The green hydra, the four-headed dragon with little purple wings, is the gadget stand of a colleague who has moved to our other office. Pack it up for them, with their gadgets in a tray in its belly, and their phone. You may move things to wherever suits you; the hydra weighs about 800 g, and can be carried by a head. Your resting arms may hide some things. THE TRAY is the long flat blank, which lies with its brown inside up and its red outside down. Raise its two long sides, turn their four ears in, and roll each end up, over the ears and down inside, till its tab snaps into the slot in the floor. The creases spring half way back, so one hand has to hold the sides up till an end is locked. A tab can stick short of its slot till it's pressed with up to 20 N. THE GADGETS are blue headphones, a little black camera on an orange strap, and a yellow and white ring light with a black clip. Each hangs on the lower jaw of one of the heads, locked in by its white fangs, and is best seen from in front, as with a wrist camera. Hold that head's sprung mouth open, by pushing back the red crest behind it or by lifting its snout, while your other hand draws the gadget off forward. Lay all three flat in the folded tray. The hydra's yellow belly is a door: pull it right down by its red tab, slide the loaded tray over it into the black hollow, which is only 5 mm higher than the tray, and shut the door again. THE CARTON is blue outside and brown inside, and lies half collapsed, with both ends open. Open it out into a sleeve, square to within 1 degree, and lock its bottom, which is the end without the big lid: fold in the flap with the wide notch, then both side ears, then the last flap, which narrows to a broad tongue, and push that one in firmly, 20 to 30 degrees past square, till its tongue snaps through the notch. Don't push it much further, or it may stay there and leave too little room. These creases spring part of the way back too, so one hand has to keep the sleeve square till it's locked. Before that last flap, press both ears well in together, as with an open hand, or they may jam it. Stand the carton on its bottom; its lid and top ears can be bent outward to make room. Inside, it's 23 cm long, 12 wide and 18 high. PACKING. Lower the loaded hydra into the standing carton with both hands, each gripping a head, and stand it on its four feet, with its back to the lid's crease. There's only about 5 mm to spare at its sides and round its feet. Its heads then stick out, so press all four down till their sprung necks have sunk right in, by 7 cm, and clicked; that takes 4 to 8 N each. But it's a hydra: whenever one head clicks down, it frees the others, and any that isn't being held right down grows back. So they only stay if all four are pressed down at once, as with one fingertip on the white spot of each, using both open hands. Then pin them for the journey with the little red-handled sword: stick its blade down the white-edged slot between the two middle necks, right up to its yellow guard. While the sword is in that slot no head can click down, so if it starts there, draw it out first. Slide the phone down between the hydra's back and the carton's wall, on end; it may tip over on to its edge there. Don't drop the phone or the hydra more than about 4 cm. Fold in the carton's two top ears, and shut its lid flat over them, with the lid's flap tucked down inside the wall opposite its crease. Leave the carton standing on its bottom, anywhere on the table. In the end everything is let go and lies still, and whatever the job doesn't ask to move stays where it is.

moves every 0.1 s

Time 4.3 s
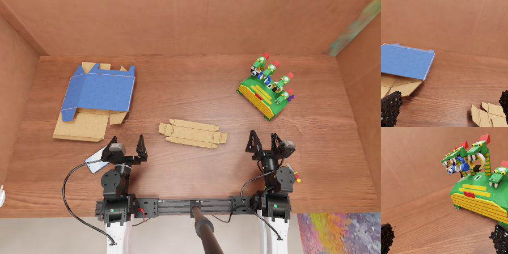C570 R571682312496506600592538502097 L446685308503510599599484499097

R505484514497505500494
R511468527494510501494
R516467535488515501490
R521466537488518501493
R523469537488520501491
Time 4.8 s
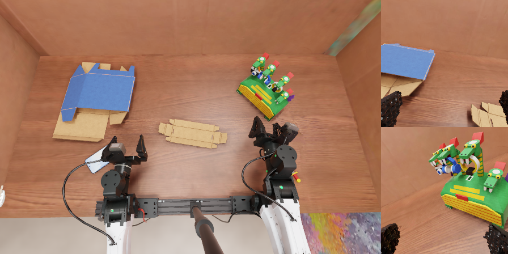C570 R574677323506526596591537484084 L446685308503510599599484499097

R524471538487521501493
R518473526494516500500
R517470527495516500493
R518472529492516501494
R519466538490518501491
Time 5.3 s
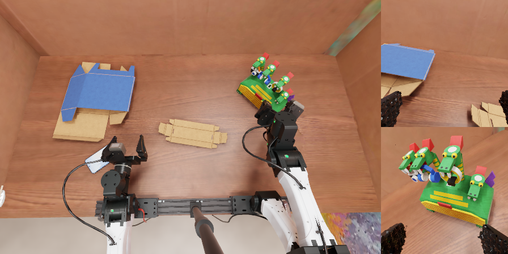C570 R580674336524548584586530459072 L446685308503510599599484499097

R519468539489518501493
R519465539491519500490
R519465540492519500493
R520467539491519500491
R519469537493518500493
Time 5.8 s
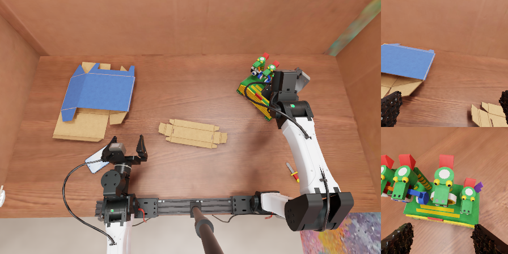C570 R586668350539568562575516436056 L446685308503510599599484499097

R516473528498514499500
R516480524501512499500
R517485519500510499500
R517488517501509499500
R515494511501506498500
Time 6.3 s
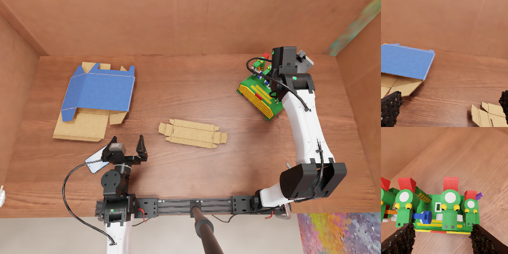C570 R589665358544572553568511428054 L446685308503510599599484499097

R513497507502505498500
R512498505501504498500
R512500505501503498500
R512501505501503498500
R512502504501503498500
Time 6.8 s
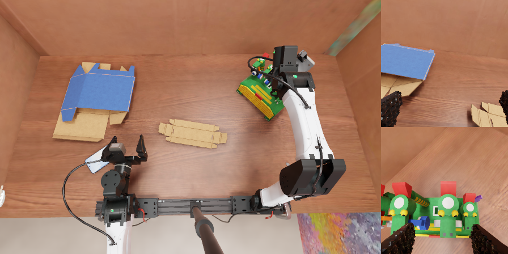C570 R591666359545572552567511426054 L446685308503510599599484499097

R511505503500502498500
R509506502499502498500
R508506501498502498500
R507505501
R507504501
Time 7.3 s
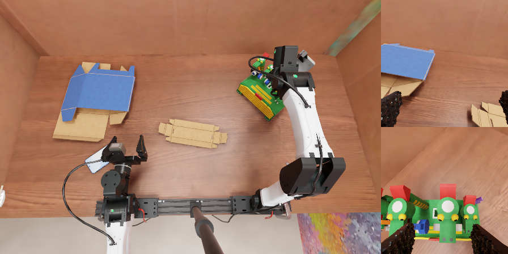C570 R592667360546572552566511426054 L446685308503510599599484499097

R507502500
R507502500
R507502500
R507502500
R507502500
R507502500
R506501500
R505500500
R503499500
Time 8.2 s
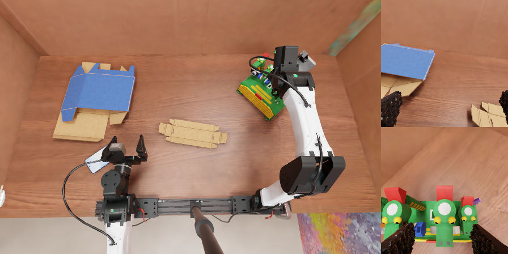C570 R593668360547572551565510425054 L446685308503510599599484499097

R502499500
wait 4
R508507505500501497500
R514515509500502495500
R513517506498502495500
R509519503496501497495
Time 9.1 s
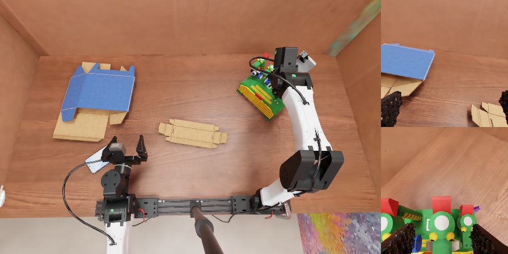C570 R597672363551570550564508424053 L446685308503510599599484499097

R507516504498500498495
R505511503
R502514502498499500500
R499513503499498501500
R498514504499498502500
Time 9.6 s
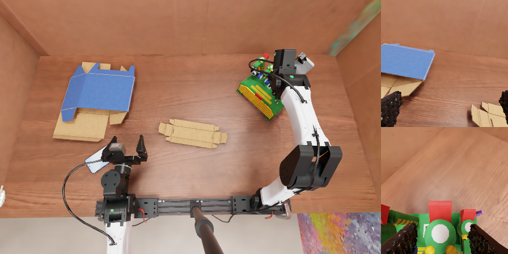C570 R599676364552569550564507424050 L446685308503510599599484499097

R498512502499498503500
R498512503499498503500
R499511503
R499513503
R499514502
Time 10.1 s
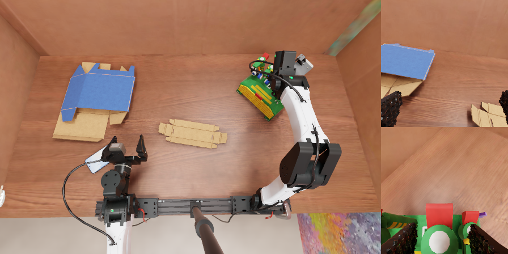C570 R600679365551570550564508424050 L446685308503510599599484499097

R498511502
R497507501
R497505501
R497504501
R497504501
R497504500
R497504500
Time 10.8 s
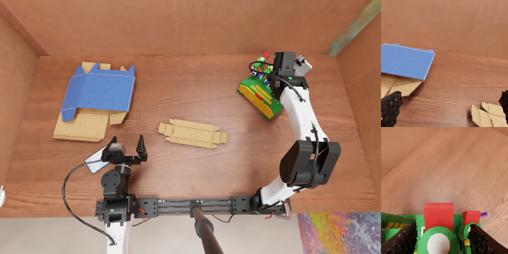C570 R600681366550570550565507424050 L446685308503510599599484499097

R497503500
R497502501
R498502501
R498502501
R498502501
R498502500
R498502500
R498502500
R498501500
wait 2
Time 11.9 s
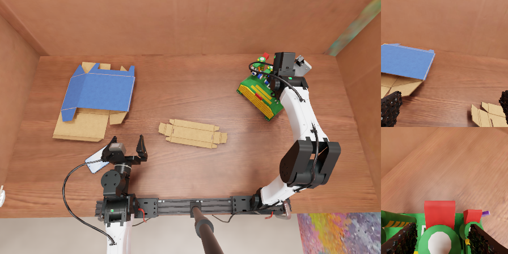C570 R599681366550571550565508425050 L446685308503510599599484499097

R499501500500500500483
R499501500500500500483
R499501500500500500492
hold
hold
hold
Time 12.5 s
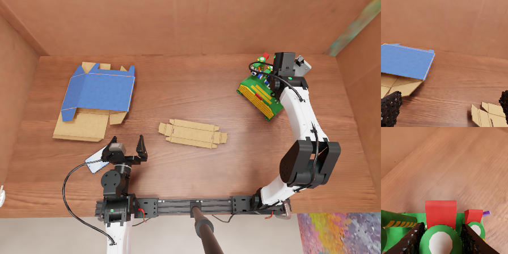C570 R599681366549571550565508425034 L446685308503510599599484499097

R500500500500500500483
R500500500500500500483
R500500499499500499487
R500500499499500499487
R501500499499501499487
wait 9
R501480501501500499490
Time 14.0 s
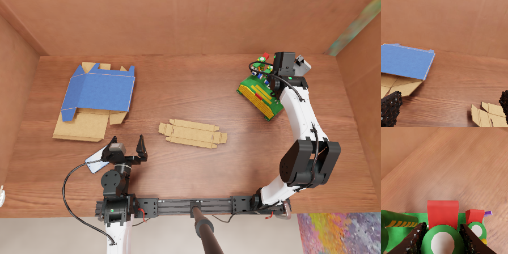C570 R599681366549571550565509425030 L446685308503510599599484499097

R501461502
R501448501503499499490
R501437504506498498490
R486438512510494499490
R472438519514490500490
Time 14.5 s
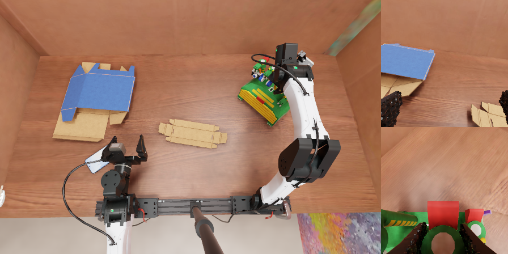C570 R598677363548578540566498424030 L446685308503510599599484499097

R470440521517490501490
R459442524519488502490
R455444525519487503490
R457447524519487503490
R455449524519486504490
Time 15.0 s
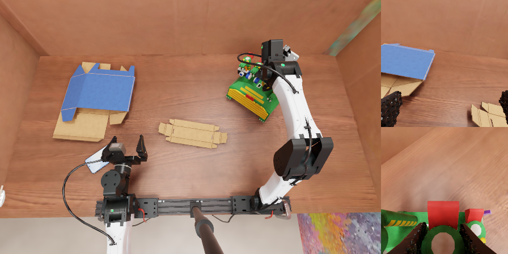C570 R584675367541578547576499435030 L446685308503510599599484499097

R453449523518486504490
R455450521518487504490
R453450521517486504490
R451449521518486505490
R454447521518487505490
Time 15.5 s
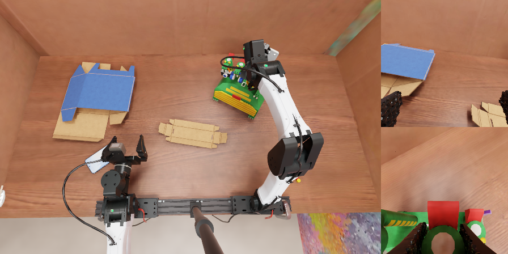C570 R568677371533579552585499448030 L446685308503510599599484499097

R452446521518486506490
R450445522518486506490
R452445521518486507490
R449446521517486507490
R447446520517485508490
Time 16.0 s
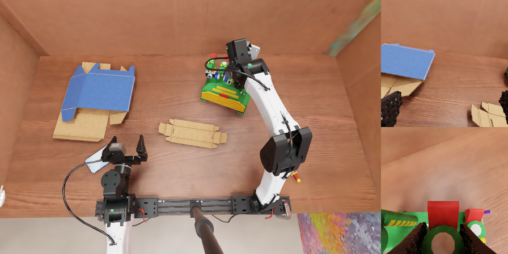C570 R553678376524578558592500462030 L446685308503510599599484499097

R449446519516486508490
R447448516515485508490
R445450515514484508490
R450451513513485508490
R448451513512484509490
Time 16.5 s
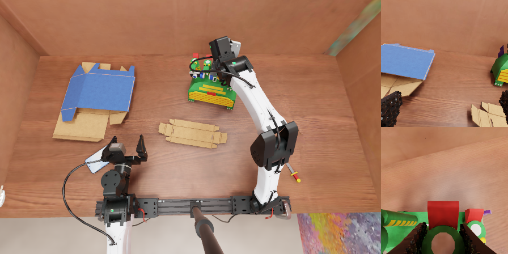C570 R537678380515578561597501476030 L446685308503510599599484499097

R445452513512483509490
R446453513512483510490
R442454512512482510490
R439455511511481510490
R446456509511483510490
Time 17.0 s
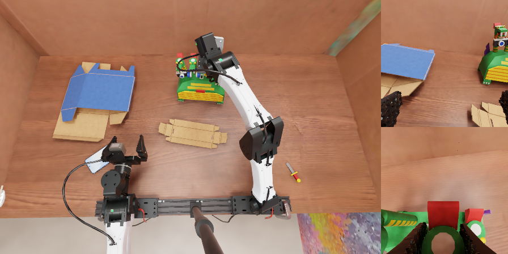C570 R522679385505578563600501490030 L446685308503510599599484499097

R450459508512485511490
R454461508512486511490
R463465505511488511490
R471470500510490510490
R477476497509491509490
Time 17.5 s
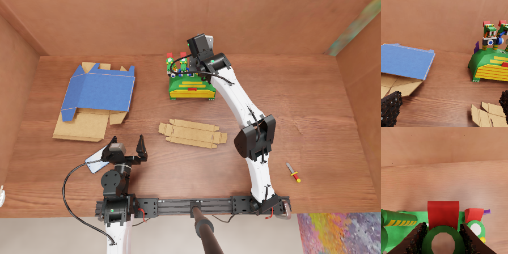C570 R513681388497575566600505499030 L446685308503510599599484499097

R482481494507493508490
R485484491505493506490
R485489491504493506490
R485489492504493506490
R489487494503494505490
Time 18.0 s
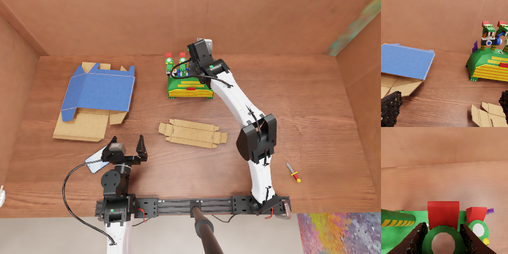C570 R513685388495573568600507499030 L446685308503510599599484499097

R492484495503495504490
R494484496503496504490
R495486497502496503490
R497487498502497503490
R499488499502498502490
R500490500502498502490
R499490499502498502490
R498490499502498502490
R498490499502497502490
R498490499502497502490
R498490498502497502490
R498490498502497502490
R498490498502497502490
R498490498502497502490
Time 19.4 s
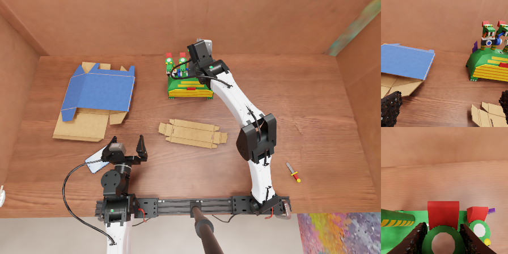C570 R513685388495573568600507500030 L446685308503510599599484499097

R498490498502497502490
R498489498502498502490
R498487498502498502490
R498488499
R498490499
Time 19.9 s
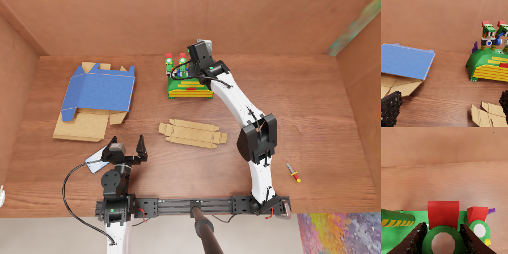C570 R512685388495572569600507500030 L446685308503510599599484499097

R498490499
R498490499
R498490499
R498490499
R498490499
R498491499
R498492499
R498494500500499501514
R498496500
R498497500
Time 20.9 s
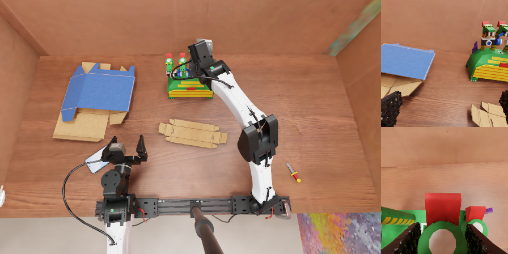C570 R513684387495572569600506501043 L446685308503510599599484499097

R497495501501499502490
R497495501501499502490
R497496501500499502493
R498497500500500502495
R498498501
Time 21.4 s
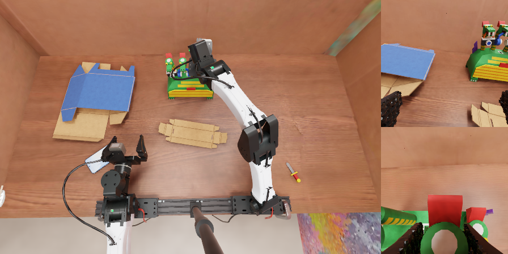C570 R512683388494572569600507502037 L446685308503510599599484499097

R498498501
R498498500
R498498501500500502514
R498498500500500502513
R498498500500500502507
R498498500
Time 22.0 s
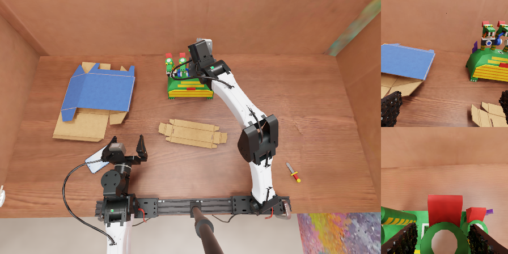C570 R512683388494572569600507502050 L446685308503510599599484499097

R498498500
R498498500
R497486491 L503501502499505502500
R496475482501501501500 L507501504499509504500
R494463474 L511503505498513506500
R494465480503501501500 L513504503497513505500
R493470474504497497500 L516505504497517507500
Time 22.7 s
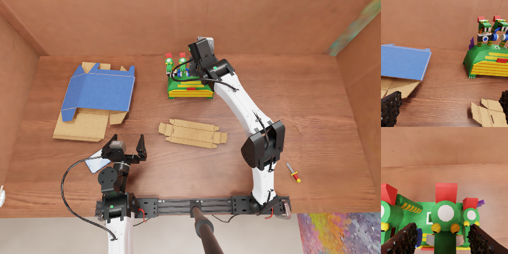C570 R512674381493572570600507503050 L446686310509512599599488492097

R496478469504494493500 L518501506498521508500
R498485473503494493500 L517501505498518507500
R497487471505490490500 L520497505498521509500
R498493467506487486500 L520487508502524511500
R498502459505484482495 L519483512503526513500
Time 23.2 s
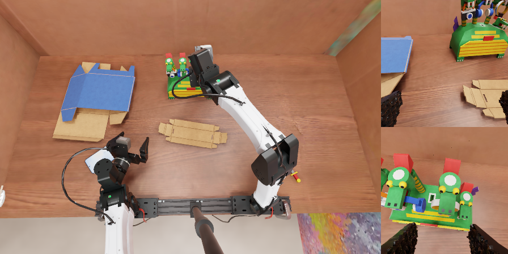C570 R512671368492570571599496514049 L450694312528524593596492473097

R497504457506482481495 L520473515506528514500
R499503471505487486500 L516469512509522511500
R500508473505488486500 L515474511508521510500
R500514471505487485500 L514482511505521510500
R499515473503489486500 L511481511505518509500
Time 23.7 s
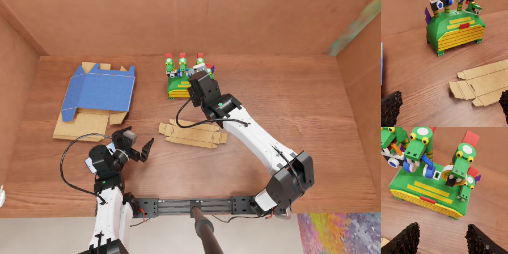C570 R512674354490567574592479532045 L456696314549533581586498449097

R498514472504488486500 L511482512506519510500
R499516470506487486500 L512481514507520510500
R500515472504489487500 L510478515508518509500
R499516471504488485494 L511480515508520509500
R499517470506487485494 L514481515507522509500
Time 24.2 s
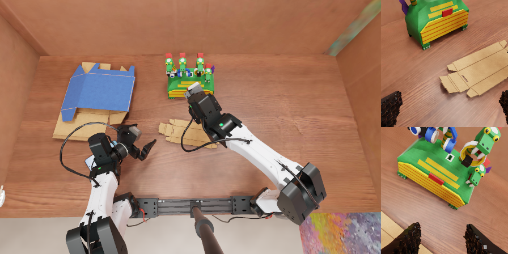C570 R512681343488565575582464544041 L459699316560542568575499434097

R499516473505488487500 L512481515508520508500
R500516472504488486500 L512480516510520509500
R500517470505487485500 L513483517509522509500
R500516473505489487500 L511482517509519507500
R500517472505489486500 L511483518510520507500
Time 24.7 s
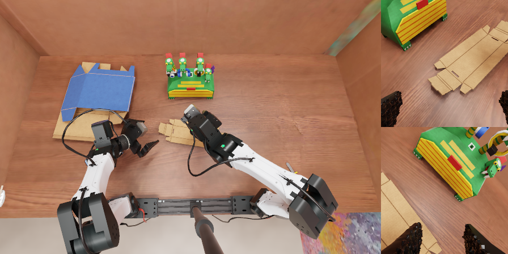C570 R512688330485563576567450555040 L463701318570551551558501419097

R501518470505488485500 L513484518509521507500
R500516474505489487500 L511484518509519506500
R500516474505489486494 L511485520510519506500
R501518471506488485494 L512487520508521507500
R501516474505489487500 L510488520508518506500
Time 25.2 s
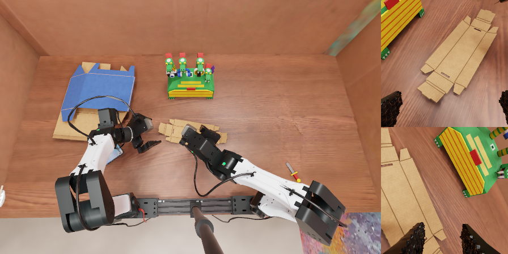C570 R512696317482562576547438562035 L468702319576558531538501407097

R502517473505489487500 L509489521509518506500
R501517471506488486500 L510491520507519507500
R500516474505490488500 L509492520508517506500
R501517474506490487500 L509493522508518506500
R501518472507489487500 L510494521506519507500
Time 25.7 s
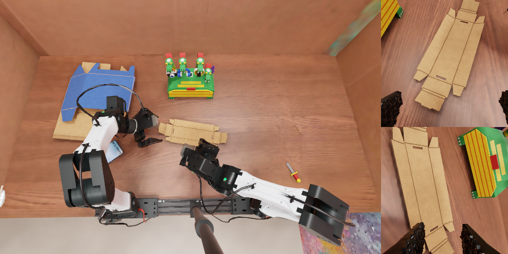C570 R512703305478561576526429565035 L472703322576564513517500401097

R502515476506491488500 L510494521507516505500
R504519483505493489495 L510496521507518506500
R504523488505494490495 L511497520505520507500
R505531496502495492500 L514502522505520507500
R506534504500497492500 L514505521506518505500
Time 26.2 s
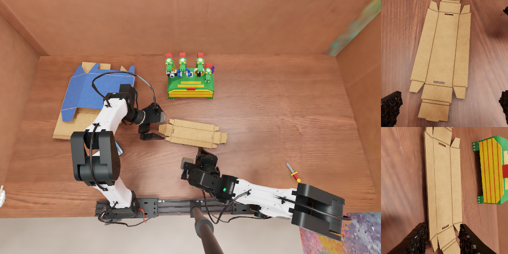C570 R512711299475559577514424563030 L476706325570571493493497400097

R505528506499499493500 L511503517506513503500
R505520504498499494500 L509504514505508501500
R503512501498499496500 L508504511505504500500
R502508500499500497500 L508505510504503499500
R501507500 L508505507502502499500
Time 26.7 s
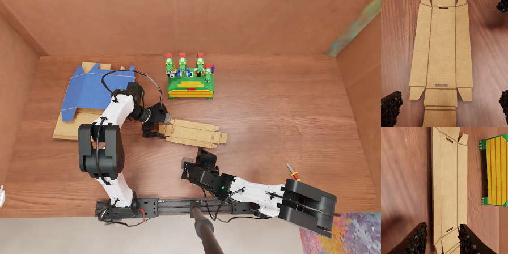C570 R512715301476560576511424564030 L478710326567573488484498401097

R502506500 L508507504
R501505501 L508507503
R501505501 L508507503
R500505501 L507506503499500498500
R500504501 L507505503
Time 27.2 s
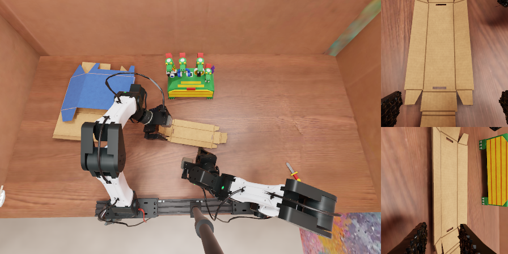C570 R512715301476560576511424564030 L480713325567573487483498401097

R500504501 L506503504
R500504501 L506500505
R500504501 L505499505
R500504501 L505499506
R499503501 L505499506
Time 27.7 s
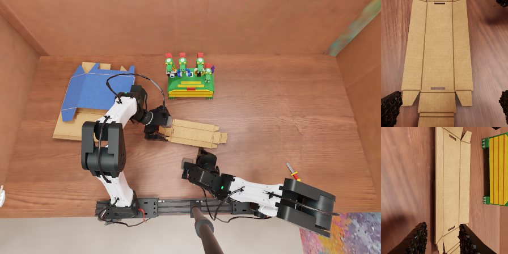C570 R513717300477561576509424564030 L480714324567573487483498402097

R498500502 L505498506
R498498502 L505498506
R498497502 L505498506
R497497502 L505498506
R497497502 L505498506
R497497502 L505498506
R497497502 L504496507
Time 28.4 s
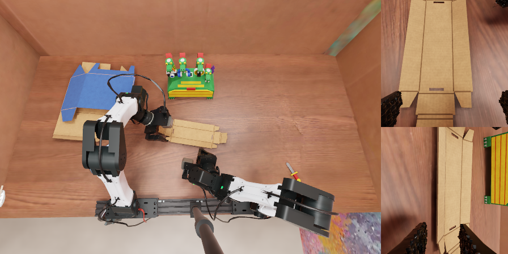C570 R513717300478562575509424565030 L480715324567573486483496402097

R497497502 L504495507
R496496503501500502500 L505491511503500497500
R497496503 L506488515504500496500
R497497503 L506486516504500496500
R497497502 L505488512504500497500
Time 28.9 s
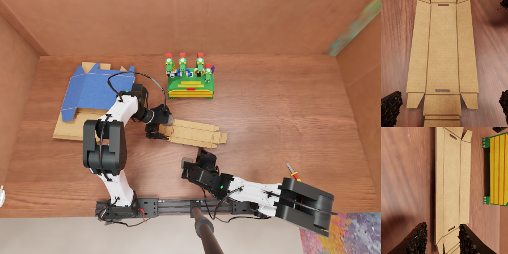C570 R513717301477561576509424564030 L481714326567573487483498401097

R497497502 L504491509503500497500
R498499501 L503492507502500497500
R500500500 L503492507502500497500
L503492507502500498500
L503492507502500498500
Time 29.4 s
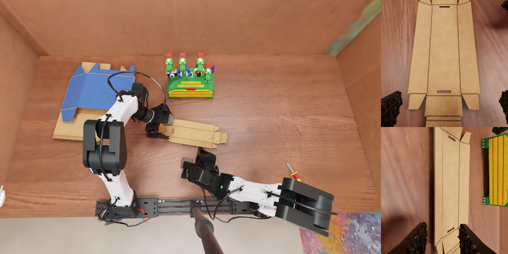C570 R512716301477561576510424564030 L481714327568572487483499401097

L503493507502500498500
L503493507503500498500
R502502499 L502493507502500498500
R502502499 L502492506
R503502499 L503492507
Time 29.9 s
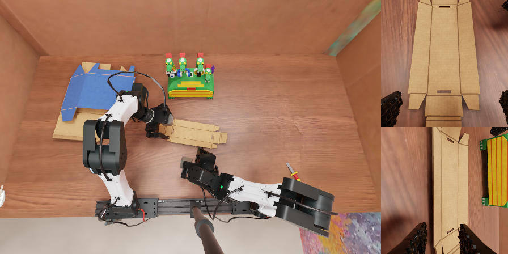C570 R512716301476560576510424564030 L481714327568572487483499401097

R503502499 L503493507503500498500
R503502499 L502495505502500498500
R503502499 L501497501500500499500
R503502499 L500498499
R503502499 L500500497499500500500
R503502499 L500500497
R502502499 L500500497
L500500497
L500500497
L500500498
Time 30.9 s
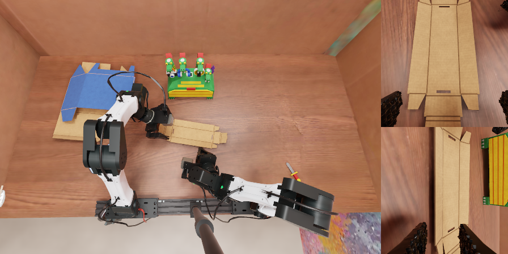C570 R512717301477561576510424564030 L481714326568572487483498401097

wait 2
R508512502500500498500
R516523504501500497500
R519530506500500495500
R518531506499499493500
R510525505499499495500
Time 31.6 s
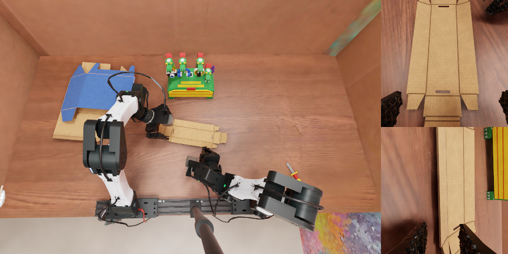C570 R517723304478558578512422561030 L481714326568572487483498401097

R506522502498498495500
R504519501498498496500
R503516502498498497500
R497508509499499499500
R492503514499498500500
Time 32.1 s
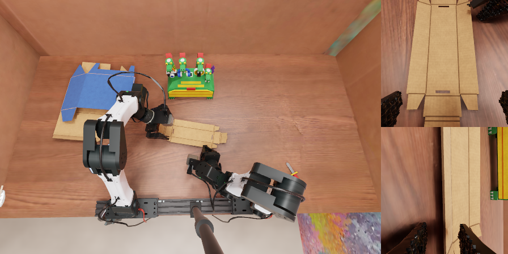C570 R518727307478557579512421560030 L481714326568572487483498401097

R493502515
R493502514498497499500
R494502513499497499500
R493502514499497499500
R492501508499498499490
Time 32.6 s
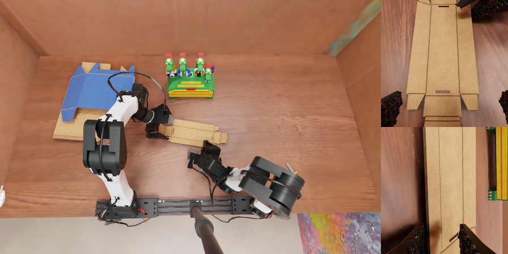C570 R519727312479558579512421561028 L481714326568572487483498401097

R490500502500498500490
R495504496499499499485
R500507494498499497489
R503509492498499496495
R504509491498499496500
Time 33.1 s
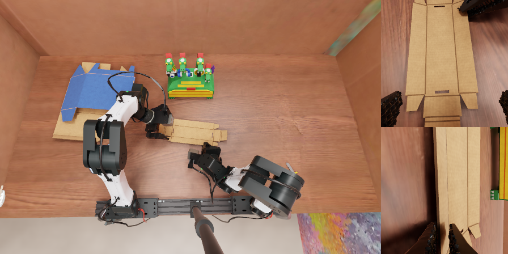C570 R520728312480559578510422562010 L481714326568572487483498401097

R503508491498499497489
R501507492498500497489
R498505495499500499500
R496503498
R494502500498499501500
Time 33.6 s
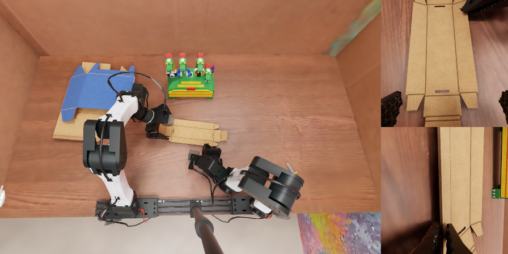C570 R520729311480559578510422562005 L481714326568572487483498401097

R491501502
R489500503499499502496
R488500502499498503496
R489500502499498502496
R490500501498498502496
R490500501
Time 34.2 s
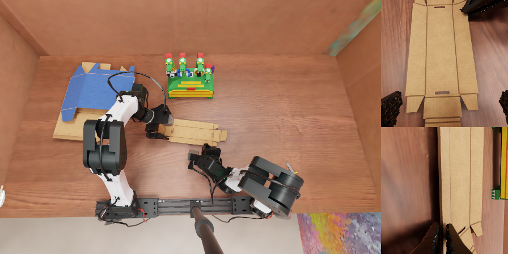C570 R520728311480559578510422562005 L481714326568572487483498401097

R490500501
R490500502
R491500502
R491500501
R491500501
R491500501
R491500501
R491500501
R491500501
R487494500492497504496
R484488498486496506496
R483487494480494508496
R481488492478493509496
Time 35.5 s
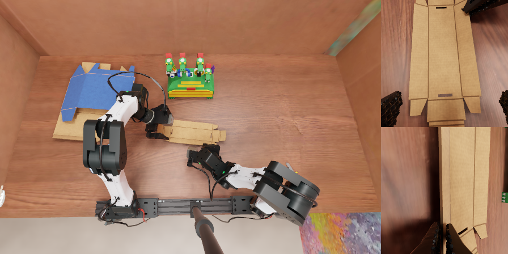C570 R519727311479571567508433574004 L481714326568572487483498401097

R480489492478493510496
R479489491477493511496
R481493490476493509496
R482497490476492507496
R483497492476492507496 L502502494503497499500
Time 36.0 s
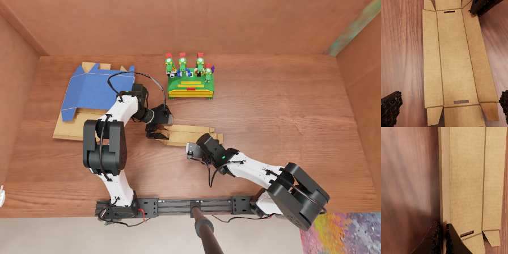C570 R516725308473588539508461592004 L481714326568572488483499401097

R484498494475493507496 L504505489507494499500
R486498497476494507496 L505504484507491499500
R487498498478495507496 L506503484505490499500
R488499498483496506496 L504503487502492499500
R488500497486496506496 L503504489500492499500
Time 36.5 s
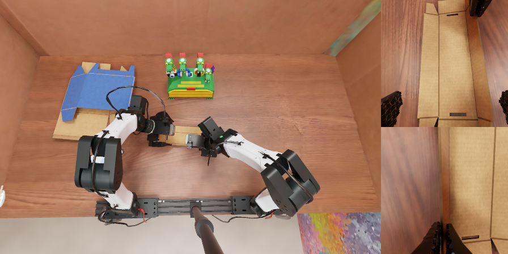C570 R514725309469594513508488599004 L483716321569572503492512401097

R490500497487496505496 L503505492501493499500
R492501498487497504496 L503504492501494500500
R493501499488497504496 L502504492501494500500
R493501498490497504496 L501504495500495501500
R494501499486497504496 L499504497499496501500
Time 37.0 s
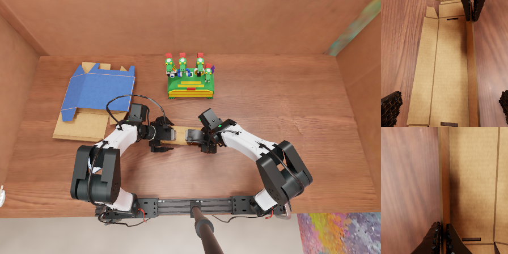C570 R514724309467595499507503600004 L484717317570571510498516401097

R494501501481497504496 L499503501499497501500
R494501502486499504496 L498503502
R493501501493500504496 L499502502
R495502498497499503496 L498502502
R495502499497499502496 L498502502
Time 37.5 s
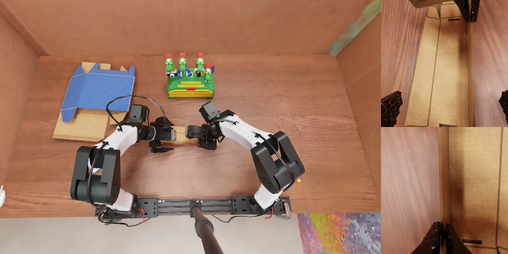C570 R513724309466593487508517598004 L484717317570570511499515401097

R496502499497499502496 L499502502
R496502499498499502496 L498503502
R496502499 L498503502
R497502499 L498503502
R497502499 L499502502
R497502499 L498502502
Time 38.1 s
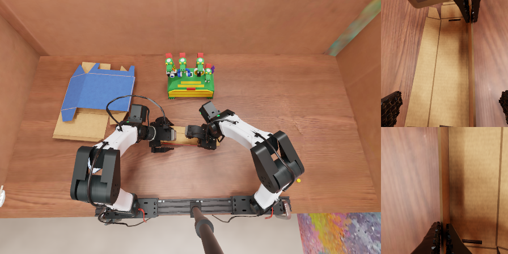C570 R513724310465593487508517598004 L484717317570570511500516401097

R497502499 L499502501
R497503499 L499502501
R497502499 L499502501
R498502499 L499502502
R499503499 L499502502
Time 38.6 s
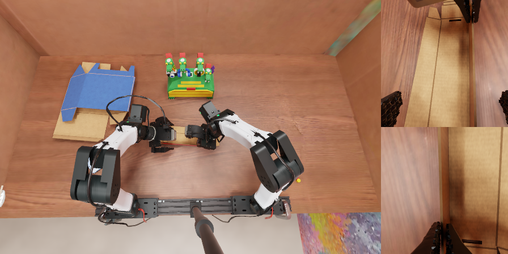C570 R512724310464592486507518598004 L484717317570571511500516401097

R499503499 L499502501
R499503499 L499502501
R499503499 L499502501
R499503499
R499503499
R500503499
R500503499
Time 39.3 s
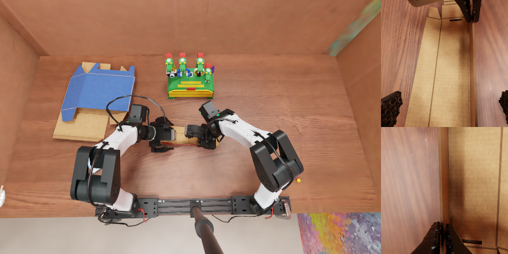C570 R512724310464592485507518598004 L484717317570571511500516401097

R500503499
R500503499 L494509506499502502500
R500503499 L489517512499505503500
R501503498 L489520515498506504500
R501502499 L490516519499506503500
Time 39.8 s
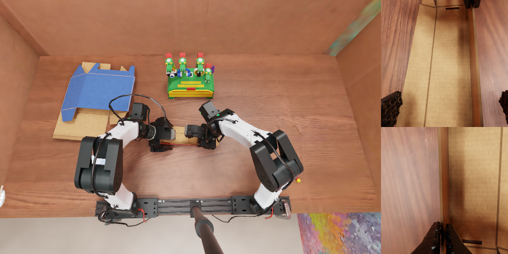C570 R512724310463592485507518598004 L482723318568573505496510401097

R501503498 L493511519498504502500
R501503499 L495509519496502501500
R501503498 L495509515495501501500
R501503498 L495510512495501500500
R501503499 L495511510495500500500
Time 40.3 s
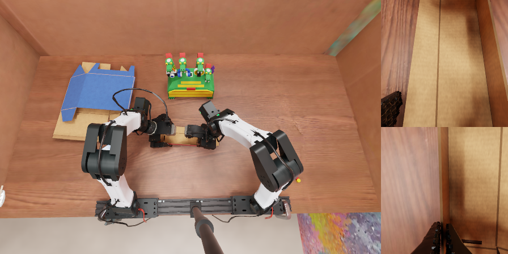C570 R512724310463592485507518598004 L482727322566575497494502400097

R501502498 L495511509495500500500
R501503498 L496506504497500500492
R501503499 L496502501499500500492
R501502499 L495499499
R501503498 L495499498
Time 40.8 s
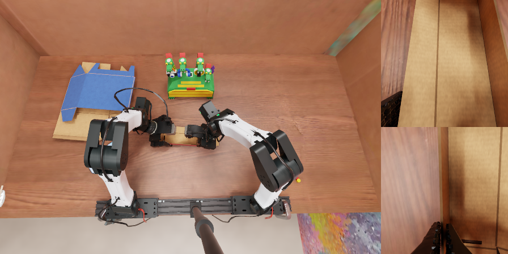C570 R512724310463592485507518598004 L482729322566575494494497400090

R501503498 L496499500501500499491
R501503498 L496499502502500499492
R501503498 L499498500502501499495
R501503497 L502498499501501499500
R501503497 L502498498
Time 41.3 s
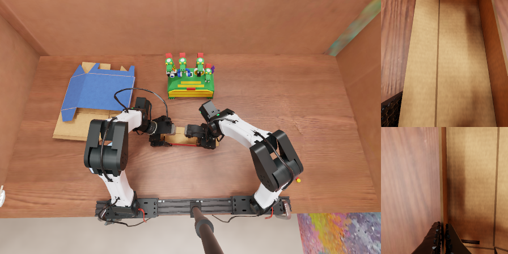C570 R512724310463592486507518598003 L482729321566575494494498400086

R501503497 L501498499501501499506
R501503498 L501498499
R501503497 L501498499
R501503498 L501498499
R502503498 L501498499
R502503498 L501498499
R501503497 L501498499
R501502497 L501498499
R501503497 L500498499
R502503498 L500498499
R502503498 L501498499
R502503498 L501498499
R501503497
R501503497 L501497501504500499504
R501503498 L501495503509500499500
R502503498 L501494501511501499490
R502502498 L501494500512502499490
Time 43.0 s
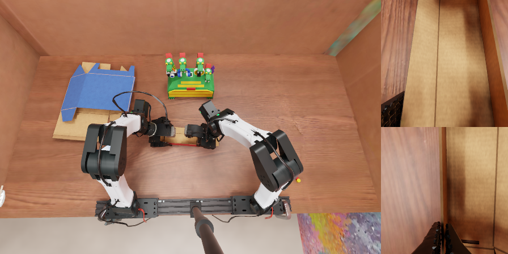C570 R512724310463592486507518598003 L482728321567574501493508401081

R502503497 L501495499511502499486
R502503497 L501496498509501499490
R502503497 L501496499508501499490
R503503497 L501496499507501499493
R503503497 L501496499507501500491
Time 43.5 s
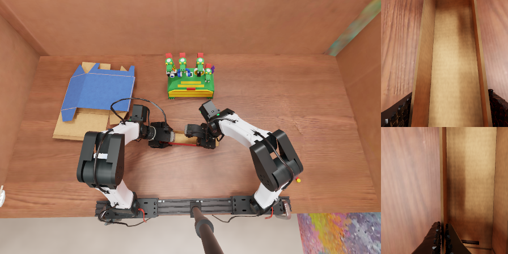C570 R512724310463592486507518598003 L482727319567573509492519402063

R503503497 L501496499506501500493
R502503497 L501497499503500500500
R503503497 L501498499500500500500
R503503497 L501498500
R503503497 L501498500
R503503497 L501498500
R503503497 L501498500
R503503497 L501498500
R503503498 L501498500
R504503498 L501498501
R503503498 L501498502
R503503498 L502498502
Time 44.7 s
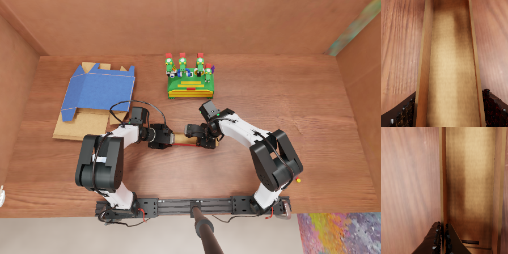C570 R512724310462592486506518598003 L481727318567573510492521402059

R503503498 L502498502
R503503498 L501498502
R503503498 L501498501
R503502498 L501498502
R503502498499500498508 L501497508496499497500
R503503498 L500496514492498495500
R503502499 L500496516490499495506
R503502499 L500499515490499495506
R503502499500501498517 L499500514490499496507
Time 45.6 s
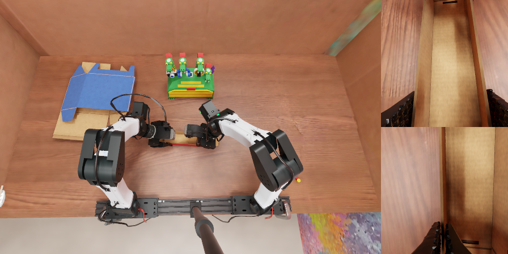C570 R512724310463592485506518598007 L482726319569573500492507401065

R503502499500501498517 L498501513490499496500
R505486504503501500516 L497506510493499497500
R506467510506500503507 L496511506497498498500
R506453516510499505500 L496513501498498499500
R502450523513499507500 L496513500497498499500
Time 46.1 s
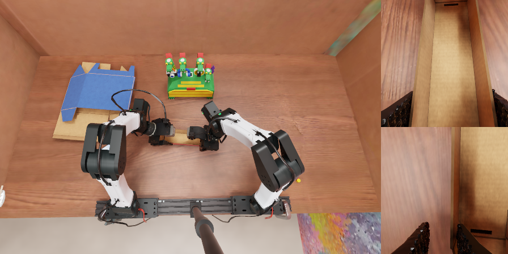C570 R515722308465592482506521598026 L483726320570571495492501400067

R510456524516500508523 L495516498497498499500
R522466519515500507523 L495518497497499499500
R530470516515500506532 L495519496496499500500
R529474514515499506522 L495519497497498500500
R519478512513499505510 L495517497497498500500
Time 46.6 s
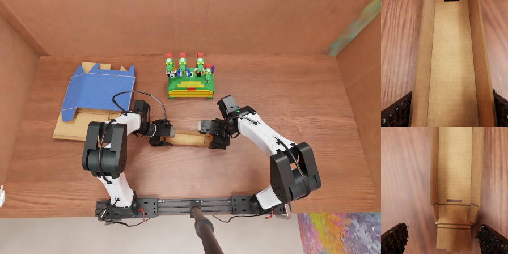C570 R525714313460592494507509599069 L483728319571570495492502400068

R512483511512498505510 L496513495496499502495
R508488511511499505510 L496510494496499504495
R504493508508500504506 L496510494496499504495
R501495505505500504500 L495510496496499504495
R498495503504500503500 L495510496496499504495
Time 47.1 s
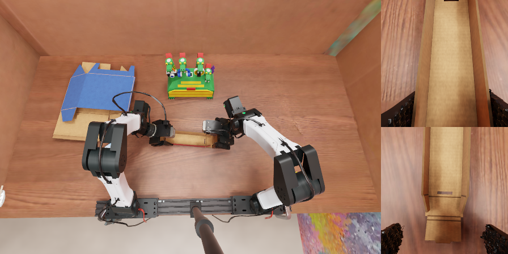C570 R528716315459591500505503600079 L483728319571570495492501400061

R497496503503501503500 L495510497497499504495
R497498502502501502500 L495510498497499504495
R497500502 L495510498497499504495
R497502501500502502500 L495510498497499503500
R497500500 L495510498497499503500
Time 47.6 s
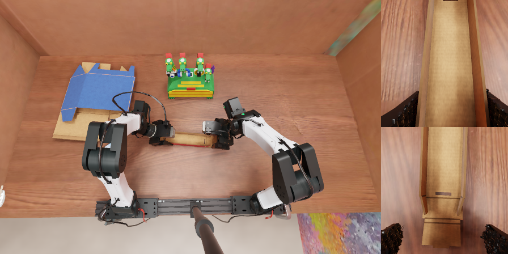C570 R528718316458591500505502600079 L483728319571570495492501400057

R497496501 L495510498497499503508
R497493502501502502500 L495510498497499503500
R497493502501502502500 L495509498497499503500
R497493502501502502500 L495509498497499503500
R497493503502502502500 L496509498497499503500
R497492503502502502500 L496509498498499503500
R498493503501502502500 L496509498497499503500
R498493502501502502500 L495509498497499503500
R498493502501502502500 L495509498497499503500
R497492502502502502500 L496509498497499503500
R497492502502502502500 L496509498497499503500
R498492502501502502500 L496509498497499503500
R498492503502502502500 L495509498498499503500
R497492503502502502500 L495509498498499503500
R496487504503503503500 L496509498497499503500
R495482506504504504500 L496509498497499503500
R495482506504504504500 L496509498497499503500
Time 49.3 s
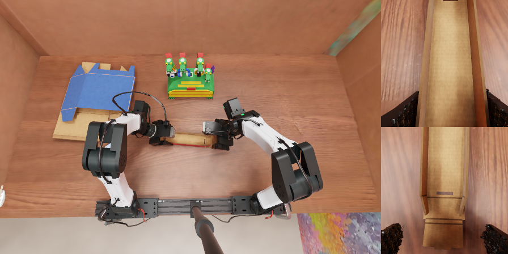C570 R528719315459591500506503600079 L483728319571570495492501400057

R496482506504503504500 L496509498498499503500
R495482506505503504500 L496509498498499503500
R495482506505502504500 L496509498497499503500
R495482506505502504500 L496509497497499503500
R496482506505502504500 L496509498498499503500
R496482506505502504500 L496509498498499503500
R496482506505502504500 L496509497497499503500
R495482505505502504500 L496509497497499503500
R495482505505502504500 L496509498498499503500
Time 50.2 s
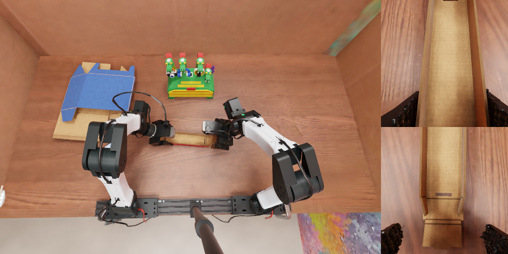C570 R528718316457590501507502600079 L483728319571570495492501400057

R497489504503501503500 L496509498497499503500
R499495502501501501500 L496509497497499503500
R499498500500500500500 L497509498498499503500
R499500500 L497509498498499503500
L496509497497499503500
L496509497497499503500
L496509498497499503500
L496509498498499503500
L496509498498499503500
L496509498497499503500
L496509497497499503500
L496509498498499503500
L496509498498499503500
L496509498497499503500
L496509497497499503500
L496509498498499503500
L496509498497499503500
R502511500499500498500 L498504499499500502500
R502521499498501496500 L500501500500500500500
R503522497497501496500 L500500500
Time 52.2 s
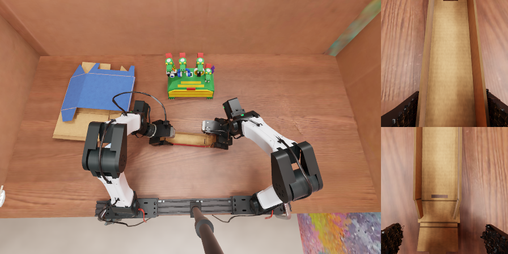C570 R527720317458591502508502600079 L483728319571570495492501400057

R502520496498501496500
R498517498
R498512497
R498513495498500498495
R497512497499500499495
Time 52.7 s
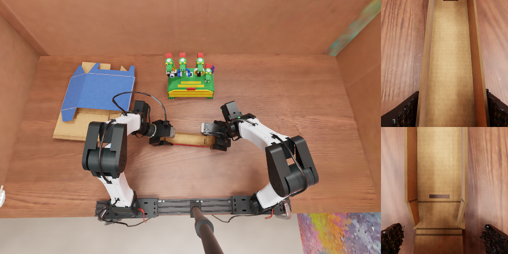C570 R527726317459591502509502600076 L483728319571570495492501400057

R497513497
R498510496
R497502497500500500500
R496497498
R495494498501499502500
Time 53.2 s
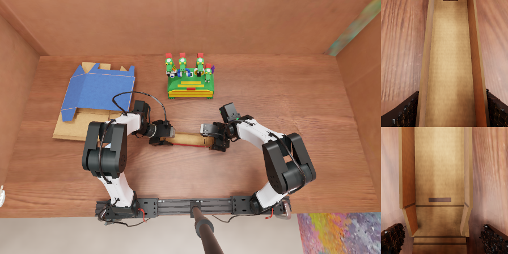C570 R527729316459591501510503599075 L483728319571570495492501400057

R494491499502499503500
R494491500502499503500
R494491500502499503500
R495490501502499502500
R495491501502498502500
R495491501502498502500
R495491501503499502500
R495491501503499502500
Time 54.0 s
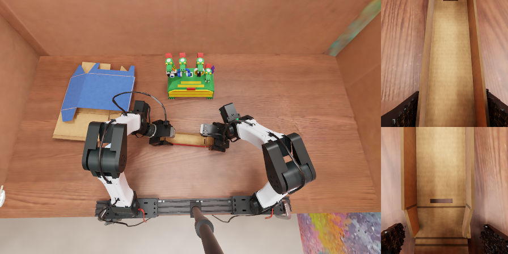C570 R526729316459591501510503599075 L483728319571570495492501400057

R495491501502498502500
R495490500502498502500
R495490501502498502500
R495490501502498502500
R495490501502498502500
R495490501503498502500
R495490501503498502500
R496491501502499502500
R496493501
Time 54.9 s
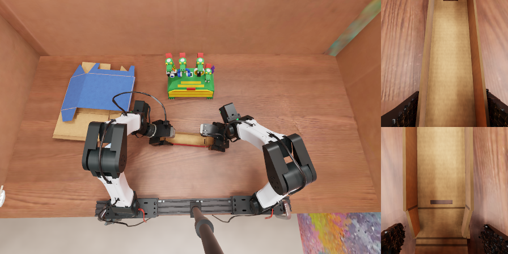C570 R526728316458591501510503599075 L483728319571570495492501400057

R496493501
R497493501
R497493501
R497493501
R497494501
R497494501
R497494501
R497494501
R497495501
R497495501
R497495501
R497495501
R498495501
R498495501
R499497501
R499498501
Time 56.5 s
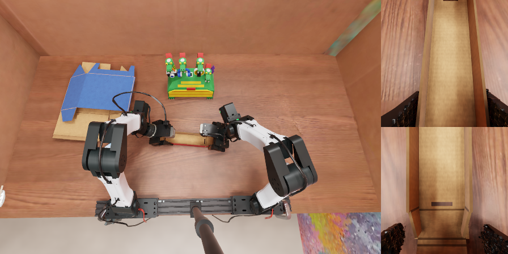C570 R525727316457590502509502600075 L483728319571570495492501400057

R499498501
R499498501
R499498501
R499498501
R499498501
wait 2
R499499501501499500481
R500500501501499500481
R500500501501500500472
R500500501501500500480
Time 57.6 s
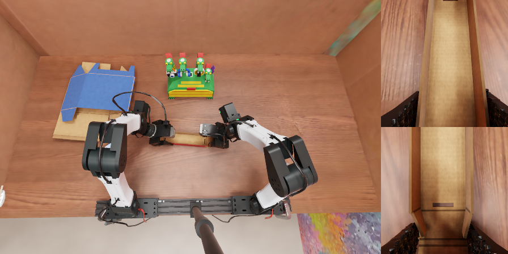C570 R525726316457590502509502600042 L483728319571570495492501400057

R500500501501500500471
R500501501500500500480
R500501501500500500491
hold
R507483506501501500518
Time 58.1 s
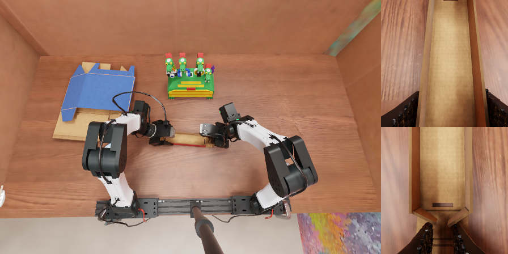C570 R525726315457590501509503600023 L483728319571570495492501400057

R515464511502502500518
R514463514500508503509
R512472518499514505500
R512493508490518504500
R512504502484521504500
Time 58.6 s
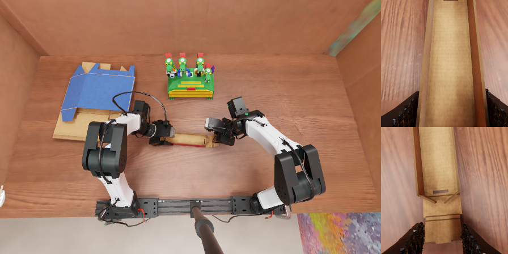C570 R530717316455589501520509598036 L483728319571570495492501400057

R511504504484523505493
R510505504484524505493
R511508497482524504493
R512511490479524504500
R513512490478525504494
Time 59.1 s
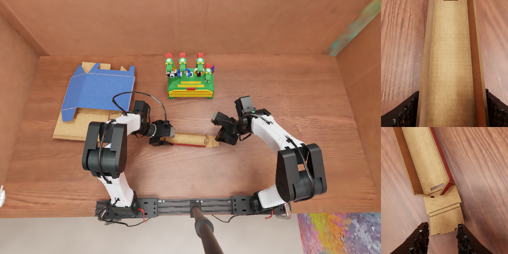C570 R533716317450586499544526586026 L483728319571570495492501400057

R513512490478525504500
R512512491479525504494
R512511491479525505500
R512510491479525505495
R512510491479525505500
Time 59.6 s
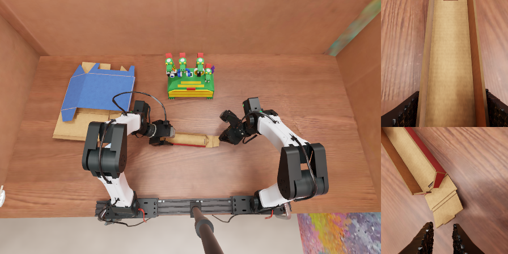C570 R537716316444583499564544563017 L483728319571570495492501400057

R511509491479525505494
R511509492479525505500
R511505493480524505495
R511501495482524505500
R511501495482524505500
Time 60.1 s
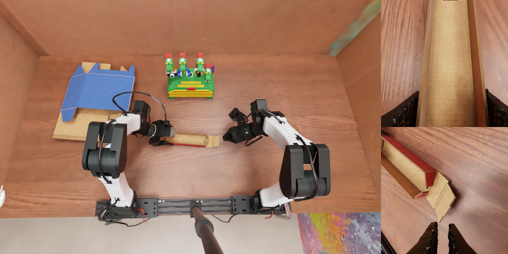C570 R541716316439579500574558534009 L483728319571570495492501400057

R511502495482525505500
R511502497484525506500
R511502499485524506500
R509507500487521508491
R506513499489518510491
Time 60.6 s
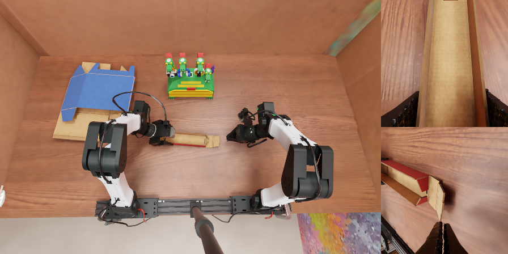C570 R544716316434575506575566504000 L483728319571570495492501400057

R503521496491511513500
R500527493493506514500
R499528492494503514500
R495522491495501511500
R494516493497500508500
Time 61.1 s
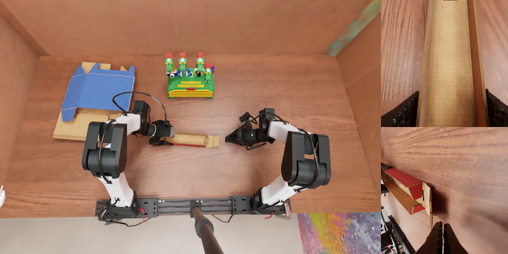C570 R543723317424565508565576496000 L483728319571570495492501400057

R493513493497499506500
R493513491496499505500
R496512491496500504500
R495513491496500503500
R493514492496500502500
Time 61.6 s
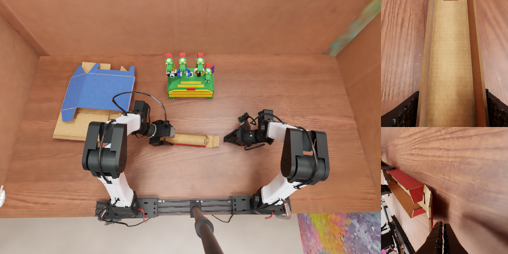C570 R542725317422561509561579497000 L483728319571570495492501400057

R492515491495500502500
R494513490494500502500
R497511490493501502500
R498510491494501501500
R499510491495501501500
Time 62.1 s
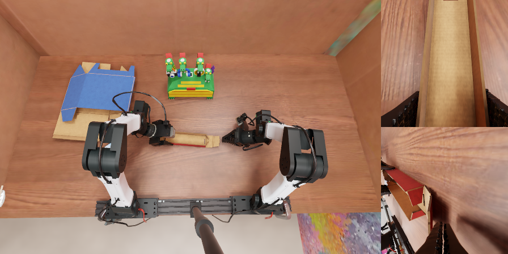C570 R540726317421561509561579497000 L483728319571570495492501400057

R499510491495500501500
R499510491495500501500
R499509491495500501500
R499509491495500501500
R499509492495500501500
R499509491495500501500
R499509491495500501500
R499509492495500501500
R499509491495500501500
R499512489494500501500
R499514487493500501500
R499515486492500502500
R499513486493500502500
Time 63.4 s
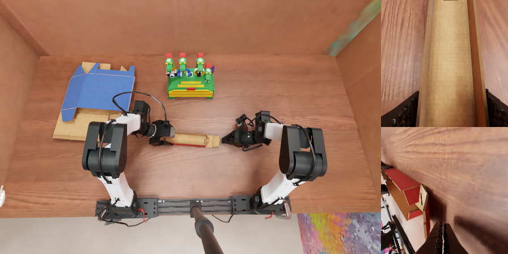C570 R540727316421560507560580495000 L483728319571570495492501400057

R499511488494500501500
R500506492497500500500
R500503496499500500500
R500503496
R500503496
R500503496
R500503496
R500503496
R500503496
R500503497
R500502498
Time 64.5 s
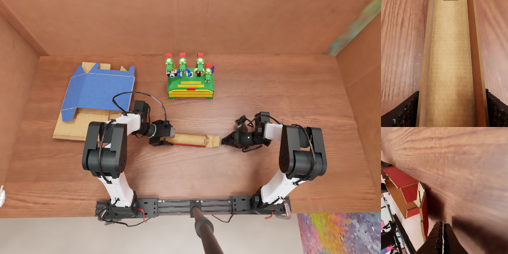C570 R540728315420560507560580494000 L483728319571570495492501400057

R500502499
R500502499
R500502499
R500502499
R500502499
R500502499
R500501499
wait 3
R496497499501501501514 L500500500500500500507
R491492500503501502508
R487490500502501504509
R485487501501502505500
R485491500499502507512
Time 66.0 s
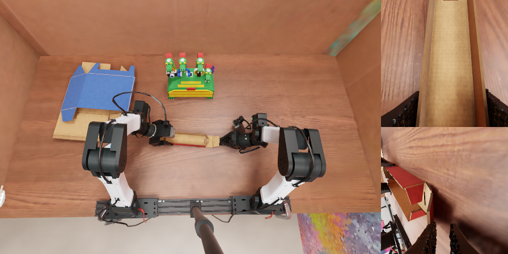C570 R536728315419558509558582497014 L483728319571570495492501400057

R484494497496502508509
R484490500498502508511
R484486502499501507507
R484486502499501506508
R484486503500501505505
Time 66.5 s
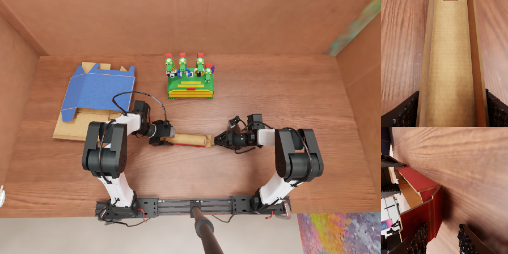C570 R530726315415552509552585497030 L483728319571570495492501400057

R485489504500502502505
R486492504499502500500
R486493504498502499500 L500500500500500500514
R487494504498503499500
R487494504499503498500 L500499502500500499496
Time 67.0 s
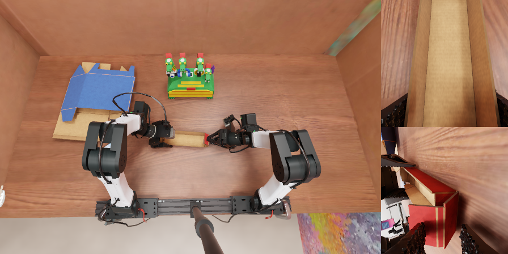C570 R524724316414551509551586497034 L482729318570571495492500400068

R488495504499503497500 L502497503501500498491
R488493508499503493496 L502497503
R489491513500503489500 L502497503
R493491515501503483494 L502496503
R496490518504503479495 L503496503
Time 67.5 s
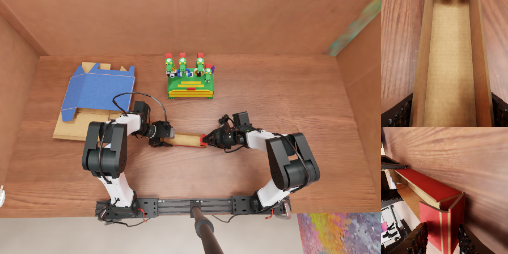C570 R520724315422562506562578491028 L482729318570572495492500400061

R498490518505503477494 L503496503
R499490518506503477500 L503496503
R500491519506503476495 L502496503
R501491519506503475500 L502496503
R503496518504503475495 L503496503
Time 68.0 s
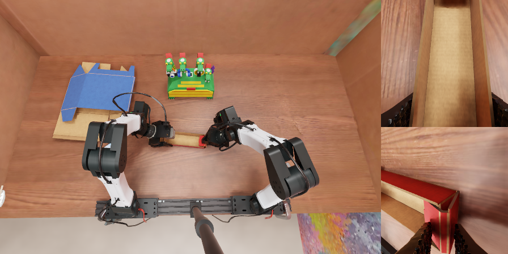C570 R519725314446584502583554491020 L482729318570572495492500400061

R504499517504503475500 L503496503
R503500516504503482500 L503496503
R505502516503503480495 L503496503
R506502514502504478500 L503496503
R506502514503503474494 L503496503
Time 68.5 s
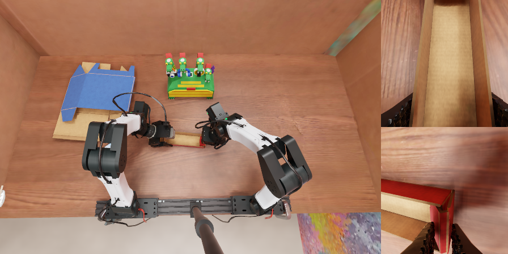C570 R519725314468595499595532491015 L482729318570572495492500400061

R508503514504503473500 L502496503
R508503515504503473495 L502496503
R509504514504503472500 L502497503
R509505512504503480495 L502497503
R508506510504503488500 L501498503
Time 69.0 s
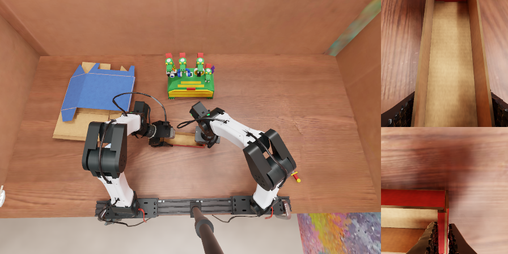C570 R519726315495600498600505492009 L483729318570571494492500400061

R509508506502503493500 L501498503
R509510504501502494500 L501498503
R509509504501502494491 L501498503
R509509504501502494491 L501498503
R509509504501502494492 L501498503
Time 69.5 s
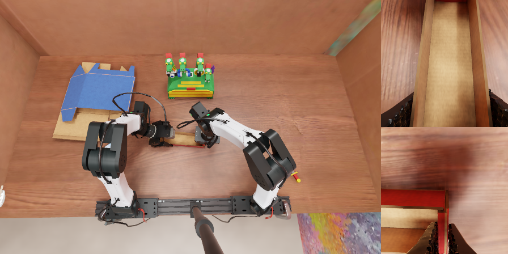C570 R519726315495600498599505491009 L483729318571571494492500400061

R509509504501502494492 L501498503
R509509504501502494492 L500498503
R509509504501502494492 L500499503
R509509504501502494492 L500499503
R509509504501502494492 L501498503
R509509504501502494492 L501499503
R509509504501502494492 L500499503
R509509504501502494492 L500498503
R509509504501502494492 L500499503
R509509504501502494492 L501499503
R509509504501502494492 L501498503
R509509504501502494492 L500499502
R509509504501502494492 L500499503
R509509504501502494492 L500499503
R509509504501502494492 L501499503
R500497505502500499492 L500499503501500500509
R491484505502498505492 L500499502500500500509
R490483505502498505492 L500499502500500500505
R495492503501499502492 L500499503501500500511
R501501502501500499492 L500499503501500500510
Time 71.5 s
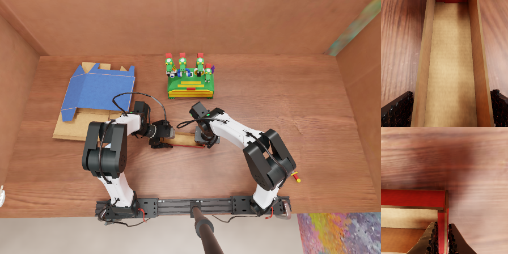C570 R519726314495600497599505491009 L483729318571570494492500400077

R501501503 L496484503501500501505
L492470502502499502500
L488457507506498502500
R501501501 L488459513509498502500
R502501502 L481469507507496509500
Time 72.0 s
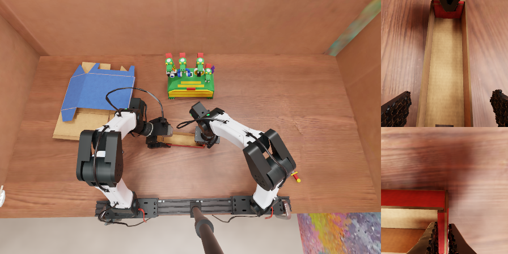C570 R519726314494600497599505491009 L481718317570571494494498400079

R502501501 L475478497503494517500
R506496502501498501492 L471482491502494523500
R510491503502496504492 L470485489502493526500
R513492501502494504492 L474495493502493523500
R516492499501493503492 L478503496503493520500
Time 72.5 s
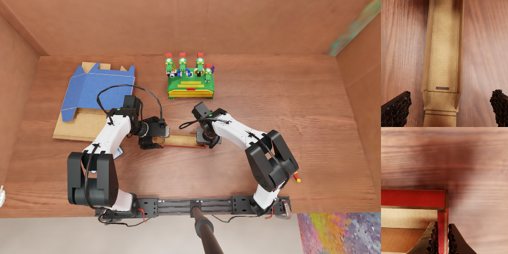C570 R521726314493600497600507495009 L473711314553585500499501400079

R514492500502493502492 L486514495500495515500
R512492500502494502492 L492519494498496510500
R510492501502495502492 L495518495497497507500
R508492501502496502492 L497518494496497505500
R507492502502497502492 L498518493496498504500
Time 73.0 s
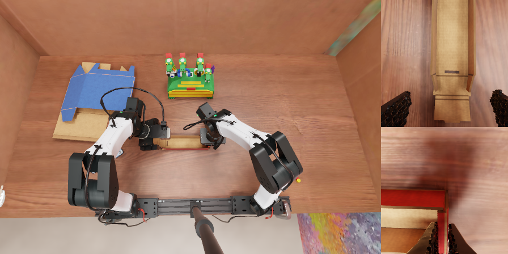C570 R524726313493600496600507501009 L471715314546589501501500400079

R506492502502498502492 L498516493496498504500
R505495501502499500492 L497511494497498504500
R505498500501499499492 L497509495498498504500
R505500499501500497492 L497508495498499504500
R505501499 L497507495498499503500
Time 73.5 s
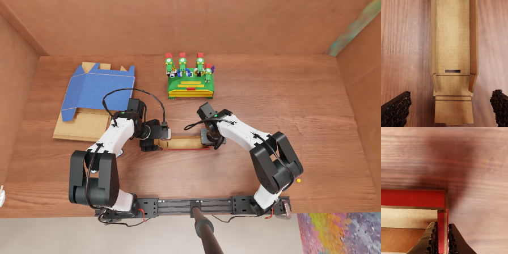C570 R524726313493600496600507502009 L472716313546589500502499400079

R506501500 L497507495498499503500
R507501500 L497507495498499503500
R506501500 L497507495498499503500
R506501500 L497507495498499503500
R507501500 L497507495498499503500
R506500500 L497506496499499503500
R506501500 L498504498
R506501500 L499502499
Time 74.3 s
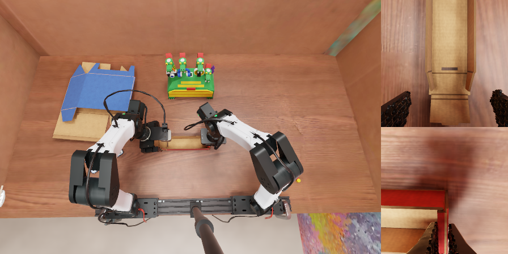C570 R525726313493600496600507502009 L471718312544590499502498400079

R506500500
R506500500
R506500500
R506501500
R506500500
R509501500501500497492
R511501500501500496492
R511501500501500496492
R510501500501500496492
R507501500501500497492
R504500499
R505500499
R506500500
R506500500
R505501500
R505500500
R505500500
R505500500
R505500500
R505500500
R505500500
R505500500
R504500501
R504500501
R505500501 L501506501
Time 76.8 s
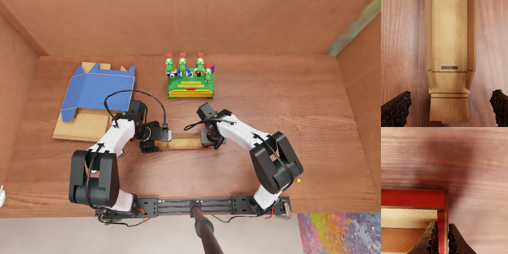C570 R525726313494600497600506502009 L471718312543590500503499400079

R504500501 L502510501
R504501501 L503513500
R504500501 L502512497497499500500
R505500501 L501512497496499500495
R505500501 L501512498497499500495
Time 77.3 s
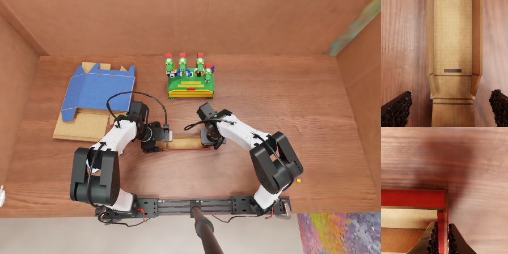C570 R525726313494600497600506502009 L472721313543590501503500400076

R504500501 L502513499
R504500501 L502514497497500500500
R504500501 L502513497497500500500
R504500501 L501511497497500500500
R504500501 L500508497
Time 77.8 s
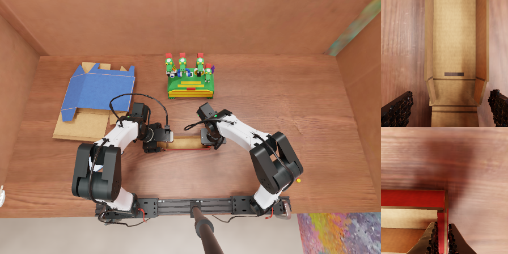C570 R525726313494600497600506502009 L472724313543590501503500400075

R504500501 L500506497
R504500501 L500505498
R504500501 L500505498
R504500501 L500505498
R504500501 L500505498
R503500501 L500505498
R503500500 L500505498
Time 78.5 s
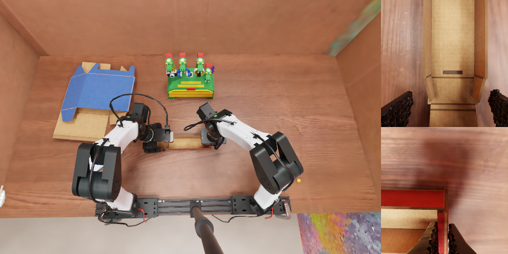C570 R525726313495600498600505502009 L472725313543590501503500400075

R502501500 L500505498
L500504499
hold
hold
hold
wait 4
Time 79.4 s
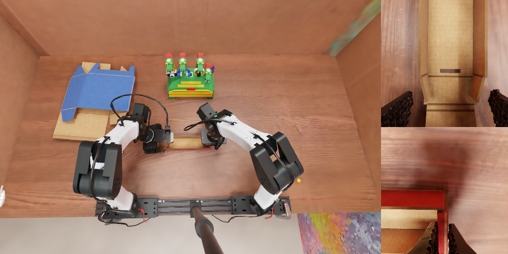C570 R526726313496600498600504502009 L472726312543590499503498400075

L500499501500500500481
L500499501500500500481
L500500501500500500472
L500500501500500500480
L500499501500500500471
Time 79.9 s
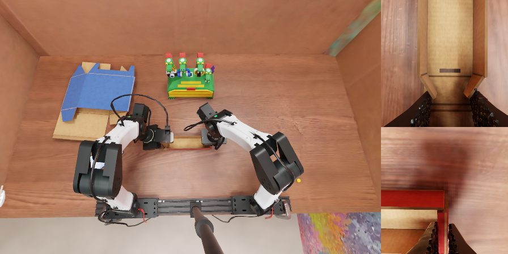C570 R526726313496600498600504502009 L472726312543590499503497400032

L500499501501500500480
L500499501501500500491
hold
L492477506502499500518
L484454511505498499518
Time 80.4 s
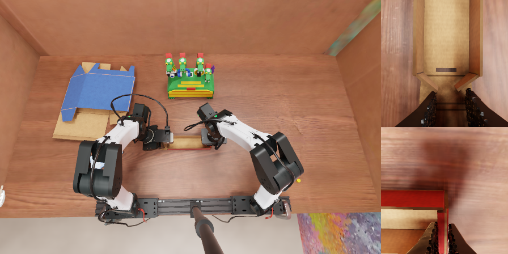C570 R526726313496600498600504502009 L472725310543590496503494400031

L483457515502492498509
L485469520501487497500
L489486511493483496500
L490491506489480495500
L491492508488478494494
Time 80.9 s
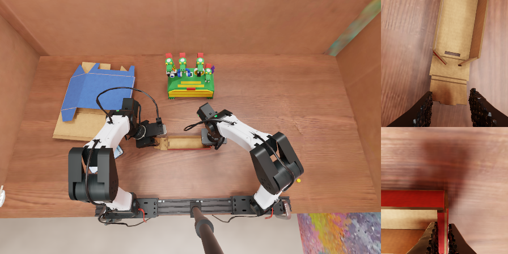C570 R526726313496600498600504502009 L466718313545589497521486403035

L491491507488477494494
L491491507488477494493
L491491508488476494495
L491492508488476494494
L491492508488476494500
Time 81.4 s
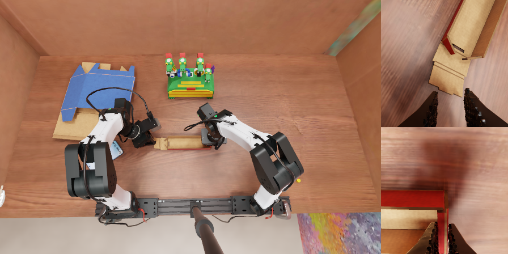C570 R526726313496600498600504502009 L462717312551586495546468417024

L491491508488477494494
L491491508488477494500
L491491508488477494494
L491491507488477494500
L491491508488476494494
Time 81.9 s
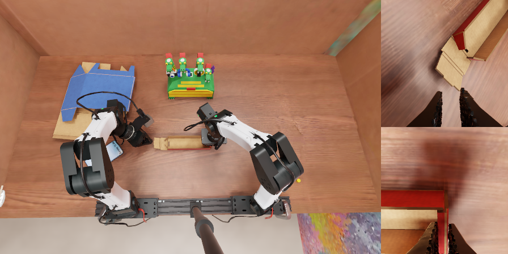C570 R526726313496600498600504502009 L459717312557582495564452440015

L490492508488476494500
L490492508487476494495
L490492507487477494500
L490491508487477494500
L489491508488477494500
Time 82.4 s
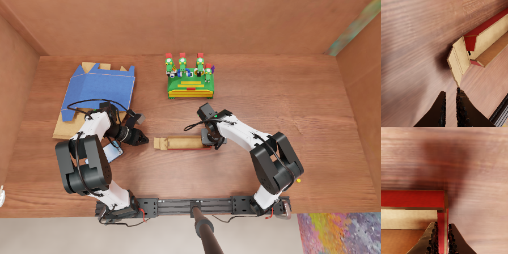C570 R526726313496600498600504502009 L456716312562578497574440470009

L489492508488476495500
L489492507487476494500
L493502503488480492491
L496512498489483489491
L500519497493490486500
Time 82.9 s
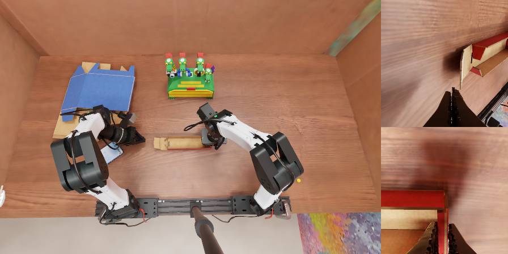C570 R526726313496600498600504502009 L453718312568573501573432499000

L503520497496494485500
L504517500500498486500
L506511500503500489500
L507506501504501492500
L507503501504501494500
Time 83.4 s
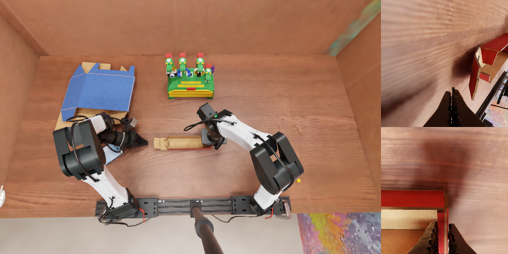C570 R526726313496600498600504502009 L455726312577564501564423504000

L508503500503502495500
L506502499502502496500
L507503499502501496500
L508503499502500497500
L510504498500500496500
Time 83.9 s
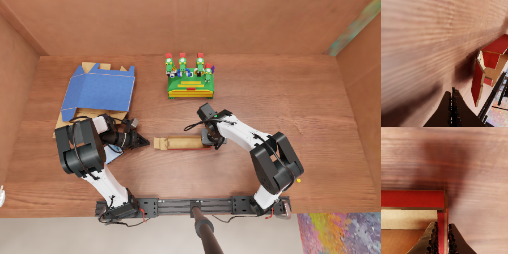C570 R526726313496600498600504502009 L456727312579562502562421503000

L508502498499500497500
L505500499
L503499499
L503499499
L503499499
L503499499
L503499499
L503499499
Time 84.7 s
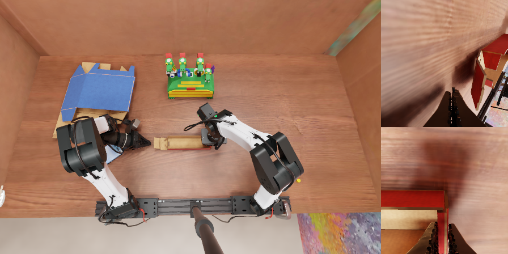C570 R526726313496600498600504502009 L458728312579561501561421503000

L502499499
hold
hold
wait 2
L505496501502500499514
R499500498 L509491504504500499507
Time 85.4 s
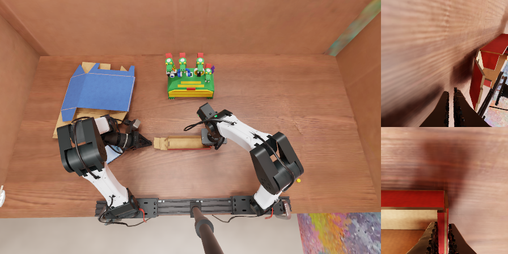C570 R526726313496600498600504502009 L459728312580560501560420503006

R498501498 L513490504503500498506
R498502499499500498492 L513488505503500497500
R498502499499500497492 L513487505503499496511
R498503500500500496492 L513486506504499495508
R498503500499500496492 L514485506504499495512
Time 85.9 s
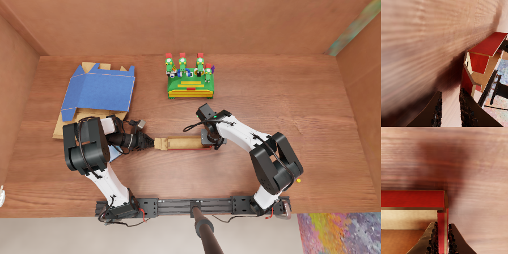C570 R526726313498600499600502503009 L465727311583555500555417503019

R498503501499500497492 L514485506504499494509
R497503501 L514484506503499495509
R496503502 L514485506503498496505
R496503502 L515485506503498497506
R496503502 L515485505502498498500
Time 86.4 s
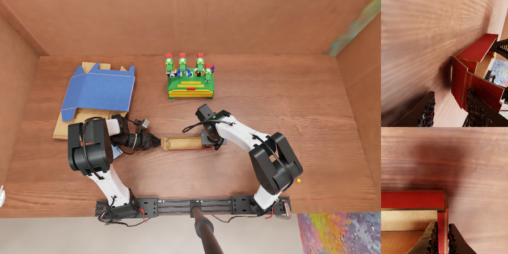C570 R527726313501600499600499502009 L470726312586551501551414501031

R495503502 L516485505
R494503502 L516486505
R494503502 L515487505
R494503502 L515487504
R494503502 L513490504501499503500
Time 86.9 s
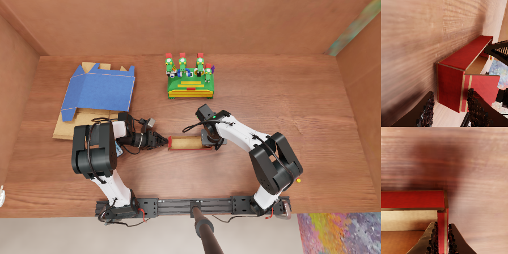C570 R527726313501600499600499502009 L477724312586551502551414501032

R494503502 L511494503501499507500
R494503501499500500492 L507496503500498514495
R494503501 L502498503499497520495
R494503501 L498496508500497525493
R494503501 L496494513501496527500
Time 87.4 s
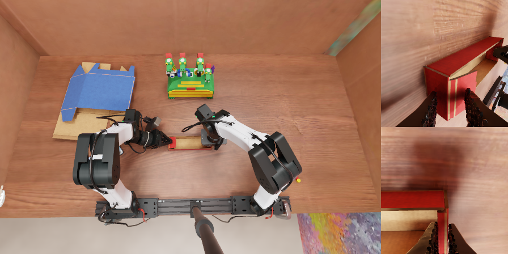C570 R527726313502600499600498502009 L480723312575566501566425500026

R494503501 L495495513502496528495
R494503501 L495494514503496528500
R494503501 L494494514503496528495
R494503501499500500492 L493494514504496528500
R494503501 L492498513503496527495
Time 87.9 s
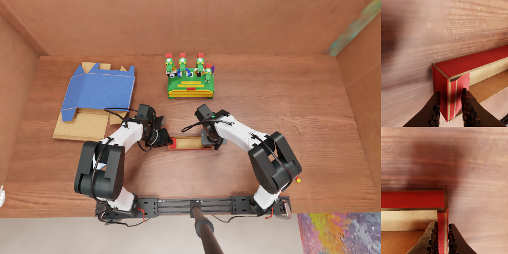C570 R527726313503600499600497502009 L481724312550587499587450501019

R494503501 L492501511502496527500
R494503501 L491500510502496520500
R494503501 L491500510503497520500
R494504501 L490500510503497521500
R494504501 L490500512503497524493
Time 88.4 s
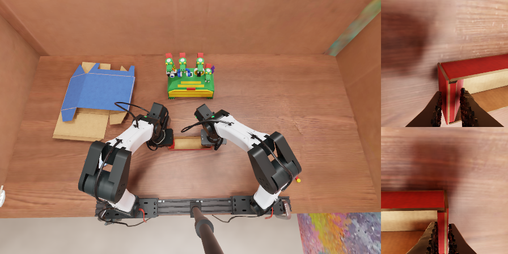C570 R527726313503600499600497502009 L480725312527596499596473501015

R494504501 L489500512503497524493
R494503500 L489499512504497524495
R494503501498500503492 L490499512504497525500
R495502501498500503492 L490501510504497518500
R495502500498500504492 L491502508504497511500
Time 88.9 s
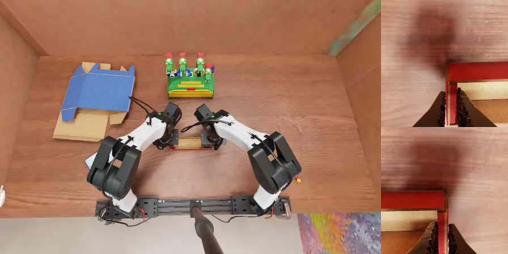C570 R527726313503600499600497502009 L480726312505600498600495502010

R494502500498500504492 L492504504502498507500
R494502499498499505492 L492506501501498505500
R494501499498499506492 L492506502501499505490
R494501499498499507492 L492505501501499505490
R494501499498499507492 L493505501501499505491
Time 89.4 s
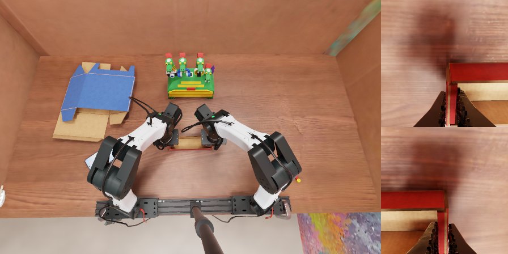C570 R527726313503600499600497502009 L480726312504600498600496503009

R494501499498499507492 L493505501501499505491
R494501499498499506492 L493505501501499505491
R494501499498499506492 L493505501501499505491
R494501499498499506492 L493505501501499505491
R494501499498499506492 L493505501501499505491
R494501499498499506492 L493505501501499504491
R494501499498499506492 L493505501501499504491
R494501499498499506492 L493505501501499504491
R494501499498499506492 L493505501501499504491
R494501499498499505492 L493505501501499505491
R494501499498499505492 L493505501501499504491
R494501499498499505492 L493505501501499504491
R494501499498499505514 L493505501501499504514
R494501499498499505506 L493505501501499504505
R494500499498500505500 L493504501500499504500
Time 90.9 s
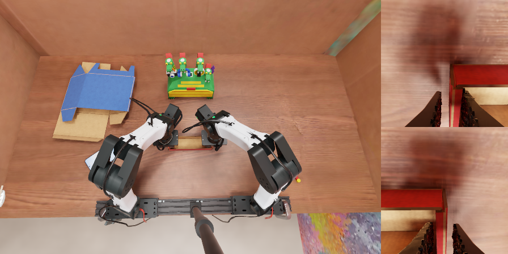C570 R527727312502600497600498503016 L479728311502600497600498503016

R492497502500500506500 L496498503501499503500
R494496503500500505500 L498496504
R495496503500500504500 L498496504
R495495503500501503500 L499496504
R495495503501501503513 L499496504502500501514
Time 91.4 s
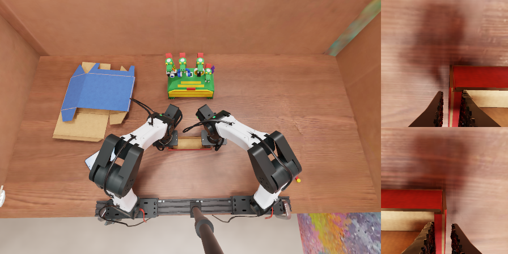C570 R527727312500600496600501504018 L478728311501600497600499503017

R495495503501501503513 L499495504502500501514
R495495503501501503507 L499495504502500500507
R495495503 L500495503
R495495503 L500496503
R496496503 L500496503
R496471507503501502500 L502471507503500499500
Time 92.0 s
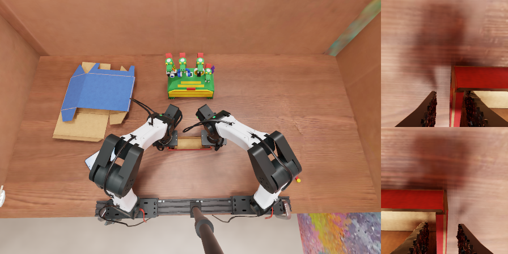C570 R527727311499600496600501503027 L478728311500600497600500503027

R497447511506501502500 L503446510505500498500
R487432522515501504500 L503430524514502495500
R476429532524501507500 L505422541525503491500
R481453525525501503507 L498442533526506493500
R488476516523502499507 L490464522523507496500
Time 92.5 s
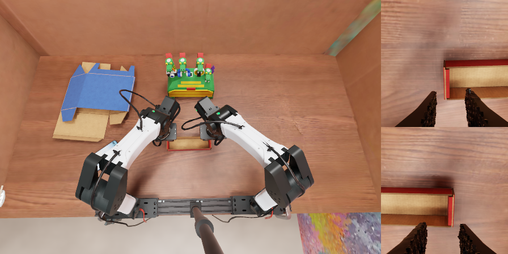C570 R522709318495599513600505504032 L479710317506599513600494500027

R490485517524503498508 L488475518522509497500
R494487516524504497505 L486478515521509498500
R493484519526504498506 L491474518523510495505
R493481519527505499500 L494472518523511494505
R494481519527505498507 L494472517523512495500
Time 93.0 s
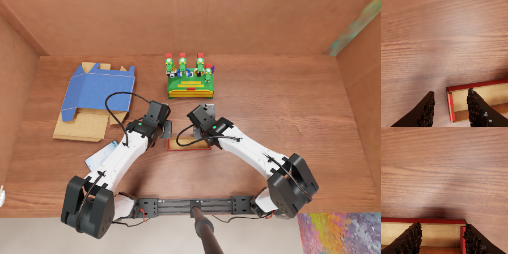C570 R516706326494590544600504504042 L476704324515590541599489489031

R494481519526505498505 L495473516523512495500
R494486519525504496506 L495473515523512496500
R495491518525504494500 L495473515523512496500
R495491517525504494507 L495473515523512496500
R496492517524504494505 L496473514523512496500
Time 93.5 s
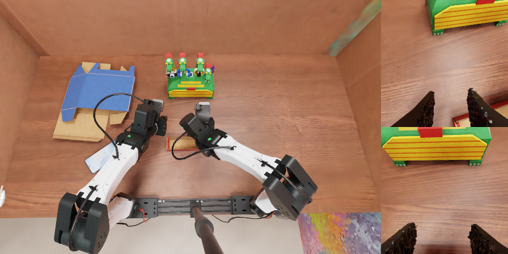C570 R511702334494569572600505502052 L474697333526571565596488475031

R497493517524504493506 L497473513523512497505
R497493516524504493500 L497473513523513497505
R496494515523504492507 L497478513522513497500
R496495514523504491505 L498483513520513497500
R501496516520505491505 L499485512519513497500
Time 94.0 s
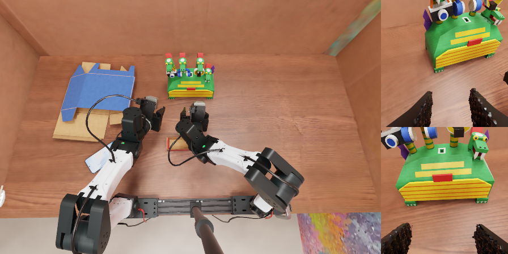C570 R506698344496540592600508501062 L472690341537546581592492462036

R506499518517506490500 L499487511519513497500
R508501512510505490500 L501489505513511499500
R505505510505502491500 L501489504512510499500
R503504512503501494500 L501485506514509499500
R501504514502500496500 L498485507514508499500
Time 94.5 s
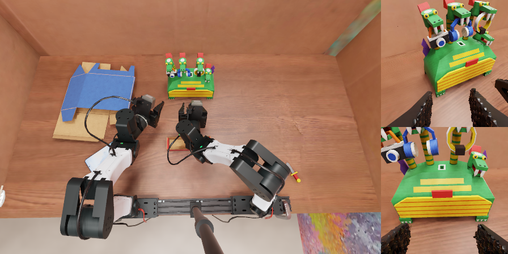C570 R506698348500528596600502499064 L471686346546527584588497453036

R499503511501500497500 L499491503508507500500
R496498511 L500494500504505500500
R495495512 L502493499503504500500
R495493514 L501492499504502501500
R494493515 L501492500503502501500
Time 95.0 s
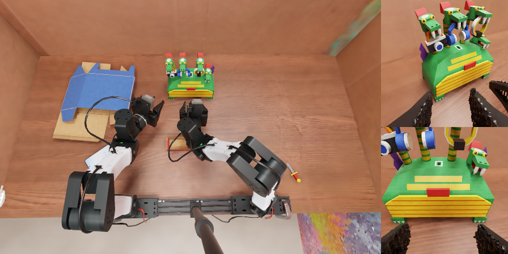C570 R507701351501529596600499499064 L472686346549524584586497450036

R494493515 L501493500503501501500
R494493513 L501492500
R494493510 L500493500
R494493508 L500493501
R494492507 L500492501
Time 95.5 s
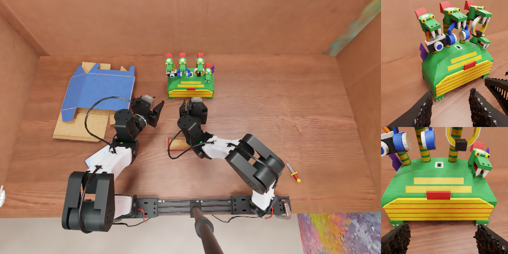C570 R506701353501529596600499500064 L472686346549524584586497450036

R495492507 L500492501
R495492506 L500492501
R495492506 L500492501
R495492506 L500492501
R495492506 L500492501
R495492506 L500492501
R496493505 L500492501
R498496503 L500492501
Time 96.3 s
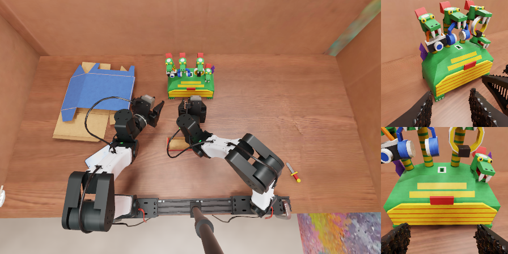C570 R505699354500527596600500500064 L472686346549524584586497450036

R500499502 L500492501
L500493501
L500493501
L500493501
L500493501
R496506513500499500500 L500493501
R493511522500498501500 L500493501
R494513520499497501500 L500493501
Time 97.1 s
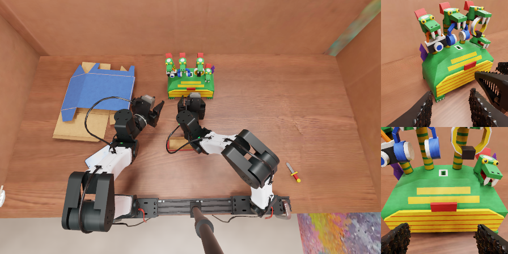C570 R504701359500527596600501500064 L472686346550523584586498449036

R496513517498497500500 L500494501
R495508516 L500495501
R495506516 L500496501
R497505513500498500494 L500496501
R497504511500498500494 L500496501
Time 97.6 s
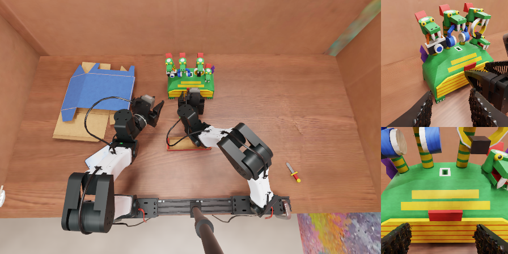C570 R504705366499527596600502501060 L472685346550523584586499449036

R498504509 L500497501
R498503509 L500497501
R498503507 L500497501
R500503504499501499500 L500497501
R503504501498502497500 L500497501
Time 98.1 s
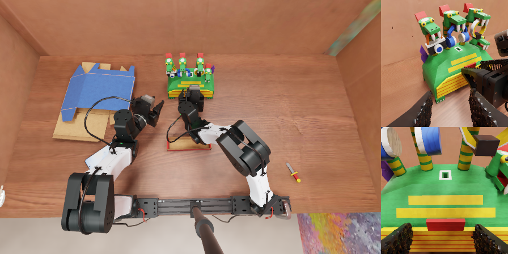C570 R504706369498528596600501501059 L472685346550523584586499449036

R504504499498502497500 L500497501
R504503499499502498500 L500498501
R504502499 L500498501
R503502499 L500498501
R503502499 L500498501
R503502499 L500498501
R503502499 L500498501
R503502499 L500498501
R502502499 L500498501
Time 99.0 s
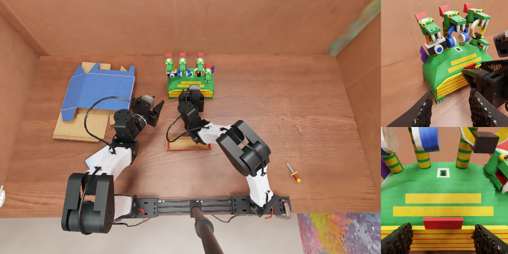C570 R504706369500528596600500500059 L472685346550522584586499449036

R502502499 L500498501
L500498501
L500498501
hold
hold
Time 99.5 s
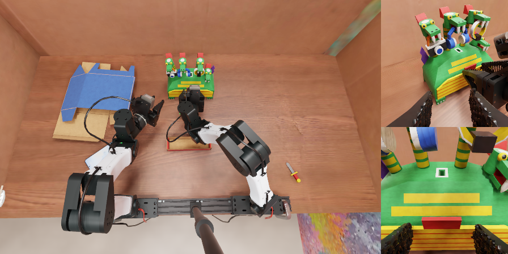C570 R505706369501528596600499500059 L472684346550522584586499449036

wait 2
R498503503499499500500
R496504505499497501500
R495503506499497501500
R494501508500497501500
R494499510501497501500
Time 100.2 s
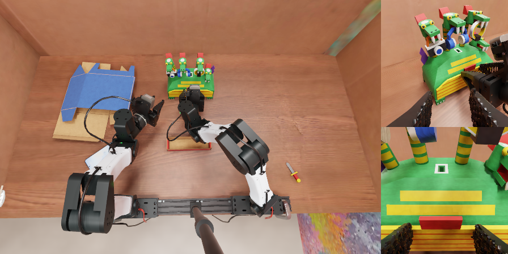C570 R505708370500530596600499500059 L472684346550522584586499449036

R495499509
R498498507501499501500
R502498506501501501500
R502498506501501501495
R502497506501501501495
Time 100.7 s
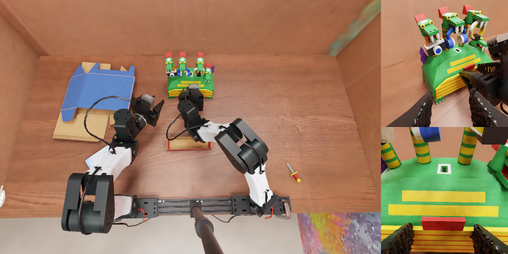C570 R504708371500529596600498501056 L472684346550522584586499449036

R503497506501501501494
R503497505501501501494
R503497505501501501494
R503497505501502501494
R503497505501502501494
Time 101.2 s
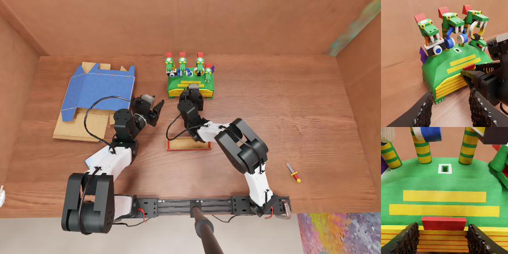C570 R504708371499529596600499501045 L472684346550522584586499449036

R503497505501502501494
R503498505501502501495
R503498505
R503498504
R503498504
R503498504
R503498504500501501495
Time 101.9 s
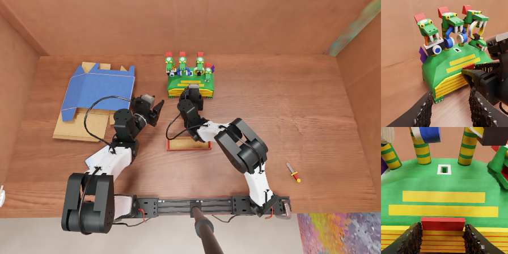C570 R504708372500529596600499500040 L472684346550522584586499449036

R502498504500501501495
R503498504500501501495
R503498503500501501507
R503498503
R503498503
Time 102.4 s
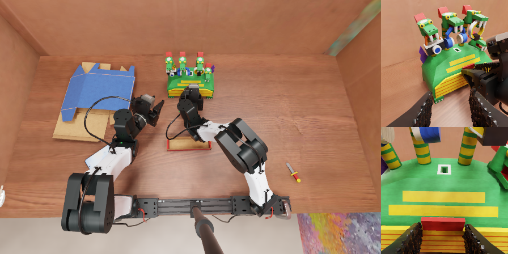C570 R504708372500529596600499500040 L472684346550522584586499449036

R503498503
R503498503
R503498503
R502498503
R502498503
R502498502
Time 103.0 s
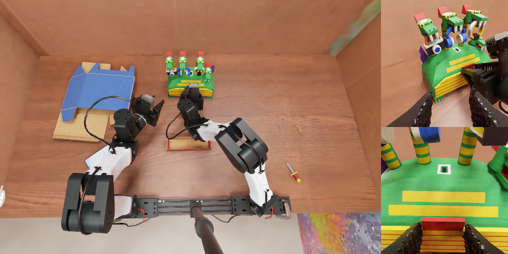C570 R504708372500530596600499500040 L472684346550522584586499449036

R502498501
R502498501
R502498501
R502498501
R502498501
R502498501
R502499501
R502498501
R502499501
R501499501
R500501486496500500500
R499503471491499500500
R498502470491499500500
R495508464490497501500
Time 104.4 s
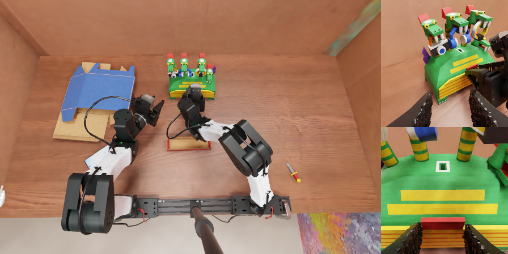C570 R506708369502536593600499499040 L472684346550522584586499449036

R491513460488496501500
R491518456485495501500
R489523455484495501500
R486523461485495502500
R479509472489496507507
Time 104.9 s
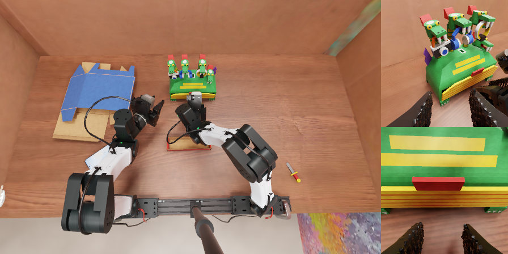C570 R508717358504555584600495498037 L472684346550522584586499449036

R479513476490496507500
R500500500500500500500
R500500500500500500507
R497500498
R495502494
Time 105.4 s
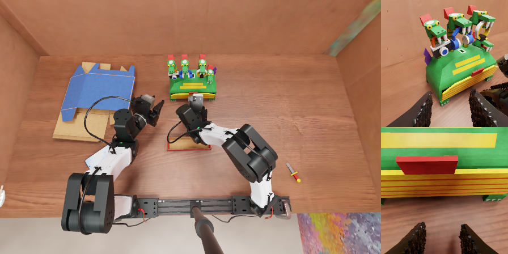C570 R509720357505559581600496496032 L472684346550522584586499449036

R492501494500497500507
R492501494
R492501494
R492501494500498500507
R492501494
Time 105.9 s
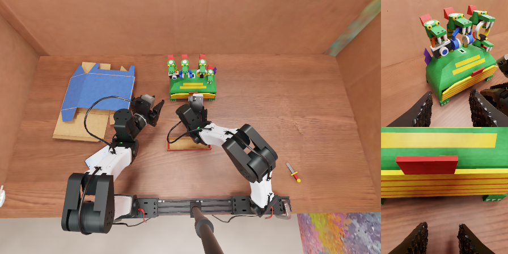C570 R509720357505559581600496496028 L472684346550522584586499449036

R492501494
R493501495500497499507
R493501495
R495501496
R495501496499498499507
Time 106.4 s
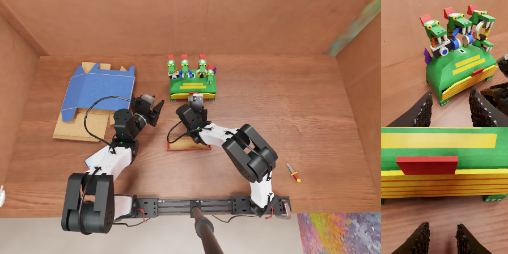C570 R509719357505558581600496496025 L472684346550522584586499449036

R495501496
R495501496
R494500496500498500507
R495501496
R495501496
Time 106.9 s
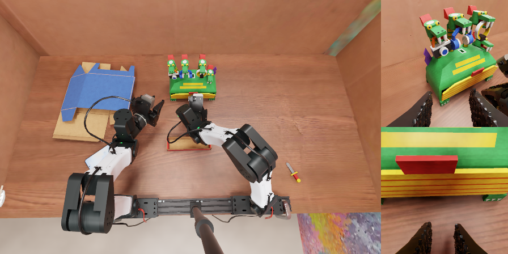C570 R510720357505559581600496496021 L472684346550522584586499449036

R495501496
R495501496
R490486493507496500517
R486472489514493501517
R488466489518492499525
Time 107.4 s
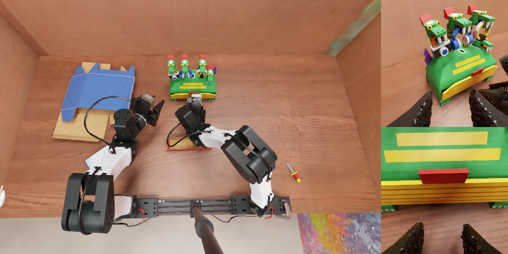C570 R506715357500549587600501500041 L472684346550522584586499449036

R493460493520493498517
R497471506514496497512
R499486511507497495500
R499495511503497496500
R497499514502498498500
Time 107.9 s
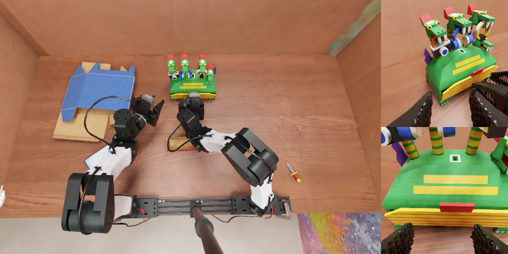C570 R503706359495534594600501505057 L472684346550522584586499449036

R498504516
R498505513
R498504511
R497503511
R497503512
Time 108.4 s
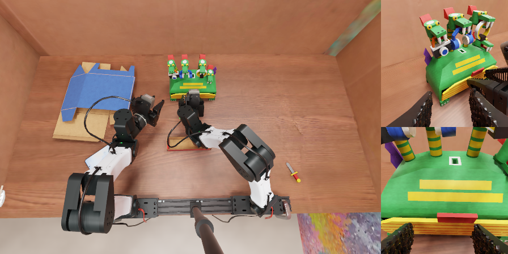C570 R503708363496534594600500504057 L472684346550522584586499449036

R497503511
R500502508500499499500
R502500506501501499500
R502500505
R502500504
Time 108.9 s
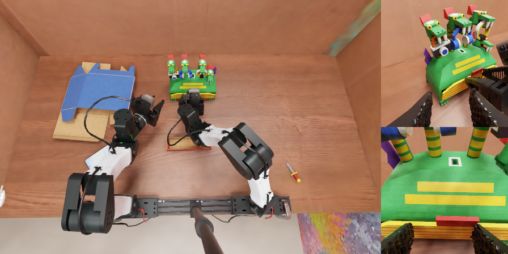C570 R504708365496534594600499504057 L472684346550522584586499449036

R502500504
R502500504
R502500504
R502500504
R502500504
R501500504
R501499502
hold
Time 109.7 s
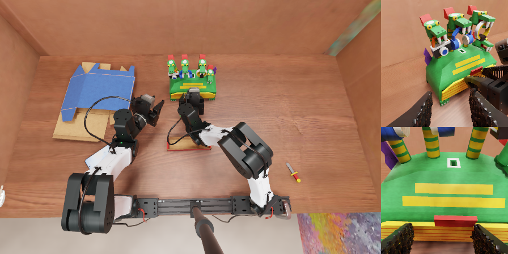C570 R504708366497534594600499504057 L472684346550522584586499449036

R503499503
R506498505500501500500
R507498505500502500500
R504498504
hold
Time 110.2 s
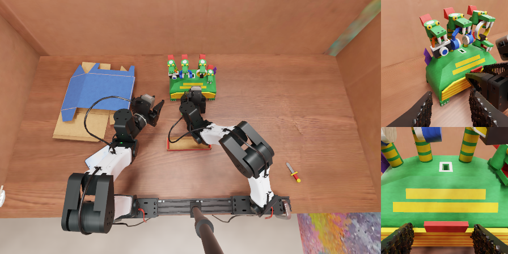C570 R506708367499533594600499502057 L472684346550522584586499449036

R497500498499499500500
R494502496
R492502494499498500500
R492501495
R494502496
R495502496
R495502496
R495501496
R495502496
R495502496
R495502496
R495502496
R495502496
R495501496
R495502496
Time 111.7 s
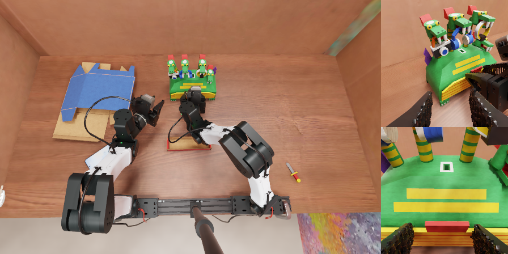C570 R506708367499533594600499502057 L472684346550522584586499449036

R496501497
R497501497
R497501497
R497501497
R497501497
R497501498
R498501498
hold
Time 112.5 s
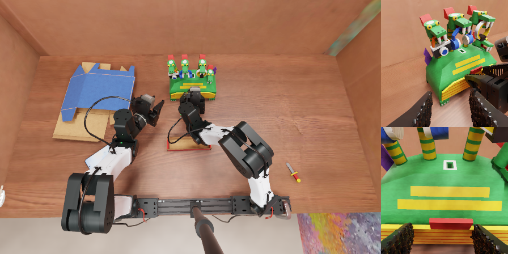C570 R505708367498534594600498503057 L472684346550522584586499449036

hold
R502500501
R505500502500501500500
R507499504
R508499504
R506499503
R505499502
R505499502
R505499502
R505499502
R505499502
R505500502
R504500502
R503499501
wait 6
R501499500500500500495
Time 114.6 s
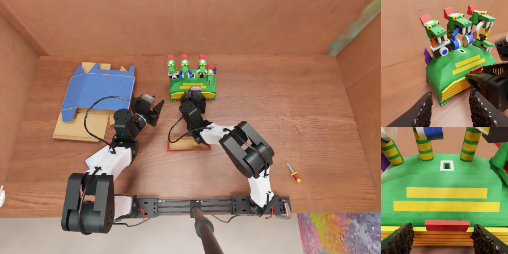C570 R506708367498534594600499502056 L472684346550522584586499449036

R501499499500500500495
R501499499500501500490
R501499499500501500490
R501499499500501500490
R500499499500500500494
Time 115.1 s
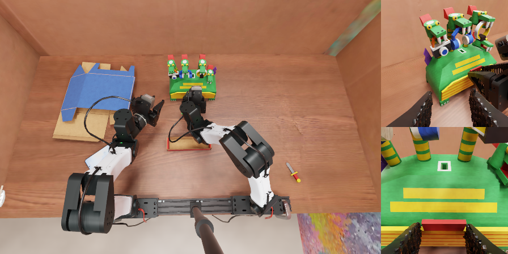C570 R507708368499534594600498501041 L472684346550522584586499449036

R499499499
R498499498
R498499498
R498499498
R498499498500499500495
R498499498500499500495
R498500498500499500495
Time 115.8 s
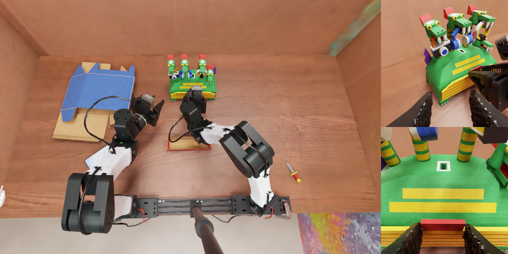C570 R507708368499534594600498501040 L472684346550522584586499449036

R498499498500499500505
R498499498
R498499498
R498500498
R498500498
R498500498
R498500498
R498500498
R498500499
R497501486496499501500
R496503475493499501500
R497502475494499502500
R493507477493498502500
R491510479492497502500
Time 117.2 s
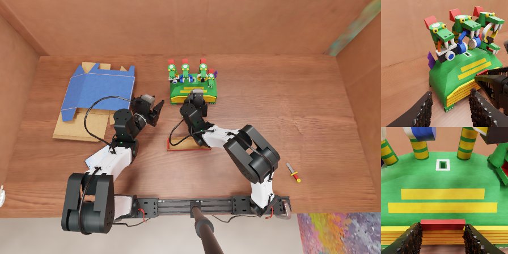C570 R508708362499540592600499502040 L472684346550522584586499449036

R490510482493496502500
R491513481492497502500
R492516480491497501500
R491516480492497502500
R493516486494498501500
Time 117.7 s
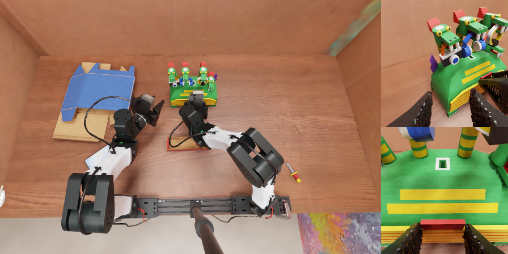C570 R508708359499544590600500502040 L472684346550522584586499449036

R495517491494499500500
R496516494495500500500
R497515497496501500500
R499515499496501499500
R498515498496501499500
R497516498496501499500
R497515498496501499500
R498516498496501499500
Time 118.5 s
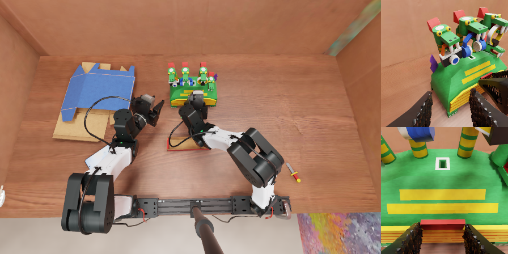C570 R508708359499544590600500502040 L472684346550522584586499449036

R498516498496501499500
R498516498496501499500
R498516498496500499500
R498516498496500499500
R498516497496500499500
R498517497496500499500
R498517497496500499500
R498517497496501499500
R498517497496501499500
R500517496498500498507 L506513506499504499495
R502518495499500498500 L513525512498508499495
R504519494501500497500 L518537516497512499494
R504519494500500496500 L516529512498511499494
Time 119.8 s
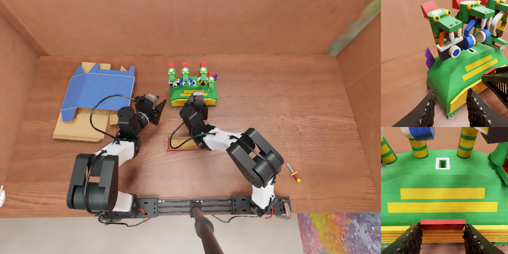C570 R508708359498542591600500502040 L474693350555523580583497444029

R504518496500500496500 L519525512500513499494
R504515498501501497500 L522524514502515499494
R504514499502501497500 L526531517501517499494
R504513499501501497500 L523527510500515499494
R504510501503501497514 L523521508501513499494
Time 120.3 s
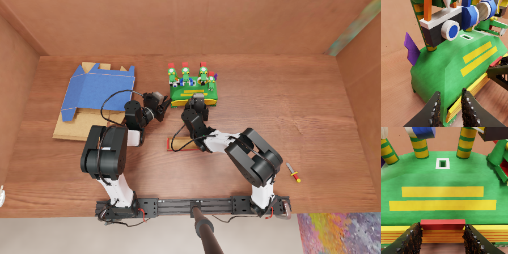C570 R508708358496537593600500504042 L481704357566522571574496433018

R504507502506502497500 L523518509502512499494
R505506502507502496506 L519517511501507499494
R507508501506502495500 L514516510499503499494
R504507503503502495500 L512512508499501499495
R501505506501503497500 L510512509498500500495
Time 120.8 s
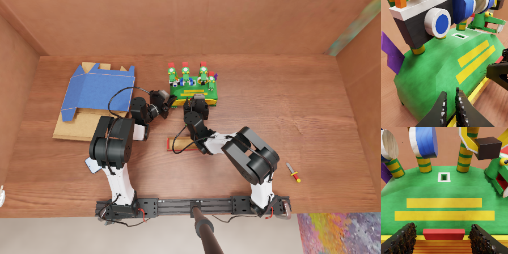C570 R508705359495527596600501505052 L487707361572520566568497427006

R500506505500503498500 L510516509497499500495
R500506505500503498500 L509517509497498500500
R500505505500503498500 L505517507496498500500
R500505506500503499500 L502513505497497500500
R499505506 L500510503497498500500
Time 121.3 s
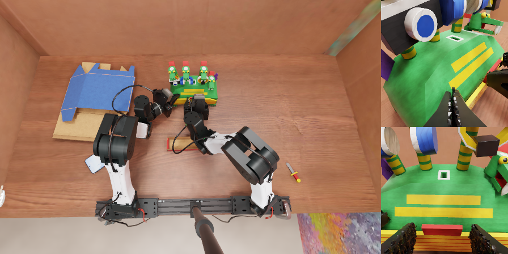C570 R508705359496527596600501504052 L490708363574518565566498425000

R499504505 L501507502498498500500
R499504505 L502505502499499500500
R499504506 L502502502
R499504506 L502502502
R499504506 L502502502
R499503506 L502502502
R498503505 L502502502
R499503504 L502502502
R499502504 L501502501
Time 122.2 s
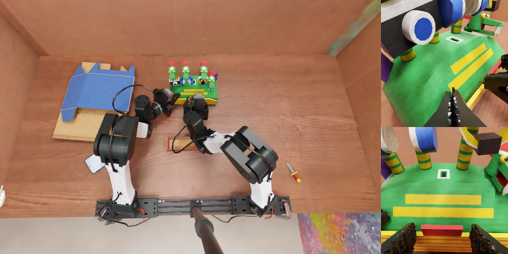C570 R508706360497527596600500503052 L490707363574518565566498425000

R499502504 L500503501
R499502503 L500503500
R499502503 L500503500
R500502502 L500503500
R499501502 L500503500
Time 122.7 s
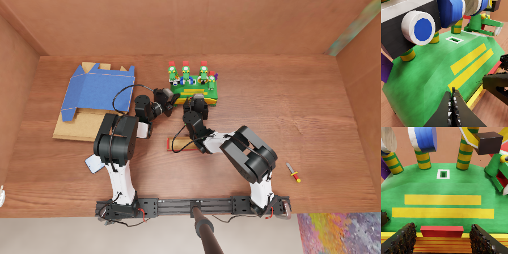C570 R508706360498527596600500502052 L490707363574518565566498425000

R499501502 L500503500
R500501502 L500503500
L500503500
L500503500
L499503500
L500503500
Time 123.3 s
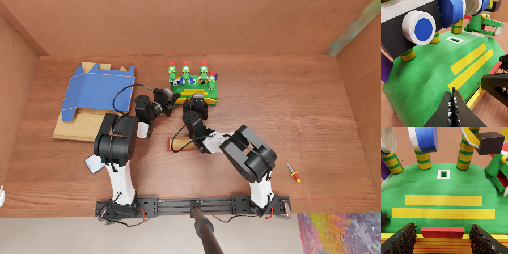C570 R508706360498527596600500502052 L491707363574518565567498425000

L500503500
L499503500
L499503500
R500501500500500500495 L499503500
R500502500499501500495 L500503500
R501502500499501500495 L499503500
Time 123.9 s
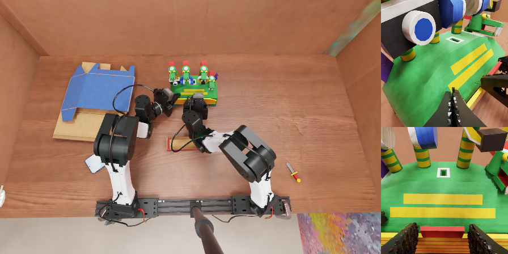C570 R508707361499528596600499502047 L491707363574518565567498426000

R501501500499501500495 L499503500
R501501500499501501495 L499503500
R500501500499502501495 L500502500
R500500500499501501495 L499503500
R501500500500501501495 L499503499
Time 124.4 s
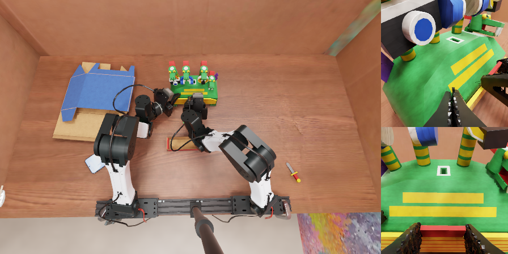C570 R508707361500529596600498501040 L491707363573518566567498426000

R502500500500501501495 L499503499
R501500499500501501495 L499503499
R501500499500501501507 L499503499
L499503499
L499503499
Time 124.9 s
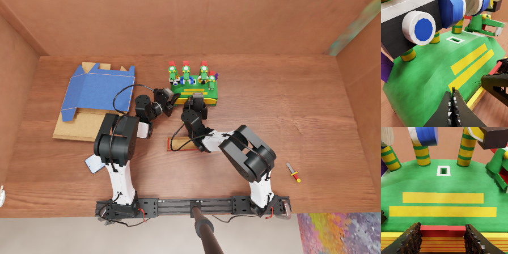C570 R508707361500529596600498501040 L491707363573518566567498426000

L499502499
L499503499
L499502499
L499503499
L499502499
L499502499
R500501486496500500500 L499502499
R499502473492498500500 L499502499
R496506467490496500500 L499503499
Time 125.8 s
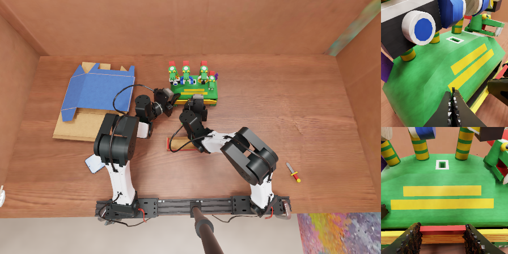C570 R508708357501535594600499499040 L491707363573518566567498426000

R494510466489494500500 L499502499
R495512470489495501500 L499502499
R495513471488495501500 L499502499
R495515472488495501500 L499502499
R495517473488495502500 L499502499
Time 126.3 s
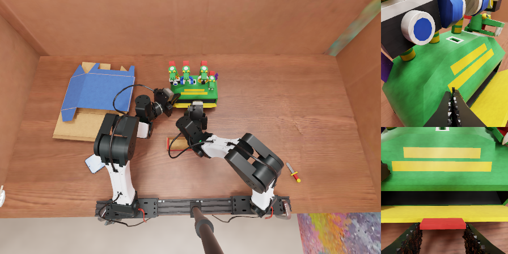C570 R508714349502548588600498499040 L491707363573518566567498426000

R492520478488495503500 L499502499
R489523482487495503500 L499502499
R489525484486494502500 L499502500
R489527486486494502500 L499502499
R494530489486495502500 L499502499
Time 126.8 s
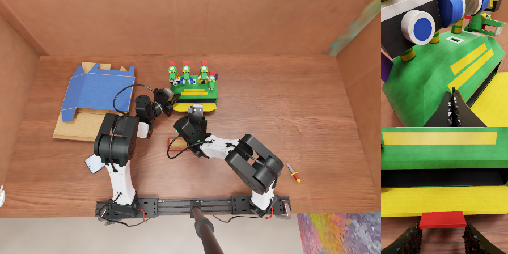C570 R508718345503557582600499497040 L491707363573518566567498426000

R497534492485496503500 L499502499
R497537493484495502500 L499502499
R495536494485495502500
R497525498490496502500
R500515501494497501500
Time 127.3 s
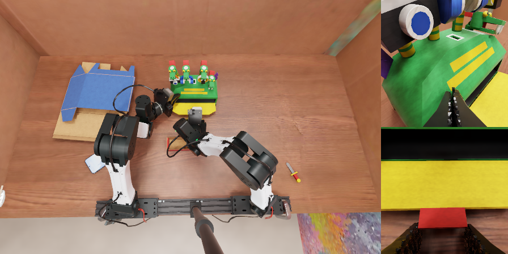C570 R508726342503565576600498498040 L490708364573519566568498426000

R498505497497496501500
R496499492499494501500
R497501495499495501500
R499502498498496501500
R501503501497498500500
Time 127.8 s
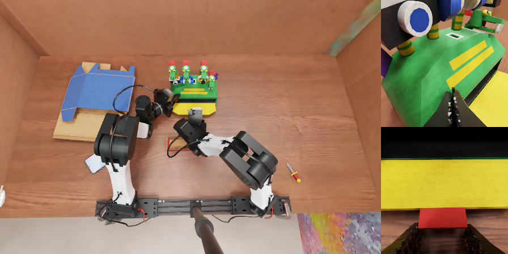C570 R508727342502565576600499498040 L490708363573519566567497426000

R500504501497498500500
R500503501497498501500
R500503501498497501500
R500504501498497501500
R500504501497497501500
R500504501497497501500
R500504501497497501500
R500504501498497501500
R500504501498497501500
R500504501497497501500
R500504501497497501500
R500504501497497501500
R500504501498497501500
R500504501498497501500
R503510497497497500500
R506515494496497500500
R506516494496497499500
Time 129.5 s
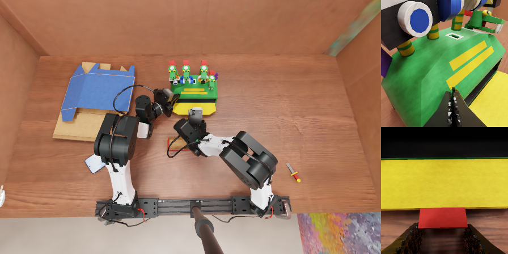C570 R508727342502565576600499498040 L490708363573519566567497426000

R503518491496497500500
R500519489496497500500
R499520488495497500500
R501515495496497500500
R502510501496498499500
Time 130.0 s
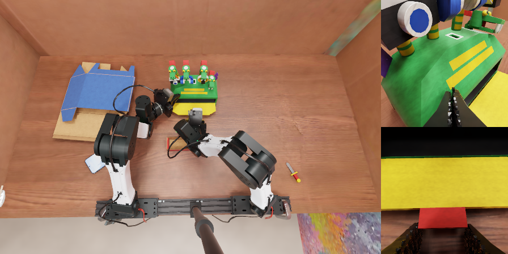C570 R508728342502565576600500498040 L490708363573519566567497426000

R501510500496498499500
R500509500496497500500
R500509500496497500500
R500509499496497500500
R500509500496497500500
R500509499496497500500
R500509499496497500500
R500508500496497499500
R500508500497497499500
R500508500497497500500
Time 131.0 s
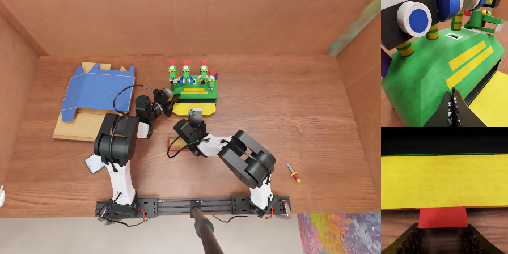C570 R508729342502565576600500498039 L491708363573519566567497426000

R500508500497497499500
R501506500497497499507
R501505501498497499500
R501505501498497499500
R502505501498498499507
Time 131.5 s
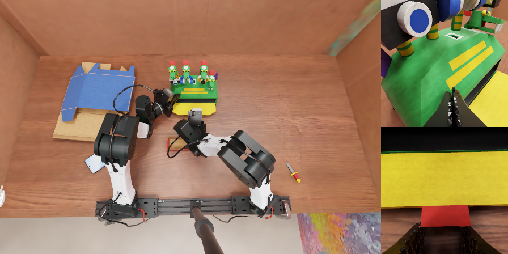C570 R507729342501566575600500498035 L491708363573519566567497426000

R502505501498498499500
R502504501498498499500
R502504501498498499507
R501504501498498499500
R501503501
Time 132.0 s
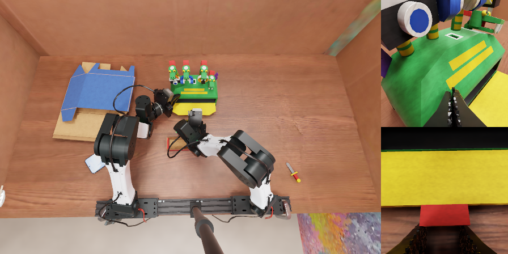C570 R508730342501566575600500498031 L491708363573519566567497426000

R501503502499498499507
R501503502
R501503502
R501503502499498499507
R501503502
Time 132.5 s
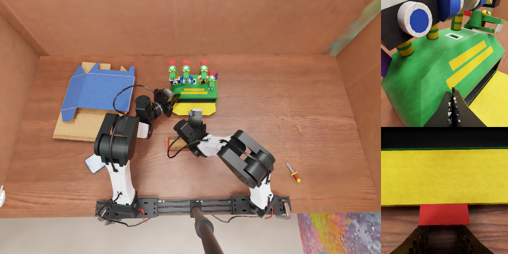C570 R508730342502567575600500498027 L491708363573519566567497426000

R501503502
R500503502499497499507
R501503502
R500503501
R500503501499497499507
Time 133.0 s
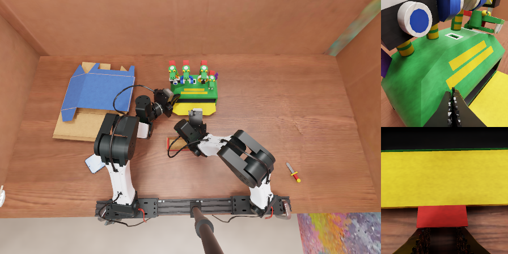C570 R508730342502566575600500498023 L491708363573519566567497426000

R499503500499497499500
R499503500499497499500
R499503500499497499500
R499503500499497499500
R499503500499497499500 L489495491
R500503500498497499500 L479490482498499500500
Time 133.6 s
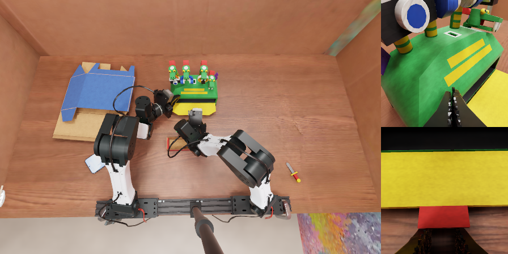C570 R508730342501566575600500499021 L490709361573520565567496426000

R500503500 L470484475498498500500
R500502499 L474480481
R501502499 L491475487495496498500
R500502499 L507473489488494497500
R500501495498499501514 L512461497489491496500
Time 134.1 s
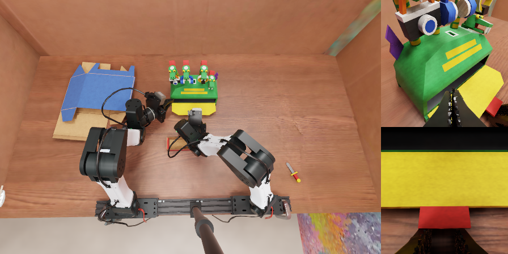C570 R508730342501566575600499499025 L484701354571526566570488430000

R500500490498498501514 L515454505491489494500
R499500486498498501507 L512457511492488494500
R502498487499499500516 L512453514489487493500
R506496488500501499516 L514448512487485492500
R504496489500500499508 L510456511493488493500
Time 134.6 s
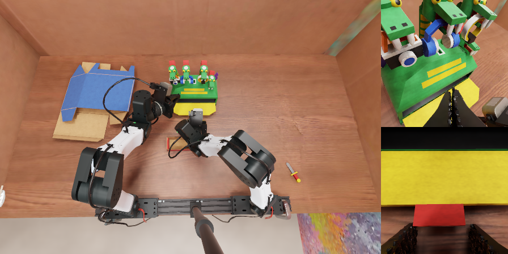C570 R509730342502566575600499499050 L492688353566535566575471441000

R502496489500500500516 L508456512493487492500
R502496489500500500516 L507462512486486492500
R498481489500499501507 L509465513486486493500
R494466489501499502500 L507464516490487493500
R490452491503499504500 L504473516491488494500
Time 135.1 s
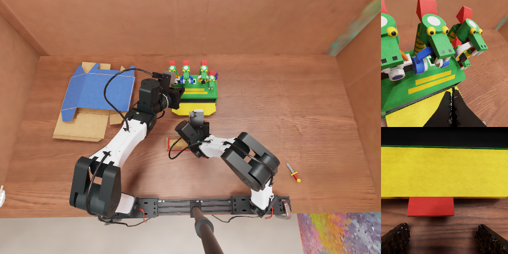C570 R511727339504568574600495499065 L496679355560545566579456458000

R487453496505499507500 L502480513493490495500
R489450499510499505495 L502478517489489494500
R493448499513499502495 L503478520484487493500
R494446502519499500492 L502475527483486492500
R496448506523499498492 L500477529482485491500
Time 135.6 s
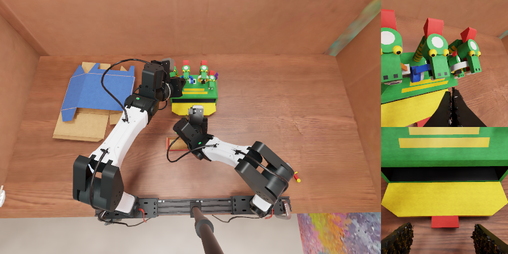C570 R507710341500556583600501499057 L497672360556555563580444478000

R501461507523499493492 L500481529481486490500
R505473505521500489492 L500482528481487489500
R505473505521500488492 L499483528481487490500
R503474504521500487492 L496484529482487490500
R507479507518501486492 L495491529487489492500
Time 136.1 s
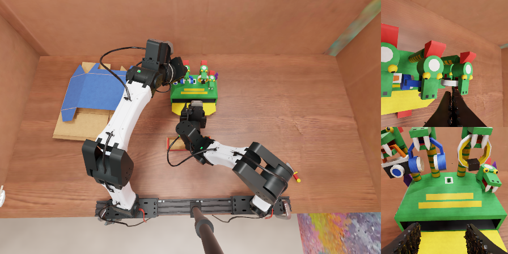C570 R505693347500523597600502499042 L498666369553565554575434506000

R510484509516502485492 L495499526491491493500
R510494505509502486493 L496504517493494496500
R506499507504501487494 L497506514496496497500
R502498509502500492500 L497504514499497498500
R498493511503499496500 L497504514
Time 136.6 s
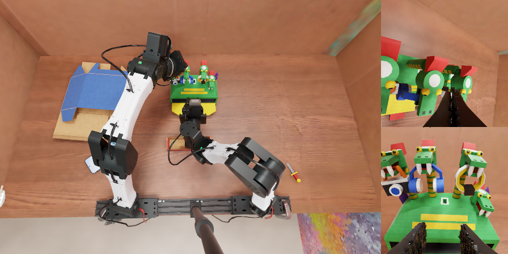C570 R506690351503510599600492498032 L499667374553567552572432514000

R493489511503498499500 L497503515501498499500
R491487509503497500500 L496502513
R493491509502497500500 L496500511
R495495510 L495499509
R495497511 L496499509
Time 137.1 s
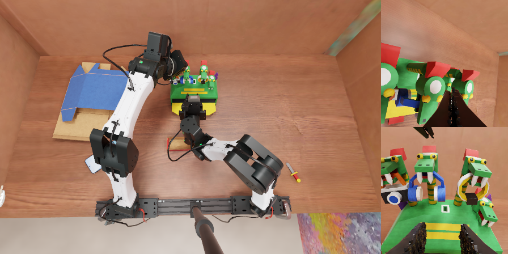C570 R506688354502508600600491499032 L499668375553566553572432514000

R495497511500498500500 L496499509
R495496510 L496499508
R495496508 L496499508
R495497505 L496499508
R495497503 L496499508
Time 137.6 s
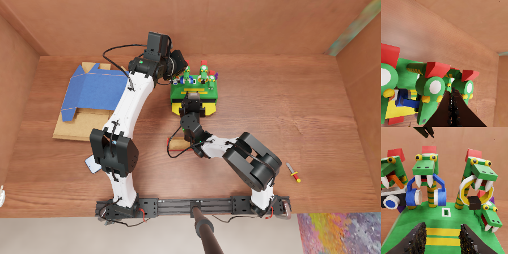C570 R505688357502508600600491499032 L499668375553566553572431514000

R496497503 L496499508
R496497503 L496500507
R497497502 L497501505
R497498501 L499500502
R497498501
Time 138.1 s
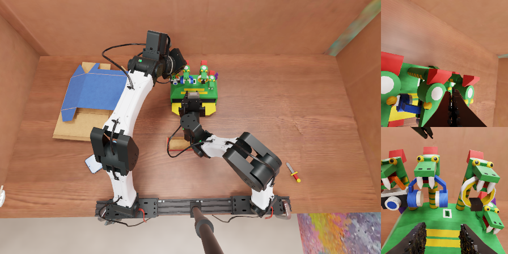C570 R505688357501508600600491500032 L498668377553566553571431514000

R497498501
R497498501
R498498501
hold
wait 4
R500500510500500499500 L500505502501501500500
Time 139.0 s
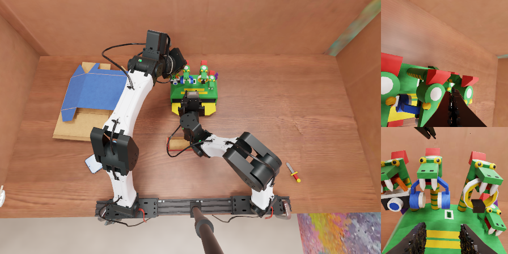C570 R504687358500508600600491500032 L498668377553565554571431514000

R501501518499501499500 L501508504
R502502521 L501512502500502501500
R501502518 L501518501498502502500
R499501514 L501519501498502501500
R499501512 L501517500
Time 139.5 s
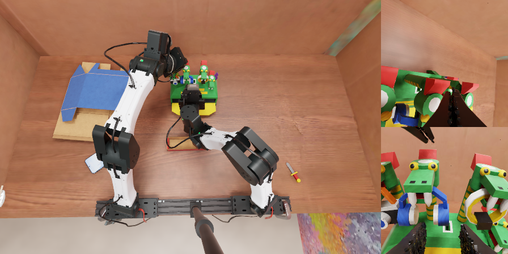C570 R505688366502509600600490499032 L499669380554564555570430512000

R499501509 L501516498499502501500
R499502508 L500516496498502502500
R499502508 L499517495496502502500
R500502508 L499516495496501501500
R500502508 L499515495496501501500
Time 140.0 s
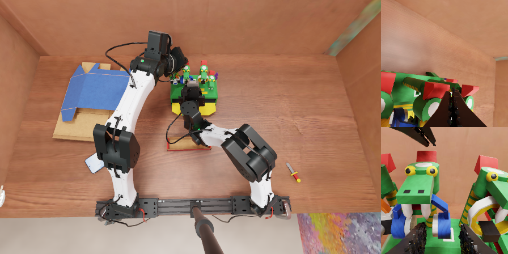C570 R505688369502509600600491499032 L499670381554563556570430511000

R500501505 L499513494496501501500
R499502503 L499513494496501501500
R500502501 L499513494496501501500
L499513495497501501500
L499513495497501501500
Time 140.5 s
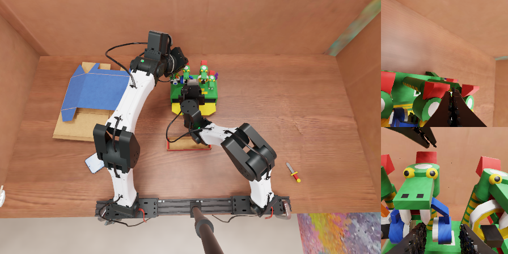C570 R505688370501509600600491500032 L499670380554563556570429512000

L499513495497501501500
L499511495497501501500
L499510495497501501500
L499510496497501501500
L499510496
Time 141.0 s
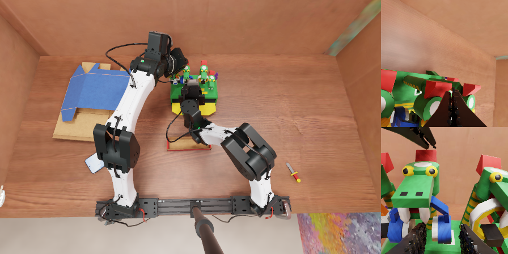C570 R505688370501509600600490500032 L499670380554563555570430512000

L499510496
L499509496
L498509496
L498509496
L499509496
L499509496
L499509496
L499509496
L499509496
L499509496
L499506497
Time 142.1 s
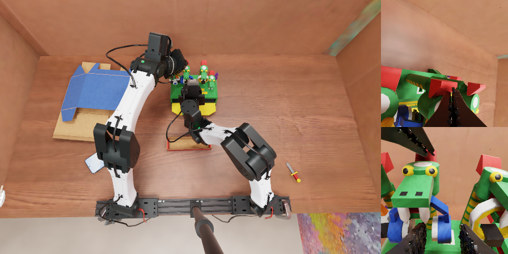C570 R505688370501509600600490500032 L499672380554565554570430513000

L499503498
hold
hold
R500500500500500500495 L501496504503500500500
R500500500500500500495 L502491509504500500500
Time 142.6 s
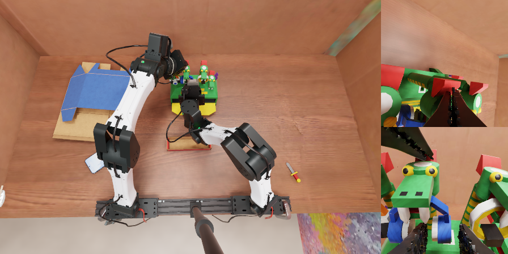C570 R505688370501509600600490500028 L499673379554565553570430513000

R500500500500500500492 L502494511504500500500
R500500500500500500492 L502496513504500500500
R500500500500500500492 L504495512504501499500
R500500500500500500492 L506497511504503499500
R500500500500500500492 L505499511504503499500
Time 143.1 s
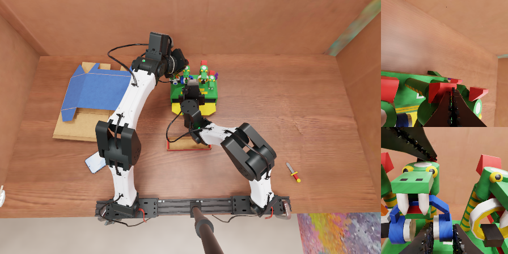C570 R505688370501509600600490500017 L500674382556564553570429511000

R500500500500500500493 L504500512503502499500
R500500500500500500495 L502502509502500500500
R500500500500500500495 L500504507501499501500
R500500500500501500506 L499505505500498501500
L498508504499498502500
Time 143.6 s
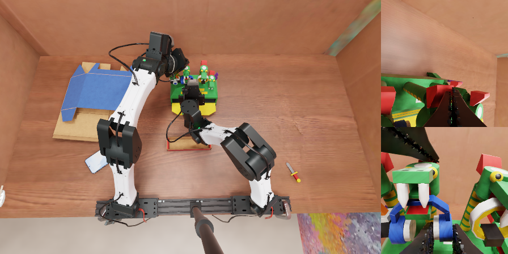C570 R505688370501509600600490500016 L500675383557563553570429510000

L497511504498497502500
L496512504498497502500
L496511504498497502500
L497511504498497502500
L496511504498497502500
L496510504498497502500
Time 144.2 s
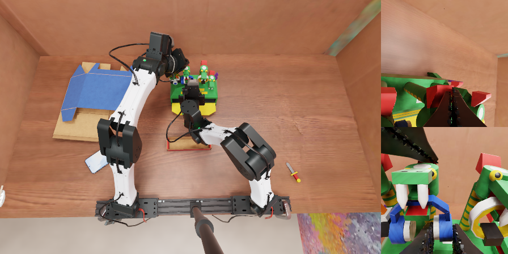C570 R505688370502509600599490499016 L500675383557563553570429510000

L497509504499497502500
R499498500 L497509503499497502500
R498499500 L496510503499497502500
L497510503498497502500
L497509503498497502500
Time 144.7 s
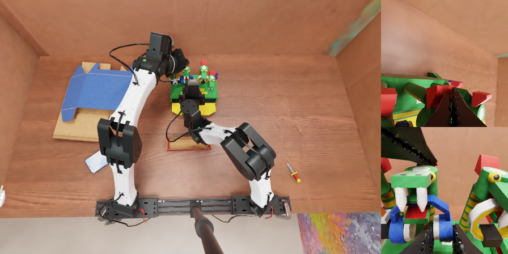C570 R505688370503509600599490498016 L500675383557563553570429510000

L497509503498497502500
L496508503498497502500
L496509503498497502500
L497509503499497502500
L497509503498497502500
R500498490 L497509503498497502500
R501497480501500501500 L497508503498497502500
R503498475 L497509503498497502500
R502497472501500503500 L497508503499497502500
R503493473501500503500 L497507503499497502500
R504492474501501503500 L497506503499497502500
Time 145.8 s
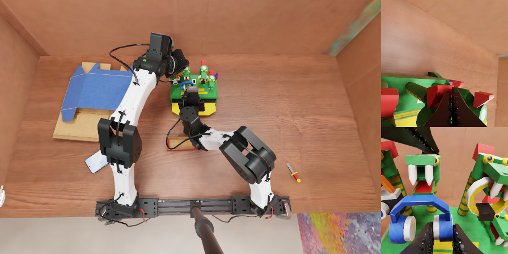C570 R505691364503510599599489498016 L500676383556564552570429511000

R504490476502501503500 L497506503499497502500
R504487479503500504500 L497506503499497502500
R505488481502500504500 L497506503499497502500
R505489486502500503500 L497506503499497502500
R503490492 L497506503
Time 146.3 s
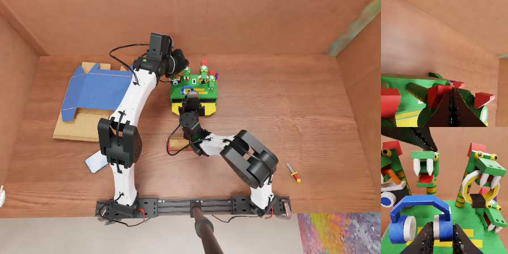C570 R505690359503509600599490498017 L500676383556564553570430511000

R502493496501499501500 L498505502
R501495499 L499504502
R501496501500499500500
R500496501
R499496500
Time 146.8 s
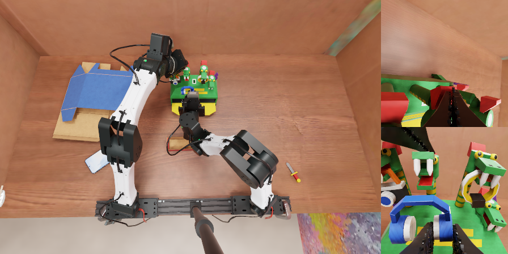C570 R505691359503509599599489498017 L499678384554565553571431513000

R498494500
R498495500
R498495500 L501498500
R498495500 L502498500
R498495500 L502497500
R498494500 L502497500
R498495500 L502497500
R499495500 L502497500
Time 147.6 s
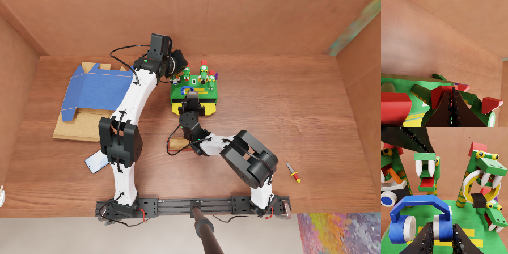C570 R505691359503510600599489498017 L499678384553566553571431514000

R499495500 L502496500
R499495500 L502497500
R500495500 L502497500
R500495500 L502497500
R500495500 L502497500
R500495500 L502497500
R501498485500500499500 L501496498
R502501471499500499500 L501495496499501500500
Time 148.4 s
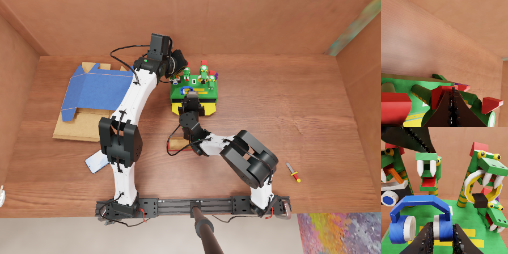C570 R505691358502510599599489499016 L499678384553566553571431514000

R505504458498501498500 L500495494
R506503461498502498500 L501494495
R503499466494503501500 L502485496502501499500
R501496469489504503500 L502475497504501498500
R496495470486502508500 L502480497503501498500
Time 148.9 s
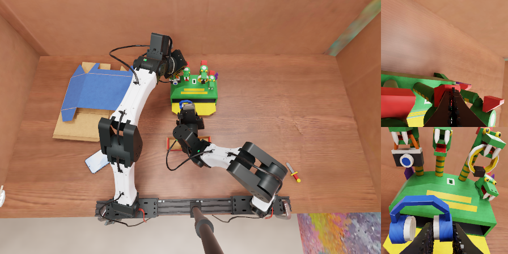C570 R503696344502525597598479503016 L498678383552567553572432515000

R490493475485502513500 L502487497503501498500
R488493480484503515500 L502488497503501498500
R486495480482503515500 L502489496502501498500
R486497479482503515500 L502489496
R484497479482504515500 L502489496502501498500
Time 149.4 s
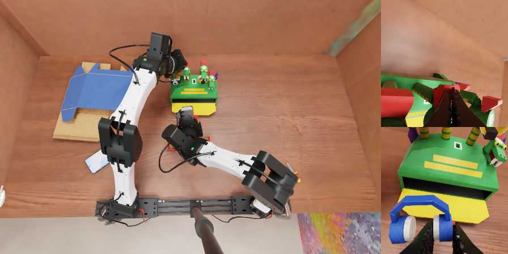C570 R502699334506553585598481506016 L498678383552567553572432515000

R484499479481504514500 L502489496502502498500
R483501479480504513500 L502489496502502498500
R483505478479503512500 L503489496502502498500
R484510477478503510500 L503489496502502498500
R487515479476503508500 L503489496502502498500
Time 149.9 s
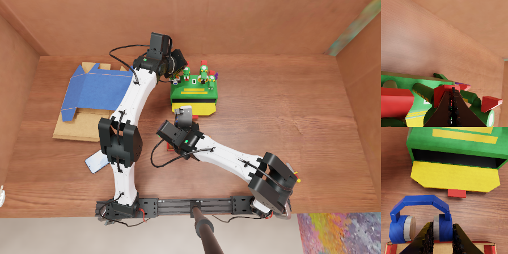C570 R499700326503576565599491506016 L498678383552567553572432515000

R491519481475504506500 L503489496502502498500
R491520481476504505500 L507476490503503498500
R491519481476504505500 L511463484504504498500
R493515487483503504500 L510462484504503498500
R493515486482503503500 L507465483503502499500
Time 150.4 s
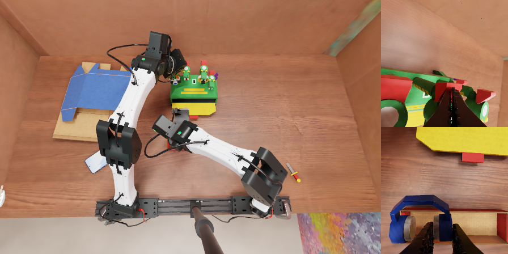C570 R495705318501592540600496506016 L498674381552567552572432516000

R495516483480503502500 L504474481501501501500
R496523486483503501500 L503474480
R498526489487503501500 L501470484504500500500
R501525491490503500500 L501468486505500500500
R503523495493503499500 L500471490505500499500
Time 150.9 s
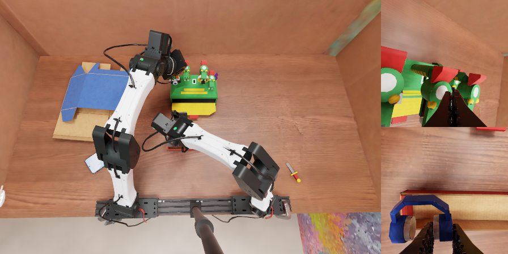C570 R493711314500597523600499505016 L498670376551569551573434516000

R504522498496502499500 L499477494505500498500
R505522499498502498500 L498481498504500497500
R509522497498502497500 L498481498504500497500
R512523495497502496500 L499479498505501497500
R511518496497502496500 L500480498505501497500
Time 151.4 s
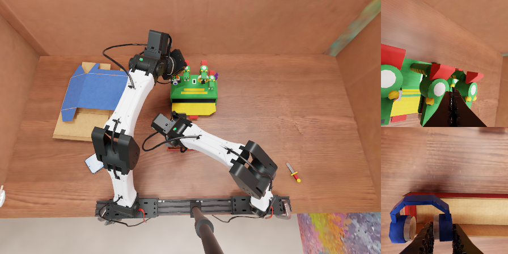C570 R491713314497597523600502505016 L498669376552569551573433516000

R509512497498502497500 L500479498505501497500
R509510498498502497500 L499480497504501497500
R509510498498502497500 L499480497504501497500
R509510498498502497500 L499480497504501497500
R509510498498502497500 L499480497504501497500
R509510498498502497500 L499480497504500497500
R508510498498501497500 L499481498504500497500
R507509498498501497500 L499481498504500497500
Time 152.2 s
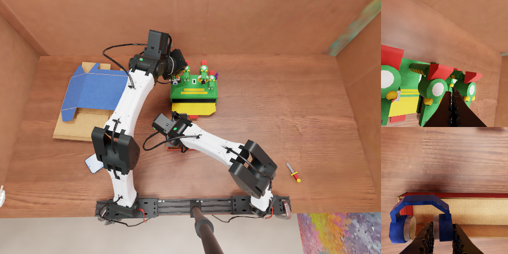C570 R492715314499597522600501504016 L498669376552568551572433516000

R505506498 L499481498504501497500
R504504498 L499481497504501498500
R504504498 L499481498505501498500
R504504498 L498480498505500498500
R504504498 L498481498504500498500
R504504498 L498481498504500498500
R504504499 L498481498505501498500
R503503499 L498481498505500498500
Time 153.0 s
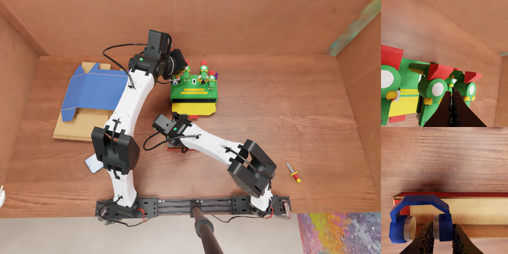C570 R493716314500598522600500504016 L498669376552568551572433516000

R502502499 L499481498504501498500
R502502499 L498481497504500498500
R502501499 L498481497504500498500
R501501499 L498481497504501498500
L498481497504501498500
R499507494501500498500 L498481497504500498500
R498512488502501497500 L498481497504500498500
R498517487502501497500 L498481497504501498500
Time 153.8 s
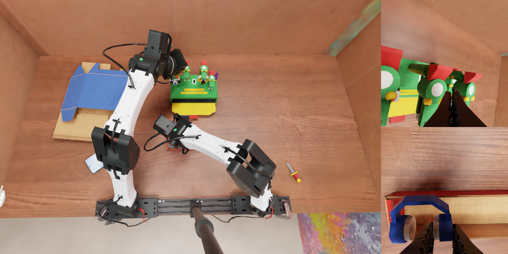C570 R494718312502598521600498502016 L498669376552568551572433516000

R496517488503501498500 L498481497504500498500
R496513491 L498481497504500498500
R498509493 L498481497504501498500
R496506492500499500500 L498481497504501498500
R495505491499498500500 L498481497504501498500
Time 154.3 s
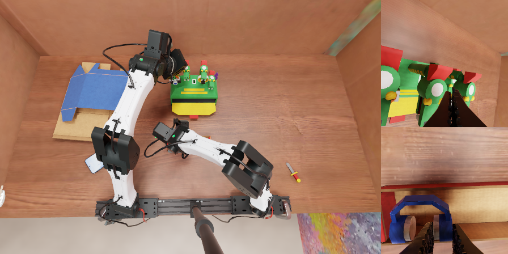C570 R494723310503598521600497500016 L498669376552568551572433516000

R494503491498498501500 L498481497504501498500
R494504490498498501500 L498481497504500498500
R494504489 L498482497504500498500
R496503493 L499485498503500498500
R498502497500500501500 L499491499
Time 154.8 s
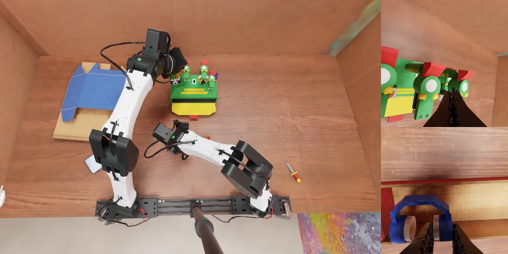C570 R494724308503598519600497500016 L498665375553566553572432514000

R499501500 L499495500
L499495500
R497500499 L499495500
R496500498 L499495500
R496499499 L499495500
R497499499 L499495500
R497499499 L499496500
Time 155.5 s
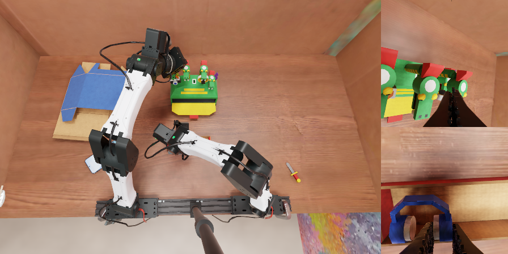C570 R494724308503598519600497500016 L498665375554566553571431514000

R497500499 L499497499
R497499499
R497499499
R497499499
R497499499
R497499499
R497499499
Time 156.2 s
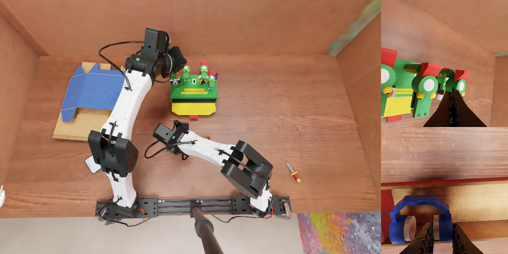C570 R494724308502598519600498500016 L498664375554565553571431513000

R498499498
R498500499
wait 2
R495498501495499500500
R492496503491498501500
R488499503487498502500
R487500506486498503500
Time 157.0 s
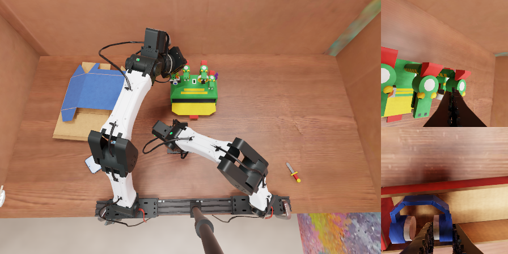C570 R493725307504600509600496500016 L498664375554565553571431513000

R488503504485498503500
R489504502485497503500
R492504500490498503509
R495505500494499503500
R496502500497499502514
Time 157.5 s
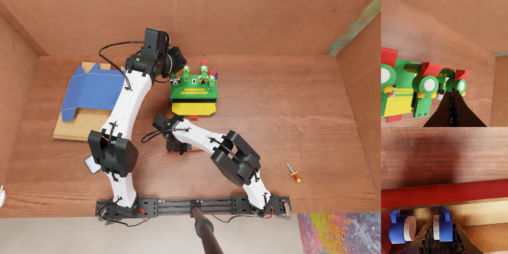C570 R492728307504600495600496499020 L498664375554565553571431513000

R498502500498499501513
R498501501499499501507
R498500502
R499500502
R499500502
R499500502
R499500502
R499500502
R499500502
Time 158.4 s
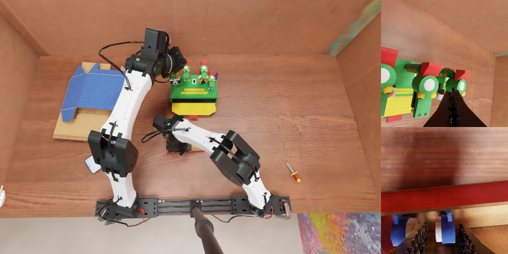C570 R492728306503600493600497500029 L498664375554565553571431513000

R495479505501498502500
R492458507503497504500
R490449508504498505500
R490447508505499506500
R493461506504500505500
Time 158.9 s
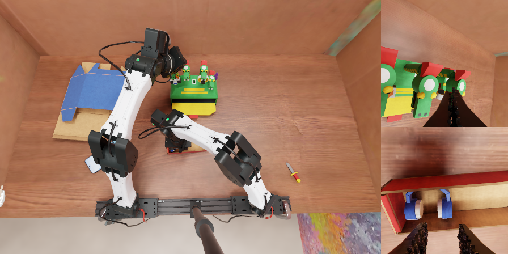C570 R492719307504600492600496502029 L498664375554565553571431513000

R495476505503500505500
R498487502502500503500
R499491501501501502500
R500494500
R501496499501501500500
R502497499
R502497499
R502497499
R503497499
R503497499
R502497499
R502497499
R502497499
R502497499
R502497499
R502497499
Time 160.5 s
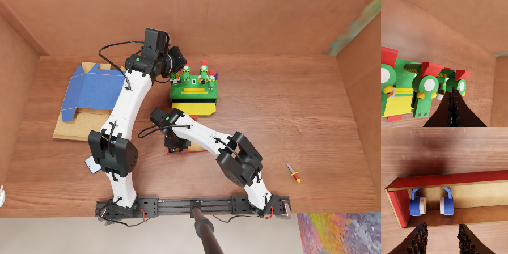C570 R491718307503600493600497502029 L498664375554565553571431513000

R502496500
R501496500
R502496500
R506487511505501503500
R510478522509501505500
R514467532512502507500
R512465529512500506500
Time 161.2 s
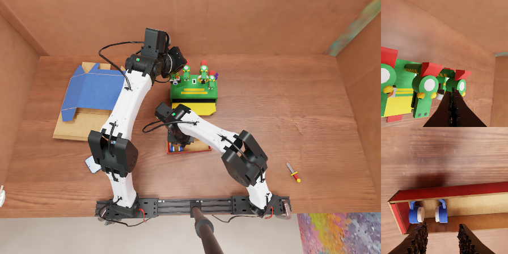C570 R494715313498600498600502498029 L498664375554565553571431513000

R510463528512499508495
R509464527512498510495
R510461528512499512494
R512459529512499512492
R511459528512498511494
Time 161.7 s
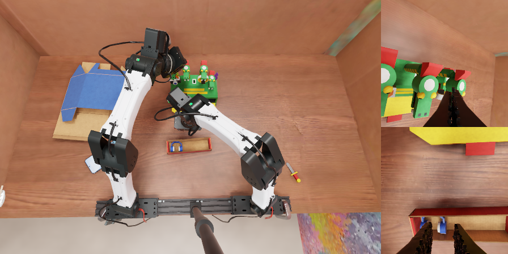C570 R498703326485598513599516498019 L498664375554565553571431513000

R511461528511498511500
R507470518508497508500
R506469518509497508495
R505464522511497510495
R508457528513498512500
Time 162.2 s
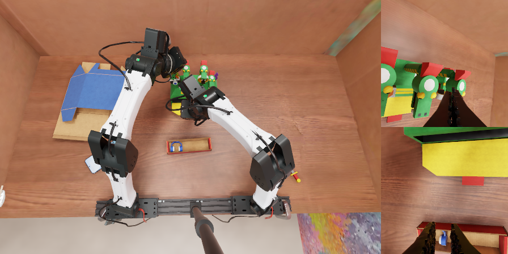C570 R501695337475594523597526500013 L498664375554565553571431513000

R507462520510499509500
R506462520510498509500
R503458524512497511500
R506450532515498513500
R504453524513498511500
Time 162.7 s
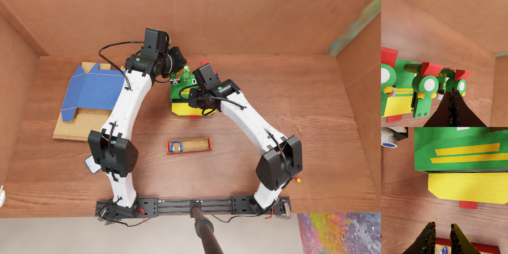C570 R506688347466588533594535502013 L498664375554565553571431513000

R504453523513498510495
R505453525513497511495
R509450532514498512500
R507457523511498509500
R506460522510497508500 L503496493505500503508
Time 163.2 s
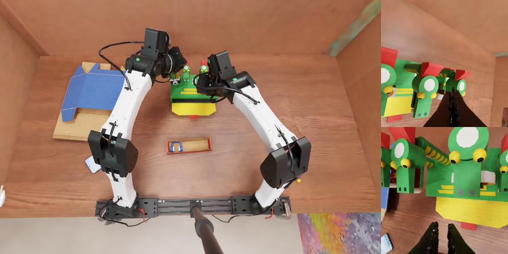C570 R511678358458580543590544506008 L498664375554565554571430513001

R507462525510497508500 L507491486509499507508
R512462533511498509500 L509485479513498510507
R509474525508498507500 L509484484511499509500
R508482525507497506495 L508490482513498511508
R507482529507497506495 L506498482515495514508
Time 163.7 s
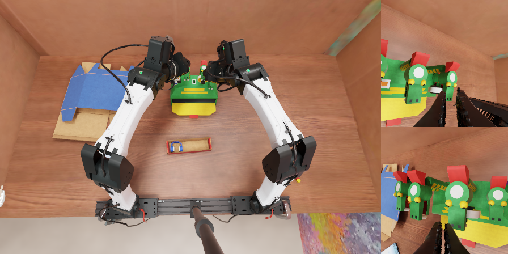C570 R517669368452572550586551510001 L501659368549559564575434504011

R507481528507497506500 L506504482512495514500
R504492524506497504500 L507505484514494515507
R497502520505497503500 L504507487518493517507
R494502513503497502500 L505515486518492520510
R496499507501498501500 L505519488518491521508
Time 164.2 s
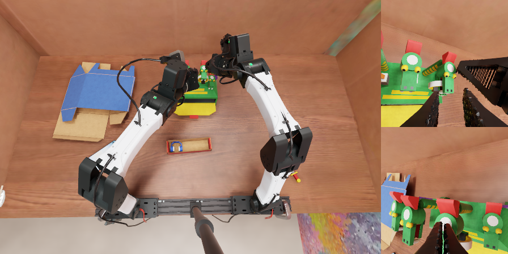C570 R519671377449568553584553512000 L506662361538549578584446494024

R498492504502498501500 L503521491518490521511
R498489504503498502500 L501522491518490522508
R498489503503499501500 L501528492517490523510
R498490503 L502533492516490524507
R498490503 L502534492515489524511
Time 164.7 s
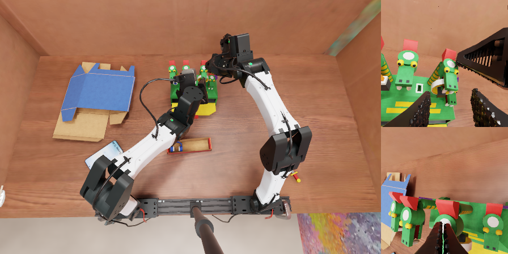C570 R519671377448568552583554513000 L511668357523530592593464488041

R498490503 L503538492514489525508
R498490503 L503541490513489526510
R498490503 L503539489513489526507
R498492502 L503539489513489527511
R498495501 L504540488512489527508
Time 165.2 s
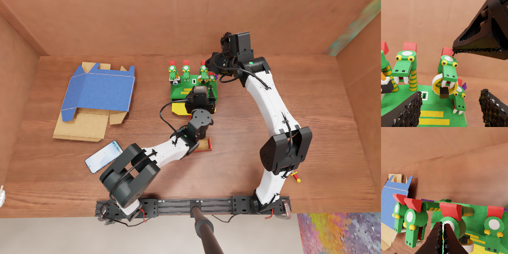C570 R519669377448567554583554514000 L515675354510506599598483491058

R499498500 L504541489510489527509
R499498500 L505540491509490527506
R499498500 L502534500504492523505
R499498500 L500530507500495520500
R499498500 L500519511500497514500
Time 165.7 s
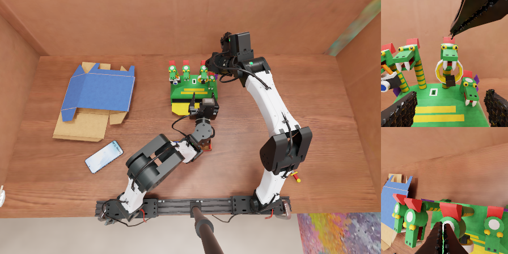C570 R519669377448567554583554514000 L516683352502494600600505498067

R499498500 L502512510500498509500
R499498500 L502510512499498506500
R499498500 L504506513500499503500
R499498500 L505506514
R499498500 L505509514
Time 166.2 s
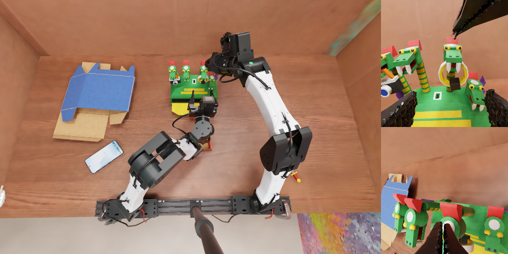C570 R519669378448566554583554514000 L515684355500493600600508501067

R499498500 L506510514499501502500
L507510511
L507510508
L507510506
L506510506
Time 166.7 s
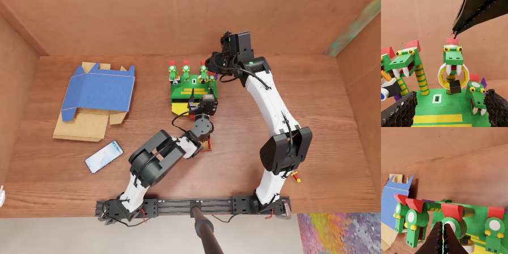C570 R518669378448566554583554514000 L515684357501493600600508500067

L506509506
L504508504
L502503502
L502501502
L502502502
L502502502
L502502502
L502502502
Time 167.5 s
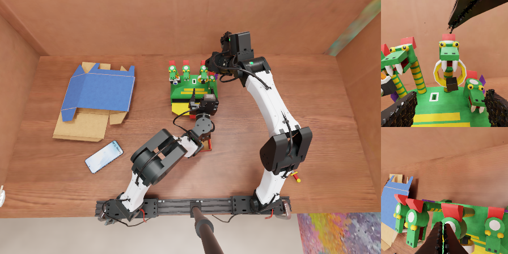C570 R518669378448566554583554514000 L516686358501493600600509499067

L502502501
L501502501
hold
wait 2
R500511500498499500500 L501501512
R500521500497498500500 L502501523500502501500
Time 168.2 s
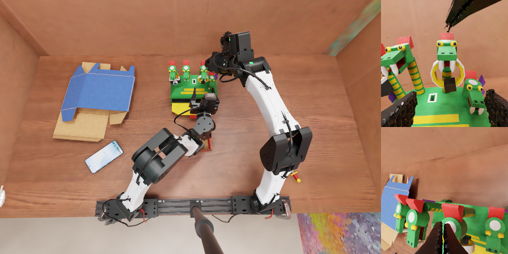C570 R518668378447565554583554515000 L517686361501494600600510500067

R500522499496498500500 L501500520
R501527499495498499500 L501500517
R502531500495498499500 L503499516501502499500
R502529500495498498500 L503500512
R503521500496499499500 L500500509
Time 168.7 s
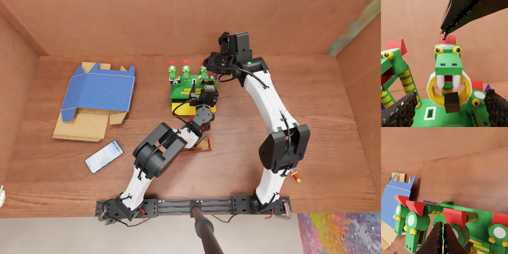C570 R517670379445565553582555518000 L516686368502493600600510499067

R504513501498500499500 L501500506
R504507502 L501499506
R504506502 L501500505
R504506502 L501501506
R504507502 L501501507
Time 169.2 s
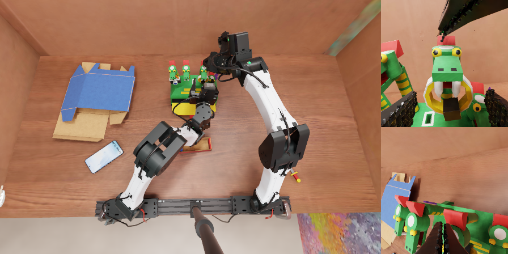C570 R517670379445564553582555519000 L517686370502493600599510498067

R504508502 L500500507
R504509501 L497500505500499499500
R505509501 L495500502500497499500
R505509501 L496501501
R505509501 L496501501
R505509501 L497501500
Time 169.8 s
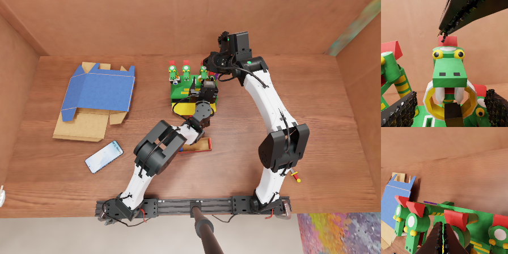C570 R517670380445564553582554519000 L516686372502493600599510499067

R505509501 L497501500
R504507501 L497501500
R502505500 L497500500
R501503500 L497500500
R501503500 L497500500
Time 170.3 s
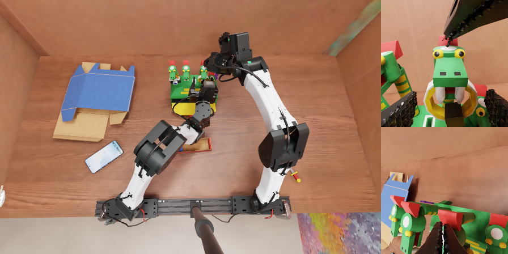C570 R517672380445565552582554518000 L516686372502493600599510499067

R501503500 L497500500
R501503500 L498500500
R501503500 L498500500
R501503500 L498500500
R501503500 L498500500
R501503500 L498500500
R501502500
R501502500
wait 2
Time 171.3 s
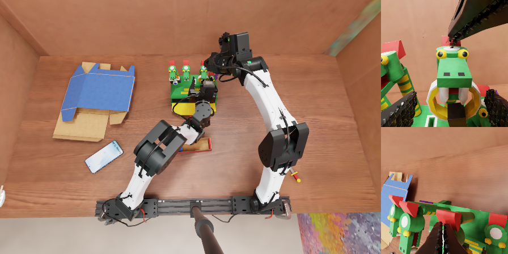C570 R518672380446566552582554517000 L515686372500493600600510501067

R499510505 L500501500500500500495
R498518509 L500500500500500500495
R498518509 L500500500500500500492
R499516506 L500500500500500499492
R500515505 L501500500500500499492
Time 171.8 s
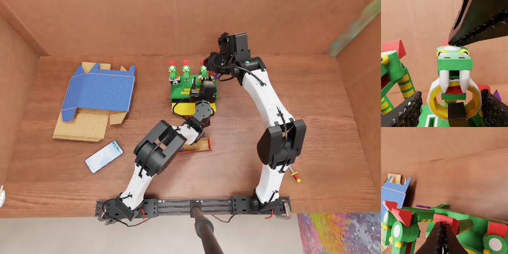C570 R517675383445565553582554518000 L515686372500493600600510501056

R499516505 L501500500500500500492
R498516506 L501500499500501500492
R498514507 L501501499500501500492
R498513507 L500501499500501500492
R499509505 L500499499501500500492
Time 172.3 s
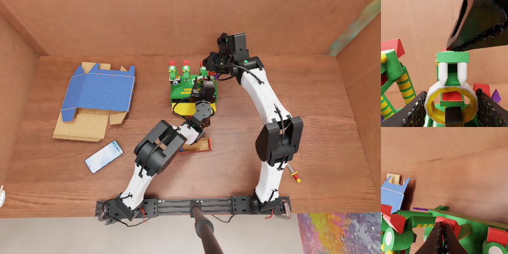C570 R517677385444565552581555518000 L515687372500494600599510501046

R501506502 L500499499501500499495
R502503500 L500498499501500499495
R502501498 L500498499501500499506
R502499498
R502499499
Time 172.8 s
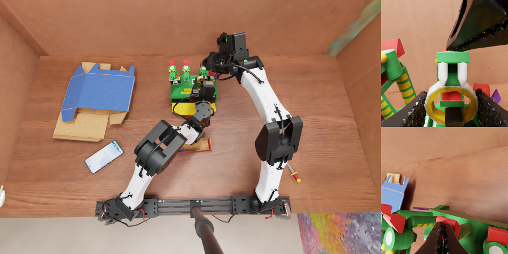C570 R517677384445565552581555518000 L515687372500494600600510501046

R502499499
hold
hold
hold
hold
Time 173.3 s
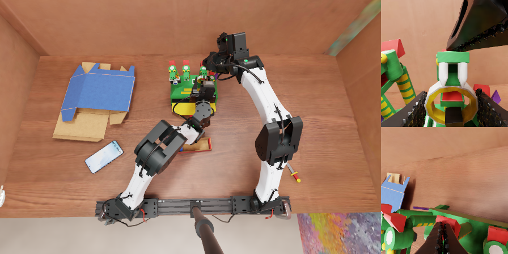C570 R517677384445565551582555518000 L515687372500493600600509501046

hold
L503507490499501501500
L505514481499503501500
L502506476500502501500
L502498475
L500497476499500503500
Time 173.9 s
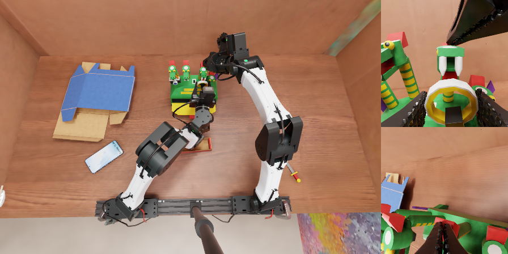C570 R517677384445566551582555517000 L516689367501493600600509500046

L501492475
L501489477
L500487479
L500487482
L499489490
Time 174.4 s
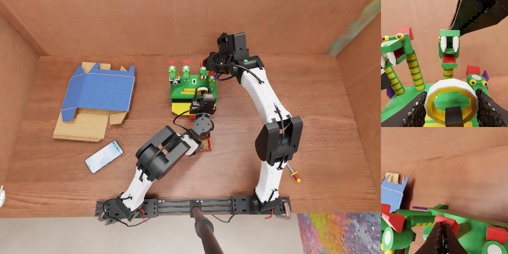C570 R517677384445566551582555517000 L516690361500493600600509500046

L499491496500500501500
L498492500
L497493502
L498494502500500501500
L499494502
L498494502
L499493502
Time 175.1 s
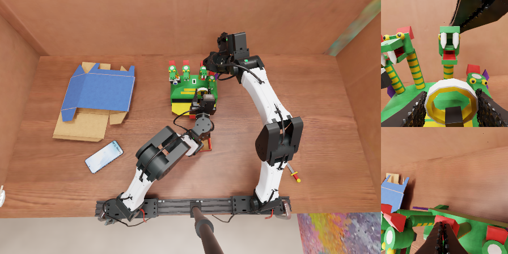C570 R517677384445566552582555518000 L516690360500493600600509500046

L499493502
L499493502
L499493502
L499493502
L498491502
L499491501
L500490501
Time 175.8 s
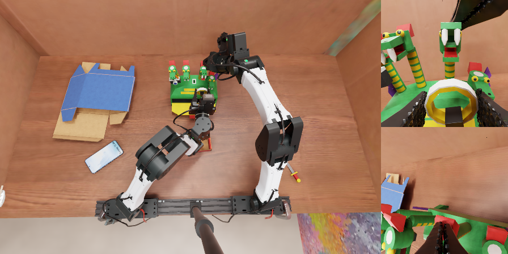C570 R517677384445566552582555518000 L515691361500494600599510501046

L500490500
L500490500
L500490500
R500500498 L502493485
R500500496 L503495470500501500500
R501498495499500500500 L502500458499502501500
R500497496 L504505461498502502500
R499488497501499501500 L502512463491501502500
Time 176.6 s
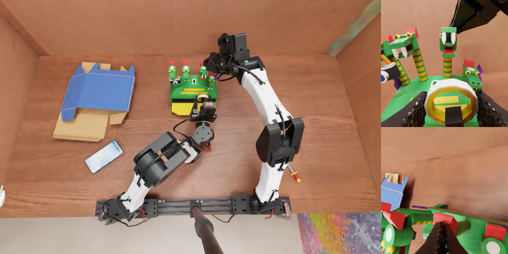C570 R518677384446566552582554517000 L516690351501496600599510499046

R499479498502499501500 L498517463484499503500
R498486498 L500508465482498497500
R498492500502499501500 L503496471484496489500
R498494500 L501498475483495486500
R498496500 L502499476483494484500
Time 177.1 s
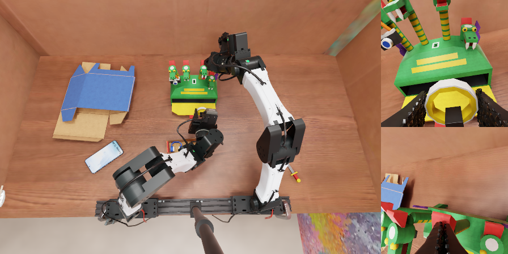C570 R518676383446566553583554517000 L514697339497528596598521497046

R497496499 L505499477484494483500
R497496499 L508498478484494482500
R497496499 L510501478483494482500
R497496499 L512503477481495482500
R497496499 L514505476481495483500
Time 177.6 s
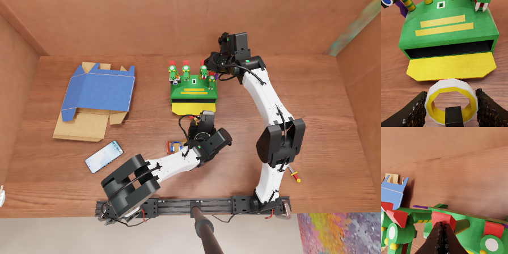C570 R518676383446566553583554517000 L512701330491555583599515500046

R498496499 L515506476480495484500
R498496499 L512507478479494485500
R498496499 L508509480478494486500
R498482495 L508512479478494488500
R499468491502499502500 L508514478477495489500
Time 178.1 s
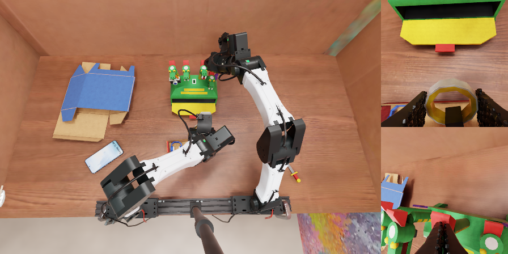C570 R518675382447567552583553516000 L512703320492578562600507504046

R495461485502498502500 L509515477476495491500
R488458482503497503500 L508519476475495492500
R489458485504498504500 L507527478478496494500
R490460487505498504500 L504533481482496496500
R491463489504498504500 L502534483485497499500
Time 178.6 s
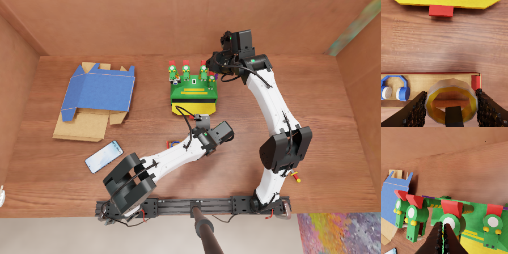C570 R519668376447568551583553516000 L514708313497591540600501507046

R492470493504499504500 L500527487489498500500
R494479498503499503500 L498526491493498501500
R496484500503499503500 L497525494495498501500
R498487501503500503500 L496527495496499502500
R499489502503500502500 L493530493496499504500
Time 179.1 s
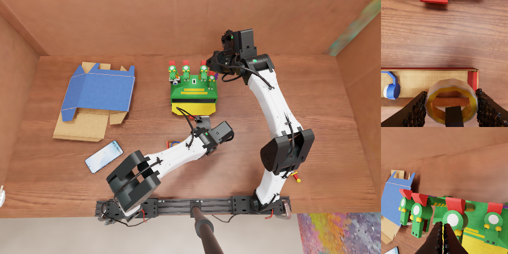C570 R519666376447567552583553517000 L516712313499593537600498508046

R500491501 L492528493496499504500
R499492500 L493521494497499504500
R498492499 L494515495498499504500
R498492499 L494511497498499503500
R498492499 L494511497498499503500
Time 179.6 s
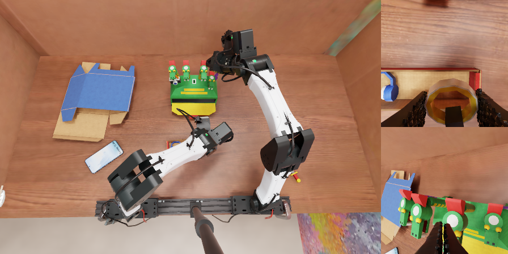C570 R519666376447567552583553517000 L515714312499593536600498508046

R498490499 L494511497498499503500
R498489499 L495511497498499503500
R498489499 L495511497498499503500
R498489499 L495511497498499503500
R498489499 L495511497498499503500
R498490500 L495511497498499503500
R498492500 L495509497499500503500
R498495501 L495507498
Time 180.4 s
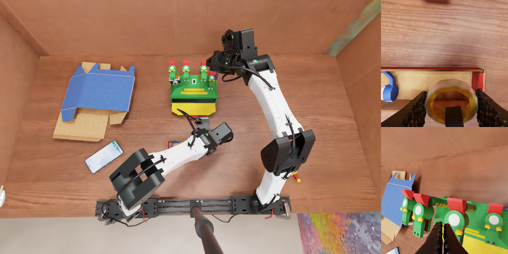C570 R519665375446566552583553517000 L515715312498594535600499508046

R498495501 L496504498
R498495501 L497503499
R498495501 L498503499
R498495501 L498503499
R498495501 L498503499
R498495501 L498503499
R498495501 L498503499
R498495501 L498503499
R499495501 L499502500
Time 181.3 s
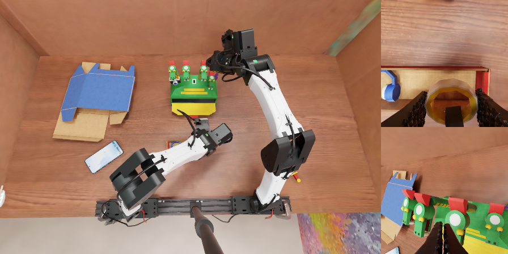C570 R519665375446566552583554517000 L514716312496594535600501508046

R499496501
R499496501
R499496501
R500496501
R500496501
R499496501
R500496501
R500496501
R500496501
R500496501
R500496501
R500497501
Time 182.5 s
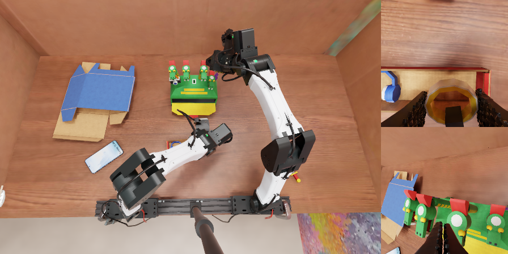C570 R519664376445565552582554518000 L514716312496593535600501508046

hold
hold
hold
L500507501496507501500
L500513502492515501500
L499518501490517501500
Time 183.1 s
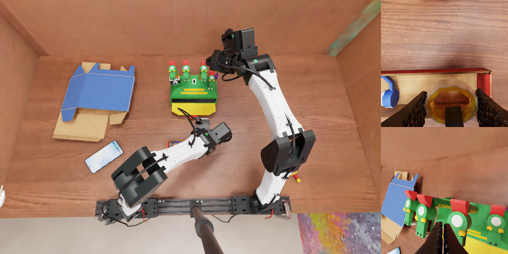C570 R519664376445565552582554518000 L514719313497594533600502502046

L499519499490517501500
L504516492492513500500
L507512489494509499500
L507508489496505498500
L506505490497503498500
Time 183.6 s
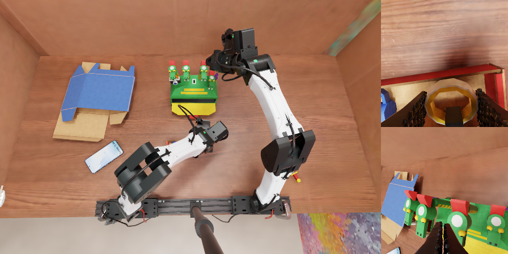C570 R519664376445565552582554518000 L513724312499596528600504492046

L506504490496502498500
L506504489496502498500
L506504489496502498500
L504503492497501498500
L502501497497500498500
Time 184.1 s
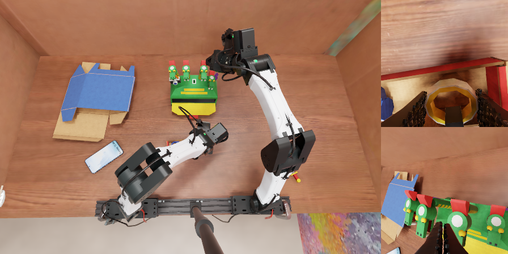C570 R519664376445565552582554518000 L514725310499597526599503490046

L501501499498499498500
L501500499498499498500
L502500498498500498500
L502500498498500498500
L502500498498500498500
L502500498498500498500
L502500498498500498500
L501500498
hold
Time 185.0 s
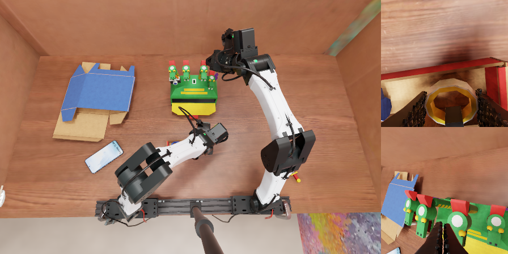C570 R519664376445565552582554518000 L514726310500597525599502490046

hold
hold
hold
hold
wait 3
L504498502495501499500
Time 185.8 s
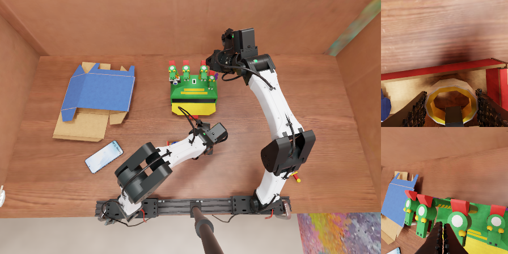C570 R519664376445565552582554518000 L514726309501597523600502491046

L508498504491502498500
L511500505488502497500
L515503505487502496500
L513506502485502496500
L513507501485502496500
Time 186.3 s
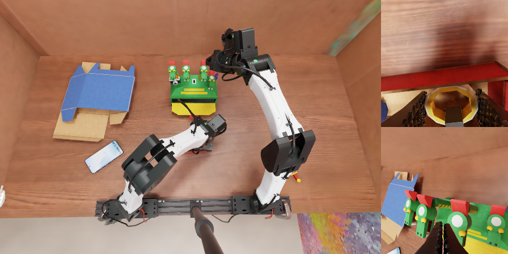C570 R519664376445565552582554518000 L514728310501600507600500491046

L509508499489501496500
L506508496494500497500
L505504496497500498500
L503503497
L503503498
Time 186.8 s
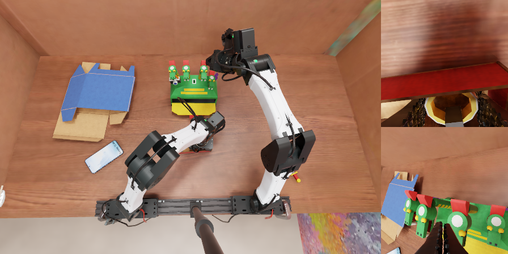C570 R519664376445565552582554518000 L515730310503600500600497492046

L502503498
L502503498
L502503498499501500514
L502503499499501500514
L502503498499501500508
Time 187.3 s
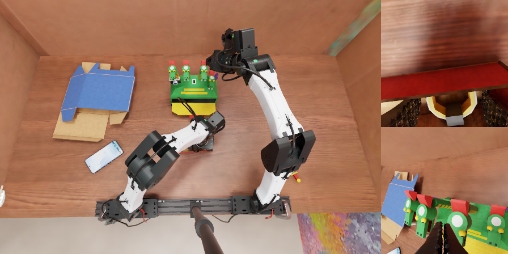C570 R519664376445565552582554518000 L515730310503600500600497492059

L502503498
L502503498
L502503498
L502503498
L502503499
L502503499
L501503499
L505482502501501499500
L508461506502502497500
L510451507503502496500
L514445511506502494500
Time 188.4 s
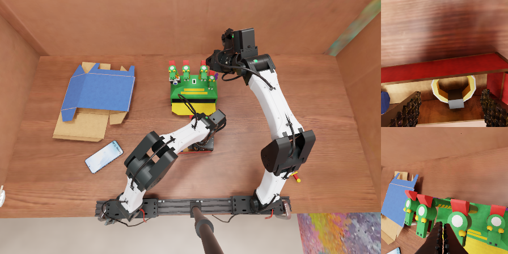C570 R519664376445565552582554518000 L515724309501600497600499491059

L510459508505501495500
L508476506504501496500
L505489503502500498500
L503493501
L502495500
L500498499500500500500
L500499498
L500499498
L500499498
L500499498
L500499498
L500499498
L500499498
L500498499
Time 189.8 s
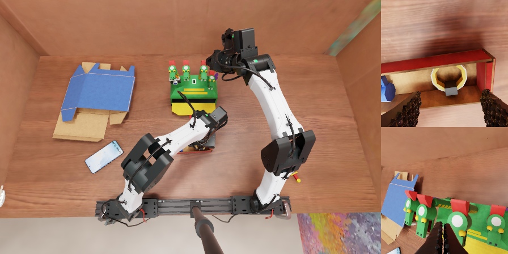C570 R519664376445565552582554518000 L515720310503600498600497491059

L500498499
L501498500
L501498500
L501497500
L501498499
L501498500
L496486508504499496495
L491475517507499493495
L486463525510499490494
L489463525510499491500
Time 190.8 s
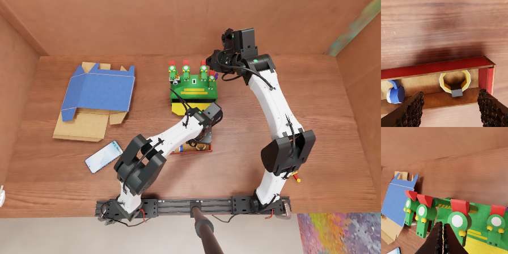C570 R519664376445565553582554518000 L512715314508600504600492494053

L488464524510500491492
L486468524510501491492
L482465528511500490495
L485468522510501492500
L486468521510502492495
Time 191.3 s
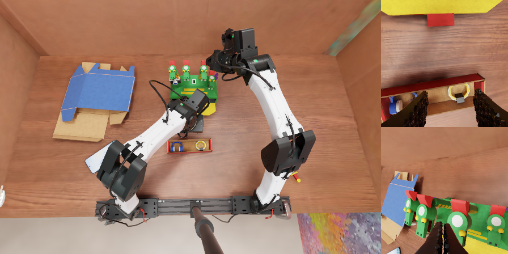C570 R519664376445565553582554518000 L506704324519597516598482495043

L486468522510502491495
L482464527511501490493
L487470520509501492495
L488469519509502492492
L488466522510502491492
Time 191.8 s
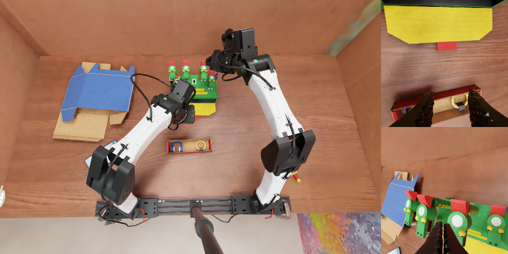C570 R519664376445565553582554518000 L500697333527593525596473494031

L484459528512501490494
L489463522511501492500
R490506492503501497507 L492459524513502491492
R481513485507501494507 L491454528514502489495
R476523475507502491506 L486448534516501488495
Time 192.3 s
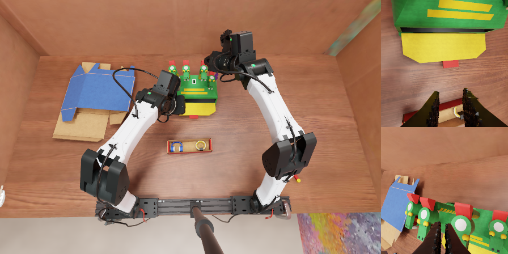C570 R516663375446562558583552522003 L493690342535588533593465494021

R480523477503502491500 L491454525514501491500
R486523480504505490506 L493458527512502491495
R490521483508507489506 L492461532512502491492
R489520480509508488500 L488463538512501490493
R488520478509508488505 L488470539510501491494
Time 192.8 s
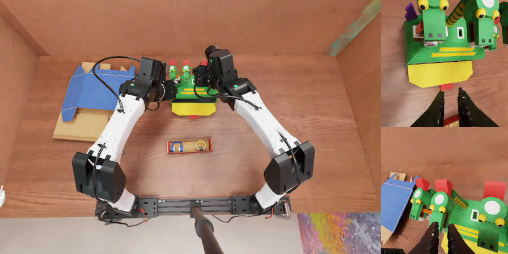C570 R506667367453558566588540527009 L487679353543578545589455491011

R491520480510509488505 L490474538508502492495
R493522481510509487500 L490471541510502492500
R498520487506508489500 L494474530509502494500
R499521487507508488505 L495475530508502494500
R497520486510509488505 L494475535508502494500
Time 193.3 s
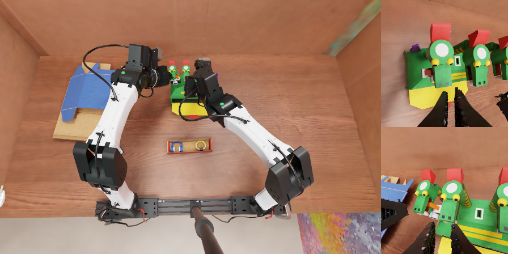C570 R500670362463552577593528525015 L483673366549571551585449489005

R494522482510508487500 L491475538509502494500
R493527479513508484505 L494489535507502495495
R495529480516510482505 L501500532506502496495
R496534479517511479507 L504501522504502498500
R498538481517512478505 L502498512502502499500
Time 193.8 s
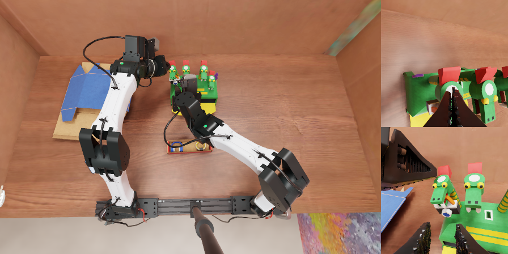C570 R492672354473534590596514524024 L482674377552567553583446487000

R501547484516514476506 L501489507503501499500
R503558484514514473505 L501485505504501499506
R504558484514514473507 L501488504504501499500
R505555484514514473505 L501488504503501499500
R504544492511513476500 L501488504503501499500
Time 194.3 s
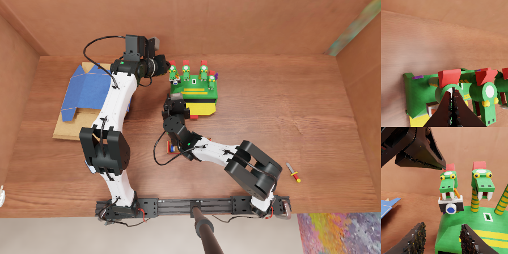C570 R486682350488510599599496512033 L482674378552566553583446486000

R502534500507511478500 L501488504503501499500
R504525502503508483500 L501488504503501499500
R504517506501506487500 L501488504503501499500
R504514508500505491500 L501488504503501499500
R505516510499504492500 L500491503503501499500
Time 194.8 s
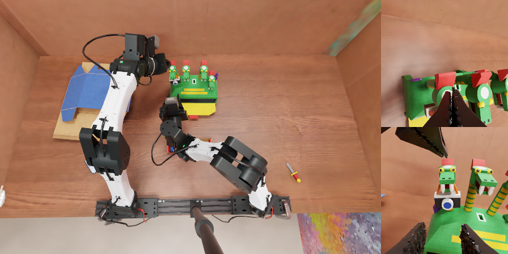C570 R486686352495506600598483506033 L482672378553565554582445485000

R506518509498503493500 L499495502
R507518510497503493500 L499498501
R506518510497503494500 L499498502
R504519510497502494500 L498498502
R504520507497501494500 L498498502
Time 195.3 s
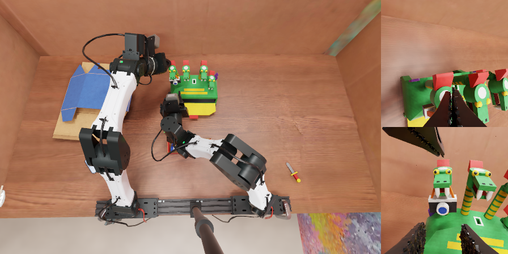C570 R487686356498506600598481503033 L482671378554565554582445485000

R503519504497501494500 L498498502
R502518502498501495500 L498498502
R502517501498501495500 L498498502
R502518501498501495500 L498499502
R502517501497501495500
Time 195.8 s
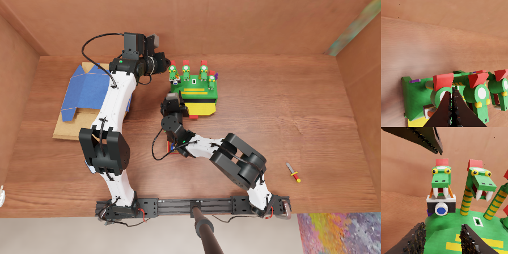C570 R488686356498506600598481503033 L482671379554564555582445484000

R502518501497501495500
R502517501498501495500
R502516501498501495500
R502517501498501495500
R502517501498501495500
R502517501498501496500
R502517501498501496500
R502517501498501496500
R502517501498501496500
R502517501497501495500
R502521502497502494500
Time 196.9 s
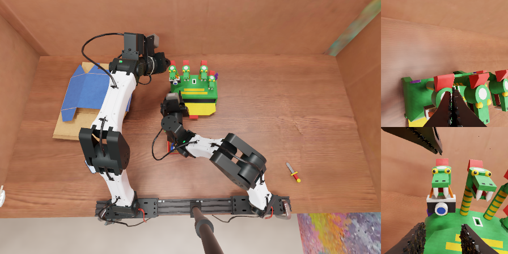C570 R488686356498506600598480503033 L482671379554564555582445484000

R503524502497502494500
R504526502497502493500
R504524502497502493500
R505520502497502494500
R504513501498502496500
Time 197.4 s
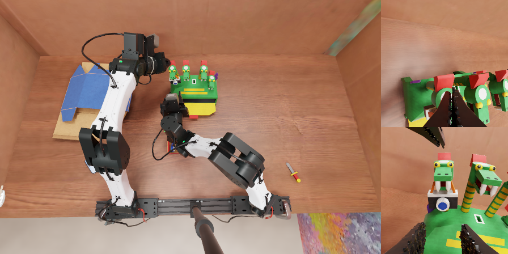C570 R488688356498507600598478503033 L482671379554564555582445484000

R502508500499501498500
R502508500
R502509500
R502509500499501497500
R502509500
R502509500
R502509500
R502509500
R502509500
R502509500
R502508500
R502507500
R502503500
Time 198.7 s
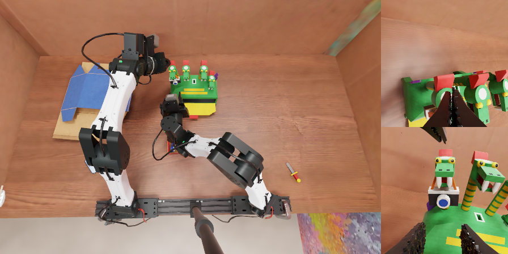C570 R488690356499508600597477503033 L482671379554564555582445484000

R502503500
R502503500
R502503500
R502503500
R502503500
R502502499
R502502499
R501502500
R501502500
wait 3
R498501511 L508512497497502500500
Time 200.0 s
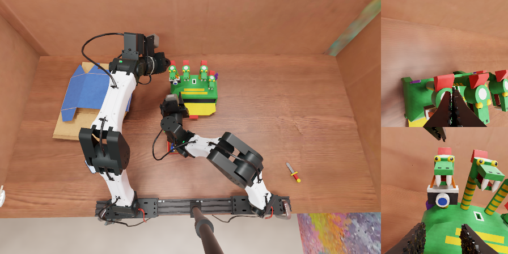C570 R488690357500508600597476502033 L482671379554564555582445484000

R495502521499500500500 L514521495496503501500
R494500521 L515523495495503501500
R494498519499499501500 L512524496496501502500
R493496518500499502500 L511527498496500503500
R493497516 L506519499497500502500
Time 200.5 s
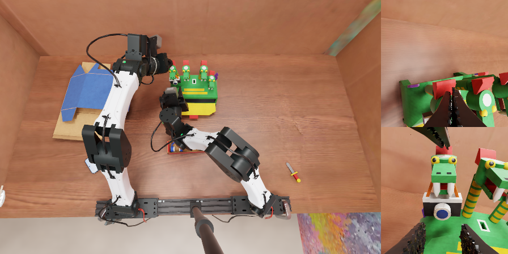C570 R488691365503508600597476500033 L484674381554564554582445483000

R495498512 L502514498496500502500
R495499508 L500507499498500501500
R494498506 L500501499
R495498507500498500500 L501501498
R495498509500498499500 L501501498
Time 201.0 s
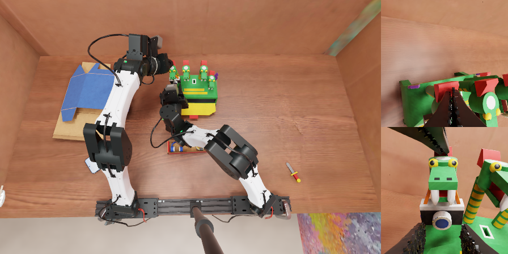C570 R488691368503508600597477499033 L484675381554565554582445483000

R495498509 L501503498
R498498506499499500500 L501503498
R500497503500501501500 L501504497
R499496502 L501503497
R499495502 L501503497
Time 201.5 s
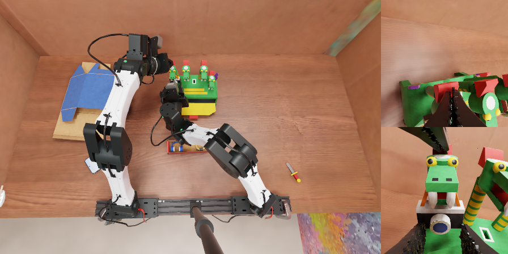C570 R488692369504509600597475498033 L484675381554565554582445483000

R498496502 L501503497
R498496501 L501503497
R498496501 L501503497
R498496501 L501502498
R498496501 L501502499
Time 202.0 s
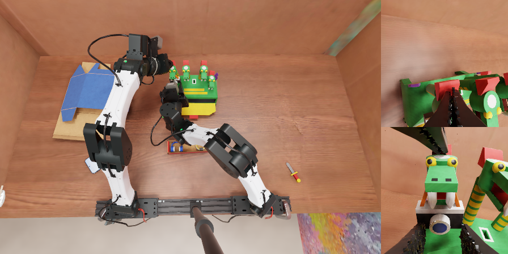C570 R489692369504509600597475498033 L484676381554565553582446483000

R498496501 L501501499
R498497501
R499498501
hold
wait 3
R499500500500500501495 L502497505502499499500
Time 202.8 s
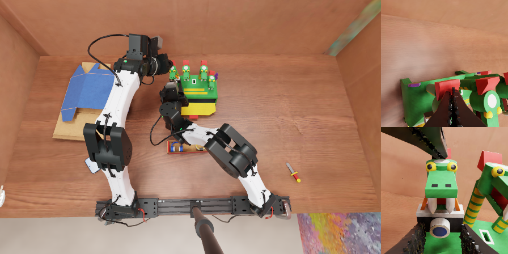C570 R488691369504508600597476498032 L484676381554565553582446483000

R499500500500500500495 L503493510504499499500
R499500500500500500492 L502495512504499499500
R500501500499500500492 L502500511
R500501500499500500492 L507504509501500500500
R500500500500499500492 L513505507500501500500
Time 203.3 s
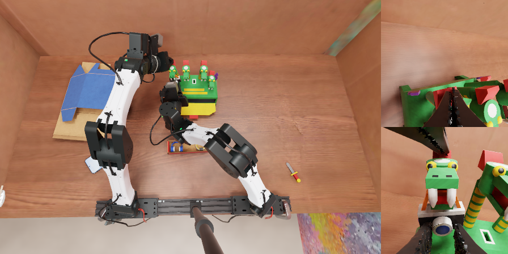C570 R488691369504509600597476498020 L485675384554564555582446482000

R500499500500499500492 L512504505
R500499500500499500492 L510504504
R500499500500500500495 L507505506
R500499500500500500495 L503508505
R500499500500499500506 L500510502498499500500
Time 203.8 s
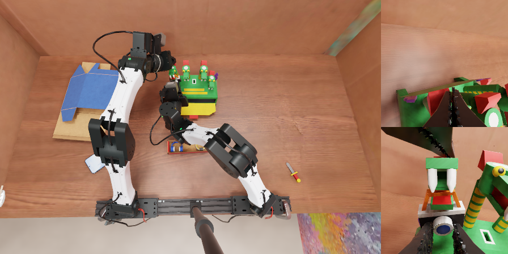C570 R488691369504509600597476498018 L487677385555563554582446481000

L498510501
L496512500497498500500
L495515500497498500500
L494517499496498500500
L495517499496498500500
L495517499496498500500
L495517499496498500500
L495517499496498500500
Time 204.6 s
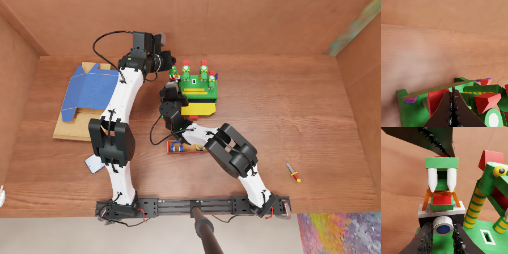C570 R488691370504509600597476498018 L487677386555563555582446480000

L495517499496498500500
L495515498496498500500
L495513499496498500500
L495511499496498500500
L495511499497498500500
L495511499497498500500
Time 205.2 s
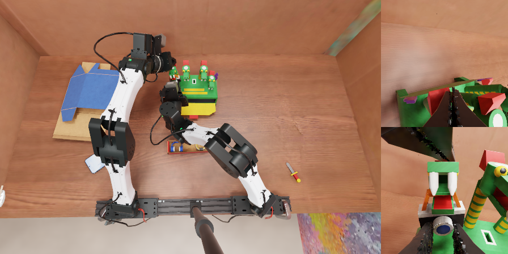C570 R488691370503509600597476499018 L487678386556563554581445480000

L495511499496498501500
L495510499496498501500
L495509499497498501500
L495509499497498501500
L495509499497498501500
L495509499497498501500
L495509499497498501500
L495509499497498501500
L496509499497498501500
L496508499497498501500
R500498500 L496507499497499501500
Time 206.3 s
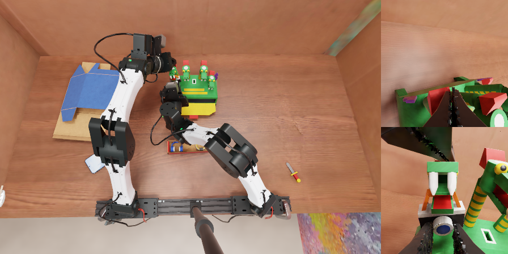C570 R488692370503509600597476499018 L487679385556563554581445481000

R500498500 L496507499
R500498500 L496506500
R499497500 L496505501
R499497500 L496505501
R500497500 L496505501
R500497500 L496505501
R499497500 L496505501
R499497500 L496505501
R499497500 L496504501
R499497500 L496504501
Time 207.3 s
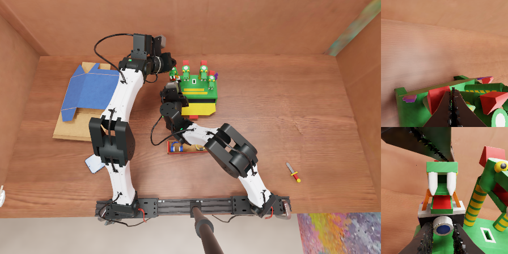C570 R488692369503509600597476499018 L487679385556564553581444481000

R499496500 L496504502
R499496500 L497503502
R499496500 L497503502
R499496500 L496503502
R499496500 L496503502
R499496500 L496503502
R499496500 L496503502
R499496500 L496503502
R499496500 L497503502
R498506492500500499500 L497503502
R496515483498498498500 L497503502
R499508478499499499500 L497502502
R497497475500499500500 L497499502
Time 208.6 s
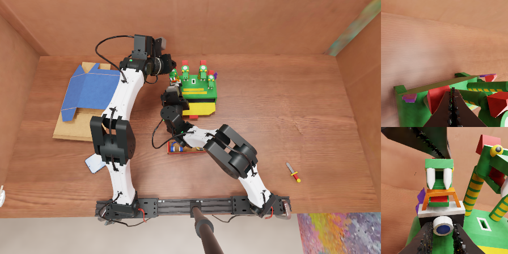C570 R489694366503510599597474499018 L487682385556566551581444483000

R497491476 L497493502503498501500
R498493477 L497491502503499501500
R496493483 L498492502503499501500
R498502484 L498491502503499501500
R501512485 L498491502503499501500
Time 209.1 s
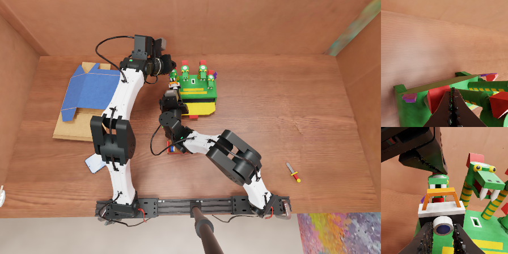C570 R488689360503507600597476499018 L487683385556566550581444484000

R501514484 L498491502503499501500
R499511487 L498491502504499501500
R500509494 L498490502504499501500
R501509499499500500500 L498491502503499501500
R502510503 L498491502503499501500
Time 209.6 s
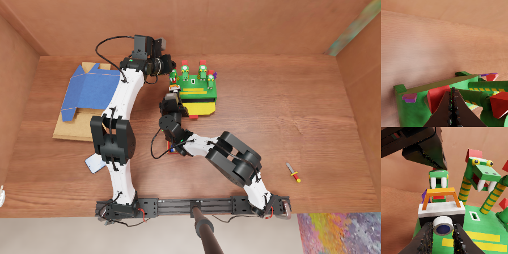C570 R488690357503507600597476499018 L487683385556566550581444484000

R503512505498501500500 L498491502503499501500
R502512503 L498490502504499501500
R501512503 L498490502504499501500
R501512503 L498491502503499501500
R501512503 L498491502503499501500
R500512503 L498491502503499501500
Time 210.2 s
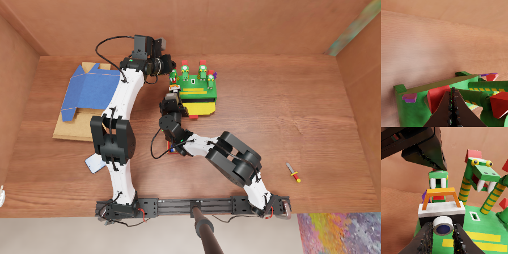C570 R488690357503507600597477498018 L487683385556566550581444484000

R500512503 L498491502503499501500
R500511503 L498491502503499501500
R500511503 L498491502503499501500
R500511503 L498491502503499501500
R500510502 L498491501503499500500
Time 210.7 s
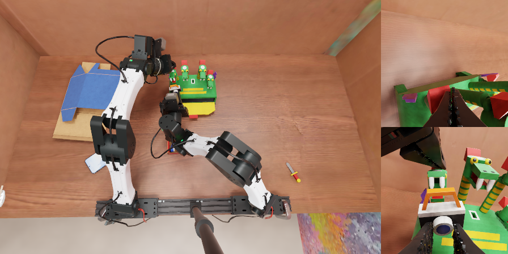C570 R488690358504508600597478498018 L486683385555566551582444484000

R500510502 L499491501503499500500
R500509501 L499491501
R499507501 L500491500
R499507501 L500491500
R499507501 L500491500
R499507501 L500491500
R499507501 L500491500
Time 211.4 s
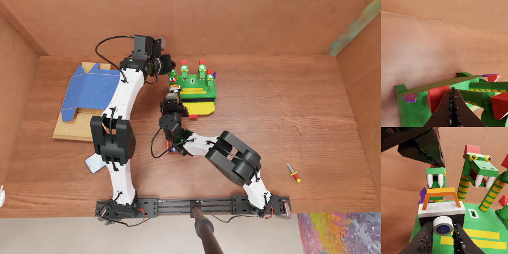C570 R488691358504508600597477498018 L486683385554566551582445484000

R499507501 L500491500
R499505500 L500491500
R499503500 L500491500
L500492499
L501494499
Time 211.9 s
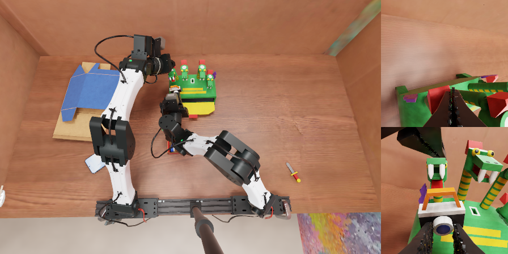C570 R489693358504509600597476498018 L486681385554566553582446484000

L501497499
L502498500
L502499499
L502499499
L502499499
L502499499
L502499499
L502499499
L502499499
L502499499
L502499499
R500500485 L501493497
R499500470499499500500 L501488494
R502501457498499499500 L500483492
R502496458 L500483492501501499500
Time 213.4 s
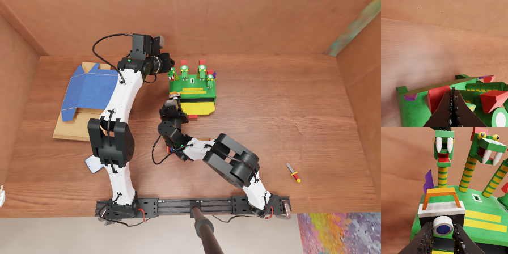C570 R487697351502512599596474501018 L485678385553565554583446483000

R506488461495501503500 L501485492
R513490462489503504500 L502489491
R512484465486504510500 L503500495498502499500
R507476471486505517500 L504508499498502499500
R504477475486506520500 L504507499498502499500
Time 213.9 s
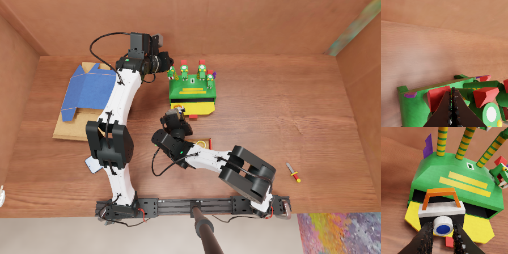C570 R493700338507536593594466506018 L484676384553564555583446483000

R500478477485505522500 L504507499498502499500
R499484476484504521500 L504507499498502499500
R498488475482503519500 L504507499498502499500
R501490477481504517500 L504507499498502499500
R504491480481505516500 L504507499498502499500
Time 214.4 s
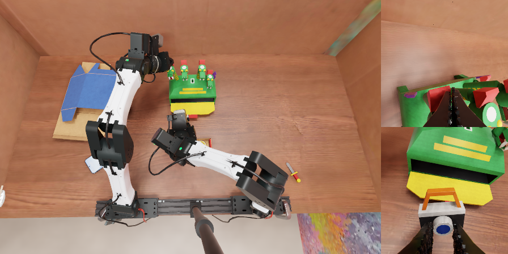C570 R497701328509562578597478507018 L484676384553564555583446483000

R504491480480505515500 L504507499498502499500
R503493479480504514500 L504507499498502499500
R503493478479504513500 L503507499498502498500
R503494476479503512500 L503507499498502499500
R502494477479502512500 L501493492
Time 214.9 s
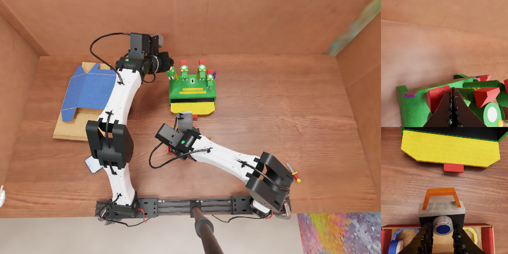C570 R501704319507584553599488506018 L484677384554565554582446483000

R502494477480502511500 L499479485500502500500
R500492483486501509500 L499475485
R500492482485501509500 L497472482502502500500
R502493480483501509500 L496475479501502500500
R501500484485501508500 L496475479
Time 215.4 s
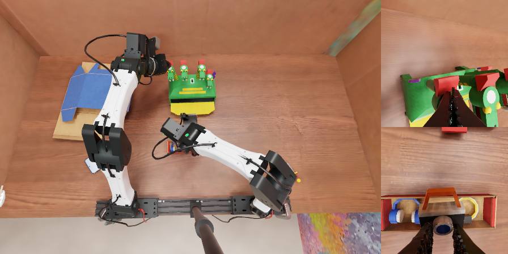C570 R503707311503595530600495505018 L481676379552569551583446488000

R497505488489499507500 L503473480503503499500
R497508490492498504500 L508468482504504499500
R499508493494498502500 L509467485505504498500
R501511495497498501500 L510467492507504498500
R502513497 L511468496508504497500
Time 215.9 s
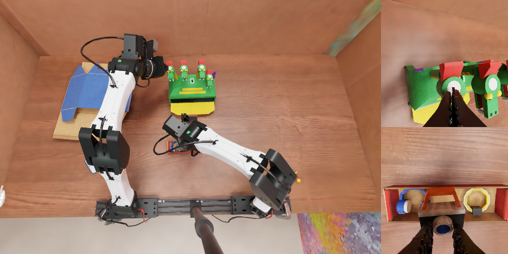C570 R501708309497598522600502504018 L480675376551571549584447490000

R505514496 L511469498508503497500
R509517494498498497500 L511468500508503497500
R509518494498498497500 L511468501508503497500
R509517495498498497500 L512468502508503496500
R509513496498498496500 L512468502508503496500
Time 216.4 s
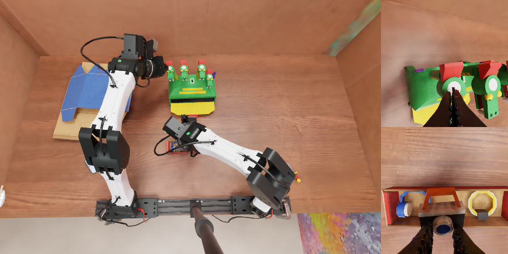C570 R501711309496598521600503505018 L479675376551571550584447490000

R509510496499498497500 L512468502508503496500
R508508497499498497500 L512468502508503497500
R508507496499498497500 L512468502508503497500
R508507496499498497500 L512469502508503497500
R508507496499498497500 L512470501508503496500
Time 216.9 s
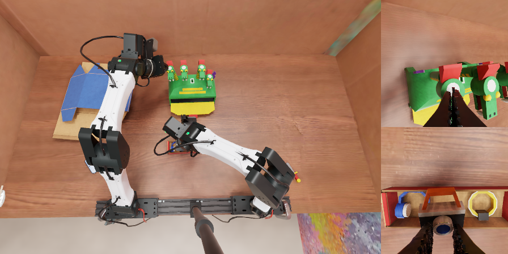C570 R501712309496598521600503504018 L479674376550570550584447489000

R508506496499498497500 L512471501508503496500
R508507496499498497500 L512472500507503496500
R508506496499498497500 L512473498506504497500
R508507496499498497500 L512473498506504497500
R508507496499498497500 L512473498506504497500
R508506496499498497500 L512473498506503496500
R508506496499498497500 L512473498506503496500
R508507496499498497500 L512473498506503496500
R508507496499498497500 L512473498506504497500
R508506496499498497500 L512473498506504497500
R508507496499498497500 L512473498506504497500
R508507496499498497500 L512473498506503496500
R500500500500500500500 L500500500500500500500
hold
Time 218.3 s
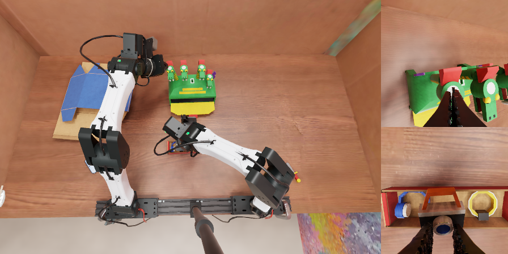C570 R501712309496598521600503505018 L478674377549570552585448490000

L502499500
L507498498
R506503499501499498500 L518483495503505496500
R512507498501498495500 L525469492506508494500
R516510497501498493500 L531458491509509493500
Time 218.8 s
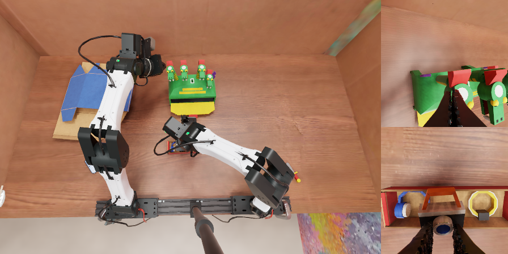C570 R501712309496598521600503504018 L477675378548570552585449491000

R516510497501498493500 L530458491509509493500
R513505498502498496500 L531453490510509493500
R510499500504497498500 L534447489511510492500
R510500500503497498500 L534444489512510492500
R511499499503497498500 L532442490512510492500
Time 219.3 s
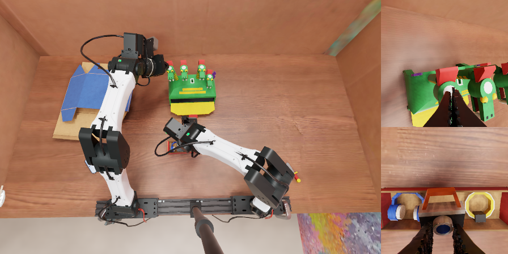C570 R502714309498598522600501505018 L480673377552569551584447487000

R509499499502498498500 L525450492510508493500
R508498499 L521459492508506494500
R506497499501498499500 L518467492507506495500
R505498499 L517470492506505496500
R504498499 L516473493505505496500
R504498498500499499500 L515476493505504496500
R503498498 L514478493504504496500
R503498498 L514481493504504497500
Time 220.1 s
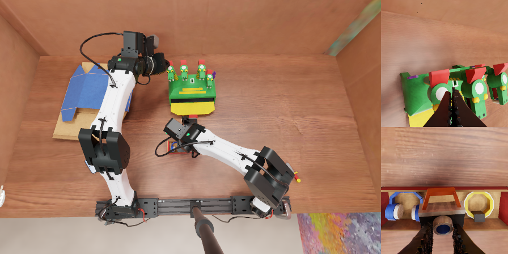C570 R502714309498598522600500505018 L481671377553567552583446486000

R502498499 L515480493504504497500
R502498499 L515480493504504497500
R502498499 L515480493504504497500
R502498499 L515480493504504497500
R502498499 L515480493504504497500
R502498499 L512481494504504497500
R501498499 L512482494503504497500
R501498499 L510485496503503497500
R501498500 L508489497502502497500
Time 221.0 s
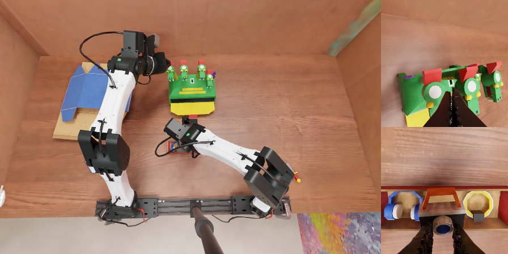C570 R503714309499598521600500505018 L482669376554566552582446484000

R501498500 L507490497502502498500
R501498500 L507490497502502498500
R501498500 L507490497501502498500
R501498500 L507490497501502498500
R501498500 L507490497502502498500
R501498500 L507490497502502498500
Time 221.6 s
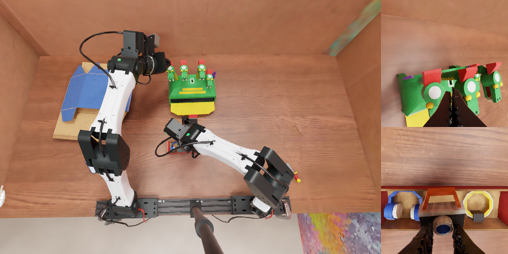C570 R503714309499598521600500506018 L482669377554566552582446484000

L507490497501502498500
L507490497501502498500
L507490497502502498500
L507490497502502498500
L507490497501502498500
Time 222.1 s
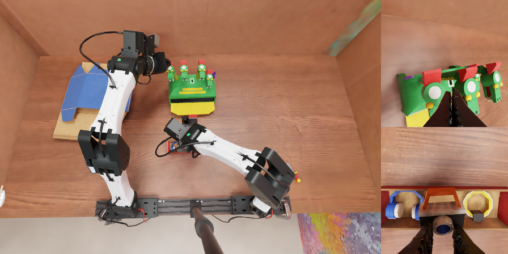C570 R502713309498598522600500506018 L482669377554566552582446484000

L507490497501502498500
L507490497502502498500
R501508496500501496500 L507490497502502498500
R500514492501502492500 L507490497501502498500
R503523491500503492500 L507490497501502498500
R503529490499503493500 L507490497502502498500
R505529491498503494500 L507490497502502498500
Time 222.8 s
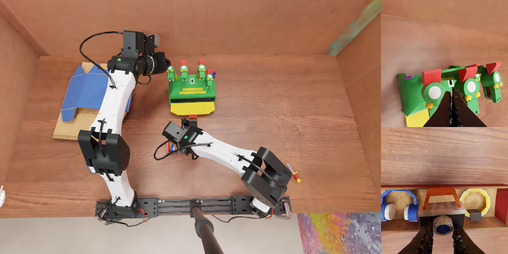C570 R504716308504597523600495505018 L482669377554566552582446484000

R502525489496502496500 L507490497501502498500
R498521487495501499500 L507490497501502498500
R497519487495501499500 L507490497502502498500
R498518486495501499500 L507490497502502498500
R498517486495501499500 L507490497501502498500
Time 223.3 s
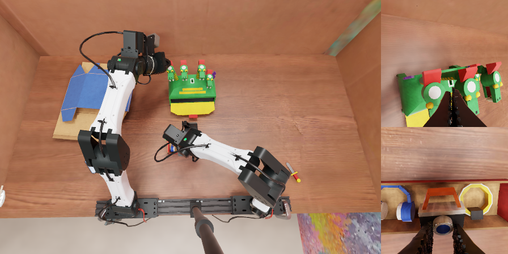C570 R504719306505598522600494504018 L482669377554566552582446484000

R498518486495501499500 L507490497501502498500
R497512493496502499500 L507490497502502498500
R496507499497503500500 L507490497502502498500
R496506500497503500500 L507490497501502498500
R495506500497503500500 L507490497501502498500
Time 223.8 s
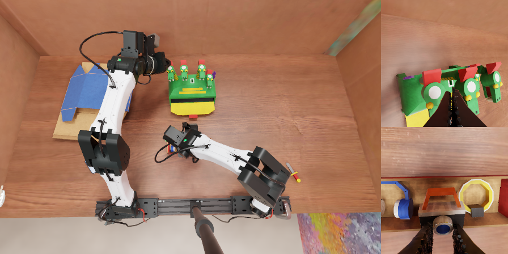C570 R505720305505598521600494504018 L482669377554566552582446484000

R493506499498502501500 L507490497502502498500
R492506500498502501500 L507490497502502498500
R494507499498502501500 L507490497501502498500
R494507499498502501500 L507490497501502498500
R494507499498502500500 L507490497502502498500
R494507499498502500500 L507490497502502498500
R494507499498502501500 L507490497501502498500
R494507499498502501500 L507490497501502498500
R494507499498502500500 L507490497502502498500
R494507499498502500500 L507490497502502498500
R494507499498502501500 L507490497501502498500
R487511500492502501500 L507490497501502498500
R482514500488502502500 L507490497502502498500
R481516500488502503500 L507490497502502498500
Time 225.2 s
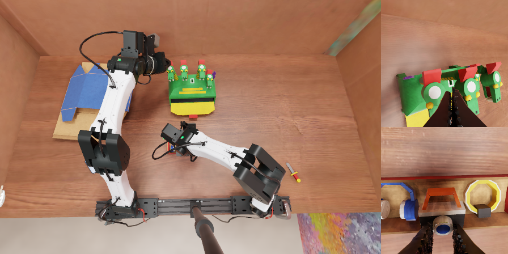C570 R502721305505599515600494503018 L482669377554566552582445484000

R487516499486501502500 L507490497501502498500
R491515498483501501500 L507491497501502498500
R491516500482500501500 L507490497502502498500
R491517499481500502500 L507490497502502498500
R491514498486499502500 L507490497501502498500
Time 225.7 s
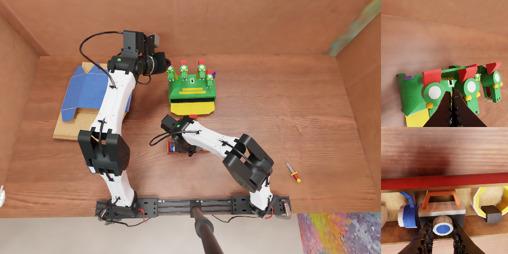C570 R502724305506600497600494502018 L482669377554566552582445484000

R494510497492499502500 L507490497501502498500
R497506497496499501500 L507490497502502498500
R501505498498500499500 L507490497502502498500
R502505498 L507490497501502498500
R502505498 L507490497501502498500
R501505498 L507490497502502498500
R501505498 L507490497502502498500
R502505498 L507490497501502498500
R501505498 L507490497501502498500
R501505498 L507490497502502498500
R502505498 L507490497502502498500
R501505498 L507490497501502498500
R501505498 L507490497501502498500
R501505498 L507490497502502498500
R502505498 L507490497502502498500
R502505498 L507490497502502498500
R501505498 L507490497501502498500
R497500502499500501508 L507490497501502498500
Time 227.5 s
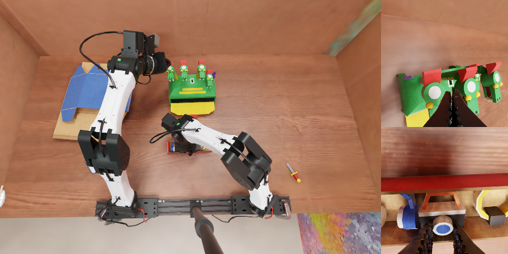C570 R502725305506600494600494503018 L482669377554566552582445484000

R492496507501500502500 L507490497502502498500
R491495508501500502514 L507490497502502498500
R491495508501500502514 L507490497501502498500
R497500504499500501508 L508495482504507498514
R501505500498500499500 L509500468506513499509
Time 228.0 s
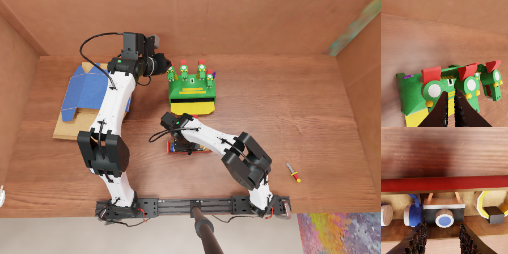C570 R501723306505600495600495504031 L483670374555565552582445482008

R504508497 L509503457507517499500
R503508497 L508498470507514500500
R503507497498500498500 L507501470508515500508
R501506498 L505506466509516501508
R500505499 L503511458509518502500
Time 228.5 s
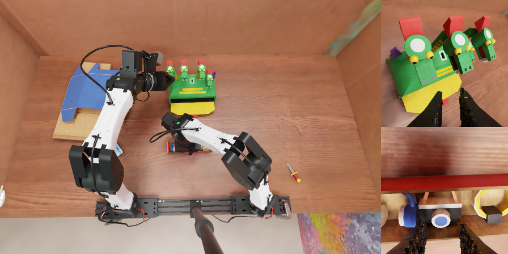C570 R502724305506600494600494504031 L485674359563563546578448465016

R497491502500500501500 L501510462510518502509
R493477505502500503500 L500509467511518502509
R487464510504500506500 L500510470511518502500
R489457515508500507500 L500514469512521502509
R495457515509500505500 L499516467514523502509
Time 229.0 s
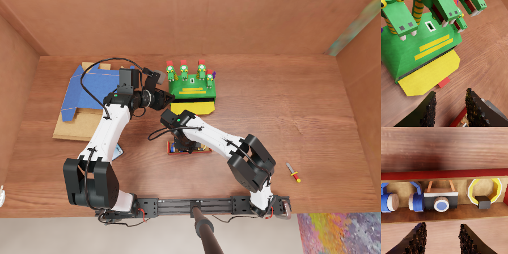C570 R502715306505600496600495504031 L484681345569562538571455446030

R510470512511499503507 L499518465514524503513
R520483512514498503507 L500518464514525502509
R521492508511498501500 L501511473512520501505
R528495508513497500508 L501512472512520501510
R532496511517495502508 L500514469513522501509
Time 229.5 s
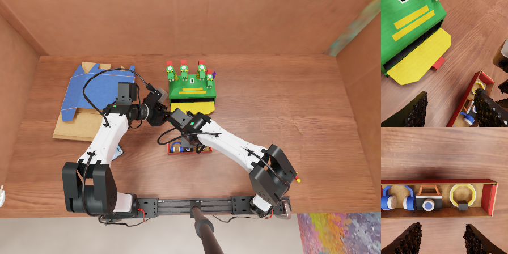C570 R509708309500599513600499505043 L483690333574561527556465425048

R541492511520495502511 L499518465514524502513
R543489513521495502508 L499519465515525501509
R543490513521494501511 L500519465517526501513
R544493512521494500508 L500519465517526501509
R543493511520493499511 L500519465517526501513
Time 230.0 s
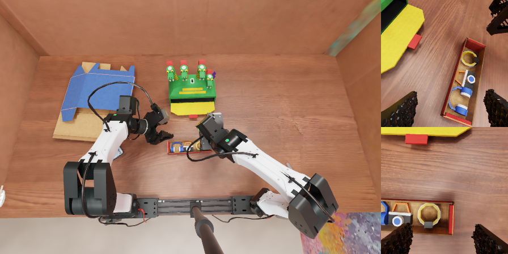C570 R525703314491590543599505510061 L482701318577563512533477408068

R543493510520493498508 L499519465518526501510
R538495508518492499512 L499522467515524501512
R533497506516491500508 L499525468513522502508
R523500503511491500500 L499521476510517502500
R523500502512490500508 L502521484508513502500
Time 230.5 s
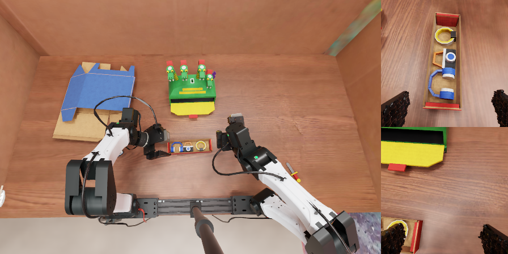C570 R541699319486575565599504516076 L481710306576565501508492401082

R526498504515490501508 L506522492507509501500
R531496505517490501511 L510525495503506500500
R527497504516488500508 L512525492498503499500
R515501501510488499500 L510520492495501499500
R507503500508487499508 L506511494495500499500
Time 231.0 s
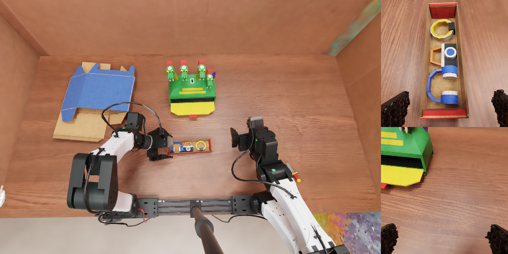C570 R556695322483557581598500520091 L483717305575566502503500400082

R505502501508488501508 L503504498496499499500
R506501500508490501500 L502502500497499499500
R503502499506490502500 L502501501
R500502499505491502500 L502500501
R497502499503492502500 L502500502499500498500
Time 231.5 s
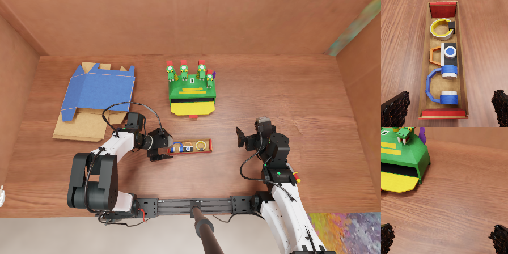C570 R562694323479547586597498525096 L483717305575566502503499400082

R493507497499493502500 L502500502
R492509497497494502500 L502500501
R493512496495495502500 L503500501
R495515496494496502500 L503500501
R496513497495497502500 L502500501
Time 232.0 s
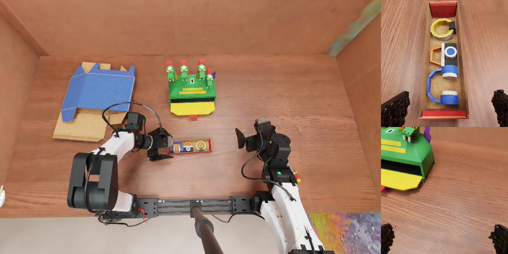C570 R561695323476548584596498528096 L483717306575566502503500400082

R495511498496497502500 L502500501
R495509498497497501500 L503500501
R495507498497497501500 L503500501
R496507498498498502500 L502500501
R496507498498498502500 L502500501
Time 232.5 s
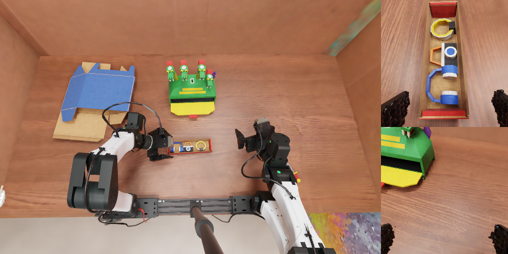C570 R561697322476550583596499529096 L483717306575566502503500400082

R496506498498498502500 L503500501
R496506498498498502500 L503500501
R496505498498498502500 L503500501
R496505498498498502500 L502500501
R495505499498498502500 L502500501
R496505499498498502500 L502500501
R496505499498498502500 L503500501
R496505498498498502500 L503500501
R496505498498498502500 L503500501
R496505499498498502500 L503500501
R496505499498498502500 L502500501
R496505498498498502500 L500499506499499498500
R495505499498498502500 L499498510
R495505499498498502500 L499498513500499498500
R496505498498498502500 L498498513
R496505498498498502500 L499498510
R495505499498498502500 L500498509
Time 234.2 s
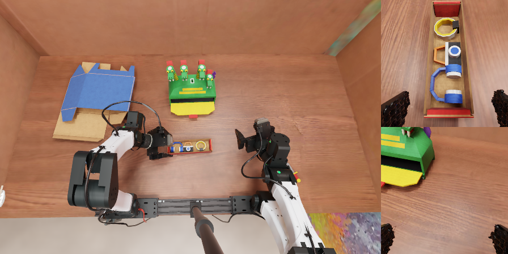C570 R561697322476550583596499529096 L483717307575566503504500400082

R495505499498498502500 L500497508
R496505498498498502500 L500497508
R496506498498498502500 L500498507
R496505499498498502500 L500498507
R495505498498498502500 L500498507
R495505498498498502500 L500498507
R496505499498498502500 L501498504
R496505499498498502500 L502499501
R496505499498498502500 L503499497499501498500
R495505498498498502500 L504500494
R495505498498498502500 L505500493498501498500
R496505499498498502500 L505500493
R496505499498498502500 L504500493
R496505499498498502500 L504500493
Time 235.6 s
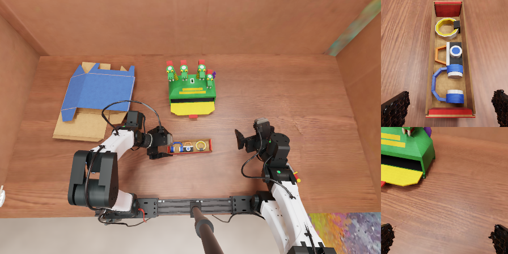C570 R561697322475550583596499529096 L483717307575566503504500400082

R496504499 L504500494
R496504499 L504500494
R497503499 L504500494
R498502499 L504500494
R498502499 L504499494
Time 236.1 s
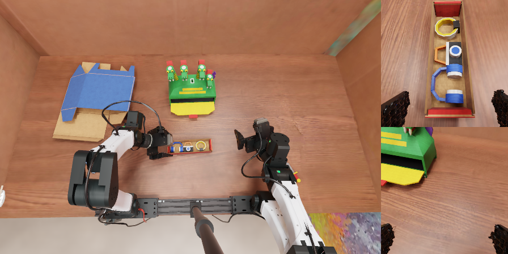C570 R560698322474551582595500530096 L483717307575566503504499400082

R498502499 L504499494
R498502499 L504499496
R498502499 L504499496
R498502499 L504499496
R498502499 L504498496
R498502499 L504498496
R498502499 L504499496
R499502499 L504498496
R499502499 L504498496
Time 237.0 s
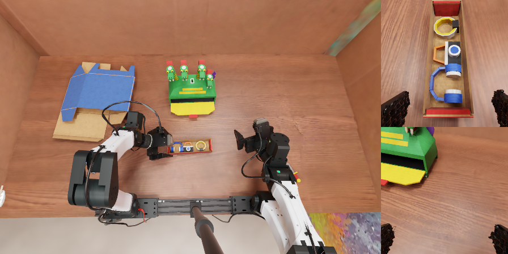C570 R560698322474551582595500530096 L483718307575566503504499400082

R499502500 L504498496
L504498496
L504499496
L503498497
L502498498
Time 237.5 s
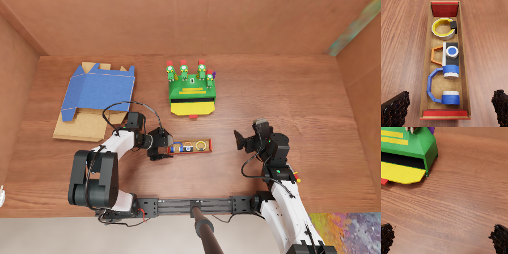C570 R560698322473551582595501531096 L483718306575566502504498400082

L502498499
L502498499
L502498499
L502498499
L502498499
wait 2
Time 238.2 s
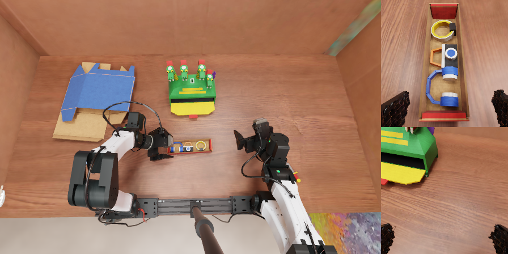C570 R560698322473551582595501530096 L484717306576565502504498400082

hold
L497501502501500501500
L495503503
L493504504502500502500
L494504503
L494503503
L494503503
L494503503
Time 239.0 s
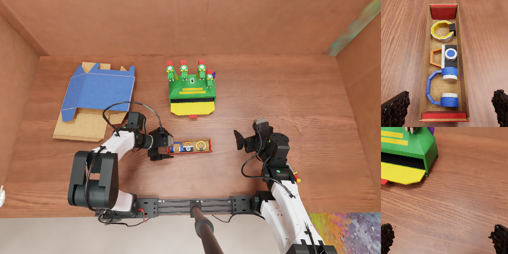C570 R560698322473551582595501530096 L484717306576565502504498400082

L494504503
L494504503
L495503503
L496503502
L496503502
L495503502
L495503502
L496503502
L496503502
L496503502
L496503502
L496503502
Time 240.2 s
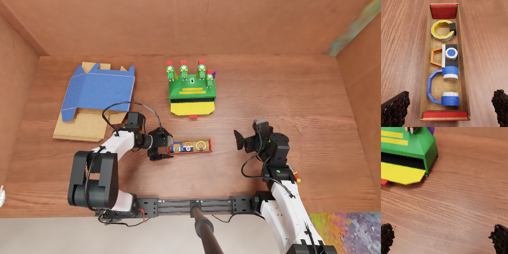C570 R560698322473551582595501530096 L483717306576565502503499400082

L500514496497499502500
L505523489494500502500
L505523486493500502500
L506523488492499502500
L507522495495499502500
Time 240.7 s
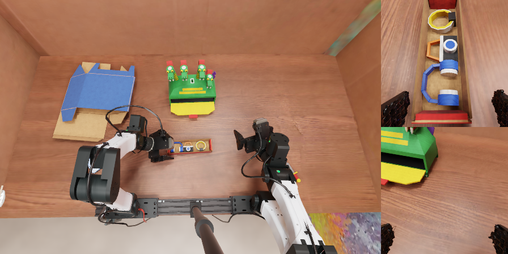C570 R560698322473551582595501530096 L484723306575567502504499400082

L508524495494498502500
L507524493493498502500
L506519493494498501500
L503512497495499501495
L502506499497499501495
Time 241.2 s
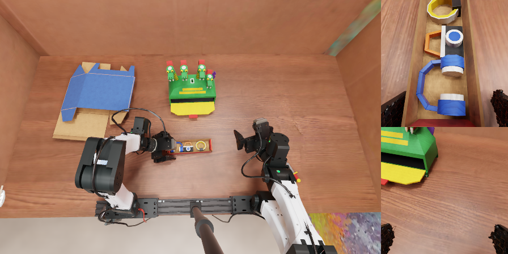C570 R560698322473551582595501530096 L485729306574567502505497400080

L501502503499499500493
L501500506500499500493
L501499508500499500493
L501499510501499500493
L501499509501499500493
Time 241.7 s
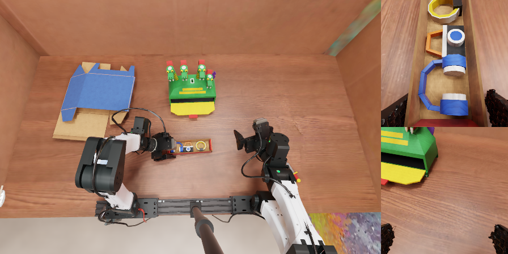C570 R560698322473551582595501530096 L485729306574568502505498400067

L501499508501499500493
L501499508501499500493
L501499507500499500493
L501499507500499500493
L501499507500499500493
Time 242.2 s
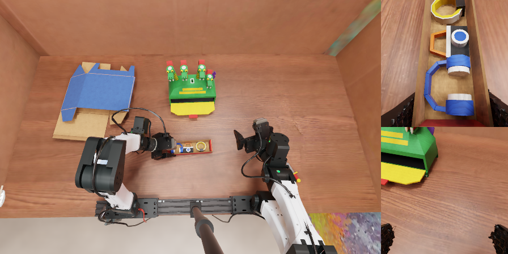C570 R560698322473551582595501530096 L485729306574568503506498400058

L501499507500499500493
L501500507500499500495
L501499507500499500495
L501500505500499500506
L501500505
L501500505
L501500505
L501500505
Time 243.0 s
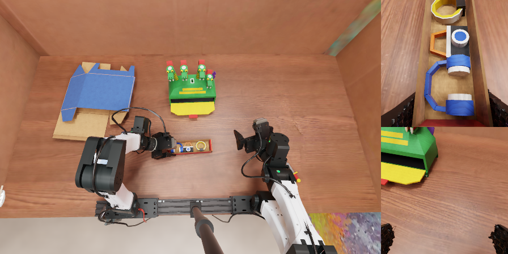C570 R560698322473551582595501530096 L485729307574568503506498400058

L501500505
L501500504
L501500502
hold
hold
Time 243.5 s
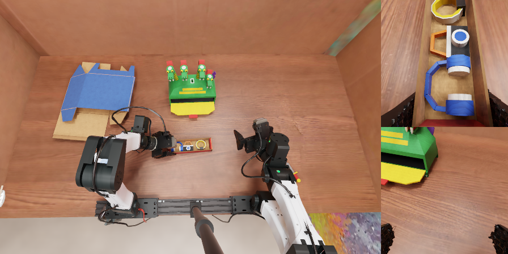C570 R560698322473551582595501530096 L485729308573568504507498400058

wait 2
L501485500
L501470499
L501464501
L506461511505500499500
L509465514503500499500
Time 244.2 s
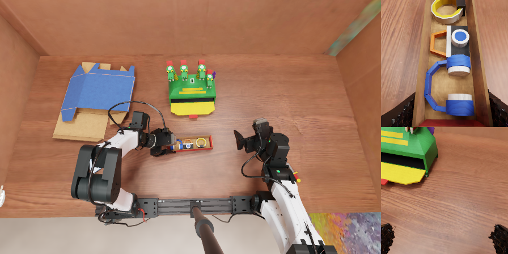C570 R560698322473551582595501530096 L485720309573568503507496400058

L511478524501499500500
L512489533501498500500
L510497530499497500500
R486505498501501500500 L508502524497497501500
R472510497502502500500 L508500524498497501500
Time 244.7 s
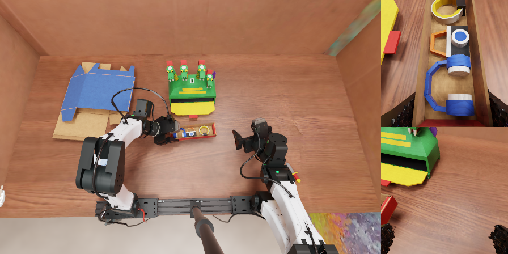C570 R556698322471549582594500533096 L489717321572569506510498401058

R465515495500505500500 L509498529499497500500
R479515497499509500500 L508499521
R483515499500513500500 L507500519499498500500
R481517499500514500500 L507499519499498500500
R475518498500515500500 L507499522
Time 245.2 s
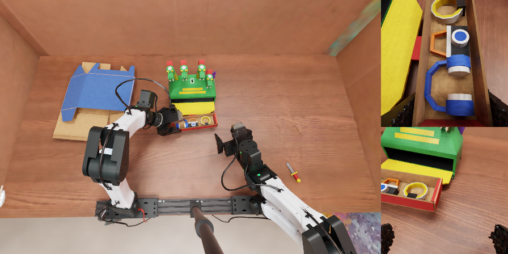C570 R539704320471548583594500533096 L491717332572569508514497401058

R488514499500515500500 L506499516500499500500
R489512500502516500500 L502501512
R482508502504515501500 L499502511500499500500
R474512500503514500500 L496503514
R483501505504513501500 L497502509
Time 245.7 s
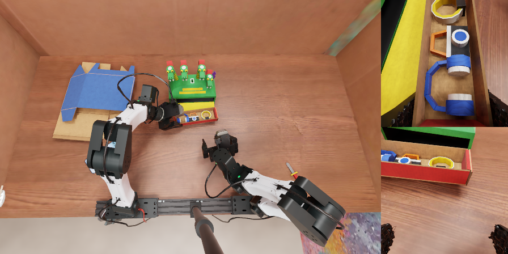C570 R529714317481551584597496524096 L492718338571569510515498401058

R479495509507514504500 L497501509
R472496508508513504500 L496502510
R463502505507512503500 L496503512
R476497506506511504500 L496502508
R479497511506511505500 L496500503
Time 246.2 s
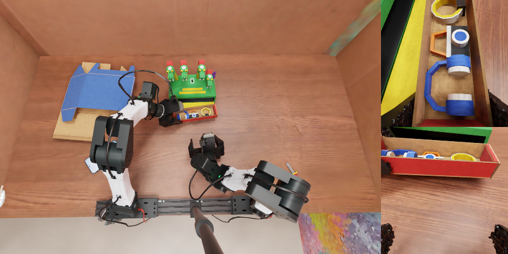C570 R517717317489547587599496515096 L492720342571570510516497401058

R480500513506510504500 L497499501
R475503512505508502500 L497498500
R482499509505506502500 L497499500
R489496513504505503500 L497499500
R495497515503504502500 L497499500
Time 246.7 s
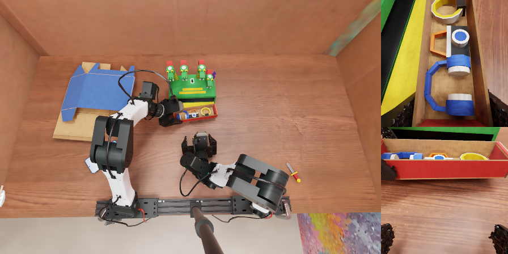C570 R511720320494545589600497509096 L492720342571570510516497401058

R495497517503504502500 L497499500
R496498517503503501500 L497499500
R497498516502503501500 L498499500
R497499515
R496498515
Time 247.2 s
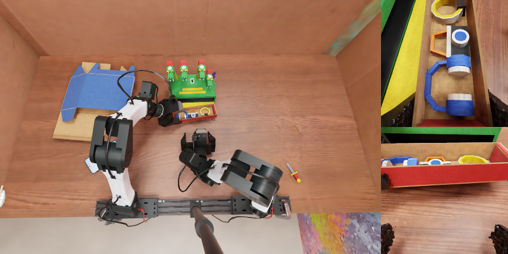C570 R511721324495544590600499506096 L491720342571570510516498401058

R495499515
R495498512
R496497509
R496496507
R497496507
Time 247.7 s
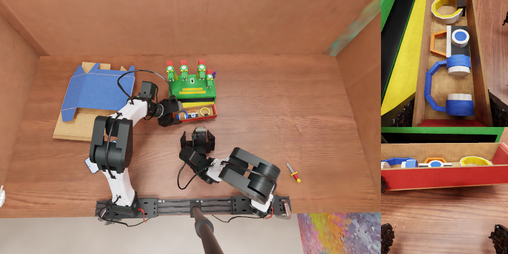C570 R510722326495544590600499506096 L491720342571570510516498401058

R497496507
R497496507
R497496507
R497496507
R497496507
R497496507
R497496507
R498497505
R500498503
hold
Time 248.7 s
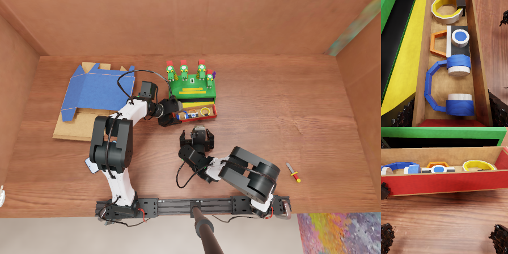C570 R509721327495543590600499506096 L491719342571569510516498401058

hold
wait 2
L498502497500496500500
L496505494500492500500
L495508493499490500500
L494508492496489500500
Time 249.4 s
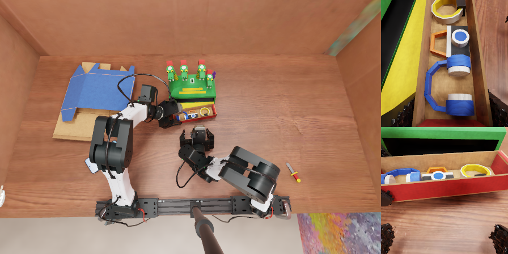C570 R509721327496543590600499505096 L491722342572568514520499402058

L495502503497491501500
L495501509496493502500
L495501512498496503500
L495502516500497503500
L502504511
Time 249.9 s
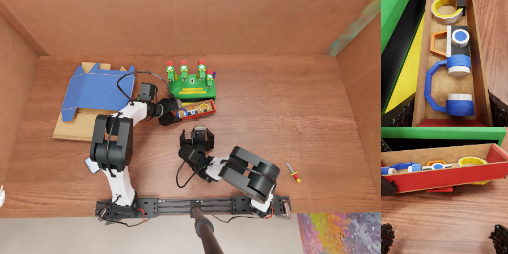C570 R509721327496543590600499505096 L490722346572568516524498403058

L508504505498499502500
L511503504499499502500
L512501505501499502500
L511502503
L511502502
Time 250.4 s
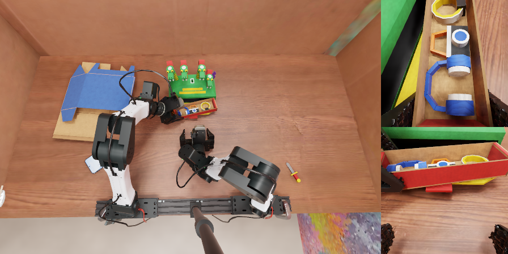C570 R510721327496543590600499505096 L492722348571568517524498403058

L511503502
L511503502
L508502503
L504502503500498501500
L501501504
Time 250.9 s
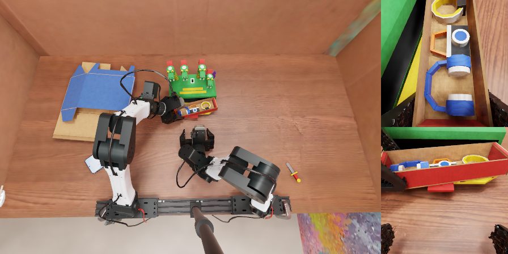C570 R510721327496543590600499505096 L493722348571568517525498403058

L501501503
L502501503
L503501503
L503501502
L503501502
L503501502
L503501502
L503501502
L503501502
L502501503
L501501502
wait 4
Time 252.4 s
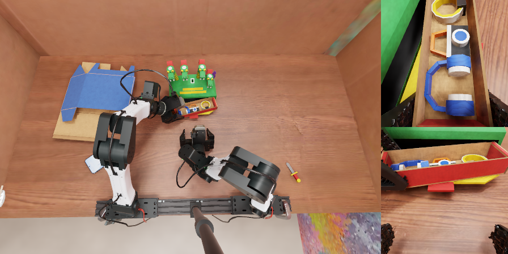C570 R510721327496543590600499505096 L493723349571568518526498404058

hold
hold
hold
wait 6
L501500500500500500514
hold
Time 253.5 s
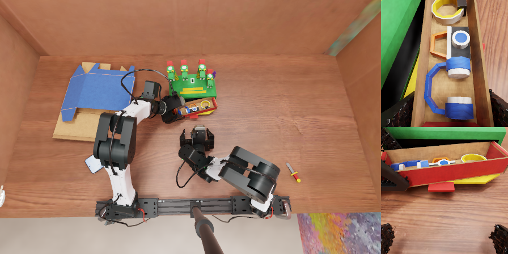C570 R510721327496543590600499505096 L493723349570569519527499404067

L500500499499500500496
L497501499499499500493
L496501499499499500495
L496502498
L496502498
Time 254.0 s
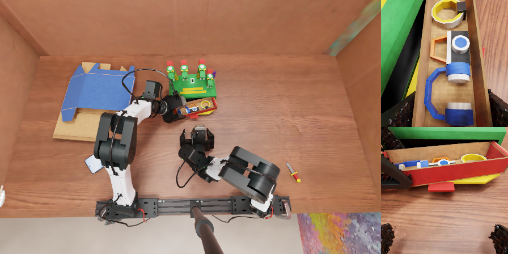C570 R510721327496543590600499505096 L494722350570569519527499404061

L496502498
L496502498
L496502498
L496502498499500500515
L496502498499500500515
L496502498499500500508
L496502498
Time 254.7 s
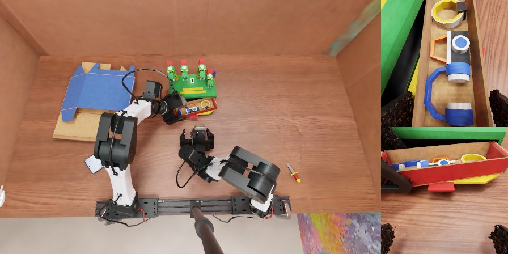C570 R510721327496543590600499505096 L494722350570569519527499404075

L496502498
L498502497
L487494490499500499500
L478487483498500498500
L478485484
L478478488502501498500
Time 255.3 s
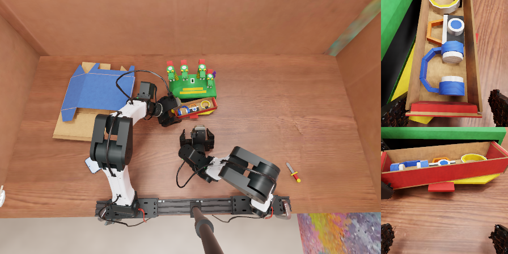C570 R510721327496543590600499505096 L488722346570570516528493404075

L480474489503502498500
L478472489504502497500
L477470491506502497500
L486476496506502498500
L495484500506502499500
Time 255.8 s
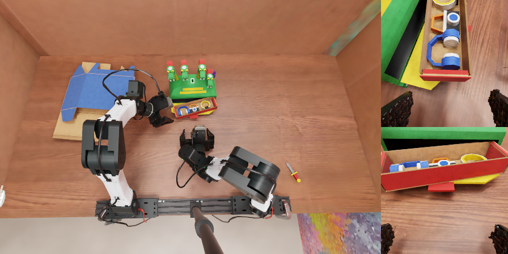C570 R510721327496543590600499505096 L480716344570569516528493404075

L502489503505502500500
L503491505505502500500
L503491506505501500500
L502491506505501500500
L502491505504501500500
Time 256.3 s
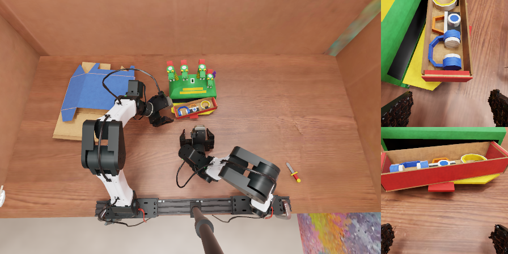C570 R510721327496543590600499505096 L480716344570569517528495404075

L501492504504501500500
L501492504504501500500
L502492504504501500500
L502492504504501500500
L501492504504501500500
L501492504504501500500
L501492504504501500500
L502492504504501500500
L501492504504501500500
L501492503503501500500
L501492503503501500500
L501492503503501500500
L501493502503501500500
L501494502
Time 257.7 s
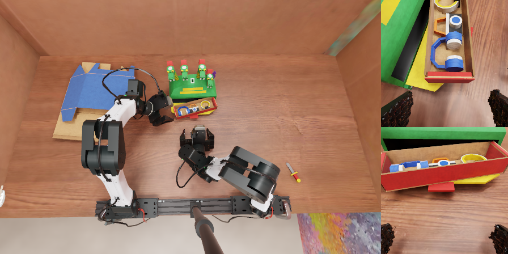C570 R510721327496543590600499505096 L480715345570569517528496404075

L501494502
L501494501
L501494502
L501494502
L501494501
L501494502
L501494501
L501494501
R502500508 L487494498505499503495
R505499517 L472495494508498505495
R506499523500499501500 L460495490510497507500
R502501517499497500500 L462497489509497507500
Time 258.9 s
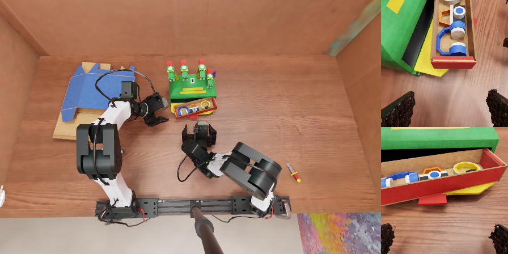C570 R513720333498542591600500502096 L473714344567570523530503405071

R501504515499496499500 L462497490510498508495
R501503516499495499500 L461495490512498509495
R503503519499496499500 L455493490514497510500
R500503513498496499500 L467494491510498508500
R498503511498496499500 L467495491510499508495
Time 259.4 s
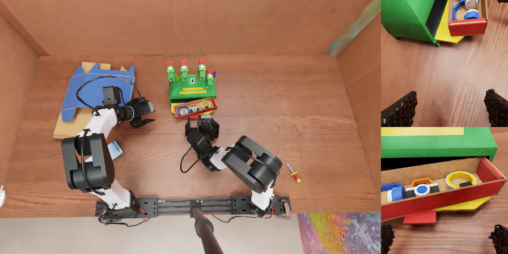C570 R515720340497542591600500503096 L459711343559572536532520408066

R497502512499496500500 L464496490511498509495
R500503514499496500500 L458494489513497510495
R499505513499496499500 L456492489515498510493
R497506510498496498500 L457491488516499509493
R495506507498496498500 L464494488513499507500
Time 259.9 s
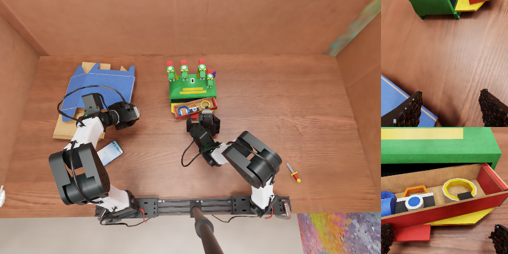C570 R517721345496542591600500504096 L441708342549570552533541415056

R495504507498497499500 L467495488513500507493
R497504508498498499500 L467495488515499508495
R497504508 L469496488513499507500
R497503509 L469497487513499508494
R497504509 L467497488515499509495
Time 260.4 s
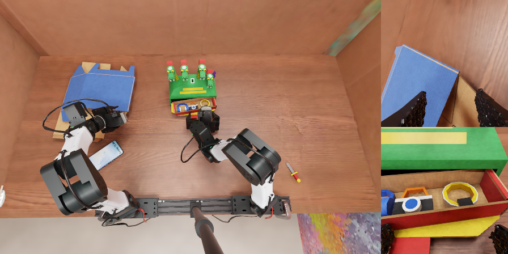C570 R516721349496543590600500504096 L425706341538563568530560426047

R497504508 L473499487513499507500
R497504509499497499500 L473500487513499507493
R497504510499497499500 L471501487515499508495
R497504508 L477502487511499506500
R497503508 L478507486510499505493
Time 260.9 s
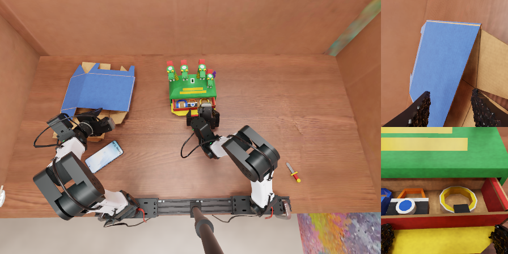C570 R516721353496543590600499505096 L410704340526552582523579443038

R496503509 L474509487513498506495
R496503508 L480512486509498503500
R495503503499499500500 L480517484507499502493
R494503498 L478513487510499504495
R494503497 L481513487508499502500
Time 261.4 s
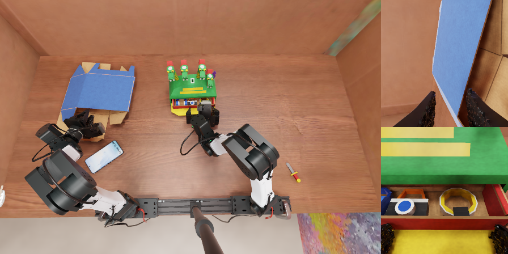C570 R516721355496543590600499505096 L396703339515537592513591461029

R494502497 L488515491505499499500
R496502498 L490512497504500499500
R496502498 L488511498503500498500
R496501498 L489508498502499498500
R496502499 L490505502
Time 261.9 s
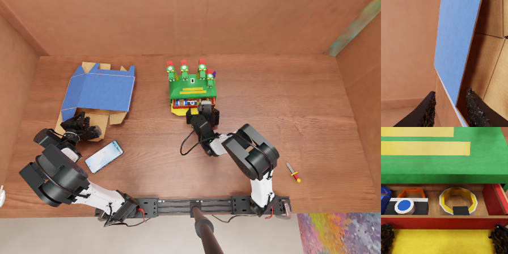C570 R516721355496543590600499505096 L390707339514532594511594466029

R496501499 L494506504
R496502499 L496510503
R496502498 L497510503
R496502498 L498509504
R496502498 L498508505499499498500
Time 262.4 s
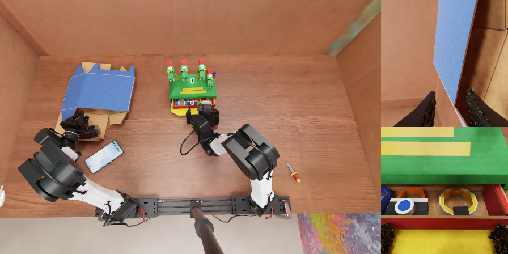C570 R516721355496543590600499505096 L388709340513531594510594467029

R496502498 L498508504
R496502498 L498507503
R496502498 L499506502
R496502498 L500504501
R497501499 L500504501
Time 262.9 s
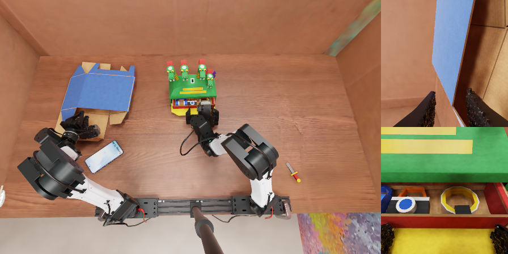C570 R516721355496543590600499505096 L388710341513531594510594467029

R498500499 L500504501
L500504501
L501504501
L500504501
L501503501
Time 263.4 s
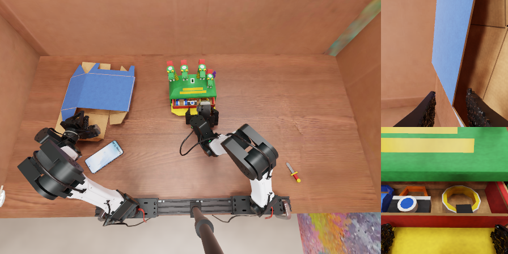C570 R515721354496544590600499505096 L388710341513531594510594467029

L500503500
L500503500
L500503500
L500503500
R501500508 L501503500
R502500515499499499500 L501502500
R502501519 L501502500
R502502519
R503502519
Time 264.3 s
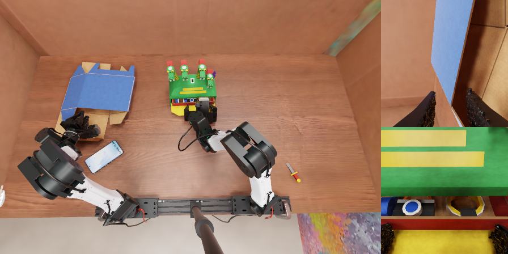C570 R514721359495544590600500505096 L388711341513532594511594467029

R502503518499500498500
R502502519
R503502519
R503499499
R502498479500500499500
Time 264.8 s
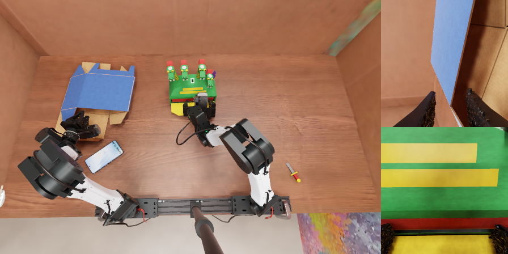C570 R513721363496544590600499505096 L388711341512532594512594467029

R501496464501501499500
R501491466
R500487465503501501500
R502488464503502502500
R502490460503502502500
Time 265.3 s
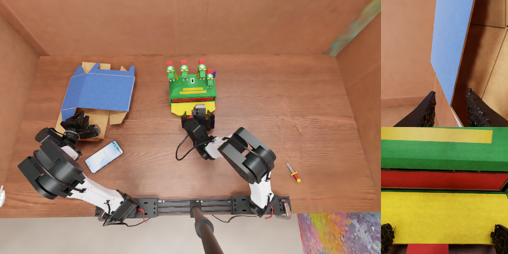C570 R511722348496545589600496506096 L388711341512532594512594467029

R503490470503503502500
R505496478502503501500
R507502483501503501500
R507506483499503500500
R507505488
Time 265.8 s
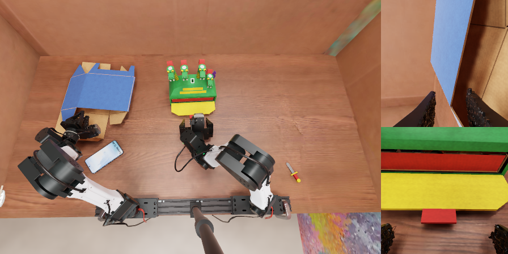C570 R509723340497544590600497505096 L388711341512532594512594467029

R506505489
R506506488
R505508487
R506508489
R505505495500501498500
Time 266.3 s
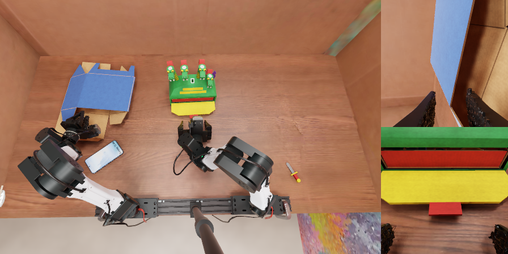C570 R508722338497543590600499504096 L388711341512532594512594467029

R503502499
R503503499
R502502499
hold
hold
R502508507500500500500
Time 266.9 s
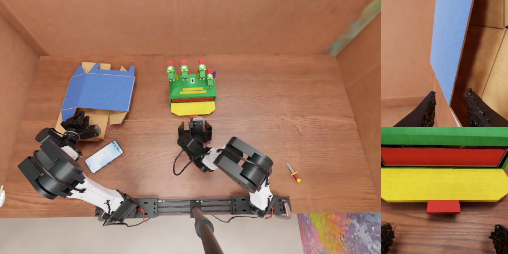C570 R508723338498544590600498504096 L388711341512532594512594467029

R504516513499499500500
R504518519
R505516522498499498500
R503510526498498498500
R503507527498498497500
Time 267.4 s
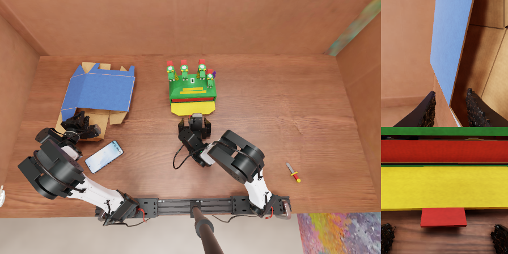C570 R508728345498544590600498503096 L388711341512532594512594467029

R502491523499498499500
R500476518501498500500
R499468514
R498458515503498502500
R498455520504499503500
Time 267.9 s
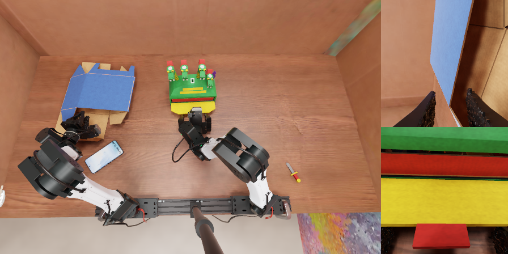C570 R508725349498547588600495505096 L388711341512532594512594467029

R499455523504499503500
R500461525504499503500
R500465526503499502500
R501478524502498501500
R502487521501498500500
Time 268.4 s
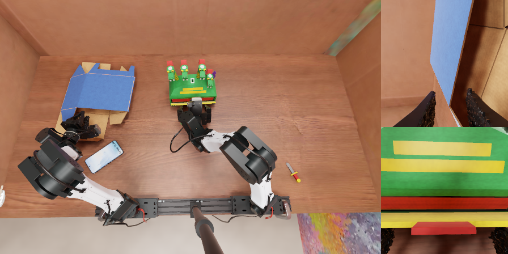C570 R507717356498546589600496504096 L388711341512532594512594467029

R502491519
R502493518
R503495517
R504498516
R504499516 L501503511503506497500
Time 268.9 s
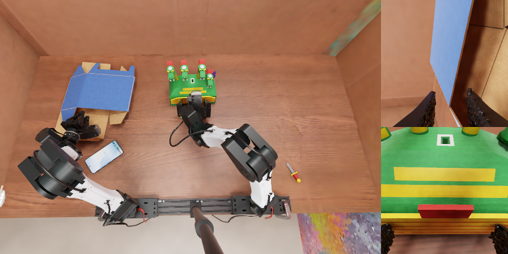C570 R507714361497545589600497505096 L388711341513532594512593467029

R505499516 L502507521506513493500
R502497511501500500500 L503506529507514493500
R500494509503501501500 L503498531508513495500
R501494508503501501500 L503494529506508498500
R501494507 L500495527504503500500
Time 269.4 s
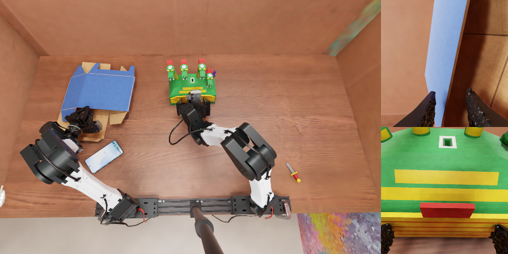C570 R506714363497546589600497505096 L389717351526526593514594469029

R507488495501501501500 L500496523
R513482482 L498496521
R521477471500502499500 L496497519
R519476473 L494495515
R519475474502502503500 L493494511
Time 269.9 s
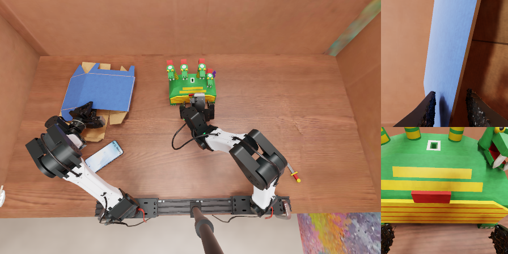C570 R510709356498546589600496504096 L392719356527526593515594470029

R525479471502503505500 L492493508
R530480467501505505500 L492493507502499503500
R535480473502507510493 L497487504503501503494
R540482480503509514493 L501481502505502503494
R542487485503509515500 L504477500506503503500
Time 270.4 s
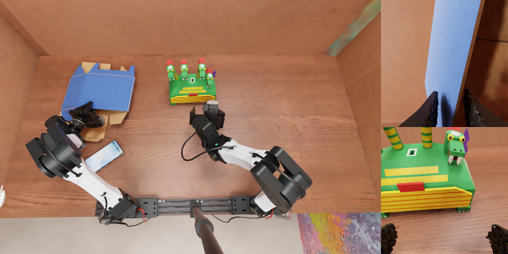C570 R521702345500544590600505498090 L391718357527525593514595471024

R545490486502510516494 L501475498506503503500
R545492485502510516494 L497473496506502503500
R542493484502510516500 L493470497507501505500
R542496483501510515494 L494469498507501505500
R543498482500510515494 L494470498507501505500
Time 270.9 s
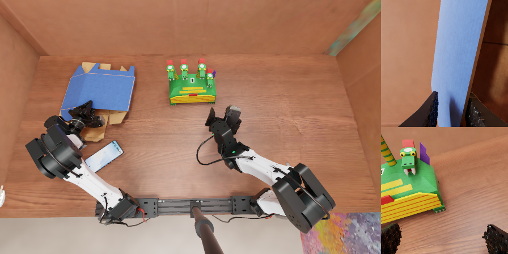C570 R538698340505541591596523484081 L392715356528522593512596474024

R543500481500510515500 L494469497508501505500
R543500480500510515494 L494472501507501506500
R543500480500510516494 L494478505505500505500
R539499482501509515500 L493481508505500506500
R538499482501509516494 L493481508505500506500
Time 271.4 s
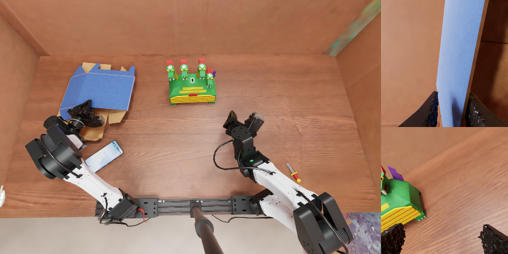C570 R555695333512541590587540470073 L392713357528520594509597476024

R539501481500509516494 L491481507505500505500
R536501481501508515500 L491481506505500505500
R535501482502507516494 L492477502505500505486
R535502481501507516494 L492473498506500504486
R532504482500507515500 L493471496506500503493
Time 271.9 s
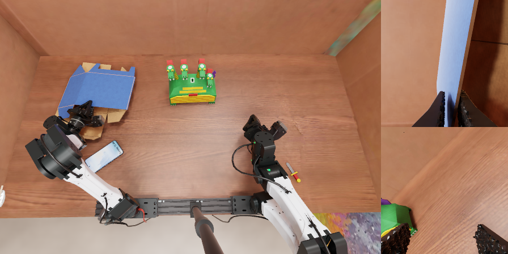C570 R572692327519541589572556459064 L392713357527520594508597477011

R529497485503506515494 L495470496506501503489
R529493487504505515494 L495470496506501503489
R530489488505505515500 L494473496505500502500
R530491487504505516494 L494482500504499502500
R530490487504504516494 L493483505504499504500
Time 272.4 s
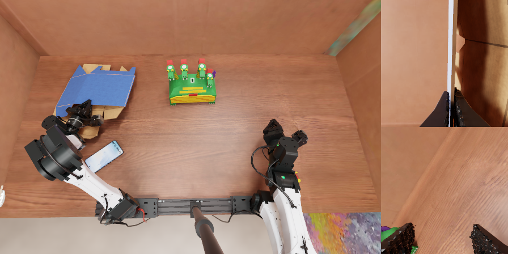C570 R589690320526543586553568450054 L392709357528517595507598480003

R527487489505503515500 L493485508504499504500
R526485491506503515494 L493485508504499504497
R527487491505503516494 L491485506504499504497
R526490491505503516500 L492485506503500504497
R526488492506502515494 L492486506503500503497
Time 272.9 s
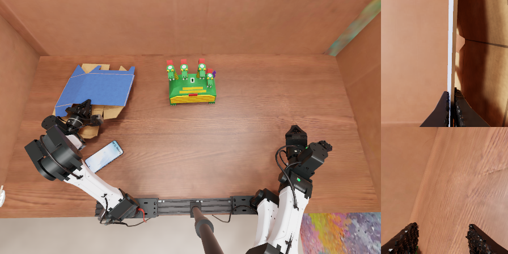C570 R605688314531546583530578446046 L392709357527517595507598480003

R527488491506502515494 L492485506504500504497
R527485491506503514500 L492484506504500504497
R527483491507503513494 L492484506504500504497
R529483490507504513494 L492484506504500504497
R529484490507504512500 L492484506504500504497
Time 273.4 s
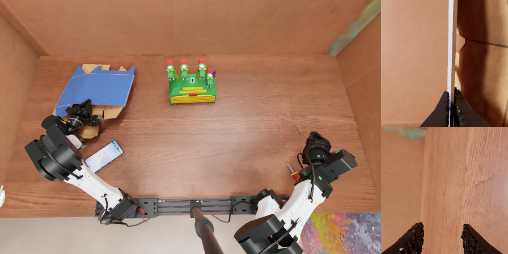C570 R620686308532550580506583445037 L391709357527517595507598480003

R531483490507504512494 L492484506504500504497
R532483490507505512494 L494487505503500503497
R531483490507505511500 L496491503502500502497
R519486494506502507500 L498493501
R516487495506501506494 L498494501
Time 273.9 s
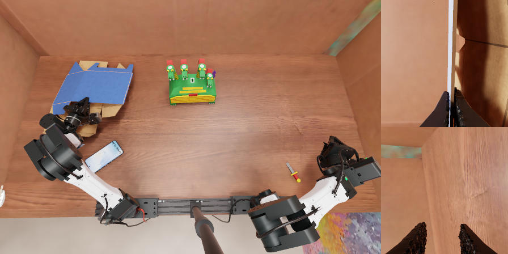C570 R633683303532552579487585449030 L390707358527516595505598482003

R515488495505502506494 L499494501
R518488494505503505500 L499494501
R515489494504502504500 L498494500
R512490495504501503500 L498494500
R510491496504501503500 L499494501
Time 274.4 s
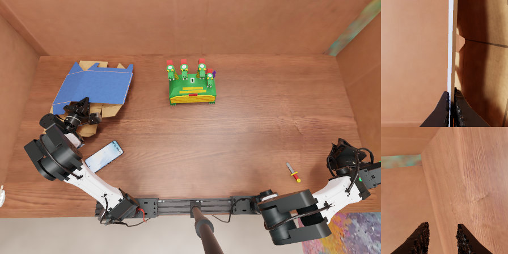C570 R639682301532553578478585451026 L390707358527516595505598482003

R509491496504501502500 L499494501
R509491496504501502500 L499494500
R508491496503501502500 L498494500
R506491499502500499500 L498494500
R505492502502499496500 L499494501
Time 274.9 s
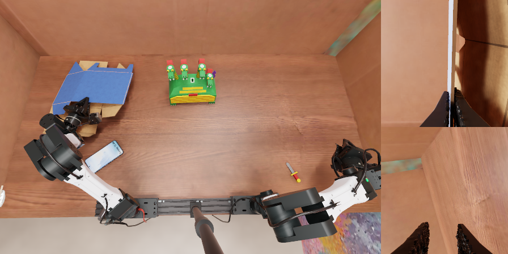C570 R642681300533554578475584453026 L390707358527516595505598482003

R503493502502499496500 L499494501
R503494501501499497500 L499494501
R502495499 L499494500
R502495500 L498494500
R501495500 L499494501
R501495500 L499494501
R501495500 L499494501
R501495500 L499494500
R501495500 L499494501
R501495500 L499494500
R500496500 L499494500
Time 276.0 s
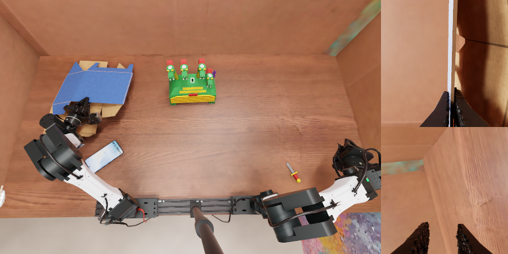C570 R643680300534553578476585453026 L390707358527516595505598482003

R500496501 L499494501
R499497501 L499494501
R499497501 L499494500
R499498501 L499494500
R499498501 L499494501
R499498501 L499494501
R499498501 L499494500
R499498501 L499494500
L499494501
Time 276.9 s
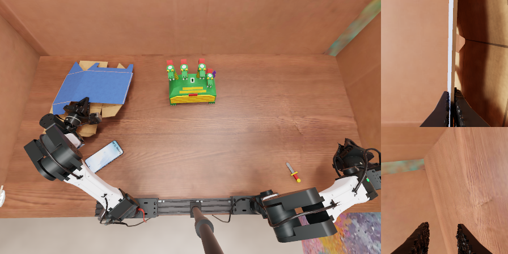C570 R643680301534553578476585453026 L390707358527516595505598482003

L499494501
L502481491503500500497
L505469482504501498497
L516453482506502498497
L522444484508504499497
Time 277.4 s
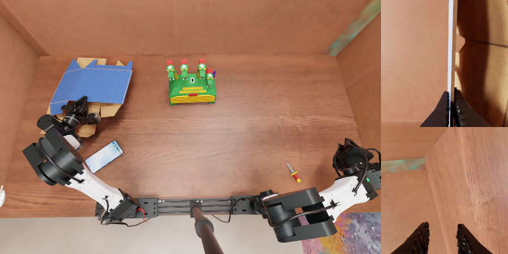C570 R643679301533552579477585453026 L392698356527511596504599487003

L526444486505502499497
L528450486501499497497
L535451486499499497497
L539450487
L540451487
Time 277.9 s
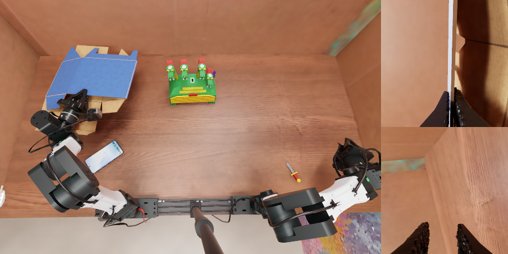C570 R643679301533552579477585453026 L404675351529509595505599490003

L540452487
L540457488500497499497
L541461489499496499497
L542460491500496500497
L542457494502496502497
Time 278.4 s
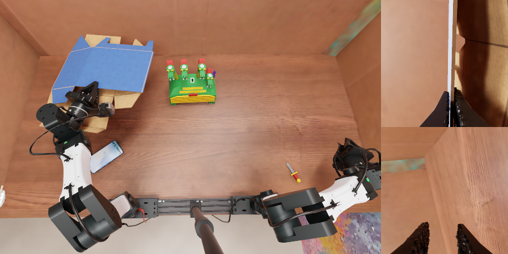C570 R643679301533552579477585453026 L424655347531509595504599489003

L538464496503496502497
L534469498503495502497
L528475498503494501497
L528479499503494501497
L530481499502494500497
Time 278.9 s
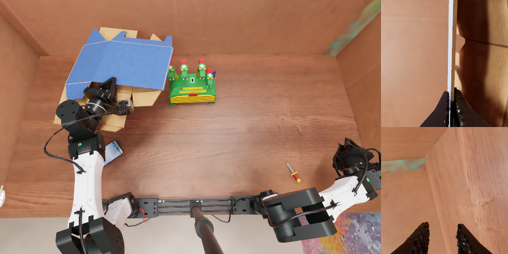C570 R643679301533552579477585453026 L442647345531509595501600490003

L530485499501494500497
L530492499501494500497
L529498500501494500497
L529506499499494500497
L518509499498493500497
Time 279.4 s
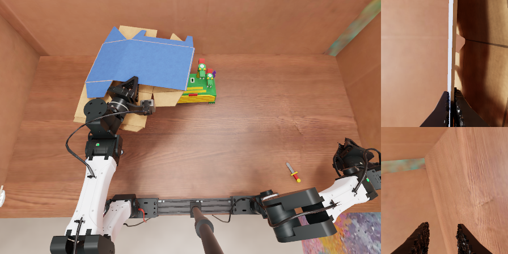C570 R643679301533552579477585453026 L460645345533509594500600490003

L518506501499493500497
L523503504500493500497
L531499506501494500497
L521499507501494500497
L520498507501493499497
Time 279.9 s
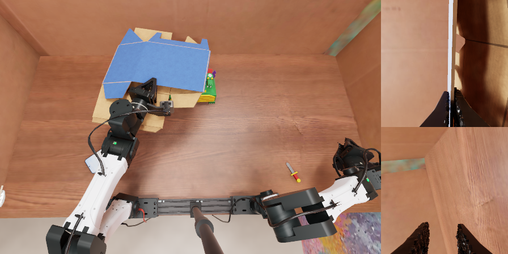C570 R643679301533552579477585453026 L474648345532511594498599489003

L524492505502493499497
L533490504502495499497
L521490504502495499497
L520491505503494499497
L525492504503494499497
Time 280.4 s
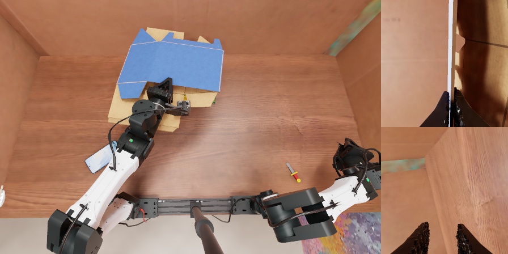C570 R643679301533552579477585453026 L486647346532511594497599489003

L535493503502495499497
L522493504502495499497
L521492505502494498497
L525491504503494498497
L536492503502495498497
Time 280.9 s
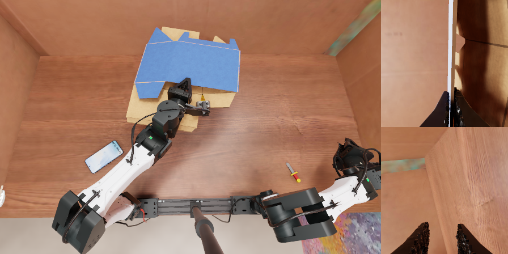C570 R643679301533552579477585453026 L503648345532510594496599490003

L524494503502495498497
L522494504502494498497
L525492504502494498497
L536492503502496498497
L525494502502496498497
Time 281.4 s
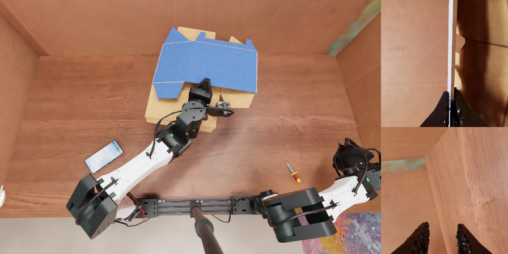C570 R643679301533552579477585453026 L518648345532510594495599491003

L524496503501496498497
L527497503500495499497
L537498502500496499497
L526501501500497500497
L524501502500496500497
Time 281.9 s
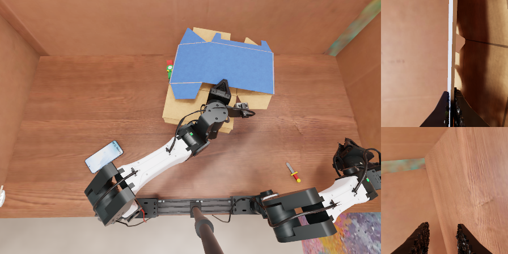C570 R643679301533552579477585453026 L531649345532511594494599491003

L528499503501496499497
L538497502501496499497
L527500501500497499497
L526500502500496499497
L528498503501496499497
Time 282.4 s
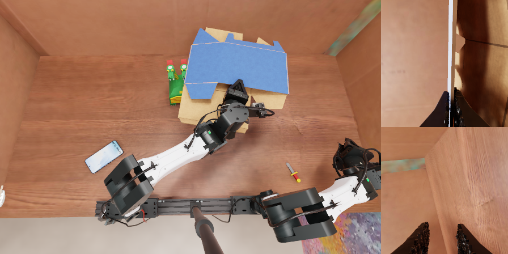C570 R643679301533552579477585453026 L545648346531510594494599492003

L538498502501497498497
L527502500
L527502501500497500497
L529500502500496499497
L538499501501497499497
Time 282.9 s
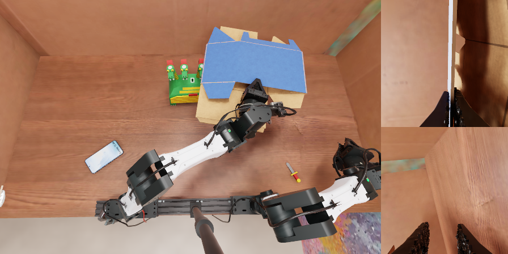C570 R643679301533552579477585453026 L560648346532509594494600492003

L528502499
L527505501500497499497
L530505503500496499497
L534505503500496499497
L535516500
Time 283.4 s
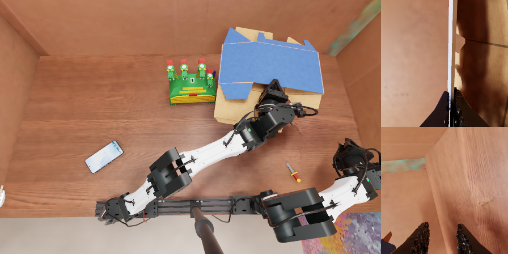C570 R643679301533552579477585453026 L574650346532509594494600492003

L533523501
L523522502500497499497
L517529505500497499497
L513533506501496498497
L510527505501496497497
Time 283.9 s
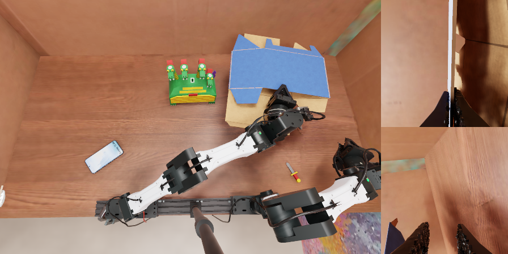C570 R643679301533552579477585453026 L584660347531508595495600493003

L504534506500496499497
L499537507500496500497
L495542510500496501497
L493546509498496504497
L495558509497496506497
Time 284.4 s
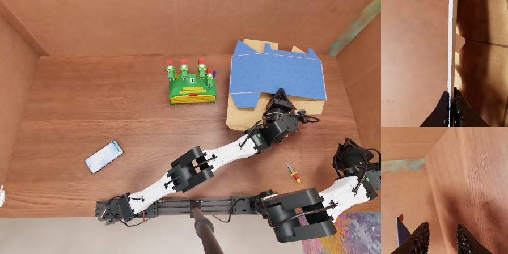C570 R643679301533552579477585453026 L586669348530506595499600495003

L494562510497496505497
L493564511498495505497
L492556511498495505497
L491556513497495504497
L490555515498495502497
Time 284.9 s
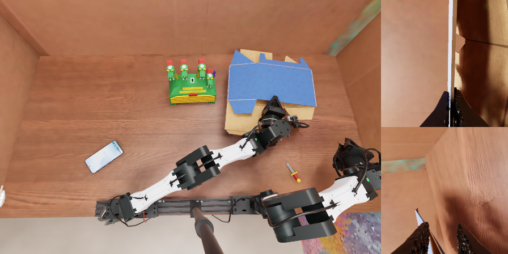C570 R643679301533552579477585453026 L587686350529507595497600494003

L490555514497495501497
L489555512495495502497
L492551508494497502497
L495546505493499501497
L495544505493499501497
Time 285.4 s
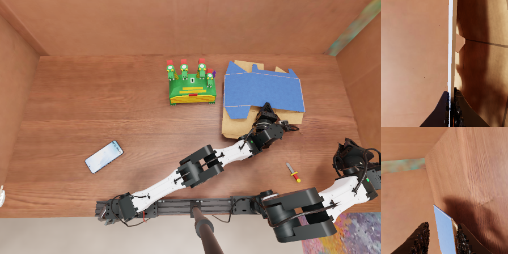C570 R643679301533552579477585453026 L586704351528514595494599488003

L494544505493499500497
L494541505494499500497
L494536506495498499497
L494530507496498499497
L497509503499498498497
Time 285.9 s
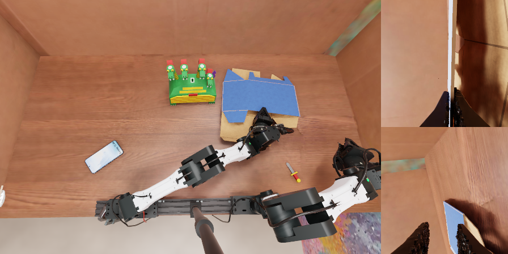C570 R643679301533552579477585453026 L586714350528518594495598482003

L500496498501498498497
L499496498
L498497500
L498497501
L498497501
L498497501
L498497501
L498497501
L498497501
L498497501
L499498500
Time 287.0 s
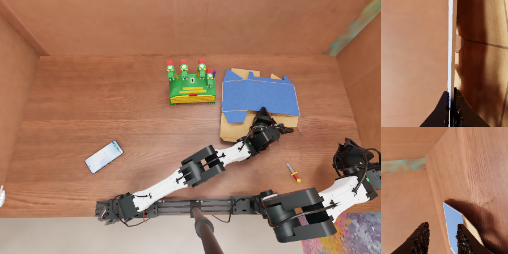C570 R643679301533552579477585453026 L586714351527518595496598483003

hold
hold
hold
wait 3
L503501499499502499514
L506504498497503499510
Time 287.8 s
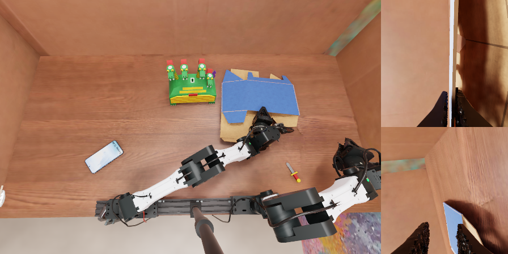C570 R643679301533552579477585453026 L586713351526518595496598483010

L506506498496503500520
L505508497496503500512
L499523501493502502506
L494537505491501503500
L493539507491501503500
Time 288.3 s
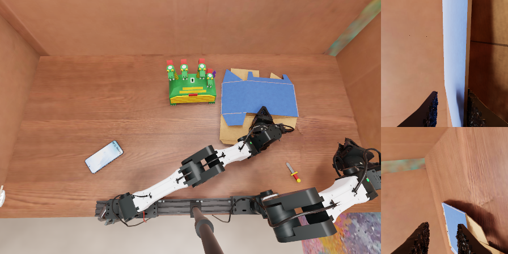C570 R643679301533552579478585453026 L586716350526523594496597477025

L494539504490501502500
L493538502489501503500
L493523490492501501500
L493509478496500500500
L492508480497500501500
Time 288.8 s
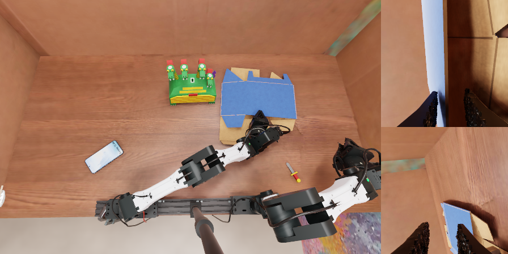C570 R643679301533552579478585453026 L584724348525530592494595470025

L493495476
L492486474
R487506505502496501500 L489478476
R474512511503493501500 L488473480
R462518514503490502500 L486470484
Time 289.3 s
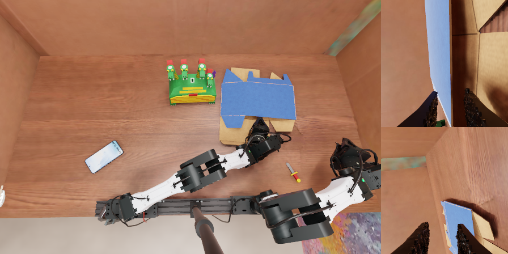C570 R640681302532550580480586454026 L582720339526531591494595469025

R465517514503490504500 L488476489
R466517515503489504500 L485477490
R464519517503488503500 L481477490498499501500
R458522520503487503500 L478475489497498501500
R466518515502490504500 L482476491
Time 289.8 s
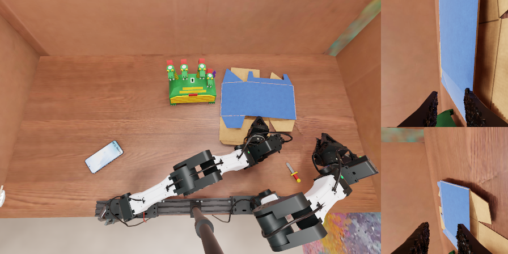C570 R627687309520548586487588454026 L577709336525531592496595469025

R466518514502490504500 L480479495498497496500
R464519516502489504500 L476486498497496494500
R458523518502487504500 L471490501495494492500
R467519512501491505500 L476491503496495493500
R469522511500492505500 L473488506496493491505
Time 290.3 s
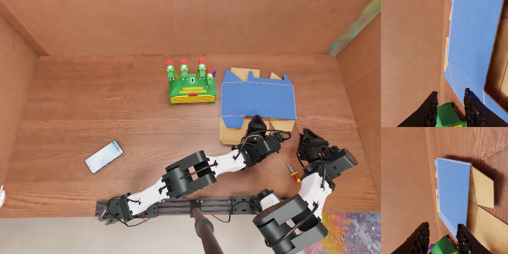C570 R615693315508545589494589456026 L573702334525531592507594467026

R469526513499492505500 L468489510496492490505
R465534514497491505500 L463490513495491489500
R474532508495495506500 L469493511496492492500
R473530507496494506500 L469492510495492491500
R470526511498493504500 L467493508495492490500
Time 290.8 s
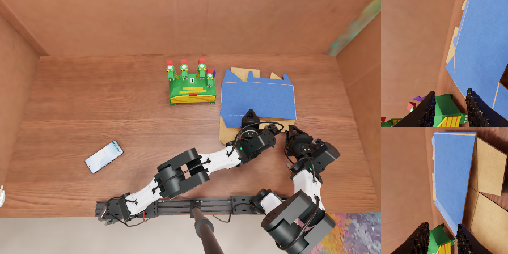C570 R604699322497543590499590457026 L565697338521531593523591464029

R463530513498490505500 L463492510494491488500
R463534514497491505500 L459488513494490486505
R465536515496492505500 L457486513494489484505
R473532510495495505500 L464491510494491486500
R485529515496498504500 L463491509493491485500
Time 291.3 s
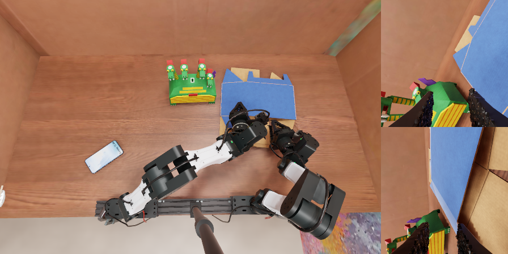C570 R591707330483540590505592460026 L553690343514532594544583465034

R495524523498500502500 L460492510492491483500
R498521517497501502500 L467496507494493487500
R501511511497502501500 L466493509494492485505
R502503506 L463494508492492484505
R502501505 L468499506493494488500
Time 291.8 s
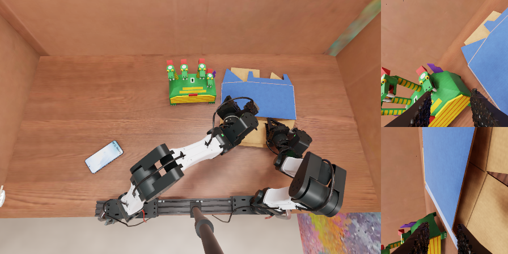C570 R590713334483541590504591459026 L542684347510535593564570468038

R501501504 L465493508494492485500
R501501504 L463494507492491484500
R501501504 L469499505493493488500
R500501504 L466495507494492485505
R500501504 L463495506492492484505
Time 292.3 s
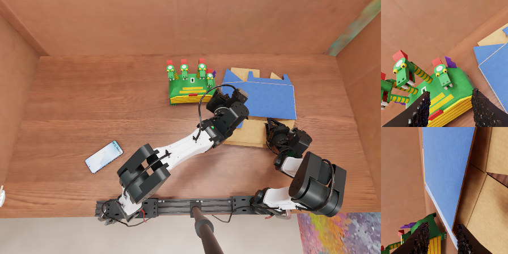C570 R590713334484541590504591459026 L532678351506537593579555473041

R500501504 L469500504493494488500
R500501504 L471491507495493485500
R500501504 L473487507495494484500
R500502503 L475487507495494485500
R500503501 L470481510496492482500
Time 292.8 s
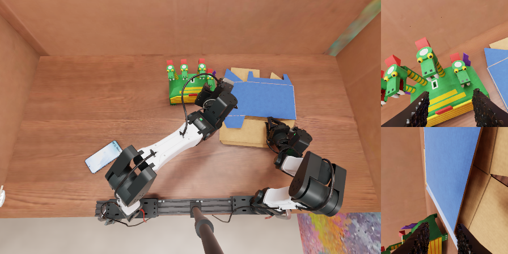C570 R590712335484541590504591459026 L521673355503541591590538480042

R500503500 L468478511495492479500
R500503500 L473481509496493482500
R500502500 L471479510496493481506
R500502500 L470480508495492480507
R500502500 L475485506496494484500
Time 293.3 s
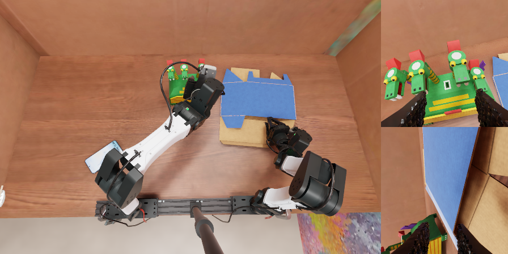C570 R590712335484542589504591458026 L510667360500546589598518491048

L473481508497493482500
L473482507496493482500
R500502500 L475485506496494485500
L478489508496495486500
L482495509496497487500
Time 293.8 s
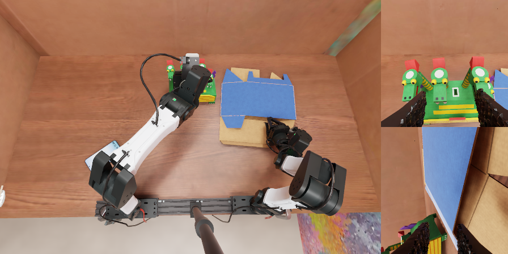C570 R590713335484542589504591458026 L501661364500549587600499501048

L485498507496498490500
L491505507497499494500
L497509507498501497500
L498511508498501498500
L496516508497501500500
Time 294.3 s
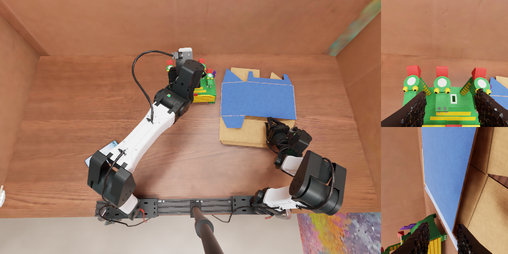C570 R590713335484542589504591458026 L499659367502548588600491503048

L496520509496501501500
L497521509496501501500
L497521509495501501500
L497520508496501501500
L497516506496501501500
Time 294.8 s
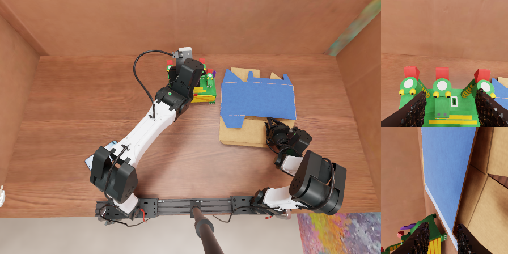C570 R590713335484542589504591458026 L499662369502548588600491503048

L497514504496501501500
L497513503496501501500
L496514502496501501500
L496514502496501502500
L496515502496501502500
L496514502496501502500
L496515502496501502500
L496515502496501502500
L496515502496501502500
L496515502496501502500
L496515502496501502500
L497513501496501502500
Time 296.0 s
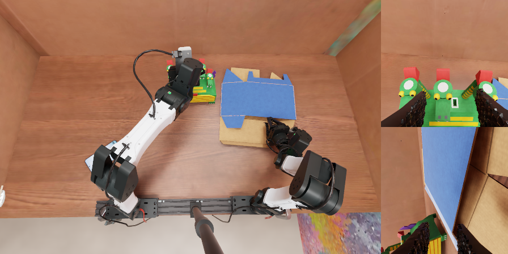C570 R590713335484542589504591458026 L498663370502549587600491503048

L498511500497501501500
L499507499
L499506499
L499506499
L499506499
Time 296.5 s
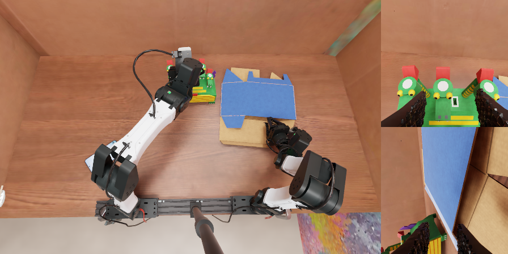C570 R590713335484542589504591458026 L498664370502550587599490503048

L499506499
L499506499
L498506499
L499505499
L499505499
L499505499
L499505499
L497512497497500503500
L496517496496500503500
L496521495495501504500
L496520495495501504500
L497515496496501503500
L498512496497500502500
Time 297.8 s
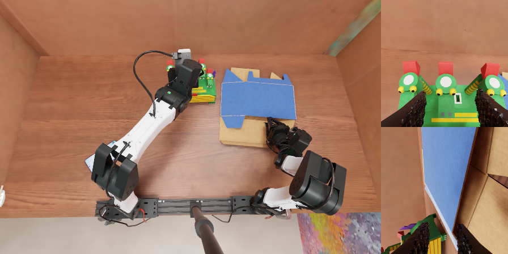C570 R590713335484542589504591458026 L498667370502552586600492503048

L498511496497500502500
L498511496497500502500
L499502499500500501500
L501494501502500499500
L501494501
L501494501
L501494501
L501494501
L501494501
L501494501
L501494501
L501495500
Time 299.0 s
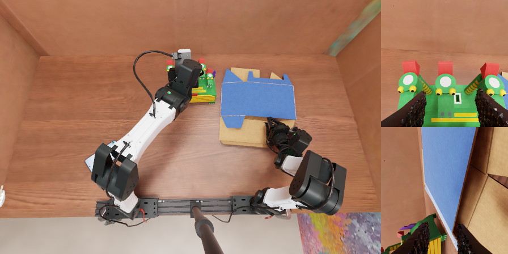C570 R590713335484542589504591458026 L498667370502552586600492503048

L501495500
L501496500
L501496500
L501496500
L501496500
L501496500
L501496500
L501496500
L500497500
L500498500
L500498499
L500498499
L500498499
L500498499
L500498499
L500498499
L500498499
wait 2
R497508508 L497505508502497501500
R494516516498501499500 L494512516503495501500
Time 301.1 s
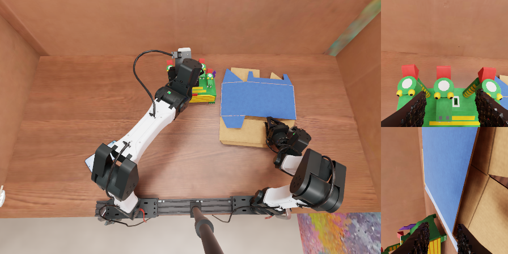C570 R589714337483542589504591458026 L498665371503548587599490503048

R491520520 L492523520502494502500
R493517520498501500500 L490536521499494504500
R497512518 L493536516497497503500
R499509516 L496533511496500502500
R499507515 L497529509496500502500
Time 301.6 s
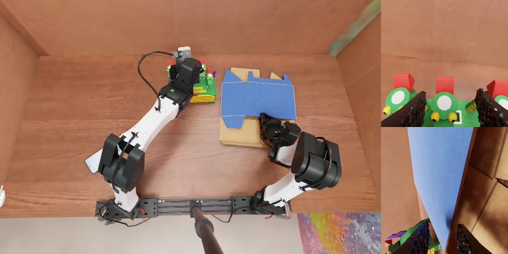C570 R586721344482544588505590456026 L498671378499546589599489506048

R499506516 L497530508496501502500
R498506515 L497532509496501502500
R498506515 L497532508496501502500
R496504510501500501500 L496531504494500503500
R495501505501499501500 L496531499493501504500
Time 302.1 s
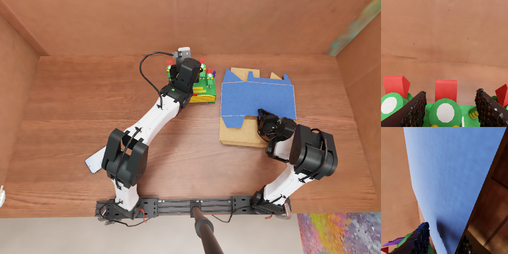C570 R585723350482544588505590456026 L498675381499546589599489506048

R498498495504501503500 L496526498494501503500
R501495489507503505500 L496523498494500503500
R501495485507503506500 L495523498494500503500
R499498485506502508500 L496522498495500503500
R500493491508502507500 L496521499495500502500
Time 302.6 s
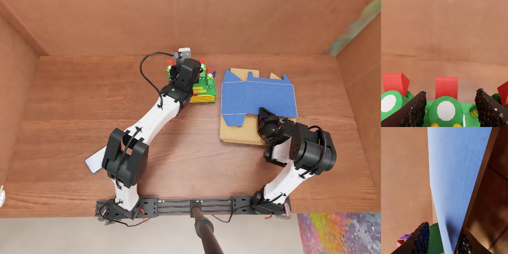C570 R585717350484529594502596471026 L498676381499547588599490506048

R499493493506501506500 L496521499495500502500
R499498492502500505500 L496521499495500502500
R498498494502500504494 L496521499495500502500
R498498495503499503494 L496521499495500502500
R498497495503499503500 L497519499496500502500
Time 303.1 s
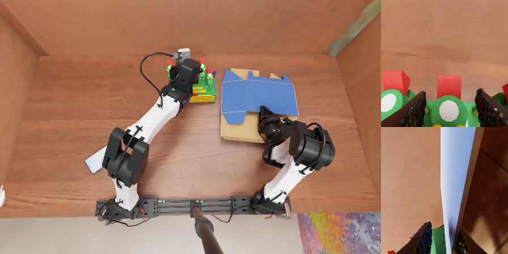C570 R585714351484520597499598479021 L497678381499548588599491506048

R497497496503499502500 L498515498497501502500
R497495497503499502500 L499510498
R497496498503499502500 L499508498
R498497498 L499507498
R499499497 L499507498
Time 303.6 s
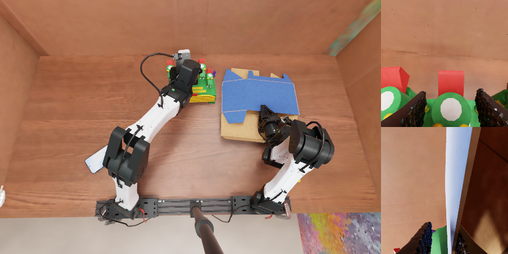C570 R585712351484516597499599484021 L497679381499549587599492506048

R499499497 L498507498
R499499497 L499507498
R499499497 L499504499
R499499497 L499503500
R498500497 L499503499
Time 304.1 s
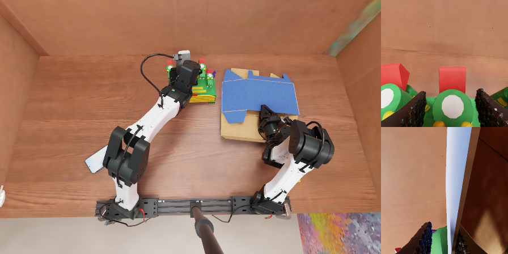C570 R584711351483515597498599484021 L497680380499550587600492506048

R498501497 L499502500
R499502497 L499503499
R499502497 L500502500
R499502497 L500502500
R499502497 L500502500
R499502497 L500502500
R498502497 L500502499
R498502497 L500502499
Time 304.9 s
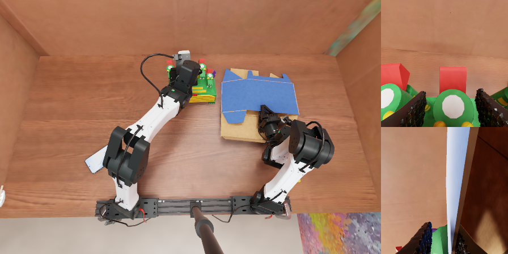C570 R584711351483515597498599484021 L497680380499550587600492506048

R499501498 L500502500
R500501498 L500502500
L500502500
hold
R499501499
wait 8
R500497500500500500489 L500500500500499500485
R500494501500500500489 L500500499500499500485
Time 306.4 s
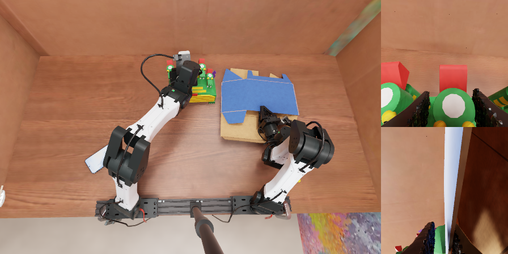C570 R584712350482516597497598483012 L497681380499550587600493506038

R500493501500500499495 L500500500500500500492
R501486502502500498490 L500499499500500499482
R502482503503500497490 L500499499500500499482
R502482503504500497500 L499499499500499500487
R501487502503500498500 L499499499500499500470
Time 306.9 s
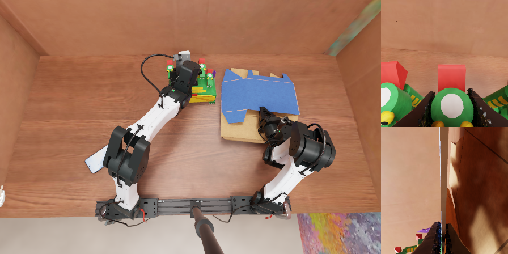C570 R584712350482518597496598481003 L497681380499550587600492505030

R501492502 L499499499500499500470
R501493502 L499499499500499500470
R501492502
R501492502
R501492502
R501492502
R501492502
R501493502
R500493502
R500493502
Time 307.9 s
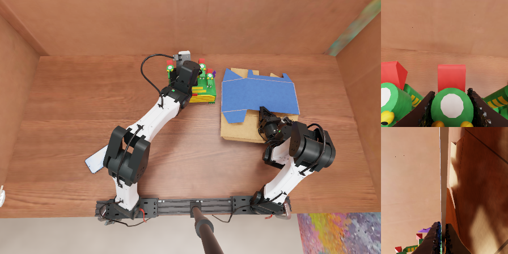C570 R584712350482518597497598481003 L497681380499550586600492505030

R501494502
R501494502
R501494502
R501494502
R500494502
R500494502
R501494502
R501494502
R501494502
R499481497501500500497 L499474501502500499490
R498468492501500502497 L500449501505500497490
R507451498506501496497 L501432502507500497490
R516445507510501490497 L502417503510501497490
R516463508507501491497 L504417506513502496490
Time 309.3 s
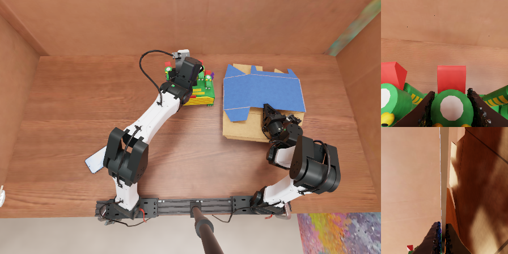C570 R585700349483517597499599483003 L495680378495559581600496508030

R512475508506501492497 L505421509516502494490
R507486507504500495497 L506424511518502493490
R505490506503500497497 L507424511518502492490
R506490506503500497497 L507425511518502492490
R506490506503501498497 L507425511518502492490
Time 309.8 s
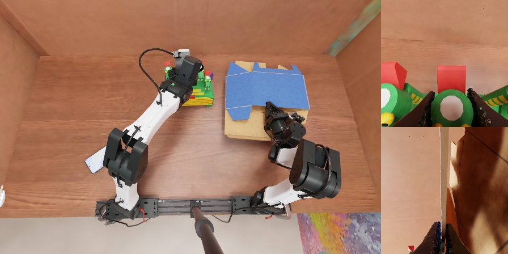C570 R586697349483516597502599485003 L495680377495560580600498508030

R506490506503501498497 L507425511518502492490
R506490506503501498497 L507425511518502492490
R506490506503501498497 L507425511518502492490
R506490506503501498497 L507427511518502492490
R512483508504500490497 L507433495515501493490
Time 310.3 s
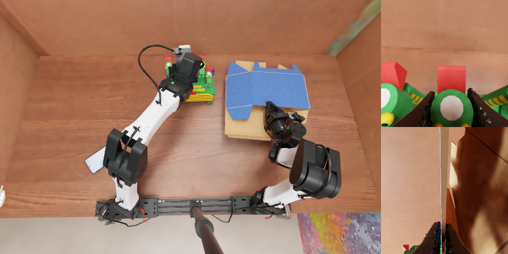C570 R586697349483516597503599485003 L496673379497555583600496506030

R517478508505499483497 L507444477511500496490
R519473508506497478497 L504457463508500497490
R516474507506496476497 L505472454507500496490
R511479505505496479497 L504487460504500496490
R510480505505496479497 L502497462503499496490
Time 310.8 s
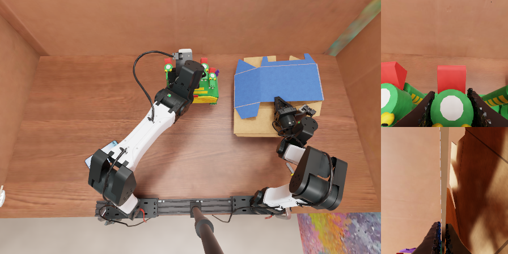C570 R593691352484517597525596487003 L498662366499549587600495504030

R511481505505496479497 L500499461502498496490
R511480505505496480497 L498498461502498496490
R510479505505496480497 L498495460503498496490
R509480505504496480497 L497496459503497496490
R509480505505497480497 L496499459502497496490
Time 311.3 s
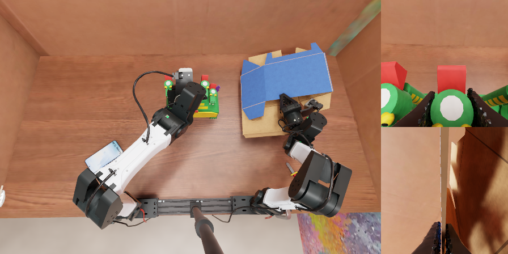C570 R597686353484519597546588490003 L498663349501549587600495501030

R511480505504498479497 L496501459501497496490
R512481505503499478497 L495503458501497497490
R512482504504500479497 L496503462501496497490
R506481505504499478497 L496504462502496497490
R501483505503499477497 L495504461502495496490
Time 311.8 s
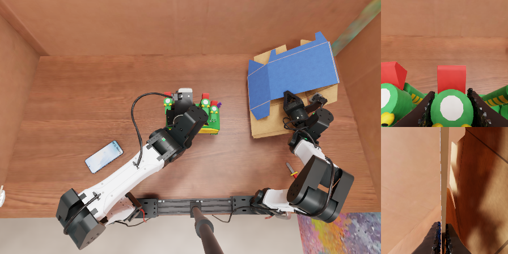C570 R600682354486522597565576493003 L498664332504549587600495499030

R498483506503499479497 L494504465502495496490
R499482506503499476497 L494508468502494497490
R496483506502499474497 L494512470502494497490
R495482505502499472497 L494517478503493497490
R495481505503499470497 L495520488503493497490
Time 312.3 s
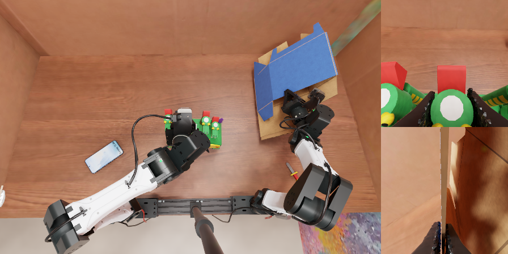C570 R599679354490526596583555494003 L499667318506549587600492497030

R496482505502500470497 L495527498502493499490
R496483505502500470497 L496533502501493501490
R493494502500500470497 L495535503501494502490
R490504499498500471497 L495536502500494503490
R487507499499501471497 L493532502498495504490
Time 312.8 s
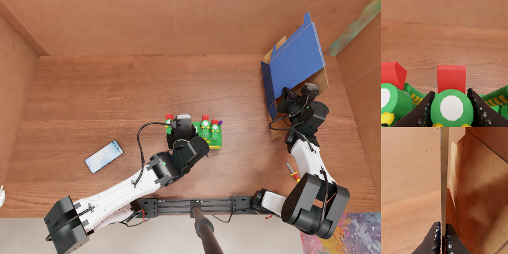C570 R595676354497528596597523496003 L499675318506547588599490499030

R487510498499502471497 L491527502496495504490
R485522498497502471497 L493520503497495503514
R485530498495502471497 L495516503498496502500
R485532497494502472497 L495516503498496502518
R486532496494503472497 L494525500495498506507
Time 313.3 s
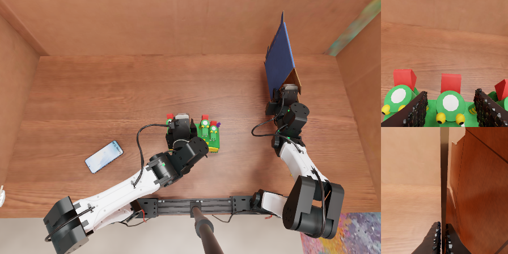C570 R586680355505527596599488499003 L498673319505544590599486501047

R490533496494503477497 L496516494494499507500
R494534495494504483497 L497502489495499506500
R497534495493504487497 L499489486497500504500
R498530495494503491497 L503495488497501503500
R498534495494503495497 L493504486494505508495
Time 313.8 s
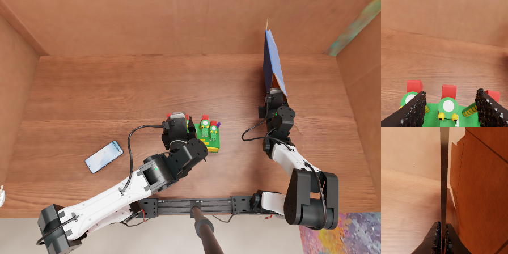C570 R583686355511526596595469497003 L496661316505541591598482503048

R497539494494502498497 L483511482491508512495
R496540494493502500497 L485513483491510513500
R487541493493499505497 L482517490492516512489
R479538494495496509497 L477527497491521515489
R479537493495496510497 L482537498490520517495
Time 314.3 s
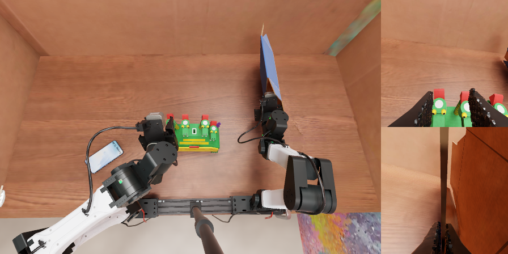C570 R581693355510525596595469498003 L481650311512535593598480495034

R482542492493496514497 L487550495487525521489
R483546490492495518497 L487557495485528522489
R485546490491495518497 L489560496483527521494
R483546489490492518497 L492549494485531519488
R482545489490490519497 L492541495486533517489
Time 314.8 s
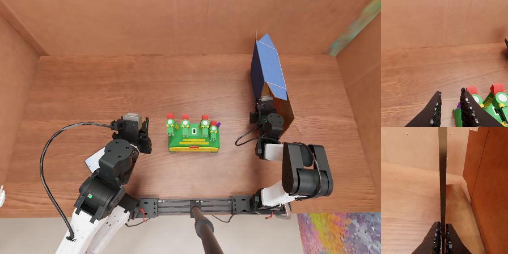C570 R576701355500526597598482505003 L465651311518538591598496482015

R483541489491490518497 L497539496487532514495
R480532494492485514497 L500537497486536510493
R476524500494480511497 L496536499485537508493
R476519501495481508497 L502535501485533504500
R471521499494478508497 L509530500489531501496
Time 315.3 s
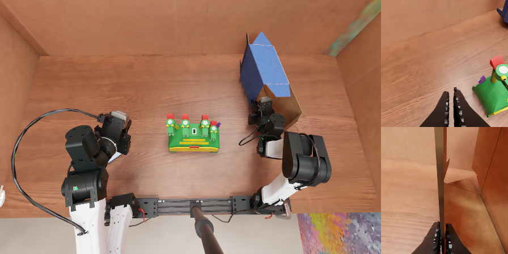C570 R572706356482527595597492521003 L453657312530552580591508461002

R470524496492475508497 L509523498492526498500
R469525496492473507497 L508520498493520497500
R466525493492471507497 L511519499493515495500
R466523490493472506497 L513535505491516493500
R469521488493475506497 L511550510489516492500
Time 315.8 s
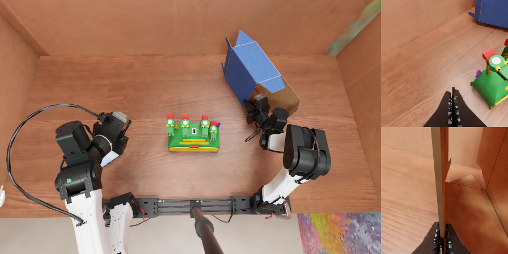C570 R564709358455528585588496548003 L453657312539552576583515447000

R472520487493477506497 L510564514486518492500
R477518488494482505497 L511566508484515491500
R478517488494483505497 L512565508485516492500
R479517487494483504497 L512564509487518492500
R478517488494482504497 L513570511487520491500
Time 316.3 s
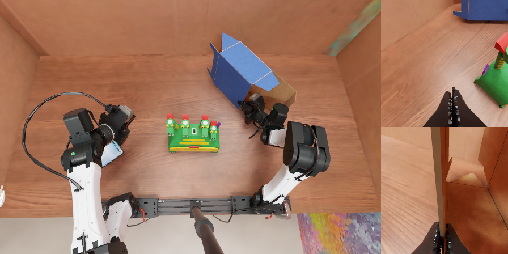C570 R558710357438529573576498565003 L453671322549556567575513435000

R481516488494485504497 L513564504487517491500
R478515487495484504497 L513560505489518491500
R474515486494482504497 L513556510491519492500
R471515485494480503497 L512560515491521492500
R475514486495484503497 L512544509493517492500
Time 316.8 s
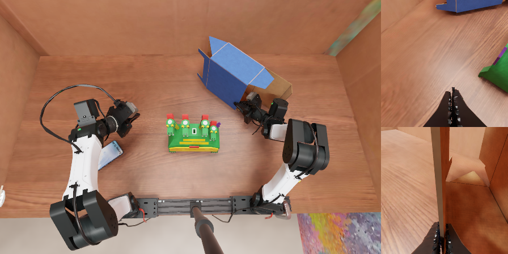C570 R553711356427529562564499577003 L452687331558560555562510423000

R473514485496482503497 L515540508495516492500
R471515485495479504497 L518544508495517492500
R471514485496479504497 L518551507492516491500
R468514483497476503497 L527556498489513489500
R467513482497475503497 L534554491488509488500
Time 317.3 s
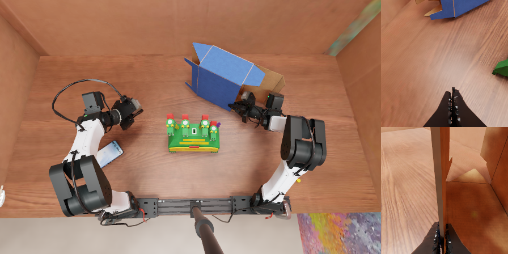C570 R546712354415531543546503589003 L453697340563559550551516416000

R473511485500479503497 L533547484486507488500
R473512485502479503497 L527545474481505487500
R473512485501478503497 L520540473482503488500
R472512486502478504497 L517536474483503488500
R472513486505479505497 L517536473483503488500
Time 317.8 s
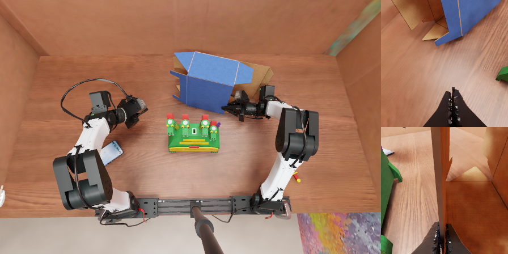C570 R538712350406529518522509597003 L457700342565559549549516415000

R476514486506482505497 L517536473483503488500
R478514486507484506497 L517536473483503488500
R480514487506486507497 L517535473483503489500
R481512488505488507497 L517535474484504489500
R482510490504490508497 L517535474484504489500
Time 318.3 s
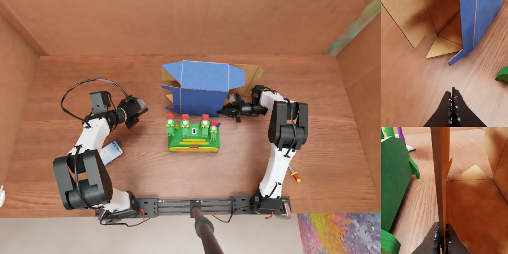C570 R533715347404526502504506600003 L457700341565559548550515415000

R485505493504494507497 L517535474484504489500
R488502496504497506497 L517535474484504489500
R491499496501498505497 L517535474484504489500
R492498495499499505497 L517535474484504489500
R492498497498499505497 L514529477486503490500
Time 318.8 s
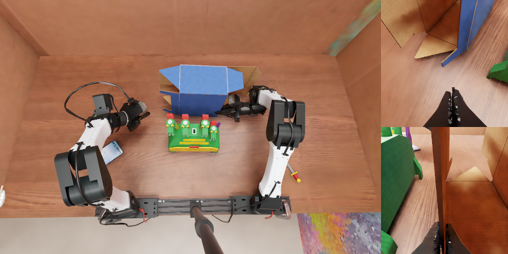C570 R532715346403525500499499600003 L459705338568559543549506413000

R492499497497500504497 L510518484491502492500
R492499497497500504497 L506507492495501495500
R492499496496500504497 L505504495497501496500
R492498494494500504497 L504505496497501497500
R492498494494500504497 L503505496497501497500
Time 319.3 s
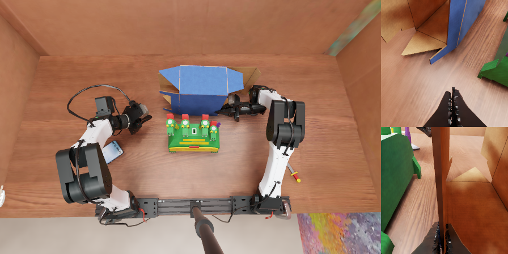C570 R532715347403525500499496600003 L460707336571558540548502412000

R492498494494500504497 L503505496497501497500
R492498494494500504497 L503505496497500498500
R492498494494500504497 L503505496497500498500
R493499494494500504497 L503505496497500498500
R494500494495500503497 L502505496497500498500
R497501495495500502497 L502505496497500498500
R498502495495500501497 L502505496497501498500
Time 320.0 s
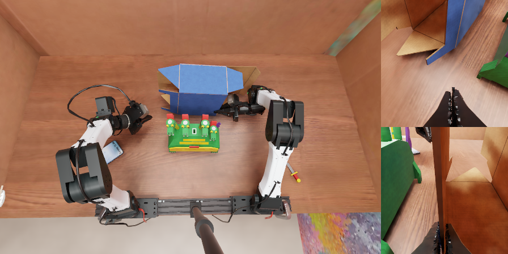C570 R530714347402522500499497600003 L460707336571558540548501412000

R498503496496500501497 L502505496497501498500
R498503496496500501497 L502505497498501498500
R498503496496500501497 L502504498
R498504496496500501497 L502504497
R499504496496500500497 L502504497
R499504496496500500497 L502504497
R499504496496500500497 L502504497
R499504496496499500497 L502504497
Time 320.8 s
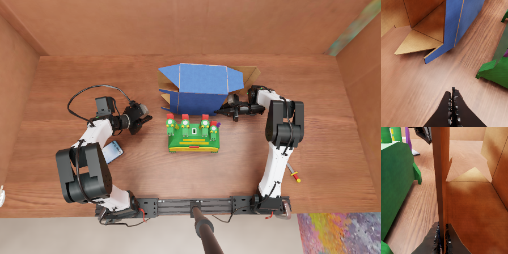C570 R530713346402521500499498600003 L461707335571558539548500412000

R499504496496499500497 L502505497
R499504498 L501504498
R499505500 L500502498
R499505500 L500501499
R499505500
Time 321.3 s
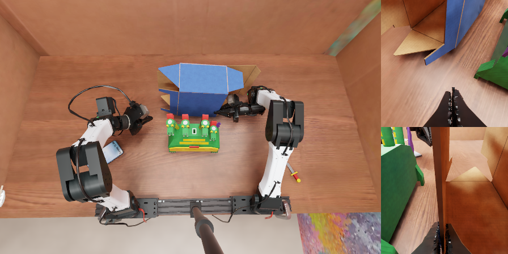C570 R530713346402521499499501600003 L461708335572558538548499412000

R499505500
R499506500
R499505500
R499505500
R499505500 L509504511501501500500
R499505500 L518507522503503501500
R499505500 L517506522502503501500
R499505501 L518507524501502501500
R499505501 L520508529503502501500
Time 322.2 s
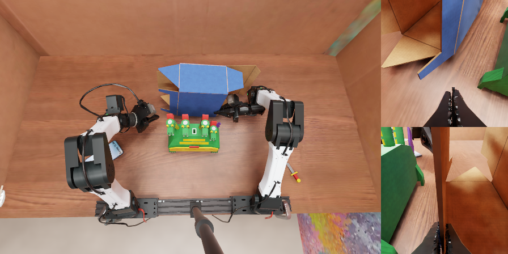C570 R530713345402521499499500600003 L468713339575557534542500409000

R500505501 L516506524
R500505501 L513505524500500501500
R500505501 L511502531502500502500
R500506500 L512500536502501502500
R500506501 L510499534501502503500
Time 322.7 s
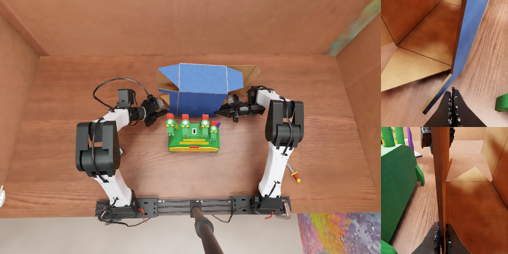C570 R530713346402521499499501600003 L475718347577557529537498407000

R500506500 L509496534501503503500
R500506500 L511495535503505503500
R500506500 L516494534505507502500
R500506500 L520494531506508502500
R500506500 L524494526506508502500
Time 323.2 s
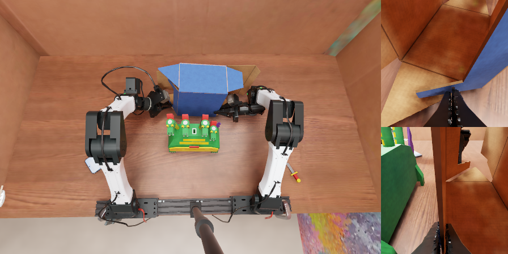C570 R530713346402521499499500600003 L481719356579558521529495405000

R500505500 L528493521506509501500
R500505500 L527493515506508501500
R500506500 L526493512506507501500
R500505499 L524493508505507501500
R500505499 L524493506504507500500
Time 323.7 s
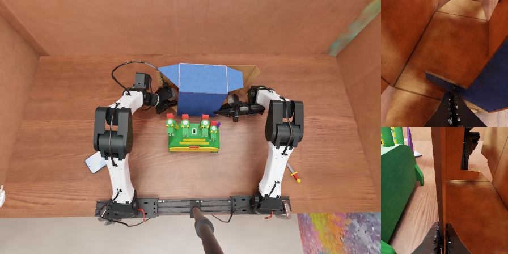C570 R530713346402521499499500600003 L489719358579559515521497402000

R500505499 L519497502503505500500
R500506499 L514501499501503499500
R500505499 L511500499
R500505499 L511500499
R500504500 L498492503503499499500
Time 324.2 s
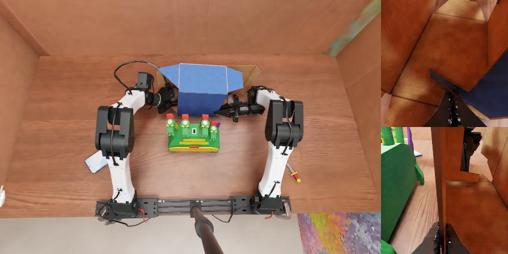C570 R530713346402521499499500600003 L490720358579559515520497402000

R500504500 L485485506504495499500
R500504500 L478484506504493499500
R500502500 L473482506504492499500
R499502500 L464478512505493497500
R499502501498501499497 L459477515505495496500
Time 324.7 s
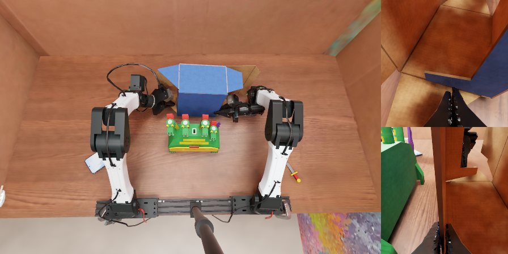C570 R530714346402521499499500600003 L482721358579558519526495404000

R499502501 L461479515506497496500
R500502498497501499497 L461477519509499495500
R501501497496500499497 L461479517509501494500
R501501496497500499497 L460484516509501494500
R501501497 L469488514509501496500
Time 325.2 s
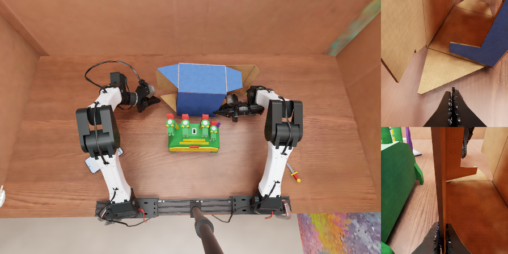C570 R529714346402522499499501600003 L466716361582552522529494405000

R501501499 L475491513509502497500
R501501499 L479494512508502497500
R501501499 L482496512508501498500
R501501499 L490499509506500499500
R501501499 L498500506504501499500
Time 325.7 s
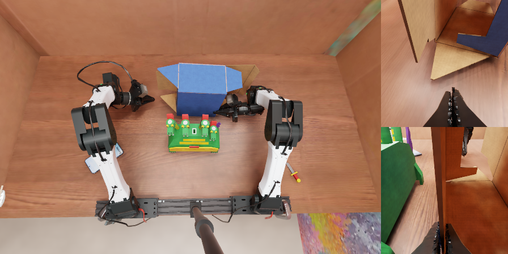C570 R529714346402522499499501600003 L461717362585548523527497404000

R501501499 L502502505
R501501499 L504504504
L504504504
L505506500500500500500
L507508498
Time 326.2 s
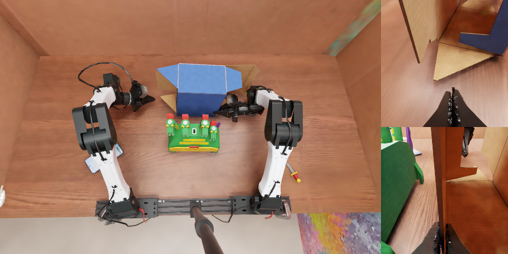C570 R529714346402522498499501600003 L461718363585548524527500404000

L508507498498500499500
L506505499
L504504499
L502503500
L502502500
L502502500
L502502500
L502502500
L502502500
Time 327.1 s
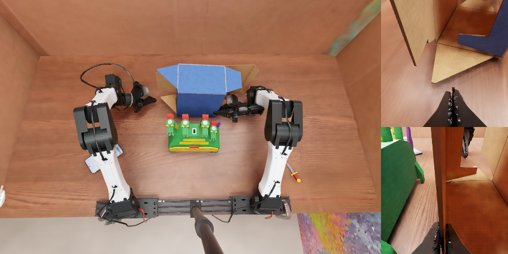C570 R529715346403522498498501600003 L462719362585548523527499404000

L502502500
L502502500
hold
hold
hold
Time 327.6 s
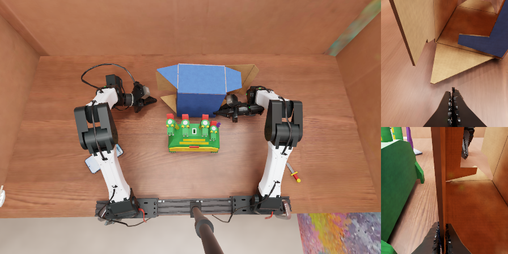C570 R529715346403522498498502600003 L463720362585547523527498404000

hold
L500507505
L500514511501500499500
L500519513
L500516516502500498500
L501508517504500498500
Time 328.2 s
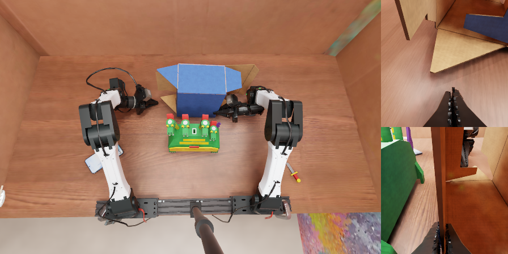C570 R529715346403522498498502600003 L463729364586546522527495404000

L503504517505500498500
L508498511503499501500
L511498504501499504500
L514498500498499504500
L515497498498498505500
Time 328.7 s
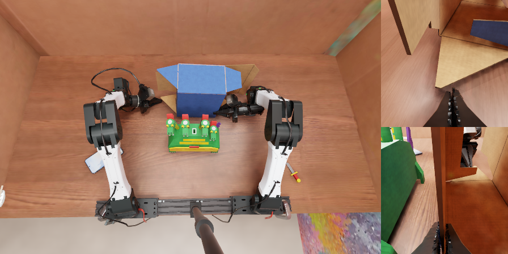C570 R529715346403522498499502600003 L468729366588542523526498404000

L514494500499498505500
L514490500498498505500
L513479500499498502500
L514468500501499500500
L514463503503498501500
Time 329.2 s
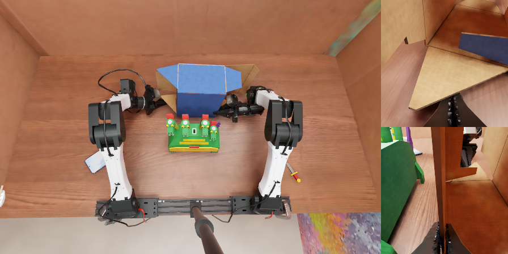C570 R529715346403522498499502600003 L475728364588543522527494404000

L513459508505498502500
L517458508504498503500
L520461507504498503500
L522466506504498502500
L523471505503498502500
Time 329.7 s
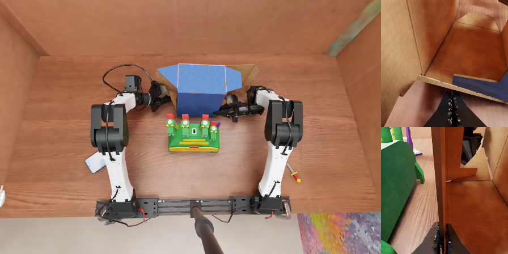C570 R530714346403522499499502600003 L482721365587544524528496404000

L521476504503498501500
L523477502
R498501499 L523486500501500500500
R497501499 L522494499499501500500
R497501499 L518488501501502499500
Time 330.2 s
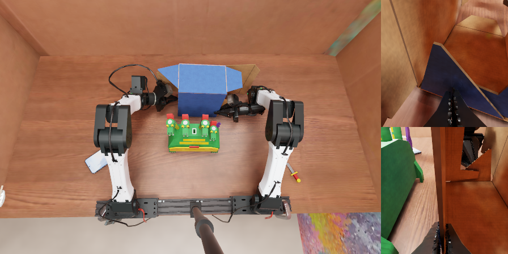C570 R530714346403523499499501600003 L487721365586544525530495405000

R497500499 L515481504504504498500
R497500499 L501480505505503498500
R497500499 L488479507505502498500
R496500499500500499497 L481479507506502498500
R495500499500500498497 L476478508508502498500
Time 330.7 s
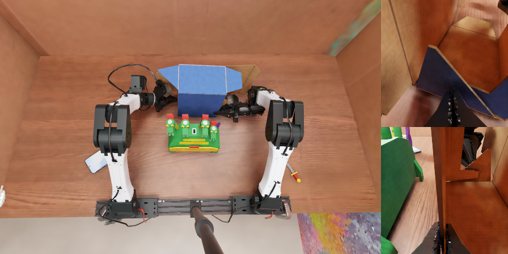C570 R530715346403524499499500600003 L486720364587544522529490405000

R495499499498500497497 L469474510509500499500
R495499499497500496497 L465469510509500500500
R497499500498500496497 L465459510510499500500
R497499500498500496497 L466449511513498500500
R498500500499500497497 L466441510514498500500
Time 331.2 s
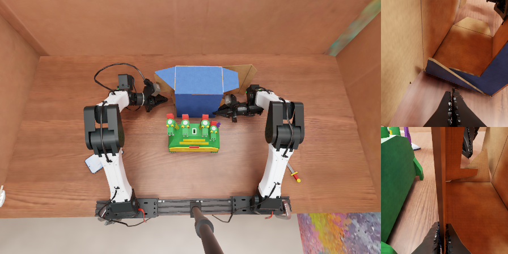C570 R529715346404527499499502600003 L475716362588542522531485406000

L475444512514498501500
L474442512516498502500
L473442508513498501500
L467439507512497501500
L472446510514498502500
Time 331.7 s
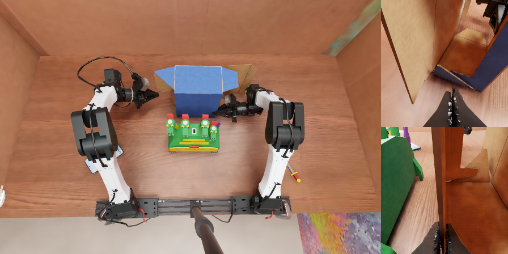C570 R529715346404528499500502600003 L466704362588540526534486407000

L475443509515498502500
L477441506513498502500
L474435505513497501500
L476428507514496501500
L481426507514496500500
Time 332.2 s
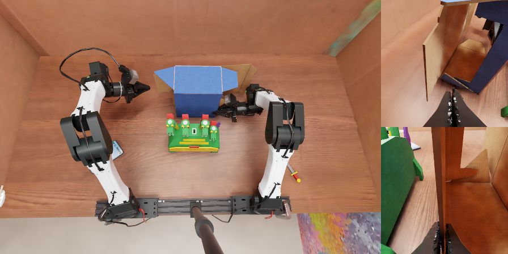C570 R528714346404528499499502600003 L459690363587538530537488408000

L485426505513496500500
L489441503511496500500
L491441502509495500500
L493442502507495499500
L493444503507496500500
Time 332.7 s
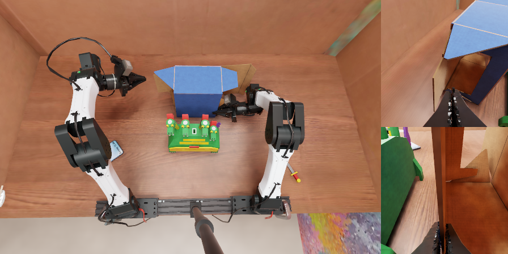C570 R528714346404528499499502600003 L458676365587534535540492409000

L502452501508497501500
L509462499507498501500
L513470497505499501500
L516479494
L514485495
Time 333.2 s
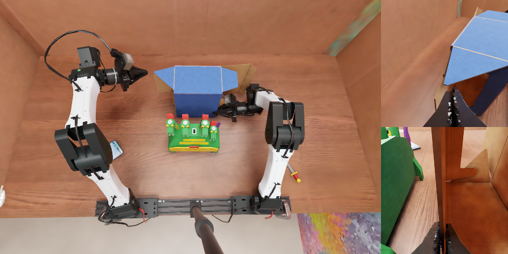C570 R528714346404528499499502600003 L462669366587532537540495409000

L510486495502499502500
L507485496502498503500
L506485496503498504500
L507485497503498504500
L507486497504498504500
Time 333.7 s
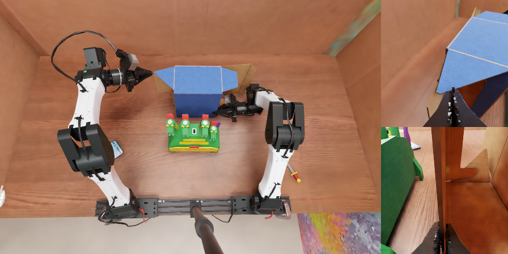C570 R528714346404528499499502600003 L466669366588532536540494408000

L504486497504498504500
L500485496503498504500
L498484497504498504500
L498483497504498504500
L498483497505498503500
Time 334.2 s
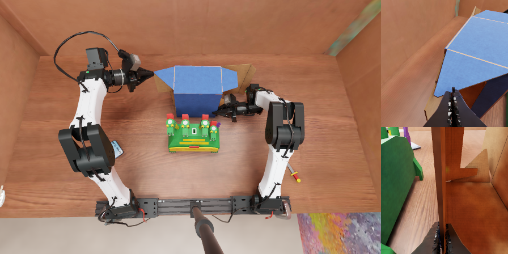C570 R528714346404528499499502600003 L467670366588532536540493408000

L498483497505498503500
L498483497504498503500
L498483497504498503500
L498482497505498504500
L498482497505498504500
L498482497505498504500
L498482497505498503500
L498482497505498503500
L497479496506497504500
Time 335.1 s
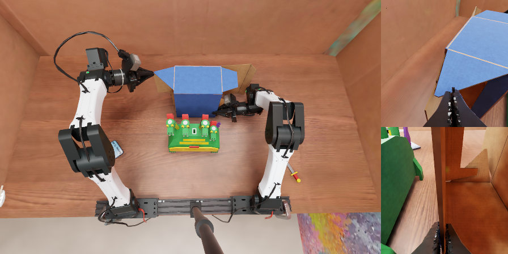C570 R528715346404528499499502600003 L467670366587532536540493409000

L495476496506497506500
L496477496506497506500
L496479498506497505500
L497481500507498504500
L498484500506499502500
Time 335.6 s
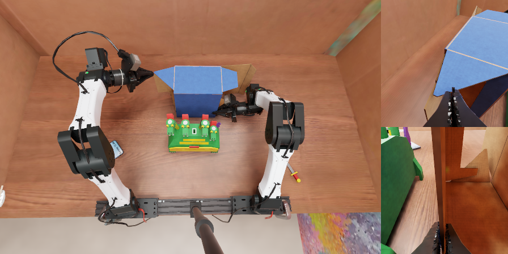C570 R528715346404528499499502600003 L466669365587533537541494409000

L499485499505500502500
L499486498504499502500
L499486498504499502500
L499486498504499502500
L499486498504500502500
L499486498504499502500
L499486498504500502500
L499486498504499502500
L499486499504500502500
L498486499504499502500
L499486499505499502500
L499486499505500502500
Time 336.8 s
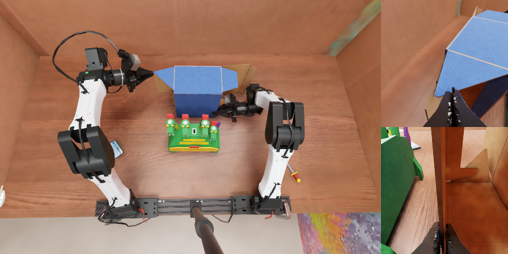C570 R528715346404529499499502600003 L466669365587533537541494409000

L499486498504500502500
L499486498504500502500
L499486499504500502500
L499486499505500502500
L498478498507499503500
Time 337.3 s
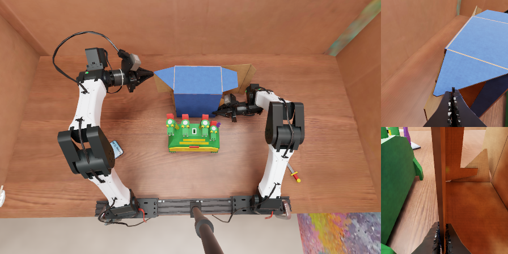C570 R528715346404529499499502600003 L466669365587533537541493409000

L497471498510499504500
L497472498510499504500
L497475498509499504500
L497480500508499504500
L497482500507499503500
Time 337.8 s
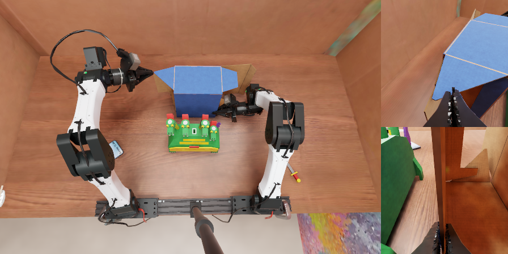C570 R528715346404529499499502600003 L467666364587533538541496409000

L497483500507499503500
L497483500507499503500
L497483500506499503500
L497483499506499503500
L497483500506499503500
L497483500506499503500
L497483500506499503500
L497483500506499503500
L497483500506499503500
L497484500506499503500
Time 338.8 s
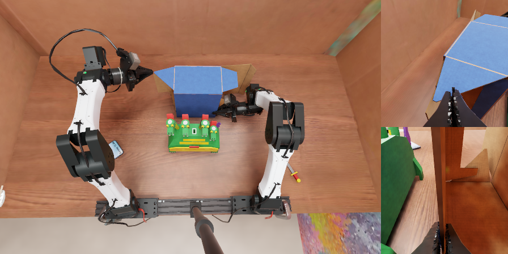C570 R528715346404529499499502600003 L467665364586533539541498409000

L497487500505499503500
L498493500503499502500
L498498501
L498499501
L498499501
L498499501
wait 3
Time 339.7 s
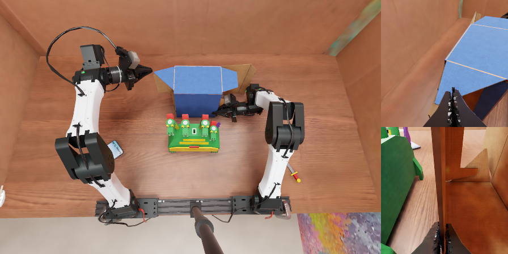C570 R528715346404529499499502600003 L466662364586533540542501409000

hold
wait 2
L500502501500501500500
L501505501498501499500
L501509502497501499500
L501513502496501498500
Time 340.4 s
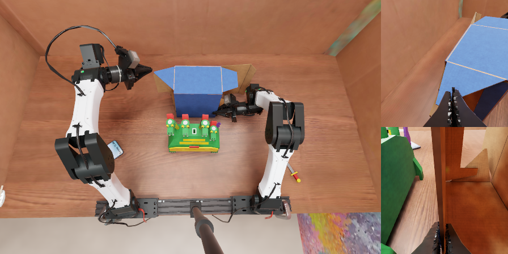C570 R528715346404529499499502600003 L466662364585533540542502409000

L501514502496501498500
L501514503496501498500
L501514503496501498500
L501514503496501498500
L500514503496500498500
L500514503496500498500
L500514502496501498500
L500514502496501498500
L501514502496501498500
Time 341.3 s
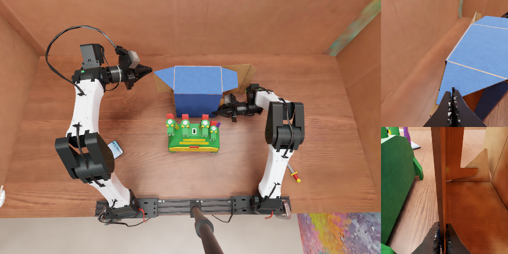C570 R528715346404529499499502600003 L466662365585533540542502409000

L501513502496501498500
L501512501496500498500
L500512501496500498500
L500512501496500498500
L501512501496501498500
L501512501496501498500
L501512501496501498500
L500512501496500498500
L500512502496500498500
L501512501496500498500
L501515502495501498500
L501518502494501497500
L501521502493501497500
L501521502493501496500
L501520501494501496500
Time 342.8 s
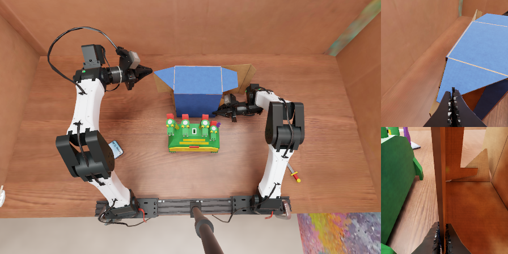C570 R528715346404529499499502600003 L466664365586534539542500409000

L501518500494501496500
L501517500494500497500
L502517499494500497500
L502517499494500497500
L501518499493500497500
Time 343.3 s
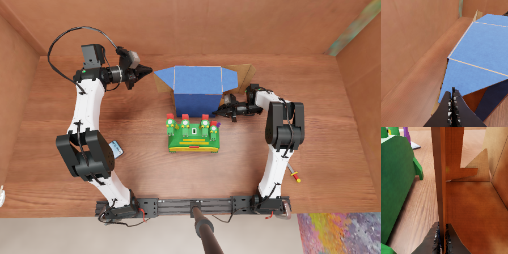C570 R528715346404529499499502600003 L466664366586533540541501409000

L501518498493500497500
L501518498493500497500
L501518498493500497500
L501518498493500497500
L501518498493500497500
L501516499493501497500
L501512499495501497500
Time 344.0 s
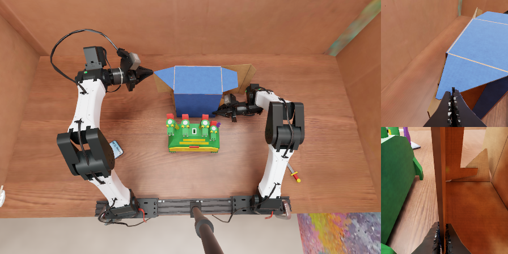C570 R528715346404529499499502600003 L466668365586534538541496409000

L501506499497501498500
L501501499
hold
hold
L511500500501499501500
L521499501502498504500
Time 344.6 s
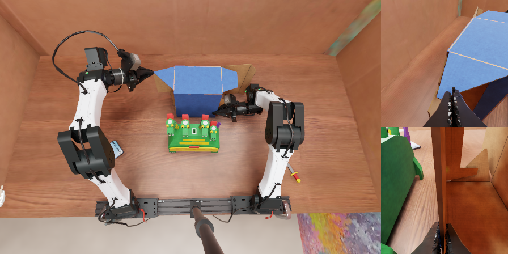C570 R528715346404529499499502600003 L467670366586533538541497409000

L526504500499498504500
L526503499499498505500
L515512500499497506500
L507524500497497507500
L502520500498498506500
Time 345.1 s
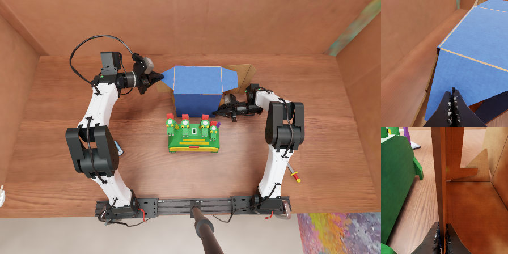C570 R528715346404529499499502600003 L475676366585537536541495409000

L504521501498498506500
L507526502498498505500
L512530501498498504500
L516531501498498501500
L519528500498498499500
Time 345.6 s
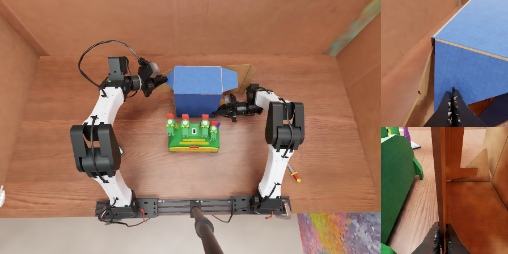C570 R528715346404529499499502600003 L479682367585537538541499409000

L522525499497497498500
L523519499496497497500
L523515498495498497500
L523512498494498497500
L524511498495499497500
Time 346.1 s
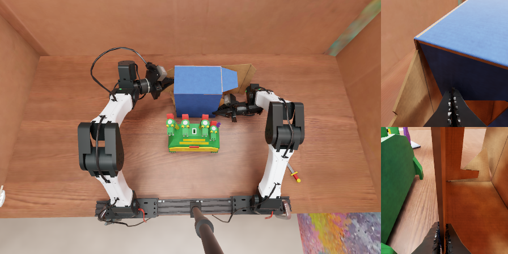C570 R528715346404529499499502600003 L486686367586532540543499410000

L520509496495500498500
L516507493495502498500
L511505494497502498500
L510504494498502499500
L497500498500502500500
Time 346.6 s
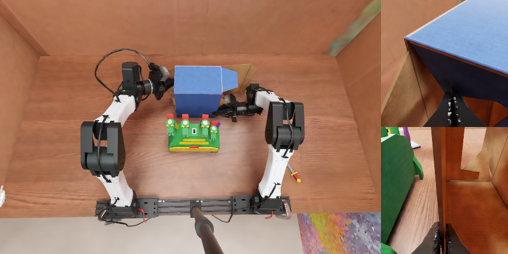C570 R528715346404529499499502600003 L488687367586532540544495410000

L484496503502501500500
L477495503503501500500
L473493505505501500500
L474493506508501502514
L477493506511502503506
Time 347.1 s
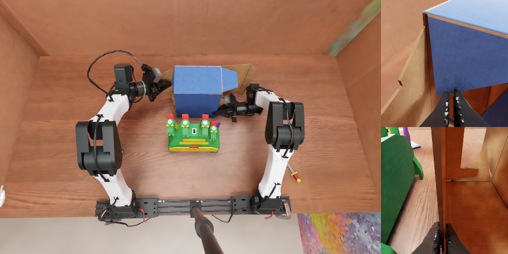C570 R528715346404529499499502600003 L481689366586532539543493410005

L483500503516504505507
L487507501521505507500
L490509500525505509513
L490514497524505509509
L489514498524505510513
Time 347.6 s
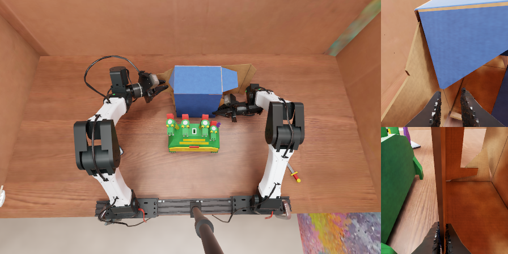C570 R528715346404529499499502600003 L477690366586528542538520409021

L488513498524504510509
L489513498525504510513
L489513498524505510509
L489513498524505510513
L489512499525504511509
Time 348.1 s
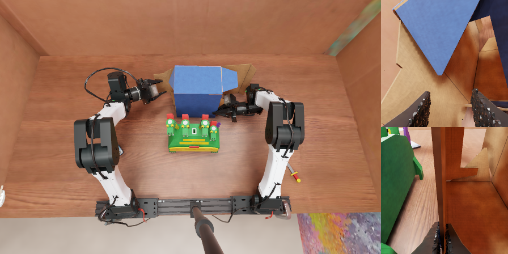C570 R528715346404529499499502600003 L474694366586524545528551419041

L489512498525504510513
L490512498524504510509
L489514498524504510513
L489513498524504510510
L489513497524504510514
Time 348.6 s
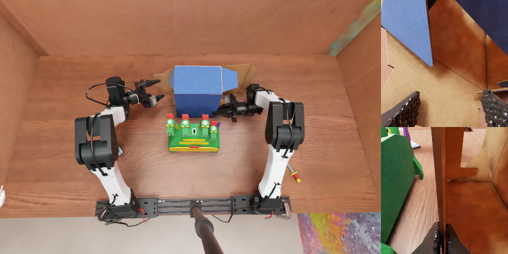C570 R528715346404529499499502600003 L472698366586518547517577439063

L489513497524504510509
L490513497524504510513
L490513497524504510509
L490512497524504510513
L489512498524504510509
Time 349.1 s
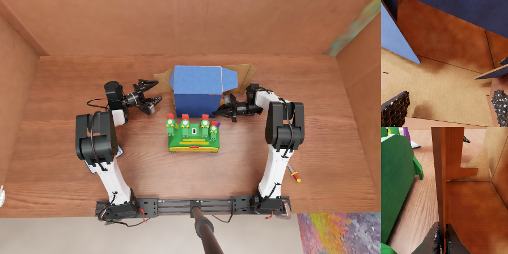C570 R528715346404529499499502600003 L469701365588513547504594465084

L490512498524504510513
L490512497524504510509
L498509497517503508506
L504506498511502505500
L508503499506501503500
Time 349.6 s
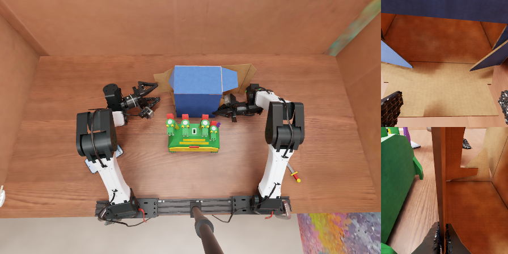C570 R528715346404529499499502600003 L468703365589510545495599488096

L509504499503501501500
L511505498
L512506498
L511506499
L510506500
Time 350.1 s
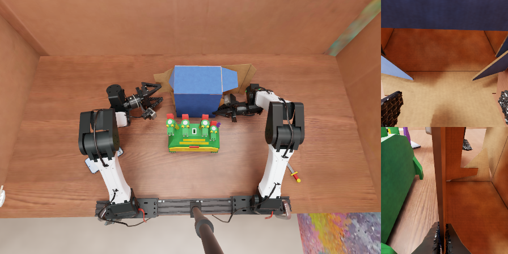C570 R528715346404529499499502600003 L472703364590509543494600493096

L506506501
L503506502498498501500
L501505503498497501500
L500505503498497501500
L500504503499497501500
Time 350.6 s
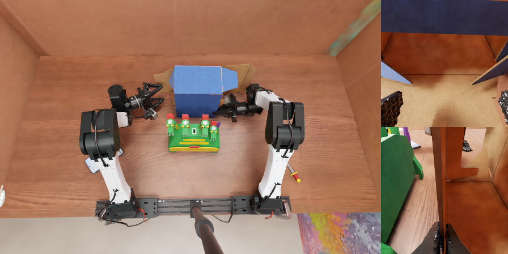C570 R528715346404529499499502600003 L473703364590509542494599492096

L500504503
L500504503
L500504503
L500504503
L501504502
L501503501
L501502501
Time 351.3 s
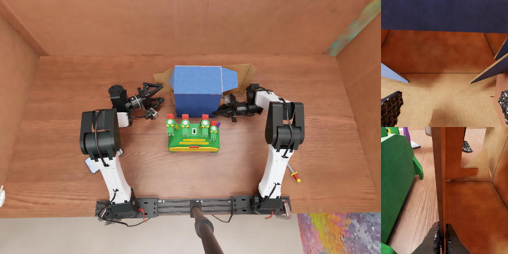C570 R528715346404529499499502600003 L473704364589510544493599491096

hold
hold
L499491504503500501500
L497481508506500502500
L497481508507500502500
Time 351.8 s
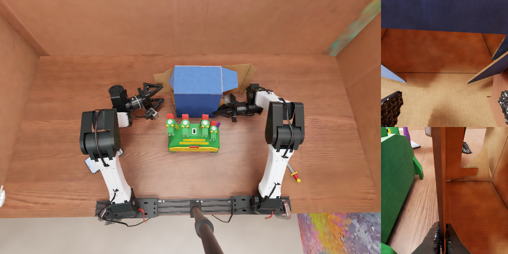C570 R528715346404529499499502600003 L473705364589511544493599489096

L497479509508500502500
L497478509508500501500
L497479509508500501500
L497479508508500501500
L497480508507500501500
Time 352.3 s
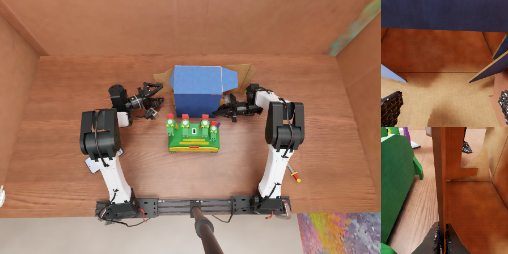C570 R528715346404529499499502600003 L473705365589511544493599490096

L497480508507500501500
L497480508507500501500
L497480508507500501500
L497480508507500501500
L497480508507500501500
L498483505506500501500
L499490501503500500500
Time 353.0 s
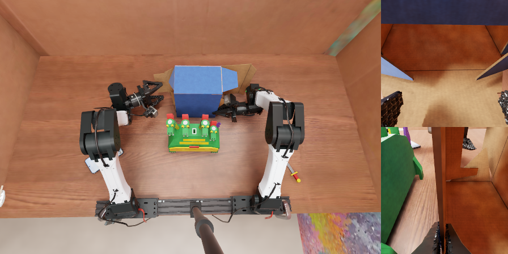C570 R528715346404529499499502600003 L473702366589510545492600494096

L500497498501500500500
L501501497499500500500
L501504496
L501507495497500499500
L501509494496500499500
L501511493495500499500
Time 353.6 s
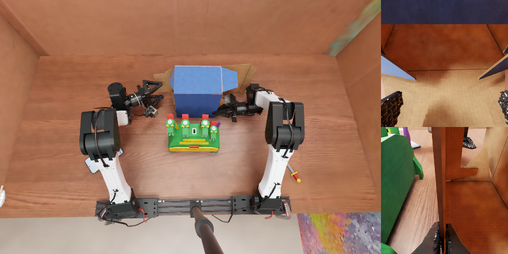C570 R528715346404529499499502600003 L472702366589509545492600495096

L501512493495500499500
L501512493495500499500
L501512493495500499500
L502512493495500499500
L501512493495500499500
L501509494496500499500
L501509495496500499500
L501508495496500499500
L501508496497500499500
L501508496497500499500
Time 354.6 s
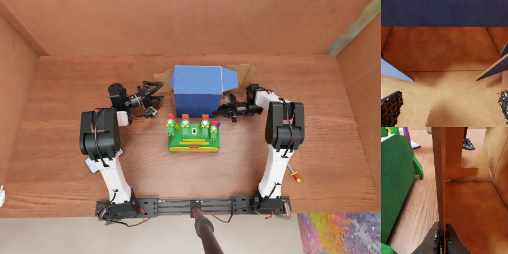C570 R528715346404529499499502600003 L473702366589510545492600494096

L501509496496500499500
L501509495496500499500
L501509495496500499500
L501509495496500499500
L501509496496500499500
L501509496496500499500
L501507497496500499500
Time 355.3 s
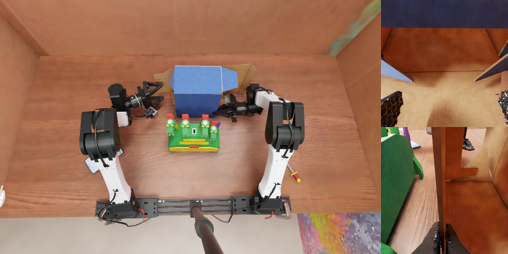C570 R528715346404529499499502600003 L473703365589510545493600493096

L501507497497500499500
L501507497497500499500
L501507497497500499500
L501508497496500499500
L501508497497500499500
L501508497497500499500
L501508497496500499500
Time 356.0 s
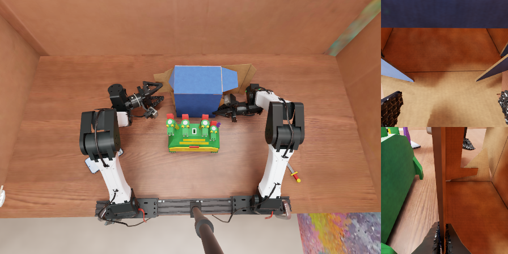C570 R528715346404529499499502600003 L473703365589509545493600494096

L501508497496500499500
L501508497496500499500
L512505500497502499500
R499500500 L522502503498503500500
L527499507
L524496512500500500500
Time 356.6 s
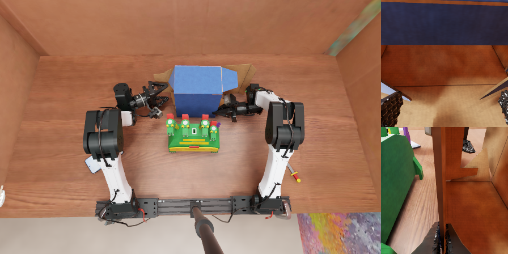C570 R528715346404529499499502600003 L479702365591510541492599493096

L519496513
L517498510
L522504504498499500500
R500502498 L524509499496499500500
R500502498 L523509499497499500500
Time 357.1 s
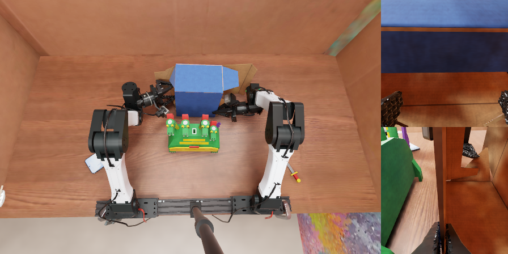C570 R528714346404528499500503600003 L487702365591510541492599493096

R500502498 L521509500497498500500
R500502498 L521508501497498500495
R500502498 L521509501497498500495
R500502498 L510503507499497500500
R500502498 L498498514500495500500
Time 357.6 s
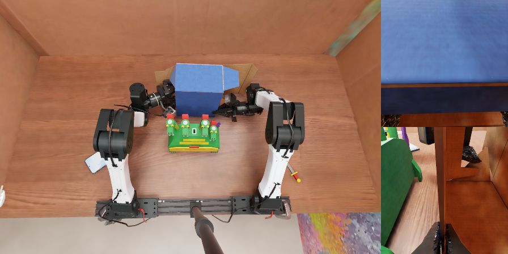C570 R528714346404528499500503600003 L493702365591510541492599493092

R499502498 L491504506498498500500
R499502498 L485511500496500500500
R499502498 L481510499496500500500
R499501498 L476508501
R499500498 L474501505501499500500
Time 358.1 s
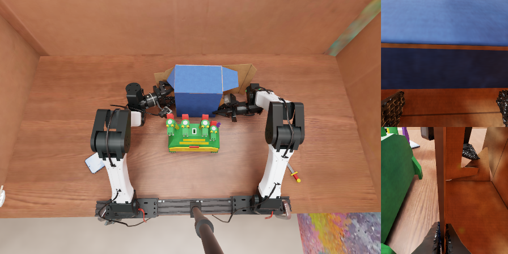C570 R529715346404529499499502600003 L488703365590511542492599490092

R499499498 L475495508504500500500
L476489507505501500504
L476482506506502500500
L473485506499500498490
L471487506492499496488
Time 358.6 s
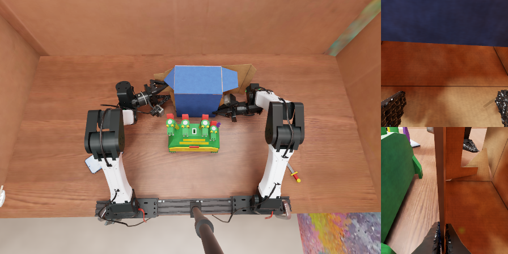C570 R528715346404530499499501600003 L479703367590512543494599486086

L469488506487498495477
L469486506484497494482
L468482507484497494474
L468480507485497493482
L469486507485497493477
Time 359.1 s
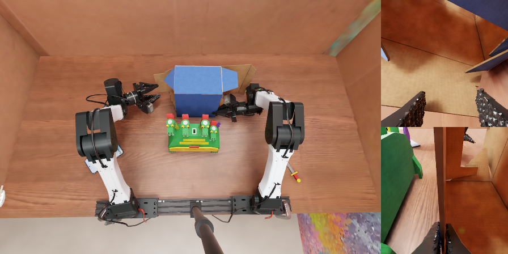C570 R528715346404529499499500600003 L466706368588519544503590456045

L471494506484497493484
L478494508483498493485
L484494510482498492492
L491496511481499491492
L494501510478499490495
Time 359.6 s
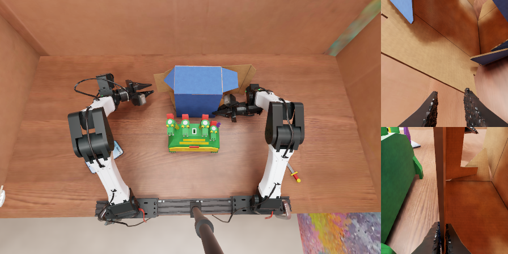C570 R528715346404529499499501600003 L460704370588525541512573432024

L500502510477500490493
L506501510478501490495
L506499511479501490493
L504500511478500490495
L504500510478500490494
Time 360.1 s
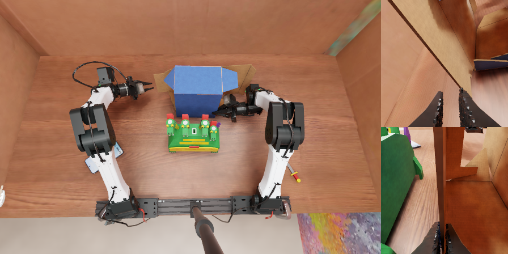C570 R528715346404529499499501600003 L460705374589529535520545413013

L504500510478500490500
L504500511478500489495
L504500511479500489500
L504501511478500489500
L504500511478500489500
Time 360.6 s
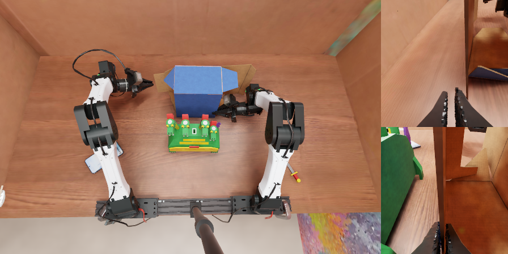C570 R528715346404529499499501600003 L460706377591530527525511404006

L510499512484500491494
L515499511490500493494
L525498505493500495500
L531497501495500498500
L529499491492500498500
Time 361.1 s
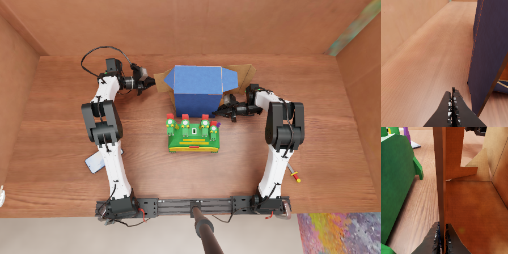C570 R528715346404529499499501600003 L467709380592529524526500403000

L523491488494500498500
L513481487499501497500
L508478483501502496500
L506481482502502497500
L506483482503503497500
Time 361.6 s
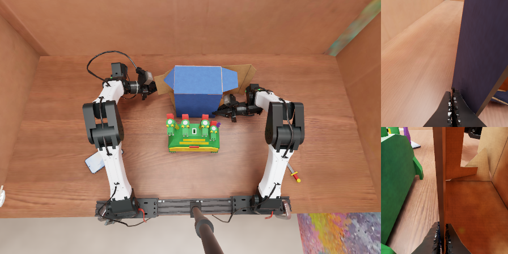C570 R528715346404529499499502600003 L471709374593530523526495403000

L505483487504503497500
L502485494505502497500
L500487498504501498500
L497489501504500498500
L495490502503500499500
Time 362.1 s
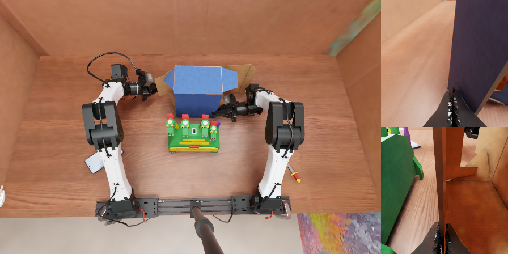C570 R528715346404529499499502600003 L472709373593530523525495403000

L495491503
L494493504502499500500
L494492506504499500500
L494493506504499500500
L494493505504499499500
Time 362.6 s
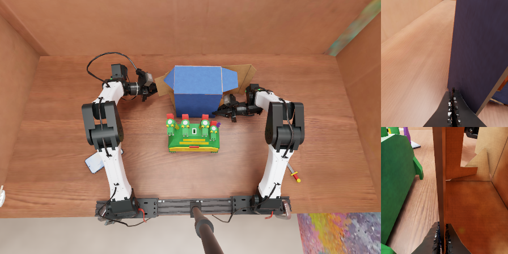C570 R528715346404529499499502600003 L472709373593530523525495403000

L494493504503499499500
L494493503
L495493502
L495493502
L495493502
L494493502
L495493502
L495494502
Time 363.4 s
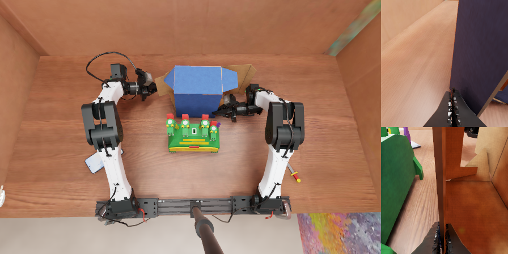C570 R528715346404529499499502600003 L471709373592530523526496403000

L496494502
L497494502
L497494502
L496494502
L496494502
L497494502
L497494502
L496493502
L496494502
L491488505504499500500
L485482509506498500500
L486483509506498500500
L490484508506499500500
L495487505505500500500
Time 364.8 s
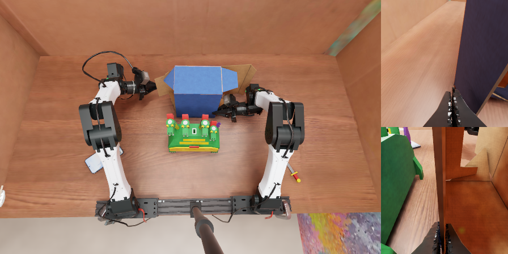C570 R528715345404529499499502600003 L468707375592530526528496404000

L497487504505501500500
L497487504505501500500
L497488505506501500500
L497489504505501500500
L497489504505500500500
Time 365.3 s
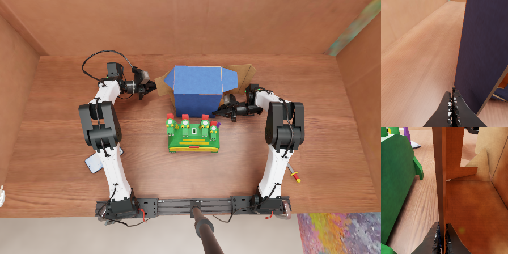C570 R528715345404529499499502600003 L468707375592530525528496404000

L500492503504501500500
L502495501503501500500
L504497499
L505499498501502499500
L507501496
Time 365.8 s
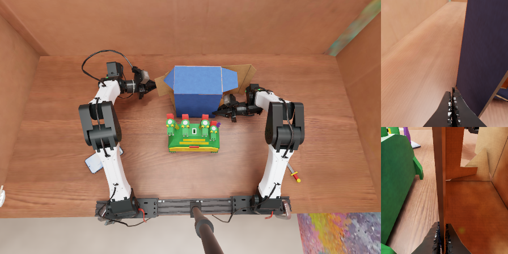C570 R528715345404529499499502600003 L468706375592530526528498404000

L507502495
L506502496
L506500496
L506498497
L506498497
L506498497
L506498497
L506498497
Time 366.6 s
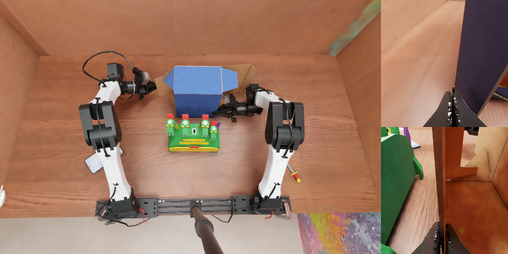C570 R528715345404529499499502600003 L468708375592530526528498404000

L505498497
L503497498
L501496499
L501495500
L500495500
L501495500
L501495500
L501495500
L500495500
L501495500
L501496500
L509486491503504498500
L518477482506507497500
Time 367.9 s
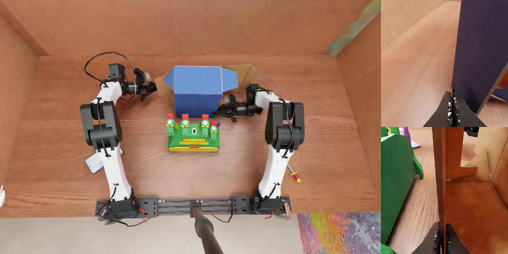C570 R528715345404529499499502600003 L470708373593529524526496404000

L519477476506507497500
L516481476506506498500
L514487478504505498500
R500502501 L518490477502505496500
R500501501497501499497 L522490476501506495500
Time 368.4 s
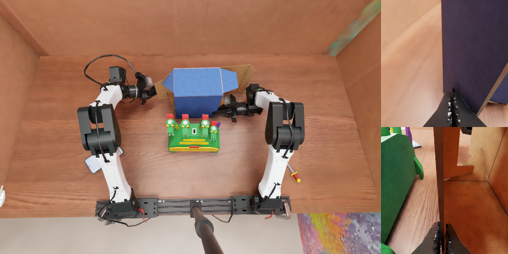C570 R528715345404529499498498600003 L472705367592532525525502403000

R500501501497501499497 L526490474499507494500
R500501500496501499497 L527490477498508493500
R500501500496501499497 L524493480497508492500
R499501501495501500497 L523495482497508492500
R499500501495502500497 L522497483496507492500
R499500502496502500497 L520500483496507493500
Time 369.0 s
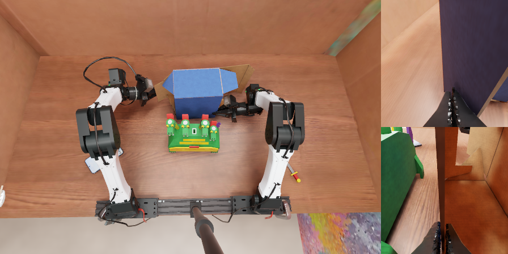C570 R528715345404530498498498600003 L471705366591533526526504404000

R499500501495502500497 L519502483495506493500
R499500501495502500497 L517504484495506493500
R499500501495502500497 L517505484495506493500
R499500501495502500497 L517504485495506493500
R499500501495502500497 L517503485495506493500
R499500500494502500497 L517503485495506493500
R499500501495502500497 L517504485495506493500
R500500501495502500497 L517503485495506493500
R499500500494502500497 L517503485495506493500
R499500501495502500497 L517503485495506493500
R499500501495502500497 L517503485495506493500
R499500501495502500497 L517503485495506493500
R499500501494502500497 L517503485495506493500
R500500501494502500497 L517503485495506493500
R500500501495502500497 L517503485495506493500
R499500501495502500497 L517503485495506493500
R499500501495502500497 L500500500500500500500
R499500501494502500497
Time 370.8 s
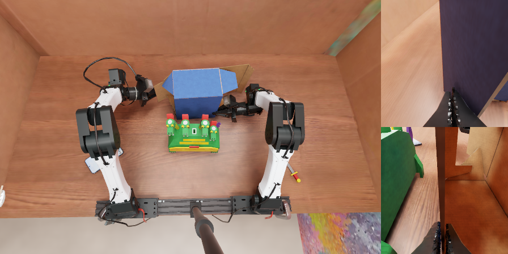C570 R528715345405530498498497600003 L471706366590534526527504404000

R499500500494502500497
R500500500495502500497 L502500498
R500500500495502500497 L502500498
R500500500495502500497 L496495507500502497500
R500500500495502500497 L490489517501503494500
R500500500495502500497 L484490523503503493500
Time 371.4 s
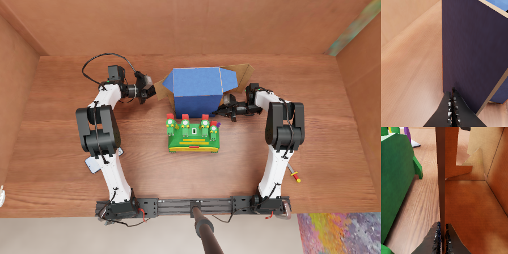C570 R528714346404530499499499600003 L471703368591533524525500403000

R501501499496501500497 L481498524504502493500
R501503498 L475506513510500496500
R501503498 L473509503516499499500
R501503498 L473505495522499501500
R501503498 L474501489522499502500
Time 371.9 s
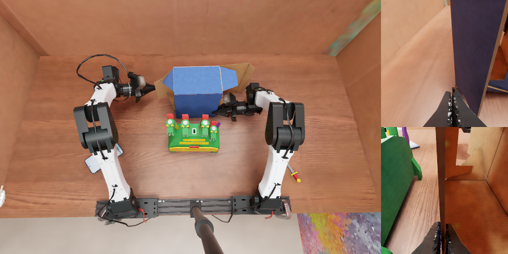C570 R528714346404529499500501600003 L464706370592526527525512404000

R501503498 L475489490526500504500
R501503498 L477478492529500505500
R501503498 L482477492530501506500
R500503498 L487481491528501506500
R500503499 L492484491527502507500
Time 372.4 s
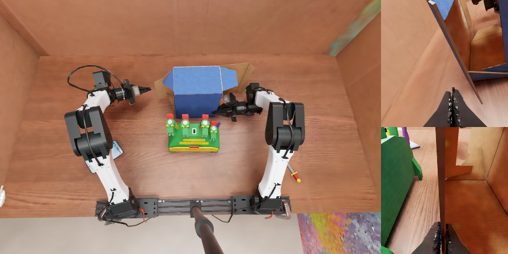C570 R528714346404530499500501600003 L459701367591522535522545414000

R500503499 L494485491526501507500
R500503499 L496483491526501507500
R501503499 L497483491525501507500
R501503499 L497484491524501507500
R500503499 L497486491524501508500
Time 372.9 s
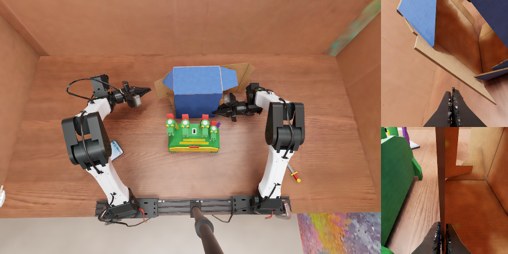C570 R528714346404530499500501600003 L460696364590518540514574435000

R500503499 L497487491523501508500
R500503499 L497487491524501508500
R500503499 L498487491524501508500
R501503499 L498488491523501508500
R501503499 L498488491523501508500
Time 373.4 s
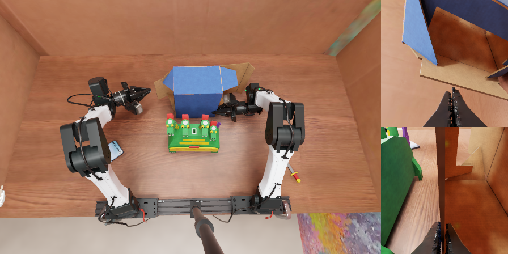C570 R528714346404530499500501600003 L461691360589513543504592462000

R500503499 L499488492524502509500
R500503499 L499489492523501509500
R500503499 L500489493524501509500
R500503499 L504490498518499507500
R500503499 L508493504511497505500
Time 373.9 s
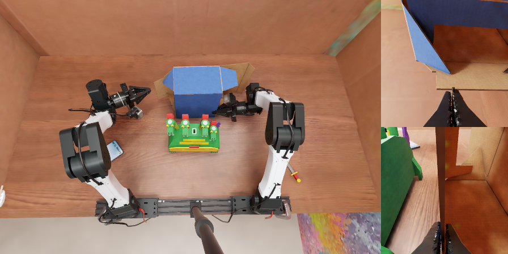C570 R528714346404530499500501600003 L462686358589509545494599491000

R501503499 L516490509506497503500
R501503499 L523486513503497502500
R500503499 L514491511500496501500
R500503499 L502497510498495500500
R500503499 L493503509497494500500
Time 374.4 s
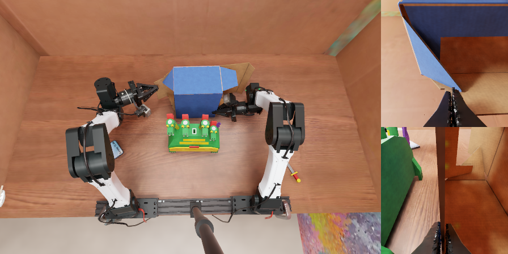C570 R528714346404530499500501600003 L469683359590509544492600495000

R500503499 L491504508497495500500
R500503499 L492504507498495501500
R501503499 L493504506498496501500
R501503499 L493504506499496501500
R500503499 L494502507500496501500
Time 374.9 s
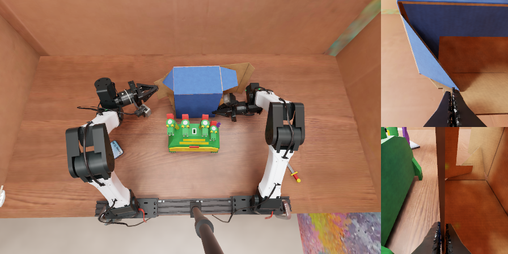C570 R528714346404530499500501600003 L469684359589509544493600493000

R500503499 L494502507500496501500
R500503499 L493502507500496501500
R500503499 L493502507500496501500
R500503499 L494502506500496501500
R501503499 L494502506500496501500
R501503499 L494502506500496501500
R500503499 L493502506500496501500
R500503499 L493502506500496501500
R500503499 L494502506500497501500
R500503499 L494502505
R500503499 L495501505
R501503499 L495502505
R501503499 L494501505
R500503499 L494501505
R500503499 L495501505
R500503499 L494501505
R500503499 L494501505
R500503499 L495501505
R501503499 L490505507499496500500
R501503499 L487507509499496500500
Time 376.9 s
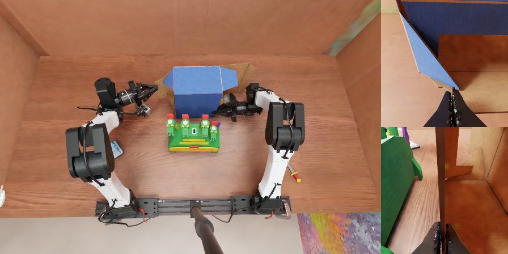C570 R528714346404530499500501600003 L469684360589509545492600494000

R500503499 L484509511498495500500
R500503499 L485510510498495500500
R500503499 L488510510498496500500
R500503499 L490508509498496500500
R501503499 L491508509498497500500
R501503499 L491508509498497500500
R500503499 L491507509498497500500
R500503499 L491507509498497500500
R500503499 L491507509498497500500
R500503499 L491507509498497500500
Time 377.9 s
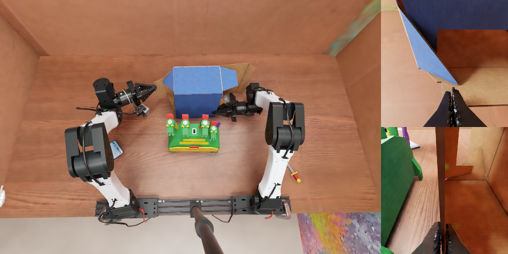C570 R528714346404530499500501600003 L467684360588510546493600494000

R500503499 L496503506499498500500
R501503499 L503498501500499500500
R501503499 L504495500
R500503499 L504496500
R500503499 L502496499
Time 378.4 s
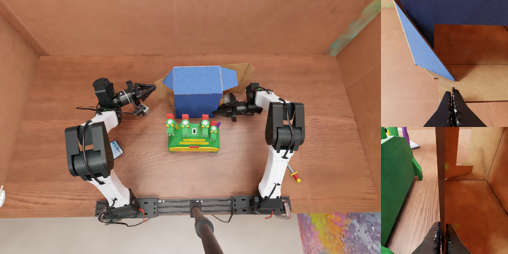C570 R528714346404530499500501600003 L466685361588510547493599492000

R500503499 L502496499
R500503499 L502496499
R500503499 L503496499
R501503499 L503496499
R501503499 L502496499
R500503499 L502496499
R500503499 L503496499
R500503499 L503496499
R500503499 L502496499
R500503499 L502496499
R501503499 L516488501501499501500
R501503499 L529479503501498501500
R500503499 L536478504499498501500
R500503499 L534479503497497500500
R500503499 L529490506497497500500
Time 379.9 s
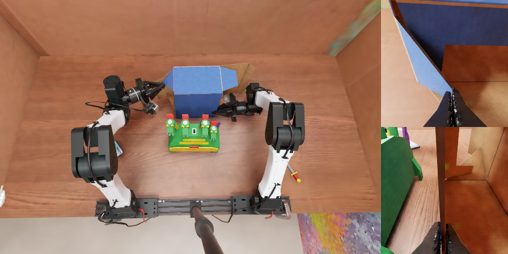C570 R528714346404530499500502600003 L477683362587512547492599489000

R500503499 L527497508498497500500
R501503499 L528499508
R500503498 L532500505500501500500
R499504498 L531500503
R498504498 L528499502500503499500
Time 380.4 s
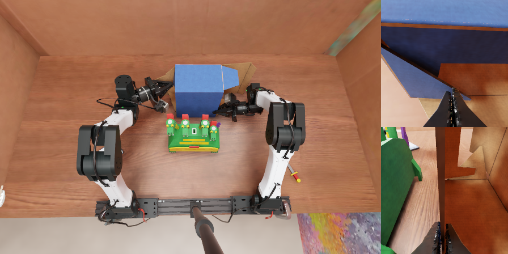C570 R529714346404529500501503600003 L485684364586514550491599487000

R498504498 L525496501501503499500
R498504498 L523494501501503499500
R498504498 L523495501500503499500
R498504498 L523496501499504499500
R498504498 L516494500501504499500
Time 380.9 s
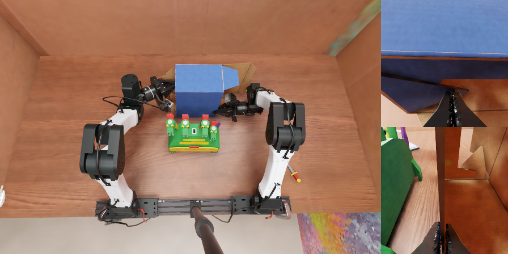C570 R529714346404529500501503600003 L489683364586514549491599486000

R499504498 L509493500503504499500
R499504498 L508493499503504499500
R499504498 L508494498503504499500
R499504498 L502501495501503500500
R499504498 L495509491499503500500
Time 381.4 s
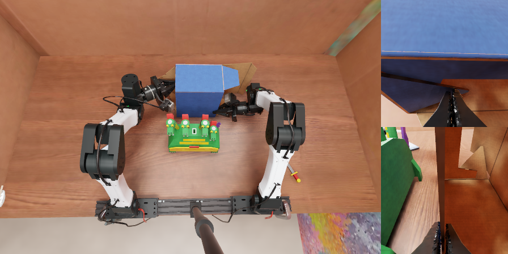C570 R529714346404529500501503600003 L489683364586514549491599487000

R499504498 L489510490
R499504498 L486511489499502499500
R499502499 L485503489
R499501499 L486495489500501500500
R499501499 L487493489
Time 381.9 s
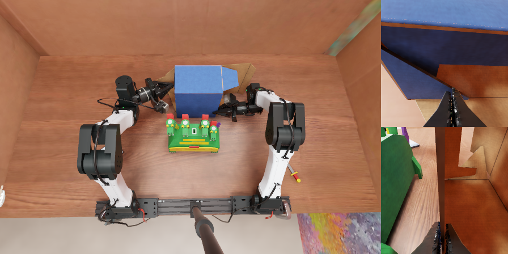C570 R529715346405531499500502600003 L484685363586515549492598484000

R499501499 L487490489
R499501499 L483502489501501501500
R499501499 L480517488499500501500
R499501499 L476525487
L475529487499500502500
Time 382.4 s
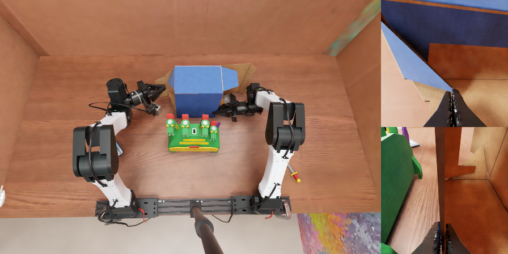C570 R529715346405531499500502600003 L475688362584516551492598483000

L480538491499499504500
L487545495499499505500
L500550494498501505500
L508551494497502505500
L510540494498502504500
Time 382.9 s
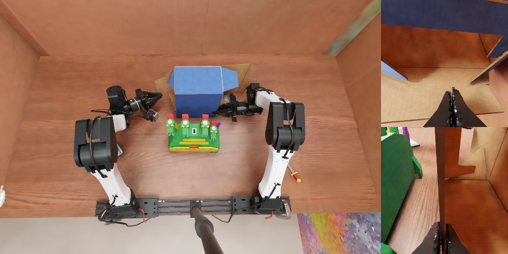C570 R529715346405530499499501600003 L471704361583522552488597479000

L508536499500501505500
L509535504501502505500
L515533505500502504500
L521526508501503503500
L527515509502503503500
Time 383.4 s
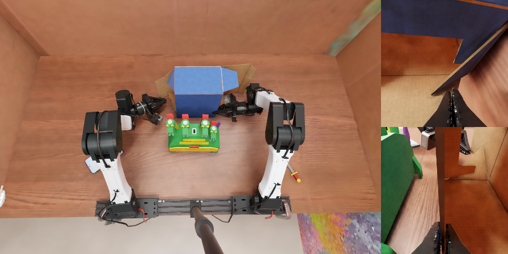C570 R528715346405530499499500600003 L475717362583526549484596477000

L529512509501503502500
L530507507501503502500
L530504506
L528501505500502500500
L528500503500503499500
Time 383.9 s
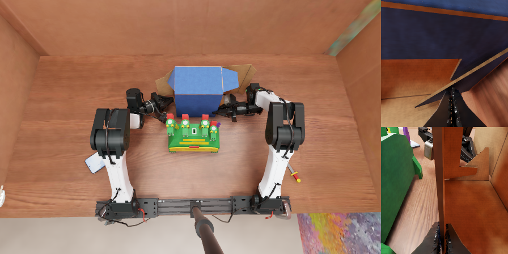C570 R528715346404529499499501600003 L483719365582528549481596478000

L528501500499504499500
L530502497499505499500
L529503497500505499500
L527504497500505499500
L519502497500505498500
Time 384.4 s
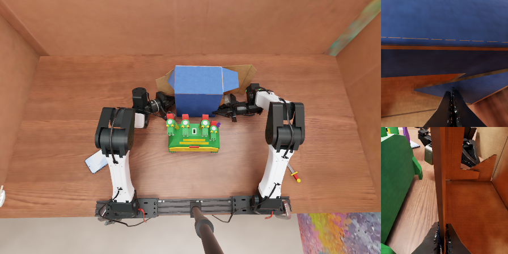C570 R528715346404529499499501600003 L488720366583528548480596479000

L512500496501505498500
L511500495501505498500
L512500495500505498500
L505498490499505498500
L498496486497504498500
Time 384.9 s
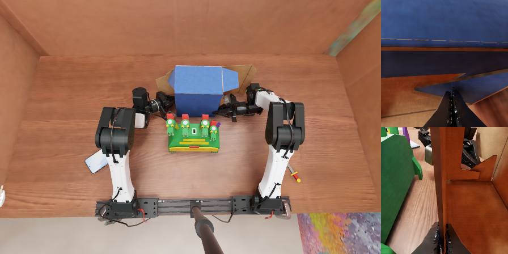C570 R528715346404529499500501600003 L488720366583528548480596479000

L492495485497504498500
L489493485499504498500
L488490489502503499500
L488489491503502499500
L489490491503502499500
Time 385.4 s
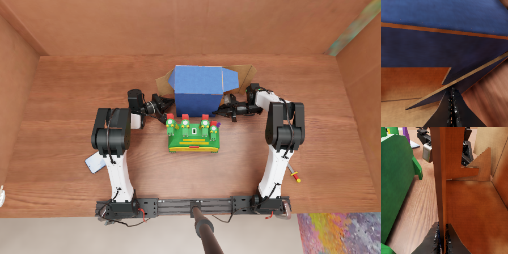C570 R528715346404529499500501600003 L483722363583529547482595474000

L488491492503502499500
L483485489499501497500
L478479486495500494500
L474470484492499491500
L472465484490499489500
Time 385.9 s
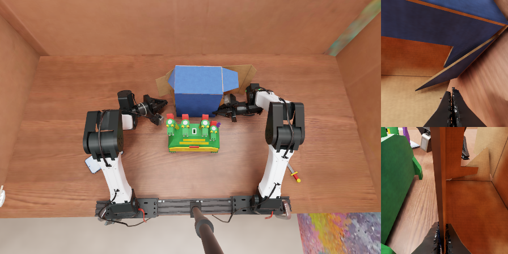C570 R528715346404529499499501600003 L474718361583529548487593465000

L471459487490499489500
L470455490492499489500
L482465495498500492500
L493476500503502495500
L501488500504503497500
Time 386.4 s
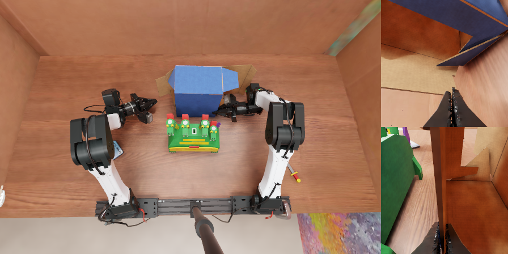C570 R528715346404529499499501600003 L464711358583527548497589455000

L502490500504503498500
L502492500503503498500
L501493500502502498500
L501493500502502498500
L501493500502502498500
L501493500502502499500
L501493500502502499500
L501494500502502499500
L501493500502502499500
L501493500502502499500
L501493500502502499500
L501493500502502499500
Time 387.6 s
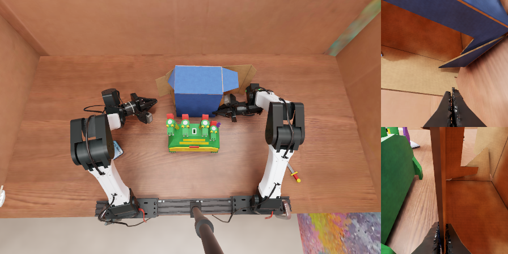C570 R528715346404529499499501600003 L465710358584526548497590456000

L501493500503502499500
L501494501503502499500
L500494501502502499500
R500500500 L497487507496502495500
R500500501499500499497 L493481514490502491500
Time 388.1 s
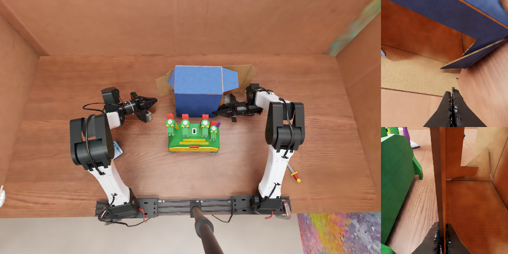C570 R528715346404529499499501600003 L464708359585526546499588452000

R500500502498500499497 L489481517486501489500
R500500502497500499497 L488488515482500488500
R500499504 L488495512479500487500
R500499506 L489496512479499487500
R501499507 L490495512480499488500
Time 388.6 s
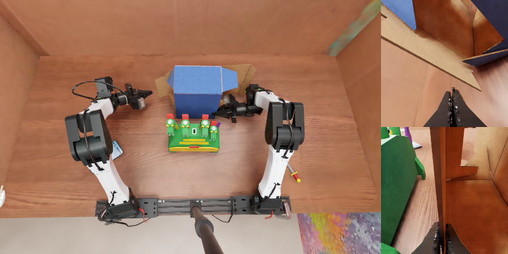C570 R528715345405530498499505600003 L459704366588526541511571430000

R501499507 L492495511479499488500
R501499507 L495496510479499489500
R501499507 L497498508479499490500
R501500507 L504499507478500490500
R501500507 L510499506478502491500
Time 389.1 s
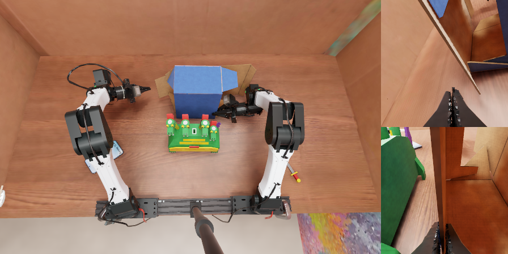C570 R528715345405530498499505600003 L458703369590528534520543412000

R501500507 L510499506478502491500
R501500507 L508500507480501491500
R501499507 L508500508480501491500
R501499507 L508500507479500491500
R501498506 L513500508483500492500
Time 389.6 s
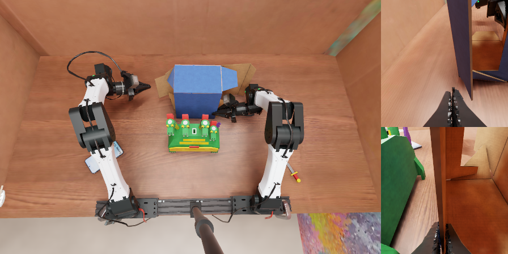C570 R528715345405530497499506600003 L458703371592529526524512404000

R501498505 L519500508486501493500
R501498505 L528499508491501496500
R501498505 L534499507495501498500
R501498505 L533501499494501499500
R501498505 L529500490491500498500
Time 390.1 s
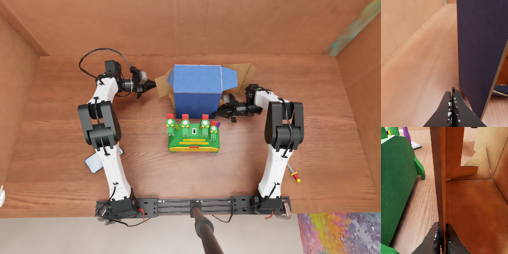C570 R528715345405530497499506600003 L467705375593529523523505403000

R501498505 L520493486495500499500
R501498505 L514487484
R501498505 L511487485499501500500
R501498505 L507492490
R501499504 L505496494500501500500
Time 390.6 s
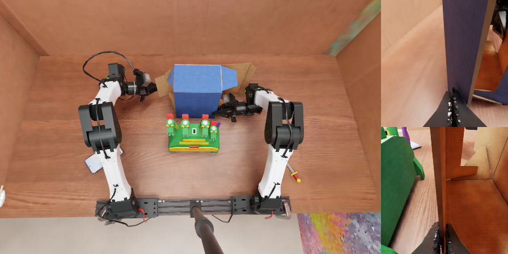C570 R528715345405530497499506600003 L470705371593529523524500403000

R501499503 L503499495
R501499502 L501501495499500500500
R501499502 L500504496
R501499502 L500505495
R501499502 L501504495
R501499502 L501504495
R501499502 L501504495
R501499502 L501504495
R501499502 L501504496
L501504496
L501502497
L501502497
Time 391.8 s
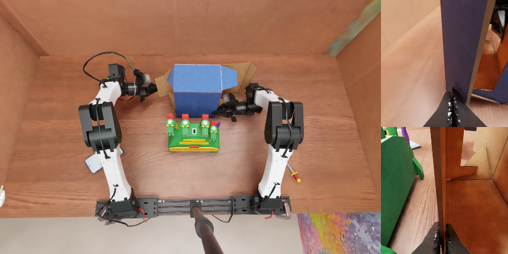C570 R528715346405530498499506600003 L470706371593529523524499403000

L501502497
L501502498
L501502498
L501501498
L501501498
hold
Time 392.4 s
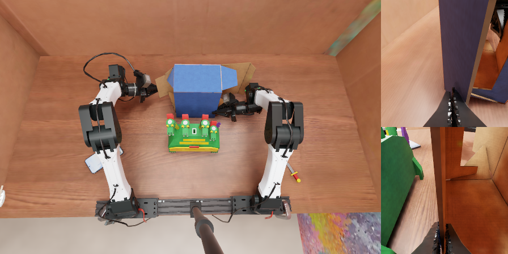C570 R528715346405530498499506600003 L470706370593529522524499403000

hold
hold
hold
hold
hold
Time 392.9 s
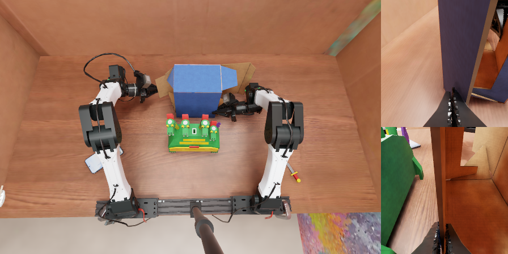C570 R528715346405530498499505600003 L470707370593529522524498403000

L510499490500502500500
L520500480499504500500
L522497477500504500500
L525495475500504499500
L531495474498506498500
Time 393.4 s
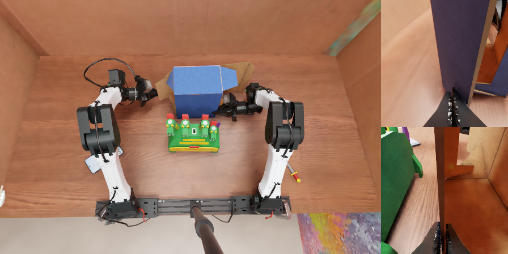C570 R529715346405531498498502600003 L470708366591532525525504403000

R498498499497501501497 L536495472495508496500
R498498499496501501497 L543495470494511495500
R498498499495501501497 L548495469494513494500
R498498499495501501497 L543493477497511494500
R498498500496501501497 L533491486500508496500
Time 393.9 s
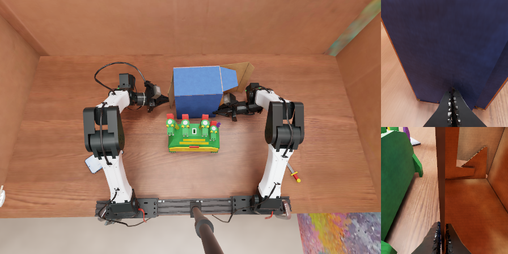C570 R529715346405531498498501600003 L481709358593533516517499401000

R498498500496501501497 L528489491500506496500
R498498500496501501497 L527488494499504496500
R498499500496501501497 L527488495498503496500
R498499499497501501497 L526488495497503497500
R498499499497501501497 L523489495496503497500
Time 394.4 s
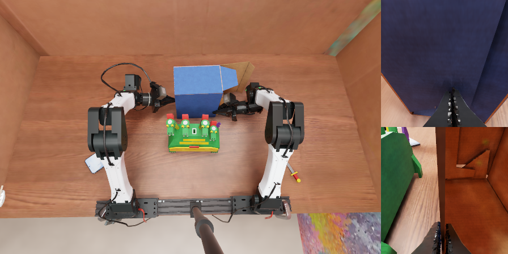C570 R529715347405531498499502600003 L486709358594532515516501401000

R498499498497501501497 L517489497497503497500
R497499497497500501497 L513491498498502497500
R498499497497500501497 L511491500499502497500
R498500497 L509492502499502497500
R498500497 L508493503499502497500
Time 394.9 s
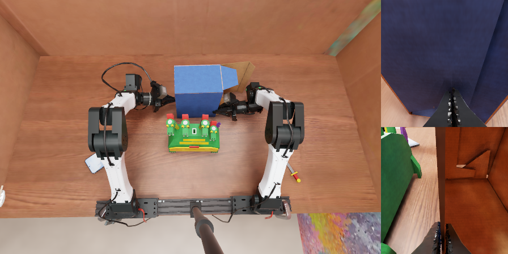C570 R529715347405531499499503600003 L486709358594531515516500401000

R498500497 L508493503499502497500
R497500497 L508493503499502497500
R497500497 L508493503500502497500
R498500497 L508493503500502497500
R498500497 L508493503499502497500
R498500497 L508493503499502497500
R498500497 L508493503500502497500
R498500497 L508493503500502497500
R498500497 L508493503500502497500
R498500497 L508493503500502497500
R498500498 L508493503499502497500
R498500498 L508493503500502498500
R498501498 L507494502
R498501498 L507495501
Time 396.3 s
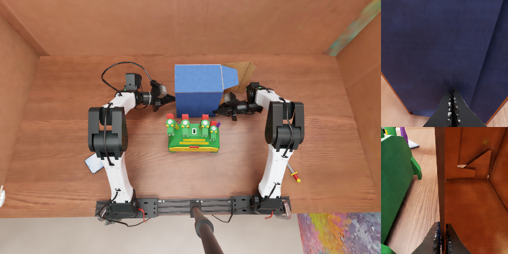C570 R529714347405530499500503600003 L486708359594531516517499401000

R498501498 L507496501
R498501498 L507495501
R498502498 L507496501
R498501498 L507496501
R498501498 L507496501
R498501498 L507496501
R498501498 L507496501
R498502497 L507497500
R499503497 L506498498
R499503497 L505499497
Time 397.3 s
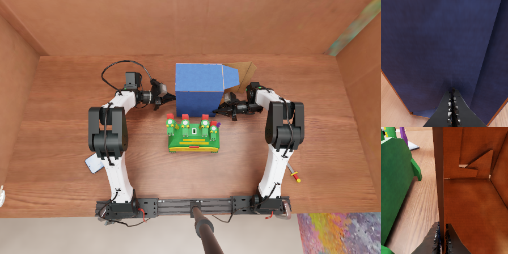C570 R529714347404529499500504600003 L487707360594531516516500401000

R499503497 L505500497
R499503497 L505500497
R499503497 L505500497
R499503497 L505500497
R499503497 L505500497
R499503497 L505500497
R499503497 L505500497
R499503497 L505500497
R499503497 L508498498
R499503497 L511497499
R498503497 L512497499
R498503497 L514496499
R497503497 L515496499
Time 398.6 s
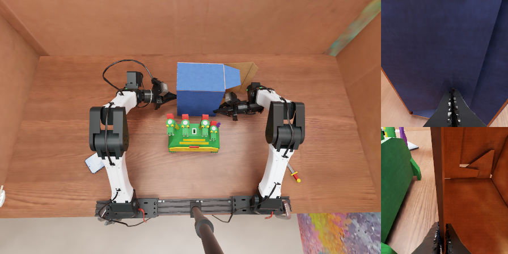C570 R530714347404529500501504600003 L488707361594531516517500401000

R496503497 L516495498
R495503497 L514496497
R494503496 L512496496
R494503496 L510496496
R494503496 L510496496
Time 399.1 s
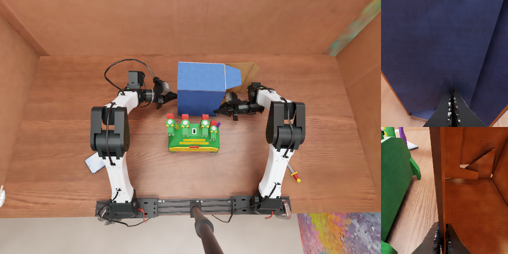C570 R530714347404529500501504600003 L489707361594531516517498402000

R494503496 L510496496
R494503496 L510496496
R494503496 L510496496
R494503496 L510496496
R494503496 L510496496
R494503496 L510496496
R494503496 L510496496
R494503496 L510496496
R494503496 L510496496
R494503496 L510496496
R494503496 L510496496501503499500
R494503496 L512496497
R494503496 L515497498
R494503496 L515497498
R494503496 L517497497
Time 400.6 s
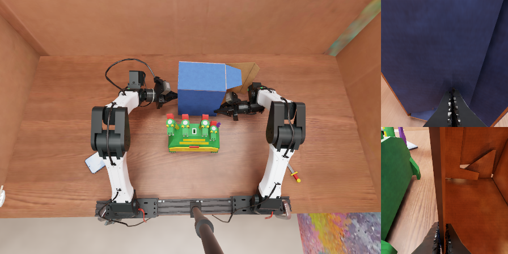C570 R530714347404529500501504600003 L490707362594531516518498402000

R493503496 L518497497
R493502496 L517498497
R492502495 L515498495500503499500
R491503495 L514498495500503499500
R491503495 L514499494500503499500
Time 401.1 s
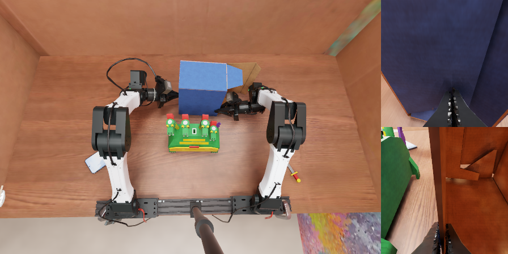C570 R531714348404529501502504600003 L491707362594531517518498402000

R490502495500497499497 L514499494501503499500
R490502495500497499497 L513499494501503499500
R490503495500497499497 L512499493500503499500
R490503494500497499497 L512500493500503499500
R490503494500497499497 L512500493500503499500
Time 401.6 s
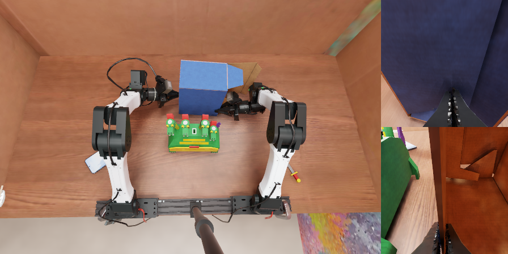C570 R531714348404529501502504600003 L492706363594530517518499402000

R490503494500497499497 L512500493500503499500
R490503494500497499497 L512500492500504499500
R490503494500497499497 L512500492500503499500
R490503494500497499497 L512500493500503499500
R490503494500497499497 L512500492500503499500
R490503494500496499497 L512500492500504499500
R490503494500496499497 L512500492500504499500
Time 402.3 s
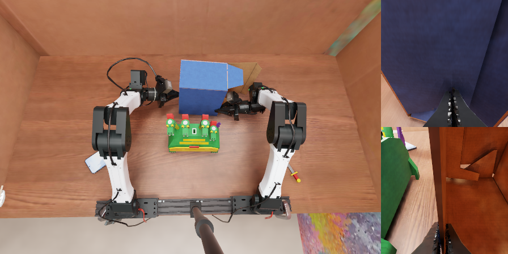C570 R531714348404529501503505600003 L492706363594530517518499402000

R490503494500497499497 L514500493500504499500
R490504495501497499497 L517500495501504499500
R490504494501497499497 L520499496501504499500
R489503494500497499497 L522499496501504499500
R489502493500496500497 L520498496500503499500
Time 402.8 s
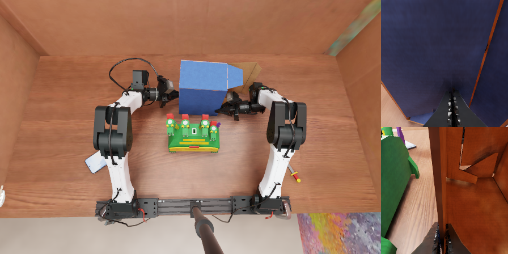C570 R531714348405530501503505600003 L494707363594530517518499402000

R489502493500496500497 L516497495500503499500
R489502494501496500497 L513497495
R489501496501497500497 L509498496
R489501496501497500497 L505498498
R489501496501497500497 L505498498
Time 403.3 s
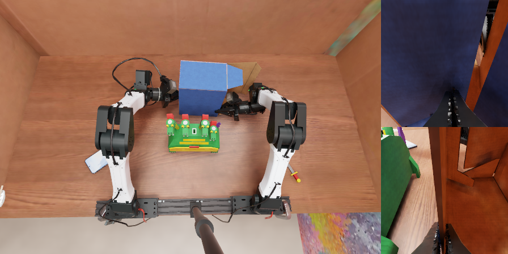C570 R531715347405530501502505600003 L496707362594530515516498401000

R489501495501497500497 L505498498
R489501495501497500497 L505498498
R489501495501497501497 L505498498
R489501494501497501497 L505498498
R489500494501497501497 L504498498
R489500494501497501497 L503499498
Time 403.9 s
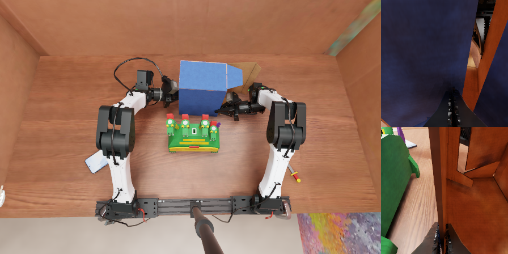C570 R531715348405531501502505600003 L499706361595529513514498401000

R489500494500497501497
R490500495500497501497 L493501503
R491499496501497501497 L491501505501497502500
R491500496501497501497 L491501505501497502500
R491499496501497501497 L491501505501497502500
R491499496501497501497 L491501505501497502500
R491500496501497501497 L491501505501497502500
R491500496501497501497 L491501505501497502500
R491500496501497501497 L491502505501497502500
R491500496501497501497 L491502505501497502500
R491500496501497501497 L491501505501497502500
R491500496501497501497 L491501505501497502500
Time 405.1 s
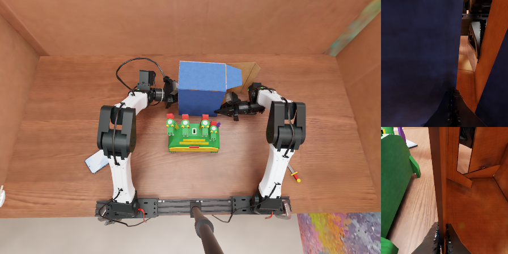C570 R531715347405531500502506600003 L500706360595528511512498401000

R491500497 L488501508501498500500
R493499498 L485501511501499499500
R497498500 L479502515
R500498502 L474504518503498500500
R500498502 L466505517505496502500
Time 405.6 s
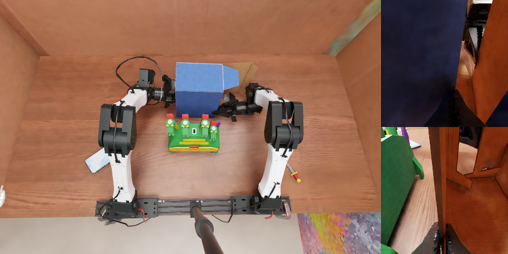C570 R528715346405531497499506600003 L499705360597525506508492401000

R501498502 L455505518506495503500
R503498502 L448505517507494503500
R506498504502502501497 L446506516508494503500
R508498505502503501497 L446503507508491505500
R508498505502503501497 L447500498507487508500
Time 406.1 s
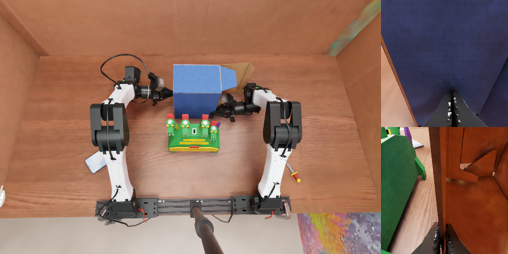C570 R526715345405531495497506600003 L484705363596525512513494401000

R508498504501503501497 L450494488504484508500
R508498504501503501497 L455486484501482508500
R508498504501503501497 L462483487499483507500
R509498504501503501497 L465488489496483506500
R510498505500503501497 L468495490494484505500
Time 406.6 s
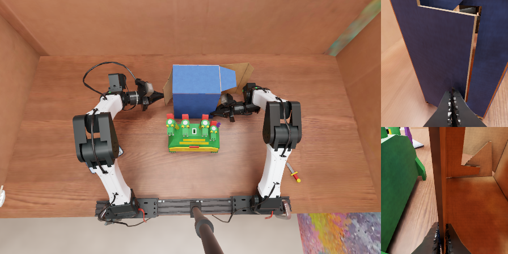C570 R526715345405531495496505600003 L474699358592528527527502404000

R509498504500503501497 L469498491494485505500
R509498505501503501497 L471498493495486505500
R509498505501503501497 L472498495496487505500
R509498505501503501497 L474499496496488504500
R509498505501503501497 L474500497497488504500
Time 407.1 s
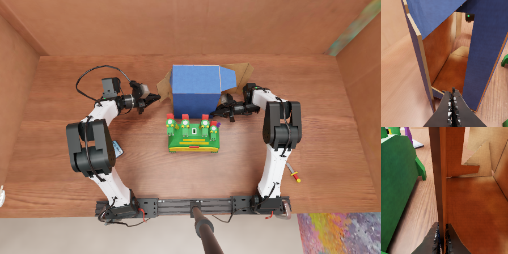C570 R526715345405531495496505600003 L470697355589530533535499406000

R509498505501503501497 L476503500497490504500
R509498504500503501497 L477506504497491505500
R507498503 L479507505497492505500
R506498503 L479506505498493505500
R506498503 L479505505498493504500
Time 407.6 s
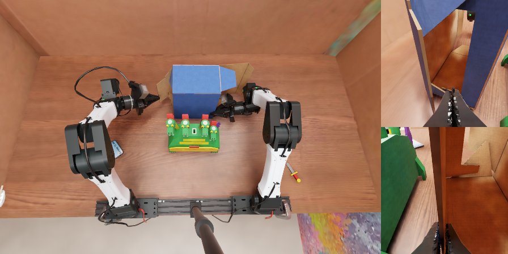C570 R526715345405531495496505600003 L469697354589531534537497407000

R506498503 L479504506500493505500
R507498503 L479504507500493505500
R506498503 L479504507500493505500
R506498503 L479504507500493505500
R505499502 L479504507500493505500
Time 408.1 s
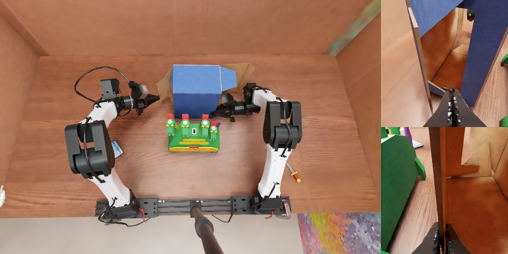C570 R526715345405530495497505600003 L469697354589531535537497407000

R505499502 L479504507500493505500
R505499502 L483503505500494504500
R505498502 L491501503500497503500
R505498502 L497500501
R505499502 L498499501
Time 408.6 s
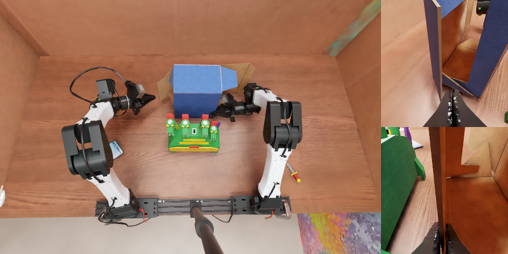C570 R526715345405530496497504600003 L464698356586534539542497409000

R504499502 L498498501
R504499502 L499498501
R504499502 L499499500
R504499502
R504499502
R504499502
R503499502
R503499502
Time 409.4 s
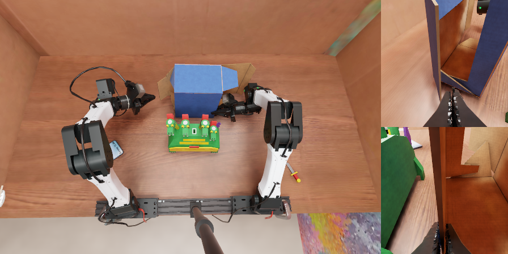C570 R527715346405530496498504600003 L464698356585535539542498409000

hold
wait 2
R500500500500501499497 L493508506502507497500
R500500500501501497497 L487516511503514493500
R499499498500501496497 L488523519507517493500
R499500497500500494497 L493527521512517493500
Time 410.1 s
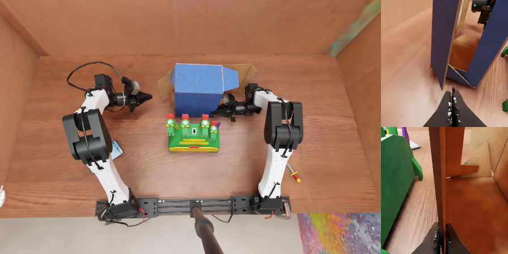C570 R527715346404529498499502600003 L460704359591533527532487406000

R498500496501500493497 L514512518515514496500
R498500496502500492497 L531499516516511497500
R498500496501499492497 L537496511508507498500
R498500497500499493497 L539500507500505499500
R497500498501499494497 L531501496495502498500
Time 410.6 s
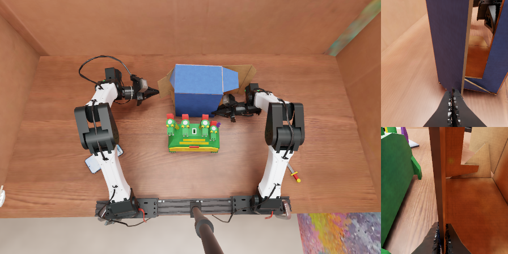C570 R527715346405530500500501600003 L468706366593529522521506402000

R497500498501499494497 L524503485492501498500
R498500497500499494497 L523502477491501498500
R498500497500499494497 L525499475493502498500
R497500498500499494497 L531500473493504497500
R497500498500499494497 L535501473493506496500
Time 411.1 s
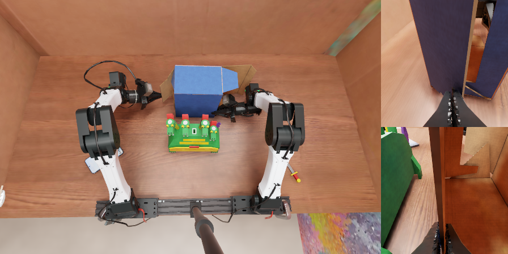C570 R527715346405531500500501600003 L472707361592531523522505403000

R497500498500499494497 L536510473491508496500
R498500498500499495497 L535517474490509496500
R498500498500499495497 L529517477491508497500
R497500498501499495497 L528516481492507497500
R497500498501498495497 L528517484493506497500
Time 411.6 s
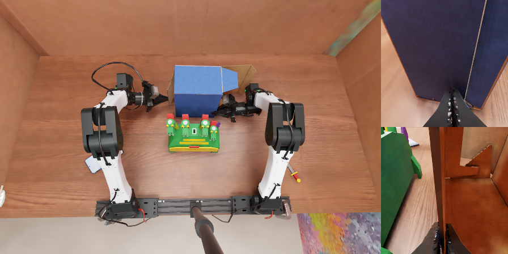C570 R528715346405531500500501600003 L479708358593531517517503402000

R497500497500498495497 L528517485493505497500
R497500498501498495497 L527517485492504497500
R497500499501498495497 L524511486491503497500
R497500499501498495497 L522506487492503497500
R497500499501499495497 L521502488493503498500
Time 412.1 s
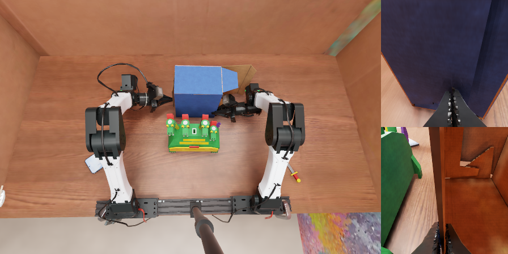C570 R528715346405531500500501600003 L483709358594530517516504401000

R497500499501499495497 L520501488494503498500
R497500498501499495497 L516502490494503498500
R497500498501498495497 L512503491494502498500
R497500498501498495497 L510504493495502498500
R497500498501498495497 L508505495495502498500
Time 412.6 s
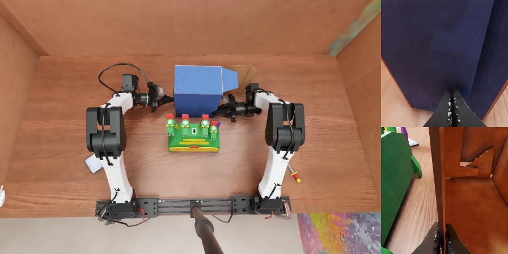C570 R528715346405531500500501600003 L483709358594530516516503401000

R497500498501498495497 L507505495495502498500
R497500499501498495497 L507505495495502498500
R497500499501498495497 L508505496496502498500
R497500499502498495497 L508505496497502498500
R497500499502499495497 L508505496497502498500
R497500499501499495497 L508505496497502498500
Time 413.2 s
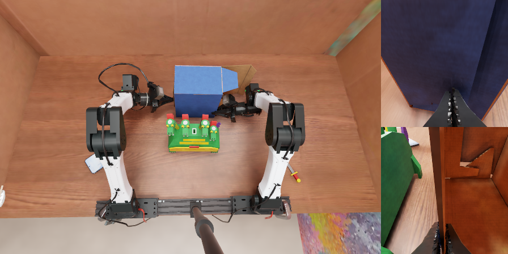C570 R528715346405531500500501600003 L483709358594530516516502401000

R497500498501499495497 L508505496496502498500
R497500498501498495497 L508505496496502498500
R497500498501498495497 L507505496497502498500
R497500499501498495497 L507505496497502498500
R497500499501498495497 L508505496497502498500
R497500499501498495497 L507505496497502498500
R497500499502498495497 L507504496497502498500
R497500499502499495497 L508504496497502498500
R498500500502499495497 L507504496497502498500
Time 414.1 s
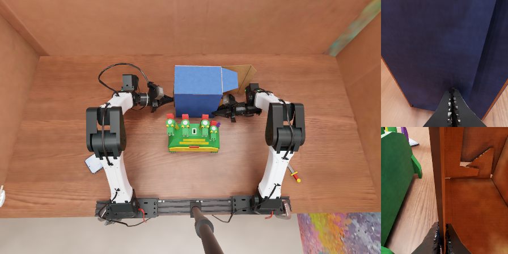C570 R528715346405531500500502600003 L483709358594530516516502401000

R498500499501499495497 L507505496497502498500
R498500499501499495497 L508505496497502498500
R498500499501499495497 L508504496497502498500
R498500499501499495497 L508504496496502498500
R498500500501499495497 L508504496496502498500
R498500500502499495497 L507504496497502498500
R498500500502499495497 L508504496497502498500
R498500499501499497497 L511503497497502498500
R498499499 L513503498496502498500
R498499500501499498497 L515502498496502498500
R498500500 L518501498496502498500
R498500500 L520501498496503498500
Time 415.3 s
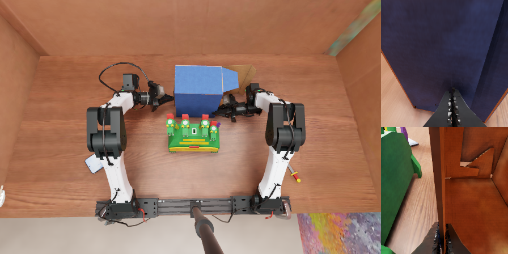C570 R528715346405531500501502600003 L484709359594530517517503402000

R497499499 L521501497495503498500
R496499499 L518501496496503498500
R496499499 L516501496496503498500
R495500499502498498497 L514502495496503498500
R495499499502498498497 L514502495497503498500
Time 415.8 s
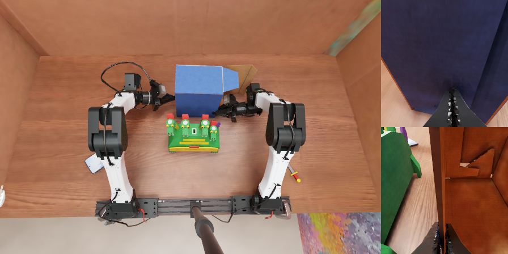C570 R528715346405531500501502600003 L486709360594530517517501402000

R495499499502498498497 L514501495497503498500
R495499499502498498497 L514502495497503498500
R495499499502498498497 L514502495497503498500
R495500499502498498497 L514502495498503498500
R496499499502498498497 L514502494498503498500
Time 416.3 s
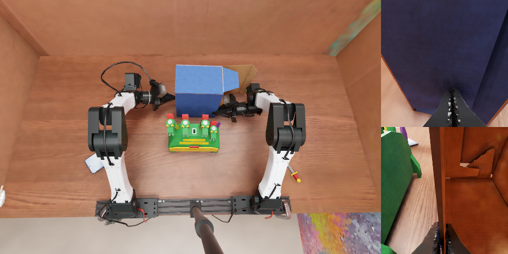C570 R528715346405531501501502600003 L486708360594530518518502402000

R496499499 L514503493497503499500
R496499499 L513503492496503499500
R495499499 L513503492496503499500
R496499499 L513503492496503499500
R496499499 L513503492496503499500
R496499499 L513503492496503499500
R496499499 L512503493497503498500
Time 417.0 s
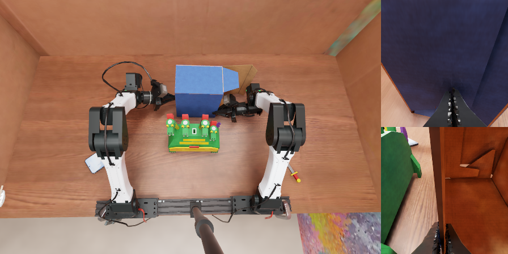C570 R528715346405531500501502600003 L487708360594530517517501402000

R495500499 L509502494497503498500
R496499499 L509502494498503498500
R496499499 L509502495498503498500
R496500499 L509502495498503498500
R496499499 L509502495498503498500
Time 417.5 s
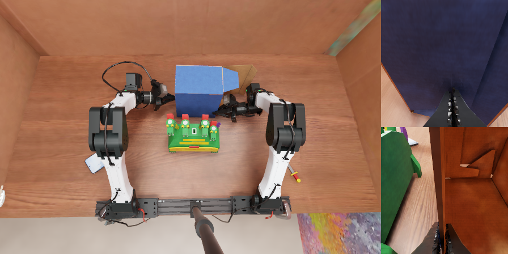C570 R528715346405532500501502600003 L487709360594531517517501402000

R496499499 L509501495499503498500
R496500499 L509501495499503498500
R496499499 L509501495499503498500
R496500499 L509501495499503498500
R496499499 L509501495499503498500
R496499499 L513502495499503498500
R496499499 L517502495498503498500
R496500499 L519502495498503498500
R495499499 L517502493498503498500
R494499498 L519503491498504497500
R493499498 L520502491498504497500
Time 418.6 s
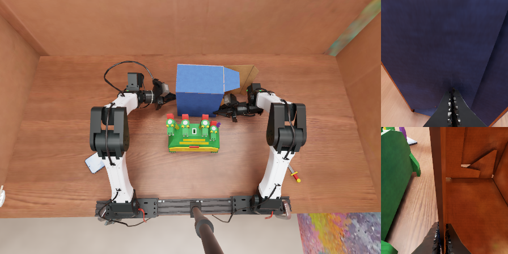C570 R529715346405532501502502600003 L489709361593531518519501402000

R493499498 L522502490498504497500
R493499498 L521502490498504498500
R492499498 L519502489497504498500
R491499497501497500497 L518502489498504498500
R491499497501497500497 L518502489498505498500
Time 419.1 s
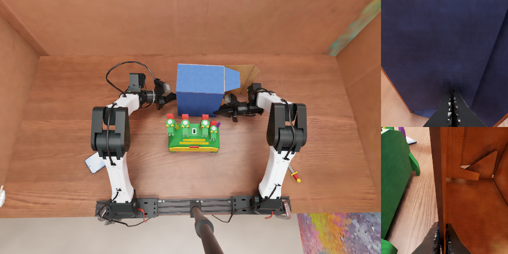C570 R530715346406533502502502600003 L490709362593531519520501402000

R491499497501497500497 L517502489498505498500
R491499497501497500497 L517501489499505498500
R491499497501497500497 L517501489499505498500
R491499497502497500497 L517501489498505498500
R491499497501497500497 L517501489498505498500
R491499497501497500497 L517501489499505498500
R491499497502497500497 L517501489499505498500
R491499497501497501497 L517501489499505498500
R491499497501497501497 L517501489499505498500
R491499497502497501497 L517501489498505498500
R490499497502497501497 L517501489498505498500
R490499497501497501497 L517501489499505498500
R490499497501497501497 L500500500500500500500
R490499497501497501497
R490499497501497501497
R490499497501497501497
R490499497502497501497 L506501498500501500500
R490499497501497501497 L509502497499502499500
R490499497501497501497 L512502497499503499500
R490499497501497501497 L512502497499503499500
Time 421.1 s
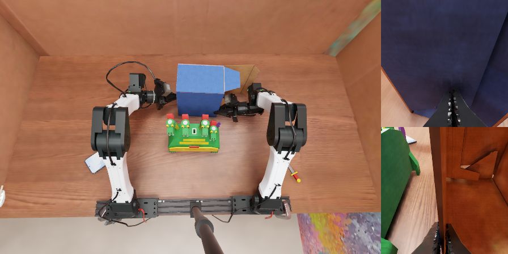C570 R530715346406533502502502600003 L490709362593531519520500402000

R490499497501497501497 L515502496499504499500
R490499497501497501497 L518503495498504499500
R490499497501497501497 L520503495498505498500
R490499497501497501497 L523504494498505498500
R490499497501497501497 L523504494499506498500
R490499497501497501497 L521504494499505498500
R490499497501497501497 L515504495499504498500
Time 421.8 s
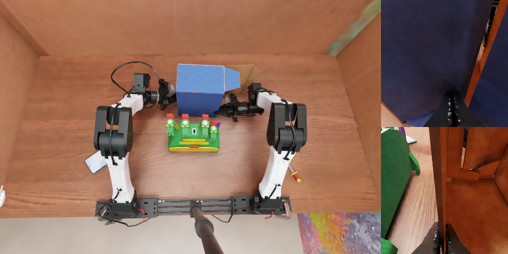C570 R530715346406533501502502600003 L494710361594531516517499401000

R490499497501497501497 L507503497499503498500
R490499497501497501497 L505502498
R490499497501497501497 L505502498
R491499497501497501497 L505502499
R491499497 L505502499
R491499497501497501497 L505502499
R491499497 L505502499
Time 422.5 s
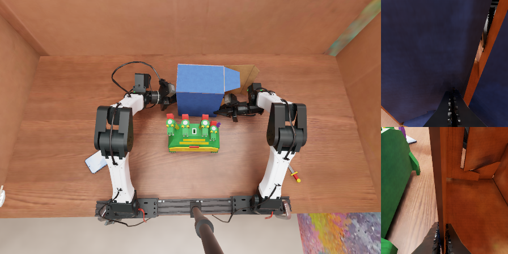C570 R530715346406533501502502600003 L495710360594531515517498401000

R491499497501497501497 L505502499
R491499497 L504502499
R491499498 L503501499
R491499498 L502501499
R491499498
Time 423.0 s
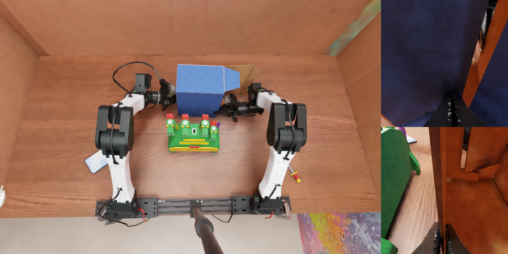C570 R530715346406533501502502600003 L496710360595530514515497401000

R491499498
R491499498 L493500506502499501500
R491499498 L486500512503498501500
R491499498 L482500515503498501500
R491499497 L479500517503497501500
R492500497 L473499517504496502500
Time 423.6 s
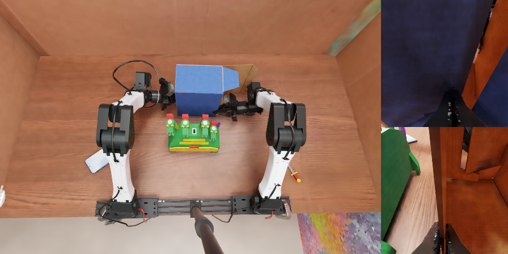C570 R529715347406534501501501600003 L495710360595528510512493401000

R494501497 L469499517505496503500
R495501497 L461498517507495503500
R497501497 L456498516509495503500
R499501498 L447497514509494503500
R503501499 L442495511509494503500
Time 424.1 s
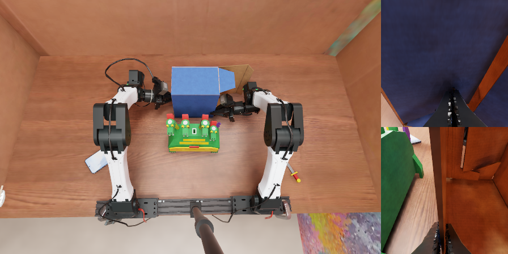C570 R526715345406534497497500600003 L486710361595529510513490401000

R507501501 L443489502509489505500
R508501502500503501497 L446483495509485508500
R510501503500504501497 L458483491504486507500
R512501503499504501497 L458473490502483507500
R513500503498504501497 L455472488501479506500
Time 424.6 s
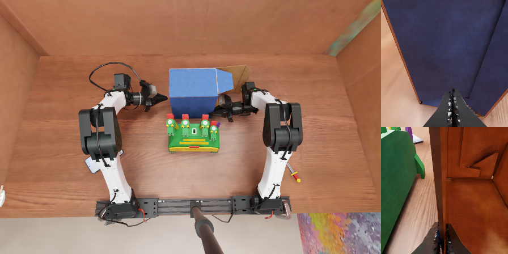C570 R524715345406534496496499600003 L476706358593531522523501403000

R513500504498504501497 L449473482497476506500
R513500504498505501497 L446472482495474506500
R513501505499505501497 L460481490495481504500
R513501504498505501497 L473491497495487502500
R513500504498505501497 L483499501496492501500
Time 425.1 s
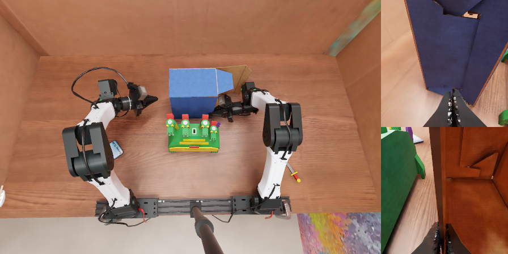C570 R524715345406534496495499600003 L467697353588533535537500407000

R513500503498505501497 L485501502497493501500
R513500503498505501497 L484502501498494502500
R513500503497505501497 L483502501498494502500
R513500503497504501497 L483502501498494502500
R513500503497504501497 L483502502499494502500
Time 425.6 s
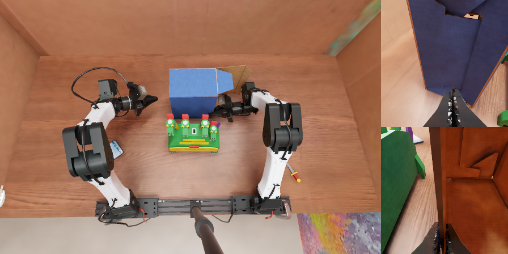C570 R524715344406534496495499600003 L467697353588533535538498408000

R513500505498505501497 L483502502499494502500
R513500506499505501497 L483502502499494502500
R513500505498505501497 L483502501499494502500
R513500505498505501497 L483502502499494502500
R513500505498505501497 L485502501499494502500
R513500505498505501497 L485502501499494502500
R513500505498505501497 L485502500499495502500
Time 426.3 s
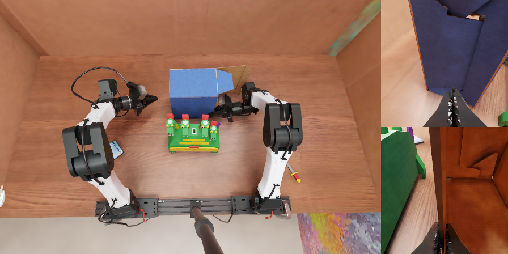C570 R524715344406534496495499600003 L467696353588532536538498408000

R513500505498505501497 L485502500498495503500
R512500503498504501497 L485502500499495503500
R511500503498504501497 L485501502500495503500
R509500502498503501497 L485501502501495503500
R508500502498503501497 L485501502501495503500
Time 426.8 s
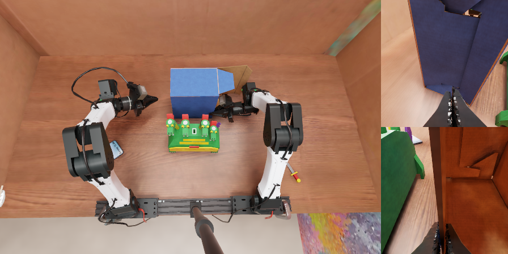C570 R525715345406533497496499600003 L468697353588533535538496408000

R508500502498502500497 L485501502501495503500
R508500501498502500497 L485501502501495503500
R507500502 L485501502501495503500
R507500503 L487501501500495503500
R507500503 L491500500500497502500
R507500503 L496498499
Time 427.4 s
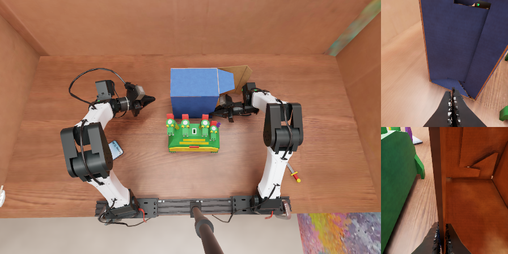C570 R525715345406533497496500600003 L464698353586535538542497409000

R507500503 L497496499
R507500503 L497496499
R507500503 L497496499
R506500503 L498496499
R505501503 L498496499
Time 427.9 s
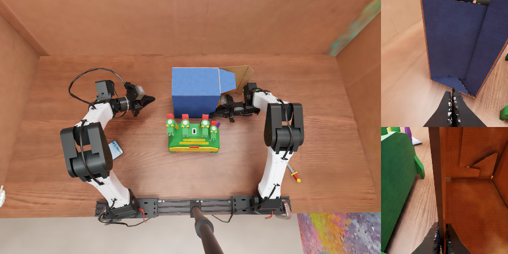C570 R526715345405532498498500600003 L464698353586535538542497409000

R503501502 L498496499
R502501502 L498496499
R502501502 L498496499
R502501502 L499496499
R502501502 L499496499
R502501502 L499497499
R502501502 L499498499
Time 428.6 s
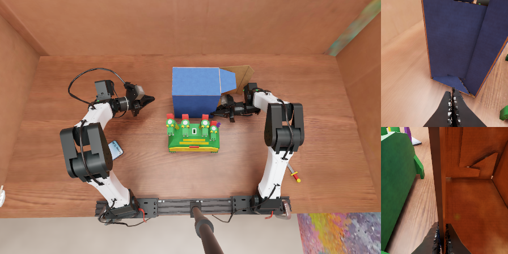C570 R526715345405532498498500600003 L464698353585535539542497409000

R502501502 L499498499
R501501502 L499498499
R501501502 L499498499
R501501501 L500498499
R501501501
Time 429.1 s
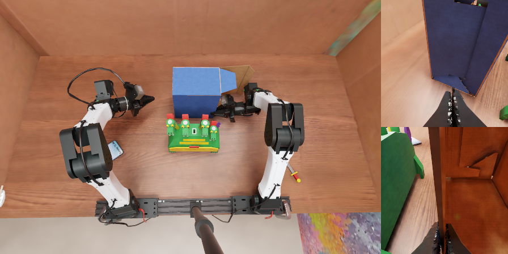C570 R526715345405533498498501600003 L464697353585535539542498409000

R501501501
R501501501
R501501501
R500501501
R500501501
R500501501
R513487505502501492497 L497478496501492502500
R525473508503502484497 L494456492502483504500
R531463507505501478497 L493441489500478504500
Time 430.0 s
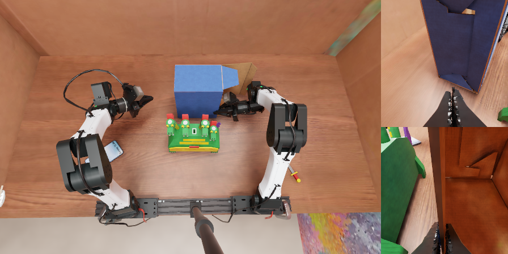C570 R531711345408539498501507600003 L463688350580536548550505413000

R531459506509499474497 L492441489496475501500
R535462504510497474497 L493455487491475499500
R540464503510496474497 L493463487488474497500
R541470504511496478497 L494466490490477497500
R538474505511495480497 L495465495493480498500
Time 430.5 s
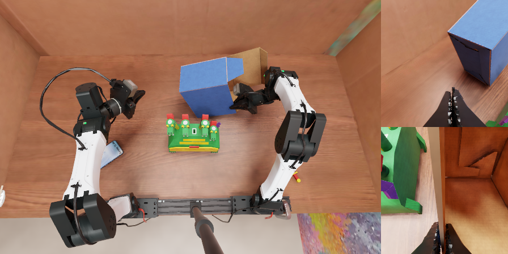C570 R547699345425566497503508600003 L460665343563538568572504431000

R533476503510495482497 L495466499496482499500
R524480503510495486497 L495470504498486499500
R521480502509495486497 L495461502500485500500
R521478501507495485497 L496457498500483500500
R521478502507496484497 L496454497501483500500
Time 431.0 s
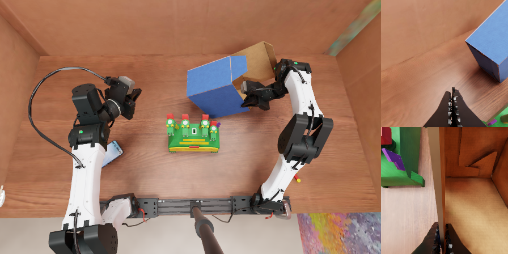C570 R557694345438579496502507600003 L459654339549542576584502445000

R510480503507496481497 L497473503500489499500
R498481502507496479497 L499499509496494497500
R487481503507497478497 L501511510495498497500
R478484504506498478497 L503510509495499498500
R481487504506499483497 L503507508497499499500
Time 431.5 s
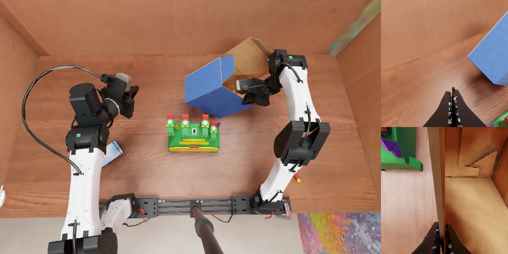C570 R556690345459591497499503600003 L459650339545542579587501450000

R484492503504500486497 L503506507497499499500
R486496502502500488497 L502506507497499499500
R486498501502500489497 L502506507497499499500
R487499500501500490497 L502506507497500499500
R488501500500499490497 L502506507497500499500
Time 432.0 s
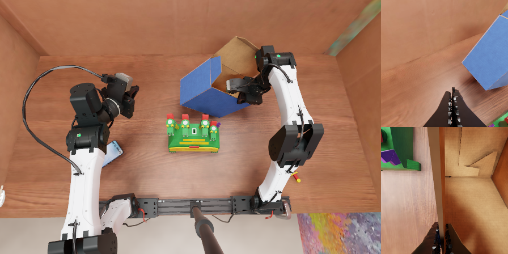C570 R551689345470595498500502600003 L459651339544542579587501451000

R489503500500499491497 L503506507497500499500
R490502500501499494497 L502505507497500499500
R491502498501499498497 L503505507497500499500
R493502498 L503505507
R493502497 L503505506
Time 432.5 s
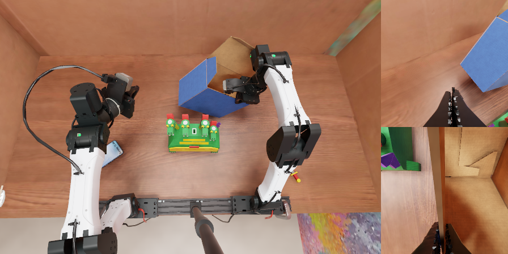C570 R550688345473596498500502600003 L459651339544542579587501451000

R493502497 L503504506
R493502497 L502504506
R494502497 L502504506
R494502497 L502504507
R494502497 L503504507
R495502497 L503504507
R495502498 L502504507
R495503497 L502504507
R495502498 L503504507
R495502497 L503504507
R495502498 L502504506
R495503498 L502504506
R495502498 L503504507
R495502498 L503504506
R495502498500498499509 L502504506498500499509
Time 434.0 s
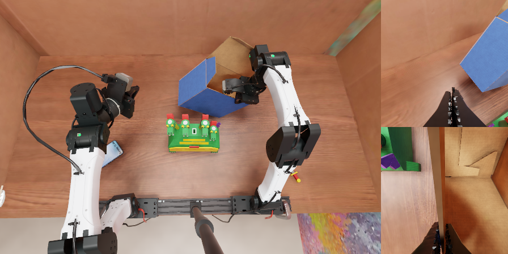C570 R549688345474597498501502600003 L459651339544542579587501451000

R495502498 L503504506
R495502498 L502504506
R496502498 L502504506
R496502498 L503504506
R487502501 L503504506
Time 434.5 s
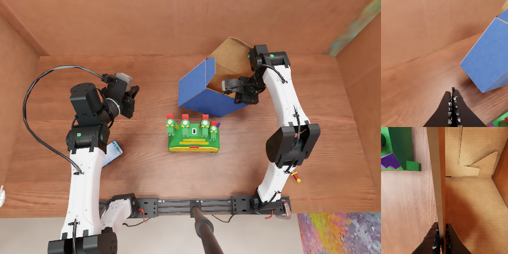C570 R549688345475597498500502600003 L459651339544542579587501451000

R477503504 L502504506
R472503504501499499500 L503504506
R470503505501499499500 L503504506
R469503505 L511514510496498499500
R466505505 L519524513494496498500
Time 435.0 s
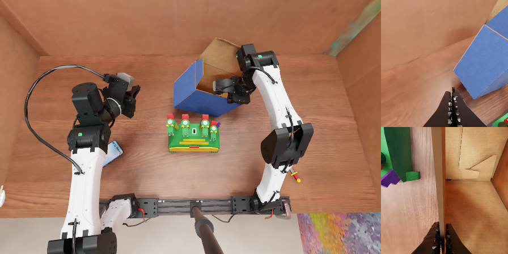C570 R541688345479598500500500600003 L461651339545542579587501450000

R464507504 L524528516494493498500
R464508504 L522527519494490499500
R467512504499499502500 L520522521495489499500
R469515504 L519520521496488499500
R474517503 L517513522497488499500
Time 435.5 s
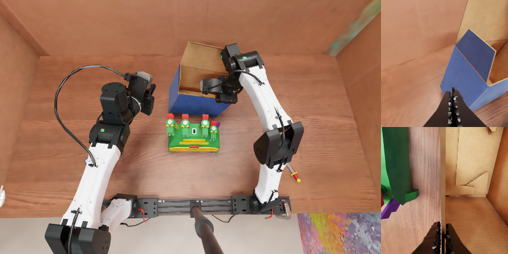C570 R530688346478598502499498600003 L472656344541542581589500455000

R478518503 L515508521498489499500
R482518502 L512501520500490499500
R487517502 L507497517501492499500
R487518502 L503494514501494499500
R487519502 L502493512501496498500
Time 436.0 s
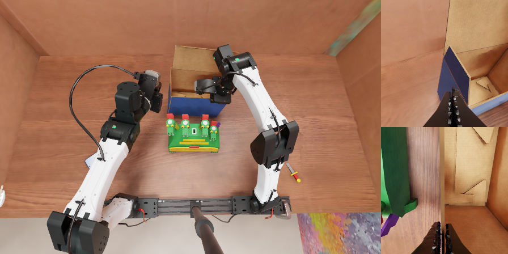C570 R525689346477597502500497600003 L476659347535544583592500461000

R485519502 L503492511501497498500
R487519501497500500500 L504492510
R491517499496500500500 L504492510
R494515495496500501500 L504492510
R495513492495499502500 L505492510
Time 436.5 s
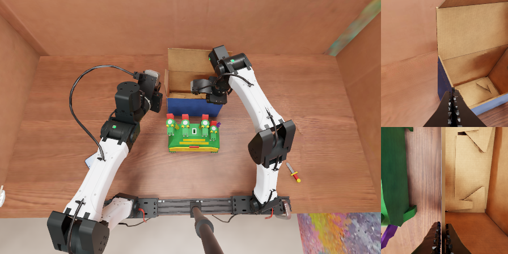C570 R521690347476597503500497600003 L475659348534543583593499462000

R496513491495499501500 L504492510
R499511492495499500500 L504494507
R500511492495499499500 L503494506
R501511493496499499500 L503494506
R500511494496499499500 L503494506
R501511493496499499500 L503494506
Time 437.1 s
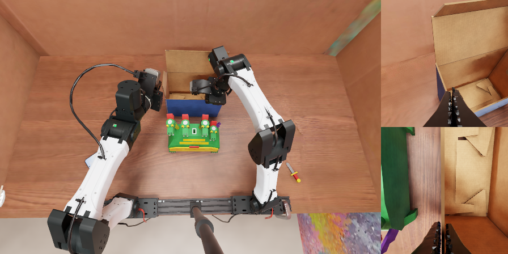C570 R520690346474597502500498600003 L476658348534543584593499463000

R501511493496499499500 L503495506
R501511493496499499500 L503497505
R501511493496499499500 L502499503
R502511494496499498500 L501498502
R502511494496499498500 L501498502
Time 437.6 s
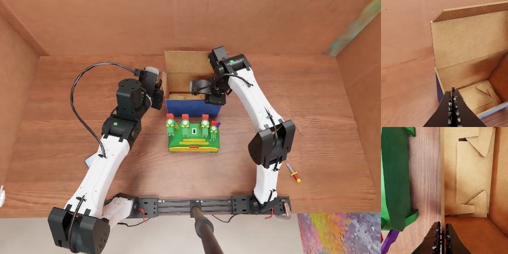C570 R520690346474596502500498600003 L476658349534543584593499463000

R502511495496499498500 L501498502
R502510495497499498500 L501498502
R501510495497499498500 L501498502
R502511495497499498500 L501498502
R502511494496499498500 L501499502
R502511494496499498500 L501499502
R501510495496499499500
R501510495497499499500
R501510495497499498500
R502511494496499498500
R502511494496499498500
R501510495497499498500
R500505498499499499504 L508503512501499500504
R499500500500500500500 L515506525
L519512533500498500500
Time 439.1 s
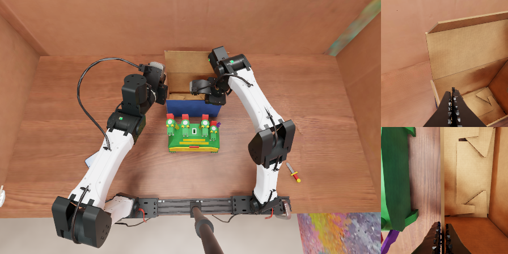C570 R520690346474596502500498600003 L480658355534540585593499463000

L518515535499496500500
L510509522499497500500
L508506523500497500500
L509503528501496500500
L505507537499498501500
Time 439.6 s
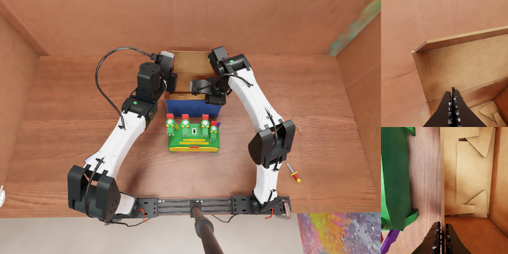C570 R520690346474597502501498600003 L487661368532540586594499466000

L497514539495500502500
R497500499 L493511526496500502500
R497500499 L490504527495500502500
R497500499 L492498531494501503500
R497500499 L493496528496501502500
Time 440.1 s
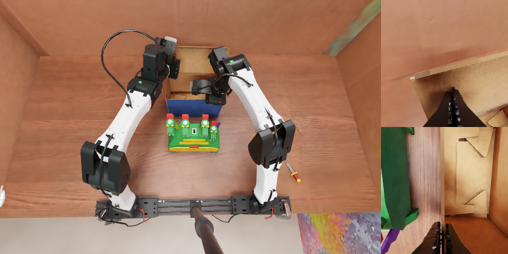C570 R520690346475597502502498600003 L487662382530546583594498467000

R497500499 L492507529495501503500
R497500499 L492516531492502504500
R497500499 L492517526493502503500
R497500499 L490525525492502503500
R497500499 L490530525491501504500
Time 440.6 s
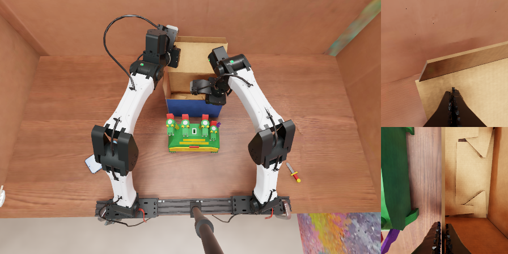C570 R520690346475597502502498600003 L487666393529554579594498467000

R498500499 L490528521492501504500
R498500499 L490533516492501504500
R498500499 L490533513492501504500
R498500499 L490535512492502504500
R498500499 L489538510491501503500
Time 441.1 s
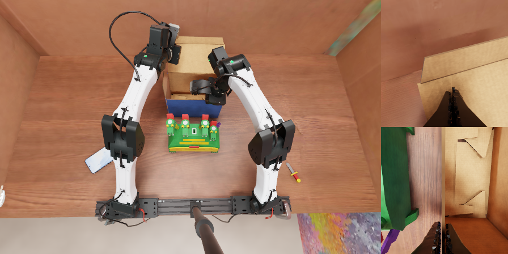C570 R520690346475597502502498600003 L487675399527561574594498467000

R498500499 L493529506494501503500
L498518504497500502500
L500500492500501501500
L500487483503502499500
L499481476503502498500
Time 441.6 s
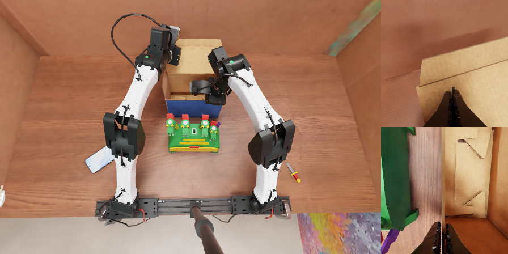C570 R520690346475597502500498600003 L487677400527561574594498467000

L500469468504502498500
L501460465506503498500
L502468471504503498500
L501483465499504500500
L499500458494506502500
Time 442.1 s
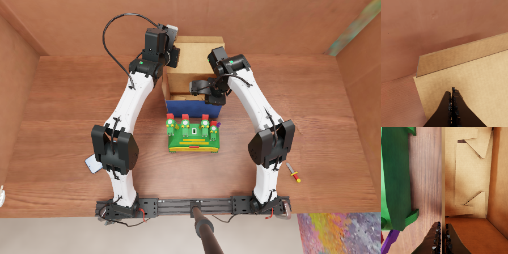C570 R520690346474597502500498600003 L487666390529557577594499466000

L499509449490508504500
L501505461493507503500
L502501460495508503500
L501505454493509503500
L501508446491510504500
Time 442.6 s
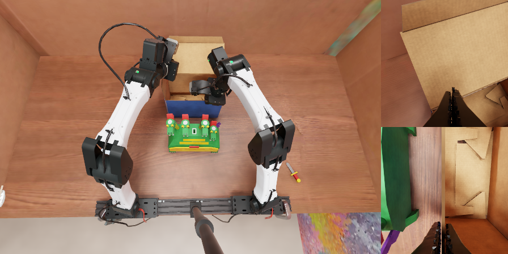C570 R520690346474597502500498600003 L486669375530566569592498461000

L501503459494508503500
L495506462494507503500
L487514460493506503500
L487516464493506503500
L482513477497505501500
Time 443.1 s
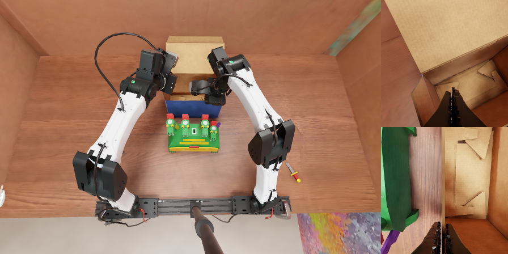C570 R520690346474597502500498600003 L484671363532572562590498456000

L474513488500504500500
L465513491
L464512490499503500500
L468515489499503500500
L471519490499503500500
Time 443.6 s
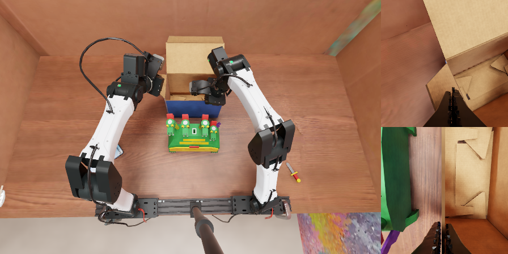C570 R520690346474597502500498600003 L473675363532571563590498456000

L478530490497504500500
L481538490495503501500
L490525493497502501500
L496513496498501502500
L512507495491505506500
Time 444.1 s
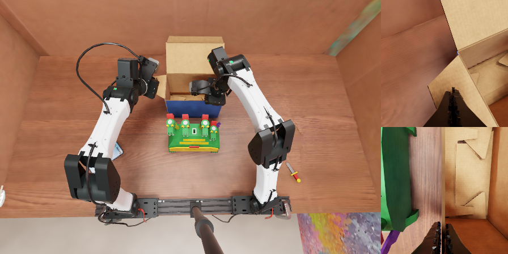C570 R520690346474597502500498600003 L469679363532571562589498455000

L525503494484509510500
L532498498484510511500
L530494503490510510500
L522494503492507508500
L512498502495505506500
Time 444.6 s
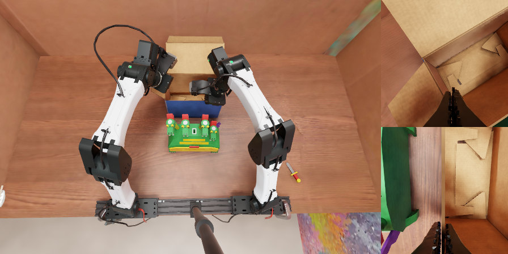C570 R520690346474597502500498600003 L481677362529585543584498447000

L507506502496504505500
L505512499495504504500
L504513498496503504500
L502514496497503502500
L499513495499502502500
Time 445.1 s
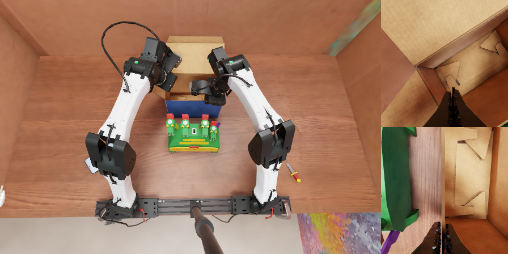C570 R520690346474597502500498600003 L484678364528587541584499445000

L498515494
L497516490497502502500
L498511492498502501500
L499506496
L499507497498501500500
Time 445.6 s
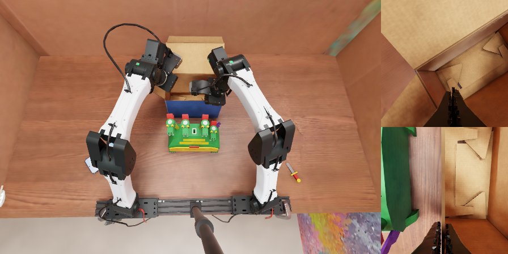C570 R520690346474597502500498600003 L484680364528586542584500445000

L499507496
L499507496
L499507496
L499507496
L499507496
L499507496
L499507496
L499507496
L499507496
L499507496
L499507496
L499506496
L500504497
L500502498
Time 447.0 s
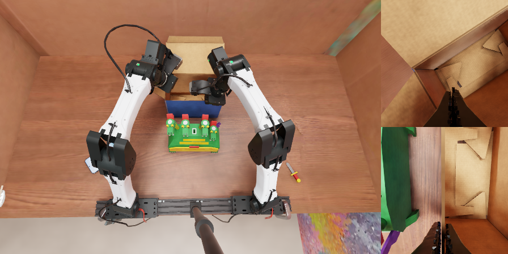C570 R520690346474597502500498600003 L484682364528587541583500444000

L501502498
L501502498
L500502498
L500502498
L500501498
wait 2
R500499501500500500514 L497505497500501499500
R500500501500500500512 L494509495501502497500
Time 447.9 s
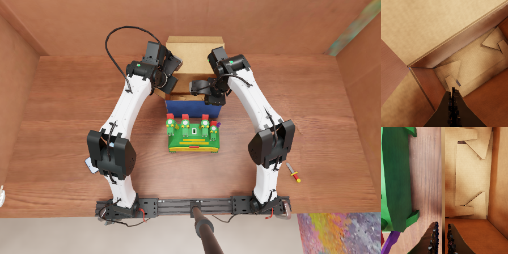C570 R519690346473596501501499600011 L484685363528588539583498444000

R500500501501499499522 L494512495502502498500
R501500501501499499515 L493506496503502498500
R504485502501504503507 L495496499504501500500
R507470503502509507500 L496497500502499501500
R507461504503511510500 L497497502501498502500
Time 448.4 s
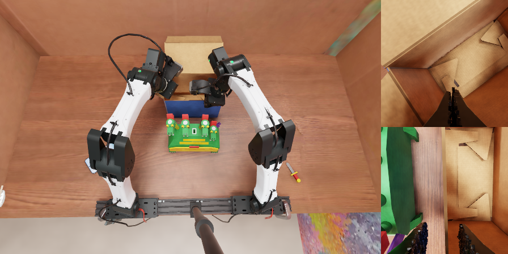C570 R519689345470595500505502600029 L484690362531587538581497441000

R508457508504514512500 L497497502501498502500
R506459509505517513500 L496497502501498502500
R508468512507520509500 L496497502501498502500
R511478513508524506500 L496497502501498502500
R513486511506526504495 L496497502501498502500
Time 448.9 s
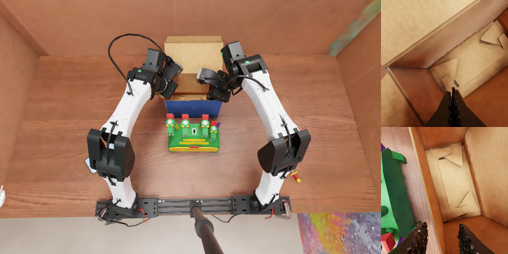C570 R521679349459590515528497596028 L484690362531587538581497441000

R514490510504527504495 L496497502501498502500
R515491512504527503495 L496497502501498502500
R516490513505528503500 L496497502501498502500
R512489511506527503500 L497496502
R509489509506526503500 L497496502
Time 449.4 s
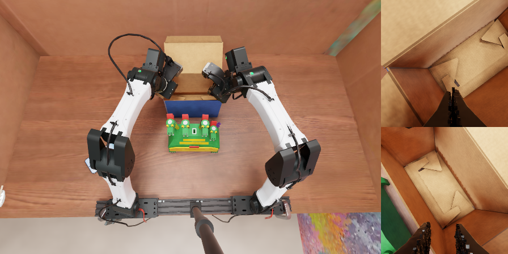C570 R523678353459585533557495582023 L484690362531587538581497441000

R509489510506527503500 L497496502
R511490511506528503500 L497496502
R512490511506528503494 L498496502
R513489512506528503494 L498496502
R513488513506528504494 L499496502
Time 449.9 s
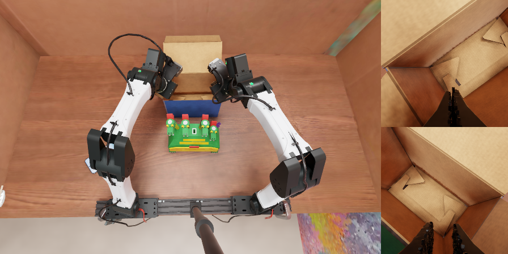C570 R525677357466579550580496560017 L483690362529588538581498441000

R514488513507528504500 L499496502
R514487513507529503500 L499496502
R514487512507529503500 L499496502
R516487513508528503495 L500496502
R518487512508528503495 L500496502
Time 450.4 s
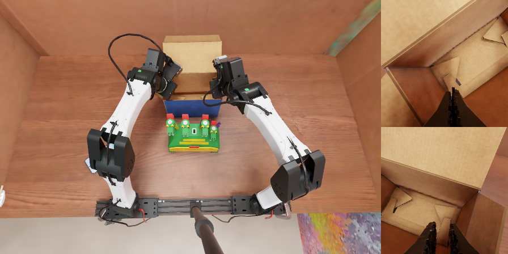C570 R527676361478574563595500532011 L483690362529588538581499442000

R526489510506521502494 L500496502
R533491508505515501500 L501496502
R537492505505509499495 L501496501
R541491505505506498500 L501496501
R539494503504504497500 L500496501
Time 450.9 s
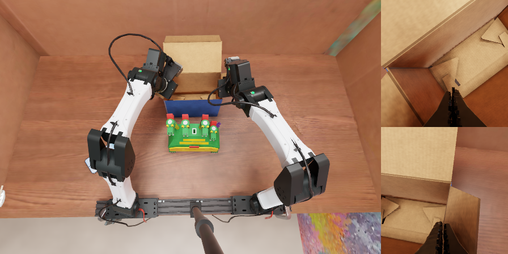C570 R537677362485572567598504518000 L484690362529588538581499442000

R536498503504502496500 L500497501
R531504502503500496500 L500497502
R527508502503500495500 L500497501
R523511502503500495500 L499497502
R522513502502501494500 L499497502
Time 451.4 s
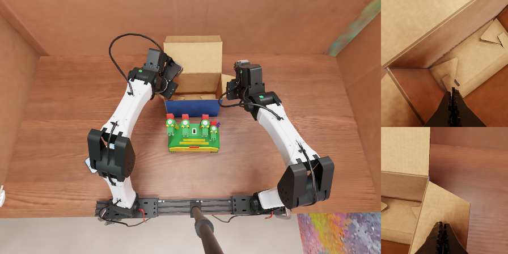C570 R544681363484571569598505518000 L484690362529588538581499441000

R513509503501500494500 L499497502
R505505504500499494500 L499497502
R503487503501499495500 L499497502
R504472501502499495500 L499497502
R504455501504500496500 L499497502
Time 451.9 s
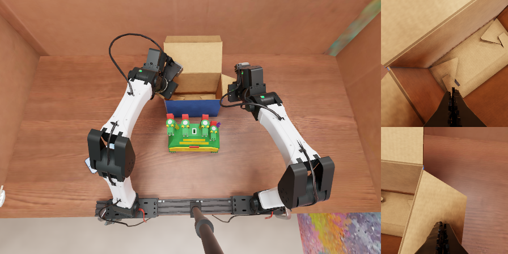C570 R546683360485575565598504518000 L484690362529588539581499442000

R503451505507500496500 L499497501
R499437499508500497500 L503475499
R496427490506501497500 L506453497
R488434482504501498500 L510442499504500498514
R482446478504503499500 L512449499504499497505
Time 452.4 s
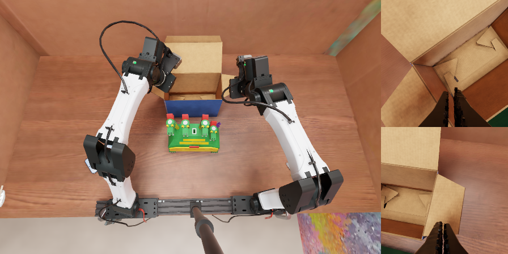C570 R543667354484577561598504519000 L483675361527588540583500444005

R483465477501504499500 L512464495
R483475476499505499500 L513474492503498497500
R483477474498506499500 L512484489504497496507
R482476472498507500500 L509487483504496496507
R489474485503506500500 L507486482504497496505
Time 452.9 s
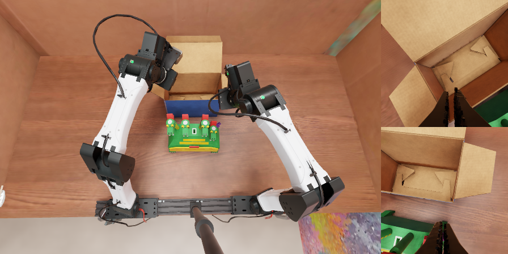C570 R533665339485585550598507517000 L485665358528585545585500448004

R489478486502506500500 L506488479506495495508
R486485481498506499500 L505495474507493494508
R479488475496506498500 L504501468507492493500
R485487488500505499500 L503500475504494495500
R485489489499506499500 L502501475504493495508
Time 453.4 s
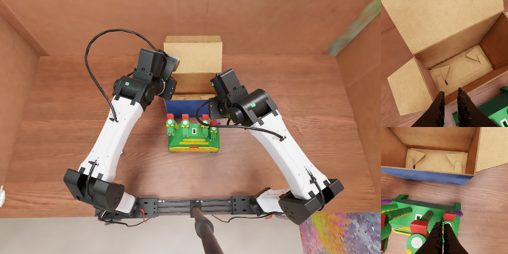C570 R525664328486590542599509513000 L485661350529577557590499455014

R485491484497506498500 L502504475506492494508
R478490476496505499500 L502506468506491493500
R484489488500505499500 L501503476504493495500
R489499496502505499500 L500502472506491493508
R493511499502504498500 L500505467509488492508
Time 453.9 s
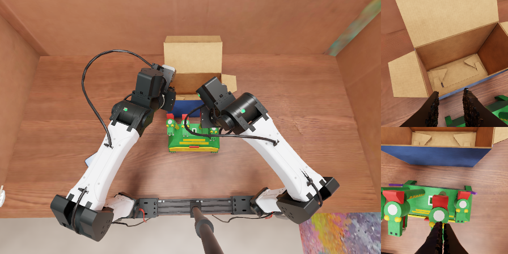C570 R518664319487593535599511508000 L485660341529567569594496465024

R496512500501503497500 L499507457511485490511
R501507501502502497500 L496502456512483489508
R502498504504501497500 L493505458512481489511
R502497504504501497500 L492507460512480489508
R502496504504500497500 L490509462512480490511
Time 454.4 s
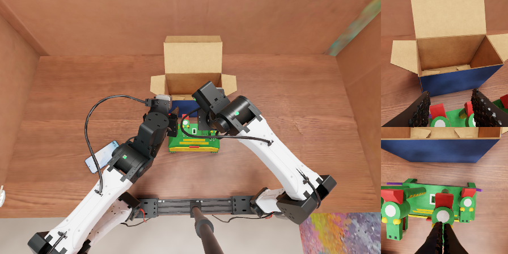C570 R517667318488593534599511506000 L487659323525547585597486480042

R503496504504500497500 L487509466511480491508
R503496505504500497500 L486508478508483493500
R503496505504500497500 L487513485506485495500
R503496505504500497500 L490518488505488496500
R503496505504500497500 L493520488504491498500
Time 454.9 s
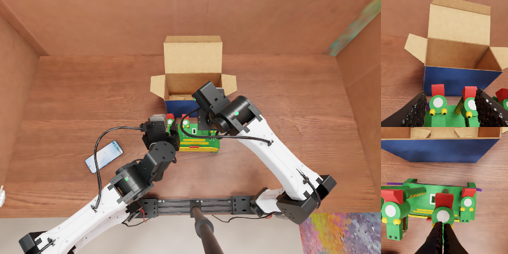C570 R517667318488593534599511506000 L485660314514536592597478493047

R503496504504500497500 L494520493502493499500
R502496504504499497500 L495519496501496500500
R501496503503499498500 L496520497
R501496503502499498500 L499520497
R501496503 L500519497
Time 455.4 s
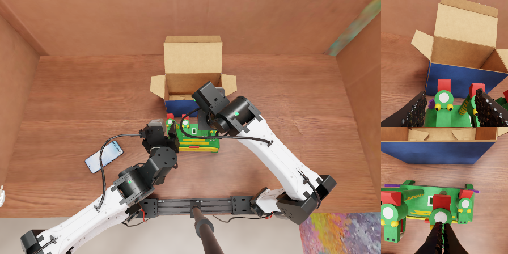C570 R518667318489593535599509506000 L483664313510533594597476498047

R500496503 L500520497
R500496503 L500520497
R500496503 L500516497
R500496503 L500513497
R500496503 L501511497
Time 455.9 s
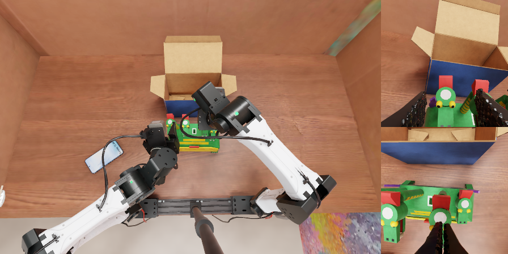C570 R518667318490593535599509505000 L483666313510533594597477498047

R500496502 L501511497
R499496502 L501511497
R499498502 L501511497
R499498502 L501511497
R499498502 L500509497
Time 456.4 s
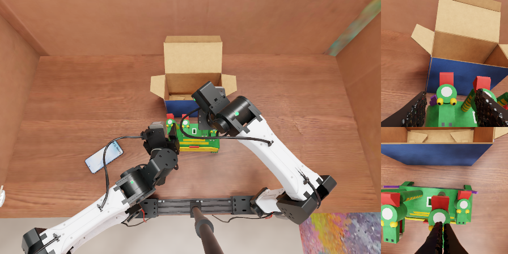C570 R518667319490593536600508505000 L483668313510534594597477498047

R499498501 L500505498
R499499501 L500502499
hold
R499499501
R499499501
R499499501
R499499501
hold
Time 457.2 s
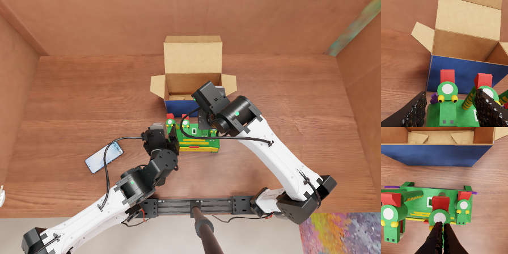C570 R518666319490593536599508506000 L483669312510534593597478497047

hold
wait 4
R497506497498498501500
R493512494497496501500
R493518493496496501500
R494524492494496500500
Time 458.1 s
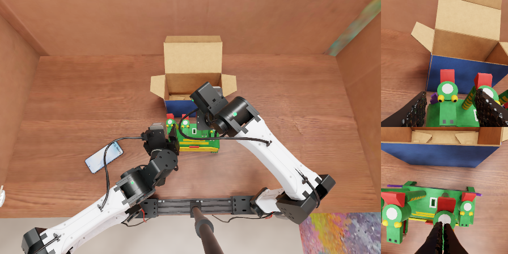C570 R516668319489593536599509509000 L483669312510534593597478497047

R497529492492498498500
R497533494491498497500
R498532494491499497500
R499528493492499498500
R503525495493500499500
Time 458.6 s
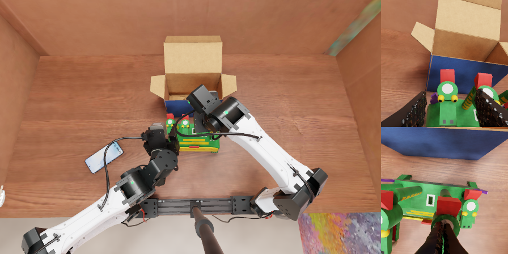C570 R516675318491595530599506510000 L483669312510534593597478497047

R506529497492502499500
R505532496490501499500
R505535494489501499500
R505537493489501499500
R505536493489501499500
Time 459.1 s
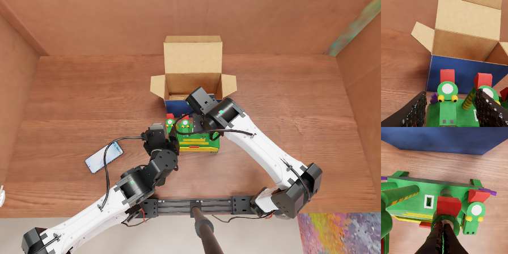C570 R515682318491596526599506510000 L483669312510534593597478497047

R506534492489501498500
R506533492490501498500
R506531492490501499500
R507530492491501499500
R507530492491501499500
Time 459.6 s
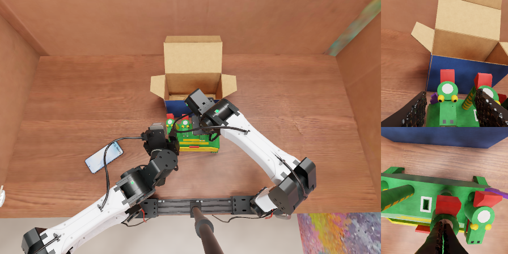C570 R515689318492597521599506510000 L483669312510534593597478497048

R508530491490501498500
R508530491490502498500
R508531491490502498500
R508530490491502498500
R508518491494502498500
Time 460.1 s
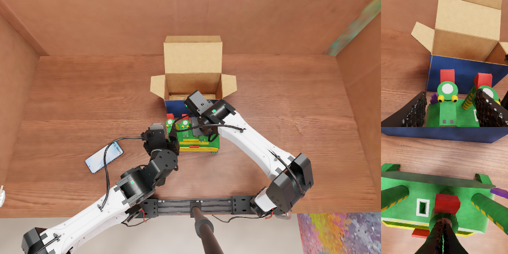C570 R514693318493598518599506510000 L483669312510534593597478497048

R507511491497502498500
R507511491497502499500
R508511491497502499500
R508512491496502499500
R508512491496502498500
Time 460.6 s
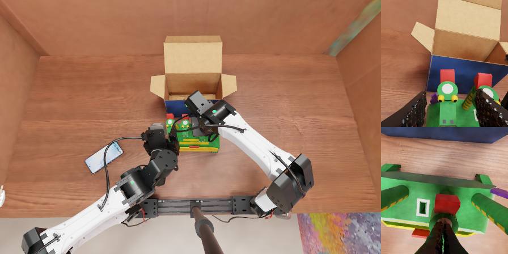C570 R514693318492598518599506510000 L483669312510534593597478497048

R508512492496502498500
R508511492496502498500
R508512492496502499500
R508511492496502499500
R508512491496502498500
R508512492496502498500
R508512492496502498500
R508512492496502499500
R508511492496502499500
R506495495500502500500
R504479499503503502500
R504464501508503503500
R503453503513503505500
R504444502517503505500
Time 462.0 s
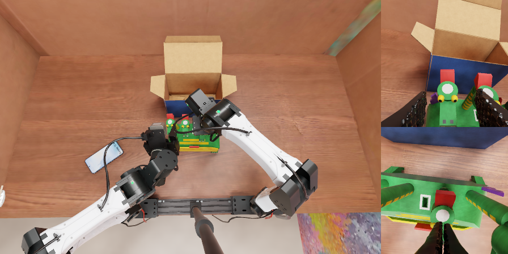C570 R515684318492597524599506511000 L483669312510534593597478497048

R506439501519504505500
R508448500521505505507
R511458499521506504507
R515471498522508504510
R520483496521509504507
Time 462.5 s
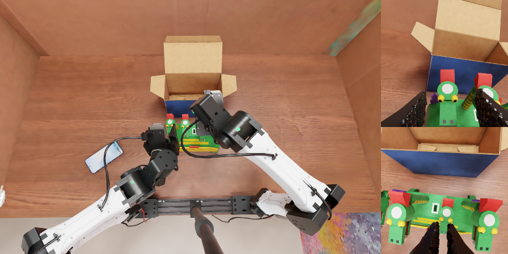C570 R516666318486585551599510511008 L483669312510534593597478497048

R525494494521510503513
R527498493521511504510
R528500492522511504515
R528500493522511504510
R529500494522511504514
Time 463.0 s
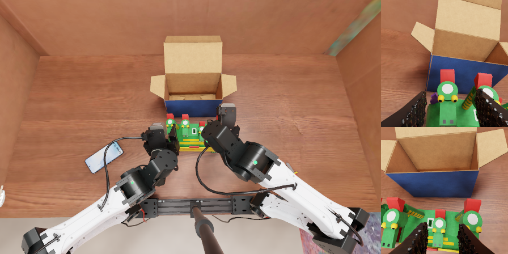C570 R522663315485564576599515508031 L483669312510534593597478497048

R529501494522512504510
R529502494522512504514
R529503494521511504510
R526508496517510503509
R522512497512509501505
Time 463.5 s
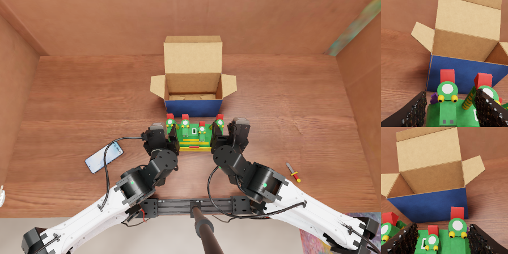C570 R529662312488538592597523503050 L483669312510534593597478497048

R516514498507506498500
R512515498504504498500
R509514498502503498500
R507515498
R506516499
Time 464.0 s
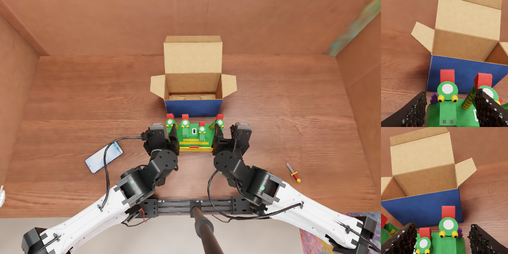C570 R531664312492534594598521501051 L483669312510534593597478497048

R506517499
R505515499
R505512499
R505509499
R505509498
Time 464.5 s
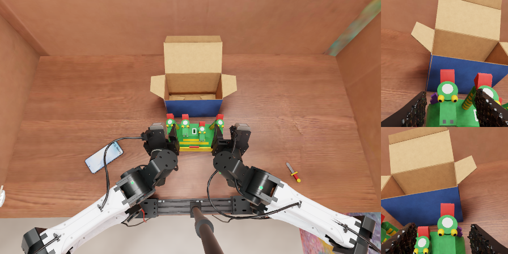C570 R531666312492534594598521501051 L483669312510534593597478497048

R505509498
R505509499
R505509499
R505509498
R505509499
R505509499
R505510499
R505509499
R505510498
R505509499
R508511499500501500500
R511512500500502501500
R512512500
R509510500
R508510500
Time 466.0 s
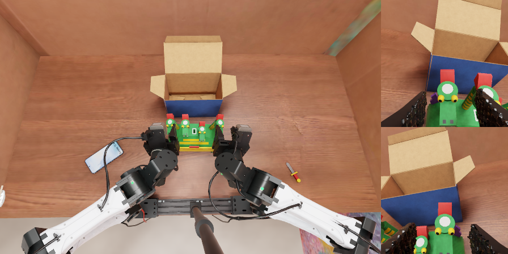C570 R532667312492533594598522501051 L483669312510534593597478497048

R507510500
R507510500
R507509500
R507509500
R505507500
R504506500
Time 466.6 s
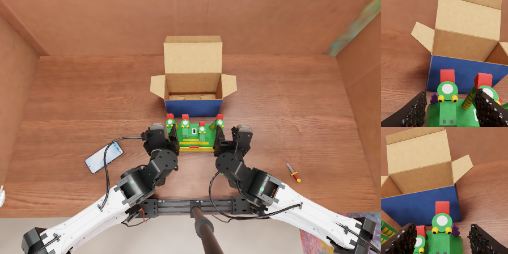C570 R533668312493533594598522500051 L483669312510534593597478497048

R504507500
R504507500
R501505500
R498503499499499499500
R497503499
R497502500
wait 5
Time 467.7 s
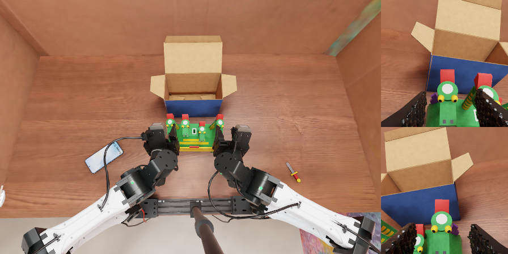C570 R533669312493534594598520500051 L483669312510534593597478497048

hold
R493510506498499500500 L503513508499499502500
R486521512497498499500 L505526515497499504500
R486523512497497498500 L504529514496499505500
R493530512496498496500 L501532514495500506500
R499532513496500497500 L502526515497500503500
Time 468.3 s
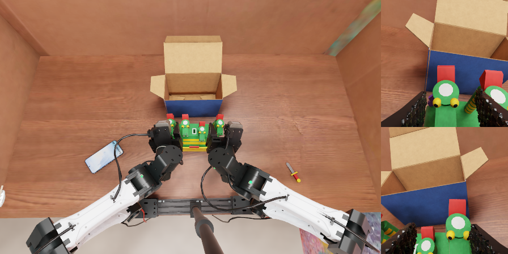C570 R527673316490534594597523502051 L485676317508535593598479499048

R501527510496500496500 L501520512498500502500
R503527508496500496500 L500522510497501503500
R504528507497499497500 L499519510
R504528505496499496500 L499517508497501502500
R504530504495498495500 L499518507497501502500
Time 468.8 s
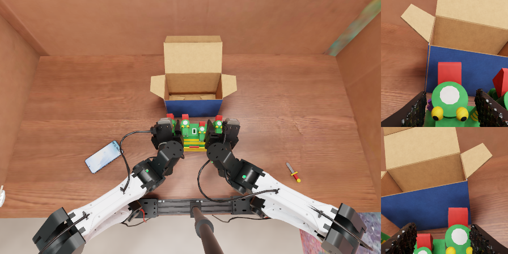C570 R526677321491533594597523501051 L486682321507535593598480500048

R504528504496498496500 L500515508
R504528504496498496500 L499516507498501502500
R504527502495498496500 L499514505497502502500
R507519500496500497500 L499505502499501501500
R510513497497502498500 L500496500501500498500
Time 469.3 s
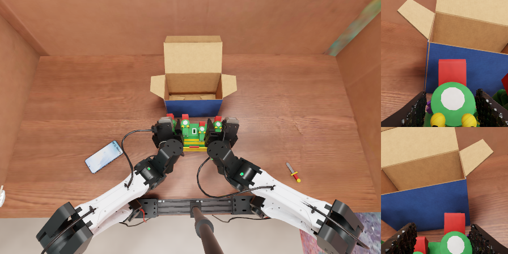C570 R527680323492533594598522500051 L486685323507536593598480500048

R510512497497502498500 L500496499
R509512497497501499500 L499497500
R508511498 L498498500
R507510498 L498498500
R508509499 L498499500
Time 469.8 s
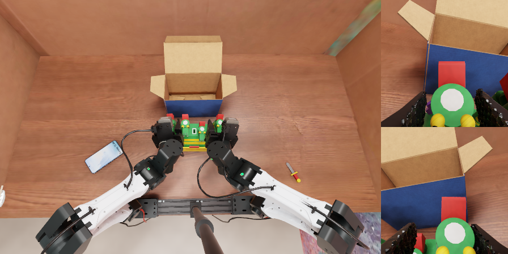C570 R527681322492535593598520500051 L486684323507535593598479500048

R508508499 L498499500
R508508499
R507508499
R507507498
R508508498
R508507499
R507508499
R507507499
R508507499
R510509498499502500500
R512511498499503500500
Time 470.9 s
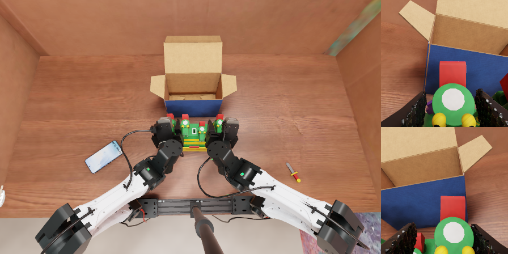C570 R528681322492535593598520500051 L486684323507535593598479500048

R514513498498503500500
R514512498499504501500
R512509498499503501500
R510507499499503501500
R509505499
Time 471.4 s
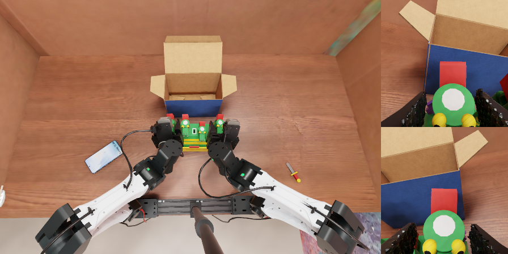C570 R529683322493536593598520499051 L485684323507535593598478500048

R509505499
R509505499
R509505500
R509505500
R508505499
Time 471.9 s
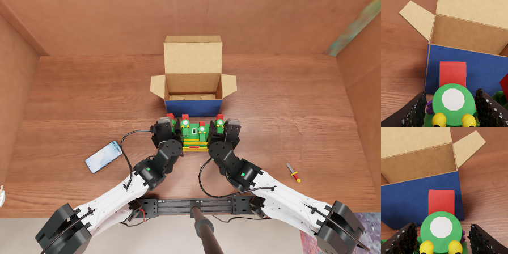C570 R529683322494536593598520498051 L485684323507535593598478500048

R507506499
R507505499
R507506499
R507505499
R506505499
R506505499
R506505499
R506505499
R506505499
R506505499
R506504500
R504502500
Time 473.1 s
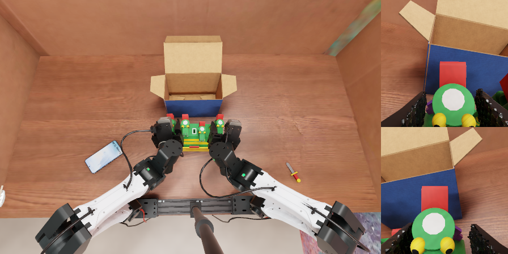C570 R531684321495537593598520497051 L485684323507535593598478500048

R503501500
hold
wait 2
R501501500500500500482 L500500500500500500485
R501500500500500500482 L500500500500500500485
R502501500500501499490 L500500500500500500493
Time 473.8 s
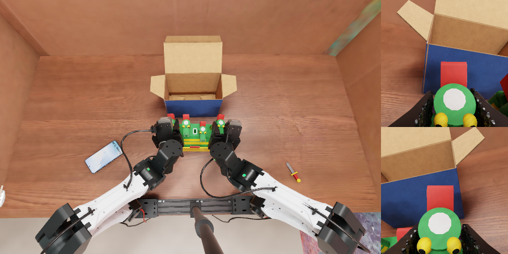C570 R530684321493537593598522499035 L486684323508535593598478500034

R504501501
R505501501
R505501501501502498500
R505501501501502498482 L499500500500499501483
R505501501501502498482 L499500500500499501483
R507502501501503497487 L497500501500499501487
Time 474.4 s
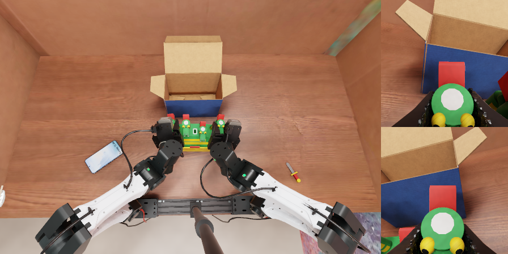C570 R529684321492537593597523500030 L486684323509535593597478499030

R507502501501503497487 L497500501500499501487
R507502501501503497487 L497500501500499501487
R507502500501503497490 L497500501
R507502501501503497490 L497500501
R507502500501503497490 L497500501
R506502500501503497490 L498500501
R506502500501503497490 L498500501
R507502501501503497490 L498500501
R507502501501503497490 L498500501
R506502501501503497490 L498500501
R507502500501503497490 L498500501
R507502500501503497490 L498500501
R506502500501503497490 L498500501
R507502501501503497490 L498500501
R507502501501503497490 L498500501
R506502501501503497490 L498500500
R507502500501503497490 L498500501
R507502501501503497490 L498500501
R507502501501503497490 L498500501
R507502500501503497490
R507493500500503498490 L499490500
R507485500 L499480500
R506473500500502500490 L500468501
R506464502 L500458502503499500490
R505447506504502500490 L499441506506498499490
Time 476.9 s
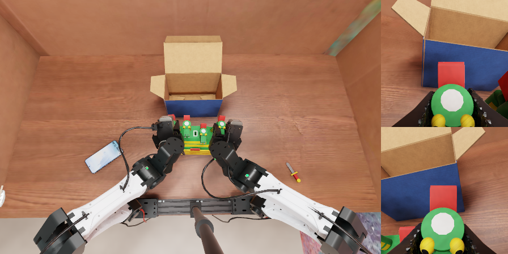C570 R530683319491544590597523499030 L487682321510543590598479499030

R505430510507502500490 L498425509509497498490
R504417513509503499490 L498412512511497498490
R504432512509503499490 L497427510511497498490
R503431512509502499490 L497425510511497498490
R504428511507502499490 L497423509509497498490
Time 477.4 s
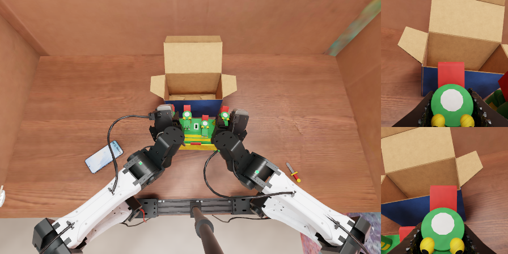C570 R530665321491544589597524498030 L487664323510543590598480499030

R504418512508502499490 L498412510509498497490
R504434511508502499490 L498430509510498497490
R504436510508502499490 L498431509510498497490
R504433510506502499490 L499429508508498497490
R504425515507502499490 L499420512508498497490
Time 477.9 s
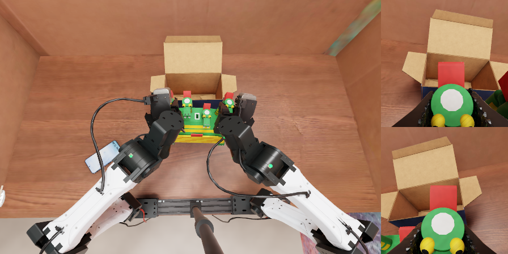C570 R530645324491544589597524498030 L487644326510543590598480499030

R503424519508502499490 L498419516510497497490
R503438527508501499490 L498433524509497497490
R503449533507501499490 L499445529508497497490
R503463540506501499490 L499458535507497497490
R503469543506500499490 L498465538508498496490
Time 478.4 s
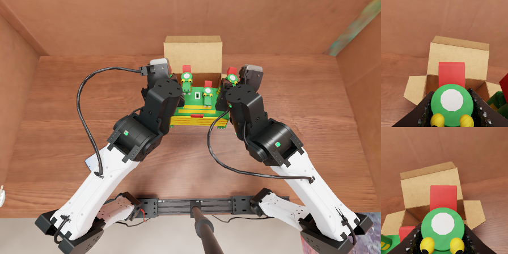C570 R530632336491543590597524499030 L487630338507542590598481502030

R503474535506500499490 L499469530508498497490
R504473536507500499490 L500468530509499497490
R504470539508500500490 L500464532510499497490
R504469536509500500490 L499463529510499497490
R504470537508500500490 L500464531510499497490
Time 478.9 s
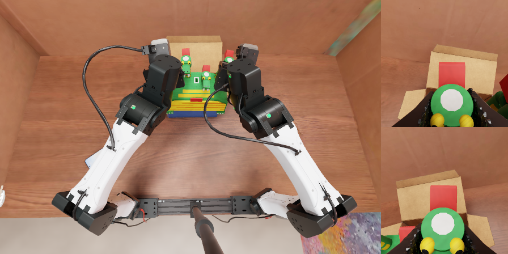C570 R529633351489545589597524500030 L486632352504544590598481504030

R505469536508500499490 L501463530510499497490
R505468536509500499490 L500462530510499497490
R505469531509500500490 L500463525511499497490
R504469525509500500490 L500463520511499497490
R505468521509500500490 L500463516511500497490
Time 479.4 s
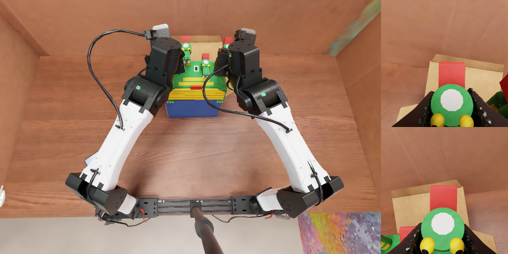C570 R529634363488545588597523501030 L486633364503544590598481506030

R505467518509501500490 L500462513511500497490
R505467514509501500490 L500461509511500497490
R505470510509501500490 L501463505511500497490
R506473506509501500490 L502466503511500497490
R506474506509501500490 L502468501511500497490
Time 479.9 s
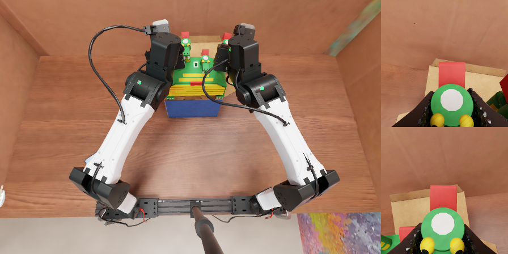C570 R529633367487544589597523502030 L486632367503543590598481506030

R506478505508501500490 L501472501510500497490
R506484504507501500490 L501478500509500497490
R506487503506501500490 L501481499508501497490
R506486501506501500490 L501480497508501497490
R505481500506501500490 L501475496508500497490
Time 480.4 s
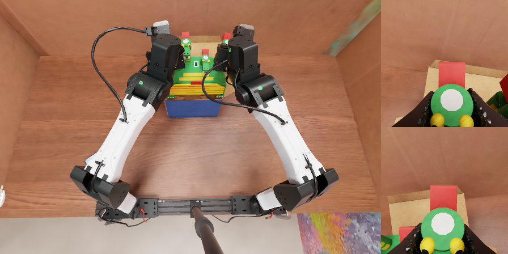C570 R529635368488544589597523502030 L486634368503542591598480506030

R505477499507501500490 L501471495508500498490
R505475499507501500490 L500468495509500498490
R505475499507501500490 L500469495509500498490
R505475499507501500490 L500469495509500498490
R505475499507501500490 L501468495509500497490
R505475499507501500490 L501469495509500498490
R505476499507501500490 L501469495509500498490
R505476499507501500490 L500469495509500498490
R505477499506501500490 L500469495508500498490
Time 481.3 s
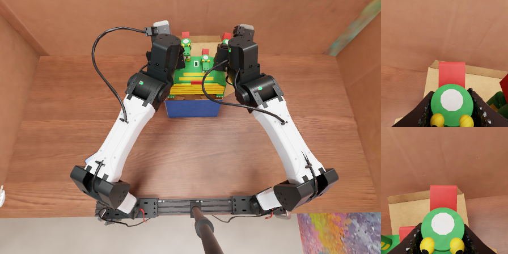C570 R529635368488543589597523502030 L486634368503542591598480506030

R505478498506501500490 L501470494508500498490
R505478498506501500490 L501470495508500498490
R505478498506501500490 L501470495508500498490
R505478498506501500490 L500470494508500497490
R505478498506501500490 L500469495508500497490
R505478498506501500490 L501470494508500498490
R504479498506501500490 L501470495508500498490
R504480498505501501490 L500470494508500498490
R504481498504501501490 L500471494508501498490
R504482498504501501490 L500471494508501498490
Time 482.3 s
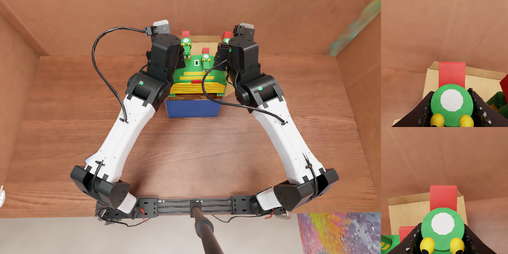C570 R530634369488542590598522503030 L486633369503541591598479506030

R504483498504501501490 L500472494507500499490
R503485497503501502490 L499473493507500499490
R503486497503501502490 L499473493507500499490
R503486497503501502490 L499473493507500499490
R503486497503501502490 L499473493507500499490
R503486497503501502490 L499473493507500499490
R503486497503501502490 L499474493506500499490
R502487498503501502490 L499476494506500499490
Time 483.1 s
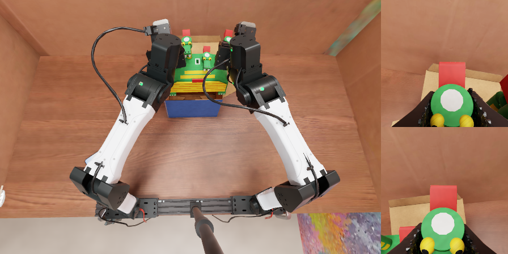C570 R530632368488540591598521503030 L487631368503539592597478506030

R502492499502501502490 L498480496505500500490
R502496500 L498483497504501500490
R501498501 L498485497503501500490
R501498501 L498485498503501500490
R501498501500501503490 L498485498503501500490
R502498501500501503490 L498485498503501500490
R501498501500501503490 L498485498503501500490
R501498501500501503490 L498485498503501500490
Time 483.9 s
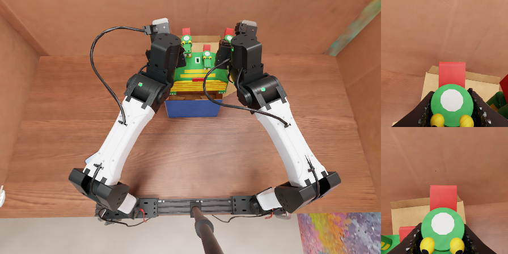C570 R530630368488539591598521504030 L487630368503538593597478505030

L498487498503501500490
L499488498
R502502501 L499490498
R502502501 L499490498
R502502501 L499490498
R502502501 L499490498
R502502501 L499490498
R501502501 L499490498
R501502501 L499490498
R501502501 L499491498
R502503501 L499491498
R499504501 L496494498
R496505501 L494498498
R494507501 L492502499501500500490
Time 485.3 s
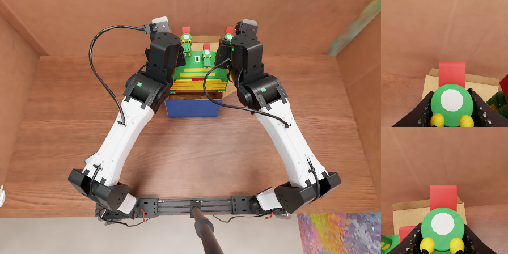C570 R529629368488537592598521504030 L486628368503536593598479505030

R492510501 L490507499
R492514501498501501490 L491513499
R493516502497502501490 L492516500497500500490
R496518502496502501490 L495517501497500500490
R498521503496502501490 L497521502496500500490
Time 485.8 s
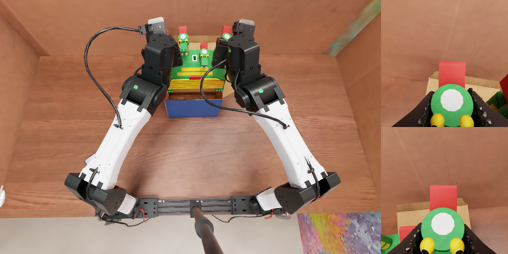C570 R527627367487535593598521505030 L484627367503534594598478505030

R498524503496502501490 L497523502496500500490
R498527503496502501490 L497526502496500500490
R499529502495502501490 L498527502496500500490
R500526501495502501490 L499525501495501500490
R501522501496502501490 L500521501496501500490
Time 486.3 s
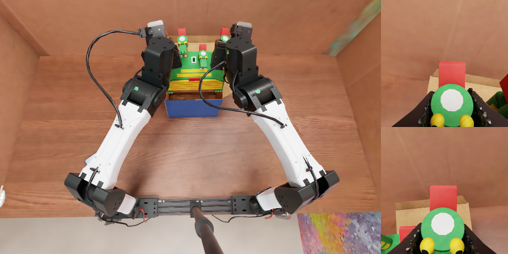C570 R527630368487536592598521506030 L483630367503534594597478505030

R500519500496502501490 L500517500496501500490
R501519500496502501490 L499517500496501500490
R501518500496502501490 L500517500496501500490
R501518500496502501490 L500517500496501500490
R501518500496502501490 L500517500496501500490
R501518500496502501490 L500517500496501500490
R501518500496502501490 L500517500496501500490
R501515501497502501490 L500514500497501500490
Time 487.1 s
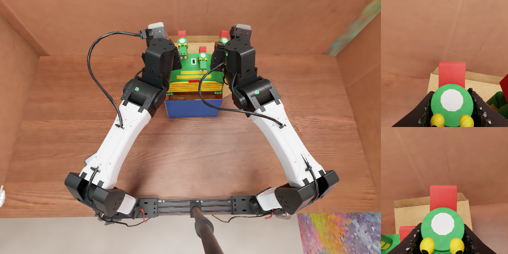C570 R527633368487538592598521505030 L483632367503536593598479505030

R501510501498502501490 L500509501
R501505501 L500504500
R501503501 L500502500
R501503501 L500502500
R501503501
R501502501
R501502501
R501502501
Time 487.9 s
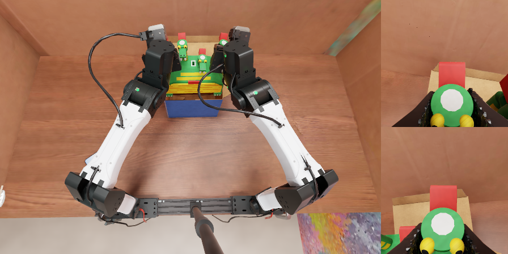C570 R526635368487539591598522504030 L483634367503537593598479505030

R502502501
R502501501
R501501501
R502501501
R502501501
R502505501 L501505500
R502510501 L501509500
R502514501 L501514500
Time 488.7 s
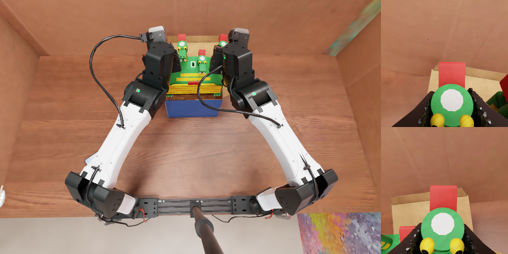C570 R526637368487538591598522504030 L483636368503536593598479505030

R502515501 L501514500
R502515500 L501514499
R502515500 L501514499
R502514500 L501513499
R503511500 L501511499
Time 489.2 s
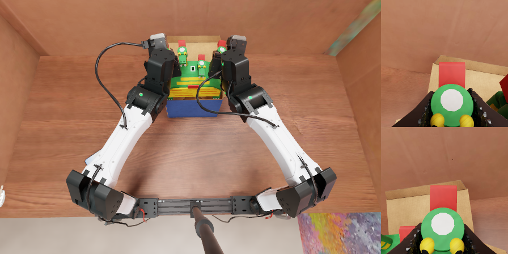C570 R526643368487539591598522504030 L483642368503537593598479505030

R503509500 L501509499
R503508500 L501507499
R503508500 L501507499
R503508500 L501508499
R503506500 L501506499
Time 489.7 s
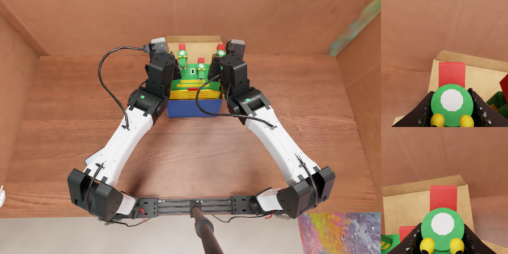C570 R526647368487539591597522504030 L483646368503537593598479505030

R503503500 L502503499
R503501500
R503500500
R503500500
R503500500
R503500500
R503499500
R502499501
R502499501
R502499501
R502499501
R502499501
R502499501
R502513501 L501513500
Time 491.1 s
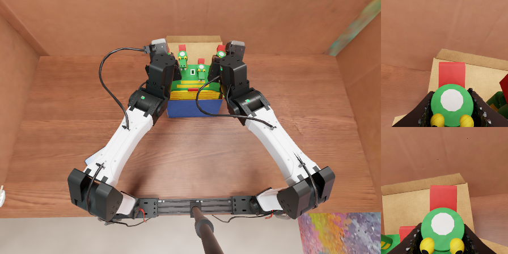C570 R526647368488538592597522504030 L483647368504536593598479505030

R502527500 L500527499
R501541500 L500541499
R501547500497501500490 L500547499
R500547500 L499546499
R500547500 L499546500
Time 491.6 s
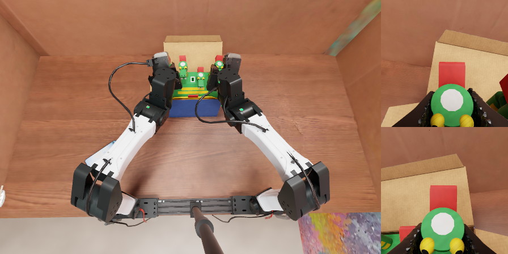C570 R527660367488536592598521505030 L483660367504534594598478504030

R501545497497501501490 L500544497497499501490
R501545495496500501490 L501544493496499501490
R503539486496499500490 L502539483496498500490
R504532477496498500490 L503532473496497500490
R505520469497498500490 L504521463497496500490
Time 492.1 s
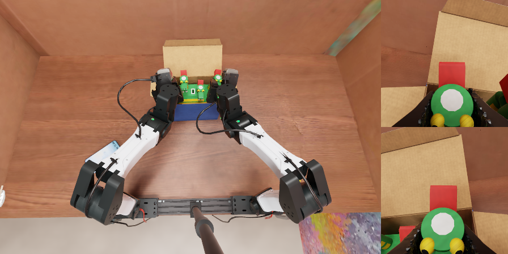C570 R528674360486538591597522506030 L484673360502536593598479506030

R504508466499497500490 L503508459499495500490
R502502476 L501501471500496500490
R502504476499497500490 L501504470499495500490
R503509472498497500490 L502509465498495500490
R502511476497498500490 L501512470497495499490
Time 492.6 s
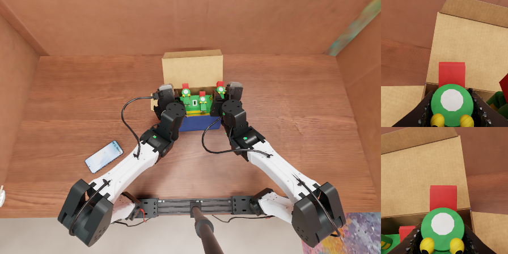C570 R529673348482537591597523510030 L486672345498534594597479510030

R502510475498497499490 L501511469498495499490
R502510472498497499490 L501511466498495500490
R502510477498498499490 L500511472498495500490
R501511481498498499490 L499512476498495500490
R500515482497498499490 L499515477498495500490
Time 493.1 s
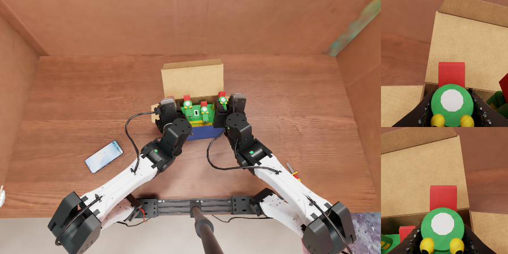C570 R530673338478536591596523514030 L487672334496534594597479512030

R500519485497498499490 L498520480497495500490
R500521491497499499490 L498522487497496500490
R499523496497500499490 L497524494498497500490
R499524498497500499490 L496524496498497500490
R499525500497501499490 L496525498498497501490
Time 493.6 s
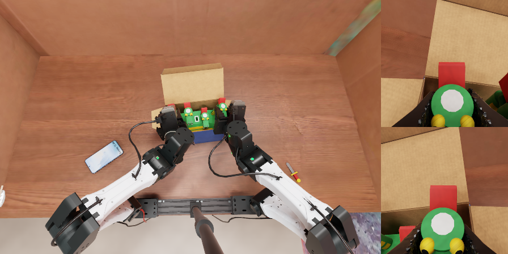C570 R531677334477535591596522516030 L488676329495534594597478513030

R499527500496501500490 L496526499497497501490
R498524501496501500490 L496524500497496502490
R499522501495501500490 L496521500497496502490
R499519501495501499490 L496519501497496502490
R498518502495501499490 L496517501497496502490
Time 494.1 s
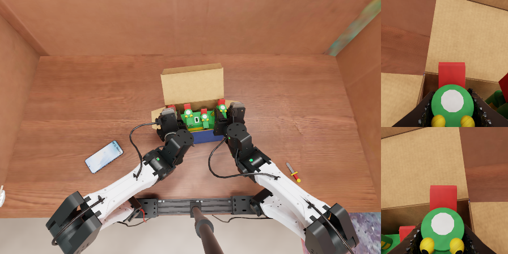C570 R531679334477534591596522516030 L488678329496534594597478512030

R498517502495501499490 L496517501497496502490
R498518502495501499514 L496517501497496502514
R498517502495501499505 L496517501497496502505
R498520500494500498500 L496518501496497502500
R486529495491493496500 L501520500495500502500
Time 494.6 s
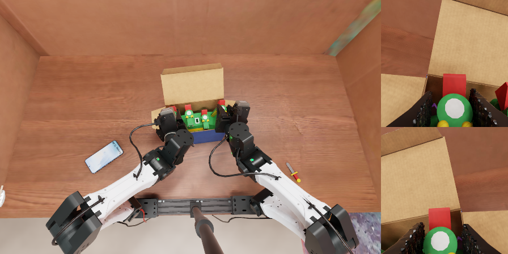C570 R533676336482529594596527510036 L487678329494532594596476515036

R487529495491493494500 L500520500495499503500
R488530495491493493500 L500520500495499504500
R487530495491493493500 L500520500495500504500
R487530495491493493516 L499520500495500504516
R487530495491493493516 L499520500495500504516
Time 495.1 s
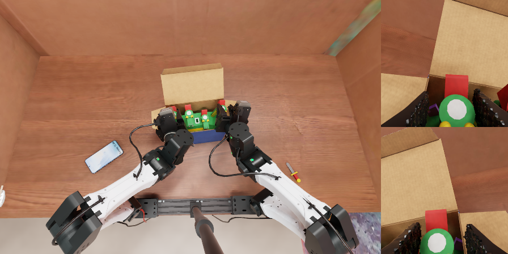C570 R535675336485529595596527507046 L486678329492532594596475516047

R485530494490491493509 L501520500495501504509
R481531494490488494500 L504519499495502503500
R480530494490488494500 L505520499494502503500
R480529494490488494500 L506520500494503503500
R481514492491488495500 L506505497494503503500
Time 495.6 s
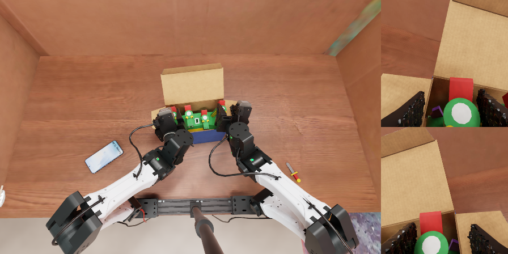C570 R535675336486530594596526506051 L485678329490532594596477518051

R481499489491488495500 L507490495494503503500
R481490489489488495500 L510477495494504501500
R481484490489488496500 L511470496494504498500
R478492493484486496500 L514475500489506495500
R476504494479484497500 L519484502484508493500
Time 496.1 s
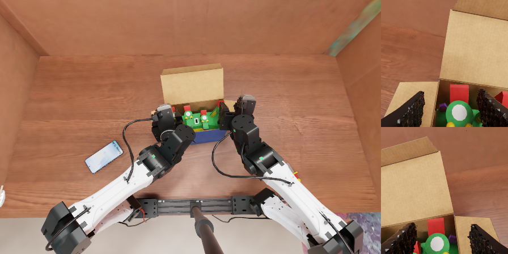C570 R536665334486541590597522505051 L483670327488542590597485520052

R474511496475483498500 L524494503480511491500
R471517496473482498500 L526500503478512490500
R470518495472481499500 L528505502475513490500
R470517494472481500500 L529506501474513490500
R470516494472481500500 L530505501474513490500
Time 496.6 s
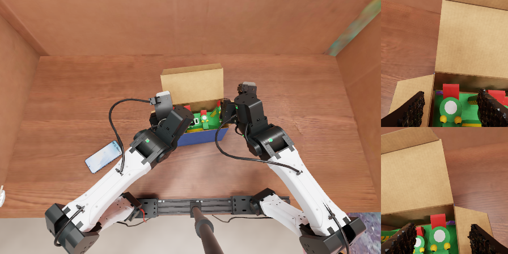C570 R536662334483564575598520505051 L485666327497565576597485517052

R470516493471481501500 L530505500474513490500
R471517493471480501500 L529505500474513490500
R471516493471480501500 L529505499474513490500
R471515492471480501500 L529505499474514490500
R470515492471481502500 L529504498474514490500
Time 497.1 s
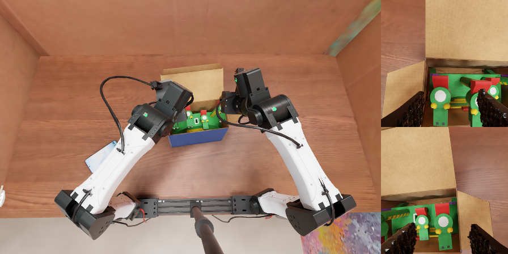C570 R535660334481584550598518506051 L488664327507585553597483515052

R472516493478483504500 L526506498481512492500
R473518494485486505500 L524507498488510493500
R476520491488487505500 L519508496492508495500
R478521490488488504500 L516508497493506496500
R479522490488489504500 L514508498493505497500
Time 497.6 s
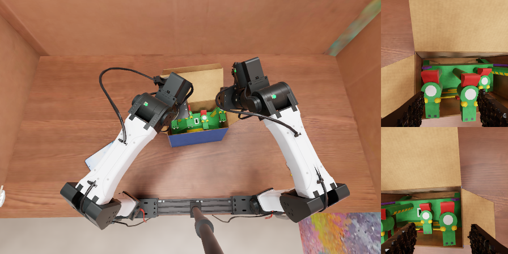C570 R533659334479587545598519509051 L491663327513588546597480512052

R479522490488489504500 L513508499494505497500
R479522490488489504500 L513508499494505497500
R480522490488489503500 L513509499494505497500
R480522491489489503500 L513509499494505498500
R480522491489490503500 L512509499494505498500
R480522491489490503500 L512509499494505498500
R480522491488490503500 L513509499494505498500
R479523491488490504500 L513509499494505497500
R479522491489490504500 L513509499494505497500
R480523491488490503500 L512509499494504498500
R480523491488490503500 L512509500494504498500
R480523491489490503500 L512509500494504498500
R500500500500500500500 L500500500500500500500
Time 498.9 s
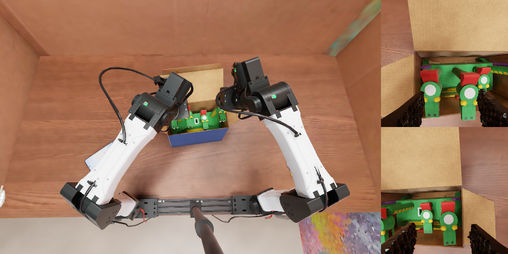C570 R533659335479587545598519509051 L491663327513588545597480511052

hold
R498502497
R490509494495495502500 L503504499
R485514494493494503500 L505507499497502499500
R479521491489490504500 L508509499495503498500
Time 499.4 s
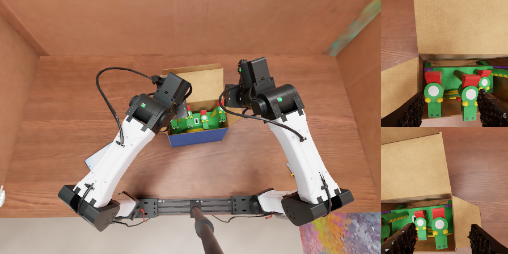C570 R537655336484584552599516505051 L490662327512587548597480512052

R473526487486487504500 L511512498494504498500
R469531484484485505500 L513514497492505498500
R466534483482483505500 L515516497491505497500
R467535484482483505500 L515516497491505497500
R467536484482483504500 L515515497491505497500
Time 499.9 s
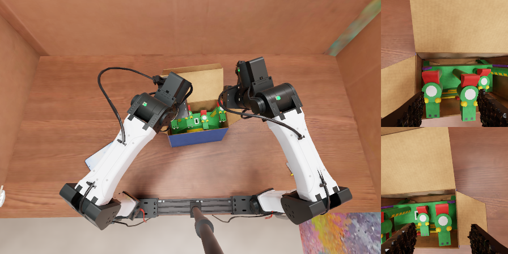C570 R535657335480586547598518508051 L491663327513588546597480511052

R468534484483484504500 L514514497492505497500
R468533483483484504500 L514513498492505498500
R468533483483484504500 L514513498492505498500
R468532483484484504500 L513512498492505498500
R468531483484484504500 L513510498493505497500
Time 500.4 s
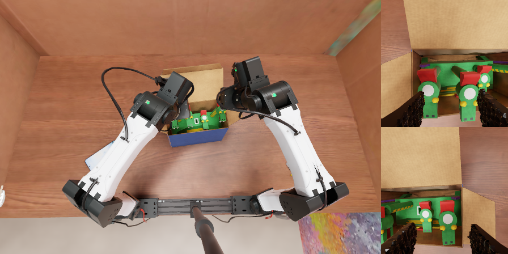C570 R533660334478588542597520511051 L492665327514589542597480511052

R468531482484484504500 L514508498494505497500
R470530483485485504500 L513508499494505497500
R472527484486486504500 L512508499495505498500
R474526484486487504500 L512507499495505498500
R474526484486487503500 L511507499495504498500
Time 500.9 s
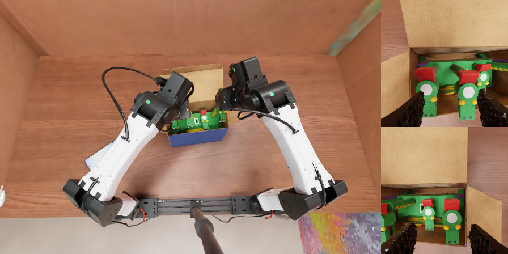C570 R532661334476588540597521513051 L493666326515590542597479510052

R475526485486488503500 L511507499495504498500
R475526485487488503500 L511507500495504498500
R475525486487488503500 L511507500495504498500
R475525485487488504500 L511507499495504498500
R475525485487488504500 L511506499495504498500
R475525485487488503500 L511506499495504498500
R475525486487488503500 L511506499495504498500
R475525486487488503500 L511506499495504498500
R475525486487488503500 L511506499495504498500
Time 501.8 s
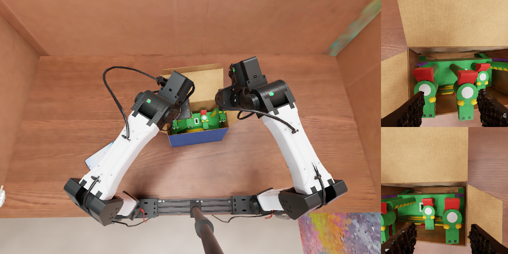C570 R532661333476589539597521513051 L493666327516590540597479510052

R475525486487488503500 L509506499496504498500
R475525486487488503500 L506503499498503498500
R478520488490490504500 L504500499
R484511490493493505500 L502500500
R490506491495495504500
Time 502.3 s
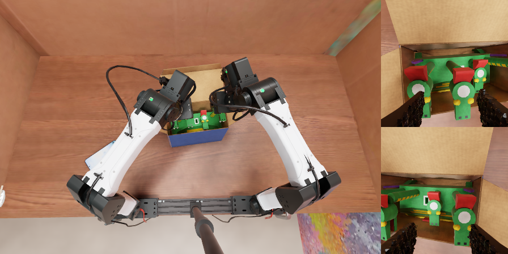C570 R527666332473591531596522519051 L495667326518591537597478508052

R492505493496497503500
R493505493496497503500
R494506493496497503500
R494506493496497503500
R494506494496498503500
R494506494496498503500
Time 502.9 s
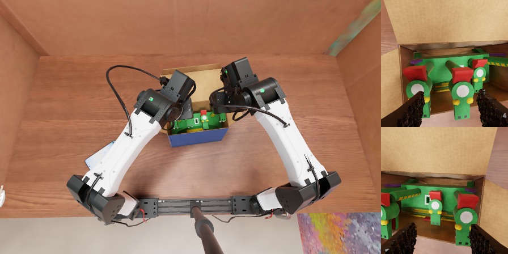C570 R527666331472591530595523520051 L495667326518591537597477507052

R494506494496498502500
R494506494496498502500
R494506494496498502500
R494506494496498503500
R494506494496498503500
R495506494496498502500
R496506495496499502500
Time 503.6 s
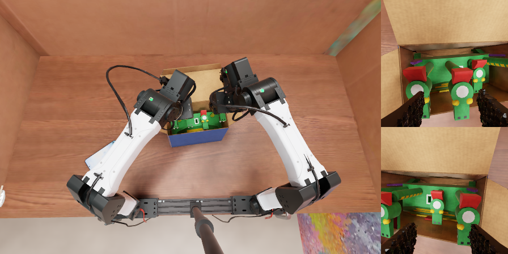C570 R526666331471591530595524520051 L495667326518591537597477507052

R496506495496499501500
R496506495497499501500
R496505496497499502500
R497505496497499502500
R497505496497499502500
R497505496497499502500
R497505496497499501500
R497505496497499501500
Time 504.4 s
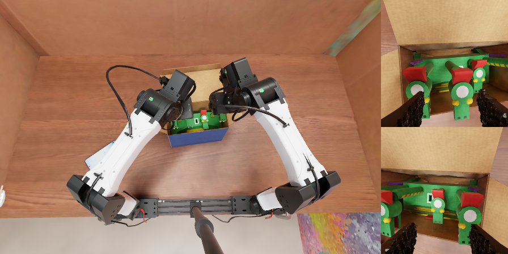C570 R526666331471591529595524520051 L495667326518591537597477507052

R498505497
R498505497
R498505497
R498505497
R498505497
R502499500499500501500
R506493503501500501500
R506492504
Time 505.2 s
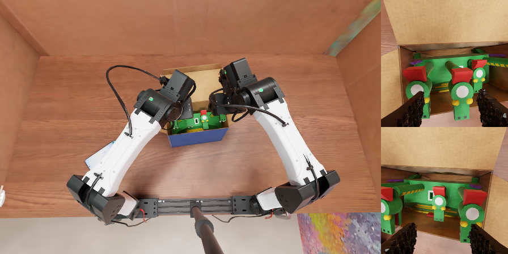C570 R526667330470592526594525521051 L495667326518591537597477507052

R504492505
R504492506503501501500
R504492506503502501500
R504492506503502501500
R504492506503502501500
R504492506503502501500
R504492506503502501500
R504492506503502501500
R503492505503502501500
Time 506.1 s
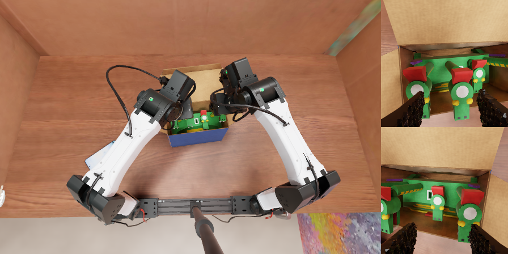C570 R526667330470592526594525521051 L495667326518591537597477507052

R501492504503501501500
R500493503
R499496502
R497499500501500501500
R496502498
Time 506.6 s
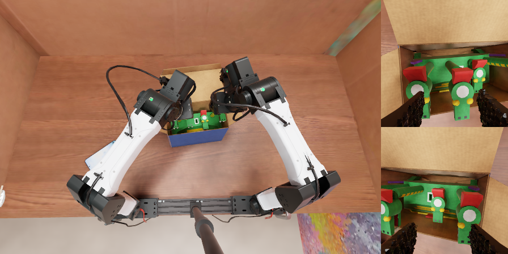C570 R526666331469591528594525521051 L495667326518591537597477507052

R495504496499500500500
R496506495
R497506495
R497506495
R497506495
R498506495
R498506495
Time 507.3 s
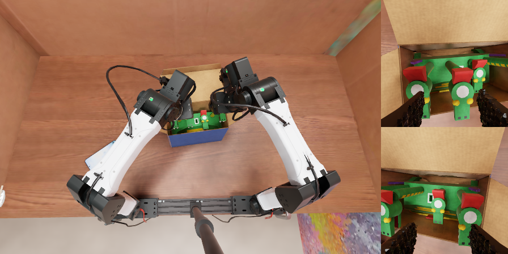C570 R526667331469591528594525521051 L495667326518591537597477507052

R498504495
R498503496
R498503496
R498503496
R498503496
R498503496
R498503496
R499501497
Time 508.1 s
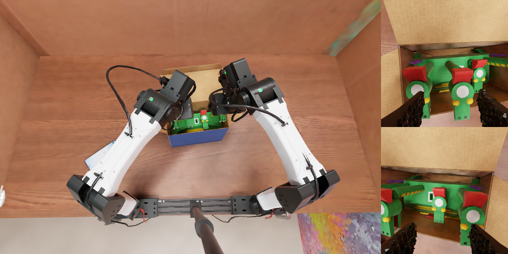C570 R525668330469591527594525521051 L495667326518591537597477507052

hold
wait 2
R508493503502501499500
R515486508504503499500
R514486508504503499500
R511486507504502499500
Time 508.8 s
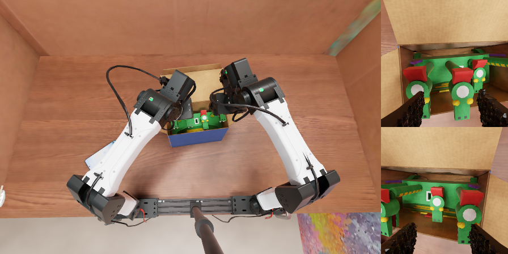C570 R527667330470592527595525519051 L495667326518591537597477507052

R508487506504501500500
R507488506504501500500
R507488506504501500500
R506488506504500500500
R506488506504500500500
R506488506504500500500
R506488506504500500500
R506488506504500500500
R505491504
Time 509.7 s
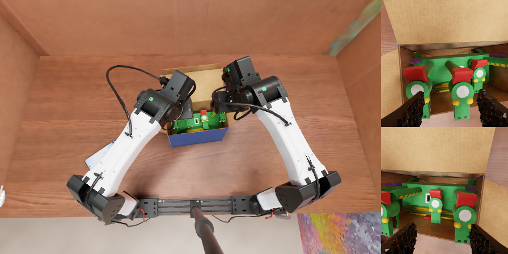C570 R528665331470591529595525520051 L495667326518591537597477507052

R503495502
R502497500
R502497500
R502497500
R501497500
R501497500
R501497500
R501497500
R501497500
R501497500
R501498500
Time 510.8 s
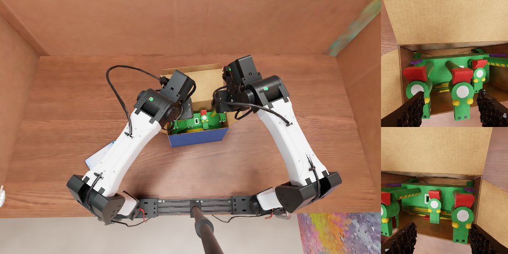C570 R528665332471591529595524520051 L495667326518591537597477507052

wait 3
R498510498499501498500 L500509496497499499500
R496519496497501497500 L500516494494498498500
R495521495497500496500 L500514494495498498500
R495525493494500496500 L499509495496498497500
R492525492494500497500 L498508495496497498500
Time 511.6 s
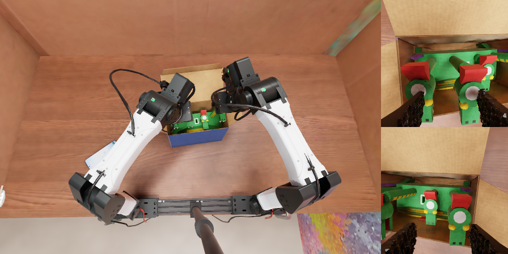C570 R529667332474592530596521520051 L495673325518593532597478509052

R493523493494500498500 L498504496497497498500
R491520493492498499500 L501506498496499498500
R490516494492497500500 L502509499494500499500
R488516494491496501500 L503511500493501499500
R488514497493497501500 L503511500493501500500
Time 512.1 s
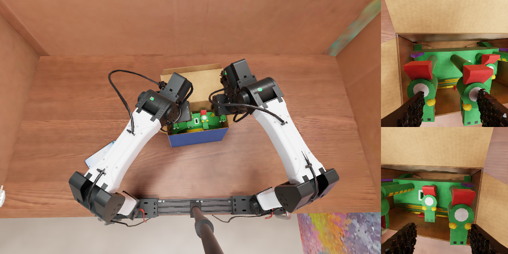C570 R528670330474593525596521520051 L494674325519594529597477511052

R488511498495497501500 L503509500494501501500
R491510499496498501500 L501505500497501501500
R493510500496498501500 L500501500
R495510501496499501500 L498499500500501501500
R496510502496500501500 L497496501501500502500
R495510501496499501500 L497497500
R495510501496499501500 L498497500
R495510501496499501500 L498497500
R495510501496499500500 L498497500
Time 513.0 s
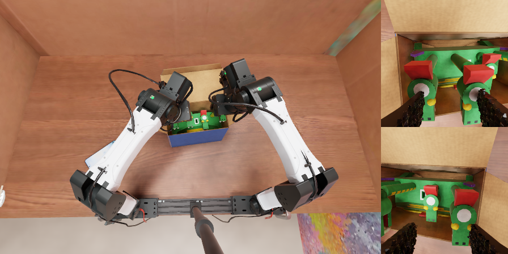C570 R528670330474593525595522520051 L494674325519594528597477511052

R495510501496499500500 L498497500
R496509501496500500500 L498497500
R496507500497500501500 L498498500
R496506500 L498497500
R496506500 L498498500
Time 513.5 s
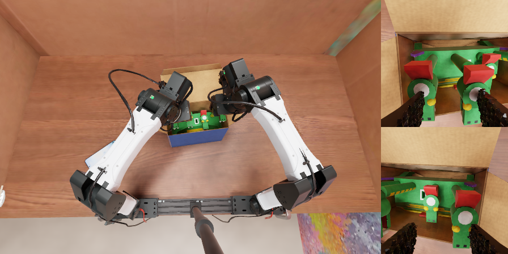C570 R527671330473594523595522520051 L494674325519594528597477511052

R497506500 L498498500
R497506500 L498499500
R497506500 L498499500
R497507500 L498498500
R497506500 L498498500
R497506500 L498498501
R497506500 L498499500
R497506500 L498499500
R497507500
R496509501497500500500
R496511501497500500500 L498499500
R496509501497500500500
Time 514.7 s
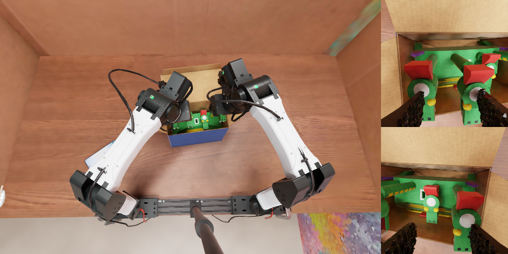C570 R527672330473594521595523520051 L494674325519594528597477511052

R497507500
R497506500
R499502500
R500499499500500500500
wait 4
R497508494497500499500 L504514499496501500500
R494516489494499498500 L508526497492502499500
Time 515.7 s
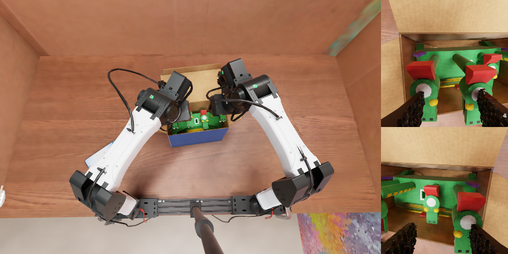C570 R527673330473594521595523520051 L493674325518594529597478511052

R495517488494499498500 L508527497492502500500
R494521491494499498495 L508531496491502499495
R493523494495499499495 L507531495491502499495
R492527494494499499495 L508532494491502499495
R492531493493499498500 L508534494490502498500
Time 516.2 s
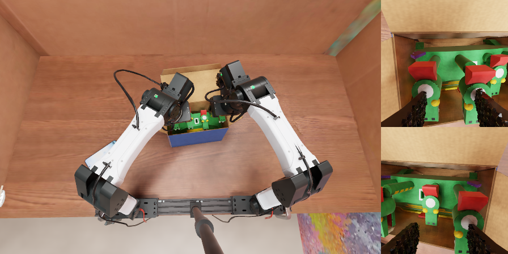C570 R526676330473594520595523520046 L494679325517595525597480511047

R492531492492499498500 L508532493490502498500
R492530492492499498500 L508530493491502498500
R494523493494499499500 L506521494493502498500
R496517494495500499500 L505514494495502498500
R498513495495500499500 L504509494496501498500
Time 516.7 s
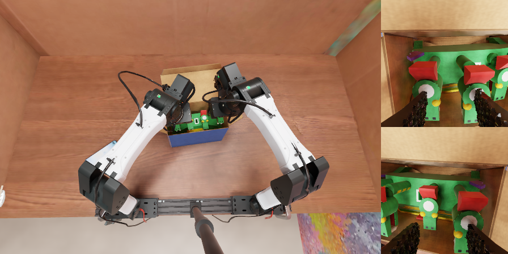C570 R525679330474595517595522520045 L495682325517596523597480511046

R498512495496500499500 L503507495496501498500
R499510497496500499500 L503504496497501498500
R500509497496500500500 L502501496498501498500
R500508498496500500500 L502500497
R498509497496500500500 L502500497
R498509497496500500500 L503500497499501497500
R498509497497499500500 L503500497499501497500
R498509497497500500500 L503500496498501497500
R498509497496500500500 L503501496498501497500
R498509497496500500500 L503501497498500498500
R498509497497499500500 L503502497498500498500
R498509497497500500500 L503501497498501497500
R498509497496500500500 L503501496498501497500
R498509497496500500500 L503501496498501497500
R498509497497500500500 L503502496498500498500
R498509497497500500500 L503502497498500498500
R498509497496500500500 L503501497498500497500
R496515500496499500500 L504514497495501498500
R494521503495498500500 L505526498492501498500
R493527504494498500495 L506532498490502498494
R493531503493498500495 L506538497488502498494
R494531500492497500500 L505539495488502498500
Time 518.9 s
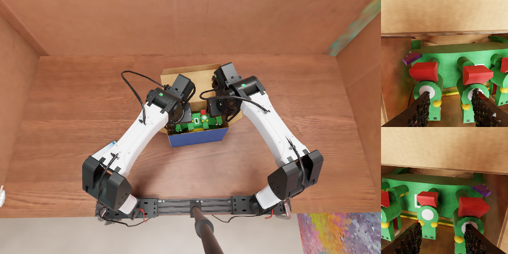C570 R524684332474595514595523520041 L495687326517597520598481510041

R496531497492497499500 L505537494489502498500
R497527496493498499500 L504530493490501498500
R498526495493498499500 L503530492490501498500
R499527494493498498500 L503530492490501498500
R499529493492498498500 L503530491490502498500
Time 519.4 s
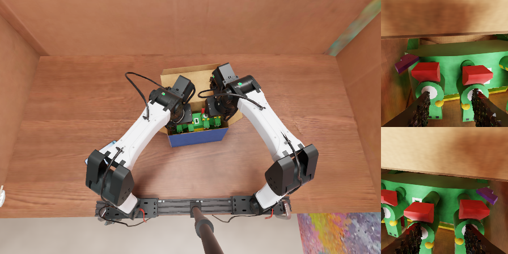C570 R523687333473596511595524521041 L496691326518597516598480510040

R499529493492498498500 L503527491491501498500
R501527491492498498500 L503522491492501498500
R502525490492498498500 L503519491493501498500
R502524489492498497500 L503516491494501498500
R503524488492499497500 L503514491494501498500
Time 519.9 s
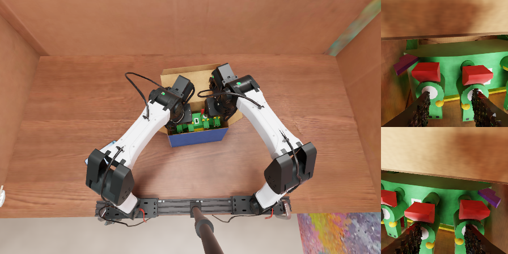C570 R522688333473596510595525521041 L496692326519597515597480510040

R503524488492499497500 L503514491494501498500
R503524488492499497500 L503514492494501498500
R503524488492499497500 L503514492494501498500
R503524488492499497500 L503514492495501498500
R502521490493499497500 L503514492495501498500
R502516493495499497500 L503514491494501498500
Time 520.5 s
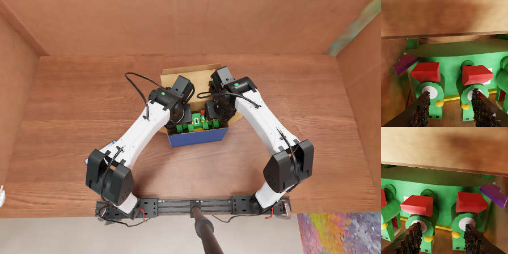C570 R523692331474596505595525520041 L496692326519597515597480510040

R501508497497499498500 L503514492495501498500
R502507497498499498500 L503514492495501498500
R501507498 L503514492494501498500
R501507498 L503514492494501498500
R501507498 L503514492494501498500
R502507498 L503514492495501498500
R501507498 L503514492495501498500
R501507498 L503514492495501498500
R501507498 L503514492494501498500
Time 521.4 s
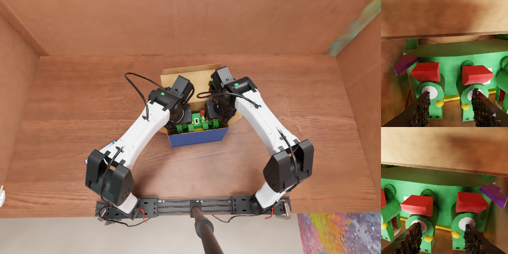C570 R523692331474596505595525520041 L496692326519597515597479510040

R502507498 L503514492494501499500
R501507498 L503514492494501499500
R501507498 L503514492495501499500
R502485502503500500500 L501492495498501497500
R502463507507500502500 L500470498501501495500
R504453507513502503500 L500455498509499497504
R505447510520505505500 L500445500517496498500
R504437507526506506509 L500434503525494498508
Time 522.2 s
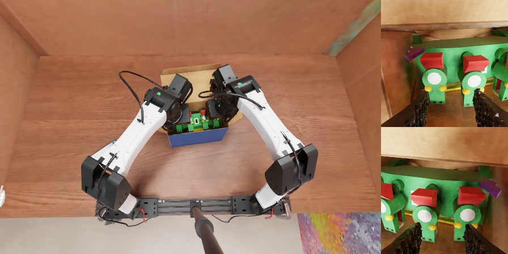C570 R523686330473596510594525521043 L494684324518596519598480509045

R504429500528506506509 L499428504529492498506
R504440499522506505507 L499441505524492497505
R504455500517505503500 L498455506518493497500
R503474502510504502500 L499475506510495498500
R503483502507503501500 L501486505505496498500
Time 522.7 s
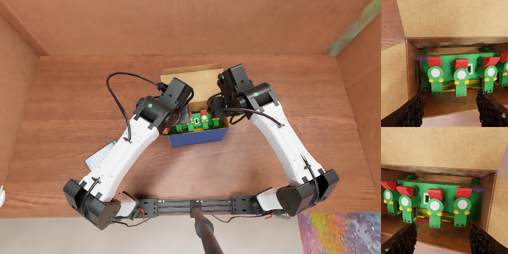C570 R525673330470592527595524521051 L493671324515591538597480509051

R503484502506503501500 L503490504504498497500
R503484502506503501500 L503493503502498497500
R504485503505503500500 L503496503501498497500
R504486503505503500500 L503499503500499497500
R505487503504503500500 L503501502
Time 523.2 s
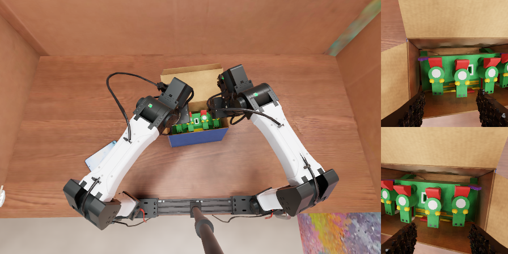C570 R526674330471592527595523521051 L492671324515591538598480510051

R504487503504502500500 L504501502
R502487503505502501500 L503501501
R502486504505502501500 L503501501
R502486504505502501500 L503500501
R502486504505502501500 L503499501
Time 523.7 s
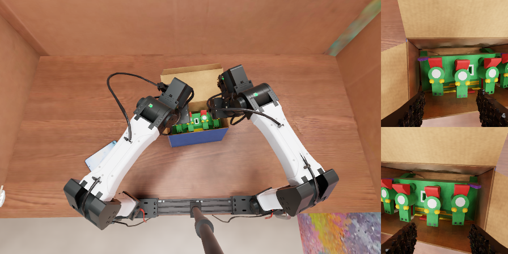C570 R526674329472592526595523521051 L492672324515591538598480510051

R502486504505502501500 L503499501
R501486504505502501500 L503499501
R501486504505502501500 L503499501
R501486504505502501500 L503499501
R501486504505502501500 L502499501
R501486504505502501500
R501486504505502501500
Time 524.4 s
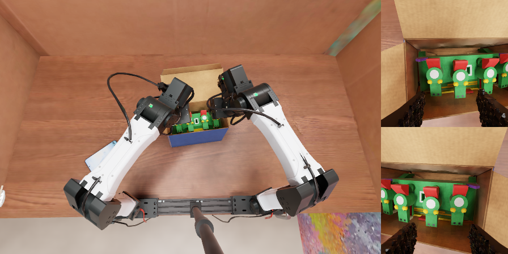C570 R527674330473592527595522520051 L493672325516591538597479509051

R500486504505502502500
R500486503505501502500
R500486503505501502500
R500486503505501502500
R500486503505501502500
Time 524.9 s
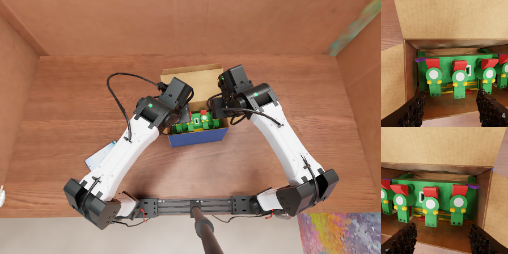C570 R527674330473592527595522520051 L493672325517591538597478510051

R518472495505500503500 L483482495502500500500
R537458487505499504500 L467464491504501499500
R546457486506500502500 L457462487505502501500
R539464491509500500500 L460462487507505501500
R534477491508500498500 L464472486505507503500
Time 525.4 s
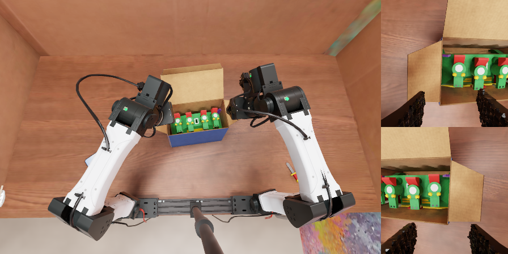C570 R542664326475591532596521515051 L478665321514591539597480514051

R527486493505500497500 L474481490504507503500
R528491490505502496500 L473486490505507506500
R531496488505504494500 L468490487506507508500
R537498486506507493500 L460493484505507511500
R530499490505506493500 L467496486504506510500
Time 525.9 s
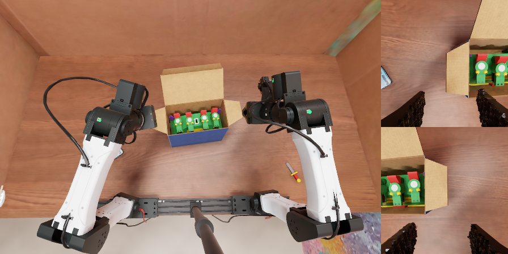C570 R555660322482590541598516509051 L465661317510590543598484511051

R532500489505507493500 L469498487504508510500
R536503486504509492500 L467500487505509510500
R541503482504510491500 L464498487506510510500
R542502482504513492500 L465499487506514510500
R543503482504515493500 L466504487505517510500
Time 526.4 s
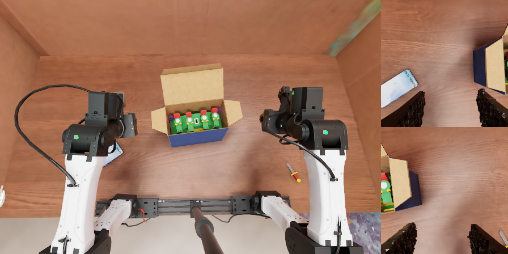C570 R570660315496588548599508494051 L449662312502588548600494507051

R533505486502513494500 L477505490503517508500
R528506485501514496500 L482509492501521507507
R528508485501517497500 L482513494501524507507
R526510484500521499500 L482522496498529505509
R522510485500524501500 L486527498496533503506
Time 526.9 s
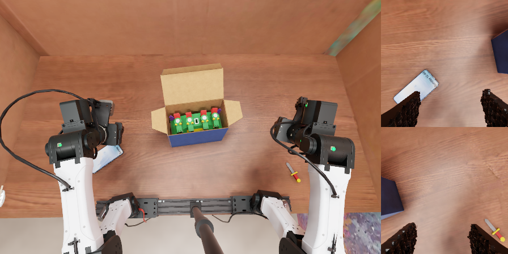C570 R581662309510586549596504473051 L436668309505589546599500489061

R519512484499526503500 L490528499496535502508
R518514482497528504500 L492529496496536500505
R517513482497528505500 L492524496498536500507
R517513482498529505500 L491523497499536500505
R517513483499529504500 L492525497498534502508
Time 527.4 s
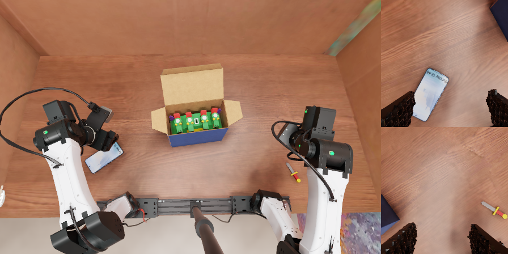C570 R586666303520588543583508444051 L428680308519592534590498456073

R517513483499529504500 L492526497497532503506
R517512483499529504496 L491528499496529506508
R516512483499529504500 L489530500494526508506
R516512483499529504500 L489534499491522512509
R516512483499529504500 L489537497487519515506
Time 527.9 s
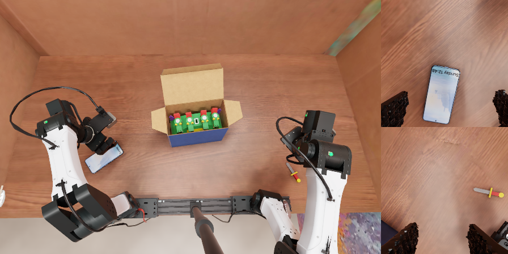C570 R592670298528590534558512420048 L423692309520596520574499432086

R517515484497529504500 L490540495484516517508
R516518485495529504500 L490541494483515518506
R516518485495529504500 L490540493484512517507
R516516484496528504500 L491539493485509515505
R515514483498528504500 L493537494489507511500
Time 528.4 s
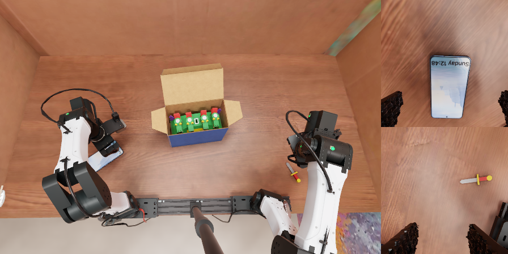C570 R597675293532592521527512404048 L420708308503600501564499423096

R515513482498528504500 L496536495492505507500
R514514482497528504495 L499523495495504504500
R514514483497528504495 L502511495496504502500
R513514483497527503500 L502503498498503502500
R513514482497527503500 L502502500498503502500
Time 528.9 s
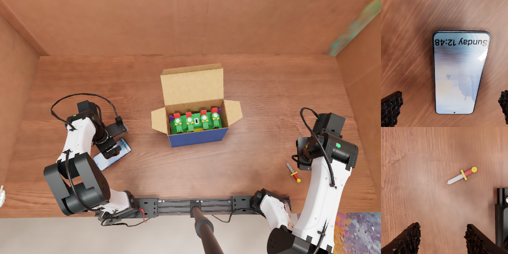C570 R603678287532594509492512401044 L419715307499600497563499422096

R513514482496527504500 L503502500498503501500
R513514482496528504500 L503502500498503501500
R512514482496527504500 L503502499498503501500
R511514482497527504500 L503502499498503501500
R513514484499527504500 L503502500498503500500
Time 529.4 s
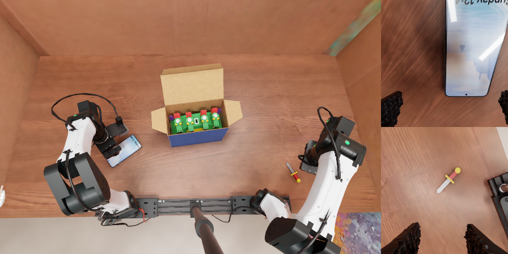C570 R608682281528596497458510410044 L419715307498600497563499422096

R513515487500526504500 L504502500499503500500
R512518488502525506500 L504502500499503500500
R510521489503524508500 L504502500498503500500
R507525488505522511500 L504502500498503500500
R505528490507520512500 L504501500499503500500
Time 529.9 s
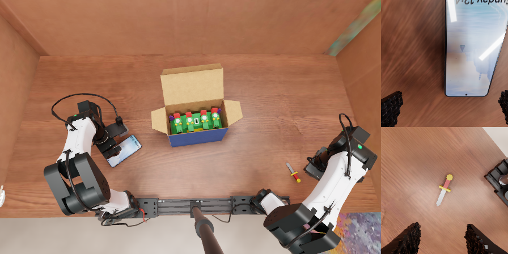C570 R614688276520598494430510429044 L419715307498600497563499422096

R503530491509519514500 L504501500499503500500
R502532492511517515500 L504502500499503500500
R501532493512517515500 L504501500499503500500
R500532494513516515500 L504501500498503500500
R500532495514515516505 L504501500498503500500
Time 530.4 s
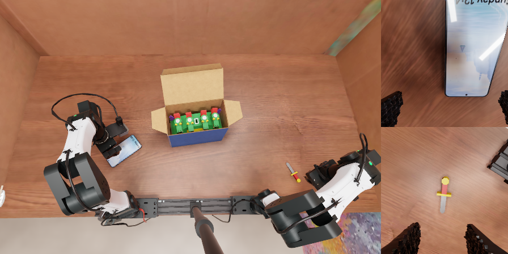C570 R618700272506600506412508453044 L419715307498600497563499422096

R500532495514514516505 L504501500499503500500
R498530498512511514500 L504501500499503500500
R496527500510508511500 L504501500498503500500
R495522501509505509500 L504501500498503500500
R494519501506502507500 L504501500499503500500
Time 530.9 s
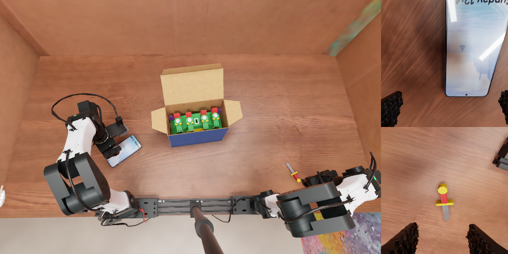C570 R620710269496598518405502468048 L419715307498600497563499422096

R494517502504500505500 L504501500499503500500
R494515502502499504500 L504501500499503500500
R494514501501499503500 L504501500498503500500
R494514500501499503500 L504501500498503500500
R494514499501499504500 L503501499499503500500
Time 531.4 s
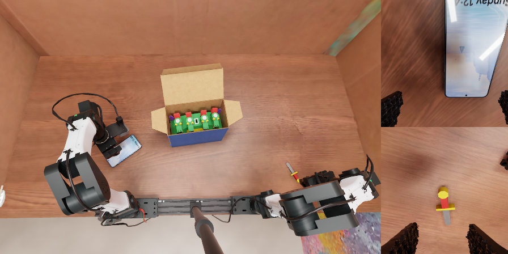C570 R620714270495598520405502469048 L419715307498600497562499422096

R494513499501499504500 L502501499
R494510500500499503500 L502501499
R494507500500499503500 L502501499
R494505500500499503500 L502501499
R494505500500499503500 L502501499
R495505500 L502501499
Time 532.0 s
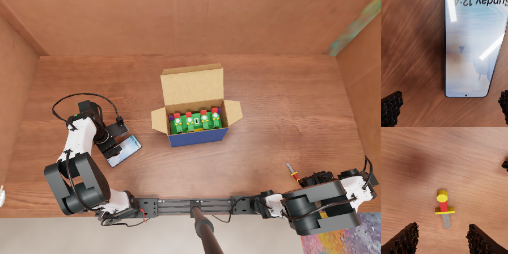C570 R620716270495598520405501469048 L419715307498600497562499421096

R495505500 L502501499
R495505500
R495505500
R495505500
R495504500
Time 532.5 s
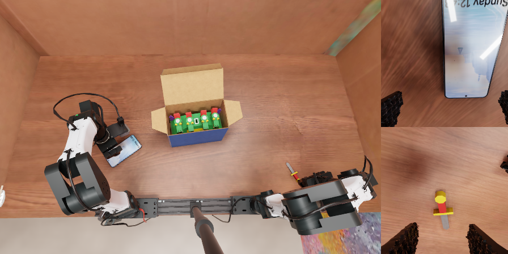C570 R619717270493598520405500469048 L419715307498600497561499421096

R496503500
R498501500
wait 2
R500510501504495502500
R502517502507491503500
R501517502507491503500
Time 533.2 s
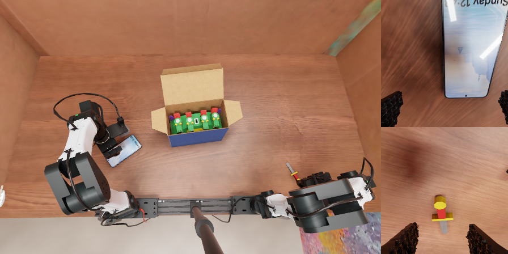C570 R620720270490597523406498465048 L419716307498600496561498421096

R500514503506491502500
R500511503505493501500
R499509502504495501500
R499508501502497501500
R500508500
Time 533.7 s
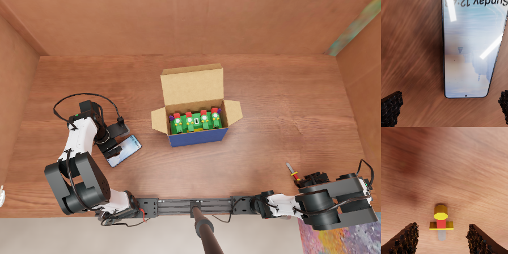C570 R620725271486595527409499458048 L419716307498600496561498421096

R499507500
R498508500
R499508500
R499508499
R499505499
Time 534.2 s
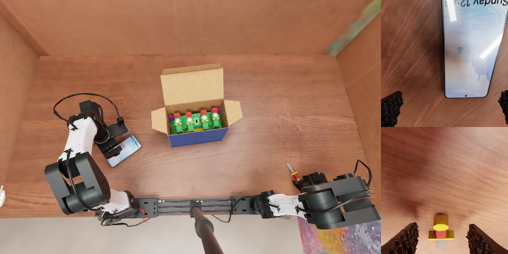C570 R620728271486595527409499458048 L419716307498600496561498421096

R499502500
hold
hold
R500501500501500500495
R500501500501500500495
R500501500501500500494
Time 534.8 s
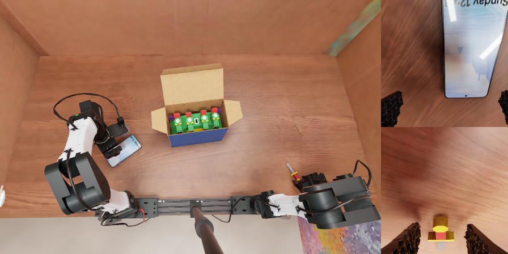C570 R620728271486595527410499457043 L419716307498600496561498421096

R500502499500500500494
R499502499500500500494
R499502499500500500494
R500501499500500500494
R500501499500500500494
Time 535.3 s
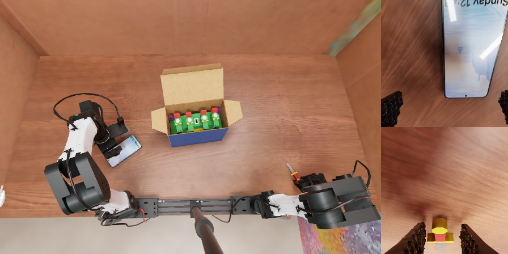C570 R620729271486595527410499457032 L419716307498600496561498421096

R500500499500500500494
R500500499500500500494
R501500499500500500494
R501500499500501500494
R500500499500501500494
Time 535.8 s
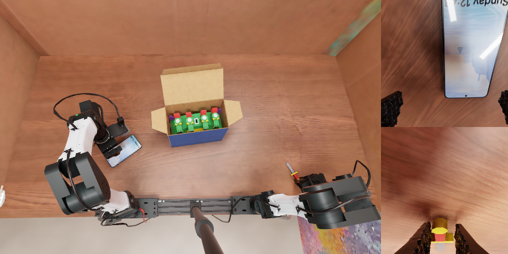C570 R620729271486595527410499457021 L419716307498600496561498421096

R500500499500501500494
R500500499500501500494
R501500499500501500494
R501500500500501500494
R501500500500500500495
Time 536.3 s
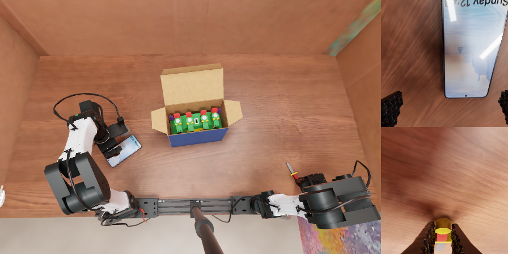C570 R620729271486595527410499457015 L419716307498600496561498421096

R501500500500500500495
R505486501501500498507 L508501503499500501500
R509471502501500496500 L516502506
R514464503501500494500 L518502507499499502500
R520463507503495488500 L520501508499496503500
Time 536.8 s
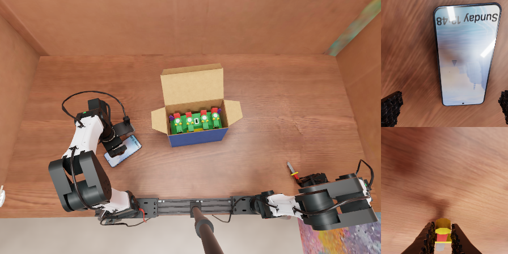C570 R619723270485595527410498457015 L425716309497600495557498418096

R514469509503489488500 L522501509499495503500
R500478509503483490500 L525501512499495503500
R493483510503479490500 L526501513499494504500
R493484512504475489500 L526499516500494504500
R491485512504474489500 L525496520502493504500
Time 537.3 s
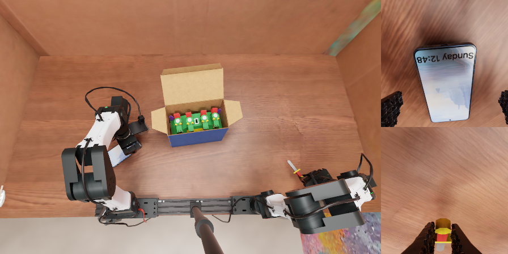C570 R618717273490596528420509440015 L437719311494599490557495418096

R491485512504474489500 L514494519503493503500
R491484513504474489500 L505493515503494503500
R491484513504474488500 L499493512503495502500
R491485513504473489500 L498493511504496501500
R496481514504474487500 L498493511504497501500
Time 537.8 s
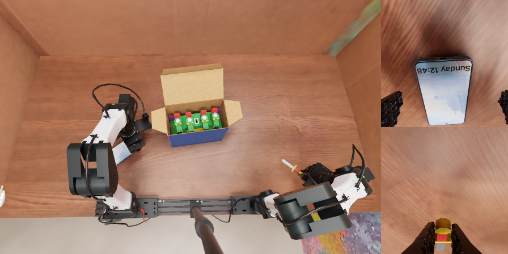C570 R616712277494595529444521420015 L440719312492599489559496420096

R501476516505474485500 L498493511504497501500
R501475517505473485500 L498493510504497501500
R500474518505473485500 L498493510504497501500
R500474518506473485500 L498493511504498501500
R499474517506473485500 L498493510504498501500
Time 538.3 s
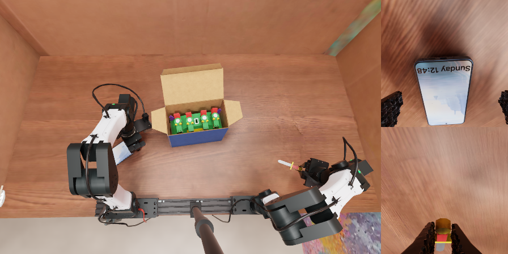C570 R613707281497595531475530408015 L440719312492599489560496420096

R499474517506473485500 L498493510504498501500
R498474518506473485500 L498493510504498501500
R498474518506473485500 L498493510504498501500
R498474518506473485500 L498493510504498501500
R497473518506473485500 L499493510504498501500
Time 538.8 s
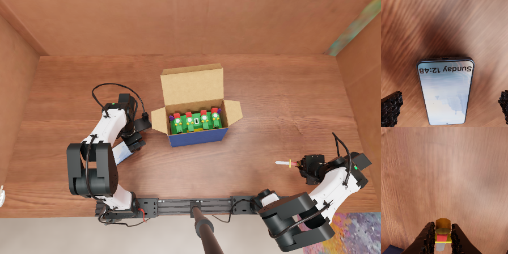C570 R610703285498594534509534406015 L440719313492599490560497420096

R497473518507473485500 L499495508503498501500
R497473518507473485500 L499496504
R496473518507474486500 L500497503
R495473518506473486500 L500497503
R495473517507473486500 L500497503
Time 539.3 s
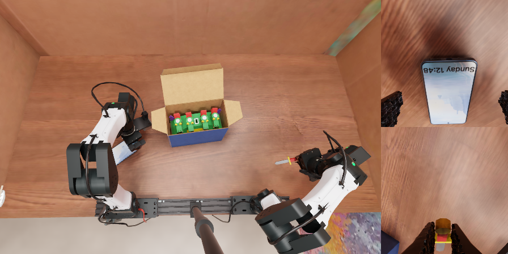C570 R608698290499593538542535416015 L440718314492599491561498421096

R495473517507473485500 L500497503
R495472517507473485500 L500497503
R494472518507473485500 L500498503
R494472518507473486500 L500498502
R493472517507473486500
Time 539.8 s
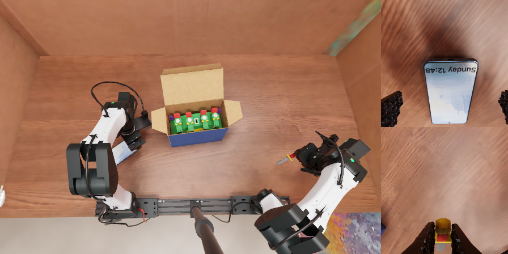C570 R606693294499591541570530435015 L440718315492599492562498421096

R493472517507474486500
R495476514507480489500
R495477513507482490500
R495478512506483491500
R495477513506483490500
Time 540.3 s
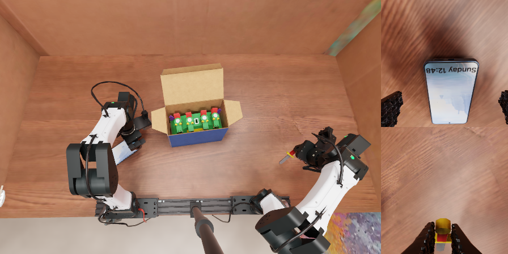C570 R604689297498590544585525454015 L440718315492599492562499421096

R496478512506486492500
R496481512505485492500
R495482513505484493500
R494483514504482493500
R496485512504487495500
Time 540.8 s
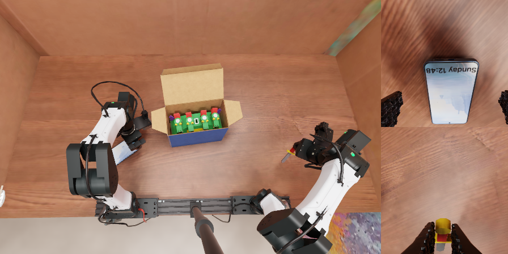C570 R602687300496589545593519469015 L440718315492599492562499421096

R497487510504491496500
R498487508504495497500
R498487508504496498500
R499487507503497498500
R499487507503497498500
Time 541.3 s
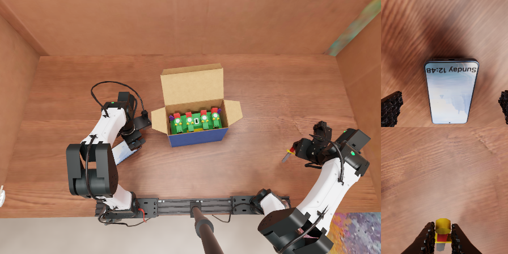C570 R602687300496589545594518473015 L440718315492599492562499421096

R499487507503497498500
R499488507503497498500
R499488507503497498500
R499488507504497498500
R499488507504497498500
R499488507503497499500
R499488507503498499500
R496484511505490496500
R494479514506483492500
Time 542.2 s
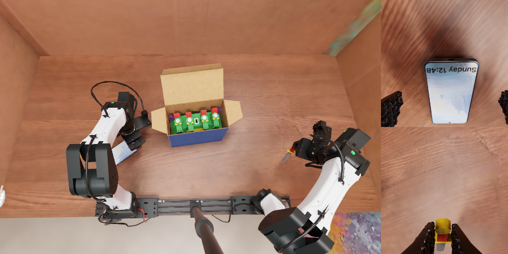C570 R602686301495589545596517477015 L440718315492599492562499421096

R492476517507477490500
R491475517507475489500
R488475517507474490500
R485474518508474491500
R479472519510474493500
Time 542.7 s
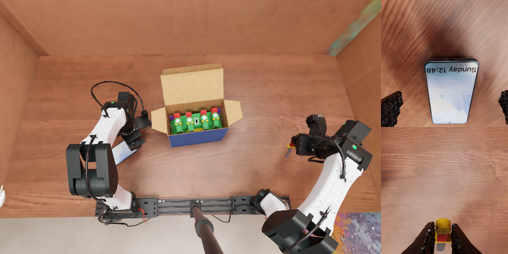C570 R598681305491588547600507505015 L440718315492599492562499421096

R473470520511474496500
R466468520513475500500
R462466521514476502500
R470472517512482503500
R469471517512483504500
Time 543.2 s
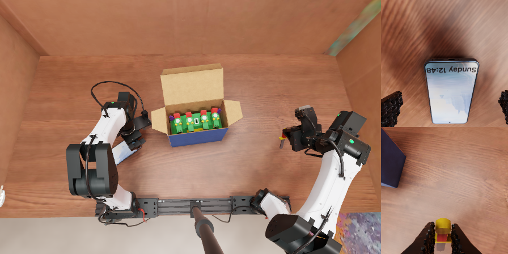C570 R587674311477582552594506532015 L440718315492599492562499421096

R464470517512482506500
R467472515511484505500
R466469516513484506500
R464467518514482506500
R468469517513484505500
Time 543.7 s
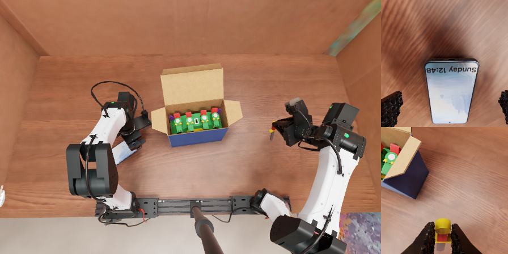C570 R576667316461575554586508551015 L440718315492599492562499421096

R466468517514483506500
R462466517514482507500
R466469514512484506500
R465468513512484507500
R462466514513482507500
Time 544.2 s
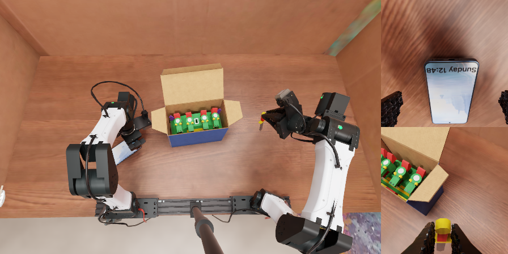C570 R564661322446566553574507567015 L440718315492599492562499421096

R466469512512484507500
R464468511512483507500
R460467512512482508500
R466469510511484507500
R463473508511483508500
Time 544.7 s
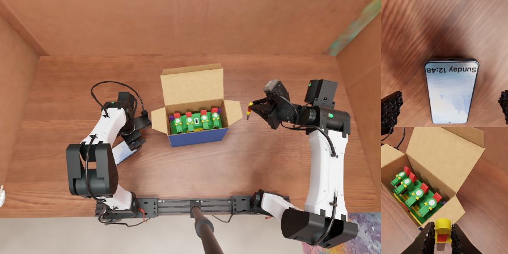C570 R552654327432556547559504581015 L440718315492599492562499421096

R459474508511480508500
R452477507511476509500
R451481506510475509500
R451487502510474509500
R451491501510474509500
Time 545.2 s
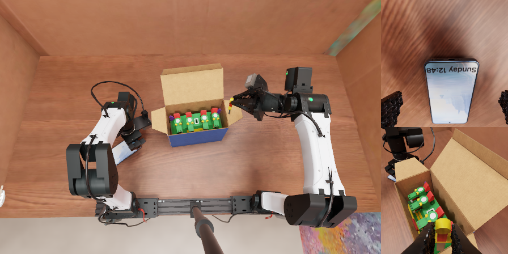C570 R535654330417547529534502594015 L440718315492599492562499421096

R452495498508474508500
R452496496507473508500
R453497496507473509500
R453497498509473509500
R459497499510477509500
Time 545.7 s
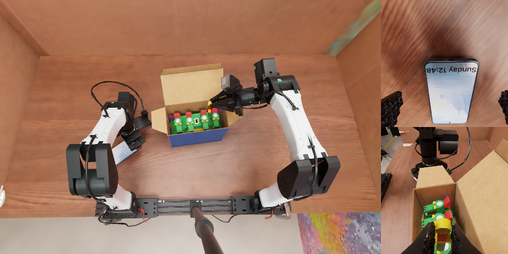C570 R518660330409541500501504600015 L440718315492599492562499421096

R464497499511480509500
R476502498508486508500
R483506498506490507500
R489505497504494505500
R491506496502496504500
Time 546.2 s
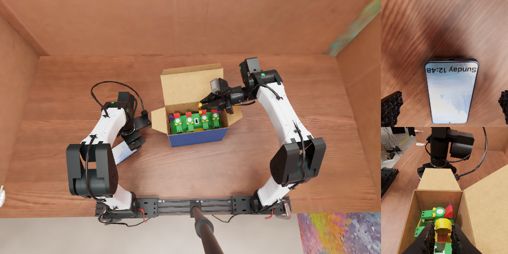C570 R511665331408538490488497599015 L440718315492599492562499421096

R492508495501497504500
R493508495499497503500
R493503494499497503500
R493502495499497503500
R493504495499498503500
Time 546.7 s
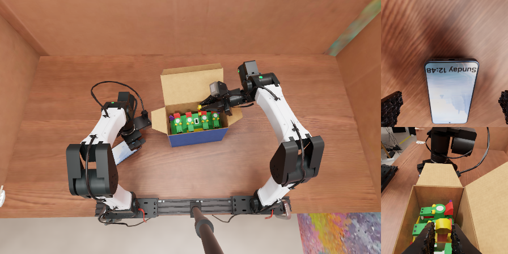C570 R511669331408538490487495599015 L440718315492599492562499421096

R493506495499498503500
R493506494498498503500
R493503494498498503500
R493499495498498503500
R493497495498498503500
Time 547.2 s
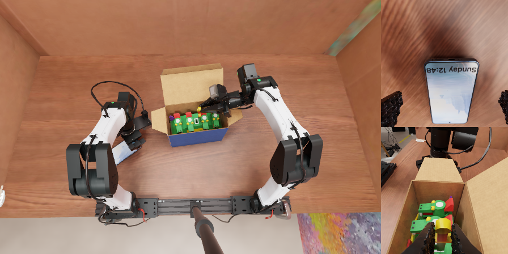C570 R511672331408538490487495599015 L440718315492599492562499421096

R493496495498498503500
R493496495498498503500
R493495495498498503500
R493496495498498503500
R493496495498498503500
R493496495498498503500
R493496495498498503500
R493496495498498503500
R494496496498498503500
R497497498
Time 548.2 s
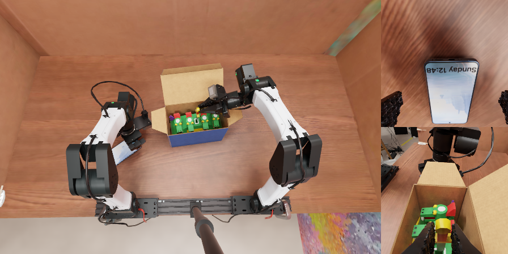C570 R510671330407535488485495599015 L440718315492599492562499421096

R498499499
hold
hold
hold
R500507497498500499500
R502516494496500499500
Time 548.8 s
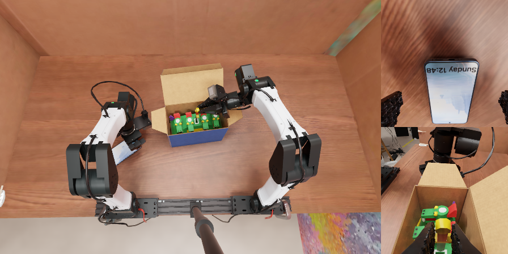C570 R510672329407535487485497599015 L440718315492599492562499421096

R506518497496501499500
R509515502499502500500
R508512505
R506512504
R506514504
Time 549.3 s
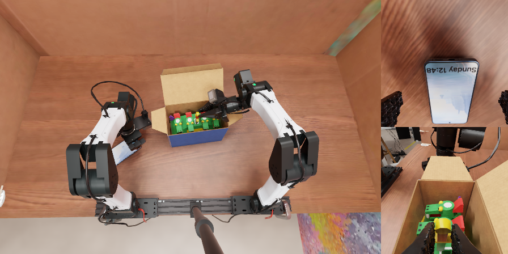C570 R510676327407533486485499599015 L440718315492599492562499421096

R506518504
R507522503500502496500
R508525503500502495500
R508526503499503493500
R504521504501502492500
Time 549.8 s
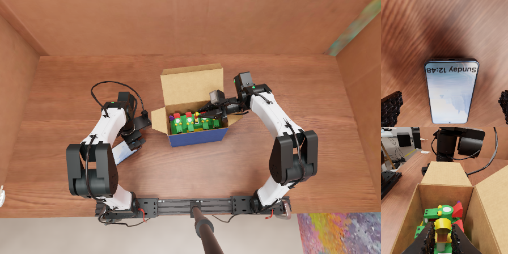C570 R509676327404526486485497599015 L440718315492599492562499421096

R501516505503500491500
R502516506503501490500
R502516506503501490500
R503516506503501490500
R503516506503501490500
R503516506503501490500
R503516506503501490500
R502516506503501491500
R503516506503501491500
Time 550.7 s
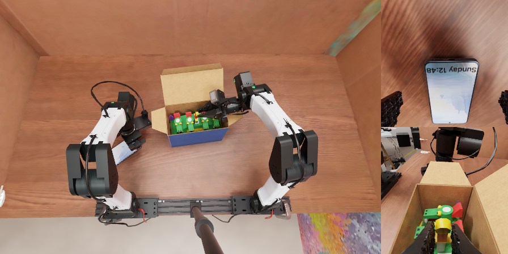C570 R509676328405526486485497599015 L440718315492599492562499421096

R503516505503501491500
R503516506503501491500
R503516505503501491500
R503516505503501491500
R503516505503501492500
R503503504504501492500
R503490503506501492500
R503488506504500492500
R504486508502500495500
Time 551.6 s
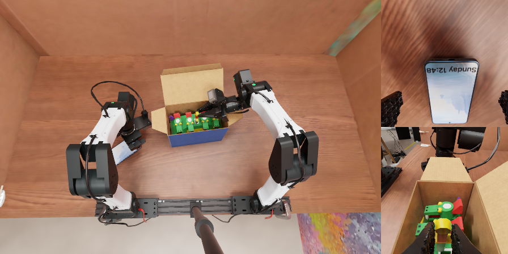C570 R510676328407534486485499599015 L440718315492599492562499421096

R502485509503499499500
R501487507503499501500
R501491506504500502500
R501494505505500503500
R501497504504500503500
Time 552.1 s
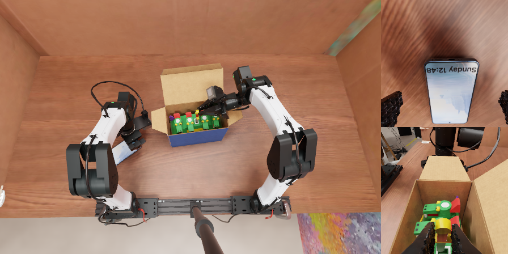C570 R510675329408536485483500599015 L440718315492599492562499421096

R501500503503501503500
R502499502502501503500
R502498499
R502496499
R502496499
R502496499
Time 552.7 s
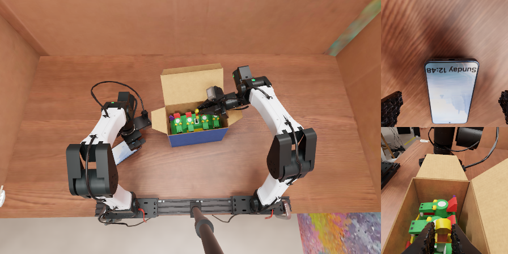C570 R509676330408536486483497599015 L440718315492599492562499421096

R502496498
R502495499
R501494499
R501493499
R501493499
R501493499
R501493499
R501493499
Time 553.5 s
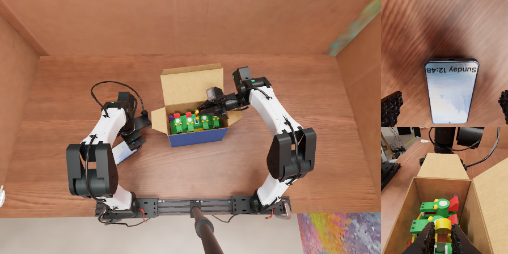C570 R509677330408536485483497599015 L440718315492599492562499421096

R500494499
R501492499
R501490499500500503500
R501490499
R500490500501500503500
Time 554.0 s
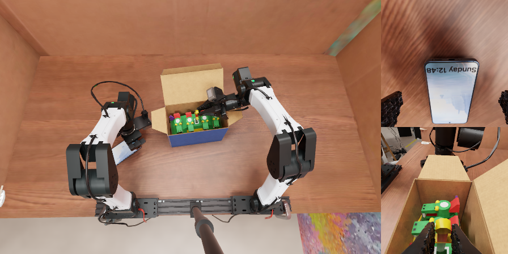C570 R509676329407535485483498599015 L440718315492599492562499421096

R501493501
R501496501502500501500
R501496501
R501496501
R501496501
R501496501
R501496501
R501496501
R501496501
R501496501
R501496501
R501496501
R501496501
R501496501
R501496501
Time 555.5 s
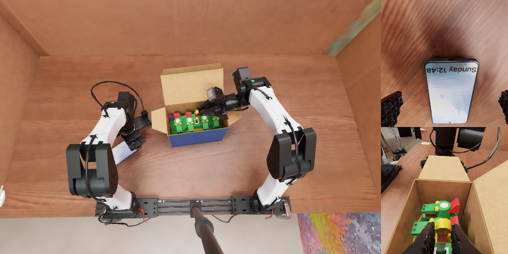C570 R509676329407534485483498599015 L440718315492599492562499421096

R505498504501501500500
R509500506500502500500
R508502508502502500500
R505505509503502501500
R501508506
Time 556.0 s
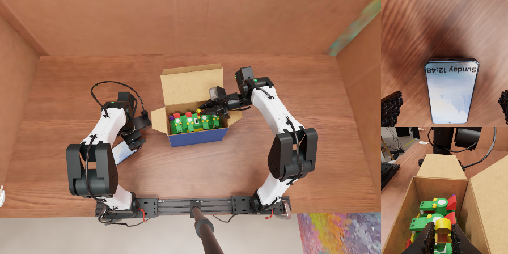C570 R511676331407534487484495599015 L440718315492599492562499421096

R501512504
R502515500
R503518500497501498500
R503519500497501497500
R501519497496500496500
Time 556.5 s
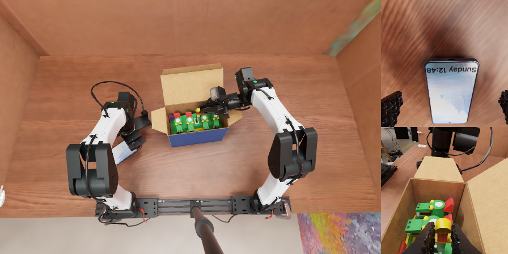C570 R511676331406531488485492598015 L440718315492599492562499421096

R499519495495499495500
R498519493494499495500
R498519494495499495500
R499519495495499495500
R499519495495499495500
R499519495495499495500
R499519496495499495500
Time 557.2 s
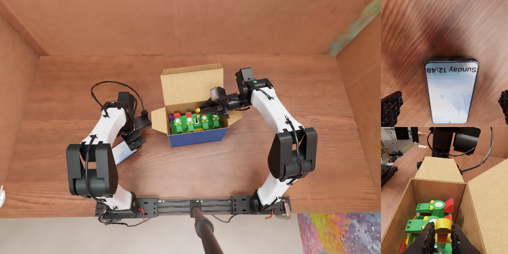C570 R511676331406530487484492598015 L440718315492599492562499421096

R499519496495499495500
R499519496495500495500
R499519496495500494500
R499519496494500494500
R499519496495500494500
R499519496495500494500
R499519496495500494500
R499519496495500494500
R499519496495500494500
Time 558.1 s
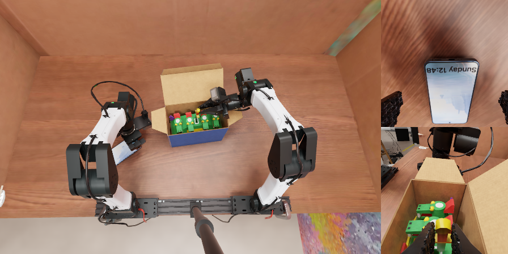C570 R511676331405529487484493598015 L440718315492599492562499421096

R500518496495499494500
R500517496495499494500
R500517497497499494500
R500510500500500497500
R501498502
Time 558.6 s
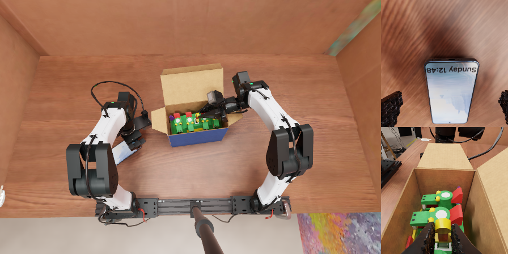C570 R510683329408535484483499599015 L440718315492599492562499421096

R501494502
R501492502
R501492502
R501492502
R501492502
R501492502
R501492502
R501492502
R501492502
R499492500504500493509
R496492497506500485500
R497493499509500478500
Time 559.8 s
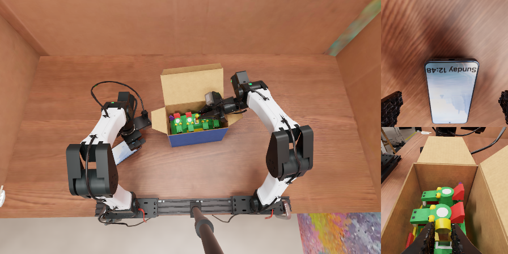C570 R510684328411543484482499598015 L440718315492599492562499421096

R499493501509501474500
R501495503509502474500
R502497504509503474500
R502506504507502474500
R502515505505502474500
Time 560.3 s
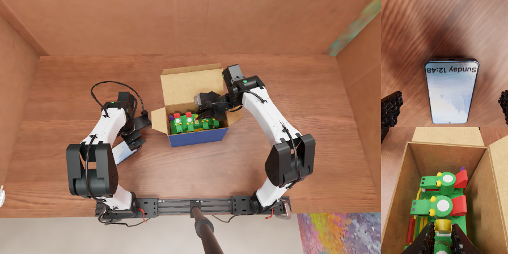C570 R509684328428569489483498598015 L440718315492599492562499421096

R502518505504502475500
R502520504504502476500
R503523504504501476500
R503526503504501475500
R504524503502500481500
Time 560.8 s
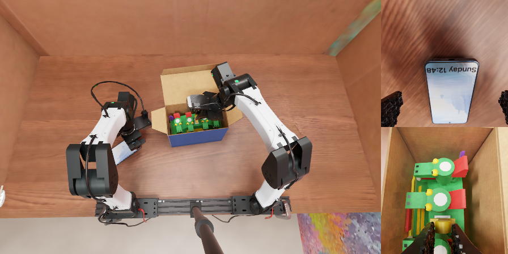C570 R509686329446584495484496599015 L440718315492599492562499421096

R505521504500500489500
R505517504498500494514
R504508503499500497511
R501503502
R501503501
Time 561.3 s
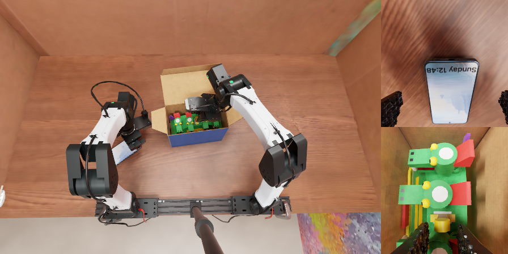C570 R510690329453588495484497599027 L440718315492599492562499421096

R501503502
R501503501
R502486501500499503500
R504469500501499507500
R503457503503499511500
R501448507504498515500
R499450506503497516500
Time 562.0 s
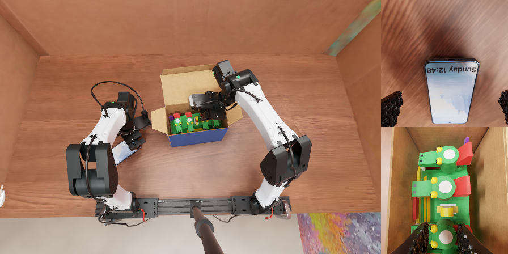C570 R513683328449586491486502599027 L440718315492599492562499421096

R497454507502497517500
R496467506503497514500
R494478505503497510500
R495486503503497507500
R496487504503497506500
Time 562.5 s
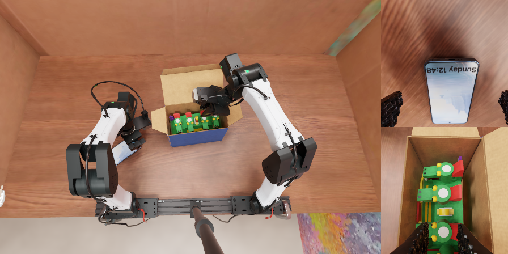C570 R513676329442581491486501599027 L440718315492599492562499421096

R496488504503497505500
R496488504503497505500
R497490505503498505500
R497491504503498505500
R497491504502498505500
R497491503502498504500
R498491504502498504500
R498491504502498504500
R497491505503498504500
R497491505503498504500
R497491505503498504500
R497491504502498504500
R497491504502498504500
R497491505503498504500
R497491505503498504500
R497491505503498504500
R511485506505502509500 L498503500496500505500
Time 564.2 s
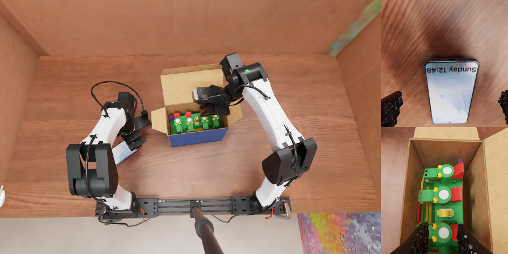C570 R513675329441580491485500599027 L440718315491599492561499421096

R524479508507506514500 L496506500493499511500
R531476507507508515500 L496508502492499513500
R533474503507508517500 L495512505494498512500
R532476501506507518500 L495514506496497510500
R530481501505506517500 L496514507498497509500
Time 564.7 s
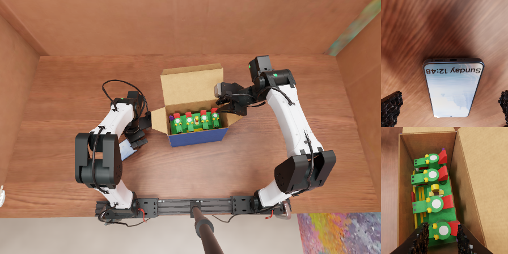C570 R528672332430571504502496600027 L439721315479596484561500421096

R531481501505507517500 L497518500497498506500
R532481499504508518500 L497521494496498504500
R529480499505507517500 L497521491496499502500
R529483501504507517495 L500516491496499500500
R530486503504507518495 L503509494496500499500
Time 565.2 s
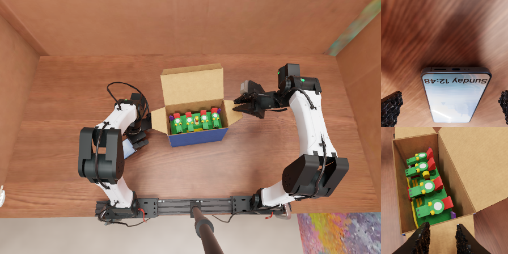C570 R543670333421559515518499598023 L439725315476595482561501421096

R529489504504507517500 L504506498497500498500
R531489506505508517500 L504506499497500498500
R534490507504509517500 L503506500
R528492507505507515500 L504505500
R520500507506505512500 L504505501
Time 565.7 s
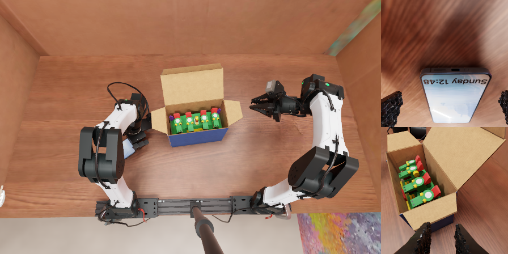C570 R557668334415546526531503595022 L439725315476595482561501421096

R513506506506503510500 L504505501
R509514505505502508500 L503505500
R506517505505501506500 L503505500
R502516504504500505500 L503505500
R501508503503501504500 L503505500
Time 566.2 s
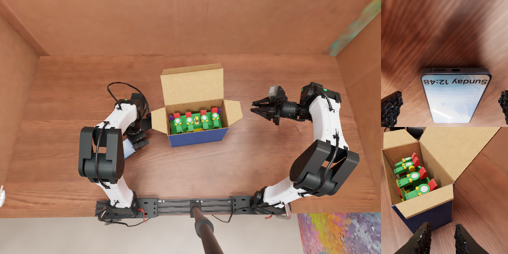C570 R560675334413541529533503594022 L439725315476595482561501421096

R502506503503501504500 L503505500
R502505503503501504500 L503504500
R502506503503501504500 L503502501
R502506503503501503500 L502500501
R502507503502501503500
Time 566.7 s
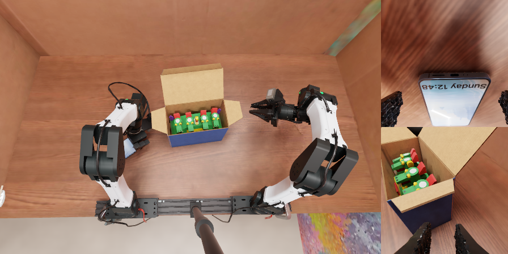C570 R560679334413541529533502594022 L440726315477595481562499421096

R502506503502501504500
R502506503501501504500
R502503503501501504500
R502500504502501503500
R502499504502501503500
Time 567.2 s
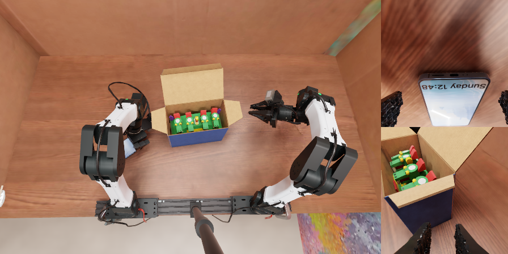C570 R560681334413541529533502594022 L440726315477595481562499421097

R502498503502501503500
R502498503502501504500
R502498503502501504500
R502498503502501504500
R502498503502501503500
R502499503502501503500
R502498503502501503500
R502498503502501503500
R502498503502501503500
R502498503502501503500
R503498504502501504500
R504499505503501505500
R503499504503501504500
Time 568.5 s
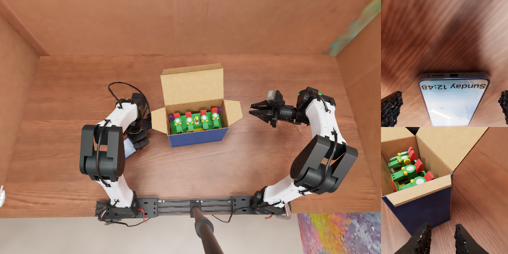C570 R560681335413538530534503594022 L440726315477595480561499421097

R501497504503500503500
R499497501502500501500
R499497500501499499500
R499497499
R499497500
R499497500
R499497500
R499498500
R499498500
R499497500
R499497500
R499498500
R499497500
R499497500
R499497500
R499497500
R499498500 L500504500
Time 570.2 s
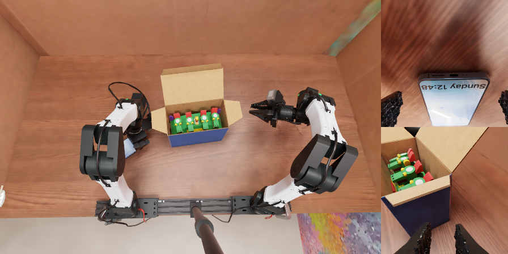C570 R560681335412538530534503594022 L440726315477595480561499421097

R499497500 L500507500
R500497500 L500508500
R500497500 L500509499
R500497501 L500510499
R500497501 L500511497
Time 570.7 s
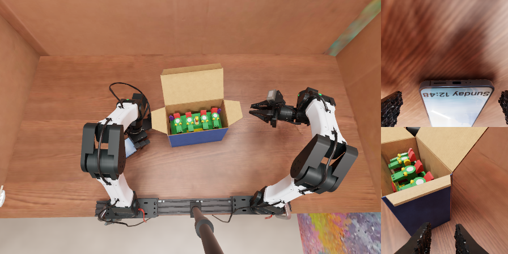C570 R560681335412538530534503594022 L440728316477595481561499421097

R500497501 L500509495
R500497501 L500507494
R499497501 L499506493499500500494
R499497501 L499506493499500500494
R500497501 L499505492499500500488
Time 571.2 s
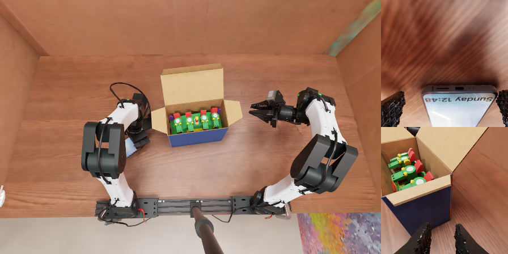C570 R560681335412538530534503594022 L440729317477596482561499421089

R500497501 L499505491498500500488
R500497501 L499505491499500500489
R500497501 L499505492499500500494
R500497501 L499504492
R500497501 L499504492
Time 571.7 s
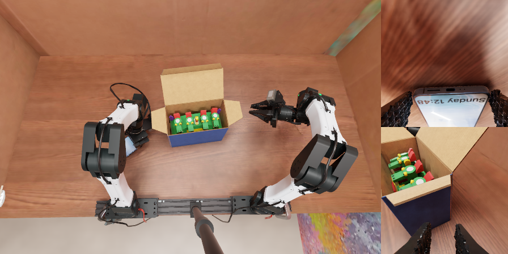C570 R560681335412538530534503594022 L440729316477596482561499421076

R501497501 L499504492
R501497501 L499504492
R500497501 L499503492499500501494
R500497501 L499503492499500501494
R500497501 L499503492498500501494
R501497501 L499503493498500500504
R501497501 L499503493
R500497501 L499503493
R500497501 L499503493
R500497501 L499503493
R501497501 L499503493
R501497501 L499503493
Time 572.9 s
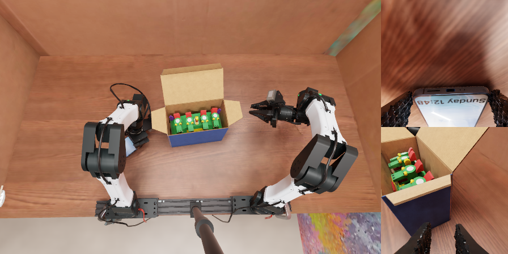C570 R560681335413538530533502594022 L440729316477596482561499421076

R500497501 L499503494
R500497501 L499503495
R500497501 L499503496
R500497501 L499503496
R501497501 L499503496
R501497501 L499503497
R500497501 L499503497
R500497501 L500503497
R500497501 L500503497
R501497501 L500503497
R501497501 L499503497
R500497501 L499503497
R500497501 L499503497
R500497501 L500490495502501496500
R500497501 L500478492504501491500
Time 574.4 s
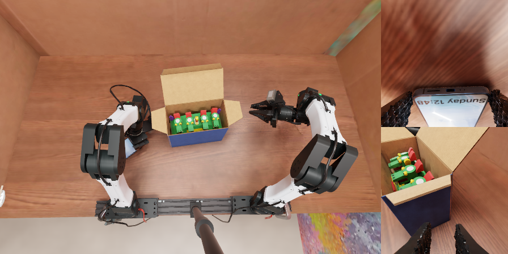C570 R560681335413538530533502594022 L440729313478596480560497420076

R501497501 L502463497509500486500
R501497501 L501450508515498484500
R500497501 L499435516520495485500
R500497501 L498427519522493486500
R500497501 L498421520524490486500
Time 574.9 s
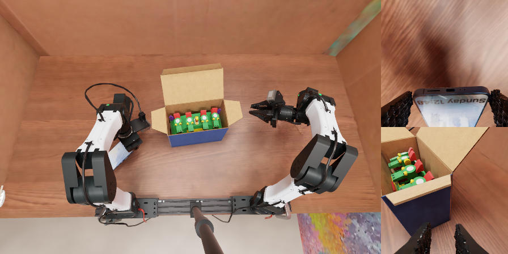C570 R560681335413538530533502594022 L440712311498600493565496424076

R501497501 L497415523527488486500
R501497501 L497412518526487485500
R500497501 L498412515526487485500
R500497501 L499413514526487485500
R500497501 L500413513526487484500
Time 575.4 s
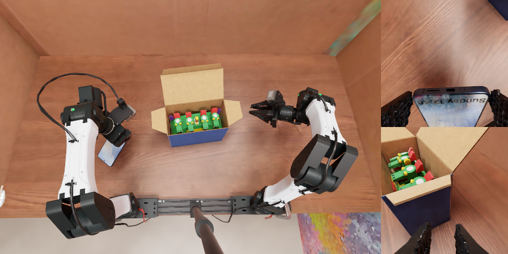C570 R560681335413538530533502594022 L438684313515597518576500436076

R501497501 L500412511525487484500
R501497501 L500412510525488484500
R500497501 L501413508525488485500
R500497501 L502415506525488485500
R500497501 L504440504521492488500
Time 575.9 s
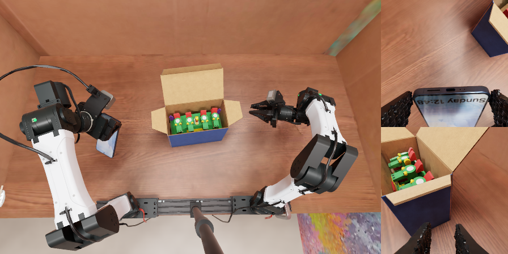C570 R560681335413538530533502594022 L436659315527586543586499449076

R500497501 L505463503517495491500
R500497501 L505480503513497493500
R501497501 L504489501510498494500
R501497501 L503492500509498495500
R501497501 L502490500509498496500
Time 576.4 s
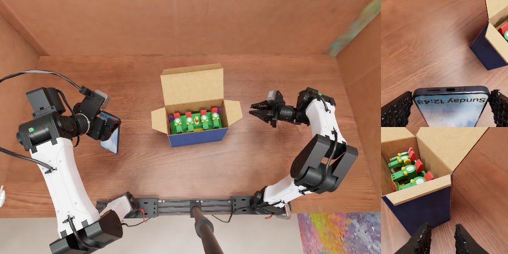C570 R560681335413538530533502594022 L437658316531580551587497451076

R500497501 L503487500509498496500
R500497501 L503484500508498497500
R500497501 L503483500507498498500
R500497501 L502482500507498499500
R501497501 L501482500506499499500
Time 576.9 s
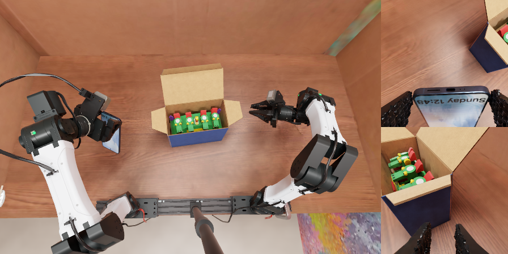C570 R560681335413538530533502594022 L437659316533578553587496451076

R501497501 L501483500506499499500
R500497501 L501483500506499499500
R500497501 L501483500506499499500
R500497501 L501483500506499499500
R501497501 L501483500506499499500
R501497501 L501483500506499499500
R500497501 L501483500506499500500
R500497501 L501484500506499500500
R500497501 L501486501505499500500
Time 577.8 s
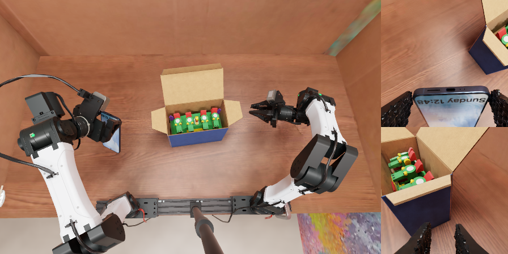C570 R560681335413538530533502594022 L437658315533577555587496451076

R501497501 L500488502504499500500
R501497501 L500489502503499500500
R500497501 L500489502503499501500
R500497501 L500489502504499501500
R500497501 L499489502504499501500
R501497501 L500489502503499501500
R501497501 L500489502503499501500
R500497501 L499489502504499501500
R500497501 L499489502504499501500
R501497501 L500489502504499501500
R501497501 L500489502504499501500
R500497501 L499482503506499502500
R500497501 L499476504508499502500
R500497501 L499476504507499502500
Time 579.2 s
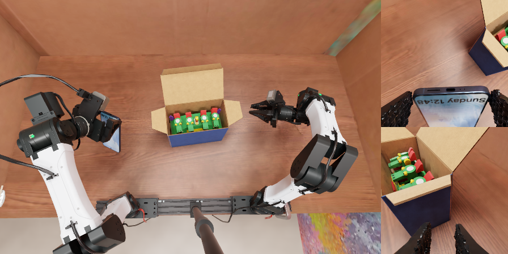C570 R560681335413538530533502594022 L437656316533576556588497452076

R500497501 L499478504507499502500
R501497501 L499482503506499502500
R501497501 L500485502505499501500
R500497501 L500485502505499501500
R500497501 L499485502505499501500
R500497501 L499485502505499501500
R501497501 L499485502505499501500
R501497501 L500485502505499502500
R500497501 L499485502505499502500
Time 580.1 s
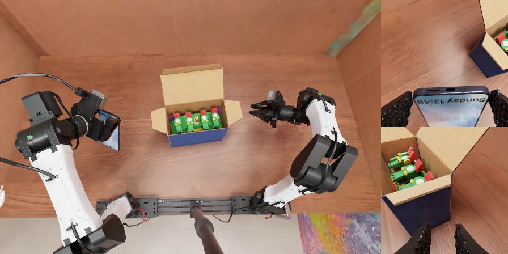C570 R560681335413538530533502594022 L437654316533575558588498452076

R500497501 L500487502504500501500
R500497501 L499489503504500501500
R501497501 L499493502502500501500
R501497501 L499497501
R500497501 L499500501500500500500
R500497501 L500503500
R500497501 L500504500499500500500
R501497501 L500504500
R501497501 L500504500
R500497501 L500504500
R500497501 L500504500
R500497501 L500503500
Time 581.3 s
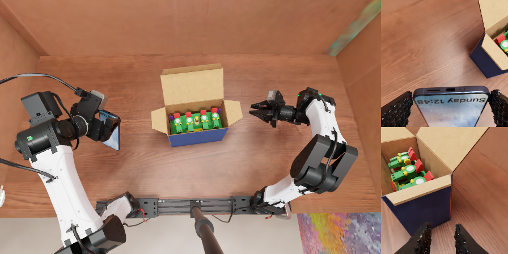C570 R560681335413538530533502594022 L437654316533575558588498452076

R501497501 L500502500
R501497501
R500497501
R500497501
R500497501
R501497501
R501497501
R500497501
R500497501 L506497506503494499500
R500497501 L514493511506488498500
R501497501 L520485513509483496500
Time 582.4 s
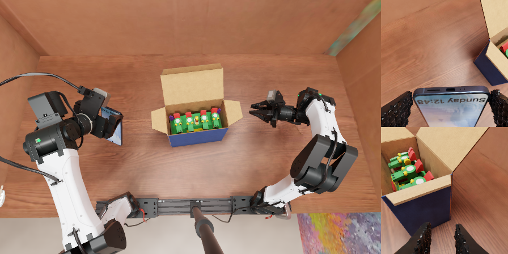C570 R560681335413538530533502594022 L440653320529571565590503456076

R501497501 L520478513510479495500
R500497501 L516476515511476495500
R500497501 L513477516510475495500
R500497501 L509478516510473495500
R500497501 L506477518511472496500
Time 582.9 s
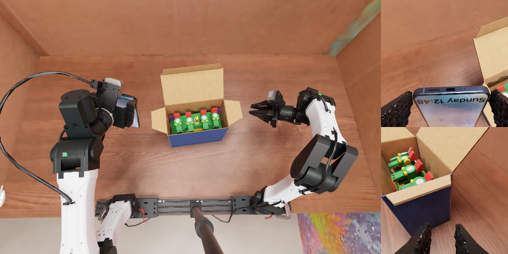C570 R560681335413538530533502594022 L452642327518554582597506475076

R501497501 L505473521513471497500
R501497501 L504468525514470498500
R501497501 L508472523513472499500
R500497501 L511473521513473499500
R500497501 L501473512511478499500
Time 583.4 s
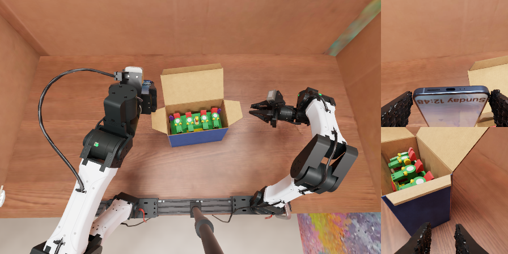C570 R560681335413538530533502594022 L465637336501543590600507496076

R500497501 L504472508511481499500
R500497501 L513473507510484500500
R501497501 L521476508509488500500
R501497501 L523482507507489500500
R500497501 L524483506506490500500
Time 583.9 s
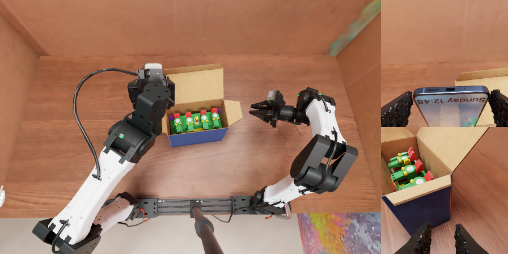C570 R560681335413538530533502594022 L477635338492538592600508505076

R500497501 L529484505505491500500
R500497501 L516485503505492500500
R500497501 L517485503505492500500
R500497501 L522483504505492500500
R501497501 L532484505505493500500
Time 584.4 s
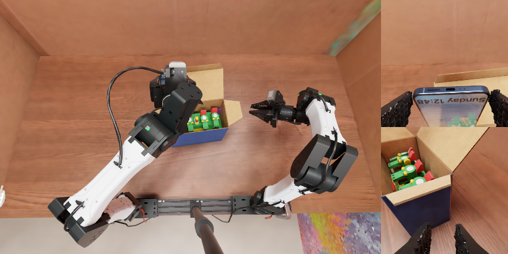C570 R560681335413538530533502594022 L491635339491538592599509506076

R501497501 L521487505505493499500
R501497501 L520488505506493499500
R500497501 L523486505506493499500
R500497501 L527486504506493500500
R500497501 L524492504505494499500
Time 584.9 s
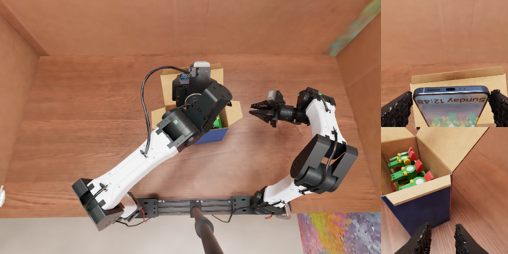C570 R560681335413538530533502594022 L505637341491537592599510506076

R501497501 L517494504506493498500
R501498501 L510492504507493498500
R500498501 L501491501508494496500
R500498501 L493491498508494496500
R500498501 L489498496505494499500
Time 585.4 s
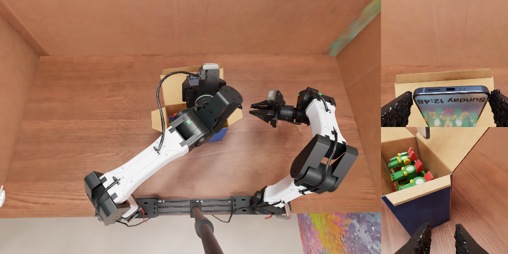C570 R560681335413538530533502594022 L510640342490534593600505508076

R501498501 L488499495504495500500
R501498501 L490494496505495499500
R500498501 L490493495505495499500
R500498501 L490493496505495500500
R500498501 L490494496504496500500
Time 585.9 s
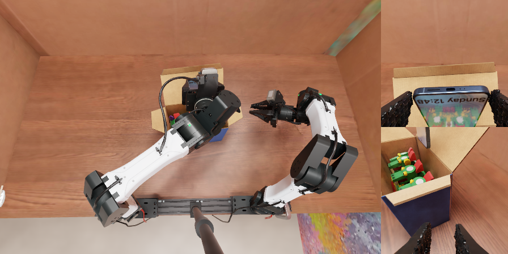C570 R560681335413538530533502594022 L510644342490534593599505509076

R500498501 L490491496504496500500
R500498501 L490488496504496500500
R501498501 L490485496505496499500
R501498501 L490485496504496500500
R501498501 L490486496504496500500
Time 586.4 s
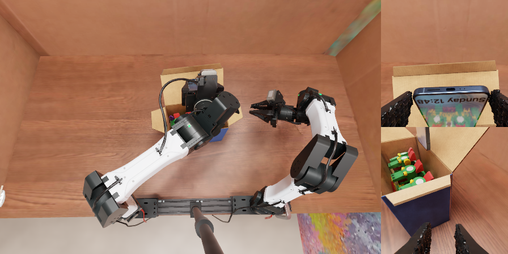C570 R560681335413538530533502594022 L510645342490534593599505509076

R500498501 L491486496504496500500
R500498501 L491486496504496500500
R500498501 L491487496504496500500
R500498501 L491487496504496500500
R501498501 L491487496504496500500
R501498501 L491486496504496500500
R500498501 L491486496504496500500
R500498501 L491488497503496500500
R500498501 L493490498503496500500
R501498501 L494491498503497500500
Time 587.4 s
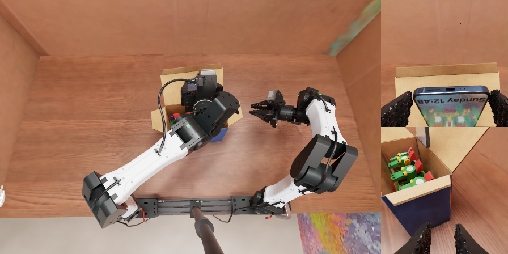C570 R560681335413538530533502594022 L509644341489533594599505510076

R501498501 L494491498503497500500
R500498501 L494491498503497501500
R500498501 L494491498503497501500
R500498501 L494491498503497500500
R501498501 L494491498502497500500
R501498501 L494492498502497501500
R500498501 L495491498502497500500
R500498501 L495491498503497500500
R500498501 L495491498503498500500
R501498501 L494482498505497499500
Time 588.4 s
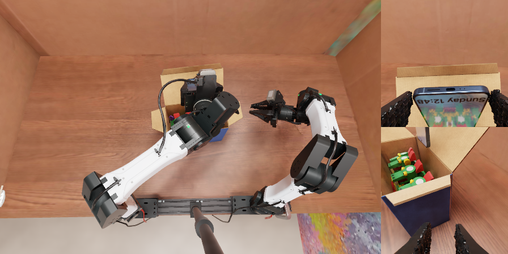C570 R560681335413538530533502594022 L509644341489533594599504511076

R501498501 L493474497506496498500
R501498501 L493475497505496499500
R500498501 L493476497505496499500
R500498501 L494477498505497498500
R500498501 L495478498505497498500
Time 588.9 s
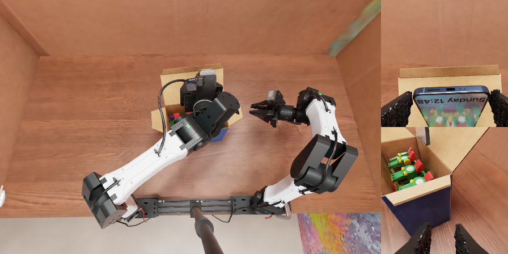C570 R560681335413538530533502594022 L508643341487532594599505512076

R500498501 L495478498505497498500
R500498501 L495478498505497498500
R501497501 L495482499504498498500
R501498501 L495485499503498499500
R501498501 L496488499503498499500
R500498501 L496491499502499499500
R500498501 L496494499
R500498501 L497495499501499500500
R500498501 L496496499
R500498501 L496496499
R501498501 L496495499
R501498501 L496495499
R500498501 L496495499
R500498501 L496495499
R500498501 L496495499
R501498501 L496495499
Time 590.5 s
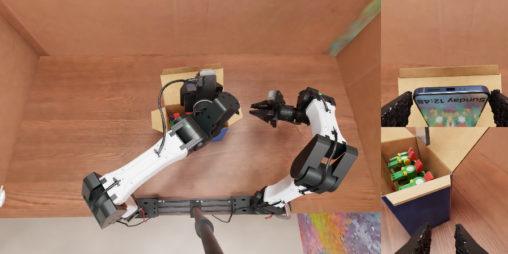C570 R560681335413538530533502594022 L508643341487532594599505512076

R501498501 L497495499
R500498501 L497495499
R500498501 L497496500
R500498501 L497496500
R501498501 L497496500
R501498501 L497496500
R500498501 L498496500
R500498501 L498496500
R500498501 L498497500
R501498501 L498497500
R501498501 L498497500
R500498501 L498497500
R500498501 L498497500
R500498501 L498497500
R501498501 L499498500
R501498501 L499498500
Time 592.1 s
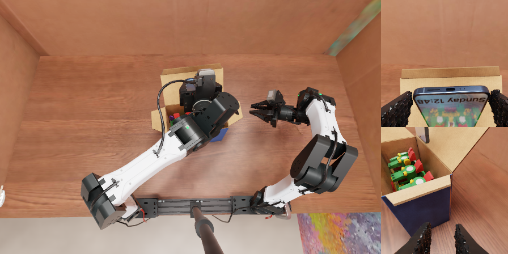C570 R560681335413538530533502594022 L508642341487531594599505512076

R500498501
R500498501
R500498501
R501498501 L497507498
R501498501 L494516496
R500498501 L494525496501499501500
R500498501 L497530499
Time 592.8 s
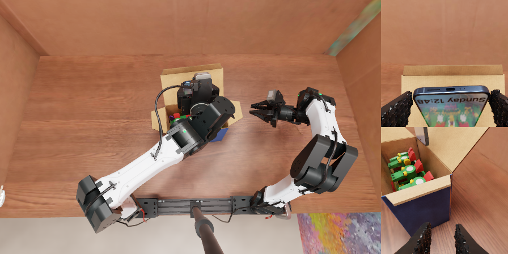C570 R560681335413538530533502594022 L506645340487529595599502513076

R500498501 L499533501499500503500
R500498501 L499532501
R501498501 L495531502500499503500
R501498501 L492530504500498502500
R500498501 L493536505498498504500
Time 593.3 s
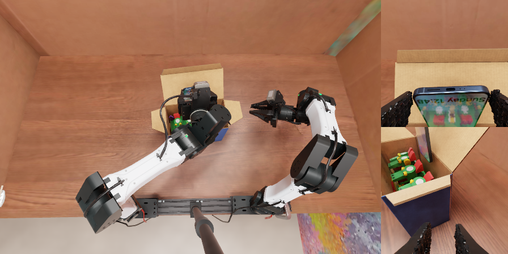C570 R560681335413538530533502594022 L506655340486528595599502514076

R500498501 L495541506497498505500
R500498501 L497534505497499505500
R501498501 L498537504496499505500
R501498501 L498539504496499505500
R501498501 L498542504496499504500
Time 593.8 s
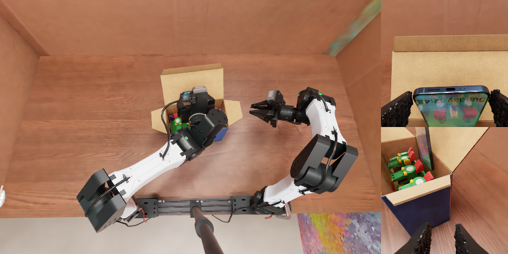C570 R560681335413538530533502594022 L505663340485527595599502515076

R500498501 L498541503496499505500
R500498501 L498537503496499504500
R500498500 L504523503498500503500
R500498501 L510511502500502501500
R500498501 L509509502
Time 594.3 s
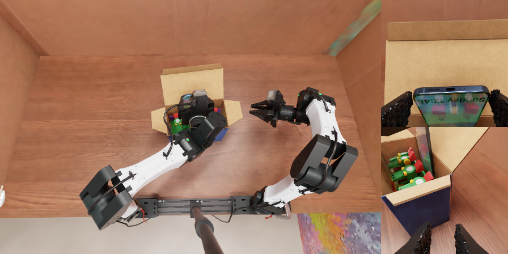C570 R560681335413538530533502594022 L505667341485527595599503514076

R500498501 L507510502
R501498500 L506511502
R501498501 L505511502
R500498501 L505511502
R500498500 L506511502
L506511502
R500498500 L505511502
R500498500 L506511502
L506511502
L506511502
R500498500 L505511502
L506511502
L504511502
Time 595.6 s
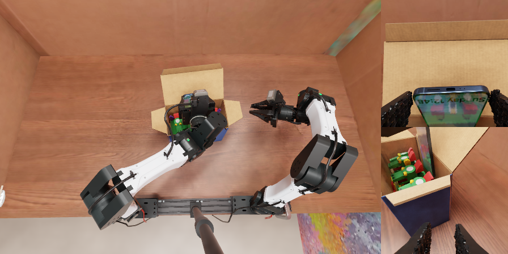C570 R560681335413538530533502594022 L506667341486527595599503514076

L504510502
L504510501
L504510501
L504510501
L504510502
L504510501
L503508501
L502506501
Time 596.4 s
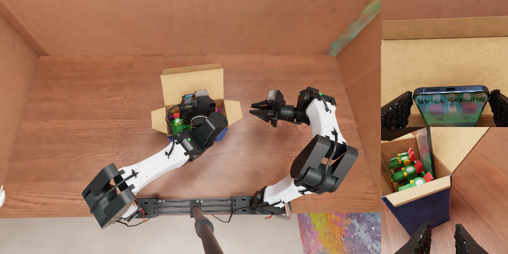C570 R561681335413538530533502594022 L506668341486527595599503514076

L502506500
L502506500
L502506500
L502506500
L502506500
L502506500
L501504500
L501503500
hold
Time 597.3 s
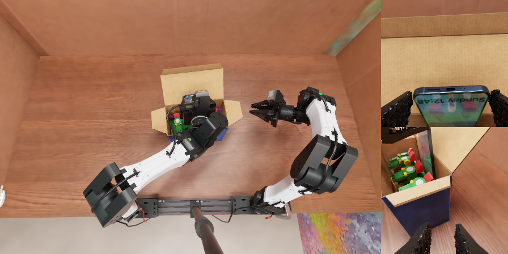C570 R561681335413538530533501594022 L507669341486528595599504514076

hold
L499516498499500500500
L497531497498500501500
L496530497498500502500
L496531497497500502500
L497526498
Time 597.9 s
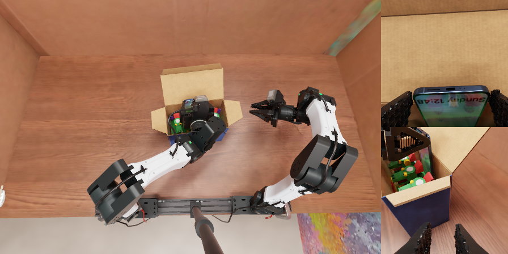C570 R561681335413538530533501594022 L506678341486528595599504514076

L500529499497501500500
L502533498494503500500
L500524502491501498500
L498512507489499495500
L500507508488499493500
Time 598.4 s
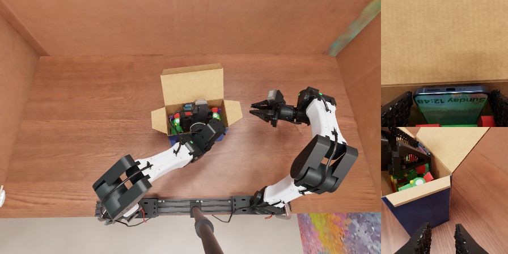C570 R561681335413538530533501594022 L505687340484537592599509513076

L502507507488499491500
L505506502492500493506
L508504499496501494500
L508504499497501495514
L506504500497501497512
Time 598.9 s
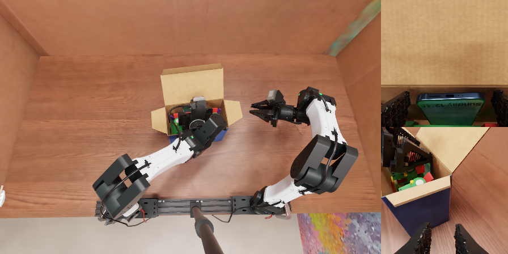C570 R561681335413538530533501594022 L505687341484542589599505516084

L506504501497502497507
L506505500497502498500
L506505500497502498500
L506505500497502498500
L505480497498502498500
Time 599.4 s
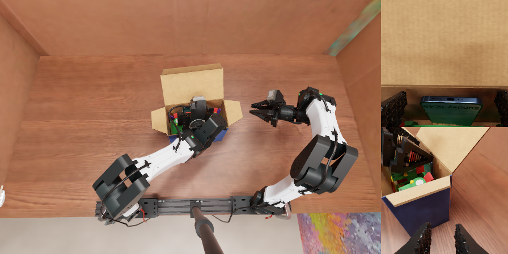C570 R561681335413538530533501594022 L505686341483543589599506516088

L504455494499502497500
L500438491501505494500
L496427490504507491500
L485449488503514493494
L476477486501519497494
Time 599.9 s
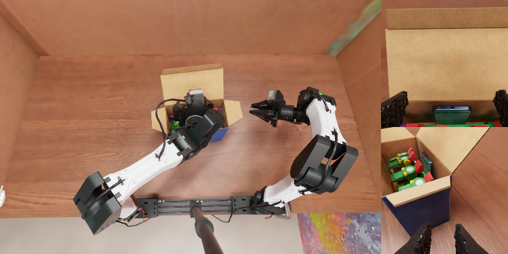C570 R561681335413538530533501594022 L502666337492539592600498509084

L467501484498525502488
L466513483496528505488
L471512483496531505488
L476509481498534504488
L479510479497535503488
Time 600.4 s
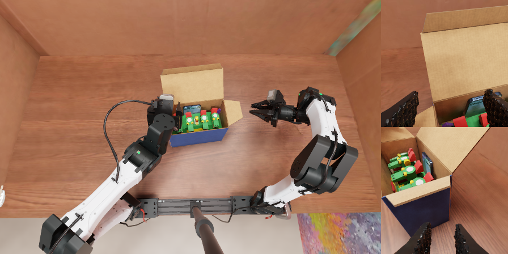C570 R561681335413538530533501594022 L482666333514539591599499485062

L482513476496537503488
L485512475497538502488
L488511473498540500488
L490504475500541499488
L491498477501542498488
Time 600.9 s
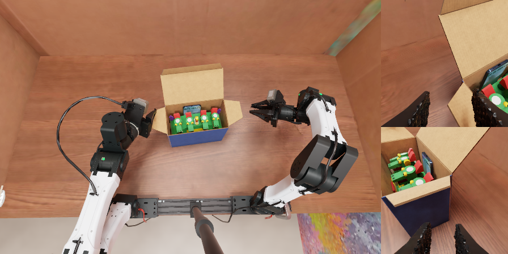C570 R561681335413538530533501594022 L465670328539545580590499456039

L492493476503542496488
L491483477508542495488
L494482479512538494488
L496485483516533495493
L502493489517525496500
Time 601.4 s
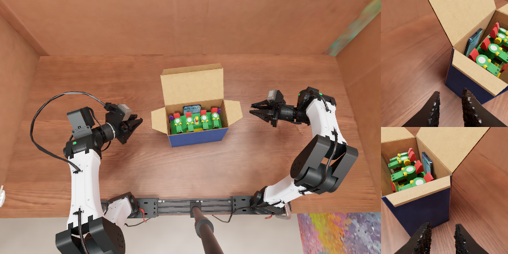C570 R561681335413538530533501594022 L456675322566548558569490428021

L505497495517517497500
L507500496513511497500
L506501494507507495500
L505507492502505494500
L504507493502503494500
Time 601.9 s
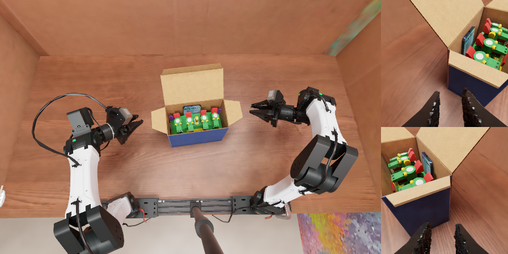C570 R561681335413538530533501594022 L457677322571543556561501421021

L504508494501503494500
L504507493500502493500
L504507494500502493500
L504507493500502493500
L504507493499503493500
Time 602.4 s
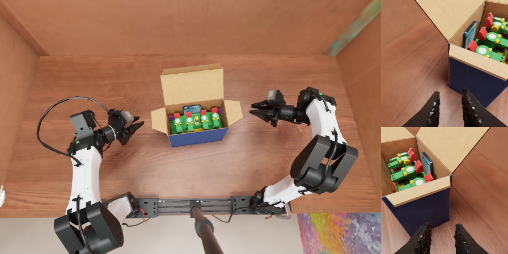C570 R561681335413538530533501594022 L457681322571542556561502421021

L504504493499503493500
L504501494500502493500
L504499493500502494500
L504498493500502493500
L504497493500502493500
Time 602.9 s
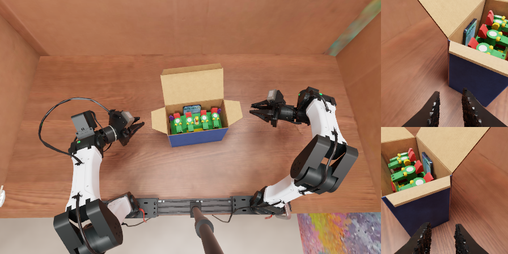C570 R561681335413538530533501594022 L457683322571542556561502421021

L504497493500502493500
L504497493500502494500
L504497493500502494500
L504497493500502494500
L504497493500502494500
L504497493500502494500
L504496494500502494500
L503496495500502495500
L502497497500501497500
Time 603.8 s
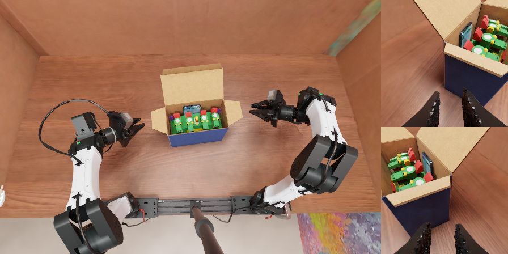C570 R561681335413538530533501594022 L457682321574539555560498420021

L501498498
L501499499
hold
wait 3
R485499497502500500500 L513500500501500500500
R471498493503500500500 L526500502501500501500
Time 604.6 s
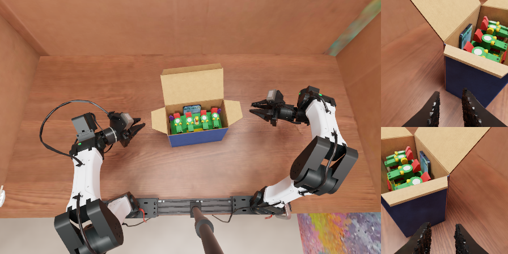C570 R559680336414538533533494594022 L459682321574537556559502419021

R466497488 L528500502499499501500
R466500486491503502500 L528498503495497500500
R470505489489506501500 L527498505493495500500
R469493491488506499500 L528484506493495502500
R465485493486504498500 L526472508493494504500
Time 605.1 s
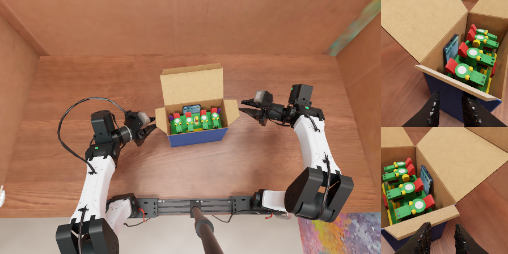C570 R547672334415538537533484593022 L473680320576540552557500418021

R463494493484504495500 L528475513492493507500
R465499498487505492500 L531479518494494509500
R468512498487506490500 L530494516493493510500
R471524496486507488500 L527505516492493511500
R481526497487507490500 L518505515494493510500
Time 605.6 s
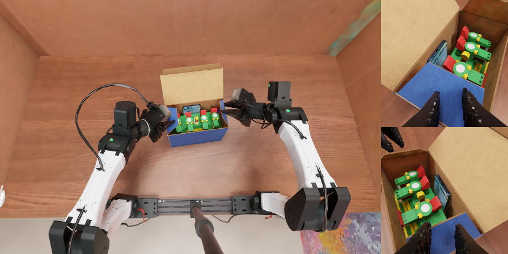C570 R531672331420551532532492594022 L486678322570553547557498418021

R486532501487507487500 L514509514494493512500
R488537504486506484500 L513514514493494514500
R492545501486505484500 L510517513494495514500
R498550499487505485500 L504517513497496513500
R504537501491505491500 L498512510499496508500
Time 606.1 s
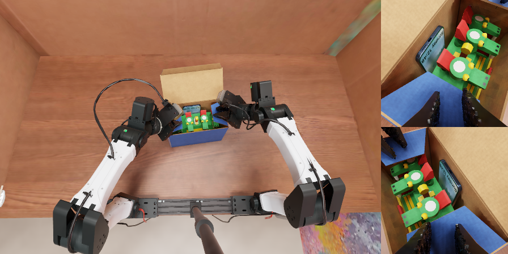C570 R526680331429565528534497594022 L491685324562567542558497419021

R506527503493504496500 L495510507499497504500
R516501505495503498500 L482486503502497503500
R526477506497502498500 L471465500504497502500
R528471522502500503495 L465453499505497499500
R523474537508496508495 L468448501507497496500
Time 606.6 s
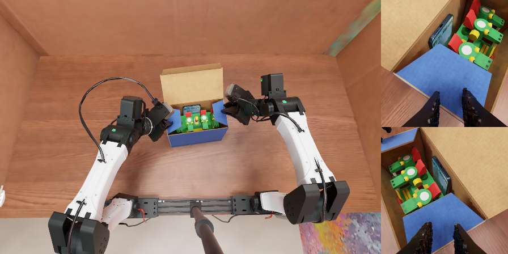C570 R534673334431566529537498593019 L482680321559569541562494422021

R516493532504495509500 L479454501507500495500
R512504533503493511495 L489469500506500492500
R509504537505493513495 L496482499504499490500
R509505542506493515495 L499491496501497488500
R506505533505494512500 L500498495498497490500
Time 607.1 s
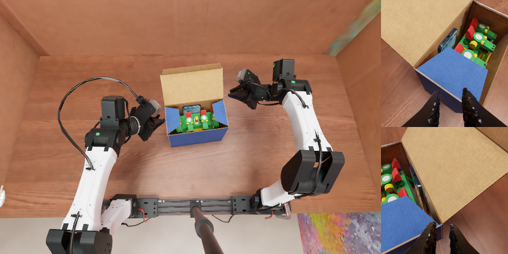C570 R540673348421555528532498595011 L477673320565561545564489424021

R507505533504494513495 L499499494495496489500
R509505537504494515500 L498496495495494487500
R512509540502494517500 L498495495496493485500
R510512541502494518500 L498494493495493483506
R506510542504494518500 L498495492493492481506
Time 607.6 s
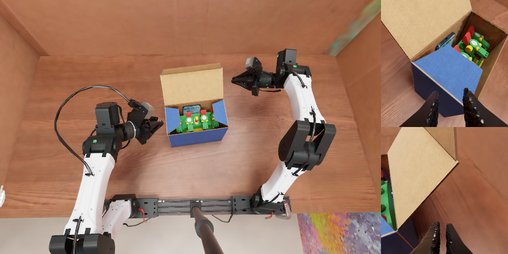C570 R543674364411539525527499596005 L475674318571552548566475429024

R503506532504495515500 L499495493493494484500
R487509516501496512495 L500494493493494483500
R473511506499496509495 L499494494493494482500
R470515498493497507500 L498495494493494484500
R460513488488498506500 L498495492492493482500
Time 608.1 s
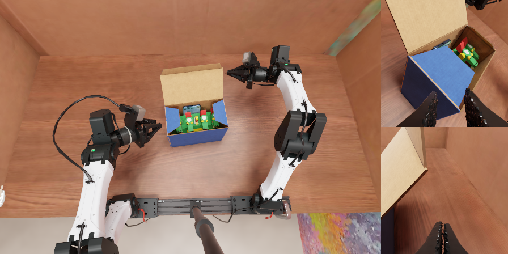C570 R538677372407527523522491597000 L474673316576540551565457437026

R457506485489499504500 L497495492491492480500
R469500484488501503509 L498496493492494484500
R480490479489501502500 L498497493490494482506
R489486476491502501500 L497497493490493480506
R498482472493503499500 L496497491489492478505
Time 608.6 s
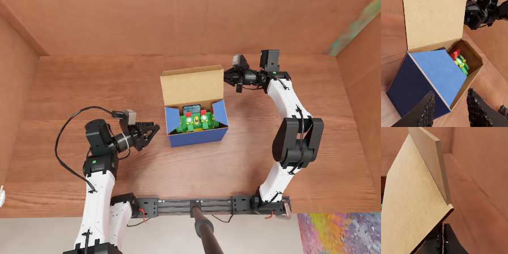C570 R529673365406525521521498598000 L472672314579526556559441445032

R504478468495503498500 L497497490487492477500
R505484475496502498500 L498498493488494481500
R505490472497502497500 L497499493487493481500
R505496467497501495500 L495499494487492480500
R504500471497501495500 L496499495488493483500
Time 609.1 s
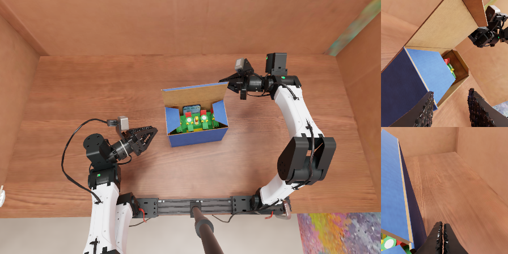C570 R529664352407529521523503597000 L471671310578512561548426454033

R505502470500500492500 L494500498487492481505
R506509466499500490500 L491500500488490480505
R506512471500500491500 L491502500488490482500
R506514475501500491500 L492502500486491480500
R505518477499500491500 L492500501488491480500
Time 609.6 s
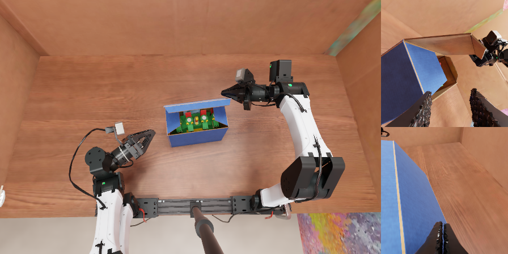C570 R530663340410539521523501597000 L470671308576501566534414462037

R504519482497501492500 L492500502489492483500
R503519485498501492500 L498503504487498486500
R503520486497501493500 L503503506489503490500
R504521486496500493500 L506504505490507492500
R502518490496500495500 L505503504493505494500
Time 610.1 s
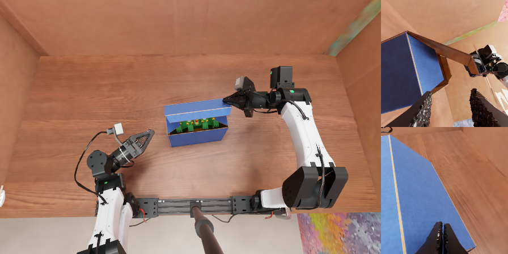C570 R532666336414546522524499597000 L470673308576499564522406473037

R501517491497500495500 L508498502496507496500
R501517490496500495500 L510496502498507497500
R501517489496500495500 L511495503498509498500
R500518489496500495500 L511494504499509499500
R500518488496499495500 L511490505501509499500
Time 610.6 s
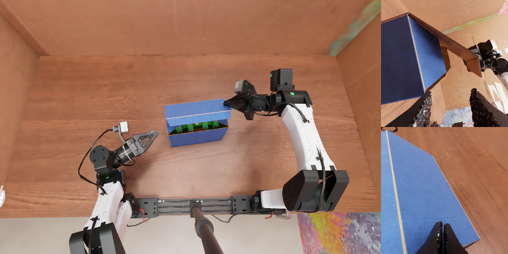C570 R533667334416549522525499597000 L473675308583500556515404477037

R499516489496499495500 L508487506502507500500
R498515491496499496500 L505488506502504500500
R498515493496499497500 L503488505
R498515493496499498500 L502489506
R498514493496499498500 L501489506
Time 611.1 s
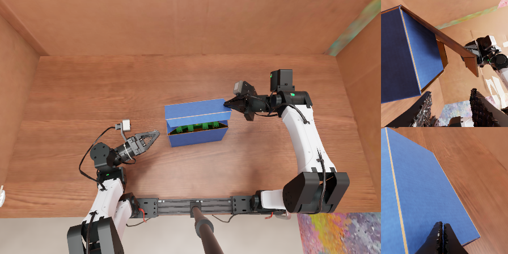C570 R533668333417551522525497597000 L475675308585500552514404476037

R498514493496499499500 L501489507
R498514493495499499500 L501489507
R498514493495499499500 L501489507
R498514493495500499500 L501489507
R498514493495500499500 L501488507
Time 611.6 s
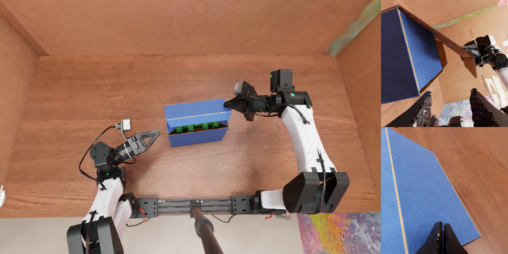C570 R533668333417551522524497597000 L475674308586499551514404476037

R498514493495500499500 L500491506
R498513493495500499500 L500493505
R498514493495499499500 L500493505
R497514494495499499500 L500493505
R497514494495500499500 L500493505
R497514494495500499500 L500493505
R498514494495500499500 L500493505
R498514494495499499500 L500494505
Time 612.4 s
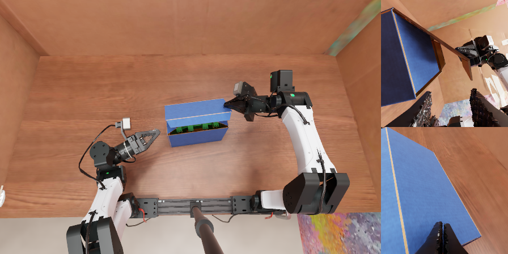C570 R533668333417551523524497597000 L475673309586499551514404474037

R497514494495499499500 L499496504
R497514494495500499500 L499498503
R497513494495500499500 L499499503
R497514494495500499500 L499499503
R498514494495499499500 L499499503
R498514494495499499500 L499499503
R497514494495500499500 L499499503
R497513495495500499500 L499499502
R498514494494500499500
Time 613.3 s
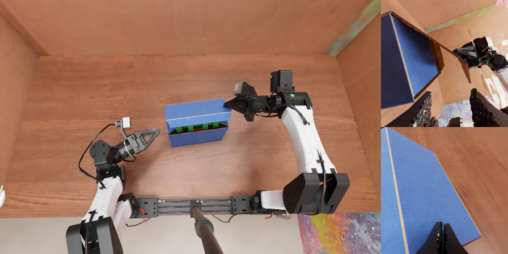C570 R533668333417551523524497597000 L475672309586499551514404474037

R498514494494499499500
R497521492492499498500
R496526491490499498500
R495530490488499498500
R496530490488499498500
R496527492490499498500
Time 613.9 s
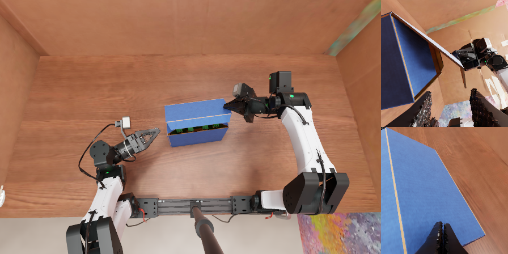C570 R533669332417552522524498597000 L475672309586499551514404474037

R496525494491499498500
R496525494491499498500
R496525493490499498500
R496525493490499498500
R496525494491499498500
R497515496494499499500
R498507498498500500500
R498507499
R498508497497500500500
R498508497497500500500
R498508497497500500500
R498508497497500500500
R498508497497500500500
R498508497497500500500
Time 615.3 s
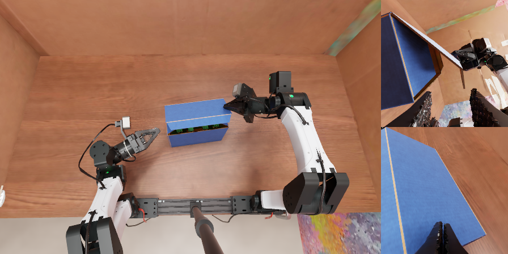C570 R533670332418552521524498597000 L475672309586499551514405474037

R498508497497500500500
R498507497497500500500
R498506498
R499504499
R499503499
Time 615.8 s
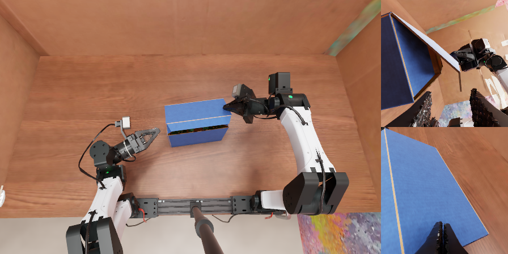C570 R533671331418552521524500597000 L475672309586499551514405474037

R499503499
R499503499
R499503499
R499503499
R499503499
R499503499
R499503499
R500502500
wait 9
L509497499497506499500
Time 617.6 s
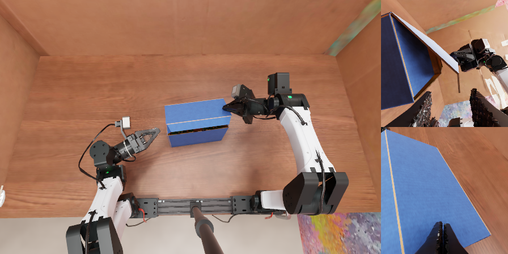C570 R532671331417553520524500597000 L475672309586499551514404474037

L516495498494512499500
L515495498495512499500
L515497498497513499500
L515499498497514499500
L515499499497514500500
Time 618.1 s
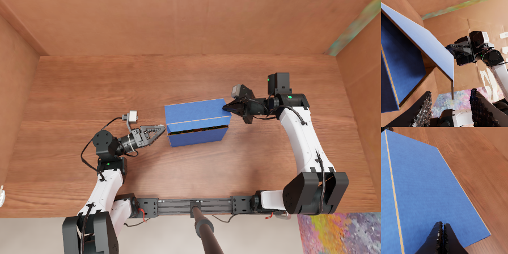C570 R532671331417553520524500597000 L480670311592501540509403479037

L513499498498515500500
L511500498500515500500
L511501498501516500500
L510502496501515500500
L507502497501510500500
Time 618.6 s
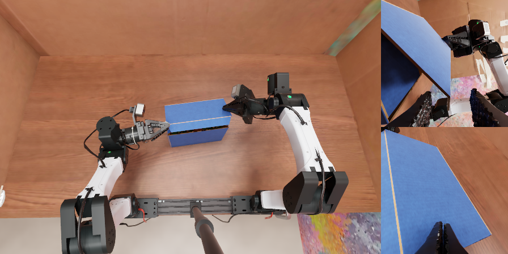C570 R532671331417553520524501597000 L484669313597501526506402482037

L503502498501505500500
L502503498501503500500
L502503498
L502503498
L502503497
L502503497
L502503497
L502503497
L502503497
L502502497
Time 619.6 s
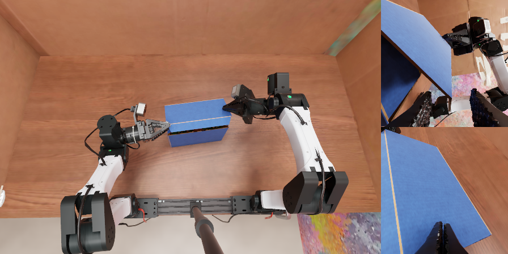C570 R532671331417553520524501597000 L484670313597501524506402482037

L501501498
hold
hold
hold
L500500500500500500495
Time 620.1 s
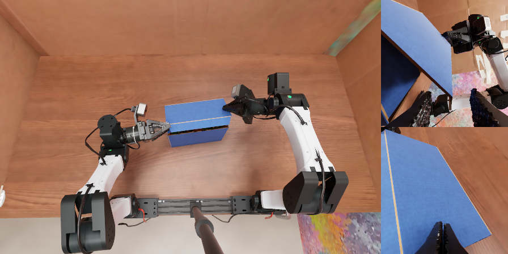C570 R532671331417553520524501597000 L485670312597501522505402481036

L500500500500500500495
L500500500500500500490
L500500500500500500490
L500500500500500500493
hold
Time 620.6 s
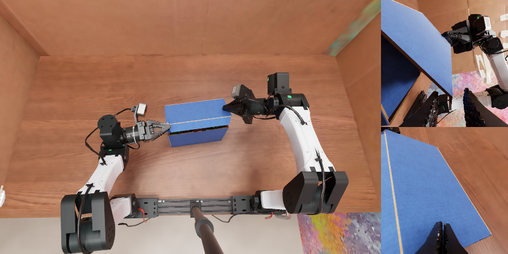C570 R532671331417553520524501597000 L485670312598501522505402481023

hold
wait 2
L500500500500500500495
L500500500500500500495
L500500500500500500490
L500500500500500500492
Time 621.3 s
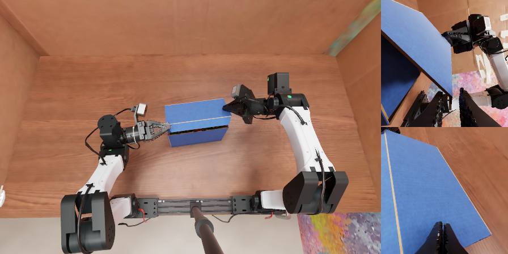C570 R532671331417553520524501597000 L485670312598501522505402481013

hold
hold
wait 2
L500500500500500500495
L500500500500500500495
L500500500500500500495
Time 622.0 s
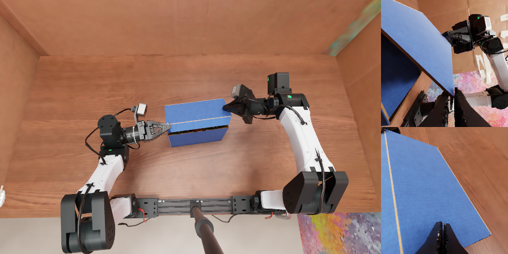C570 R532671331417553520524501597000 L485670312598501522505402482005

L500499500500500500495
hold
hold
L500500500509500502505
L500501500517500504500
L500506498523500505500
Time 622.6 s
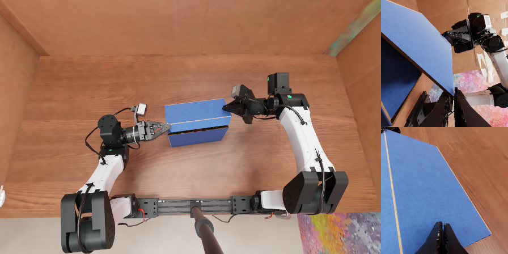C570 R532671331418553520524501597000 L485670312598501522506403475005

L500509496525500506500
L500510496519500505500
L500509496520500505500
L500509496522500506500
R499498499 L500509497525499506500
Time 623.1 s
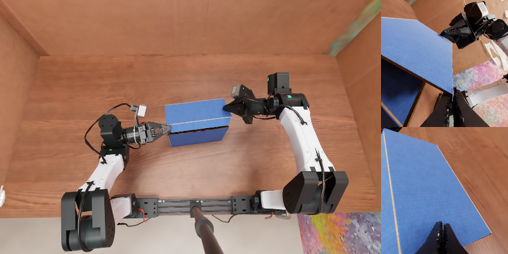C570 R533672331418554520525501597000 L485672312598501521511413451003

R499499499 L500508498527499506500
R499499499 L500508498526499506500
R498499499 L500509497524500506500
R498499499 L500509497523500506500
R499499499 L500508497523500506500
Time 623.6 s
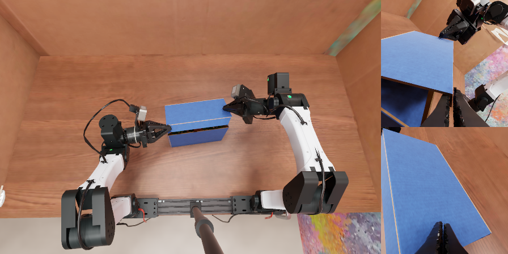C570 R533672331418554520525501597000 L485673312598501521516432428003

R499499499 L499507498524500506500
R499499499 L499507499524500505500
R499498499 L499506499524500505500
R498498499 L499507498522499505500
R499499499 L499508498522499505500
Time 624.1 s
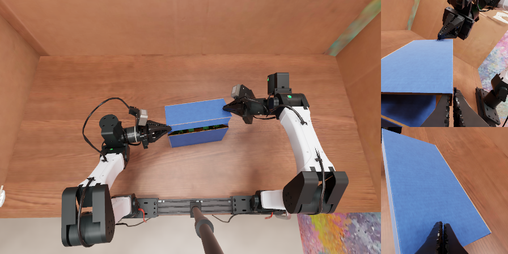C570 R533672331418554520525501597000 L485673312598501520519456412003

R499499500 L499508498523499506500
R499499499 L499503501519499505500
R499499499 L499496504515499503500
R499499500 L499494504511498502500
R499498499 L499494504508498502500
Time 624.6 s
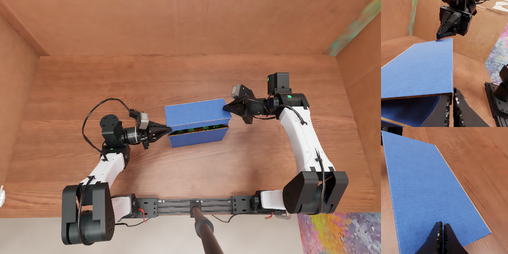C570 R533672331418554520525501597000 L485674312598502520519468407003

R499498499 L499495504507498501500
R499499499 L499495504507498501500
R498499499 L499496503506498501500
R498499499 L499497502504498501500
R499499499 L499497502504498501500
R499499499 L499497502504498501500
R499499499 L499497502504498501500
R499499499 L499497502504498501500
R499499499 L499497502504498501500
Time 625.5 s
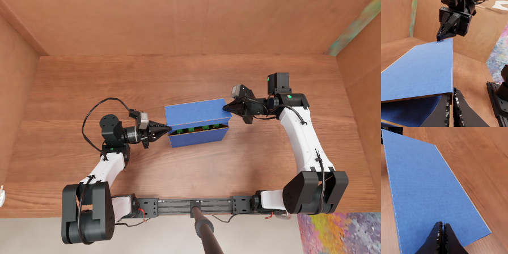C570 R533672331418554520525501597000 L485674312598501520520471406003

R499499499 L499497502503498501500
R499499499 L499497502503499501500
L499497502503499501500
L499497502503499501500
L499497502
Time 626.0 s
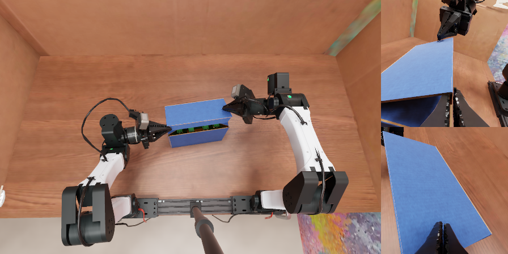C570 R532671331418553520524501597000 L485674312598502521520472406003

L499497502
L499497502
L499497502
R501498494501499496500 L499507499505499501500
R502496488501498492500 L500517496508500502500
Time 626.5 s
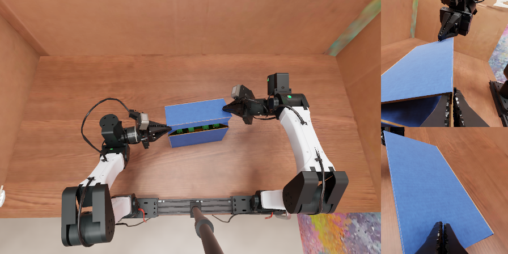C570 R533672330418553519524502597000 L485674312598502521521476405003

R503498486501497489500 L501522493511500503500
R504500487502496486500 L501524492512500503500
R503506491504496488500 L500523492510500503500
R503510493504497490500 L500522493506500502500
R503509494503498493500 L500519494503500501500
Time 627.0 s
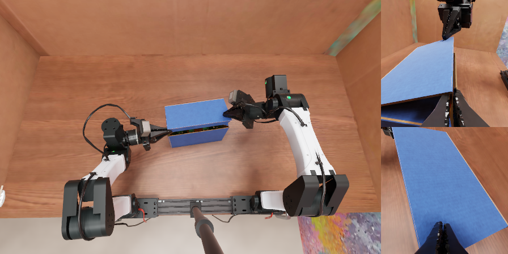C570 R533674326422561515521503598000 L485678311598502521521494403003

R503511494502499494500 L501520493501500501500
R503512494502499495500 L501521493499500500500
R503514493501499494500 L501522493499500500500
R504514493500499494500 L500522492497500500500
R504512493500499494500 L500520493494500500500
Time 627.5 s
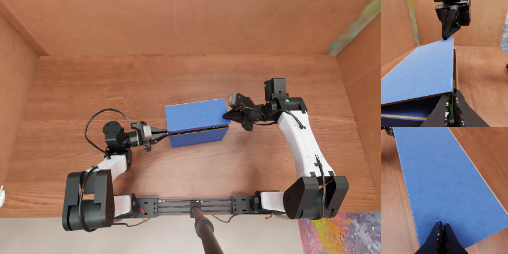C570 R533677325423561516521501598000 L485681311598501522521504402003

R503510495499500495500 L500515494494500500500
R503509497499500495500 L500510496494500499500
R503508499498500495500 L500506497494500499500
R503507500498500495500 L500504498495500499500
R503507500498500495500 L500504498494500499500
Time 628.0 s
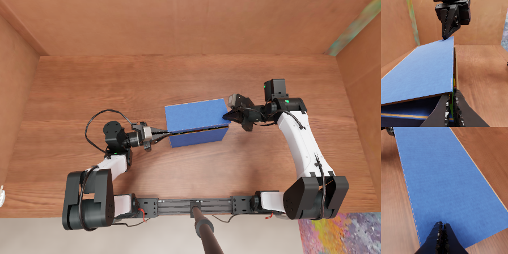C570 R533677324423561516521501598000 L485682311598501522521506402003

R503507501499500495500 L500504498494500499500
R503507501499500495500 L500504498495500499500
R503507501499500495500 L500504498495501499500
R503507500498500495500 L500504498495501499500
R503507500498500495500 L500504498495501499500
R503507501499500495500 L501504498495501499500
R503506501499500495500 L501504498495501499500
R503506501499500495500 L500504498495500499500
R503506501499500495500 L500504499495500499500
R503506501499500495500 L500504498494500499500
R502506501499500495500 L500504498494500499500
R503506501499500495500 L500504498495500499500
R503513497496500495500 L500504499495500499509
R503518493495500495500 L500504499495500499500
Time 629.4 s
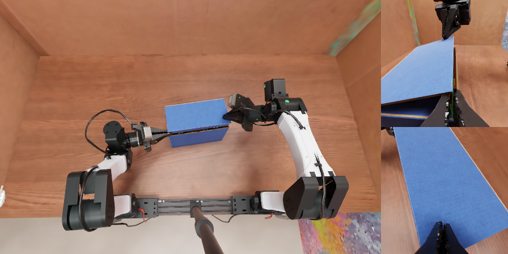C570 R533677324423561516521501598000 L485682311598501522522506403003

R504519492494500494500 L500504499495500499500
R504521492494500494500 L498506499494501499514
R504522491494500494500 L496509499493501499500
R504523493495500494500 L496508499494501499496
R505522495496500493500 L496505501495500499492
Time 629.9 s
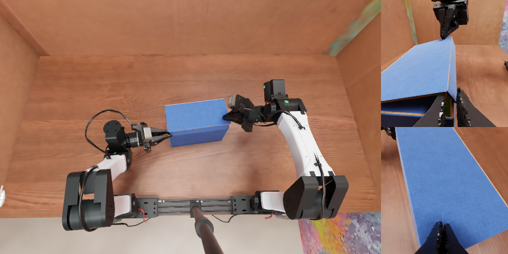C570 R533678324422561515520502598000 L485683310598502520520505402009

R505522495496500493500 L496506501494500499500
R505523494495500493500 L496506501495500499500
R505523494495500493500 L496506501496499499500
R506524494495500492500 L495507501496499499500
R506521495495500492500 L497506501496499499500
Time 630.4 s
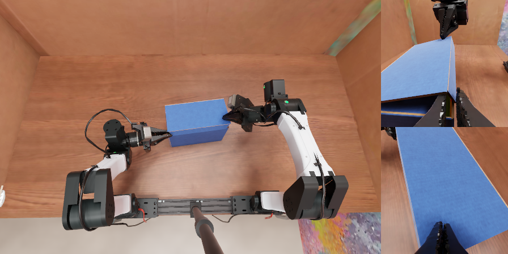C570 R533678324422561515520502598000 L485683310598502519519504402009

R506518496496500492500 L498504501496498499500
R506515497497500492500 L498503501496498499500
R506514498497500493500 L499503501496498499500
R506514498497500493500 L499503500496498499500
R506515498497500492500 L499503500496498499500
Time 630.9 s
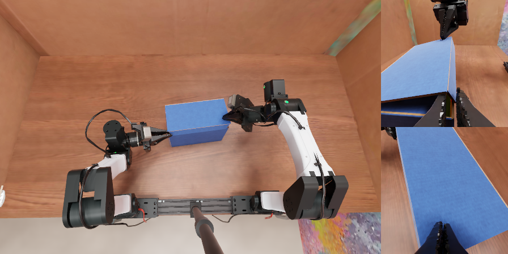C570 R533678324422561515520502598000 L485683310598501519519504402009

R506515498497500492500 L499503500496499500500
R506515498497500493500 L499503500496499500500
R506514498497500493500 L499502500497499500500
R506514498497500493500 L499503501
R506514498497500493500 L499503501
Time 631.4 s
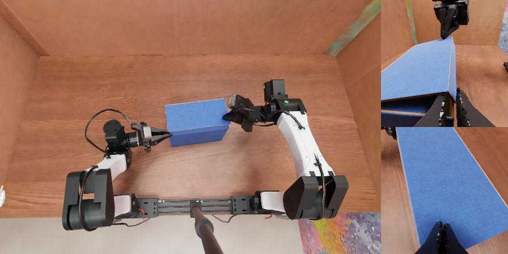C570 R533678324422561515520501598000 L485683310598502520520503402009

R506515498497500493500 L499502500
R506515498497500493500 L499502500
R505514498497500493500 L499503500
R505514498497500493500 L499503500497499499500
R506514498497500493500 L499502500
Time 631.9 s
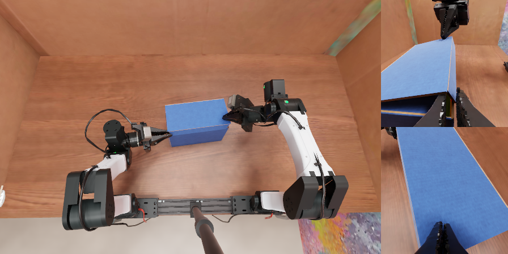C570 R533678324422561515520501598000 L485683310598502520520504402009

R505514498497500493500 L499503500496499499500
R505514498497501493500 L499503500496499499500
R505514498497501493500 L499503500496499499500
R503502501499501495505 L499501500496499499500
R502493502501501497500 L499500500496499499500
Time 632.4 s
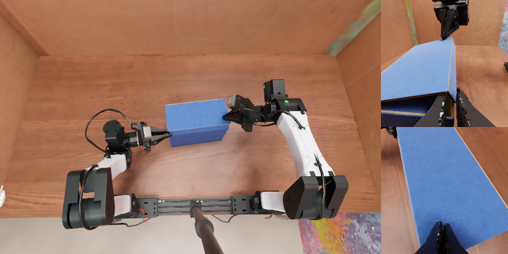C570 R533678324423562515520501598000 L485682310598501520520504402009

R501488503503501498500 L498499500496499500500
R500486504503502499500 L498498500497499500500
R499485505504502499500 L498495500
R499483505504502500500 L497494500501500499500
R499481505504502500500 L495491499
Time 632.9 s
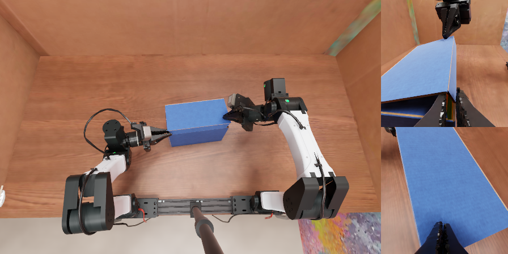C570 R533677324424563515521501598000 L484681311598502522521505402008

R500488503503501499500 L496494498497501499500
R500494502502501499500 L497497497495501499500
R501498502501501498500 L497498498497501499500
R501501501 L498498498498502498500
R502504500499501497500 L498498498497502498500
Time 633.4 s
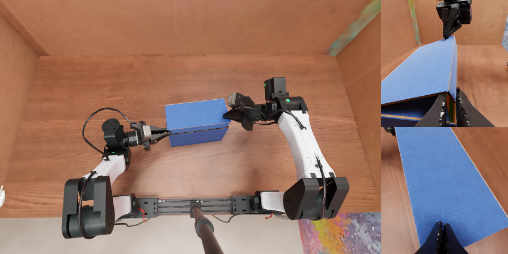C570 R533676325424562516521500598000 L484680311597502522522506403008

R502507499498501497500 L499500497495502498500
R503511499497501496500 L499501497494502498500
R503510499497501496500 L499501497495502498495
R503510499497501496500 L499501497495502498495
R503510499497501496500 L499501497494502498495
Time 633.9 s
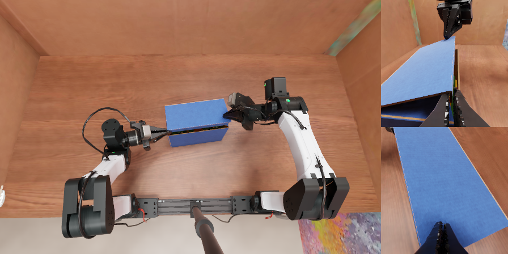C570 R533675325424562516521500598000 L484680312597502523523506403003

R503510499497501497500 L499502496495502498500
R503510499497501497500 L499502496495502498500
R503510499497501497500 L499502496495502498500
R503510499497501497500 L499502496495502498505
R503510499497501497500 L499502496495502498500
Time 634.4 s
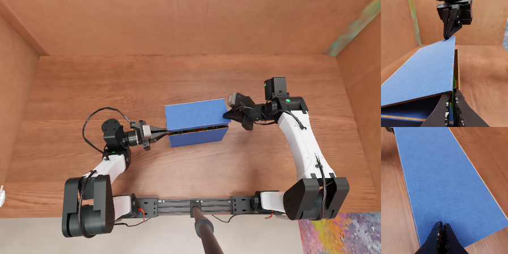C570 R533675325424562516521500598000 L484680312597502523522506403003

R502510499497501497500 L499502496495502498500
R503510499497501497500 L499502496495502499500
R503510499497501497500 L499502496495502499500
R503510499497501497500 L499501496496502499500
R502509499497501497500 L499500497497502498500
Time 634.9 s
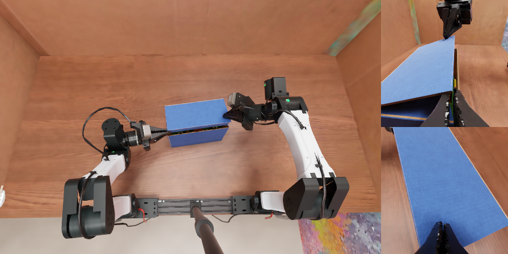C570 R533676325424562516521500598000 L484680311597503522522504403003

R502509499497501497500 L499500497497502498500
R503509499497501497500 L499501496496502498500
R502510498497501497500 L499502496495501498500
R502510498497501497500 L499502496495501498500
R503510498497501497500 L500502496495502498500
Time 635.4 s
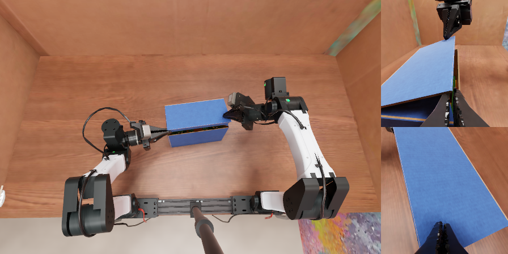C570 R533675325423562516521500598000 L484680312597502522522506403003

R503510498497501496500 L499502496494502499500
R503510498497501496500 L499502496495502499500
R503509499497501497500 L500500496497501499500
R503509499498501497500 L499500497
R503509499498501497500 L499500497497501499500
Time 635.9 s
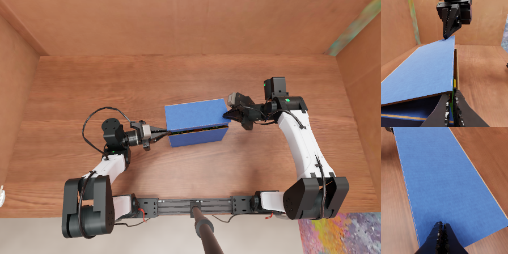C570 R533676325424563516521500598000 L484680311598502522522504403003

R503509498497501497500 L500500497497501498500
R503509498497501497500 L500500497497501498500
R503510498497501497500 L499501496495501498500
R503510498497501497500 L500502496494502499500
R503510498497501497500 L500502496495502499500
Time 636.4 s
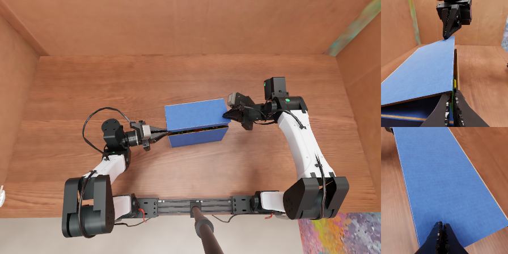C570 R533676325424562516521500598000 L484680311597502522522504403003

R503509498497501497500 L499501497497502499500
R503509499497501497500 L499500497497501499500
R503509499497501497500 L500500497497501498500
R503510500499501497500 L500506495495501498500
R503511501499501496500 L500513493491502498500
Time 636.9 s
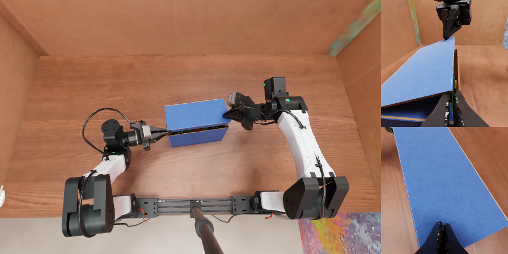C570 R533676325423562516520500598000 L484680311597502522522506403003

R504512500499501496500 L500514493490502498500
R504513500498501496500 L500515493491502498500
R504514499498501496500 L500516493491501498500
R504511498500501496500 L500517493491501498500
R504507497501501496500 L500517493490501498500
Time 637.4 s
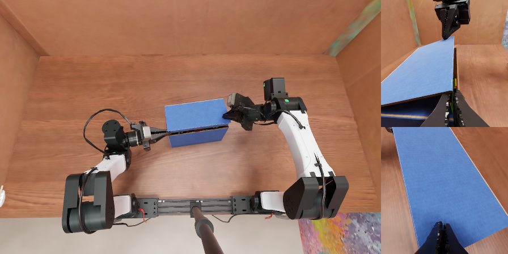C570 R533677325424562516520500598000 L484681311598502522521508403003

R505508496501502496500 L500517493489501498500
R505509496501502495500 L500517493489501498500
R505511496498502495500 L500514495490500498500
R505514495495501495500 L500511496491500498500
R505516495494501495500 L500509497491500498500
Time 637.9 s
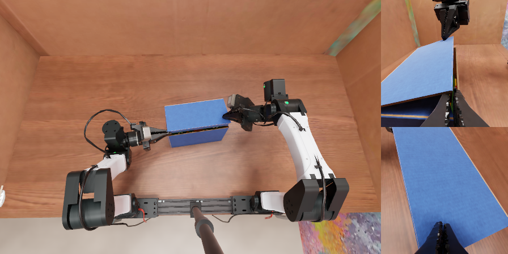C570 R533677325424562517520498598000 L484682311598501521521509403003

R505517495494501495500 L500507498491500499500
R505517496494502495500 L500508498491500499500
R505516496494501495500 L500507498493500499500
R505516496494501495500 L500506498494500499500
R505516496495501495500 L500506498494500499500
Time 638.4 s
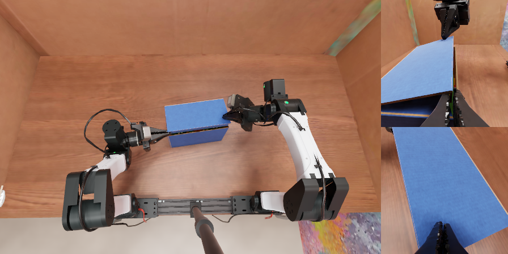C570 R533677325424562517520499598000 L484682311598502521520506402003

R505515496495501495500 L500506499494500499500
R505516496494501495500 L500506499494500499500
R505516496495501495500 L500506499494500499500
R505515496495501495500 L500506499494500499500
R505516496494501495500 L500506499494500499500
R505516496495501495500 L500506499494500499500
R505515496495501495500 L500506499494500499500
R505515496495501495500 L500506499495500499500
R505515496495501495500 L500505499495499499500
R505515496495501495500 L500504499495499499500
R505514496495501495500 L500504498495499499500
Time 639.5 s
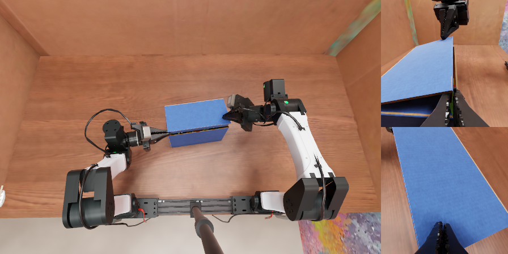C570 R533678325424562517520499598000 L484682311598501520520505402002

R505514496495501495500 L500504498495499499500
R505514496495501495500 L500504498496499500500
R505514496495501495500 L500504498496499500500
R505514496495501495500 L500503499
R504514496495501495500 L500504499
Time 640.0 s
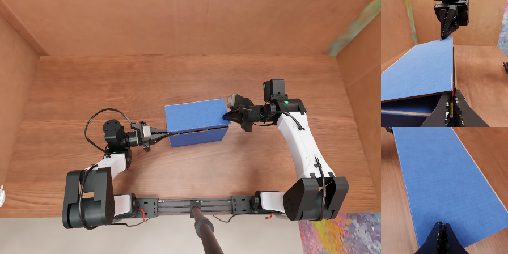C570 R533678325424562516520499598000 L484682311598501520519503402002

R505514496495501495500 L500504499
R505514496495501495500 L500504499
R505514496495501495500 L500504499
R505514496495501495500 L499504503499499500509
R505514496495501495500 L498503507
R504514496495501495500 L496503506
R505514496495501495500 L495503506
R505514496495501495500 L494506503498498500500
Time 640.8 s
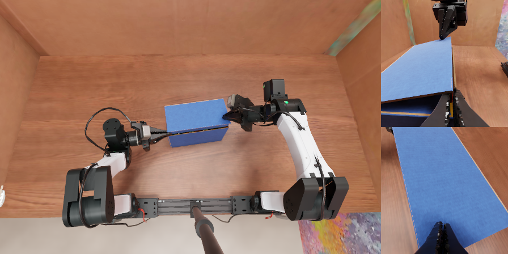C570 R533678325424562516520499598000 L484682311598501517517502402003

R505514496495501495500 L493509501497497500500
R505514496496501495500 L493509501497496500500
R505514496496501495500 L492506500499496500500
R505514496495502495500 L491505499499496500500
R505514496495501495500 L490505499499495500500
R505514496496501495500 L489505499499495500500
R505514496496501495500 L488506499499495500500
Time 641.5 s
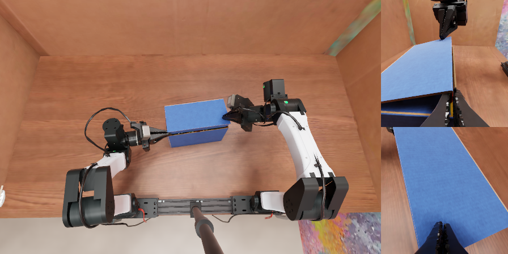C570 R533678324423562516520500598000 L484682311598501518518502402003

R505514497496502495500 L488506499499494500500
R505514497496502495500 L487506499499494500500
R505512498496501496500 L489506499499495500500
R505512498497501496500 L491506499499495500500
R504510498497501496500 L495505501499495501500
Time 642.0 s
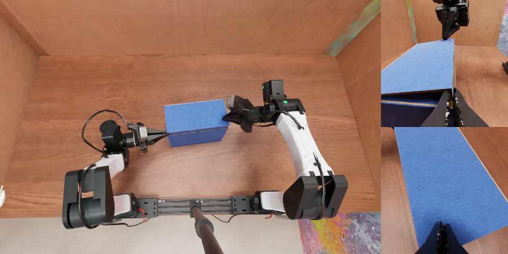C570 R533679324424564515521502598000 L481683310598501520520502402002

R504508499498501497500 L497504502499495501500
R504508499498501497500 L497504502499496501500
R503508499498501497500 L497504502499496501500
R504508499498501497500 L497504502500496501500
R504508499498501497500 L497504502500496501500
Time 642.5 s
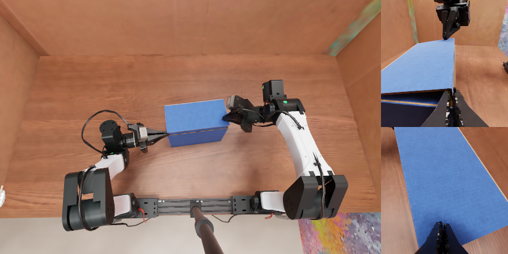C570 R533679324424564515521502598000 L481683310598501521521502402002

R504508499498501497500 L497504502499496500500
R503508499498501497500 L497504502499496500500
R503508499498501497500 L497504502497497500500
R503508499498501497500 L497504502496497500500
R503507499498501497500 L497504502498497500500
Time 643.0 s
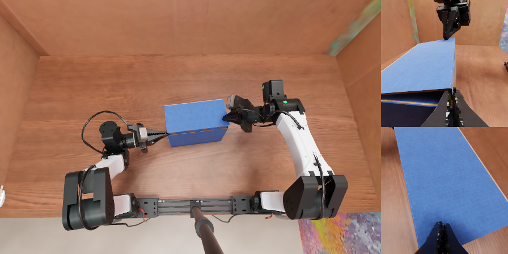C570 R533679324425564515521502598000 L481683310598501521521503402002

R503507499498501497500 L497503502499497500500
R503507499498501497500 L497504502498497500500
R503507499498501497500 L497504502498497500500
R503507499499501497500 L497504502498497500500
R503504499501501497500 L494503501498495500514
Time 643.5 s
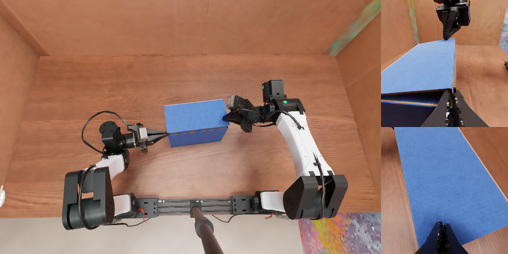C570 R533680324425564515521502598000 L481683310598501522522504402005

R502501499504502497500 L490502500498492500500
R502502498503502497500 L488501498498491500500
R499496499503502498500 L487499495497491500493
R498494500501502495500 L487496495498489499505
R498496502498501491500 L487493495500488499509
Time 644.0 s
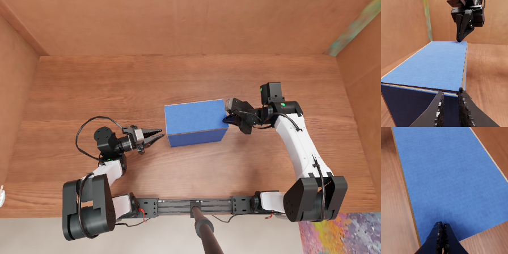C570 R534683323430570515522501597000 L476683311594502535535505406016

R498499501497501487500 L487496495496486498522
R499502502496501485500 L486497496493485497516
R500504501496501487500 L486496497495484498522
R500506500496501488500 L485496498496484498515
R501508499496501489500 L489497499498489499507
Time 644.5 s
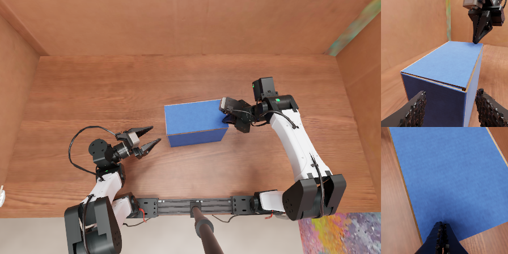C570 R534683323442581513522501598000 L471680310585502552552503415049

R501511498495501489500 L494500499499493499500
R502513497494502489500 L497503498498497499500
R502515496493502489500 L499503497
R503518495492502488500 L499501496
R504520494491501488500 L499501496
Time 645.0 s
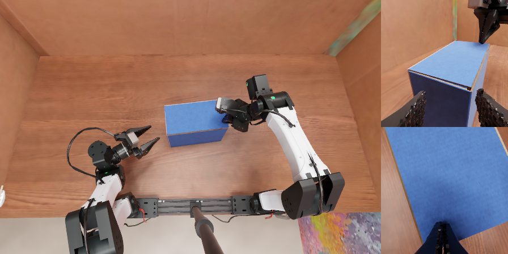C570 R534683323452587511522500597000 L470681311583502556556503417049

R505525490490501490500 L500501496
R506530486489501492500 L500501496
R501518491493501496500 L500501496
R497508497497500499500 L500501496
R494501500499500501500 L500501496
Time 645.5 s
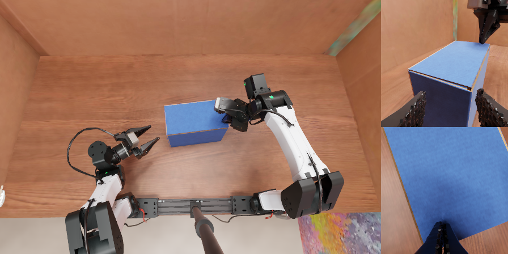C570 R534683323454588511523499597000 L470681311583502556556503417049

R493498501501500503500 L500501496
R491495502501500503500 L500501496
R493500499499500502500 L500501496
R494503498498500502500 L500501496
R495506497497500501500 L500501496
R496508496496500500500 L500501496
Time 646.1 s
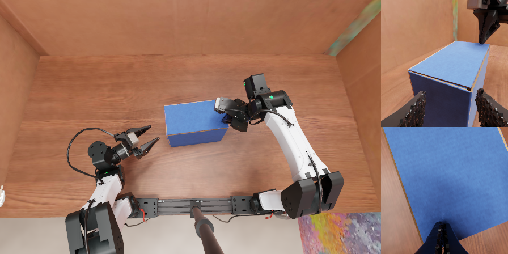C570 R534683323454588511523499597000 L470680311583502556556503417049

R497511495495500500500 L500502496
R497513494494500499500 L500502496
R498515493494500499500 L500501497
R498515494494500499500 L500501497
R498515494494500499500 L500501497
R498515493494500499500 L501500497
R498515494494500499500 L501501497
R498515494494500499500 L501501497
R498515494494500499500 L501501497
R498515494494500499500 L501501497
R498515494494500499500 L501501497
R498515494494500499500 L501501497
R498515494494500499500 L501501497
R498515494494500499500 L501500498
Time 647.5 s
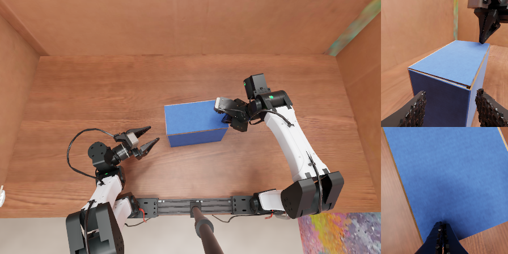C570 R534683323454588511523499597000 L470681310582502557557502418049

R498515494494500499500 L501499498
R498515494494500499500 L501499498
R498515494494500499500 L501499498
R498515494494500499500
R498515494494500499500
R498515494494500499500
R498515494494500499500
R498515494494500499500
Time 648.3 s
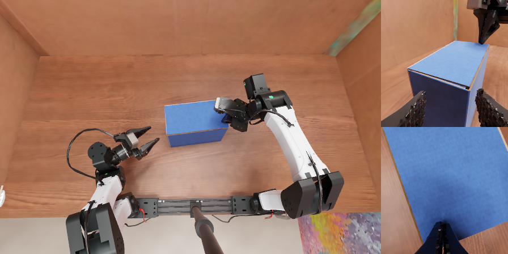C570 R534683323454588511523499597000 L470681310583502556556502417049

R498515494494500499500
R498515494494500499500
R498515494494500499500
R498515494494500499500
R497495495495500499500
R497476496496500499500
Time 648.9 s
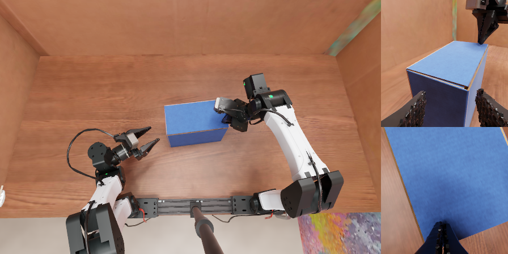C570 R534683321456589508523503597000 L470681310583502556556502417049

R501459495500501504514
R502443502508503510508
R505445502513505517515
R511453497515508521510
R514457491516508523522
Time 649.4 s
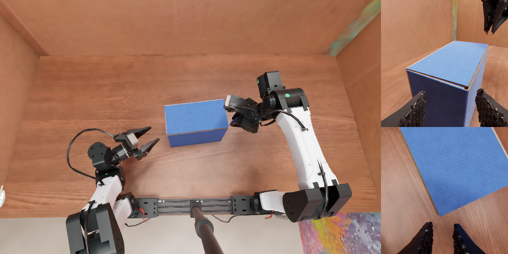C570 R542674318454588512532504595023 L470681310583502556556502417049

R513461488514507524516
R508463489513505523522
R502466491512503520515
R498468492511501518508
R496470493510500516500
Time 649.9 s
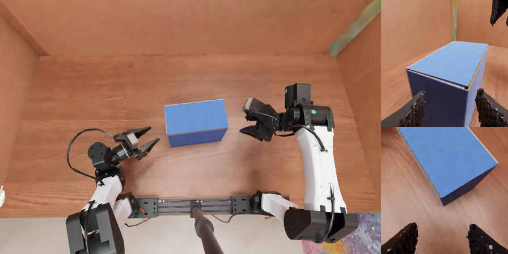C570 R549669314442578524542503591049 L470681310583502556556502417049

R496472493510500514500
R494474495509499512500
R492478499508498509500
R492483503507498507500
R492486505506498506500
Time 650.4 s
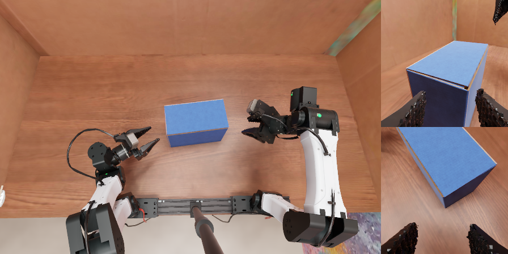C570 R550668313440576525543504590049 L470681310583502556556502417049

R492487506506498506500
R492487506506498506500
R493486504506499506500
R493485503506499506500
R493485503506499506500
R493485503506499506500
R493485503506499506500
R493485503506499506500
R493484503506499506500
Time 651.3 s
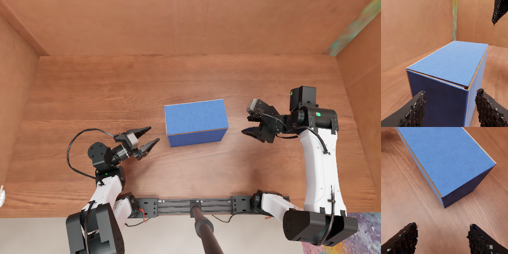C570 R550668314440575525543504590049 L470681310583502556556502417049

R493485503506499506500
R493485502505499506500
R493485502505499506500
R493485502505499506500
R493485502505499506500
R495493514505495510495 L502506503500502502495
R497502526505491513495 L505511506499503504495
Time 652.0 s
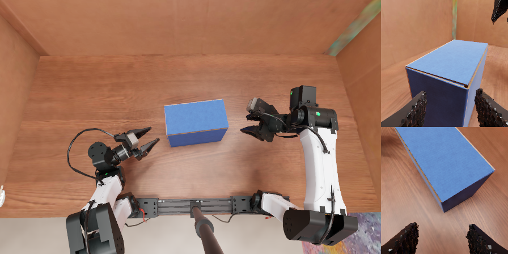C570 R549668315435572525540505591046 L470683310583504556556498417046

R500512536505488515490 L507513508501505506490
R500505528506491511491 L505503509506505507490
R500501529509489511490 L504505512507503508490
R500501533510488512490 L504511513505503509490
R501507534508488513490 L503515514503502509490
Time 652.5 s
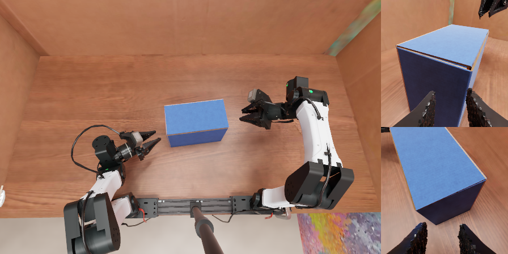C570 R549677327423562515527511596028 L472690311585511552553493415028

R501511534508487513490 L504507514507501508490
R502508538511486513490 L506501513509502508490
R503507539512487512490 L507499512507502506490
R497513535513488511491 L510501508504501504491
R490518530513488510492 L512503504502500502493
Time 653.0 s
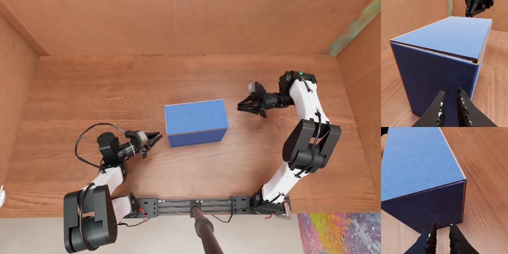C570 R549686339414550503510512599009 L474693313585514551551500414009

R487515523511490508494 L511505501499500501495
R480514511508494506495 L511508499496500499495
R472511501507497504500 L513506501497500500500
R470505495502499504500 L509504501497500499500
R471495491498500503500 L503502500
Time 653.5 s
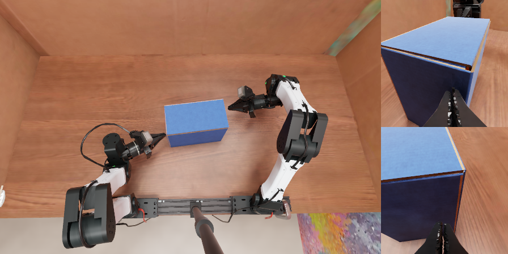C570 R542697342411546499502504600000 L478693312585514550551500414000

R478483492497501504500 L503502501
R482480490495501504500 L507502502
R486483491495501505500 L508502502500500501500
R486485491495500505500 L508502501
R486485491496499505500 L509501500500502500500
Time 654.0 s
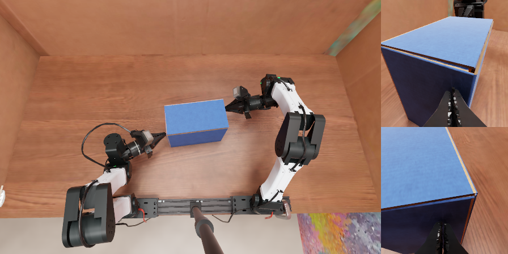C570 R538695340411545498502508600000 L478694313584515552553499415000

R484484489496499506500 L512499499501503500500
R482483488496498506500 L514493503504505500500
R480482487495498507500 L515486506506506500500
R481482493499497505500 L514491500504507499500
R483481499503497503500 L513495494502508499500
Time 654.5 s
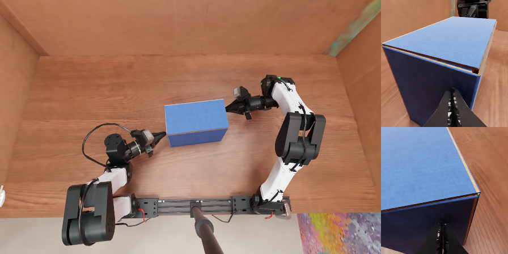C570 R538695340411545497502511599000 L478694314583514554554500416000

R487484499503498503500 L511498495500506499500
R491487500503499502500 L510500496500505499500
R494489500503500501500 L509501497499504500500
R496491500 L508502497498503500500
R497491499 L507502498498503500500
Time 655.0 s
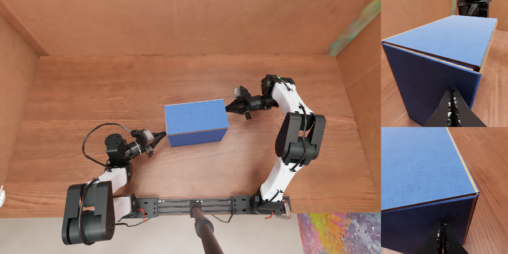C570 R538695340411545498503510599000 L478694314583515554554498416000

R494489500503499501500 L508499497501504500500
R493487502504499501500 L509497496502505500500
R491485503505498501500 L510496495502506499500
R490484503506498501500 L510495495503507499500
R490484504506498501500 L510495495503507499500
R490484503505498501500 L510495495502507499500
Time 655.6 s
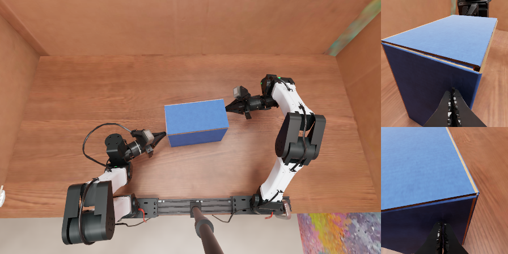C570 R538695340411546498503510600000 L478694314583515554554498416000

R490484502505498501500 L510495495502507499500
R490484503505498501500 L510495495502507499500
R490484503505498501500 L510495495502507499500
R490484503505498501500 L510495495502507499500
R490484503505498501500 L510495494502507499500
R490484502505498501500 L510495495502507499500
R490484502504498502500 L510495495502506499500
R491485502503499504500 L510495495502506499500
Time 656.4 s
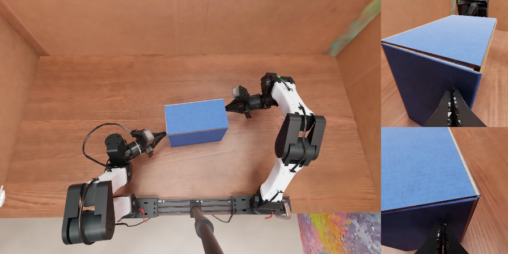C570 R538695341413549498501507600000 L478694314583515554554498416000

R491485502503500505500 L510495495502506499500
R491485501502500505500 L509495495502506499500
R491485501502500505500 L509495495502506499500
R491486500502500506500 L508496495502506499500
R491486500502500506500 L508496495502506499500
R491486500502500506500 L508496495502506499500
R491486500501500506500 L508496495502506499500
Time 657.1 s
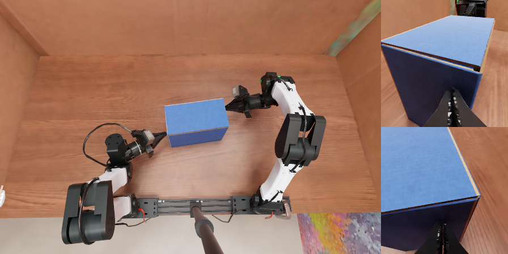C570 R538695341413549498502506600000 L479694314584515553554498416000

R491486500501500506500 L508496496502506499500
R491486500501500506500 L507496496502505500500
R491486499501499506500 L507496496502505500500
R491486499501500506500 L507496496502505500500
R490486500501500506500 L507496496502505500500
R491486499501500506500 L507496496502505500500
R491486499501499506500 L507496496502504500500
R491486499501499506500 L507496497502504500500
R491486499501500506500 L507496496502504500500
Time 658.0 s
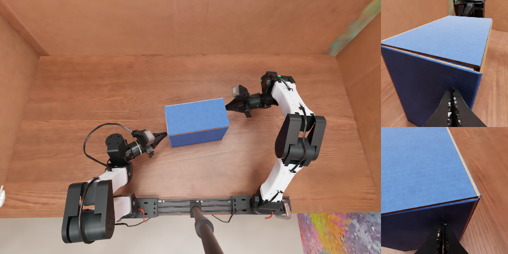C570 R538695341413550499502506600000 L479694313584515552553498415000

R490486499501500506500 L506496497502504500500
R490486499501500506500 L506496497502504500500
R490486499501500506500 L506496497502504500500
R490486499501500506500 L506496497502504500500
R490487498501499506500 L505496497502504500500
R490487498500499506500 L505496497502504500500
R490486498501499506500 L505496497502504500500
R490487499501499506500 L505496497502504500500
R490487498501500506500 L505496497502504500500
R490487498500500506500 L505496497502504500500
R488491494498498505500 L506496497501504499500
R485496491496497504500 L507496496501505499500
R486496491497497504500 L507496496501505499500
R484500488495496504500 L508496495501505499500
R482503486494496503500 L509496495501506499500
R481505484493495502500 L509497494501506499500
R482505484492495502500 L510496494501506499500
R481507482492494502500 L510497494501507499500
R479509481491494502500 L511497493501507499500
R478511480490494502500 L511497493501507499500
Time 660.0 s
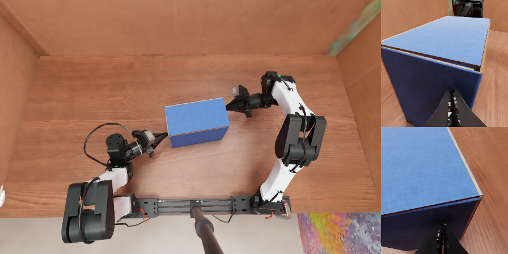C570 R538695341414550498502506600000 L480694313585514551552498415000

R477513479489493501500 L512497492501507499500
R477514479489493501500 L512497492501507499500
R477513479490493501500 L512497492501507499500
R477513480490493502500 L511497492501507499500
R477513480490493502500 L511497492501507499500
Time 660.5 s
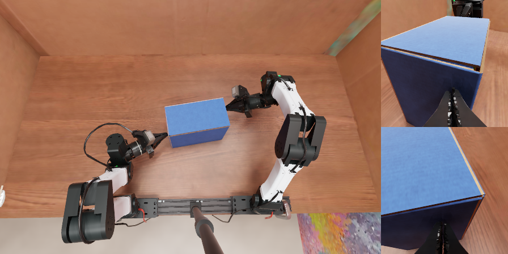C570 R538695341414551498501507600000 L480694313585514551552498415000

R477513480490493502500 L511497492501507499500
R477513480490494502500 L511497492501507499500
R477512480490494502500 L511497492501507499500
R477512480490494502500 L511497492501507499500
R477512480490494502500 L511497492501507499500
R477512480490494503500 L511497492501507499500
R477512480490494502500 L511497492501507499500
R477512480490494502500 L511497493501507499500
R477512480490494502500 L511497492501507499500
R477512480490494502500 L511497492501507499500
R500500500500500500500 L500500500500500500500
hold
R498500499
R498500499
R513504499498500499500 L488496498501499500500
R527507499498500498500 L476492496503498501500
R530509501 L474490497505498501500
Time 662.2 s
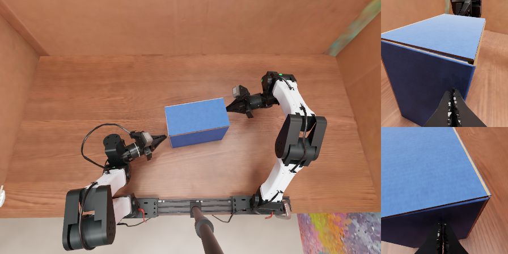C570 R540693339415552495500510600000 L477694310586515549550494414000

R534503497501503496513 L473485501508497503513
R534494489501505495513 L472484503507497503513
R529490487500505495508 L475482505509497504508
R529480483501507494519 L476479506511497505519
R529478482501509493519 L476480506509497505519
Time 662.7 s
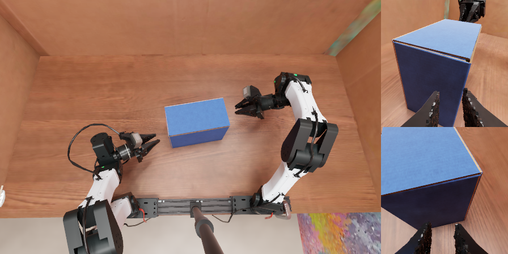C570 R549688337417556501506507600026 L471690308587514548550490414026

R527482482499509493509 L477481507510496506509
R524484485498509494519 L478483508511496506520
R521489486497508495519 L480487507509496506519
R520492487496508496509 L481489507507496505509
R518493488497507497500 L482491508508497506500
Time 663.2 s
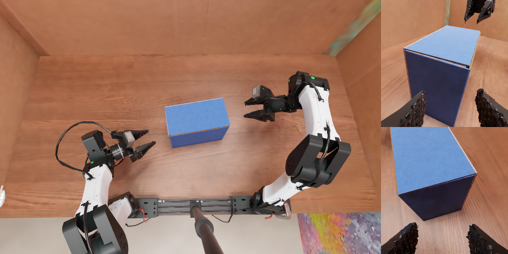C570 R555679333421561510514502599048 L466685308587513548549491414049

R516495490497506497500 L483494508507496506500
R515497491497506498500 L484496508507496506500
R514499492496505498500 L485497507506496505500
R511499494497504499500 L488498507504497505500
R508499498498503500500 L491499506504497505500
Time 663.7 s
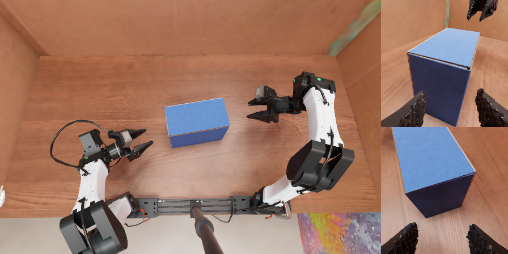C570 R556677331422562512517502599048 L465683308587512548549493413049

R506497500500502500500 L493500506504498505500
R505496501 L493501506503498504500
R505496501 L493501506502497504500
R506496501 L492500506501497503500
R507496501 L492500506501497503500
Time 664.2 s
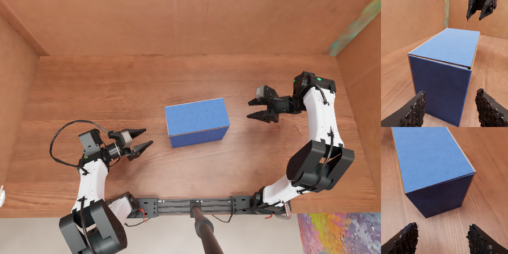C570 R556676331422562512517502599048 L465683308587512548549496413049

R507496500 L492501505501497503500
R507497500 L492501506501497503500
R506497500 L492501506501497503500
R506497500 L492501506501496503500
R506497500 L492500506501496503500
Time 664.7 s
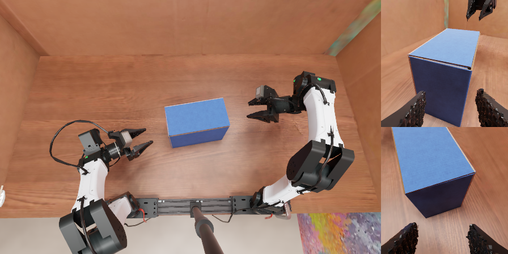C570 R556676331422562512517502599048 L465683308587512548548498413049

R507497500 L493501505499497503500
R507497500 L493502504498497502500
R505497500 L493501505500497503500
R505497500 L492501506501497504500
R505497500 L492501506501496503500
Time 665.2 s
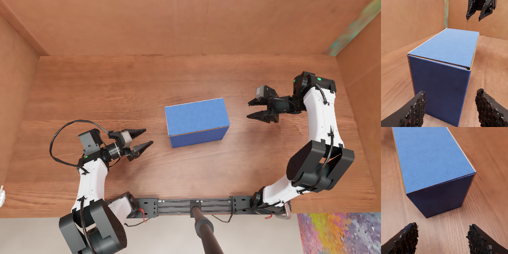C570 R556676331422562512517502598048 L465683308587512548548496413049

R505497501 L492501506501496504500
R504498501 L493502505500496503500
R502499501 L493503503499497502500
L493503503498497502500
L493503504499497503500
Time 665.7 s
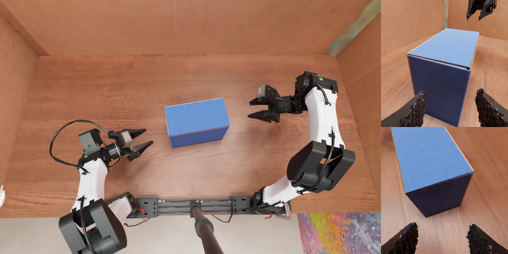C570 R557676331423562513518502598048 L465683308587512547548495413049

L492501506501496504500
L492501506501496504500
L492501506501496503500
L493502505500496503500
L493502504499496502500
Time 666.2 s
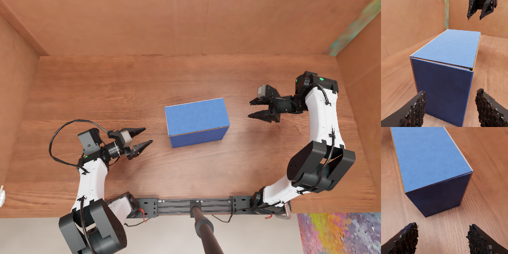C570 R557675331423562513519502598048 L464682309587512548548499413049

L494503503498496502500
L494504502498497502500
L494504502498497502500
L493503503499497503500
L493502505501497503500
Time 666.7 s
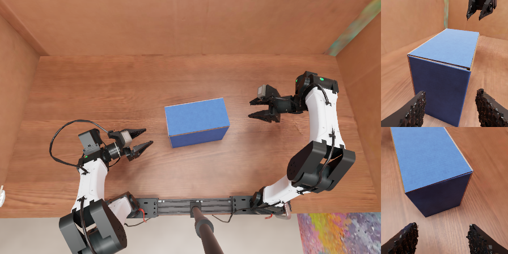C570 R557675331423562513519502598048 L465683308587512548548496413049

L492502506501496504500
L492502506501496503500
L493503504499496503500
L493503503498496502500
L493504503498496502500
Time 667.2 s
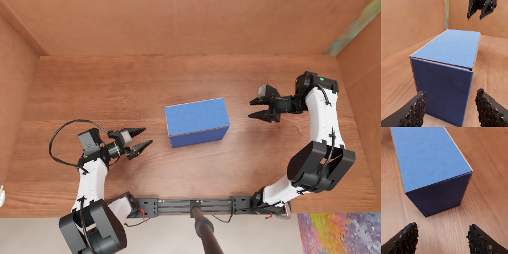C570 R557675331423562513519502598048 L464682309587512548548499412049

L493503503498496502500
L494504503498496502500
L493504503498496502500
L494504503498496502500
L494504502498497502500
L494504502498497502500
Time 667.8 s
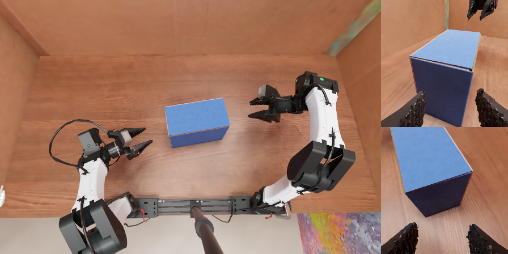C570 R557675331423562513519502598048 L464682308587512548548497413049

L493504503499497503500
L493503505500497503500
L492502505501496503500
L492502506501496503500
L493502504499496503500
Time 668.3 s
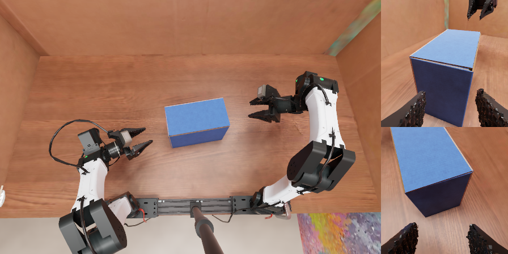C570 R557675331423562513519502598048 L464682309587512548548499412049

done
